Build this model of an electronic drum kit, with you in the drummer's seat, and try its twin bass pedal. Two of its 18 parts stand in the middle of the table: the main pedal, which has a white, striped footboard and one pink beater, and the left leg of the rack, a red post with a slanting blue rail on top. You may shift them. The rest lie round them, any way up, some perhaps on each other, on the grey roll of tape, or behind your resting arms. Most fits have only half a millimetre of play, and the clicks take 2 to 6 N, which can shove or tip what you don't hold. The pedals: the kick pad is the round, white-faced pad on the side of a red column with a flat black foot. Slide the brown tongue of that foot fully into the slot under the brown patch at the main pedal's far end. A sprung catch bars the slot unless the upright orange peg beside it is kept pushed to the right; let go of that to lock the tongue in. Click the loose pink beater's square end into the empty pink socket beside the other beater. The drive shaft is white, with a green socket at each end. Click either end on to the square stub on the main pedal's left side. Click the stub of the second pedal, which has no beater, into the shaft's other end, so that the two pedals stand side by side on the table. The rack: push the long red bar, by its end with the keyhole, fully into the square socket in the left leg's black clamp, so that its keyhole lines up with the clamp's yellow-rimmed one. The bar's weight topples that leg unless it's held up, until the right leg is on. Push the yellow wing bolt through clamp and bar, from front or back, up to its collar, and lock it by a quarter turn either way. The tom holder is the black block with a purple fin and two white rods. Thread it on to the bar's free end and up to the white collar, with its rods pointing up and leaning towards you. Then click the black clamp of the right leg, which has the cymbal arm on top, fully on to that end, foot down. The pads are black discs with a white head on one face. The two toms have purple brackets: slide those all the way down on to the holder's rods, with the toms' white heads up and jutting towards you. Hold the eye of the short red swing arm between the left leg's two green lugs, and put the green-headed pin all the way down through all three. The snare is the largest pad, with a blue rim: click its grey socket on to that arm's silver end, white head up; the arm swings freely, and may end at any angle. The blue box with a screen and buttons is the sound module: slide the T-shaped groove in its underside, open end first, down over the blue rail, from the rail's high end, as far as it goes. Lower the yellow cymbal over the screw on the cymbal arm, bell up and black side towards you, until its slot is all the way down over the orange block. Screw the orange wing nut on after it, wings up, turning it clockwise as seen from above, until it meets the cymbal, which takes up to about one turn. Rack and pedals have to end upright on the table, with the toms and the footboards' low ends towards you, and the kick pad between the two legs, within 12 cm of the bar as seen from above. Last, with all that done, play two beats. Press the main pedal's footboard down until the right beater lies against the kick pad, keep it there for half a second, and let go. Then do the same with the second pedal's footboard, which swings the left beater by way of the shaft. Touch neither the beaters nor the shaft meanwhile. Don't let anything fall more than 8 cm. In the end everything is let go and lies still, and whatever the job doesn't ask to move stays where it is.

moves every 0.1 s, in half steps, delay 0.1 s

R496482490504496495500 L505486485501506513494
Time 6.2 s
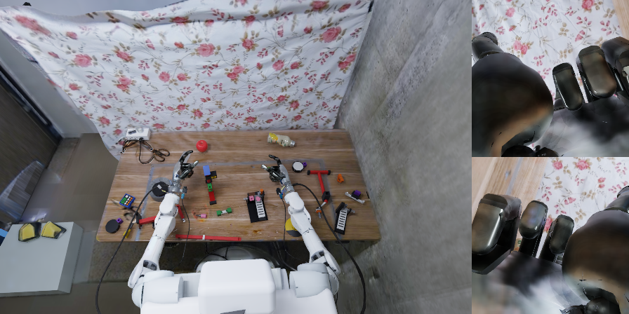C556 R543801445426462555459460418094e591775303 L450780437581469550464541584095e413774293

R495462480507492493500 L511470468501512525494
R494448471510490489495 L512458458501516532493
R496446467511490487495 L511456453501516537495
R498442462515486482495 L511458456502516534493
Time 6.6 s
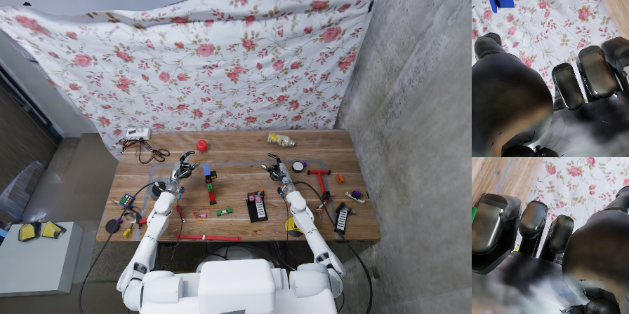C556 R541793441421463549462466414091e596774301 L452774431589484543464534587085e405770289

R501440460515484479500 L511462460500514531500
R504450467513488483500 L509474469500512523500
R505450462513488478500 L511468465502514527496
R504446453516484472500 L512464458500516535495
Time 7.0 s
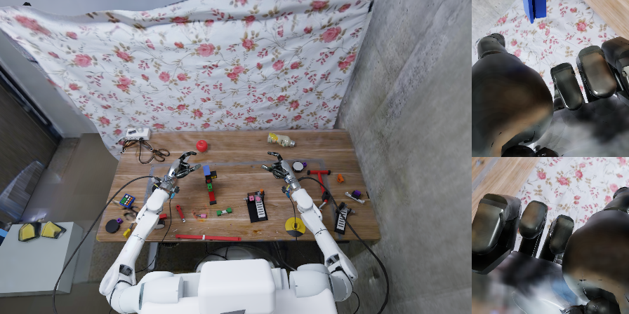C556 R541782434413470538467480408087e605769297 L455767423594502534467527590077e394760285

R512442451516482469492 L512452455501516537493
R516448453515484467492 L514450454503516536500
R518458454514486466494 L516456453501518537494
R518466454513486464500 L516456453502518538500
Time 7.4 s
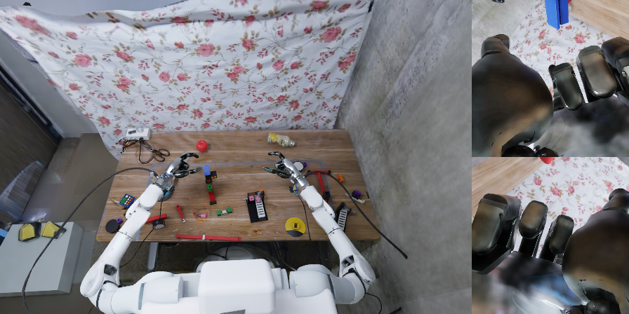C556 R543772425404486526475496403077e616759293 L457759415594526523472519594066e384747283

R522474456510488463500 L514454454502518538493
R525478457509488464500 L516454453501518537495
R529486459508488463493 L515454456501516537494e488460500
R532490460507490461493 L515454456501516537500e493474504
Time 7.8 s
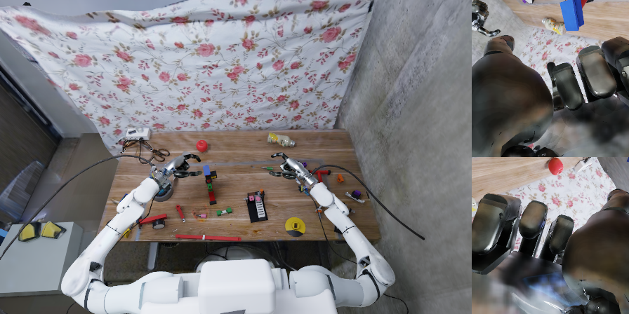C556 R548766417402509517483509402072e625746290 L460751405586550511480512597055e378731283

R533494461507490461495 L516446457504516533500
R533500461507492461500e511476465 L516442457506518536500
R538506463504492460500e504502457 L516446457504518537500e495452522
R543498467504496467500 L514448458504518537500e498464527
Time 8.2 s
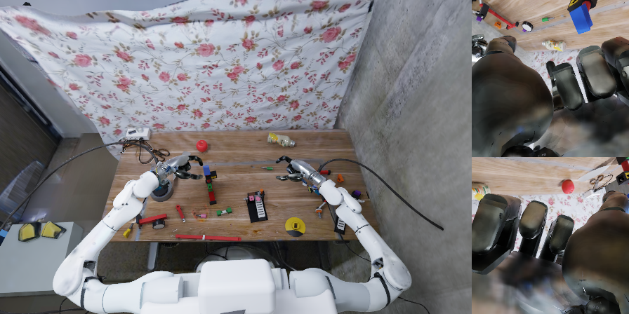C556 R554766409408537512494517402064e630734285 L463743396571570502489509599052e377722284

R546498472504498465494 L518444461505518535500
R547502469503498463494 L517444459505518535500
R546504467503498463495e500512465 L514448461505516535500e505482553
R547504469504498465500e496518467 L516450465504514533500e510504566
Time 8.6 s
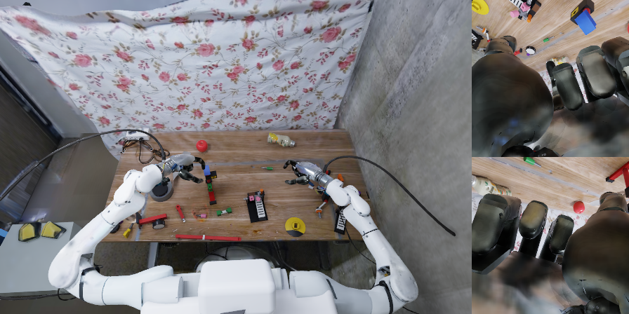C556 R564766404421560511502520402057e631733278 L466735387551586494500507600052e376715290

R549500472505500466500 L520462479505510516500
R552500473504500465500 L513476494505506504500
R549502470503502463500 L503496501e508526516
R549504470503502463500 Le509532518
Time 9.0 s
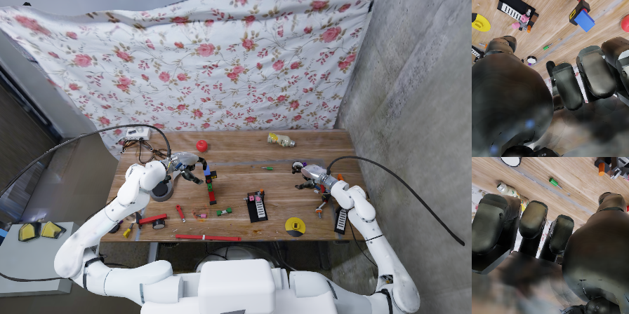C556 R575768398439579513508522403055e631734272 L468730383541591493505505600052e377715297

R548502468501502464500 L504498500
R548502468501502464500
R546500467504504465500
R545500466504504465500e495510465 Le506522510
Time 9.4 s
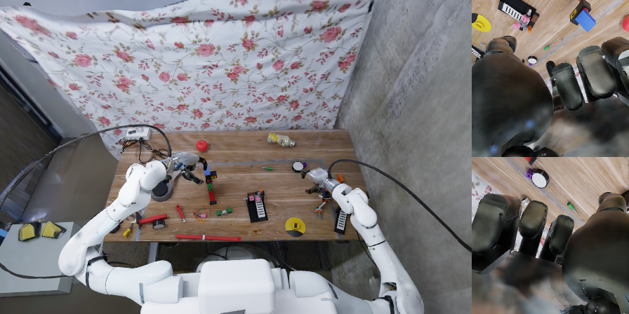C556 R586768393464592515512521403055e631733267 L468730383541591493505506600052e378719299

R543500462504506465500 Le506522510
R538498463505506466500
R518498475502502480500
R513500476501502483500
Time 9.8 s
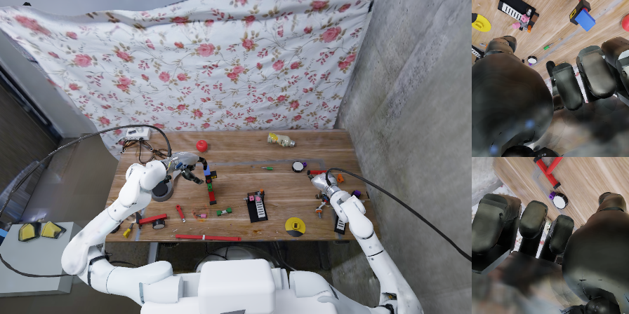C556 R594768386487597520513521403055e630735260 L468730383541591493505505600052e379720300

R523498476504504476500
R517500473504504479500
R507502481500502488500
R506500482501502490500
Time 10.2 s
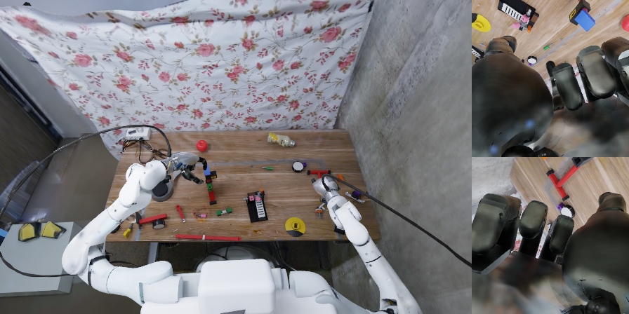C556 R598768382502598522514521403055e629735257 L468730383541591493505505600052e379721301

R509498485503502489500
R506500482501502490500
R507500484501502490500
R505498485502502492500
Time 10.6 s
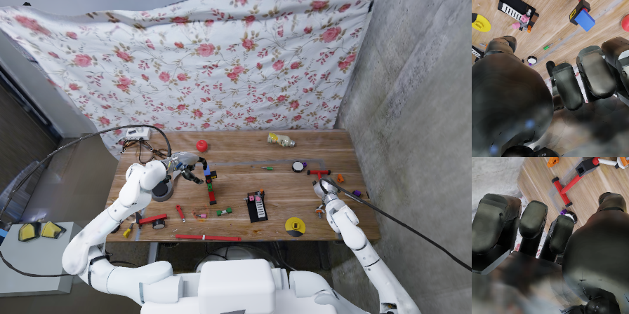C556 R600767380510597523514522403055e629735254 L468730383541591493505505600052e379721301

R505500485502502492500
R504500488502502492500
R502502492
R500504496
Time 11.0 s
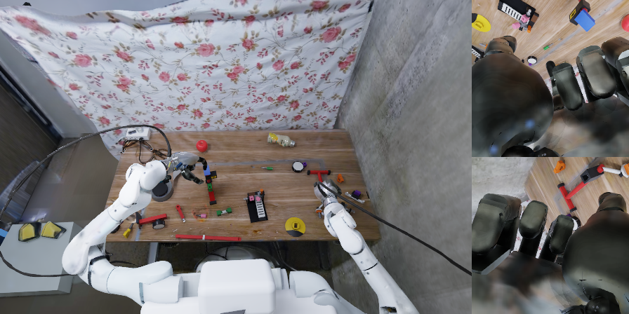C556 R602767378516596525514523404055e628735252 L468730383541591493505505600052e379721300

hold
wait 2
R515506479497506507500 L473510498
R533512459495512510500 L446522496503502501500
R547512450496516512500 L427530495
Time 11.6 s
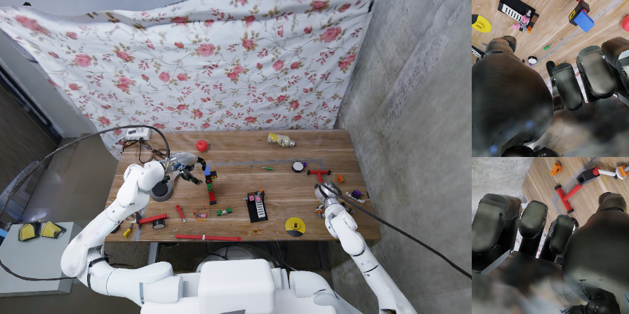C556 R604768374513597522510521403055e626736248 L463731383541591494506504600052e378723296

R549512449496516512500 L425536492501500502500e501552448
R549512449496516512500 L427536491501502502500e507564458
R532506469498510508500 L461522493
R531506467498510508500 L457520496
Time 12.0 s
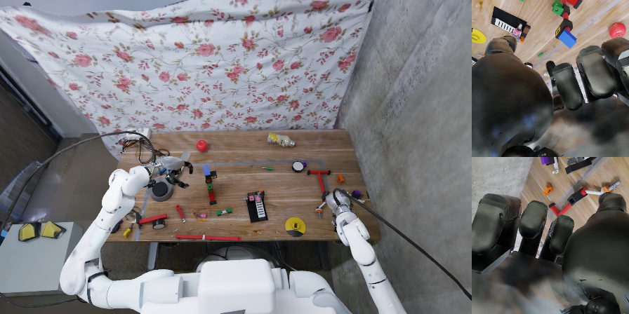C556 R612771365508598519500519402055e622738239 L451736382540592495507503600052e378730287

R535508462496512509500 L449522494501502502500
R542510461496512509500 L446522496
R534508467497510507500 L457518496503502501500e499506468
R522504479499508503500 L476510498e495490473
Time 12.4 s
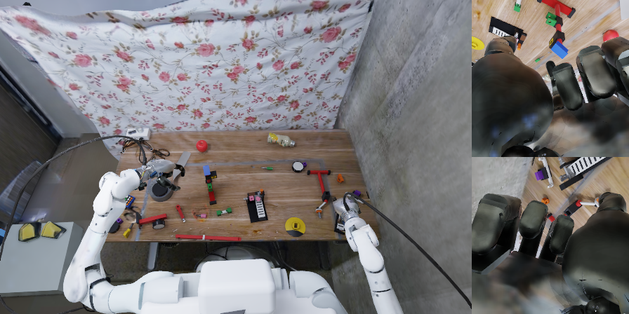C556 R617772359502599516492516402055e618738232 L442740381539592495508502600052e379735282

R516502483499506503500 L479512496
R514504484499504505500 L479512496
R515502486499504505500 L479510496
R516502488 L485506498e497492483
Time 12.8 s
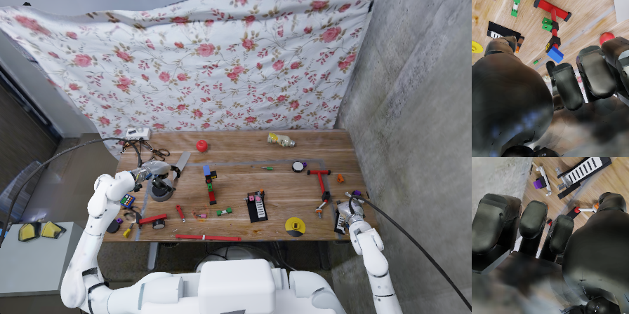C556 R621773355499599515488515402055e616738229 L437742381539592495509501600052e378734278

R514502489498504501500 L487506498e495486484
R512502488 L485508498
R512502488499504503500e491508494 L486508497
R512502488e490508495 L487504498503502501500
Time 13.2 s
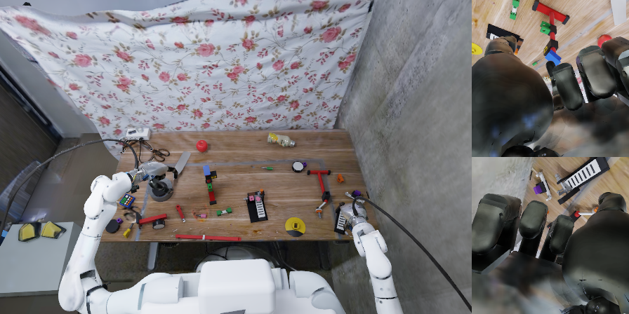C556 R622773353499599514486514402055e615738228 L435743380539592495509501600052e378734276

R509500495 L493502500
R504498500 Le496486493
Le496484493
hold
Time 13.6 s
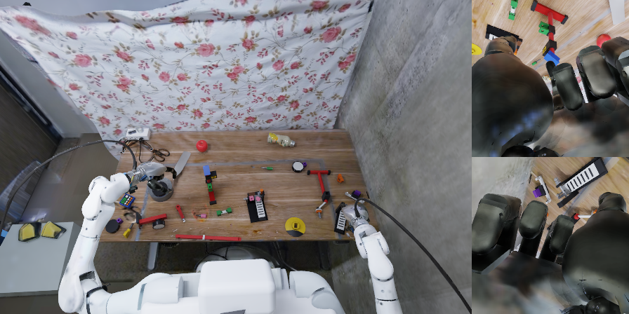C556 R623774352498599514485514402055e614739227 L433743380539592496509500600052e378734275

hold
hold
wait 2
R500488519501500509500 L486520492501496502500
R497476537503500517500 L472538484503490501500
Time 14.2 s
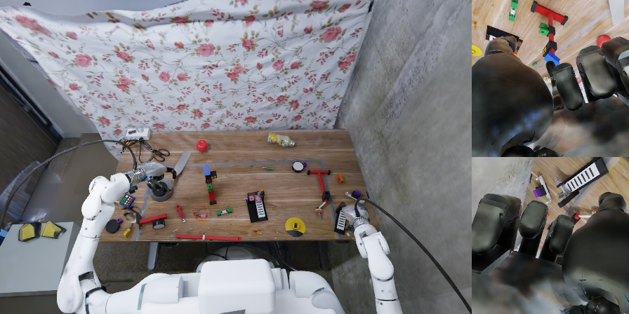C556 R623774352496599514485513402055e615739228 L432744380538592497509500600052e378734274

R503464555507500519500 L465554477503488501500
R500462558505498520500 L464558475503488501500e518538433
R504466552505498516500 L469552477503490501500e514522438
R502464553506500517500 L465554474503488501500
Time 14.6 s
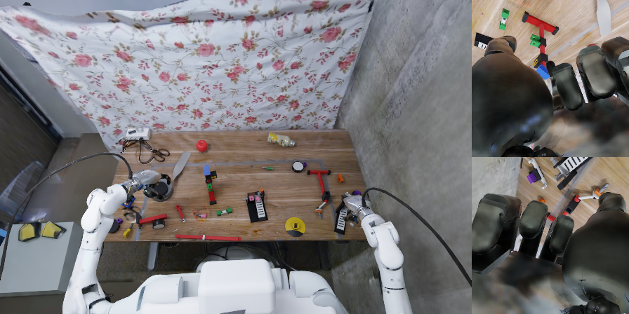C556 R622767363481597517484514402055e621739238 L425754377537593503500496600052e382743264

R499462559506500522500 L463558474504486502500
R500466554505498520500 L468552478503488501500
R498470550504498518500 L477540481502492499500
R498472546505498516500 L481532484503494501500
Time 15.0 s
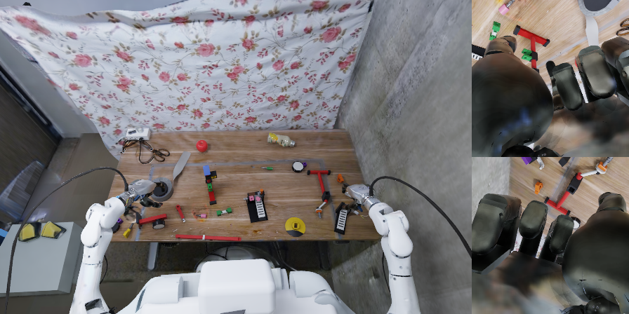C556 R622761372468593520482515403055e625737246 L419763373535593508493494600052e386748255

R499476540504498514500 L484526486503494501500e512506469
R499480533502500511500 L488522488e509502476
R499490522 L493514493
R497490518502498503500 L496506498
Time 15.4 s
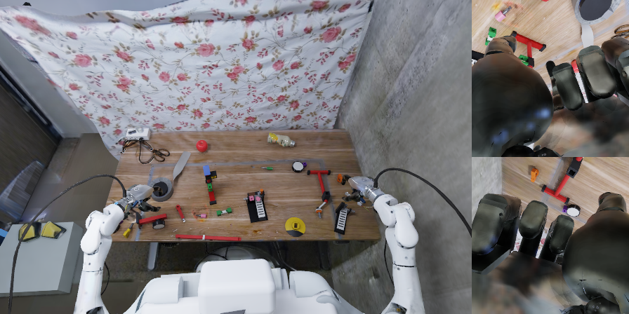C556 R622757379460589522481515403055e628736252 L416768371535593511490492599052e388750250

R498492515501498506500
R499492517501500506500
R498492515501500506500
R497492514
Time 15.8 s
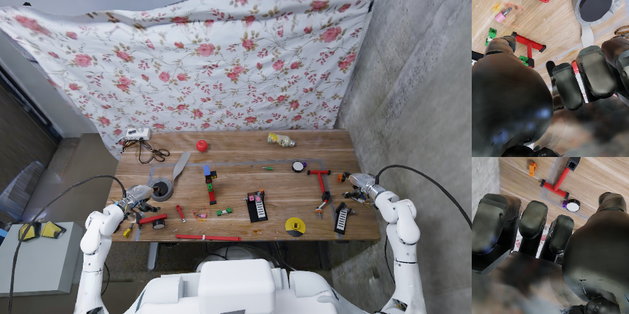C556 R621755382455587522481515403055e629735255 L416768371535593511490493599052e388750250

R499492514500500504500
R498492515501498506500
R501496509
hold
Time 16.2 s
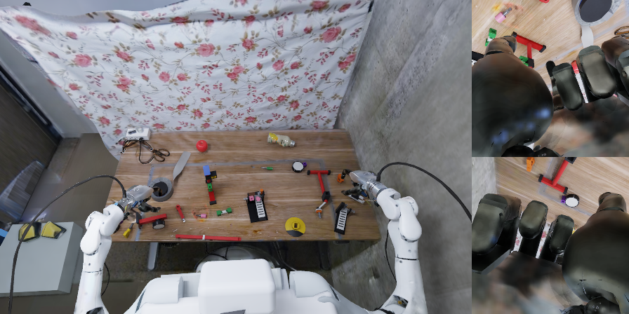C556 R621753384453585523481515403055e630735257 L415768371535593511490493599052e388750250

hold
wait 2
R474516492499504505500 L487498480495494499500
R451532485497510511500 L475496459488488496500
R435544479497510514500 L471494449487486494500
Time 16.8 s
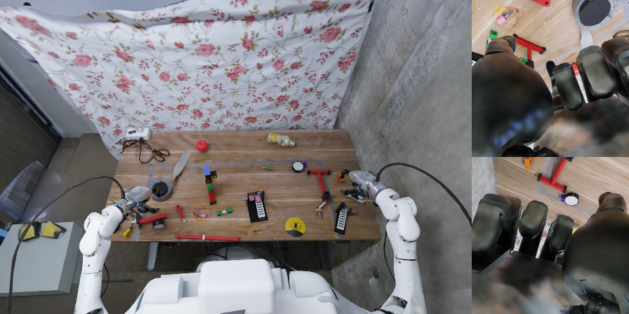C556 R619755384451584524478515404055e629736256 L414768368535593509487496599052e389750248

R433544475497510514500 L470494451487488494500
R435544474495510515500 L469494449487488494500e498472459
R459528483496506509500 L481494469491492496500e492466467
R459528483498506508500 L479498466490492499500
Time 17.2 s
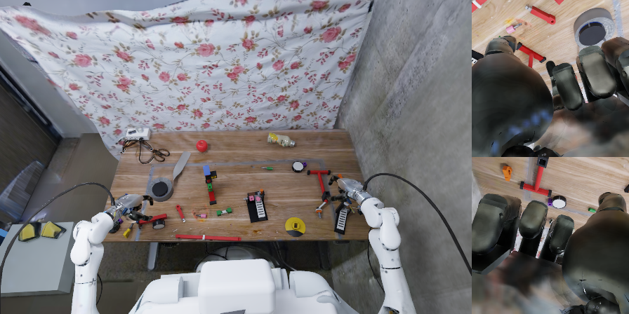C556 R607762380445579526471510405055e625741249 L408767359539592504479505598052e390748241

R455530483499508510500 L480498460489490497500
R447536478496506512500 L476496461488490496500e498468466
R459530483496506509500 L483496468491492496500e494458466
R475518490499504505500 L486500478493494500500
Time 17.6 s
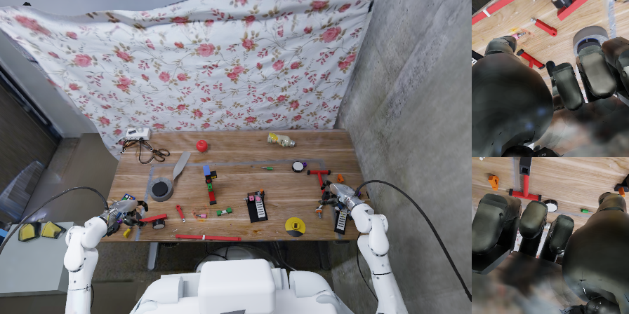C556 R599767377441576528465507407055e623743246 L404766352541591500473512595052e390744236

R478514490499502505500 L491500482495496499500
R480514491499504505500 L494498483496498498500
R480514491 L491498485496496498500e495466480
R483512492498502504500 L493500488e492458479
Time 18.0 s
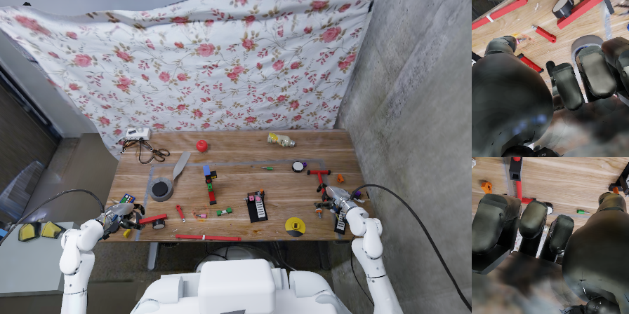C556 R594770376439574529462505407055e621745244 L402766348543590499470516594052e389739232

R486510492 L492504486493498500500
R487510494499504503500 L494502487495498499500
R487510494 L494498490497498499500
R484510493498502504500 L495498489497496499500e497476488
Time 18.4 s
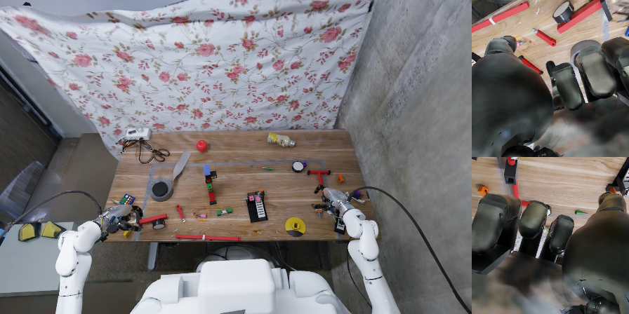C556 R592772375438573530461504408055e620745243 L400766346543590497469518593052e389734230

R491508496 L498500492e495470489
R496504498 L499502494
L503502498
hold
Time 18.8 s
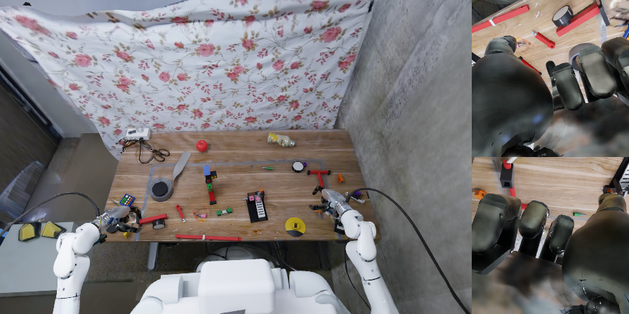C556 R590773374437572529460503408055e620746243 L399766345543590497467519592052e389732228

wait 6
R473494502500492500500 L485498518506500506500
R447488505502482499500 L470498535510498513500
R429482506502476499500 L462498545514498515500
R426482505500474500500 L463496546514498515500
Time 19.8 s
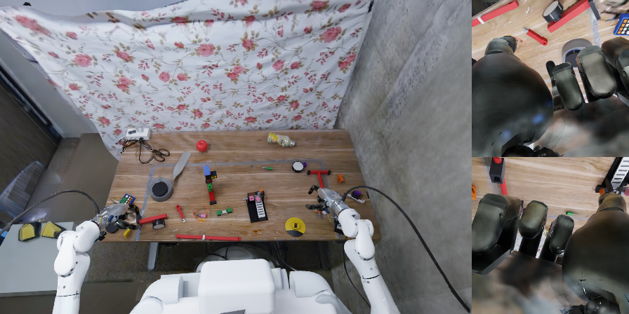C556 R582771375435572524469503405055e621745246 L395765351537593503465511593052e388731230

R429482506502476499500 L463496544513496513500
R430482508502476499500 L465496542513496513500
R427482507502476499500 L465498542514498515500
R428480509502474499500 L465498542514498515500
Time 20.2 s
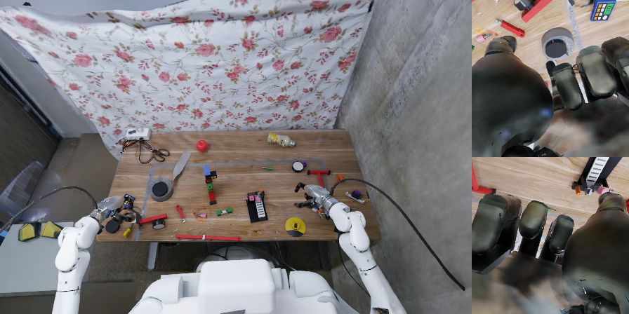C556 R568768376432572513485504401055e625744253 L387765360526596513463498593052e386732233

R458488507500484500500 L478500525508498509500
R458488507501484497500 L484500519506500506500
R441486508501480497500 L480498524509498506500
R427482507502476499500 L476498529510498508500
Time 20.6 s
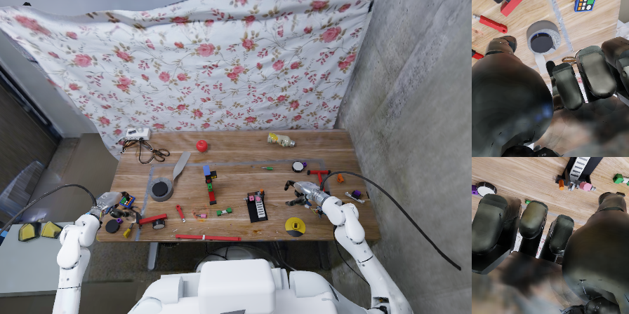C556 R559766376431572506496504400055e627742261 L383764364521596518462491592052e386732234

R458488507502484499500 L484500517506498506500
R460488508502484499500 L494502506
R453488508500484500500
R449486508502482499500
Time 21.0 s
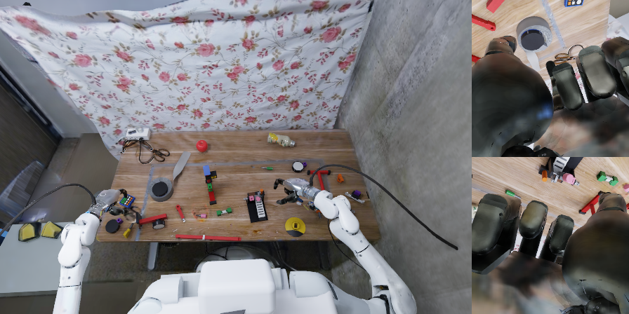C556 R548763377430571497508504400055e630738270 L381764367517596522462486591052e385733235

R459488506501486497500
R477492505501492497500
R483494506502492499500e498502524
R480494505502492499500e497506525
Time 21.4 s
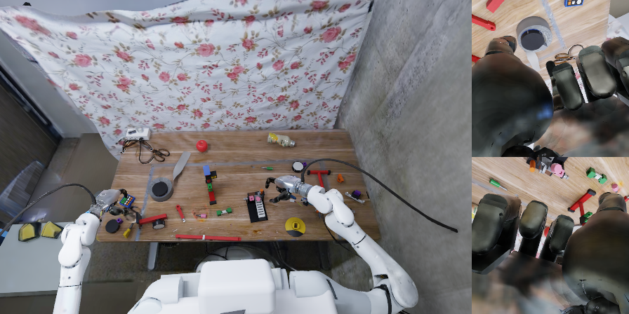C556 R541762378431572491517504402055e631734277 L381764367517596522462486591052e385733235

R480492505502494499500
R484492505502494499500
R486494504
R486496504500494500500
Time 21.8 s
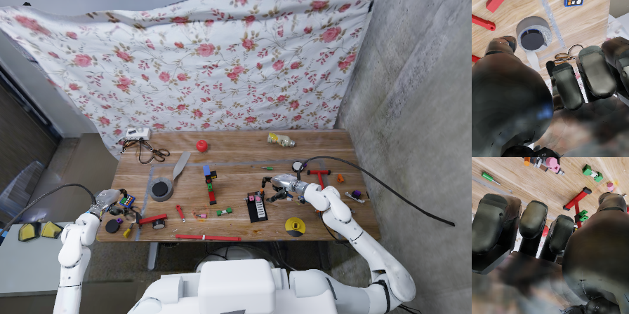C556 R536760378432572488522505402055e631734282 L381764367517596522461486591052e385733235

R486496504e495512519
R490496504502496499500e493520519
R492492502
R496494500
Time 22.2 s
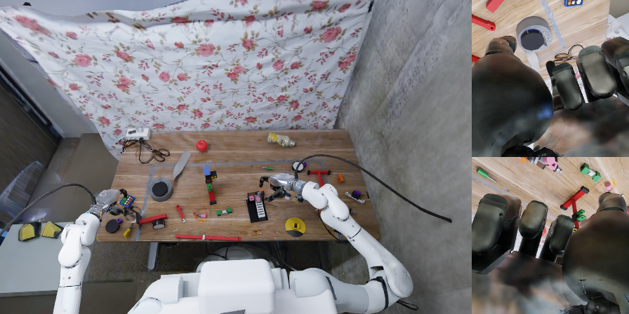C556 R535760379432572487524505403055e630735284 L381764367517596522461486591052e385733235

hold
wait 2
R495478491503490501500 L482494494495508515500
R487454482507482500500 L468488489492514529500
R488436484512480500500 L462484488491514531500
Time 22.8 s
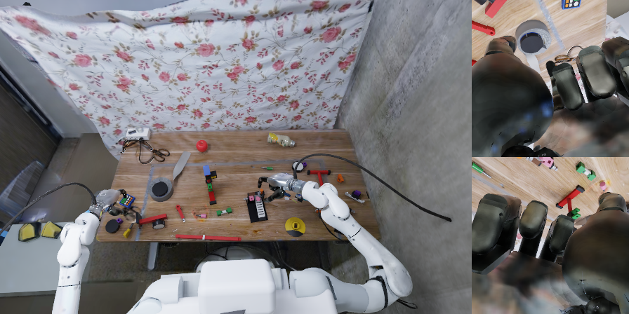C556 R532756376433572483531507405055e630735285 L378764366509598518467485593052e384731236

R487430482512478500500e496504524 L465486489491512527500
R490440487512482500500e494510525 L473488491494508520500
R488436488513482502500 L474488492495508522500
R484432482513478502500 L472490489492512526500
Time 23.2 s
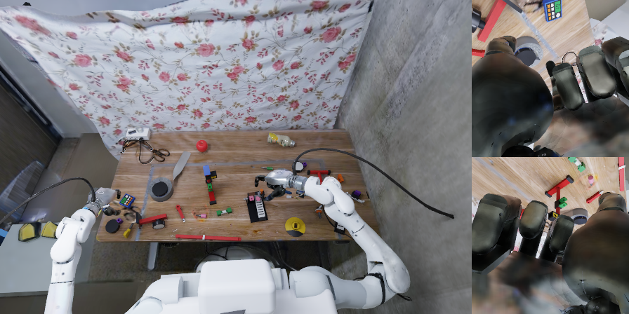C556 R529744371435573478544513411055e630735289 L372761364493599513476485596052e382727238

R488438484512480500500 L474490492493512523500
R489440486511480498500e497490537 L471490492494510520500
R487436482512478500500e494492544 L470490490493510523500
R484432486513480502500 L473490491493508523500
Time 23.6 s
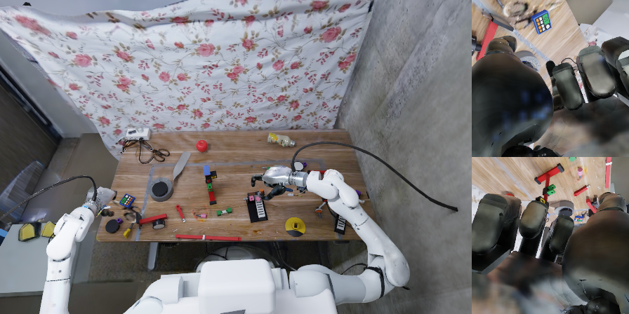C556 R526733366439575473558519421055e630731295 L366760362478597510486487598052e381724239

R488438488512482500500 L476490491494510520500
R490446487509484499500e493486539 L479490492494510520500
R492452491509486499500e490498541 L479490492494508518500
R489456490508486502500 L484492493495506515500
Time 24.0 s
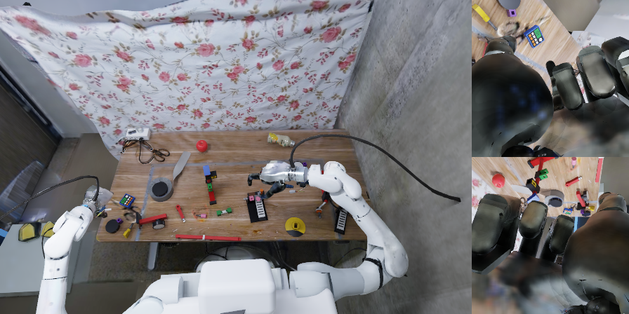C556 R524724363442576470566522429055e629729301 L363758361466594508493489599052e381723240

R495472496505492501500 L489496497498504508500
R497478499504496500500 L497498499
R498480497503494501500e494500518
R498480497503494501500e494504520
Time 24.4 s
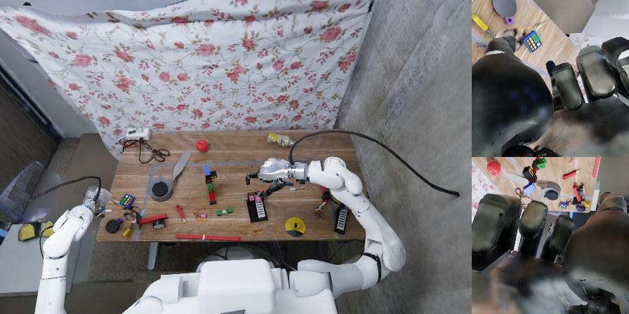C556 R523718362444577469571525434055e628727305 L361757360462592508496490599052e380722240

R495482496503494501500
R495482496503496501500
R498484497503496501500
R499484498503496501500
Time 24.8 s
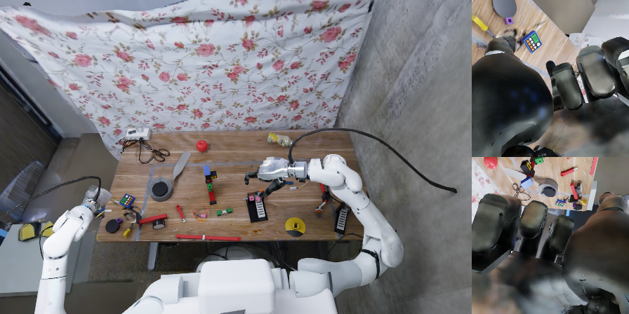C556 R522715361445577469573527437055e627727308 L361757360462592508496490599052e380722240

R499488498
R500494500
hold
hold
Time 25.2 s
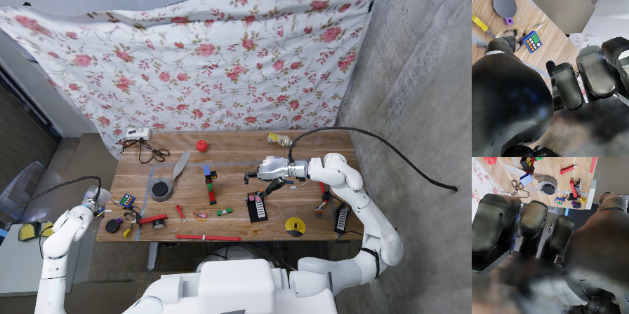C556 R521713360445577469574528439055e627726309 L361757360462592508496490599052e380722240

hold
L512518504
L524534509
L538554512
L542564514
L537556510
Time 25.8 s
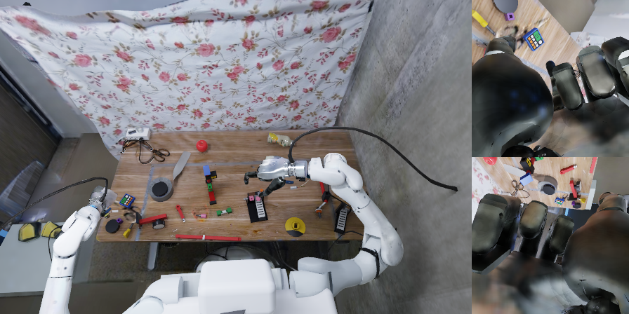C556 R521713360445577469574528439055e627726309 L365764363461592508496489599052e381723240

L537556510496498500495
L536562513497496502495
L546570514497498502500
L533550508
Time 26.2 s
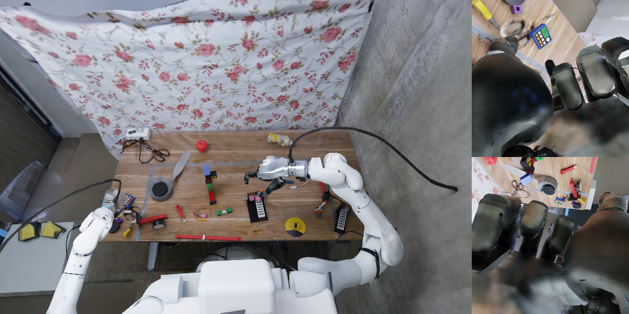C556 R521713360445577469574527439055e627726309 L371775366459591506494491599046e381725242

L530550507495496503500
L529558513494492506500
L543572513493496504500e492512537
L531548509e497514525
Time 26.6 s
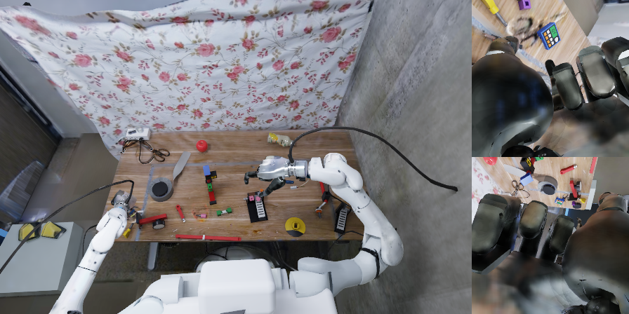C556 R521713360445577469574527439055e627726309 L376785368456590502490493599046e379725246

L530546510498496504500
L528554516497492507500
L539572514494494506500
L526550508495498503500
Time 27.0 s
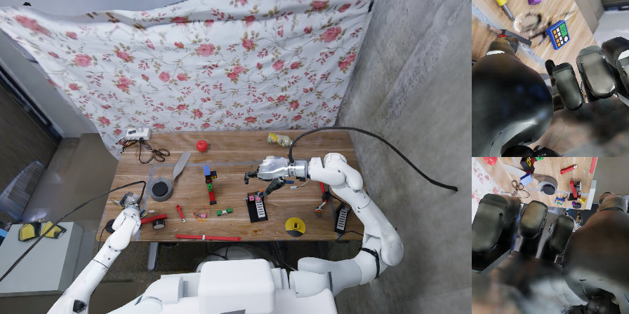C556 R521713360445577469574527439055e627726309 L382797371453588498486495599046e378726255

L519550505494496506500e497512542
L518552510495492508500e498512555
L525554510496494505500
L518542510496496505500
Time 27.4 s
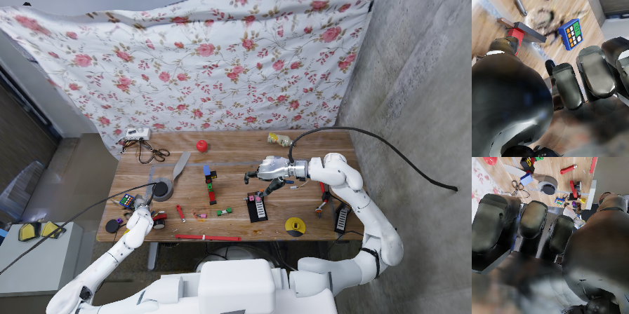C556 R521713360445577469574527439055e627726309 L385806372450586493482498598046e377726264

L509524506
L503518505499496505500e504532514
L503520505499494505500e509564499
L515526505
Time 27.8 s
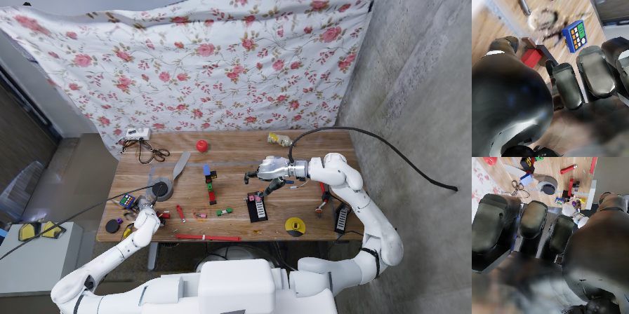C556 R521713360445577469574527439055e627726309 L386813372446583488479500598046e377728272

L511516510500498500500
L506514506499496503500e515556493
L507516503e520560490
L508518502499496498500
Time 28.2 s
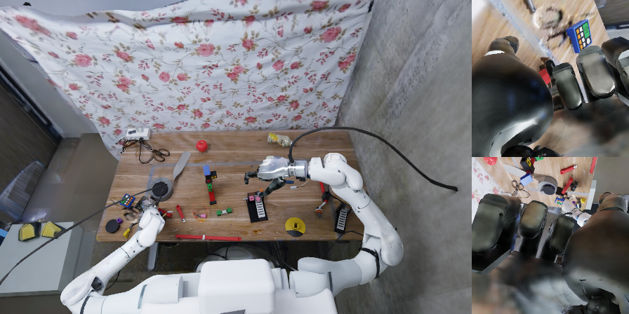C556 R521713360445577469574527439055e627726309 L387815373444582488478500597046e379737272

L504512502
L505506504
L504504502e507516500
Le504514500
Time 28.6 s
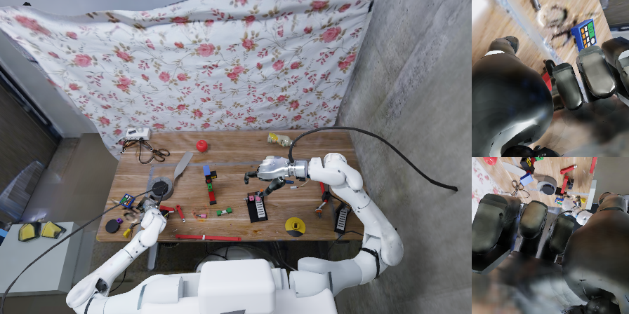C556 R521713360445577469574527439055e627726309 L388817373445582486476500597046e381742271

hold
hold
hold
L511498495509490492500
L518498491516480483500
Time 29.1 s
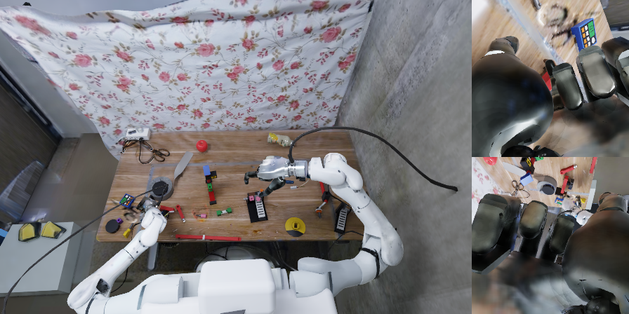C556 R521713360445577469574527439055e627726309 L388817374446583487475499597046e382743270

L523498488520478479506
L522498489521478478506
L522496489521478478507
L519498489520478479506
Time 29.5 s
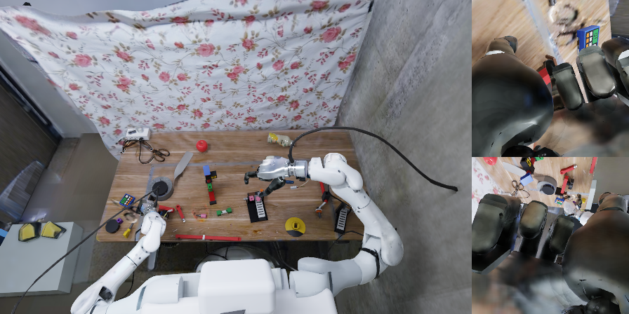C556 R521713360445577469574527439055e627726309 L391816372460591492459490591050e385748265

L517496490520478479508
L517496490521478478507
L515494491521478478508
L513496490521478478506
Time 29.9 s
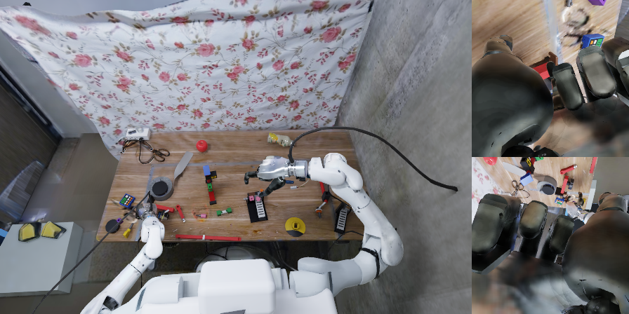C556 R521713360445577469574527439055e627726309 L395815370477597502442485580061e390755257

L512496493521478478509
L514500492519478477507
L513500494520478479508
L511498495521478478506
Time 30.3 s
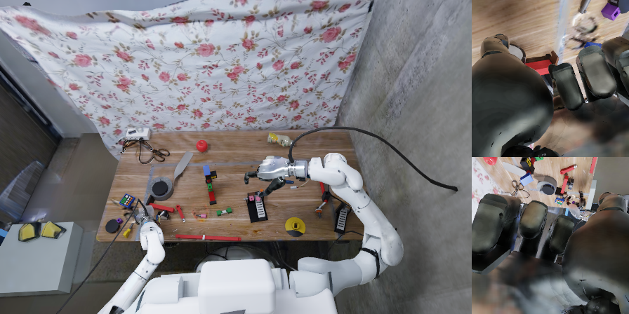C556 R521713360445577469574527439055e627726309 L396815369489599512430483569070e396761251

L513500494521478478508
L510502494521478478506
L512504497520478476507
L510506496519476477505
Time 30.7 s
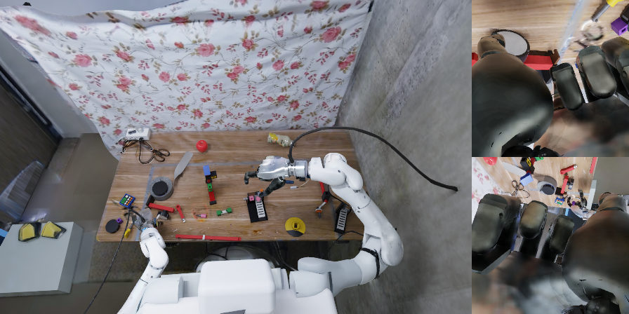C556 R521713360445577469574527439055e627726309 L399815369501596527418486555079e406767245

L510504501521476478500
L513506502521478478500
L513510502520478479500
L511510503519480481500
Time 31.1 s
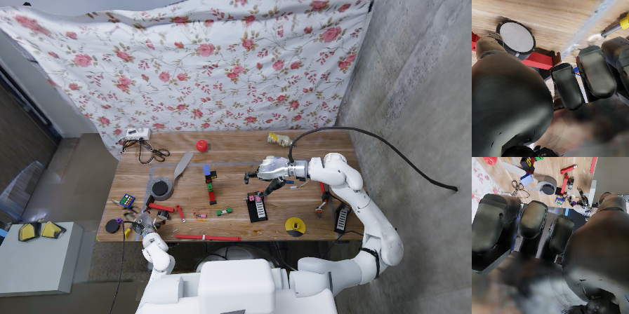C556 R521713360445577469574527439055e627726309 L401816369510590541408492539082e419773240

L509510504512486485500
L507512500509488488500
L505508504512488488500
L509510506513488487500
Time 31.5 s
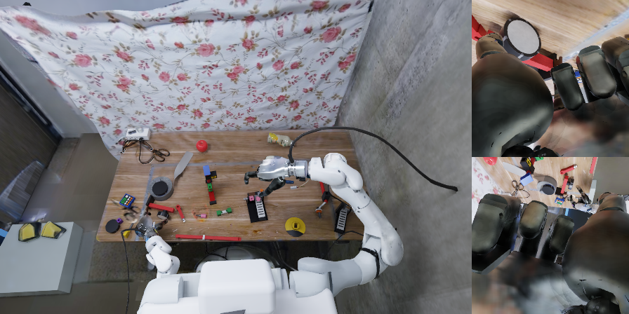C556 R521713360445577469574527439055e627726309 L403818370514585551404499529082e430776239

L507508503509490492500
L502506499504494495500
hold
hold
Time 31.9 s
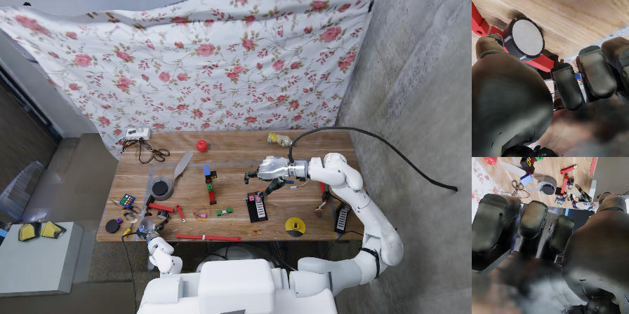C556 R521713360445577469574527439055e627726309 L404819370516581556403502524082e436777238

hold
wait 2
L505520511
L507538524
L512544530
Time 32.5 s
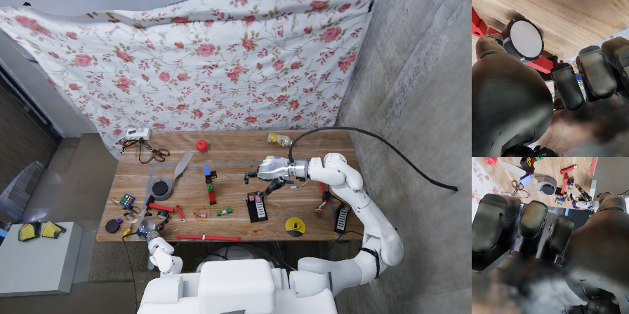C556 R521713360445577469574527439055e627726309 L403822371515581556403502524082e437778239

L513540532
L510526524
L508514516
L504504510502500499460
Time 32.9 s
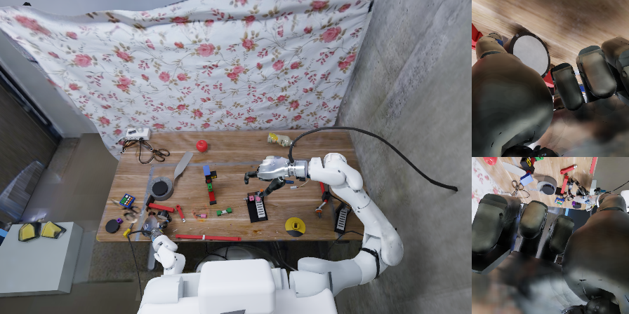C556 R521713360445577469574527439055e627726309 L405829376516581556403502524082e439780243

L504500507502500499460
L504500502500500500460
L502498503500500500460
L502498503500500500460
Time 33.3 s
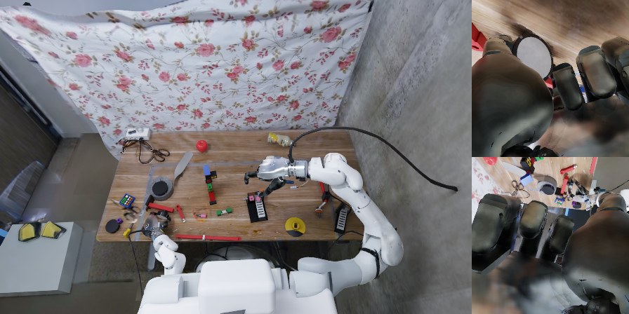C556 R521713360445577469574527439055e627726309 L405829377516581557403502524061e439780244

L492486491
L480472479
L469464472
L464460473
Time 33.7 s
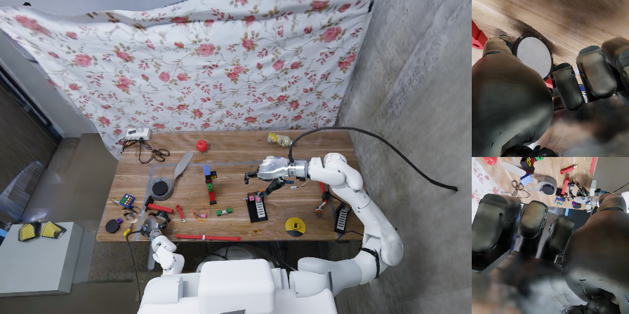C556 R521713360445577469574527439055e627726309 L404827374517581556403504524061e438779242

L478474483
L489486493
L497494499
L498494501
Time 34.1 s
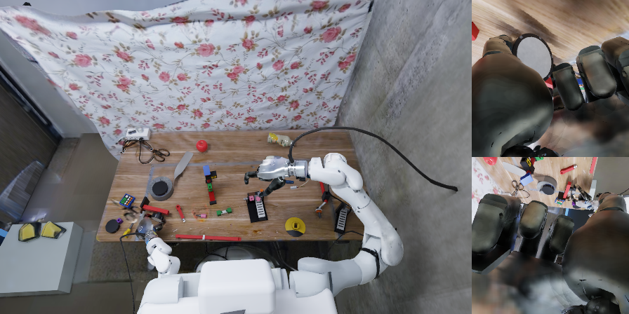C556 R521713360445577469574527439055e627726309 L401824371516581556403503524061e436778239

L497494502
L498494501
L498496501
L497496499
hold
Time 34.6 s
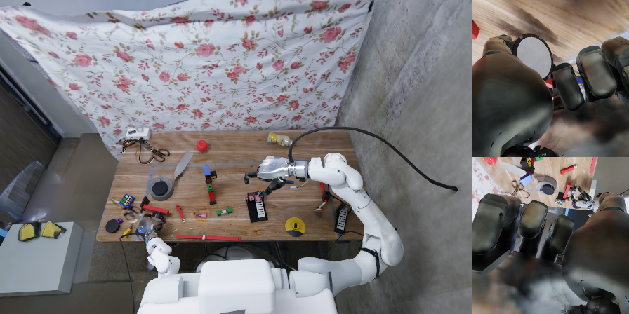C556 R521713360445577469574527439055e627726309 L401823371516581556403503524061e436778239

hold
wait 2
L515490491500504500490
L531478481500510500490
L549486465499518498490
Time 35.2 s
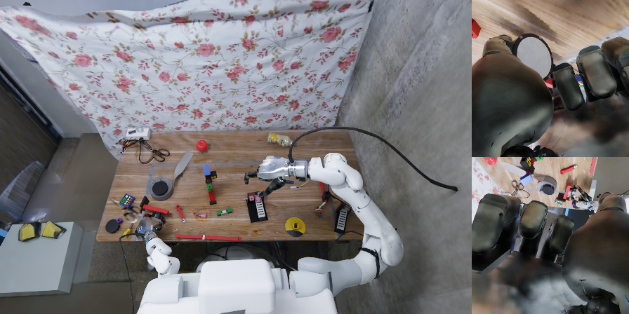C556 R521713360445577469574527439055e627726309 L401821370517581556403502525061e436777237

L558496453499526498490
L536506464499516498490
L514522477498510501490
L514536489500510500490
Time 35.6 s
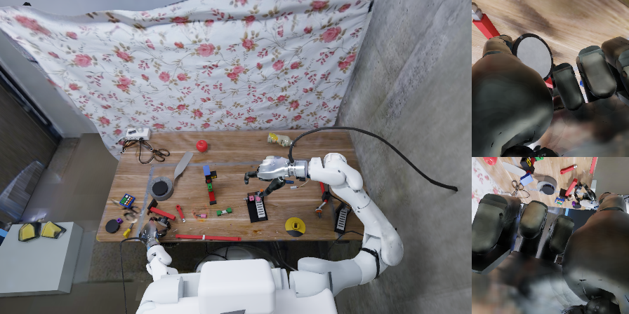C556 R521713360445577469574527439055e627726309 L410820364524581554407503538061e435771227

L511546491499508498490
L502544492
L500530496
L502522499
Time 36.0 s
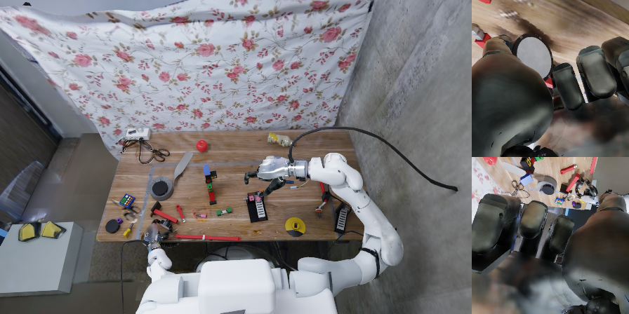C556 R521713360445577469574527439055e627726309 L411827363526581553409503541061e434770226

L503512501500500500522
L504504502500500500522
L505502501499500498518
L505504501
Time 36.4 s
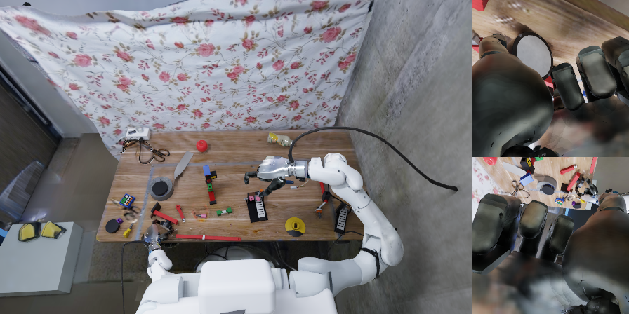C556 R521713360445577469574527439055e627726309 L411829363526581553409502541076e435770226

L504504500
L504504500
L503504498
L498490489
L493476481
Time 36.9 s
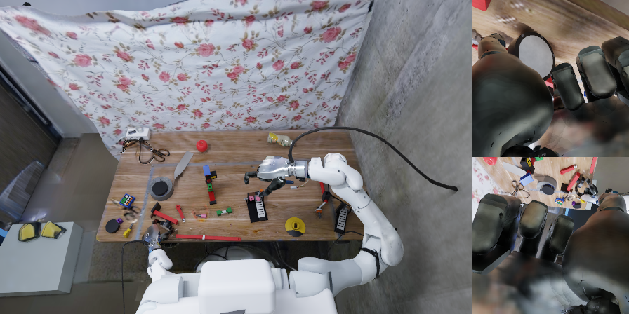C556 R521713360445577469574527439055e627726309 L412828362527581553409504541076e435770225

L486468478
L485468476
L485468476
L484468474
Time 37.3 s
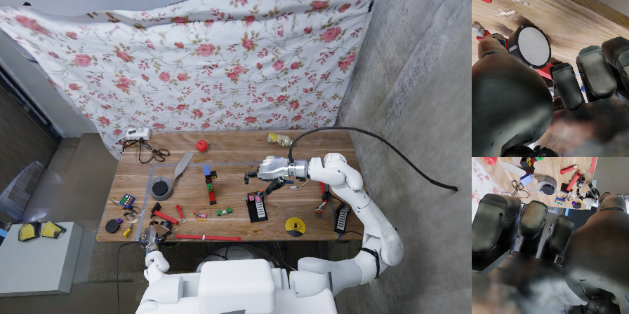C556 R521713360445577469574527439055e627726309 L410822358527581553409504541076e434767222

L490482483
L495494491
hold
hold
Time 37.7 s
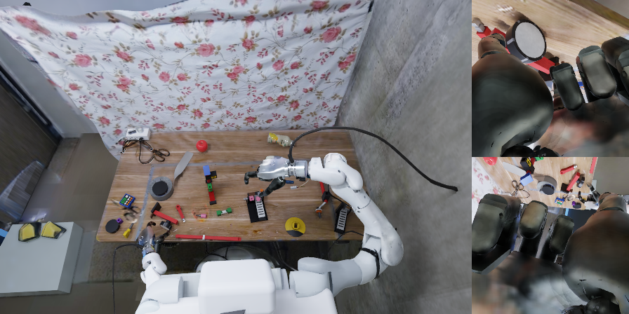C556 R521713360445577469574527439054e627726309 L409820356527581553409503541076e433765220

hold
L497494502497512511500
L494488506493522523500
L492484510491528527494
L495482510492528526494
L493480511492528526494
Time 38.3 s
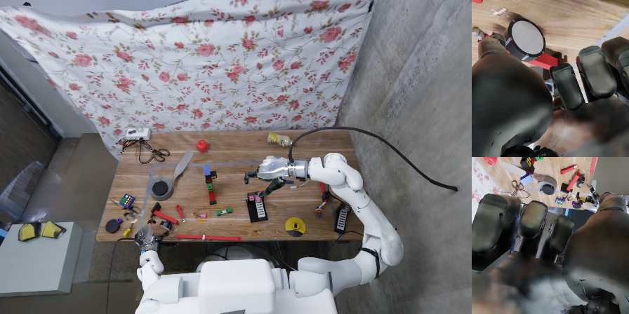C556 R521713360445577469574527439054e627726309 L407817358521587544417492556073e423762220

L496482512491528527500
L495480515491530527500
L498480515491530527500
L495480515492528529493
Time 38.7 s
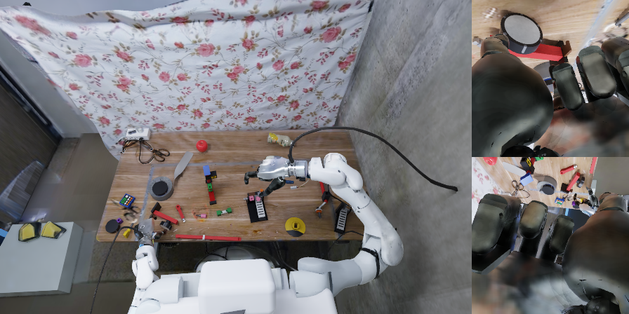C556 R521713360445577469574527439054e627726309 L407814360514593535431484570069e412758223

L496482516492528526493
L496484516492528526495
L493486516491528527500
L496488516491528527500
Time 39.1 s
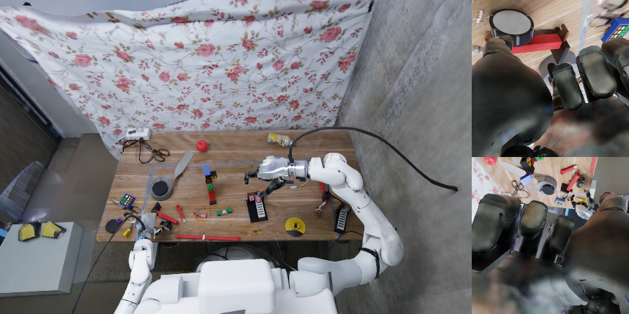C556 R521713360445577469574527439054e627726309 L406810363501596527452477585058e401751228

L494488518491528527500
L494490518491528527493
L493490519491528527493
L494494520491528527494
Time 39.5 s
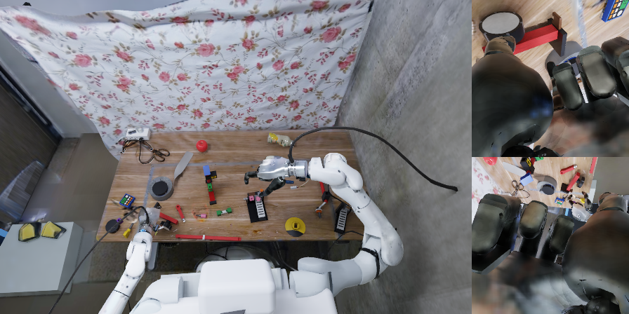C556 R521713360445577469574527439054e627726309 L406808366490597522472476593052e393746234

L494496520491528527500
L494498520491528527500
L493498523492528529500
L495502522492528529500
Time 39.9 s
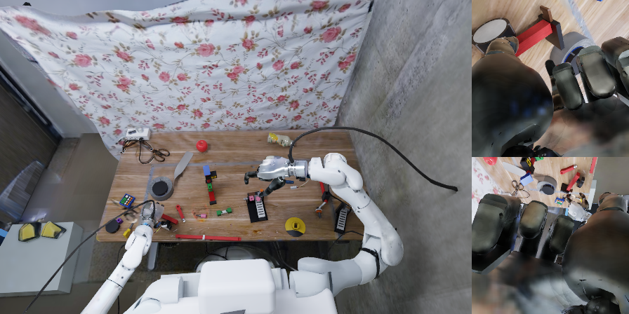C556 R521713360445577469574527439054e627726309 L406808370476595519495479598047e385740242

L496506521492528526500
L495512522492528526500
L495514522491528527500
L498520520491528527500
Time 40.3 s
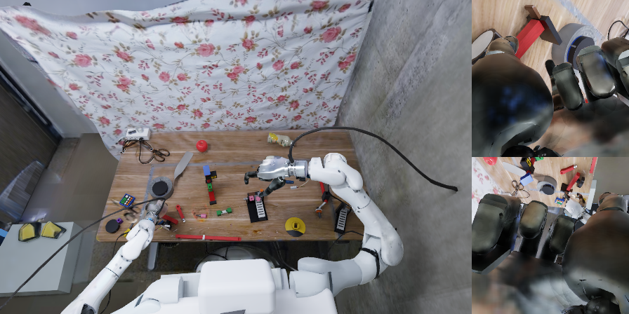C556 R521713360445577469574527439054e627726309 L405810374461590520520487597047e380733253

L499522517491526524500
L497518511493516516500e499510522
L497516507495510510500e505526509
L499514510497508507500
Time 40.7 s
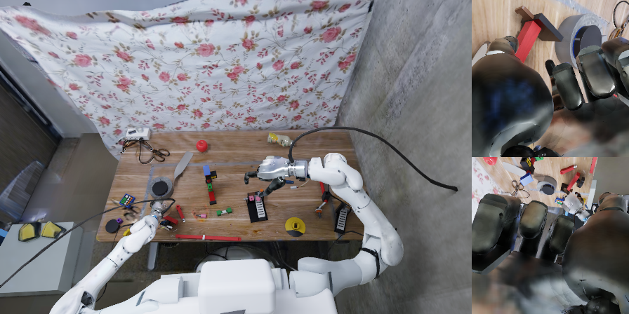C556 R521713360445577469574527439054e627726309 L405814376452585521534496594047e379731260

L497512511500508507500
L498514508498508508500e504520507
L499516505497508507500e508528505
L501512509499508505500
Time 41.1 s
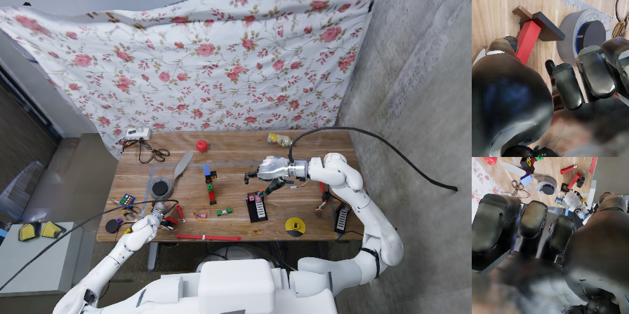C556 R521713360445577469574527439054e627726309 L404816378449583523539499592047e379734261

L500506507
L498504501e504510502
Le504510500
hold
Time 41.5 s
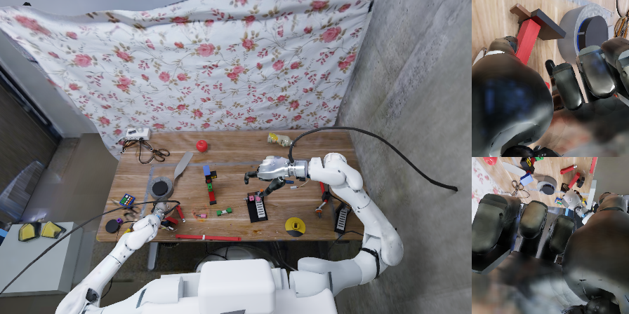C556 R521713360445577469574527439054e627726309 L405817378449582524542500591047e380736262

hold
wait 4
L494522506
L487544510
L484554508
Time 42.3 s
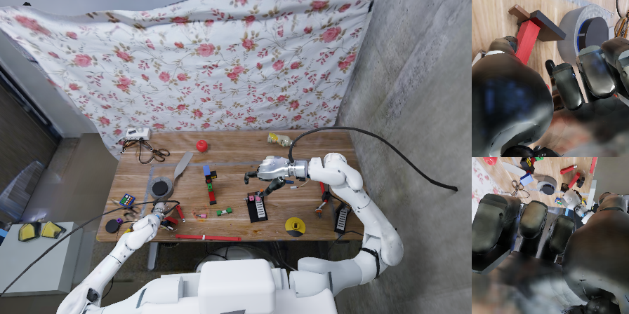C556 R521713360445577469574527439054e627726309 L403821380448582524542499591047e380738262

L484552508e516540507
L490534506e516538500
L498522501
L501506502500500500460
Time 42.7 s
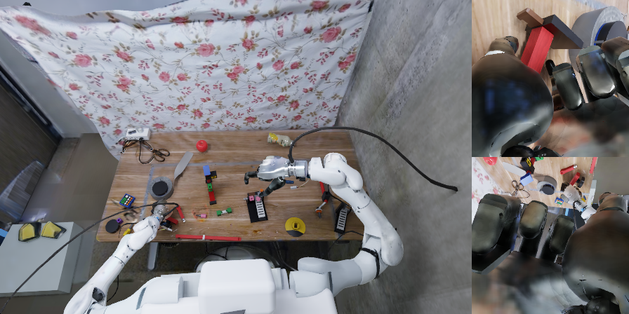C556 R521713360445577469574527439054e627726309 L401828381448582524542500591047e382743263

L502504499498500501460
L502502499498500501486
L503502498499500498486
L503504498499500498486
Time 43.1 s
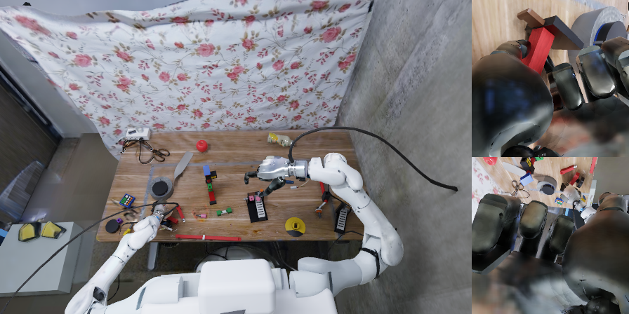C556 R521713360445577469574527439054e627726309 L400828381448582524542500591017e382743264

L502484496
L502464496
L501446502
L500440507e498492489
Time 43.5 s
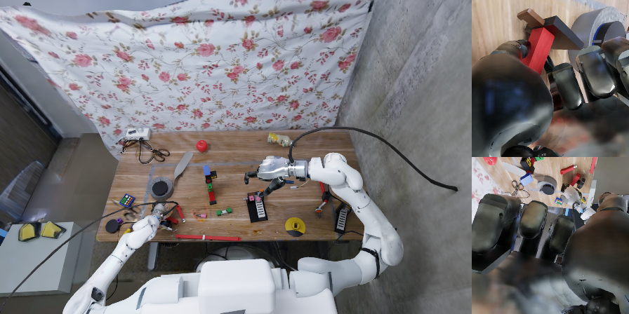C556 R521713360445577469574527439054e627726309 L401825380449583522541501591017e382742263

L499462505e502502492
L500484504
L501496502
L501496502
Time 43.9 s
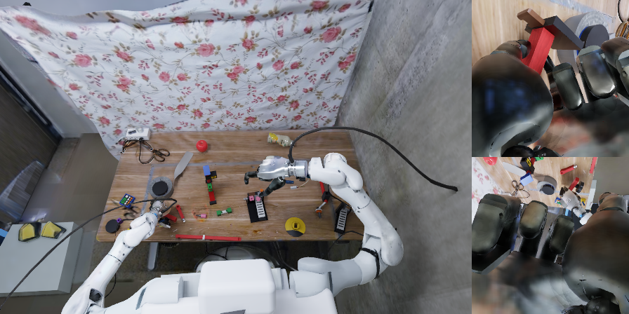C556 R521713360445577469574527439054e627726309 L400819381448582523542501591017e381741262

L502496503
L502496503
L501496502
hold
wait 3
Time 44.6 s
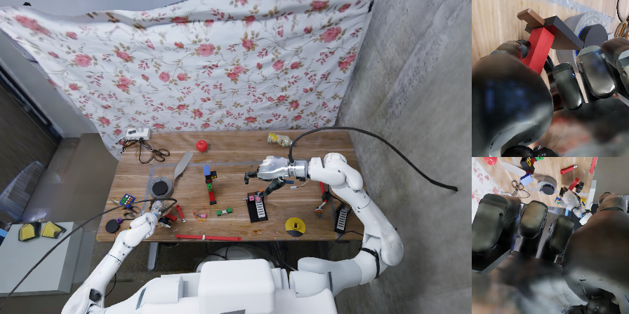C556 R521713360445577469574527439054e627727309 L401819381448582523542500591017e381741262

R504516514 L521492499500498496490
R508534525498502501500 L540484501499498494490
R512550535494504501495 L550478505499498491490
R514558538494504501495 L548478506501498490490
R508540525 L529486506501498495490
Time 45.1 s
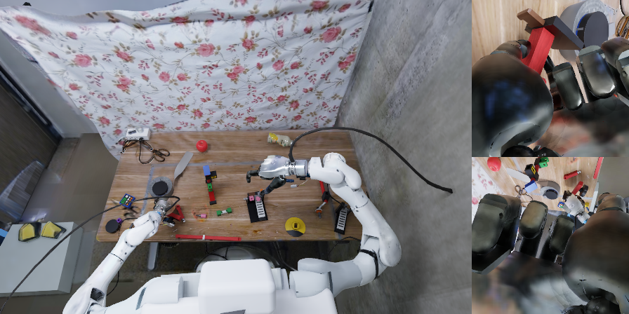C556 R524720366445578469573527437051e627730308 L408816380452585521540500592017e382742263

R507540524494502501500 L540482504500498493490
R514550534494504501500 L556476503500496488490
R516562542494504501500 L571468508501498486490
R507540524 L543478509500498493490
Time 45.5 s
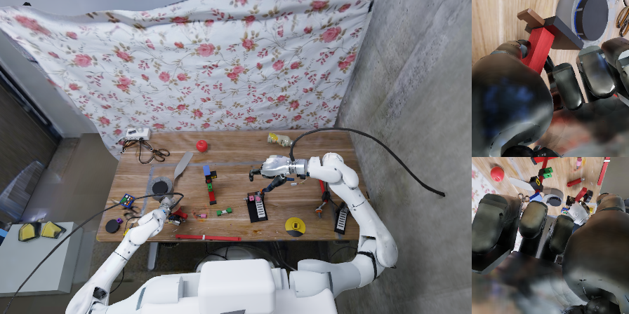C556 R527731374444577469571525434050e625734308 L419812381458589519537497593017e383745265

R508538521495504503500e499508494 L543476509500498493490
R514548531495504503500e499510494 L554474507500496488490
R521564539493506500500 L569466509501498486490
R513544525493504500500 L546476507501498490490
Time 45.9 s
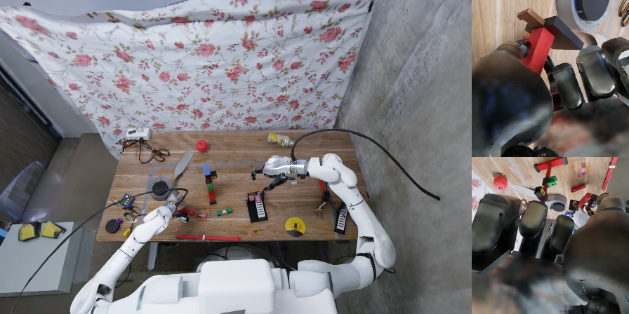C556 R530740380443576468569523431050e625737307 L428807381464592517535496594017e384748268

R510540524494502501496 L546474510501498490490
R515552533497504502500 L555472509499496487490
R518560538494506501500 L568466512500498484490
R512542523494504501500 L547474511501498490490
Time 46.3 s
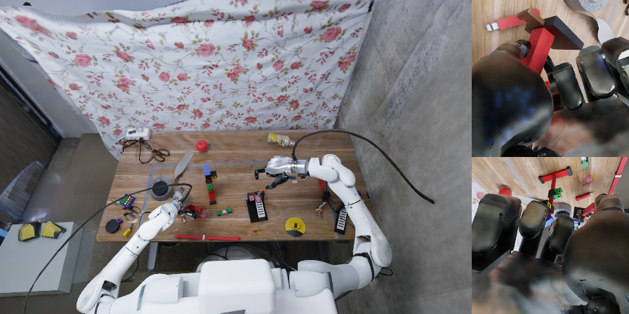C556 R533750386442575467567521428045e623740308 L439802382472595516532494595017e386752273

R510542524495504503500 L547474511501498490490
R514548531497504502500 L556470511499496487490
R519562535494506501500 L568464512500496484490
R510540524496504500500 L547474511503498489490
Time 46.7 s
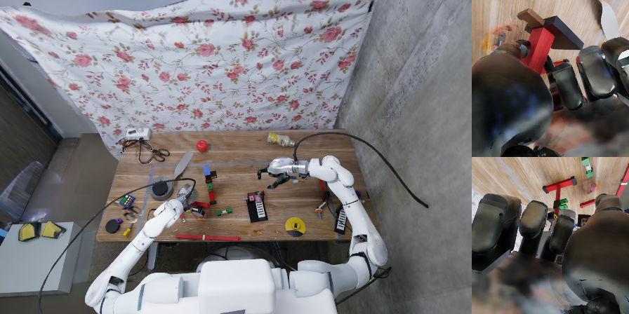C556 R536759391441573467565519426045e621743309 L447798384478597514529493595017e389756277

R510540524494504501500 L549474512502498487490
R514548531497504502500 L557472512498496485490
R520562537494506501500 L568464515500496484490
R510540524495504503500 L548472513501498490490e506500534
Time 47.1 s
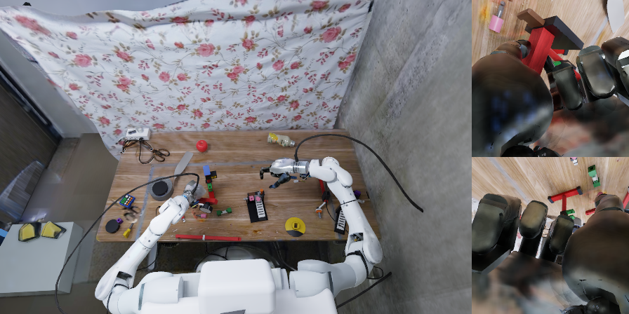C556 R540769397440572467562516423045e619746311 L457793386486598512525491596017e393761283

R509538523495504503494 L548474513500498488490e505496535
R513548529496506500494 L553472514499496487490
R516562535494508501500 L567468518500496481490
R508540521495504503500 L548476513501498486490
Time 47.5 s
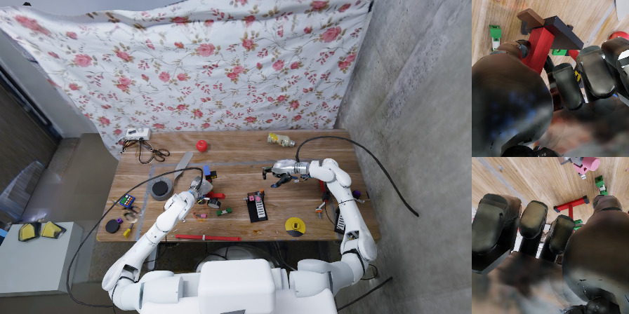C556 R543778402438571467559514420039e616748314 L467788388496599511521490597017e397762290

R508542521494504501500 L544480515499498487490e509496534
R511552529494506501500 L552478520498494485490e513496541
R511564533492508502500 L564472524498494482490
R504542521497506502500 L547480516499498487490
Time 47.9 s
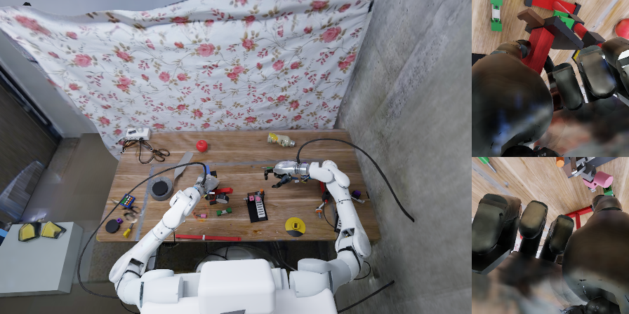C556 R546789407437569466555510417039e612751317 L477783391506599510516489598017e401764296

R501540521496506500500 L545484517499498487490
R503552524494508501500 L552486524498494482490e522502531
R505568527489508502500 L566482528498492478490e526502535
R500544519492506502500 L544488518499496487490
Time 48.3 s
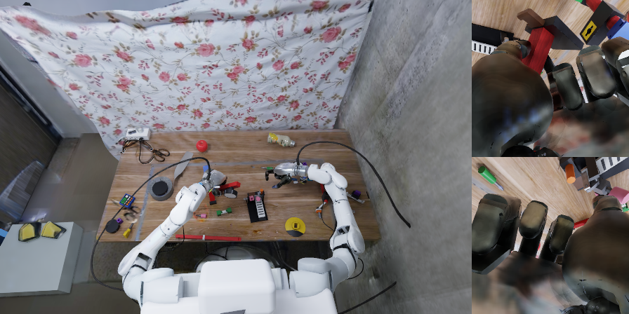C556 R548800412435568466551507414039e608752320 L488780395518598510511488599017e407766302

R491542520495506503500 L546494521500496484490
R489552523494508501500 L552498531498494478490
R488566519489510502500 L559500532497494476490e535512519
R480554517492508502500 L559510534496492474490e536514513
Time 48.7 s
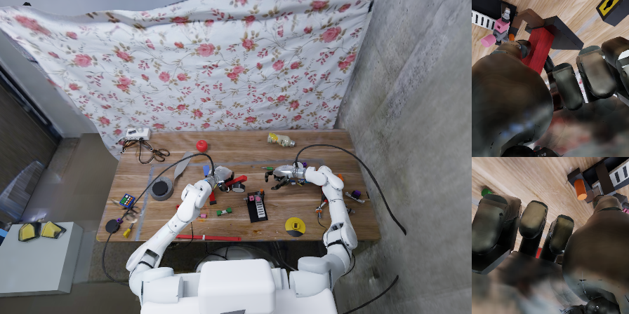C556 R548811416433566467546502411039e603754325 L498778400531595510506488599017e413769306

R478544514497504502500 L557520540496492474490
R477532509 L548524532495494477490
R487514506 L541536529494492478490
R492500502 L540546534495492477490
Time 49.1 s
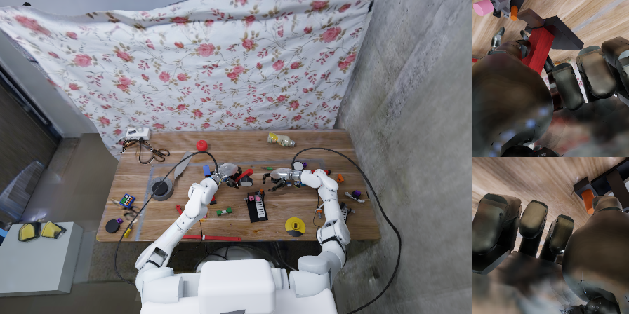C556 R545820418431565467544500410039e598754329 L508781408547588510499489599017e420772307

R495496503 L537550534495492477490
R497498502 L530558531495494480490
R497498502 L524562532496494479490
R496498500 L522568531496492479490
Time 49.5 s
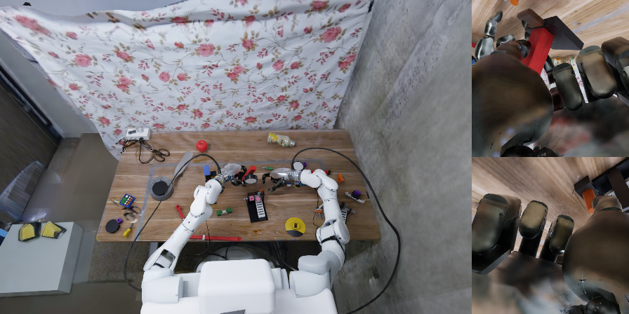C556 R544819418431565467543500410039e598754329 L516791416562578511491492599017e428776304

L510548517495496489490
L509550515496498490490
L514554527498496485490
L512572528497494483490
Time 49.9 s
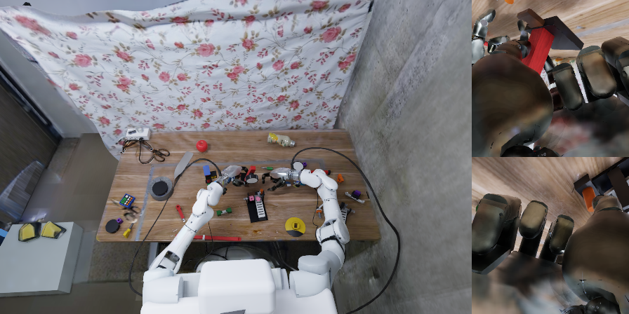C556 R544819418431565467544501410039e598754329 L518801420569571512487495599017e432778303

L507550515496496490490
L506548513498498492490
L510554520500496488490
L506566522497496488490
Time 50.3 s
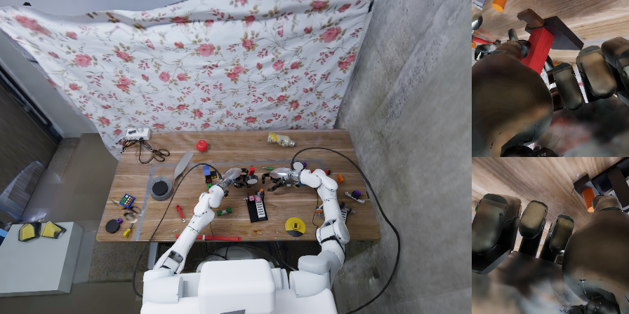C556 R544819418431565467544500410039e598754329 L520810424573566513485497599017e435778303

L503542512498498492490
L503528512500498496490
L506524513501498495490
L505530511499500494490
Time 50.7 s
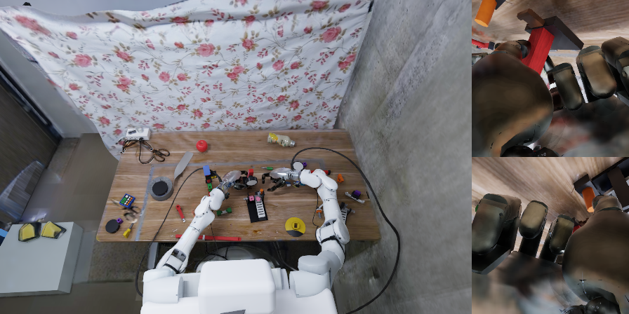C556 R544819418431565467544500410039e598754329 L520820427577562515482499598017e439778305

L505526509
L505518509500500496490
L506512506
L507508496
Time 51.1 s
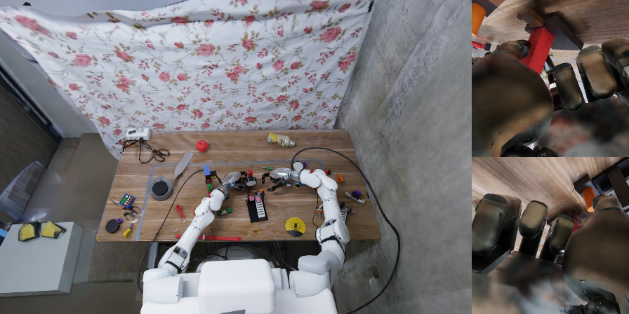C556 R544819418431565467544500410039e598754329 L520825428579560514481501598017e440777307

L507502489
L509500485
L507504484
L503504489
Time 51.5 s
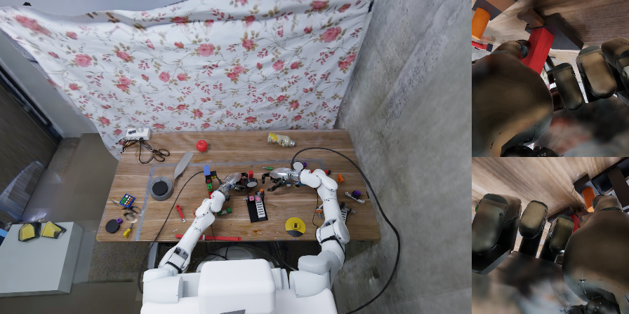C556 R544819418431565467544500410039e598754329 L521825427579560514482501598017e441777307

L501502495
hold
hold
R490512495
R480520491
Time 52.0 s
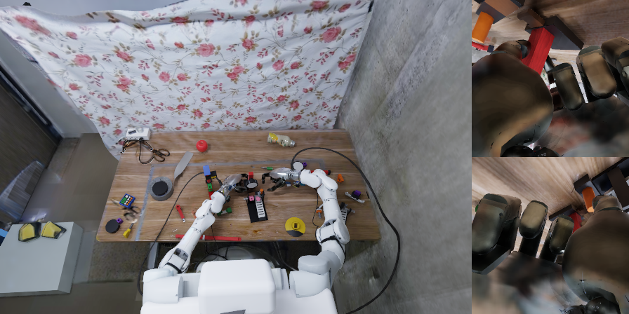C556 R544819418431565467544501410039e598755329 L522826426579560514482501598017e441778306

R477522486
R485514491
R489510493
R490510495
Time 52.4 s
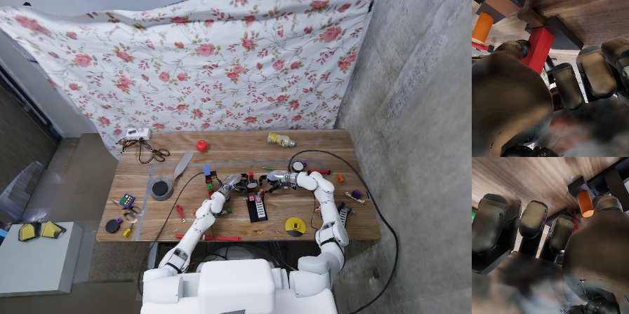C556 R540823416431565467544500410039e597757327 L522826426579560514482501598017e441778306

R489512493
R492508495
R492508495
R491508496
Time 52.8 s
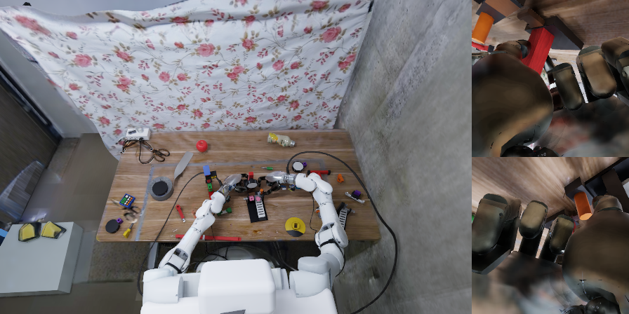C556 R538824415431565467544501410039e597758326 L522826426579560514482501598017e441778306

R490512495
R492508495
R496504498497500499463
R499502498498500501463
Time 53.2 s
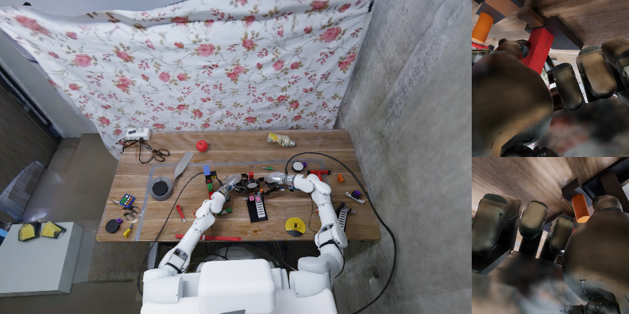C556 R537826415431564467544500410026e596759326 L522826426579560514482501598017e441778306

R500500500500500500489
R503500501500500500489
R503500501500500500489
hold
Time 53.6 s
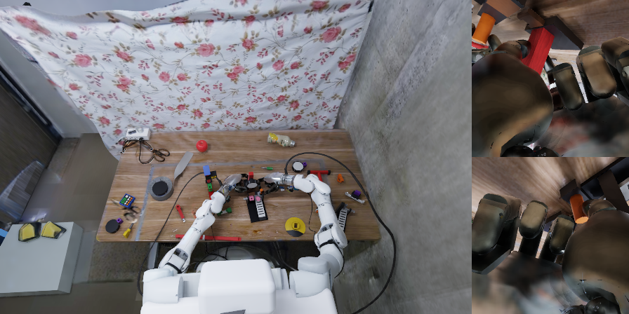C556 R537826415431564467544500410014e596759326 L522826426579560514482501598017e441778306

hold
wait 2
L500502496501494497490
L499504491502490496490
L500506493501494497490
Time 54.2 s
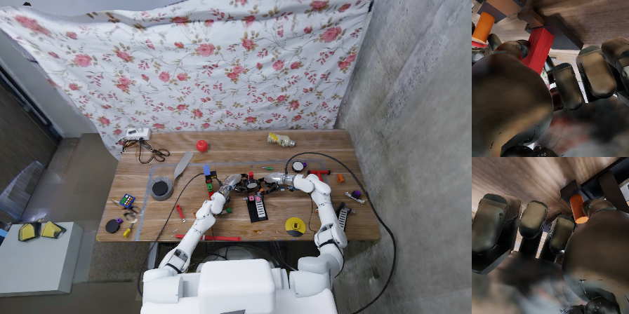C556 R537826415431564467544500410014e596759326 L521826425579559518479500598017e441778304

L501504497
L499502498
L500502496
L500502493
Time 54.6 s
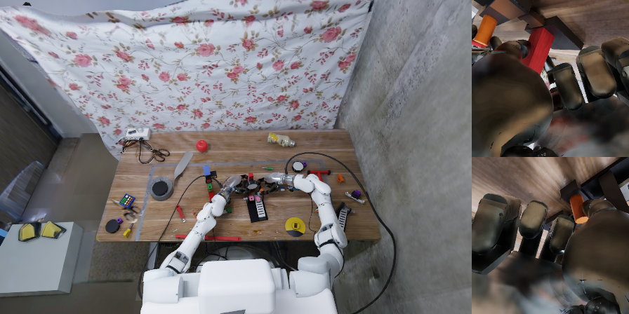C556 R537826415431564467544500410014e596759326 L522826424579558518478500598017e441779303

L499502494
L500502493
L501502490
L500502493
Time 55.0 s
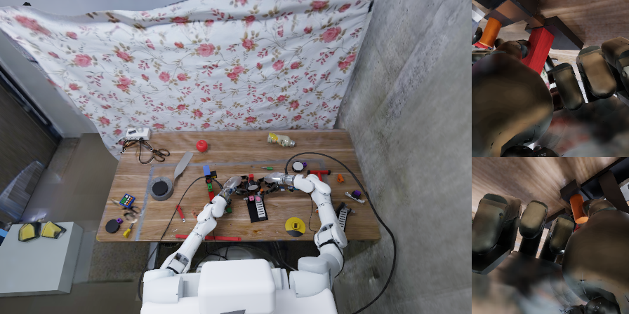C556 R537826414431564466544500410014e596759326 L522826423579558518478499598017e441780301

L500500496
hold
hold
hold
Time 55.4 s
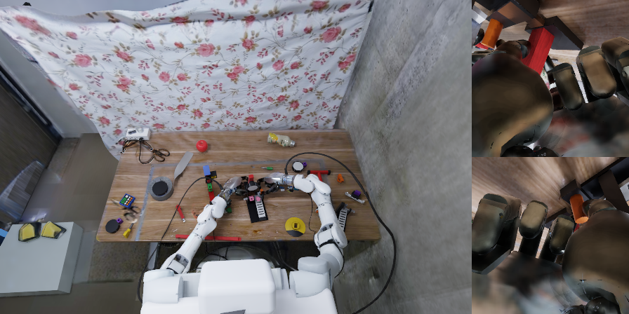C556 R537826414431564466544500410014e596758326 L522826422579558518478500598017e441780301

hold
R503500501
R508500502
R511500503
R511500503
R505500501 L501500495
L503500489498500501490
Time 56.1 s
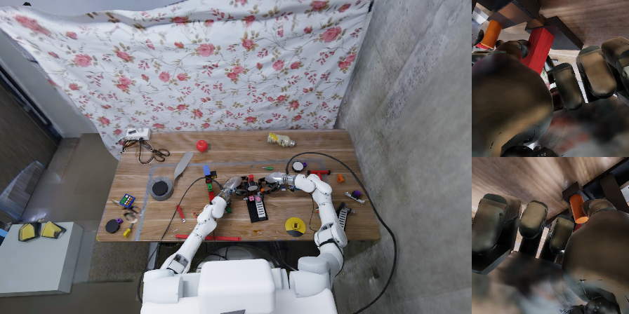C556 R538826415431564466544500410014e596758327 L522826422579558518478500597017e441780300

L503500486
L504500484
L504500484
L504500484
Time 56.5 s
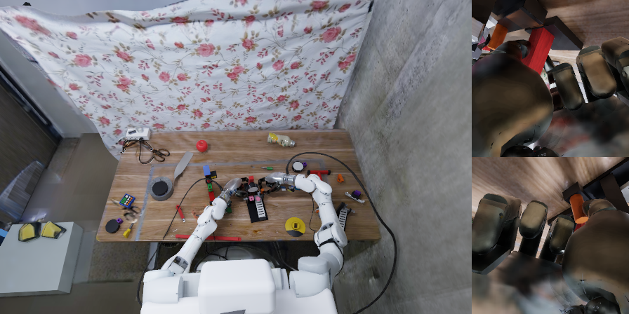C556 R538826415431564466544500410014e596758327 L522826419579559518478501597017e440781298

L504500491
hold
hold
hold
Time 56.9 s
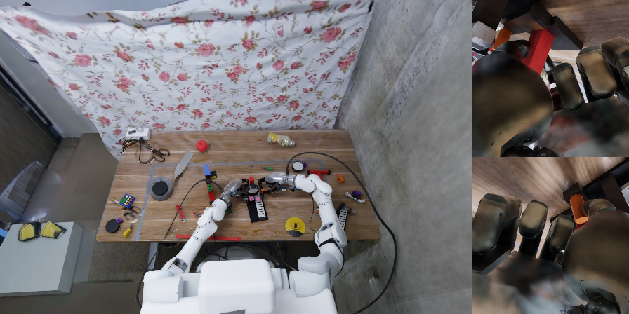C556 R538826415431564466544500410014e596758327 L523826418579559518478501597017e440781297

R495500499
R489500497
R491500496500500500522
R496502498500500500522
R500500500500500500515
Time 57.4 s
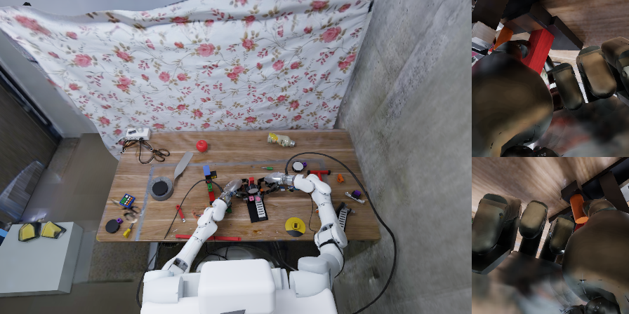C556 R537826415431564467544500410021e596758326 L523826418579559518478501597017e440781297

R497500499
hold
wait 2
R512486504
R526472512
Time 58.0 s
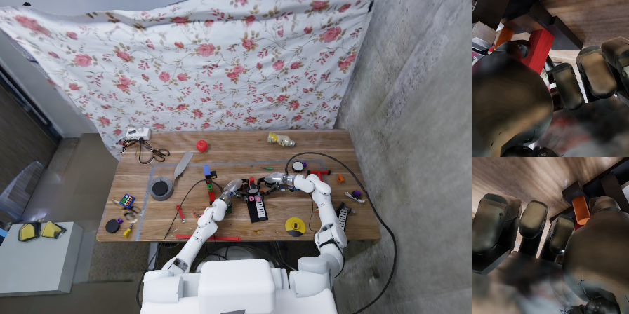C556 R537825414431564466544500410030e596758327 L523826418579559518478501597017e440781297

R539464521 L500500500500500500522
R542462523 L500500500500500500522
R527476517 L481494495500500500515
R512490509 L458488493
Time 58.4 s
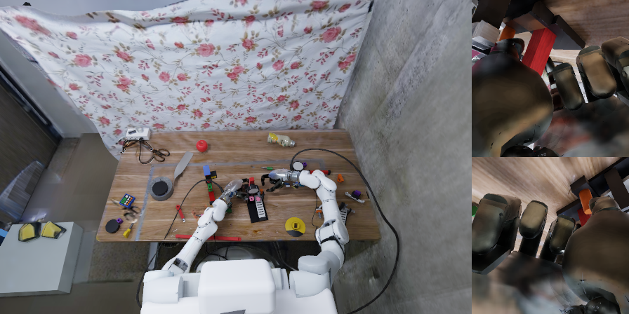C556 R544819418431564467544500410030e597755329 L523825417579558517479500598033e439781296

L444484492
L442484493
L451486497499500517500
L462486502498504532500
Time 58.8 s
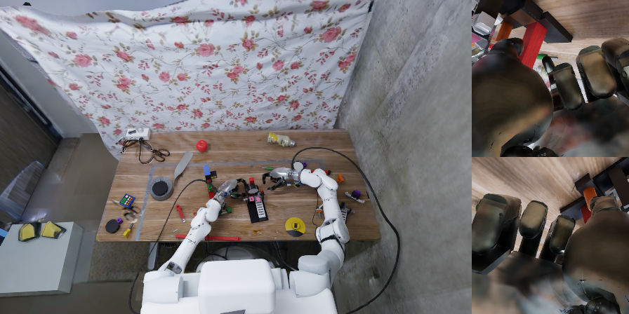C556 R544819418431564467544500410030e597754330 L515822415578560517479500598033e434781293

L478474502501506537500
L486468499503508536500
L490466492501508537500
L489468490501508537500
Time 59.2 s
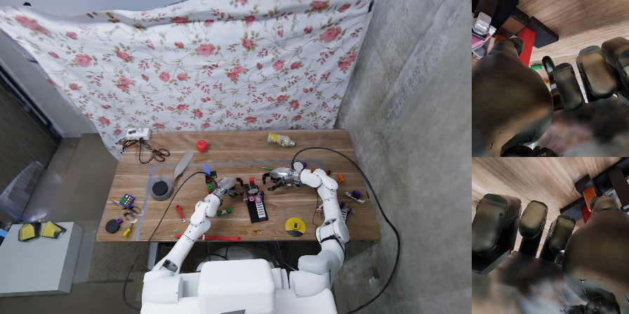C556 R544819418431564467544500410030e597754330 L510819414561578512485496599033e429780295

L496464486503508536500
L494466483501508537500
L495466477501510537505
L493468476501508537505
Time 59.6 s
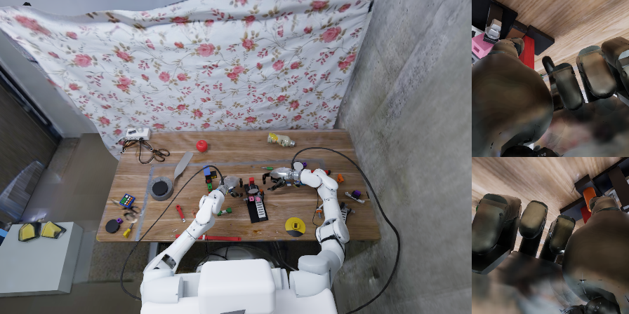C556 R544819418431564467544500410030e597754330 L508814409538592509492493599034e427777301

L488472472501508537500
L486474469502508534500
L477480467502508534500
L472484466501508537500
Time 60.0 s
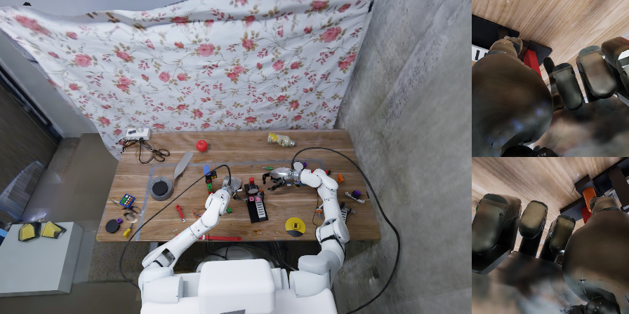C556 R544819418431564467544500410030e597754330 L505810402513599507500492600036e424774307

L461492463501510537500e476474529
L455496462501510537500e470474523
L443504464500508535500
L442508467500508531500
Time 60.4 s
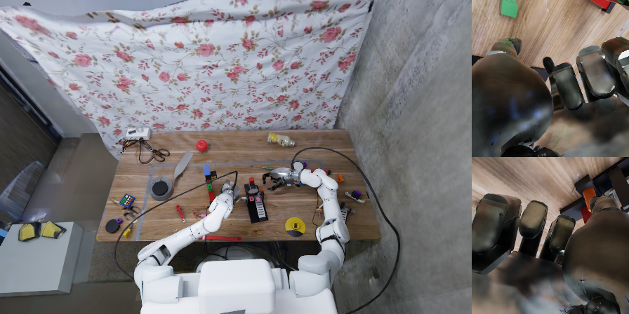C556 R544819418431564467544500410030e597754330 L496809393485599507510494599036e419769311

L448510476500504523500
L446514477501504521500
L440518475502504522500
L434522472500504523500
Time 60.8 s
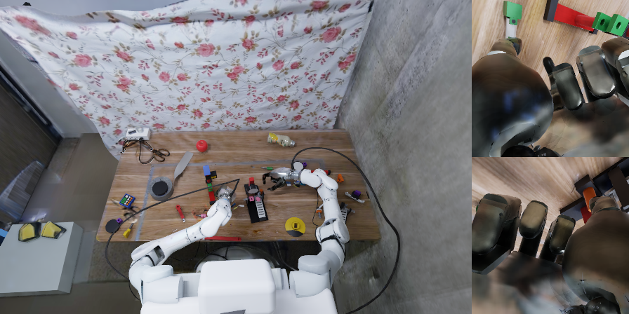C556 R544819418431564467544500410030e597754330 L484812388468594509514495599036e413767309

L436526471499504522500
L437524478500504519500
L452520483498502513500
L462516488499500510500
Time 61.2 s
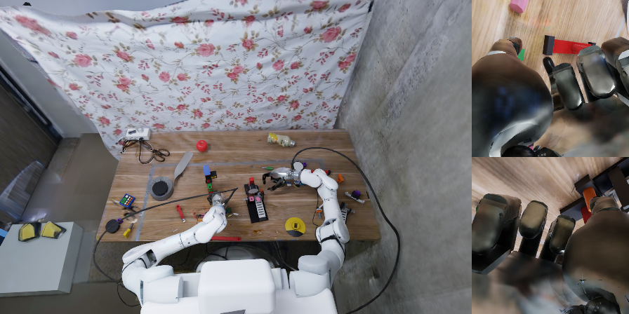C556 R544819418431564467544500410030e597754330 L474816383458590509517498598036e407765306

L466514490501500509500
L469514491500502507500
L481508495
L484504496
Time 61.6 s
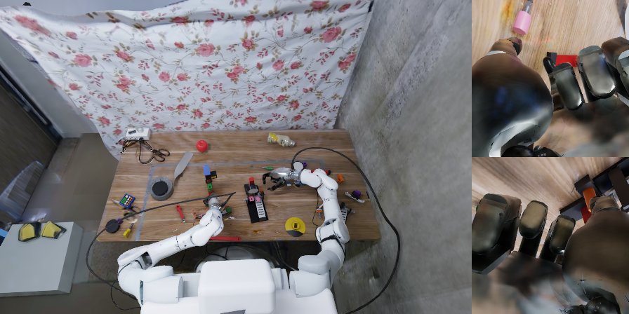C556 R544819418431564467544500410030e597754330 L468819381453588510519499598036e404764303

L484504496499500503500
L482506497500500504500
L485506498
L484506496500500504500
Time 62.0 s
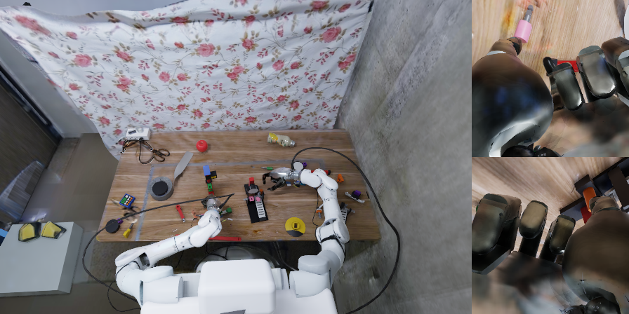C556 R544819418431564467544500410030e597754330 L466820381451587510520499598036e402763302

L484506496
L487504498
L493502500
L496500500
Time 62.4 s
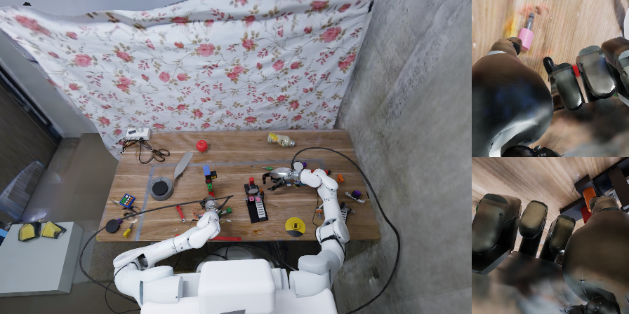C556 R544819418431564467544500410030e597754330 L463821380450586510520500598036e401762301

hold
hold
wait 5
L498498515499498494500
L496498528497498488500
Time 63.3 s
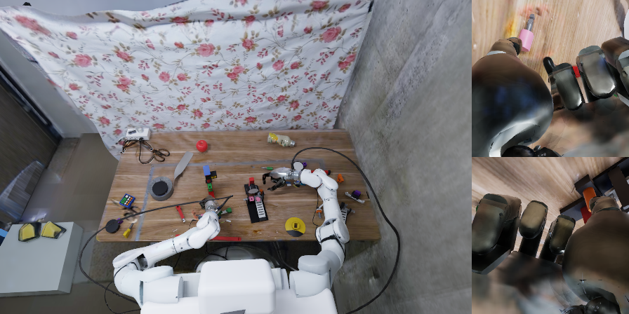C556 R544819418431564467544500410030e597754330 L464821380452587509520500598036e400762301

L490494534498498489500
L491492524
L496494505500498493495
L502500492498500489495
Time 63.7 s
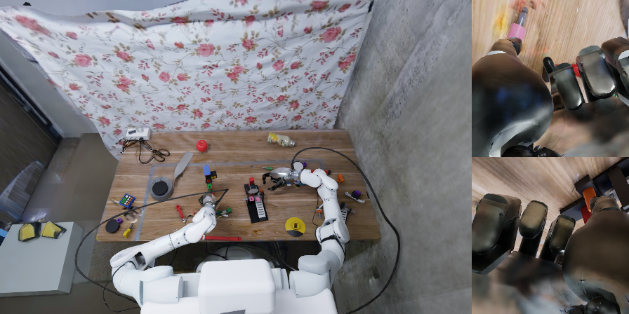C556 R544819418431564467544500410030e597754330 L463821384457590508519500598036e398760301

L502500487497500488500
L503500486497500488500
L501498486497498488500
L502500487496498490500
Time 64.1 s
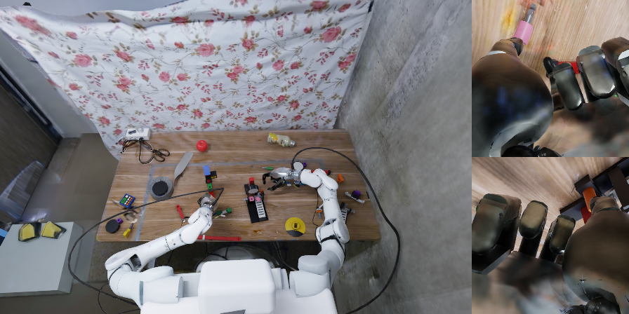C556 R544819418431564467544500410030e597754330 L464821381465593506519501598034e396758299

L500500493
hold
hold
hold
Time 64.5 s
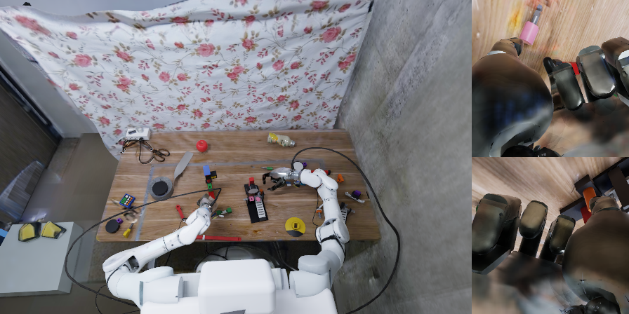C556 R544819418431564467544500410030e597754330 L464821380467594505518501598034e395758297

hold
L492520502
L486542504
L477556500
L479556496
L484540496
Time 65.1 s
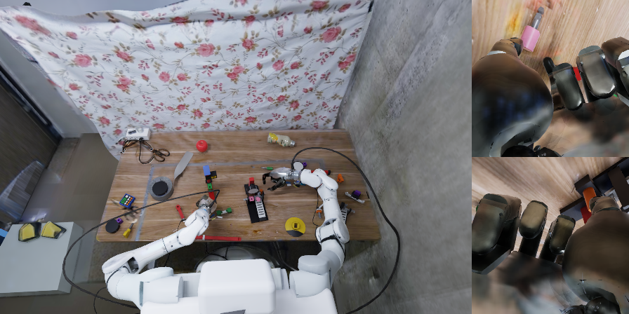C556 R544819418431564467544500410030e597754330 L461829381468595506519500598034e394758296

L490524495
L495512496500500500467
L498506497500500500467
L498506497498500501486
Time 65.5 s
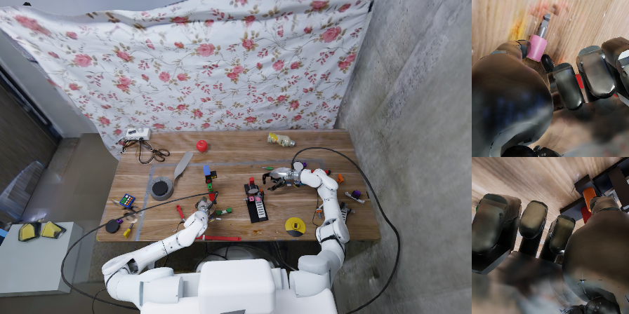C556 R544819418431564467544500410030e597754330 L460831381468595506518500598017e394758295

L498506497498500501486
L498504497498500501486
L498484497
L499464498
L502448503
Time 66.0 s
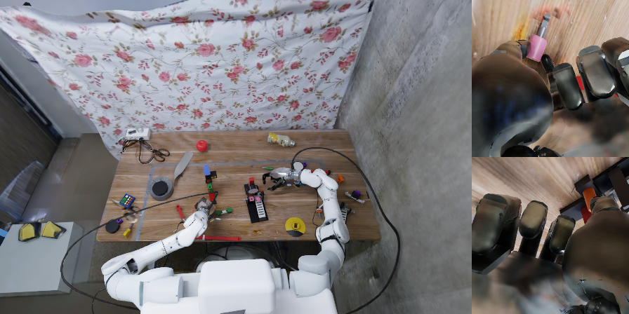C556 R544819418431564467544500410030e597754330 L460830380468594504518502598017e394758295

L502440511
L502462508
L502482508
L502494503
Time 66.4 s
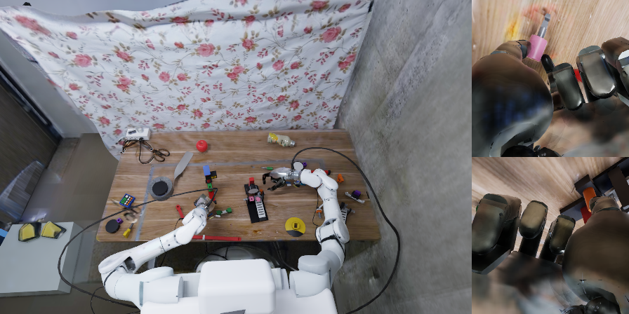C556 R544819418431564467544500410030e597754330 L460823380468595505518501598017e392755296

L501496502
L502496503
L499496503
L499496503
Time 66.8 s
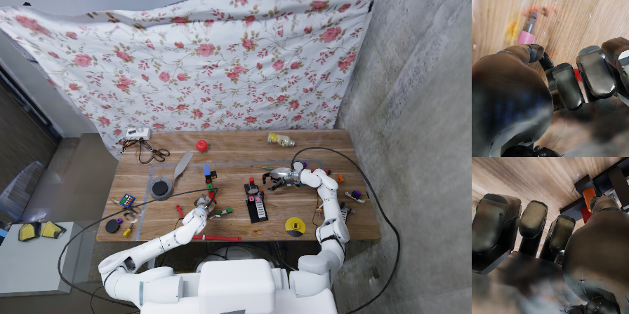C556 R544819418431564467544500410030e597754330 L460822381468595505518501598000e392755296

hold
L500500500
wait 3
L489492497500498500514
L476484496498494501514
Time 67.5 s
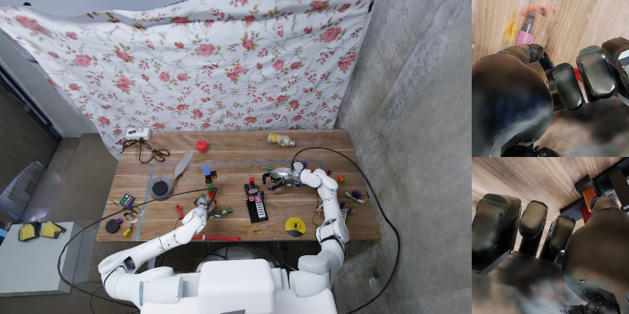C556 R544819418431564467544500410030e597754330 L460822381468594505518501598001e392755296

L470488497497494499524
L473494502499494498517
L476498503500494500507
L487506501500496500507
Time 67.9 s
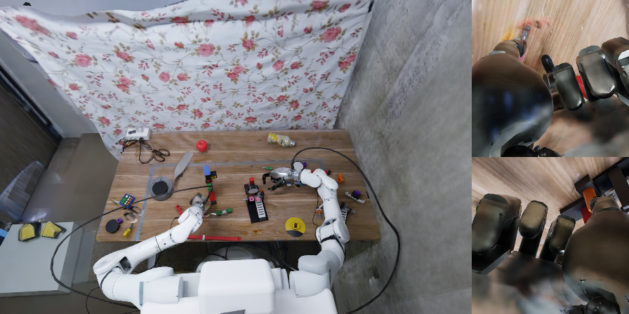C556 R544819418431564467544500410030e597754330 L455820381468595503515502599025e389752295

L491512501500496500506
L491516501
L491518501497496499500
L494518501
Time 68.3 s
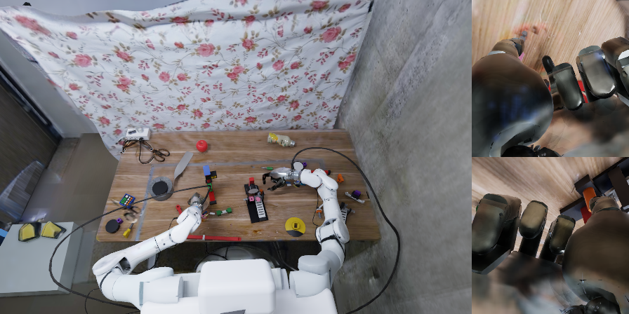C556 R544819418431564467544500410030e597754330 L452821381467595502513502599031e389752294

L497512499
L499506498
L501506497
L501504497
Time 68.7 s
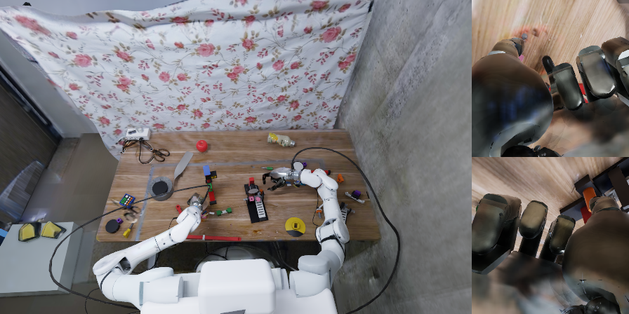C556 R544819418431564467544500410030e597754330 L452823382468595502512502599031e389752294

L501504497
L501504497
L501504497
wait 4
L515518498
L532534495
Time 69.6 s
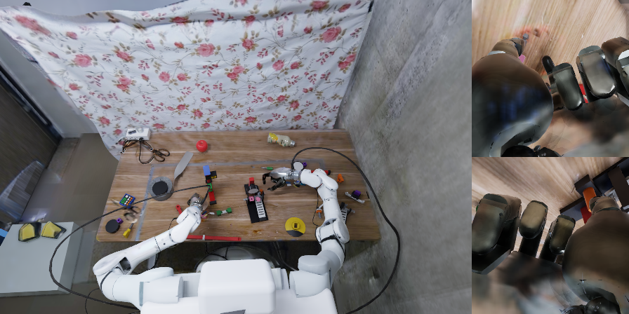C556 R544819418431564467544500410030e597754330 L452823382468595502512502599031e390753294

L539544490
L536544490
L524530493
L516518495
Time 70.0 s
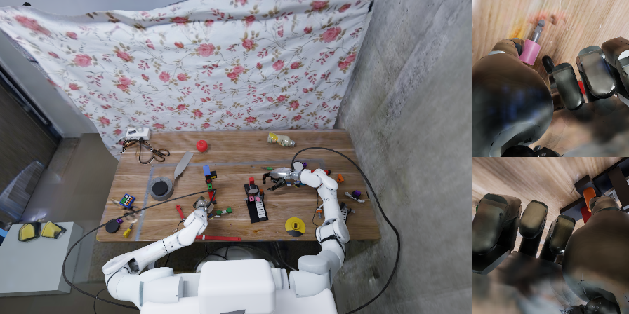C556 R544819418431564467544500410030e597754330 L459831380468595501512503599031e395759295

L504504500500498500467
L501500502500498500467
L499500503501500502485
L499498503501500502485
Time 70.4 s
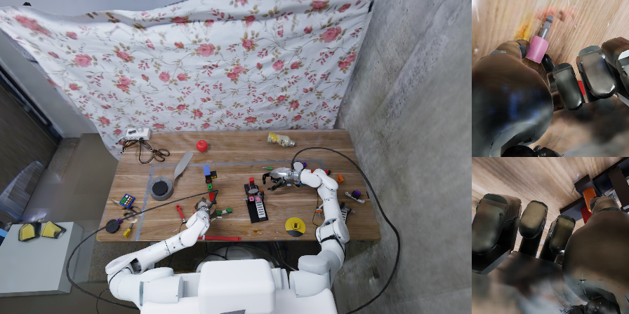C556 R544819418431564467544500410030e597754330 L460832380468595501511503599019e396760295

L500498500500500500485
L491480501
L482462502
L475450506
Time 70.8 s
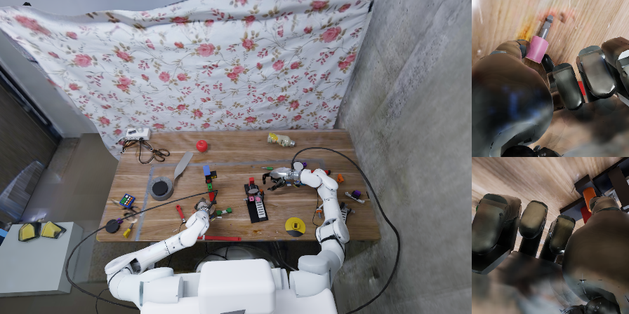C556 R544819418431564467544500410030e597754330 L459831379468595500511504599019e396760295

L476446507
L487466506
L495484508
L499496503
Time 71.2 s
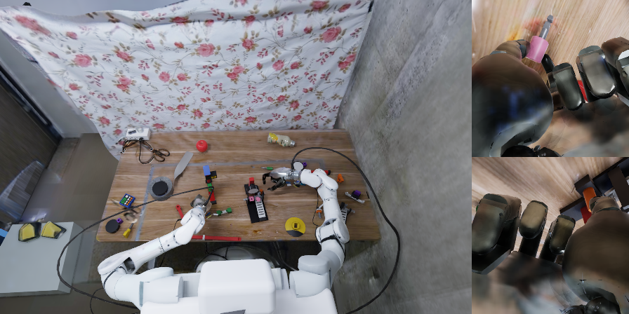C556 R544819418431564467544500410030e597754330 L456824380468595500511503599019e392755295

L498496501
L498496501
L498496501
L499496503
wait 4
R499484487498512504508 L519496500500506493490
R499470475495522510508 L539492499501512486490
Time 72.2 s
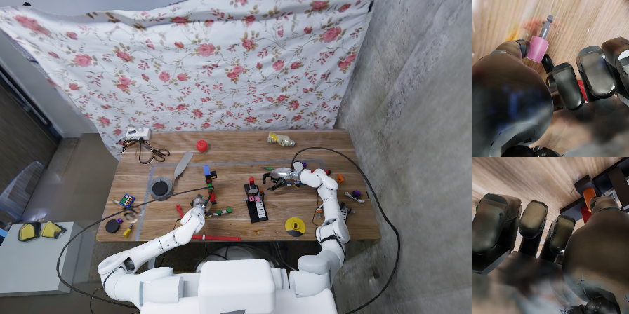C556 R544817419429563469540500408033e600756325 L457823380470595501513503599019e392755295

R500478458494526513511 L553484498501514478490
R501492452492528514508 L562480497500516477490
R499498463495518510500 L541484498501512486490
R499500468494516509508 L541482498501512486490
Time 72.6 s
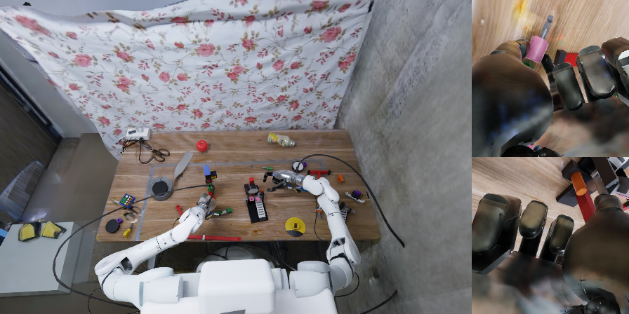C556 R544812414419555480525500403043e607762310 L467820380482598504522500598019e390753295

R496490474493524511508 L557476498499514479490
R496490474495522510500 L554474500500512481490
R495496465495520510508 L553472503503512482490
R494492466494522513507 L561470500501514478490
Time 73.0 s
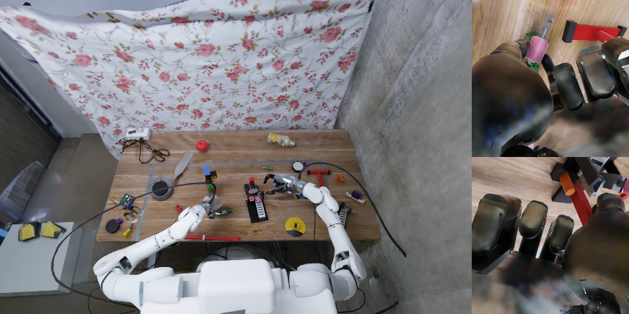C556 R543809410413549490510498401051e609765297 L478816379495600505530497595019e390752295

R494492466494522513500 L558472500500514481490
R491494466493522511508 L556470503502514480490
R490492464494524513508 L561468505501514478490
R490490464496520512500 L553472505500512481490
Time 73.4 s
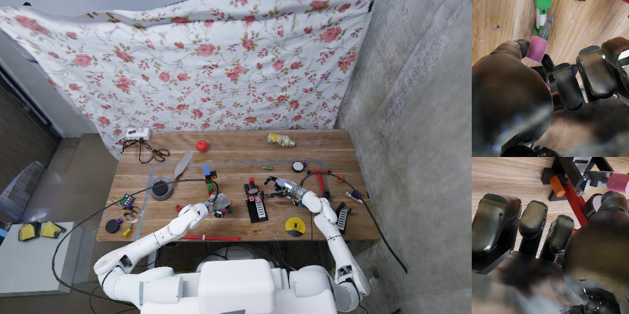C556 R543807405409541503494494400060e610767284 L490810378511599505540491591019e390752297

R488490458494522513506 L555472506500514481490
R486486454492526514506 L560472506501516478490
R486488457494522513500 L549476507500512481490
R485486453496522512500 L548480510499512479490
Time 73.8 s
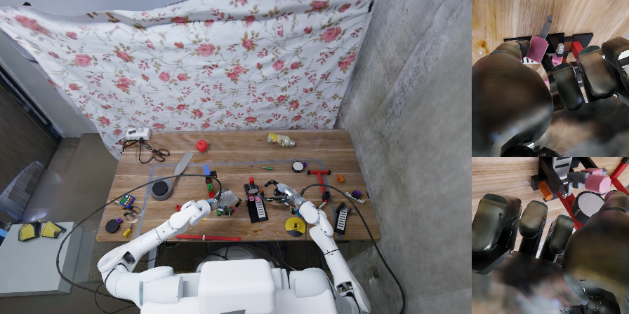C556 R540804398407533518477489403067e607770269 L503803379527596502548484586019e393754300

R488480449494526513500 L559478513500516474490
R487486459495518510500 L542486512501512483490
R488488461496514509500 L539494514500512484490
R490482457496518509500 L553492514499518475490
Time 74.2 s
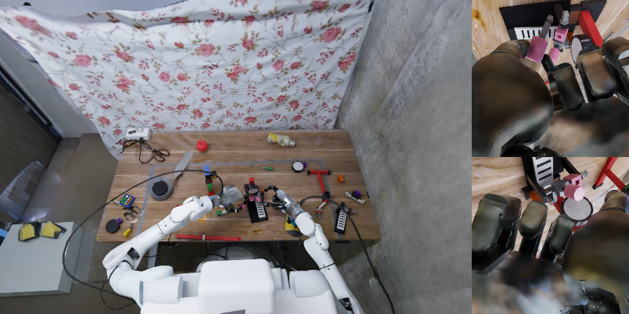C556 R538801391408527529466485407067e603771258 L512800381539592500553477581019e396756303

R491488466496512509500 L553500522498520471490
R495498484498504504500 L542510526499518472490
L521514520500510484490
L514520519498508489490
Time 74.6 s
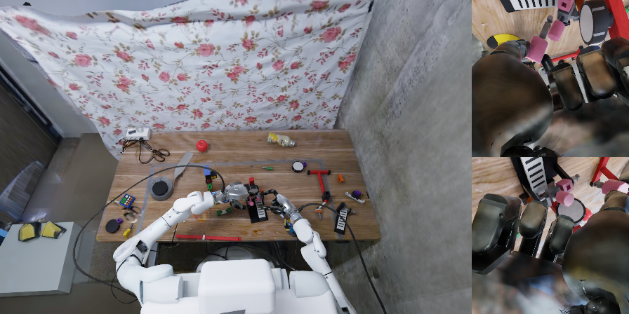C556 R537799386409524535461482410067e600771252 L521800384556583494558466574019e403759310

L514518519499510487490
L511520519498508489490
L508518516498506492490
L508512509500504496490
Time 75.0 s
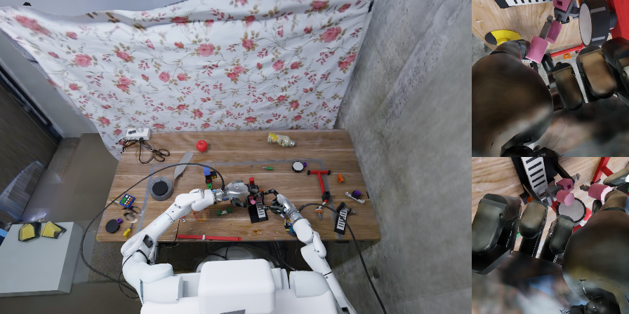C556 R537799386409524535460482410067e600771252 L524802387562578490560461570019e408759315

L504512510
L502512508
L501514509
L502514508499500498490
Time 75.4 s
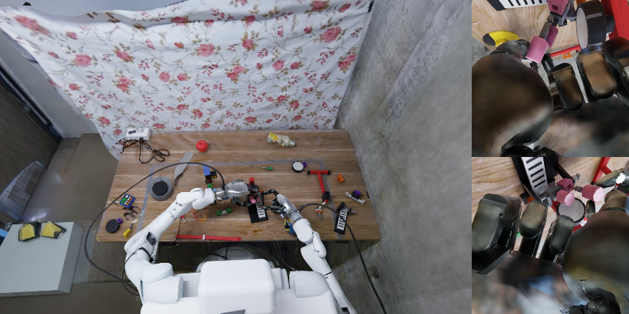C556 R537799386410524535460482410067e600771252 L524804389562578490560461569019e411760317

L501512506
L501508502
hold
hold
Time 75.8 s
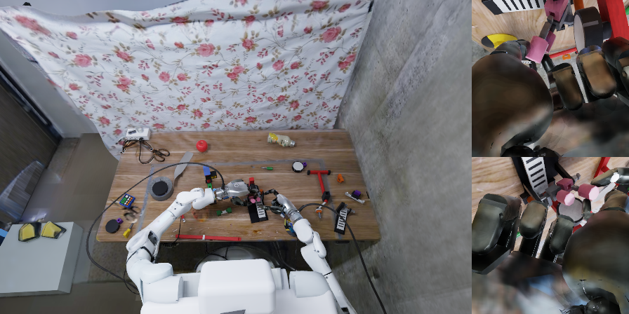C556 R537799386410524535460482410067e600771252 L524806390563577490560460570019e412760318

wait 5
L503504501501498502490
L503506501503496505490
L503506501
L498504501
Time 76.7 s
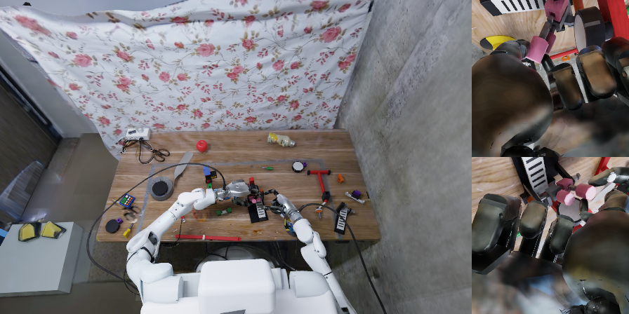C556 R537799386410524535460482410067e600771252 L525806390562578491560461570019e412760318

L496506505
L497506507
L499506505
L499506505
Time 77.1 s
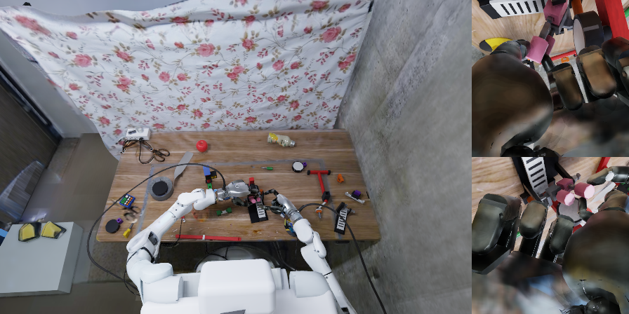C556 R537799386410524535460482410067e600771252 L524808391561578492560461570019e412760318

L498506504
L497504502
hold
hold
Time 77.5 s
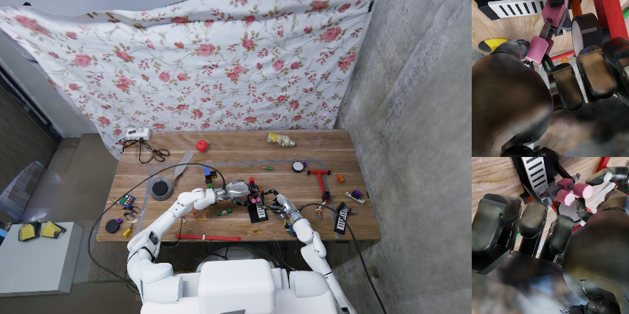C556 R537799386410524535460482410067e600771252 L524808391562578492560461570019e413760318

L498506504502498499490
L497512507
L497512507501496502490
L497512507
L498512508
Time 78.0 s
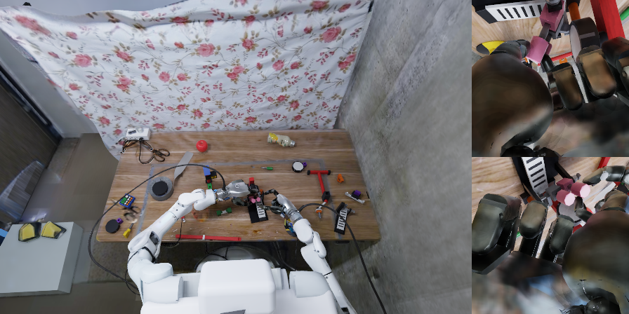C556 R537799386410524535460482410067e600771252 L524809392562578493559460570019e413761318

L495512508
L496508505
L498506504
L498504504
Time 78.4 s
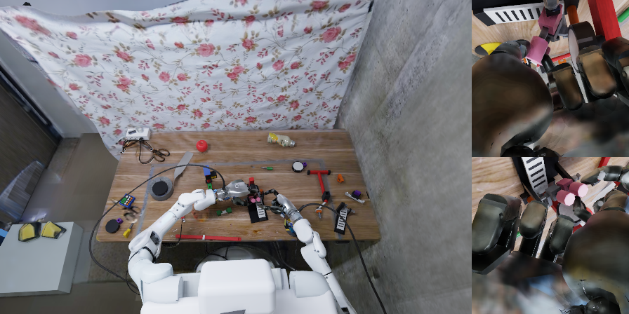C556 R537799386410524535460482410067e600771252 L524810393562578494558459570019e414761318

L498504504
L497504502
L497504502
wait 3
R520498502 L498502501500500500518
R540496504500500496500 L498502501500500500518
R557500505499500491500 L487486501500500500515
R561500505499498491500 L480460498
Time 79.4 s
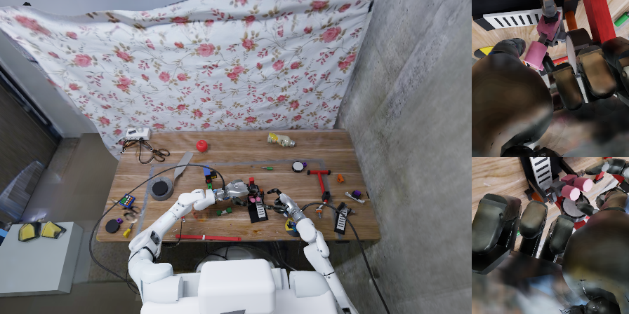C556 R543798387410526535460483410067e602769251 L522811394561579494558461571030e413760318

R570500504499498491496 L475454501
R577498507499498491500 L478456502
R572498507499498491500 L483462499
R574498506499498491500 L492474498
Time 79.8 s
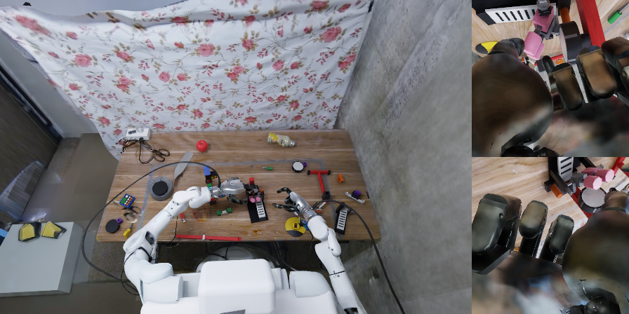C556 R557797388411531534461485409067e607766251 L517805395561579494558461571031e409758317

R575498503498498489500 L501484497
R579498506498500489500 L504490495
R576496505499500491494 L504490495
R578496504500498488494 L504488495
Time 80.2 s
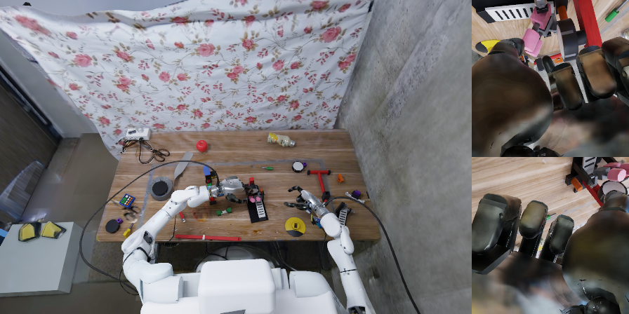C556 R569796389413536532461486409065e610763252 L517804395561579494558461571031e408758317

R578496504500498488500 L505490497
R578494504498498489500 L503492498
R578496501498498489500 L502496499
R579494503500498488500
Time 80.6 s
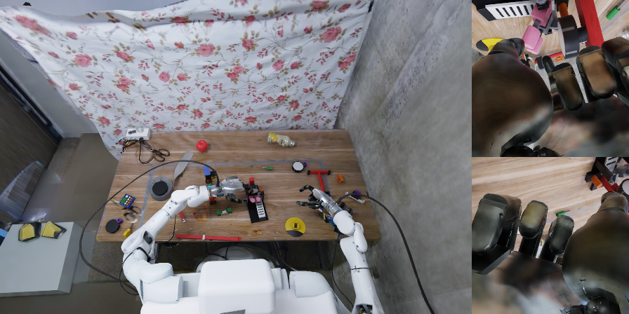C556 R586795389415543531461489408060e615759254 L517803394561579494558460571031e408758317

R577496502500500488494
R577496502498498489494
R577496502498498489500e524474516
R579494503500498488500
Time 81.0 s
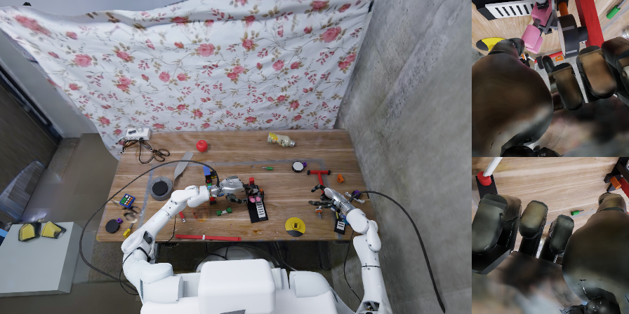C556 R598795389418549529462491408054e618756255 L517803394562579494558460571031e408758317

R578496501499498487500
R577498500499498487500
R575498501498498485491
R577498500500498484491
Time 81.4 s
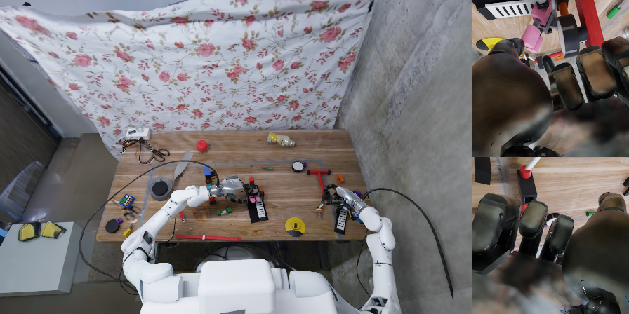C556 R613794389422556528463494407051e622752259 L517803394562579494558460571031e408758317

R575498501500498484500
R572504498500498484500
R563508499500496484500
R551508499499496487500
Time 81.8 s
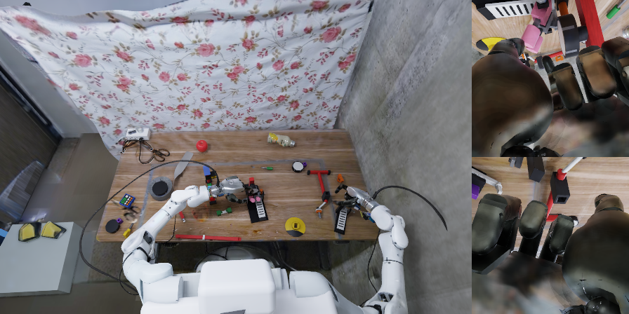C556 R629796388429566526464498407044e625748262 L517803394562579494558460571031e408758317

R540506501498498489500
R526502500500500493500
R519506500
R516512500
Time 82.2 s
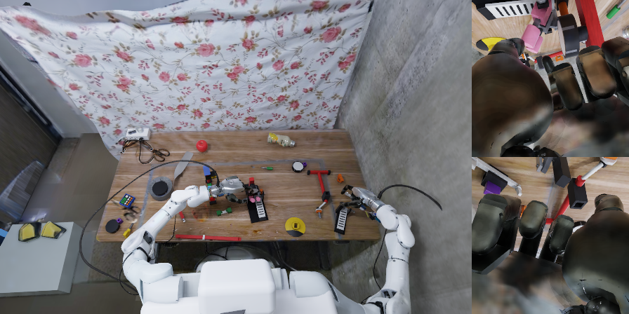C556 R634797388433570525465500406044e626746264 L517803394562579494558460571031e408758317

R515514498
R512512500499498498500
R510510501
R510508501
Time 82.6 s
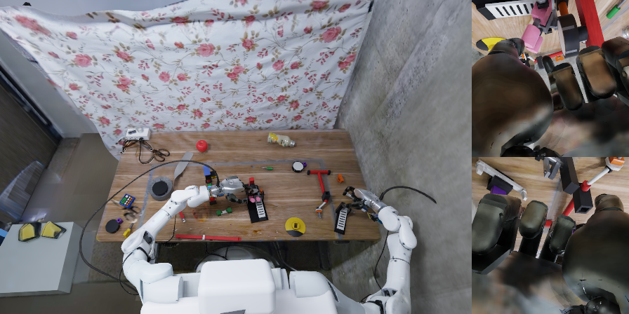C556 R637799388433570525465500406044e626746265 L517803394562579494558460571031e408758317

R510510501
R507506500
R503502501
hold
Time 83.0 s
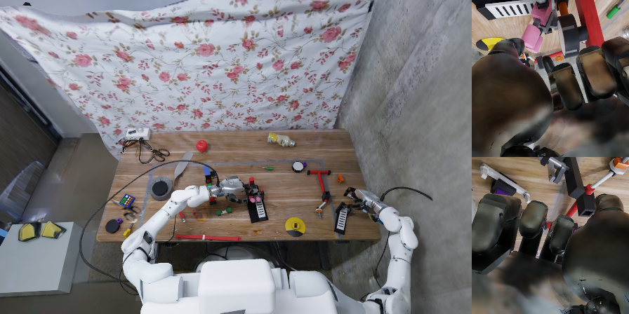C556 R639801388433570525465500406044e626746267 L517803394562579494558460571031e408758317

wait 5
R500524500
R500546500499500498500
R499558498
R497554499
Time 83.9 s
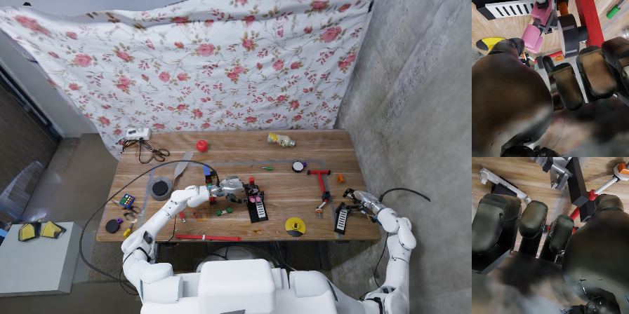C556 R639807388434571524466500406044e626747268 L517803394562579494558460571031e408758317

R499536498
R499520498
R498506501500502500460
R498504501500502500460
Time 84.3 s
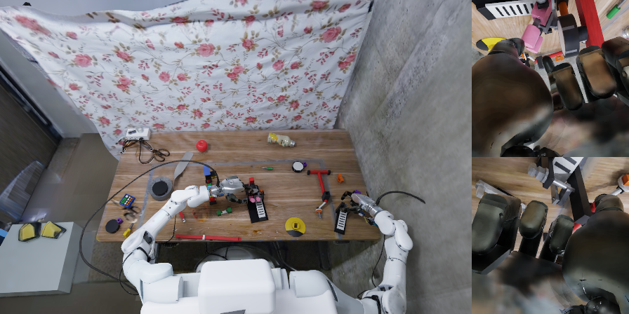C556 R639812388434571524465500406015e625749269 L517803394562579494558460571031e408758317

R497502499500500500488
R499502498500500500488
R499502498500500500488
R499482498
R499462498
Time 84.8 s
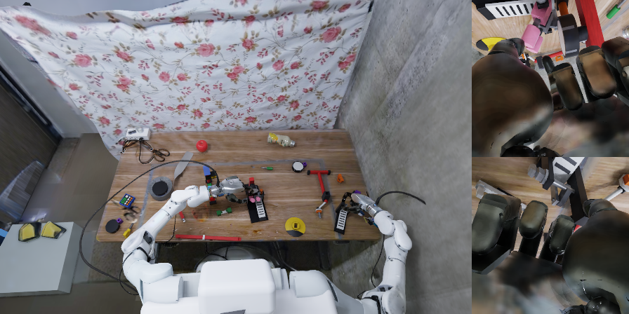C556 R639812388434571524465500406015e625749269 L517803394562579494558460571031e408758317

R501446502
R502442503
R501464502
R501484502
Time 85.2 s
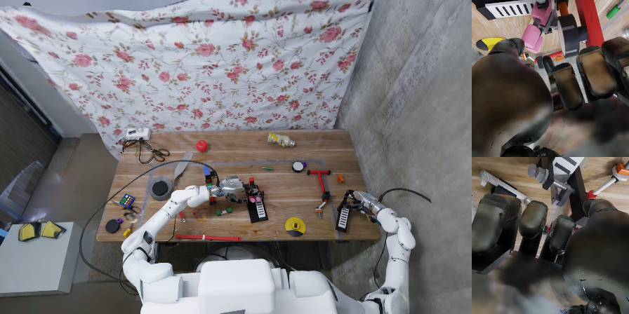C556 R639804388434571524465499406015e626747267 L517803394562579494558460571031e408758317

hold
hold
R501496502
R501496502
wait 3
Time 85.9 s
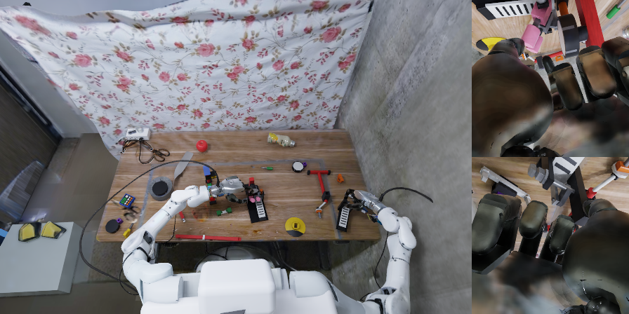C556 R639803388434571524465500406015e626747266 L517803394562579494558460571031e407757317

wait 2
R479496496 L479488496
R459490495 L459476490499498498500
R442490489 L439472488496490498500
R440492485500496500490 L432476485492484498500
R442492486 L436482483492484498500
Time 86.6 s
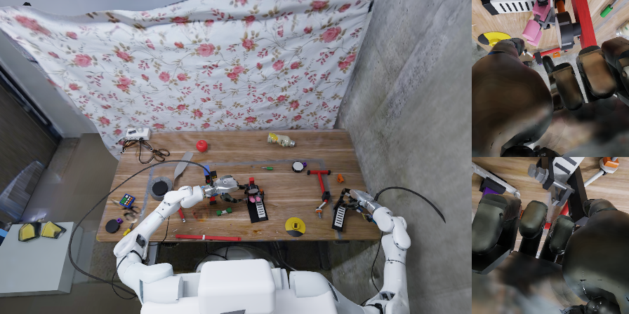C556 R631801387434571525465500406015e625747262 L509797392564577495555460574031e401755312

R439490488500496500490 L435484481493484497500
R433488487500494500490 L431484479492484498500
R429488487500492500490 L426486479492482498500
R450492491 L449492486495488499500
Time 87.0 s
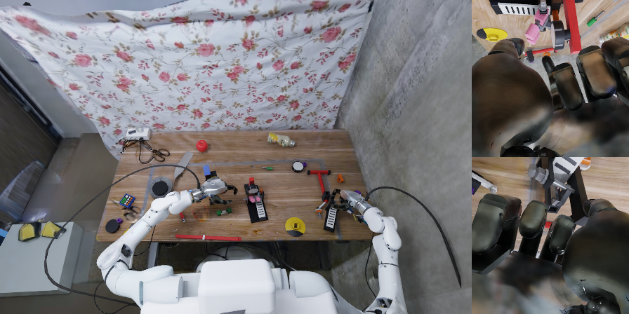C556 R619798385434571522468500405015e623748257 L496792389566575498544463581031e391751301

R450492491500496500490 L450496484493488500500
R440492490500494500490 L439490481492486498500
R427488488501492502490 L425490480492482498500
R449494489 L448496485495488499500
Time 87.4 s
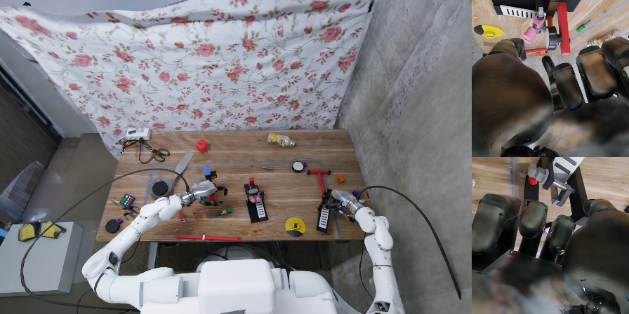C556 R608796384433571520472501404015e622749254 L485789386568573501535466587031e384743293

R449496489498496501490 L450500484496490500500
R440494490497494499490 L439492481493486497500
R424490490500492500490 L425492480492484498500e476440454
R446494493 L447502483494490501500e488466465
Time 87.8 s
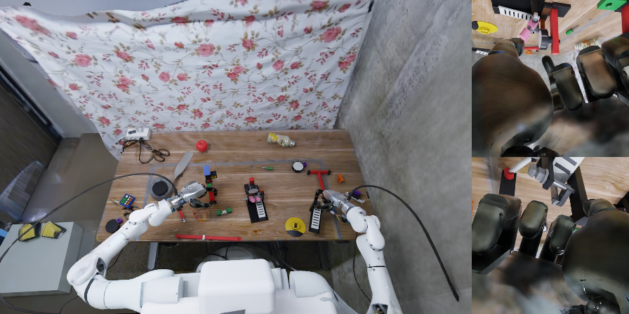C556 R597794382432571518475500403015e622749252 L473786383570571505526468591031e379733285

R447494490500494500490 L451500481493490500500
R441494492 L440494478492486498500
R424490490500492500490 L426496475491486501500
R444494492501494502490 L448502476493490500500
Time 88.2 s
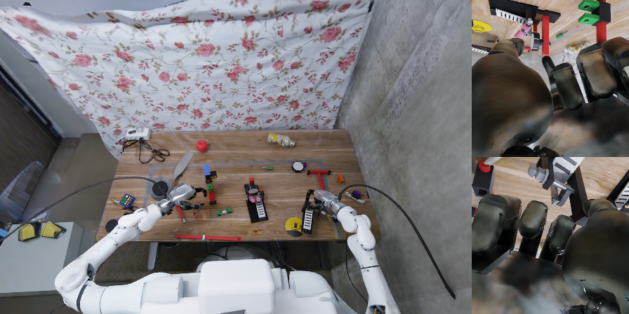C556 R584792380432571515478500402015e621749252 L462783380570570509517471594031e377726276

R446494493500494500490 L439500477492486498500e503510435
R440492494500494500490 L430498475491484496500e508542413
R423488493501492502490 L422492475490482495500
R446492496502494499490 L444492485495486496500
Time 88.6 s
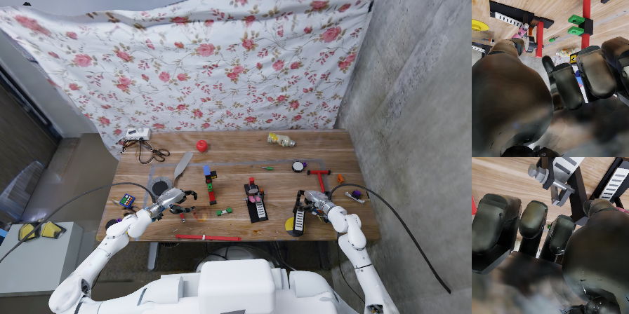C556 R575791379431571513481499402015e622749253 L451783376571570510510476597031e377728266

R444492497502494499490 L449490489496488498500e515536444
R434492496502494499490 L446490484493488497500e517536443
R419488493501490502490 L438482486495484496500
R446492496501494502490 L460486492499490498500
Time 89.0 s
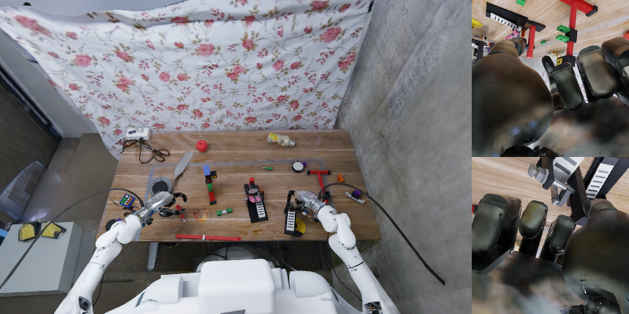C556 R561790378431571509486499401015e622750257 L439780373571569514499481598031e380734253

R448492499502494499490 L471494492497494499500
R438492498502494499490 L470494490496494498500
R419488493503490501490 L463492490496492498500
R447492497501494502490 L474498492497494499500
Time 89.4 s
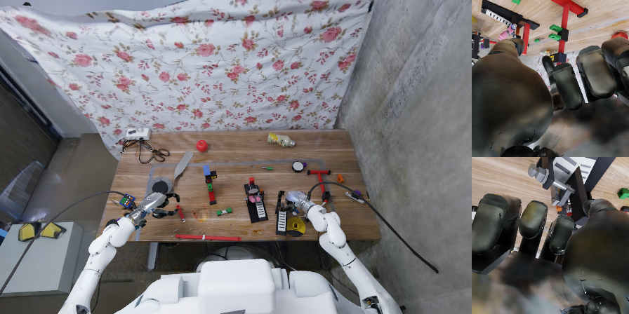C556 R552789377430571508489499401015e623750261 L434778371572568516496482598031e381734249

R448492499500494500490 L489502497
R437492501502494499490 L497504499
R418490496503490501490
R445492498503494501490
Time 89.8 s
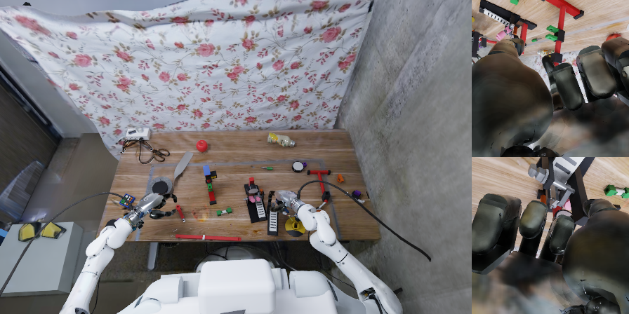C556 R540788377430571505492499400015e624750269 L432778371572568517494483598031e382734247

R448492499503494501490
R436492502502494499490
R419492498502490499490
R445488503503492501490
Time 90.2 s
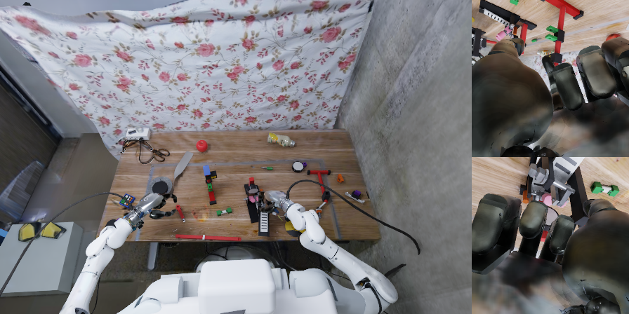C556 R527788376430572501496498400015e624751281 L432778371571568517494483598031e382734247

R447490505503494501490
R438494505503494501490
R416492497501490502490
R443490499503492501490
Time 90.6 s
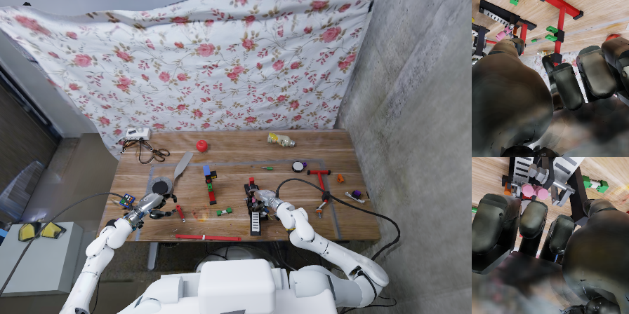C556 R516788376431572499500499400015e620754292 L432778371571568517494483598031e382734247

R441490503504492502490
R433496506503492501490
R417500499499490503490
R443494502501494502490
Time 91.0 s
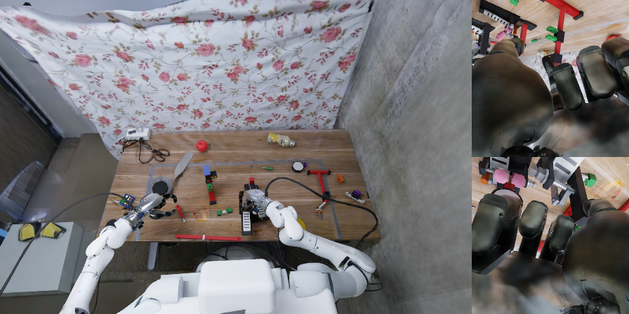C556 R506788376431572497504500400015e615758301 L432778371571568517494483598031e382734247

R444496504501494502490
R433500506501494502490
R419504502501490502490
R444500501501492502490
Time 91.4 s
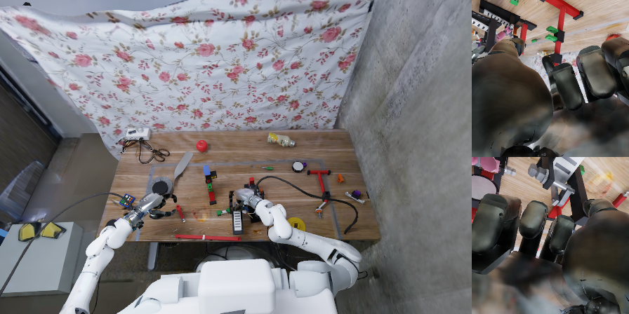C556 R495788377430572494508500400015e606762309 L432778371571568517494483598031e382734247

R445502506500494500490
R435506509500494500490
R420508507501490502490
R447502505501492502490
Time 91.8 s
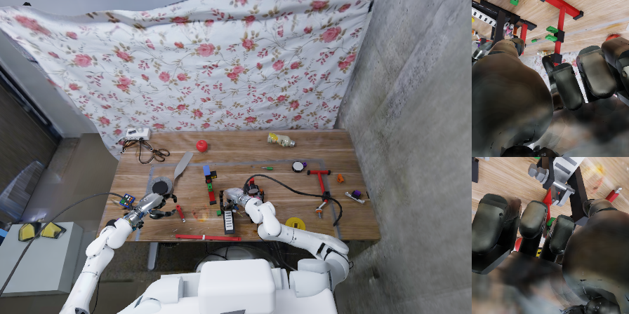C556 R483790378431572491513499401015e598765316 L432778371571568517494483598031e382734247

R449506508501492502490
R437512513503492501490
R422516510500490500490
R448506506500494500490
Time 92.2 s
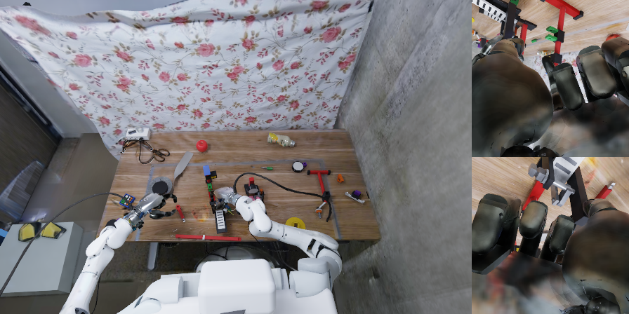C556 R472793380431571487518499402015e589767320 L432778371571568517494483598031e382734247

R451508511503494501490
R439518516503492501490
R428526516500490500490e449496529
R452512510500492500490e469494522
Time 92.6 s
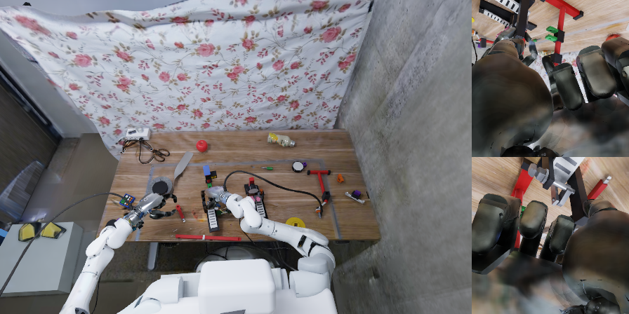C556 R460798382432571483524499403015e580768324 L432778371571568517494483598031e382734247

R457514517503492501490
R445524524503492501490
R439530523500492500490
R445532522500490500490
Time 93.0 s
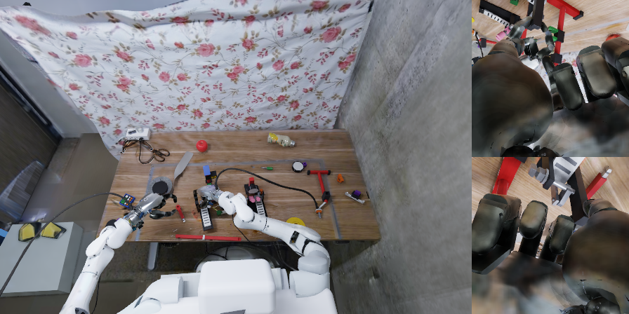C556 R452802385433571480528499404015e574768327 L432778371571568517494483598031e382734247

R453536522503492501490
R474540516
R487540501
R493530497
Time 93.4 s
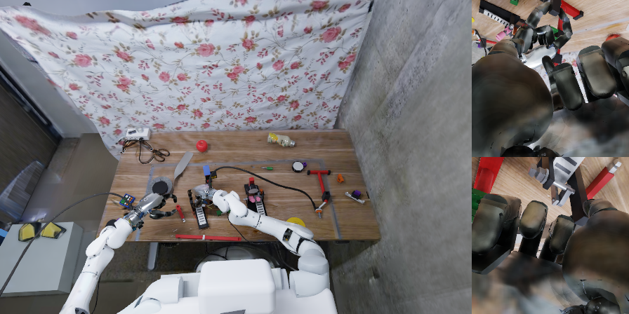C556 R445809389434572478531500405015e568768328 L432778371571568517494483598031e382734247

R494522494
R495510496500498500524
R495502496500498500524
R495500496500498500517
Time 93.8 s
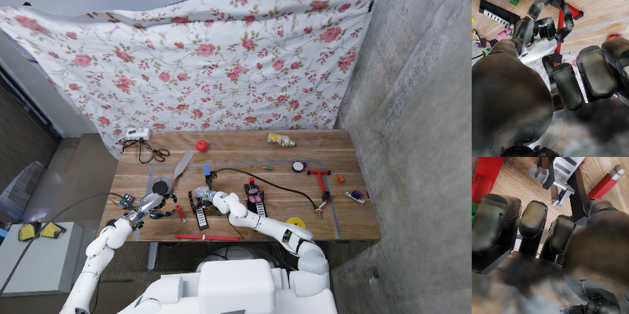C556 R445813389434572478532500405024e568768328 L432778371571568517494483598031e382734247

R496500498
R496500498
R496500498
hold
R508488502
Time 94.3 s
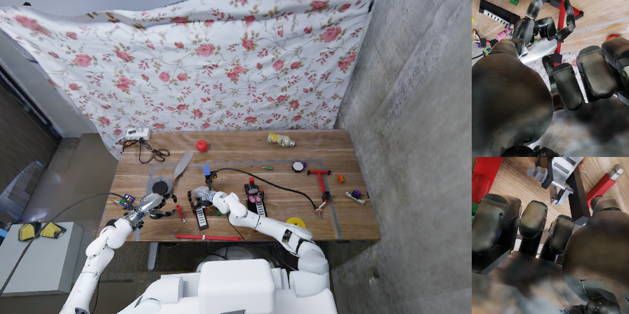C556 R445812389434571477532500405033e568768328 L432778371571568517494483598031e382734247

R520478506
R517480508
R518482510
R518482506
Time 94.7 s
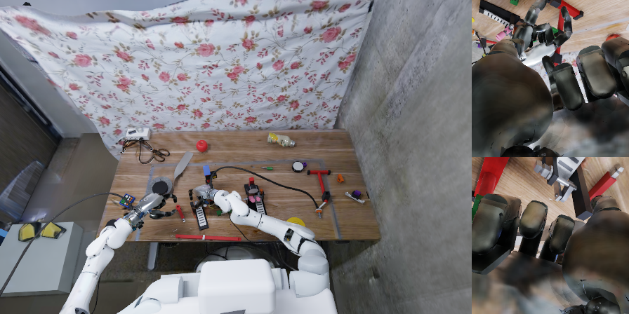C556 R447810389434572477533500406033e570767328 L432778371571568517494483598031e382734247

R520482509
R511488507
R510490505
R511488503
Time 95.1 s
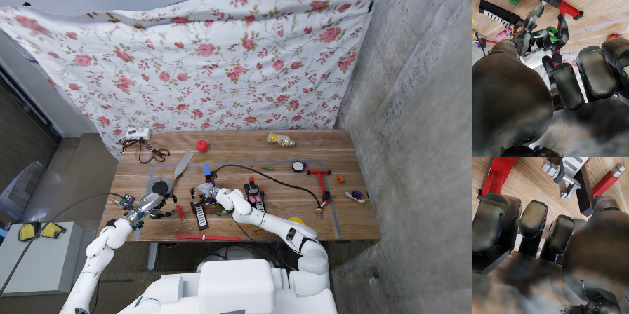C556 R450807390434572477533500406034e572767329 L432778371571568517494483598031e382734247

R513486506
R513488506
R513488506
R510492505
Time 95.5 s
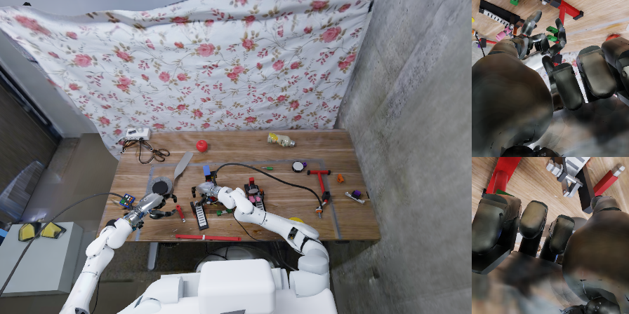C556 R451805391434572477533500406034e573766329 L432778371571568517494483598031e382734247

R505494504
hold
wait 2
R521494496500504500500 L516510504498498501500
R542490493 L531520509498496504500
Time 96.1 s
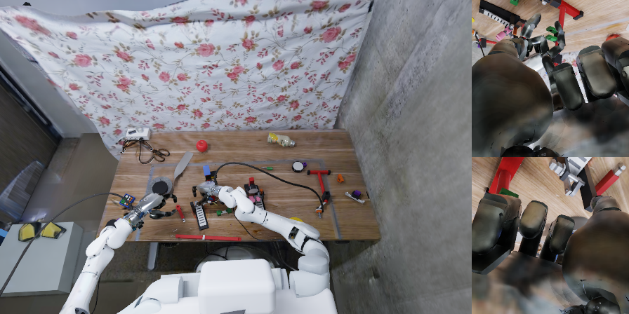C556 R453804391434572477532500405034e575766329 L432779371571568517493483598031e382734247

R562488490501506502500 L550526509498498504500
R573488488501508502500 L554528512496498505500
R564492489500508500500 L548524510
R563492487500508500500 L551524511497500502505
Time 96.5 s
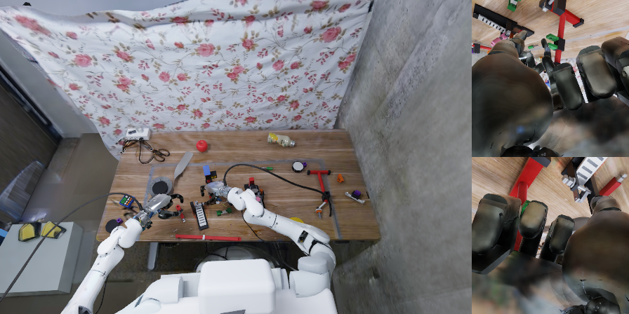C556 R464801390432571481528501404034e584766325 L440785373568571517490486598031e381734249

R567490487500508500500 L554532516496498505505
R576490486500508500500 L563534515496498505500
R550494490 L545520508e503518517
R550494490500506500500 L545522508498500504500e506524517
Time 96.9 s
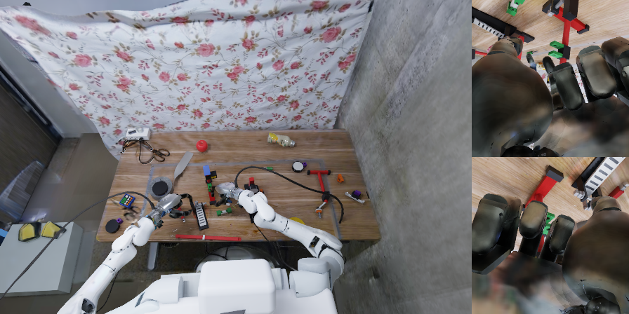C556 R476798388431571485523502403034e594765319 L449791376566573516488488599035e380735254

R562488486499508503500 L548528517498494504500
R575486489501508502500 L562532516498496504500
R552494494 L546520510
R547496492500506500500 L545522512498500504505e512538523
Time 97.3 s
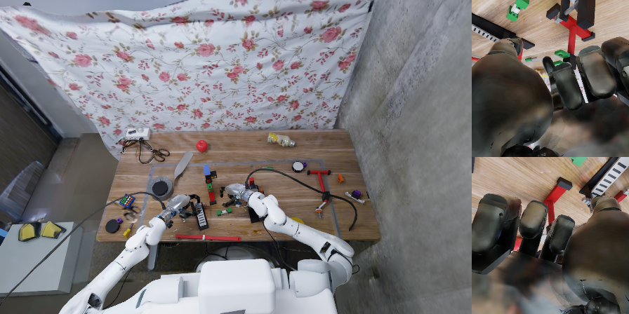C556 R488795386430570488519502402034e603763313 L457798378563576517485490598035e381739259

R553490487500506500500 L551532518497496507505e519554528
R564488489502508499500 L565534519495496503500
R554492493500506500500 L567532518495496503500
R544496492500506500500 L565534521496496505500
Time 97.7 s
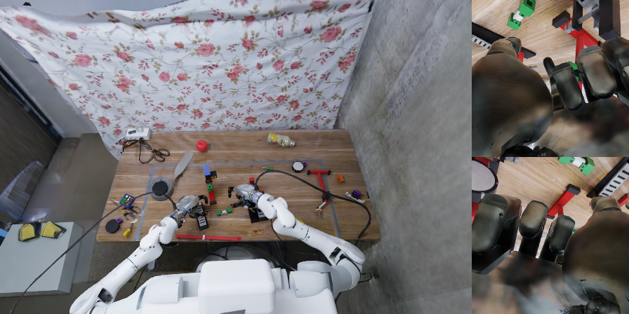C556 R497793384429570490515502401034e610760307 L466806381559579516482493598039e385748265

R539496495 L567534518496496505500
R522498494 L563534518496496505500
R509502499 L556530515495496503500
L543526513495496503500
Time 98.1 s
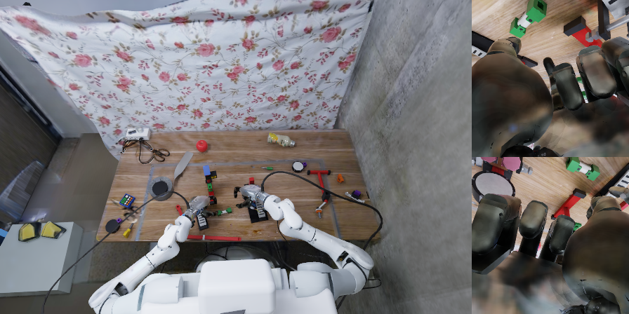C556 R503792383429570492513502401034e615757303 L478815385554583515478497598039e392761272

L534522510498496504500
L523512507
L519512505497498502500
L513514506
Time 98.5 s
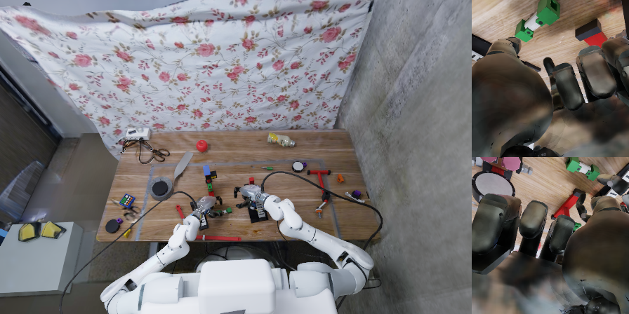C556 R503792383429570492513502401034e615757303 L483819386552584514476498597039e397766276

L515510505498498501500
L510510505498496504500
L510508505
L514508503498498501500
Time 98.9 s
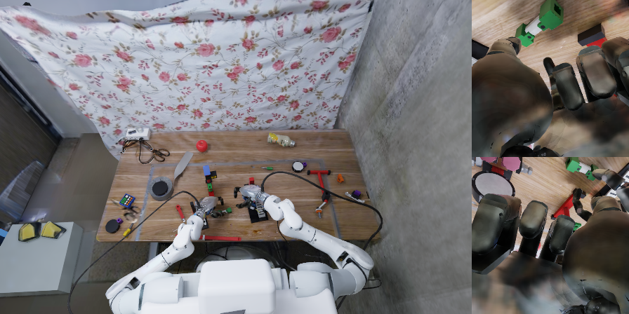C556 R503792383429570492513502401034e615757303 L485821386550586514474499597039e400768278

L510510505498498504500
L508506505
L505500504
hold
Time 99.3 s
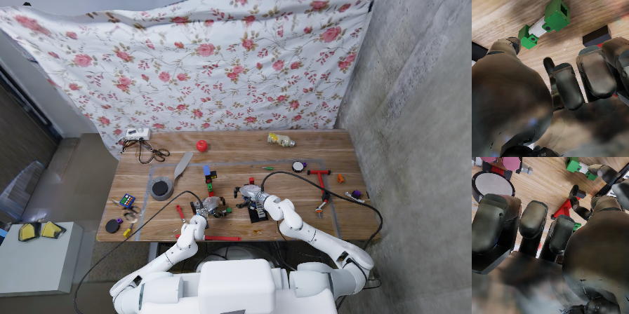C556 R503792383429570492513502401034e615757303 L487823387548587513473500596039e403770280

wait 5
L511520503
L523540507
L531548505
L528546504
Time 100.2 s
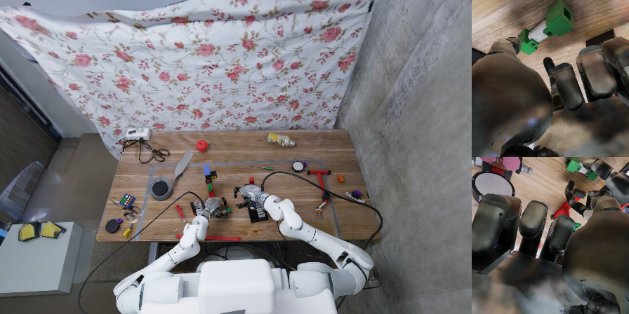C556 R503792383429570492513502401034e615757303 L489828388548587514473500596039e405772281

L519530505
L512518500
L505504501501502497460
L504500500499502498460
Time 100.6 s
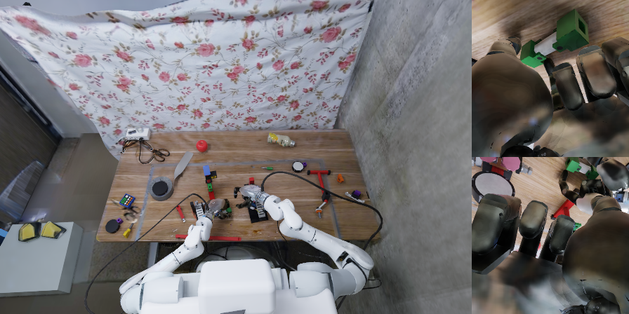C556 R503792383429570492513502401034e615757303 L493833388549586513474500596020e409774282

L498500501500500500484
L498500501500498500484
L498500501500500500484
L500480500
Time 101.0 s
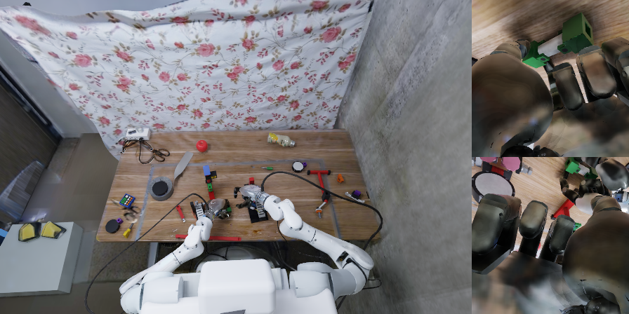C556 R503792383429570492513502401034e615757303 L493833389549586513473500596020e409774282

L500460500
L498444504
L499442505
L499464505
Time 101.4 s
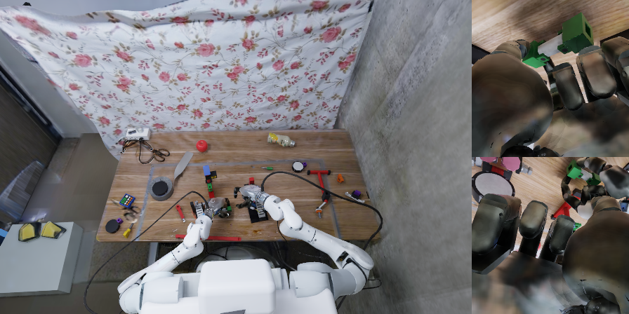C556 R503792383429570492513502401034e615757303 L493825388549587512474501597020e407773282

L500484504
L497496502
L498496501
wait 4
R520506502499504505496 L520496518
R541512505495506510500 L541492536503500501490
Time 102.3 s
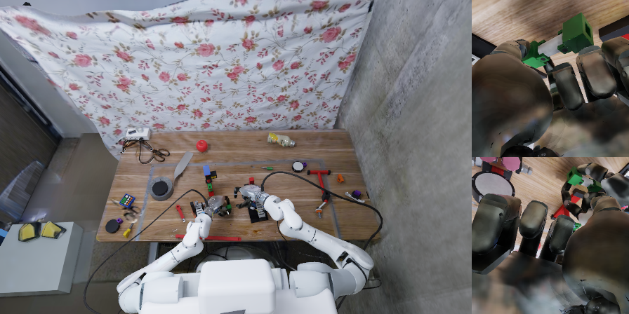C556 R503792383428569492513503401034e616757301 L493823389549587513474500596020e408773284

R568524512493510511492 L556492541505500501490
R579528518493512511494 L555496537
R567526513494510509500 L542500523502502499490
R565526514494508509492 L532500513
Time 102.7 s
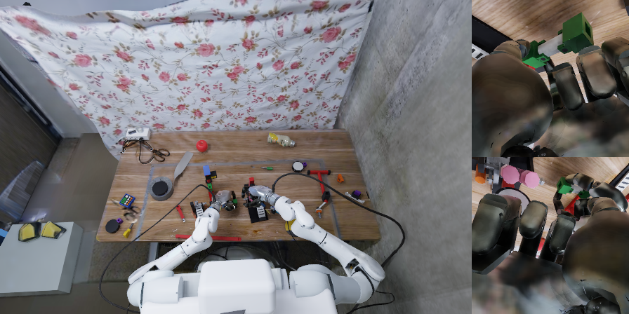C556 R514795385422562493508500400026e621753292 L502822396548587515473498596020e415776291

R569526517493508511492 L525502506
R581530521491510512500 L530502503
R558524514494508509500 L520502502
R554524516495508508492 L511502498
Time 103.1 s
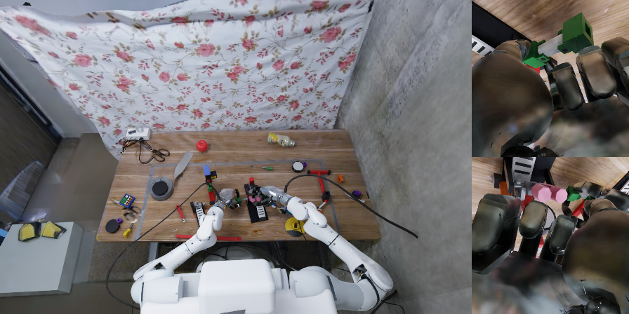C556 R526799388416554494504495400018e623751285 L507822398548586516474497596020e418777293

R558524518493508511492 L502504499
R573530528492512514500 L502504499
R550522521494508509500 L503504498
R544526522495508510492 L503502498
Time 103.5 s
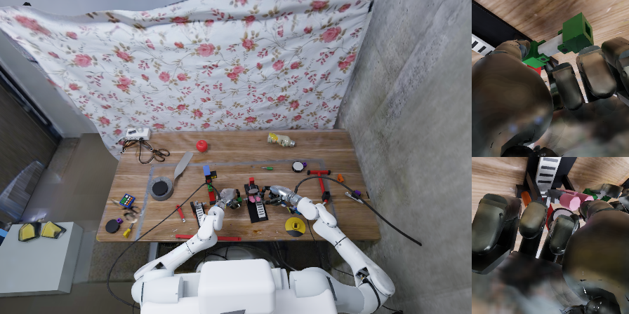C556 R536803392412547497499491400009e623751282 L507822398548586516474497596020e419777294

R548528529493508516492 L503502498
R563540539490512518500e488518512
R542526526495508510500
R527526528495508508500
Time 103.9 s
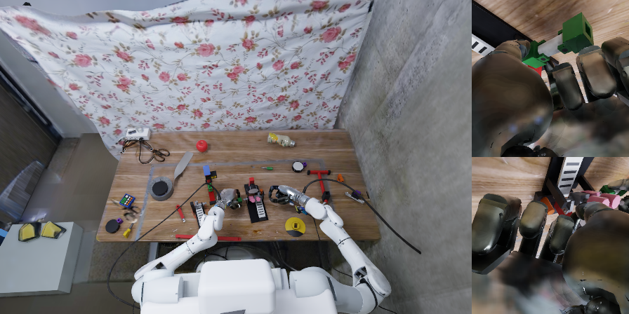C556 R546809396408538500495486401000e621754283 L507822398548586515474497596020e419777294

R514526531494508513500
R517532532494508513500
R514524527496506512500
R510514520498504508500
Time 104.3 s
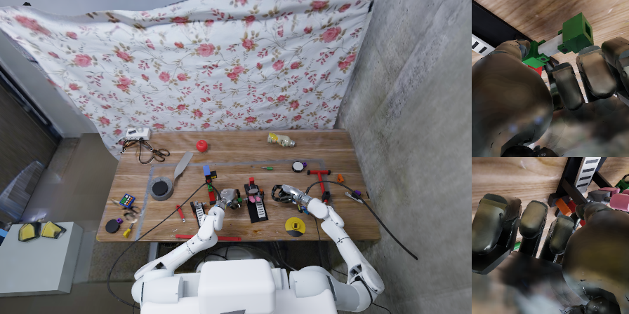C556 R549815401405531503491482402000e618758286 L507822398548586515474497596020e419777294

R503512517499504505500
R498512515498502504500
R497512514496502505500
R497508514499502505500
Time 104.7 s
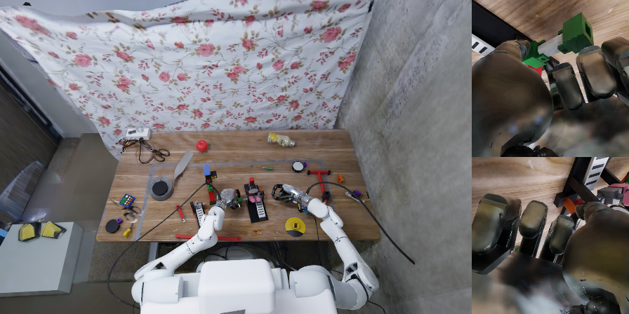C556 R550818404404528504490480403000e616761288 L507822398548586515474497597020e419777294

R497508514499502505500
R497510511
R497508511498502504500
R497502507
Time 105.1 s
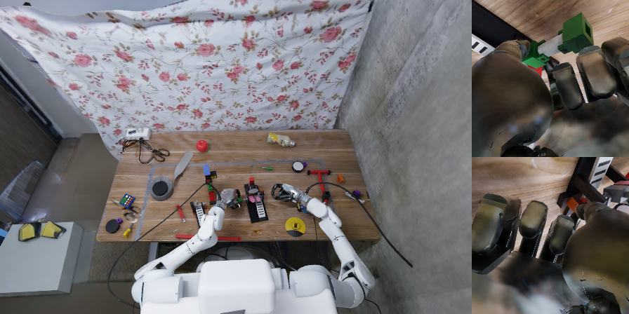C556 R550820406403525505489478403000e614763290 L507822398548586515474497597020e419777294

hold
hold
hold
R485502502
R472504501
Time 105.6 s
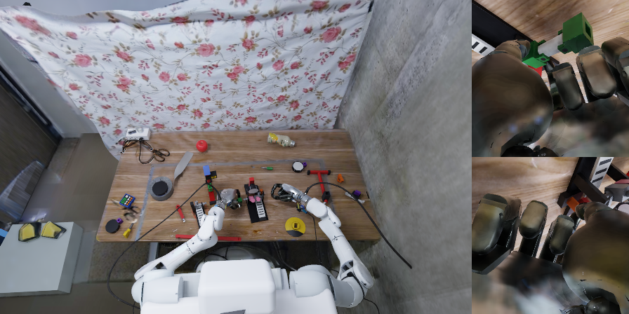C556 R549820407403524506489478403000e613764290 L507822398548586515474497597020e419777294

R467504499
R479500501
R485500502
R486502504
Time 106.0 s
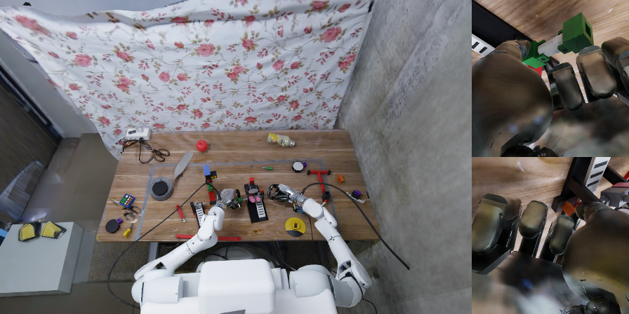C556 R544821407403524506489477403000e611765291 L507822398548586515474497597020e419777294

R482502502
R487500501
R488500503
R488502503
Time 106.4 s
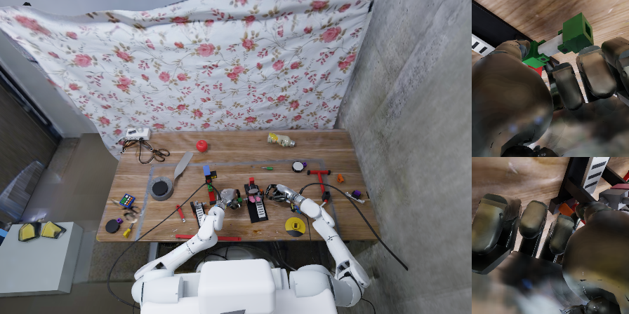C556 R542822407403524505489477403000e611766291 L507822398548586515474497597020e419777294

R485502502
R487500501
R494498501
hold
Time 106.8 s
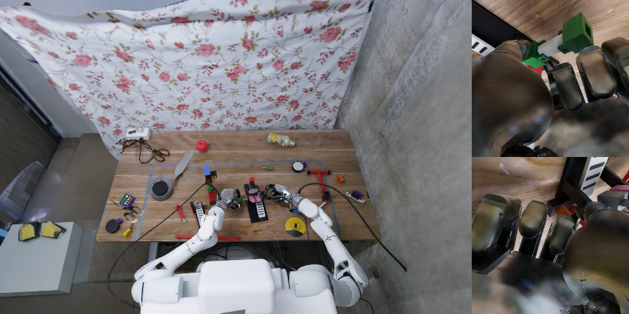C556 R540823407403524505489477403000e610766291 L507822398548586515474497597020e419777294

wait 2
L505498501
L512496500498500501490
L510496501
L505496504
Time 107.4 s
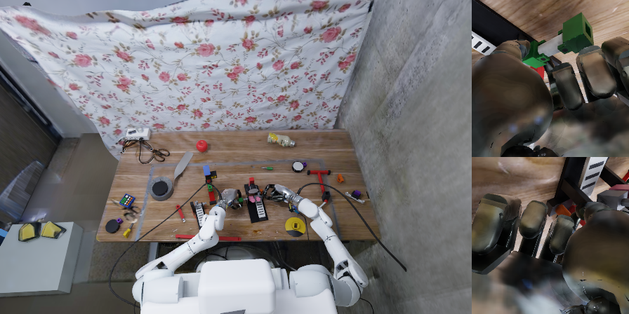C556 R540822407403524506489477403000e610766291 L509822398548586515474498597020e420777295

L502500503
L502500503
L504500502
L505500504
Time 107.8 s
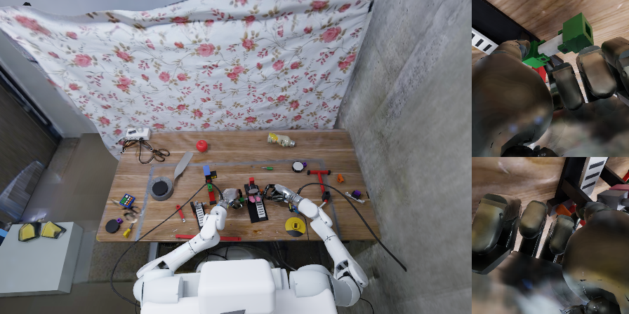C556 R540822407403524506489478403000e610766291 L510822398548587515474498597020e421777295

L507500503
L504500502
hold
hold
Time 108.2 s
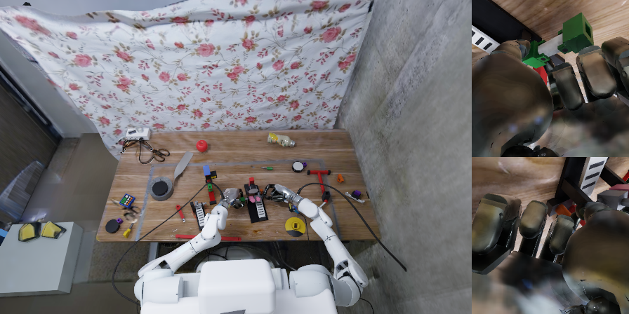C556 R540822407403524506489478403000e610766291 L511822398548587515474498597020e422777296

hold
L503500501
L508500502
L512500504
L512500504
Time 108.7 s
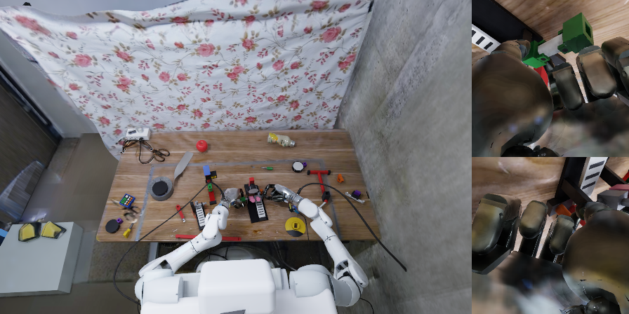C556 R540822407403524506489478403000e610766291 L512822399548587515474498597020e423777297

L511500503
L511500503
L507500503
hold
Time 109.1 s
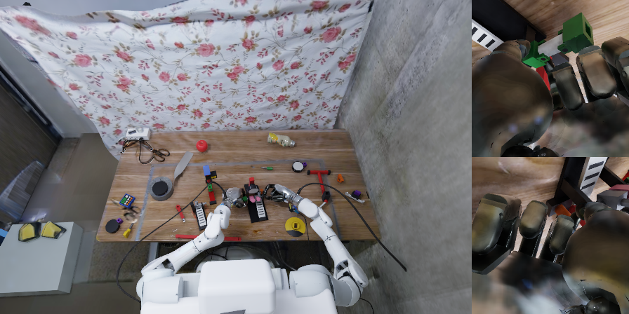C556 R540822407403524506489478403000e610766291 L514822399548587515474498596020e425778298

hold
hold
L502500499498500501522
L502500499498500501522
L502500499500502500516
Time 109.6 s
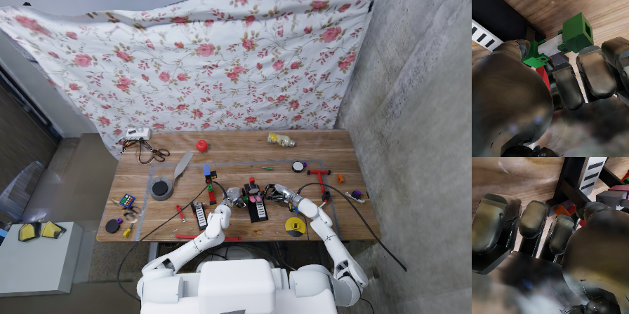C556 R540822407403524506489478403000e610766291 L514822399547587515474498596027e425778298

hold
L496500500
L496500500
hold
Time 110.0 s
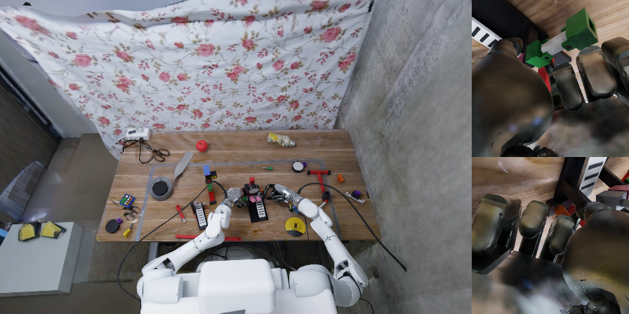C556 R540822407403524506489478403000e610766291 L515822399548587514475498597035e425777298

L493478500
L489456497
L486442499
L483440499
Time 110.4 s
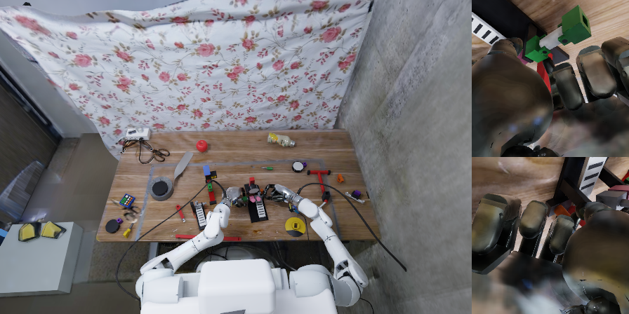C556 R540822407403524506489478403000e610766291 L513817398547587513475499597035e423777299

L462450495501498502500
L442458493499498503500
L446470496
L445474494500500504500
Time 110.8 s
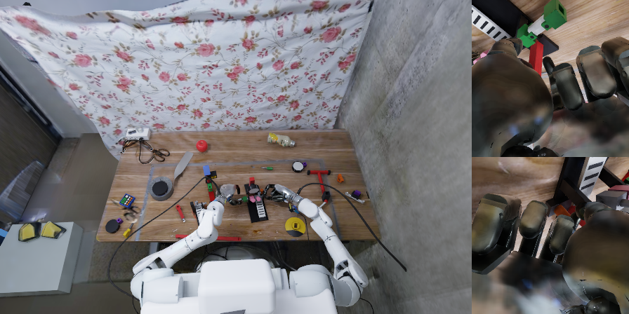C556 R540822407403524506489478403000e610766291 L504808397546588514474499596035e415773298

L439476488499500505500
L430472489499498505500
L451480493
L451484493499500503500
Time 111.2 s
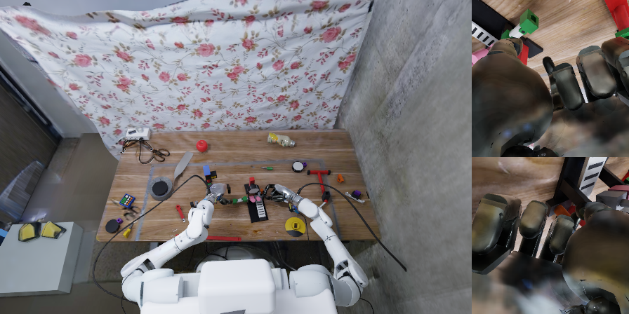C556 R540822407403524506489478403000e610766291 L492803395543589513473499596035e406768296

L441486487498500504500
L427480491500498507500
L451486493
L450490491
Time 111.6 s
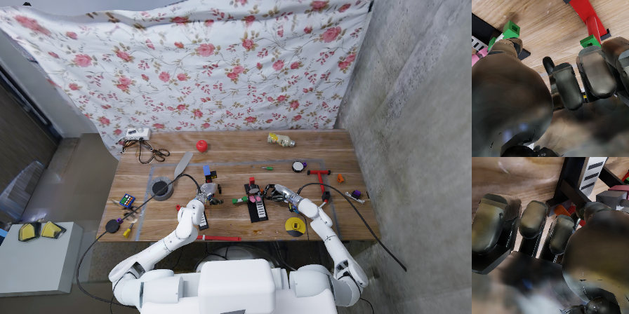C556 R540822407403524506489478403000e610766291 L482801394540591512472499596035e399764292

L439492488498500504500
L422490491498498508500
L447490495
L448496492500498504500
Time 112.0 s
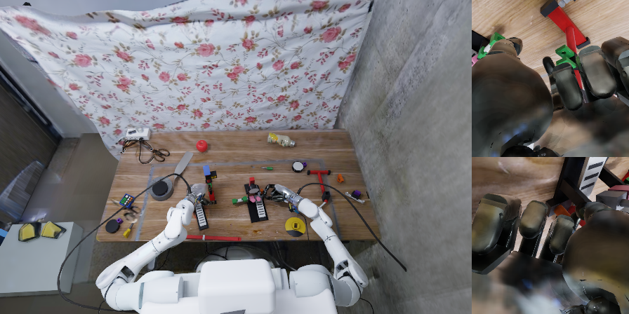C556 R540822407403524506489478403000e610766291 L470799392538592511472500596035e392758286

L439500488499500505500
L425500489497498507500
L445500494499498505500
L446508496500498507500
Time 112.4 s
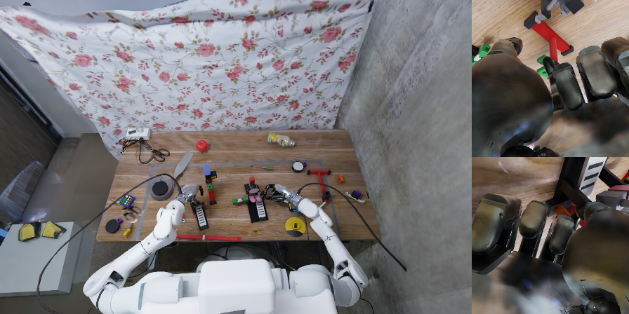C556 R540822407403524506489478403000e610766291 L457799390534593511471499596035e386751280

L447516490497500507500
L444516492495498508500
L454514493497498507500
L470510497
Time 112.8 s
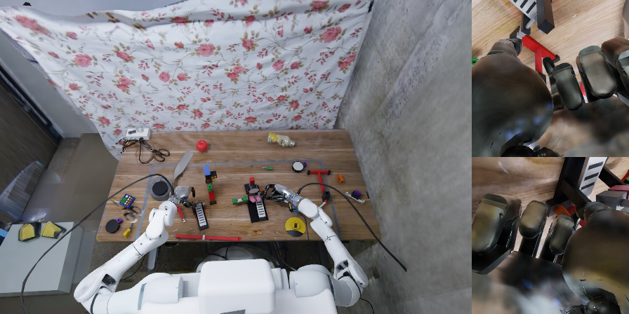C556 R540822407403524506489478403000e610766291 L449801389531595509470500596035e383746277

L479514496498500504500
L485518498499500505500
L487518498
L492518495498500504500e506514494
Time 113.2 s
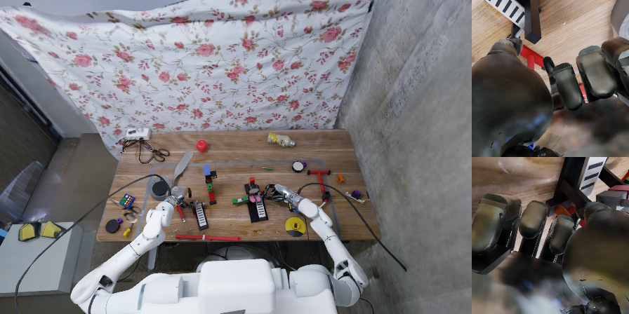C556 R540822407403524506489478403000e610766291 L444803389528596509470499595035e382745275

L492516495e507516493
L496514498
L492514498498498501500
L493512500
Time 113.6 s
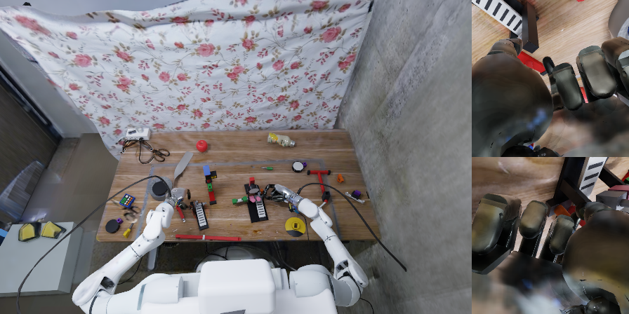C556 R540822407403524506489478403000e610766291 L443806388526596508470500595035e383746274

L499508498
hold
hold
hold
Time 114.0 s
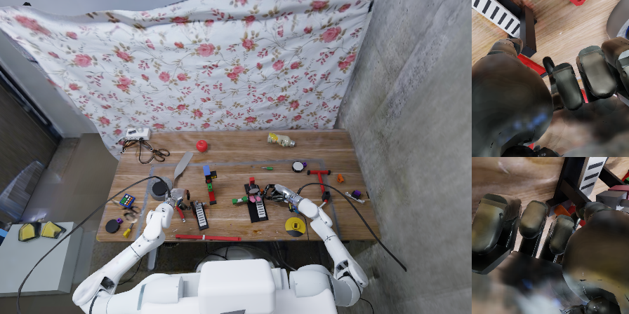C556 R540822407403524506489478403000e610766291 L442807388525596508469500595035e383747274

L507522503
L512546504
L517556501
L517554501
L513534502
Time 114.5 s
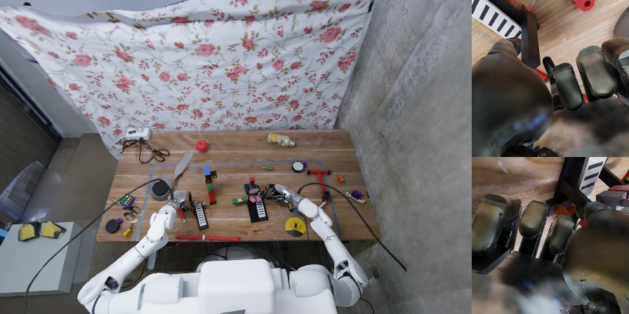C556 R540822407403524506489478403000e610766291 L444815389525596508469500595035e385750275

L507520500
L504506502501500502463
L503502501501500502463
L503500501500500500488
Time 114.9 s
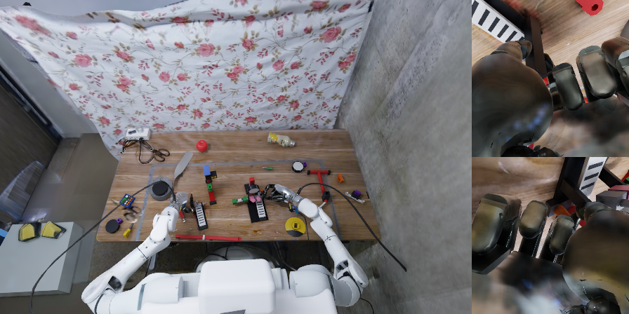C556 R540822407403524506489478403000e610766291 L445819389524597509469499595016e387753275

L503500498499500498488
L503500498499500498488
L502480499
L502460499
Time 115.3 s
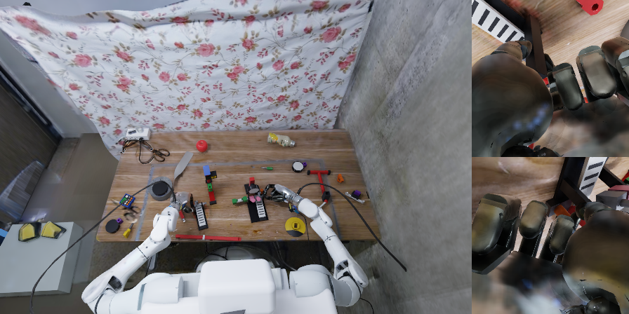C556 R540822407403524506489478403000e610766291 L445818389525597508469500595016e387752276

L500444504
L497442507
L497462507
L497480507
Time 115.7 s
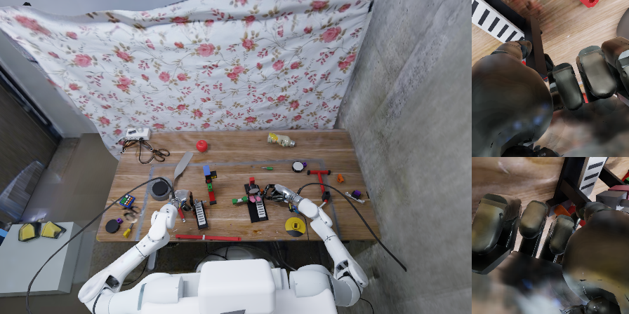C556 R540822407403524506489478403000e610766291 L445810388525596507469501595016e385750276

L499492503
L499494503
L498494504
L498494504
L499496503
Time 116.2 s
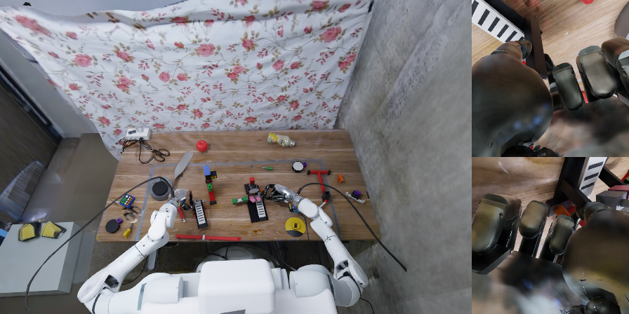C556 R540822407403524506489478403000e610766291 L445809389525596508469501595016e385750276

hold
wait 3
L519506500
L538512498500502500490
L567508494500508500490
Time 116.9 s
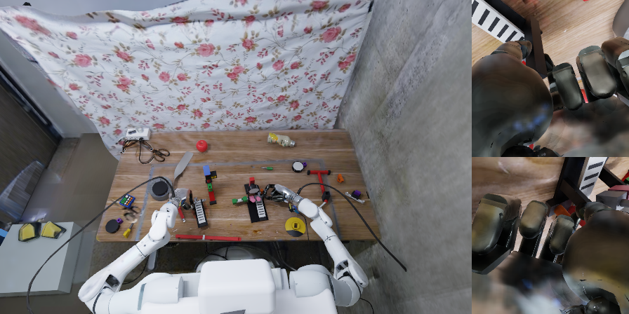C556 R540822407403524506489478403000e610766291 L448810389524597509469499595016e386751278

L578502497500510500490
L566496500502510499490
L562510506502508499490
L561524512502506499490
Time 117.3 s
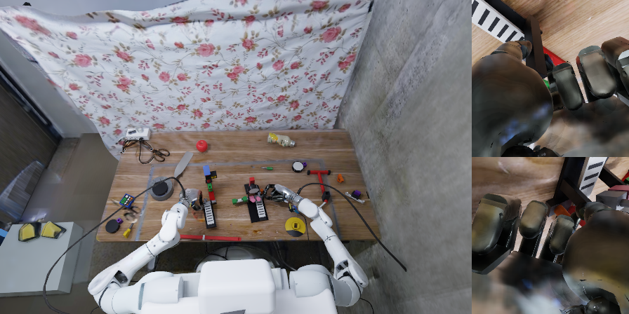C556 R540822407403524506489478403000e610766291 L459810389524597509474498597016e390756282

L562530509499506498490
L538520505
L529518506
L525522506
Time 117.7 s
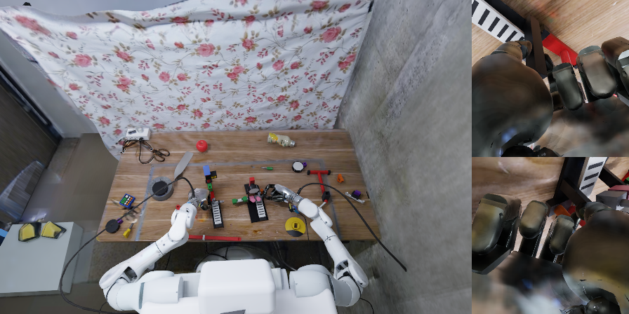C556 R540822407403524506489478403000e610766291 L468814391524597509477497597016e395762287

L527526502499502498490
L523522503
L518516503
L517510501
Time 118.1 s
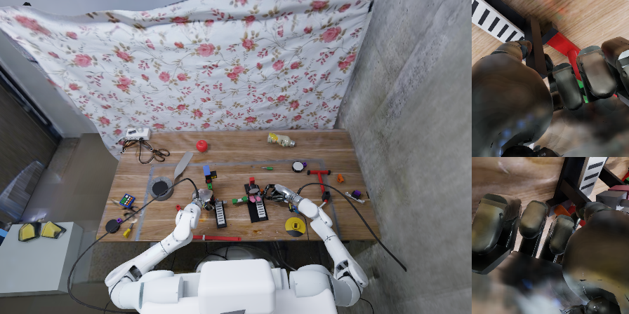C556 R540822407403524506489478403000e610766291 L472818392525597508478497597016e398765288

L517506501
L517504501
L515504502
L513504502
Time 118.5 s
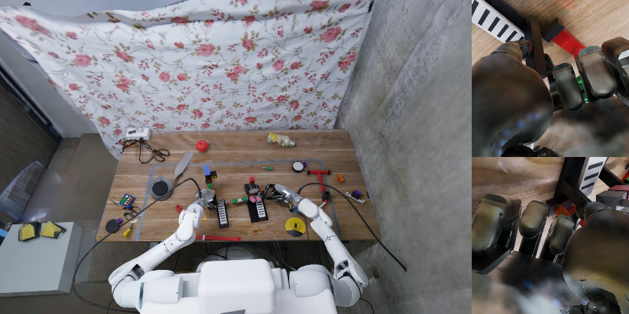C556 R540822407403524506489478403000e610766291 L475818393525596508478497598016e400766290

L507504500
L503504498
L502504499
hold
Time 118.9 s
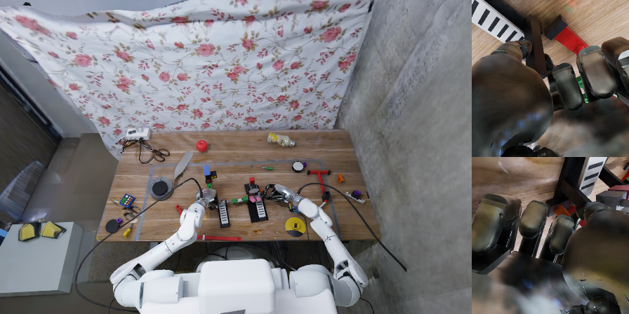C556 R540822407403524506489478403000e610766291 L476818393525596508478497598016e401766290

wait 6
L505500501
L512500504
L509500504
L505500501
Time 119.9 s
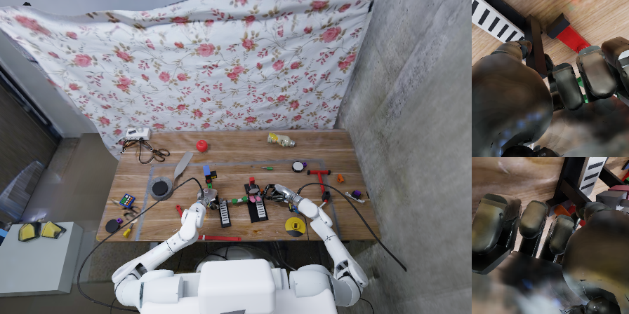C556 R540822407403524506489478403000e610766291 L478818393525596508478498598016e402767291

L505500501
L507500500
L507500500
L507500500
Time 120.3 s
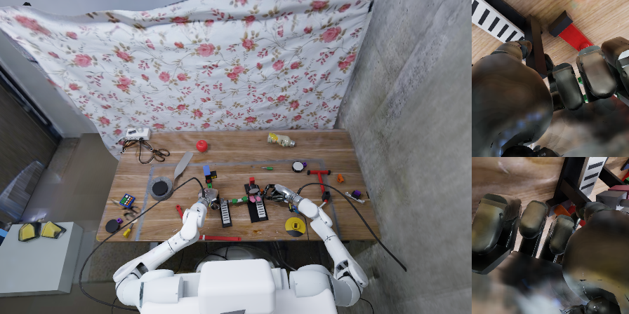C556 R540822407403524506489478403000e610766291 L479818394525596508478498597016e403768292

L510500501
L509500499
L508500498
L507500496
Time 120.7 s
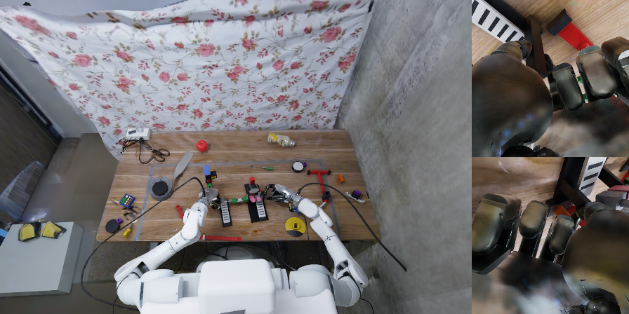C556 R540822407403524506489478403000e610766291 L479818394525597508477497597016e403768292

L507500496
L507500496
L507500496
L505500497
L505500497
L505500497
L503500498
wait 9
L497500499
L492500498
L488500496
L482500497
L482500502
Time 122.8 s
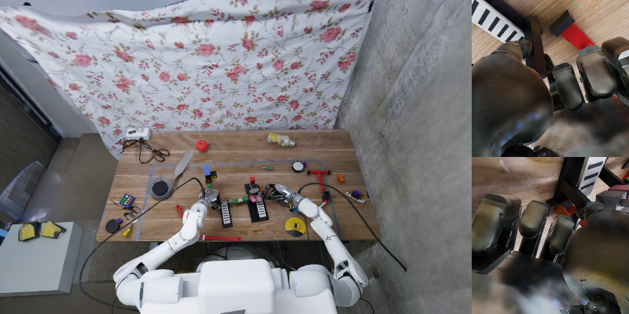C556 R540822407403524506489478403000e610766291 L479818393526596507479498598016e403768292

L484500505
L485500507
L485500507
L485500507
L485500507
L485500507
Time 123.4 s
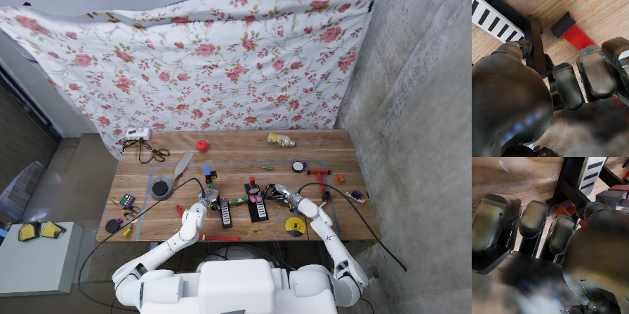C556 R540822407403524506489478403000e610766291 L479818393526596507479498598016e402767291

L489500505
L492500502
hold
hold
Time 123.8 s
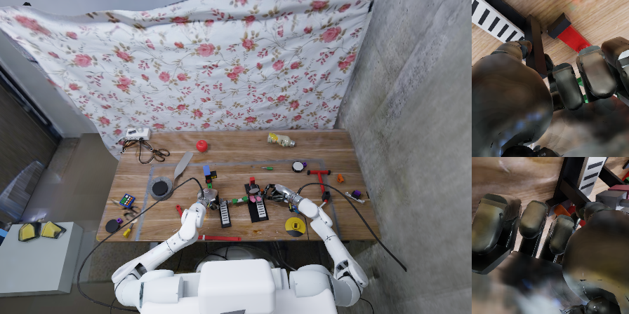C556 R540822407403524506489478403000e610766291 L478818393525596508478498598016e402767291

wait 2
L505502497
L510502494
L513502494
L514502496
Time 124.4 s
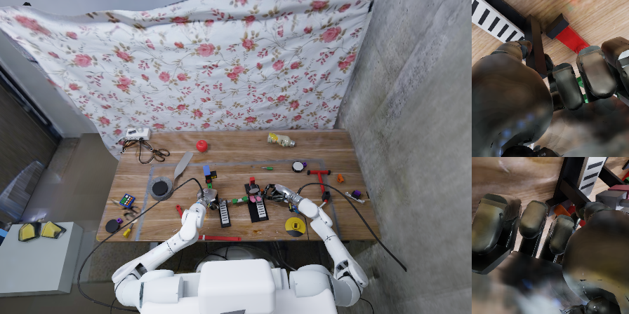C556 R540822407403524506489478403000e610766291 L477818393525597509477497597016e402767291

L514502496
L512502497
L512502500
L513500502
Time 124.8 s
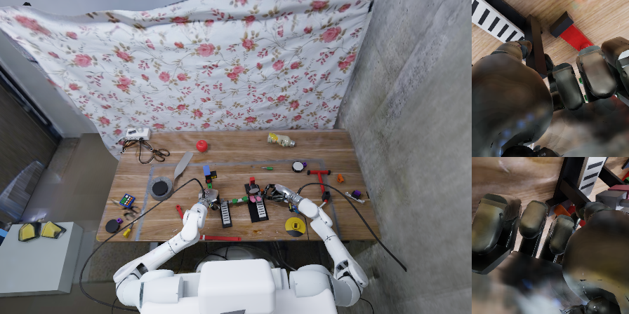C556 R540822407403524506489478403000e610766291 L479818393525596509478497597016e403768291

L512500500
L511502498
L510502496
L510502496
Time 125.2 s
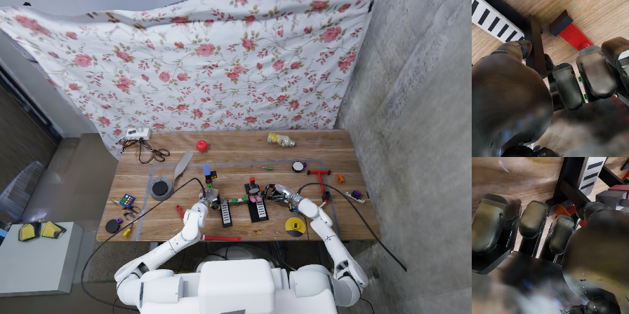C556 R540822407403524506489478403000e610766291 L479818394524597509477497597016e404768292

L511502495
L511502495
L509502495
L509502495
L509500495
L509500495
L509502495
L509502495
L509500495
L503500493
L498502492
L493500493
L487500494
L489500497
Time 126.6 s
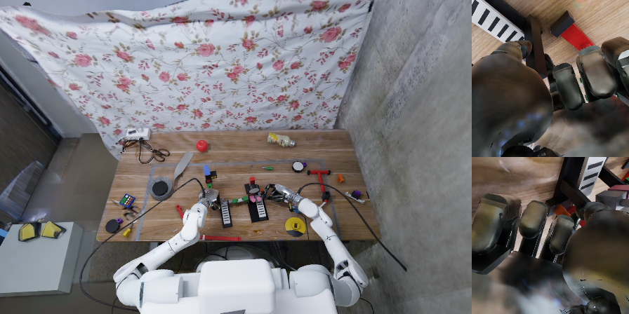C556 R540822407403524506489478403000e610766291 L479819393526596508478498598016e403768291

L491500501
L492500502
L492500502
L492500502
L492500502
L494500501
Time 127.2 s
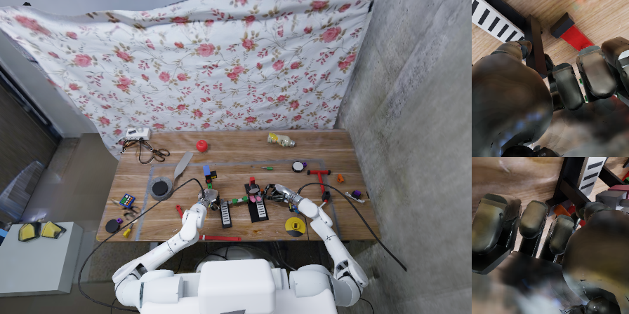C556 R540822407403524506489478403000e610766291 L479819392526596508478498598016e402767291

L496500500
hold
hold
hold
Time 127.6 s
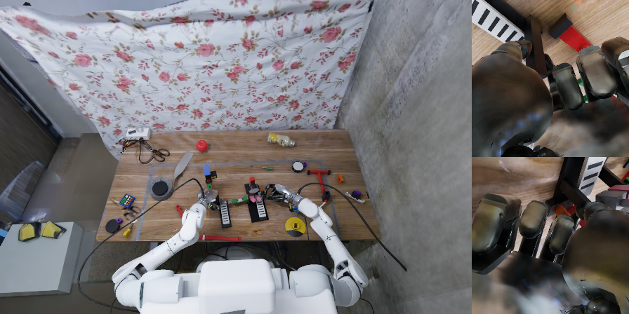C556 R540822407403524506489478403000e610766291 L478819393525596508478498598016e402767291

hold
L503502501
L507502503
L505502501
L504502500
L505502501
L507502500
L510502501
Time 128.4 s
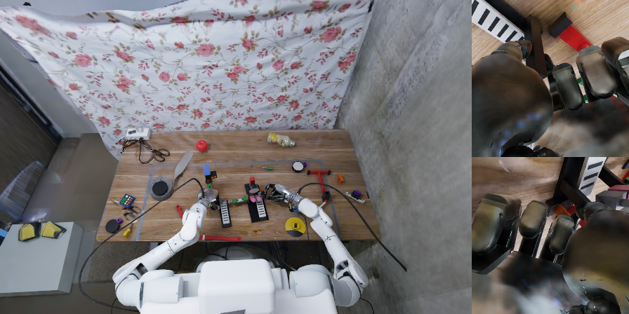C556 R540822407403524506489478403000e610766291 L478819393525596508478497597016e403768291

L510502501
L512502500
L513502502
L512502500
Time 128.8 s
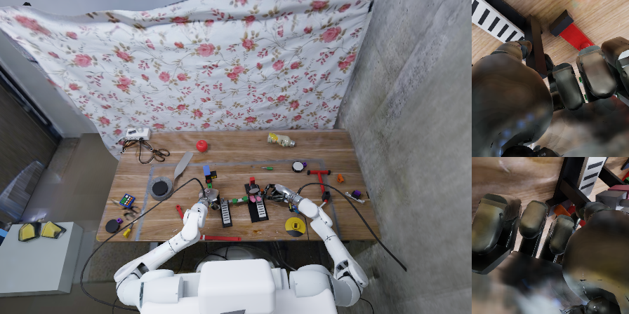C556 R540822407403524506489478403000e610766291 L479819394525597509477497597016e403768292

L511502498
L510502496
L511502495
L511502495
L510502496
L510502496
L511502495
L511502495
L510502496
L511502495
L510502494
L510502494
L506502494
L500502493
L495502491
L490500492
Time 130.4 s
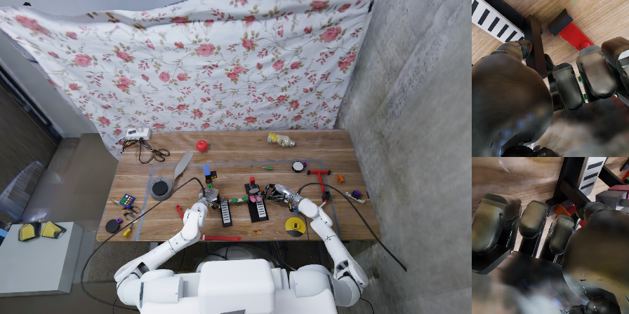C556 R540822407403524506489478403000e610766291 L479819394525596509478497597015e403768292

L491500496
L495502499
hold
hold
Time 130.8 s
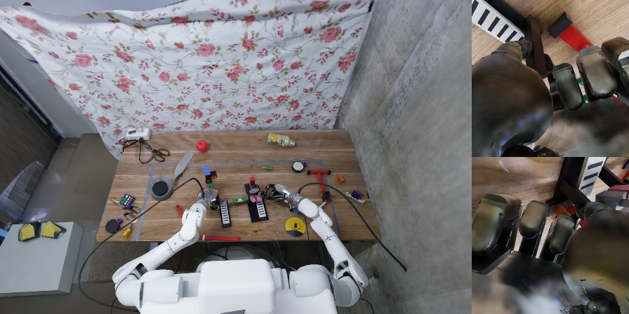C556 R540822407403524506489478403000e610766291 L478819393525596508478497598015e402767291

L501500497
L503500498499498503490
L506500499
L509500499
L507500500
L508500502
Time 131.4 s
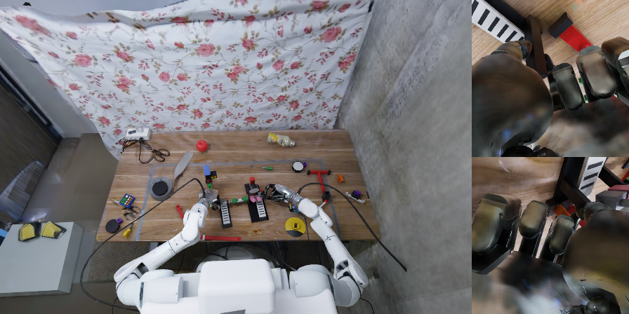C556 R540822407403524506489478403000e610766291 L479818393524597508477497597015e403768292

L509500504
L509502504
L508502502
L509500499
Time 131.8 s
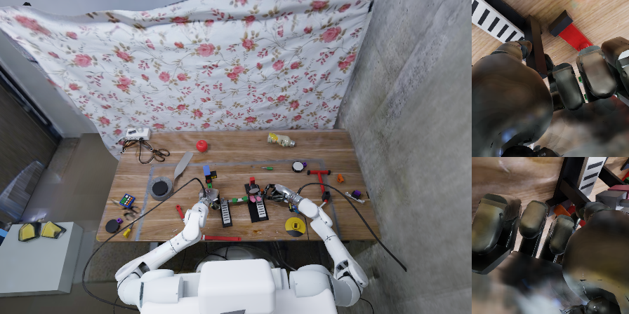C556 R540822407403524506489478403000e610766291 L479818394523597509476497597015e404768293

L510500496
L510500496
L510500496
L510500496
L510500496
L510500496
L508500498
L508500498
L510502496
L510502496
L508500498
L502500496
L497502495
L492500495
L487500494
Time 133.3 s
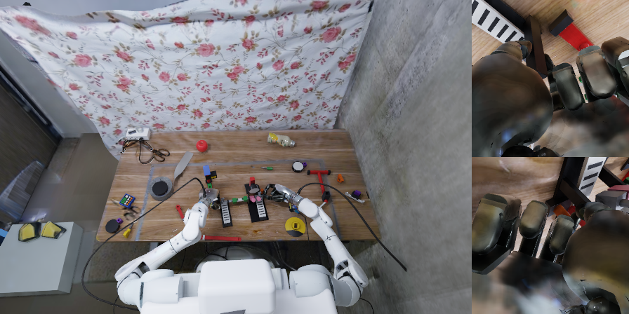C556 R540822407403524506489478403000e610766291 L479819394524597508477497597015e404768292

L489500497
L491500501
L492500502
L492500502
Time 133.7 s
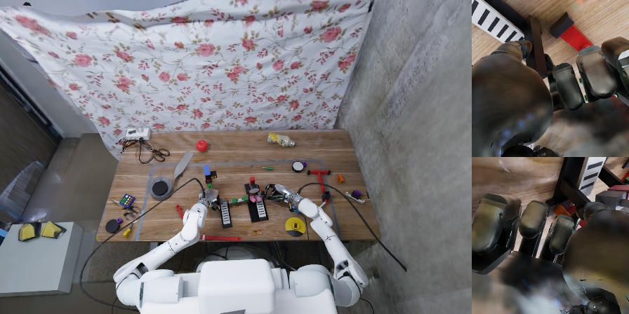C556 R540822407403524506489478403000e610766291 L479819393525597508478498597015e403768292

L492500502
L494500501
L496500500
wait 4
L500500504
L502500508
L504500507
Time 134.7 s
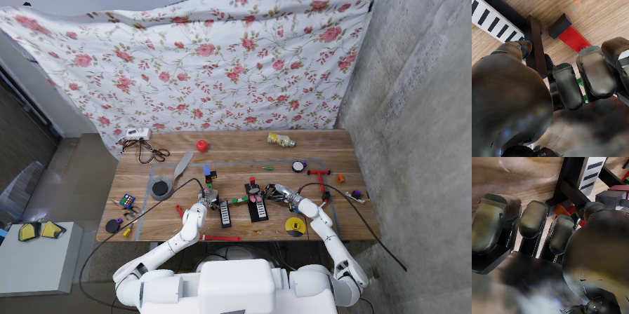C556 R540822407403524506489478403000e610766291 L478819393524597508477497597015e403768291

L505500504
L505500501
L508500502
L510500501
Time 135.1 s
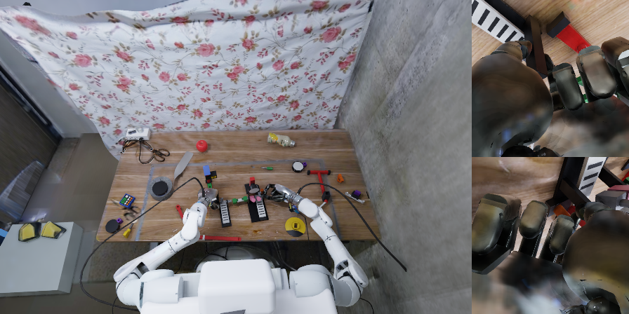C556 R540822407403524506489478403000e610766291 L478819394524597508477497597015e403768292

L512500500
L513500499
L513500499
L512500500
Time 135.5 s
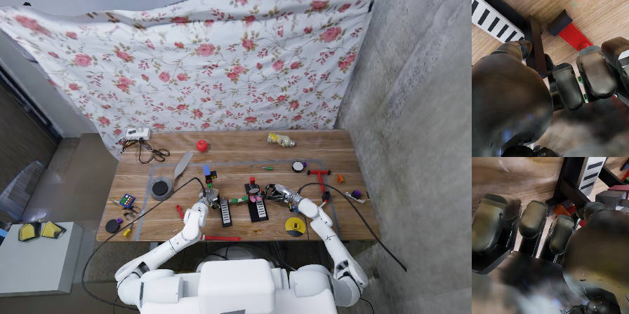C556 R540822407403524506489478403000e610766291 L479819394524597509477497597015e404768293

L509500499
L510500496
L510500496
L510500496
L508500498
L508500498
L508500498
L508500498
L508500498
L508500498
L508500498
L508500498
L502500496
L499500494
L494500494
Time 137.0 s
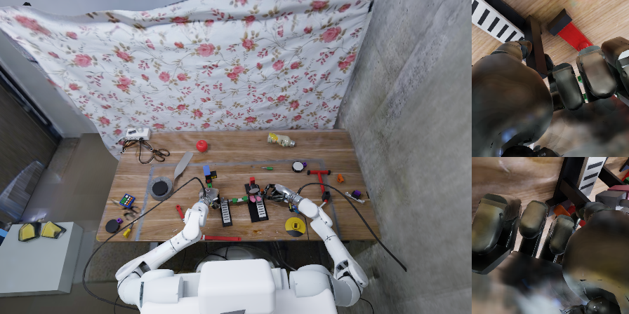C556 R540822407403524506489478403000e610766291 L479819394524597509476497597015e404768293

L488500496
L489500497
L490500499
L493500500
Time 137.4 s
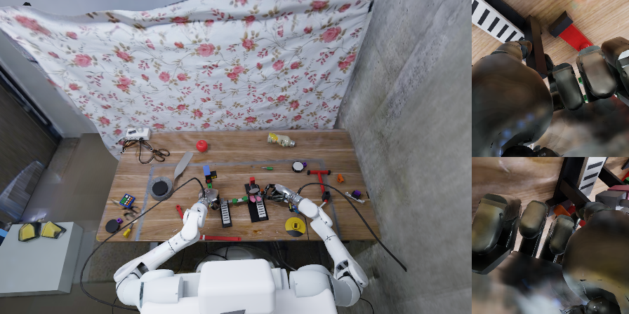C556 R540822407403524506489478403000e610766291 L479819393525597508478498597015e403768292

L494500501
L494500501
L494500501
L494500501
L494500501
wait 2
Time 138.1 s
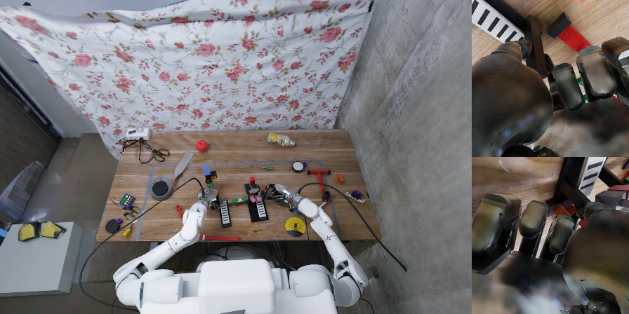C556 R540822407403524506489478403000e610766291 L478819393524597508477497597015e403768292

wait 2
L503498498499500510490
L508494498497500518490
L514494496497502511490
L513498499
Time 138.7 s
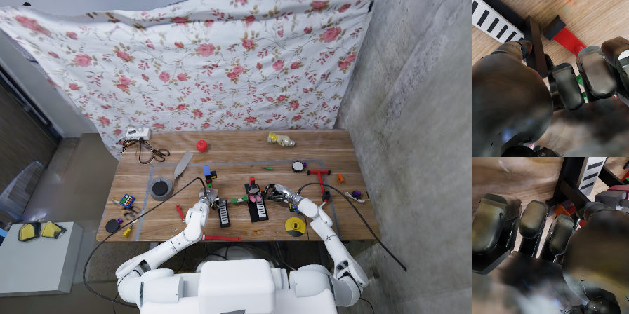C556 R540822407403524506489478403000e610766291 L477818393517598507477497597015e404768295

L507500500
L508500502
L510500501
L510500501
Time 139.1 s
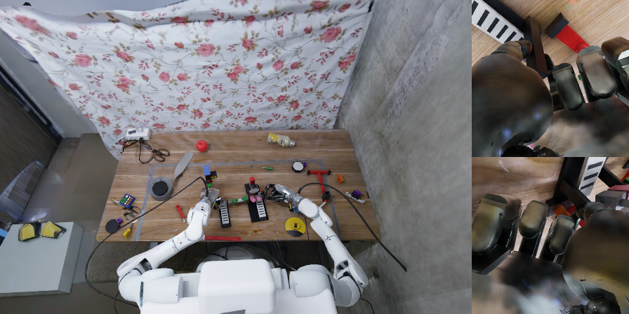C556 R540822407403524506489478403000e610766291 L479818393516598507478497597015e405768296

L513500502
L513500502
L512500500
L507500500
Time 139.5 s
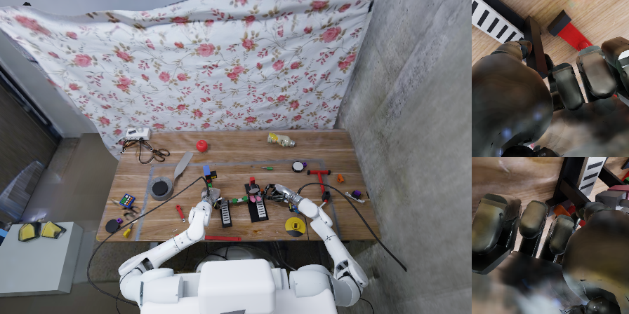C556 R540822407403524506489478403000e610766291 L480818393516598507478497597015e406768297

L504500500
L504500500
L504500500
L504500500
L504500500
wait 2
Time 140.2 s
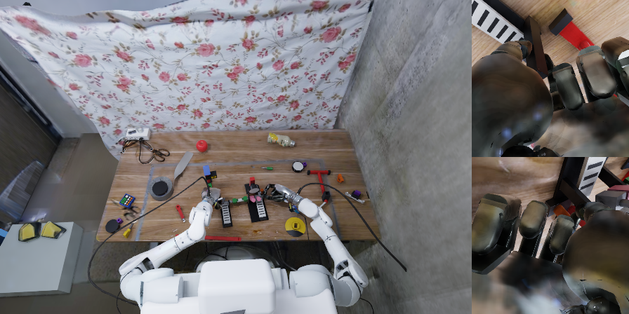C556 R540822407403524506489478403000e610766291 L481818393516598507478497597015e406768297

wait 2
L501502502501498495490
L502506503501498490490
L502506503500498493490
L505504504
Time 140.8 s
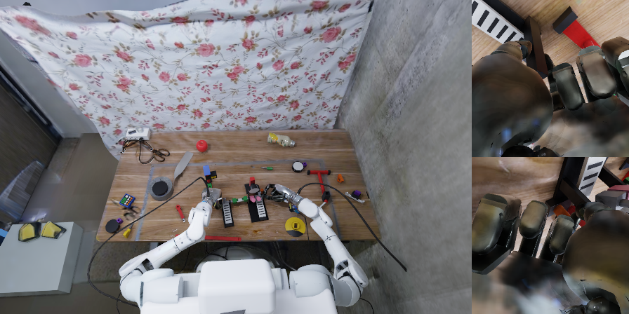C556 R540822407403524506489478403000e610766291 L482818394520598507477497597015e407769296

L507502503
L510502501
L513502502
L510502501
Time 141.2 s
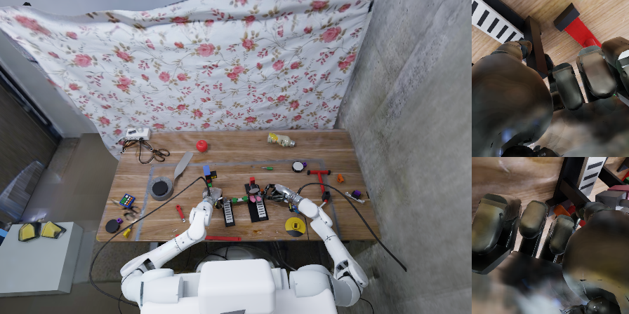C556 R540822407403524506489478403000e610766291 L483818395521598508476497597015e408770296

L504502500
L503502498
L503502498
L503502498
L503502498
L503502498
L503502498
L503502498
L503502498
L503502498
L503502498
L503502498
L503502498
R521494499 L503502498500502500523
R541490498 L503502498500502500523
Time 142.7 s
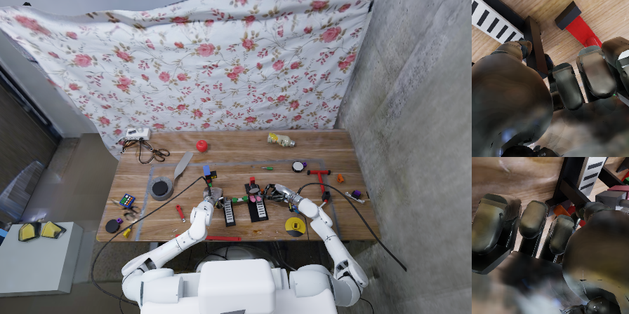C556 R540822407403524505489478403000e610766291 L483818395521598508476497597016e408770297

R559488501501502497514 L487490494500502500515
R571490506501504495505 L464478491
R571486520502502480500 L453470491
R573482535504502467505 L453470491
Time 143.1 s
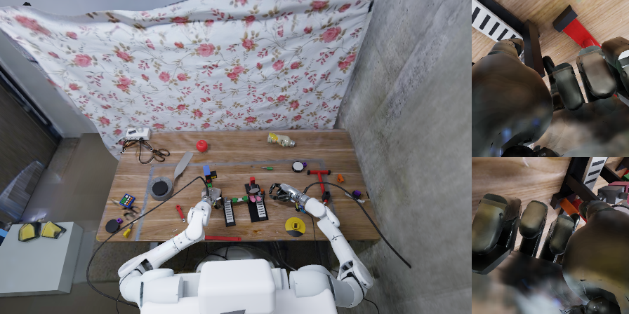C556 R549820406404526505489478403004e613763291 L480816393521597507477498597032e405768295

R550476533506502475508 L469480495
R540474546506502475509 L486490499
R543484556505502469508 L497496499
R534478552506500475500
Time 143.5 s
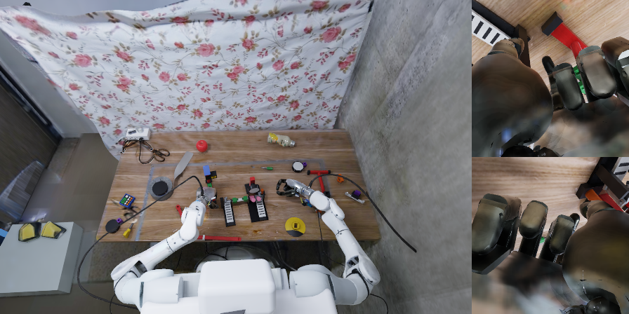C556 R558818413411544506485482403008e617758294 L476813392521597508477497597032e401766293

R525478560507500477507
R523488568506502471507
R521484565506502475500
R509482569506502475507
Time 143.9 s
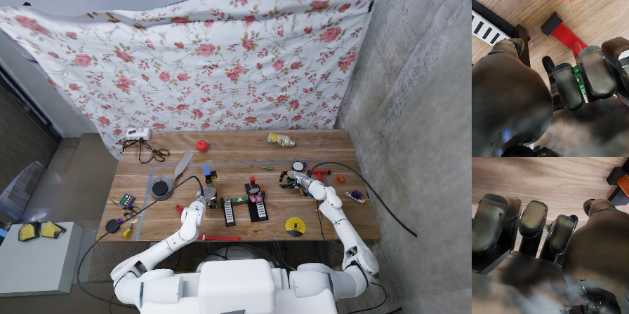C556 R563816423421560507483489402016e617755302 L476813392521598508477497597032e401765293

R506494576506502471507
R501490570505502478500
R493490570505502478507
R492500575506502471507
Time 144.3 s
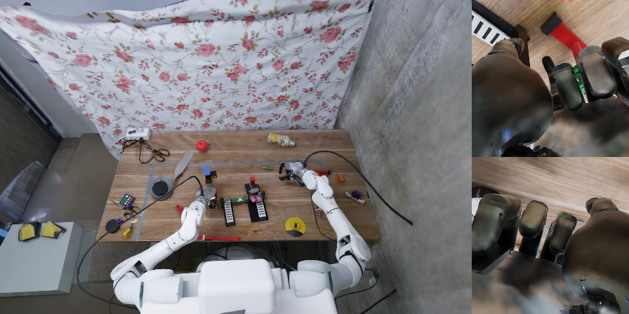C556 R564817435433574509481495402023e612754312 L476813392521598508477497597032e401765293

R486498565505500478500
R480498555505500481500
R485506549505502478500
R480506540503502482500
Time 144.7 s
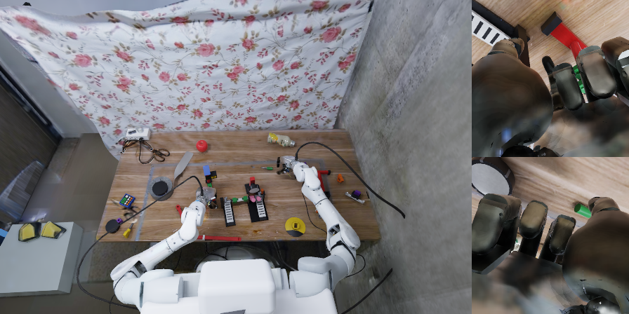C556 R561819446447584511481501402027e605754323 L476813392521598508477497597032e401765293

R483504534503502486500
R496498524503502493500
R496500516501502495500
R499504517502502492500
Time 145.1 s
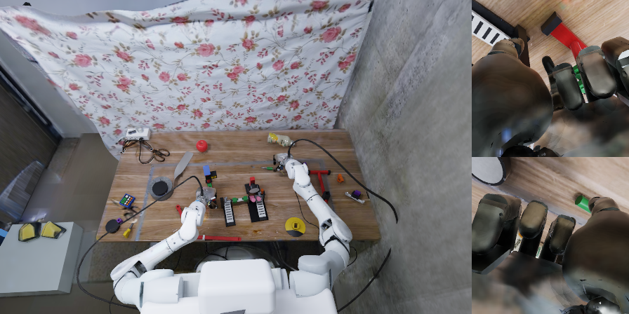C556 R558820451455588512482504402027e600754328 L475813392521598508477497597032e401765293

R493504516502502492500
R495504515503502493500
R497504514501502495500
R497504514500502493500
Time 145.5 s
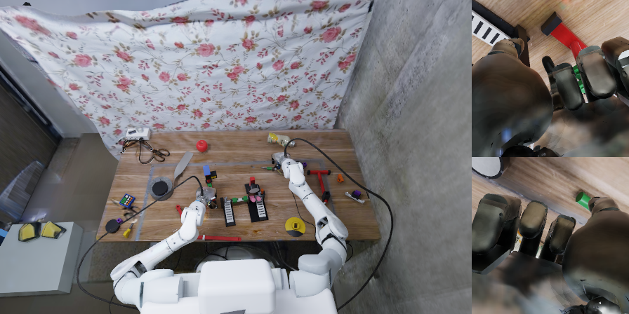C556 R555822453460591513482506402027e597754330 L475813392521598508477497597032e401765293

R497502514503502493500
R499498510
R506498506
R510496505
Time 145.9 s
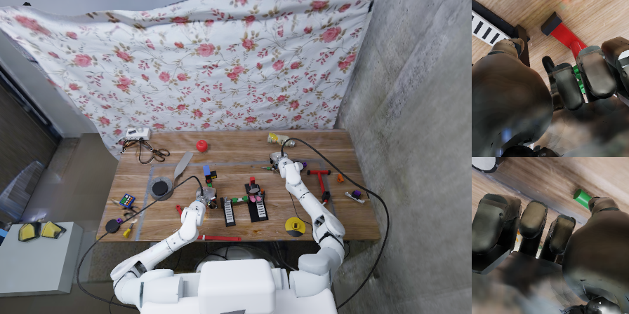C556 R554823454462592513482507402027e594754332 L475813392521598508477497597032e401765293

R510496505
R510496505
R508498505
R507498503
R504498502
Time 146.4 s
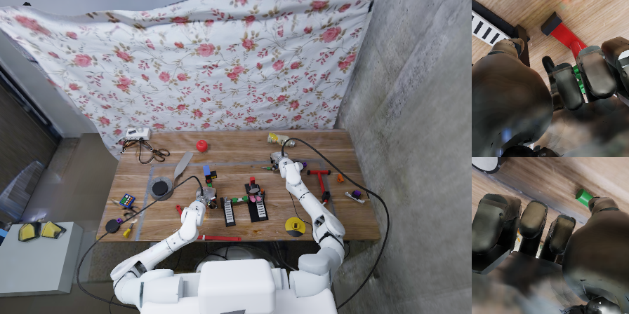C556 R554823454463592514482507402027e594754332 L476813392521598508477497597032e401765293

hold
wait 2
R493520504
R484540508498498501500
R474552504
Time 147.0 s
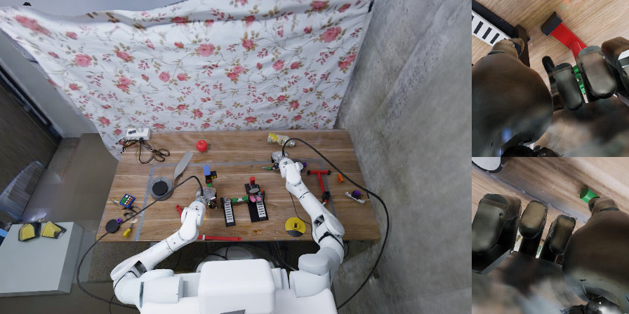C556 R555824456463592515481508402027e593754332 L476813392521598508477497597032e401765293

R473550502
R480534503
R486522499
R490508499500498500471
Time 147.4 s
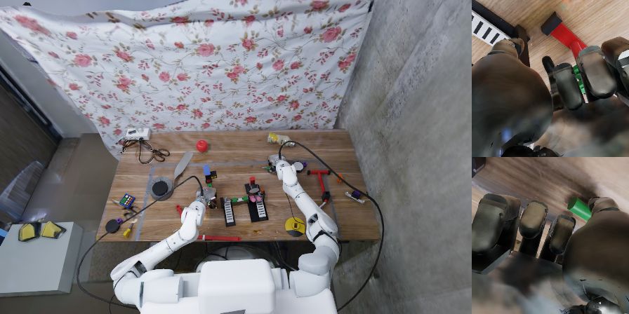C556 R552832456462592513482507402027e588756334 L476813392521598508477497597032e401765293

R492504498500498500471
R495502499500498500489
R495502499500498500489
R495502499500500500489
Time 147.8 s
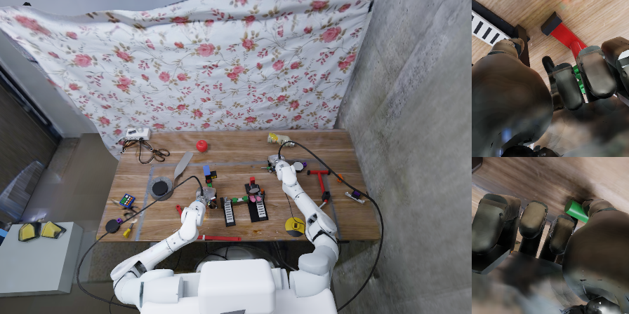C556 R551833457462592514482507402014e588756334 L476813392521598508477497597032e401765293

R495482499
R495462499
R497448499
R504444502
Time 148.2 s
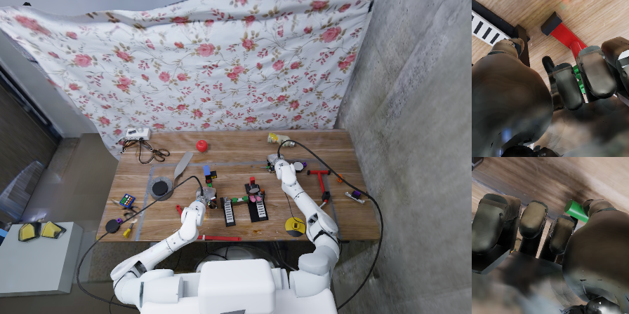C556 R550829456462592513482507402014e589755334 L476813392521598508477497597032e401765293

R502464503
R502484503
hold
hold
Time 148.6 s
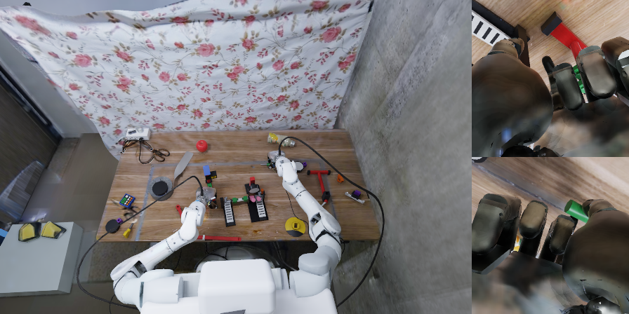C556 R550823456462592514482507402014e591754334 L476813392521598508477497597032e400765293

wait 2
R487484494 L484490493501500497500
R473470491 L468480489501500495500
R460460489 L452470487503498493500
R460460489 L449466486503498493500
R447448483 L434456484505498490500
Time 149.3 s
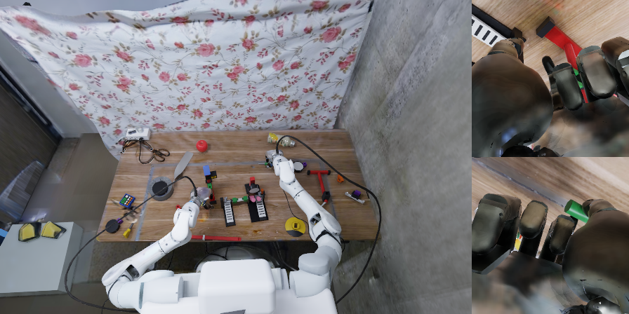C556 R546818454463592513482507402014e591754334 L470809390525596508477498597032e394760287

R434434477 L420448484506498487500
R417422468501492502490 L403442491508496483500
R413418464501488502490 L398440499509496480500
R427430465501484502490 L407454501505496485500
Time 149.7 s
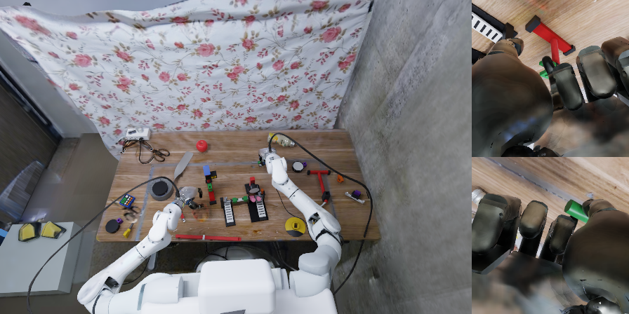C556 R534805449462592512484506402014e591753335 L456798387538592512477496597032e385749274

R438444468501482502490 L417466502504496491500
R449452466500482500490 L430468501504496491500
R469470479500488500490 L454482502501496495500
R468470478500486500490 L463488501501496497500
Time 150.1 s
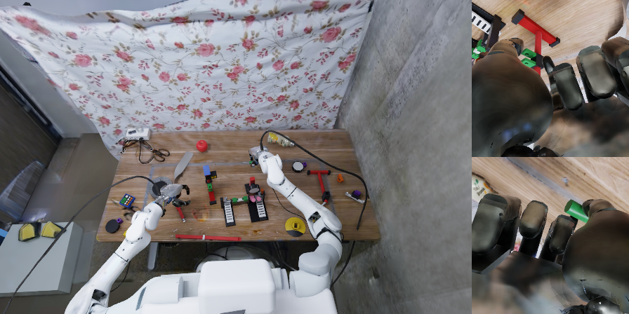C556 R522795442461592508494506400014e591751336 L443790388544588516476495597032e382744262

R460468466497484499490 L468484498502498496500
R450458460500480500490 L461480501501498495500
R467470476500486500490 L472490501
R471478471500484500490 L474490504
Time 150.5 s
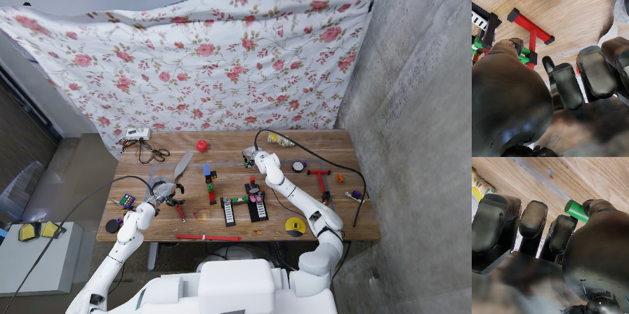C556 R515789436460592502505505400014e592749337 L437787387547587516475495597032e383744259

R463478459500480500490 L474486500501498497500
R453472449500476500490 L468482501
R471482468500486500490 L477490500
R472488466500484500490 L489498502
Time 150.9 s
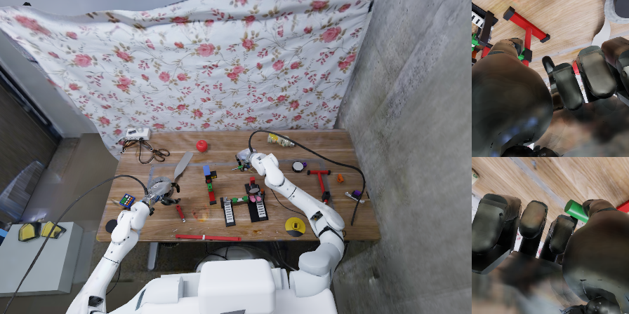C556 R507784427460592496519504402014e593748337 L432784387547586517474495597032e383743257

R465492454497478499490 L496502500
R454492444497474499490e508488502
R456500443498474501490e510492501
R457506444500472500490
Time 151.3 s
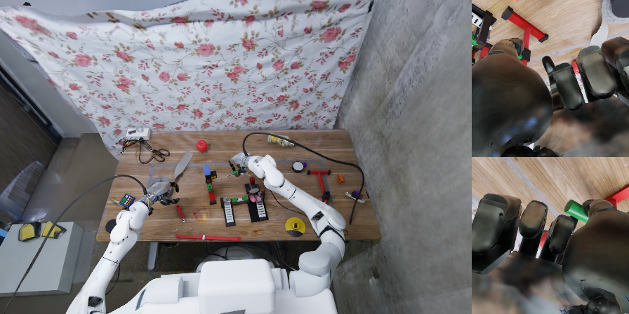C556 R500784418461591488533502406014e594748337 L432784387547586517474495597032e383743257

R460512447499474498490
R460522447497476499490
R458528446498478501490
R455534445498478501490
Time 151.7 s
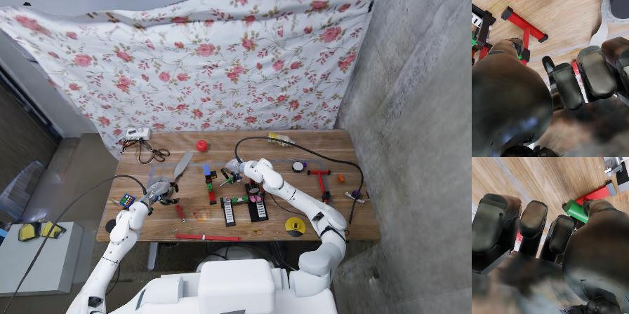C556 R492786408464591481549501413014e595748337 L432784387547586517474495596032e383744257

R453540447498484501490
R452546452498494501490
R451550450
R465532463
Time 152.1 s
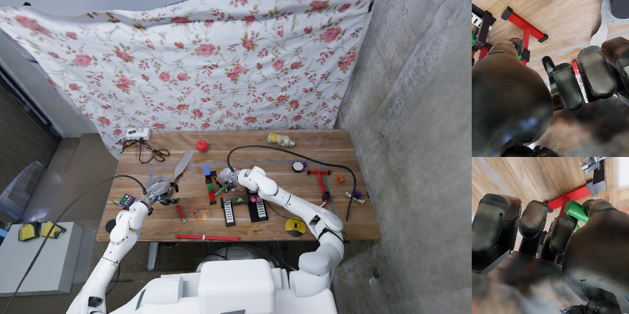C556 R484794399466591479555501417014e592752335 L432784387547586517474495596033e383744257

R464534468
R458542474
R449556463
R466540471
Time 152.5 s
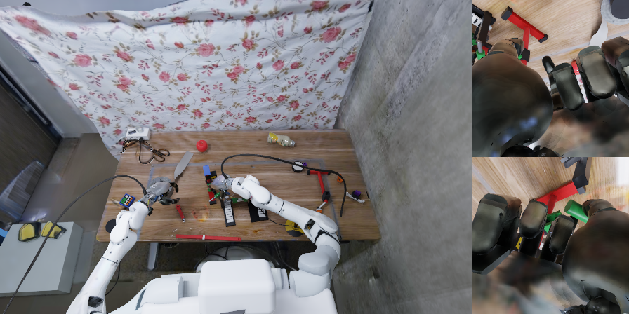C556 R477801394465591479556502417014e588756334 L432784387547586517474495596033e383744257

R468540478
R459548483
R451560474
R466542479
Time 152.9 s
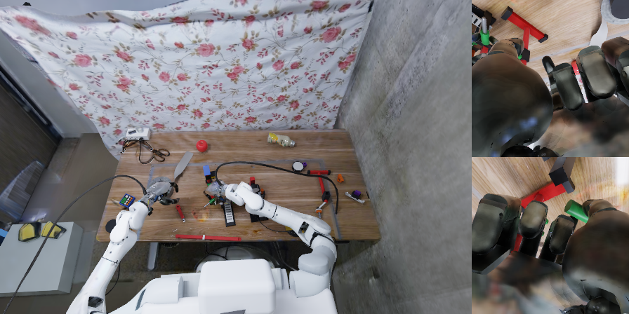C556 R470809390465591479556502417014e583760333 L432784387547586517474495596033e383744257

R466540486
R455548492
R450556484
R453560484
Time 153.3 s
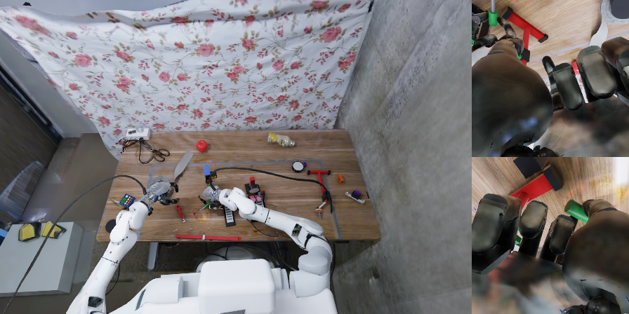C556 R462818388465591478556502417014e576763332 L432784387547586517474495596033e383744257

R454560490
R471556492
R486550492
R498536497
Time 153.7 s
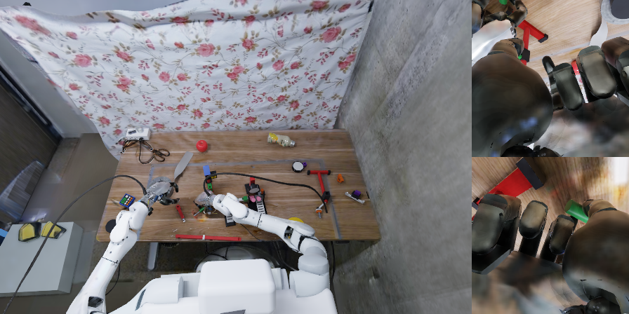C556 R455830387465591478556501417014e569766330 L432784387547586517474495596033e383744257

R500526496
R497512495500498500521
R495506496500498500521
R496502498500498500514
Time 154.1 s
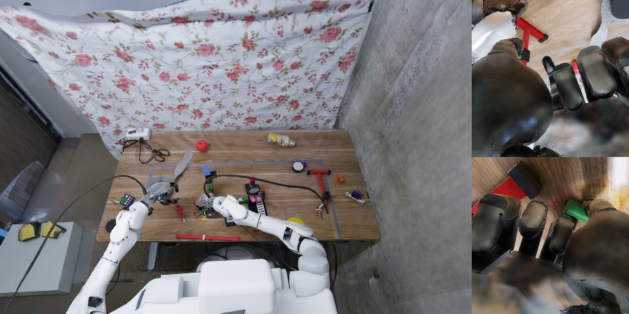C556 R456833387465591478556501417020e569766330 L432784387547586517474495596033e383744257

hold
hold
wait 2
R493484497
R490470495
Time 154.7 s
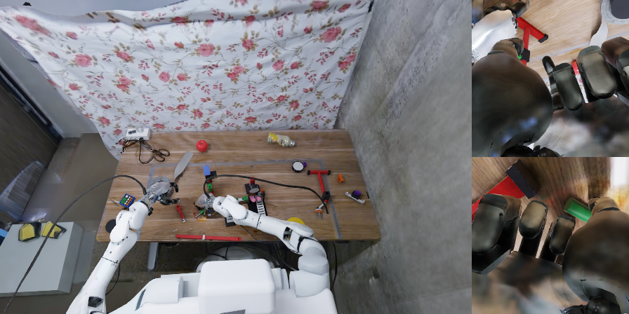C556 R455833386466591477557501418028e569766330 L431784387547586517474495596033e383744257

R486462492
R487464494
R491470496
R496482500
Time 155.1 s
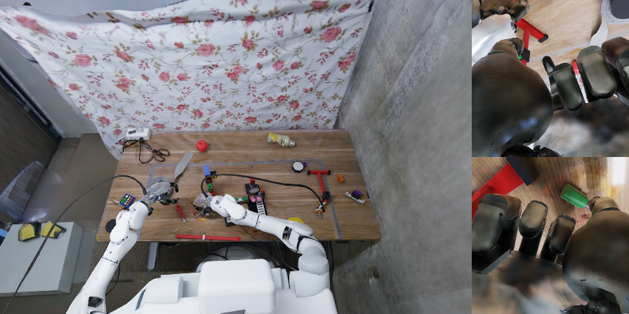C556 R453827385466591477557500418028e568766331 L431784387547586517474495596033e383744257

R497486499
R497486499
R495482499
R495480499
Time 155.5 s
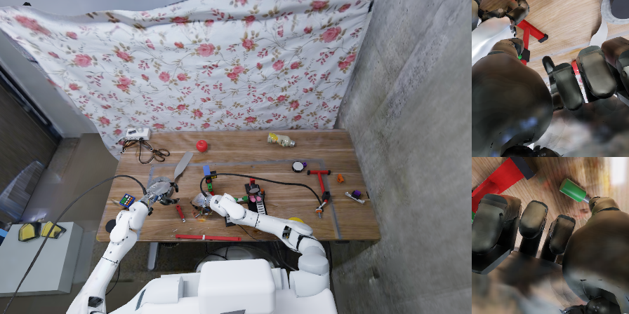C556 R453825384466591477557500418028e568765331 L431784387547586517474495596033e383744257

R495480499
R496486500
R498492501
R501496502
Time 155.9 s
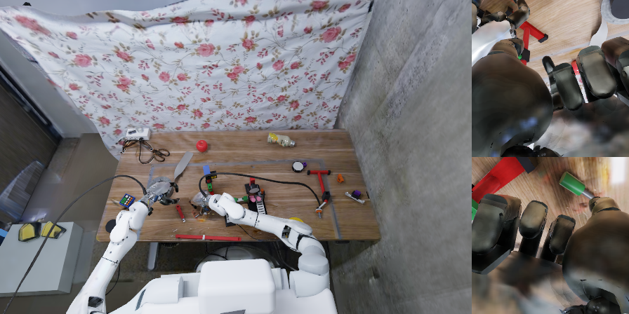C556 R452822384466591477557501418028e567765332 L431784387547586517474495596033e383744257

hold
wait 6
R517488501500504500500 L508514486499504498500
R534478502499506503500 L516530472499506498500
R551470504500508504500 L522544459498508501500
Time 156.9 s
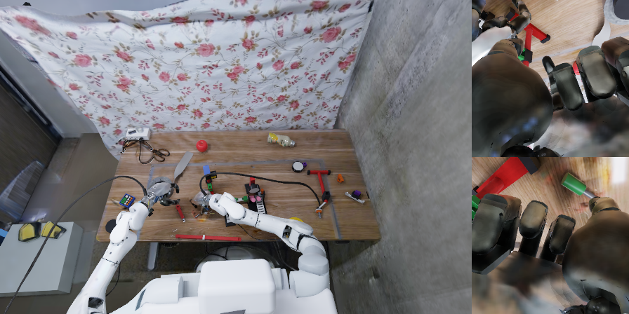C556 R454820384465591478556501417028e569765331 L433785386548586516476495597033e383744256

R565472503499512505500 L525550449498510501500
R551480499499510505500 L523540458497508499500
R547488497499508505500 L521542457497506499500
R551490495499508505500 L526544454498508501500
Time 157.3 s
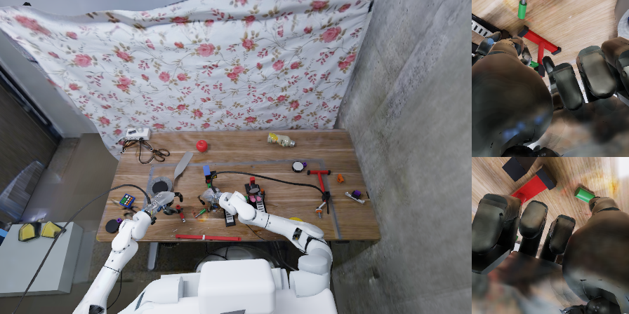C556 R464814385460590480550503413028e579765328 L436794378548586513481496598033e385745250

R558490500500510504500 L529554445496510500500
R539494499499506503500 L520538460497508499500
R530498496499504503500 L518538461497508499500
R528496497499506503500 L518546456497510499500
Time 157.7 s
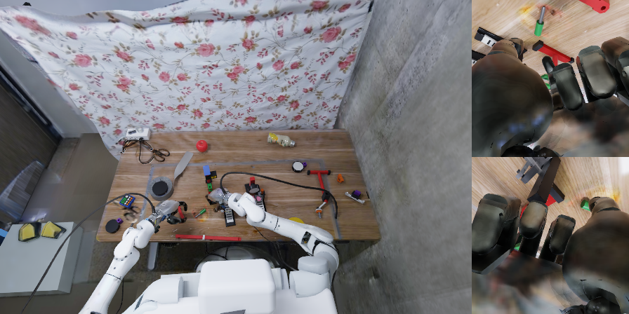C556 R473812385457588483545505411028e588765324 L441802369549587509488496599033e387745245

R535496495499506503500 L523556446496510500500
R523498495 L515540463496506500500
R511502498 L517538466497508499500
L515540467498510501500
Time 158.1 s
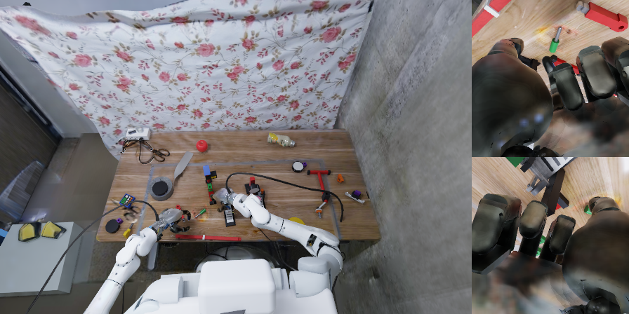C556 R478811385455588484543505410028e591765322 L444810362549587505493498600033e388745242

L518544463496510500500
L516534472497508499500
L509522480
L508520486498504501500
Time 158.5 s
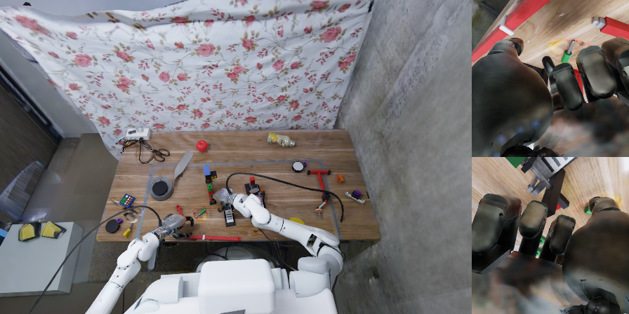C556 R478811385455588484543505410028e591765322 L447817356549587501499499600033e388745242

L507520489
L506518491498504501500
L506514494498506501500
L506512494
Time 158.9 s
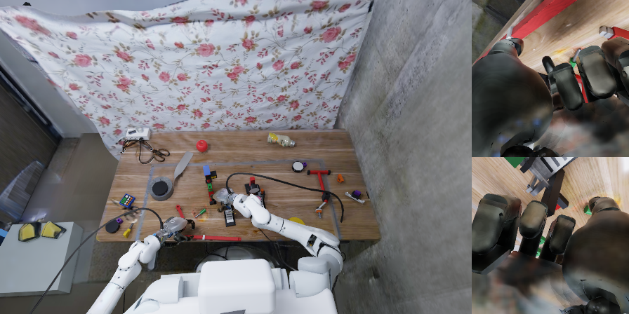C556 R478811385455588484543505410028e591765322 L448820354549587499501500600033e388745242

L506512494
L506514494500504500500
L504510495
L502504499
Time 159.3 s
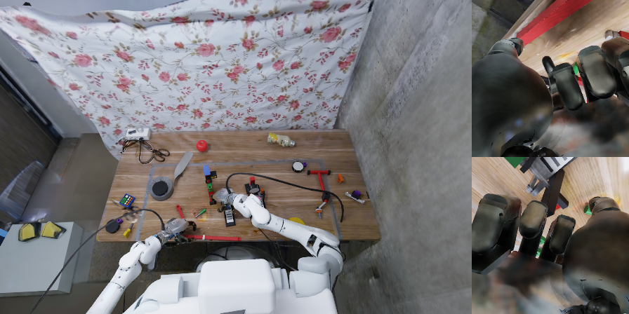C556 R478811385455588484543505410028e591765322 L449823352549587498503501600033e388745243

hold
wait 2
L513520502
L523540500
L527548498
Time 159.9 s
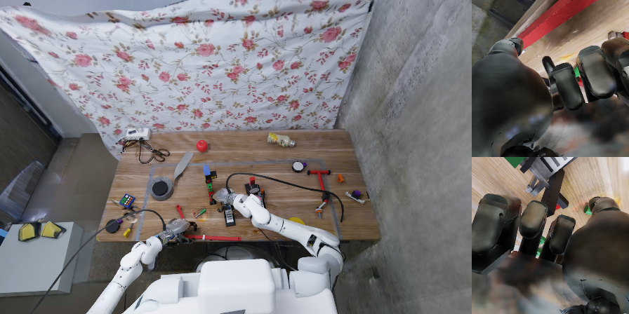C556 R478811385455588484543505410028e591765322 L450825352549587498504500600033e388746244

L527546498
L519530500
L510518501
L502506503500500500466
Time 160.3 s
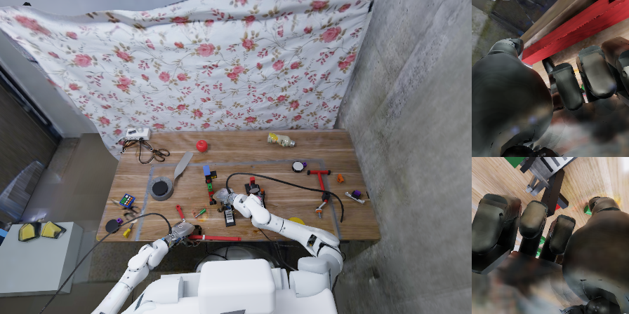C556 R478811385455588484543505410028e591765322 L455833352549587497504500600033e390750246

L499504503500500500466
L499502503500500500490
L500500500500500500489
L500500500500500500489
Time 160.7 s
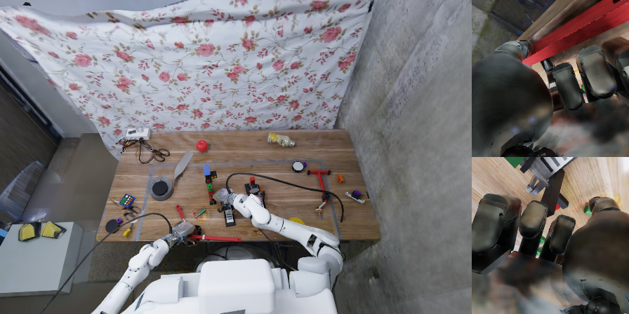C556 R478811385455588484543505410028e591765322 L455833352549587498504500600014e390750246

L500480500
L500460500
L499448503
L498448501
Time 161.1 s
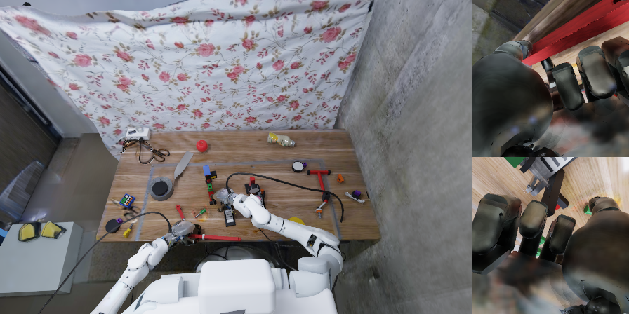C556 R478811385455588484543505410028e591765322 L455829352549587497504501600014e389749245

L498468501
L498488501
hold
hold
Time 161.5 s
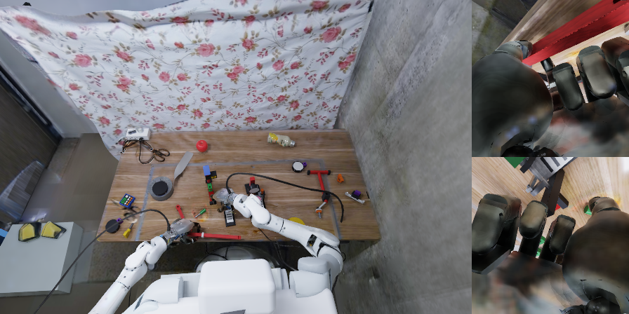C556 R478811385455588484543505410028e592765322 L455823352549587498504500600014e388747244

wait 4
R516486504500504500500 L515490512
R531470509503506501500 L527482525502498499490
R539462514504506500500 L544470541508496498490
R541462513504504500500 L550466547508496498490
R527476509 L536474532505498497490
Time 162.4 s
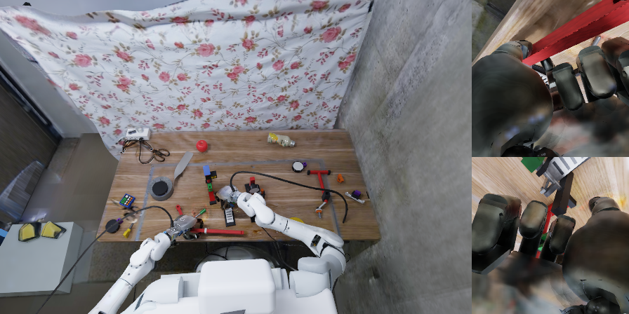C556 R483806386454588486540507409028e595763321 L460820357549587500502499600014e389749247

R534470510504506500500 L535474535508498498490
R545460508504508500500 L540474543508496498490
R555448513507508500500 L553464548510498496490
R538466509504506500500 L535474535505498497490
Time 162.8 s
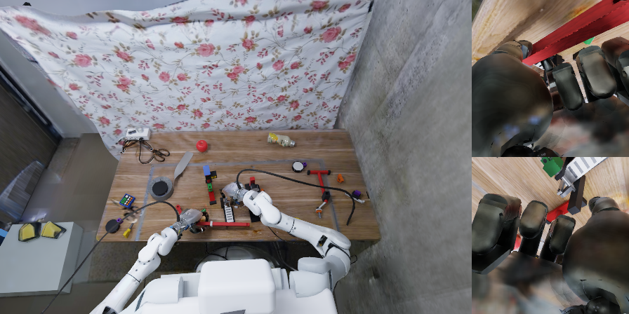C556 R491799388454588491536509407028e601760319 L467815365550587505500494600014e391754251

R539468507504506500505 L535474535505498497490
R547460504507508500505 L540472543508496498490
R558450511510512501500 L549464550511496495490
R539466507504508500500 L537474534507498496490
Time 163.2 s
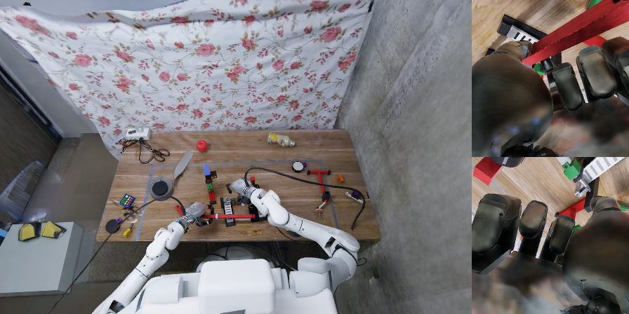C556 R499791390453588497532514406032e607757317 L473810372550586510497490599014e394760256

R541468505506508499500 L535474535508498498490
R551462506509512499500 L540470543508496498490
R562454509512514500500 L549464550510496496490
R543470504507508500500 L538472535508498498490
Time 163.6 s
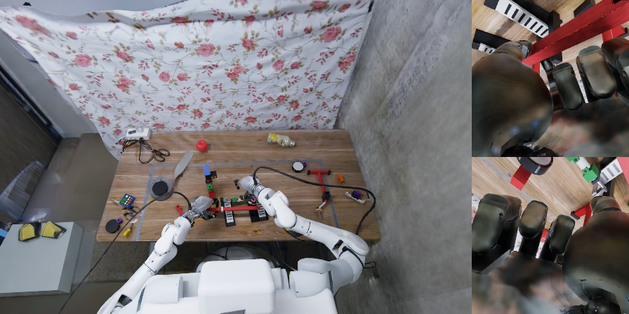C556 R510782392454588507524520405032e613752313 L481805381551584517493484599014e399766263

R542480512509510499500 L538470535510496496490
R552484520512516500500 L542468545510494496490
R560482525514518501500 L552460550510496494490
R538492512509512499500 L534474533507498496490
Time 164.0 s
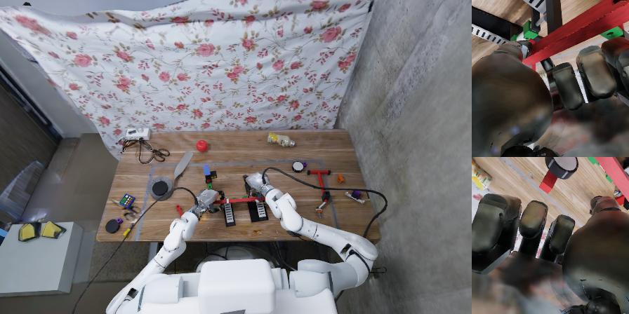C556 R518779395454587516516526405032e618749309 L487800388552583523490479597014e403771268

R524502513502506499500 L529478529506498499490
R517508516500502500500 L529478532506496499490
R524504523 L533474531508496498490
R520504518 L527478525505498497490
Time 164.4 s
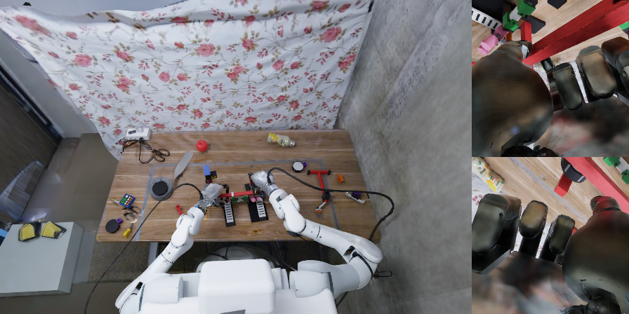C556 R524779399455587521512529405032e620747307 L493795395552580529487474596014e409775274

R516502514502502499500 L520486518503498498490
R510502508 L515488517
R504502502 L515490512503500498490
L513490511
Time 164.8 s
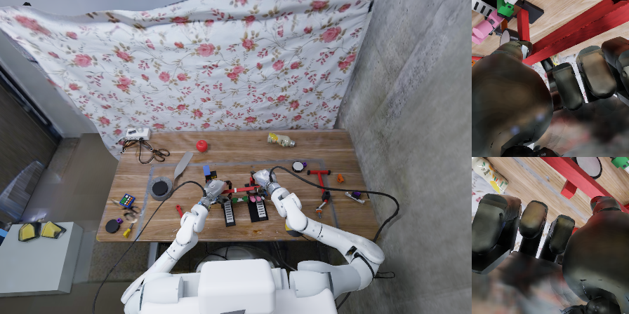C556 R525779400455587522512530405032e621746306 L496792398553579531486473595014e412776278

L512492512503498501490
L513490511
L515490509503500498490
L511490510
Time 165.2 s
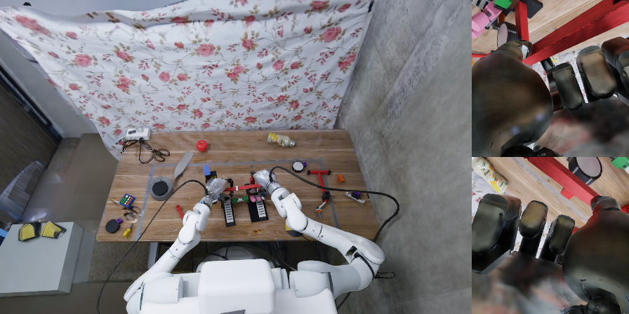C556 R526779400455587522512530405032e621746306 L498791399552579533485471595014e413777279

L508496505
L505498501
L504500500
hold
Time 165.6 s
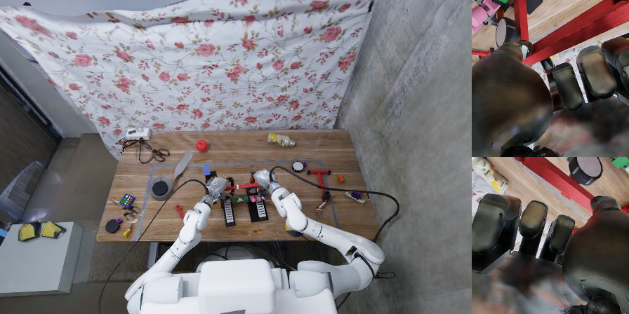C556 R526779400455587522512530405032e621746306 L499790400553578533485470594014e414777280

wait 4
R493516504501498502500
R486528508
R488528503
R487524501498498504500
R487520506
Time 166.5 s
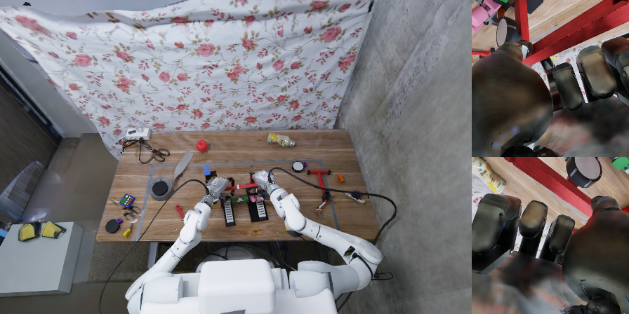C556 R524783402455586522512530405032e620748306 L499790400553578533485470594014e414777280

R492518502
R490516499
R488514500
R491514501
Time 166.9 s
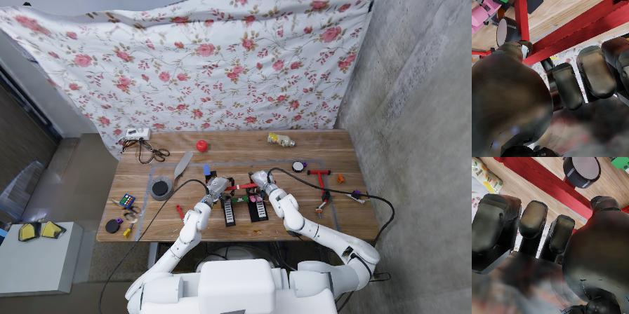C556 R523786403454586522512530405032e618750306 L499790400553578533485470594014e414777280

R491512501
R490512504
R489514502
R493508500500498500466
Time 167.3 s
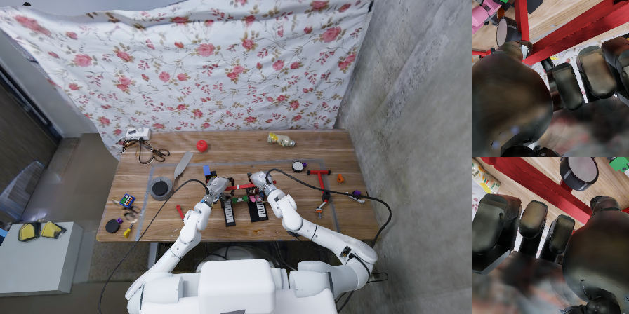C556 R522788403454586522512530405032e617752306 L499790400553578533485470594014e414777280

R495502499500498500466
R497498499500500500490
R497498499500500500490
R497498499501500502489
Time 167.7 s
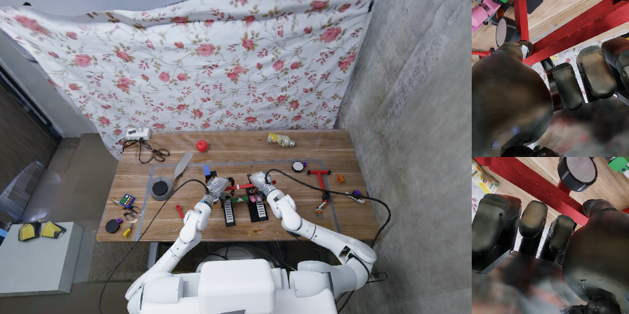C556 R521789403454586521513530405014e617752306 L499790400553578533485470594014e414777280

hold
hold
hold
hold
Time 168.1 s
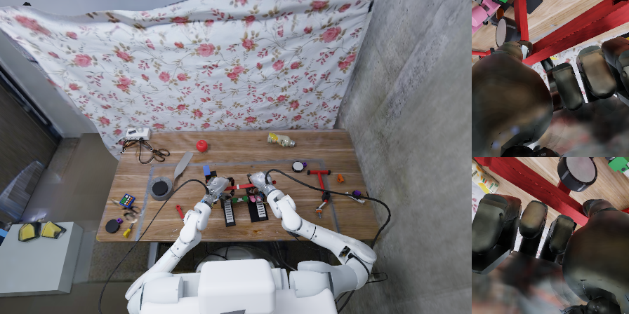C556 R521789403454586521512530405014e617752306 L499790400553578533485470594014e414777280

L500500500500500500521
L500500500500500500521
L500500500500500500515
hold
hold
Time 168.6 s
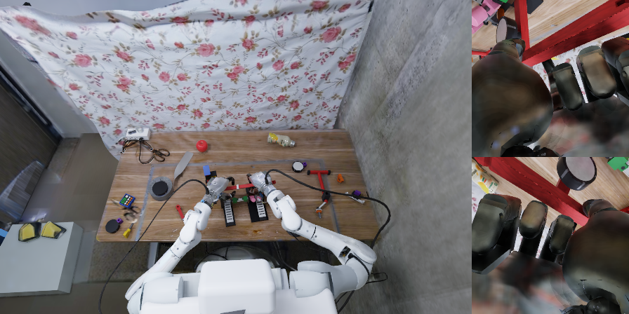C556 R521789403453586522512531406014e617752306 L499790400553578533485470594029e414777280

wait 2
L492488495
L482474490
L474468488
L472470489
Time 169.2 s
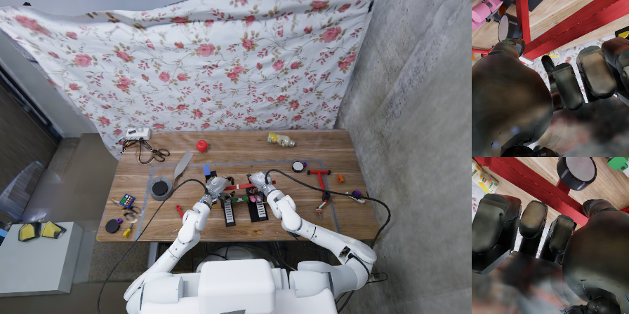C556 R521789403453586522512531406014e617752306 L498787399553578533485470594029e413777279

L474470488
L472470489
L480482494
L490494499
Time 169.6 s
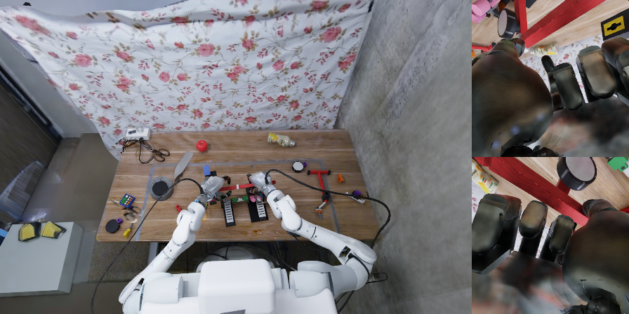C556 R521789403453586522512531406014e617752306 L494781396553578533485470594029e409775278

L496502500
L496502500
hold
hold
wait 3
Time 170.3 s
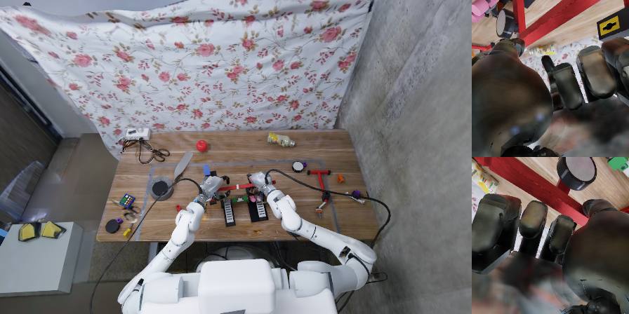C556 R521789403453586522512531406014e617751306 L493781396553578533485470594029e410775275

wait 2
R517500508496500500490 L486504497502488487500
R537500518493500500490 L473510491506478475500
R557494536495504499490 L462522484505476469500
R563492539493504500490 L452528483503476470500
R563492546489504502490 L446528488503478475500
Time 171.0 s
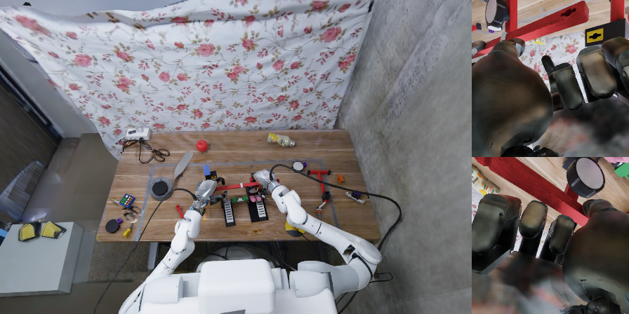C556 R527789406452586516512525404014e620748306 L487781395560566545467469589029e412776265

R563492557487506501490 L452528490503480477500
R557490559488506500490 L456524494502484480500
R533490569482506502490 L453522496504482479500
R508494577476508503490 L444522501504480476500
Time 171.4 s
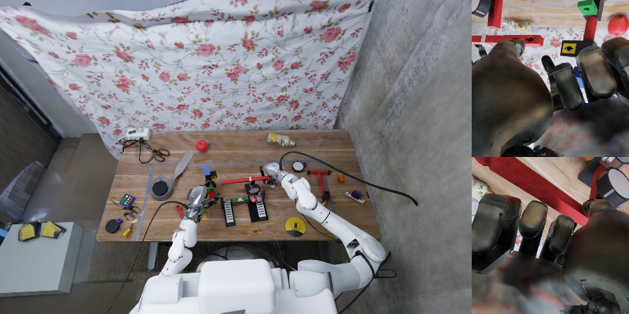C556 R538790415452587507509513401014e620744310 L478784394563554555451473583029e416776253

R493490565483506503490 L458524500501484483500
R475488555490502504490 L456526508502482480500
R467498550490502504490 L452522513505478474500
R475500532494502501490 L450532521506474471500
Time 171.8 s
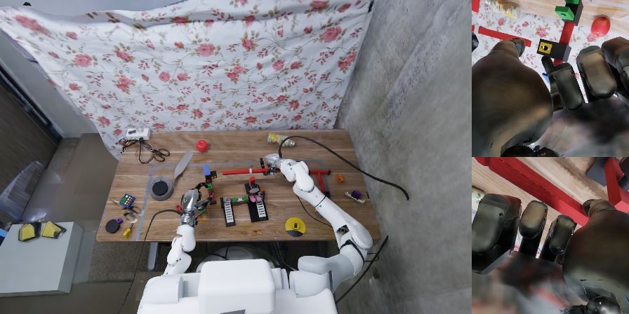C556 R537790426451587498506501400014e613745321 L468787396563542565436480574029e422777248

R487494513 L457534529506476471500
R497496502 L478522521503486482500
L490514525503488486500
L493512530506486482500
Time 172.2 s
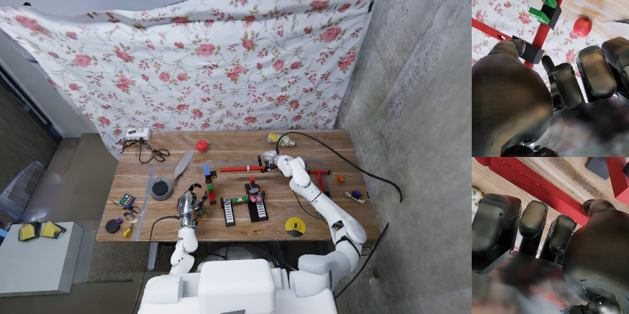C556 R535790429451587497505500400014e610746325 L461792400559530575424489564029e430780248

L498518532505488481500
L501510521503492489500
L506506517502494492500
L509506518502494492500
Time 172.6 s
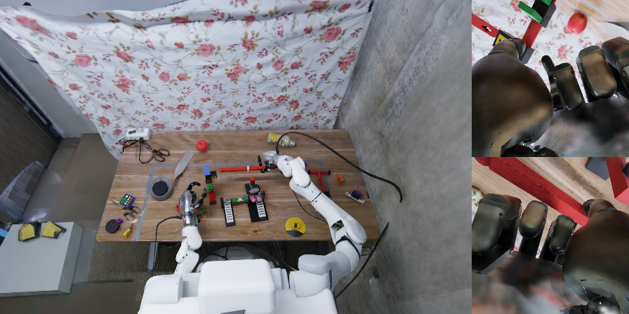C556 R535790429451587497505500400014e610746325 L459795404555523580418495557029e435782252

L509508518503496493500
L508504516503496493500
L508504516501496495500
L509504515500496493500
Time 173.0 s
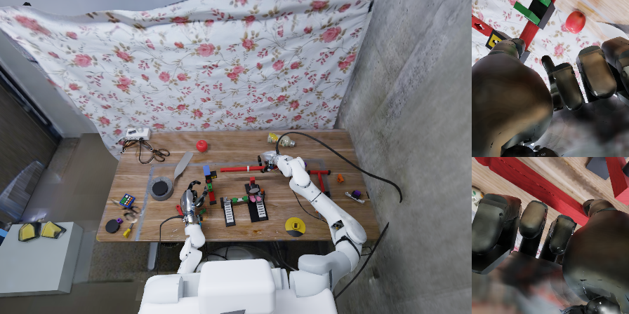C556 R535790429451587497505500400014e610746325 L459797407553519583416498554029e439783255

L508502514501496495500
L507502507
L507500503
L505498501
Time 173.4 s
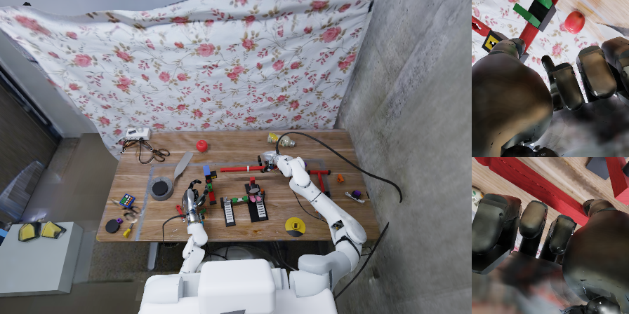C556 R535790429451587497505500400014e610746325 L460797409551518584415500552029e441784257

L505498501
L505498501
hold
hold
hold
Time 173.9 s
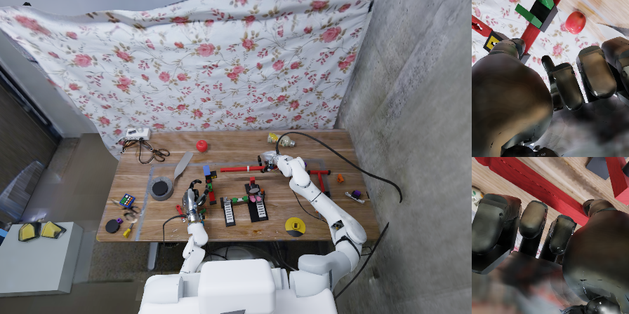C556 R535790429451587497505500400014e610746325 L461797409551517584415500552029e441784258

hold
L508502514
L516504526
L517504527
L508502516
L506504513
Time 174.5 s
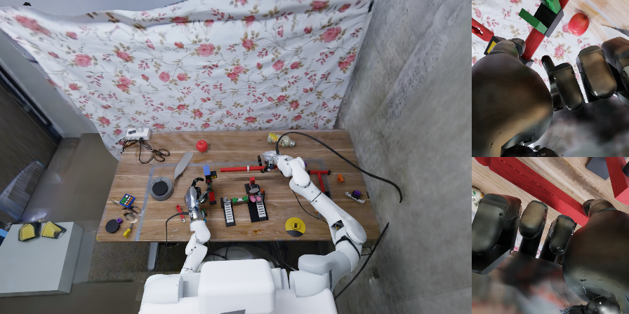C556 R535790429451587497505500400014e610746325 L463798413552517584415500552029e443785262

L507506515
L508504514
L505502509
L505504509
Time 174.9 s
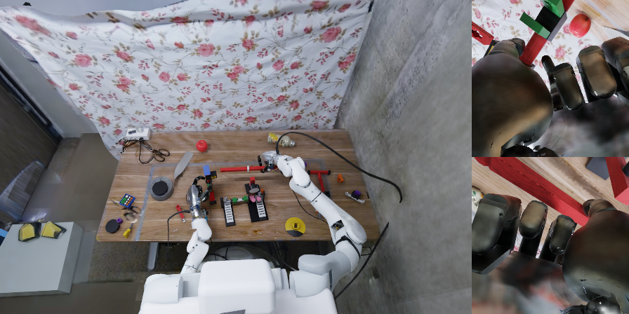C556 R535790429451587497505500400014e610746325 L465798416552517584415500552029e443785264

L505506511
L507504512
L505500509
L503500505500500500469
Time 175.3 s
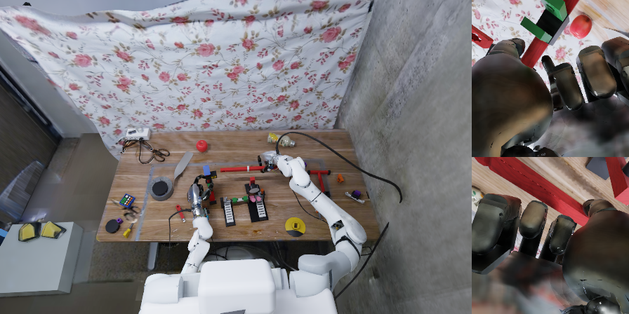C556 R535790429451587497505500400014e610746325 L466799417552517584415500552029e444785266

L499502503500500500469
L498504501500500500487
L497504499500500500487
L497504499500500500487
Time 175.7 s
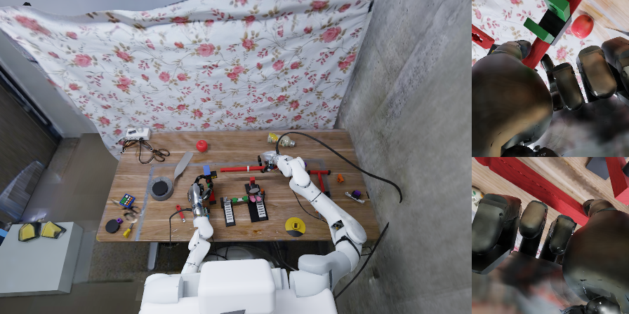C556 R535790429451587497505500400014e610746325 L466798418552517584415500552016e444785267

hold
hold
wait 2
L497496502498502501490
L494492506498504501490
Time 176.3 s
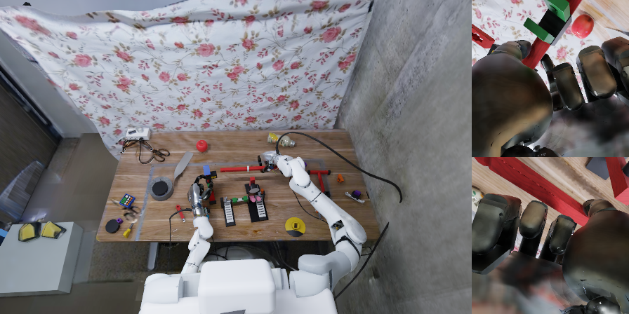C556 R535790429451587497505500400014e610746325 L466798418552517584415500553016e444785267

L488490512500508500490
L484490517500510500490
L480490521500512500490
L479490522503512501490
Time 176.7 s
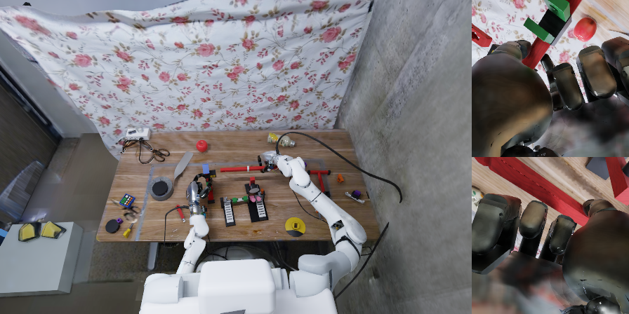C556 R535790429451587497505500400014e610746325 L465798420557518580419501558016e440785268

R488500500 L479494522503512501490
R478500499 L480496524503512501490
R481500500 L486496516501506502490
R483498499 L491498508501502502490
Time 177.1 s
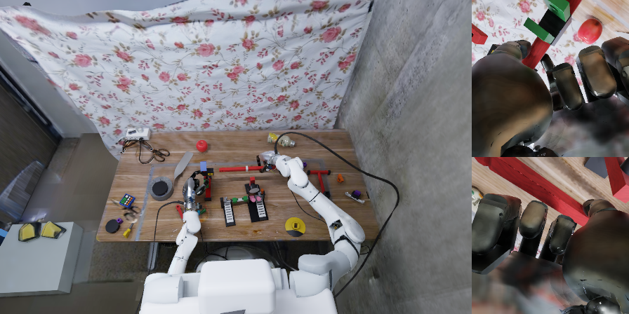C556 R533790429451587497505500400014e608746326 L461798424564517575424501565016e435784272

R483498499 L496502505
R480500498 L496504505502502499490
R486500497 L498502504
R487498498
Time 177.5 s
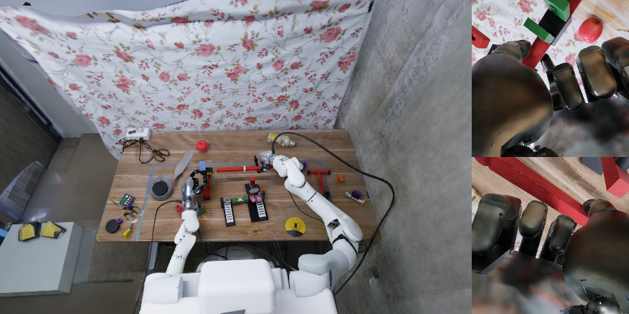C556 R529790429451587497505500400014e607747327 L461798425565516574425500566016e434784274

R486498499
R483498499
R485500498
R490500499
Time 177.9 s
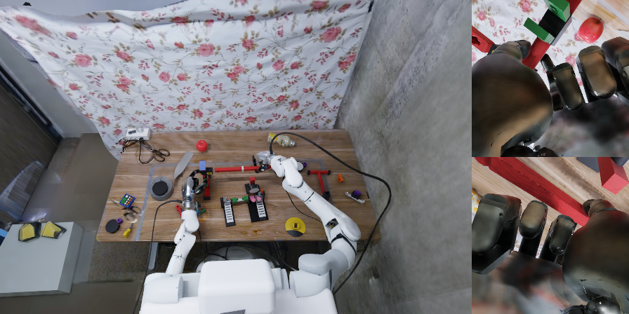C556 R527790429451587497505500400014e606747328 L461798425565516574425500566016e433784274

R496500500
R500498500
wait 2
R497500495
R492500491
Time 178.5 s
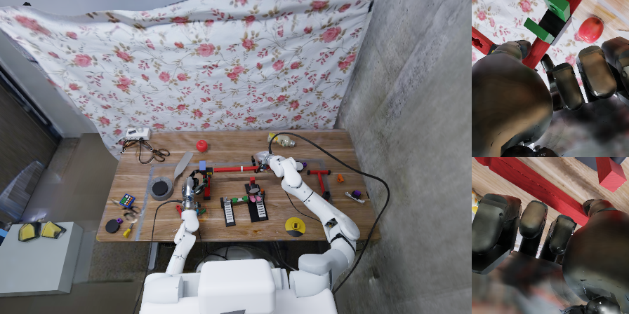C556 R526790429451587497505500400014e605748328 L461798425565516574425500566016e433784274

R493502493
R497504495
R498504497
R496502498
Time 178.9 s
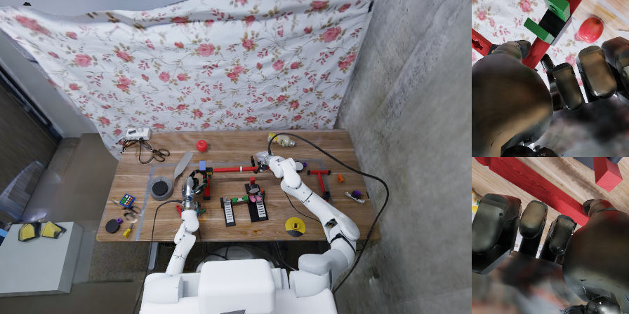C556 R525790428451587498505500400014e605748328 L461798425565516574425500566016e433784274

R493502497
R493502497
R495500499
R493500500
R491500501
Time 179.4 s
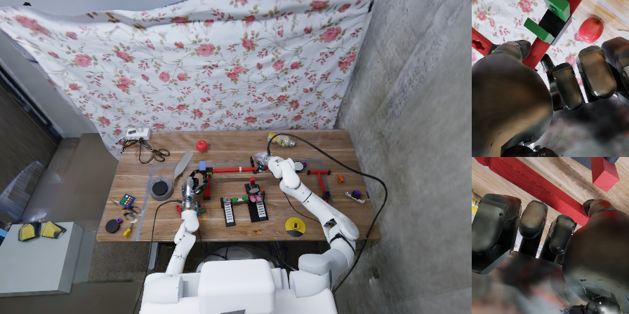C556 R524790428451587497505500400014e605748328 L461798425565516574425500566016e433784274

R489498502
R488500500
R493500500
hold
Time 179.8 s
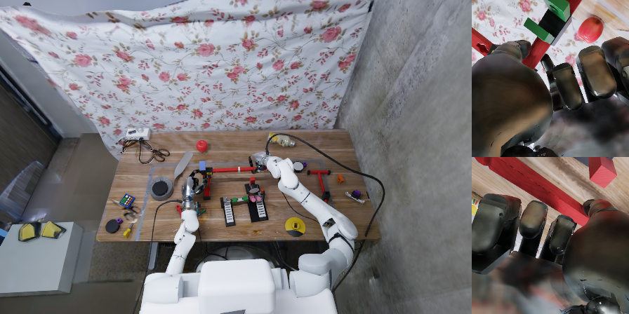C556 R523790428451587498505500400014e604749329 L460798425565516574425500566016e433784274

hold
hold
R492502498
R485502495501502502490
R478502495
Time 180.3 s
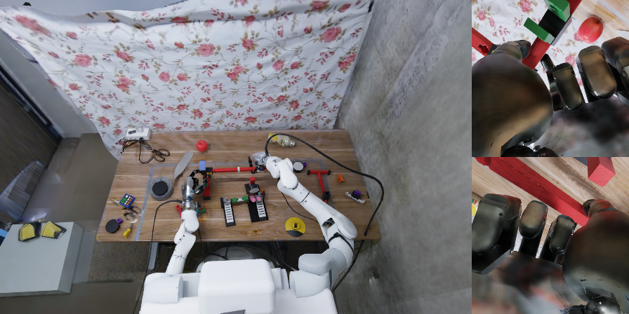C556 R522790428451587498505500400014e603749330 L460798425565516574425500566016e433784274

R476500496
R482500497
R486498499
R484498500
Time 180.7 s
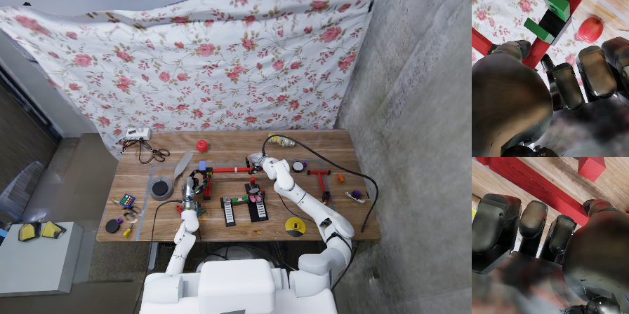C556 R518790427450587498504500400014e601750330 L460798425565516574425500566016e433784274

R484498500
R484498500
R486498499
R490500499
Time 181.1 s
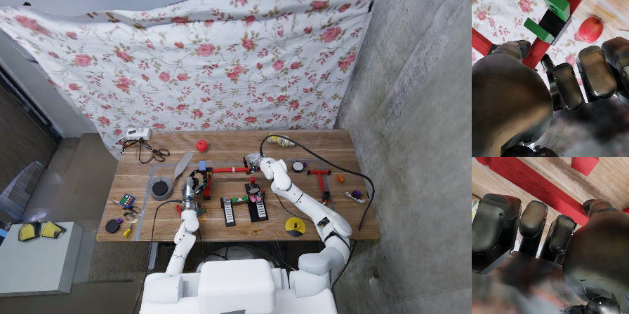C556 R515790427450587498504500400014e599750331 L460798425565516574425500566016e433784274

R493500500
R496500500
R497500499
R496500498
R496500498
R497498499
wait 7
R500500500
R500500500500500500522
R500500500500500500522
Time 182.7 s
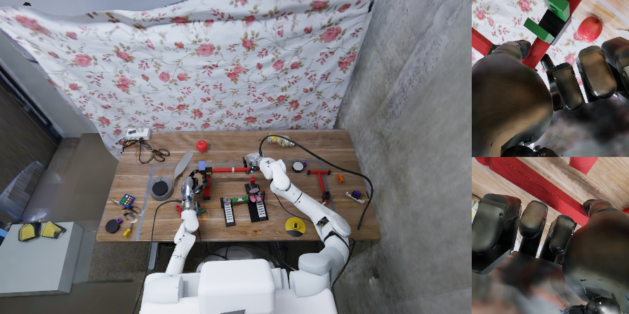C556 R515790427450587498504500400014e599750332 L460798425565516574425500566016e433784274

R500500500500500500514
R509502504
R509502504
R509502504
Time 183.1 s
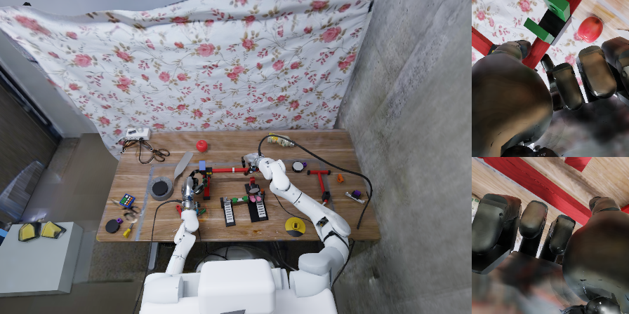C556 R514790426450586498505500400029e598750332 L460798425565517574425500566016e433784274

R507502503
R482502502
R458500500
R430500493
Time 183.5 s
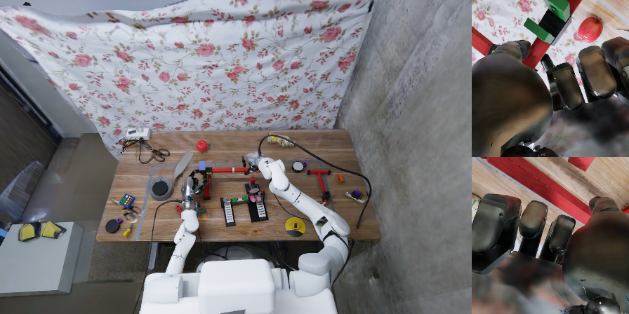C556 R513790427450587499503501400029e597751333 L460798425565517574425500566016e433784274

R421500494499498503500
R417500495
R420498495499500503500
R419498493
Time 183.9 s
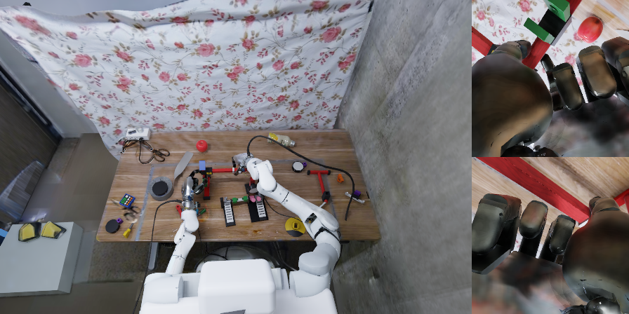C556 R499790427449586499503500400029e588752337 L460798425565516574425500566016e433784274

R419498493501498502500
R426500494
R434500496
R460498499501500502469
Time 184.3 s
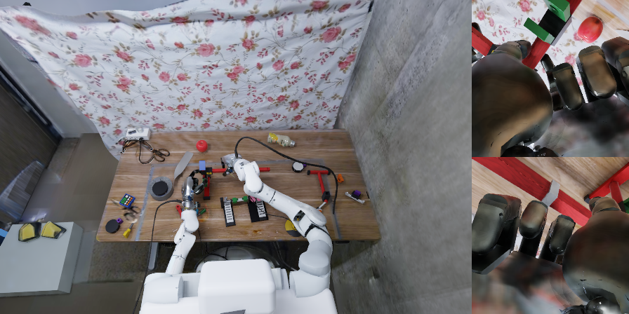C556 R485791426449586499503501400029e578752341 L460798425565516574425500566016e433784274

R480496498501500502469
R496498500501500502490
R497498499501500502490
R497498499501500502490
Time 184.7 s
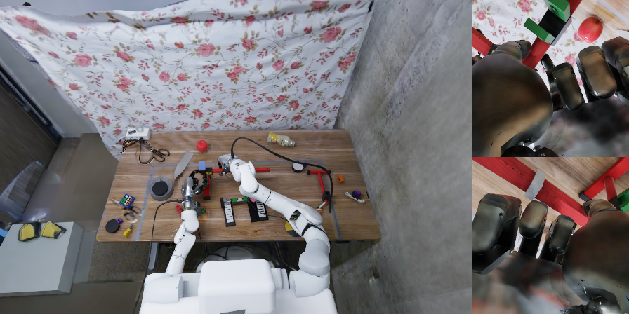C556 R482791426448586499503501400013e574752342 L460798425565516574425500566016e433784274

L500500500498500501521
L500500500498500501521
L500500500500502500514
L495492503
L493492504
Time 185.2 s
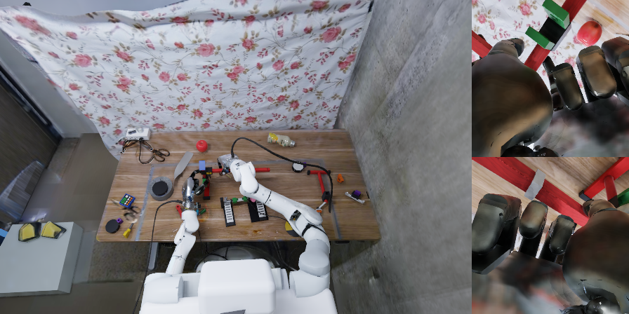C556 R482791426448585499503501400013e575753341 L461800424566518573425501567031e433784274

L495492503
L497494502
L484492486
L470488469
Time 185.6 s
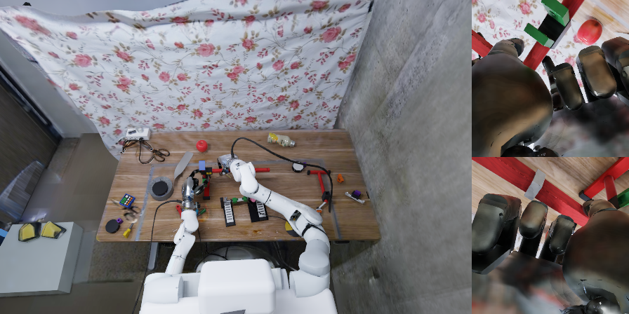C556 R482791426448585499503501400013e575753341 L460799424566517574425500567031e433784273

L461492458
L460496454
L452502452
L444506450
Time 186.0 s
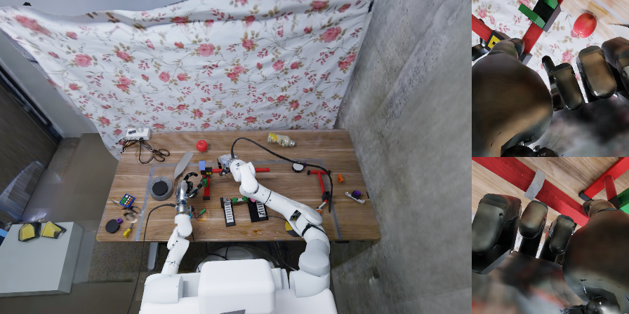C556 R482791426448585499503501400013e575753341 L453796417566517574425500567031e429783266

L453510461
L454508460495496503500
L450506456490494506500
L441508449488492507500
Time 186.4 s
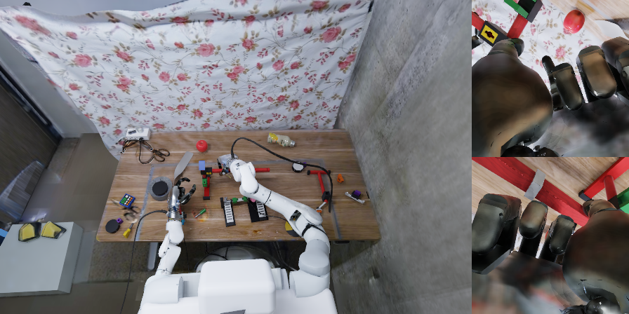C556 R482791426448585499503501400013e575753341 L442797408564520574424501565031e424780257

L458506462493494504500
L460508461491494505500
L452510456488494507500
L441510449488492507500
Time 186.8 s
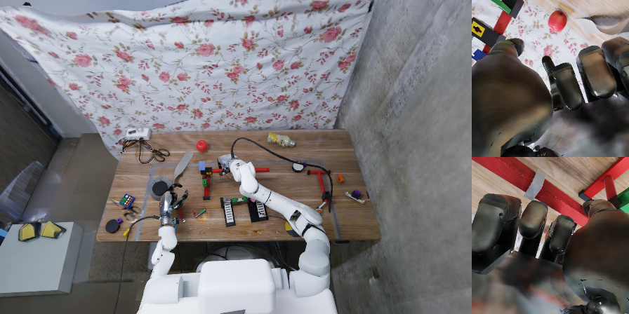C556 R482791426448585499503501400013e575753341 L434798402560526576421502562031e422777249

L459508464491494505500
L461508463490494504500
L452508456489494505500
L440510448488492507500
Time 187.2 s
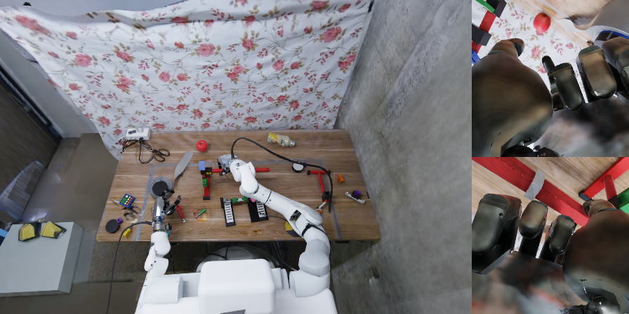C556 R482791426448585499503501400013e575753341 L425799394555533576419503558031e419774241

L458508462491496505500
L459510464491496505500
L451510458490494506500
L441512449488492507500
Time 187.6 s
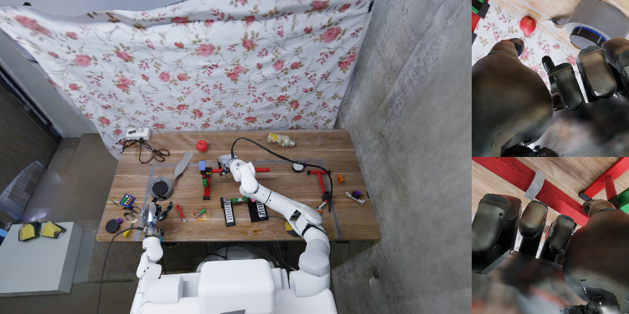C556 R481791426448585499503501400013e575753341 L414801386550541576416503554031e417769234

L459510464491494505500
L459510464491494505500
L452510456489494505500
L439514450487492506500
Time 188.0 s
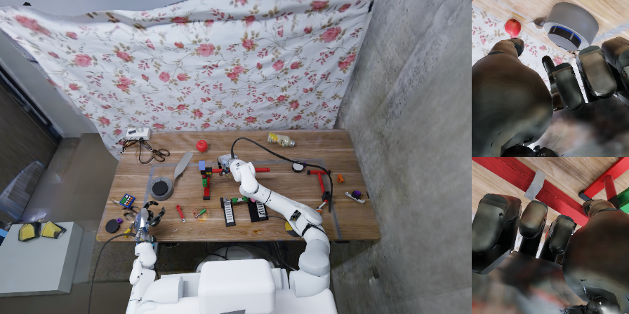C556 R481791426448585499503501400013e575753341 L406802379546547575414503551031e416765229

L458510465491496505500
L458512465491496505500
L451514458490494506500
L440516452488492507500
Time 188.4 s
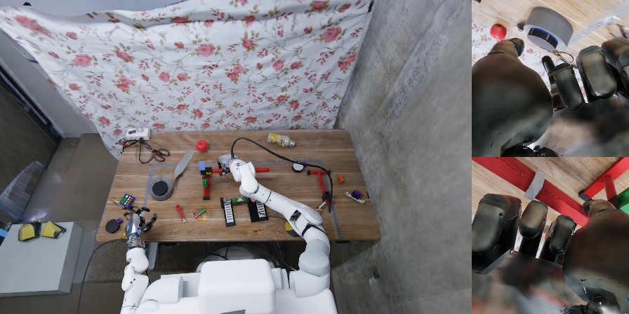C556 R481791426448585499503501400013e575753341 L395804371541554573412503547031e415760223

L460512466491494505500
L459514467491494505500
L450516460489492505500
L438522451485490507500
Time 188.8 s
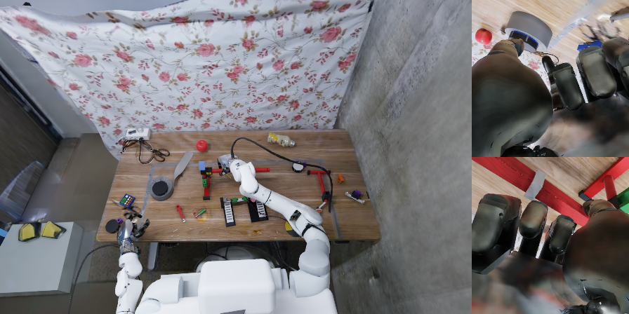C556 R481791426448585499503501400013e575753341 L388806365536560572410502543031e414757220

L458516465491494505500e490478487
L460518468491494505500e489480490
L449526463488492507500
L437528459484490508500
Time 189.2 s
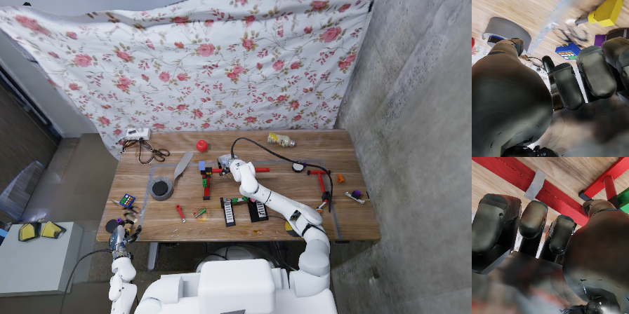C556 R481791426448585499503501400013e575753341 L378809358530566569408502538031e413753218

L458520469489494505500
L459522476490494506500
L457530475488492507500
L457530475486492508500
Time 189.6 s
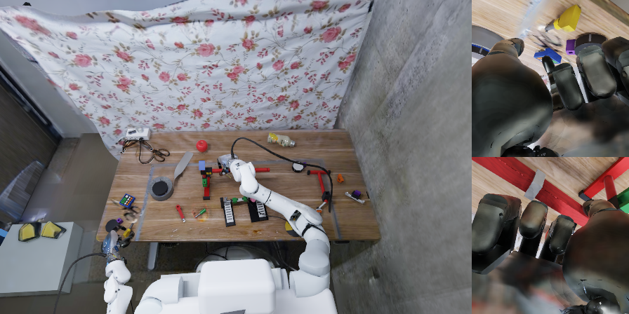C556 R481791426448585499503501400013e575753341 L369814352523573565406501533031e411751217

L468522482490494506500
L479514489493496504500
L481516493494498501500
L485516495496498500500
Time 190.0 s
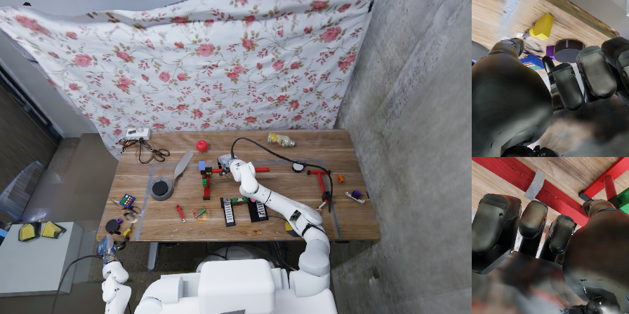C556 R481791426448585499503501400014e575753341 L363818349518578560405499530031e410751218

L484514496497496502500
L486514497
L491514496497498502500
L491514496
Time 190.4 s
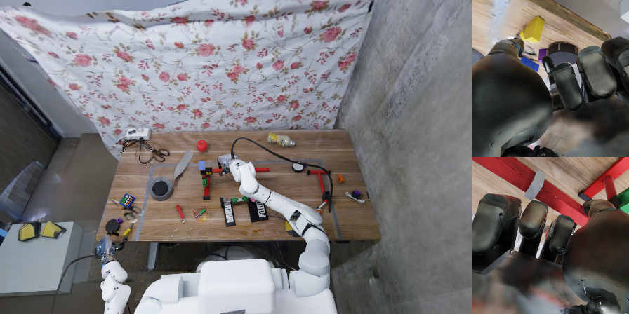C556 R481791426448585499503501400014e575753341 L360821348516579559404498528031e409752219

L491512496497498502500
L493510497
L499506498
L499506498
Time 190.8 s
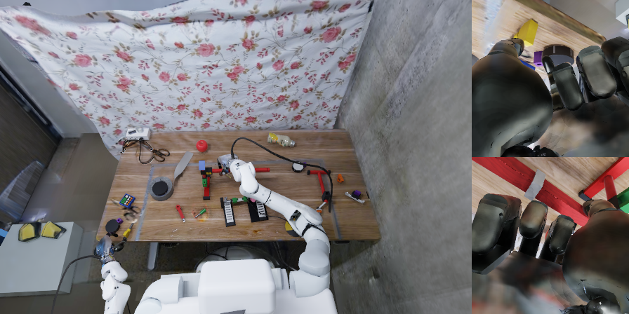C556 R481791426448585499503501400014e575753341 L359822348514580558404498527031e409752220

L499504498
hold
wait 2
L506520513499500498500
L509538527498498497500
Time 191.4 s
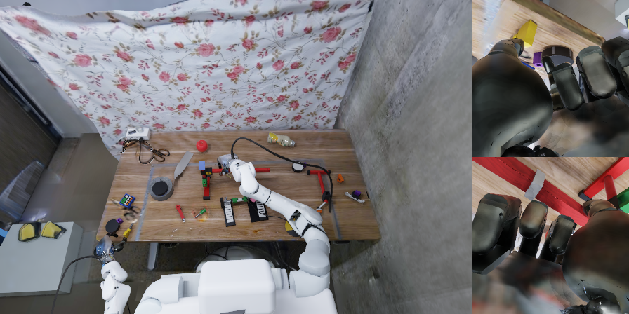C556 R481791426448585499503501400014e575753341 L359823348514580558404498527031e409753221

L511546533
L511542533
L506530522
L506518513
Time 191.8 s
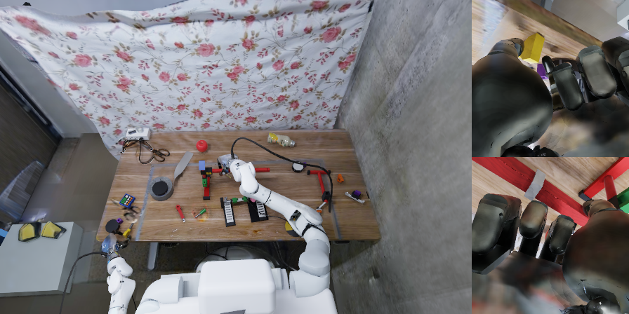C556 R481791426448585499503501400014e575753341 L360830354515580557403499526031e408757226

L501506506500500500467
L501502502502500499467
L500500500500500500491
L499500498500500500491
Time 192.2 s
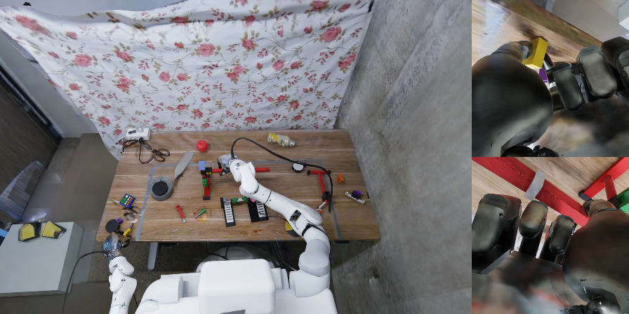C556 R481791426448585499503501400014e575753341 L361832355515580558403499526012e408758228

L499500498499500498491
L500480500
L500460500
L498446501
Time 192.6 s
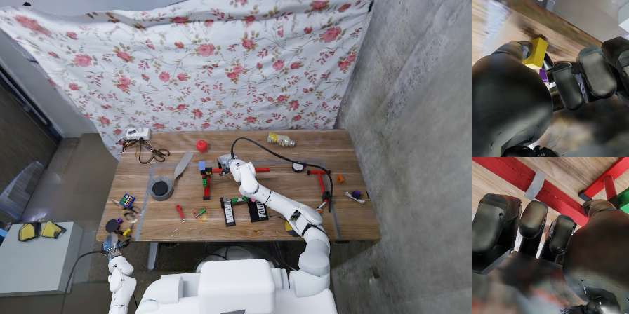C556 R481791426448585499503501400014e575753341 L361829355516580557403501526012e407757227

L497446499
L497468499
L497486499
hold
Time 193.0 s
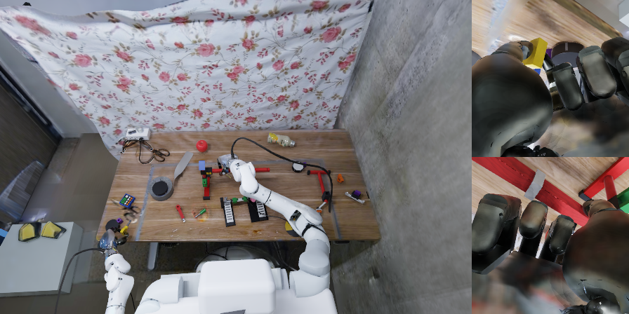C556 R481791426448585499503501400014e575753341 L361822355516580558404500526012e407755225

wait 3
L520498509500498493491
L539496518501496486491
L561488531501496478491
L569486533500496474491
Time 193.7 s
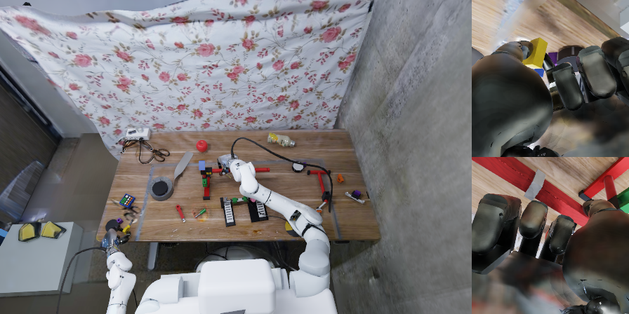C556 R481791426448585499503501400014e575753341 L365822356520580557403507524012e407757226

L559484532501496478491
L557482528502496480491
L566480528500496477491
L572478529500494474491
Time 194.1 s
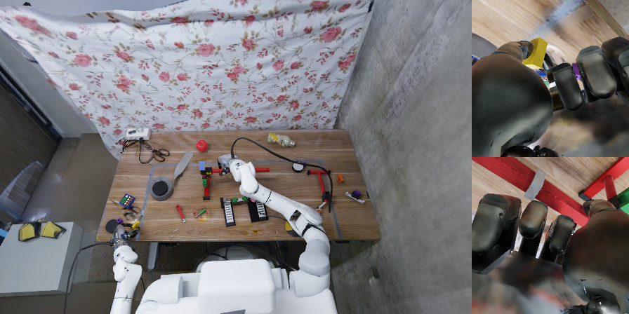C556 R481791426448585499503501400014e575753341 L379819362532576557405525520012e408761231

L545482524502496485491
L546480521502498485491
L558480518501496478491
L572472526500496474491
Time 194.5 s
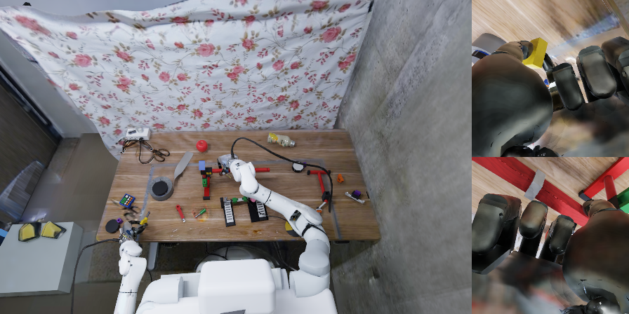C556 R481791426448585499503501400014e575753341 L388816365539572558408536517012e410765234

L548480520501496483491
L546476521502496485491
L558478518501494478491
L571470524502496476491
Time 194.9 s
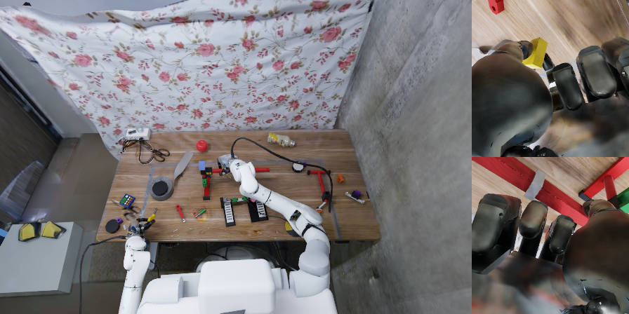C556 R481791426448585499503501400014e575753341 L398813367546566559414549513012e413769240

L546476518502498485491
L546474518501498483491
L558474518500494477491
L567466525502494476491
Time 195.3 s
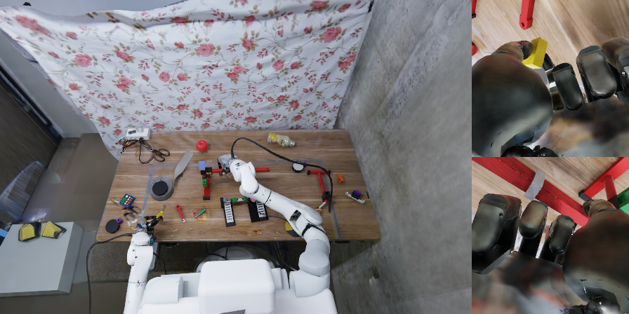C556 R481791426448585499503501400014e575753341 L410809370555558560422561512012e415773246

L533476515499494487491e438470521
L536474513497492483491e449478529
L549468519498492478491e473494536
L560464525498492473491
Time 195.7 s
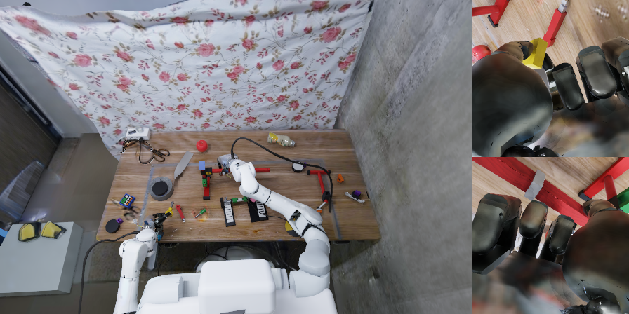C556 R481791426448585499503501400014e575753341 L421805373560551561430571509012e408771250

L531478521501494486491
L533482520502496485491e500504519
L555480520500494477491e496502521
L561478523499494475491
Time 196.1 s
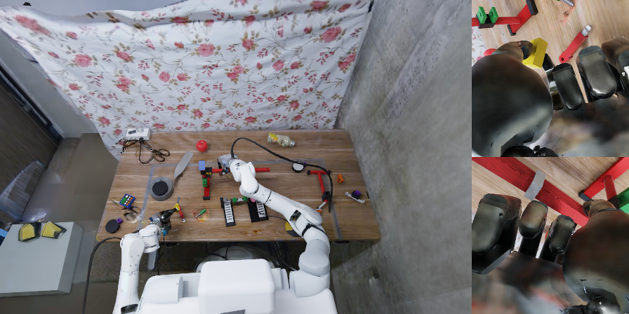C556 R481791426448585499503501400014e575753341 L432799376565541564443582506012e405770256

L562478528499494475491
L562480528499494475491e411426515
L558492518496496479491
L561496519494496475491
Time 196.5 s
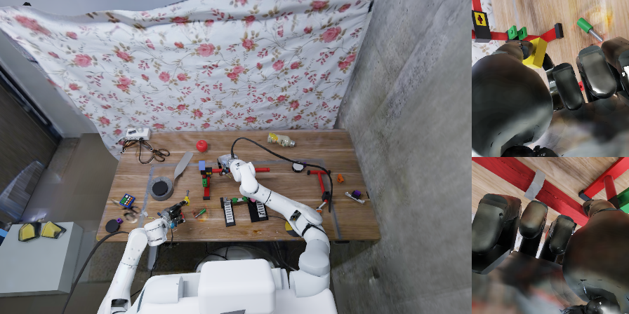C556 R481791426448585499503501400014e575753341 L443794382568529567457590504012e397764259

L563490530498494473491e484488535
L553488533500494477491
L557490536499496475491
L557490543499494472491e501504544
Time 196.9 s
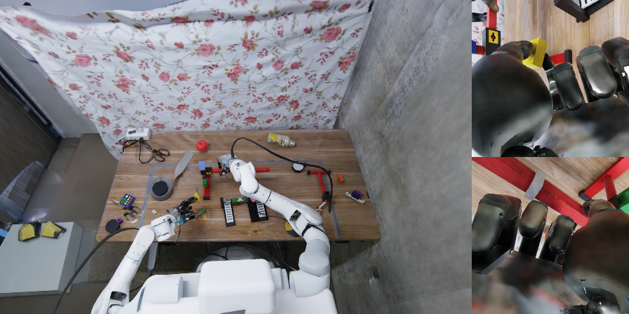C556 R481791426448585499503501400014e575753341 L455792387570518569474596501012e394762265

L554490542498494473491e494496544
L542498535497496480491
L531500532500496484491
L527498528501496486491e495494526
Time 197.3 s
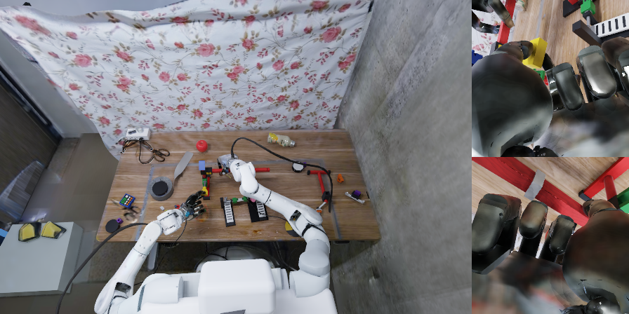C556 R481791426448585499503501400014e575753341 L464790394569507572490600499012e395763272

L521498522500498488491e485482526
L515502517499500494491
L508502509
L503500512
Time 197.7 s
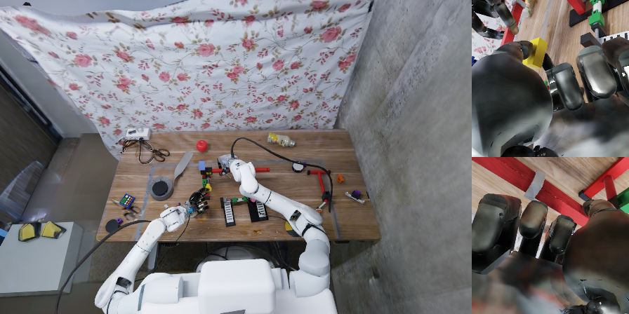C556 R481791426448585499503501400014e575753341 L468790398569503572497600499012e394762276

L502500515501498497491e481478519
L502500518e479472522
L500502516
L503502517
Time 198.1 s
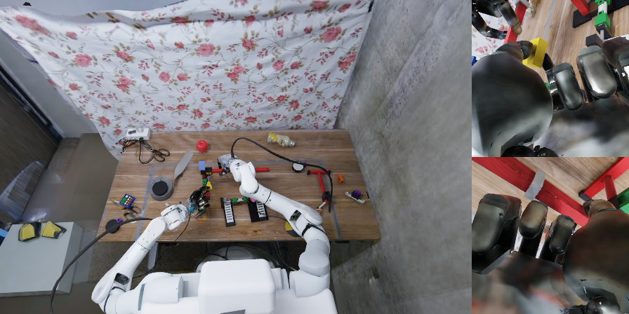C556 R481791426448585499503501400014e575753341 L468790401569502573498600499012e392759279

L500500512
L500500504e493490507
Le491488505
hold
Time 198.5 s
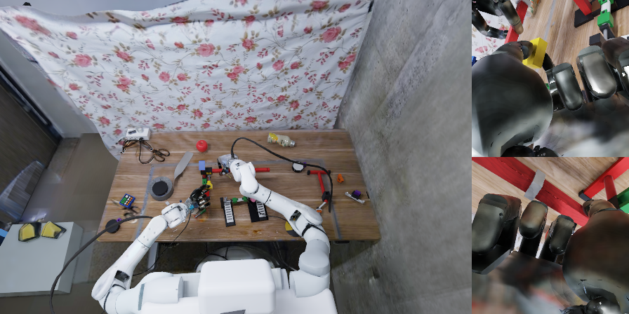C556 R481791426448585499503501400014e575753341 L468790402568502573498600499012e391758281

hold
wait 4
L498500508499500498491
L497498514496500498491
L494500513
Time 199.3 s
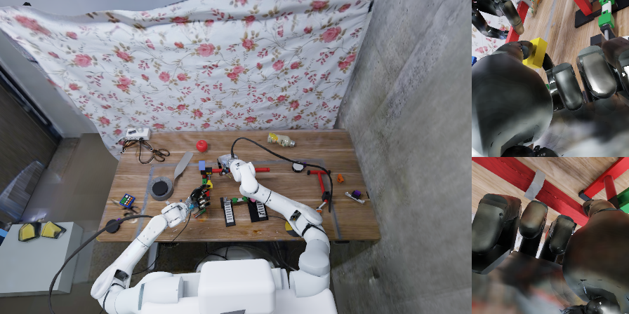C556 R481791426448585499503501400014e575753341 L469790403568502573499600498012e391757282

L497500511e486478516
L500504507e483474515
L495504508
L498502508
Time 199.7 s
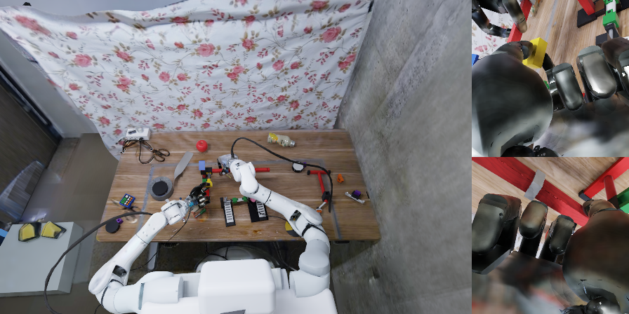C556 R482791426448585499503501400014e575753341 L468790405568502573500600498012e389755285

L497502511
L499502510e491482515
L499502510e489480516
L499502510
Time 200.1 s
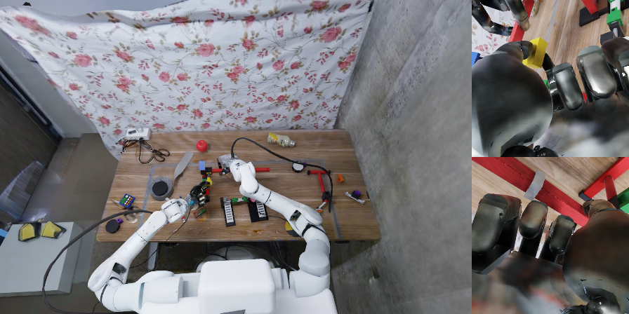C556 R482791426448585499503501400014e575753341 L468790407568502573500600498012e388753287

L500502512
L500502507
Le496492505
Le495492503
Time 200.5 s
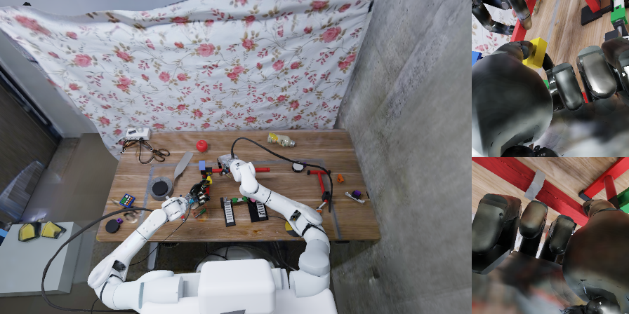C556 R482791426448585499503501400014e575753341 L468790409568502573500600498012e388752289

hold
hold
hold
L499500505
L499500510498500501491
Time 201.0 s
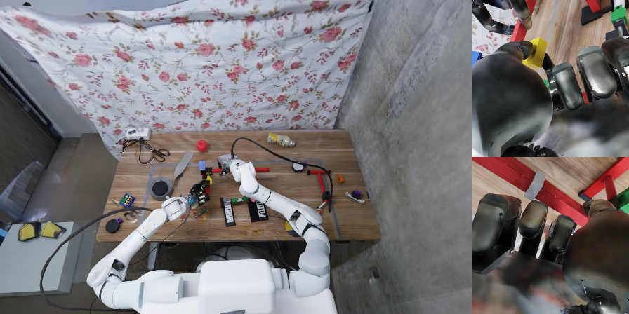C556 R482791426448585499503501400014e575753341 L468790409568502573499600498012e388751290

L498500515
L499498517e496486521
L499500517e494484520
L499500517
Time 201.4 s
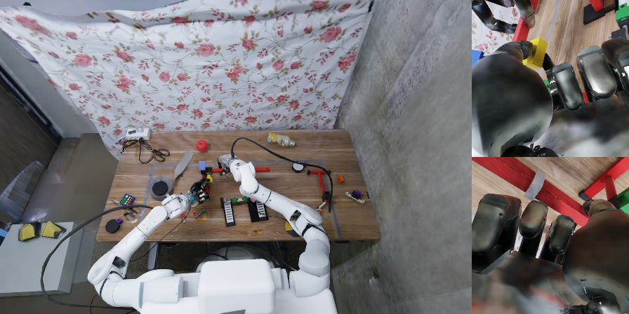C556 R482791426448585499503501400014e575753341 L468790411568503573499600497012e388751292

L499500510
L499500510
L499500514
L497500511e495486515
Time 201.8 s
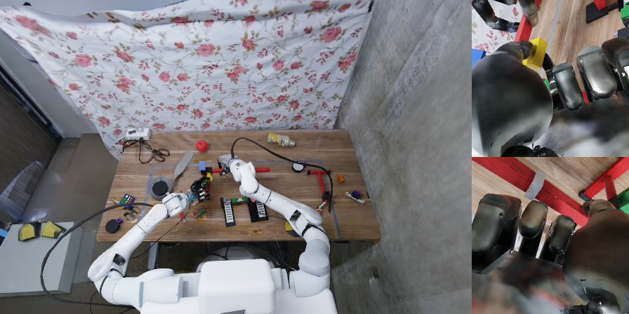C556 R482791426448585499503501400014e575753341 L468790413568503573499600497012e388750294

L499500505e494484509
hold
hold
hold
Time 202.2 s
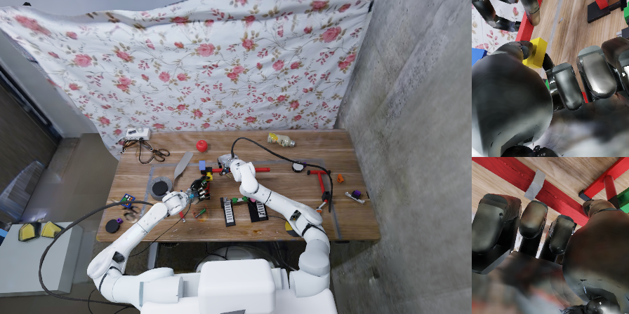C556 R482791426448585500503501400014e575753341 L468790414569503573499600497012e387748295

hold
L498500501499500491491
L498502501501500483491
L496504500501500478491
L495506499500500474491
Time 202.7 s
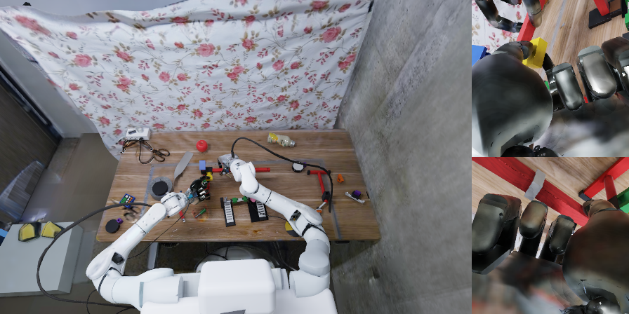C556 R482791426448585500503501400014e575753341 L468790414569497573507600497012e387748294

L495506499499500472491
L495506499499498472491
L496506500500498474491
L497506499499500472491
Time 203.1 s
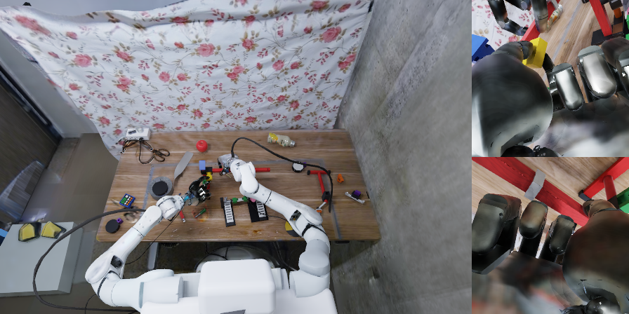C556 R482791426448585500503501400014e575753341 L468790414567483573527596498012e387749291

L497506499499500472491
L497506499499500472491
L497506499499500472491
L498506501499498472491
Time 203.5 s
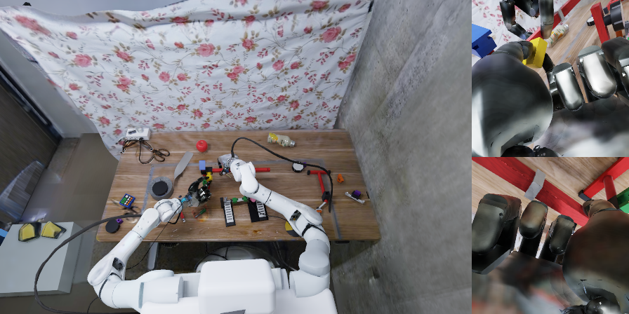C556 R482791426448585500503501400014e575753341 L468790414561468572548588498012e388752290

L500506500499498472491
L500504500499500472491
L500502500499500472491
L500500500499500472491
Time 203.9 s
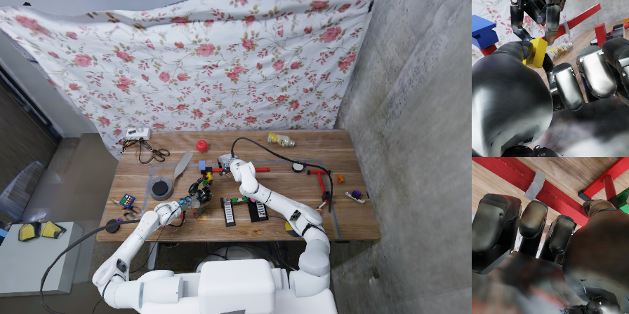C556 R482790426448585500503501400014e575753341 L468790414553456572565576499012e391756289

L500500500500500484514
L501500502501500495511
L501500502501500497508
hold
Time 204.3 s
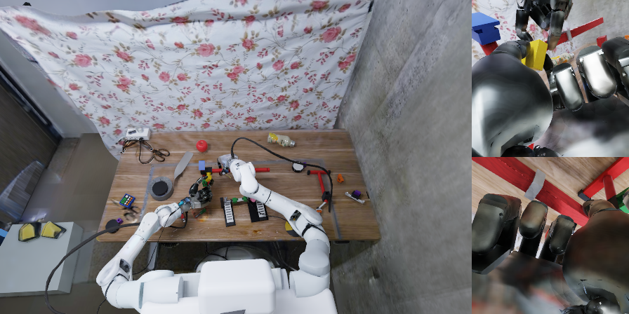C556 R481790426448585499503501400014e575753341 L468790415550452572570571500017e393758290

hold
hold
L503498498493494500500
L503496498487486501500
L505496492484484500500
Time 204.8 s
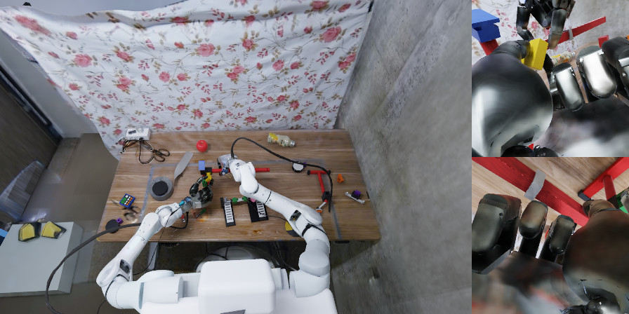C556 R481790426448585499503501400014e575753341 L468790415547454576570571499017e393758289

L503498493484484500500
L500500496484484500500
L498500497484482500500
L498500497490490499481
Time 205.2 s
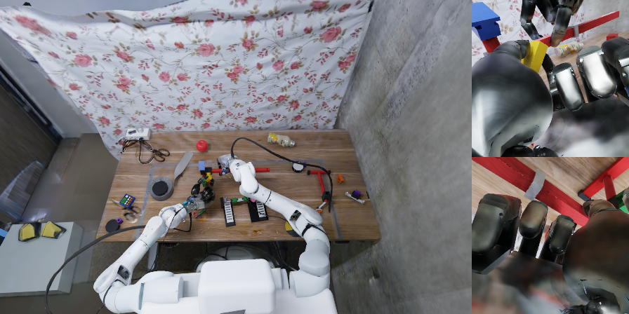C556 R481790426448585499503501400014e575753341 L468790415537464586570571499017e392758284

L502498496497498499481
L500500500500500500490
L500500500500500500490
L500500500500500500490
L500502500502500487491
L499504498500500474491
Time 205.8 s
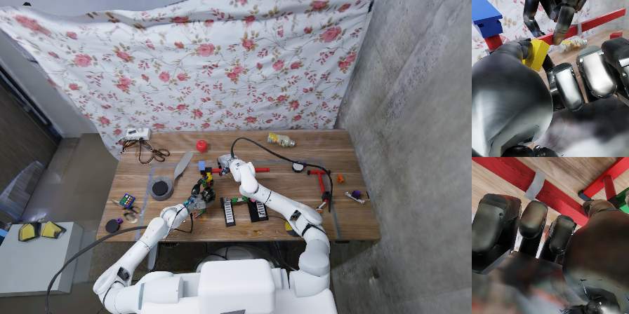C556 R481790426448585499503501400014e575753341 L468790415534465588572569499013e392759283

L499506498500500469491
L499506498500500469491
L500506500500500469491
L500506500500500469491
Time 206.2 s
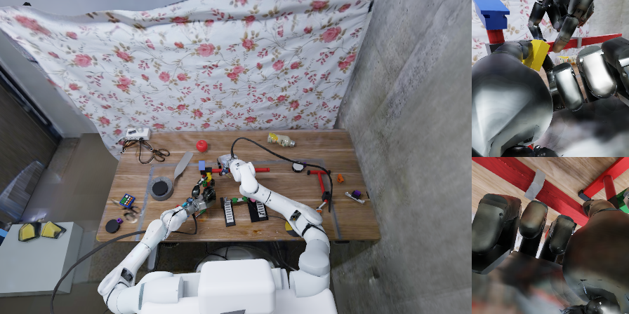C556 R481790426448585499503501400014e575753341 L468790414526459587585553500013e395763283

L500506500500500469491
L500508500500500469491e536532501
L502508499500500469491e540534501
L500506500499498468491
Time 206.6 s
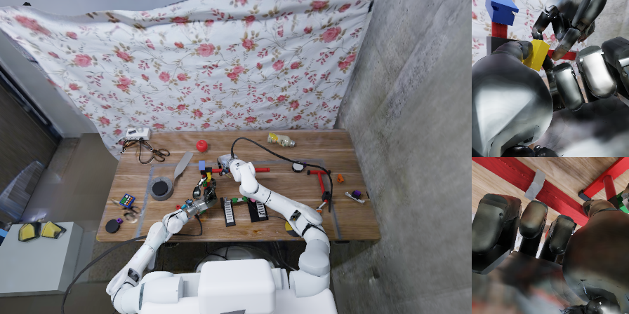C556 R481790426448585499503501400014e575753341 L468790415517453587594533500013e401768284

L500504500500500469491
L502504499500500469491
L500502500500500469491
L500502500500500469491
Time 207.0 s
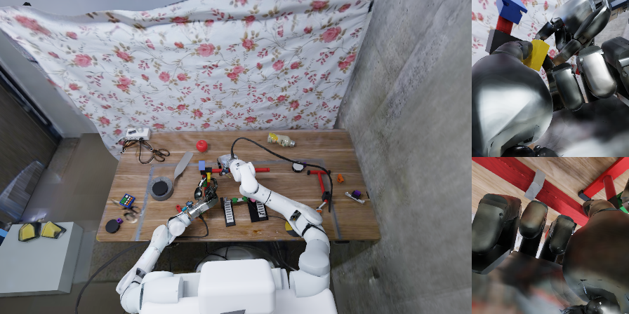C556 R481791426448585499503501400014e575753341 L468790414504450587600509500013e408773286

L500502500500500481491e534518505
Le520512497
hold
hold
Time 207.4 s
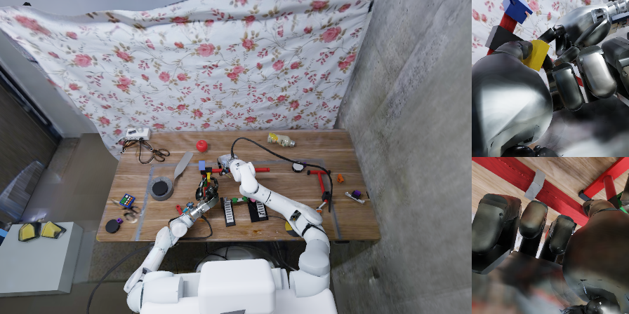C556 R481791426448585499503501400014e575753341 L468790415500450587600500501013e412775287

hold
R498500501500500500522
R498500501500500500522
R500500500500500500515
hold
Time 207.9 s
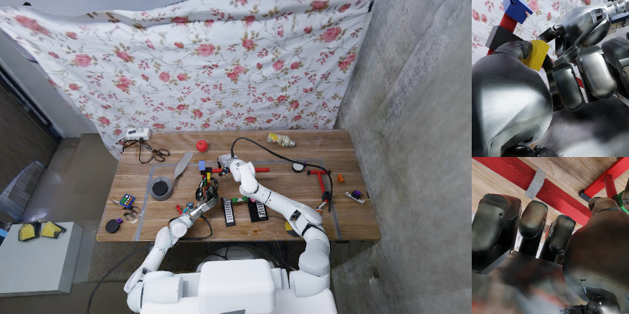C556 R481790426448585500503501400029e575753341 L468790414500450587600500500013e412775287

hold
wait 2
R522500501
R545500501
R568502503
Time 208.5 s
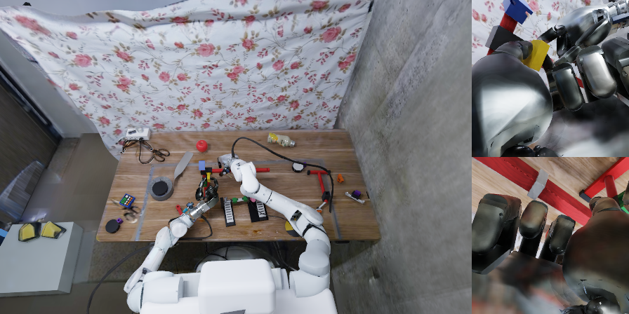C556 R483790426448585499503501400029e577753341 L468790414500450587600500500013e412775287

R574504502499500498500
R578504501
R579504503 Le515510491
R579504503 Le518512491
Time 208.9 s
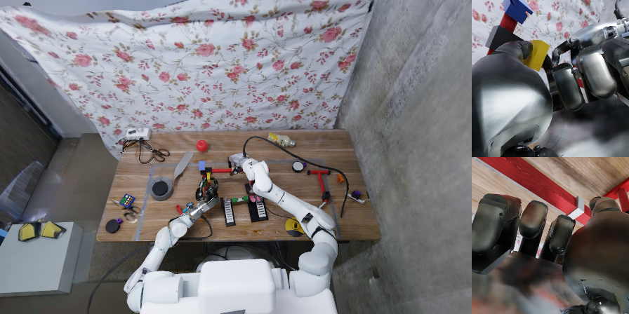C556 R497790426448585499504501400029e587753337 L468790414500450586600501500013e412775287

R579504503499502498500
R572504503
R565502503
R538502500499500498469
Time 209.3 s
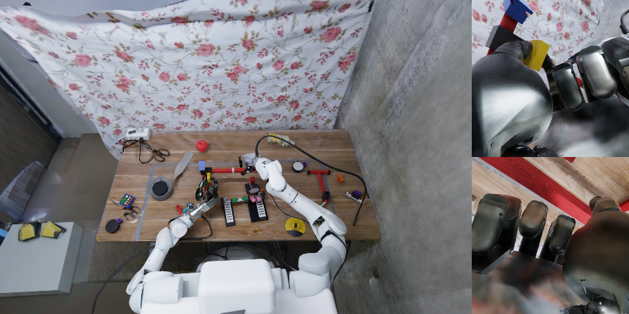C556 R511790427448586499503500400029e596752333 L468790414499450587600500501013e414776286

R516502500499500498469
R501502497500500500490
R501502497500500500490
R501502497500500500490
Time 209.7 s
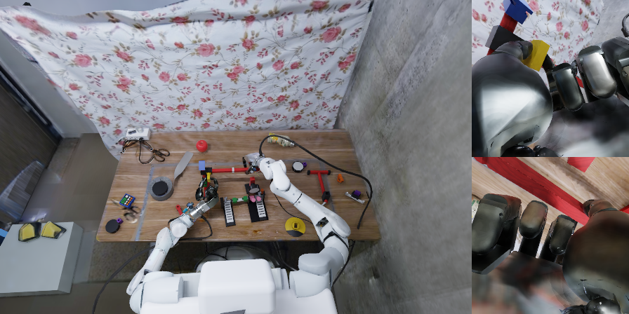C556 R514790427449586499503500400014e598751331 L468790414500450587600500500012e414776286

R501498497499500498490 L500500500500500500520
R499494498500500496490 L500500500500500500520
R500492500500500493490 L499506479500500500513e512510474
R497490499500500493490 L501510460e511512456
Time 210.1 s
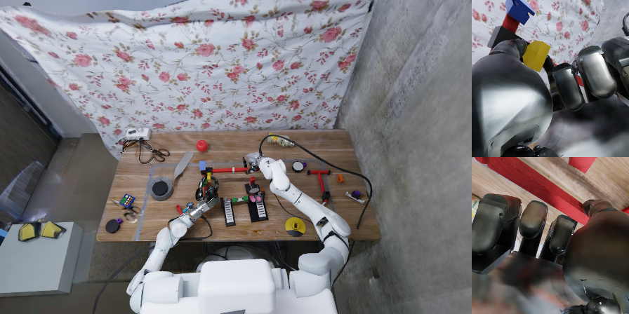C556 R515790427450587499503500400014e598750332 L468790414500450587600501500026e415777285

R497494499 L498512447
R498496501 L500512446501500502500
L506496452513506513500
L509484457524510523500
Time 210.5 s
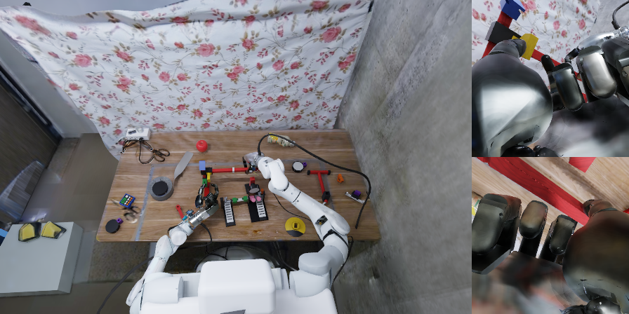C556 R515789427453588499503500400014e598750333 L468792404502448586600503500026e415778277

L504474467527510525500
L502476473527510525500
L502476476527510525500
L501476478527510525500
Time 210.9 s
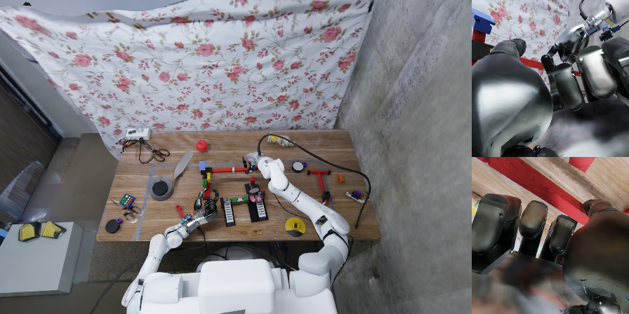C556 R515789427453588499503500400014e598750333 L470789396519435574598521494026e411776277

L499478479527510525500
L498476482528512527500
L498478485528512527500
L498476485529512524500
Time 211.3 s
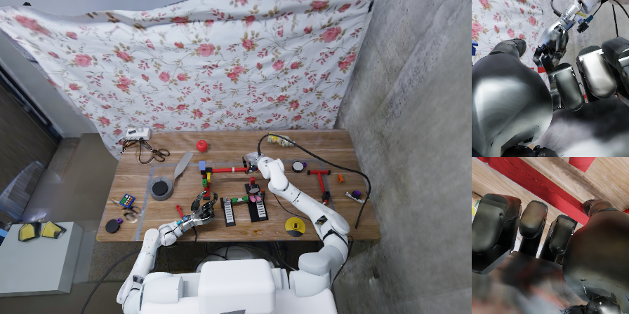C556 R515789427453588499503500400014e598750333 L471787392537428559591541493026e407773280

L500482493518506515500
L499484494517506516500
L501488490521508520500
L497486495517506516500
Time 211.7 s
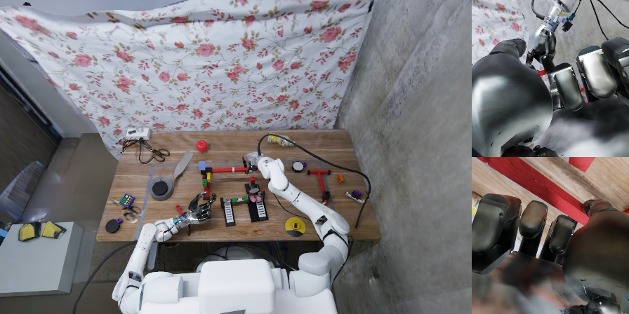C556 R515789427453588499503500400014e598750333 L470784389552427544583556495027e403770283

L500486496519508516500
L501488490526512524500
L499486494528512527500
L499484494528510527500
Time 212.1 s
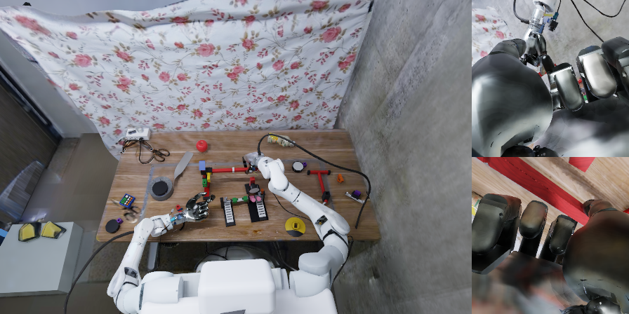C556 R515789427453588499503500400014e598750333 L470783387563429531575566499027e400767285

L501490497517506516500
L502492499507504503500
L503498498
hold
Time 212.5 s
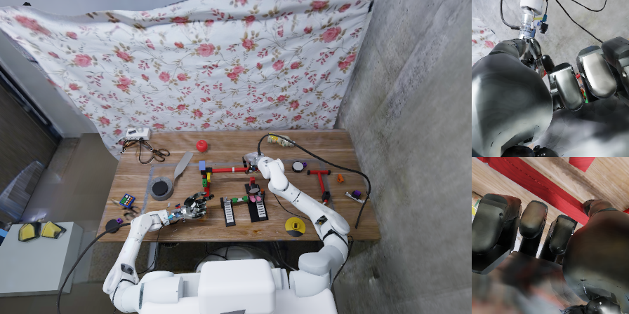C556 R515789427453588499503500400014e598750333 L469782387570432522569572503027e397764287

L501498497512504512500
L498496497524508523500
L496490498528512527500
L496488498528512527500
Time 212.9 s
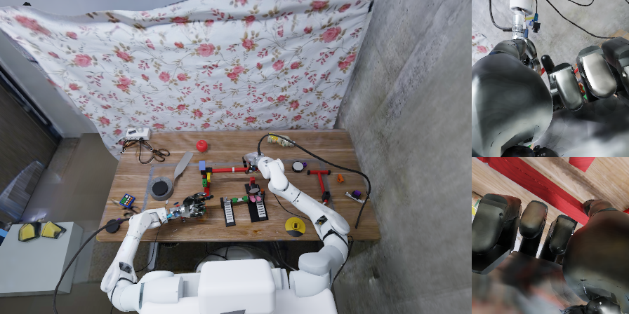C556 R515789427453588499503500400014e598750333 L469782386578438513561579508027e395761288

L498490497527512525500
L498492497527512525500
L497492499528512527500
L498492501530512526500
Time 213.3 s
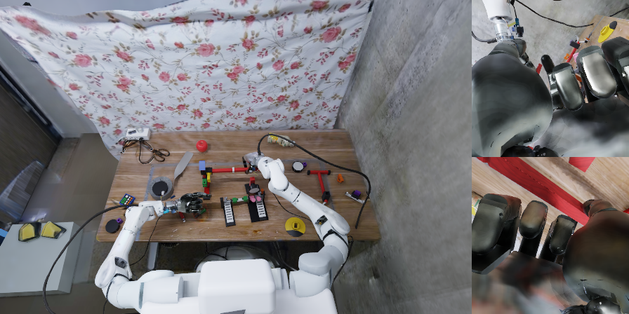C556 R515789427453588499503500400014e598750333 L468782386588454496546586520027e392756291

L498492501529512524500
L498494501527512525500
L498494501528512527500
L499492503528512527500
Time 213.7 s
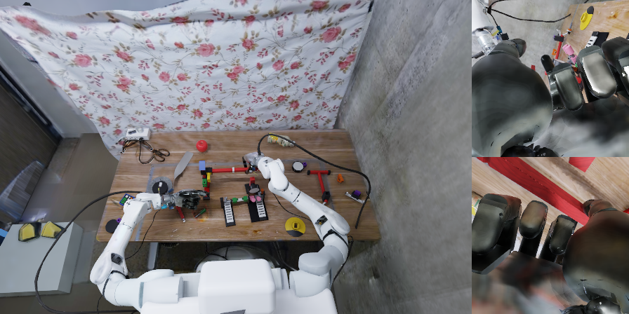C556 R515789427453588499503500400014e598750333 L467781386595474481532588535027e389751293

L499494503527512525500
L500494504527512525500
L502496503528512527500
L502494503528512527500
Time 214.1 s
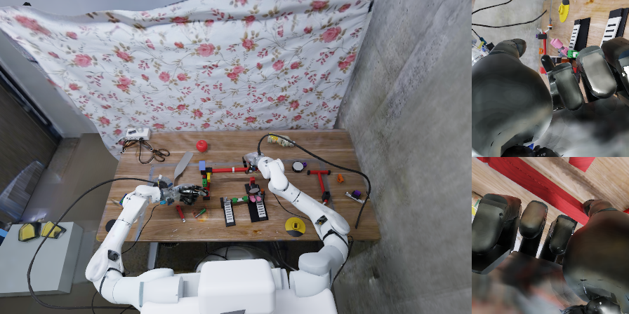C556 R515789427453588499503500400014e598750333 L466781387596497471518585550027e386747295

L504494502527514525500
L504496502527514525500
L505494504527512525500
L505494504528512527500
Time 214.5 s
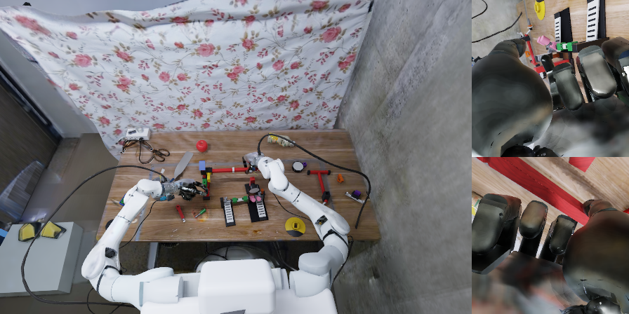C556 R515789427453588499503500400014e598750333 L466781388591521465507576564027e385743296

L507494503528512527500
L508494502527512525500
L510496501527514525500
L513496502527514525500
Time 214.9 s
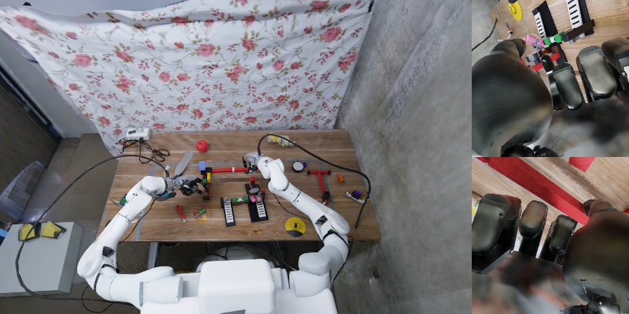C556 R515789427453588499503500400014e598750333 L467781390582545465499562578027e383739297

L516492504526512527500
L520488506527512528500
L533478524526510527500e516508537
L544470541522508524500e528512560
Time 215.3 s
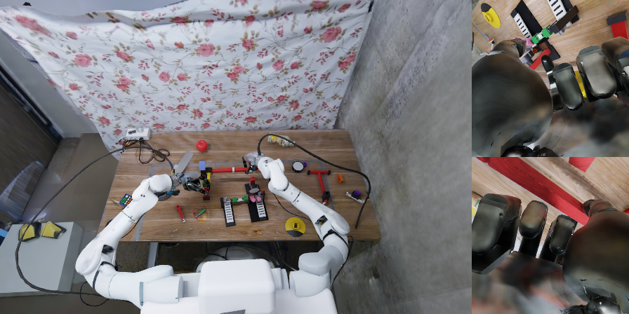C556 R515789427453588499503500400014e598750333 L469780392568567470494546589027e383736300

L544468534515508517500
L538468540516508518500
L535470554520508525500
L532476537515508517500
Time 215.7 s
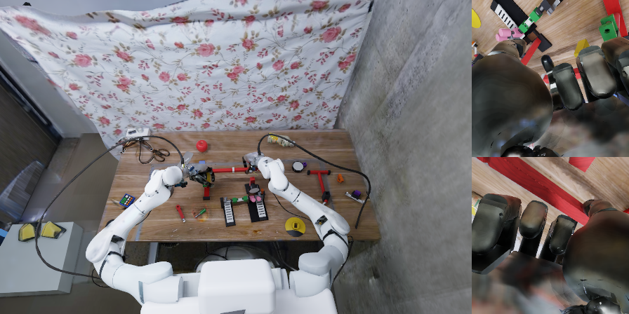C556 R515789427453588499503500400014e598750333 L475775401555580477492533594027e388737310

L529480541516508518500
L523488556520506525500
L524486539513506518500
L523496538513506518500
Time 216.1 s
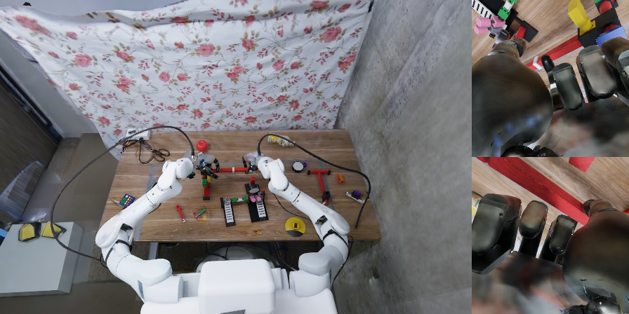C556 R515789427453588499503500400014e598750333 L481771411542589485493520598027e394735321

L518506552520506525500
L521504534513506518500
L518514522509506515500
L512522528510504517500
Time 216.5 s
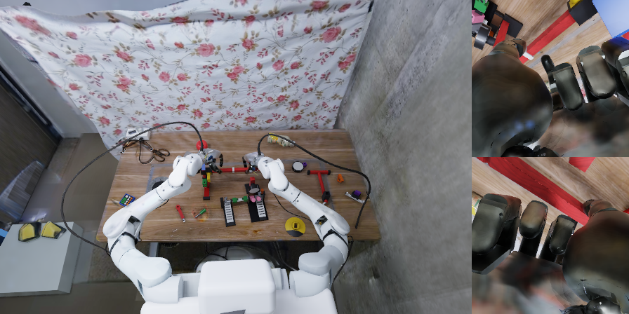C556 R515789427453588499503500400014e598750333 L484772419530595494494508599027e399733328

L516524523509506515500
L514518515506504510500
L507516512504502507500
L506516510506502506500
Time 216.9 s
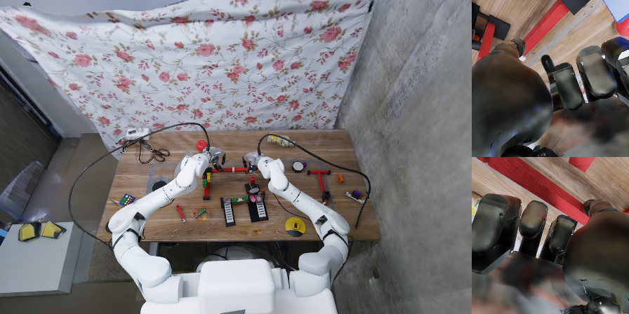C556 R515789427453588499503500400014e598750333 L486776423521598499496502600027e402733331

L505516509503502505500
L507516503502502503500
L506514506503502505500
L506514506
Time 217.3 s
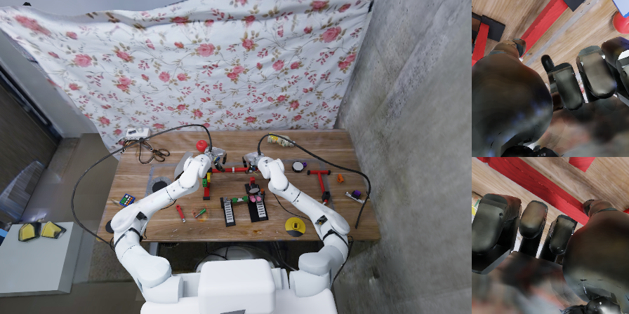C556 R515789427453588499503500400014e598750333 L487778425518598502497499600027e404734332

L507514503502502503500
L502506503
L502504499
hold
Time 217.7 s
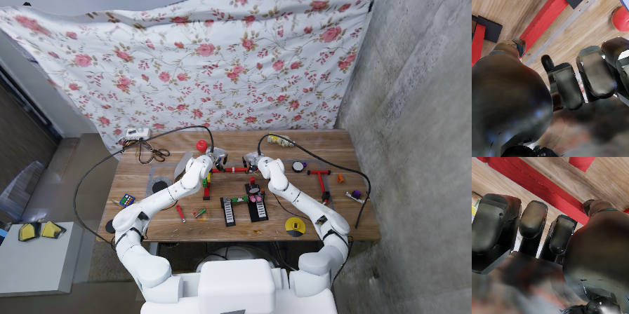C556 R515789427453588499503500400014e598750333 L487780426516599503497497600027e405735332

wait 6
L502514499499498498500
L504526500500498496500
L505532497
L502530496
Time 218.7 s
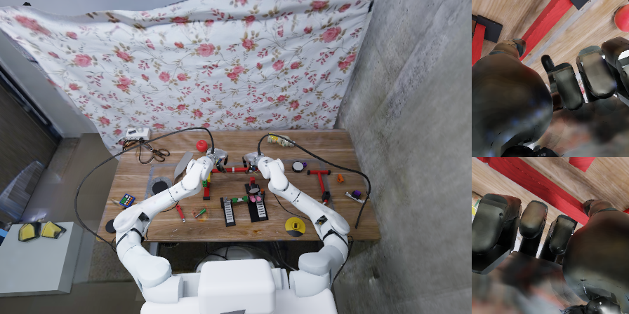C556 R515789427453588499503500400014e598750333 L488783426518598504497497600027e405736332

L502522499
L500518500
L502518499
L504518500
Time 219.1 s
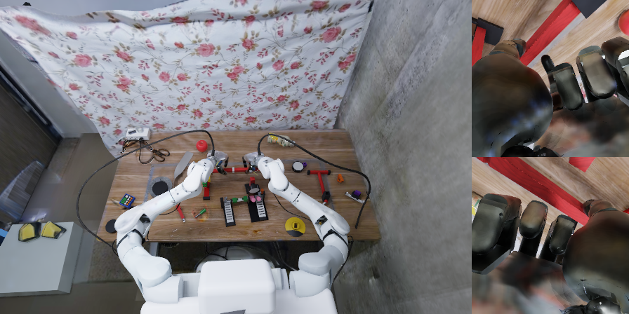C556 R515789427453588499503500400014e598750333 L489787426518598504497497600027e405738331

L502518499
L502512499
L500506500499500498471
L500504500499500498471
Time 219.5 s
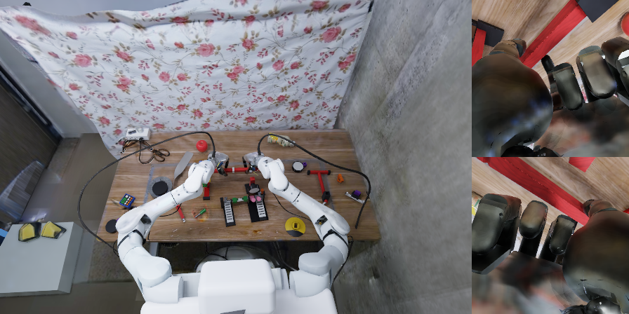C556 R515789427453588499503500400014e598750333 L489789426518598503497497600014e406739331

L497502499499500498489
L497502499500500500489
L499502498500500500489
hold
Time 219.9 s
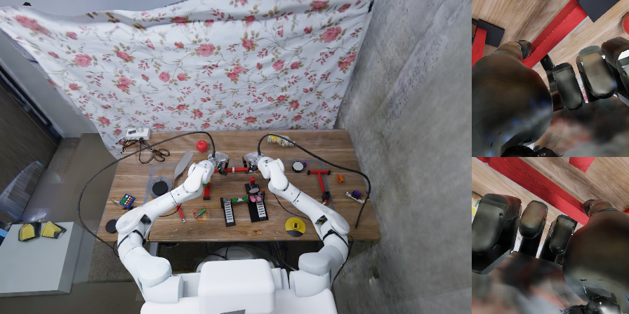C556 R515789427453588499503500400014e598749333 L489789426519598503497497600014e406739331

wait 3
R498500501500500500522
R498500501500500500522
R500500500500500500515
R502502499
hold
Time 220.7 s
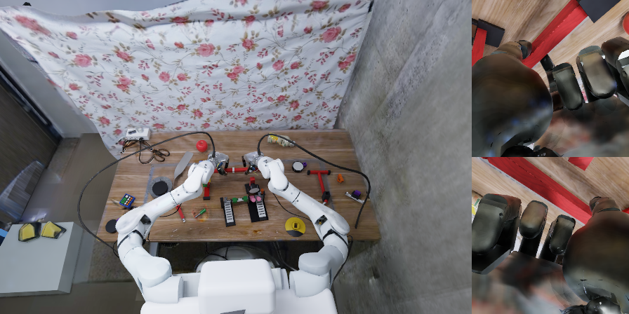C556 R514788427453588499503500400029e598749333 L489789426519598503497497600014e406739331

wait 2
R510482501
R521464499
R525450503
R526446505
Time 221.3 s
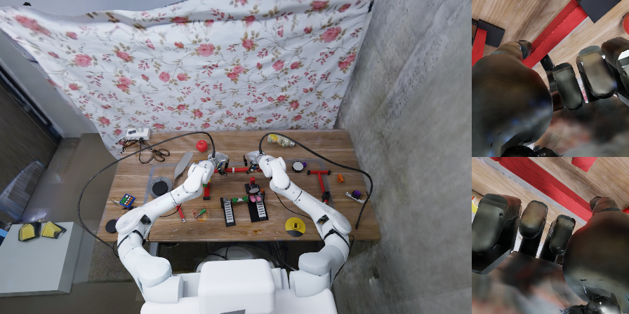C556 R517785427453588498503499400030e599748333 L489789426519598503497497600014e406739331

R516466504
R507484503
hold
hold
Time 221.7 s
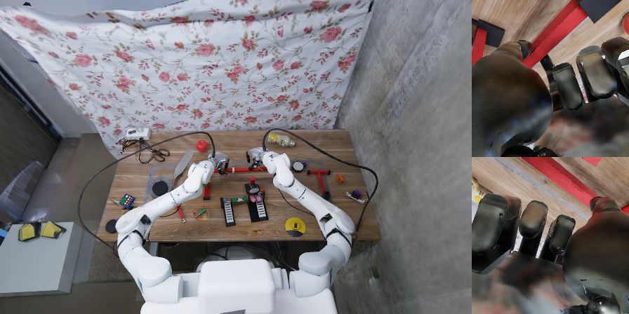C556 R519779427453588499502500400030e602746333 L489789426519598503497497600014e406739331

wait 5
R514498484510502505506
R530496468521504511506
R544506452524508513510
R548514445526508515509
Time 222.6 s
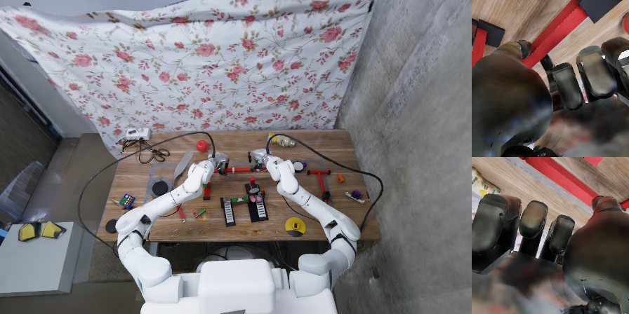C556 R522777424448585509501511401036e607748325 L489789426519598503497497600014e406739331

R547520446528508516513
R548524452530510514509
R529526463514506508505
R527528467512506509509
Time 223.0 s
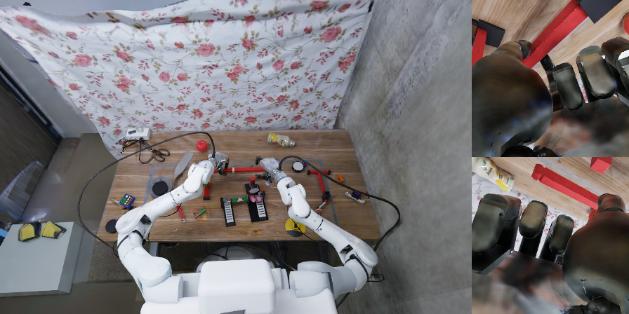C556 R530777417440575530493532406049e617752304 L489789426519598503497497600014e406739331

R529510478524508513509
R523520476515506509505
R520528476512506509509
R521512485521506511509
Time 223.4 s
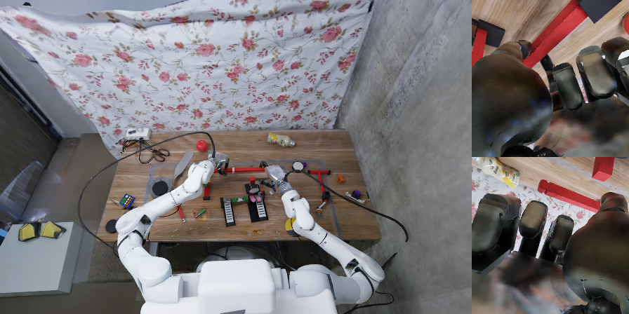C556 R534778413437565542487544411059e620754292 L489789426519598503497497600014e406739331

R518516484518506510505
R519522486518506510500
R517516490521508511500
R517518490518508510500
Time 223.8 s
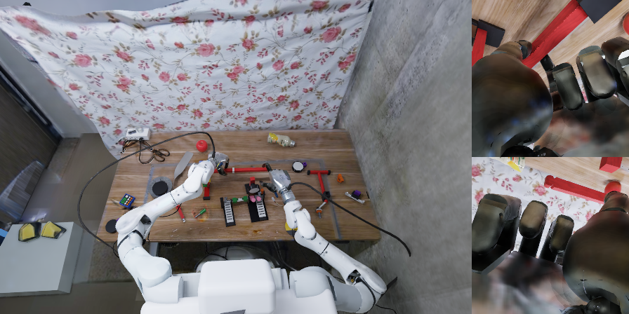C556 R537777411434552554480557421065e619757282 L489789426519598503497497600014e406739331

R514516489521508515500
R515514491528508516500
R510520494515506509500
R505520497
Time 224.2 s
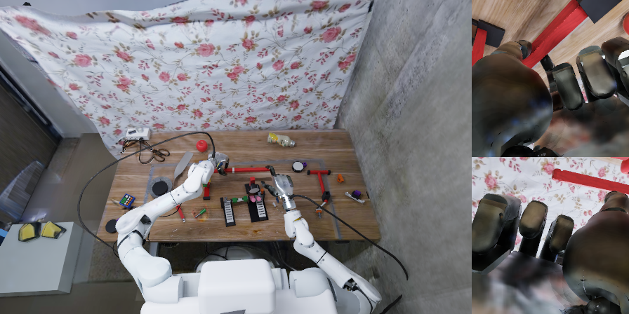C556 R539778410433535565471568433065e616762275 L489789426519598503497497600014e406739331

R503504501
hold
hold
R522510501
R542518503497502499500
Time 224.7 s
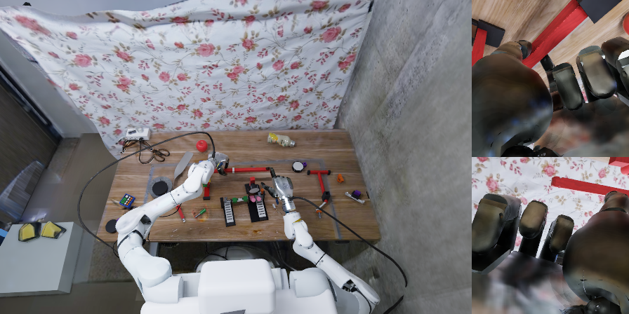C556 R540779410432534565470568433065e615763274 L489789426519598503497497600014e406739331

R561530505490506495500
R568530503485508491500
R555524502488506491500
R555518502488506491500
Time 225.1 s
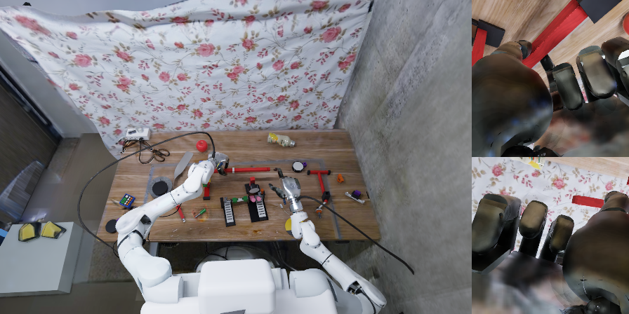C556 R551784411436541565469564430065e618759272 L489789426519598503497497600014e406739331

R562520502485508491500
R572520503484510489500
R545512501491506494500
R546510502491504494500
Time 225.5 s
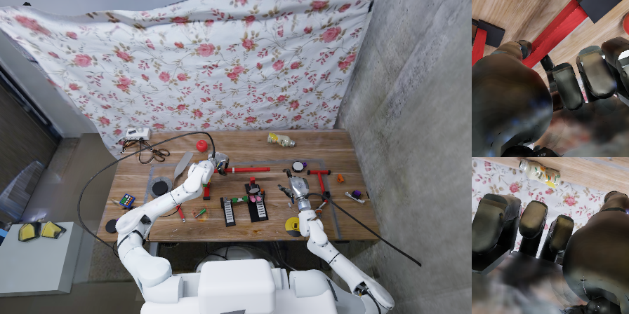C556 R563788411442550564468559425065e622754271 L489789426519598503497497600014e406739331

R559516501485506491500
R578518504483510487500
R549510503489506493500
R547508504490506495500
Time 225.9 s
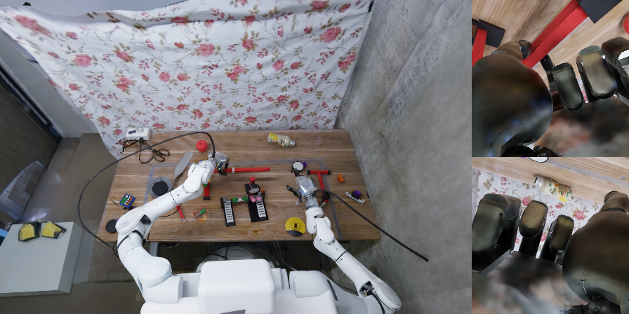C556 R573791412448559561468553421065e625749270 L489789426519598503497497600014e406739331

R563514504486508492500
R579514506484510489500
R551508504489506493500e513474506
R549506503489506493500e511474507
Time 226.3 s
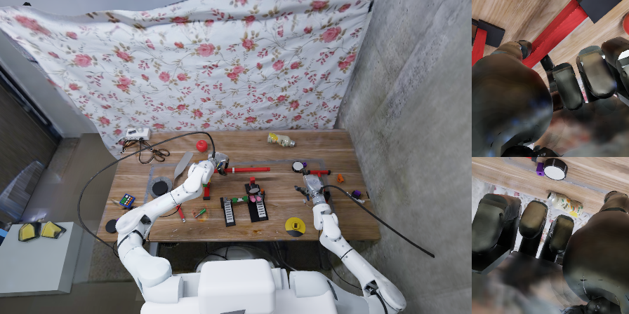C556 R584793413453567558466547418065e627745271 L489789426519598503497497600014e406739331

R562510502485508491500
R580510505484510489500
R551506504490506492500
R550506505489506493500
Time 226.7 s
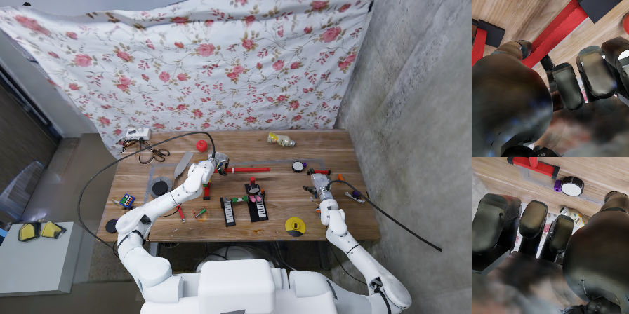C556 R596795413460575553465541416065e629741272 L489789426519598503497497600014e406739331

R560512503483508492500
R579508506484510489500e503492512
R551502504490506492500e499506505
R548504506490506495500
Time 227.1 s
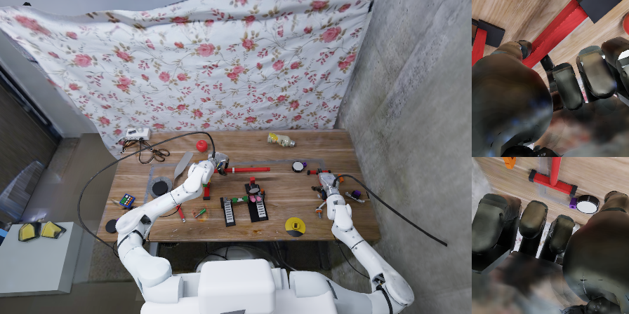C556 R608798413468583546462533414065e630737275 L489789426519598503497497600014e406739331

R560510506486508492500
R580508508484510489500
R551500506490506492500e498504513
R548504506490506492496e497510514
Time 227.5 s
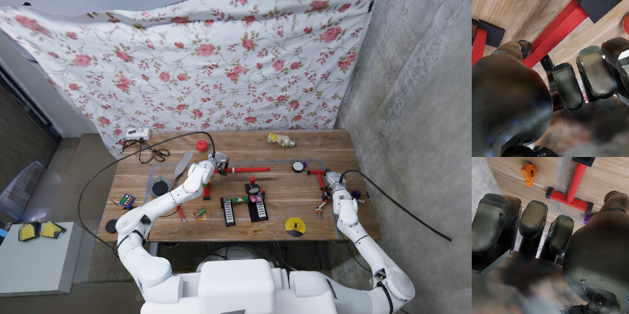C556 R619800414474588539460527412065e630735278 L489789426519598503497497600014e406739331

R556514503485508495500
R575516503482512490500
R549504507490506492500
R545506505490506492500e494516518
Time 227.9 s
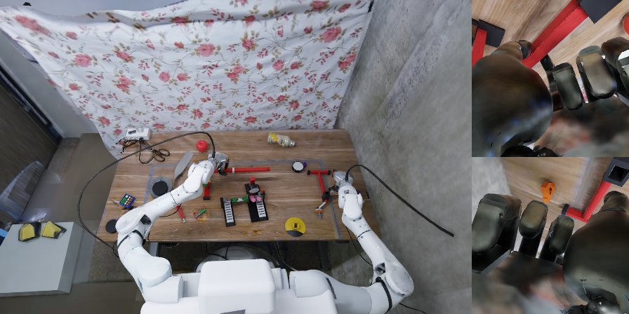C556 R630803414480593532456520412064e630735282 L489789426519598503497497600014e406739331

R558518500483508492500e491522524
R569524502482512494500
R545508508492506495500
R546510507490506492500
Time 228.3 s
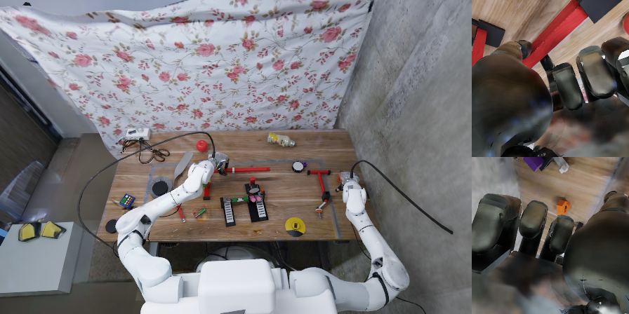C556 R640807413486597522453514413064e629737287 L489789426519598503497497600014e406739331

R555524502485508491500e489518532
R568528500482510490500e485526540
R536514506491508496500
R532514506493506497500
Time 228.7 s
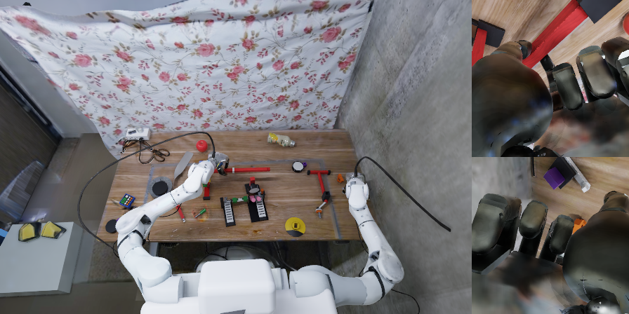C556 R652812413494599512449507414064e628739293 L489789426519598503497497600014e406739331

R535518504492506495500
R538524498490506495500
R526518500491504496500
R518510503495504499500e489518516
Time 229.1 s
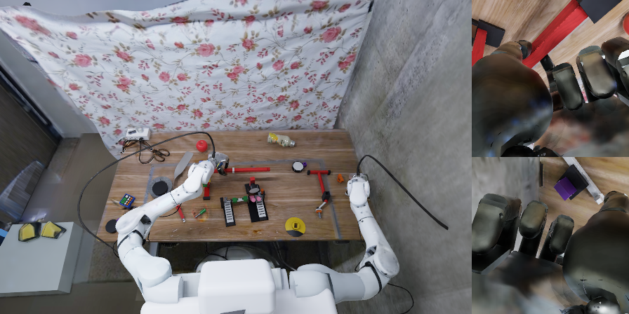C556 R658816412498600506446504416064e626741298 L489789426519598503497497600014e406739331

R515508502496502498500e488518512
R512510500497502499500
R512510500497504499500
R512510500497504499500
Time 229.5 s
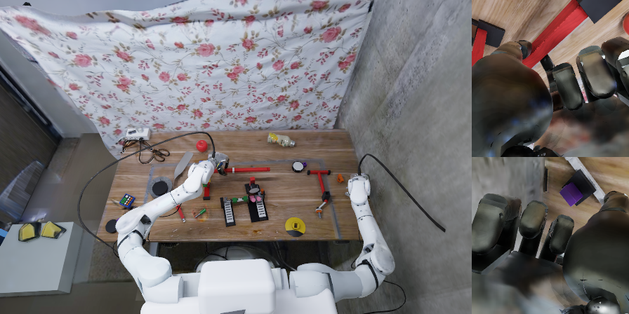C556 R661818413499600504445503416064e625743300 L489789426519598503497497600014e406739331

R512510500496502498500
R513510499
R509508499497502499500
R504504500
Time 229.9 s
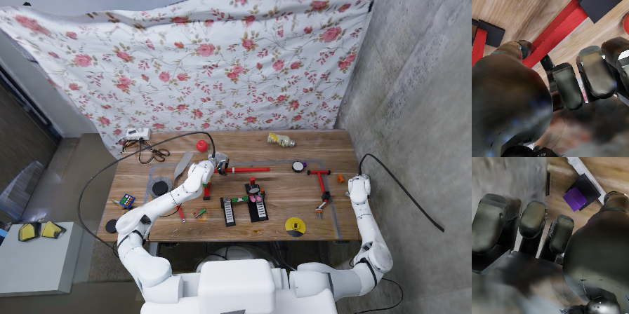C556 R663820412500600502444502417064e624743302 L489789426519598503497497600014e406739331

hold
hold
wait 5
R504522495
R509544492
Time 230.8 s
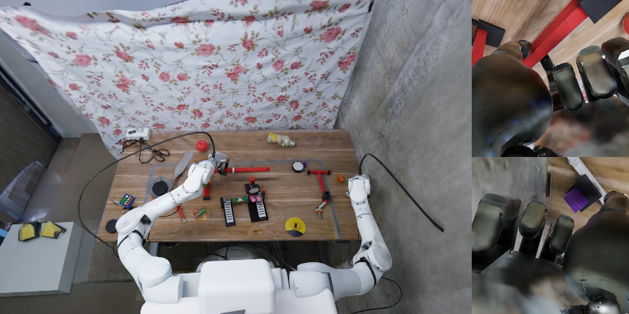C556 R664821412501600502444502417064e623744302 L489789426519598503497497600014e406739331

R510556489
R510556489
R506536494
R503520498
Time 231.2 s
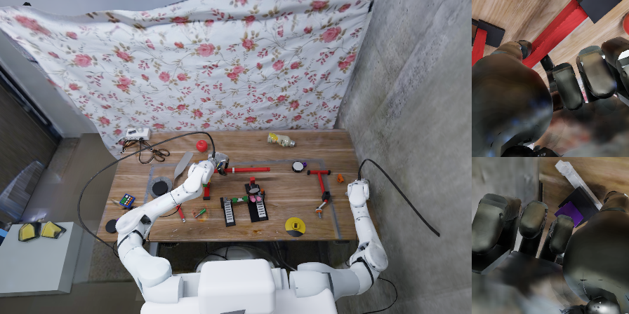C556 R666831410500600501443501418064e621747303 L489789426519598503497497600014e406739331

R501506502500500500460
R500502500498500501460
R499504498498500501465
R499502498500500500465
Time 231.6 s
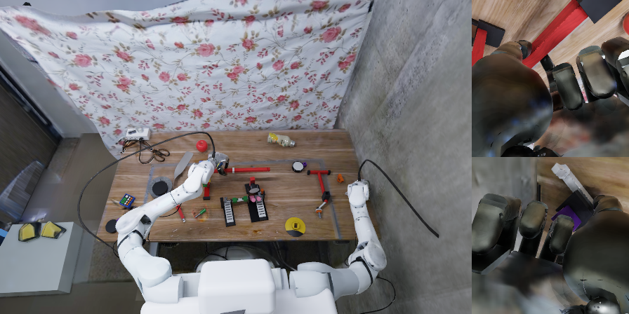C556 R666831411500600501443501418038e621747303 L489789426519598503497497600014e406739331

R499502498500500500465
R493484493
R487466487
R487452487
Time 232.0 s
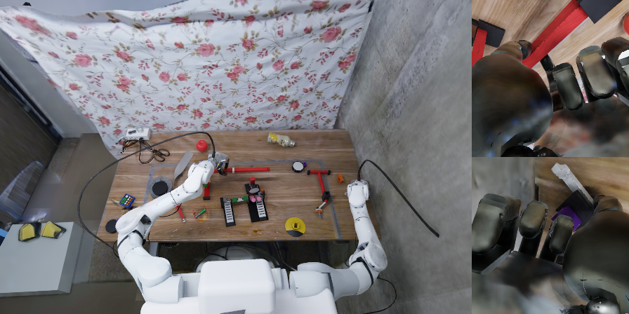C556 R665830409500600500443500418038e622747302 L489789426519598503497497600014e406739331

R492448486
R495468491
R501486497
hold
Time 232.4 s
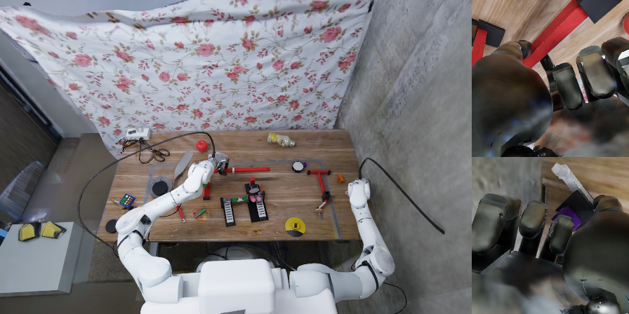C556 R663823407500600500443500418038e625744298 L489789426519598503497497600014e406739331

hold
R501496502
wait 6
R483490506
R464482515
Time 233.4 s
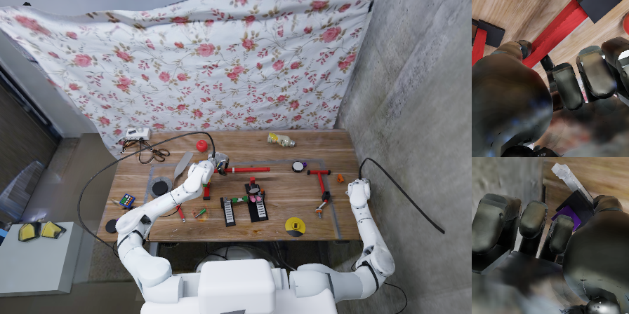C556 R663822407500600500443500418038e625743298 L489789426519598503497497600014e406739331

R444474523
R432472527
R446480523
R445480522501496502490
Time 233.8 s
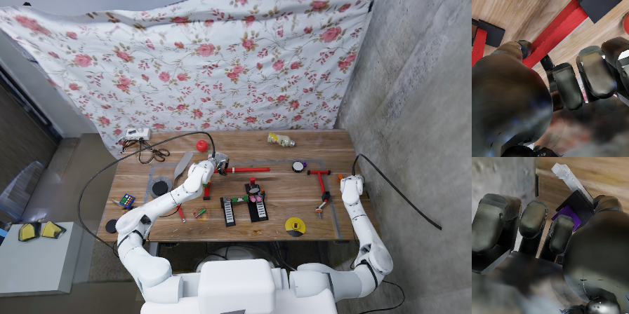C556 R652817411501600500443501418038e624744300 L489789426519598503497497600014e406739331

R439476519500496500490
R426472524503492501490
R449482520503494501490
R450484514501492502490
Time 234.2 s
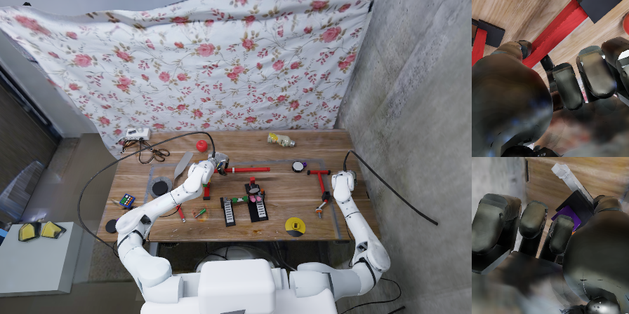C556 R642813414501600501446501416038e623745302 L489789426519598503497497600014e406739331

R440482513500490500490
R425476520500486500490
R448484515501490502490
R449482512501490502490
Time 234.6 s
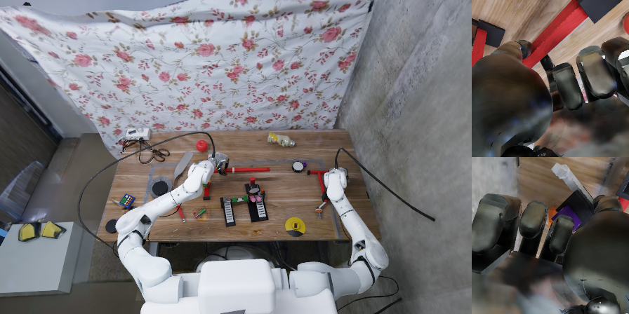C556 R632809416501600500451501413038e622745304 L489789426519598503497497600014e406739331

R439480511500488500490
R423476516502486499490
R446484512500490500490
R445486510501490502490
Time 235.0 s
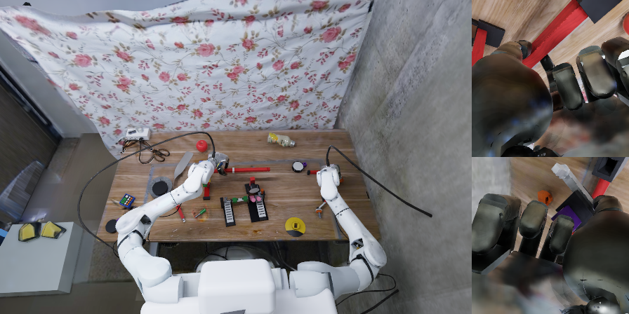C556 R621806418501600501458501409038e621745306 L489789426519598503497497600014e406739331

R436482511501488502490
R421480513501484502490e496490521
R448486511500490500490e502486518
R452482510501490497490
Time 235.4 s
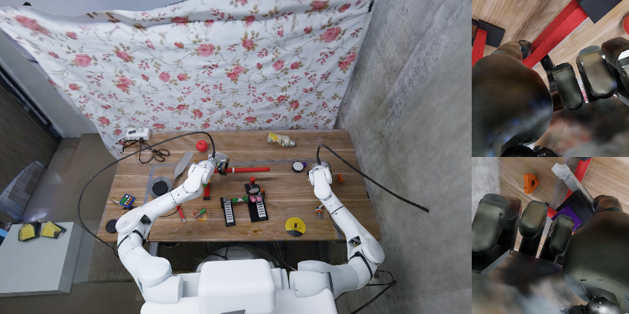C556 R609803420500600501465501406038e620745308 L489789426519598503497497600014e406739331

R441478510502488499490
R422478510501484502490
R446486507500488500490
R446486507502488499490
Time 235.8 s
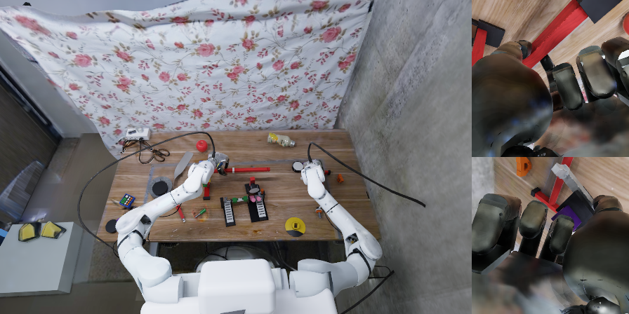C556 R598800421501600501472501404038e619745312 L489789426519598503497497600014e406739331

R436484506500486500490e495488522
R420482507501484502490e493488527
R451482509502490499490
R450482510502488499490
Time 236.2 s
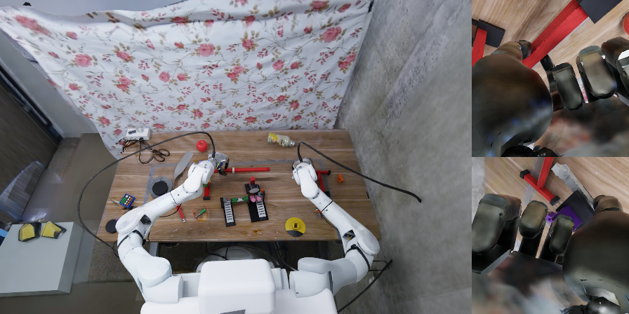C556 R587797422501600501480501402038e618744315 L489789426519598503497497600014e406739331

R435484509500484500490
R421480509501482502490
R446484507503488501490e495488522
R446484507502486499490e496482524
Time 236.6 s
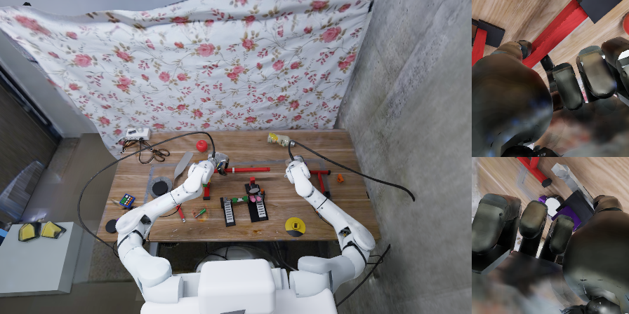C556 R575794423501600501489501401038e615744319 L489789426519598503497497600014e406739331

R440480509501482497490
R432478511502482499490
R449484508501488502490
R459488506500494500490
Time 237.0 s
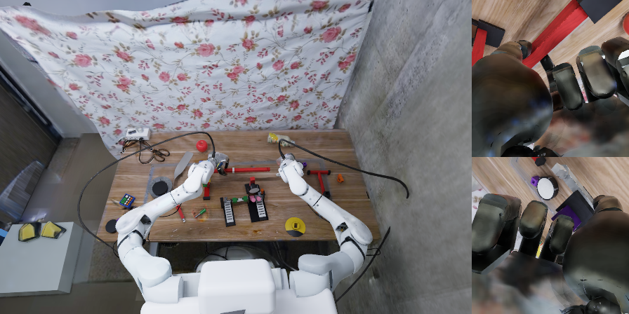C556 R563791424501600502500502400038e613742324 L489789426519598503497497600014e406739331

R465488507e488486526
R462490507501496502490e490482525
R471488511
R479488508
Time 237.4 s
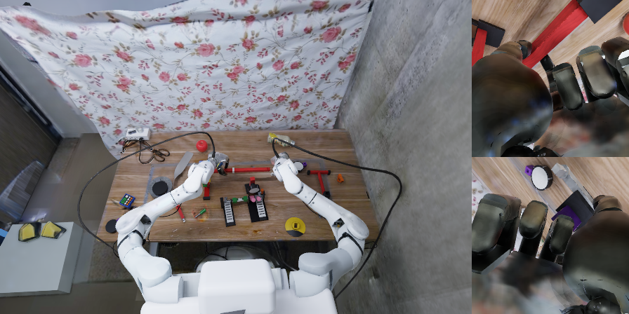C556 R558790425501600502502502400038e611741327 L489789426519598503497497600014e406739331

R480494505
R482498502e493486516
R482498502e496482516
R484494505
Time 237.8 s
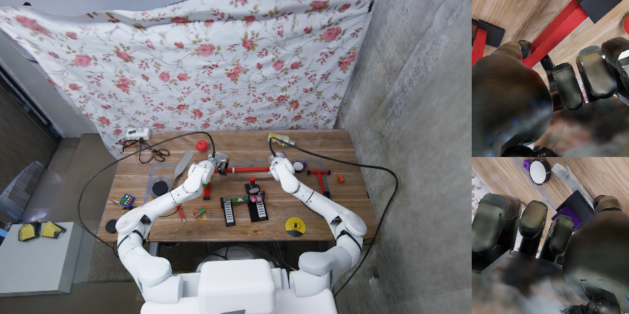C556 R554789425500600502502502400038e609740330 L489789426519598503497497600014e406739331

R484494505
R488498503
R496500500e500490507
Re501490506
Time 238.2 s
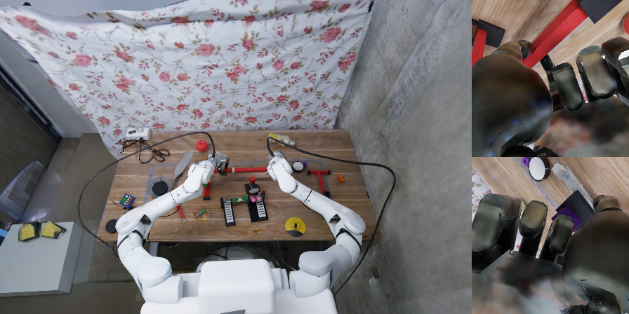C556 R552789426500600502502502400038e609739331 L489789426519598503497497600014e406739331

R502496503
R498496504
R498498501
hold
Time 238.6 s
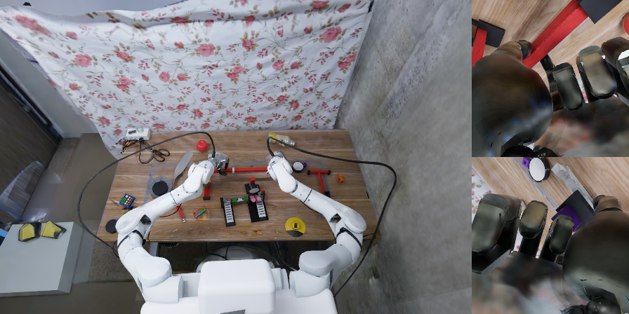C556 R552788426501600502502502400038e608738332 L489789426519598503497497600014e406739331

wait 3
R493502500
R487502501497500499490
R487502501
R491500501
R495500499e504480510
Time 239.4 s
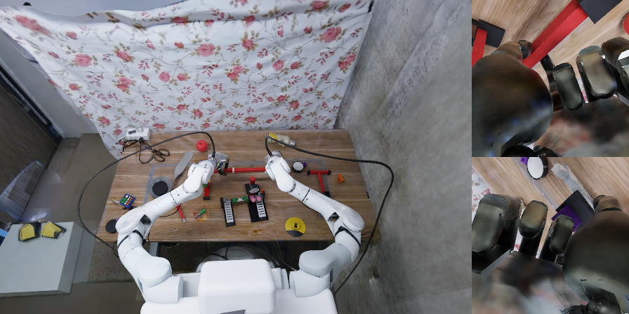C556 R550788426501600502503502400038e607738333 L489789426519598503497497600014e406739331

R495502499e504476510
R497496502
R494496501
R490498499
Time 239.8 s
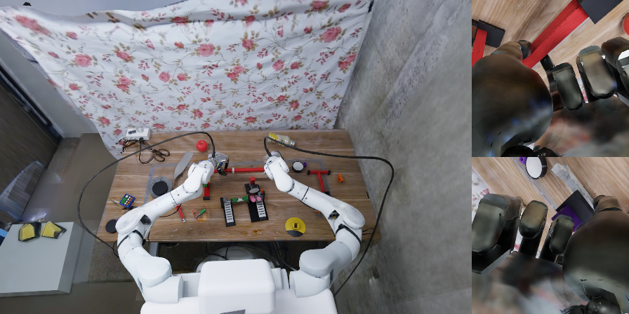C556 R549789426501600501502501400038e607735335 L489790426519598503497497600014e406739331

R487498498e497484511
R491500501e501484509
R497496502
hold
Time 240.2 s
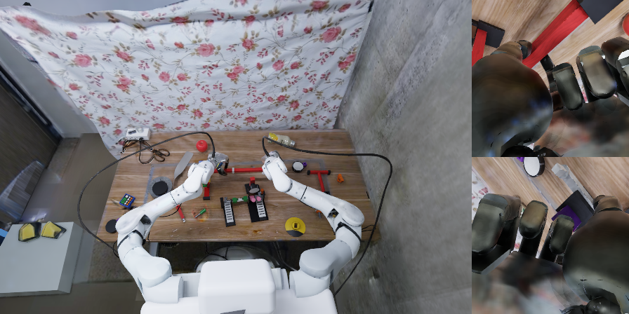C556 R547789425501600501503501400038e607734336 L489790426519598503497497600014e406739331

hold
hold
R499500498
R492500495500496500490
R486500497
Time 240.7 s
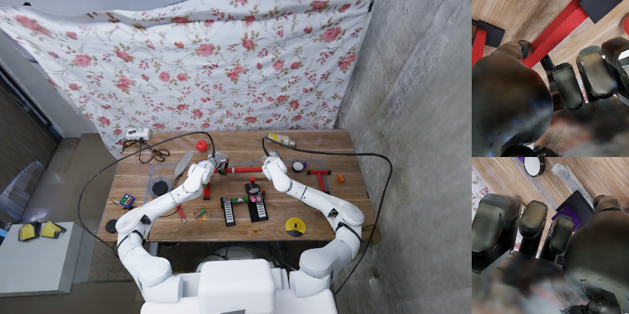C556 R547789425501600501503501400038e607734336 L489790426519598503497497600014e406739331

R484500496
R480500498e494482513
R480500498e493478516
R481498500
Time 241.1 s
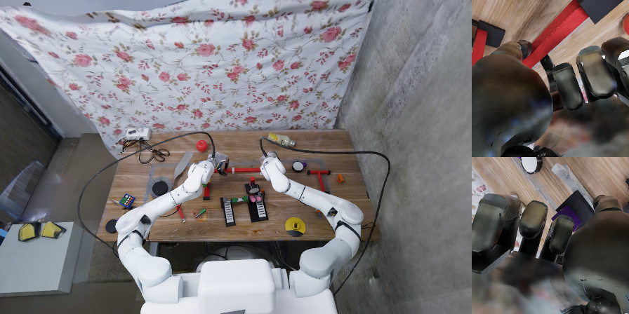C556 R544789425501600501504501400038e606733337 L489790426519598503497498600014e406739331

R481498500
R486500499
R486500499
R483500499e492480514
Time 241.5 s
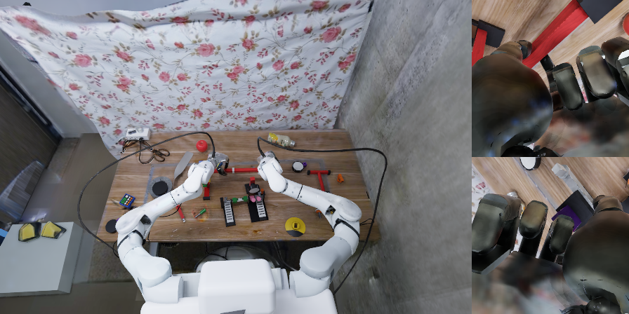C556 R542788425501600501504501400038e604731339 L489790426519598503497497600014e406739331

R485502498e495474515
R490498499
R493498500
R493498500
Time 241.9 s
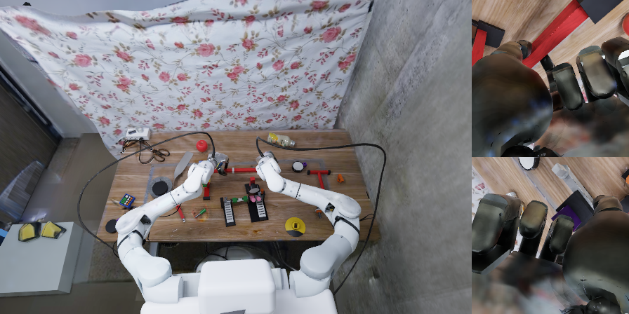C556 R541789425501600501503501400038e604728341 L489790426519598503497497600014e406739331

R492498498
R492500498
R493500500
R495500499
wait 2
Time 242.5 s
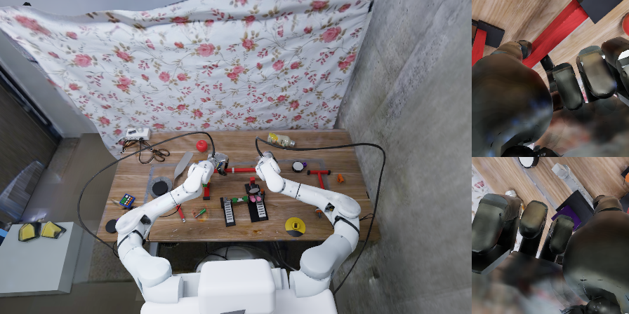C556 R540789425501600501504501400038e604728341 L489790426519598503497497600014e406739331

hold
R500500500500500500522
R500500500500500500522
R500500500500500500519
R505502501500502500505
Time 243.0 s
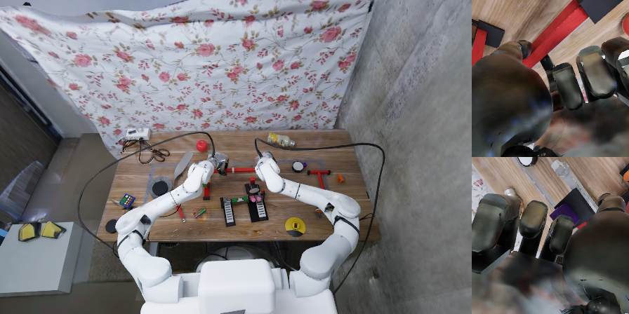C556 R539788425501600501505501400053e604728341 L489790426519598503497497600014e406739331

R508502502
R507502500
R505500501
R503482501
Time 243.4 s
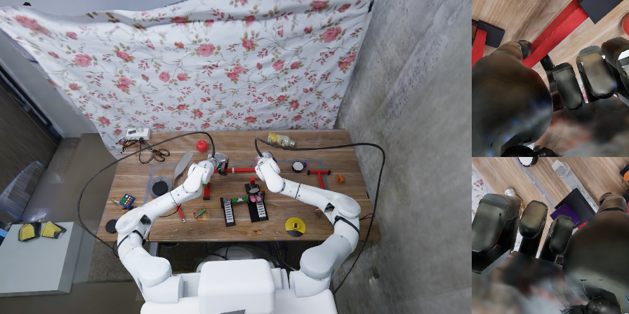C556 R539788425501600502505501400054e604728341 L489790426519598503497497600014e406739331

R502464499
R508462505502500511490
R511470507502500522490
R527486509500502531482e555484455
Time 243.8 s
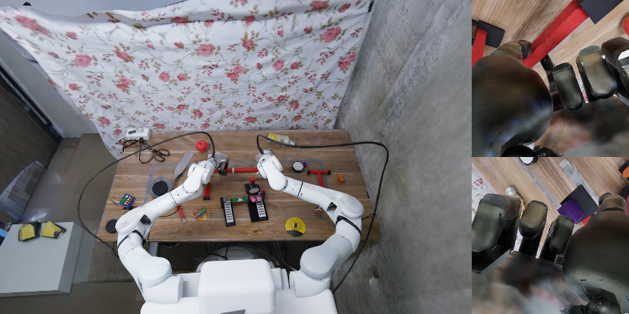C556 R540783425493600501504502400047e608726338 L489790426519598503497497600014e406739331

R530496507499502536486e560488445
R540496511500504538480
R538496509500504538485
R540500508500502538479
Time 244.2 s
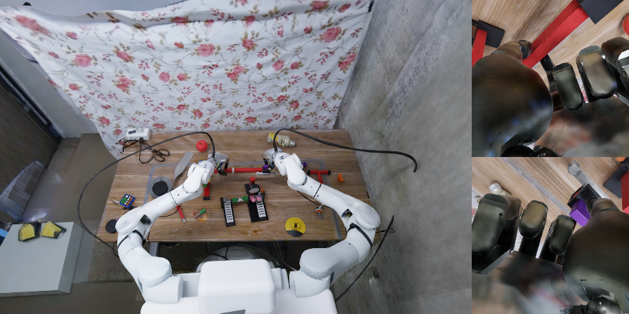C556 R543782426465594500504501400015e617724329 L489790426519598503497497600014e406739331

R541502510500502538486
R536504509499504522491
R530504507499506503491 L497500502
R522514510501506497492 L491498505
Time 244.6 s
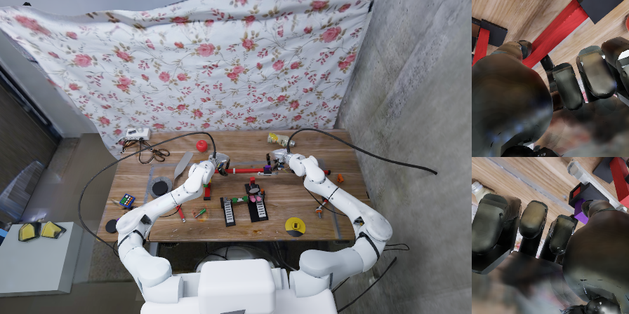C556 R545782426449586498505501400012e622724321 L490790425519598503498498600014e406740331

R520524509 L491498505
R510526505 L491498505
R498524501 L495496503
R493518500 L498496504
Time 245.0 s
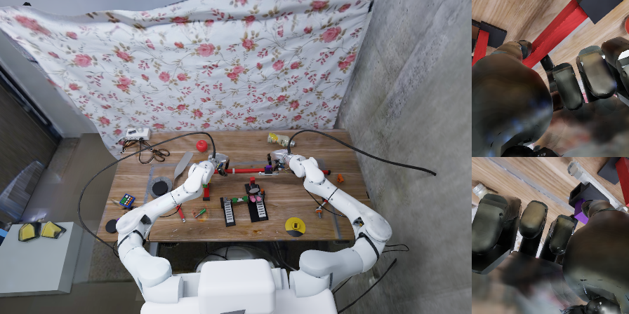C556 R546784428450586501503503400011e622725321 L489790425519598502497498600014e406740331

R488512500 L500494504
R482510497 L502494503
R475508494e489520509 L504494502
R461506493e483524515 L505494501
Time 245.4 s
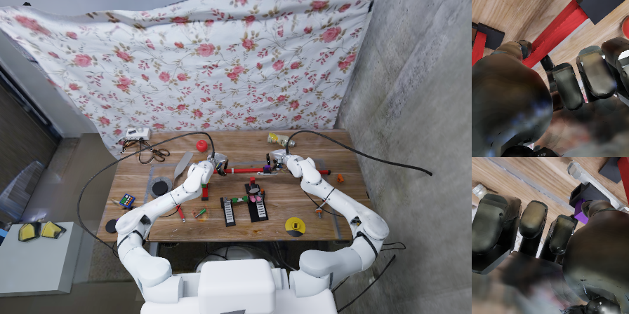C556 R545785429451587502501503400011e620727323 L488791426518598502496498600014e406739330

R444506489 L507494500
R431506486498496504492 L511494498
R421504482498492504492 L516494495
R409502478498490504492 L521492492
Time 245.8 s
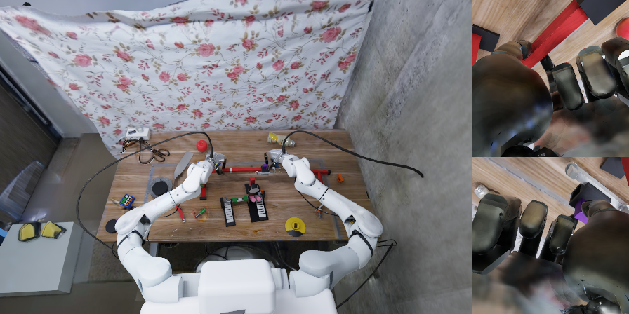C556 R542786431452588504497503400011e618730326 L485791427517598503494498600014e405739330

R402502473498488504492 L529492489501506497490
R394502469496486505492 L537492487500508496490
R386502467497484507492 L545492482500510496490
R375502464497482507492 L552492478500512496490
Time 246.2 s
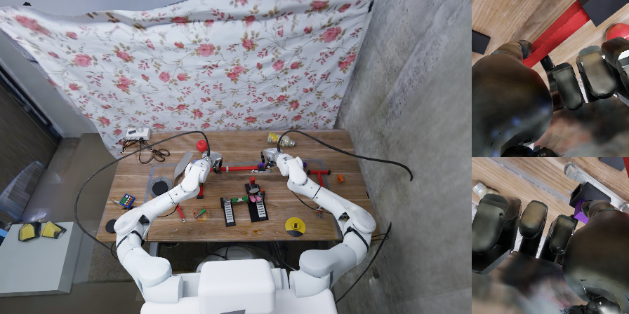C556 R537786433453588506494503400011e614731330 L481791429516599504490498599014e405739330

R365504459497482507492 L558492476500514496490
R351502455497482507492 L564492475499516494490
R352502454497480507492 L564492475499516494490
R354504453497480507492 L566492474500518496490
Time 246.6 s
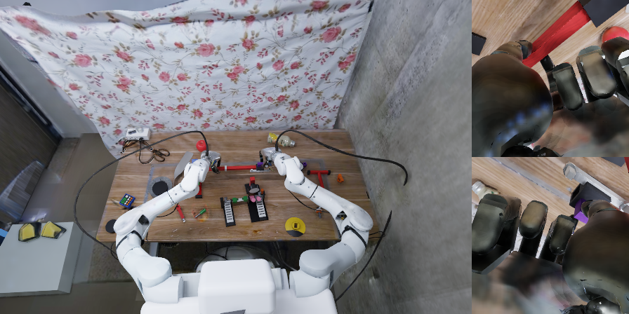C556 R535786434453588507492504400011e612732331 L479791430516599504488498599014e404739330

R358504451497480507492 L568492473500518496490
R359504450497480507492 L568492470499518494490
R359504450497480507492 L568492470499518494490
R359504450497480507492 L569492472500518493490
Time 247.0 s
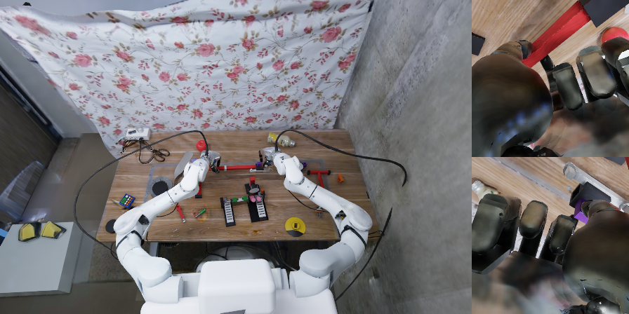C556 R535786434453588507492504400011e612732332 L479791430515599504488498599014e404739330

R361504449497478507492 L571492471500518493490
R361504449496478505492 L571492471500518496490
R361504449496478505492 L573492470500518496490
R363504448497480507492 L573492470499518494490
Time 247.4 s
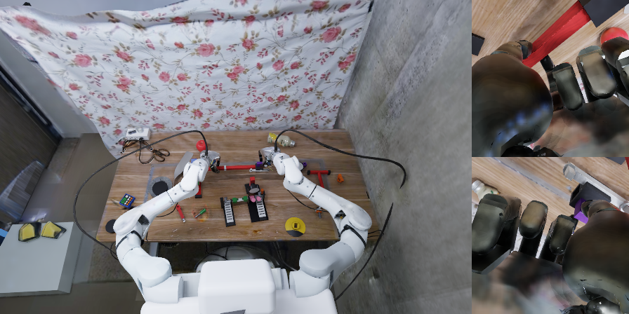C556 R534785434453588507492504400011e611732332 L478791430515599504488498599014e404739330

R363506448497480507492 L573494470500518493490
R364506450497478507492 L573494470500518493490
R364506450497478507492 L573494470499518494490
R500500500500500500492 L575494469499518494490
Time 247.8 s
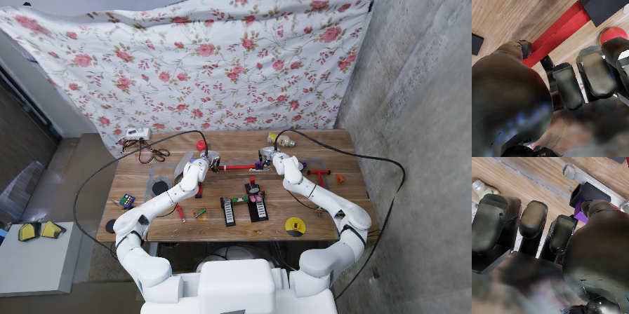C556 R534785434454588507492504400011e611732332 L478791430515599505488497599014e404739330

L575494469499518494490
R497500495 L572494468499518494490
R484500489499494503492 L556494473500514496490
R477500489499492503492 L551494476501514497490
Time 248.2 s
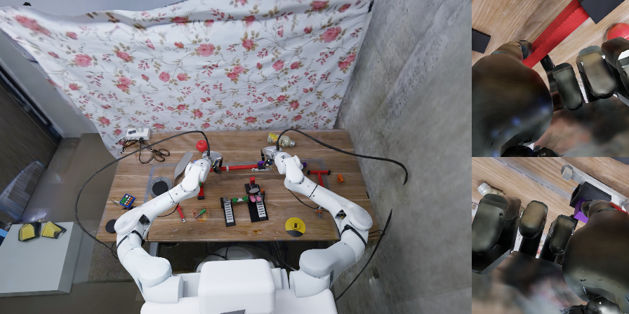C556 R538785435454589508490504401011e612731332 L482791429517599504490498600014e405739330

R474502488499492503492 L547494478501512497490
R474502488499494503492 L546494479500512496490
R471502487499494503492 L544494480500512496490
R471502487499494503492 L544494480500512496490
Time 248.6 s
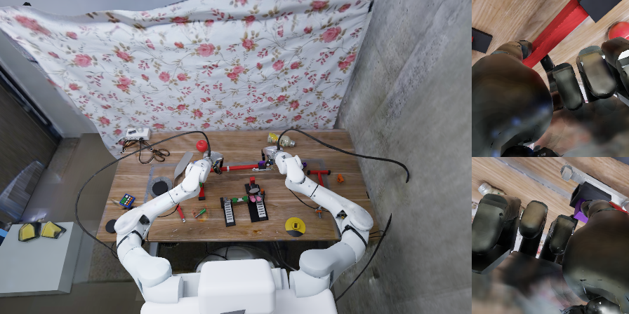C556 R538785435454589509490504401011e612731332 L483791428517599504491498600014e405739330

R471500487499492503492 L542494481501510497490
R470500486499492503492 L542494481501510497490
R470502486499492503492 L542494481500510496490
R470502486498492501492 L542494481498510497490
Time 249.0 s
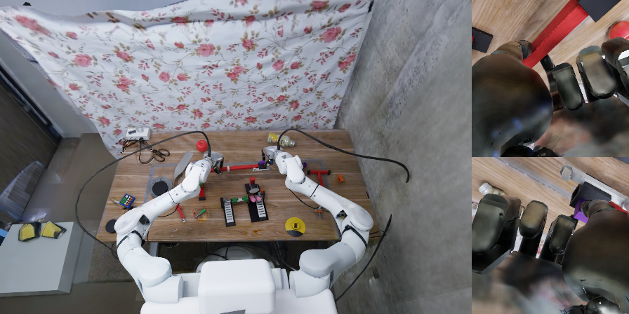C556 R538785436454589509490504401011e612731332 L483791428517599504491498600014e405739330

R470502486498492501492 L542494481500510496490
R468502487499492503492 L542494484501510497490
R468502487499492503492 L542494484501510497490
R467502485499492503492 L541494482500510496490
R469502484498492504492 L541494482500510496490
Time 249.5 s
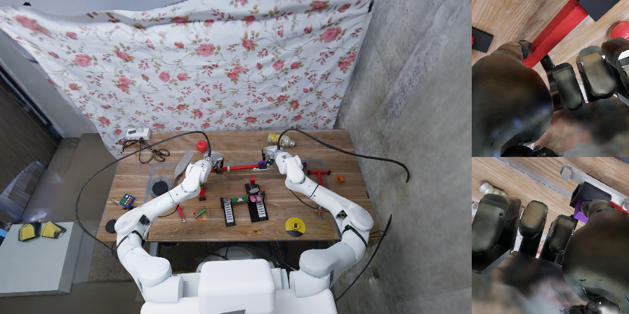C556 R539785436455589509490505401011e612731332 L483791428517599504491498600014e405739330

R469502484498492504492 L541494482500510496490
R467502485499492503492 L541494482501510497490
R467502485499492503492 L539494483501510497490
R467502485499492503492 L539494483501510497490
R476500480498496501492 L541494482500510496490
R484498474498498501492 L541494482500510496490
R491496470500500500492 L539494483501510497490
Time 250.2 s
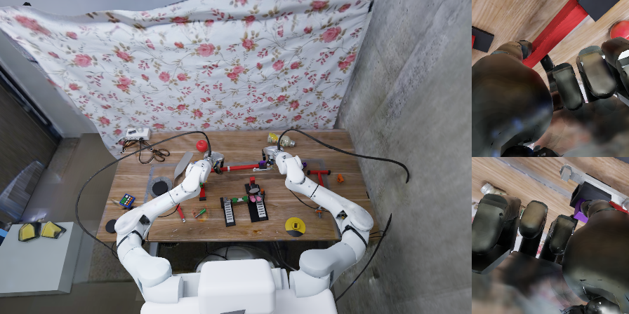C556 R539785435455589510488505401011e613731331 L484791428517598504492498600014e405739330

R494496471499500498492 L536496485501510497490
R497496472499500498492 L530496488499508498490
R499496475499500498492 L526498489499506498490
R500496477500502500492 L521498492
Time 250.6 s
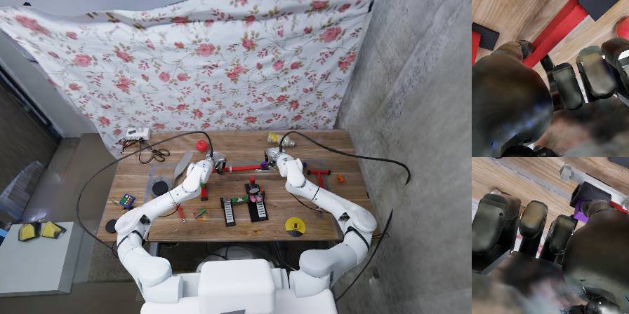C556 R542783432457589512485506401011e615730330 L486790427518598503494498600014e405739330

R501498478 L516500492
R500500481499500498492 L513500494
R501500483499502498492 L509500495
R502500485 L503500498
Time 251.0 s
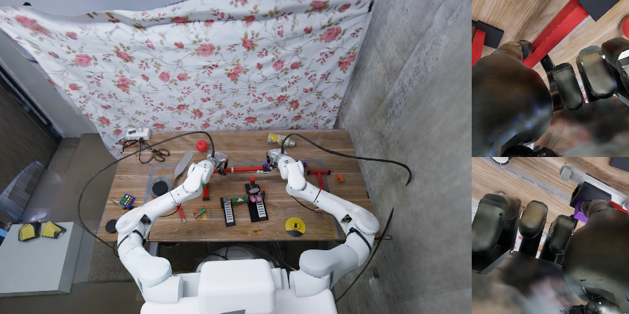C556 R544782430458590514482507402011e616730328 L489790426519598503496498600014e406739331

R505500485499502498492
R504500488
R499502491 L496502500
R499504494 L494502501
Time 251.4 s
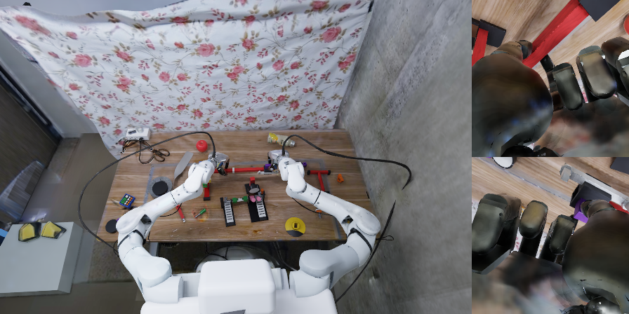C556 R545781428458590515481507402011e617729327 L490789425519598502497498600014e406739331

R499504494 L494502501
R497504495 L494502501
R497504495 L496502500
R498504497 L497502502
L497502502
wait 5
R495500499
R490500499
R487498498
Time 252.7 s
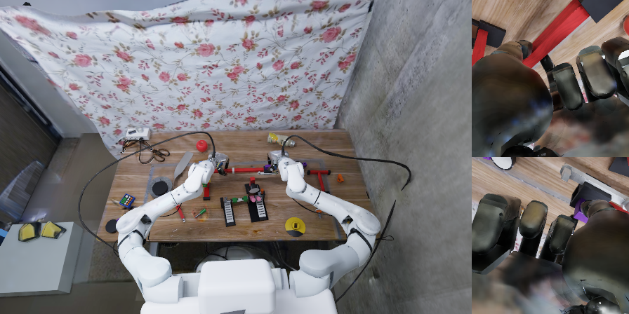C556 R544782427459590514481506402011e617729327 L489790426519598502497498600014e406739331

R483498499
R486496499501498502518
R487496498501498502518 L503500498
R490496499500498500511 L505500497
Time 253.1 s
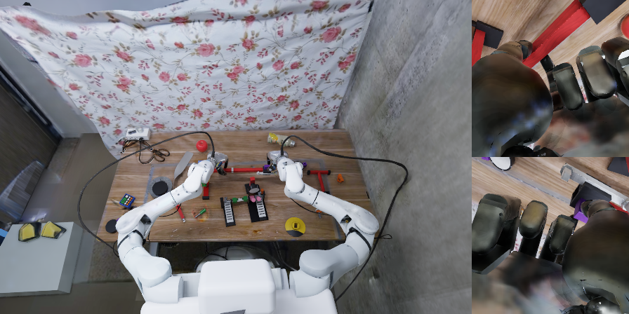C556 R543782427458590513481506402017e616730328 L488790426518598503496498600014e406739331

R500494504 L504500495
R502492508 L504500495
R502492508 L505500497
R501492506
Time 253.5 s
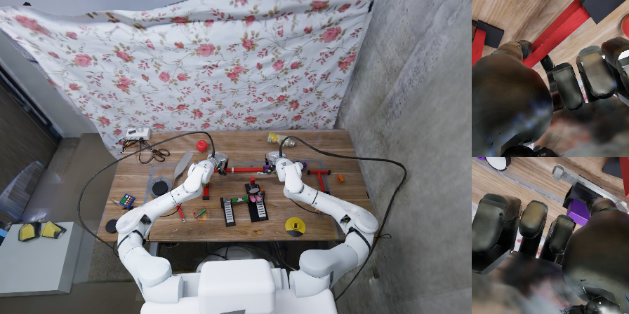C556 R542783426458590512482505402023e616729328 L489790426519598503496498600014e406739331

R510496505500494504500
R519498505498484508500
R534502505497484507500
R536502506499488505500
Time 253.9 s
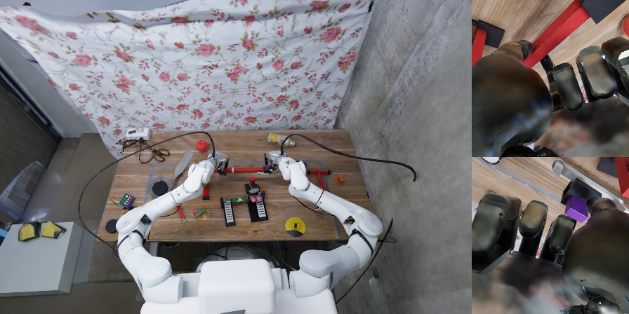C556 R543782427453588507491503400023e619728325 L489790426519598503496498600014e406739331

R528502504499490505500
R525504503496490505500
R525502503496490505500
R524502504498490504500
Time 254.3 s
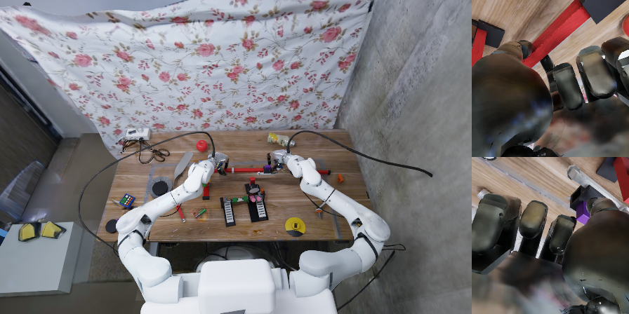C556 R546782427449586501499501400023e622726321 L489790426519598503496498600014e406739331

R518502503
R511502503
hold
hold
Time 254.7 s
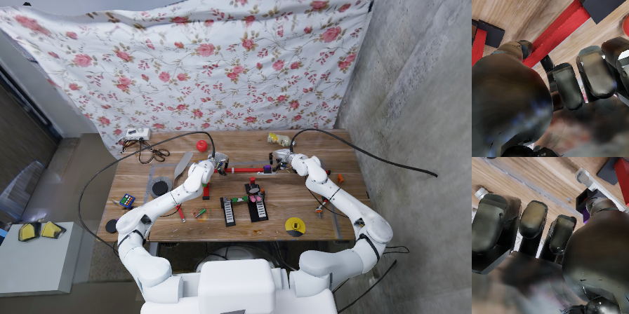C556 R548782427448586499502500400023e623725320 L489790426519598503496498600014e406739331

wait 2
R504502500500500500488
R506502499500500500488
R506502499502500499482
R504502500501500497488
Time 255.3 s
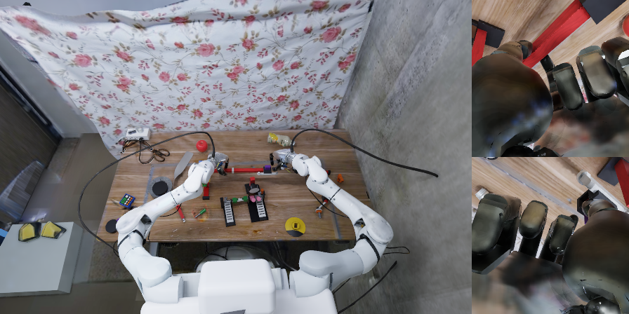C556 R549782427448586500502501400000e623725320 L489790426519598503496498600014e406739331

R502512499
R497520499
R492524498
R491524496
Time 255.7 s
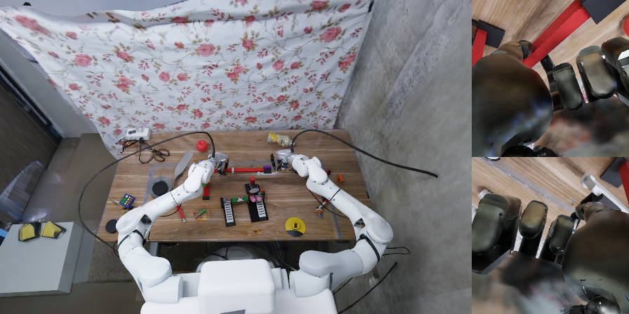C556 R550784427449586500502501400000e623725320 L489790426519598503496498600014e406739331

R486516497e494520501
R486508499e492520502
R482504497
R482502497
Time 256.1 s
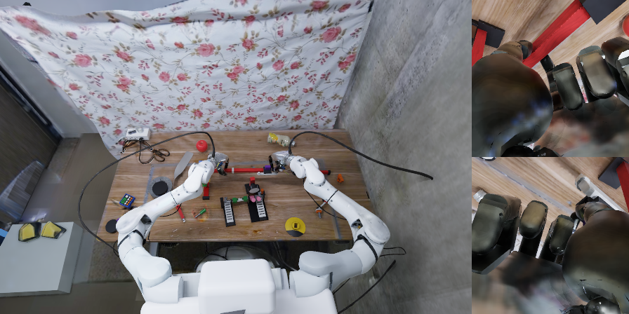C556 R548787427449586500502501400000e622728320 L489790426519598503496498600014e406739331

R482502497
R479500496
R485500498
R491500496
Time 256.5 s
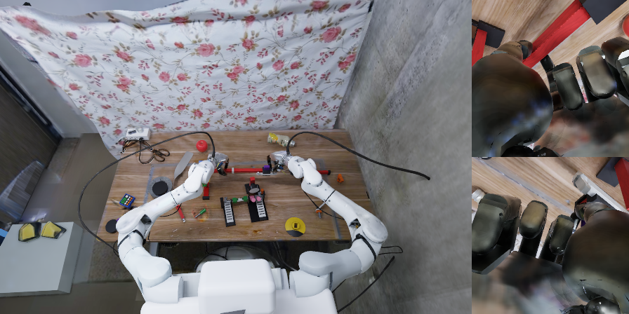C556 R545787427449586500501501400000e621729321 L489790426519598503496498600014e406739331

R495500496
R496500498
R496502498
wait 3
R486500499
R476500498
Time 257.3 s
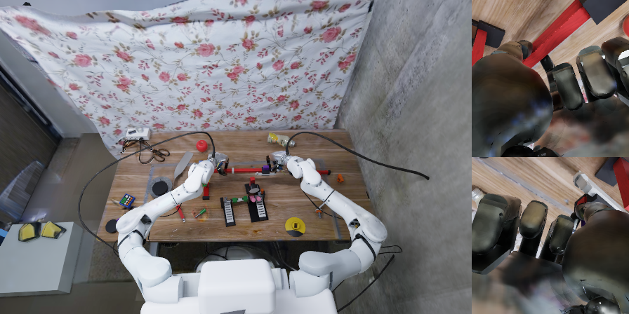C556 R544787427450586500501501400000e620730322 L489790426519598502496498600014e406739331

R461500498
R454498498
R449498496
R447498497
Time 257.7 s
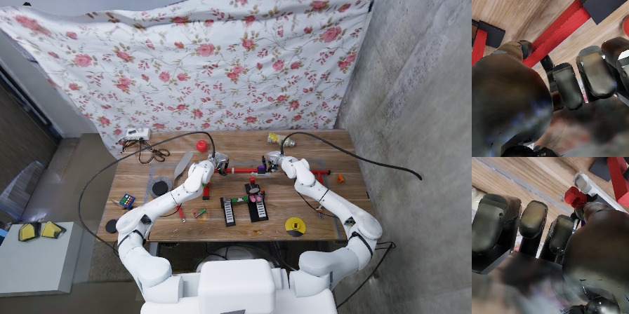C556 R537787427450586500501501400000e617732326 L489790426519598502496498600014e406739331

R448498499
R445498498
R445498498
R447498497
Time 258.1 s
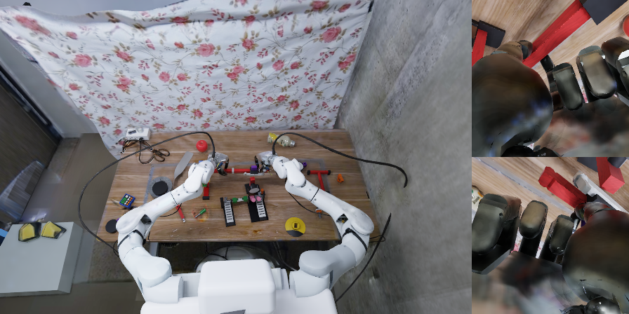C556 R528787427450586500501501400000e613734330 L489790426519598502496498600014e406739331

R447498497
R448498499
R448498499
R449498501
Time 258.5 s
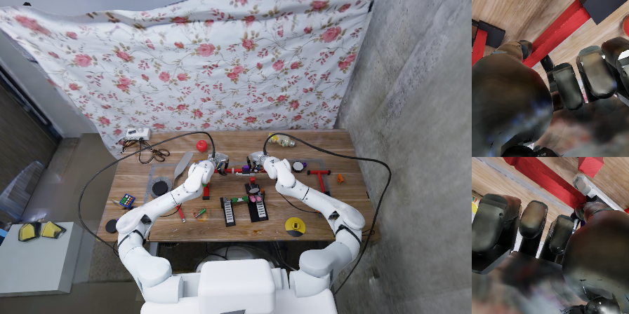C556 R518787426449586500502501400000e607736334 L489790426519598502496498600014e406739331

R458498500
R467498499
R478500502
R482500502
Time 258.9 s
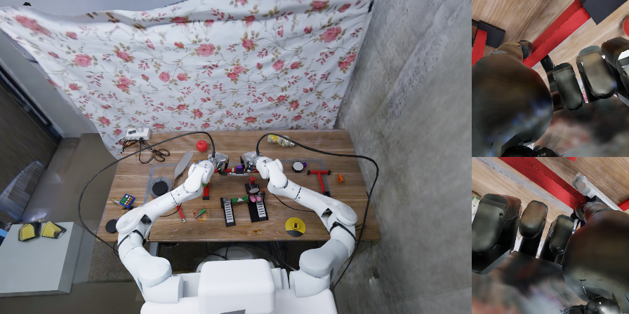C556 R510786426449586500502501400000e602738338 L489790426519598502496498600014e406739331

R485500502
R487500501
R491500501
R493500500
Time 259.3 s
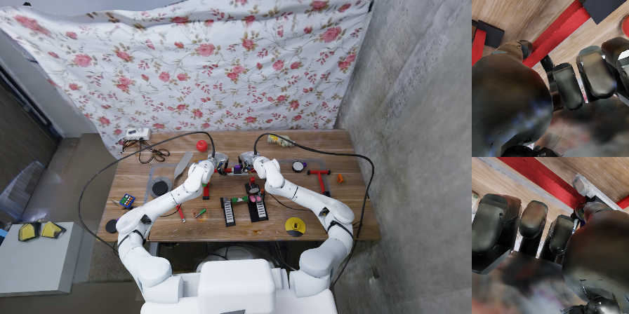C556 R508786427449586500501501400000e600738339 L489790426519598503496498600014e406739331

R499500498
R506500499
R511494498501500502514
R512490500501500502510
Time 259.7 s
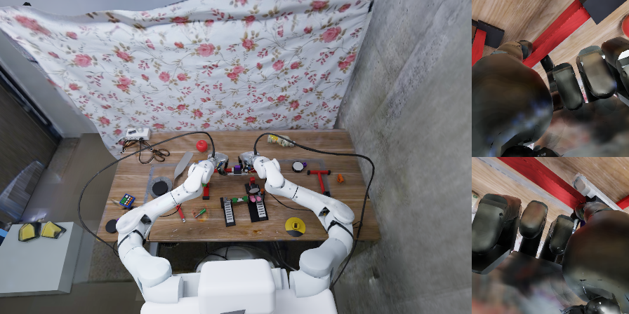C556 R509786426449586500502501400001e600738339 L489790426519598503496498600014e406739331

R513484502500500500520
R515480502500500500516
R515474505502502499524
R515474505502502499517
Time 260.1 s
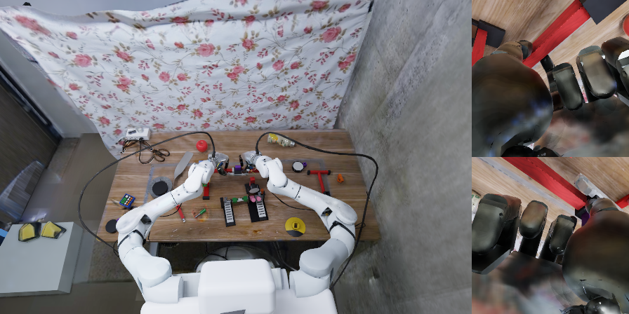C556 R511783426449586499502500400030e602736338 L489790426519598503497498600014e406739331

R509482504503500501508
R506492506
R505498504
hold
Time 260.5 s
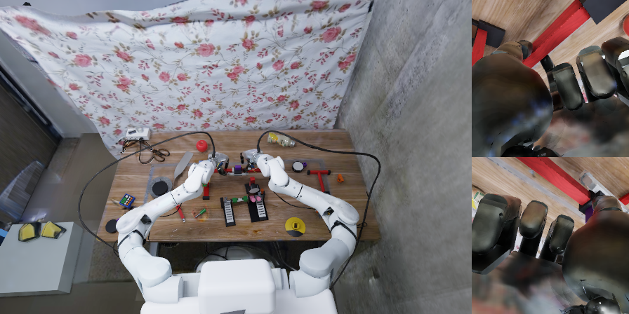C556 R512781426449586500502501400036e603735338 L489790426519598503497498600014e406739331

R504498502
R502498503
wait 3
R512488488504502502500
R522478475510504505500
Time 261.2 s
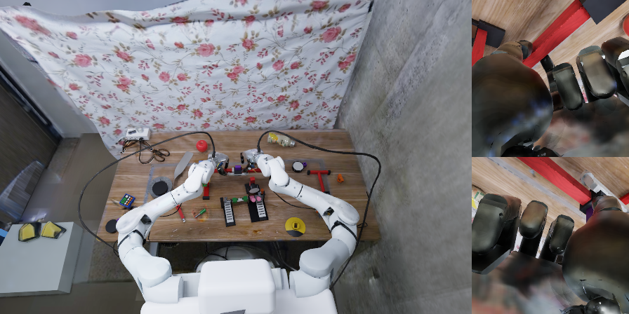C556 R512780426449586501502502400036e604735337 L489790426519598503497498600014e406739331

R530472465516504507507
R532476460517504508507
R539476453522506510510
R545476447529508513508
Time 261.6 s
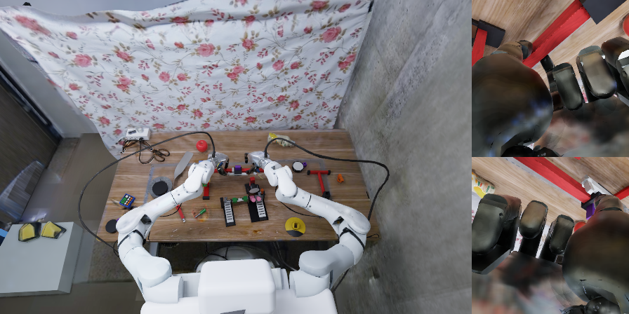C556 R518774421444582513498515401044e612736329 L489790426519598503497498600014e406739331

R529494459516506507500
R529508463516506507508
R531500467526506512507
R540514462529508513510
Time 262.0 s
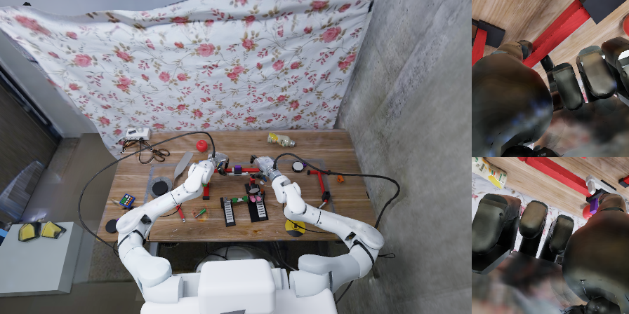C556 R524769414439573531492532406053e621737315 L489790426519598503497498600014e406739331

R538530463526508512507
R535542469526508512509
R535548476527508514507e506536426
R535556481522508513505e497546434
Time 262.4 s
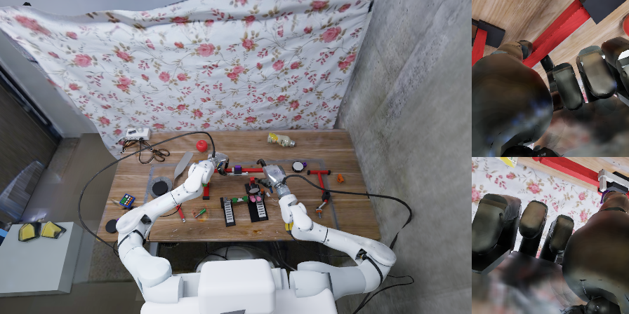C556 R530769410434556550482554417065e626739300 L489790426519598503497498600014e406739331

R534560486516508511500
R527550491512506509500
R516532495506504506500
R512524497505504504500
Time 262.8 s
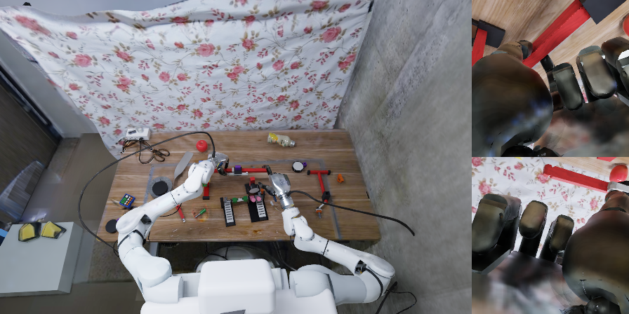C556 R536776409433544560475562426067e625745291 L489790426519598503497498600014e406739331

R512516500508504505500
R512520500507502503500
R512520500507502503500e490524480
R513518502507502503500e487526480
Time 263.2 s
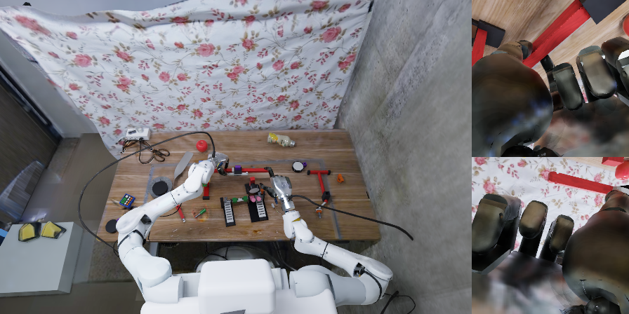C556 R538778409433538563472566430067e624748289 L489790426519598503497498600014e406739331

R514520501505504504500
R510514501
R504508500
hold
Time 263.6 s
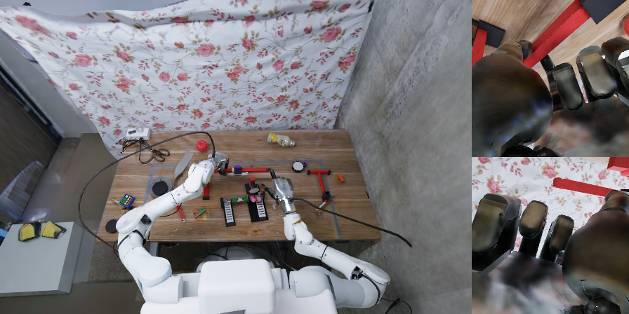C556 R540781409433535565470568433067e623752286 L489790426519598503497498600014e406739331

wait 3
L498498501501500497490
L498496501500500496490
hold
hold
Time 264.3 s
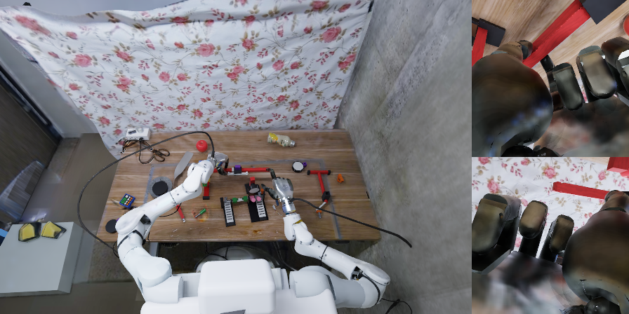C556 R540781409433535565470568433068e623752286 L489789426520598502496498600014e406739331

hold
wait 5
R517508494500506504500
R536514490501510509500
R555526483498514513500
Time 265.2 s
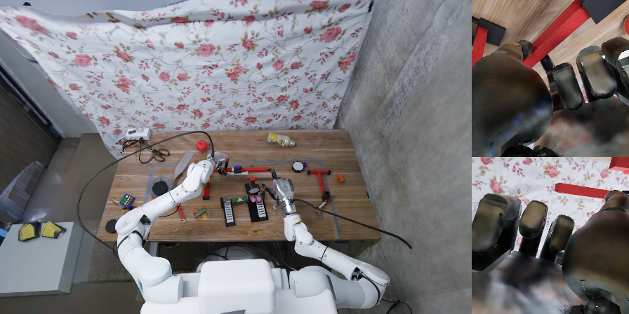C556 R542781408434533567466567434068e623752284 L489789426521598502496498600014e406740330

R564528478498518515500
R545522482496512509500e494514456
R544522480496512509494e490516450
R561522477498516515494
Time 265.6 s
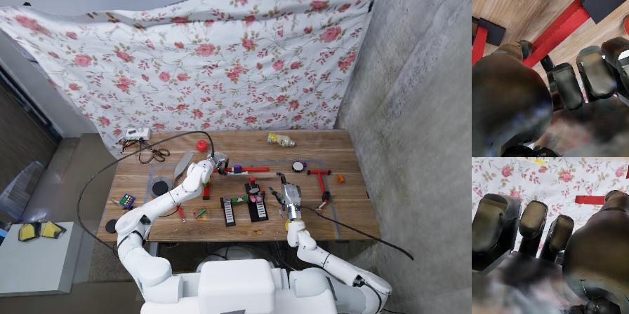C556 R552785405438528573455564437067e622753277 L489789426521598502496498600014e406740330

R569530472496518516500
R568528470495518515500
R566526469497518514500e476522426
R566524469497518514500e466530418
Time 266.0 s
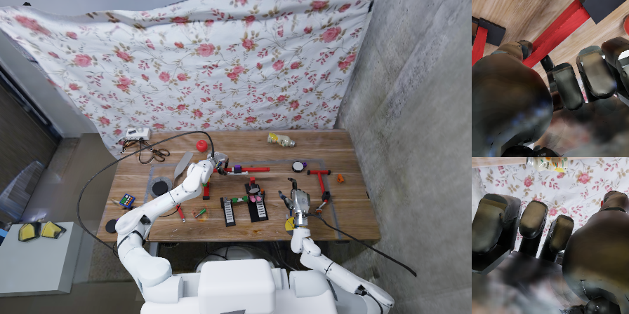C556 R564789400444522580441557443065e621754268 L489789426521598502496498600014e406740330

R573530467494520518495
R575528469496520516495
R568524470498520515500e464518438
R567526471498520515500e452526433
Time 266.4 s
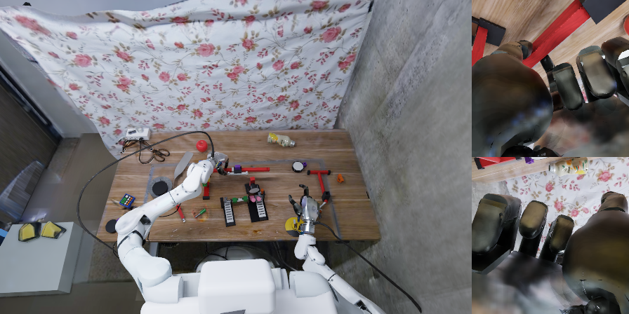C556 R579793394453517587427548451059e615758254 L489789426521598502496498600014e406740330

R571528471497520518500
R572528472496520516500
R570526476496520516494e454520455
R567526480497520518494e442526456
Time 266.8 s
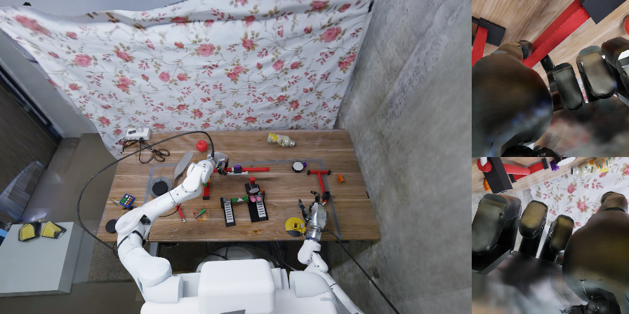C556 R591798390462514591417538460058e609761246 L489789426521598502496498600014e406740330

R565526479499520517500
R565528484498522515500
R564532489497522518500
R553526495498518515500e450528491
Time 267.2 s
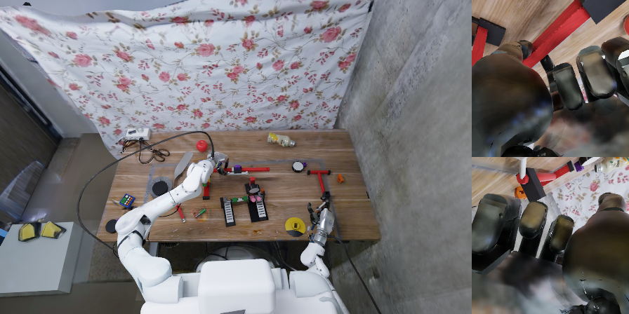C556 R603804386474512596408527471053e600765240 L489789426521598502496498600014e406740330

R553526503499520514500e443534499
R558534507499524522500
R546528507499518517500
R534522514500514512500
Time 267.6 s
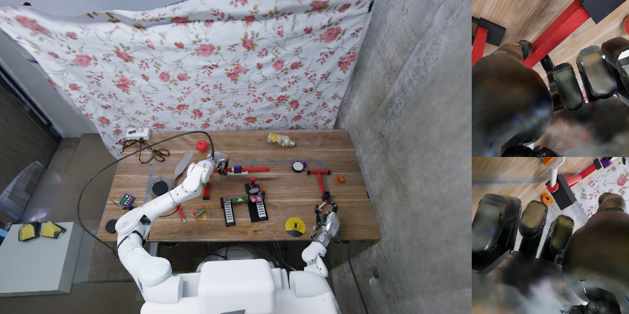C556 R615811386487511599402513486053e590772241 L489789426521598502496498600014e406740330

R530524519500514512500e462530526
R528526518499514510500e458530528
R522518517499512510500
R515510512500508507500
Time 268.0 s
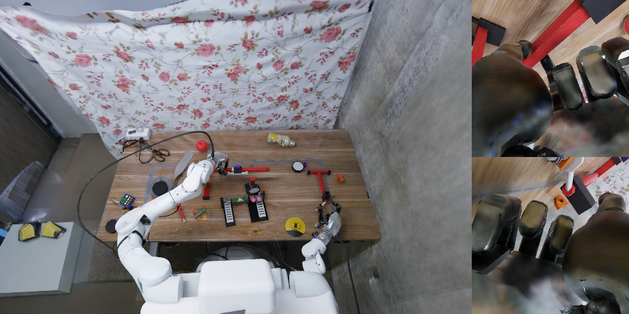C556 R620816388494511599400507493053e586775244 L489789426521598502496498600014e406740330

R510506513500506504500
R510510513500504504500
R509510511500504504500
R509508511500504504500e479512515
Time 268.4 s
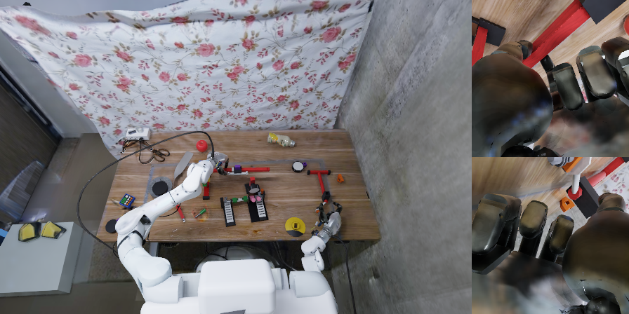C556 R622818390498511599400503497053e583778248 L489789426521598502496498600014e406740330

R507508512500504504500e477512516
R509510511499506505500
R505506509
R502500508
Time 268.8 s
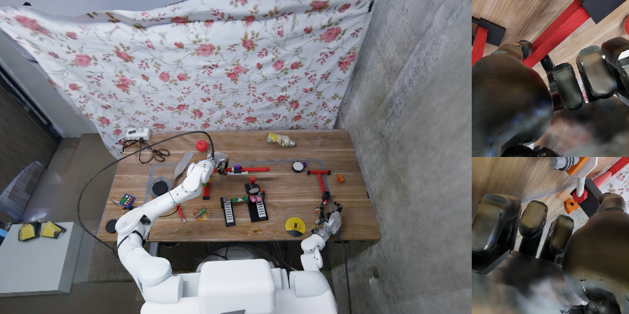C556 R623820392501512599400500501053e580779250 L489789426521598502496498600014e406740330

R500500504
hold
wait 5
R502502522
R502504546
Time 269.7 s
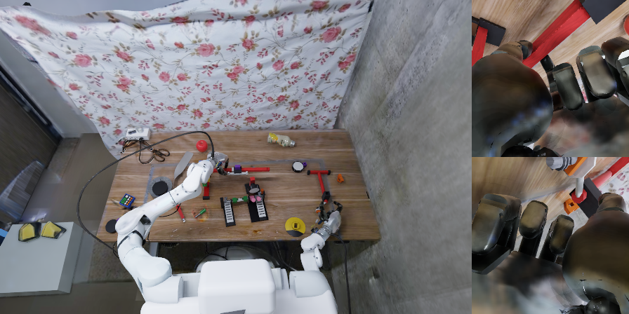C556 R623821393501512599400500501053e580780252 L489789426521598502496498600014e406740330

R498502558
R496500559
R497500542
R500498526
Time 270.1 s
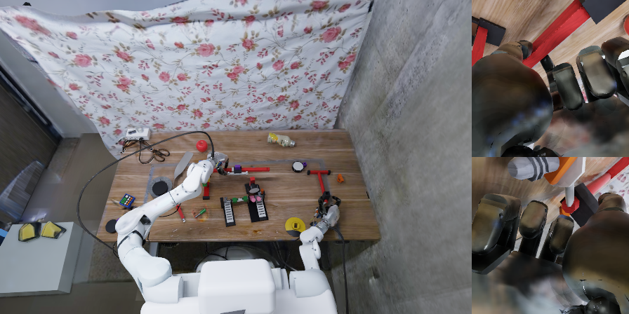C556 R624822403501512599400500501053e580782260 L489789426521598502496498600014e406740330

R499498510502500499460
R498498504502500499460
R498498501500500500478
R498500501500500500478
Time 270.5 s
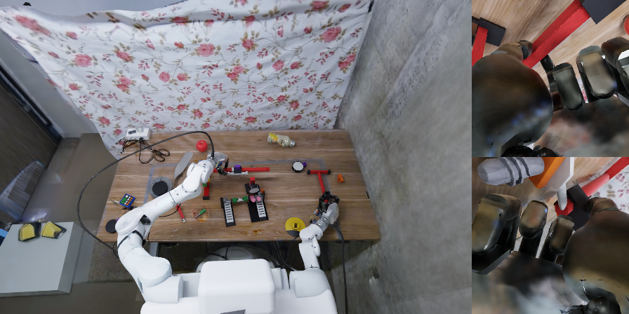C556 R624822404501511599400500501025e580783262 L489789426521598502496498600014e406740330

R498500501500500500478
hold
R498478501
R498458501
R498444501
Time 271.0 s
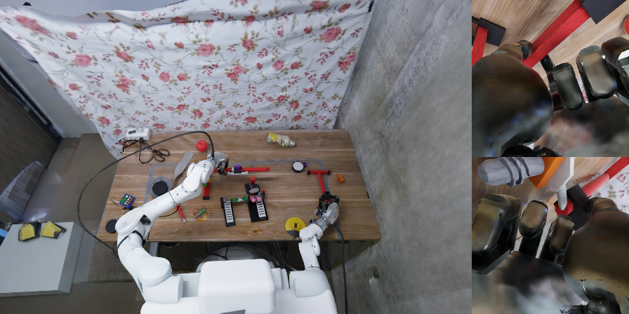C556 R623820404501512599400500501025e580783262 L489789426521598502496498600014e406740330

R503442501
R504464500
R503482501
R502496499
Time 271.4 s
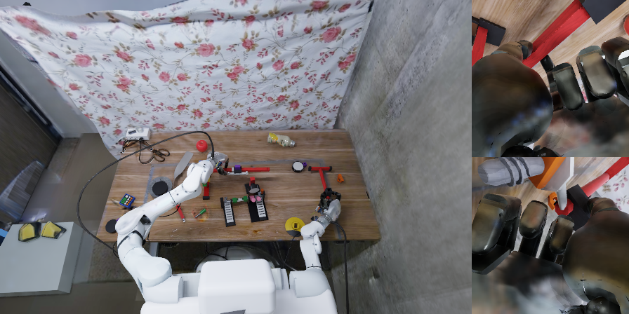C556 R623812404501512599400500501025e581782261 L489789426521598502496498600014e406740330

hold
R500496500
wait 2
R489486513494494494490
R478476525490488487490
R464458541488482484490
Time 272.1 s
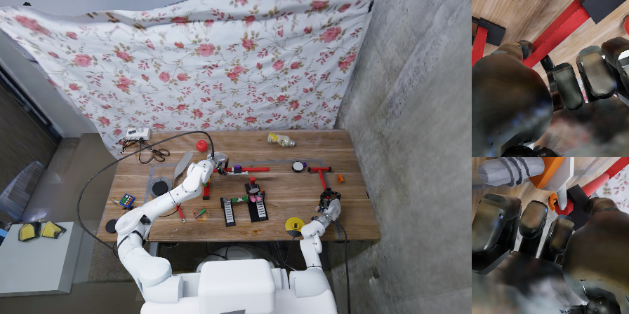C556 R622811406498516599400504498025e584781262 L489789426521598502496498600014e406740330

R455452546484478482490
R452446548482476478490
R450444549482474478490
R449446547482474478490
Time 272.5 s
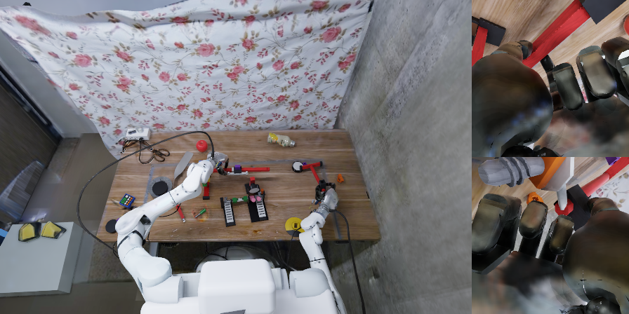C556 R614804413487529595402514483025e592779267 L489789426521598502496498600014e406740330

R452446544483474475490
R451448539481474476490
R453448538481476476490
R454448535483476475490
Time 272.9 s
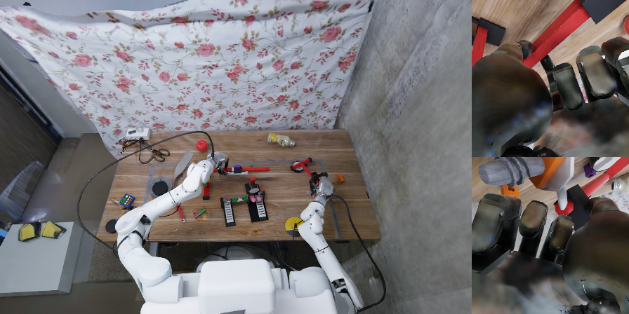C556 R604796420476548584411524461025e607770279 L489789426521598502496498600014e406740330

R455450534484474477490
R457456529483474475490
R460458527483476475490
R459460525483474475490
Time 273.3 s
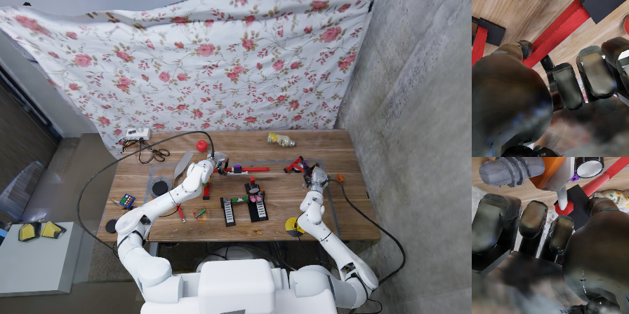C556 R594790425470564571424529442025e618757292 L489789426521598502496498600014e406740330

R458460523483474475490
R461462521483476475490
R463464520483476475490
R462466518484476477490e508444551
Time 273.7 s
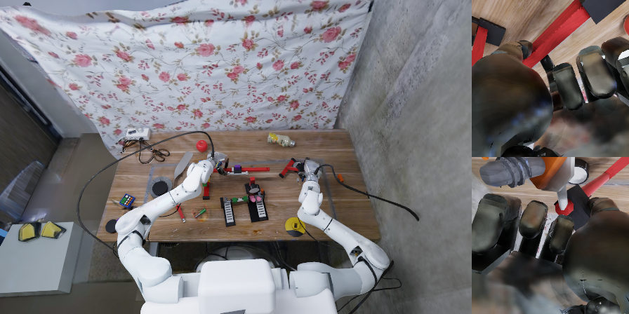C556 R585786427470578554441530425025e623742304 L489789426521598502496498600014e406740330

R461470517484476477490e499458545
R459480513482476478490
R461484510482476478490
R461484510482476478490
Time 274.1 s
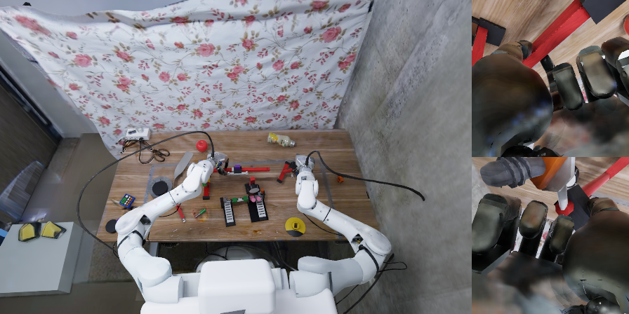C556 R577784428474588539458526413025e623735312 L489789426521598502496498600014e406740330

R461488510482478478490
R459494509482478478490
R452500506481476481490
R453504503481476481490
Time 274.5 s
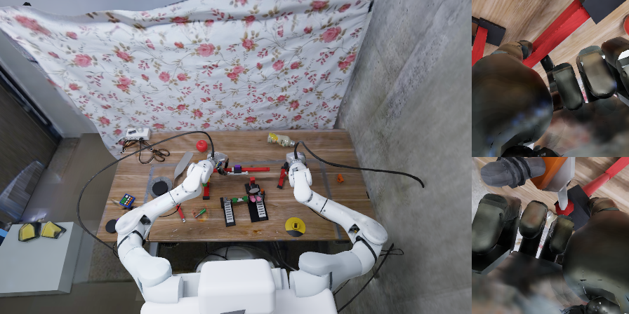C556 R570784428484596522477518404025e621731320 L489789426521598502496498600014e406740330

R455506504483476480490
R471502506490486487490
R474504504492490491490
R477508500491488489490
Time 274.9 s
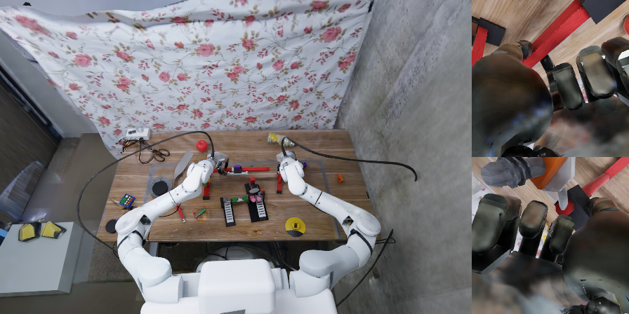C556 R562786427493599509491509401025e617730327 L489789426521598502496498600014e406740330

R474512500489486490490
R480508503492490491490
R489502505497496495490
R486500504
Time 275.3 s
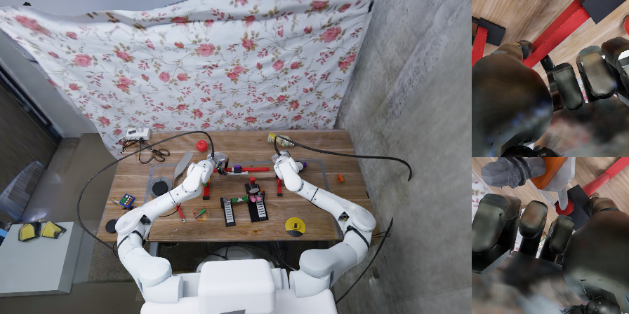C556 R558788426499600502500502400025e614730331 L489789426521598502496498600013e406740330

R488500503499498498490
R485500502
R483498503
R485498502e492486514
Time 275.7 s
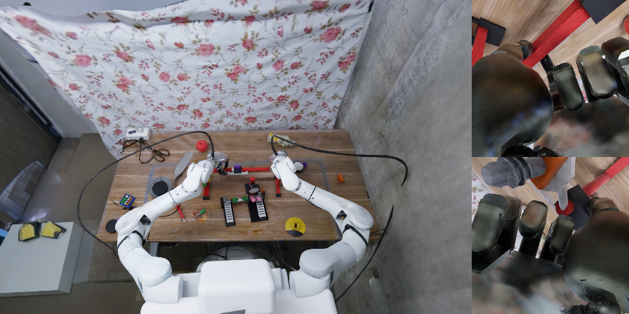C556 R556789426500600502501502400025e612730332 L489789426521598502496498600013e406740330

R492500502e497484511
R498496504
R500496504
R499498503
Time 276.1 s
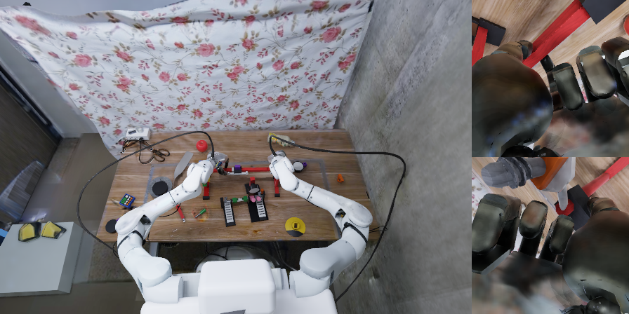C556 R554789426500600501501501400025e612729334 L489789426521598502496498600013e406740330

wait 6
R495498503
R490498506500498500490
R491500505
hold
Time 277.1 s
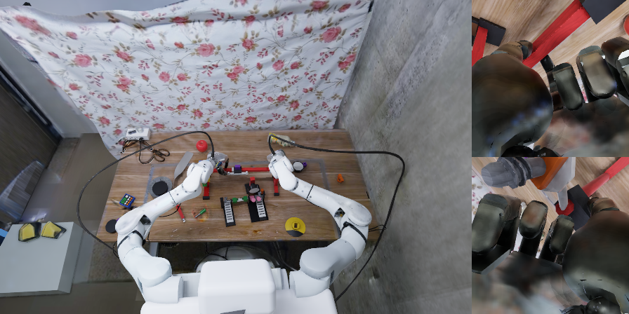C556 R553788428500600502501502400025e611729334 L489789426521598502496498600013e406740330

hold
R497500499
R495500499
R492500498e499486505
R492502498e500484507
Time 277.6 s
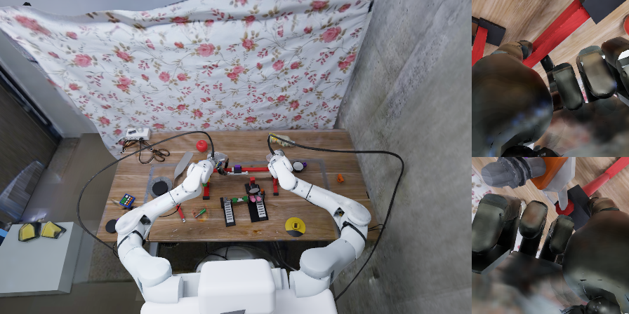C556 R552789427500600501501501400025e611728335 L489789426521598502496498600013e406740330

R492496502
R488496500
R488498500
R490498499
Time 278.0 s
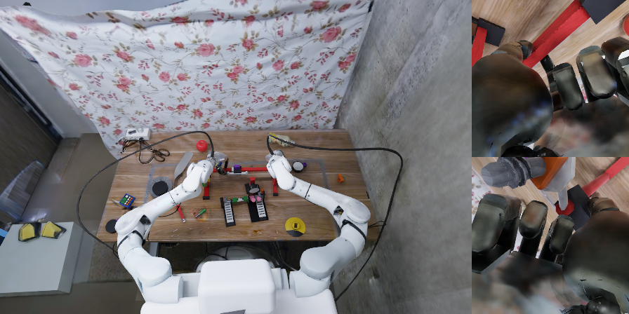C556 R552789427500600502501502400025e610727336 L489789426521598503496498600013e405739330

R492498498
R492498498
R492498498
R492498498
R493498500
R493500500
R495500499
R495500499
R495500499
R495500499
R495500499
R495500499
R495500499
R495500499
R495500499
R499500498
R504500500
R509500499
R513498499
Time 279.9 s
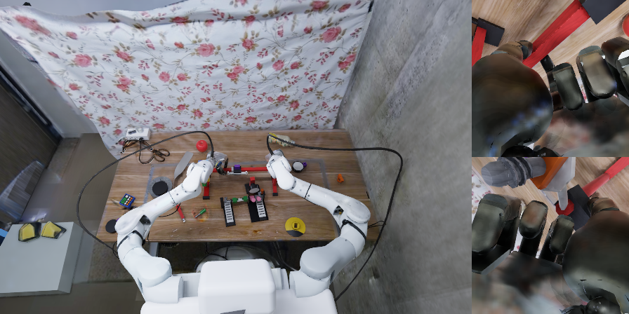C556 R552789427500600502501502400025e610727336 L489789426521598503496498600013e405739330

R512500500
R510500501
R510502501
R510502501
R510502501
R508500502
R507500500
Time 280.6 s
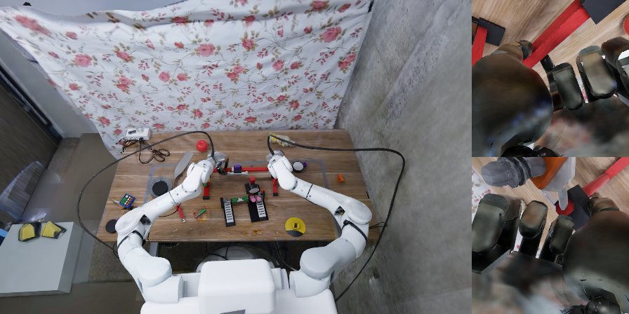C556 R552788427500600502502502400025e611726335 L489789426521598503496498600013e406740330

R505502501
R504502500
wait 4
R498500501
R496500500
R493500500
R490500499
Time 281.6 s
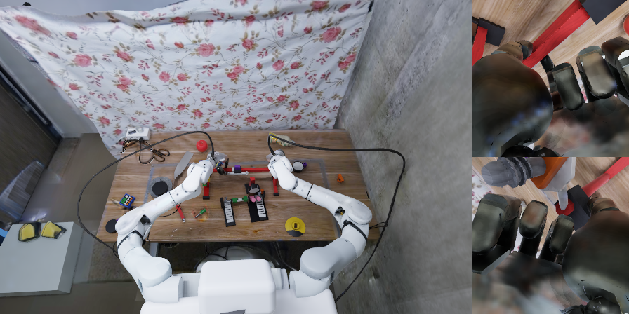C556 R553788427500600502501502400025e611726335 L489789426521598503496498600013e406740330

R488500500
R488500500
R484500500e495486510
R483498499e495484510
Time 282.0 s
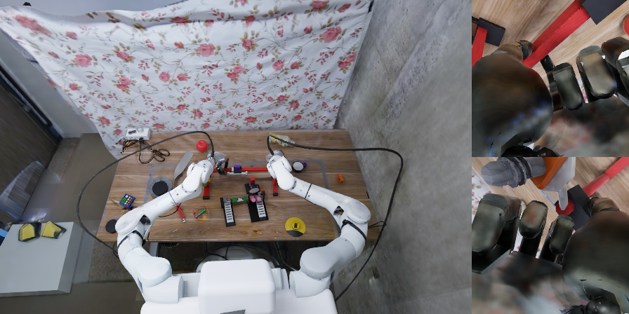C556 R552789427500600502500502400025e610727336 L489789426521598502496498600013e405740330

R484496500
R486496499
R486496499
R486496499
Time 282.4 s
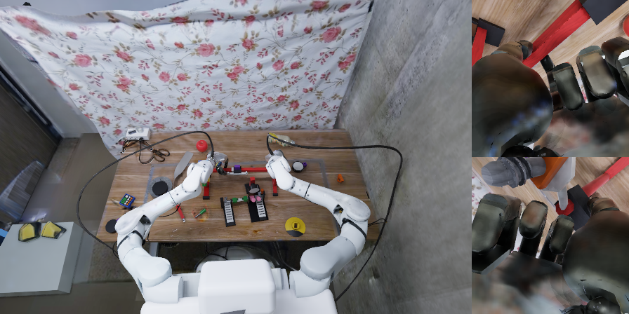C556 R552789428500600502500502400025e610725337 L488789426520598503496498600013e405739330

R486496499
R486496499
R486498499
R487498498
R487498498
R487498498
R487498498
R487498498
R487498498
R488498500
R488498500
R488498500
R496498498
R505496497
R510496496
R512498497
R512500500
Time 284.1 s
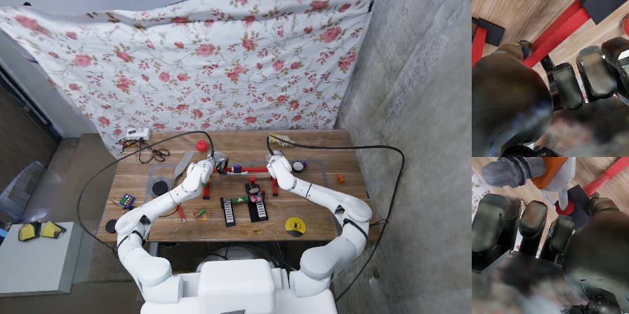C556 R552788427500600502502502400025e611724336 L489789426521598503496498600013e405739330

R510500501
R505500501
R503500501
R500500500
R497500499e499488505
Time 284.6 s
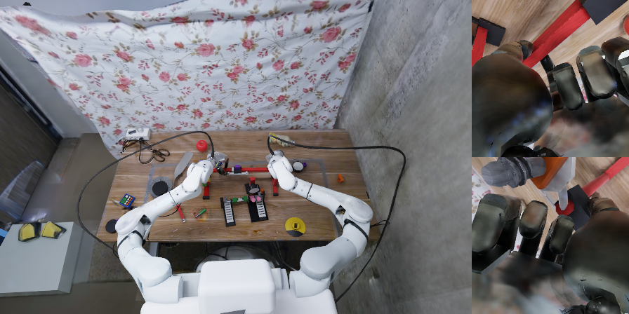C556 R552788427500600502502502400025e611724336 L489789426521598502496498600013e406740330

R495502499e497486507
R491498501
R489498502
R487498501
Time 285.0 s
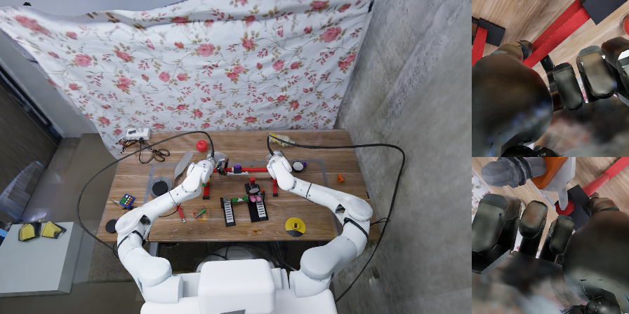C556 R551789427500600502501502400025e611723337 L489789426521598503496498600013e405740330

R491498501
hold
hold
hold
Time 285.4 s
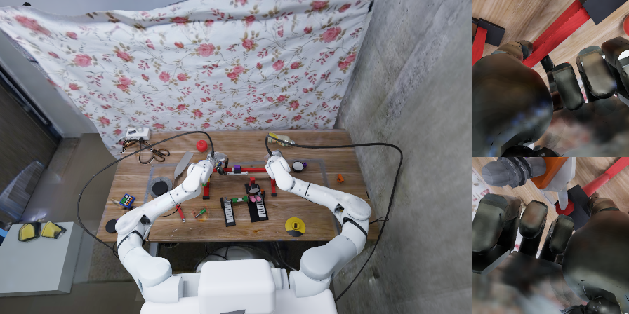C556 R550788427500600502502502400025e610723338 L489789426521598503496498600013e405740330

R494500501
R488500500
R483500499
R482500497
R484500496500498500490
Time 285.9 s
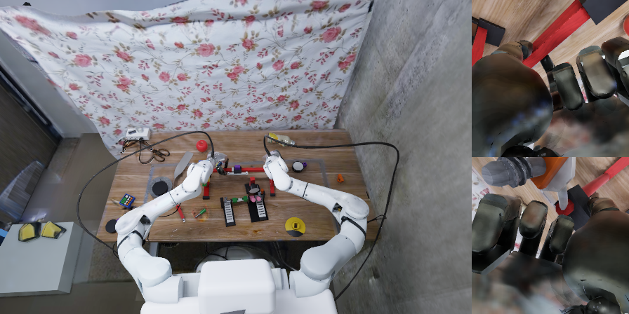C556 R548788426500600502501502400025e609723339 L489789426521598502496498600013e405740330

R485500498
R486502497e497486507
R485502498e495484510
R483498499
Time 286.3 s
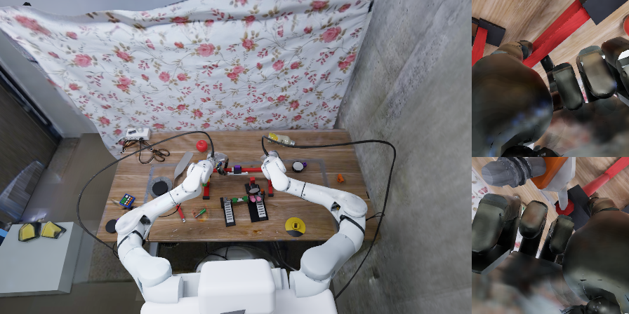C556 R545789426500600502501502400025e607722340 L489789426521598502496498600013e405740330

R486498499
R492500498
R495500499
R495500499
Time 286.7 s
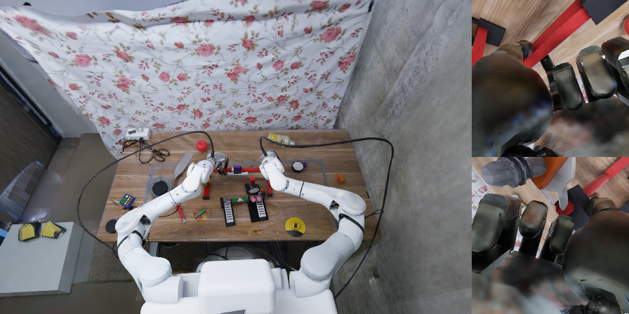C556 R544789426500600502502502400025e606721341 L489789426521598502496498600013e406740330

R495500499
R495500499
R496500498
R496500498
R496500498
R496500498
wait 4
R496500500
R495500499
R496500505 L502500503
R499502510 L502500508
R501502513 L502500511
R502502515 L503500512
R502500511500500500523e497488507 L502500508
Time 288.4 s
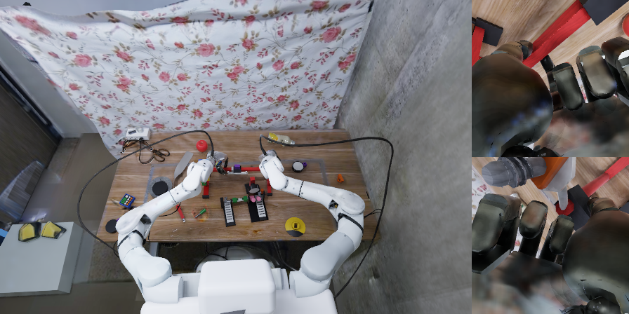C556 R544789428500600502502502400025e606721342 L488789428520598502496498600013e406739331

R503500505500502500523e498488504 L504500502
R504498502502502499519
R508500502
R510504501
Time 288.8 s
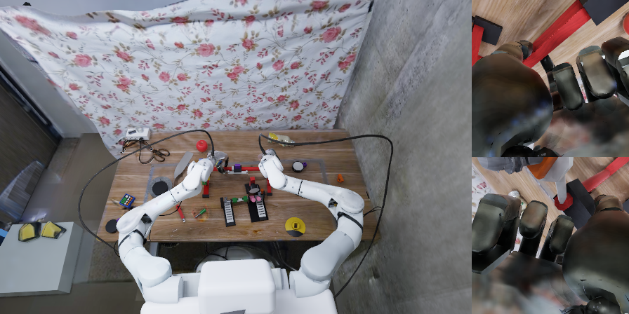C556 R543788428500600502503502400041e605720342 L489789428521598502496498600013e407739331

R510504501
R508502502
R507480500 L498500501500500500521
R505460501 L498500501500500500521
R502464503 L498500501500500500514
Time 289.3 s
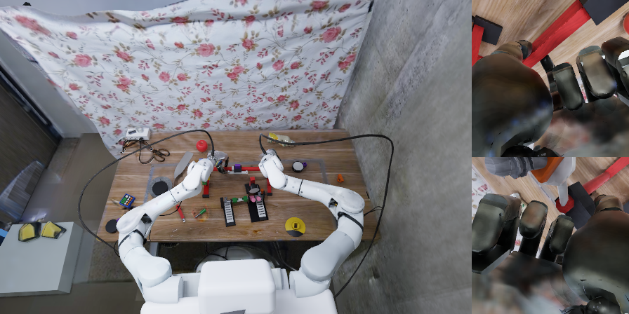C556 R544787428500600502501502400041e605719342 L489789428521598503496498600020e406739331

R499460503 L493482497
R501456497 L491462496
R498464501e504468502 L489458502
R498482504e502474503 L490470504
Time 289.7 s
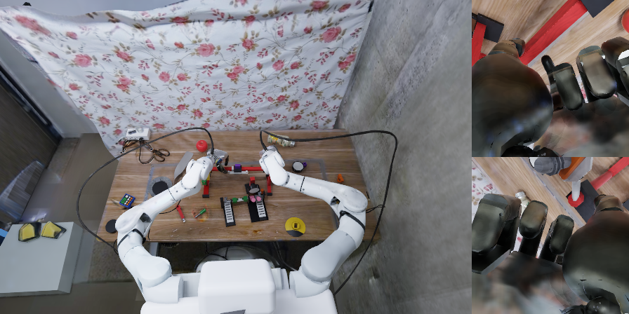C556 R544780428500600502501502400041e606716343 L489785428521598502497498600029e406738332

R502494503 L490484499
L492486498
L491486501
L491486501
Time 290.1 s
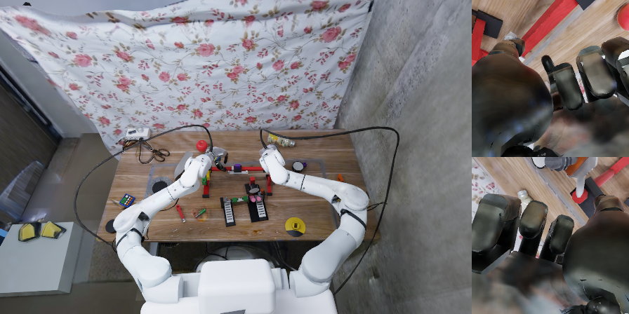C556 R544778428500600502501502400041e606713343 L488781428521598503497498600029e405736332

L491488501
Re501486502 L494494501
Re501486502 L496500500
R501496502 L496502500
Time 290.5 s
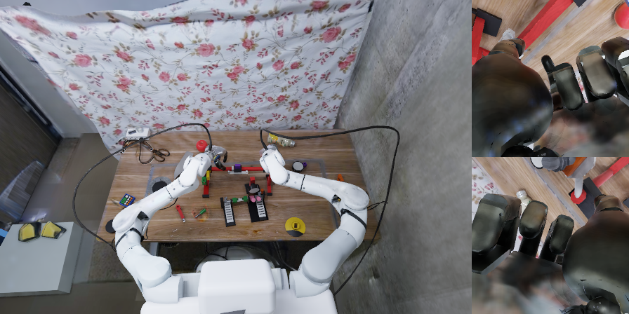C556 R544779428500600502501502400041e606712343 L487779428521598503497498600029e404735332

L496502500
L495502499
L497502499
hold
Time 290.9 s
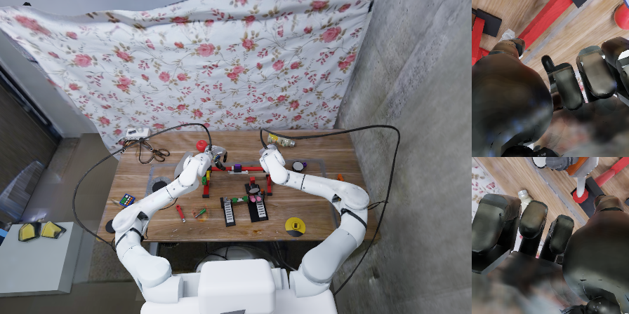C556 R544778429500600502501502400041e606711343 L487779428521598503497498600029e404735332

hold
hold
L497508480500496500500
L497516460500490500500
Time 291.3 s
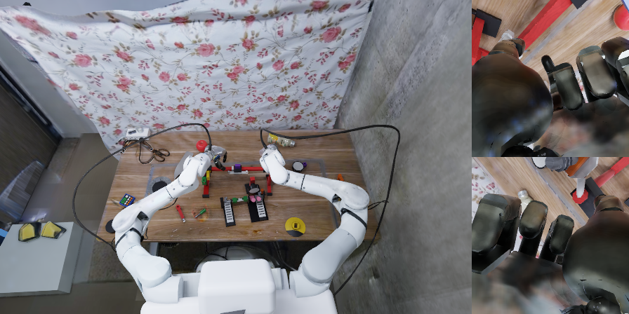C556 R544778428500600502501502400041e606711343 L487779428521598503496498600029e404735332

L495528438497488502500
L496534428497486502500
L498524450498492501500
L495528449496492500500
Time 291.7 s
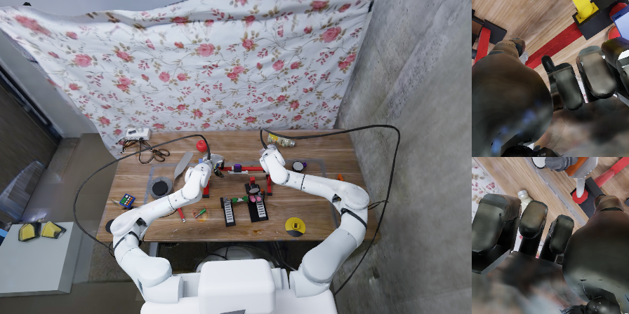C556 R544778428500600502501502400041e606711343 L485783416520598504486498599029e402738328

L483532442497484502500
L485538429497482502500
L496530451496492500500
L490532457496492500500
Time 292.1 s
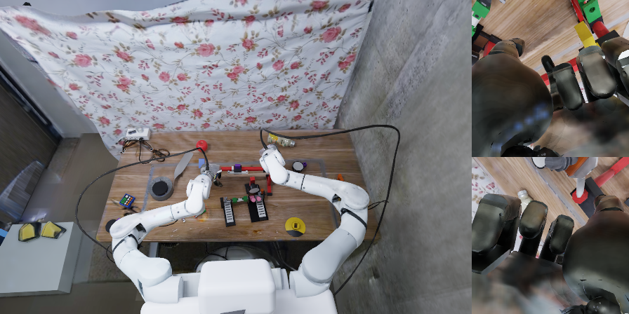C556 R544778428500600502501502400041e606711343 L482787407518598505476499597029e401741326

L474536453497484502500
L473548437494480501500e500526481
L486534457497490502500e504526484
L484540463496490500500
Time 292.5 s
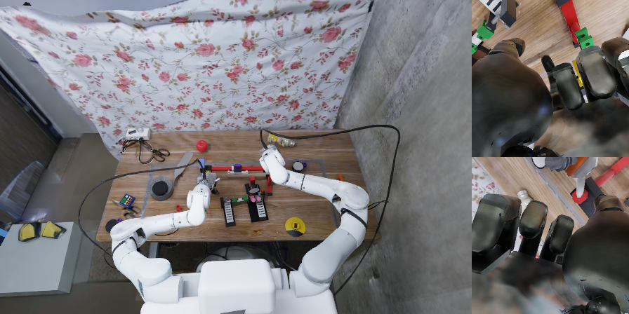C556 R544778428500600502501502400041e606711343 L477793399517598506466500594029e400744323

L470546462496484500500
L463558455494480501500
L477546467494488501500
L477548474493488500500
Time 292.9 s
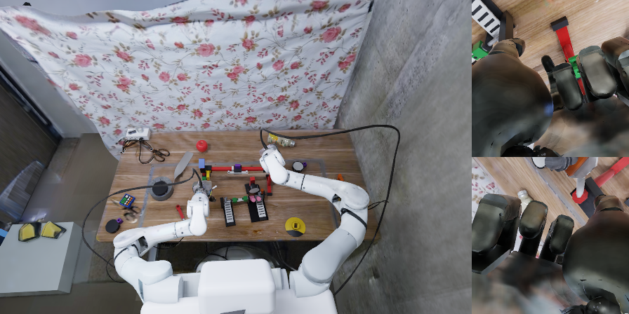C556 R544778428500600502501502400041e606711343 L471800393515599506456501590029e401752316

L463550482498484501500e510548452
L459562478496482500500
L475548478493490500500
L479534489496492500500
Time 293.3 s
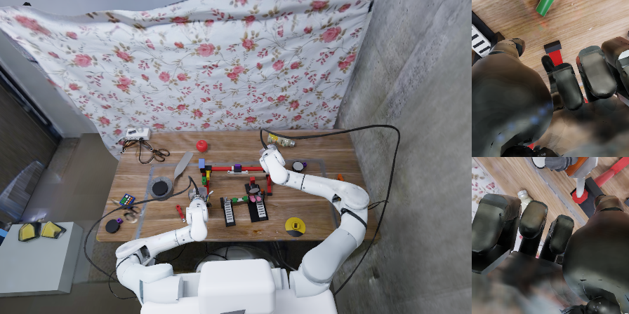C556 R544778428500600502501502400041e606711343 L465811389514599504447504585029e403760308

L477530497501490502500e515536460
L476536496498490501500e518542454
L483536487496492500500
L484526493497494499500
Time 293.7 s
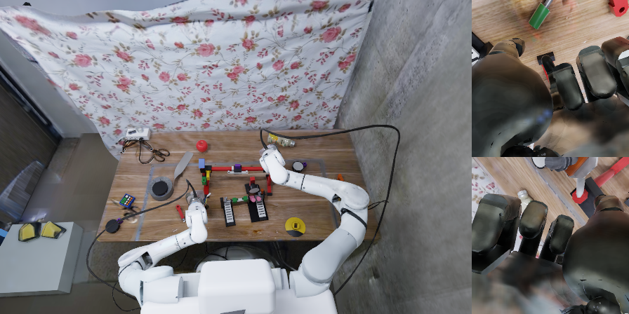C556 R544778428500600502501502400041e606711343 L461815389513599505443503582029e405765302

L489520497
L488516500500496500500e519528465
L487514498e524532462
L491520494497494499500
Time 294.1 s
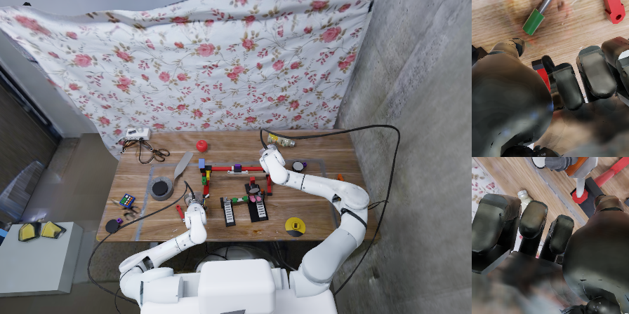C556 R544778428500600502501502400041e606711343 L459818389513599506441503581029e406768298

L490518495
L495512499e519520474
L495508499e518520475
L498508497
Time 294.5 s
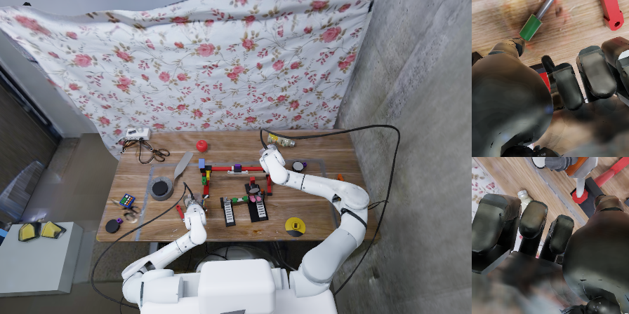C556 R544778428500600502501502400041e606711343 L457820388513599505439503579029e409771294

L499504498
hold
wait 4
L503522501
L505546501
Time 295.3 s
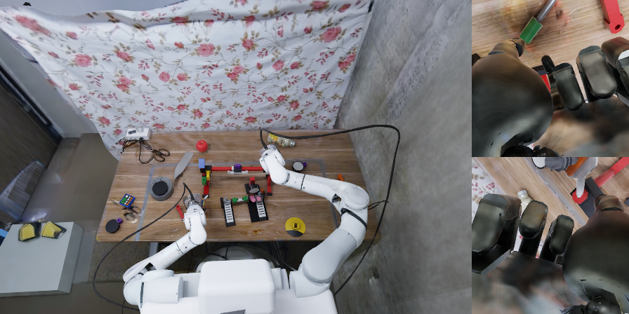C556 R544778428500600502501502400041e606711343 L457821389513599505439504579029e410773292

L508558498
L507556496e538528467
L505538497e537526468
L500526493
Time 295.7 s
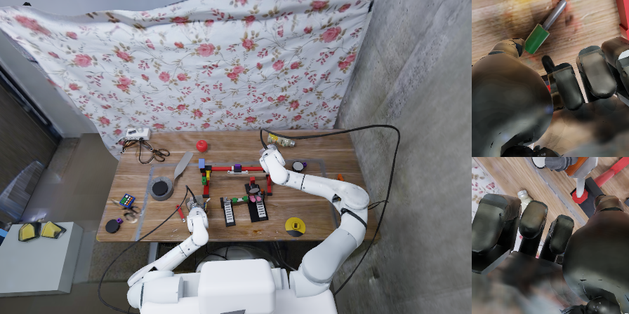C556 R544778428500600502501502400041e606711343 L459830389513599506440503580029e415776288

L499510498498498501469
L500504500498498501469
L503500501500500500489
L502500499500500500489
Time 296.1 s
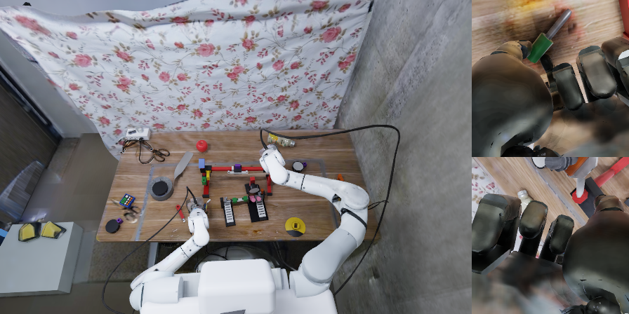C556 R544778428500600502501502400041e606711343 L458833389512599505439504579015e417778287

L502500499500500500489
L500480500
L500460500
L500444504e499500503
L501444506e504502500
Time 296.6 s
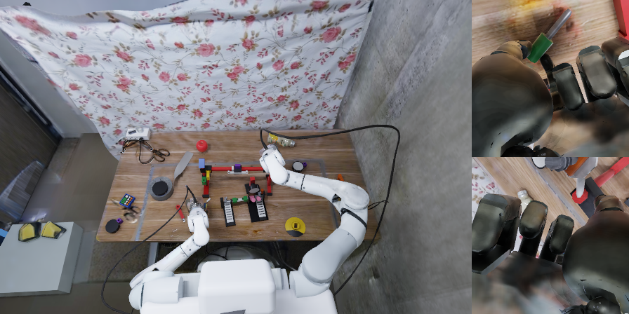C556 R544778428500600502501502400041e606711343 L458827388512599504439504579015e416777288

L502466503
L501488502
hold
hold
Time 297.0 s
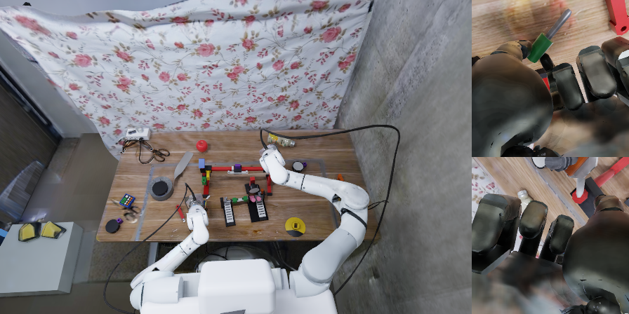C556 R544778428500600502501502400041e606711343 L458823389512599504439504579015e416777287

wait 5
R489490493510488496500 L487484498504504495490
R478482487520476495500 L475468497507506489490
R475484478520472495500 L455452495512508485490
R477490474517474494500 L447442495514510484490
R483496480513482494500 L454454493510506489490
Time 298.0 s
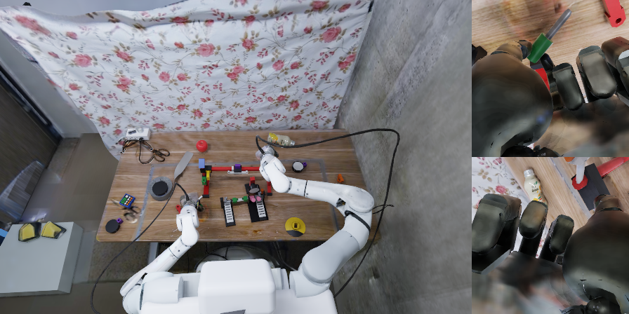C556 R539774427502599516517515403041e610711340 L455816388522597509444505583015e409774281

R483500480511484495500 L452454494510506489490
R479500480512482497500 L453450491511508484490
R476502477512482497500 L439442493514508484490
R475504475513482494500 L436442492512508485490
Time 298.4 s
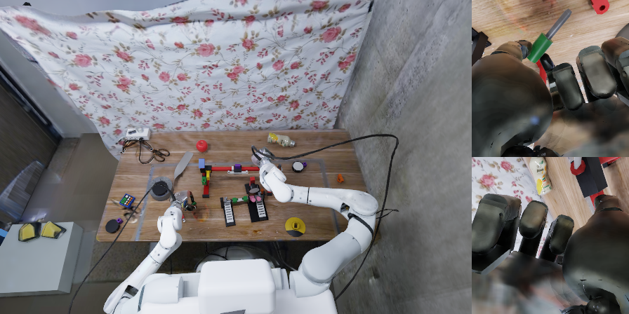C556 R534772424502596527530525408041e613712337 L448806387534593515451505587015e400768269

R472506473513480494500 L436444492512506485490
R472508473511480495500 L438444494514506484490
R468510470513478494496 L439446493513506483490
R461510467516476495500 L436446495511506484490
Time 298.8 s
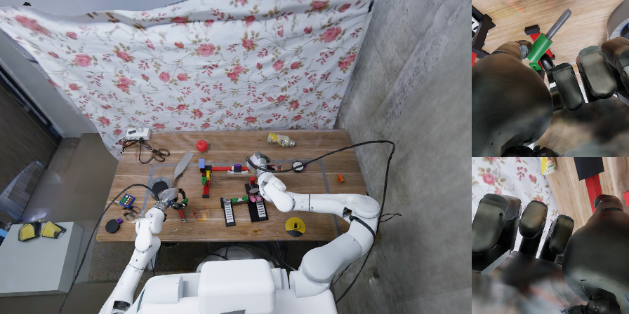C556 R527771419500593538544534417041e615714335 L439794385547586520458502591015e398764256

R470514469511482495500 L449460496510504489490
R465518465510480494500 L454466498508502490490
R451516462516474492500 L463466497507506489490
R441522454517470494500 L471478499505502492490
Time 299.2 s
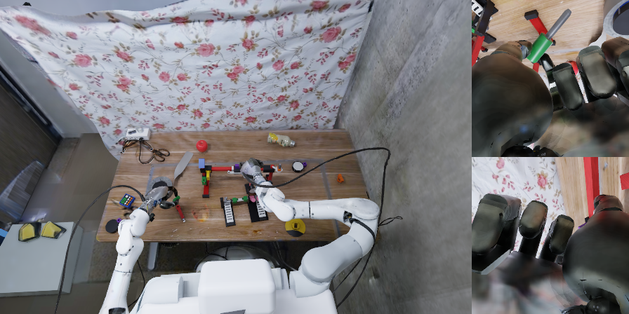C556 R519771414497587549558541430041e615717333 L431785384556580523463499593015e399763251

R443530453515472493500 L482494502
R462528465509482495500
R461526467506482494500
R449522466512478493500
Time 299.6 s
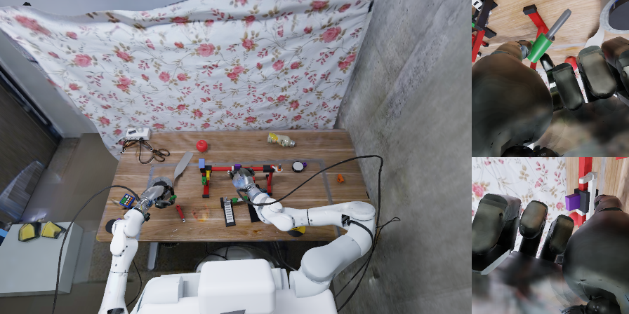C556 R509774407491582557570546446041e615722333 L428783384558578524463499593015e399763250

R455522469510480494500e491530501
R457530468509482495500e490532499
R451528469512480493500
R450530467510480494500
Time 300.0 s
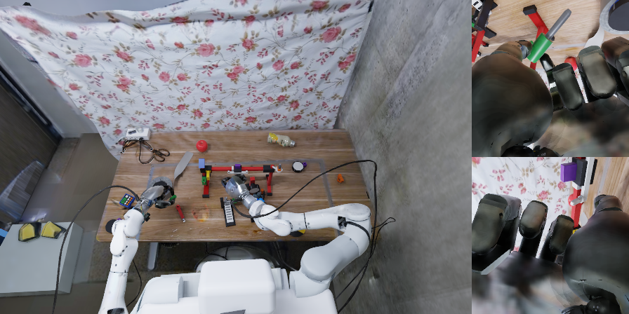C556 R499777401485576563579547461041e613726334 L428783384558578524463499593015e399763250

R450532467509480492495
R447534467509480492495
R446532465509480492500
R446534465509480492500
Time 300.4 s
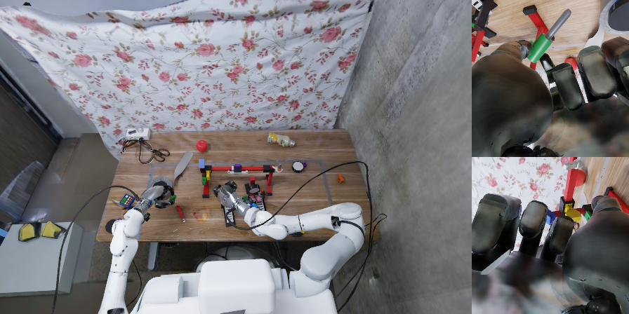C556 R486782393478571566586546479035e607730337 L428783384558578524463499593015e399763250

R442536467511478491500
R441538468511478491500
R443540469510480489500e469530510
R442540470510480489500e466530509
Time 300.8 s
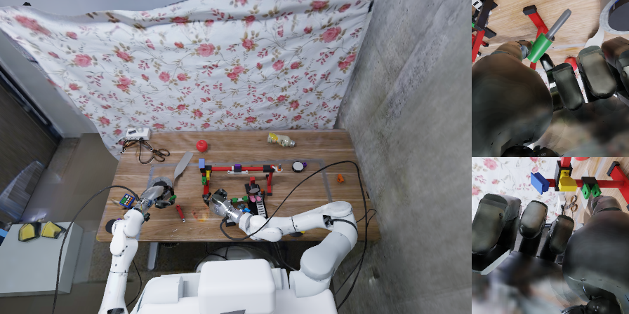C556 R476787388473568568591542495035e602734340 L428783384558578524463499593015e399763250

R440538471508482490500
R463524482504490495500
R462524484506488494500
R454534482508484490500
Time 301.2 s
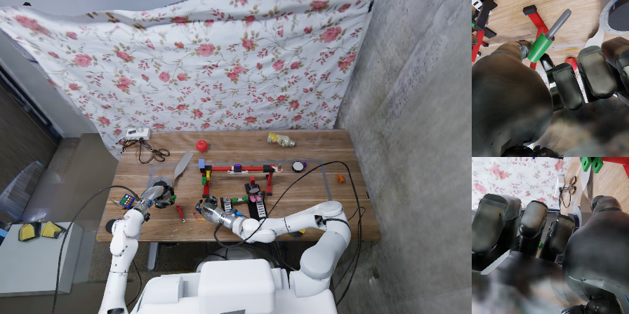C556 R466793383468566569593537507035e596738342 L428783384558578524463499593015e399763250

R442542474509480488500
R463528482505488492500
R464528487505488492500
R452538487507486489500
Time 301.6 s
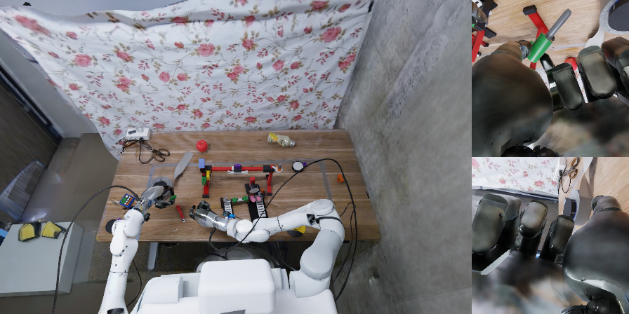C556 R457798379465564568593531519035e589740345 L428783384558578524463499593015e399763250

R442544482508482486500
R462528488504488491500
R465530493503490489500
R454540498505486485500
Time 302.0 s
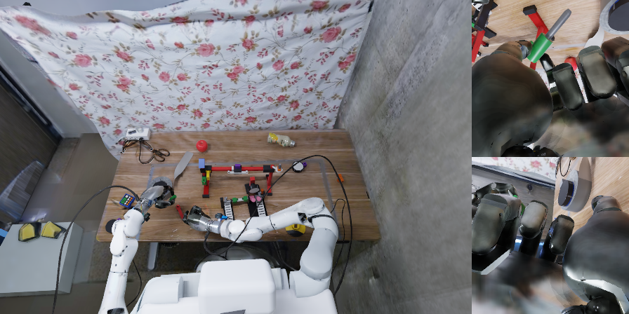C556 R448805376463565567593523529035e581741347 L428783384558578524463499593015e399763250

R442546493507482484500e444510508
R462526500505490490500e466510502
R470526504503492489500
R469534507502490487500
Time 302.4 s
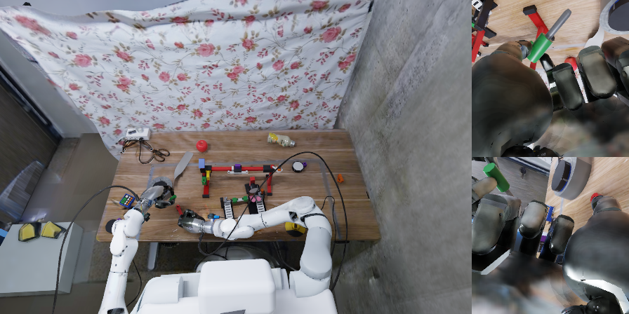C556 R440813375463566565591513538035e572742349 L428783384558578524463499593015e399763250

R469532510502492487500
R474524511503494489500
R481516507503494493500
R487514510501496495500
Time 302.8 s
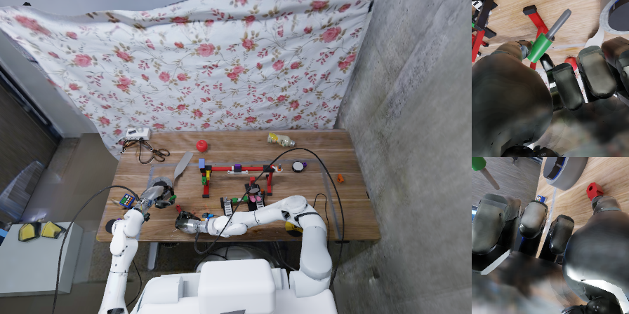C556 R434818375464569563590506544035e565742349 L428783384558578524463499593015e399763250

R490514511501498495500
R491512512501498495500
R492510510500498496500
R493510511501498495500
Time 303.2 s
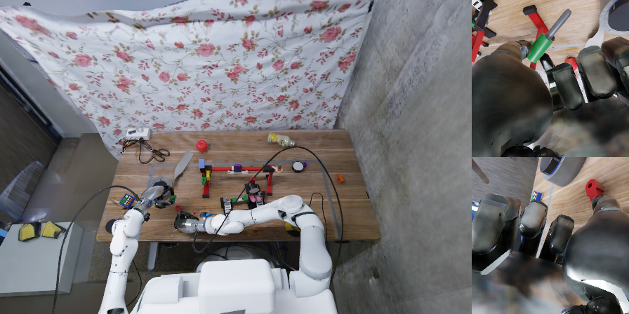C556 R432822377465570562589503546035e562742350 L428783384558578524463499593015e399763250

R492510510501498495500
R494508509500498496500
R497504507
R500500507
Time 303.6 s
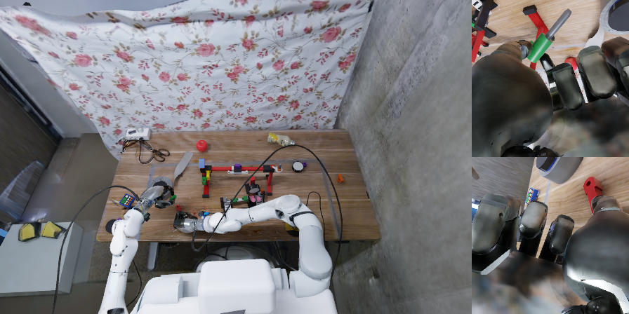C556 R431823377466571562588500548035e560741350 L428783384558578524463499593015e399763250

R500500504
R500500504
hold
hold
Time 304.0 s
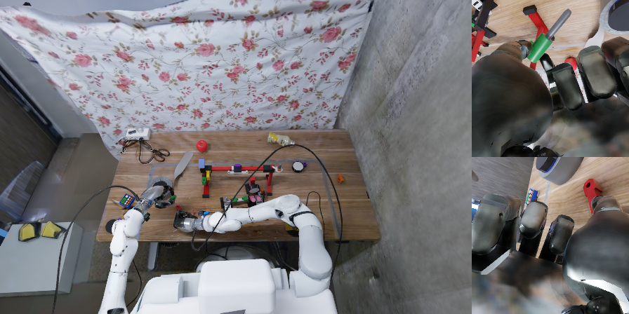C556 R431823378467571562588500547035e559741350 L428783384558578524463499593015e399763250

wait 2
R495520510
R489538521
R489550523500500500492
R488548519500500500492
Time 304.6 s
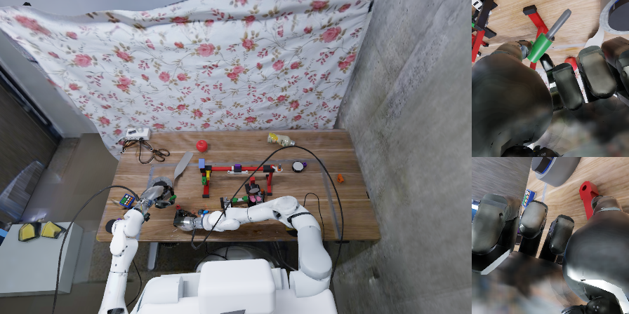C556 R429827381466571562588500548033e557743349 L428783384558578524463499593015e399763250

R493536511
R498522504
R499510498500500500475
R499506498500500500475
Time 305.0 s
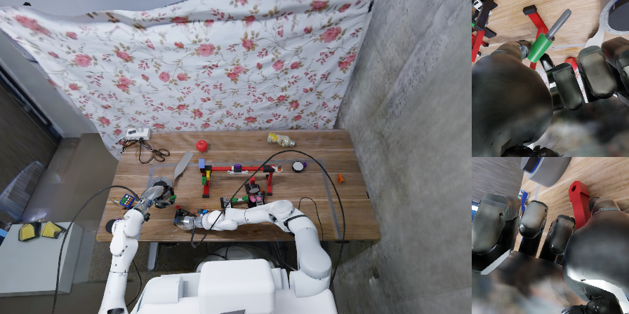C556 R428833384467571562588500548020e553747346 L428783384558578524463499593015e399763250

R500504496500500500490
R500504496500500500490
R500504496500500500490
R500482496
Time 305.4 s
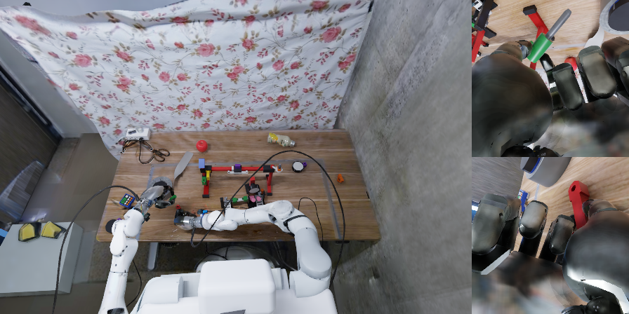C556 R428833384466570563588500548013e553746346 L428783384558578524463499593015e399763250

R501462497
R501446502
R501442509
R500462507
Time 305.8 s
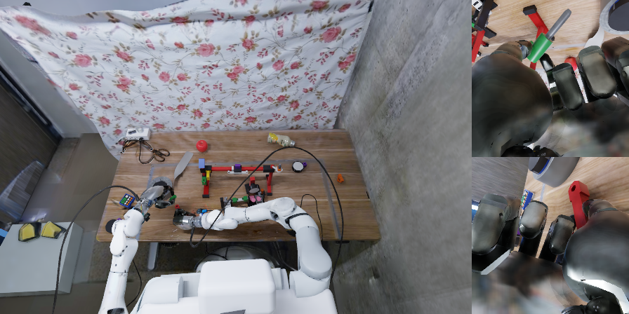C556 R428827382467571562588500548013e555744348 L428783384558578524463499593015e399763250

R499482505
R502496503
R502498503
R502498503
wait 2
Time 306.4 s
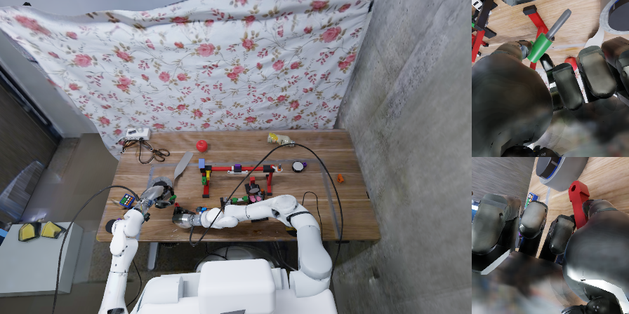C556 R428823383466571562588500548013e557741350 L428783384558578524463499593015e399764250

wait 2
R519490507 L513492513505496492490
R537482515 L525484529509492485490
R550476524500498500490 L538476540514490477490
R553476522 L544470546517488473490
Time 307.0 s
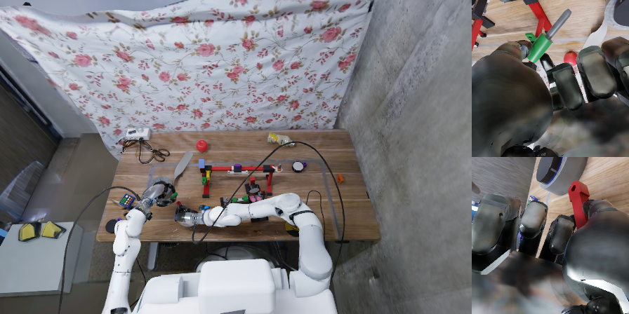C556 R432821385466571562588500548013e561739351 L430781388562573530459497591015e402766251

R562472521500496500490 L541472540515488474490
R567470518 L538474535513490478490
R569470521503496501490 L533476534512492481490
R569470517 L531478532512492481490
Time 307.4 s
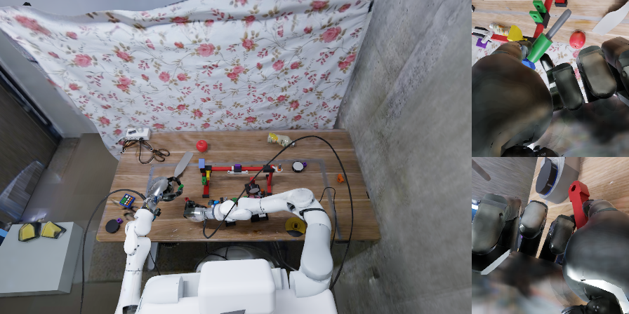C556 R444816388465571561587500550013e572733353 L438776396570558542451496587015e410773254

R569472514500496500490 L529482532512490481490
R571472513500494500490 L530486531511490479490
R547480511 L521492520506496487490
R548484517502498499490 L521496520506494487490e518510510
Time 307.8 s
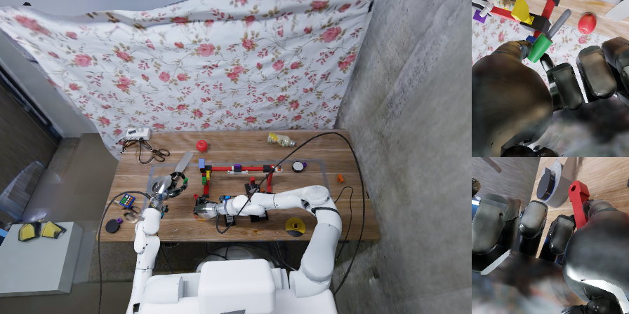C556 R458810391463570561585500552013e585726352 L443773402574545550445496584015e418778257

R557484517500494500490 L522494529511490484490
R568482527500494500490 L532498530511492479490
R560490545 L538506535513490476490
R546496556503498501490 L542510542516488472490
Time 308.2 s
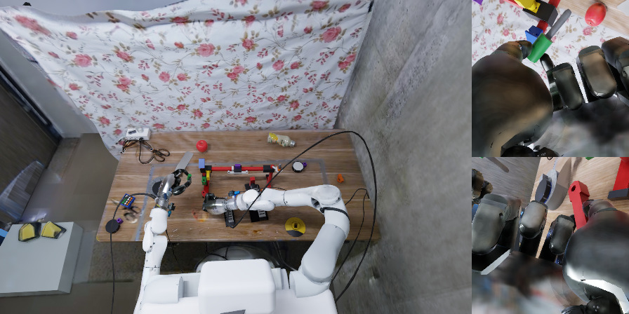C556 R467807394460570559583500556013e591723350 L447772407574532559439496579015e424780258

R521500553 L549530542516488472490
R502502541 L545536538515488474490
R489498521 L532530525509494480490
R491500505 L525528518506496487490
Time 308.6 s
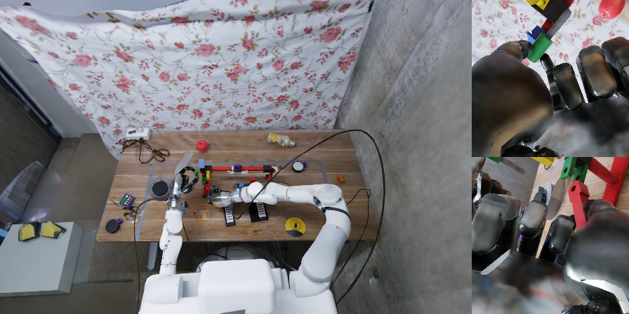C556 R471807404460570560583499556013e592722350 L455777415573511568432500573015e436784263

R497502499 L518524517505494490490
R498502497 L519528516505496490490
R498502497 L516520514505498492490
L512516512503498493490
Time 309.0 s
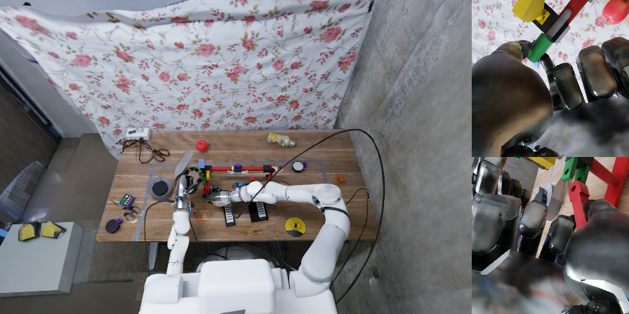C556 R471807404460570560583499556013e592722350 L457781418571504570430502571015e440785266

L509512506
L507514503
L503514501
L503514501
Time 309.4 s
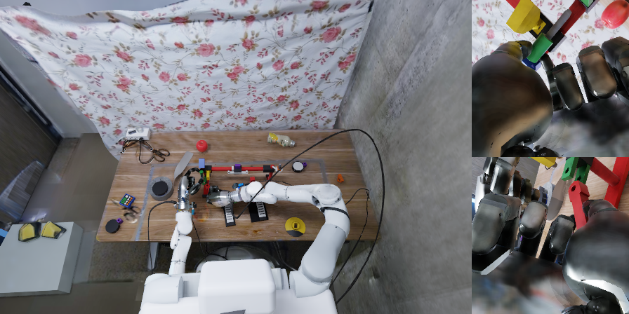C556 R470807403460570559583500556013e591722350 L458785419570501571429503570015e441785268

L504510502
L504504502
hold
hold
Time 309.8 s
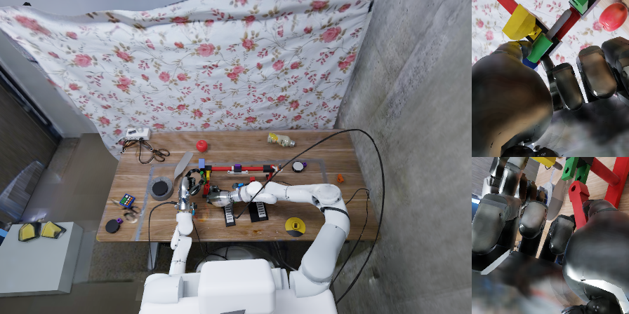C556 R470807403460570559583500556013e592722350 L459786419570501571429503570015e441785268

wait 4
R506500494498498501490 L500492500
R510500489 L502486499
R513500490 L503484501498498501490
R505500497 L502500499
R496498509 L502510499
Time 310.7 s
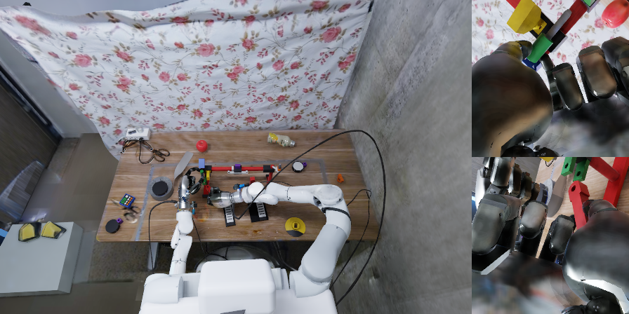C556 R472807401459570558582501558013e593722350 L459784419570502571429502570015e441785268

R493498516 L501518497
R493496511 L501516497
R496498505 L500508500
hold
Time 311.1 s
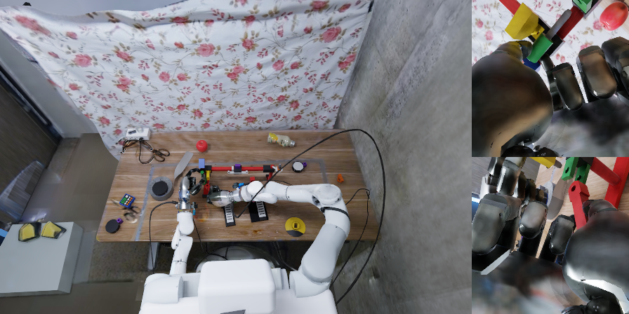C556 R471807403459570559582500557013e592722350 L459786419570502571429503570015e442785268

hold
hold
R497500507
R495500510497500499490
R495500508
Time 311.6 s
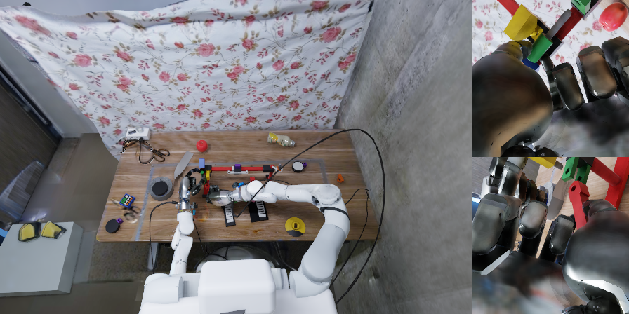C556 R470807404459570558582501557013e591722350 L459786419570502571429503570014e442785268

R495498508
R497500507
R497500507
R496500505
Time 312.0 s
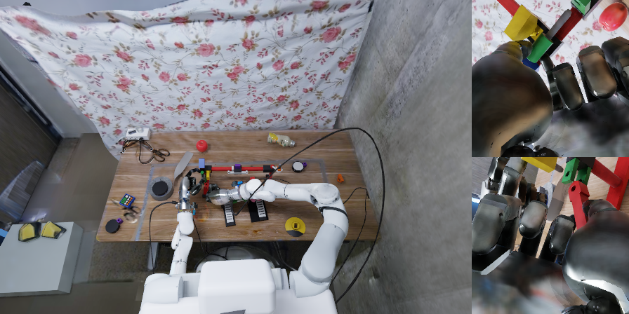C556 R469807405459571558582501557013e590722351 L459786419570502571429503570014e442785268

R495498508
R494498509
R497500507
hold
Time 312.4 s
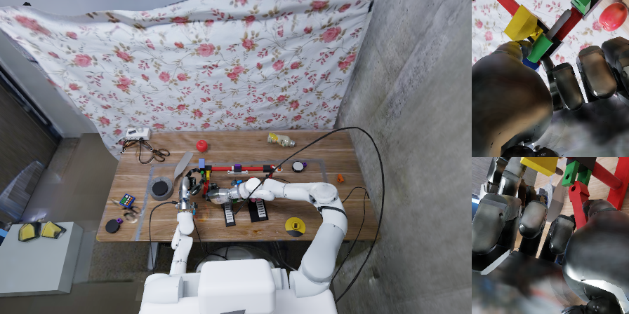C556 R469807407459571558582501557013e589722351 L459786419570502571429503570014e442785268

hold
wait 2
R498498504 L500502500
R494498509 L500506500
R492498510 L500506500
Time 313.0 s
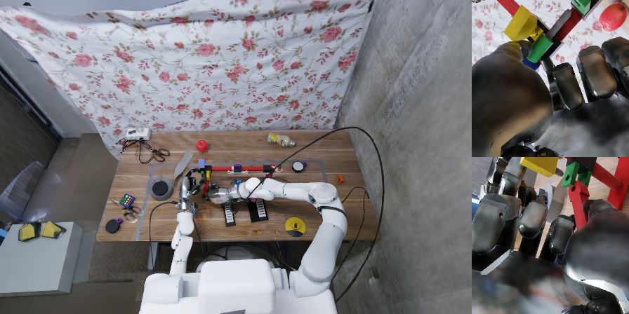C556 R468807407459571558582501557013e588723351 L459786419570502571429503570014e442785268

R492500510
R493500511
R495500510
R495498510
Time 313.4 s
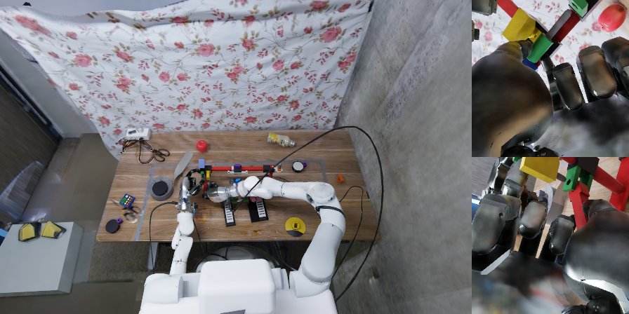C556 R467807409459571558582501557013e586723352 L459787419570502571428503570014e442785268

R492498510
R494500506
hold
hold
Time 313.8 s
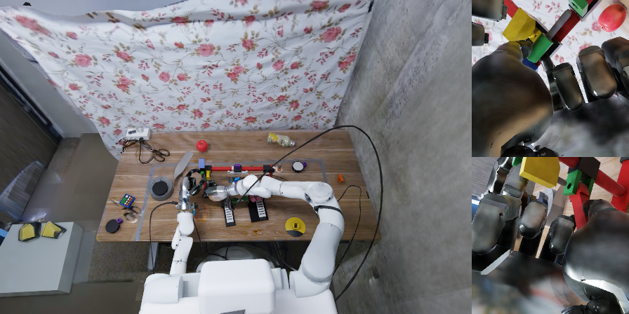C556 R466807410459571558582501557013e585723353 L459787419570502572428503570014e442785268

hold
L500502500
L500504500
L500506500
L500506500
L500506500
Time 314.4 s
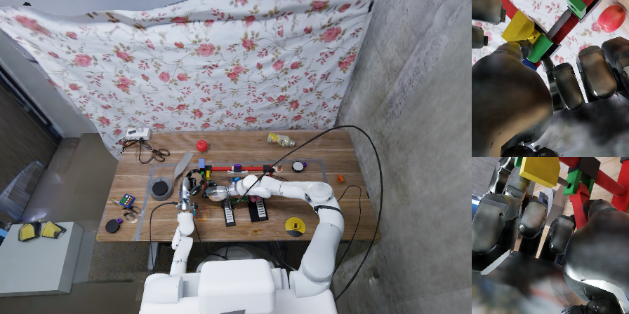C556 R466807410459571558582501557013e585723353 L459788419570502572428503570014e442785268

L500506500
L500508500
L500510500
L500510500
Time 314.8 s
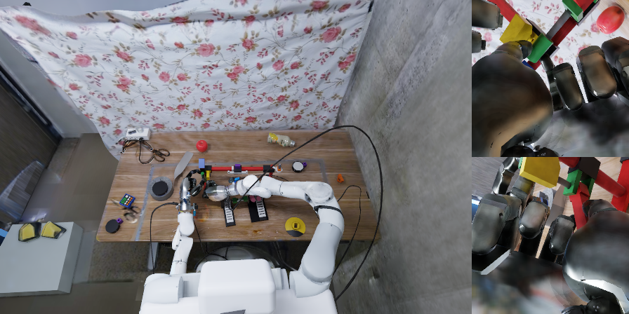C556 R466807410459571558582501557013e585723353 L459789419570502572428503570014e442785269

L500510500
L500512500
L500512500
L500508500
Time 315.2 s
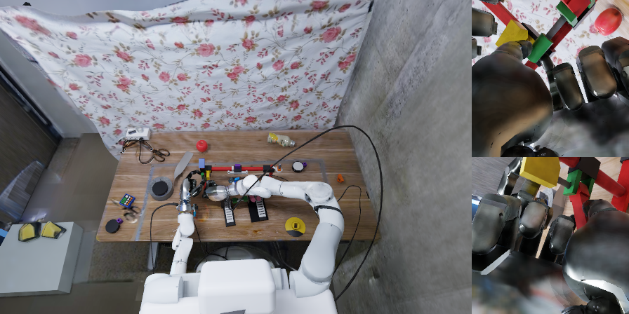C556 R466807410459571558582501557013e585723353 L459791419570502572428503570014e441785269

hold
hold
hold
L501506497
L501510497
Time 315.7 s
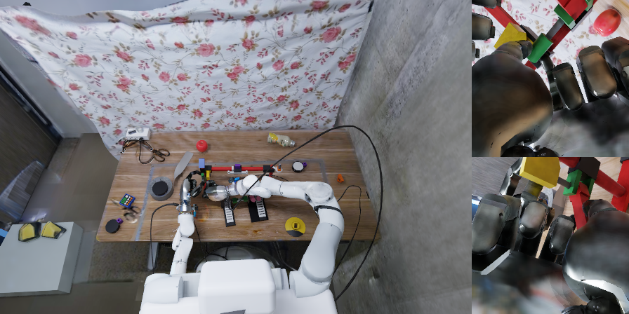C556 R466807410459571558582501557013e585723353 L459792419570502572428503570014e441785269

L502514499
L500516500
L500516500
L500514500
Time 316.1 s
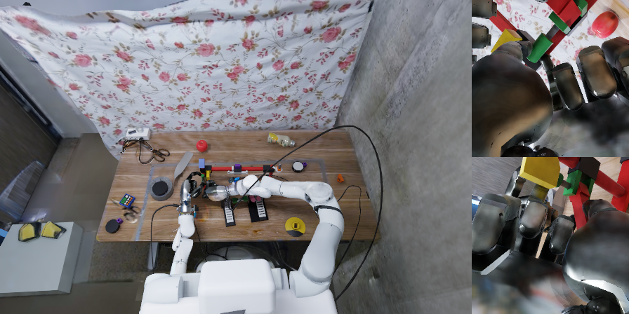C556 R466807410459571558582501557013e585723353 L459794419570502572428503570014e441785270

L500510500
hold
hold
hold
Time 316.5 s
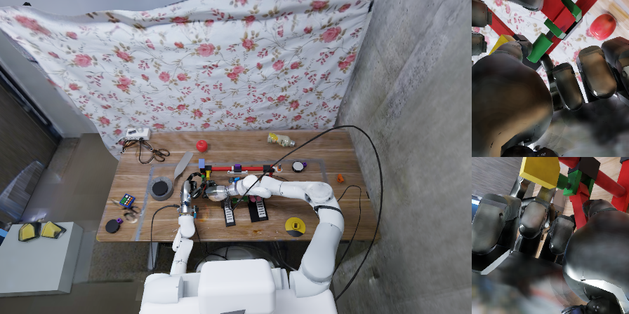C556 R466807410459571558582501557013e585723353 L459795419570502572428503570014e441785270

hold
R500500500500500500516
R500500500500500500516
R500500500500500500513
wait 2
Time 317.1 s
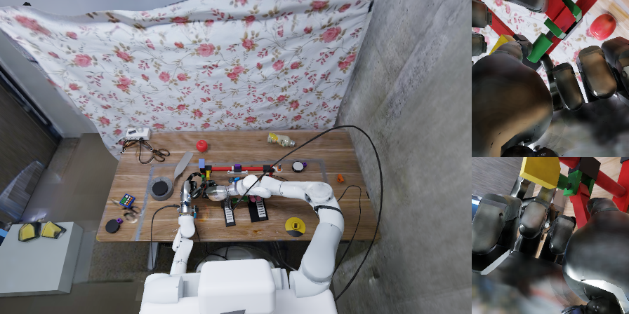C556 R466807410459571558582501557023e585723353 L459795419570502571428503570014e441785270

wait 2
L500504500498502501490
L500510500
L499516498
L499518498
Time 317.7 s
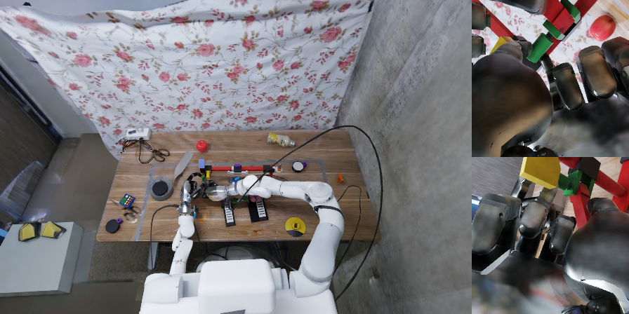C556 R466807410459571558582501557023e585723353 L459796419571502571429502570014e441785271

L500514500
L500506500
hold
hold
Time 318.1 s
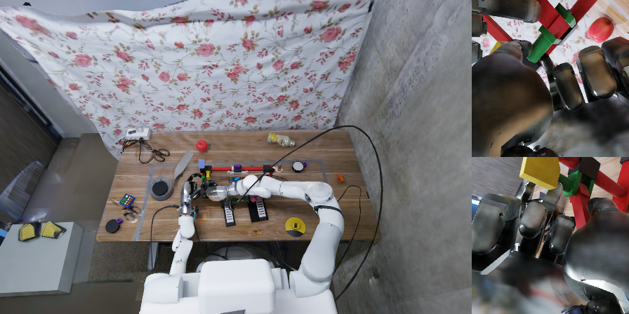C556 R466807410459571558582501557023e585723353 L459798419571502571429503570014e440785271

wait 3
L500502500497500499519
L500502500499500498519
L499502498500500500513
hold
hold
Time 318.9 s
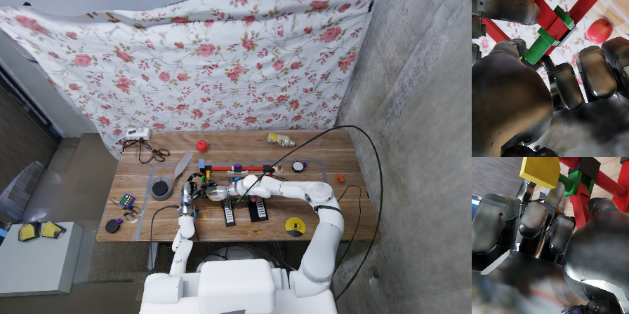C556 R466807410459571558582501557023e585723353 L459798419571503571429503571027e440785271

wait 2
L483500484
L470498469
L458500462
L459500460
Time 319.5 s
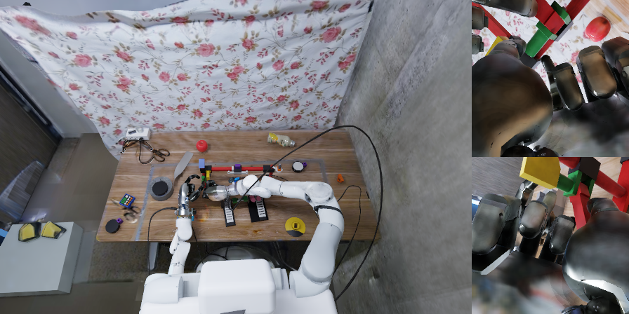C556 R466807410459571558582501557023e585723353 L455798414571503571429503571027e438785266

L454488455496506509500
L449478451493512516500
L456478463495508515500
R496500498500508500500 L458480462495508515500
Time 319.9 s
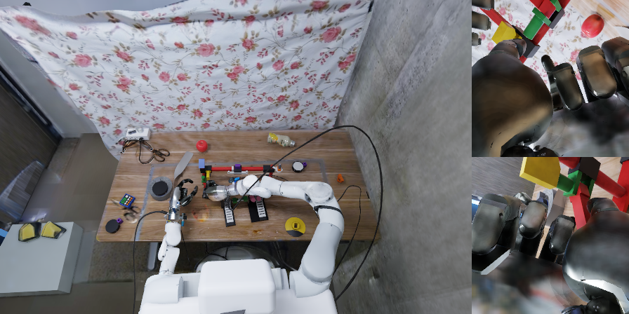C556 R466807410459571558582501557023e585723352 L446794406574510566433500574027e430782258

R492500495500514500500 L456478454492512517500
R487500487500516500500 L444472450493510519500
R492500491500510500500 L460480466497506514500
R491500489498510501500 L463482466494508513500
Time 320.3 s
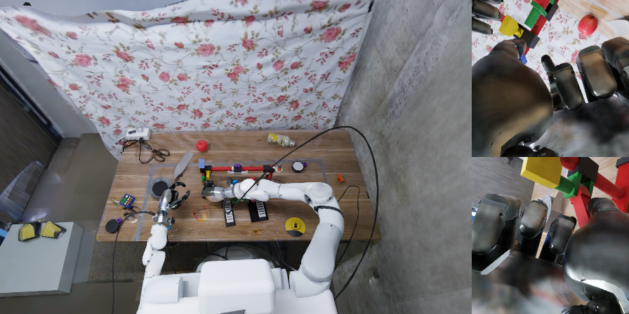C556 R464807410465570562587500550024e585724352 L439790399577520561439497579027e422778251

R490500495498516501500 L457478456492512517500
R487500489498516501500 L448472457494510518500
R480500486500520500500 L453478461493508516500
R478500487500524500500 L460480461493508516500
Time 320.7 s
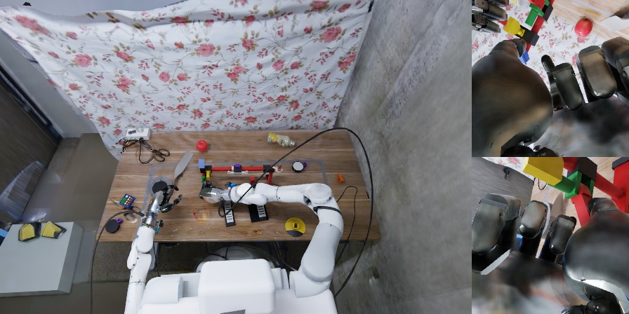C556 R463807410472570565592501538024e584725352 L432786391579531553445496584027e414773246

R472498484498522501500 L474486476497504511500
R473500486498524501500 L488496491e484486493
R473500491498526501500 Le490494499
R472500489498524501500
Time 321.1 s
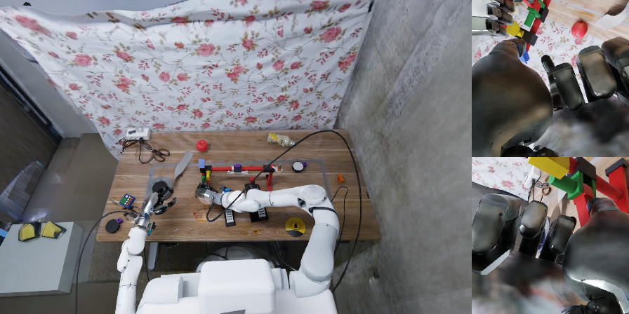C556 R460807410486570570598500520024e579728353 L427784387578536551448494585027e410769242

R480500491500512500500
R488500491
R499502498500500500505
R500500500500500500505
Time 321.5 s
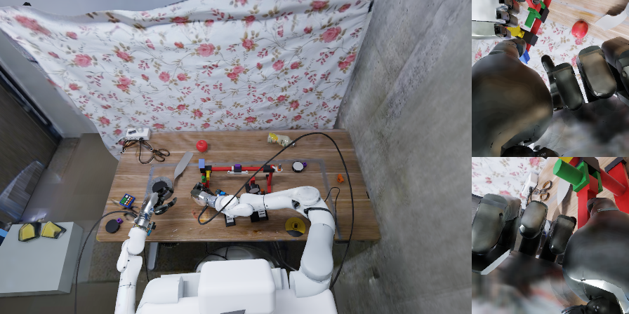C556 R457807408491571570599501512026e575731353 L428784387578536551448494585027e410769242

hold
hold
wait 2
R500486493
R502474485
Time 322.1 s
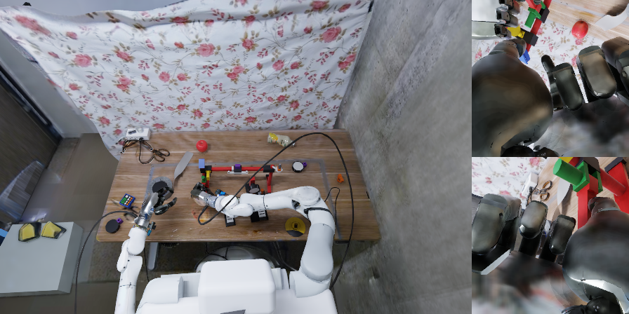C556 R457807408491571570599501512027e575730353 L428784387578536551448494585027e410769242

R501468486
R501478495
R502484496
R503484493
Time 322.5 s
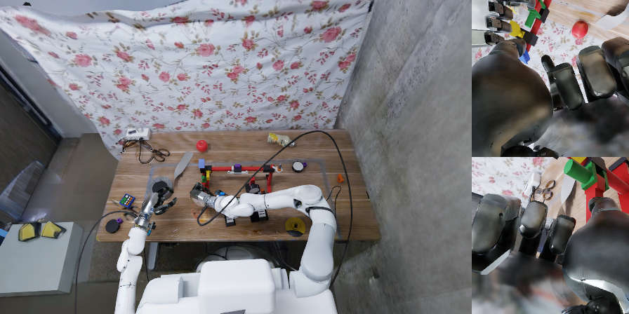C556 R457802406491571570599501512027e576728354 L428784387578536551448494585027e410769242

R502482492
R503482493
R504484495
R502484496
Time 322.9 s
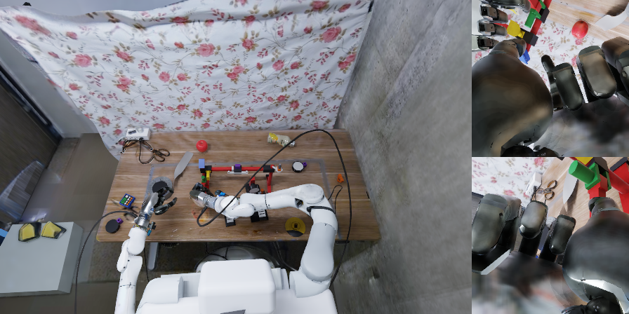C556 R457800404491571570599501512027e577727354 L428784387578536551448494585027e410769242

R502486496
R501492497
hold
hold
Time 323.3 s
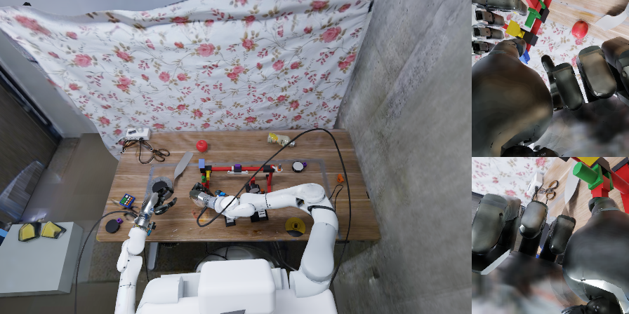C556 R457798403491571570599501512027e578726354 L428784387578536551448494585027e410769242

hold
L486512508497494502509
L473524517492486502509
L460534522490476504514
L456532524489472505511
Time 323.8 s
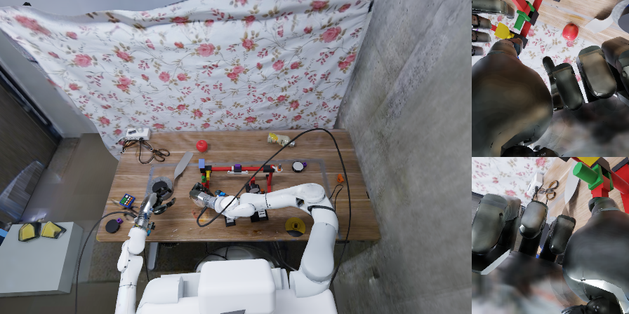C556 R457798403491571570599501512027e578726354 L423788389574540555442496581037e410769242

L455532523487470506516
L453528522488468507513
L454528521487468506517
L454528521487468506513
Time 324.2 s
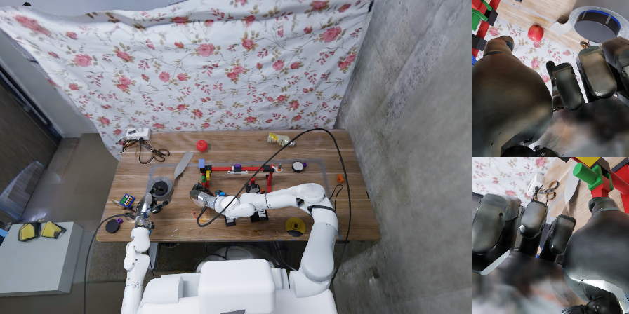C556 R457798403491571570599501512027e578726354 L412796393558549565425500566058e414771243

L458526523487466506517
L462524523487466506512
L469524526487468506517
L473526528487470506513
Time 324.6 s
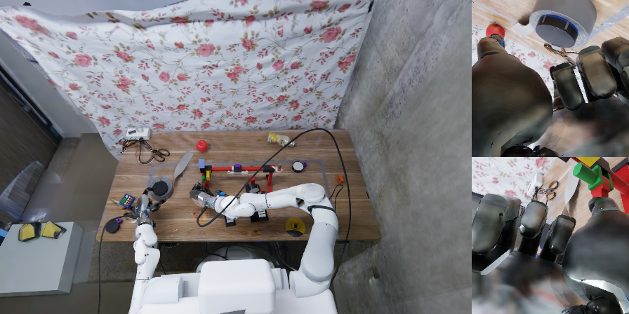C556 R457798403491571570599501512027e578726354 L402804396538560571411502546080e418775247

L490512522494482501506
L496512524497486502500
L487522522493482504500
L492524521492482502500
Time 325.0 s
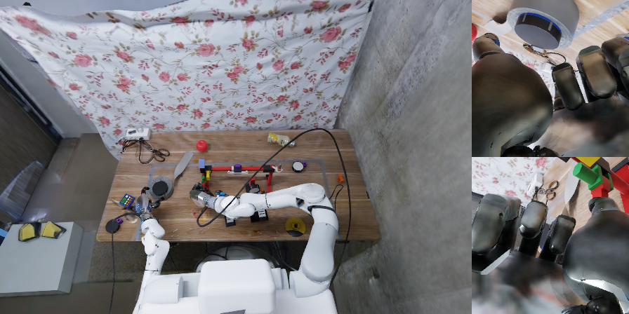C556 R457798403491571570599501512027e578726354 L398808400525565572405501532089e421779256

L499512517496488500500
L499508514497490499500
L497510514497490502500
L499510514497492502500
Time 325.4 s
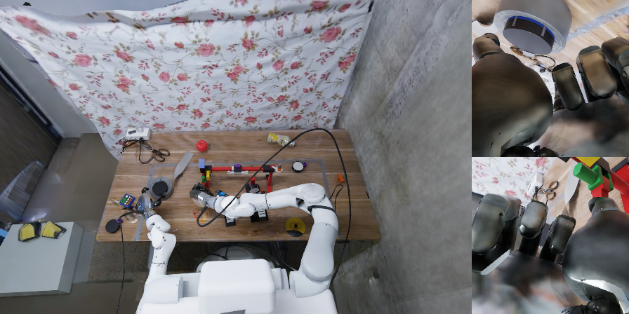C556 R457798403491571570599501512027e578726354 L397812403516569571402501522089e424781263

L501508513498492501500
L500508512498492501500
L500510512496492500500
L499506510497494499500
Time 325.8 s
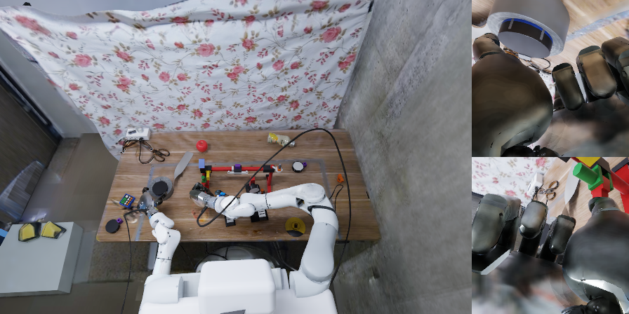C556 R457798403491571570599501512027e578726354 L396814405512570570402500517089e426782267

L500500507
hold
hold
hold
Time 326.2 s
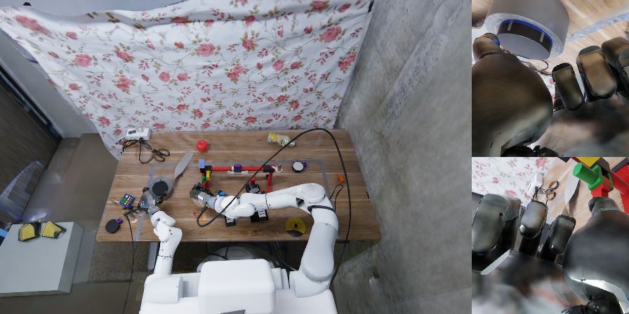C556 R457798403491571570599501512027e578726354 L396815406511571570401500516089e427783270

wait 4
L503516517
L505532532
L511538540
L511536540
L508524528
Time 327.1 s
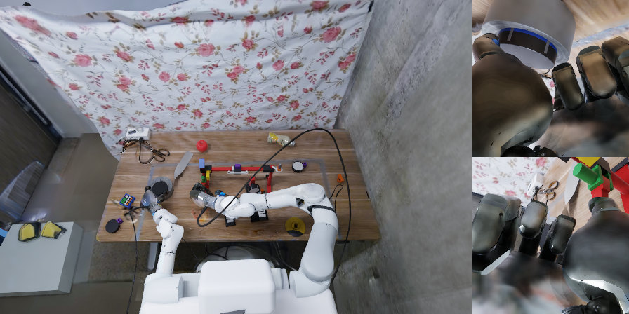C556 R457798403491571570599501512027e578726354 L397821411511571570401500515089e429783274

L508512516
L504504507500500500460
L505500504502500499460
L503502501500500500460
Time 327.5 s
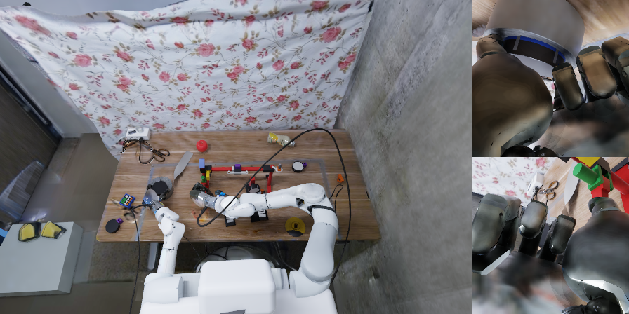C556 R457798403491571570599501512027e578726354 L398823414511571570401500515081e430783277

L502502499500500500460
L502502499500500500460
L502482499
L500462500
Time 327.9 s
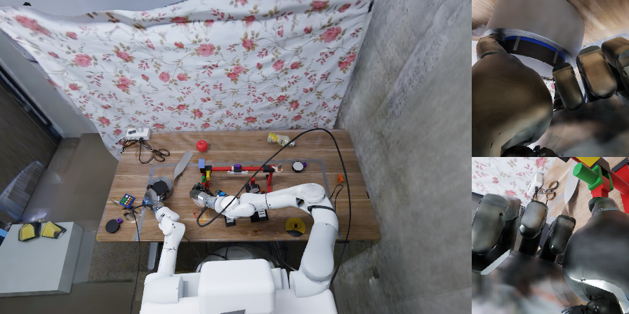C556 R457798403491571570599501512027e578726354 L398823414511571570401500515081e431783277

L499444503
L500440504
L501460506
L501480506
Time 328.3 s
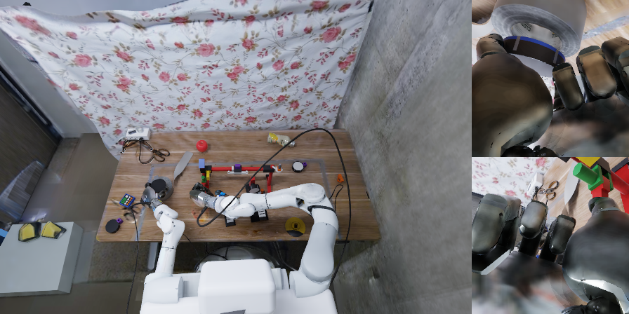C556 R457798403491571570599501512028e578726354 L398815414511571570401501514081e429783278

L501494502
L501494502
L499494503
L498494501
L498494501
hold
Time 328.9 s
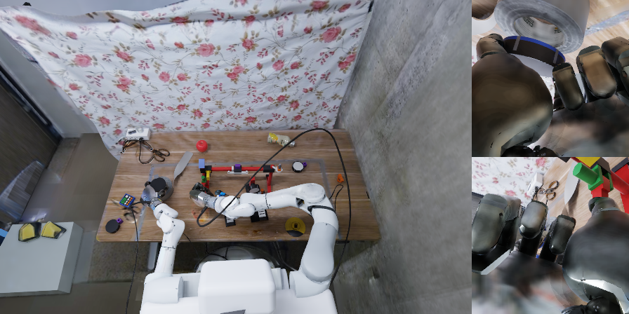C556 R457798403491571570599501512028e578726354 L398813414511570570401500515081e428783278

hold
hold
R513482502493498511500 L508496490502510487490
R525466503486496523500 L515492482505520474490
R540452511480496529500 L509486473508520471490
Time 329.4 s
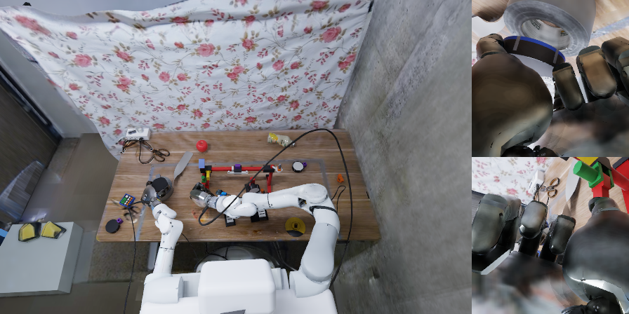C556 R458796402486573567599506514028e582725353 L401813414520569570402507521081e427782276

R546450510480496529500 L506484468507518473490
R548448510481496530500 L515480467507518470490
R549452507481494530500 L516474469507516470490
R552454508481496530500 L521472469506516468490
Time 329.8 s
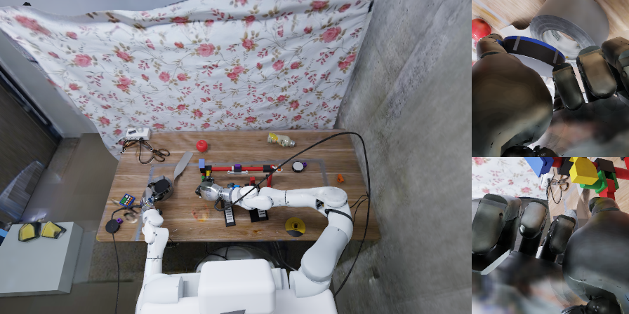C556 R466786402467577555594529516028e597723347 L405809409544558569410527535081e423781266

R553458505479496531500 L525470468508516467490
R548460501479496531505 L525466468508512467490
R548462501480496529505 L527466467505512466490
R545466501480494529500 L532462469507512465490
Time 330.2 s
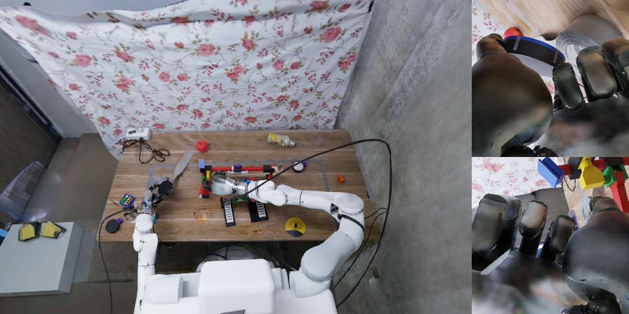C556 R474777401447575541584552514030e607722340 L412802403564541564424545547081e423781260

R543468502480494529500 L533460470507510465490
R537472499480496529500 L538462470504508465490
R533472496480496529500 L541460471504508465490
R524476493480494529500 L544458468503508463490
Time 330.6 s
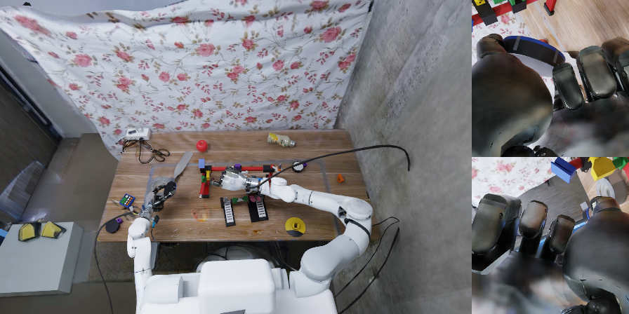C556 R481768400428565525568573508031e613723335 L422793397579518559444562556081e427781257

R519480493480494529500 L544458468500506462490
R511492495489498516500 L525474483501502478490
R503494493489498516500 L527474483501502478490
R497484488482494525500 L542466477499504468490
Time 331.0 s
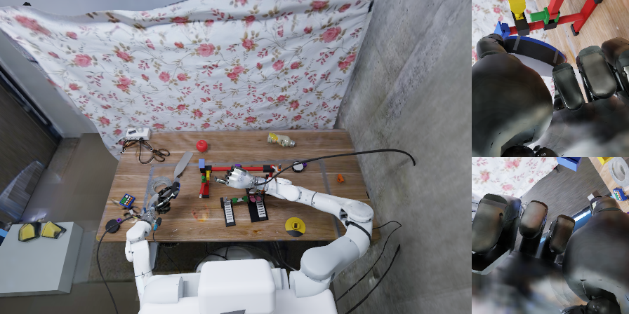C556 R484765398419556517557582502031e613725333 L429787393583503556458570557081e431782256

R498492492487496517500 L531474481500504477490
R491496489487496517500e491534496 L527472483498502478490
R482488483482494525500e483544499 L540466478495502468490
R485496488487496517500 L533472485498502478490
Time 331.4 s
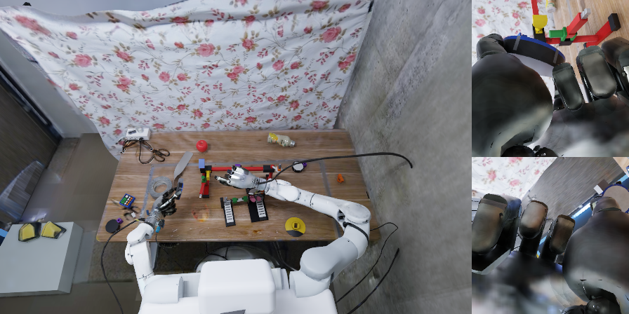C556 R483761396411544509544590495031e612729333 L436781388583488554474578557081e436783255

R476502484487496517500 L532470487498500478490
R465490484483494527500 L542462481495500468490
R472498484487494517500 L534470486497500476490e525502499
R488506491494498506500e490532492 L530470488495498477490e526500500
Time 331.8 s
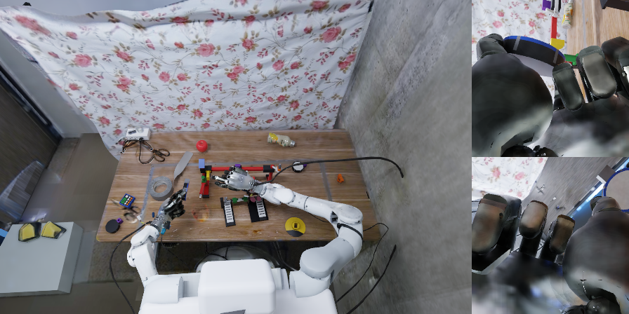C556 R477760393405531501530594486031e608735334 L445774385580473554491583555081e444784256

Re499526487 L544470480488500470490
R501504502e499516491 L535476484494500478490e533500504
R500506500e498506497 L508486498500498493490e501498495
Re499502498 L496500500e487498489
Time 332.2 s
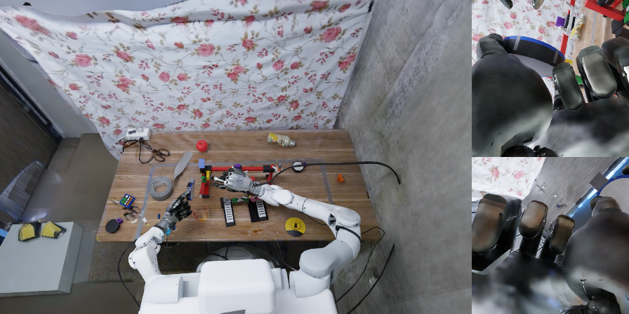C556 R477760393405530501529595485031e607738333 L451770383575465556502586551081e449784257

L520488490493500485490
Re500506496 L523490491493500485490e521500504
Re501506497 L512488497499500494490e502500496
Re499504498 Le487498489
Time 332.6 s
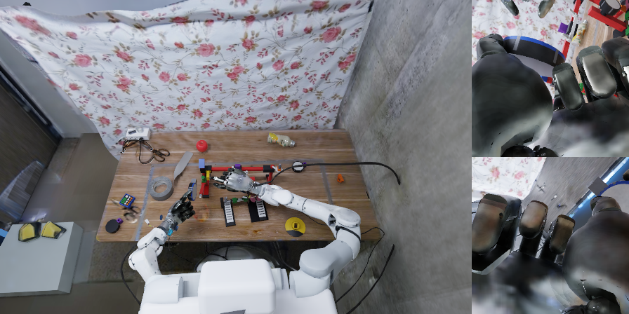C556 R477760393404530502529595486031e607739333 L454768382573462557508587548081e450784256

Re500502500 Le484498486
Re500502500 L499504498e484498486
L521492492493500485490
L524486493495500484490
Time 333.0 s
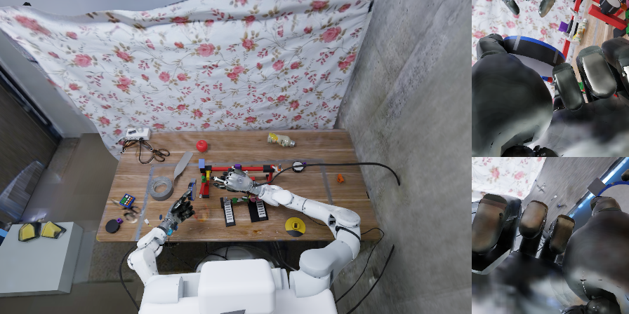C556 R477760393404530501529595486031e607739333 L454768381572462558508588547081e448784255

Re500508496 L511482498500498493490e500498493
Re500506496 L498494501e475498482
Re501504497 Le474498481
Re500502500 L501504497e476498484
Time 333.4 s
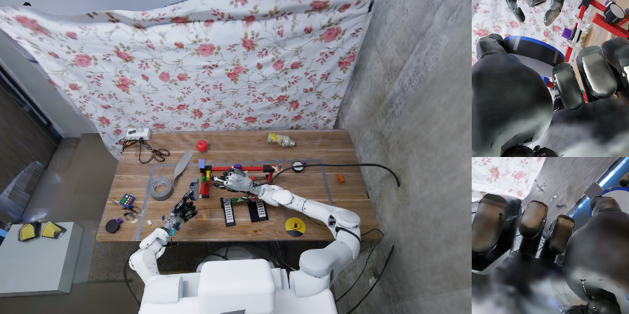C556 R477760393404530501529595486031e607740332 L456766381570459559512588547081e450784255

L517490494493500488490
Re501504497 L516490495493500488490e509500499
Re501504497 L507486500e484498486
Re499502498 L496500500e469496477
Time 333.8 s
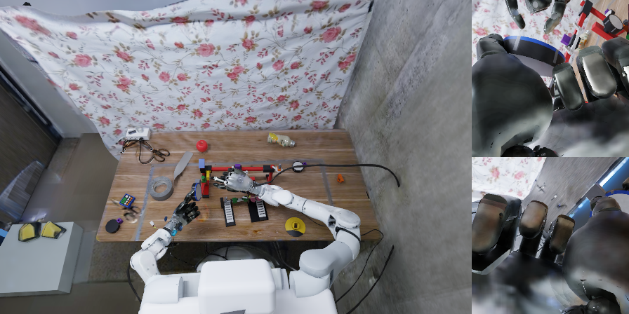C556 R477760393404529501529595486031e607740332 L459765380568457559517588544081e451784255

L513498494495500491490
Re501504497 L513494494495498491490e501498490
L516488495495498489490
L515490493495498491490
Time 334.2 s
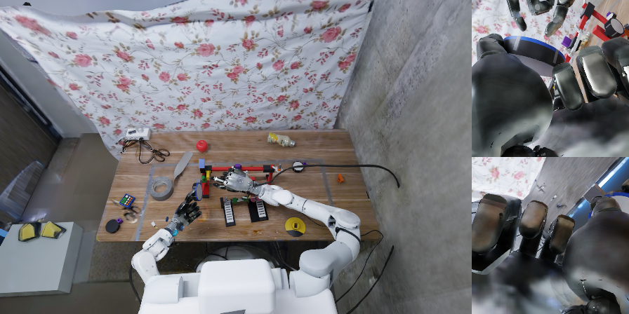C556 R477760393404530501529595486031e607741332 L461764379565456561521589542081e451783253

L519488493494500490490
L517484497496500490490e480496479
Re498516489 L511486498498498492490e463494466
Re500518488 L515502493492500495490
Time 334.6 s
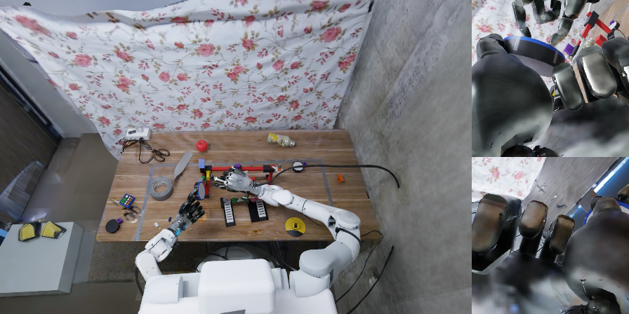C556 R477760393405530501530594486031e607741331 L464761379562453563525588540081e452783252

L516502492492500495490
L513494494496500493490e472492473
L513492494496500493490e460490466
L510504494495500496490
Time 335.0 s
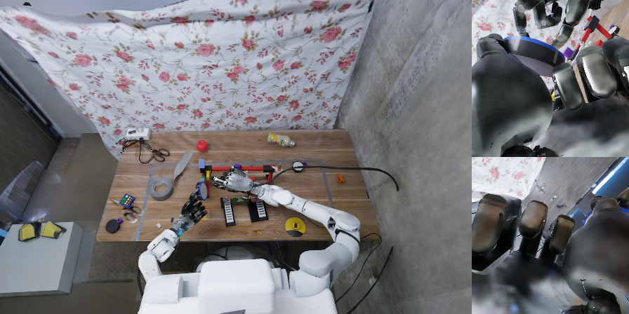C556 R477760393404530501529595485031e607743330 L466760378561453564528588538081e449782249

Re498512492 L506504494
Re499512494 L502502496
L499500498
hold
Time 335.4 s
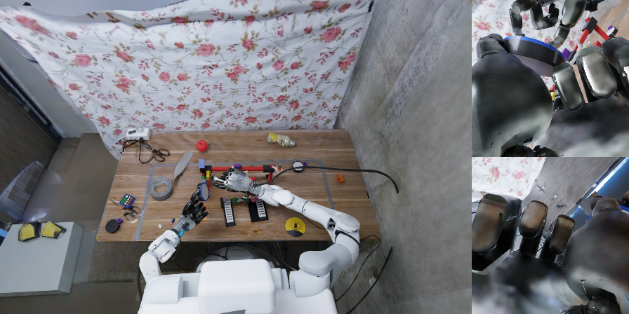C556 R477760393404529501529595486031e607744330 L467761378561453564528588537081e447781246

hold
hold
hold
hold
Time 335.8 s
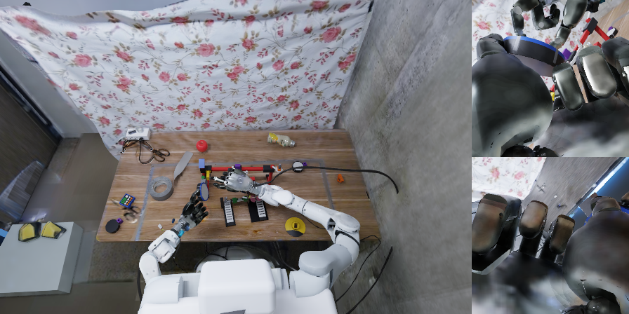C556 R477760393404530501529595485031e607744330 L467760378560453565529588537081e447781246

hold
hold
R485504502
R473506505503500501500
R470506504
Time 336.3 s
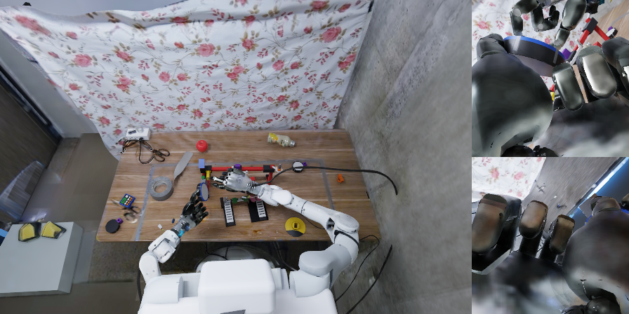C556 R475760393405530502529595486031e606745330 L467761378560453565529588537081e447781246

R475506501
R479506501e485522498
R481506500e485524495
R486504499
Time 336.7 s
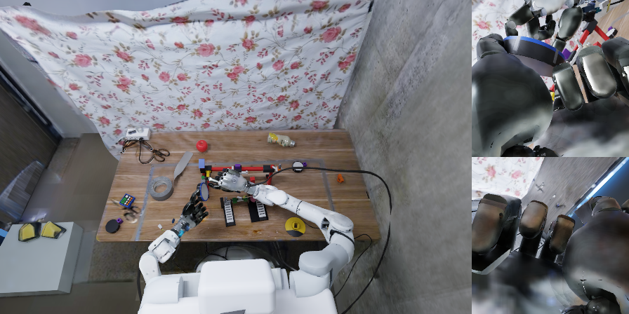C556 R470762394405530502529595487031e602748331 L467761378560453565529588537081e447781246

R486504499
R487504501
R489502502
R494502501500500500467
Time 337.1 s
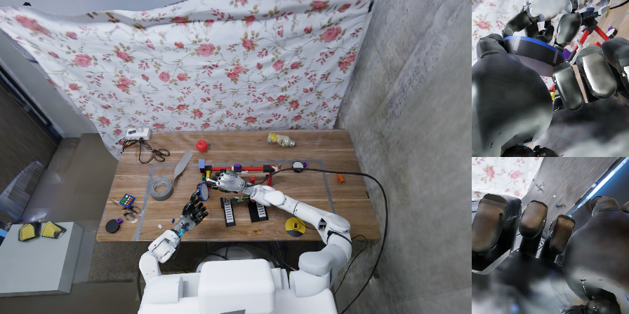C556 R468762394404529502529595487031e600750331 L467761378560453565529588537081e447781246

R497502499500500500467e497510495
R500500500500500500481e499510494
R500500500500500500481
R500500500500500500481
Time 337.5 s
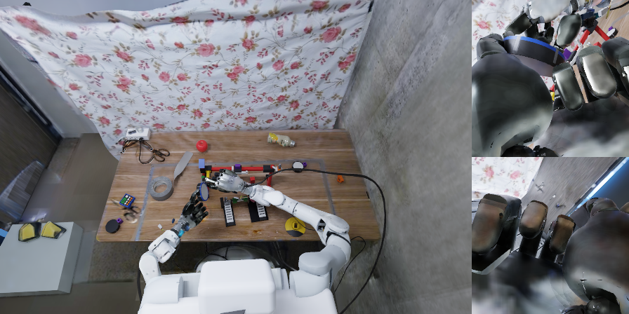C556 R467762394404529502529595487023e599751331 L467760378560453565530588537081e447781246

hold
hold
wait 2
L502500499500500500516
L502500499500500500516
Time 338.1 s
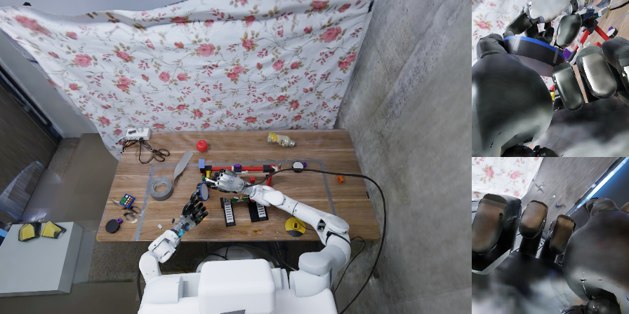C556 R467763394404529502529595487023e599751331 L467760378560453565529588537081e447781246

L502500499500500500513
hold
hold
hold
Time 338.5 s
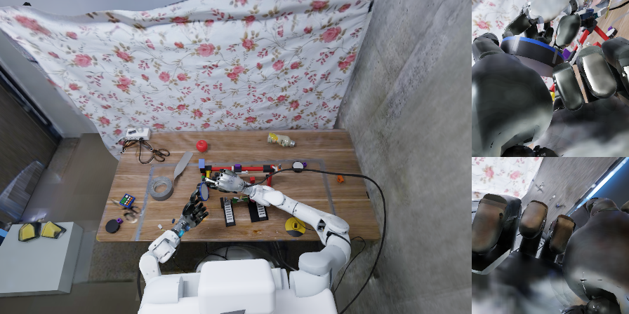C556 R467763394404530502529595487023e599751331 L467761378560453565529588537090e446781245

hold
L487506494
L474514485
L466522483e449484463
L468522487e441482461
L477520489
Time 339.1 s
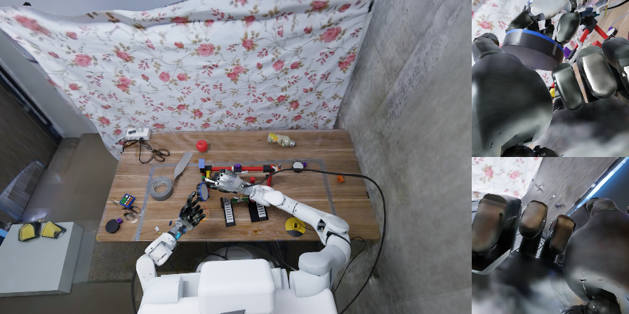C556 R467763394404529501529595487023e599751331 L463762375560452564530588537091e443780242

L487514494
L486508497
L485508495e472490484
L482512494e468486482
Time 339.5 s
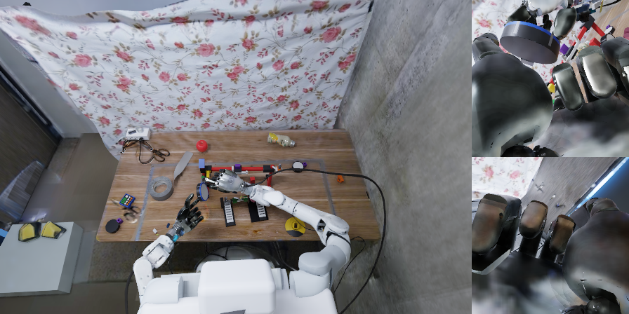C556 R467762394404529501529595487023e599751331 L461764374560452564530588537091e438778238

L484514493
L486512492
L486508497
L490506499
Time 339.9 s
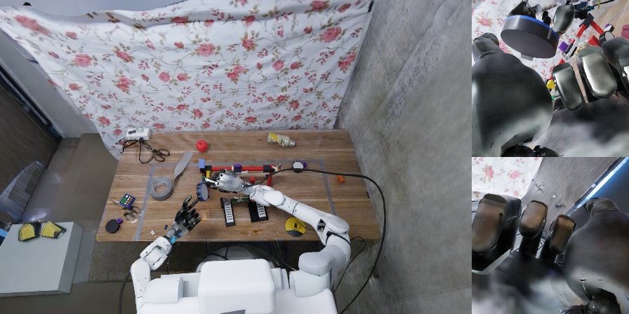C556 R467763394404529501529595487023e599751331 L459765372560453564530588537091e435776236

L494502501
L496502500
L496502500
L496502500
hold
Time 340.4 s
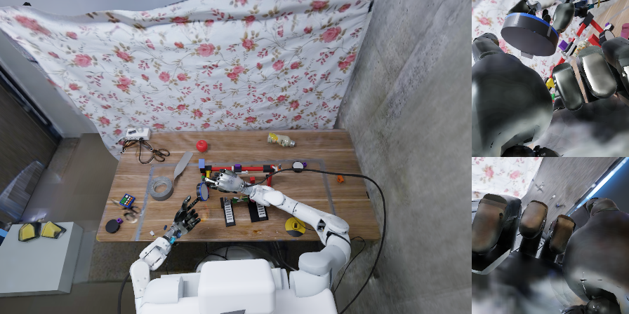C556 R467763394404529501529595487023e599751331 L458766372560453565530588537091e434776236

hold
hold
L492512514497514507490
L486522530494528513490
L471526544495530519487
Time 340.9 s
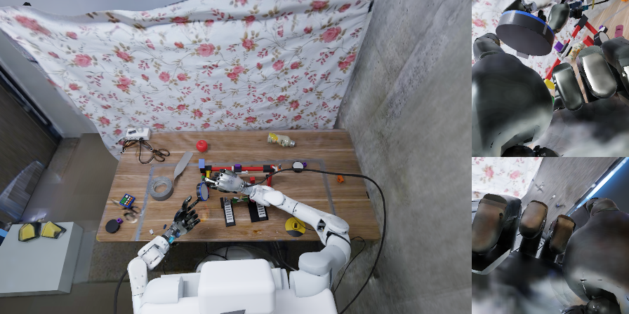C556 R467763394404529501529595487023e599751331 L458768373565456561530590533086e428775239

L467524546497530518491e360462590
R490518495500500488490 L467530546496532516487e362440589
R479536489501500478490e502502496 L468542543493534519491
R476538480500500469490e508494498 L468546543493532519487
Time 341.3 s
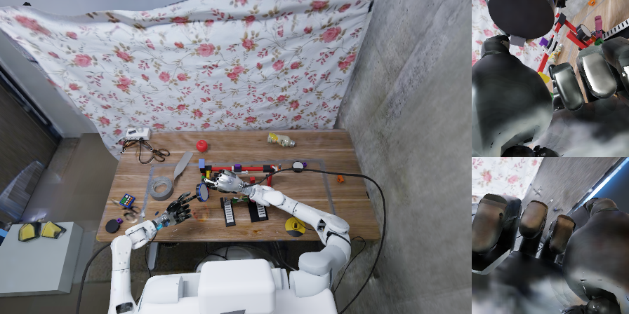C556 R466766394406535502535593487023e599751331 L452774381582466546526594523064e403768258

R476536477500500465490 L467540546494532518491e415418606
R478536471500498462490 L472544546494532518487e424406610
R479536473500498462490 L472556546493532519490
R480540470500496462490 L482560544492534517489
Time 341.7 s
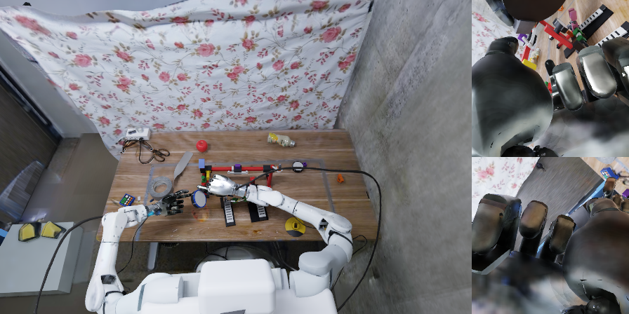C556 R461777390421562503561578485023e601748332 L445785389595479524518598512042e388753282

R480540470500496462490 L489556547494532518493
R479540473500498462490 L499554548494532518500
R476536472501496464490 L508554547493532516500
R482518478501496478490 L512528535496520509500
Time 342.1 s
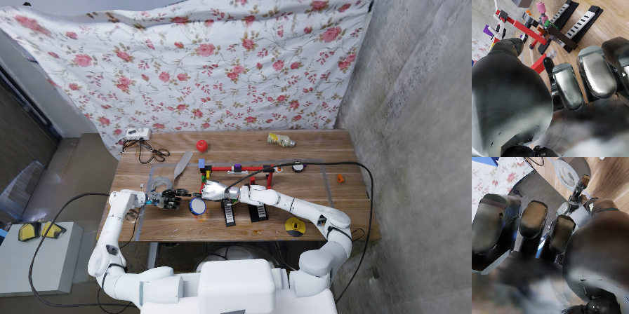C556 R459788386442581502580558484023e598745336 L442799397600492502508600504034e390746304

R483520484501498478490 L517526532498516508500
R484538486499498468490 L520538530497522511500
R482544485499496463490 L529544529496522509500
R480540494500496462490 L530534531498520508500
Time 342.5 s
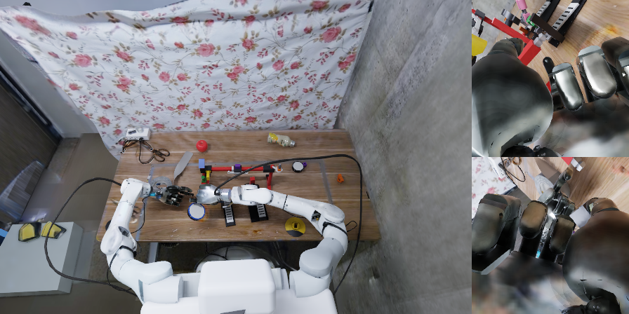C556 R457795383460592500591540484023e591743342 L446806402599498489502600501034e397744319

R484538505502498461490 L516518518499510505500
R483534510500498462490 L508502509
R486518508501498478490 L502498503e495484508
R489512513503498482490 Le495484508
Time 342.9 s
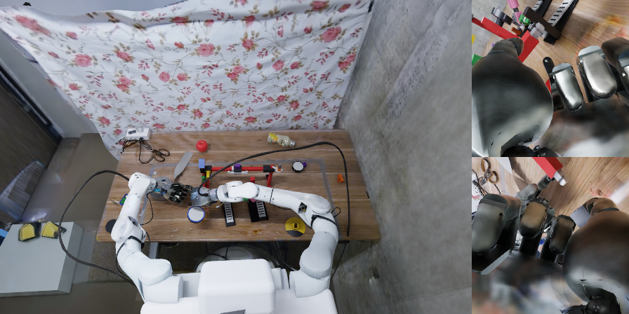C556 R455802385482598500597517484023e580739348 L449808404599499485501600501034e403742326

R495518515501498478490 L496502498
R493518516499498479490
R492510514501498486490
R496506509502498492490
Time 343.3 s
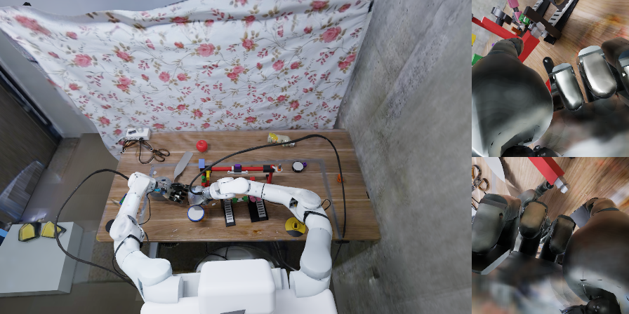C556 R454806388496600500599504485023e572736352 L448808404599500485500600501034e402741327

R500502507501498495490
R502502511
R499502514e488500500 Le497486507
R499502514501500497490 Le497486507
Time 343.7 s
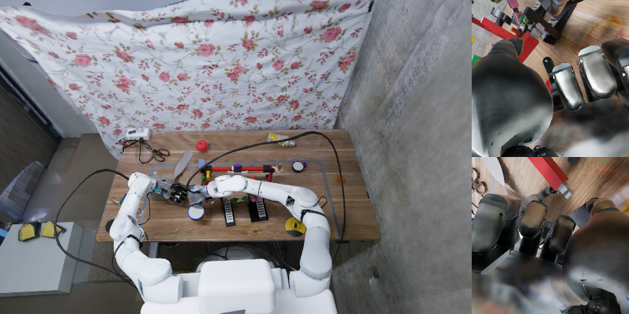C556 R455807390498600501599502485023e569735352 L448808404599500485500600500034e402740327

R499500510 L495504499
hold
hold
hold
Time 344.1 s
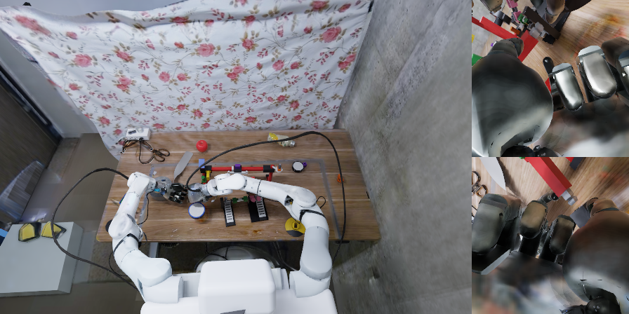C556 R455807392499600501599501485023e568735353 L448808404599500484500600500034e401739327

hold
hold
hold
hold
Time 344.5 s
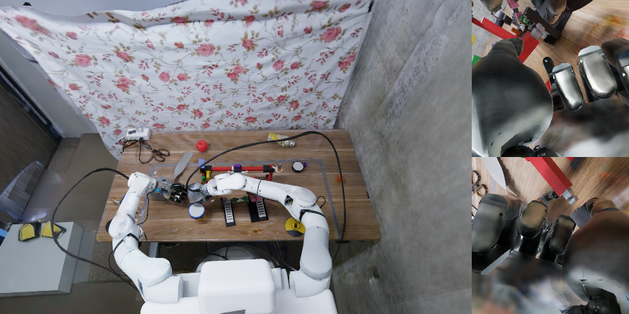C556 R455807392499600501599501485023e568734353 L448808404599500484500600500034e401739327

L515500505
L527502509502500499500
L534498510
L522498505
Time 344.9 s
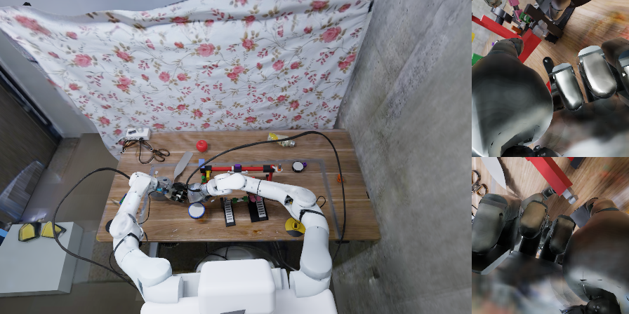C556 R455807392499600501599501485023e568734353 L450809405599501485500600501034e402739328

L518500503
L518500506502498499500
L520498506
L514498501
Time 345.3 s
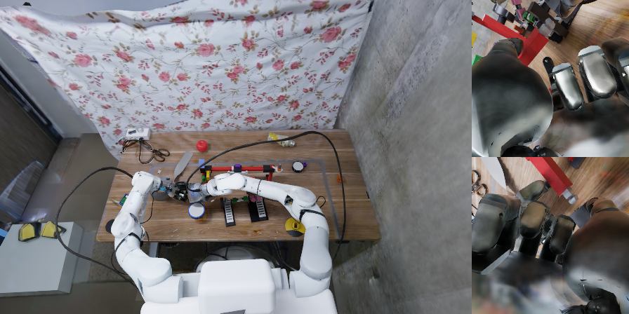C556 R455807391499600501599501485023e568734353 L454809407599500485500600502034e403740328

L512500500
L517500501
L521500504
L515500502e505492509
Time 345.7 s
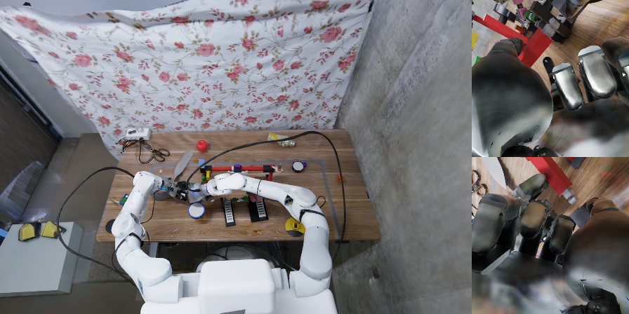C556 R455807391499600501599501485022e568734353 L456809407599500486500600502034e403740328

L510500501500500500467e501492506
L499502498499502503467
L499500498498502501488
L499502498498500501488
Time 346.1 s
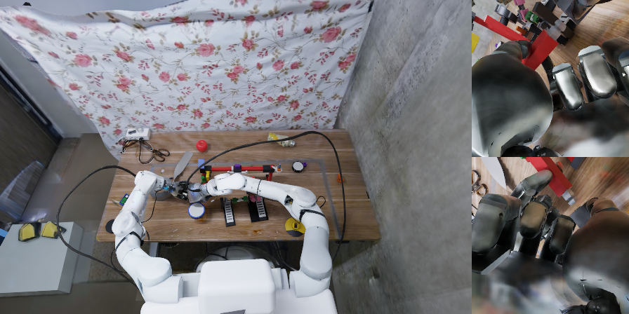C556 R455807391499600501599501485022e568734353 L457808408599500485500600502015e404739329

L500502500500500500488
hold
hold
hold
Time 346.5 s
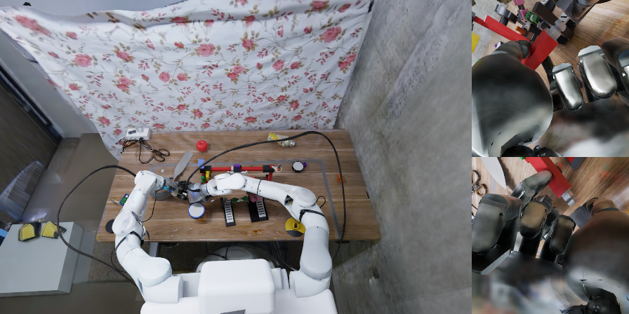C556 R455807391499600501599501485022e568734353 L457808408599500485500600502015e404739329

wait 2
R498502504499502498490
R496502509
R498500508
hold
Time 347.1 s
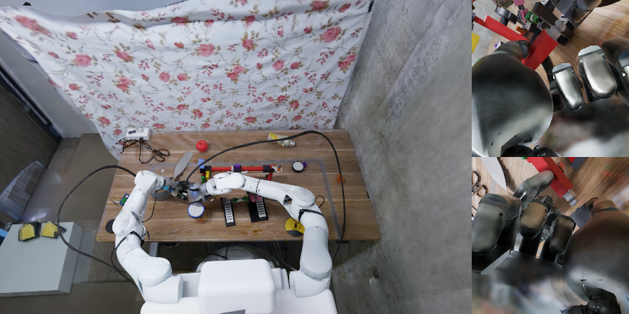C556 R454807393500600500599500484022e567734353 L457808408599500485500600502015e404739329

R501502502
R500502504
R501502506
R501500506
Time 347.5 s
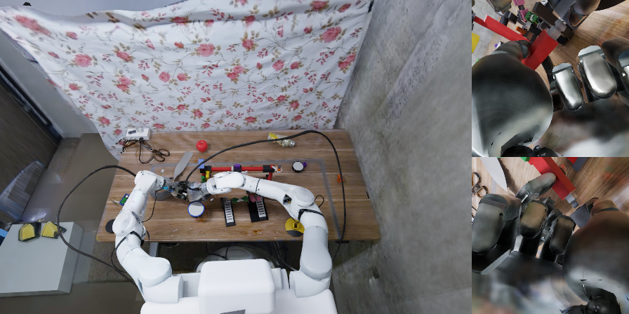C556 R454807393500600500599500484022e566734353 L457808408599500485500600502015e404739329

R501500506
R502502508
R503502505
R502502503
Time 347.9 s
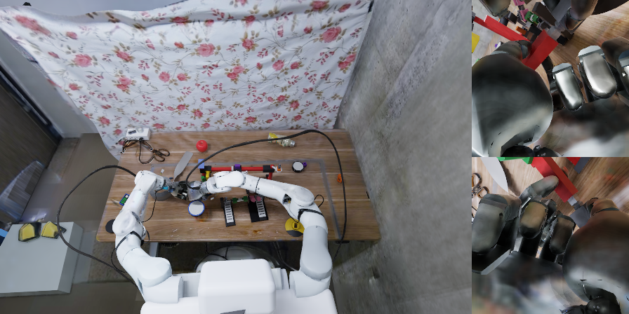C556 R454807394500600500599500484022e566733353 L457808408599500485500600502015e404739329

hold
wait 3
R501500506502500499490
R502500511503500498490
R501500513
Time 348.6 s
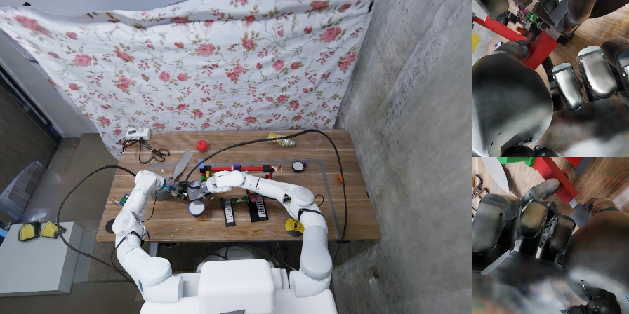C556 R455807396500600501599500484022e566733353 L457808408599500485500600502015e404739329

R501500513
R502500515
R503500517
R504500514
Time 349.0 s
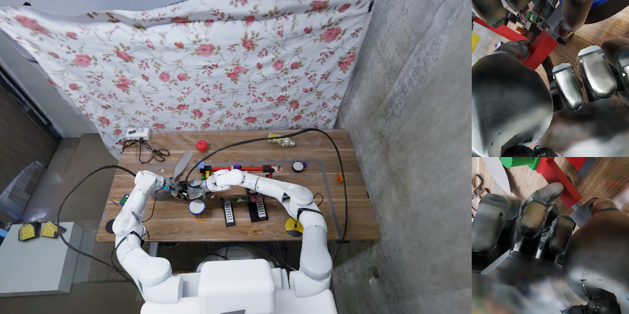C556 R455807397501600501599499485022e565732354 L457808408599500485500600502015e404739329

R504500510
R502500503
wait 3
R501500502500500500518 L502500499500500500521
R501500502500500500518 L502500499500500500521
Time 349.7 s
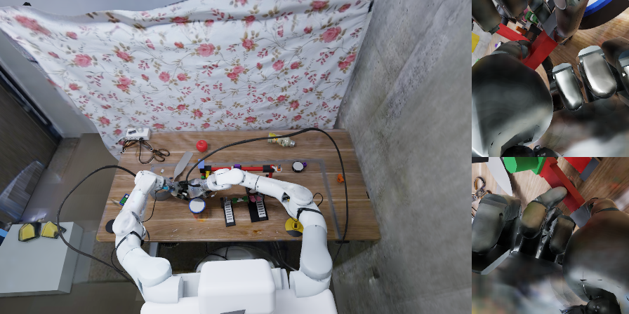C556 R455807398501600502599500485023e565732354 L457808408599500485500600502016e404739329

R501500502500500500515 L500500500500500500515
L499496503
L499496503
L499496503
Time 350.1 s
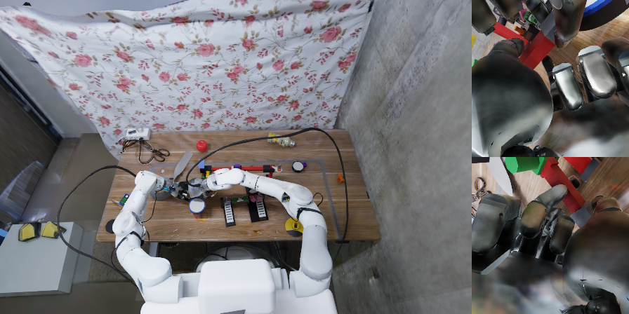C556 R455807399501600502599500485034e565731354 L457809407599500485500600502030e404739329

L499496503
R500478500 L478496499
R499456498 L458498497
R498440501 L444504497
R498438501 L443504495
R512436509 L466502498
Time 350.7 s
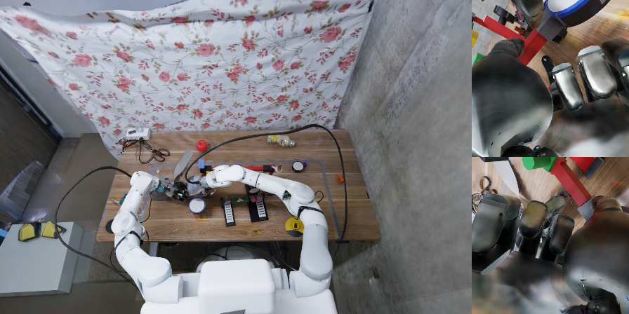C556 R455799398501600501599499484034e566729355 L450808407599500484501600502030e403738329

R524432516 L487502501
R523446519 L498500501
R532450522
R544452522
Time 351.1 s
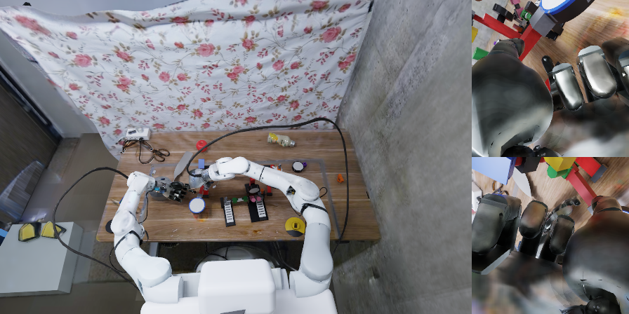C556 R459788400500600501599500485034e569723356 L447809406599500485500600502030e403738329

R551446530
R535462523
R538468524
R550470524 Le497488502
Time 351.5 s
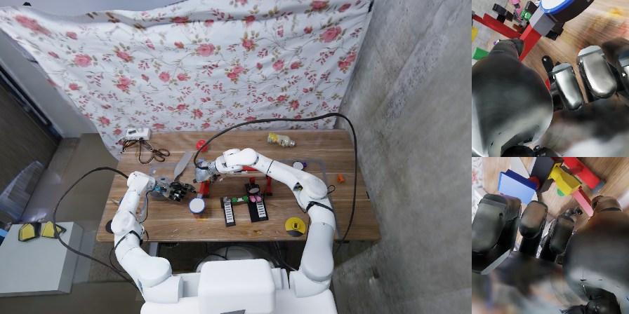C556 R467780405501600501599500485034e574719356 L447809406599500485500600502030e403737330

R560464533 Le495488503
R543472528 L493504497
R544478527 L496500500
R553480526
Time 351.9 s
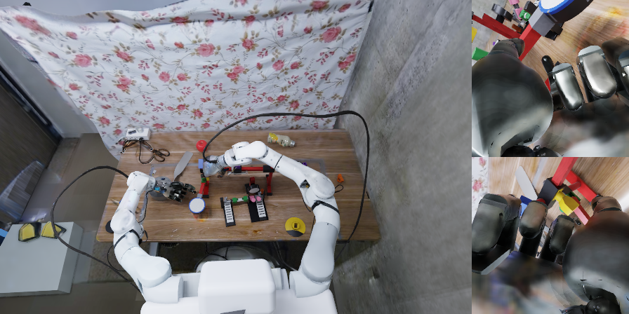C556 R476775410501600501599499485034e580715356 L447809406599501485500600502030e403736330

R567478536
R547482527
R547486527
R554488528
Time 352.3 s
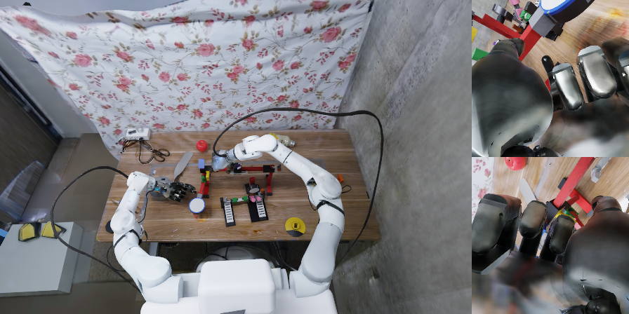C556 R487772415501600501599500485034e584712355 L447809406599500485500600502030e403736330

R570486537
R549488526
R548492525503508498500
R556494527505512497500
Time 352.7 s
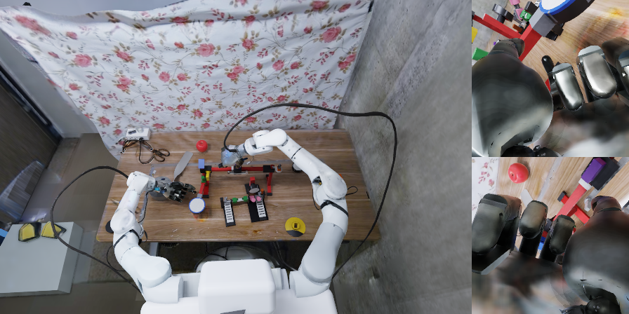C556 R497770420501600502599499484034e588710354 L447809406599500485500600502030e403736330

R569494533505514497500
R549496522503510498500
R546500521504512495500
R555502525506514494500 Le498488504
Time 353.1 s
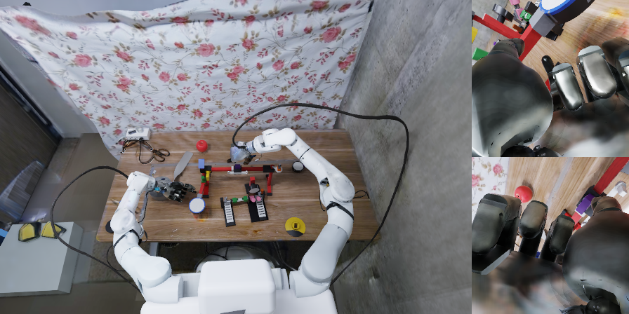C556 R508769425503600505597498476034e594710351 L447809406599500485500600502030e403736330

R568502531506516494500e529512482 Le498488504
R548502520503512498500e519512489 L496504498
R543506516503512498500
R556510522504514495500
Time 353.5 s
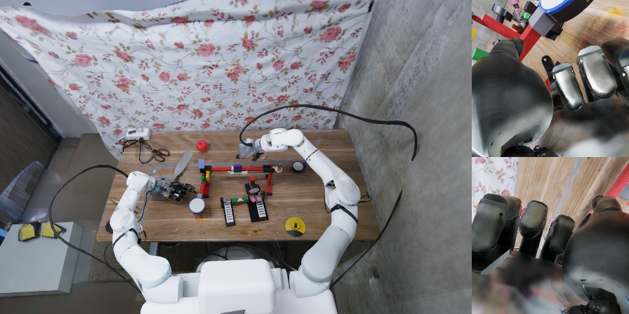C556 R519768431507599508594496466034e598710349 L447809407599501484500600502030e403735331

R569510528504516495500
R548508520503510498500
R546510518504510495500
R555512520504514495500
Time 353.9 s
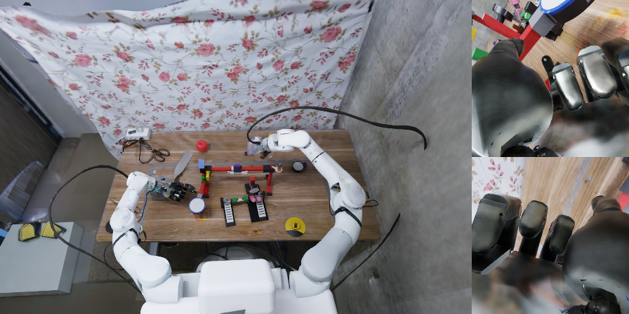C556 R531770436511599511590495458034e602711346 L447809406599500485500600502030e402735331

R568514527504516495500
R548512517502512496500
R544514518503512498500
R554518523505514497500
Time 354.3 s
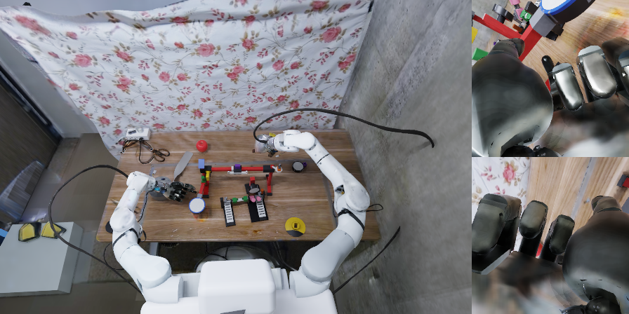C556 R540772440515598512586493450034e605712344 L447809406599500485500600502030e402735331

R567522525504516495500
R544516515502510496500
R544518515503512498496
R555524520505514497500
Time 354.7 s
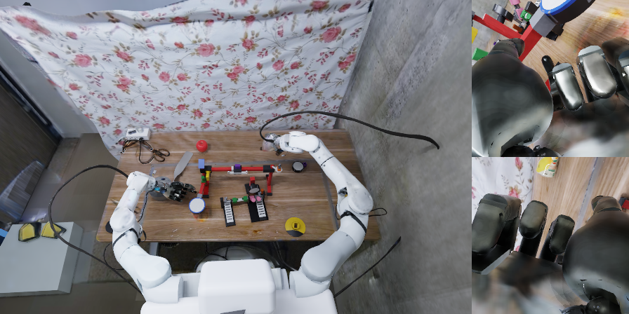C556 R551774445519597514581493442034e607713342 L447809406599500485500600502030e402735331

R566530523504516495500
R543522513502510496500
R543524513502512496500
R554530519504516495500 Le499490505
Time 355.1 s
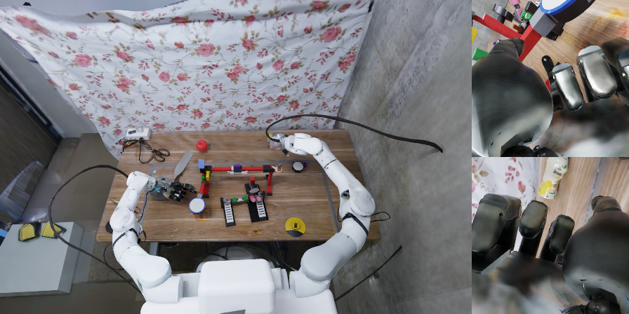C556 R562778450523596516575493434034e609715340 L447809406599500485500600502030e402734331

R565538521504518495500 Le499490505
R544530511502512496500 L493504497
R541532510502512496500
R550536516504514495500
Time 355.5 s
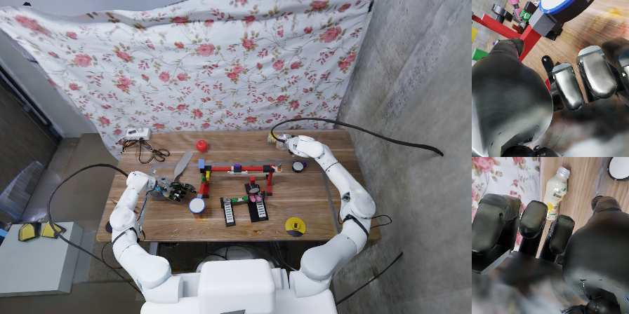C556 R572782454527595517568494427034e610717339 L447809406599501484500600502030e402733331

R562546516504518495500
R542536507502512496500
R539540507502512496500
R547544511504516495500
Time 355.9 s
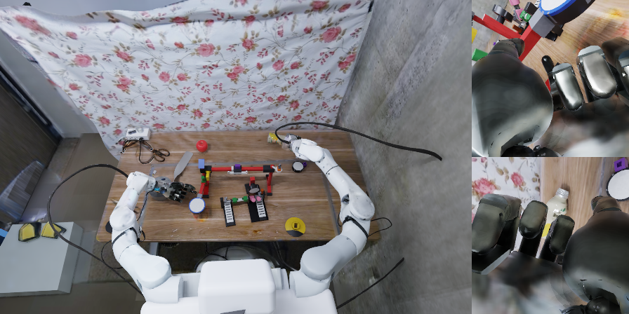C556 R581788457532593517560494420034e610720338 L447809406599500485500600502030e402733331

R557554512504520495500
R534544505502512496500e492530498
R530548503502512496500e490532499
R534556505504516495500
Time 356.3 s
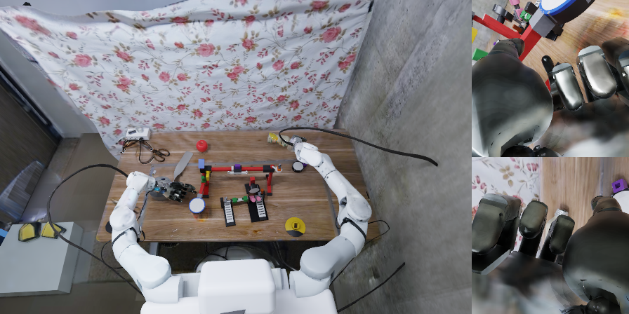C556 R591796460537591518551496414034e609724338 L447809406599500485500600502030e402733331

R545566505503520493500
R528550499502514496500
R520548497502512496500
R521548499502514496500
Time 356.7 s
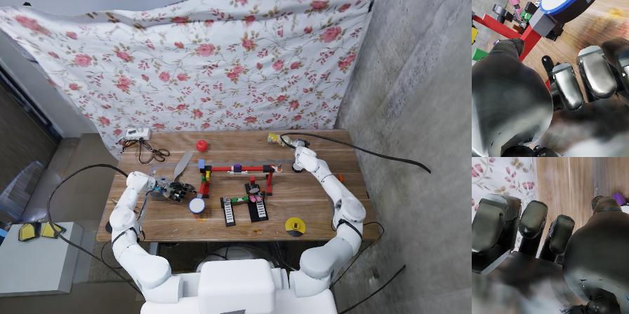C556 R598804462542589517541498409034e607730338 L447809406599500485500600502030e402733331

R518552496502514496500
R514546496502510496500
R509534495501506497500
R506528494499506498500
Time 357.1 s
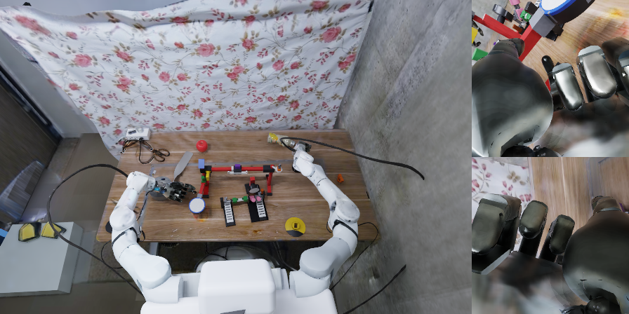C556 R602812462545588515533499406034e603734339 L447809406599500485500600502031e402733331

R505524497502506499500
R502522496
R501524495499504498500
R502520496 Le500490504
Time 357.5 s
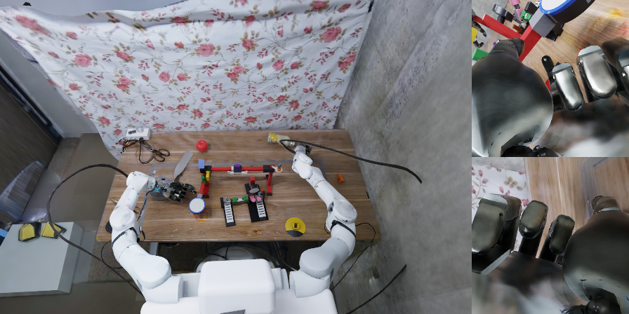C556 R604815462547587515530500405034e602736339 L447809406599500485500600502031e402733331

R501520497502504499500 Le500490504
R502518496 L496504498
R499514494
R498508497
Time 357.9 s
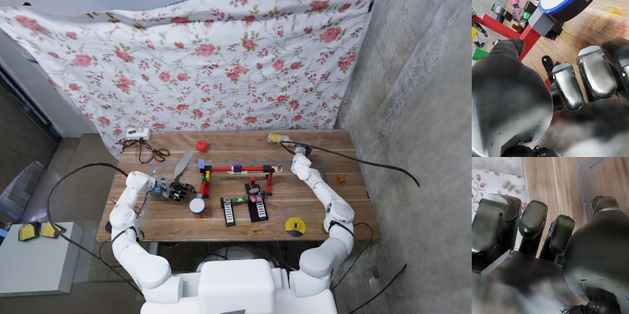C556 R605818462548587514528501404034e600738339 L447809406599501485500600502031e402732332

R497504499
R497504499
R497504499
R497504499
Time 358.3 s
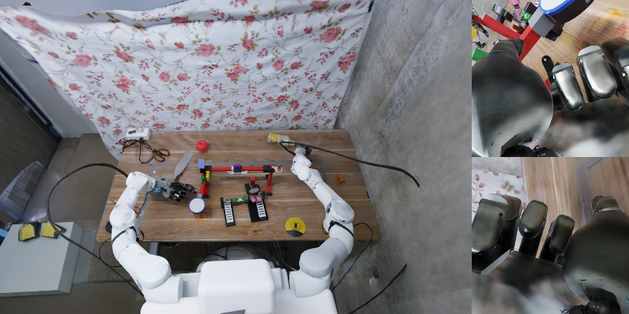C556 R605818462548587514528501404034e600738339 L447809406599500485500600502031e402732332

R497502499
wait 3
R500524500
R500546500
R501560495
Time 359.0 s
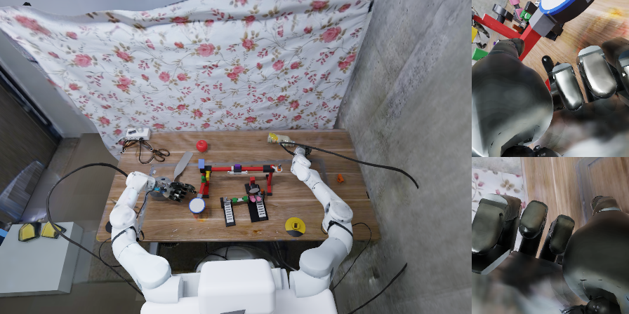C556 R605821462548587515528501404034e599739340 L447809406599500485500600502031e402732332

R501558495
R501540497
R499522498
R500508500500502500468
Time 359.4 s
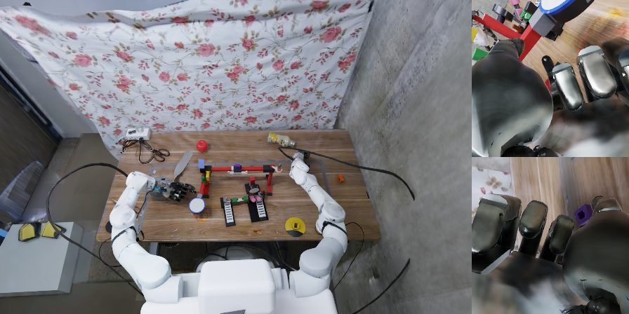C556 R605830461548587514528500404034e594743341 L447809406599500485500600502031e402732332

R501502502500502500468
R500500500500500500486
R500500500500500500486
R500500500500500500486
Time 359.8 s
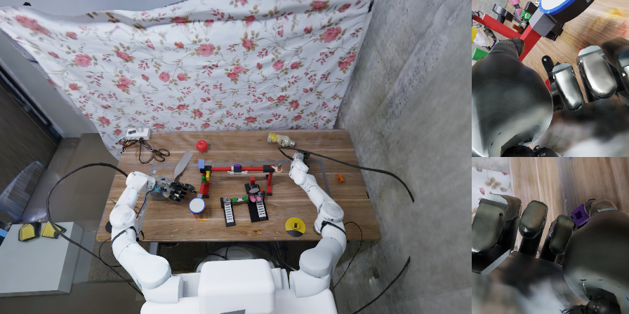C556 R605831462548587514527501404017e594743341 L447809406599500485500600502031e402732332

R502480499
R502460499
R502446503
R502438508
R501458506
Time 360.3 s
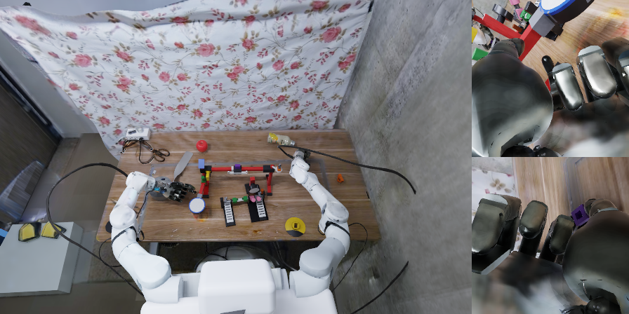C556 R605823461548587513527500404017e597741340 L447809406599500485500600502031e402732332

R501480506
R501494502
R501496502
R501496502
R501496502
R501496502
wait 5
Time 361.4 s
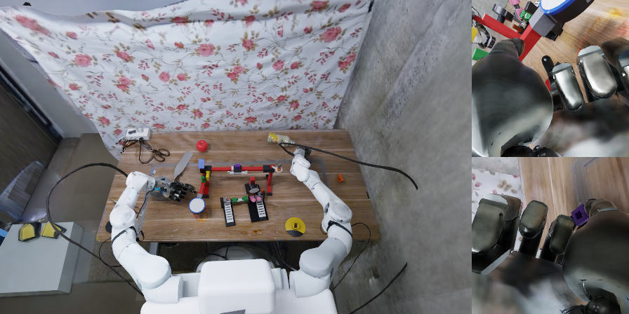C556 R605821462548587514527500404017e599739339 L447809406599500485500600502031e401732331

R490480504502494499490 L493480497503498501500
R484460508502490499490 L485460495506498499500
R478448511503488498490 L480446494508498498500
R480444513503488498490 L482448494509498499500
R473440509503484498490 L487454494509498499505
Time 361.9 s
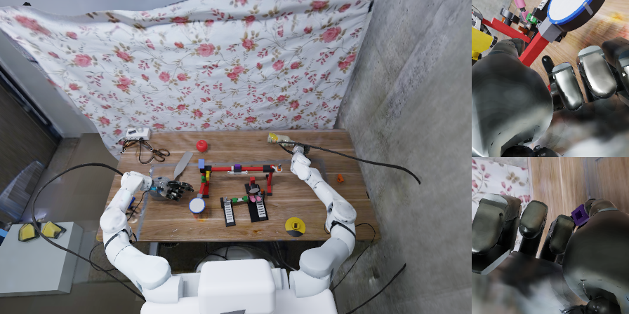C556 R601814463548586518534501406017e602736338 L444802405599500486500600506031e395728327

R470434509505482497490 L490458495506498499505
R470432509505482497490 L490464495506500499500
R466434506505482497490 L490464495506500499500
R464432503507480496490 L491462496507498500500
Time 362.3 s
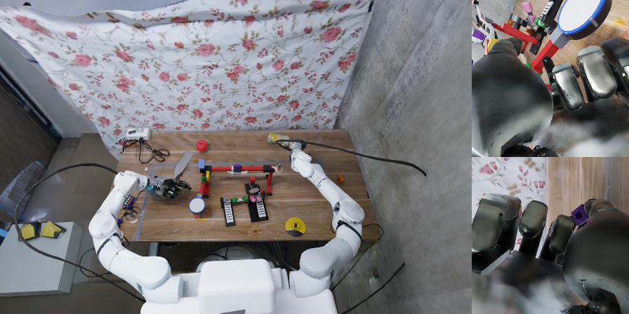C556 R594800464547584526546502411017e608731336 L441794404599500488501599511034e389724321

R461432501507478496490 L492460495507498500500
R474454500503486498490 L495470496
R461440493505480497490 L498442492512498497508
R441420484507470496490 L501406490521494496508
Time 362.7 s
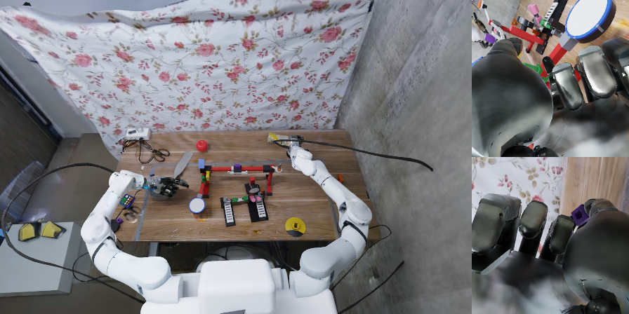C556 R588790463545582535558503418017e613726334 L440786403599501489501599517038e384720314

R425406478510462496490 L514386489528494497510
R425406473511462495490 L531388490531494497507
R425420462510462494490 L559402490534494498510
R421428455510462494490 L574414490536492497508
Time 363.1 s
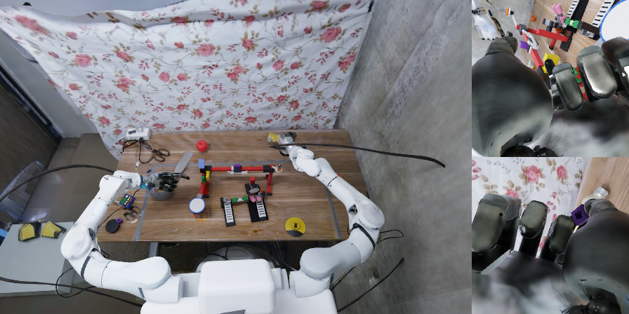C556 R572773457536578551578506437017e618720329 L446764403600501497501592538050e378714302

R432446457509466495490 L579446487529496498510
R443460460507472496490 L575472489525496499508
R451468462506476494490 L571482494522496498500
R447472460506474494490 L571500494523496495508
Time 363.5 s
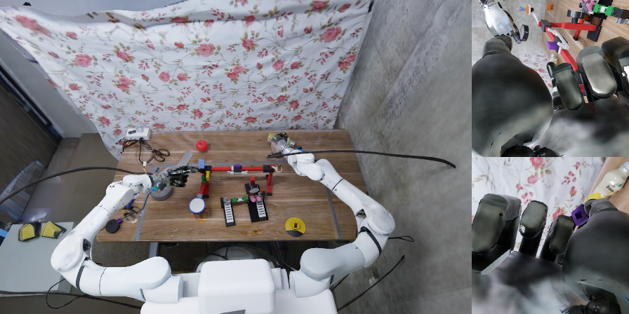C556 R560765450527575561588506453017e622716324 L458756403600500501500584555060e376713295

R446474458507472496490 L572516496524496497507
R450478460505474497490e511502479 L569528493520496497500
R452484459505474497490e509504480 L565538491518498496500e508548509
R447490455507472496490 L558552495520496497500e512560512
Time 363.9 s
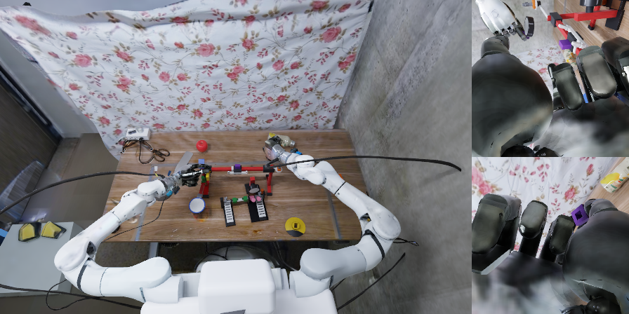C556 R548758441516570569596504474017e625714320 L472758405600497506498571570066e377718295

R455500457504476495490 L548554494515496498500
R454500455505474497490 L533550492507500496500
R450500453507470496490 L517546497
R459504460505476497490 L509540499500500500500
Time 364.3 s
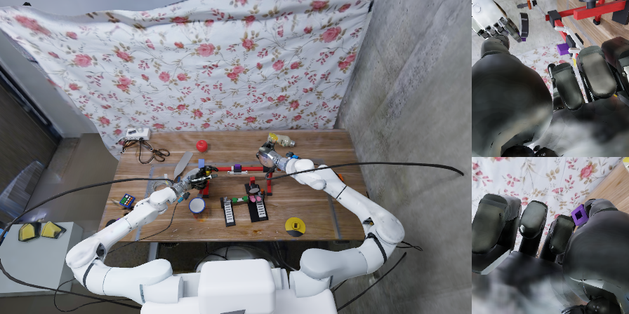C556 R540757434506567574600502490017e626714317 L479766405600495507498565576066e379726297

R457510461501488497490 L509534499
R451514455 L510532501502500499500
R439516446498496501490 L509538499502498499500
R455514462 L508528498
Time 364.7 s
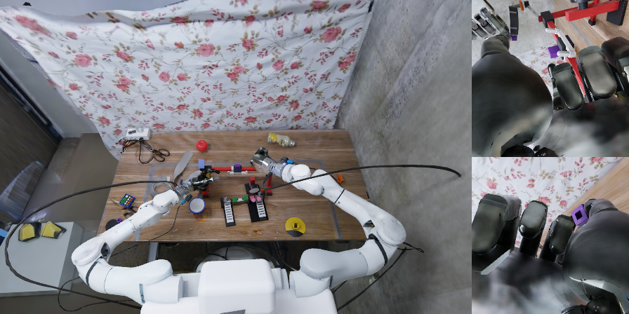C556 R530758424501566575600500498017e626715316 L480773405600495508497564577066e380730299

R457524468e494528506 L505514497
R454532467e490536511 L502504499
R442540456
R459532467
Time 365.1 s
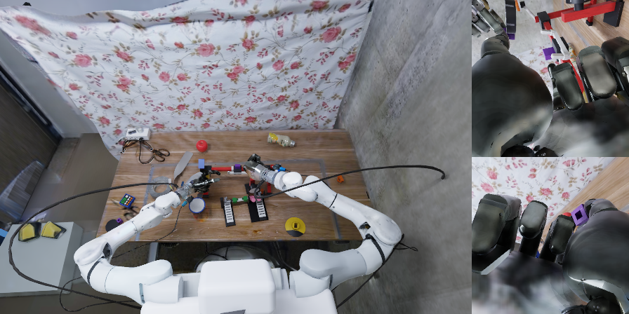C556 R523762419501566575600500498017e625719318 L480775405600495508497564577066e381731299

R469530484
R476534496
R478536495
R484532496
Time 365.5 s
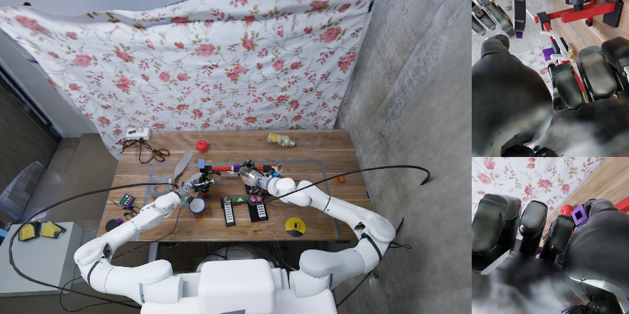C556 R518767417500566575600501499017e624723320 L481775405600495508497564577066e381732299

R487524498
R493520500
R497518502
R498520504e495522499 Le501510495
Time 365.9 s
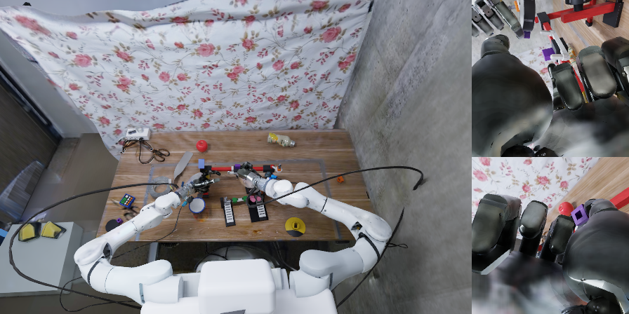C556 R516771417500566575600501499017e622725321 L481775405600495508497564577066e381732299

R497520502e495524499 Le501510495
R497522502
R496516500
R497508499
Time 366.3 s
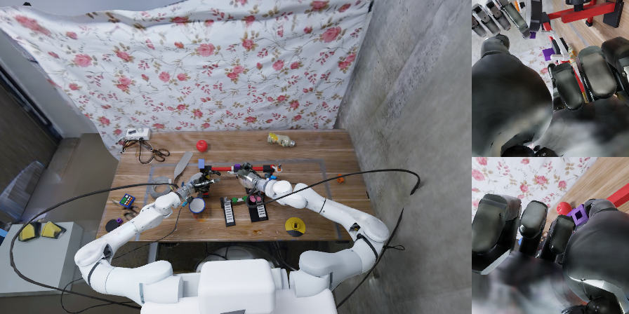C556 R516774417500566575600501499017e622728320 L481775405600495508497564577066e381733299

R497504499
hold
hold
hold
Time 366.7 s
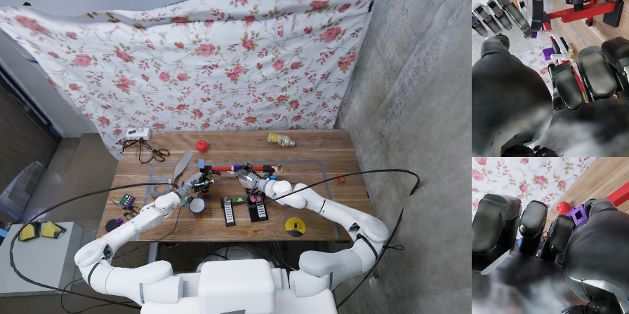C556 R516774418500566575600501499017e621728321 L481775405600495508497564577066e381733299

hold
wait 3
R502506499502498499490
R503512501
R506514499
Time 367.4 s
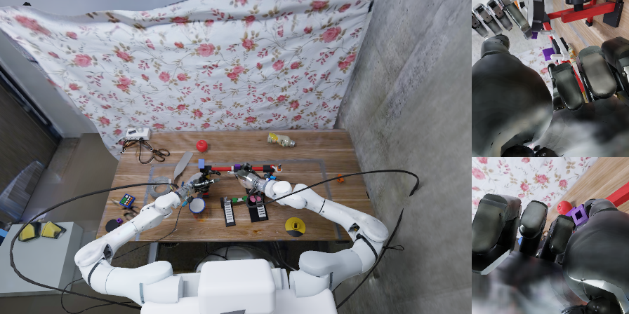C556 R515775417499565576600501500017e621729320 L481775405600495508497564577066e381733299

R505512501
R504508502
R504506502
R501506502
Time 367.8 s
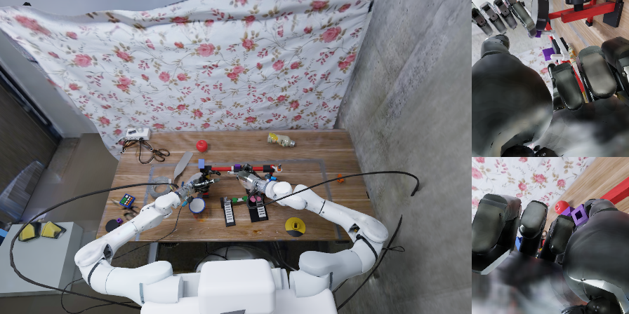C556 R516777418500566576600501500017e621729320 L481775405600495508497564577066e381733299

R500506504
R499508505
R499506503
hold
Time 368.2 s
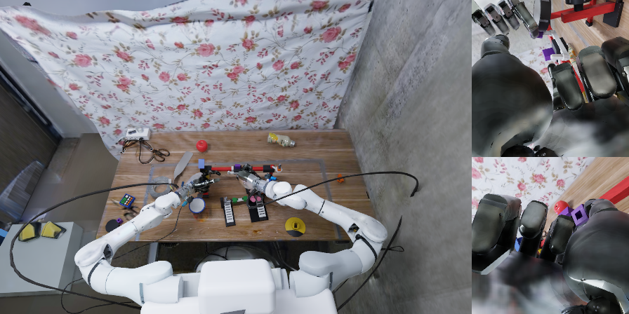C556 R516778419500566576600501500017e621730320 L481775405600495508497564577066e381733299

hold
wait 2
R499506503
R499512505501500497490
R499516505
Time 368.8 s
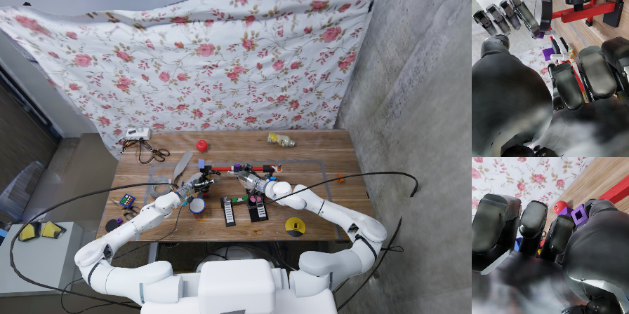C556 R516779419500565576600500500017e621731320 L481775405600495508497564577066e381733299

R499516503
R501510502
R499510503
R499512505
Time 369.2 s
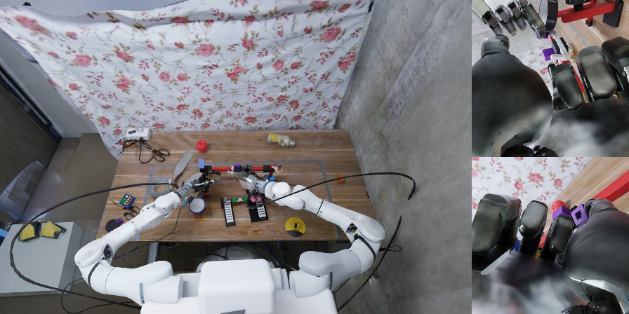C556 R516781420500565576600499500017e620732321 L481775405600495508497564577066e381733299

R499510503
R500506500
hold
hold
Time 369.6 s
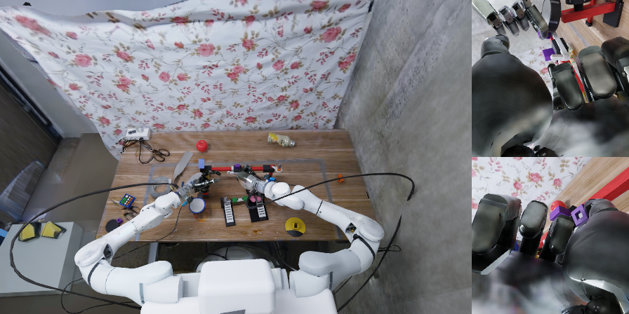C556 R516783420500565576600499500017e620732321 L481775405600495508497564577066e381732298

hold
R500502500500500500518 L481494484
R500500500500500500518 L461490467
R499488491500500500515 L442492463502498508506
R500476484 L436496464501498513506
R501468483 L435496467500498516500
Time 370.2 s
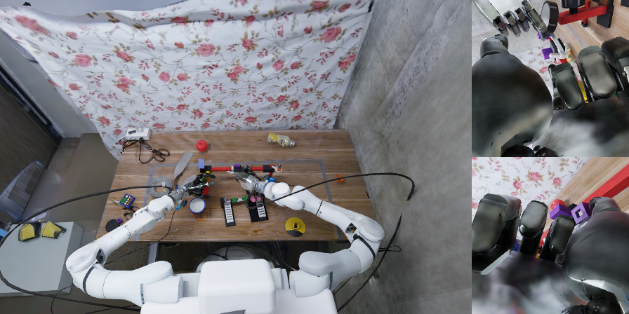C556 R515782418500566575600500500029e620731321 L471774398600500508494564577071e378727291

R502464485 L435500470502498518500
R504466484 L430508466502496522500
R502466485 L417514460501496528500e500492411
R504476491 L424512467500496523500e500498420
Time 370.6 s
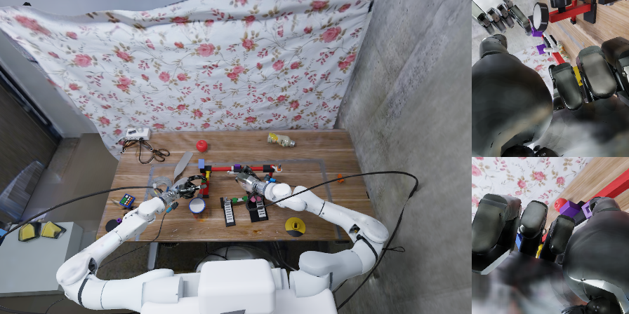C556 R515777415500566575600500500029e622729320 L464773395599507509489562578071e376724283

R502486496 L413512464500494526506e502498415
R503494501 L398514464501494528506e503516405
R503496501 L387516464500492531500e507530400
R503496501e500510496 L404512474499490522500e508532420
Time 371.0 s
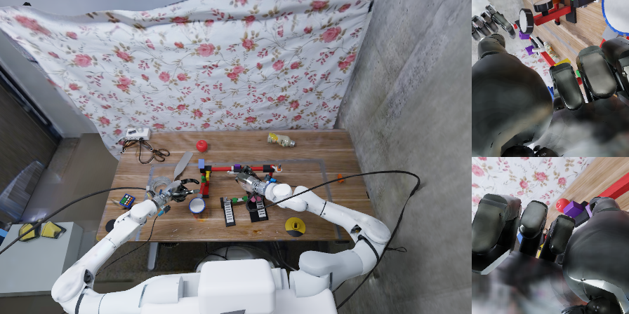C556 R515775414500566575600500500029e622728319 L454776390598520509481559579076e377726273

R503496501e500510496 L416508481500490516500
L431508479502496515500
L431512479502498518500
L452510487500496512500e508522471
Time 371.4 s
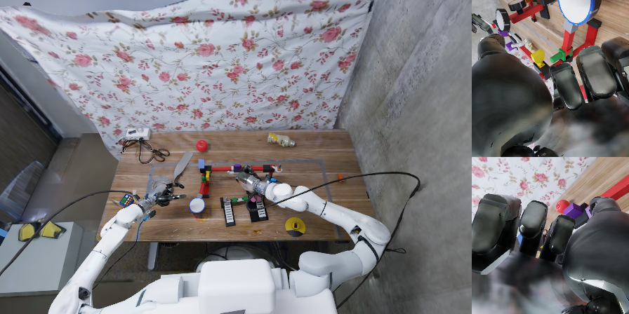C556 R516774414500565576600499500029e622729319 L437778386593534513470555578076e378730261

L453508489501496509505e509524473
L447506486503498512505
L431510486503498517500
L454508490501498509500
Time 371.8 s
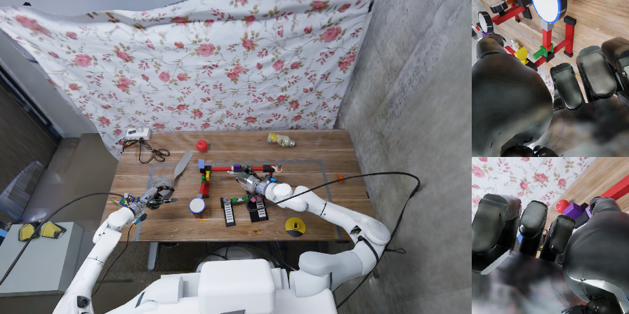C556 R516774414500565576600499500029e622729319 L426781383589543514463551578080e379733255

L453510489501498509500
L444514485501498513500
L430518484502496515500
Re498512497 L456512489502498511500
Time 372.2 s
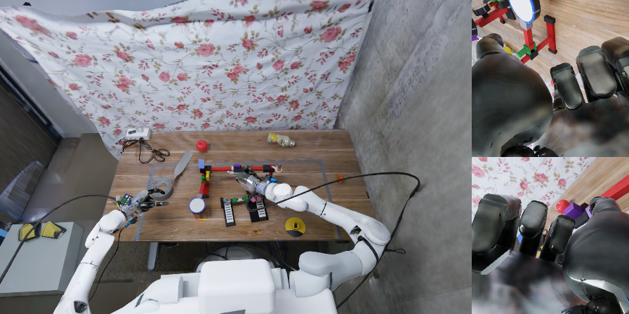C556 R516774414500565576600499500029e622729318 L413784380584551516457546577080e380732251

Re498514497 L456512489502498511500
L445516487501498513500
L430520484502496515500
L453514489501498509500
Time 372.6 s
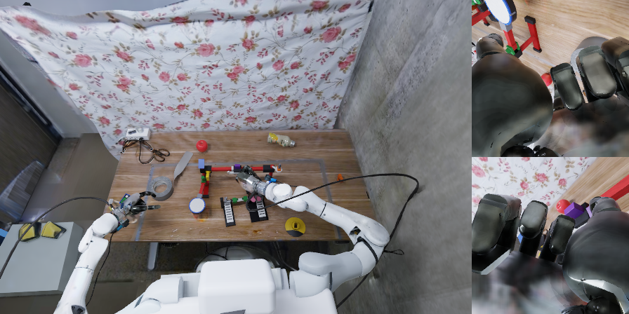C556 R516774414500565576600499500029e622731318 L402788377579559518451541577080e380732248

L456514489501498509506
L445518487502500515506
L431522483500498516500
L456514489501498509500e505510492
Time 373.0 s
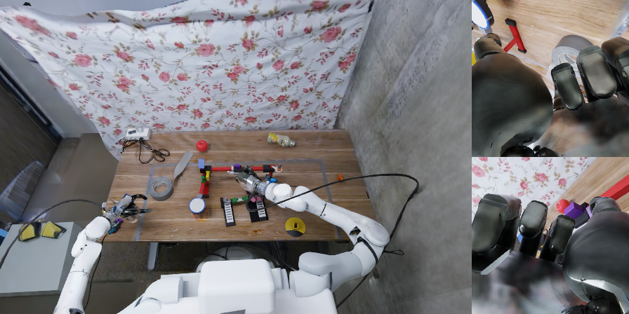C556 R516774414500565576600499500029e622731318 L391792374573566519447536577085e381732247

L457514491502498511500e506510494
L447518490503498512500
L433524487502496515500
Re496512498 L455516492502498511500
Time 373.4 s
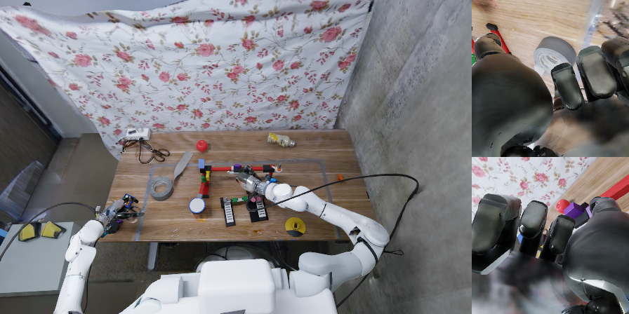C556 R516774414500565576600499500029e622731318 L382795372567571520443532576085e382733246

Re496514498 L457516491502498511500
L446522488502498515500
L435530486500498516500
L460520489499500510500
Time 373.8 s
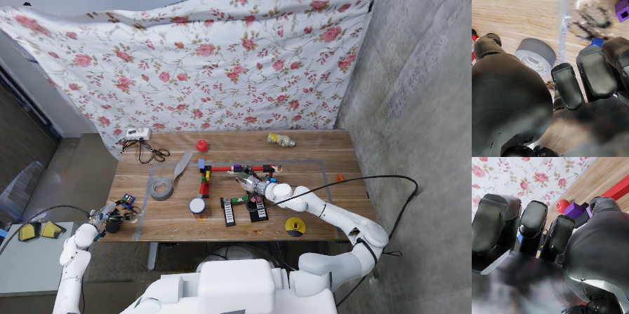C556 R516774414500565576600499500029e622732318 L371799370559577523439525575085e382733245

L462522491500498512500
L450524491502498515500
L440534485500498516500
L460524489500500512500
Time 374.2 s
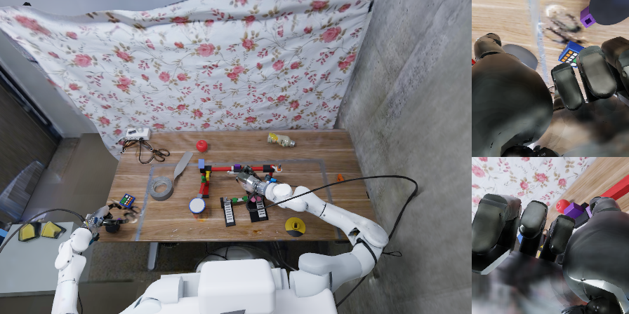C556 R516774414500565576600499500029e622732318 L359805367550583524435518574085e382733245

L464522494501500513500
L453528491503498517500
L442536486502498518500
Re496512498 L464524491500500512500
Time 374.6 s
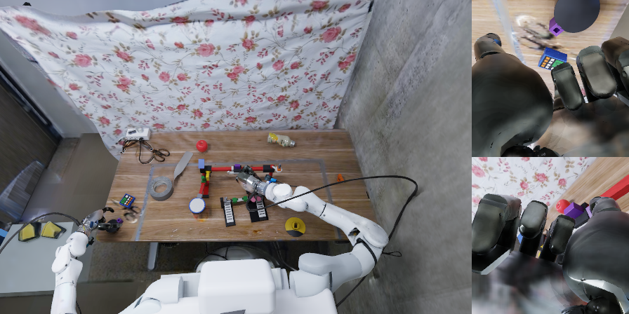C556 R516774414500565576600499500029e622733317 L350810365541588525433510574085e382733246

Re496512498 L468524494500498512500
L467526496502500515500
L467530492501500513500
L475524494501500509500
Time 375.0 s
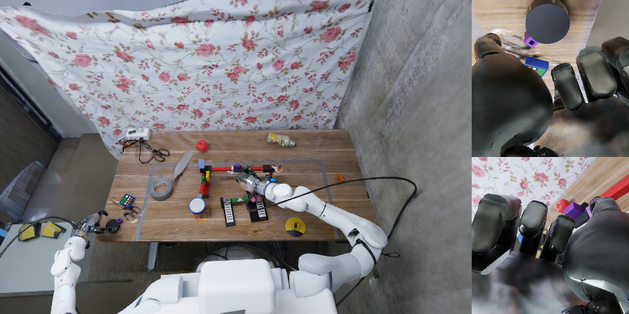C556 R516774414500565576600499500029e621734317 L341816362531591526431502573085e382734247

L485514498501500506500
L488512500
L490512499
L490512499499500503500
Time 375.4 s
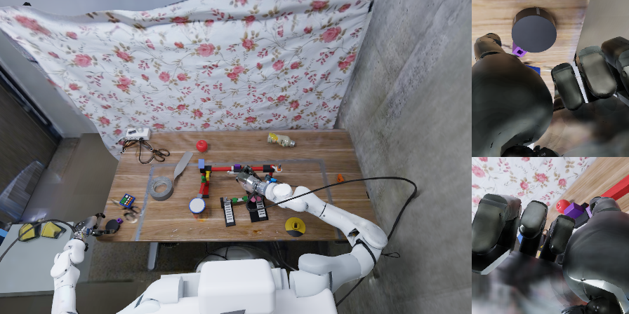C556 R516774414500565576600499500029e621734317 L338819361528592527431500572085e382735248

L491508501
L494508501
L492508502
Re496512498 L494510501
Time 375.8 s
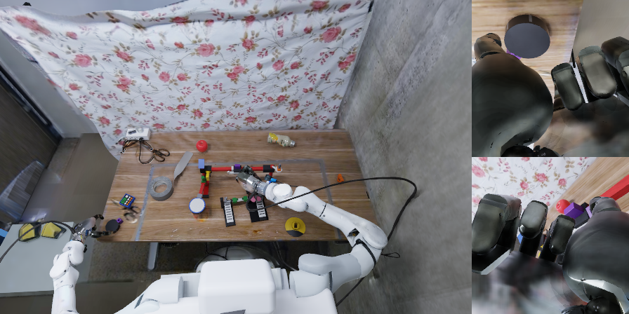C556 R516774414500565576600499500029e621734317 L336821360527593526430500572085e382736250

Re496512498 L497504502
hold
L503498505
L503498505
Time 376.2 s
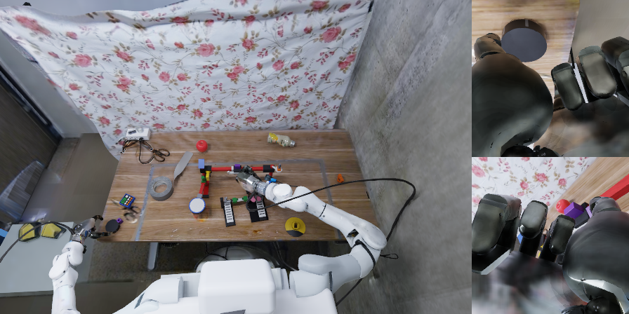C556 R516774414500565576600499500029e621735317 L335822360527593526430500572085e381736251

L503498505
L502498503
hold
hold
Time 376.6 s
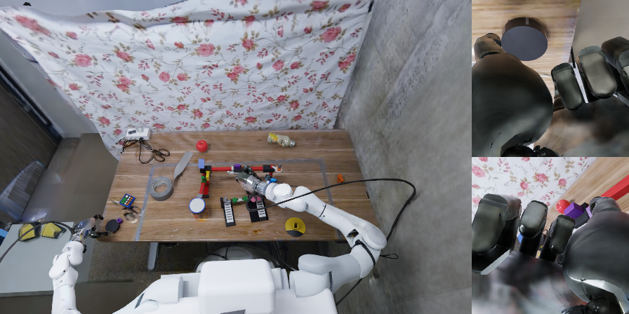C556 R516774414500565576600499500029e621735317 L335822361527593526431500572085e381737252

hold
L507520507
L515542512
L516554511
L515552512
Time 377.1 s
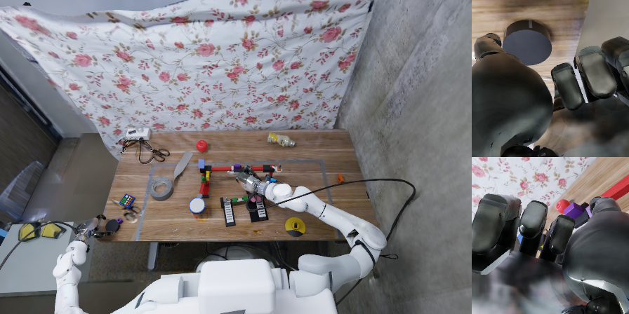C556 R516774414500565576600499500029e621735317 L337827362527593527431499573085e382738253

L509534511
L506520506
L499508503500498500460
L499504498500500500460
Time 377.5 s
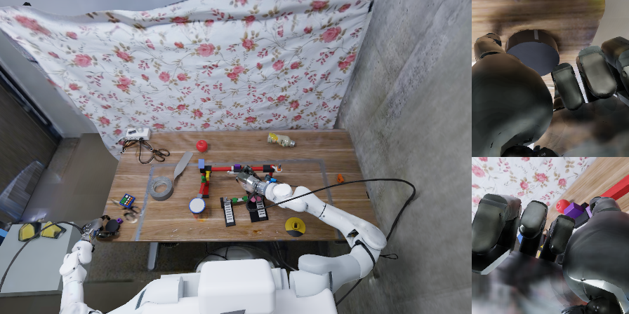C556 R516774414500565576600499500029e621735317 L339833364527593526431499573067e382742256

L499502498500500500460
L499502498500500500460
L499502498500498500460
L499482498
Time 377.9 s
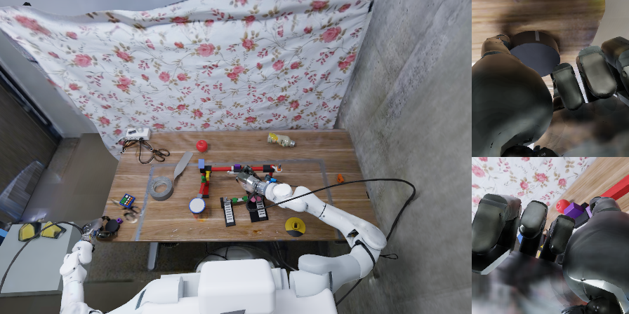C556 R516774414500565576600499500029e621735317 L339833364527593527431499573066e382741256

L499462498
L498448501
L498446501
L500466500
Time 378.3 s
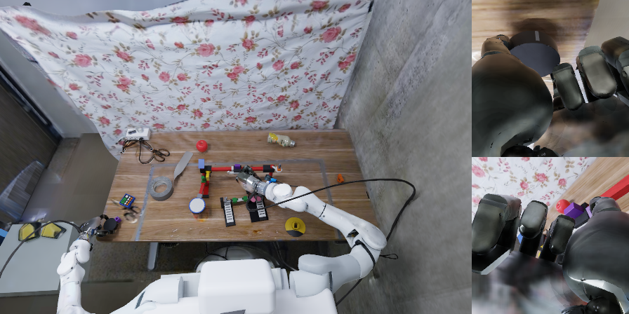C556 R516774414500565576600499500030e621736317 L339825364527593527431500572066e382738253

L498486501
hold
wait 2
R495482489492498510500 L519490500496500493490
R492466475486494520500 L538480500492502486490
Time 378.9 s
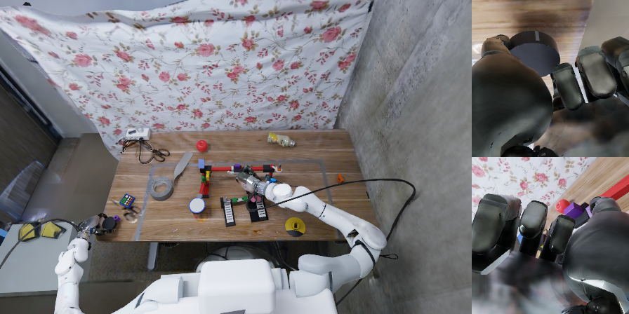C556 R515774413499567574600501501030e621735316 L339823364528592526431501572066e381736252

R496452474487492522500 L555468506489504481490
R499456472485492521500 L561464507486502478490
R501466478487494517500 L552468508490502483490
R503466482490496518505e513490478 L554470507490502483490
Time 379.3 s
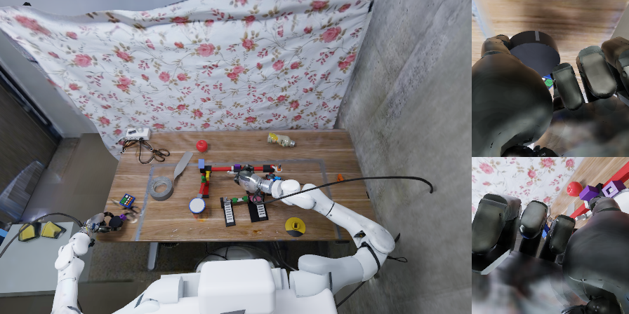C556 R513765407482574565598518506030e625730312 L351817364542589517433518572066e380733251

R499466475488494519505e511494477 L560470506487502480490
R500466474487494517500 L561466507489502478490
R502468476487496517500 L561466507489502478490
R499464475486496520500 L562466506487502480490
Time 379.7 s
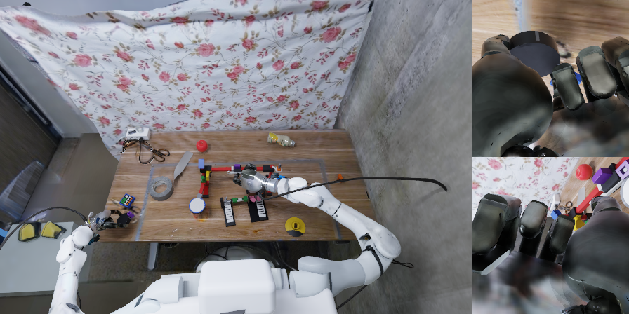C556 R511758401468576557594533508033e627727309 L363812365556582509438535570066e379731252

R499468475487494517500e506500480 L560468506489502481490
R498472473487494517500e503512482 L561466507487502480490
R494472471485494521500 L564468505486502478490
R491476470485494518500 L561466507489502478490e499508514
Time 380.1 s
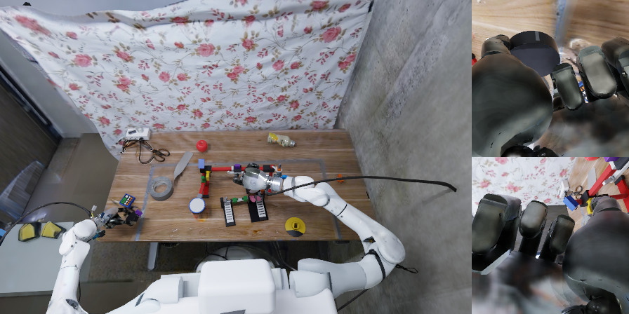C556 R510752395457576548589545509033e628726306 L374807365567574501444549566066e379729254

R492478475487494517500 L559466508490502480490e500512516
R489478474486494520500e494540490 L563464511489500478490
R488482477485494518500e489554493 L564466508489502478490
R483486475485494521505 L564468508487504480490
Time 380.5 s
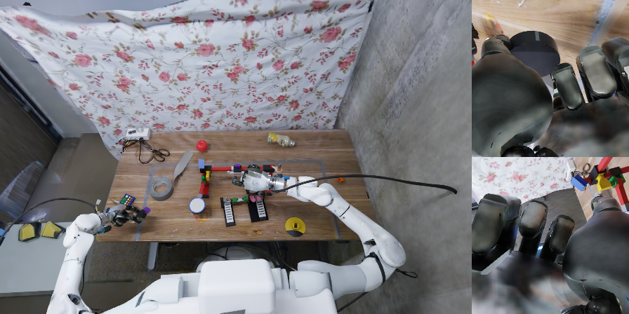C556 R507747389443573537581559508033e628730303 L388799366579561494455565561066e378729258

R478486476485494521505 L565470507486502478490
R479490478485494521500e485546498 L562470506487502480490e500512523
R476496480485492521500e479556501 L561470505487502480490e502518522
R470500481483492522500 L565466510488502477490
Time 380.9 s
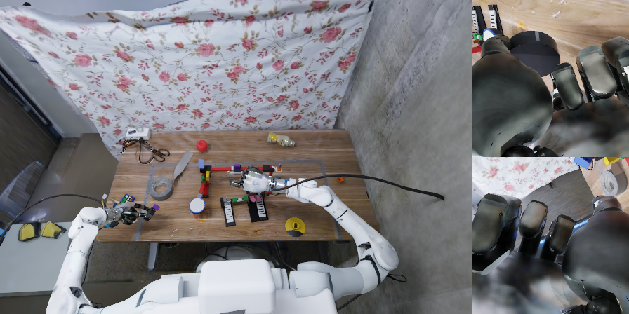C556 R503744384431567526571570505037e625738303 L401794366587547488466577554066e377729263

R468502482485494521500 L562466509489502478490
R467508485487494517500 L560470506487502480490
R467514488487494517500 L566470504486502478490
R469514491489494516500 L561472505487502480490e503516524
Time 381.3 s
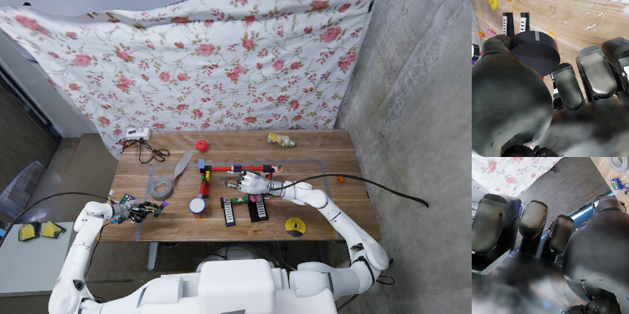C556 R497745381423561518562578502037e622745304 L412788367593533484479585548066e377729267

R481508495494496509500 L561470505487502480490e505524523
R493500500 L568464508490502476490
L565466507489502478490
L561470505487502480490
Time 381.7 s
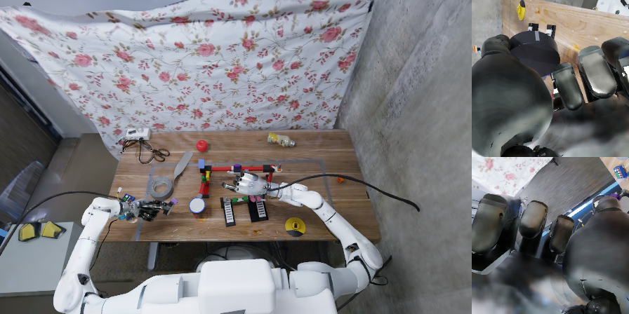C556 R494747380419557514558582500037e619749305 L425782368597516481493591540066e378732272

L564470505486502478490
L561470505489502478490e508532525
L564470505489502478490e513538525
L570464507487502475490
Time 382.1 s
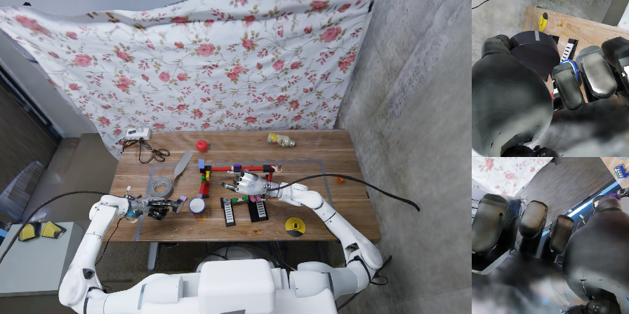C556 R494746380419557514558582500037e619749305 L437776368598499480507595531066e379735277

L567466506488504477490
L564468505489502478490
L569466505488502477490
L565468503488502477490
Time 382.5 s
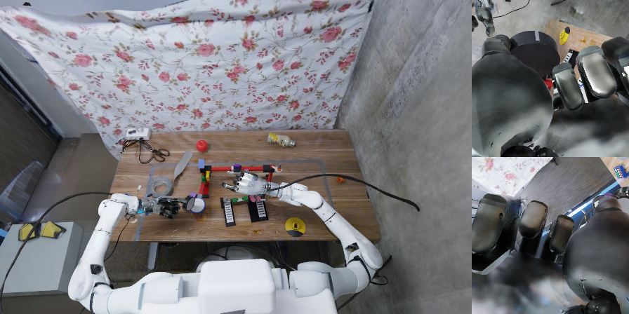C556 R494746380419557514558582500037e619749305 L450770369596481480523595521066e381741282

L564468505488502477490
L566468504488502477490
L565468503489504478490e516524523
L559470501490504480490e514518522
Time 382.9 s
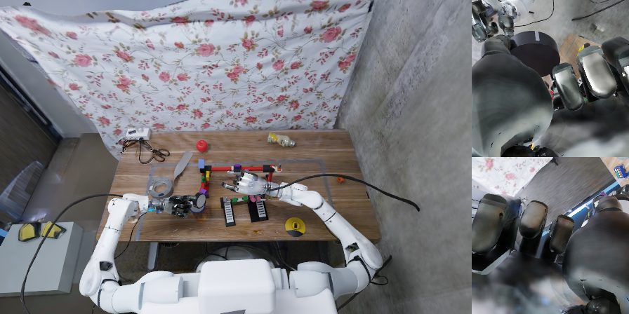C556 R494746380419557514558582500037e619749305 L464763370590462482541591511066e385749286

L550476502490502483490
L543480502491502485490
L536484501494502487490
L524488502496500490490e498494508
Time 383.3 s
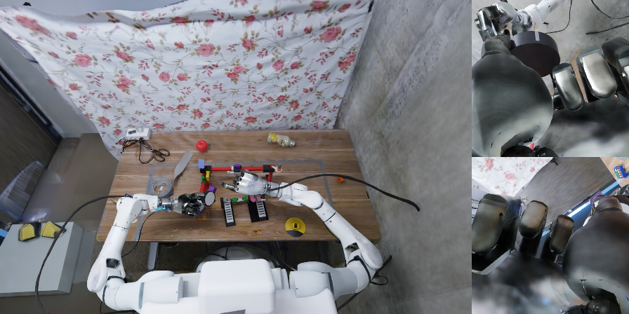C556 R494746380419557514558582500037e619749305 L472760370586452483549587506066e388752289

L520490502496500493490e491486505
L515498502496500498490
L514494501497500495490
L514492501497500495490
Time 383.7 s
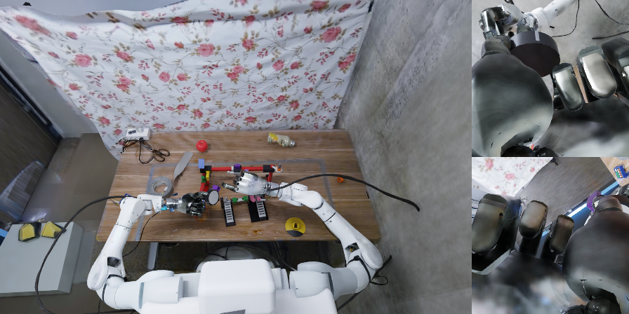C556 R494746380419557514558582500037e619749305 L475758370584448485553585504066e388751290

L516494500497502495490e497494507
L516492500497502495490e495490508
L513496502
L505498501
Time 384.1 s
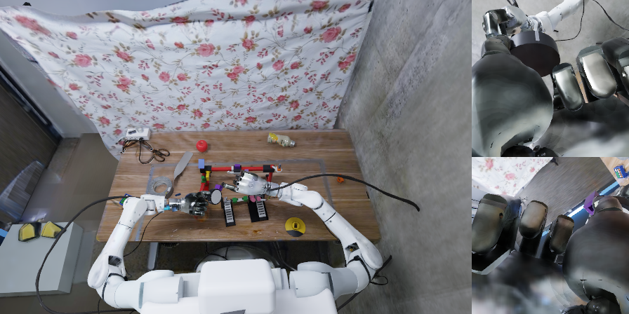C556 R494746380419557514558582500037e619749305 L478756370582445485556583501066e388751291

hold
hold
hold
R488512503499502503500
R477520505
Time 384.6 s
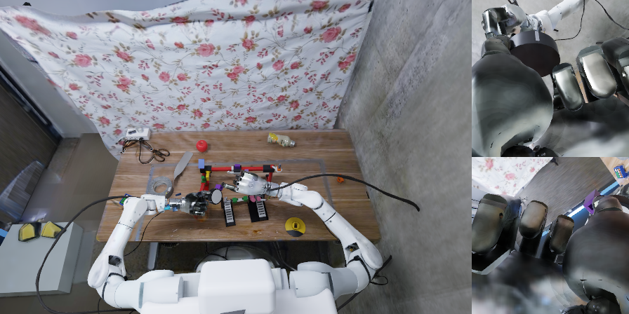C556 R494747380419557514558582500037e619750305 L479756371582445486556583501066e388751291

R473522502
R477516505
R483510506
R486506504
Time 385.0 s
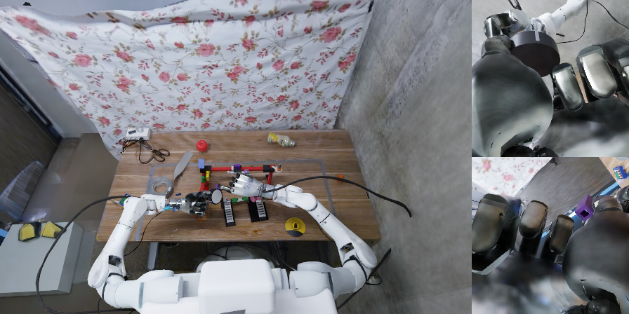C556 R489751381419557514557582499037e616753306 L479756371582445485556583501066e388751291

R493504504
R493504504
R489506505
R486506504
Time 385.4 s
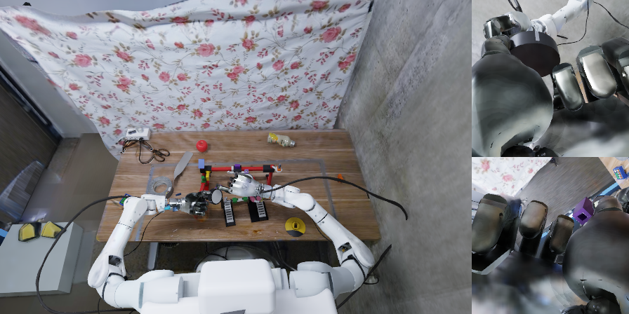C556 R487752381419557514557582499037e615755307 L479756371582445485556583501066e388751291

R489506505
R495502503501502502461
R499500503501502502461
R501502502500500500486
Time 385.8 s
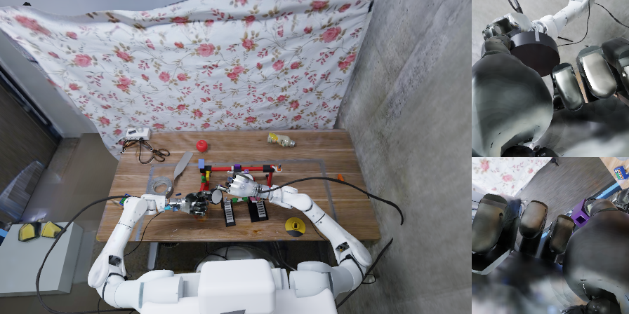C556 R486753382418556514557582499018e613756307 L479756371582445485556583501066e388751291

R501500502500500500486
R501500502500500500486
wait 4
L500500500499500498523
L500500500499500498523
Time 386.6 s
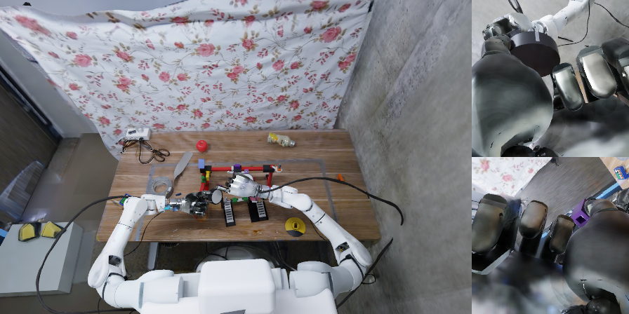C556 R486753382418556514557582499018e613756307 L479756371582445485556583501066e388751291

L500500500502500499519
L499506503
L500504500
hold
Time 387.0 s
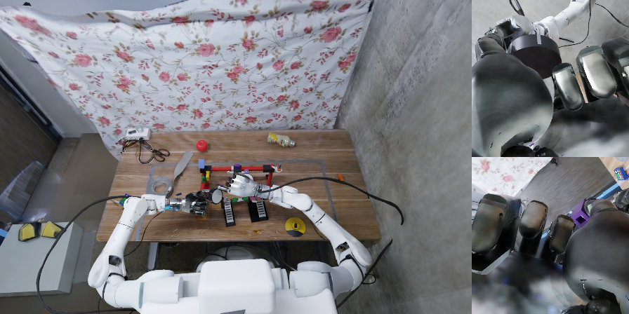C556 R486753382419556514557582499018e613756307 L479756371582444485557582502082e388751291

hold
L488512503
L473520505
L469522507
L472518508
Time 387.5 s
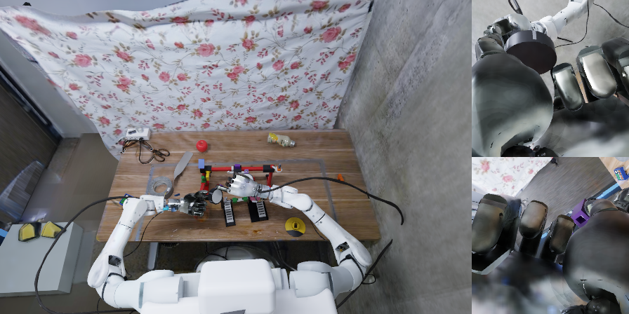C556 R486753382419556514557582499018e613756307 L476758371581444485557582502082e388751291

L478514506
L487510506
L490506504
L488506503e492488502
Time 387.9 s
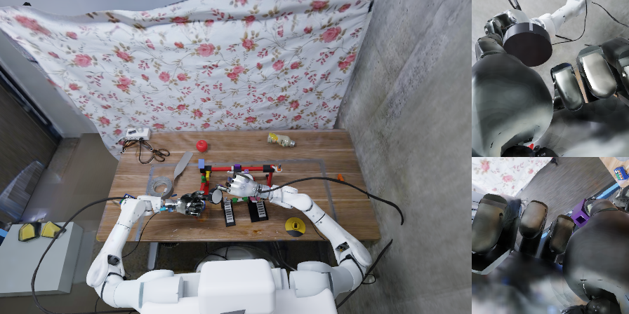C556 R486753382419556514557582499018e613756307 L472761372581444485557582502082e387750291

L486508504e492486502
L486510504
L486510504
L489508505
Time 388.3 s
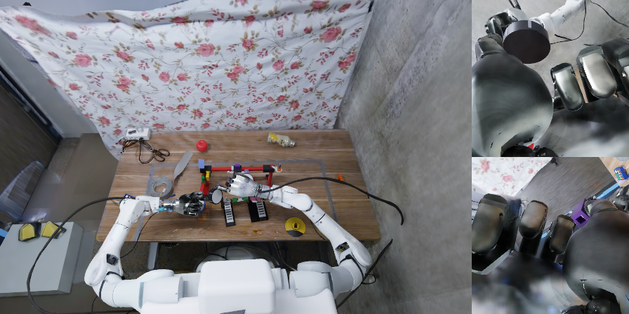C556 R486753382419556514557582499018e613756307 L470762372581444485557582502082e386748292

L495504503
L497500502
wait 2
R503506520499500487490 L489508516502494503500
R508510540499498475490 L481516530505488509500
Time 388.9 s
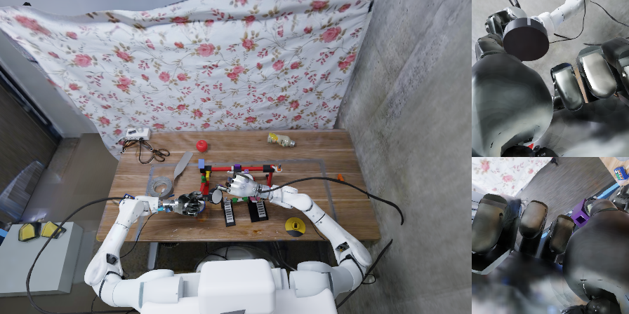C556 R486754382419558514558581499018e613755309 L469763373582444485556583502082e386748292

R515510563501498467490 L473522547510482513495
R516512572500498462490 L468524555511478514495
R514512573500498462490 L468526559512476516495
R512510570500498465490 L468524559512476516500
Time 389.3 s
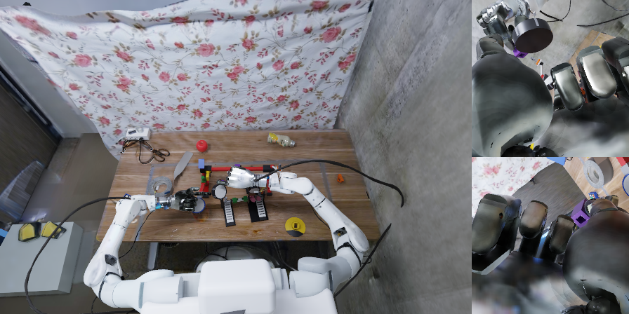C556 R489759392436576511576565498018e611748321 L464768382588453493547587515079e386748291

R508502547501500478490 L479514539508484509500
R507506545502498476490 L484516538508484509500
R510524550498496466490 L482524551513478513500
R510524562499498463490 L485522556515474517494
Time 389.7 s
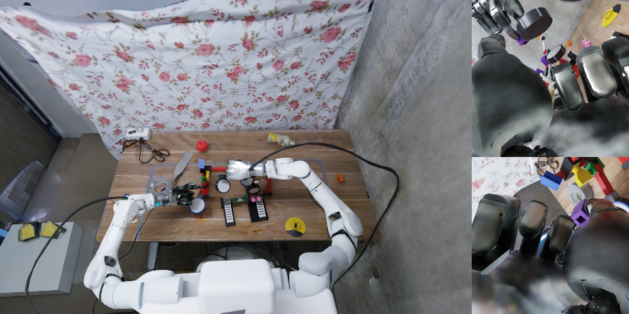C556 R491763402453588509588547499018e605741333 L459772392593462503536589527077e386749290

R506516560499498463490 L489520551515474517494
R500506535501498478490 L497508525508486509500
R497506530501498478490 L504510521506488506500
R503518528497498472490 L504514530507486507500
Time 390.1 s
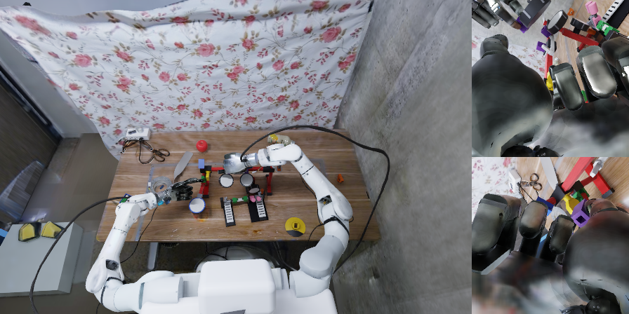C556 R493767411473596508596528500018e596731345 L457776402595471514521590539070e388752287

R501514525498498478490 L506510522506490506500
R496506521499498479490e465448531 L505502509
R498512520499498475490e462444530
R500514519500498474490
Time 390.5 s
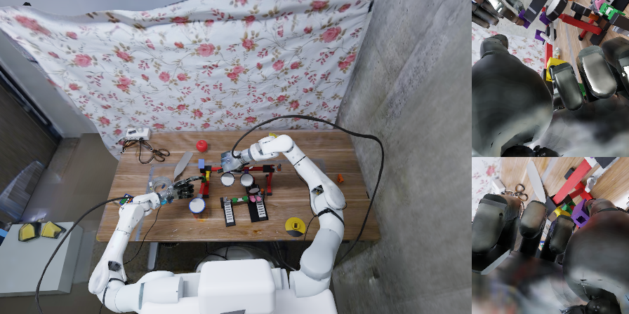C556 R493771414489599505599511501018e588724351 L457778405595474519516589542070e389754287

R498504513501500486490
R498506508500500493490
R501512509e496482505
R500516507e499482503
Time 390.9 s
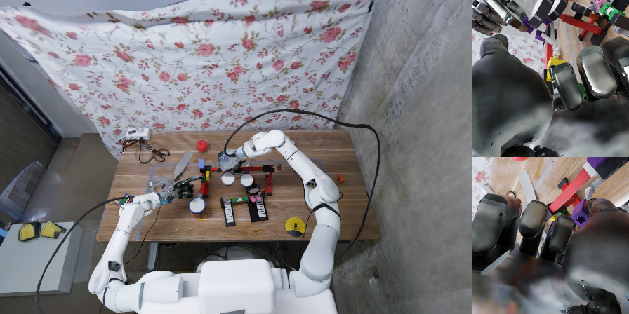C556 R492773417498600505600502501018e583718355 L458778405595474519516589542070e389754287

R505516509
R508512509501500497490
R503508505
hold
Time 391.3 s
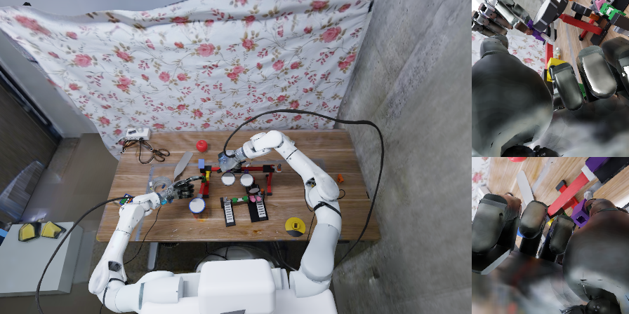C556 R493775418500600505600500502018e582716355 L458778405595474519516589542070e389754287

hold
hold
hold
R501506502501502497490
R502512499502502496490
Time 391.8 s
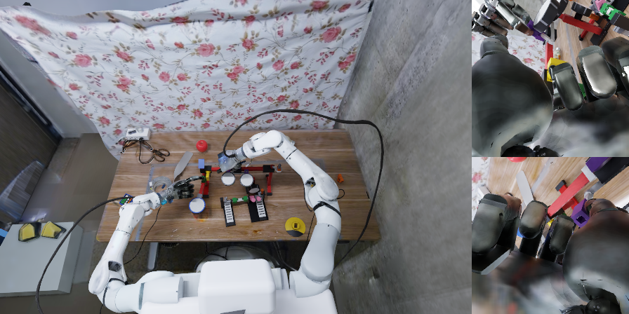C556 R493776418500600505600500501018e582716355 L458778405595474519516589542070e389754287

R500510500
R499510498
R504508502
R501508502e504486500
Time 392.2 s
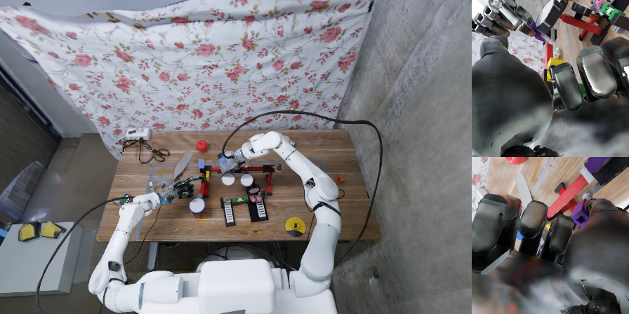C556 R493777418501600507600499501018e582716355 L458778405595474519516589542070e389754287

R501508502e505484501
R506508506
R504510507
R503510505
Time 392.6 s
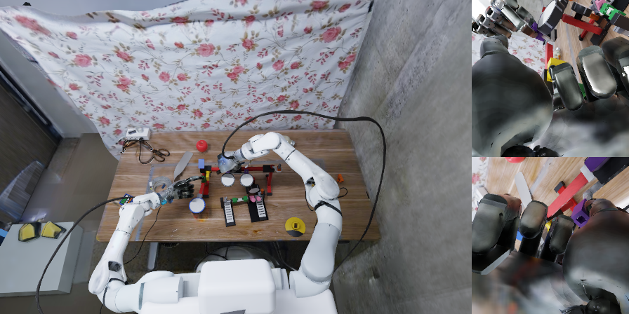C556 R492778418501600506600499502018e582715355 L458778405595474519516589542070e389754287

R505508504
R505508504
R505508504
R505508504
R505508504
R505508504
R507508503
R507508503
R505508504
R505508504
R505508501
R505508501
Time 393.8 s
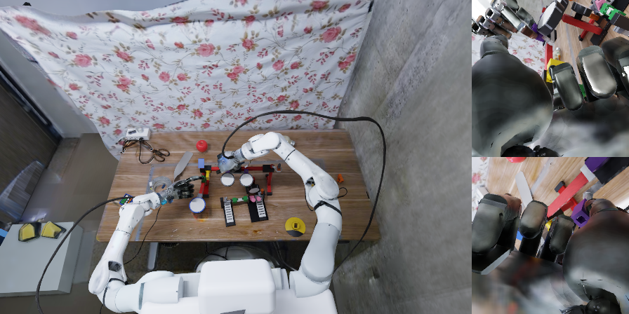C556 R492778418500600506600500502018e582715355 L458778405595474519516589542070e389754287

R505506501
R505506501
R505508501
R504502500
R505496497
R506490494
R504486495
R500486496
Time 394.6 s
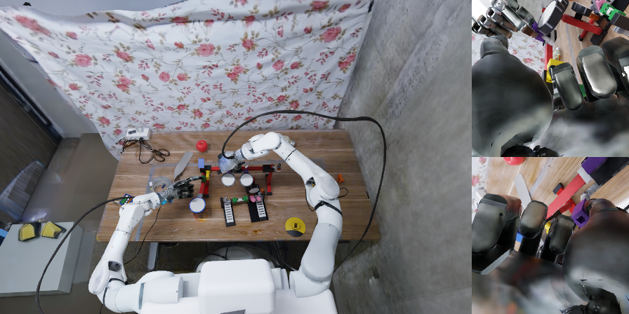C556 R493778418502600506600498500018e583715355 L458778405595474519516589542070e389754287

R499490498
R499494498
R499494498
R499494498
R499494498
R497494499
R497496499
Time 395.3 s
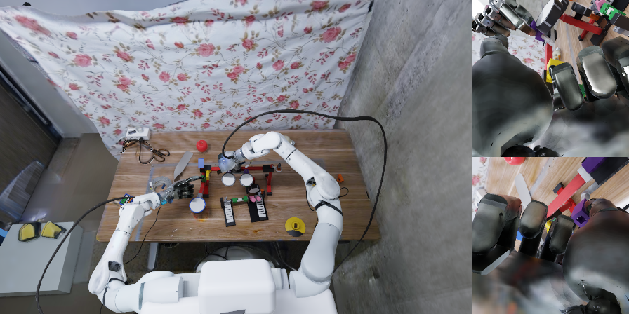C556 R493777418502600506600498501018e583714355 L458778405595474519516589542070e389754287

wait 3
R500502500
R501504502
R501506502
R502506503
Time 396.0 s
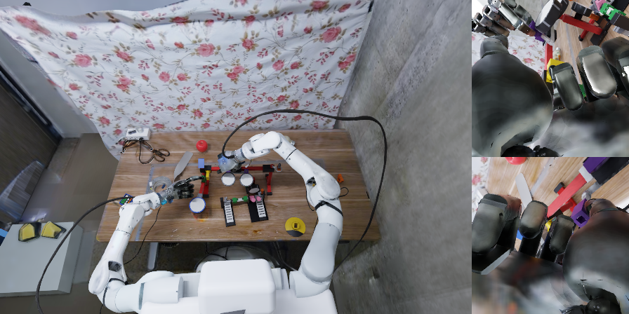C556 R493777418501600507600499501018e583714355 L458778405595474519516589542070e389754287

R501506502
R500506500
R499504498
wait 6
R499504503
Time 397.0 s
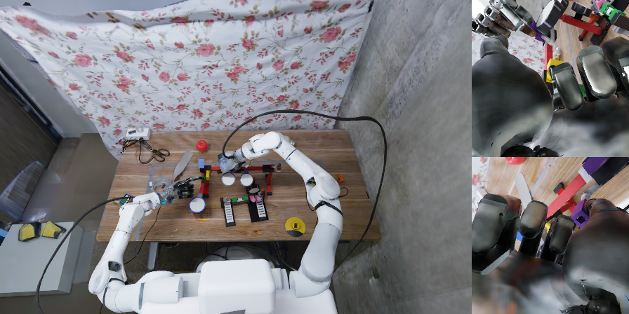C556 R493777418501600506600499501018e583714355 L458778405595474519516589542070e389754287

R499506503
R499506503
R498506501
R499508503
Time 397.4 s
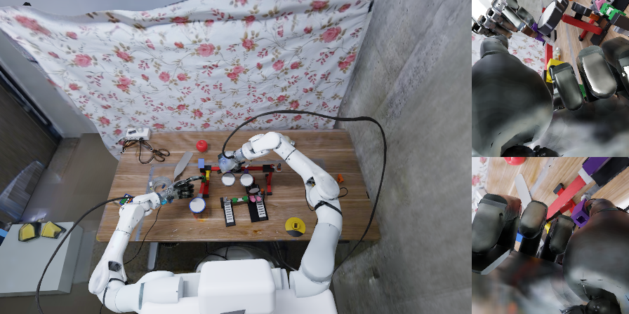C556 R493778419501600506600499501018e582715355 L458778405595474519516589542070e389754287

R500512504
R499508503e498490501
R500504500e501490502
hold
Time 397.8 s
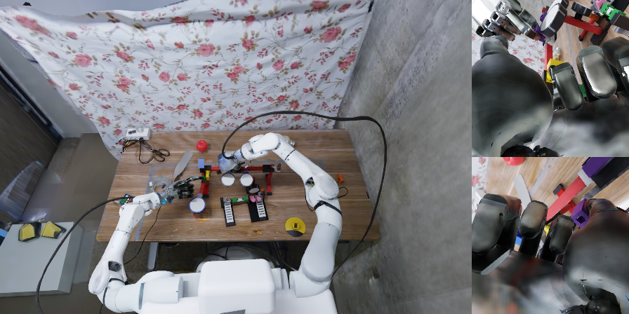C556 R492780419501600506600499501018e582715355 L458778405595474519516589542070e389754287

hold
hold
R501504502504498500490
R500508504507498500490
R500514504
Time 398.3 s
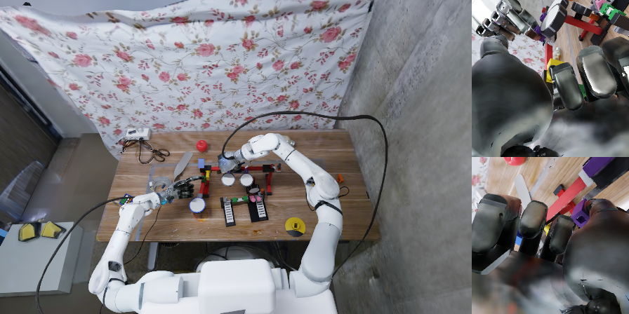C556 R493780420501600508600498502018e582714355 L458778405595474519516589542070e389754287

R500514504
R500514504
R500514507
R500510504
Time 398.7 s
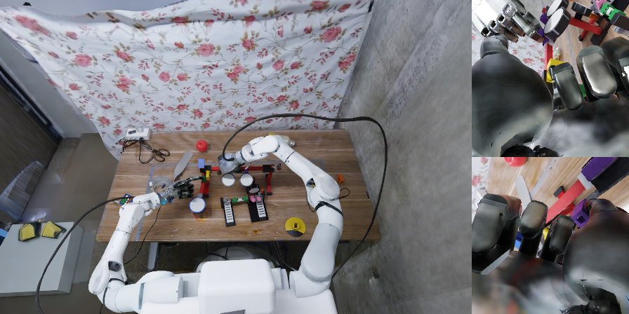C556 R493782420501600510600499502018e583715355 L458778405595474519516589542070e389754287

R499506503
hold
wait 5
R500500500500500500520 L480510498505506509500
R500500500500500500520 L460520496511514519500
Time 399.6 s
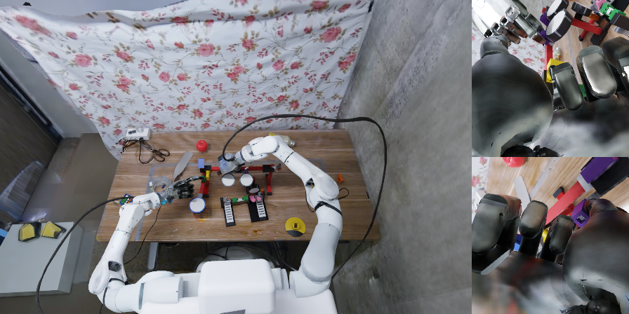C556 R492784421501600509600499502018e582716355 L457778405595475518516589543070e389753287

R501480497500500500515 L442524500514516527500
R500458496 L439522500515518528500
R501442497 L437522501516518530500
R501438502 L437522501516518530500
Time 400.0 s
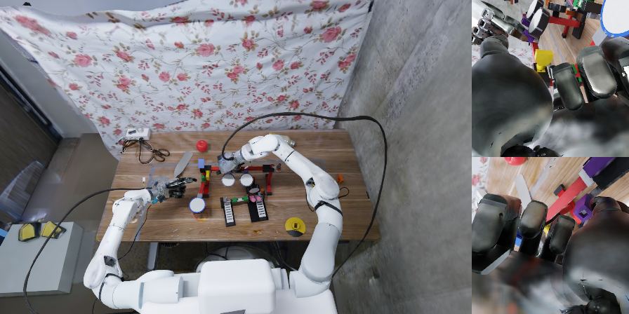C556 R492779420501600508600499502031e582714355 L447783404600491503506586551070e386748291

R504462502 L439518500515520528505
R504484502 L436516499515520528505
R503496501 L437514501518518529500
L437514501518518529500
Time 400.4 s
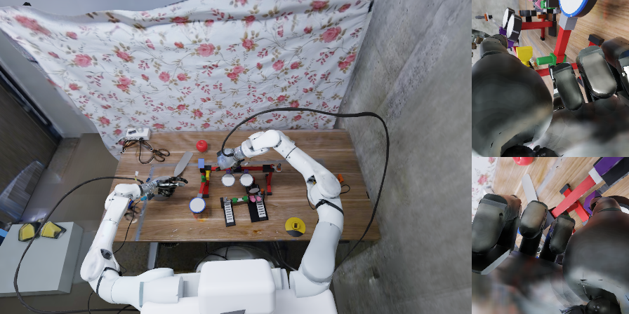C556 R492773420501600509600499502031e583711355 L435787403599512489497580560071e384743295

L438514498515518528500
Re504486500 L438512498515518528500
Re504486500 L438510498517520527500
R504498502 L438512498517520527500
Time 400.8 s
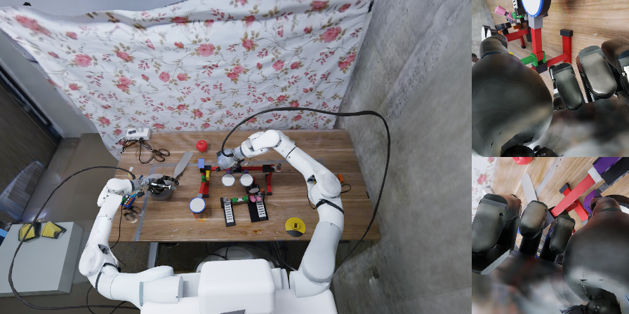C556 R492773420501600509600499502031e583710355 L422791401590537476491569572071e384739299

L439512500518518529505
L442510498518518529505
L441508496515518528500
L440510497515518528500
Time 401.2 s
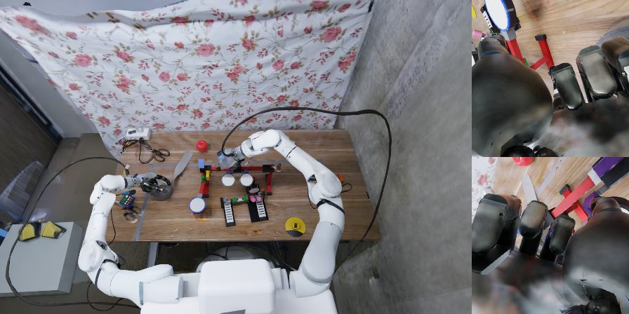C556 R492773420501600509600499502031e583710355 L412794400578555471488559580075e384737301

L441510499517520527500
L440510497517520527500
L442510498517518527505
L445510498518518529505
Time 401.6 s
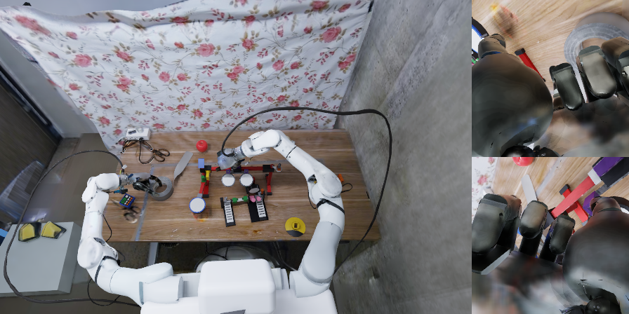C556 R492773420501600509600499502031e583709355 L401797399560573468490547588076e384735304

L444510497516518530500
L444510497515520528500
L444512497515520528500
Re503488501 L445512498517518527500
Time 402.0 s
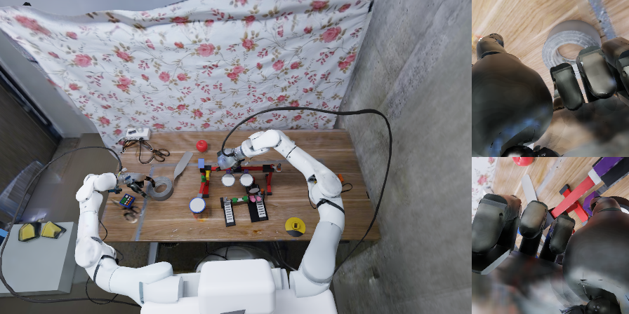C556 R492773420501600509600499502031e583709355 L390800399538587470495534594079e383732304

Re503488501 L447514497517518527500
R504500502 L446516496516518530500
L449518496515520528500
L453520496515520528500
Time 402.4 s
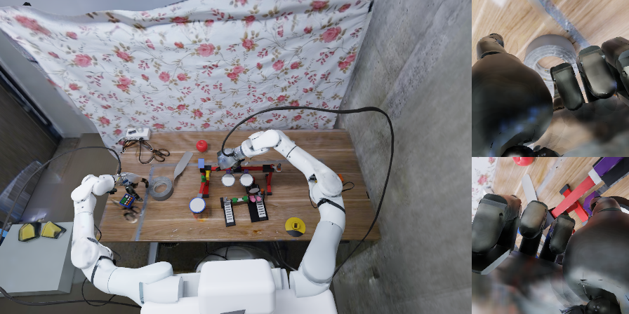C556 R492773420501600509600499502031e583708355 L378803399512597479504520598079e381730302

L454522498515520528500
L455522495515520528500
L457524496515520528500
L456524497515520528500
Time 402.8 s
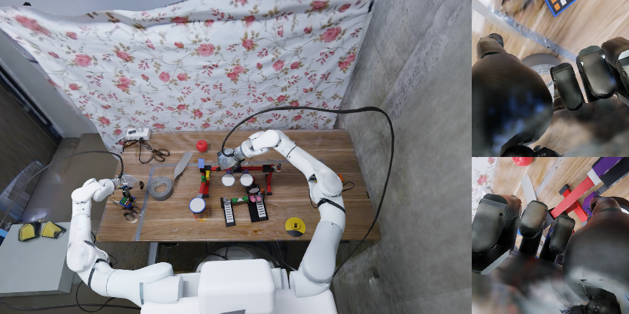C556 R492773420501600509600499502031e583708355 L370808399492599489514512598079e380728299

L457528498515518528500
L458530500515518528500e496512470
L464532499514518527500e498516471
L474528500513514520500
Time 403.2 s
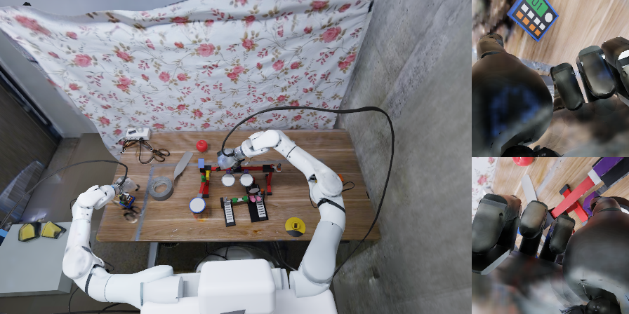C556 R492773420501600509600499502031e583708355 L361813400471596503526505596079e379728293

L480524498508512516500
L486512497504506510500
L490510499504506507500
L487512501506506510500e503518489
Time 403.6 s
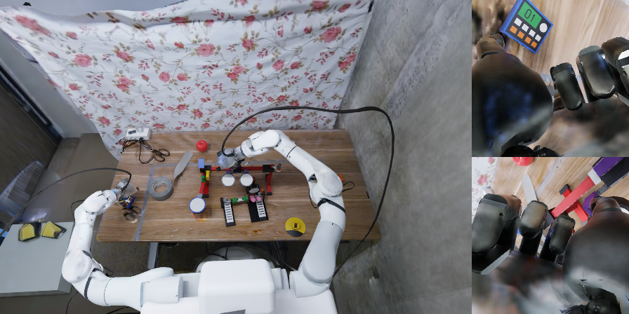C556 R492773420501600509600499502031e583708355 L358816400463592512533502594079e378730290

L485514498505506511500e504522488
L493512500506504506500
L492510502506504506500
L489512502505506509500
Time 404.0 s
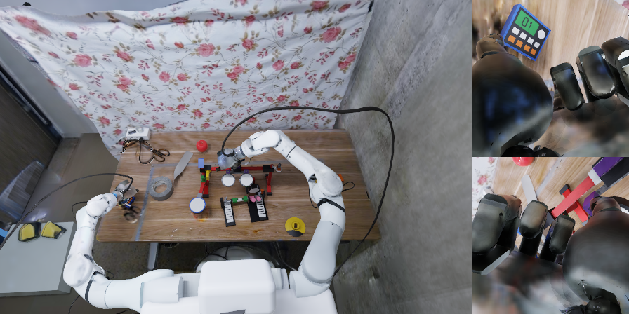C556 R492773420501600509600499502031e583708355 L356819400457589517537500593079e379732288

L491510501502504508500
L493506497e503514498
Le503512498
hold
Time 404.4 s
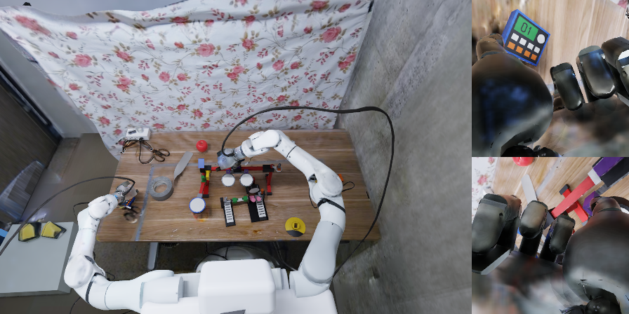C556 R492773420501600509600499502031e583708355 L355820401454587519540500592079e379734287

hold
hold
hold
hold
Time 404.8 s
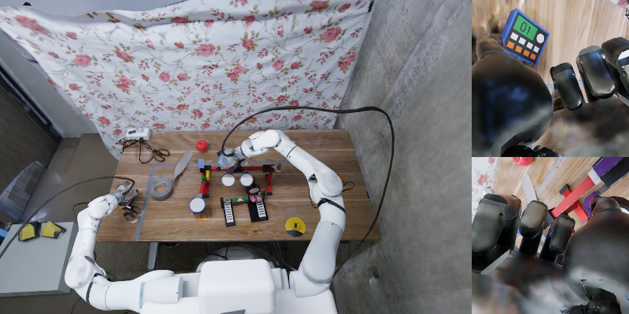C556 R492773420501600509600499502031e583708355 L354820401454587519539500592079e379734287

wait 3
L490520504
L479540508
L478550511
L481544514
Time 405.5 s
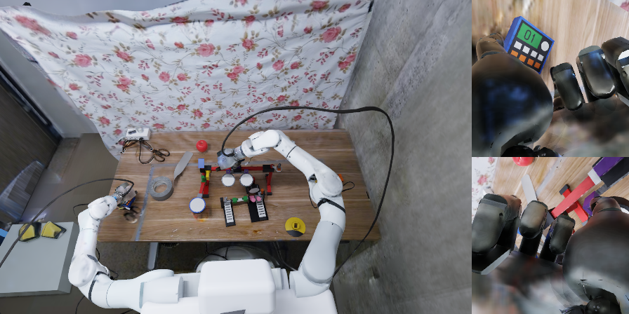C556 R492773420501600509600499502031e583708355 L350827401454587519539501592079e381737290

L487526513
L494512509
L497502507502500499460
L500500504502502499460
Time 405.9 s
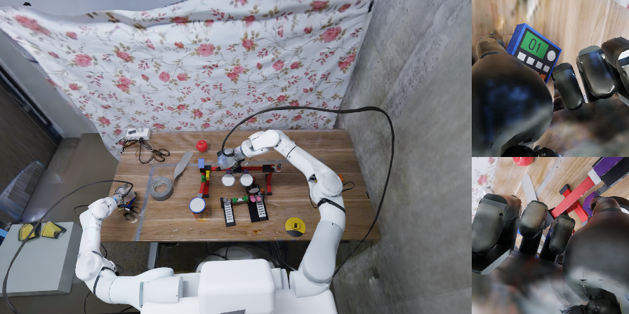C556 R492773420501600509600499502031e583708355 L349831402454587519539500592061e383740294

L499498503500500500460
L499498503500500500460
L502498503500500500460
L501478502
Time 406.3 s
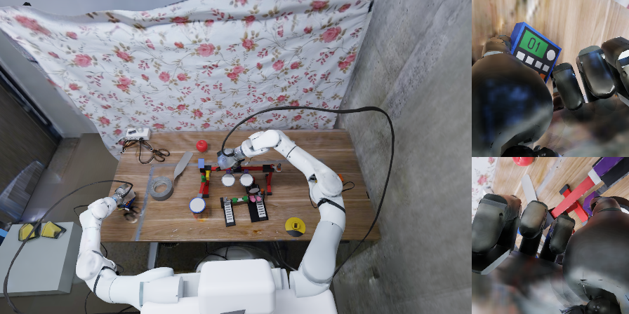C556 R492773420501600509600499502031e583708355 L348831403455587519539500592061e383740294

L501458502
L498444504
L495444503
L498468501
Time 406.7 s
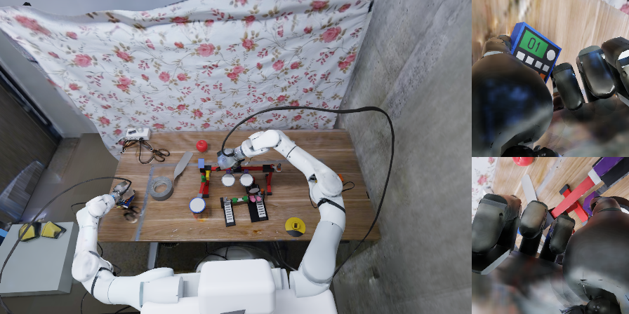C556 R492773420501600509600499502031e583708355 L349824403455587519539500592061e381737293

L497488499e500504493
hold
hold
hold
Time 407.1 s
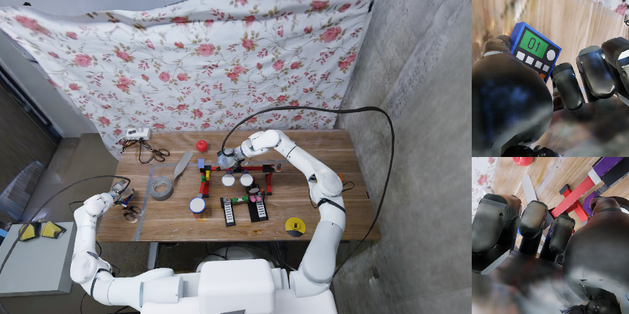C556 R492773420501600509600499502031e584708355 L349821403455587519539500592061e381737292

hold
hold
R496500490515500505507 L517488501504506502490
R495500480529498508507 L536478501505512504490
R497506469530496510510 L554468504507516503490
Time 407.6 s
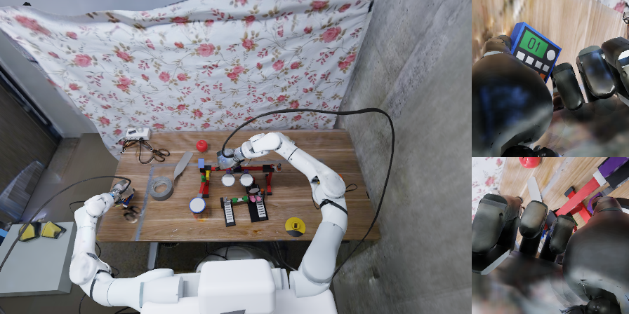C556 R492772420499598517600501501035e588710354 L351820403455586521541499591061e381736290

R499510472530496510508 L560464506508518505490
R500508481520498506500 L545472505506514506490
R499508479516498507507 L545474505505514504490e501508483
R497502488519498507507 L554468512505516504490e502514485
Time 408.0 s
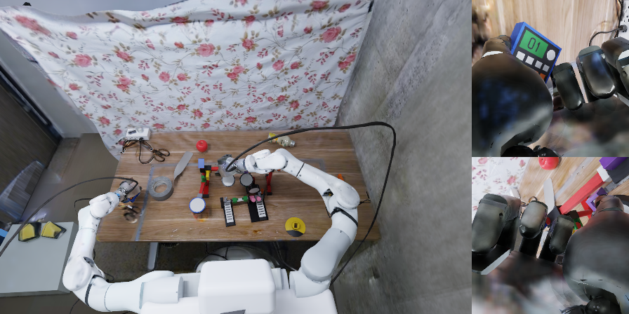C556 R491773417493593535600506504044e600717347 L361813404455584530551497586061e379733285

R500504484521498508500 L567458518508518502490
R499506487512498504500 L543472513507512503490
R498508485510498505507 L538474512505510504490
R498502492519500507507 L548466517506514506490e504514500
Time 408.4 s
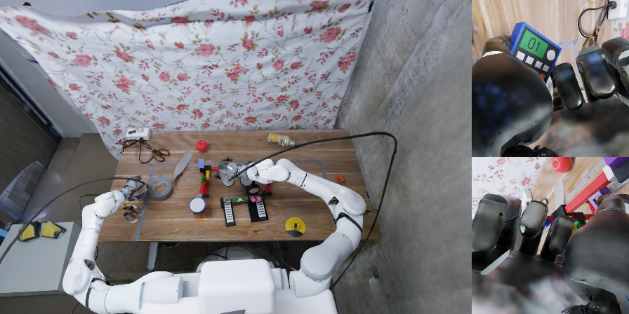C556 R491772415489588547599510506050e605721342 L371808406456582537559495581061e379734283

R498506485520498506500 L563456522508518505490e505518501
R498510485511498503500 L545470517507512500490
R496508486510498505507 L542470519505512501490
R495504491519500507507 L549464522505514504490
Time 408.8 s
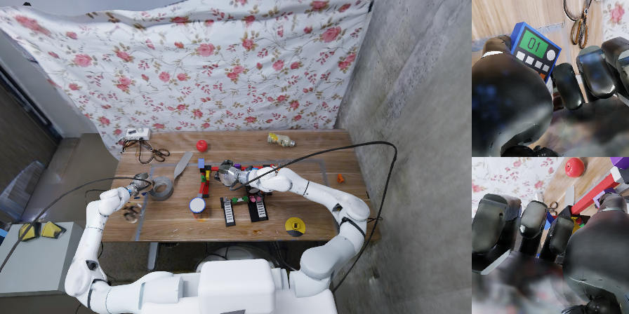C556 R490772414485580558599513508056e609724338 L380802409457579544566494575061e380736284

R495510484519498507500 L564456529508516505490e507512515
R497516483509498504500 L542470519507510503490e508518509
R498514485512500504507 L543470521507512500490
R494506490519500507507 L549462526507514503490
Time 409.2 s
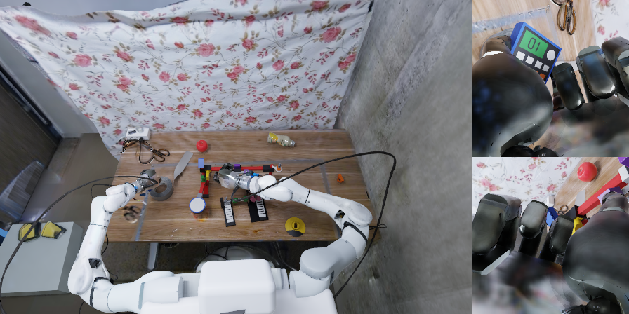C556 R489771414481570569598516511064e612729333 L390796413460576551573494568061e380738286

R491514482519498507500 L564456531508518505490
R495516484509498504500 L544470522507512503490
R491516482509498504500 L541470522505512501490
R489508486518498506500 L551466525505514504490
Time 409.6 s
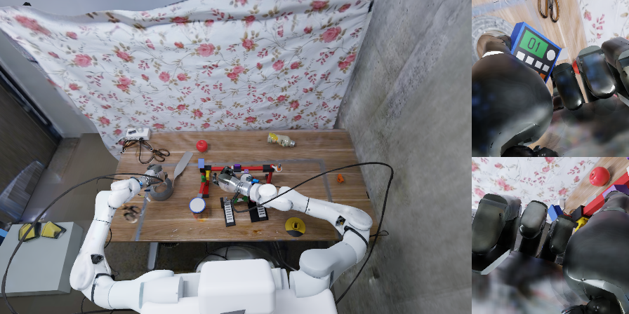C556 R488772412478562576597518514066e613733330 L398790418463574556579493561061e381738289

R486516478519498507500 L564456531508518505490e511508533
R491518482510500505500 L542468523507512503490
R489520481509500504500 L542470523505510501490
R483510480518500506500 L550468528507514503490
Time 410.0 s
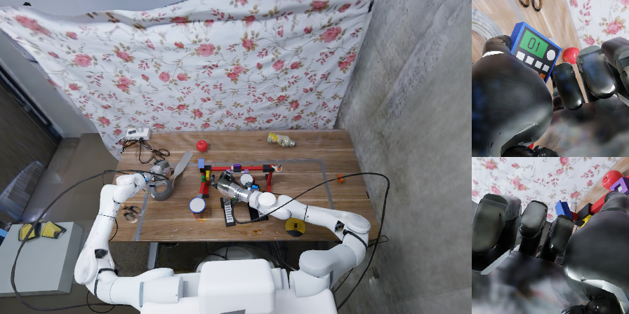C556 R486772409475549583596520518066e613739327 L407784422466570562584494553061e383738295

R480518475517500508500 L565458533509518504490
R486522481508500505500 L542470523507512503490
R487522482504500502500 L544470522507514503490
R481512481509500504500 L552468527505516504490
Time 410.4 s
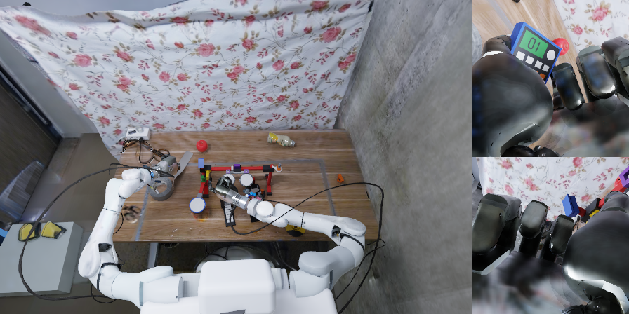C556 R483774406473540587596522520066e611743325 L416779427471567568589493545061e384738300

R475514475509498504500 L562460532508518505490
R484516482 L541468524507512503490
R494510494e495516491 L541472524507514503490
Re498512492 L552468527508518505490
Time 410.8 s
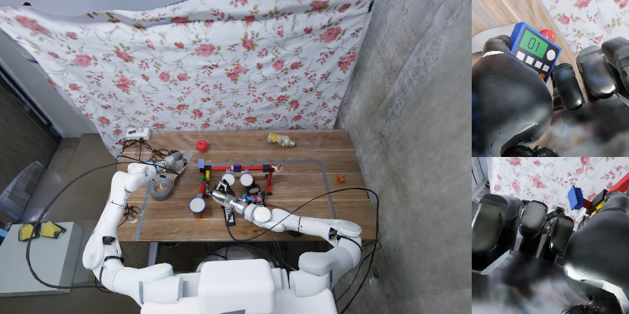C556 R480775402471535589595522522066e609747325 L426773432476563574594495534061e386737307

L564462531508520505490
L542472523507512503490
L542474523507514503490
L552472527508520505490
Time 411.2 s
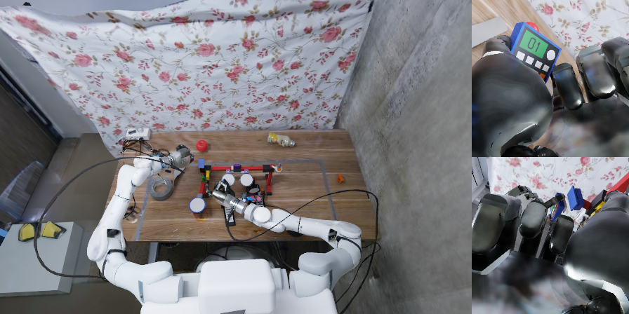C556 R480776403471535589595522522066e609748324 L434769436482560578597496525061e388736313

L564464531510524505490
L564464529511524507490
L562470525510524505490
L556476519509522504490
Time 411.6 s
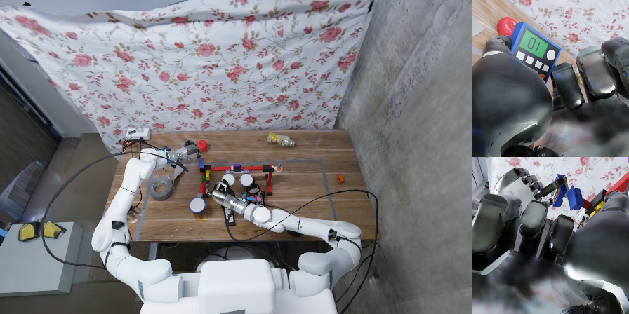C556 R480776403471536589595522522066e609748324 L446764441493554584600500509061e391733319

L544486511507512503490
L539492502
L537496499
L531496497
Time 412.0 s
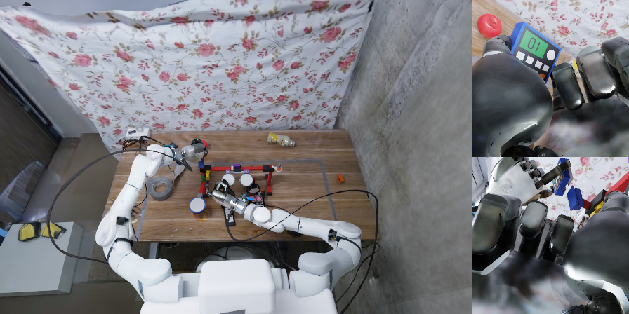C556 R480776403471536589595522522066e609748324 L454762443498551586600501502061e394733323

L524496497e501494506
L515500493e497494499
L505502490
L503504489
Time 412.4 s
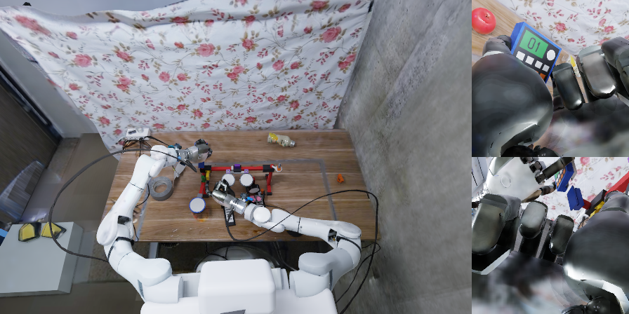C556 R480776403471536589595522522066e609748324 L458762442499552586600501501061e394733323

L503506486
L503502489
L500500496
hold
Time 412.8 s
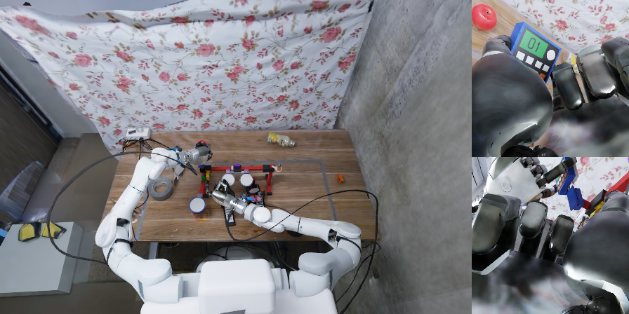C556 R480776403471536589595522522066e609748324 L458764440499552586600501501061e393733321

L500496500
L501496502
L501496502
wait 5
L498500497
L499500494
L498504492
L498506492
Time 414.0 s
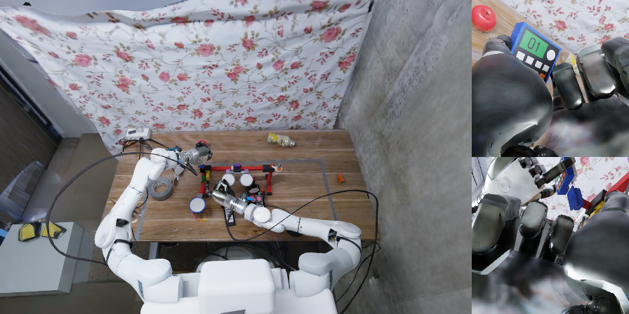C556 R480776403471536589595522522066e609748324 L458763439499551586600501501061e393734321

L497504495
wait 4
L499504498
L499506498
L501506497
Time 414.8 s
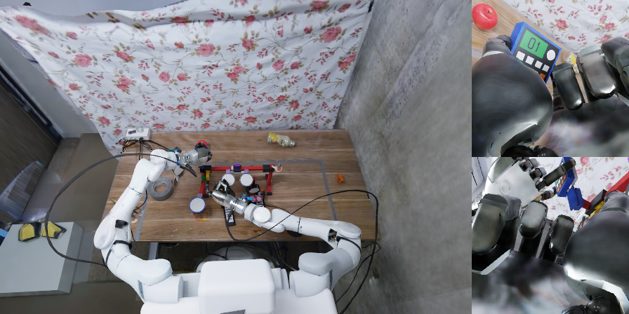C556 R480776403471536589595522522066e609748324 L458764439499551586600501501061e392734320

L500504496
L500504493
L499504494
L500504493
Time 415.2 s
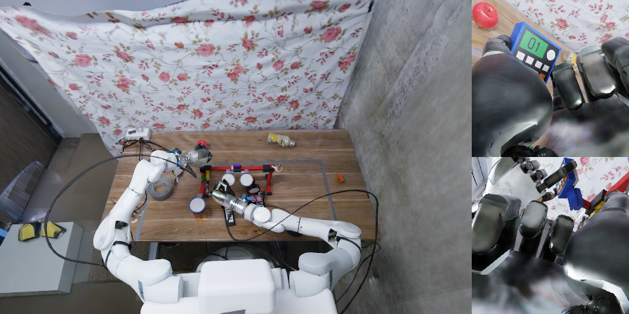C556 R480776403471536589595522522066e609748324 L458764438499551586600501501061e392734319

L500506493
L500504496
L501504497
hold
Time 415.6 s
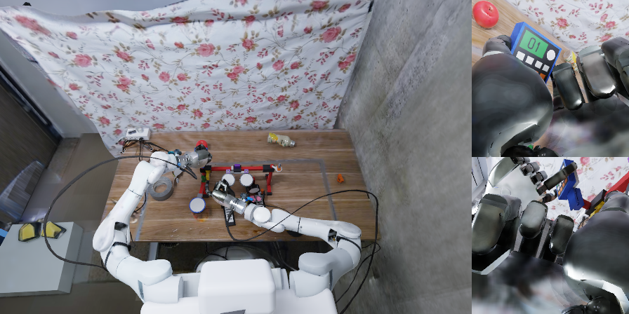C556 R480776403471536589595522522066e609748324 L458765437499551586600501501061e391735318

hold
L499506491
L500510484
L499514479
L500514477
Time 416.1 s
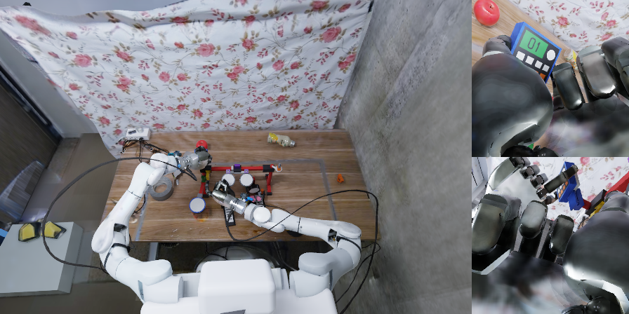C556 R480776403471536589595522522066e609748324 L458766434499551586600501501061e390735316

L499516475
L500514477
L500510484
L500508488
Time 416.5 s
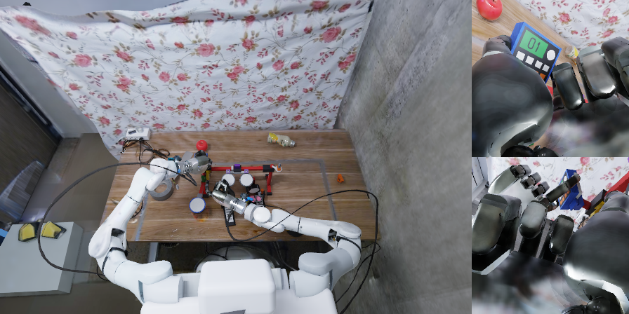C556 R480776403471536589595522522066e609748324 L458769430499551586600501501061e389736313

L500508488
L499510487
L499506491
L499506491
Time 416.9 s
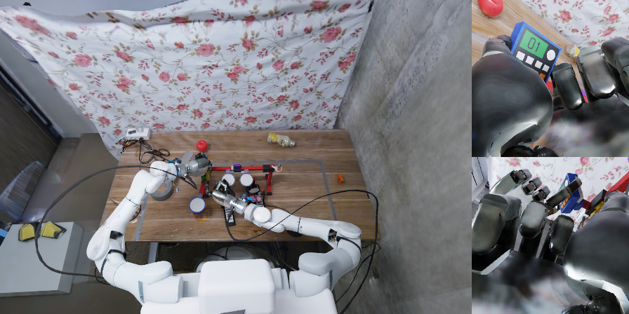C556 R480776403471536589595522522066e609748324 L458770428499551586600501501061e388736311

L500508488
L499506491
L500504496
L501504497
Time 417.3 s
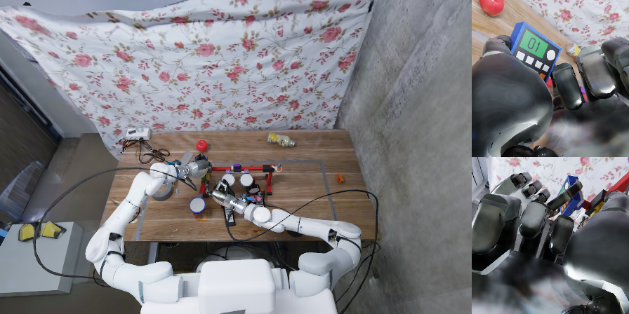C556 R480776403471536589595522522066e609748324 L458771427499551586600501501061e387737309

L501504497
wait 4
R520504490494506501500 L499502498498500501522
R539508483489512502500 L499502498498500501522
R558510476484518500500 L500492481500500500518
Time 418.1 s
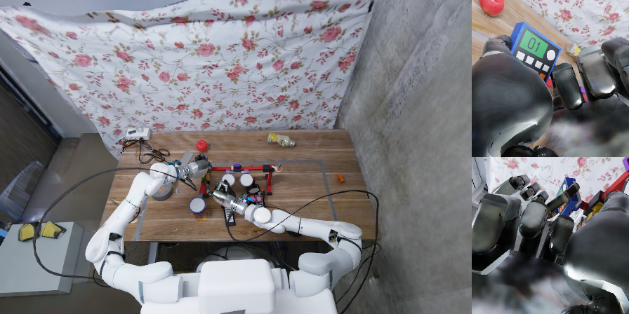C556 R482776402474538589595523518066e610748323 L458771426498551586600501501068e387736309

R568512473479520501500 L501476467
R542504481487512501500 L498480478
R544504485487512501500 L496482479
R561508484479518501500 L497480472
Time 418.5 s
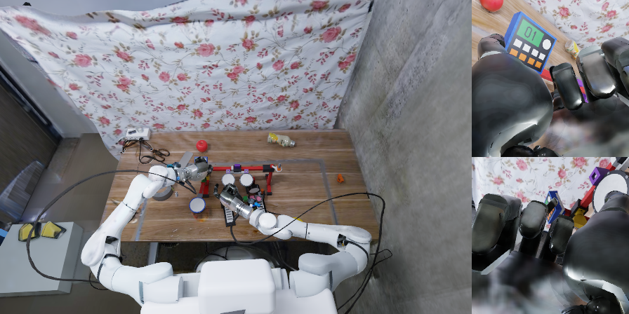C556 R493779397484549586597526503066e617744317 L458768421499552586600501501076e385735306

R554506485482516502500 L499480475
R555502487482516502500 L496488490
R567504487476522503500 L496496498
R551498492484516500500 L497498502
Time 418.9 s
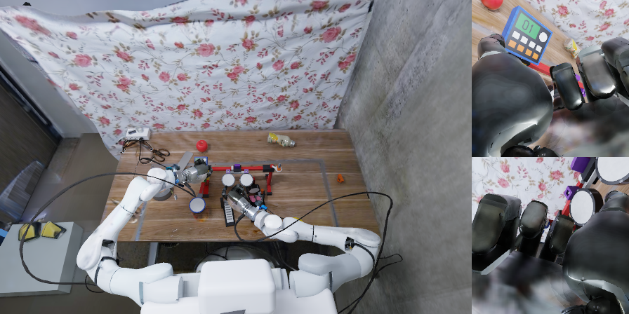C556 R506781394495563577595526485066e621738313 L458766417499551586600501501076e383734303

R551494495484514500500 L497496502
R564500494476520503500 L499496503
R548494501487514501500 L499496503
R545490501485514502496
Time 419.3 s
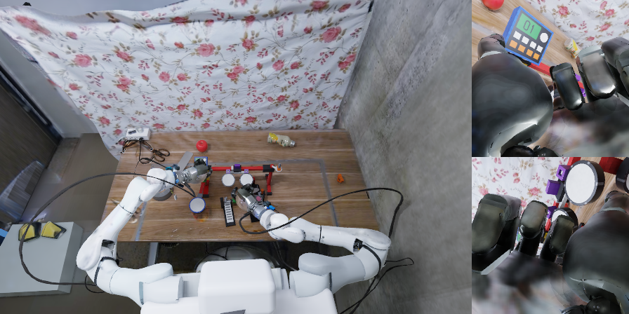C556 R516782393502573569593524472066e625731310 L458766417499551586600501501076e383733303

R561498496474520504500
R572490503473522505500
R570488504474522507500
R569488505474522507500e517452473
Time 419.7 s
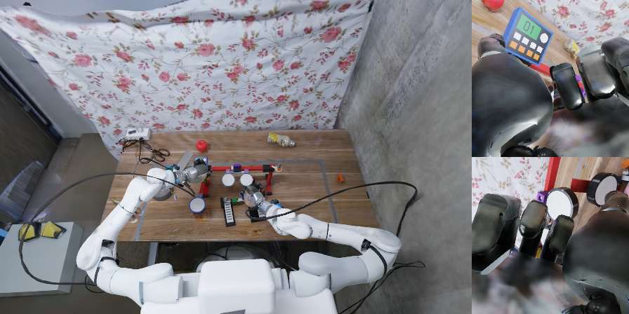C556 R528784391507587550586520454066e629724307 L458766417499551586600501501076e383733303

R568490503474522507500
R567494502474520507500
R568506496470520509500
R577522484463522513500e507516442
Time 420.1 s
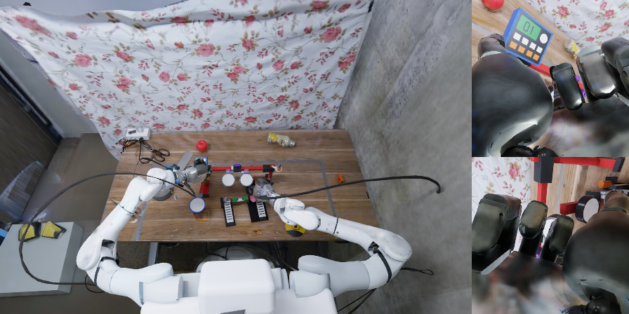C556 R537782392508593535580516442066e630720302 L458766417499551586600501501076e383733303

R586526480458524516500e507512442
R589534474458524519495e506522438
R593540471460524520495e503548435 Le504510502
R574536476470520516500e499560449 Le504510502
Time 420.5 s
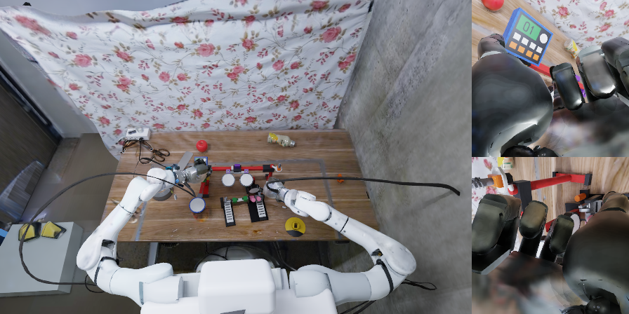C556 R548786389502599514572508431061e631723294 L458765418498551586600501501076e383734303

R561542477478516511500
R549544472482510513500
R556550473482512513500e488564453
R538534482488508507500e487556471
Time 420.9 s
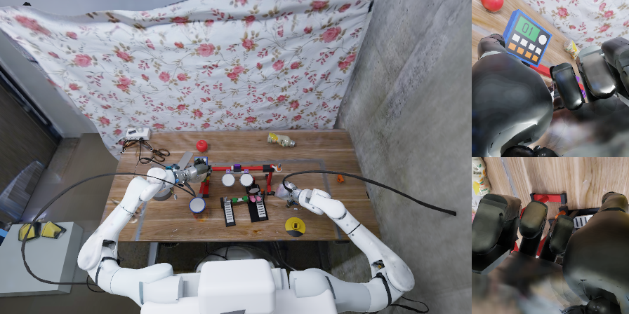C556 R561793384494600499564503424060e631733285 L458765418499551586600501501076e384734303

R532532483493506507500
R537536480492506510500
R551552471487508510500
R534538479491506505500
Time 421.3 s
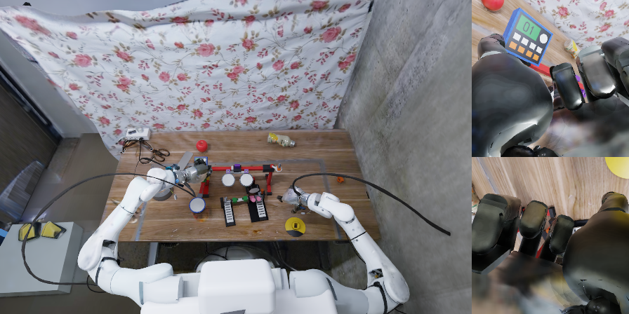C556 R568801380488599492561501421060e629741278 L458766417499551586600501501076e384735303

R531538478494504506500
R533542473495504508500
R542550469493506507500
R525532480493504504500
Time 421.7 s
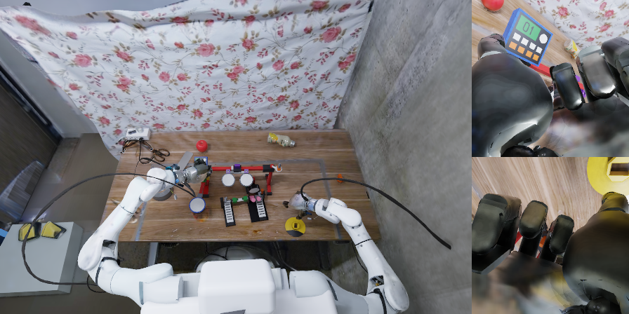C556 R575809375483598489559501419060e628743273 L458766417499551586600501501076e384735303

R521526485
R519524486499500503500
R520526483498502504500
R513516490
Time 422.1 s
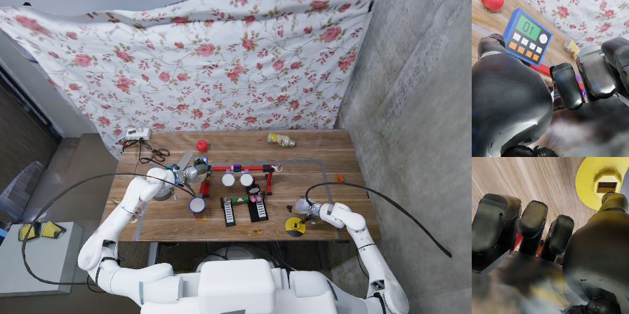C556 R579814372481597487558500419060e627745270 L458766418499551586600501501076e384735303

R507512493
R507512493498500501500
R509514492
R510512494
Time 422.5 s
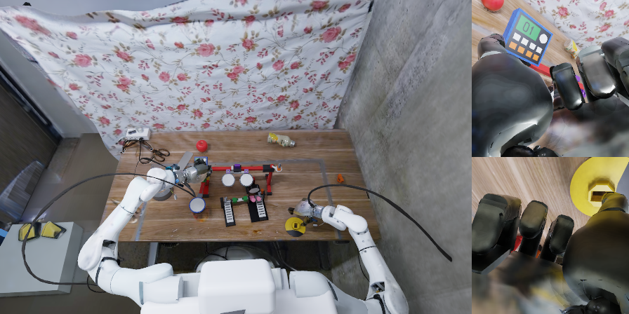C556 R581817371480597486557500418060e627745268 L458766418499551586600501501076e384735303

R509512492499500503500
R509512492
R509510495
R503504498
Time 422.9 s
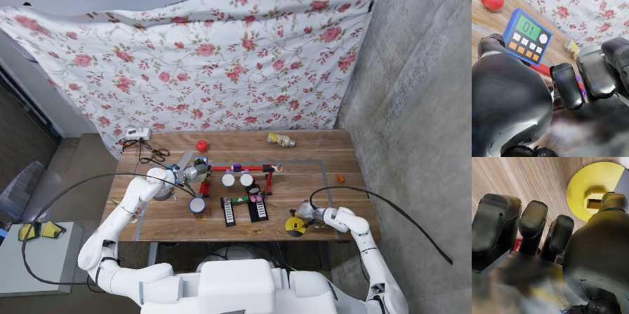C556 R583819369479597486557500418060e626746267 L458766418499551586600501501076e384735303

hold
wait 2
R495522496498502501500
R490544492
R485554488
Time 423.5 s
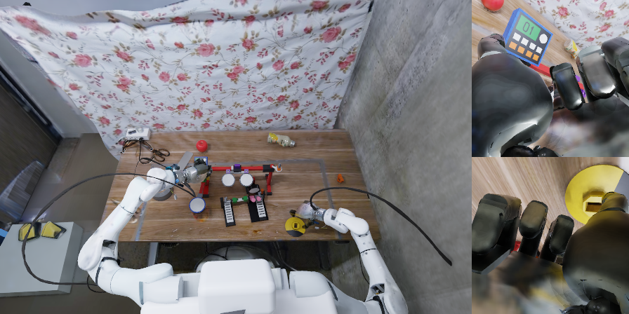C556 R583822369479597486557500418060e626747267 L458766418499551586600501501076e384735303

R485550491
R488534496
R492518498
R497506502500500500460
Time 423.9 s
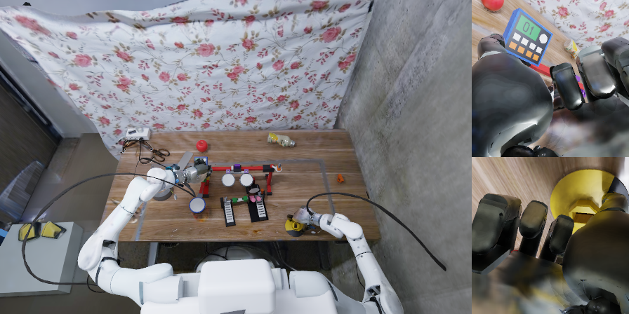C556 R581831367479597485557500418060e624750266 L458766418499551586600501501076e384735303

R499502503500500500460
R499500503500500500469
R499500503500500500469
R501500502500500500469
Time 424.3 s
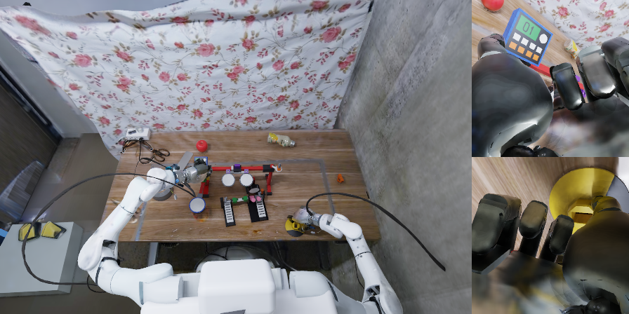C556 R581831367479596485557500418035e624750266 L458766418499551586600501501076e384735303

R501480502
R500460500
R501448502
R500448500
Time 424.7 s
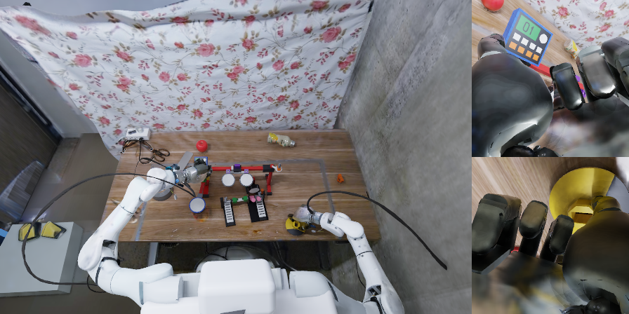C556 R581826367478596485556500417035e625749266 L458766418499551586600501501076e384735303

R502470499
R502490499
hold
hold
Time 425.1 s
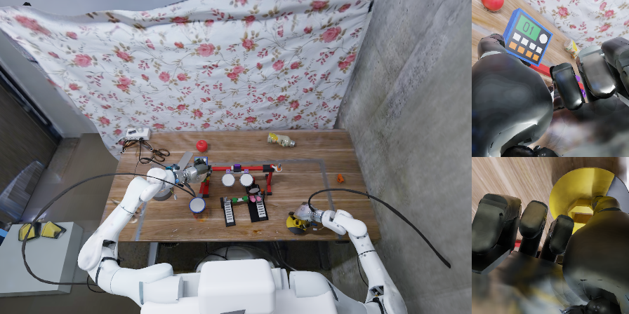C556 R581821367478596485556500417035e626747266 L458766418499551586600501501076e384735303

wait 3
R498480508
R497462518500498500490
R494444532
R495434538502496499490
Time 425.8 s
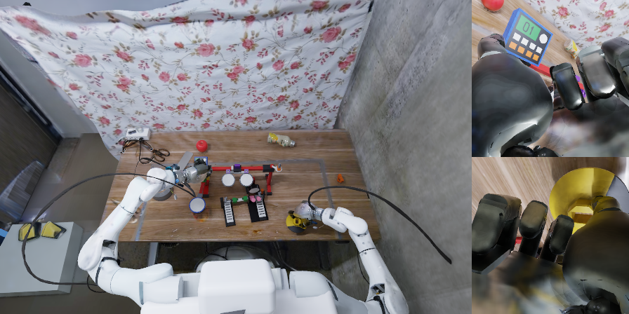C556 R580817368478596484557499418035e627745268 L458766418499551586600501501076e384735303

R497452530
R498452532 L512498497497500495500
R494444532502498499490 L526498493495500489500
R491434538502496499490 L532496495496500486500
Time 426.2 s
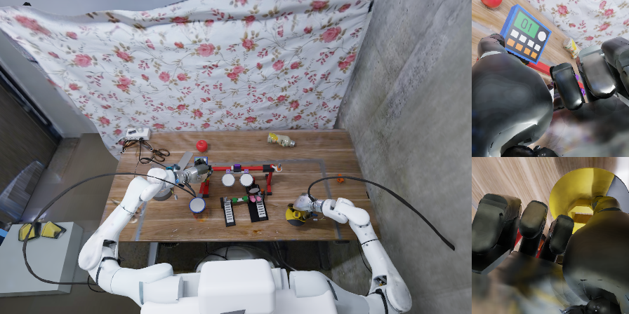C556 R578806373478596483559499419035e629740274 L460766417500552585600499501077e384735304

R492432540 L538496493495498484500
R493434542502496499490 L547494492493498481500
R490434541e502484546 L552494489492500479500
R490434541502498496490e498490546 L554494488492500479500
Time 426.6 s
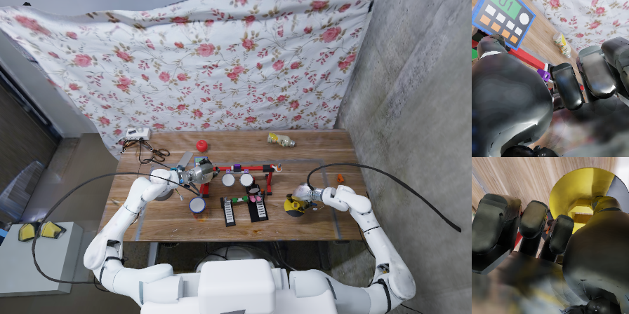C556 R576792381479596482562499421035e631733283 L470764415507556582599485502077e387740305

R484430543504496500490 L555494490493500476500
R485428544 L557494489493500476500
R488432545502498499490e499472552 L557494489493498476495
R485434544e494480555 L558494488492498475495
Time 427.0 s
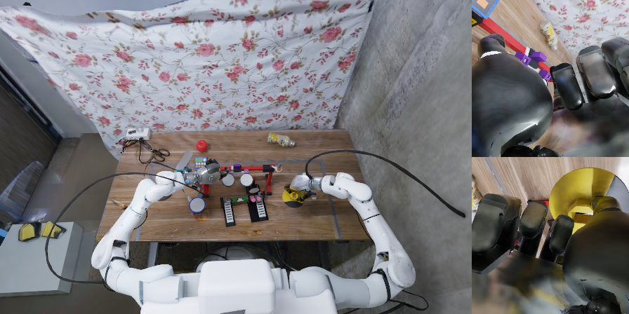C556 R572780387480596482563499423035e631727292 L481763412516559579595469503076e391746306

R483428548503496501490 L558494488492500475500
R482426551 L558494488491500477500
R486428551503498498490e482514567 L557494489491498477500
R479426550504496500490e474530572 L560496487493500476500
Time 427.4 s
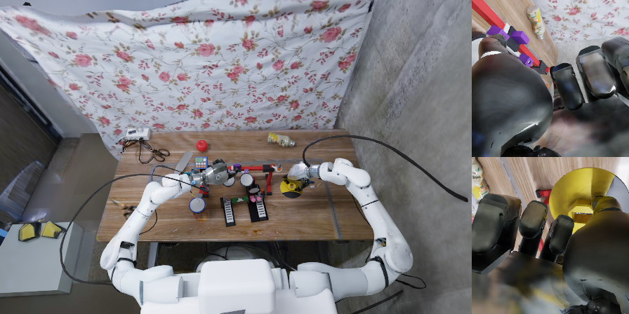C556 R569770393481596480565497424035e629724302 L491761410524560576590456506074e395752307

R465426554505494504490 L561498484490500476500
R466428556505496504490 L561500484490500476500
R468430555504496502490 L560498487491500477500
R464440557504494502490 L562500486490498476500e527530495
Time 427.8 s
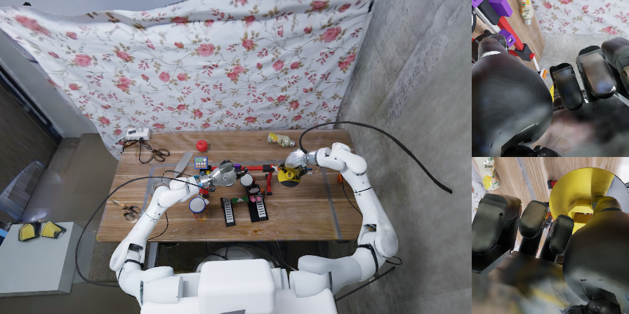C556 R565758402482596480567498426035e624727315 L503760407534559573581442509074e401759306

R460448562504492502490e467466572 L566496485489498474500
R463456558502492503490e472456562 L561500484491500477500
R473480552 L564498482492502475500
R477502547 L568498484489500471500
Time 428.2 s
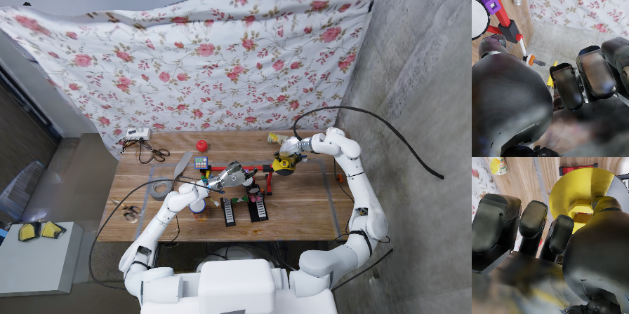C556 R559750414482596481570499429035e618723328 L517758405545556569568428513074e409766305

R479512534 L559502485489500478500
R484514517e498480508 L550502486491500482500
R493514507e510476496 L543498490494500483500
R505516501 L540502489492500484500
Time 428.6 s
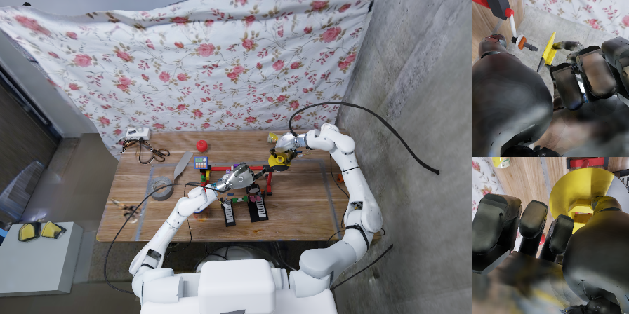C556 R555753418481596481571500429035e615722332 L526757402552553567558421517074e415771303

R504510502 L534502491493500488500
R498506501 L523502495495500491500
R498504501 L517502497498500492500
L515502498499498494500
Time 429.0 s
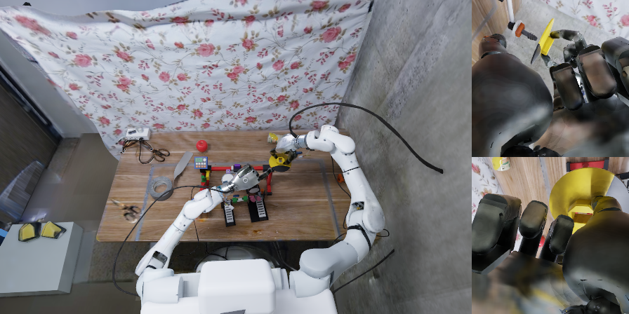C556 R556755419481596481571500429035e616720331 L532757401557551565552417520074e420774302

Re505484497 L518502496497500495500
Re506482499 L517500494496500493500
L515500498496500493500
L517502497497500495500
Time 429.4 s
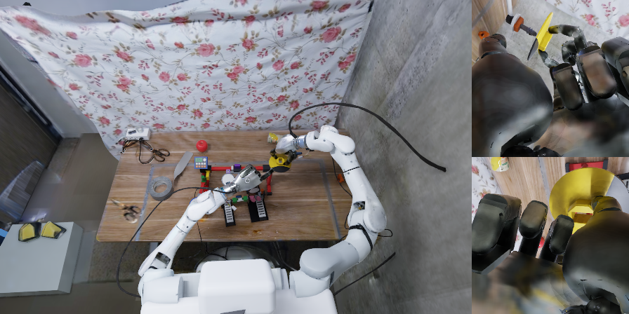C556 R556756418481596481571499429035e617719331 L535757400559549564548415522074e423775301

L512502497
L506500499
hold
hold
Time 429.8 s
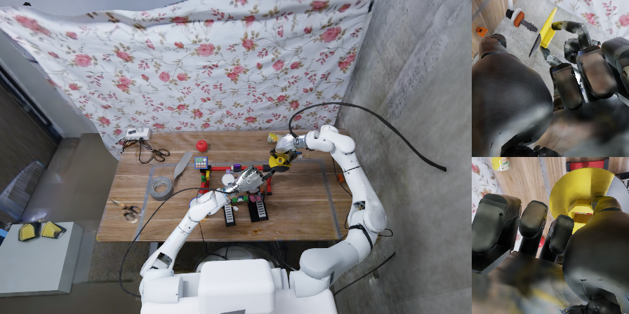C556 R556755419481596481571500429035e617719331 L537757400559549564547415522074e424776301

hold
hold
R500508500
R503514501
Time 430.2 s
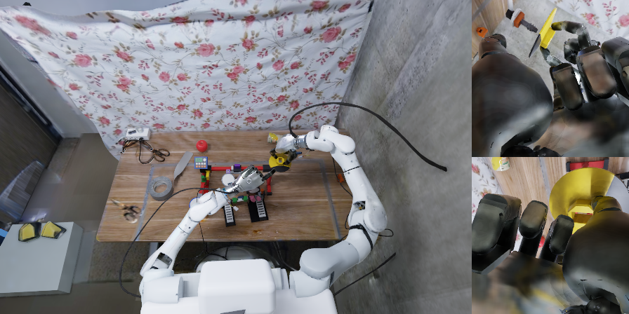C556 R556755419481596481571500429035e617719331 L537757400559549564547415522074e424776301

R504516500
R503516498
R502518499
R502518499
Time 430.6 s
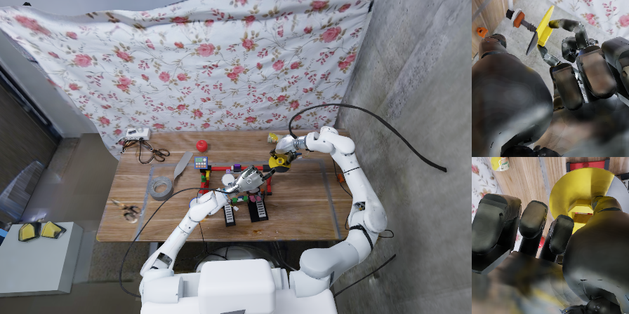C556 R556758419481596481571500429035e617719330 L537757400559549564547415522074e424776301

R501518497
R501512497
R502508499
hold
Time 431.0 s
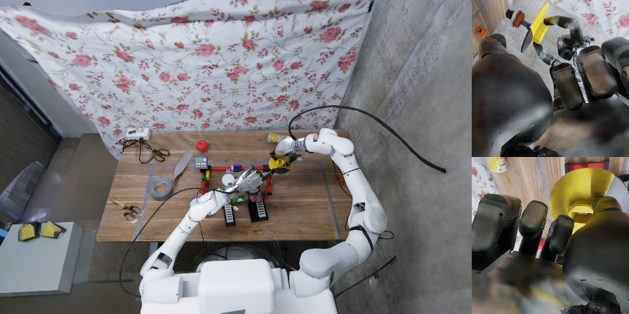C556 R556760419481596481570500429035e618720330 L537757400559549564547415522074e424776301

hold
R500508500
R499512498
R501516497
R501516497
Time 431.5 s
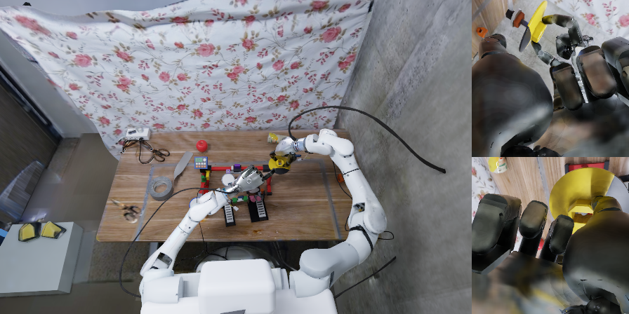C556 R556761419481596481571500429035e618721330 L537757400559549564547415522074e424776301

R502518499
R500518500
R501512497
R501512497
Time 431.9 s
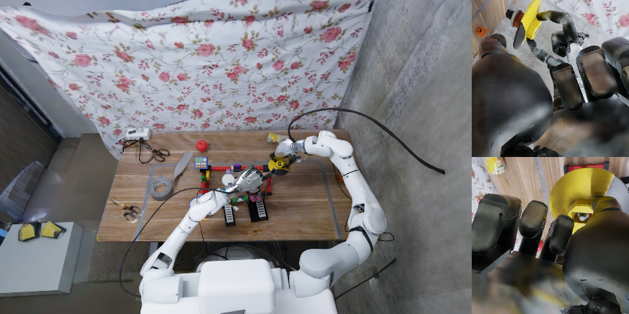C556 R556764419481596481570500429035e618721329 L537757400559549564547415522074e424776301

R500514500
R500512500
R499506498
hold
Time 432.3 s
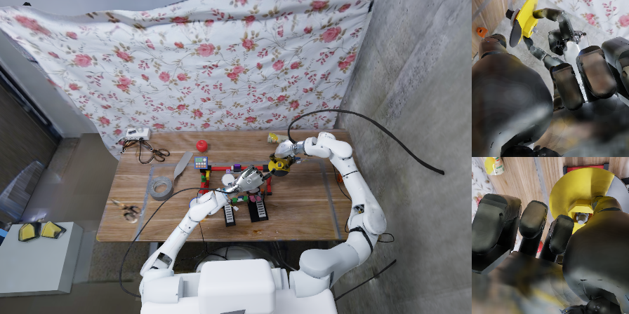C556 R556766419481596481570500429035e618722329 L537757400559549564547415522074e424776301

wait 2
R500506500
R500510500
R499512498
R499512498
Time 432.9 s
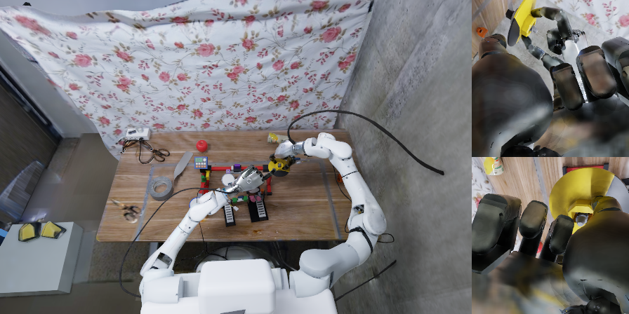C556 R556767419481596481570500429035e618723329 L537757400559549564547415522074e424776301

R500514500
R500512500
R499508498
hold
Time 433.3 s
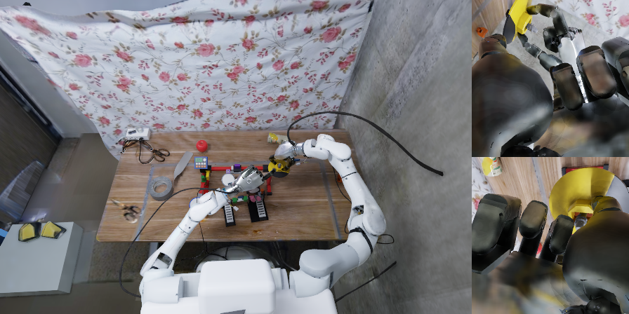C556 R556769419481596481571500429035e618723328 L537757400559549564547415522074e424776300

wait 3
R502502499500500500521 L479504496494496494500
R502502499500500500521 L456506494489494493500
R504488502500500500518 L434510491483492492500
R506470506 L424510490480490491500
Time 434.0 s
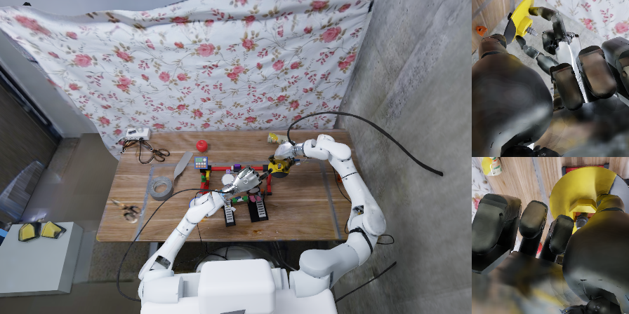C556 R556769418481596481571500429049e618723329 L530757399560551562541414530074e421777296

R508462509 L433512490481490493500
R505460511 L433512490484490493500
R506462510 L428508490483490492500
R506462510 L421512490480488491500
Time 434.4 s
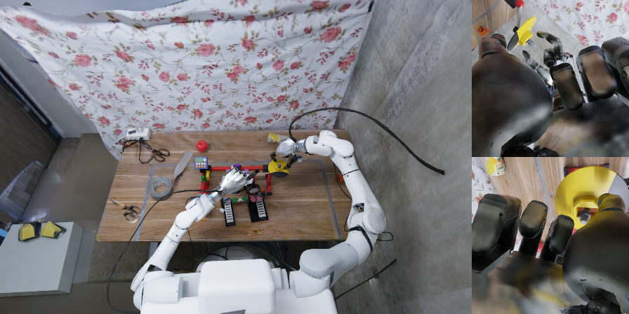C556 R557763420481596480571500429049e617721330 L517759397560555559534417544074e416777288

R505472509 L446508493487492494500
R523480514500500500505 L448510492487492494500
R544486518500498500505 L435508490481492493500
R549486522 L432510492482490494500e467486462
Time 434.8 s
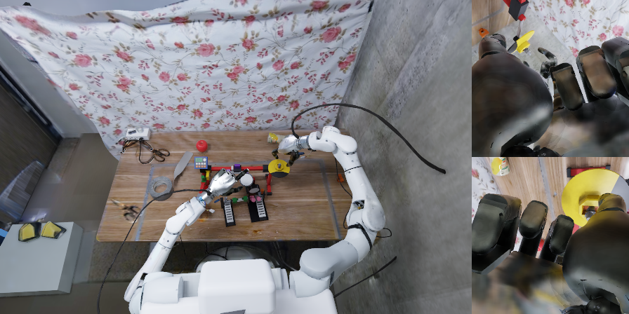C556 R561759421481596480571499430052e616719332 L507760396560558556527420554074e412776281

R555496520 L447506495488492496500
R564506520 L460506492491494496500
R569512521 L463506492491496496500
R542504514 L476504496
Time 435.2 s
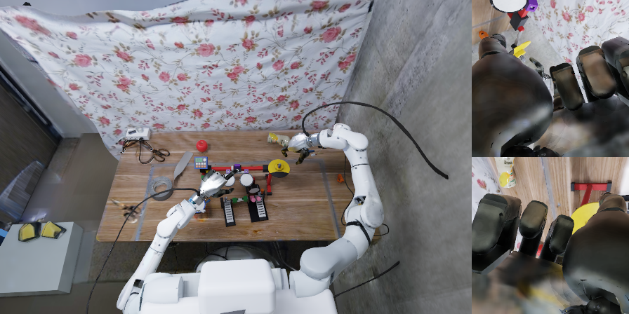C556 R575761425482596480572499430053e614717334 L496761394560560553520425563074e408774275

R539508514502506499506 L489502497
R551516514504508495506 L498502497
R565522514506510494500
R543512509503506498500
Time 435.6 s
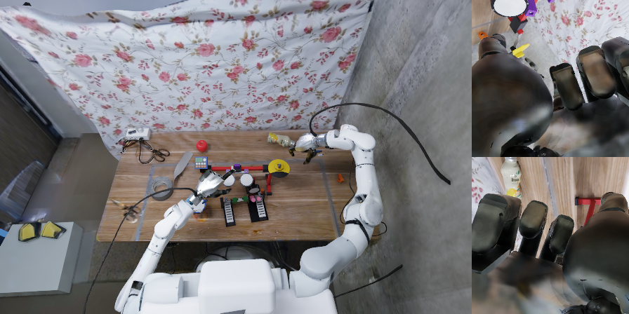C556 R582764427484597482569498427058e614716335 L495761395560561552520425564074e407774274

R544516506504508495500
R553524510506514491500e524498471
R565530510507516489500e529500463
R546522502504510491500
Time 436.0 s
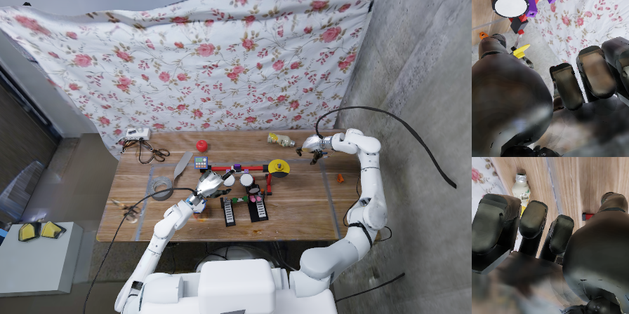C556 R592769430488598487563498422058e617717332 L495762394560561552520426564074e407773274

R540522501503510493505
R551528506505512490505
R565536507506514487500
R539522502503508493500
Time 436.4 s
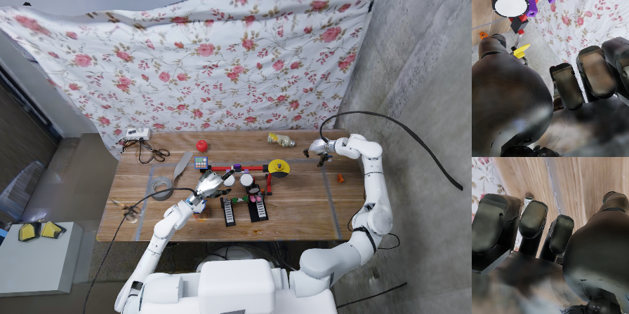C556 R604776431495600492555496417062e620718327 L495762394560561552520426564074e407773274

R536524501504508495500
R549530507506512491500
R564542505505514490500
R539528502503508493500
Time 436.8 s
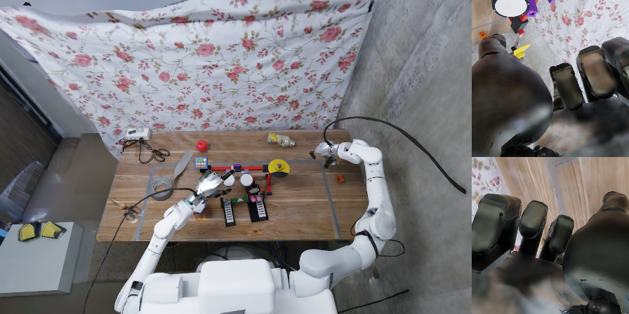C556 R612781432500600495550496413062e622719323 L495762394560561552520426564074e407773274

R536526501503510493500
R546532507506512491500
R560544503507514489500
R538530500503508493500
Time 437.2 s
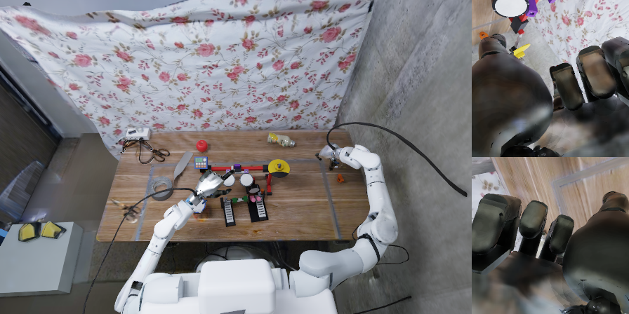C556 R623789434507600499541496409062e623722320 L495762394560561552520426564074e407773274

R535530500503508493500e499522491
R545536505506512491500e500526488
R551550504505514492500
R529538498501506495500
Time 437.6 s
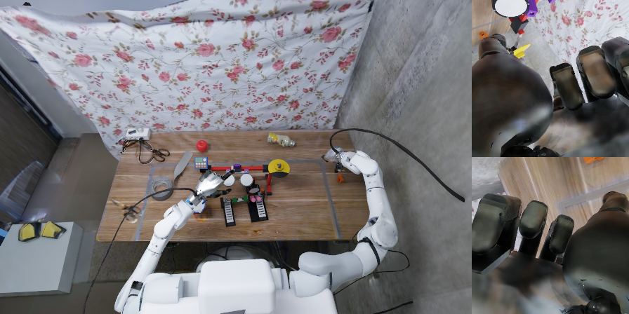C556 R631794434512599501535497407062e624725317 L495762394560561552520426564074e407773274

R532534502504508495500
R541542505506512491500
R549552500505514490500
R528536497501508495500
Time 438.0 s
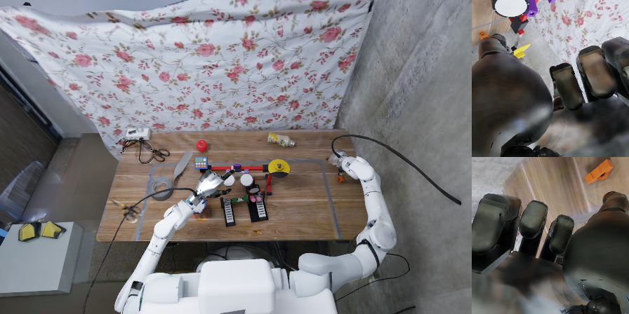C556 R639802435518598504528499404062e624728316 L495762394560561552520426564074e407773274

R521532499502506496500
R525530503504508495500
R528534499501508495500e491526501
R521530499502506496500e491524501
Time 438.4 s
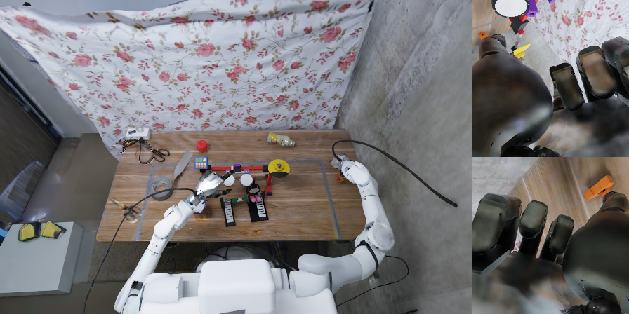C556 R645808435523597505523499403062e623731315 L495762394560561552520426564074e407773274

R508516502
R510514501
R511510503502502499500
R511510503
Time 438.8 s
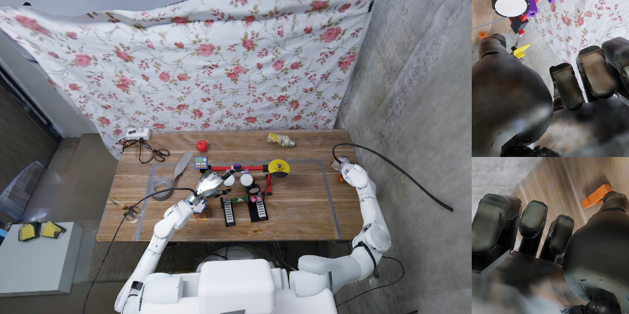C556 R648813435524597505521500402062e622734315 L495762394560561552520426564074e407773274

R507510503502502499500
R508512502501504497500
R508510502
R507510500
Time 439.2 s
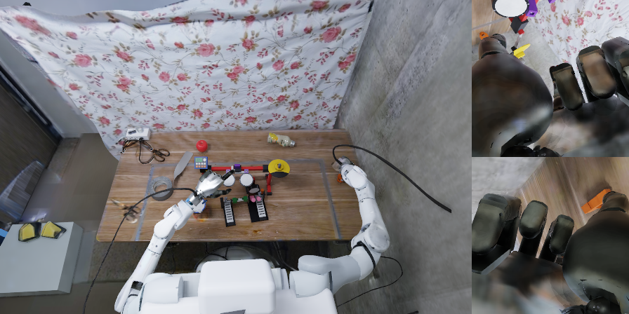C556 R649815435526596506520500402062e622735316 L495762394560561552520426564074e407773274

R505504501
R502498503
R499496505
R499496503
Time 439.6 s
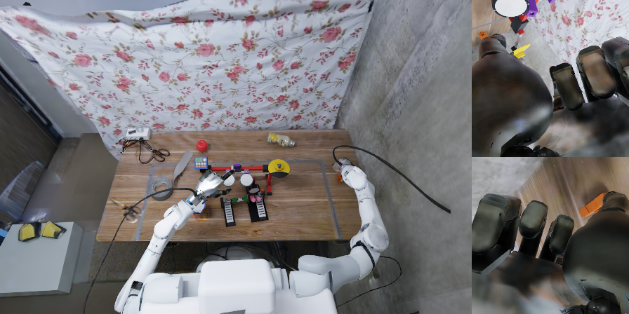C556 R651816435526596505519500402062e621735316 L495762394560561552520426564074e407773274

R499496503
R499496503
R499496503
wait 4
R505522501
R511544503
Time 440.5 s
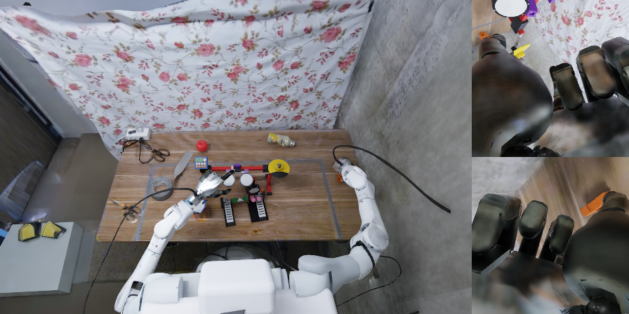C556 R651816436526596506520500402062e621736317 L495762394560561552520426564074e407773274

R512556500
R510554501
R508534502
R504520500
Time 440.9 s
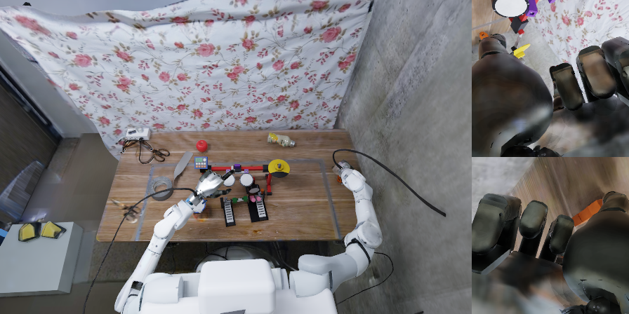C556 R653826436526596505520500402062e618739320 L495762394560561552520426564074e407773274

R501506502502500499460
R501504502502500499460
R500504500500500500461
R501502497500500500461
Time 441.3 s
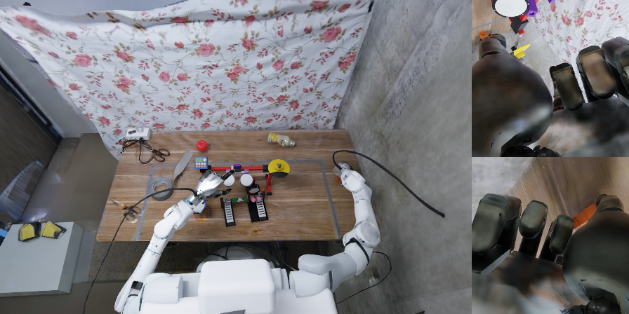C556 R653827436526596506519501402043e617739321 L495762394560561552520426564074e407773274

R501502497500500500461
R501484497
R501462497
R503446501
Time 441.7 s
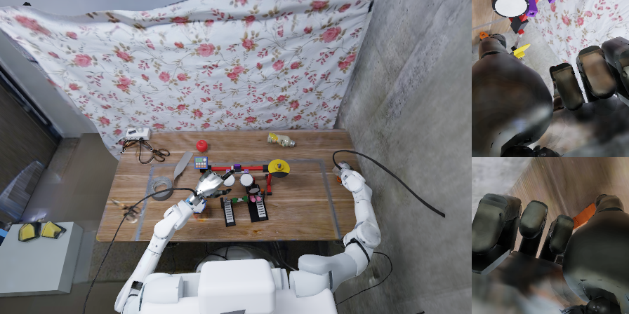C556 R653824436525597506519501402043e618738320 L495762394560561552520426564074e407773274

R504444502
R503468501
R503486501
hold
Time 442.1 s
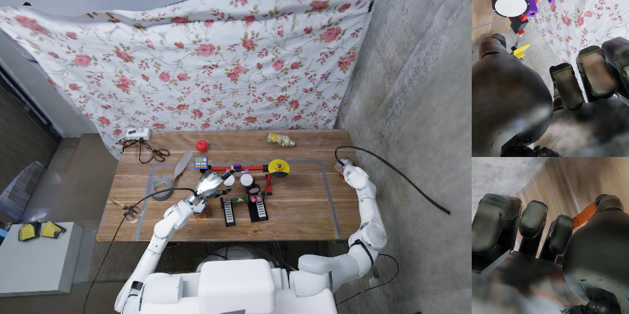C556 R653817436526596506519501402043e620736318 L495762394560561552520426564074e407773274

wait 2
R486486499500498500490
R469472500500496500490
R451456500500492500490
R441446499500490500490
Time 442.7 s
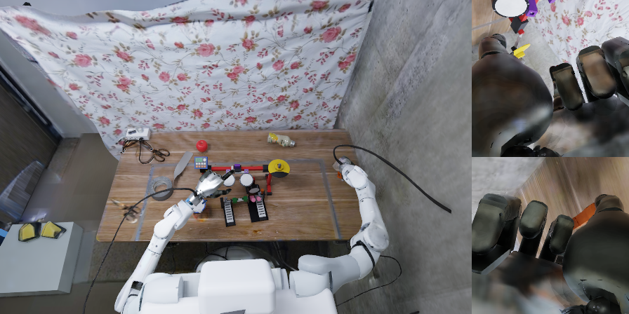C556 R649814436525597506521501402043e622734316 L495762394560561552520426564074e407773274

R428434497502488499490
R420428495501488497490
R416424493501486497490
R413422492502486499490
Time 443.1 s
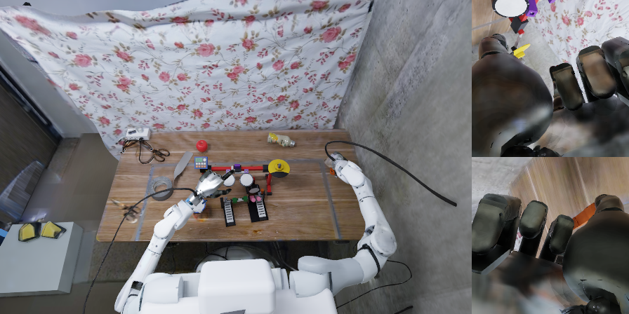C556 R634801435525597508528500404043e625731312 L495762394560561552520426564074e407773274

R415422491502488499490e506496487
R414422489502488499490e500504493
R408426488501488502490
R408426488501486502490
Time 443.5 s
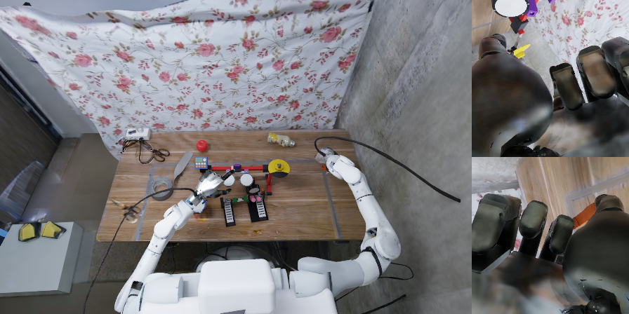C556 R615785432524597509537500407043e626729310 L495762394560561552520426564074e407773274

R409424490503486501490
R410418491504488500490e492510517
R408420488502488499490e487516524
R401422488503486501490
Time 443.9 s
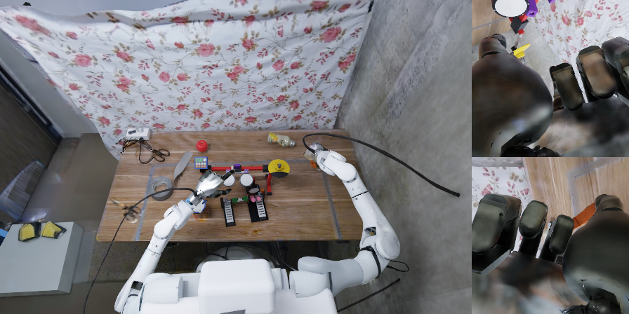C556 R600773429524596511543499410043e626728311 L495762394560561552520426564074e407773274

R402420489504484502490
R404420488504484502490
R405426486503484501490
R402426485504484500490
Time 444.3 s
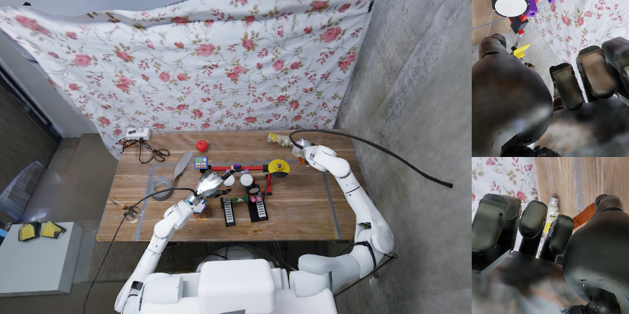C556 R579757424522597513553499415043e622728318 L495762394560561552520426564074e407773274

R412440486504484500490
R424454488503484501490e494468525
R440466490501486502490e500462516
R466472495502492499490
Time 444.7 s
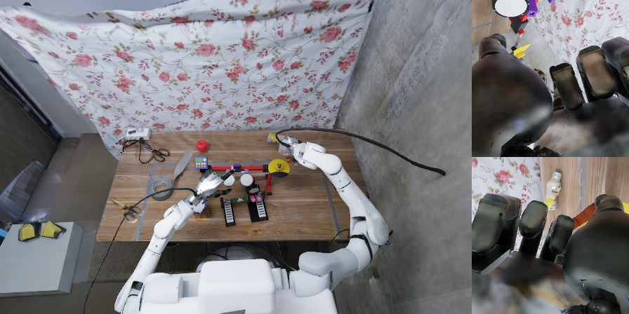C556 R564749421520597516562500421043e620726324 L495762394560561552520426564074e407773274

R472484496502492499490
R470498493502488499490
R467504492502488499490e507480496
R473502493500490500490e509476495
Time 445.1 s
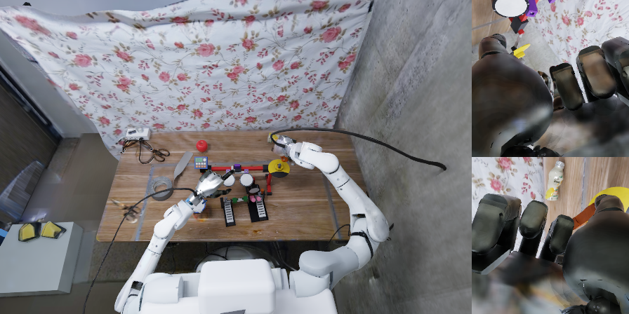C556 R559748420520596518566500425043e620723325 L495762394560561552520426564074e407773274

R488498496500494500490
R496502500
R497510499
R499516498
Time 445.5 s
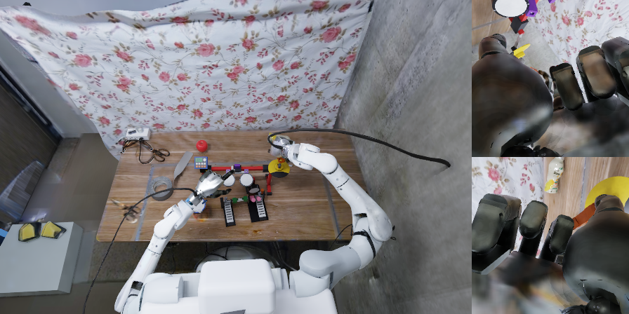C556 R556749419519596519569501428043e621721324 L495762394560561552520426564074e407773274

R497518499
R499516498500498500490
R499508498e506492494
Re505490497
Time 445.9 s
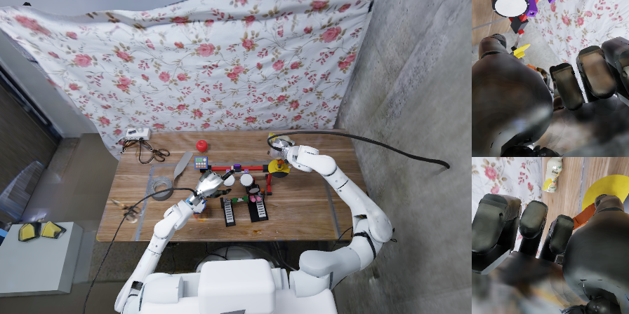C556 R556752419518597519570501428043e621722324 L495762394560561552520426564074e407773274

hold
hold
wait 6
R500508500499502498490
R501514497500504496490
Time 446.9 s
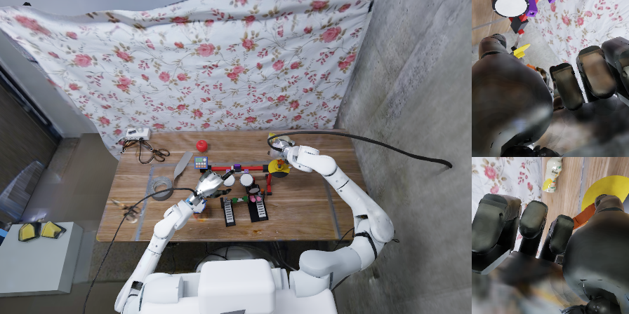C556 R556751419519596519570501428043e622721323 L495762394560561552520426564074e407773274

R499514498
R496512498
R499510498
R499510498
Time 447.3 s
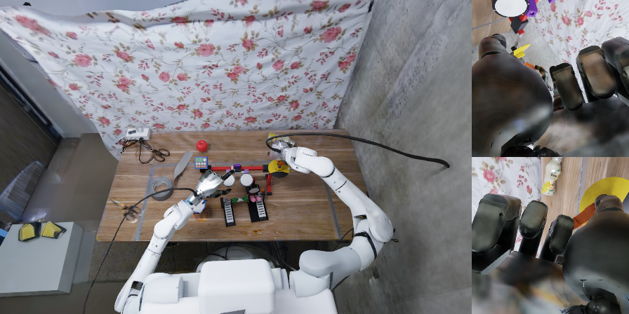C556 R556753419521596519568499427043e621721323 L495762394560561552520426564074e407773274

R500512500
R500514500
R502516499
R501516497
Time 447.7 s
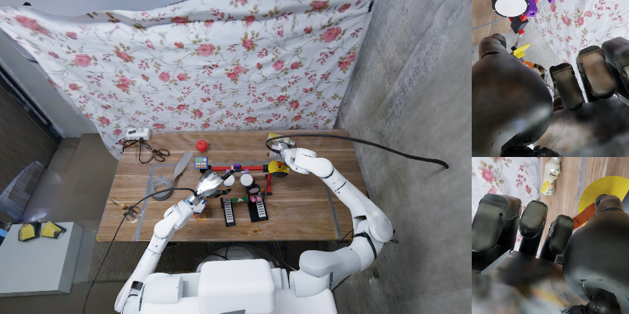C556 R556755419520596519569500427043e622722323 L495762394560561552520426564074e407773274

R502516499
R502518499
R501516497
R500516496
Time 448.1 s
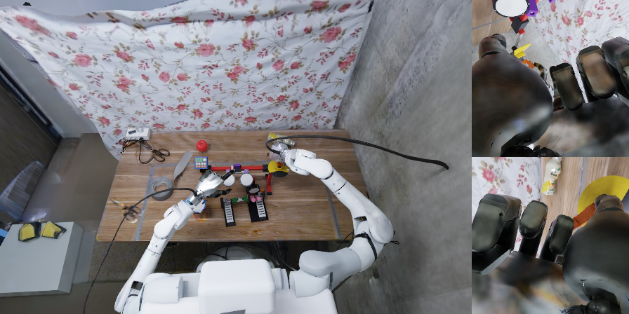C556 R556755419520596520568501427043e622722323 L495762394560561552520426564074e407773274

R501516495
R501516495
R500516496
R500516496
R501516495
R500516496
R500516496
R501516495
R501516495
R500516496
R500516496
R501510497
hold
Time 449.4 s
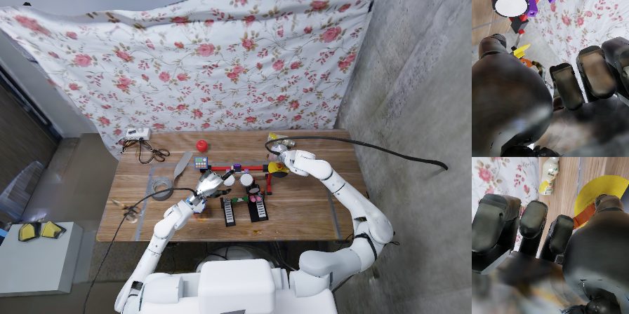C556 R556757419521596519569500427043e622723322 L495762394560561552520426564074e407773274

hold
R499502498501508502490
R499504498502516503490
R497504495502520503490
R494504494502522503490
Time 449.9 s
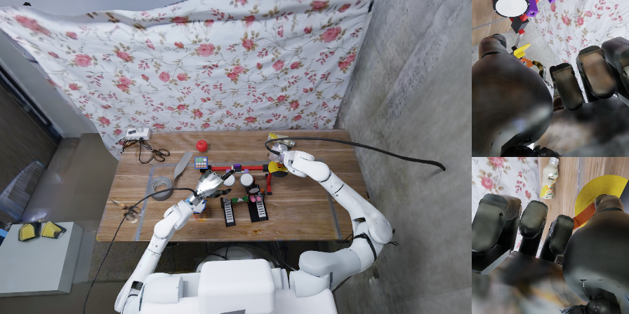C556 R556757419520596518562502422043e621724323 L495762394560561552520426564074e407773274

R492502495501522502490
R492502495500520500490
R493502497500520500490e489494521
R493502497498520501490e491486520
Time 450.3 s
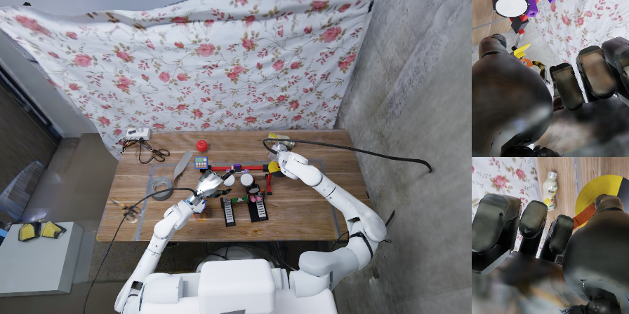C556 R556758419522596516549503413043e619727325 L495762394560561552520426564074e407773274

R498502497500520500490
R498502497500520500490
R495502496498512501490
R496502498e500488507
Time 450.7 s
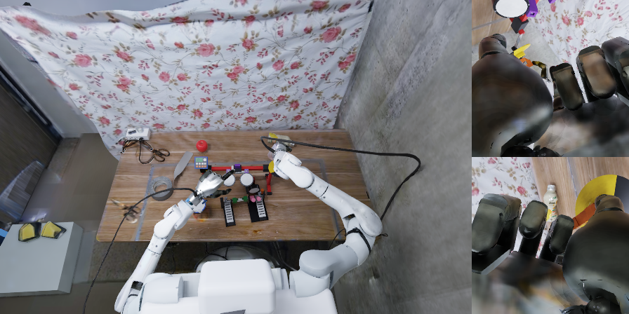C556 R557758419524596513536503407043e617727329 L495762394560561552520426564074e407773274

Re504486502
hold
hold
hold
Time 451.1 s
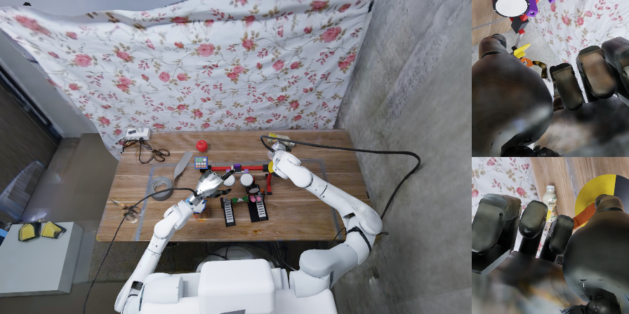C556 R556758419524596512535503406043e616725329 L495762394560561552520426564074e407773274

hold
R499502498499500498521
R499502498499500498521
R499502498500500500518
R498494504
R500492504
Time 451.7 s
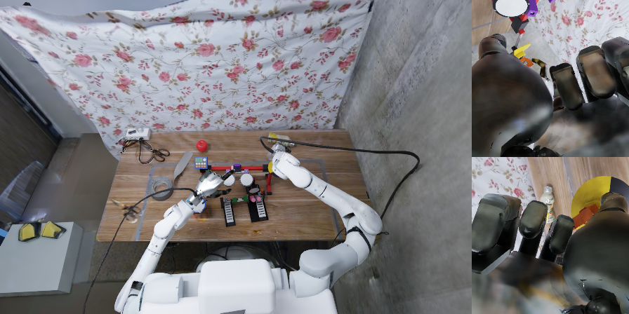C556 R556759418525596511535502406057e616725329 L495762394560561552520426564074e407773274

R500494504
R499496503
R519492512
R539488521499500503500
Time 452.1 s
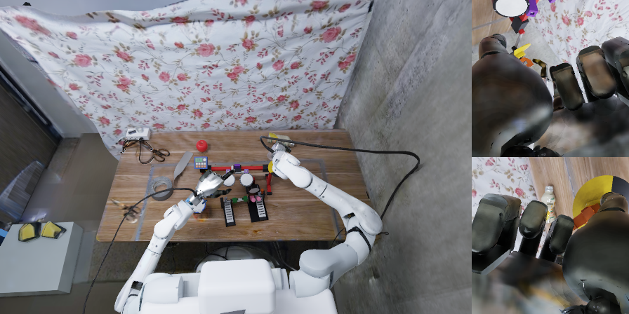C556 R556758418524596511536502407057e617725329 L495762394560561552520426564074e407773274

R553490529495502515500
R553492533491502527500e531458467
R553492529487504532500e528460469
R552490524487504532500
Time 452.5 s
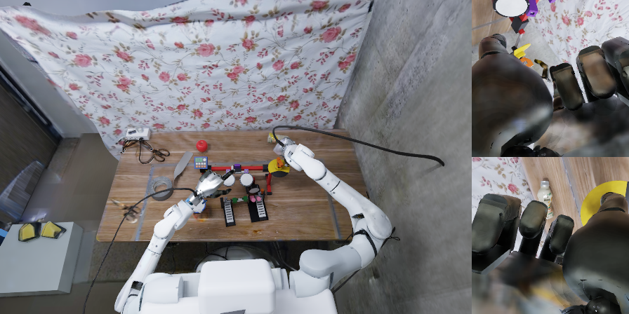C556 R562758423509599506537502407057e621720324 L495762394560561552520426564074e407773274

R540490520488502533500
R534492514486504534500
R529498508484504535505
R524498504487502536505
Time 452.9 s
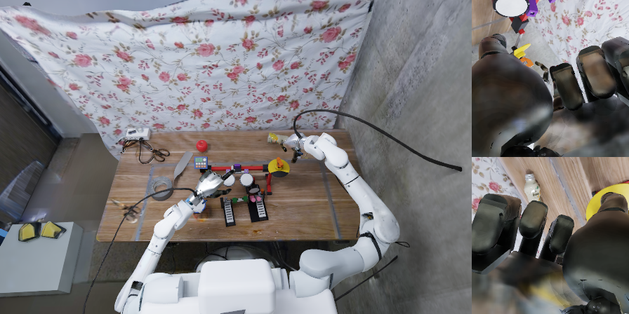C556 R568756425484599495536501407059e624717321 L495762394560561552520426564074e407773274

R520500502486502534500
R518502498484502535500e495522503
R510504496484502535500e491528505
R500508493484500538500
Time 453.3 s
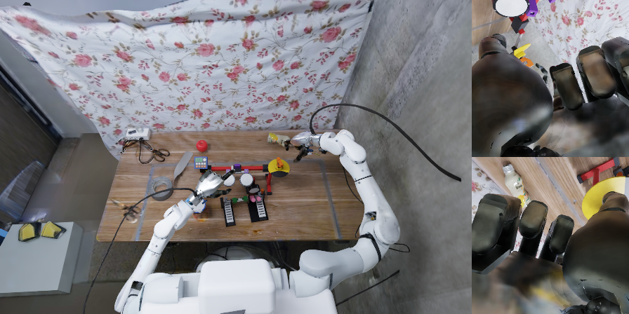C556 R570754425459590486536501407061e624718320 L495762394560561552520426564074e407773274

R496510490484500535500
R496510490484502535500
R493512488484500535505
R490516487482500537505
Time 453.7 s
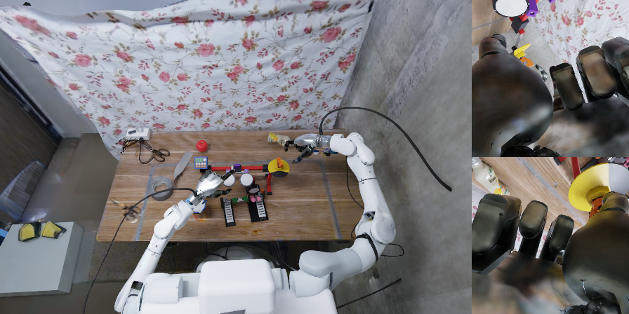C556 R568754423435572476536501407063e622723322 L495762394560561552520426564074e407773274

R487516489482500537500
R482518490484500535500
R481520493485500533500
R481522493486500530500
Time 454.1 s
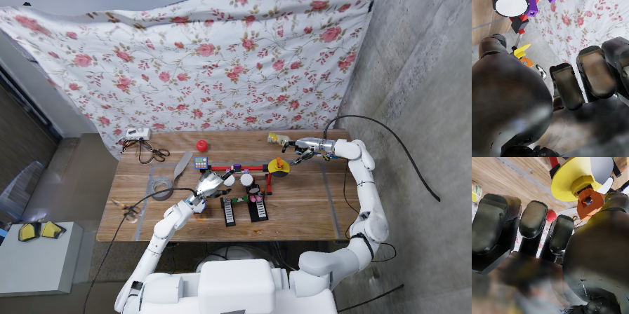C556 R565755421420552470536501407065e619728324 L495762394560561552520426564074e407773274

R485518495489500523500
R488516496492500517500
R487512498492500517500
R487512498492498517500
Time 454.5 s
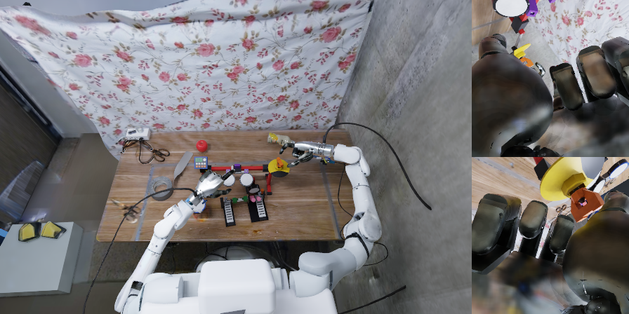C556 R562757420413536467536500407065e616733326 L495762394560561552520426564074e407773274

R486514499492498517500
R488510500496500512500
R495508499
R499504498
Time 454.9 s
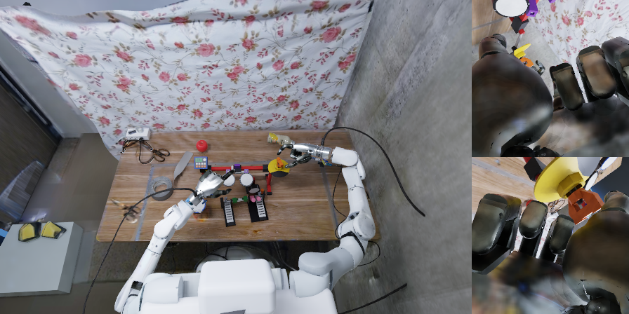C556 R560759420410527465536499407065e613736328 L495762394560561552520426564074e407773274

hold
hold
R495502499
R486504497498504501500
R482506494
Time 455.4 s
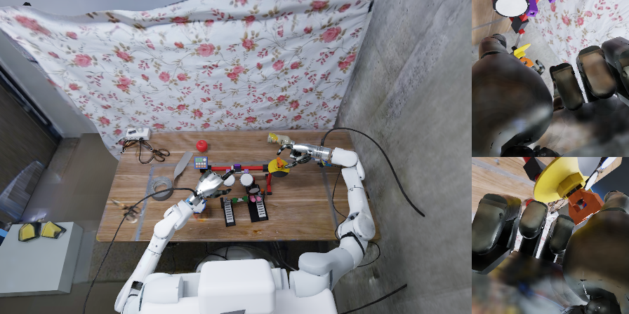C556 R559759420410526466535500407065e614737327 L495762394560561552520426564074e407773274

R487510489499502498500
R491506494500502500460
R498504497500502500460
R502504499500500500460
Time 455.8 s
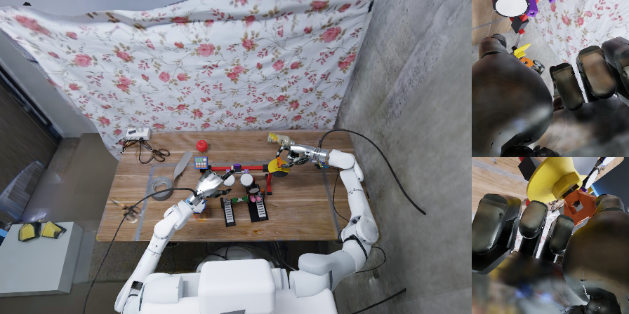C556 R556759419409525467534500406043e616737324 L495762394560561552520426564074e407773274

R502502499499500498461
R502502499499500498461
R502502499499500498461
R500504496500510500490
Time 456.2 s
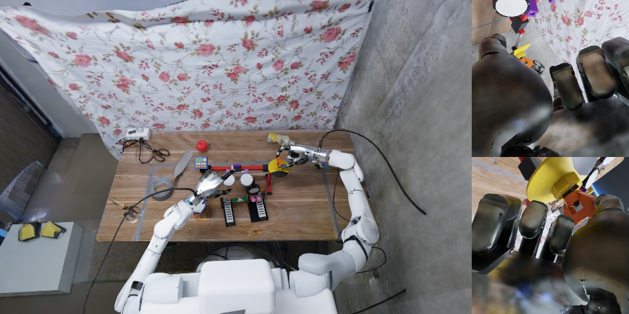C556 R556759419409525468534500406043e617737322 L495762394560561552520426564074e407773274

R500504493500522500490
R500508484499524498490
R497510480496524498490
R500508484496524498490
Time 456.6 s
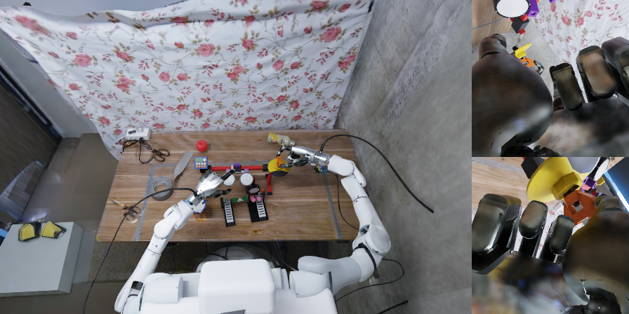C556 R556759419404525484516500401043e624733311 L495762394560561552520426564074e407773274

R501510486498524497490
R497508488499524498490
R497508488499524498490e519460451
R495508489498522497490e512468455
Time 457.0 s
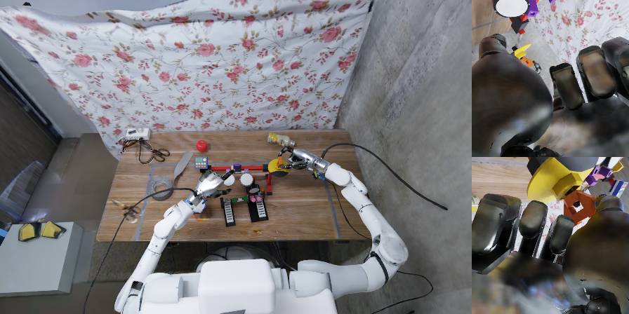C556 R556759419403525502498500400043e630725300 L495762394560561552520426564074e407773274

R494508487497524499490
R493508488497524499490
R493512485497524499490
R493510488498524501490e503526458
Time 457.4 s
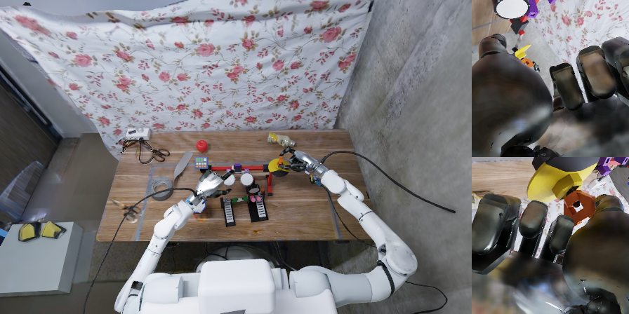C556 R556759419405526518482501402043e631722293 L495762394560561552520426564074e407773274

R492514486497524502490e501548460
R492508491498526504490
R493504493498524501490
R492506491498524501490e493548481
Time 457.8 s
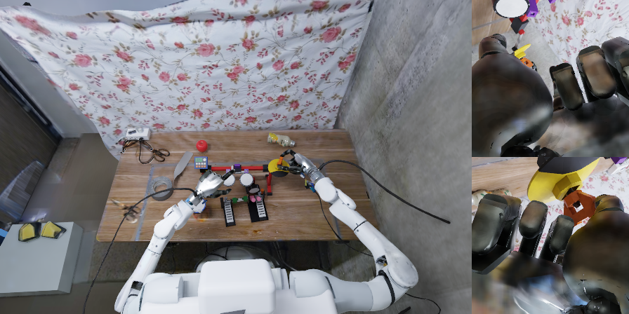C556 R556759419410526535464501407043e632727286 L495762394560561552520426564074e407773274

R493506493498524501490e489558486
R490502495498524504490
R491504496498524501490
R490504495498524501490e485546514
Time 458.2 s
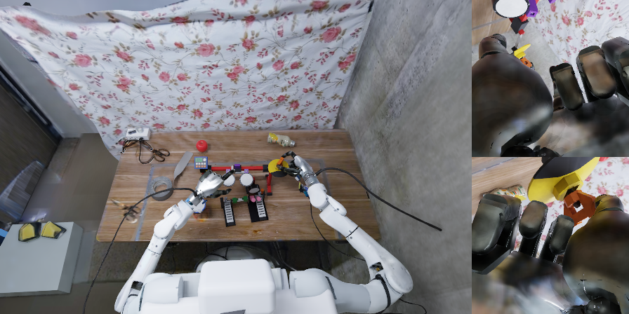C556 R556759418418526551447500415043e630735285 L495762394560561552520426564074e407773274

R490504495498524501490e479556520
R488502496498524501490
R489502497498524501490
R489502497498524501490
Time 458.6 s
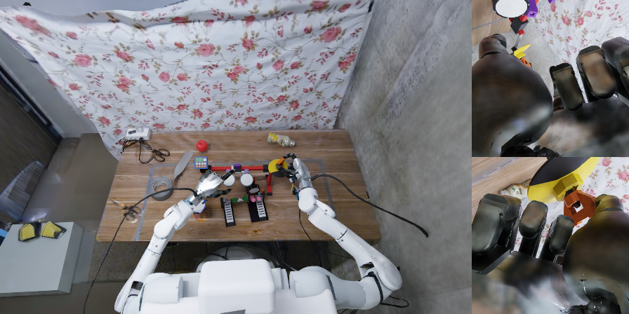C556 R556760418429526566432501427043e626744289 L495762394560561552520426564074e407773274

R490502499498524501490
R491502501498522501490
R493502500499522503490
R490502499499512503490
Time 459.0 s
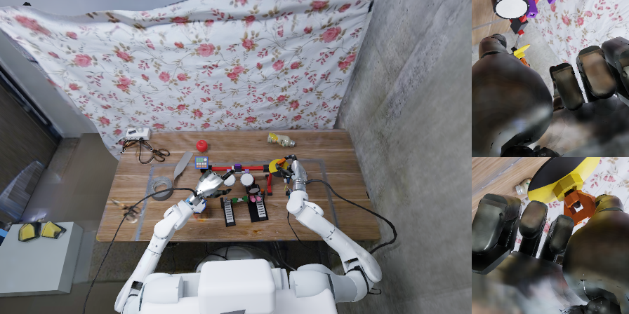C556 R557760418443526578420501440043e618756297 L495762394560561552520426564074e407773274

R488502500
R495504499
R497504499
R497504499
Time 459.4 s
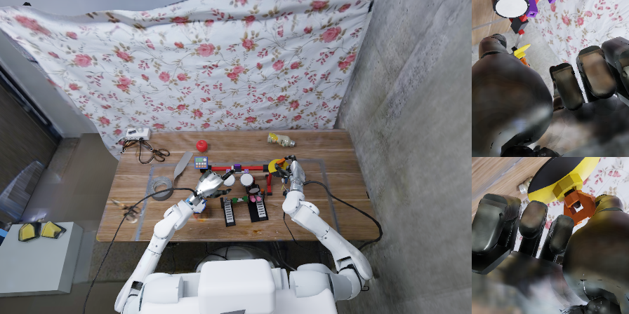C556 R556760418445525580418500443043e613760299 L495762394560561552520426564074e407773274

R497504499
R497504499
R497504499
R497504499
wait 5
R499502498500500500521
R499502498500500500521
R499502498500500500518
R505492501
R507490503
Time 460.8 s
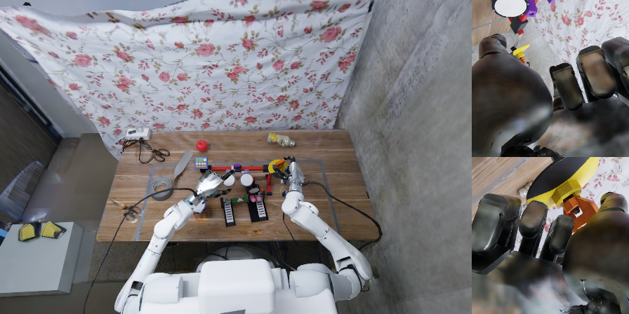C556 R555761418444526579418499442057e613761299 L495762394560561552520426564074e407773274

R504492502
R503494501
R514494484500498500500
R525492468499494498500
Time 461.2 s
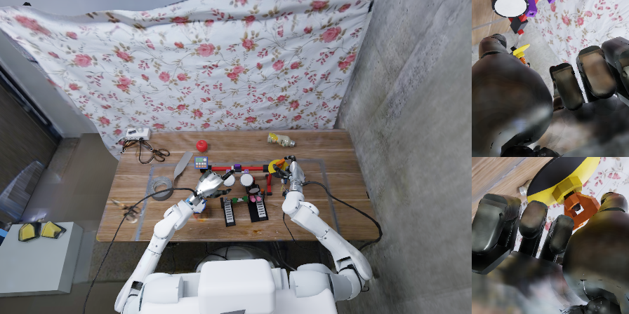C556 R556761417444526579418499443058e615759297 L495762394560561552520426564074e407773274

R536488459499480494500
R542486458498468492500
R548484464497464488496
R547494469495466489500
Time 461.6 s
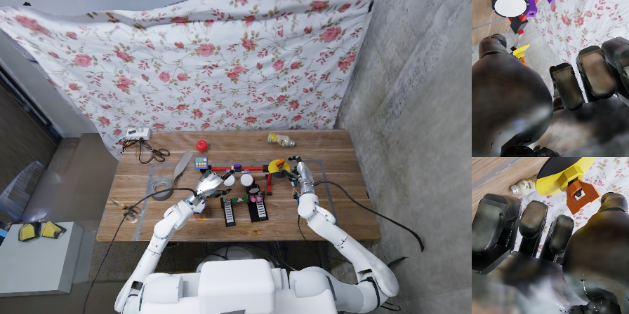C556 R561754410430527566432502427058e627744281 L495762394560561552520426564074e407773274

R540496478494468490500
R538490486495468491500
R532478499496466493496
R529474508496466493500
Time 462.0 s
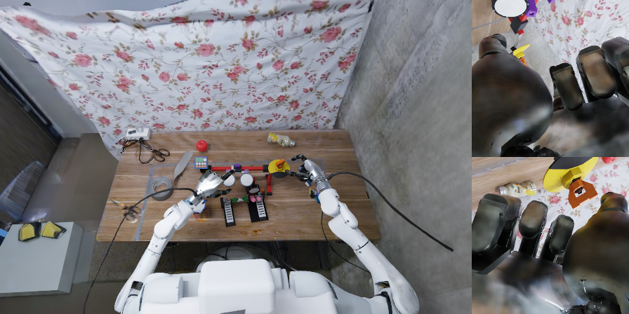C556 R566750407417533545454503411055e631734272 L495762394560561552520426564074e407773274

R525472518498468492500
R518468522500466493500
R512470528500466493496
R507474531500466493500e501466574
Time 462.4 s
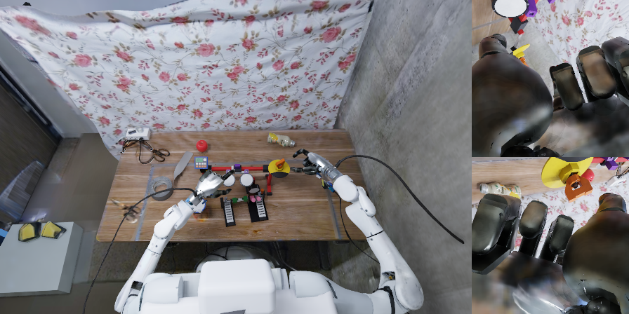C556 R569745410410537522478503403050e632728279 L495762394560561552520426564074e407773274

R504480533499466491500e497454584
R499478536500464493500
R500484538501466490496
R501492537502466487500
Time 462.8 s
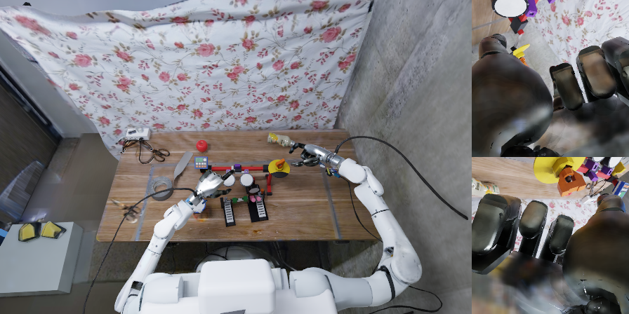C556 R567744414409541499502502400046e631722294 L495762394560561552520426564074e407773274

R490490537502460492500e454586631
R469488542503450493500e433592658
R449496543504446495500e414566674
R438506540504444495500e402530677
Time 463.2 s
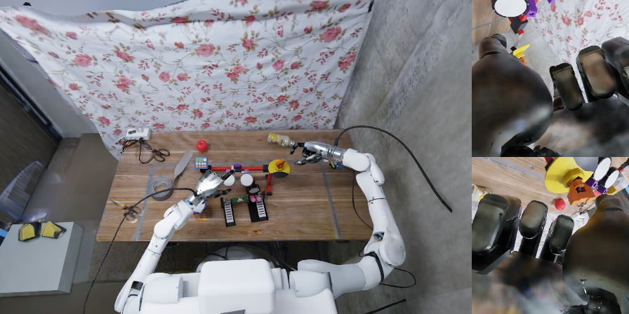C556 R568749417414546478524499403044e624729312 L495762394560561552520426564074e407773274

R443510533502456496500
R457504526504474500500
R476506515503484501500
R486512508500490500500
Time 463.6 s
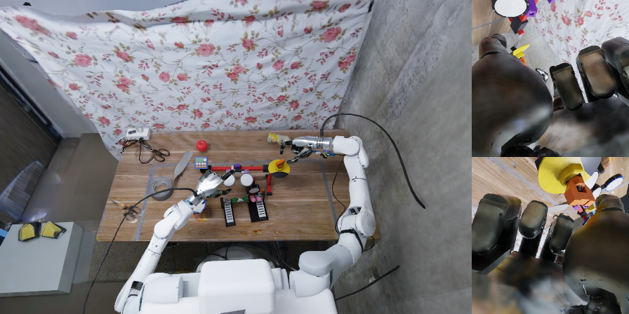C556 R560753420422548459546499411044e612731332 L495762394560561552520426564074e407773274

R489512505500494500500e489478521
R492512502501494497500e497476514
R500520500499494494500
R497514499
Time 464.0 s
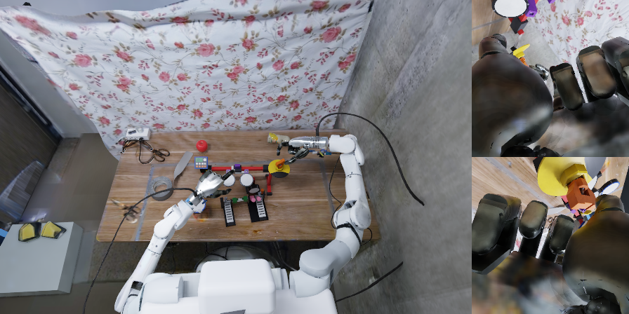C556 R559756421425549456550499413044e608729337 L495762394560561552520426564074e407773274

R493512500500496500500
R495514499499494498500
R493512500e494484513
R495502503e502484503
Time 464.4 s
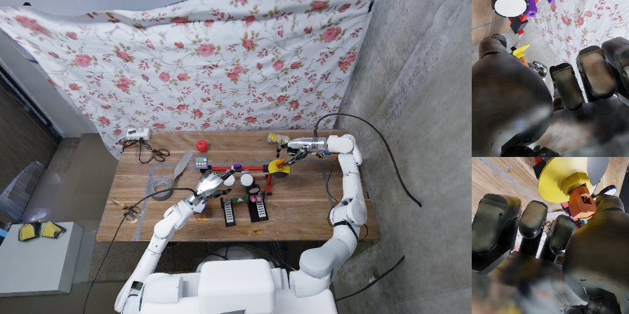C556 R557758420426549454552499415044e606729339 L495762394560561552520426564074e407773274

R506506499
R505500501
hold
hold
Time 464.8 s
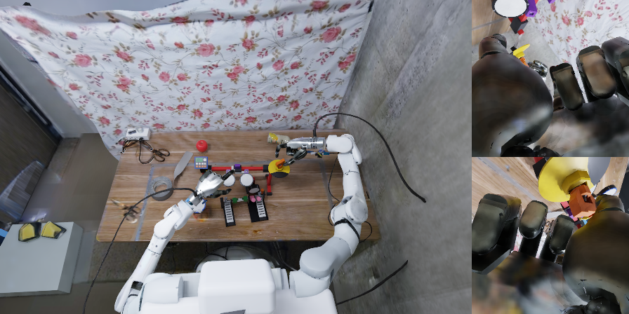C556 R557758421426549453553498415044e606727340 L495762394560561552520426564074e407773274

hold
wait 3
R496504493
R491508489503500501500
R492512486
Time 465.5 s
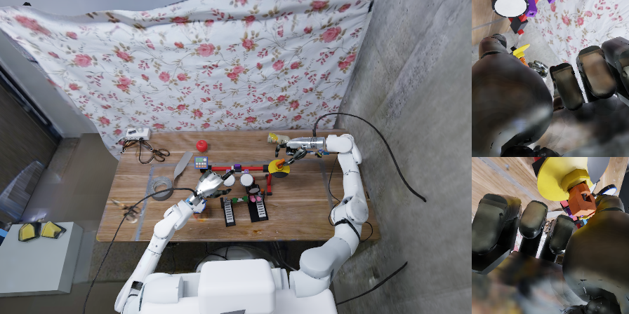C556 R556758420426549454553499415044e607727339 L495762394560561552520426564074e407773274

R493514485
R496508490e520494483
R500504496500502500460e514490489
R503504498501502497460
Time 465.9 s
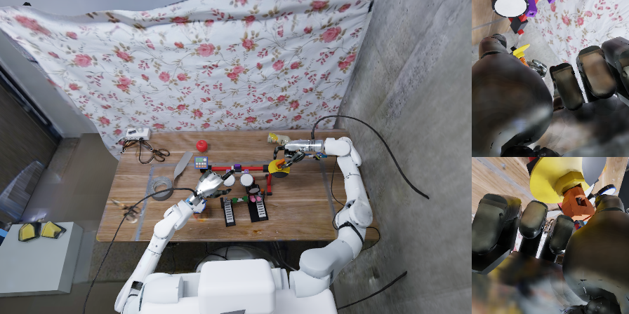C556 R555760418426549454553500415028e610728336 L495762394560561552520426564074e407773274

R502500499502500499491
R503500501500500500492
R503500501500500500492
R500500500500500500492
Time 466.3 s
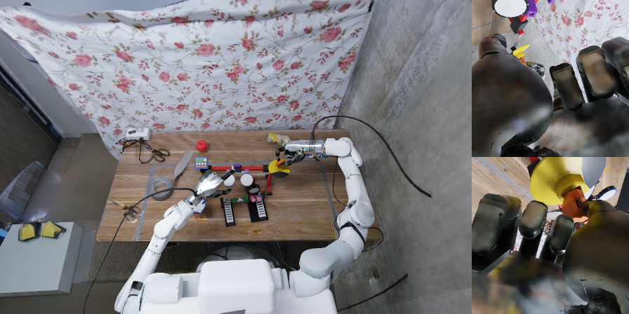C556 R555760418426550454552500415011e611727334 L495762394560561552520426564074e407773274

R499500498500510500492
R500500496500520500492
R504504488499524498492
R502506485499524498492
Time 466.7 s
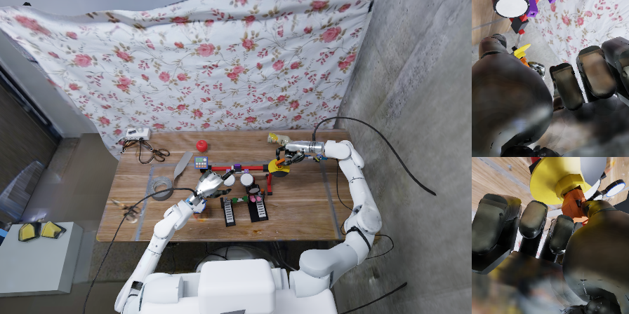C556 R555760419422550462544500410011e617726328 L495762394560561552520426564074e407773274

R502504487500524500492
R501504490500524500492
R499504491499524498492
R499502491499524498492
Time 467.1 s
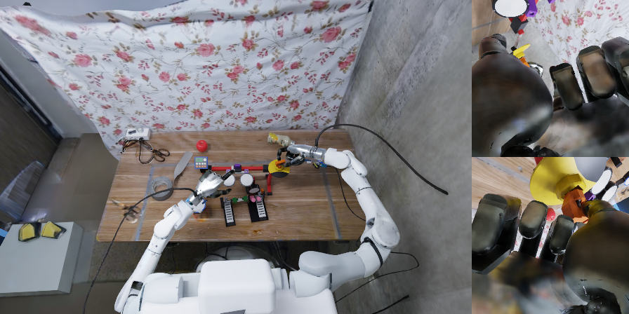C556 R555760418416550479524500403011e626721314 L495762394560561552520426564074e407773274

R499502491499522498492
R499502491499522498492
R499502494500524500492
R499502494500524500492
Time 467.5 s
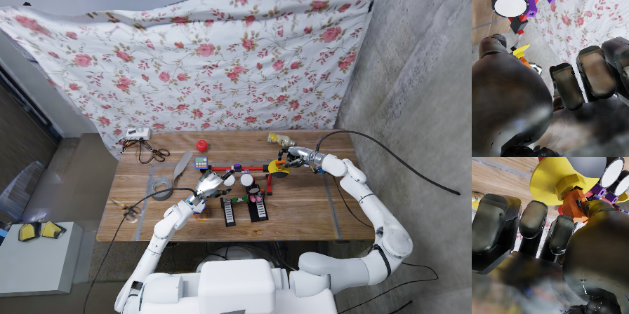C556 R555760418414550492509500400011e630717305 L495762394560561552520426564074e407773274

R496510490498524501492
R497516488496526500492
R495514489496526500492
R494510490498524501492
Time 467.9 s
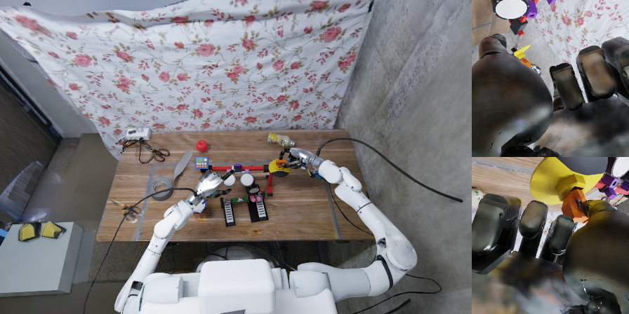C556 R555759419414550508490500400011e631719298 L495762394560561552520426564074e407773274

R495510491500522500492e502526476
R495506491499522498492e500540481
R494504494498524501492
R495502496499524503492
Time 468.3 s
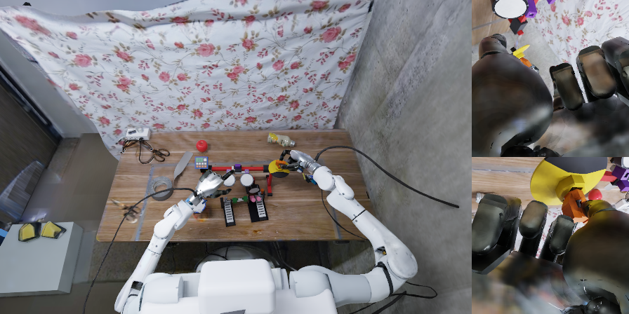C556 R555760418417551523473500404011e631723294 L495762394560561552520426564074e407773274

R495502496499524503492e494544501
R495502496500524500492e489556509
R492500498499524503492
R493500500499524503492
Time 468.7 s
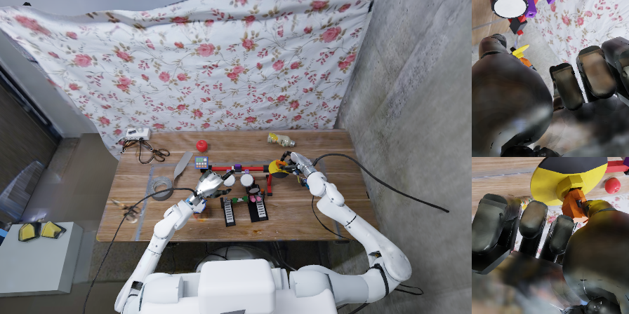C556 R555760418422550538456500410011e630730295 L495762394560561552520426564074e407773274

R497500502500524500492
R498500501500524500492e474552537
R496500500498514501492e480538524
R491500501
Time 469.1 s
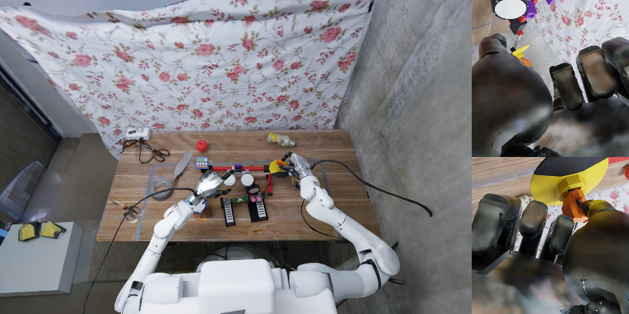C556 R556760418430550551442501419011e627737300 L495762394560561552520426564074e407773274

hold
hold
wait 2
R500500500501500502520
R500500500500500500520
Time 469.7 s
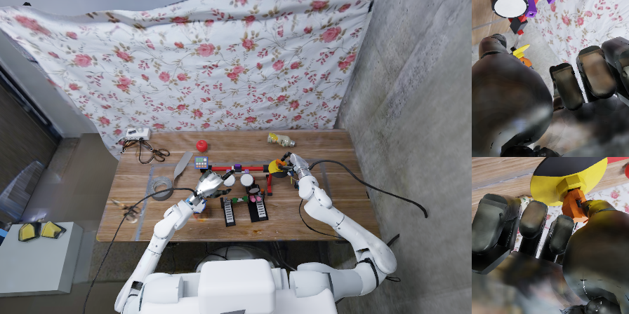C556 R555760419430550551441500419011e626739301 L495762394560561552520426564074e407773274

R500502500500500500513
R502500499
hold
hold
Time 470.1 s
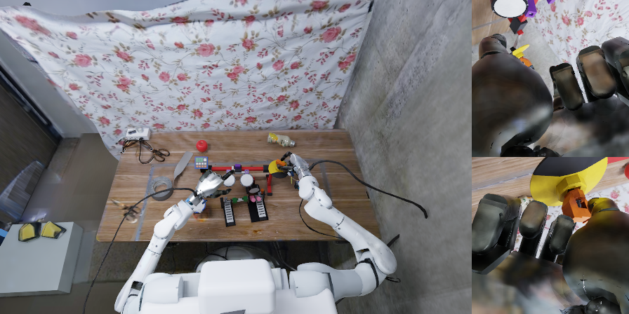C556 R555761419430550551441500419025e626739301 L495762394560561552520426564074e407773274

hold
R512488493502498499518
R524480485501496497518
R533466485501484490512
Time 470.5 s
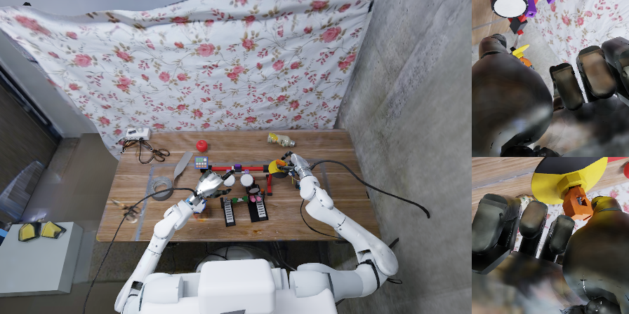C556 R557758418429550550442500418040e627736298 L495762394560561552520426564074e407773274

R535458488501472483505
R542458496503468477506
R537470496501468478500e508482474
R528478497501470478505e501504490
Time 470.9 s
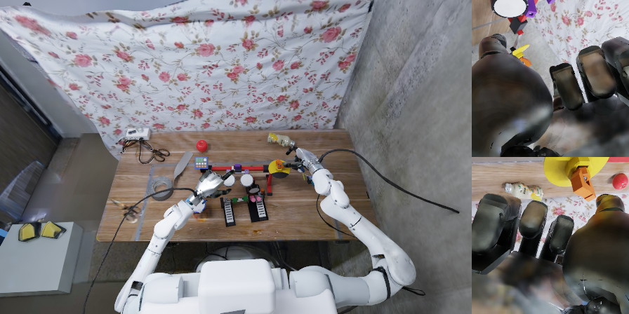C556 R562749416427557537461508408046e631726291 L495762394560561552520426564074e407773274

R521478499501470483500
R512476504504468484505
R515478509505468481505
R510486508504468479506e497488530
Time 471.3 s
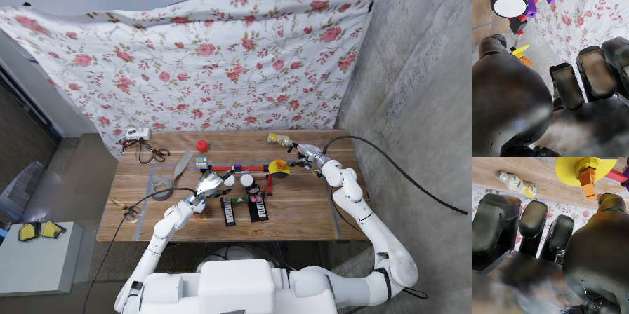C556 R564746415428567520485513402052e631725291 L495762394560561552520426564074e407773274

R508490509504468479500e495490538
R496488512504468484505
R499488514505468481500
R499494514506468480505e486512558
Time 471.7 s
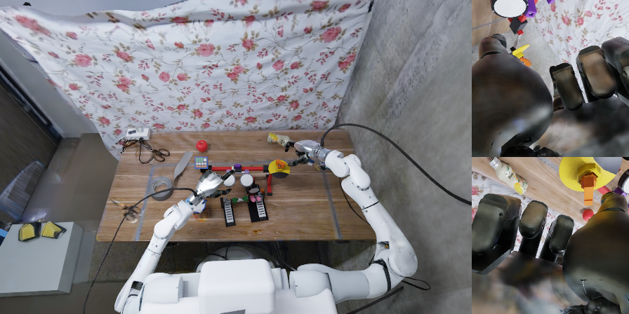C556 R563746416437577502514515402059e630722300 L495762394560561552520426564074e407773274

R498494515506468480500e476548568
R479490515506468487505
R477492516506466487500
R481498514507466484500
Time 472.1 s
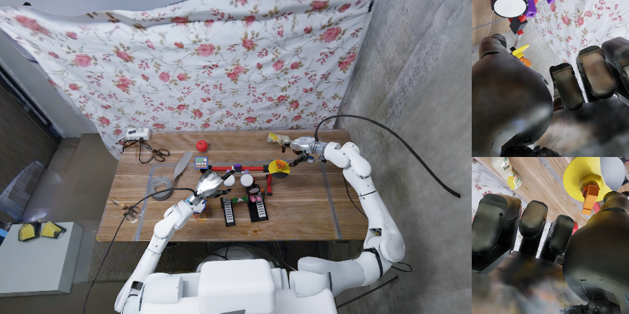C556 R563748417448585492536514408063e627725310 L495762394560561552520426564074e407773274

R481502514506466482500e462510572
R480506513504466484500e461500571
R480508513504468484500
R487500510504482491500
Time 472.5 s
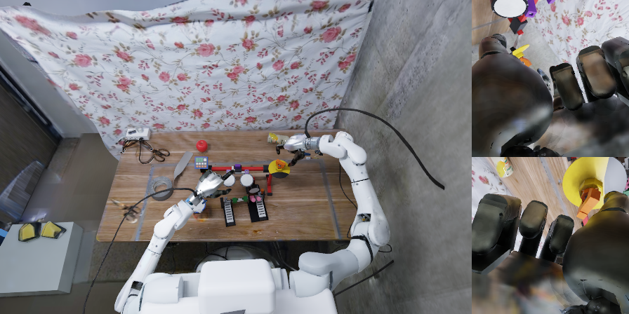C556 R560752418463591483559509420064e620727323 L495762394560561552520426564074e407773274

R489500509502482492500
R493508504503480489500
R488510507503480489500e484472531
R491502505503488493500e496470516
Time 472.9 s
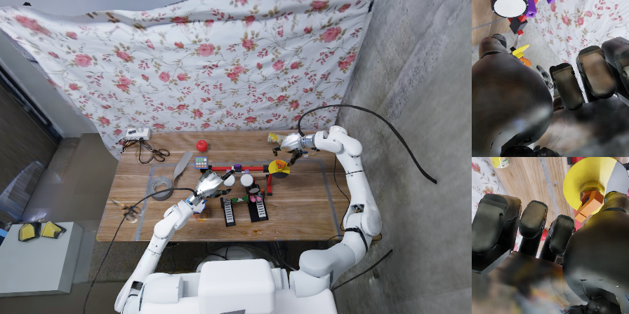C556 R558754419474594480572505430064e615724331 L495762394560561552520426564074e407773274

R499502503502488492500
R501506502503484489500
R495512503503480489500
R493508504500484493500e486472523
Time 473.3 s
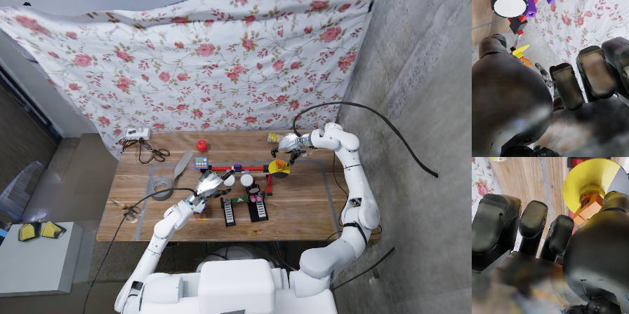C556 R558755419481596479578502437064e613721335 L495762394560561552520426564074e407773274

R496502505501494497500e496476509
R502496503
R504496502
hold
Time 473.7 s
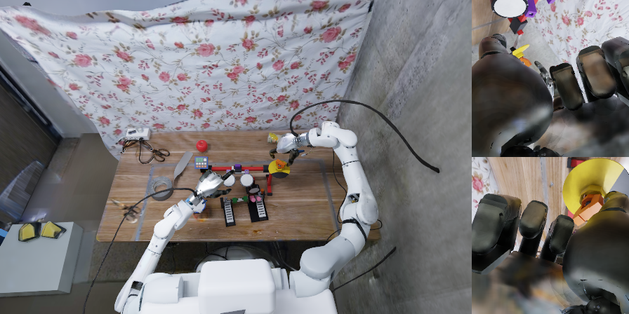C556 R557756420484596479581500441064e612718337 L495762394560561552520426564074e407773274

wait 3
R499506498
R499512494
R498518492500502500500
R500518493
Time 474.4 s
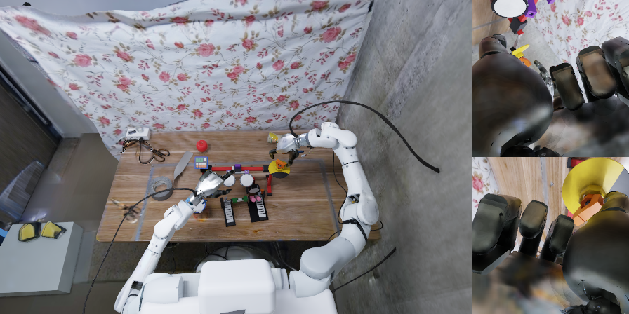C556 R557757419484597479581501441064e612718336 L495762394560561552520426564074e407773274

R500514493e512496488
R501508497500502500460e509492492
R504502500499502498460
R502498499499500498461
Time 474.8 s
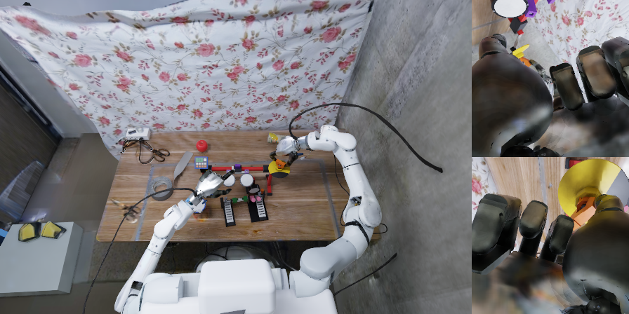C556 R557760418484596479580501440043e614719335 L495762394560561552520426564074e407773274

R500498500500500500461
R500498500500500500461
R499500498500510500490
R498500497500522500490
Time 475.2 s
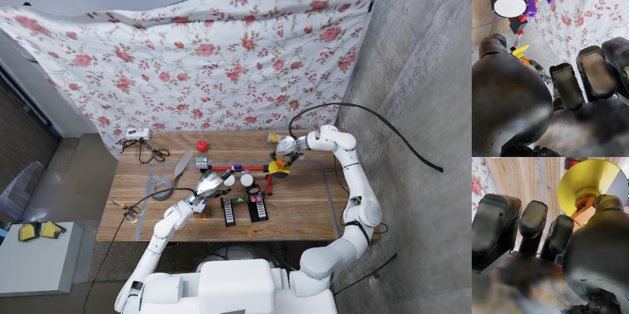C556 R557760419484597479579500439043e614719334 L495762394560561552520426564074e407773274

R500502493500524500490
R499502491500524500490
R500502493500524500490
R500502493500524500490
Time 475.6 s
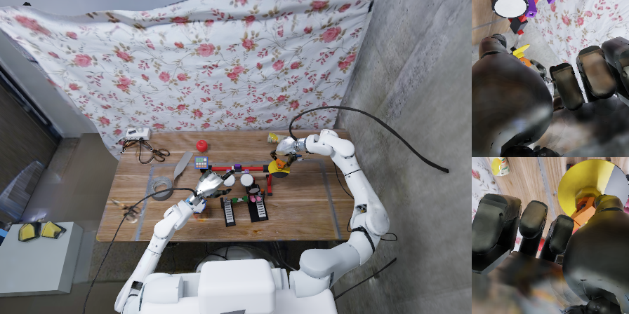C556 R557759418480596483565500424043e620720327 L495762394560561552520426564074e407773274

R499502494500524500490
R500502496502524499490
R500502496502524499490
R499502494500524500490
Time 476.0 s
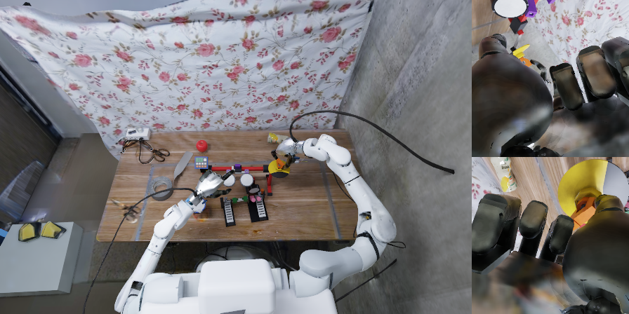C556 R557760418477597487552501415043e623720322 L495762394560561552520426564074e407773274

R499500494500524500490e503516486
R499500494499524498490e501518490
R495502496498524501490
R495502496500524500490
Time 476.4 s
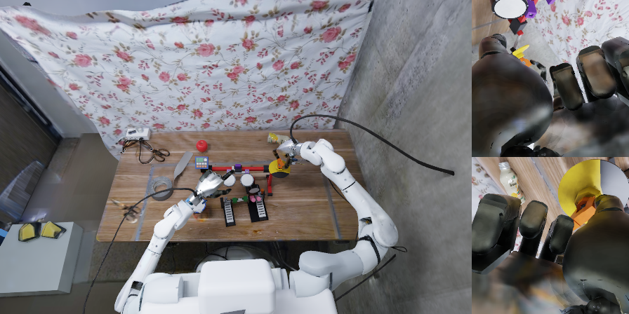C556 R557759418476597491536500407043e624721319 L495762394560561552520426564074e407773274

R497502495500524500490
R496502493500524500490
R495500496500524500490
R493500497500522500490
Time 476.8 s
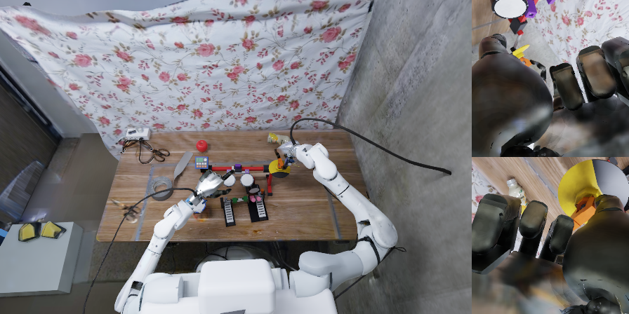C556 R557760418474597496516500401043e624723319 L495762394560561552520426564074e407773274

R493500497500522500490
R495500496498524501490
R495500496498524501490
R496500498500524500490
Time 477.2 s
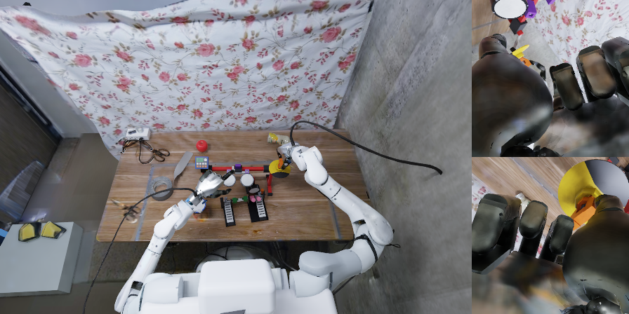C556 R557760418474597500500500400043e622725321 L495762394560561552520426564074e407773274

R495500499501514502490
R492500498e502488503
Re504486500
hold
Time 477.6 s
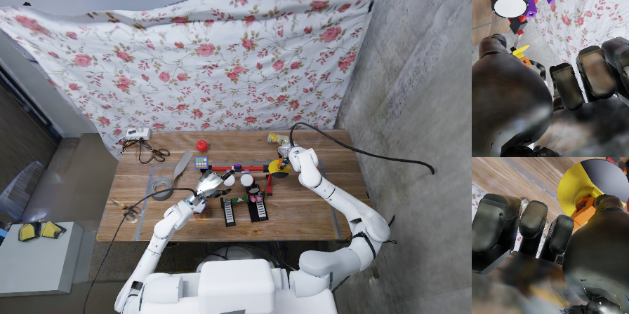C556 R557760417474596503492500400043e621725323 L495762394560561552520426564074e407773274

hold
hold
hold
R500500500500500500523
R500500500500500500523
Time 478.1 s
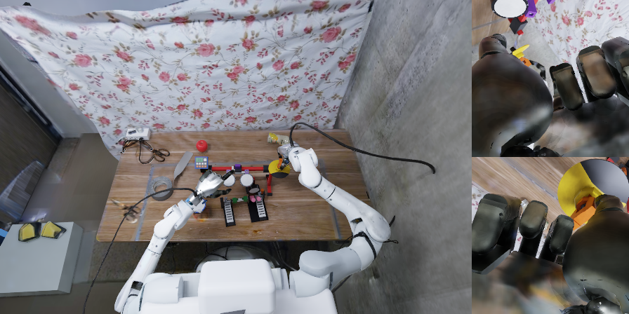C556 R557760417474596503492500400043e621724323 L495762394560561552520426564074e407773274

R500498500500500500519
hold
hold
hold
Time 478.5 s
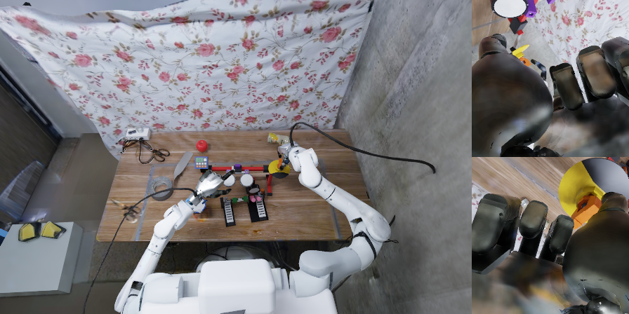C556 R557760417474596503492501400059e621723324 L495762394560561552520426564074e407773274

hold
R506480499
R511460498
R515444502
R516442504e509458499
R512464504e508466498
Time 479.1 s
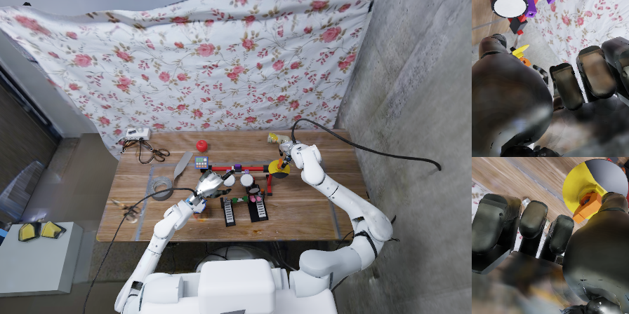C556 R558753416473596501492499400059e622721324 L495762394560561552520426564074e407773274

R511480507
R504496502
hold
hold
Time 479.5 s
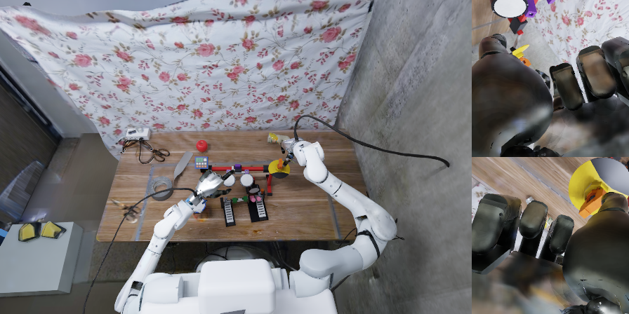C556 R559750417474596503492500400059e623717322 L495762394560561552520426564074e407773274

hold
R492500486507486493500 L501520495509502511495
R482500471513474487500 L500540488519504519495
R482508459514468484500 L502562480520506525500
R487514459517470485500 L503570477521506527500
R492522460517470485500 L504570476521506527500
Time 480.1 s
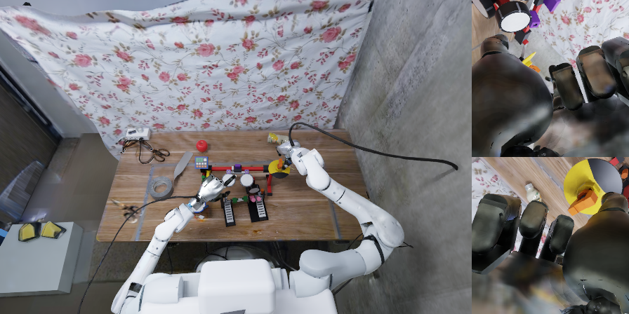C556 R556750411481598509513512402059e627714314 L495770392551561561535421550069e405772271

R493530458516470483500 L503572477521506527500
R497536460513470483500 L501570478524506528496
R497538460513470483500 L501570478524506528500
R497552460514470484500 L503570477521506527500
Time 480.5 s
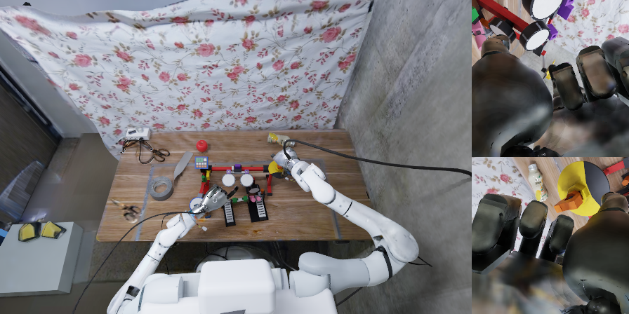C556 R553752406488598518533521408059e631713303 L495784388541558570553422533065e403770268

R496564455516466483500e505582427 L503568477521506527500
R498576450518460480500e500616420 L503568477522506529500
R499586444518458480500e495636412 L503568477523506526500
R509594445516460481500e489628406 L503568477523506526500
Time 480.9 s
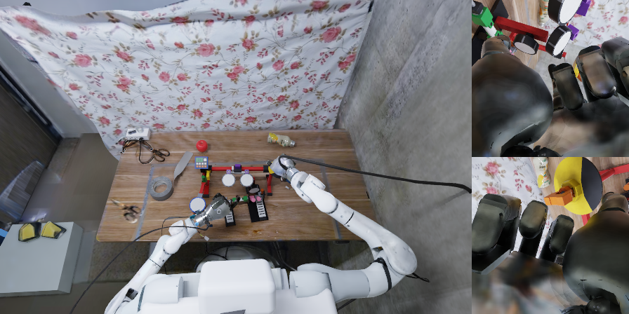C556 R551757402494596527552527419059e631722296 L495795385534553578568429519065e402770266

R514596449511466484500 L503570477521504527500
R508584460509472488500 L504570476522506529500
R503570470510472489500 L504570476524506528500
R502568473512472488500 L503564477522506524500
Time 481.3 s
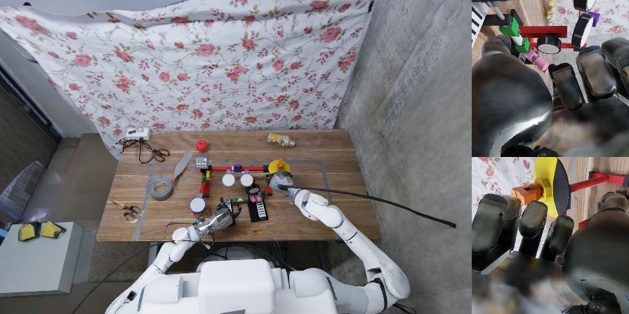C556 R552772395497592538574528439059e629739281 L495808381527544586582442504065e403770264

R504568476512472488500e489530451 L504558479518506522500e503502501
R502570476512472488500 L504534488509502511500
R504570479513472487500 L502512496
R501570478512472488500
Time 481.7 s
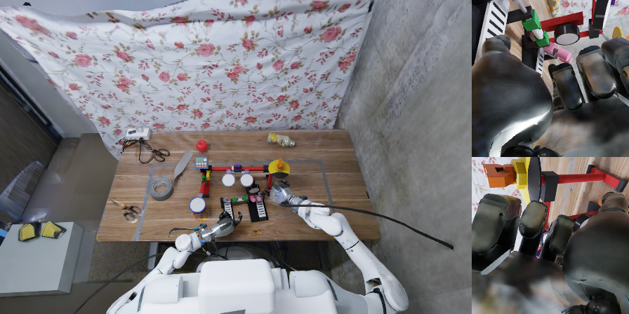C556 R552785391497586550589525463059e628744273 L496817378524538589588452497065e404771264

R498572478511472487500
R497570483512472488500
R496568486512470488500
R497568488512470485500
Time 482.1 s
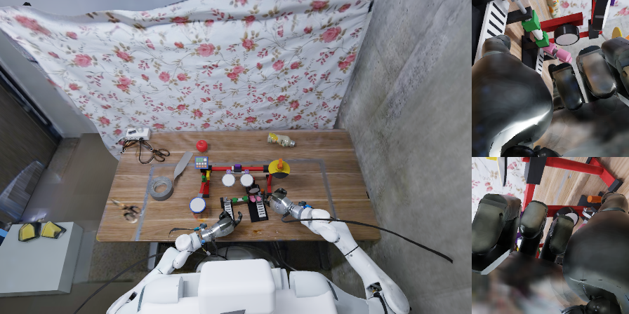C556 R551796389494582557596520483059e627744269 L496817378524538589588452497065e404771264

R495564491514472484500
R491562494513472487500
R492556498513472487500
R497534502509482492500
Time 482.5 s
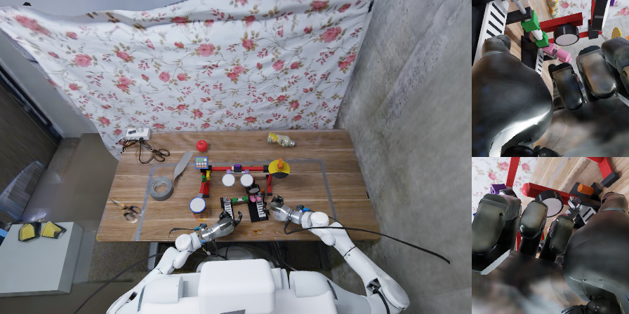C556 R549809388488575565599508508059e628743273 L496817378524538589588452497065e404771264

R496526505507484493500
R493524507509482492500
R494528506509484492500e491520515
R497516507507490496500e491520505
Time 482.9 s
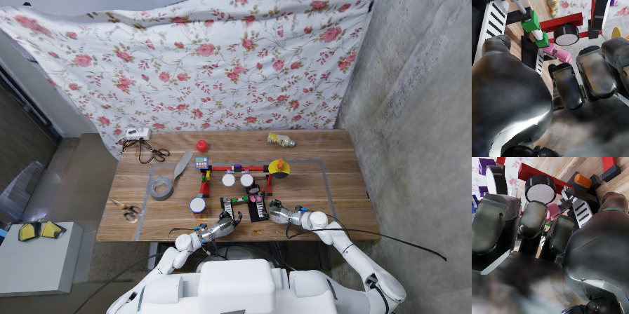C556 R548814388485572567598503519059e627744276 L496817378524538589588452497065e404771264

R495510508505492497500
R494510509507490496500
R493510507507490496500
R494512506505492497500
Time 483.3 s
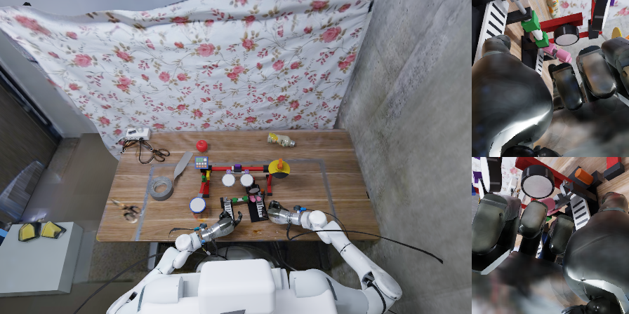C556 R547817389482570569596498527059e626747278 L496817378524538589588452497065e404771264

R494512506505490497500
R494510506505492497500
R497504507
R498500504
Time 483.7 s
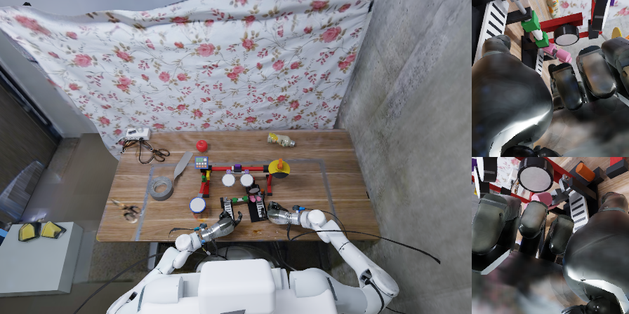C556 R546820389480568570595495532059e625748280 L496817378524538589588452497065e404771264

hold
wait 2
R497512514
R494524525
R495518522
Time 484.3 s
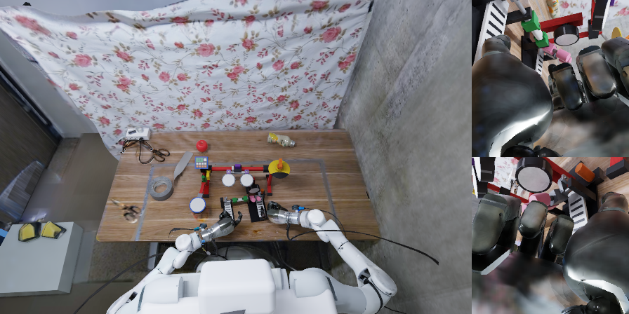C556 R546821391480568570594495532059e624750281 L496817378524538589588452497065e404771264

R494512520
R494512520
R494512518
R497510514495500499500
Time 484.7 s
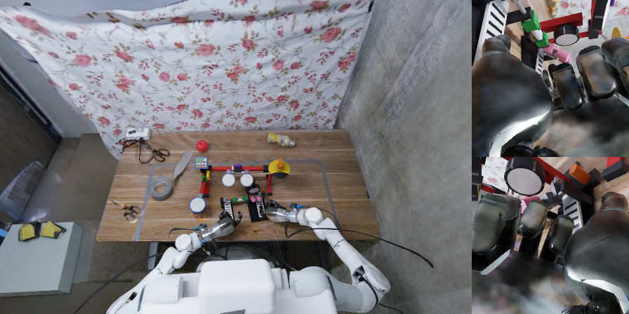C556 R545825394480568570595495532059e622754284 L496817378524538589588452497065e404771264

R498512508490500499500
R498504508493500500500e502492522
R499506505487500498500e504486530
R505512504480500494500
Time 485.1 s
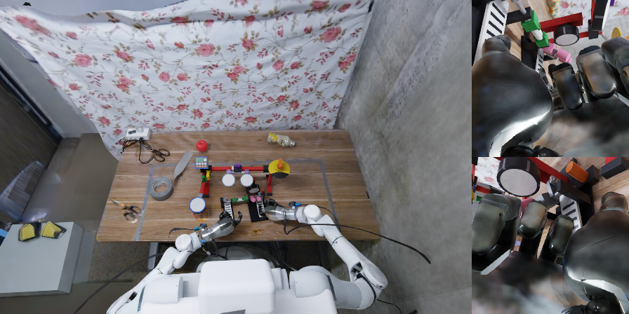C556 R543827395479573565594498533059e621754289 L496817378524538589588452497065e404771264

R506512506477500493500
R505514504475500494500
R503510505485500495500
R503506505495500496500e500494516
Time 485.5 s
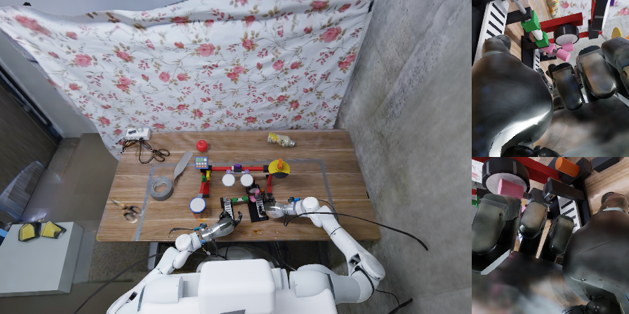C556 R544828396482583553594499534059e620753295 L496817378524538589588452497065e404771264

R503506501
R506506499
R506506499
R506506499
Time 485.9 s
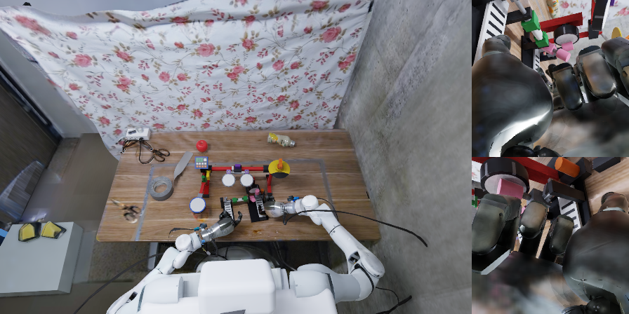C556 R543828396482583553594499534059e620752296 L496817378524538589588452497065e404771264

R504506500
R504506500
R504504500
R504504500
R503504498
R503504498
R504504500
R504506500496500500500
R504508500493500500500
R503506501
R502506499
R503506498
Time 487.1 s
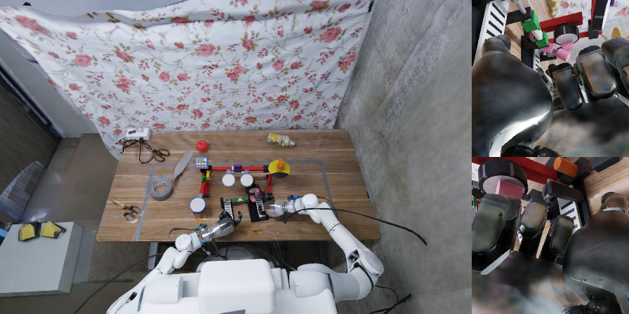C556 R544828396482584551594500534059e620752297 L496817378524538589588452497065e404771264

R503506498
R503506498
R503506498
R503506498
R503506498
R503506498
R503506498
R503506498
R503506498
R503506498
R504498495513502502500
R503490493528502504500
R501486486532500506500
R497484480532498506500
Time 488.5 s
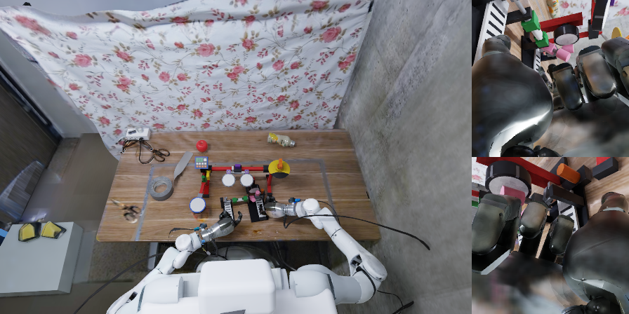C556 R545827397482576562595496532059e622752292 L496817378524538589588452497065e404771264

R499482475519498505500
R498480471505498504500
R496474479
R494472487
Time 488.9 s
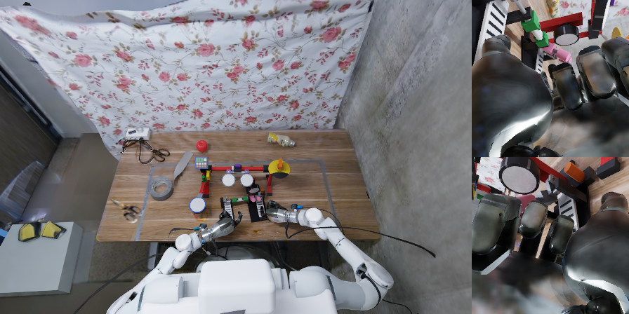C556 R546825392481569570595494532059e624749285 L496817378524538589588452497065e404771264

R494474490
R494474490
R492474491
R492476491
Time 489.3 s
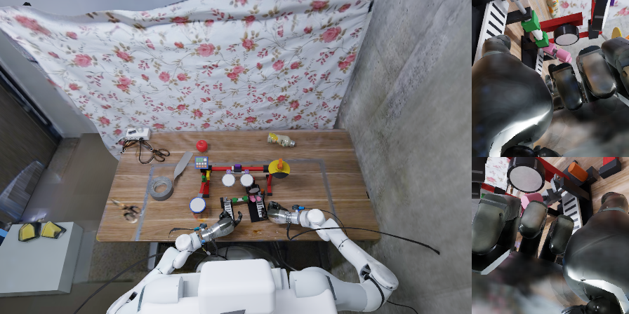C556 R547823391481569570595494532059e626746284 L496817378524538589588452497065e404771264

R491478494
R491482496e497506488
R490484499e495510489
R488486500
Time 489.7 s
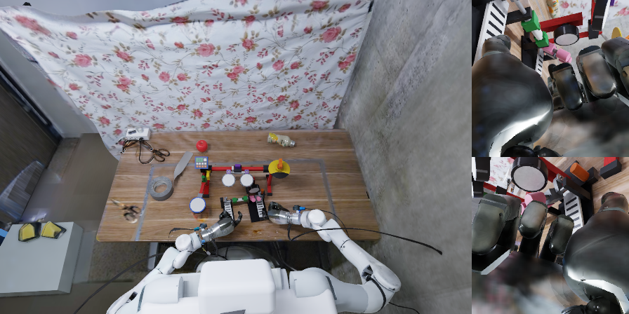C556 R548821389481569570595494532059e627745283 L496817378524538589588452497065e404771264

R488486500
R488486500
R488486500
R491490501
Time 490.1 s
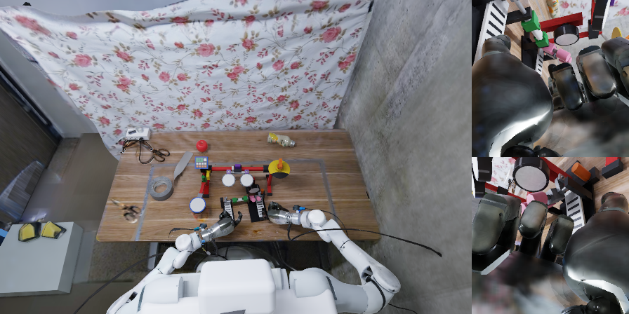C556 R547821389481569570595494532059e626746282 L496817378524538589588452497065e404771264

R496494500
R497496502
hold
hold
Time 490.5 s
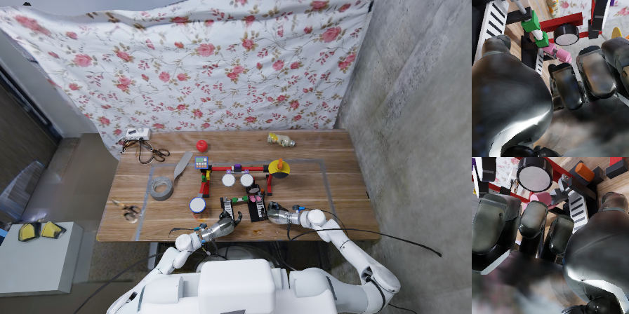C556 R546820389480568570594495533059e626746282 L496817378524538589588452497065e404771264

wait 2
L506510513
L512520528
L514522531
L512516528
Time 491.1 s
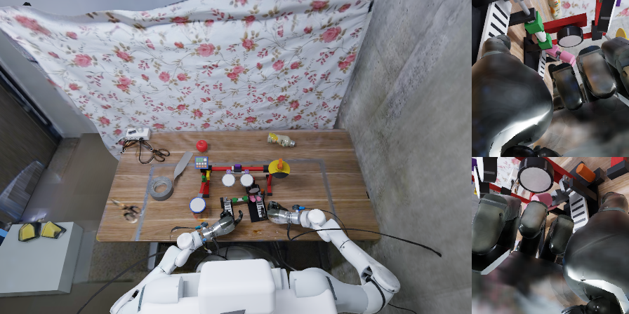C556 R546820390479568570594495533059e626746282 L497819381524538589588452497065e406773266

L508510516
L506508513497500499500
L506510510493500500500
L502512508485500498500
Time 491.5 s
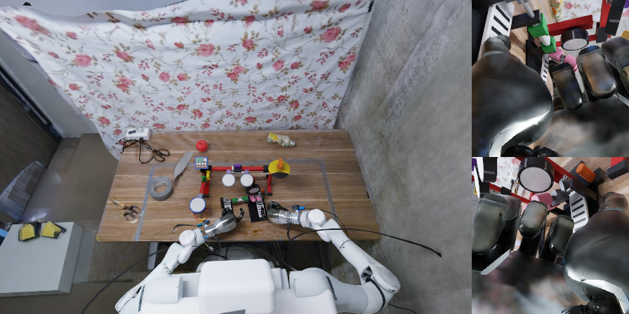C556 R546820390479568570594495533059e626746282 L498822384524539589588452498065e408774270

L499512505476500496500
L496508505475500497500
L493512504475500497500
L493514504475500497500
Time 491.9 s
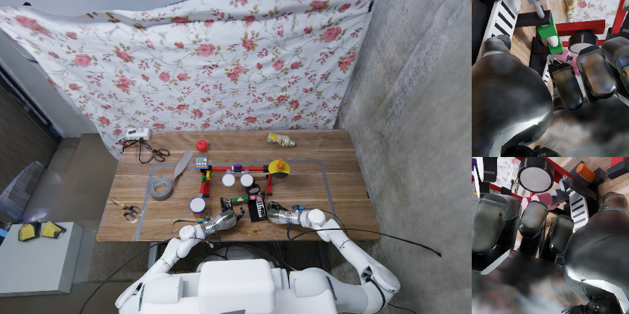C556 R546820390479568570594495533059e626746282 L499823386526553581586449507065e408774273

L492516502475502497500
L494512501486502499500
L495510499
L496510498
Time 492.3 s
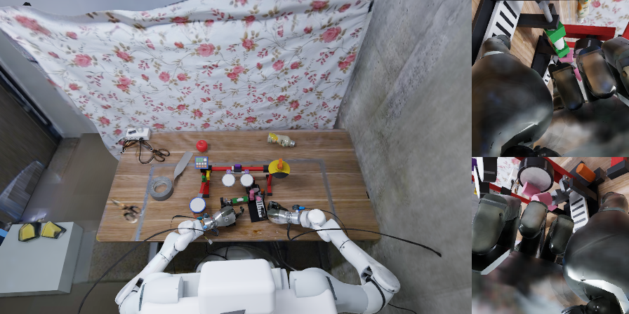C556 R546820390479568570594495533059e626746282 L498824387528561574584448511065e407774276

L496510498
L495510496
L495510496
L496510498
L496508498
L496508498
L496508498
L496508498
L496508498
L496506498
L496506498
L496508498
L496508498
L496506498
L496506498
L496506498
L496508498
L496506498
L496506498
L496506498
R512484488 L498500492515500505500
R520468476 L499492487530500507500
R530456468 L505488481531500505500
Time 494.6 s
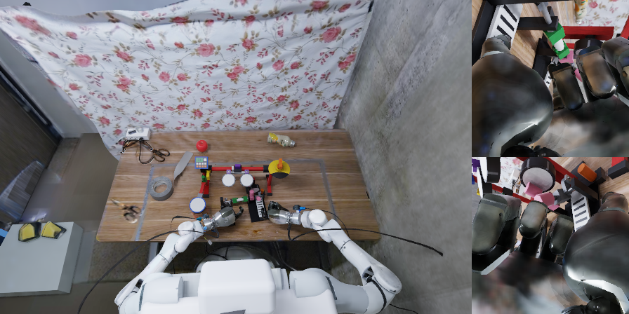C556 R547817388479568570594496532059e627744281 L497824387525556579586450508064e407774274

R533454459e514464447 L507486481530500503500
R529466463e504492441 L507490484523500503500
R529464463 L505484481513500499500
R533456461 L501474478508502498500
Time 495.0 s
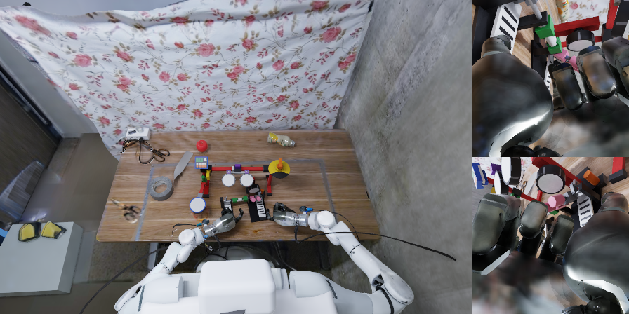C556 R552808382479568570594495533059e630737273 L497823384523542588588453499064e408774269

R528462469 L500472481508502498500
R526470470 L495460480506500499500
R526466470 L492452472
R517476482 L495438461
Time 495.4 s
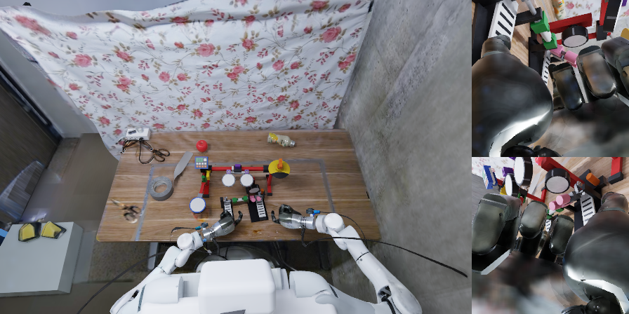C556 R557800376479568570594495533059e630735264 L496820379522540589589454498064e405772265

R507494493 L498432454
Re507482503 L501444464
Re506480506 L501446467
L500442469
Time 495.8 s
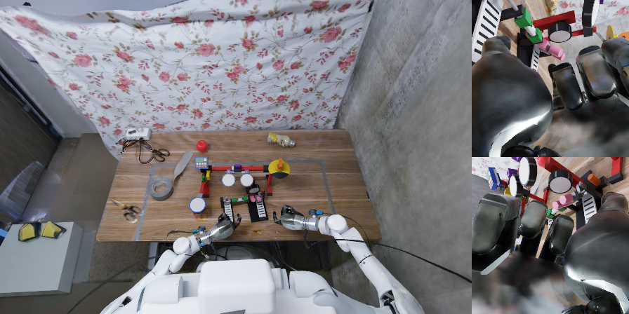C556 R558798375479568570594496533059e630733261 L494811372522539589589454498064e398766260

R504502500 L503440470e468464489
L503450475e473468493
L506462482
L506464487
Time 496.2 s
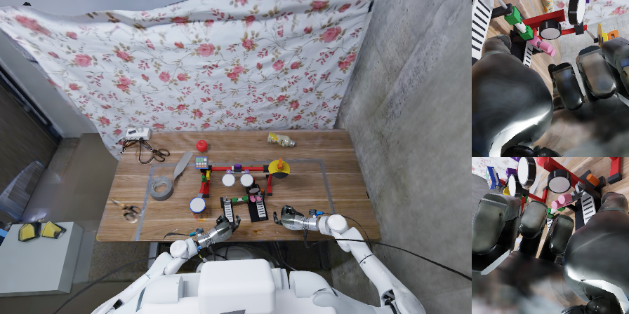C556 R559798375479568570594495533059e631732261 L493804367522540589589454498064e393760257

L505466490
L504466491
Re503488505 L505470492
Re503488505 L505470492
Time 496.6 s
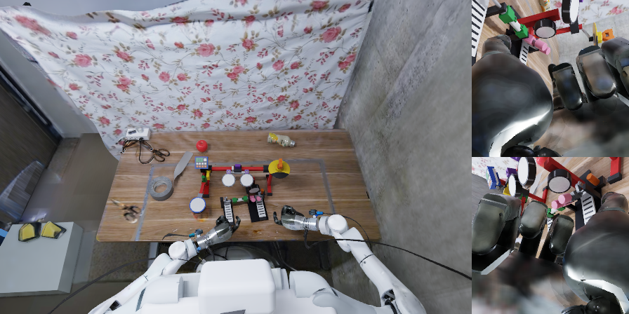C556 R559798375479568570594495533059e631732261 L493800365522540589589454498064e391757256

L505472492
L505472492
L506476494
L505480497
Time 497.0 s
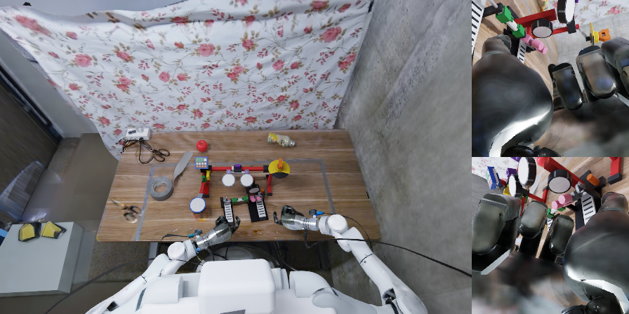C556 R559798375479568570594495533059e631731262 L493798363522539589589454498064e390755255

L506484499
L505484501
L507482500
L507484500
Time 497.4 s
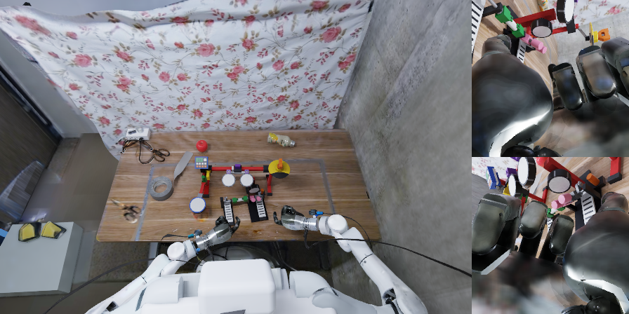C556 R559798375479568570594495533059e631730262 L493797363523539589589454498064e390755255

L505488501
L501492502
L501494502
L501496502
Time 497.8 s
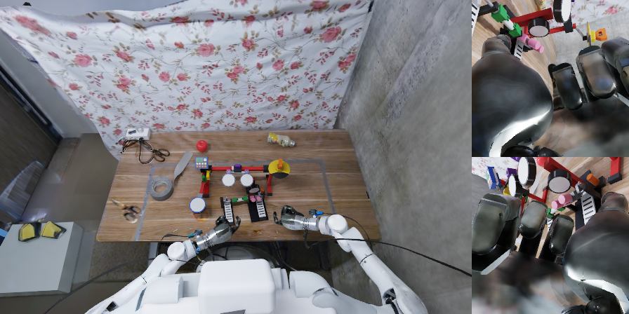C556 R559798375479568570594495533059e631730262 L493796363523539589588453497064e390755255

hold
hold
hold
hold
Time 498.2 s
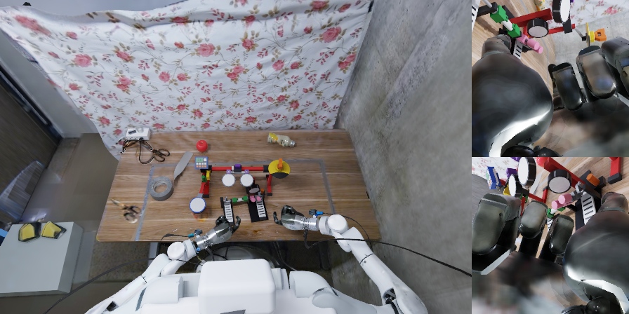C556 R559798375479568570594495533059e631730262 L493796363523538589588453497064e390755255

hold
hold
hold
hold
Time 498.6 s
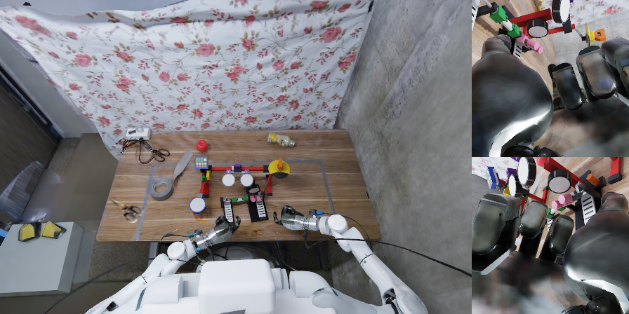C556 R559798375479568570594495533059e631730262 L493795363523538589588453497064e390755255

hold
hold
hold
hold
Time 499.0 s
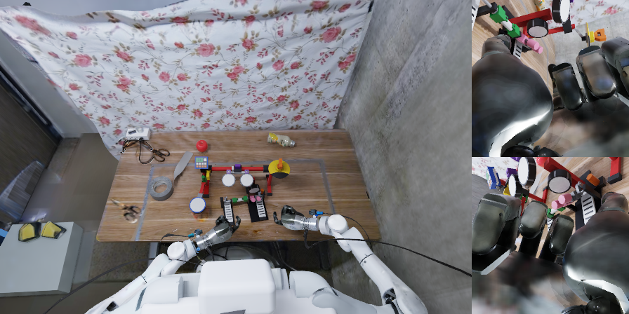C556 R559798375479568570594495533059e631730262 L493795363523538589588453497064e390755255

done
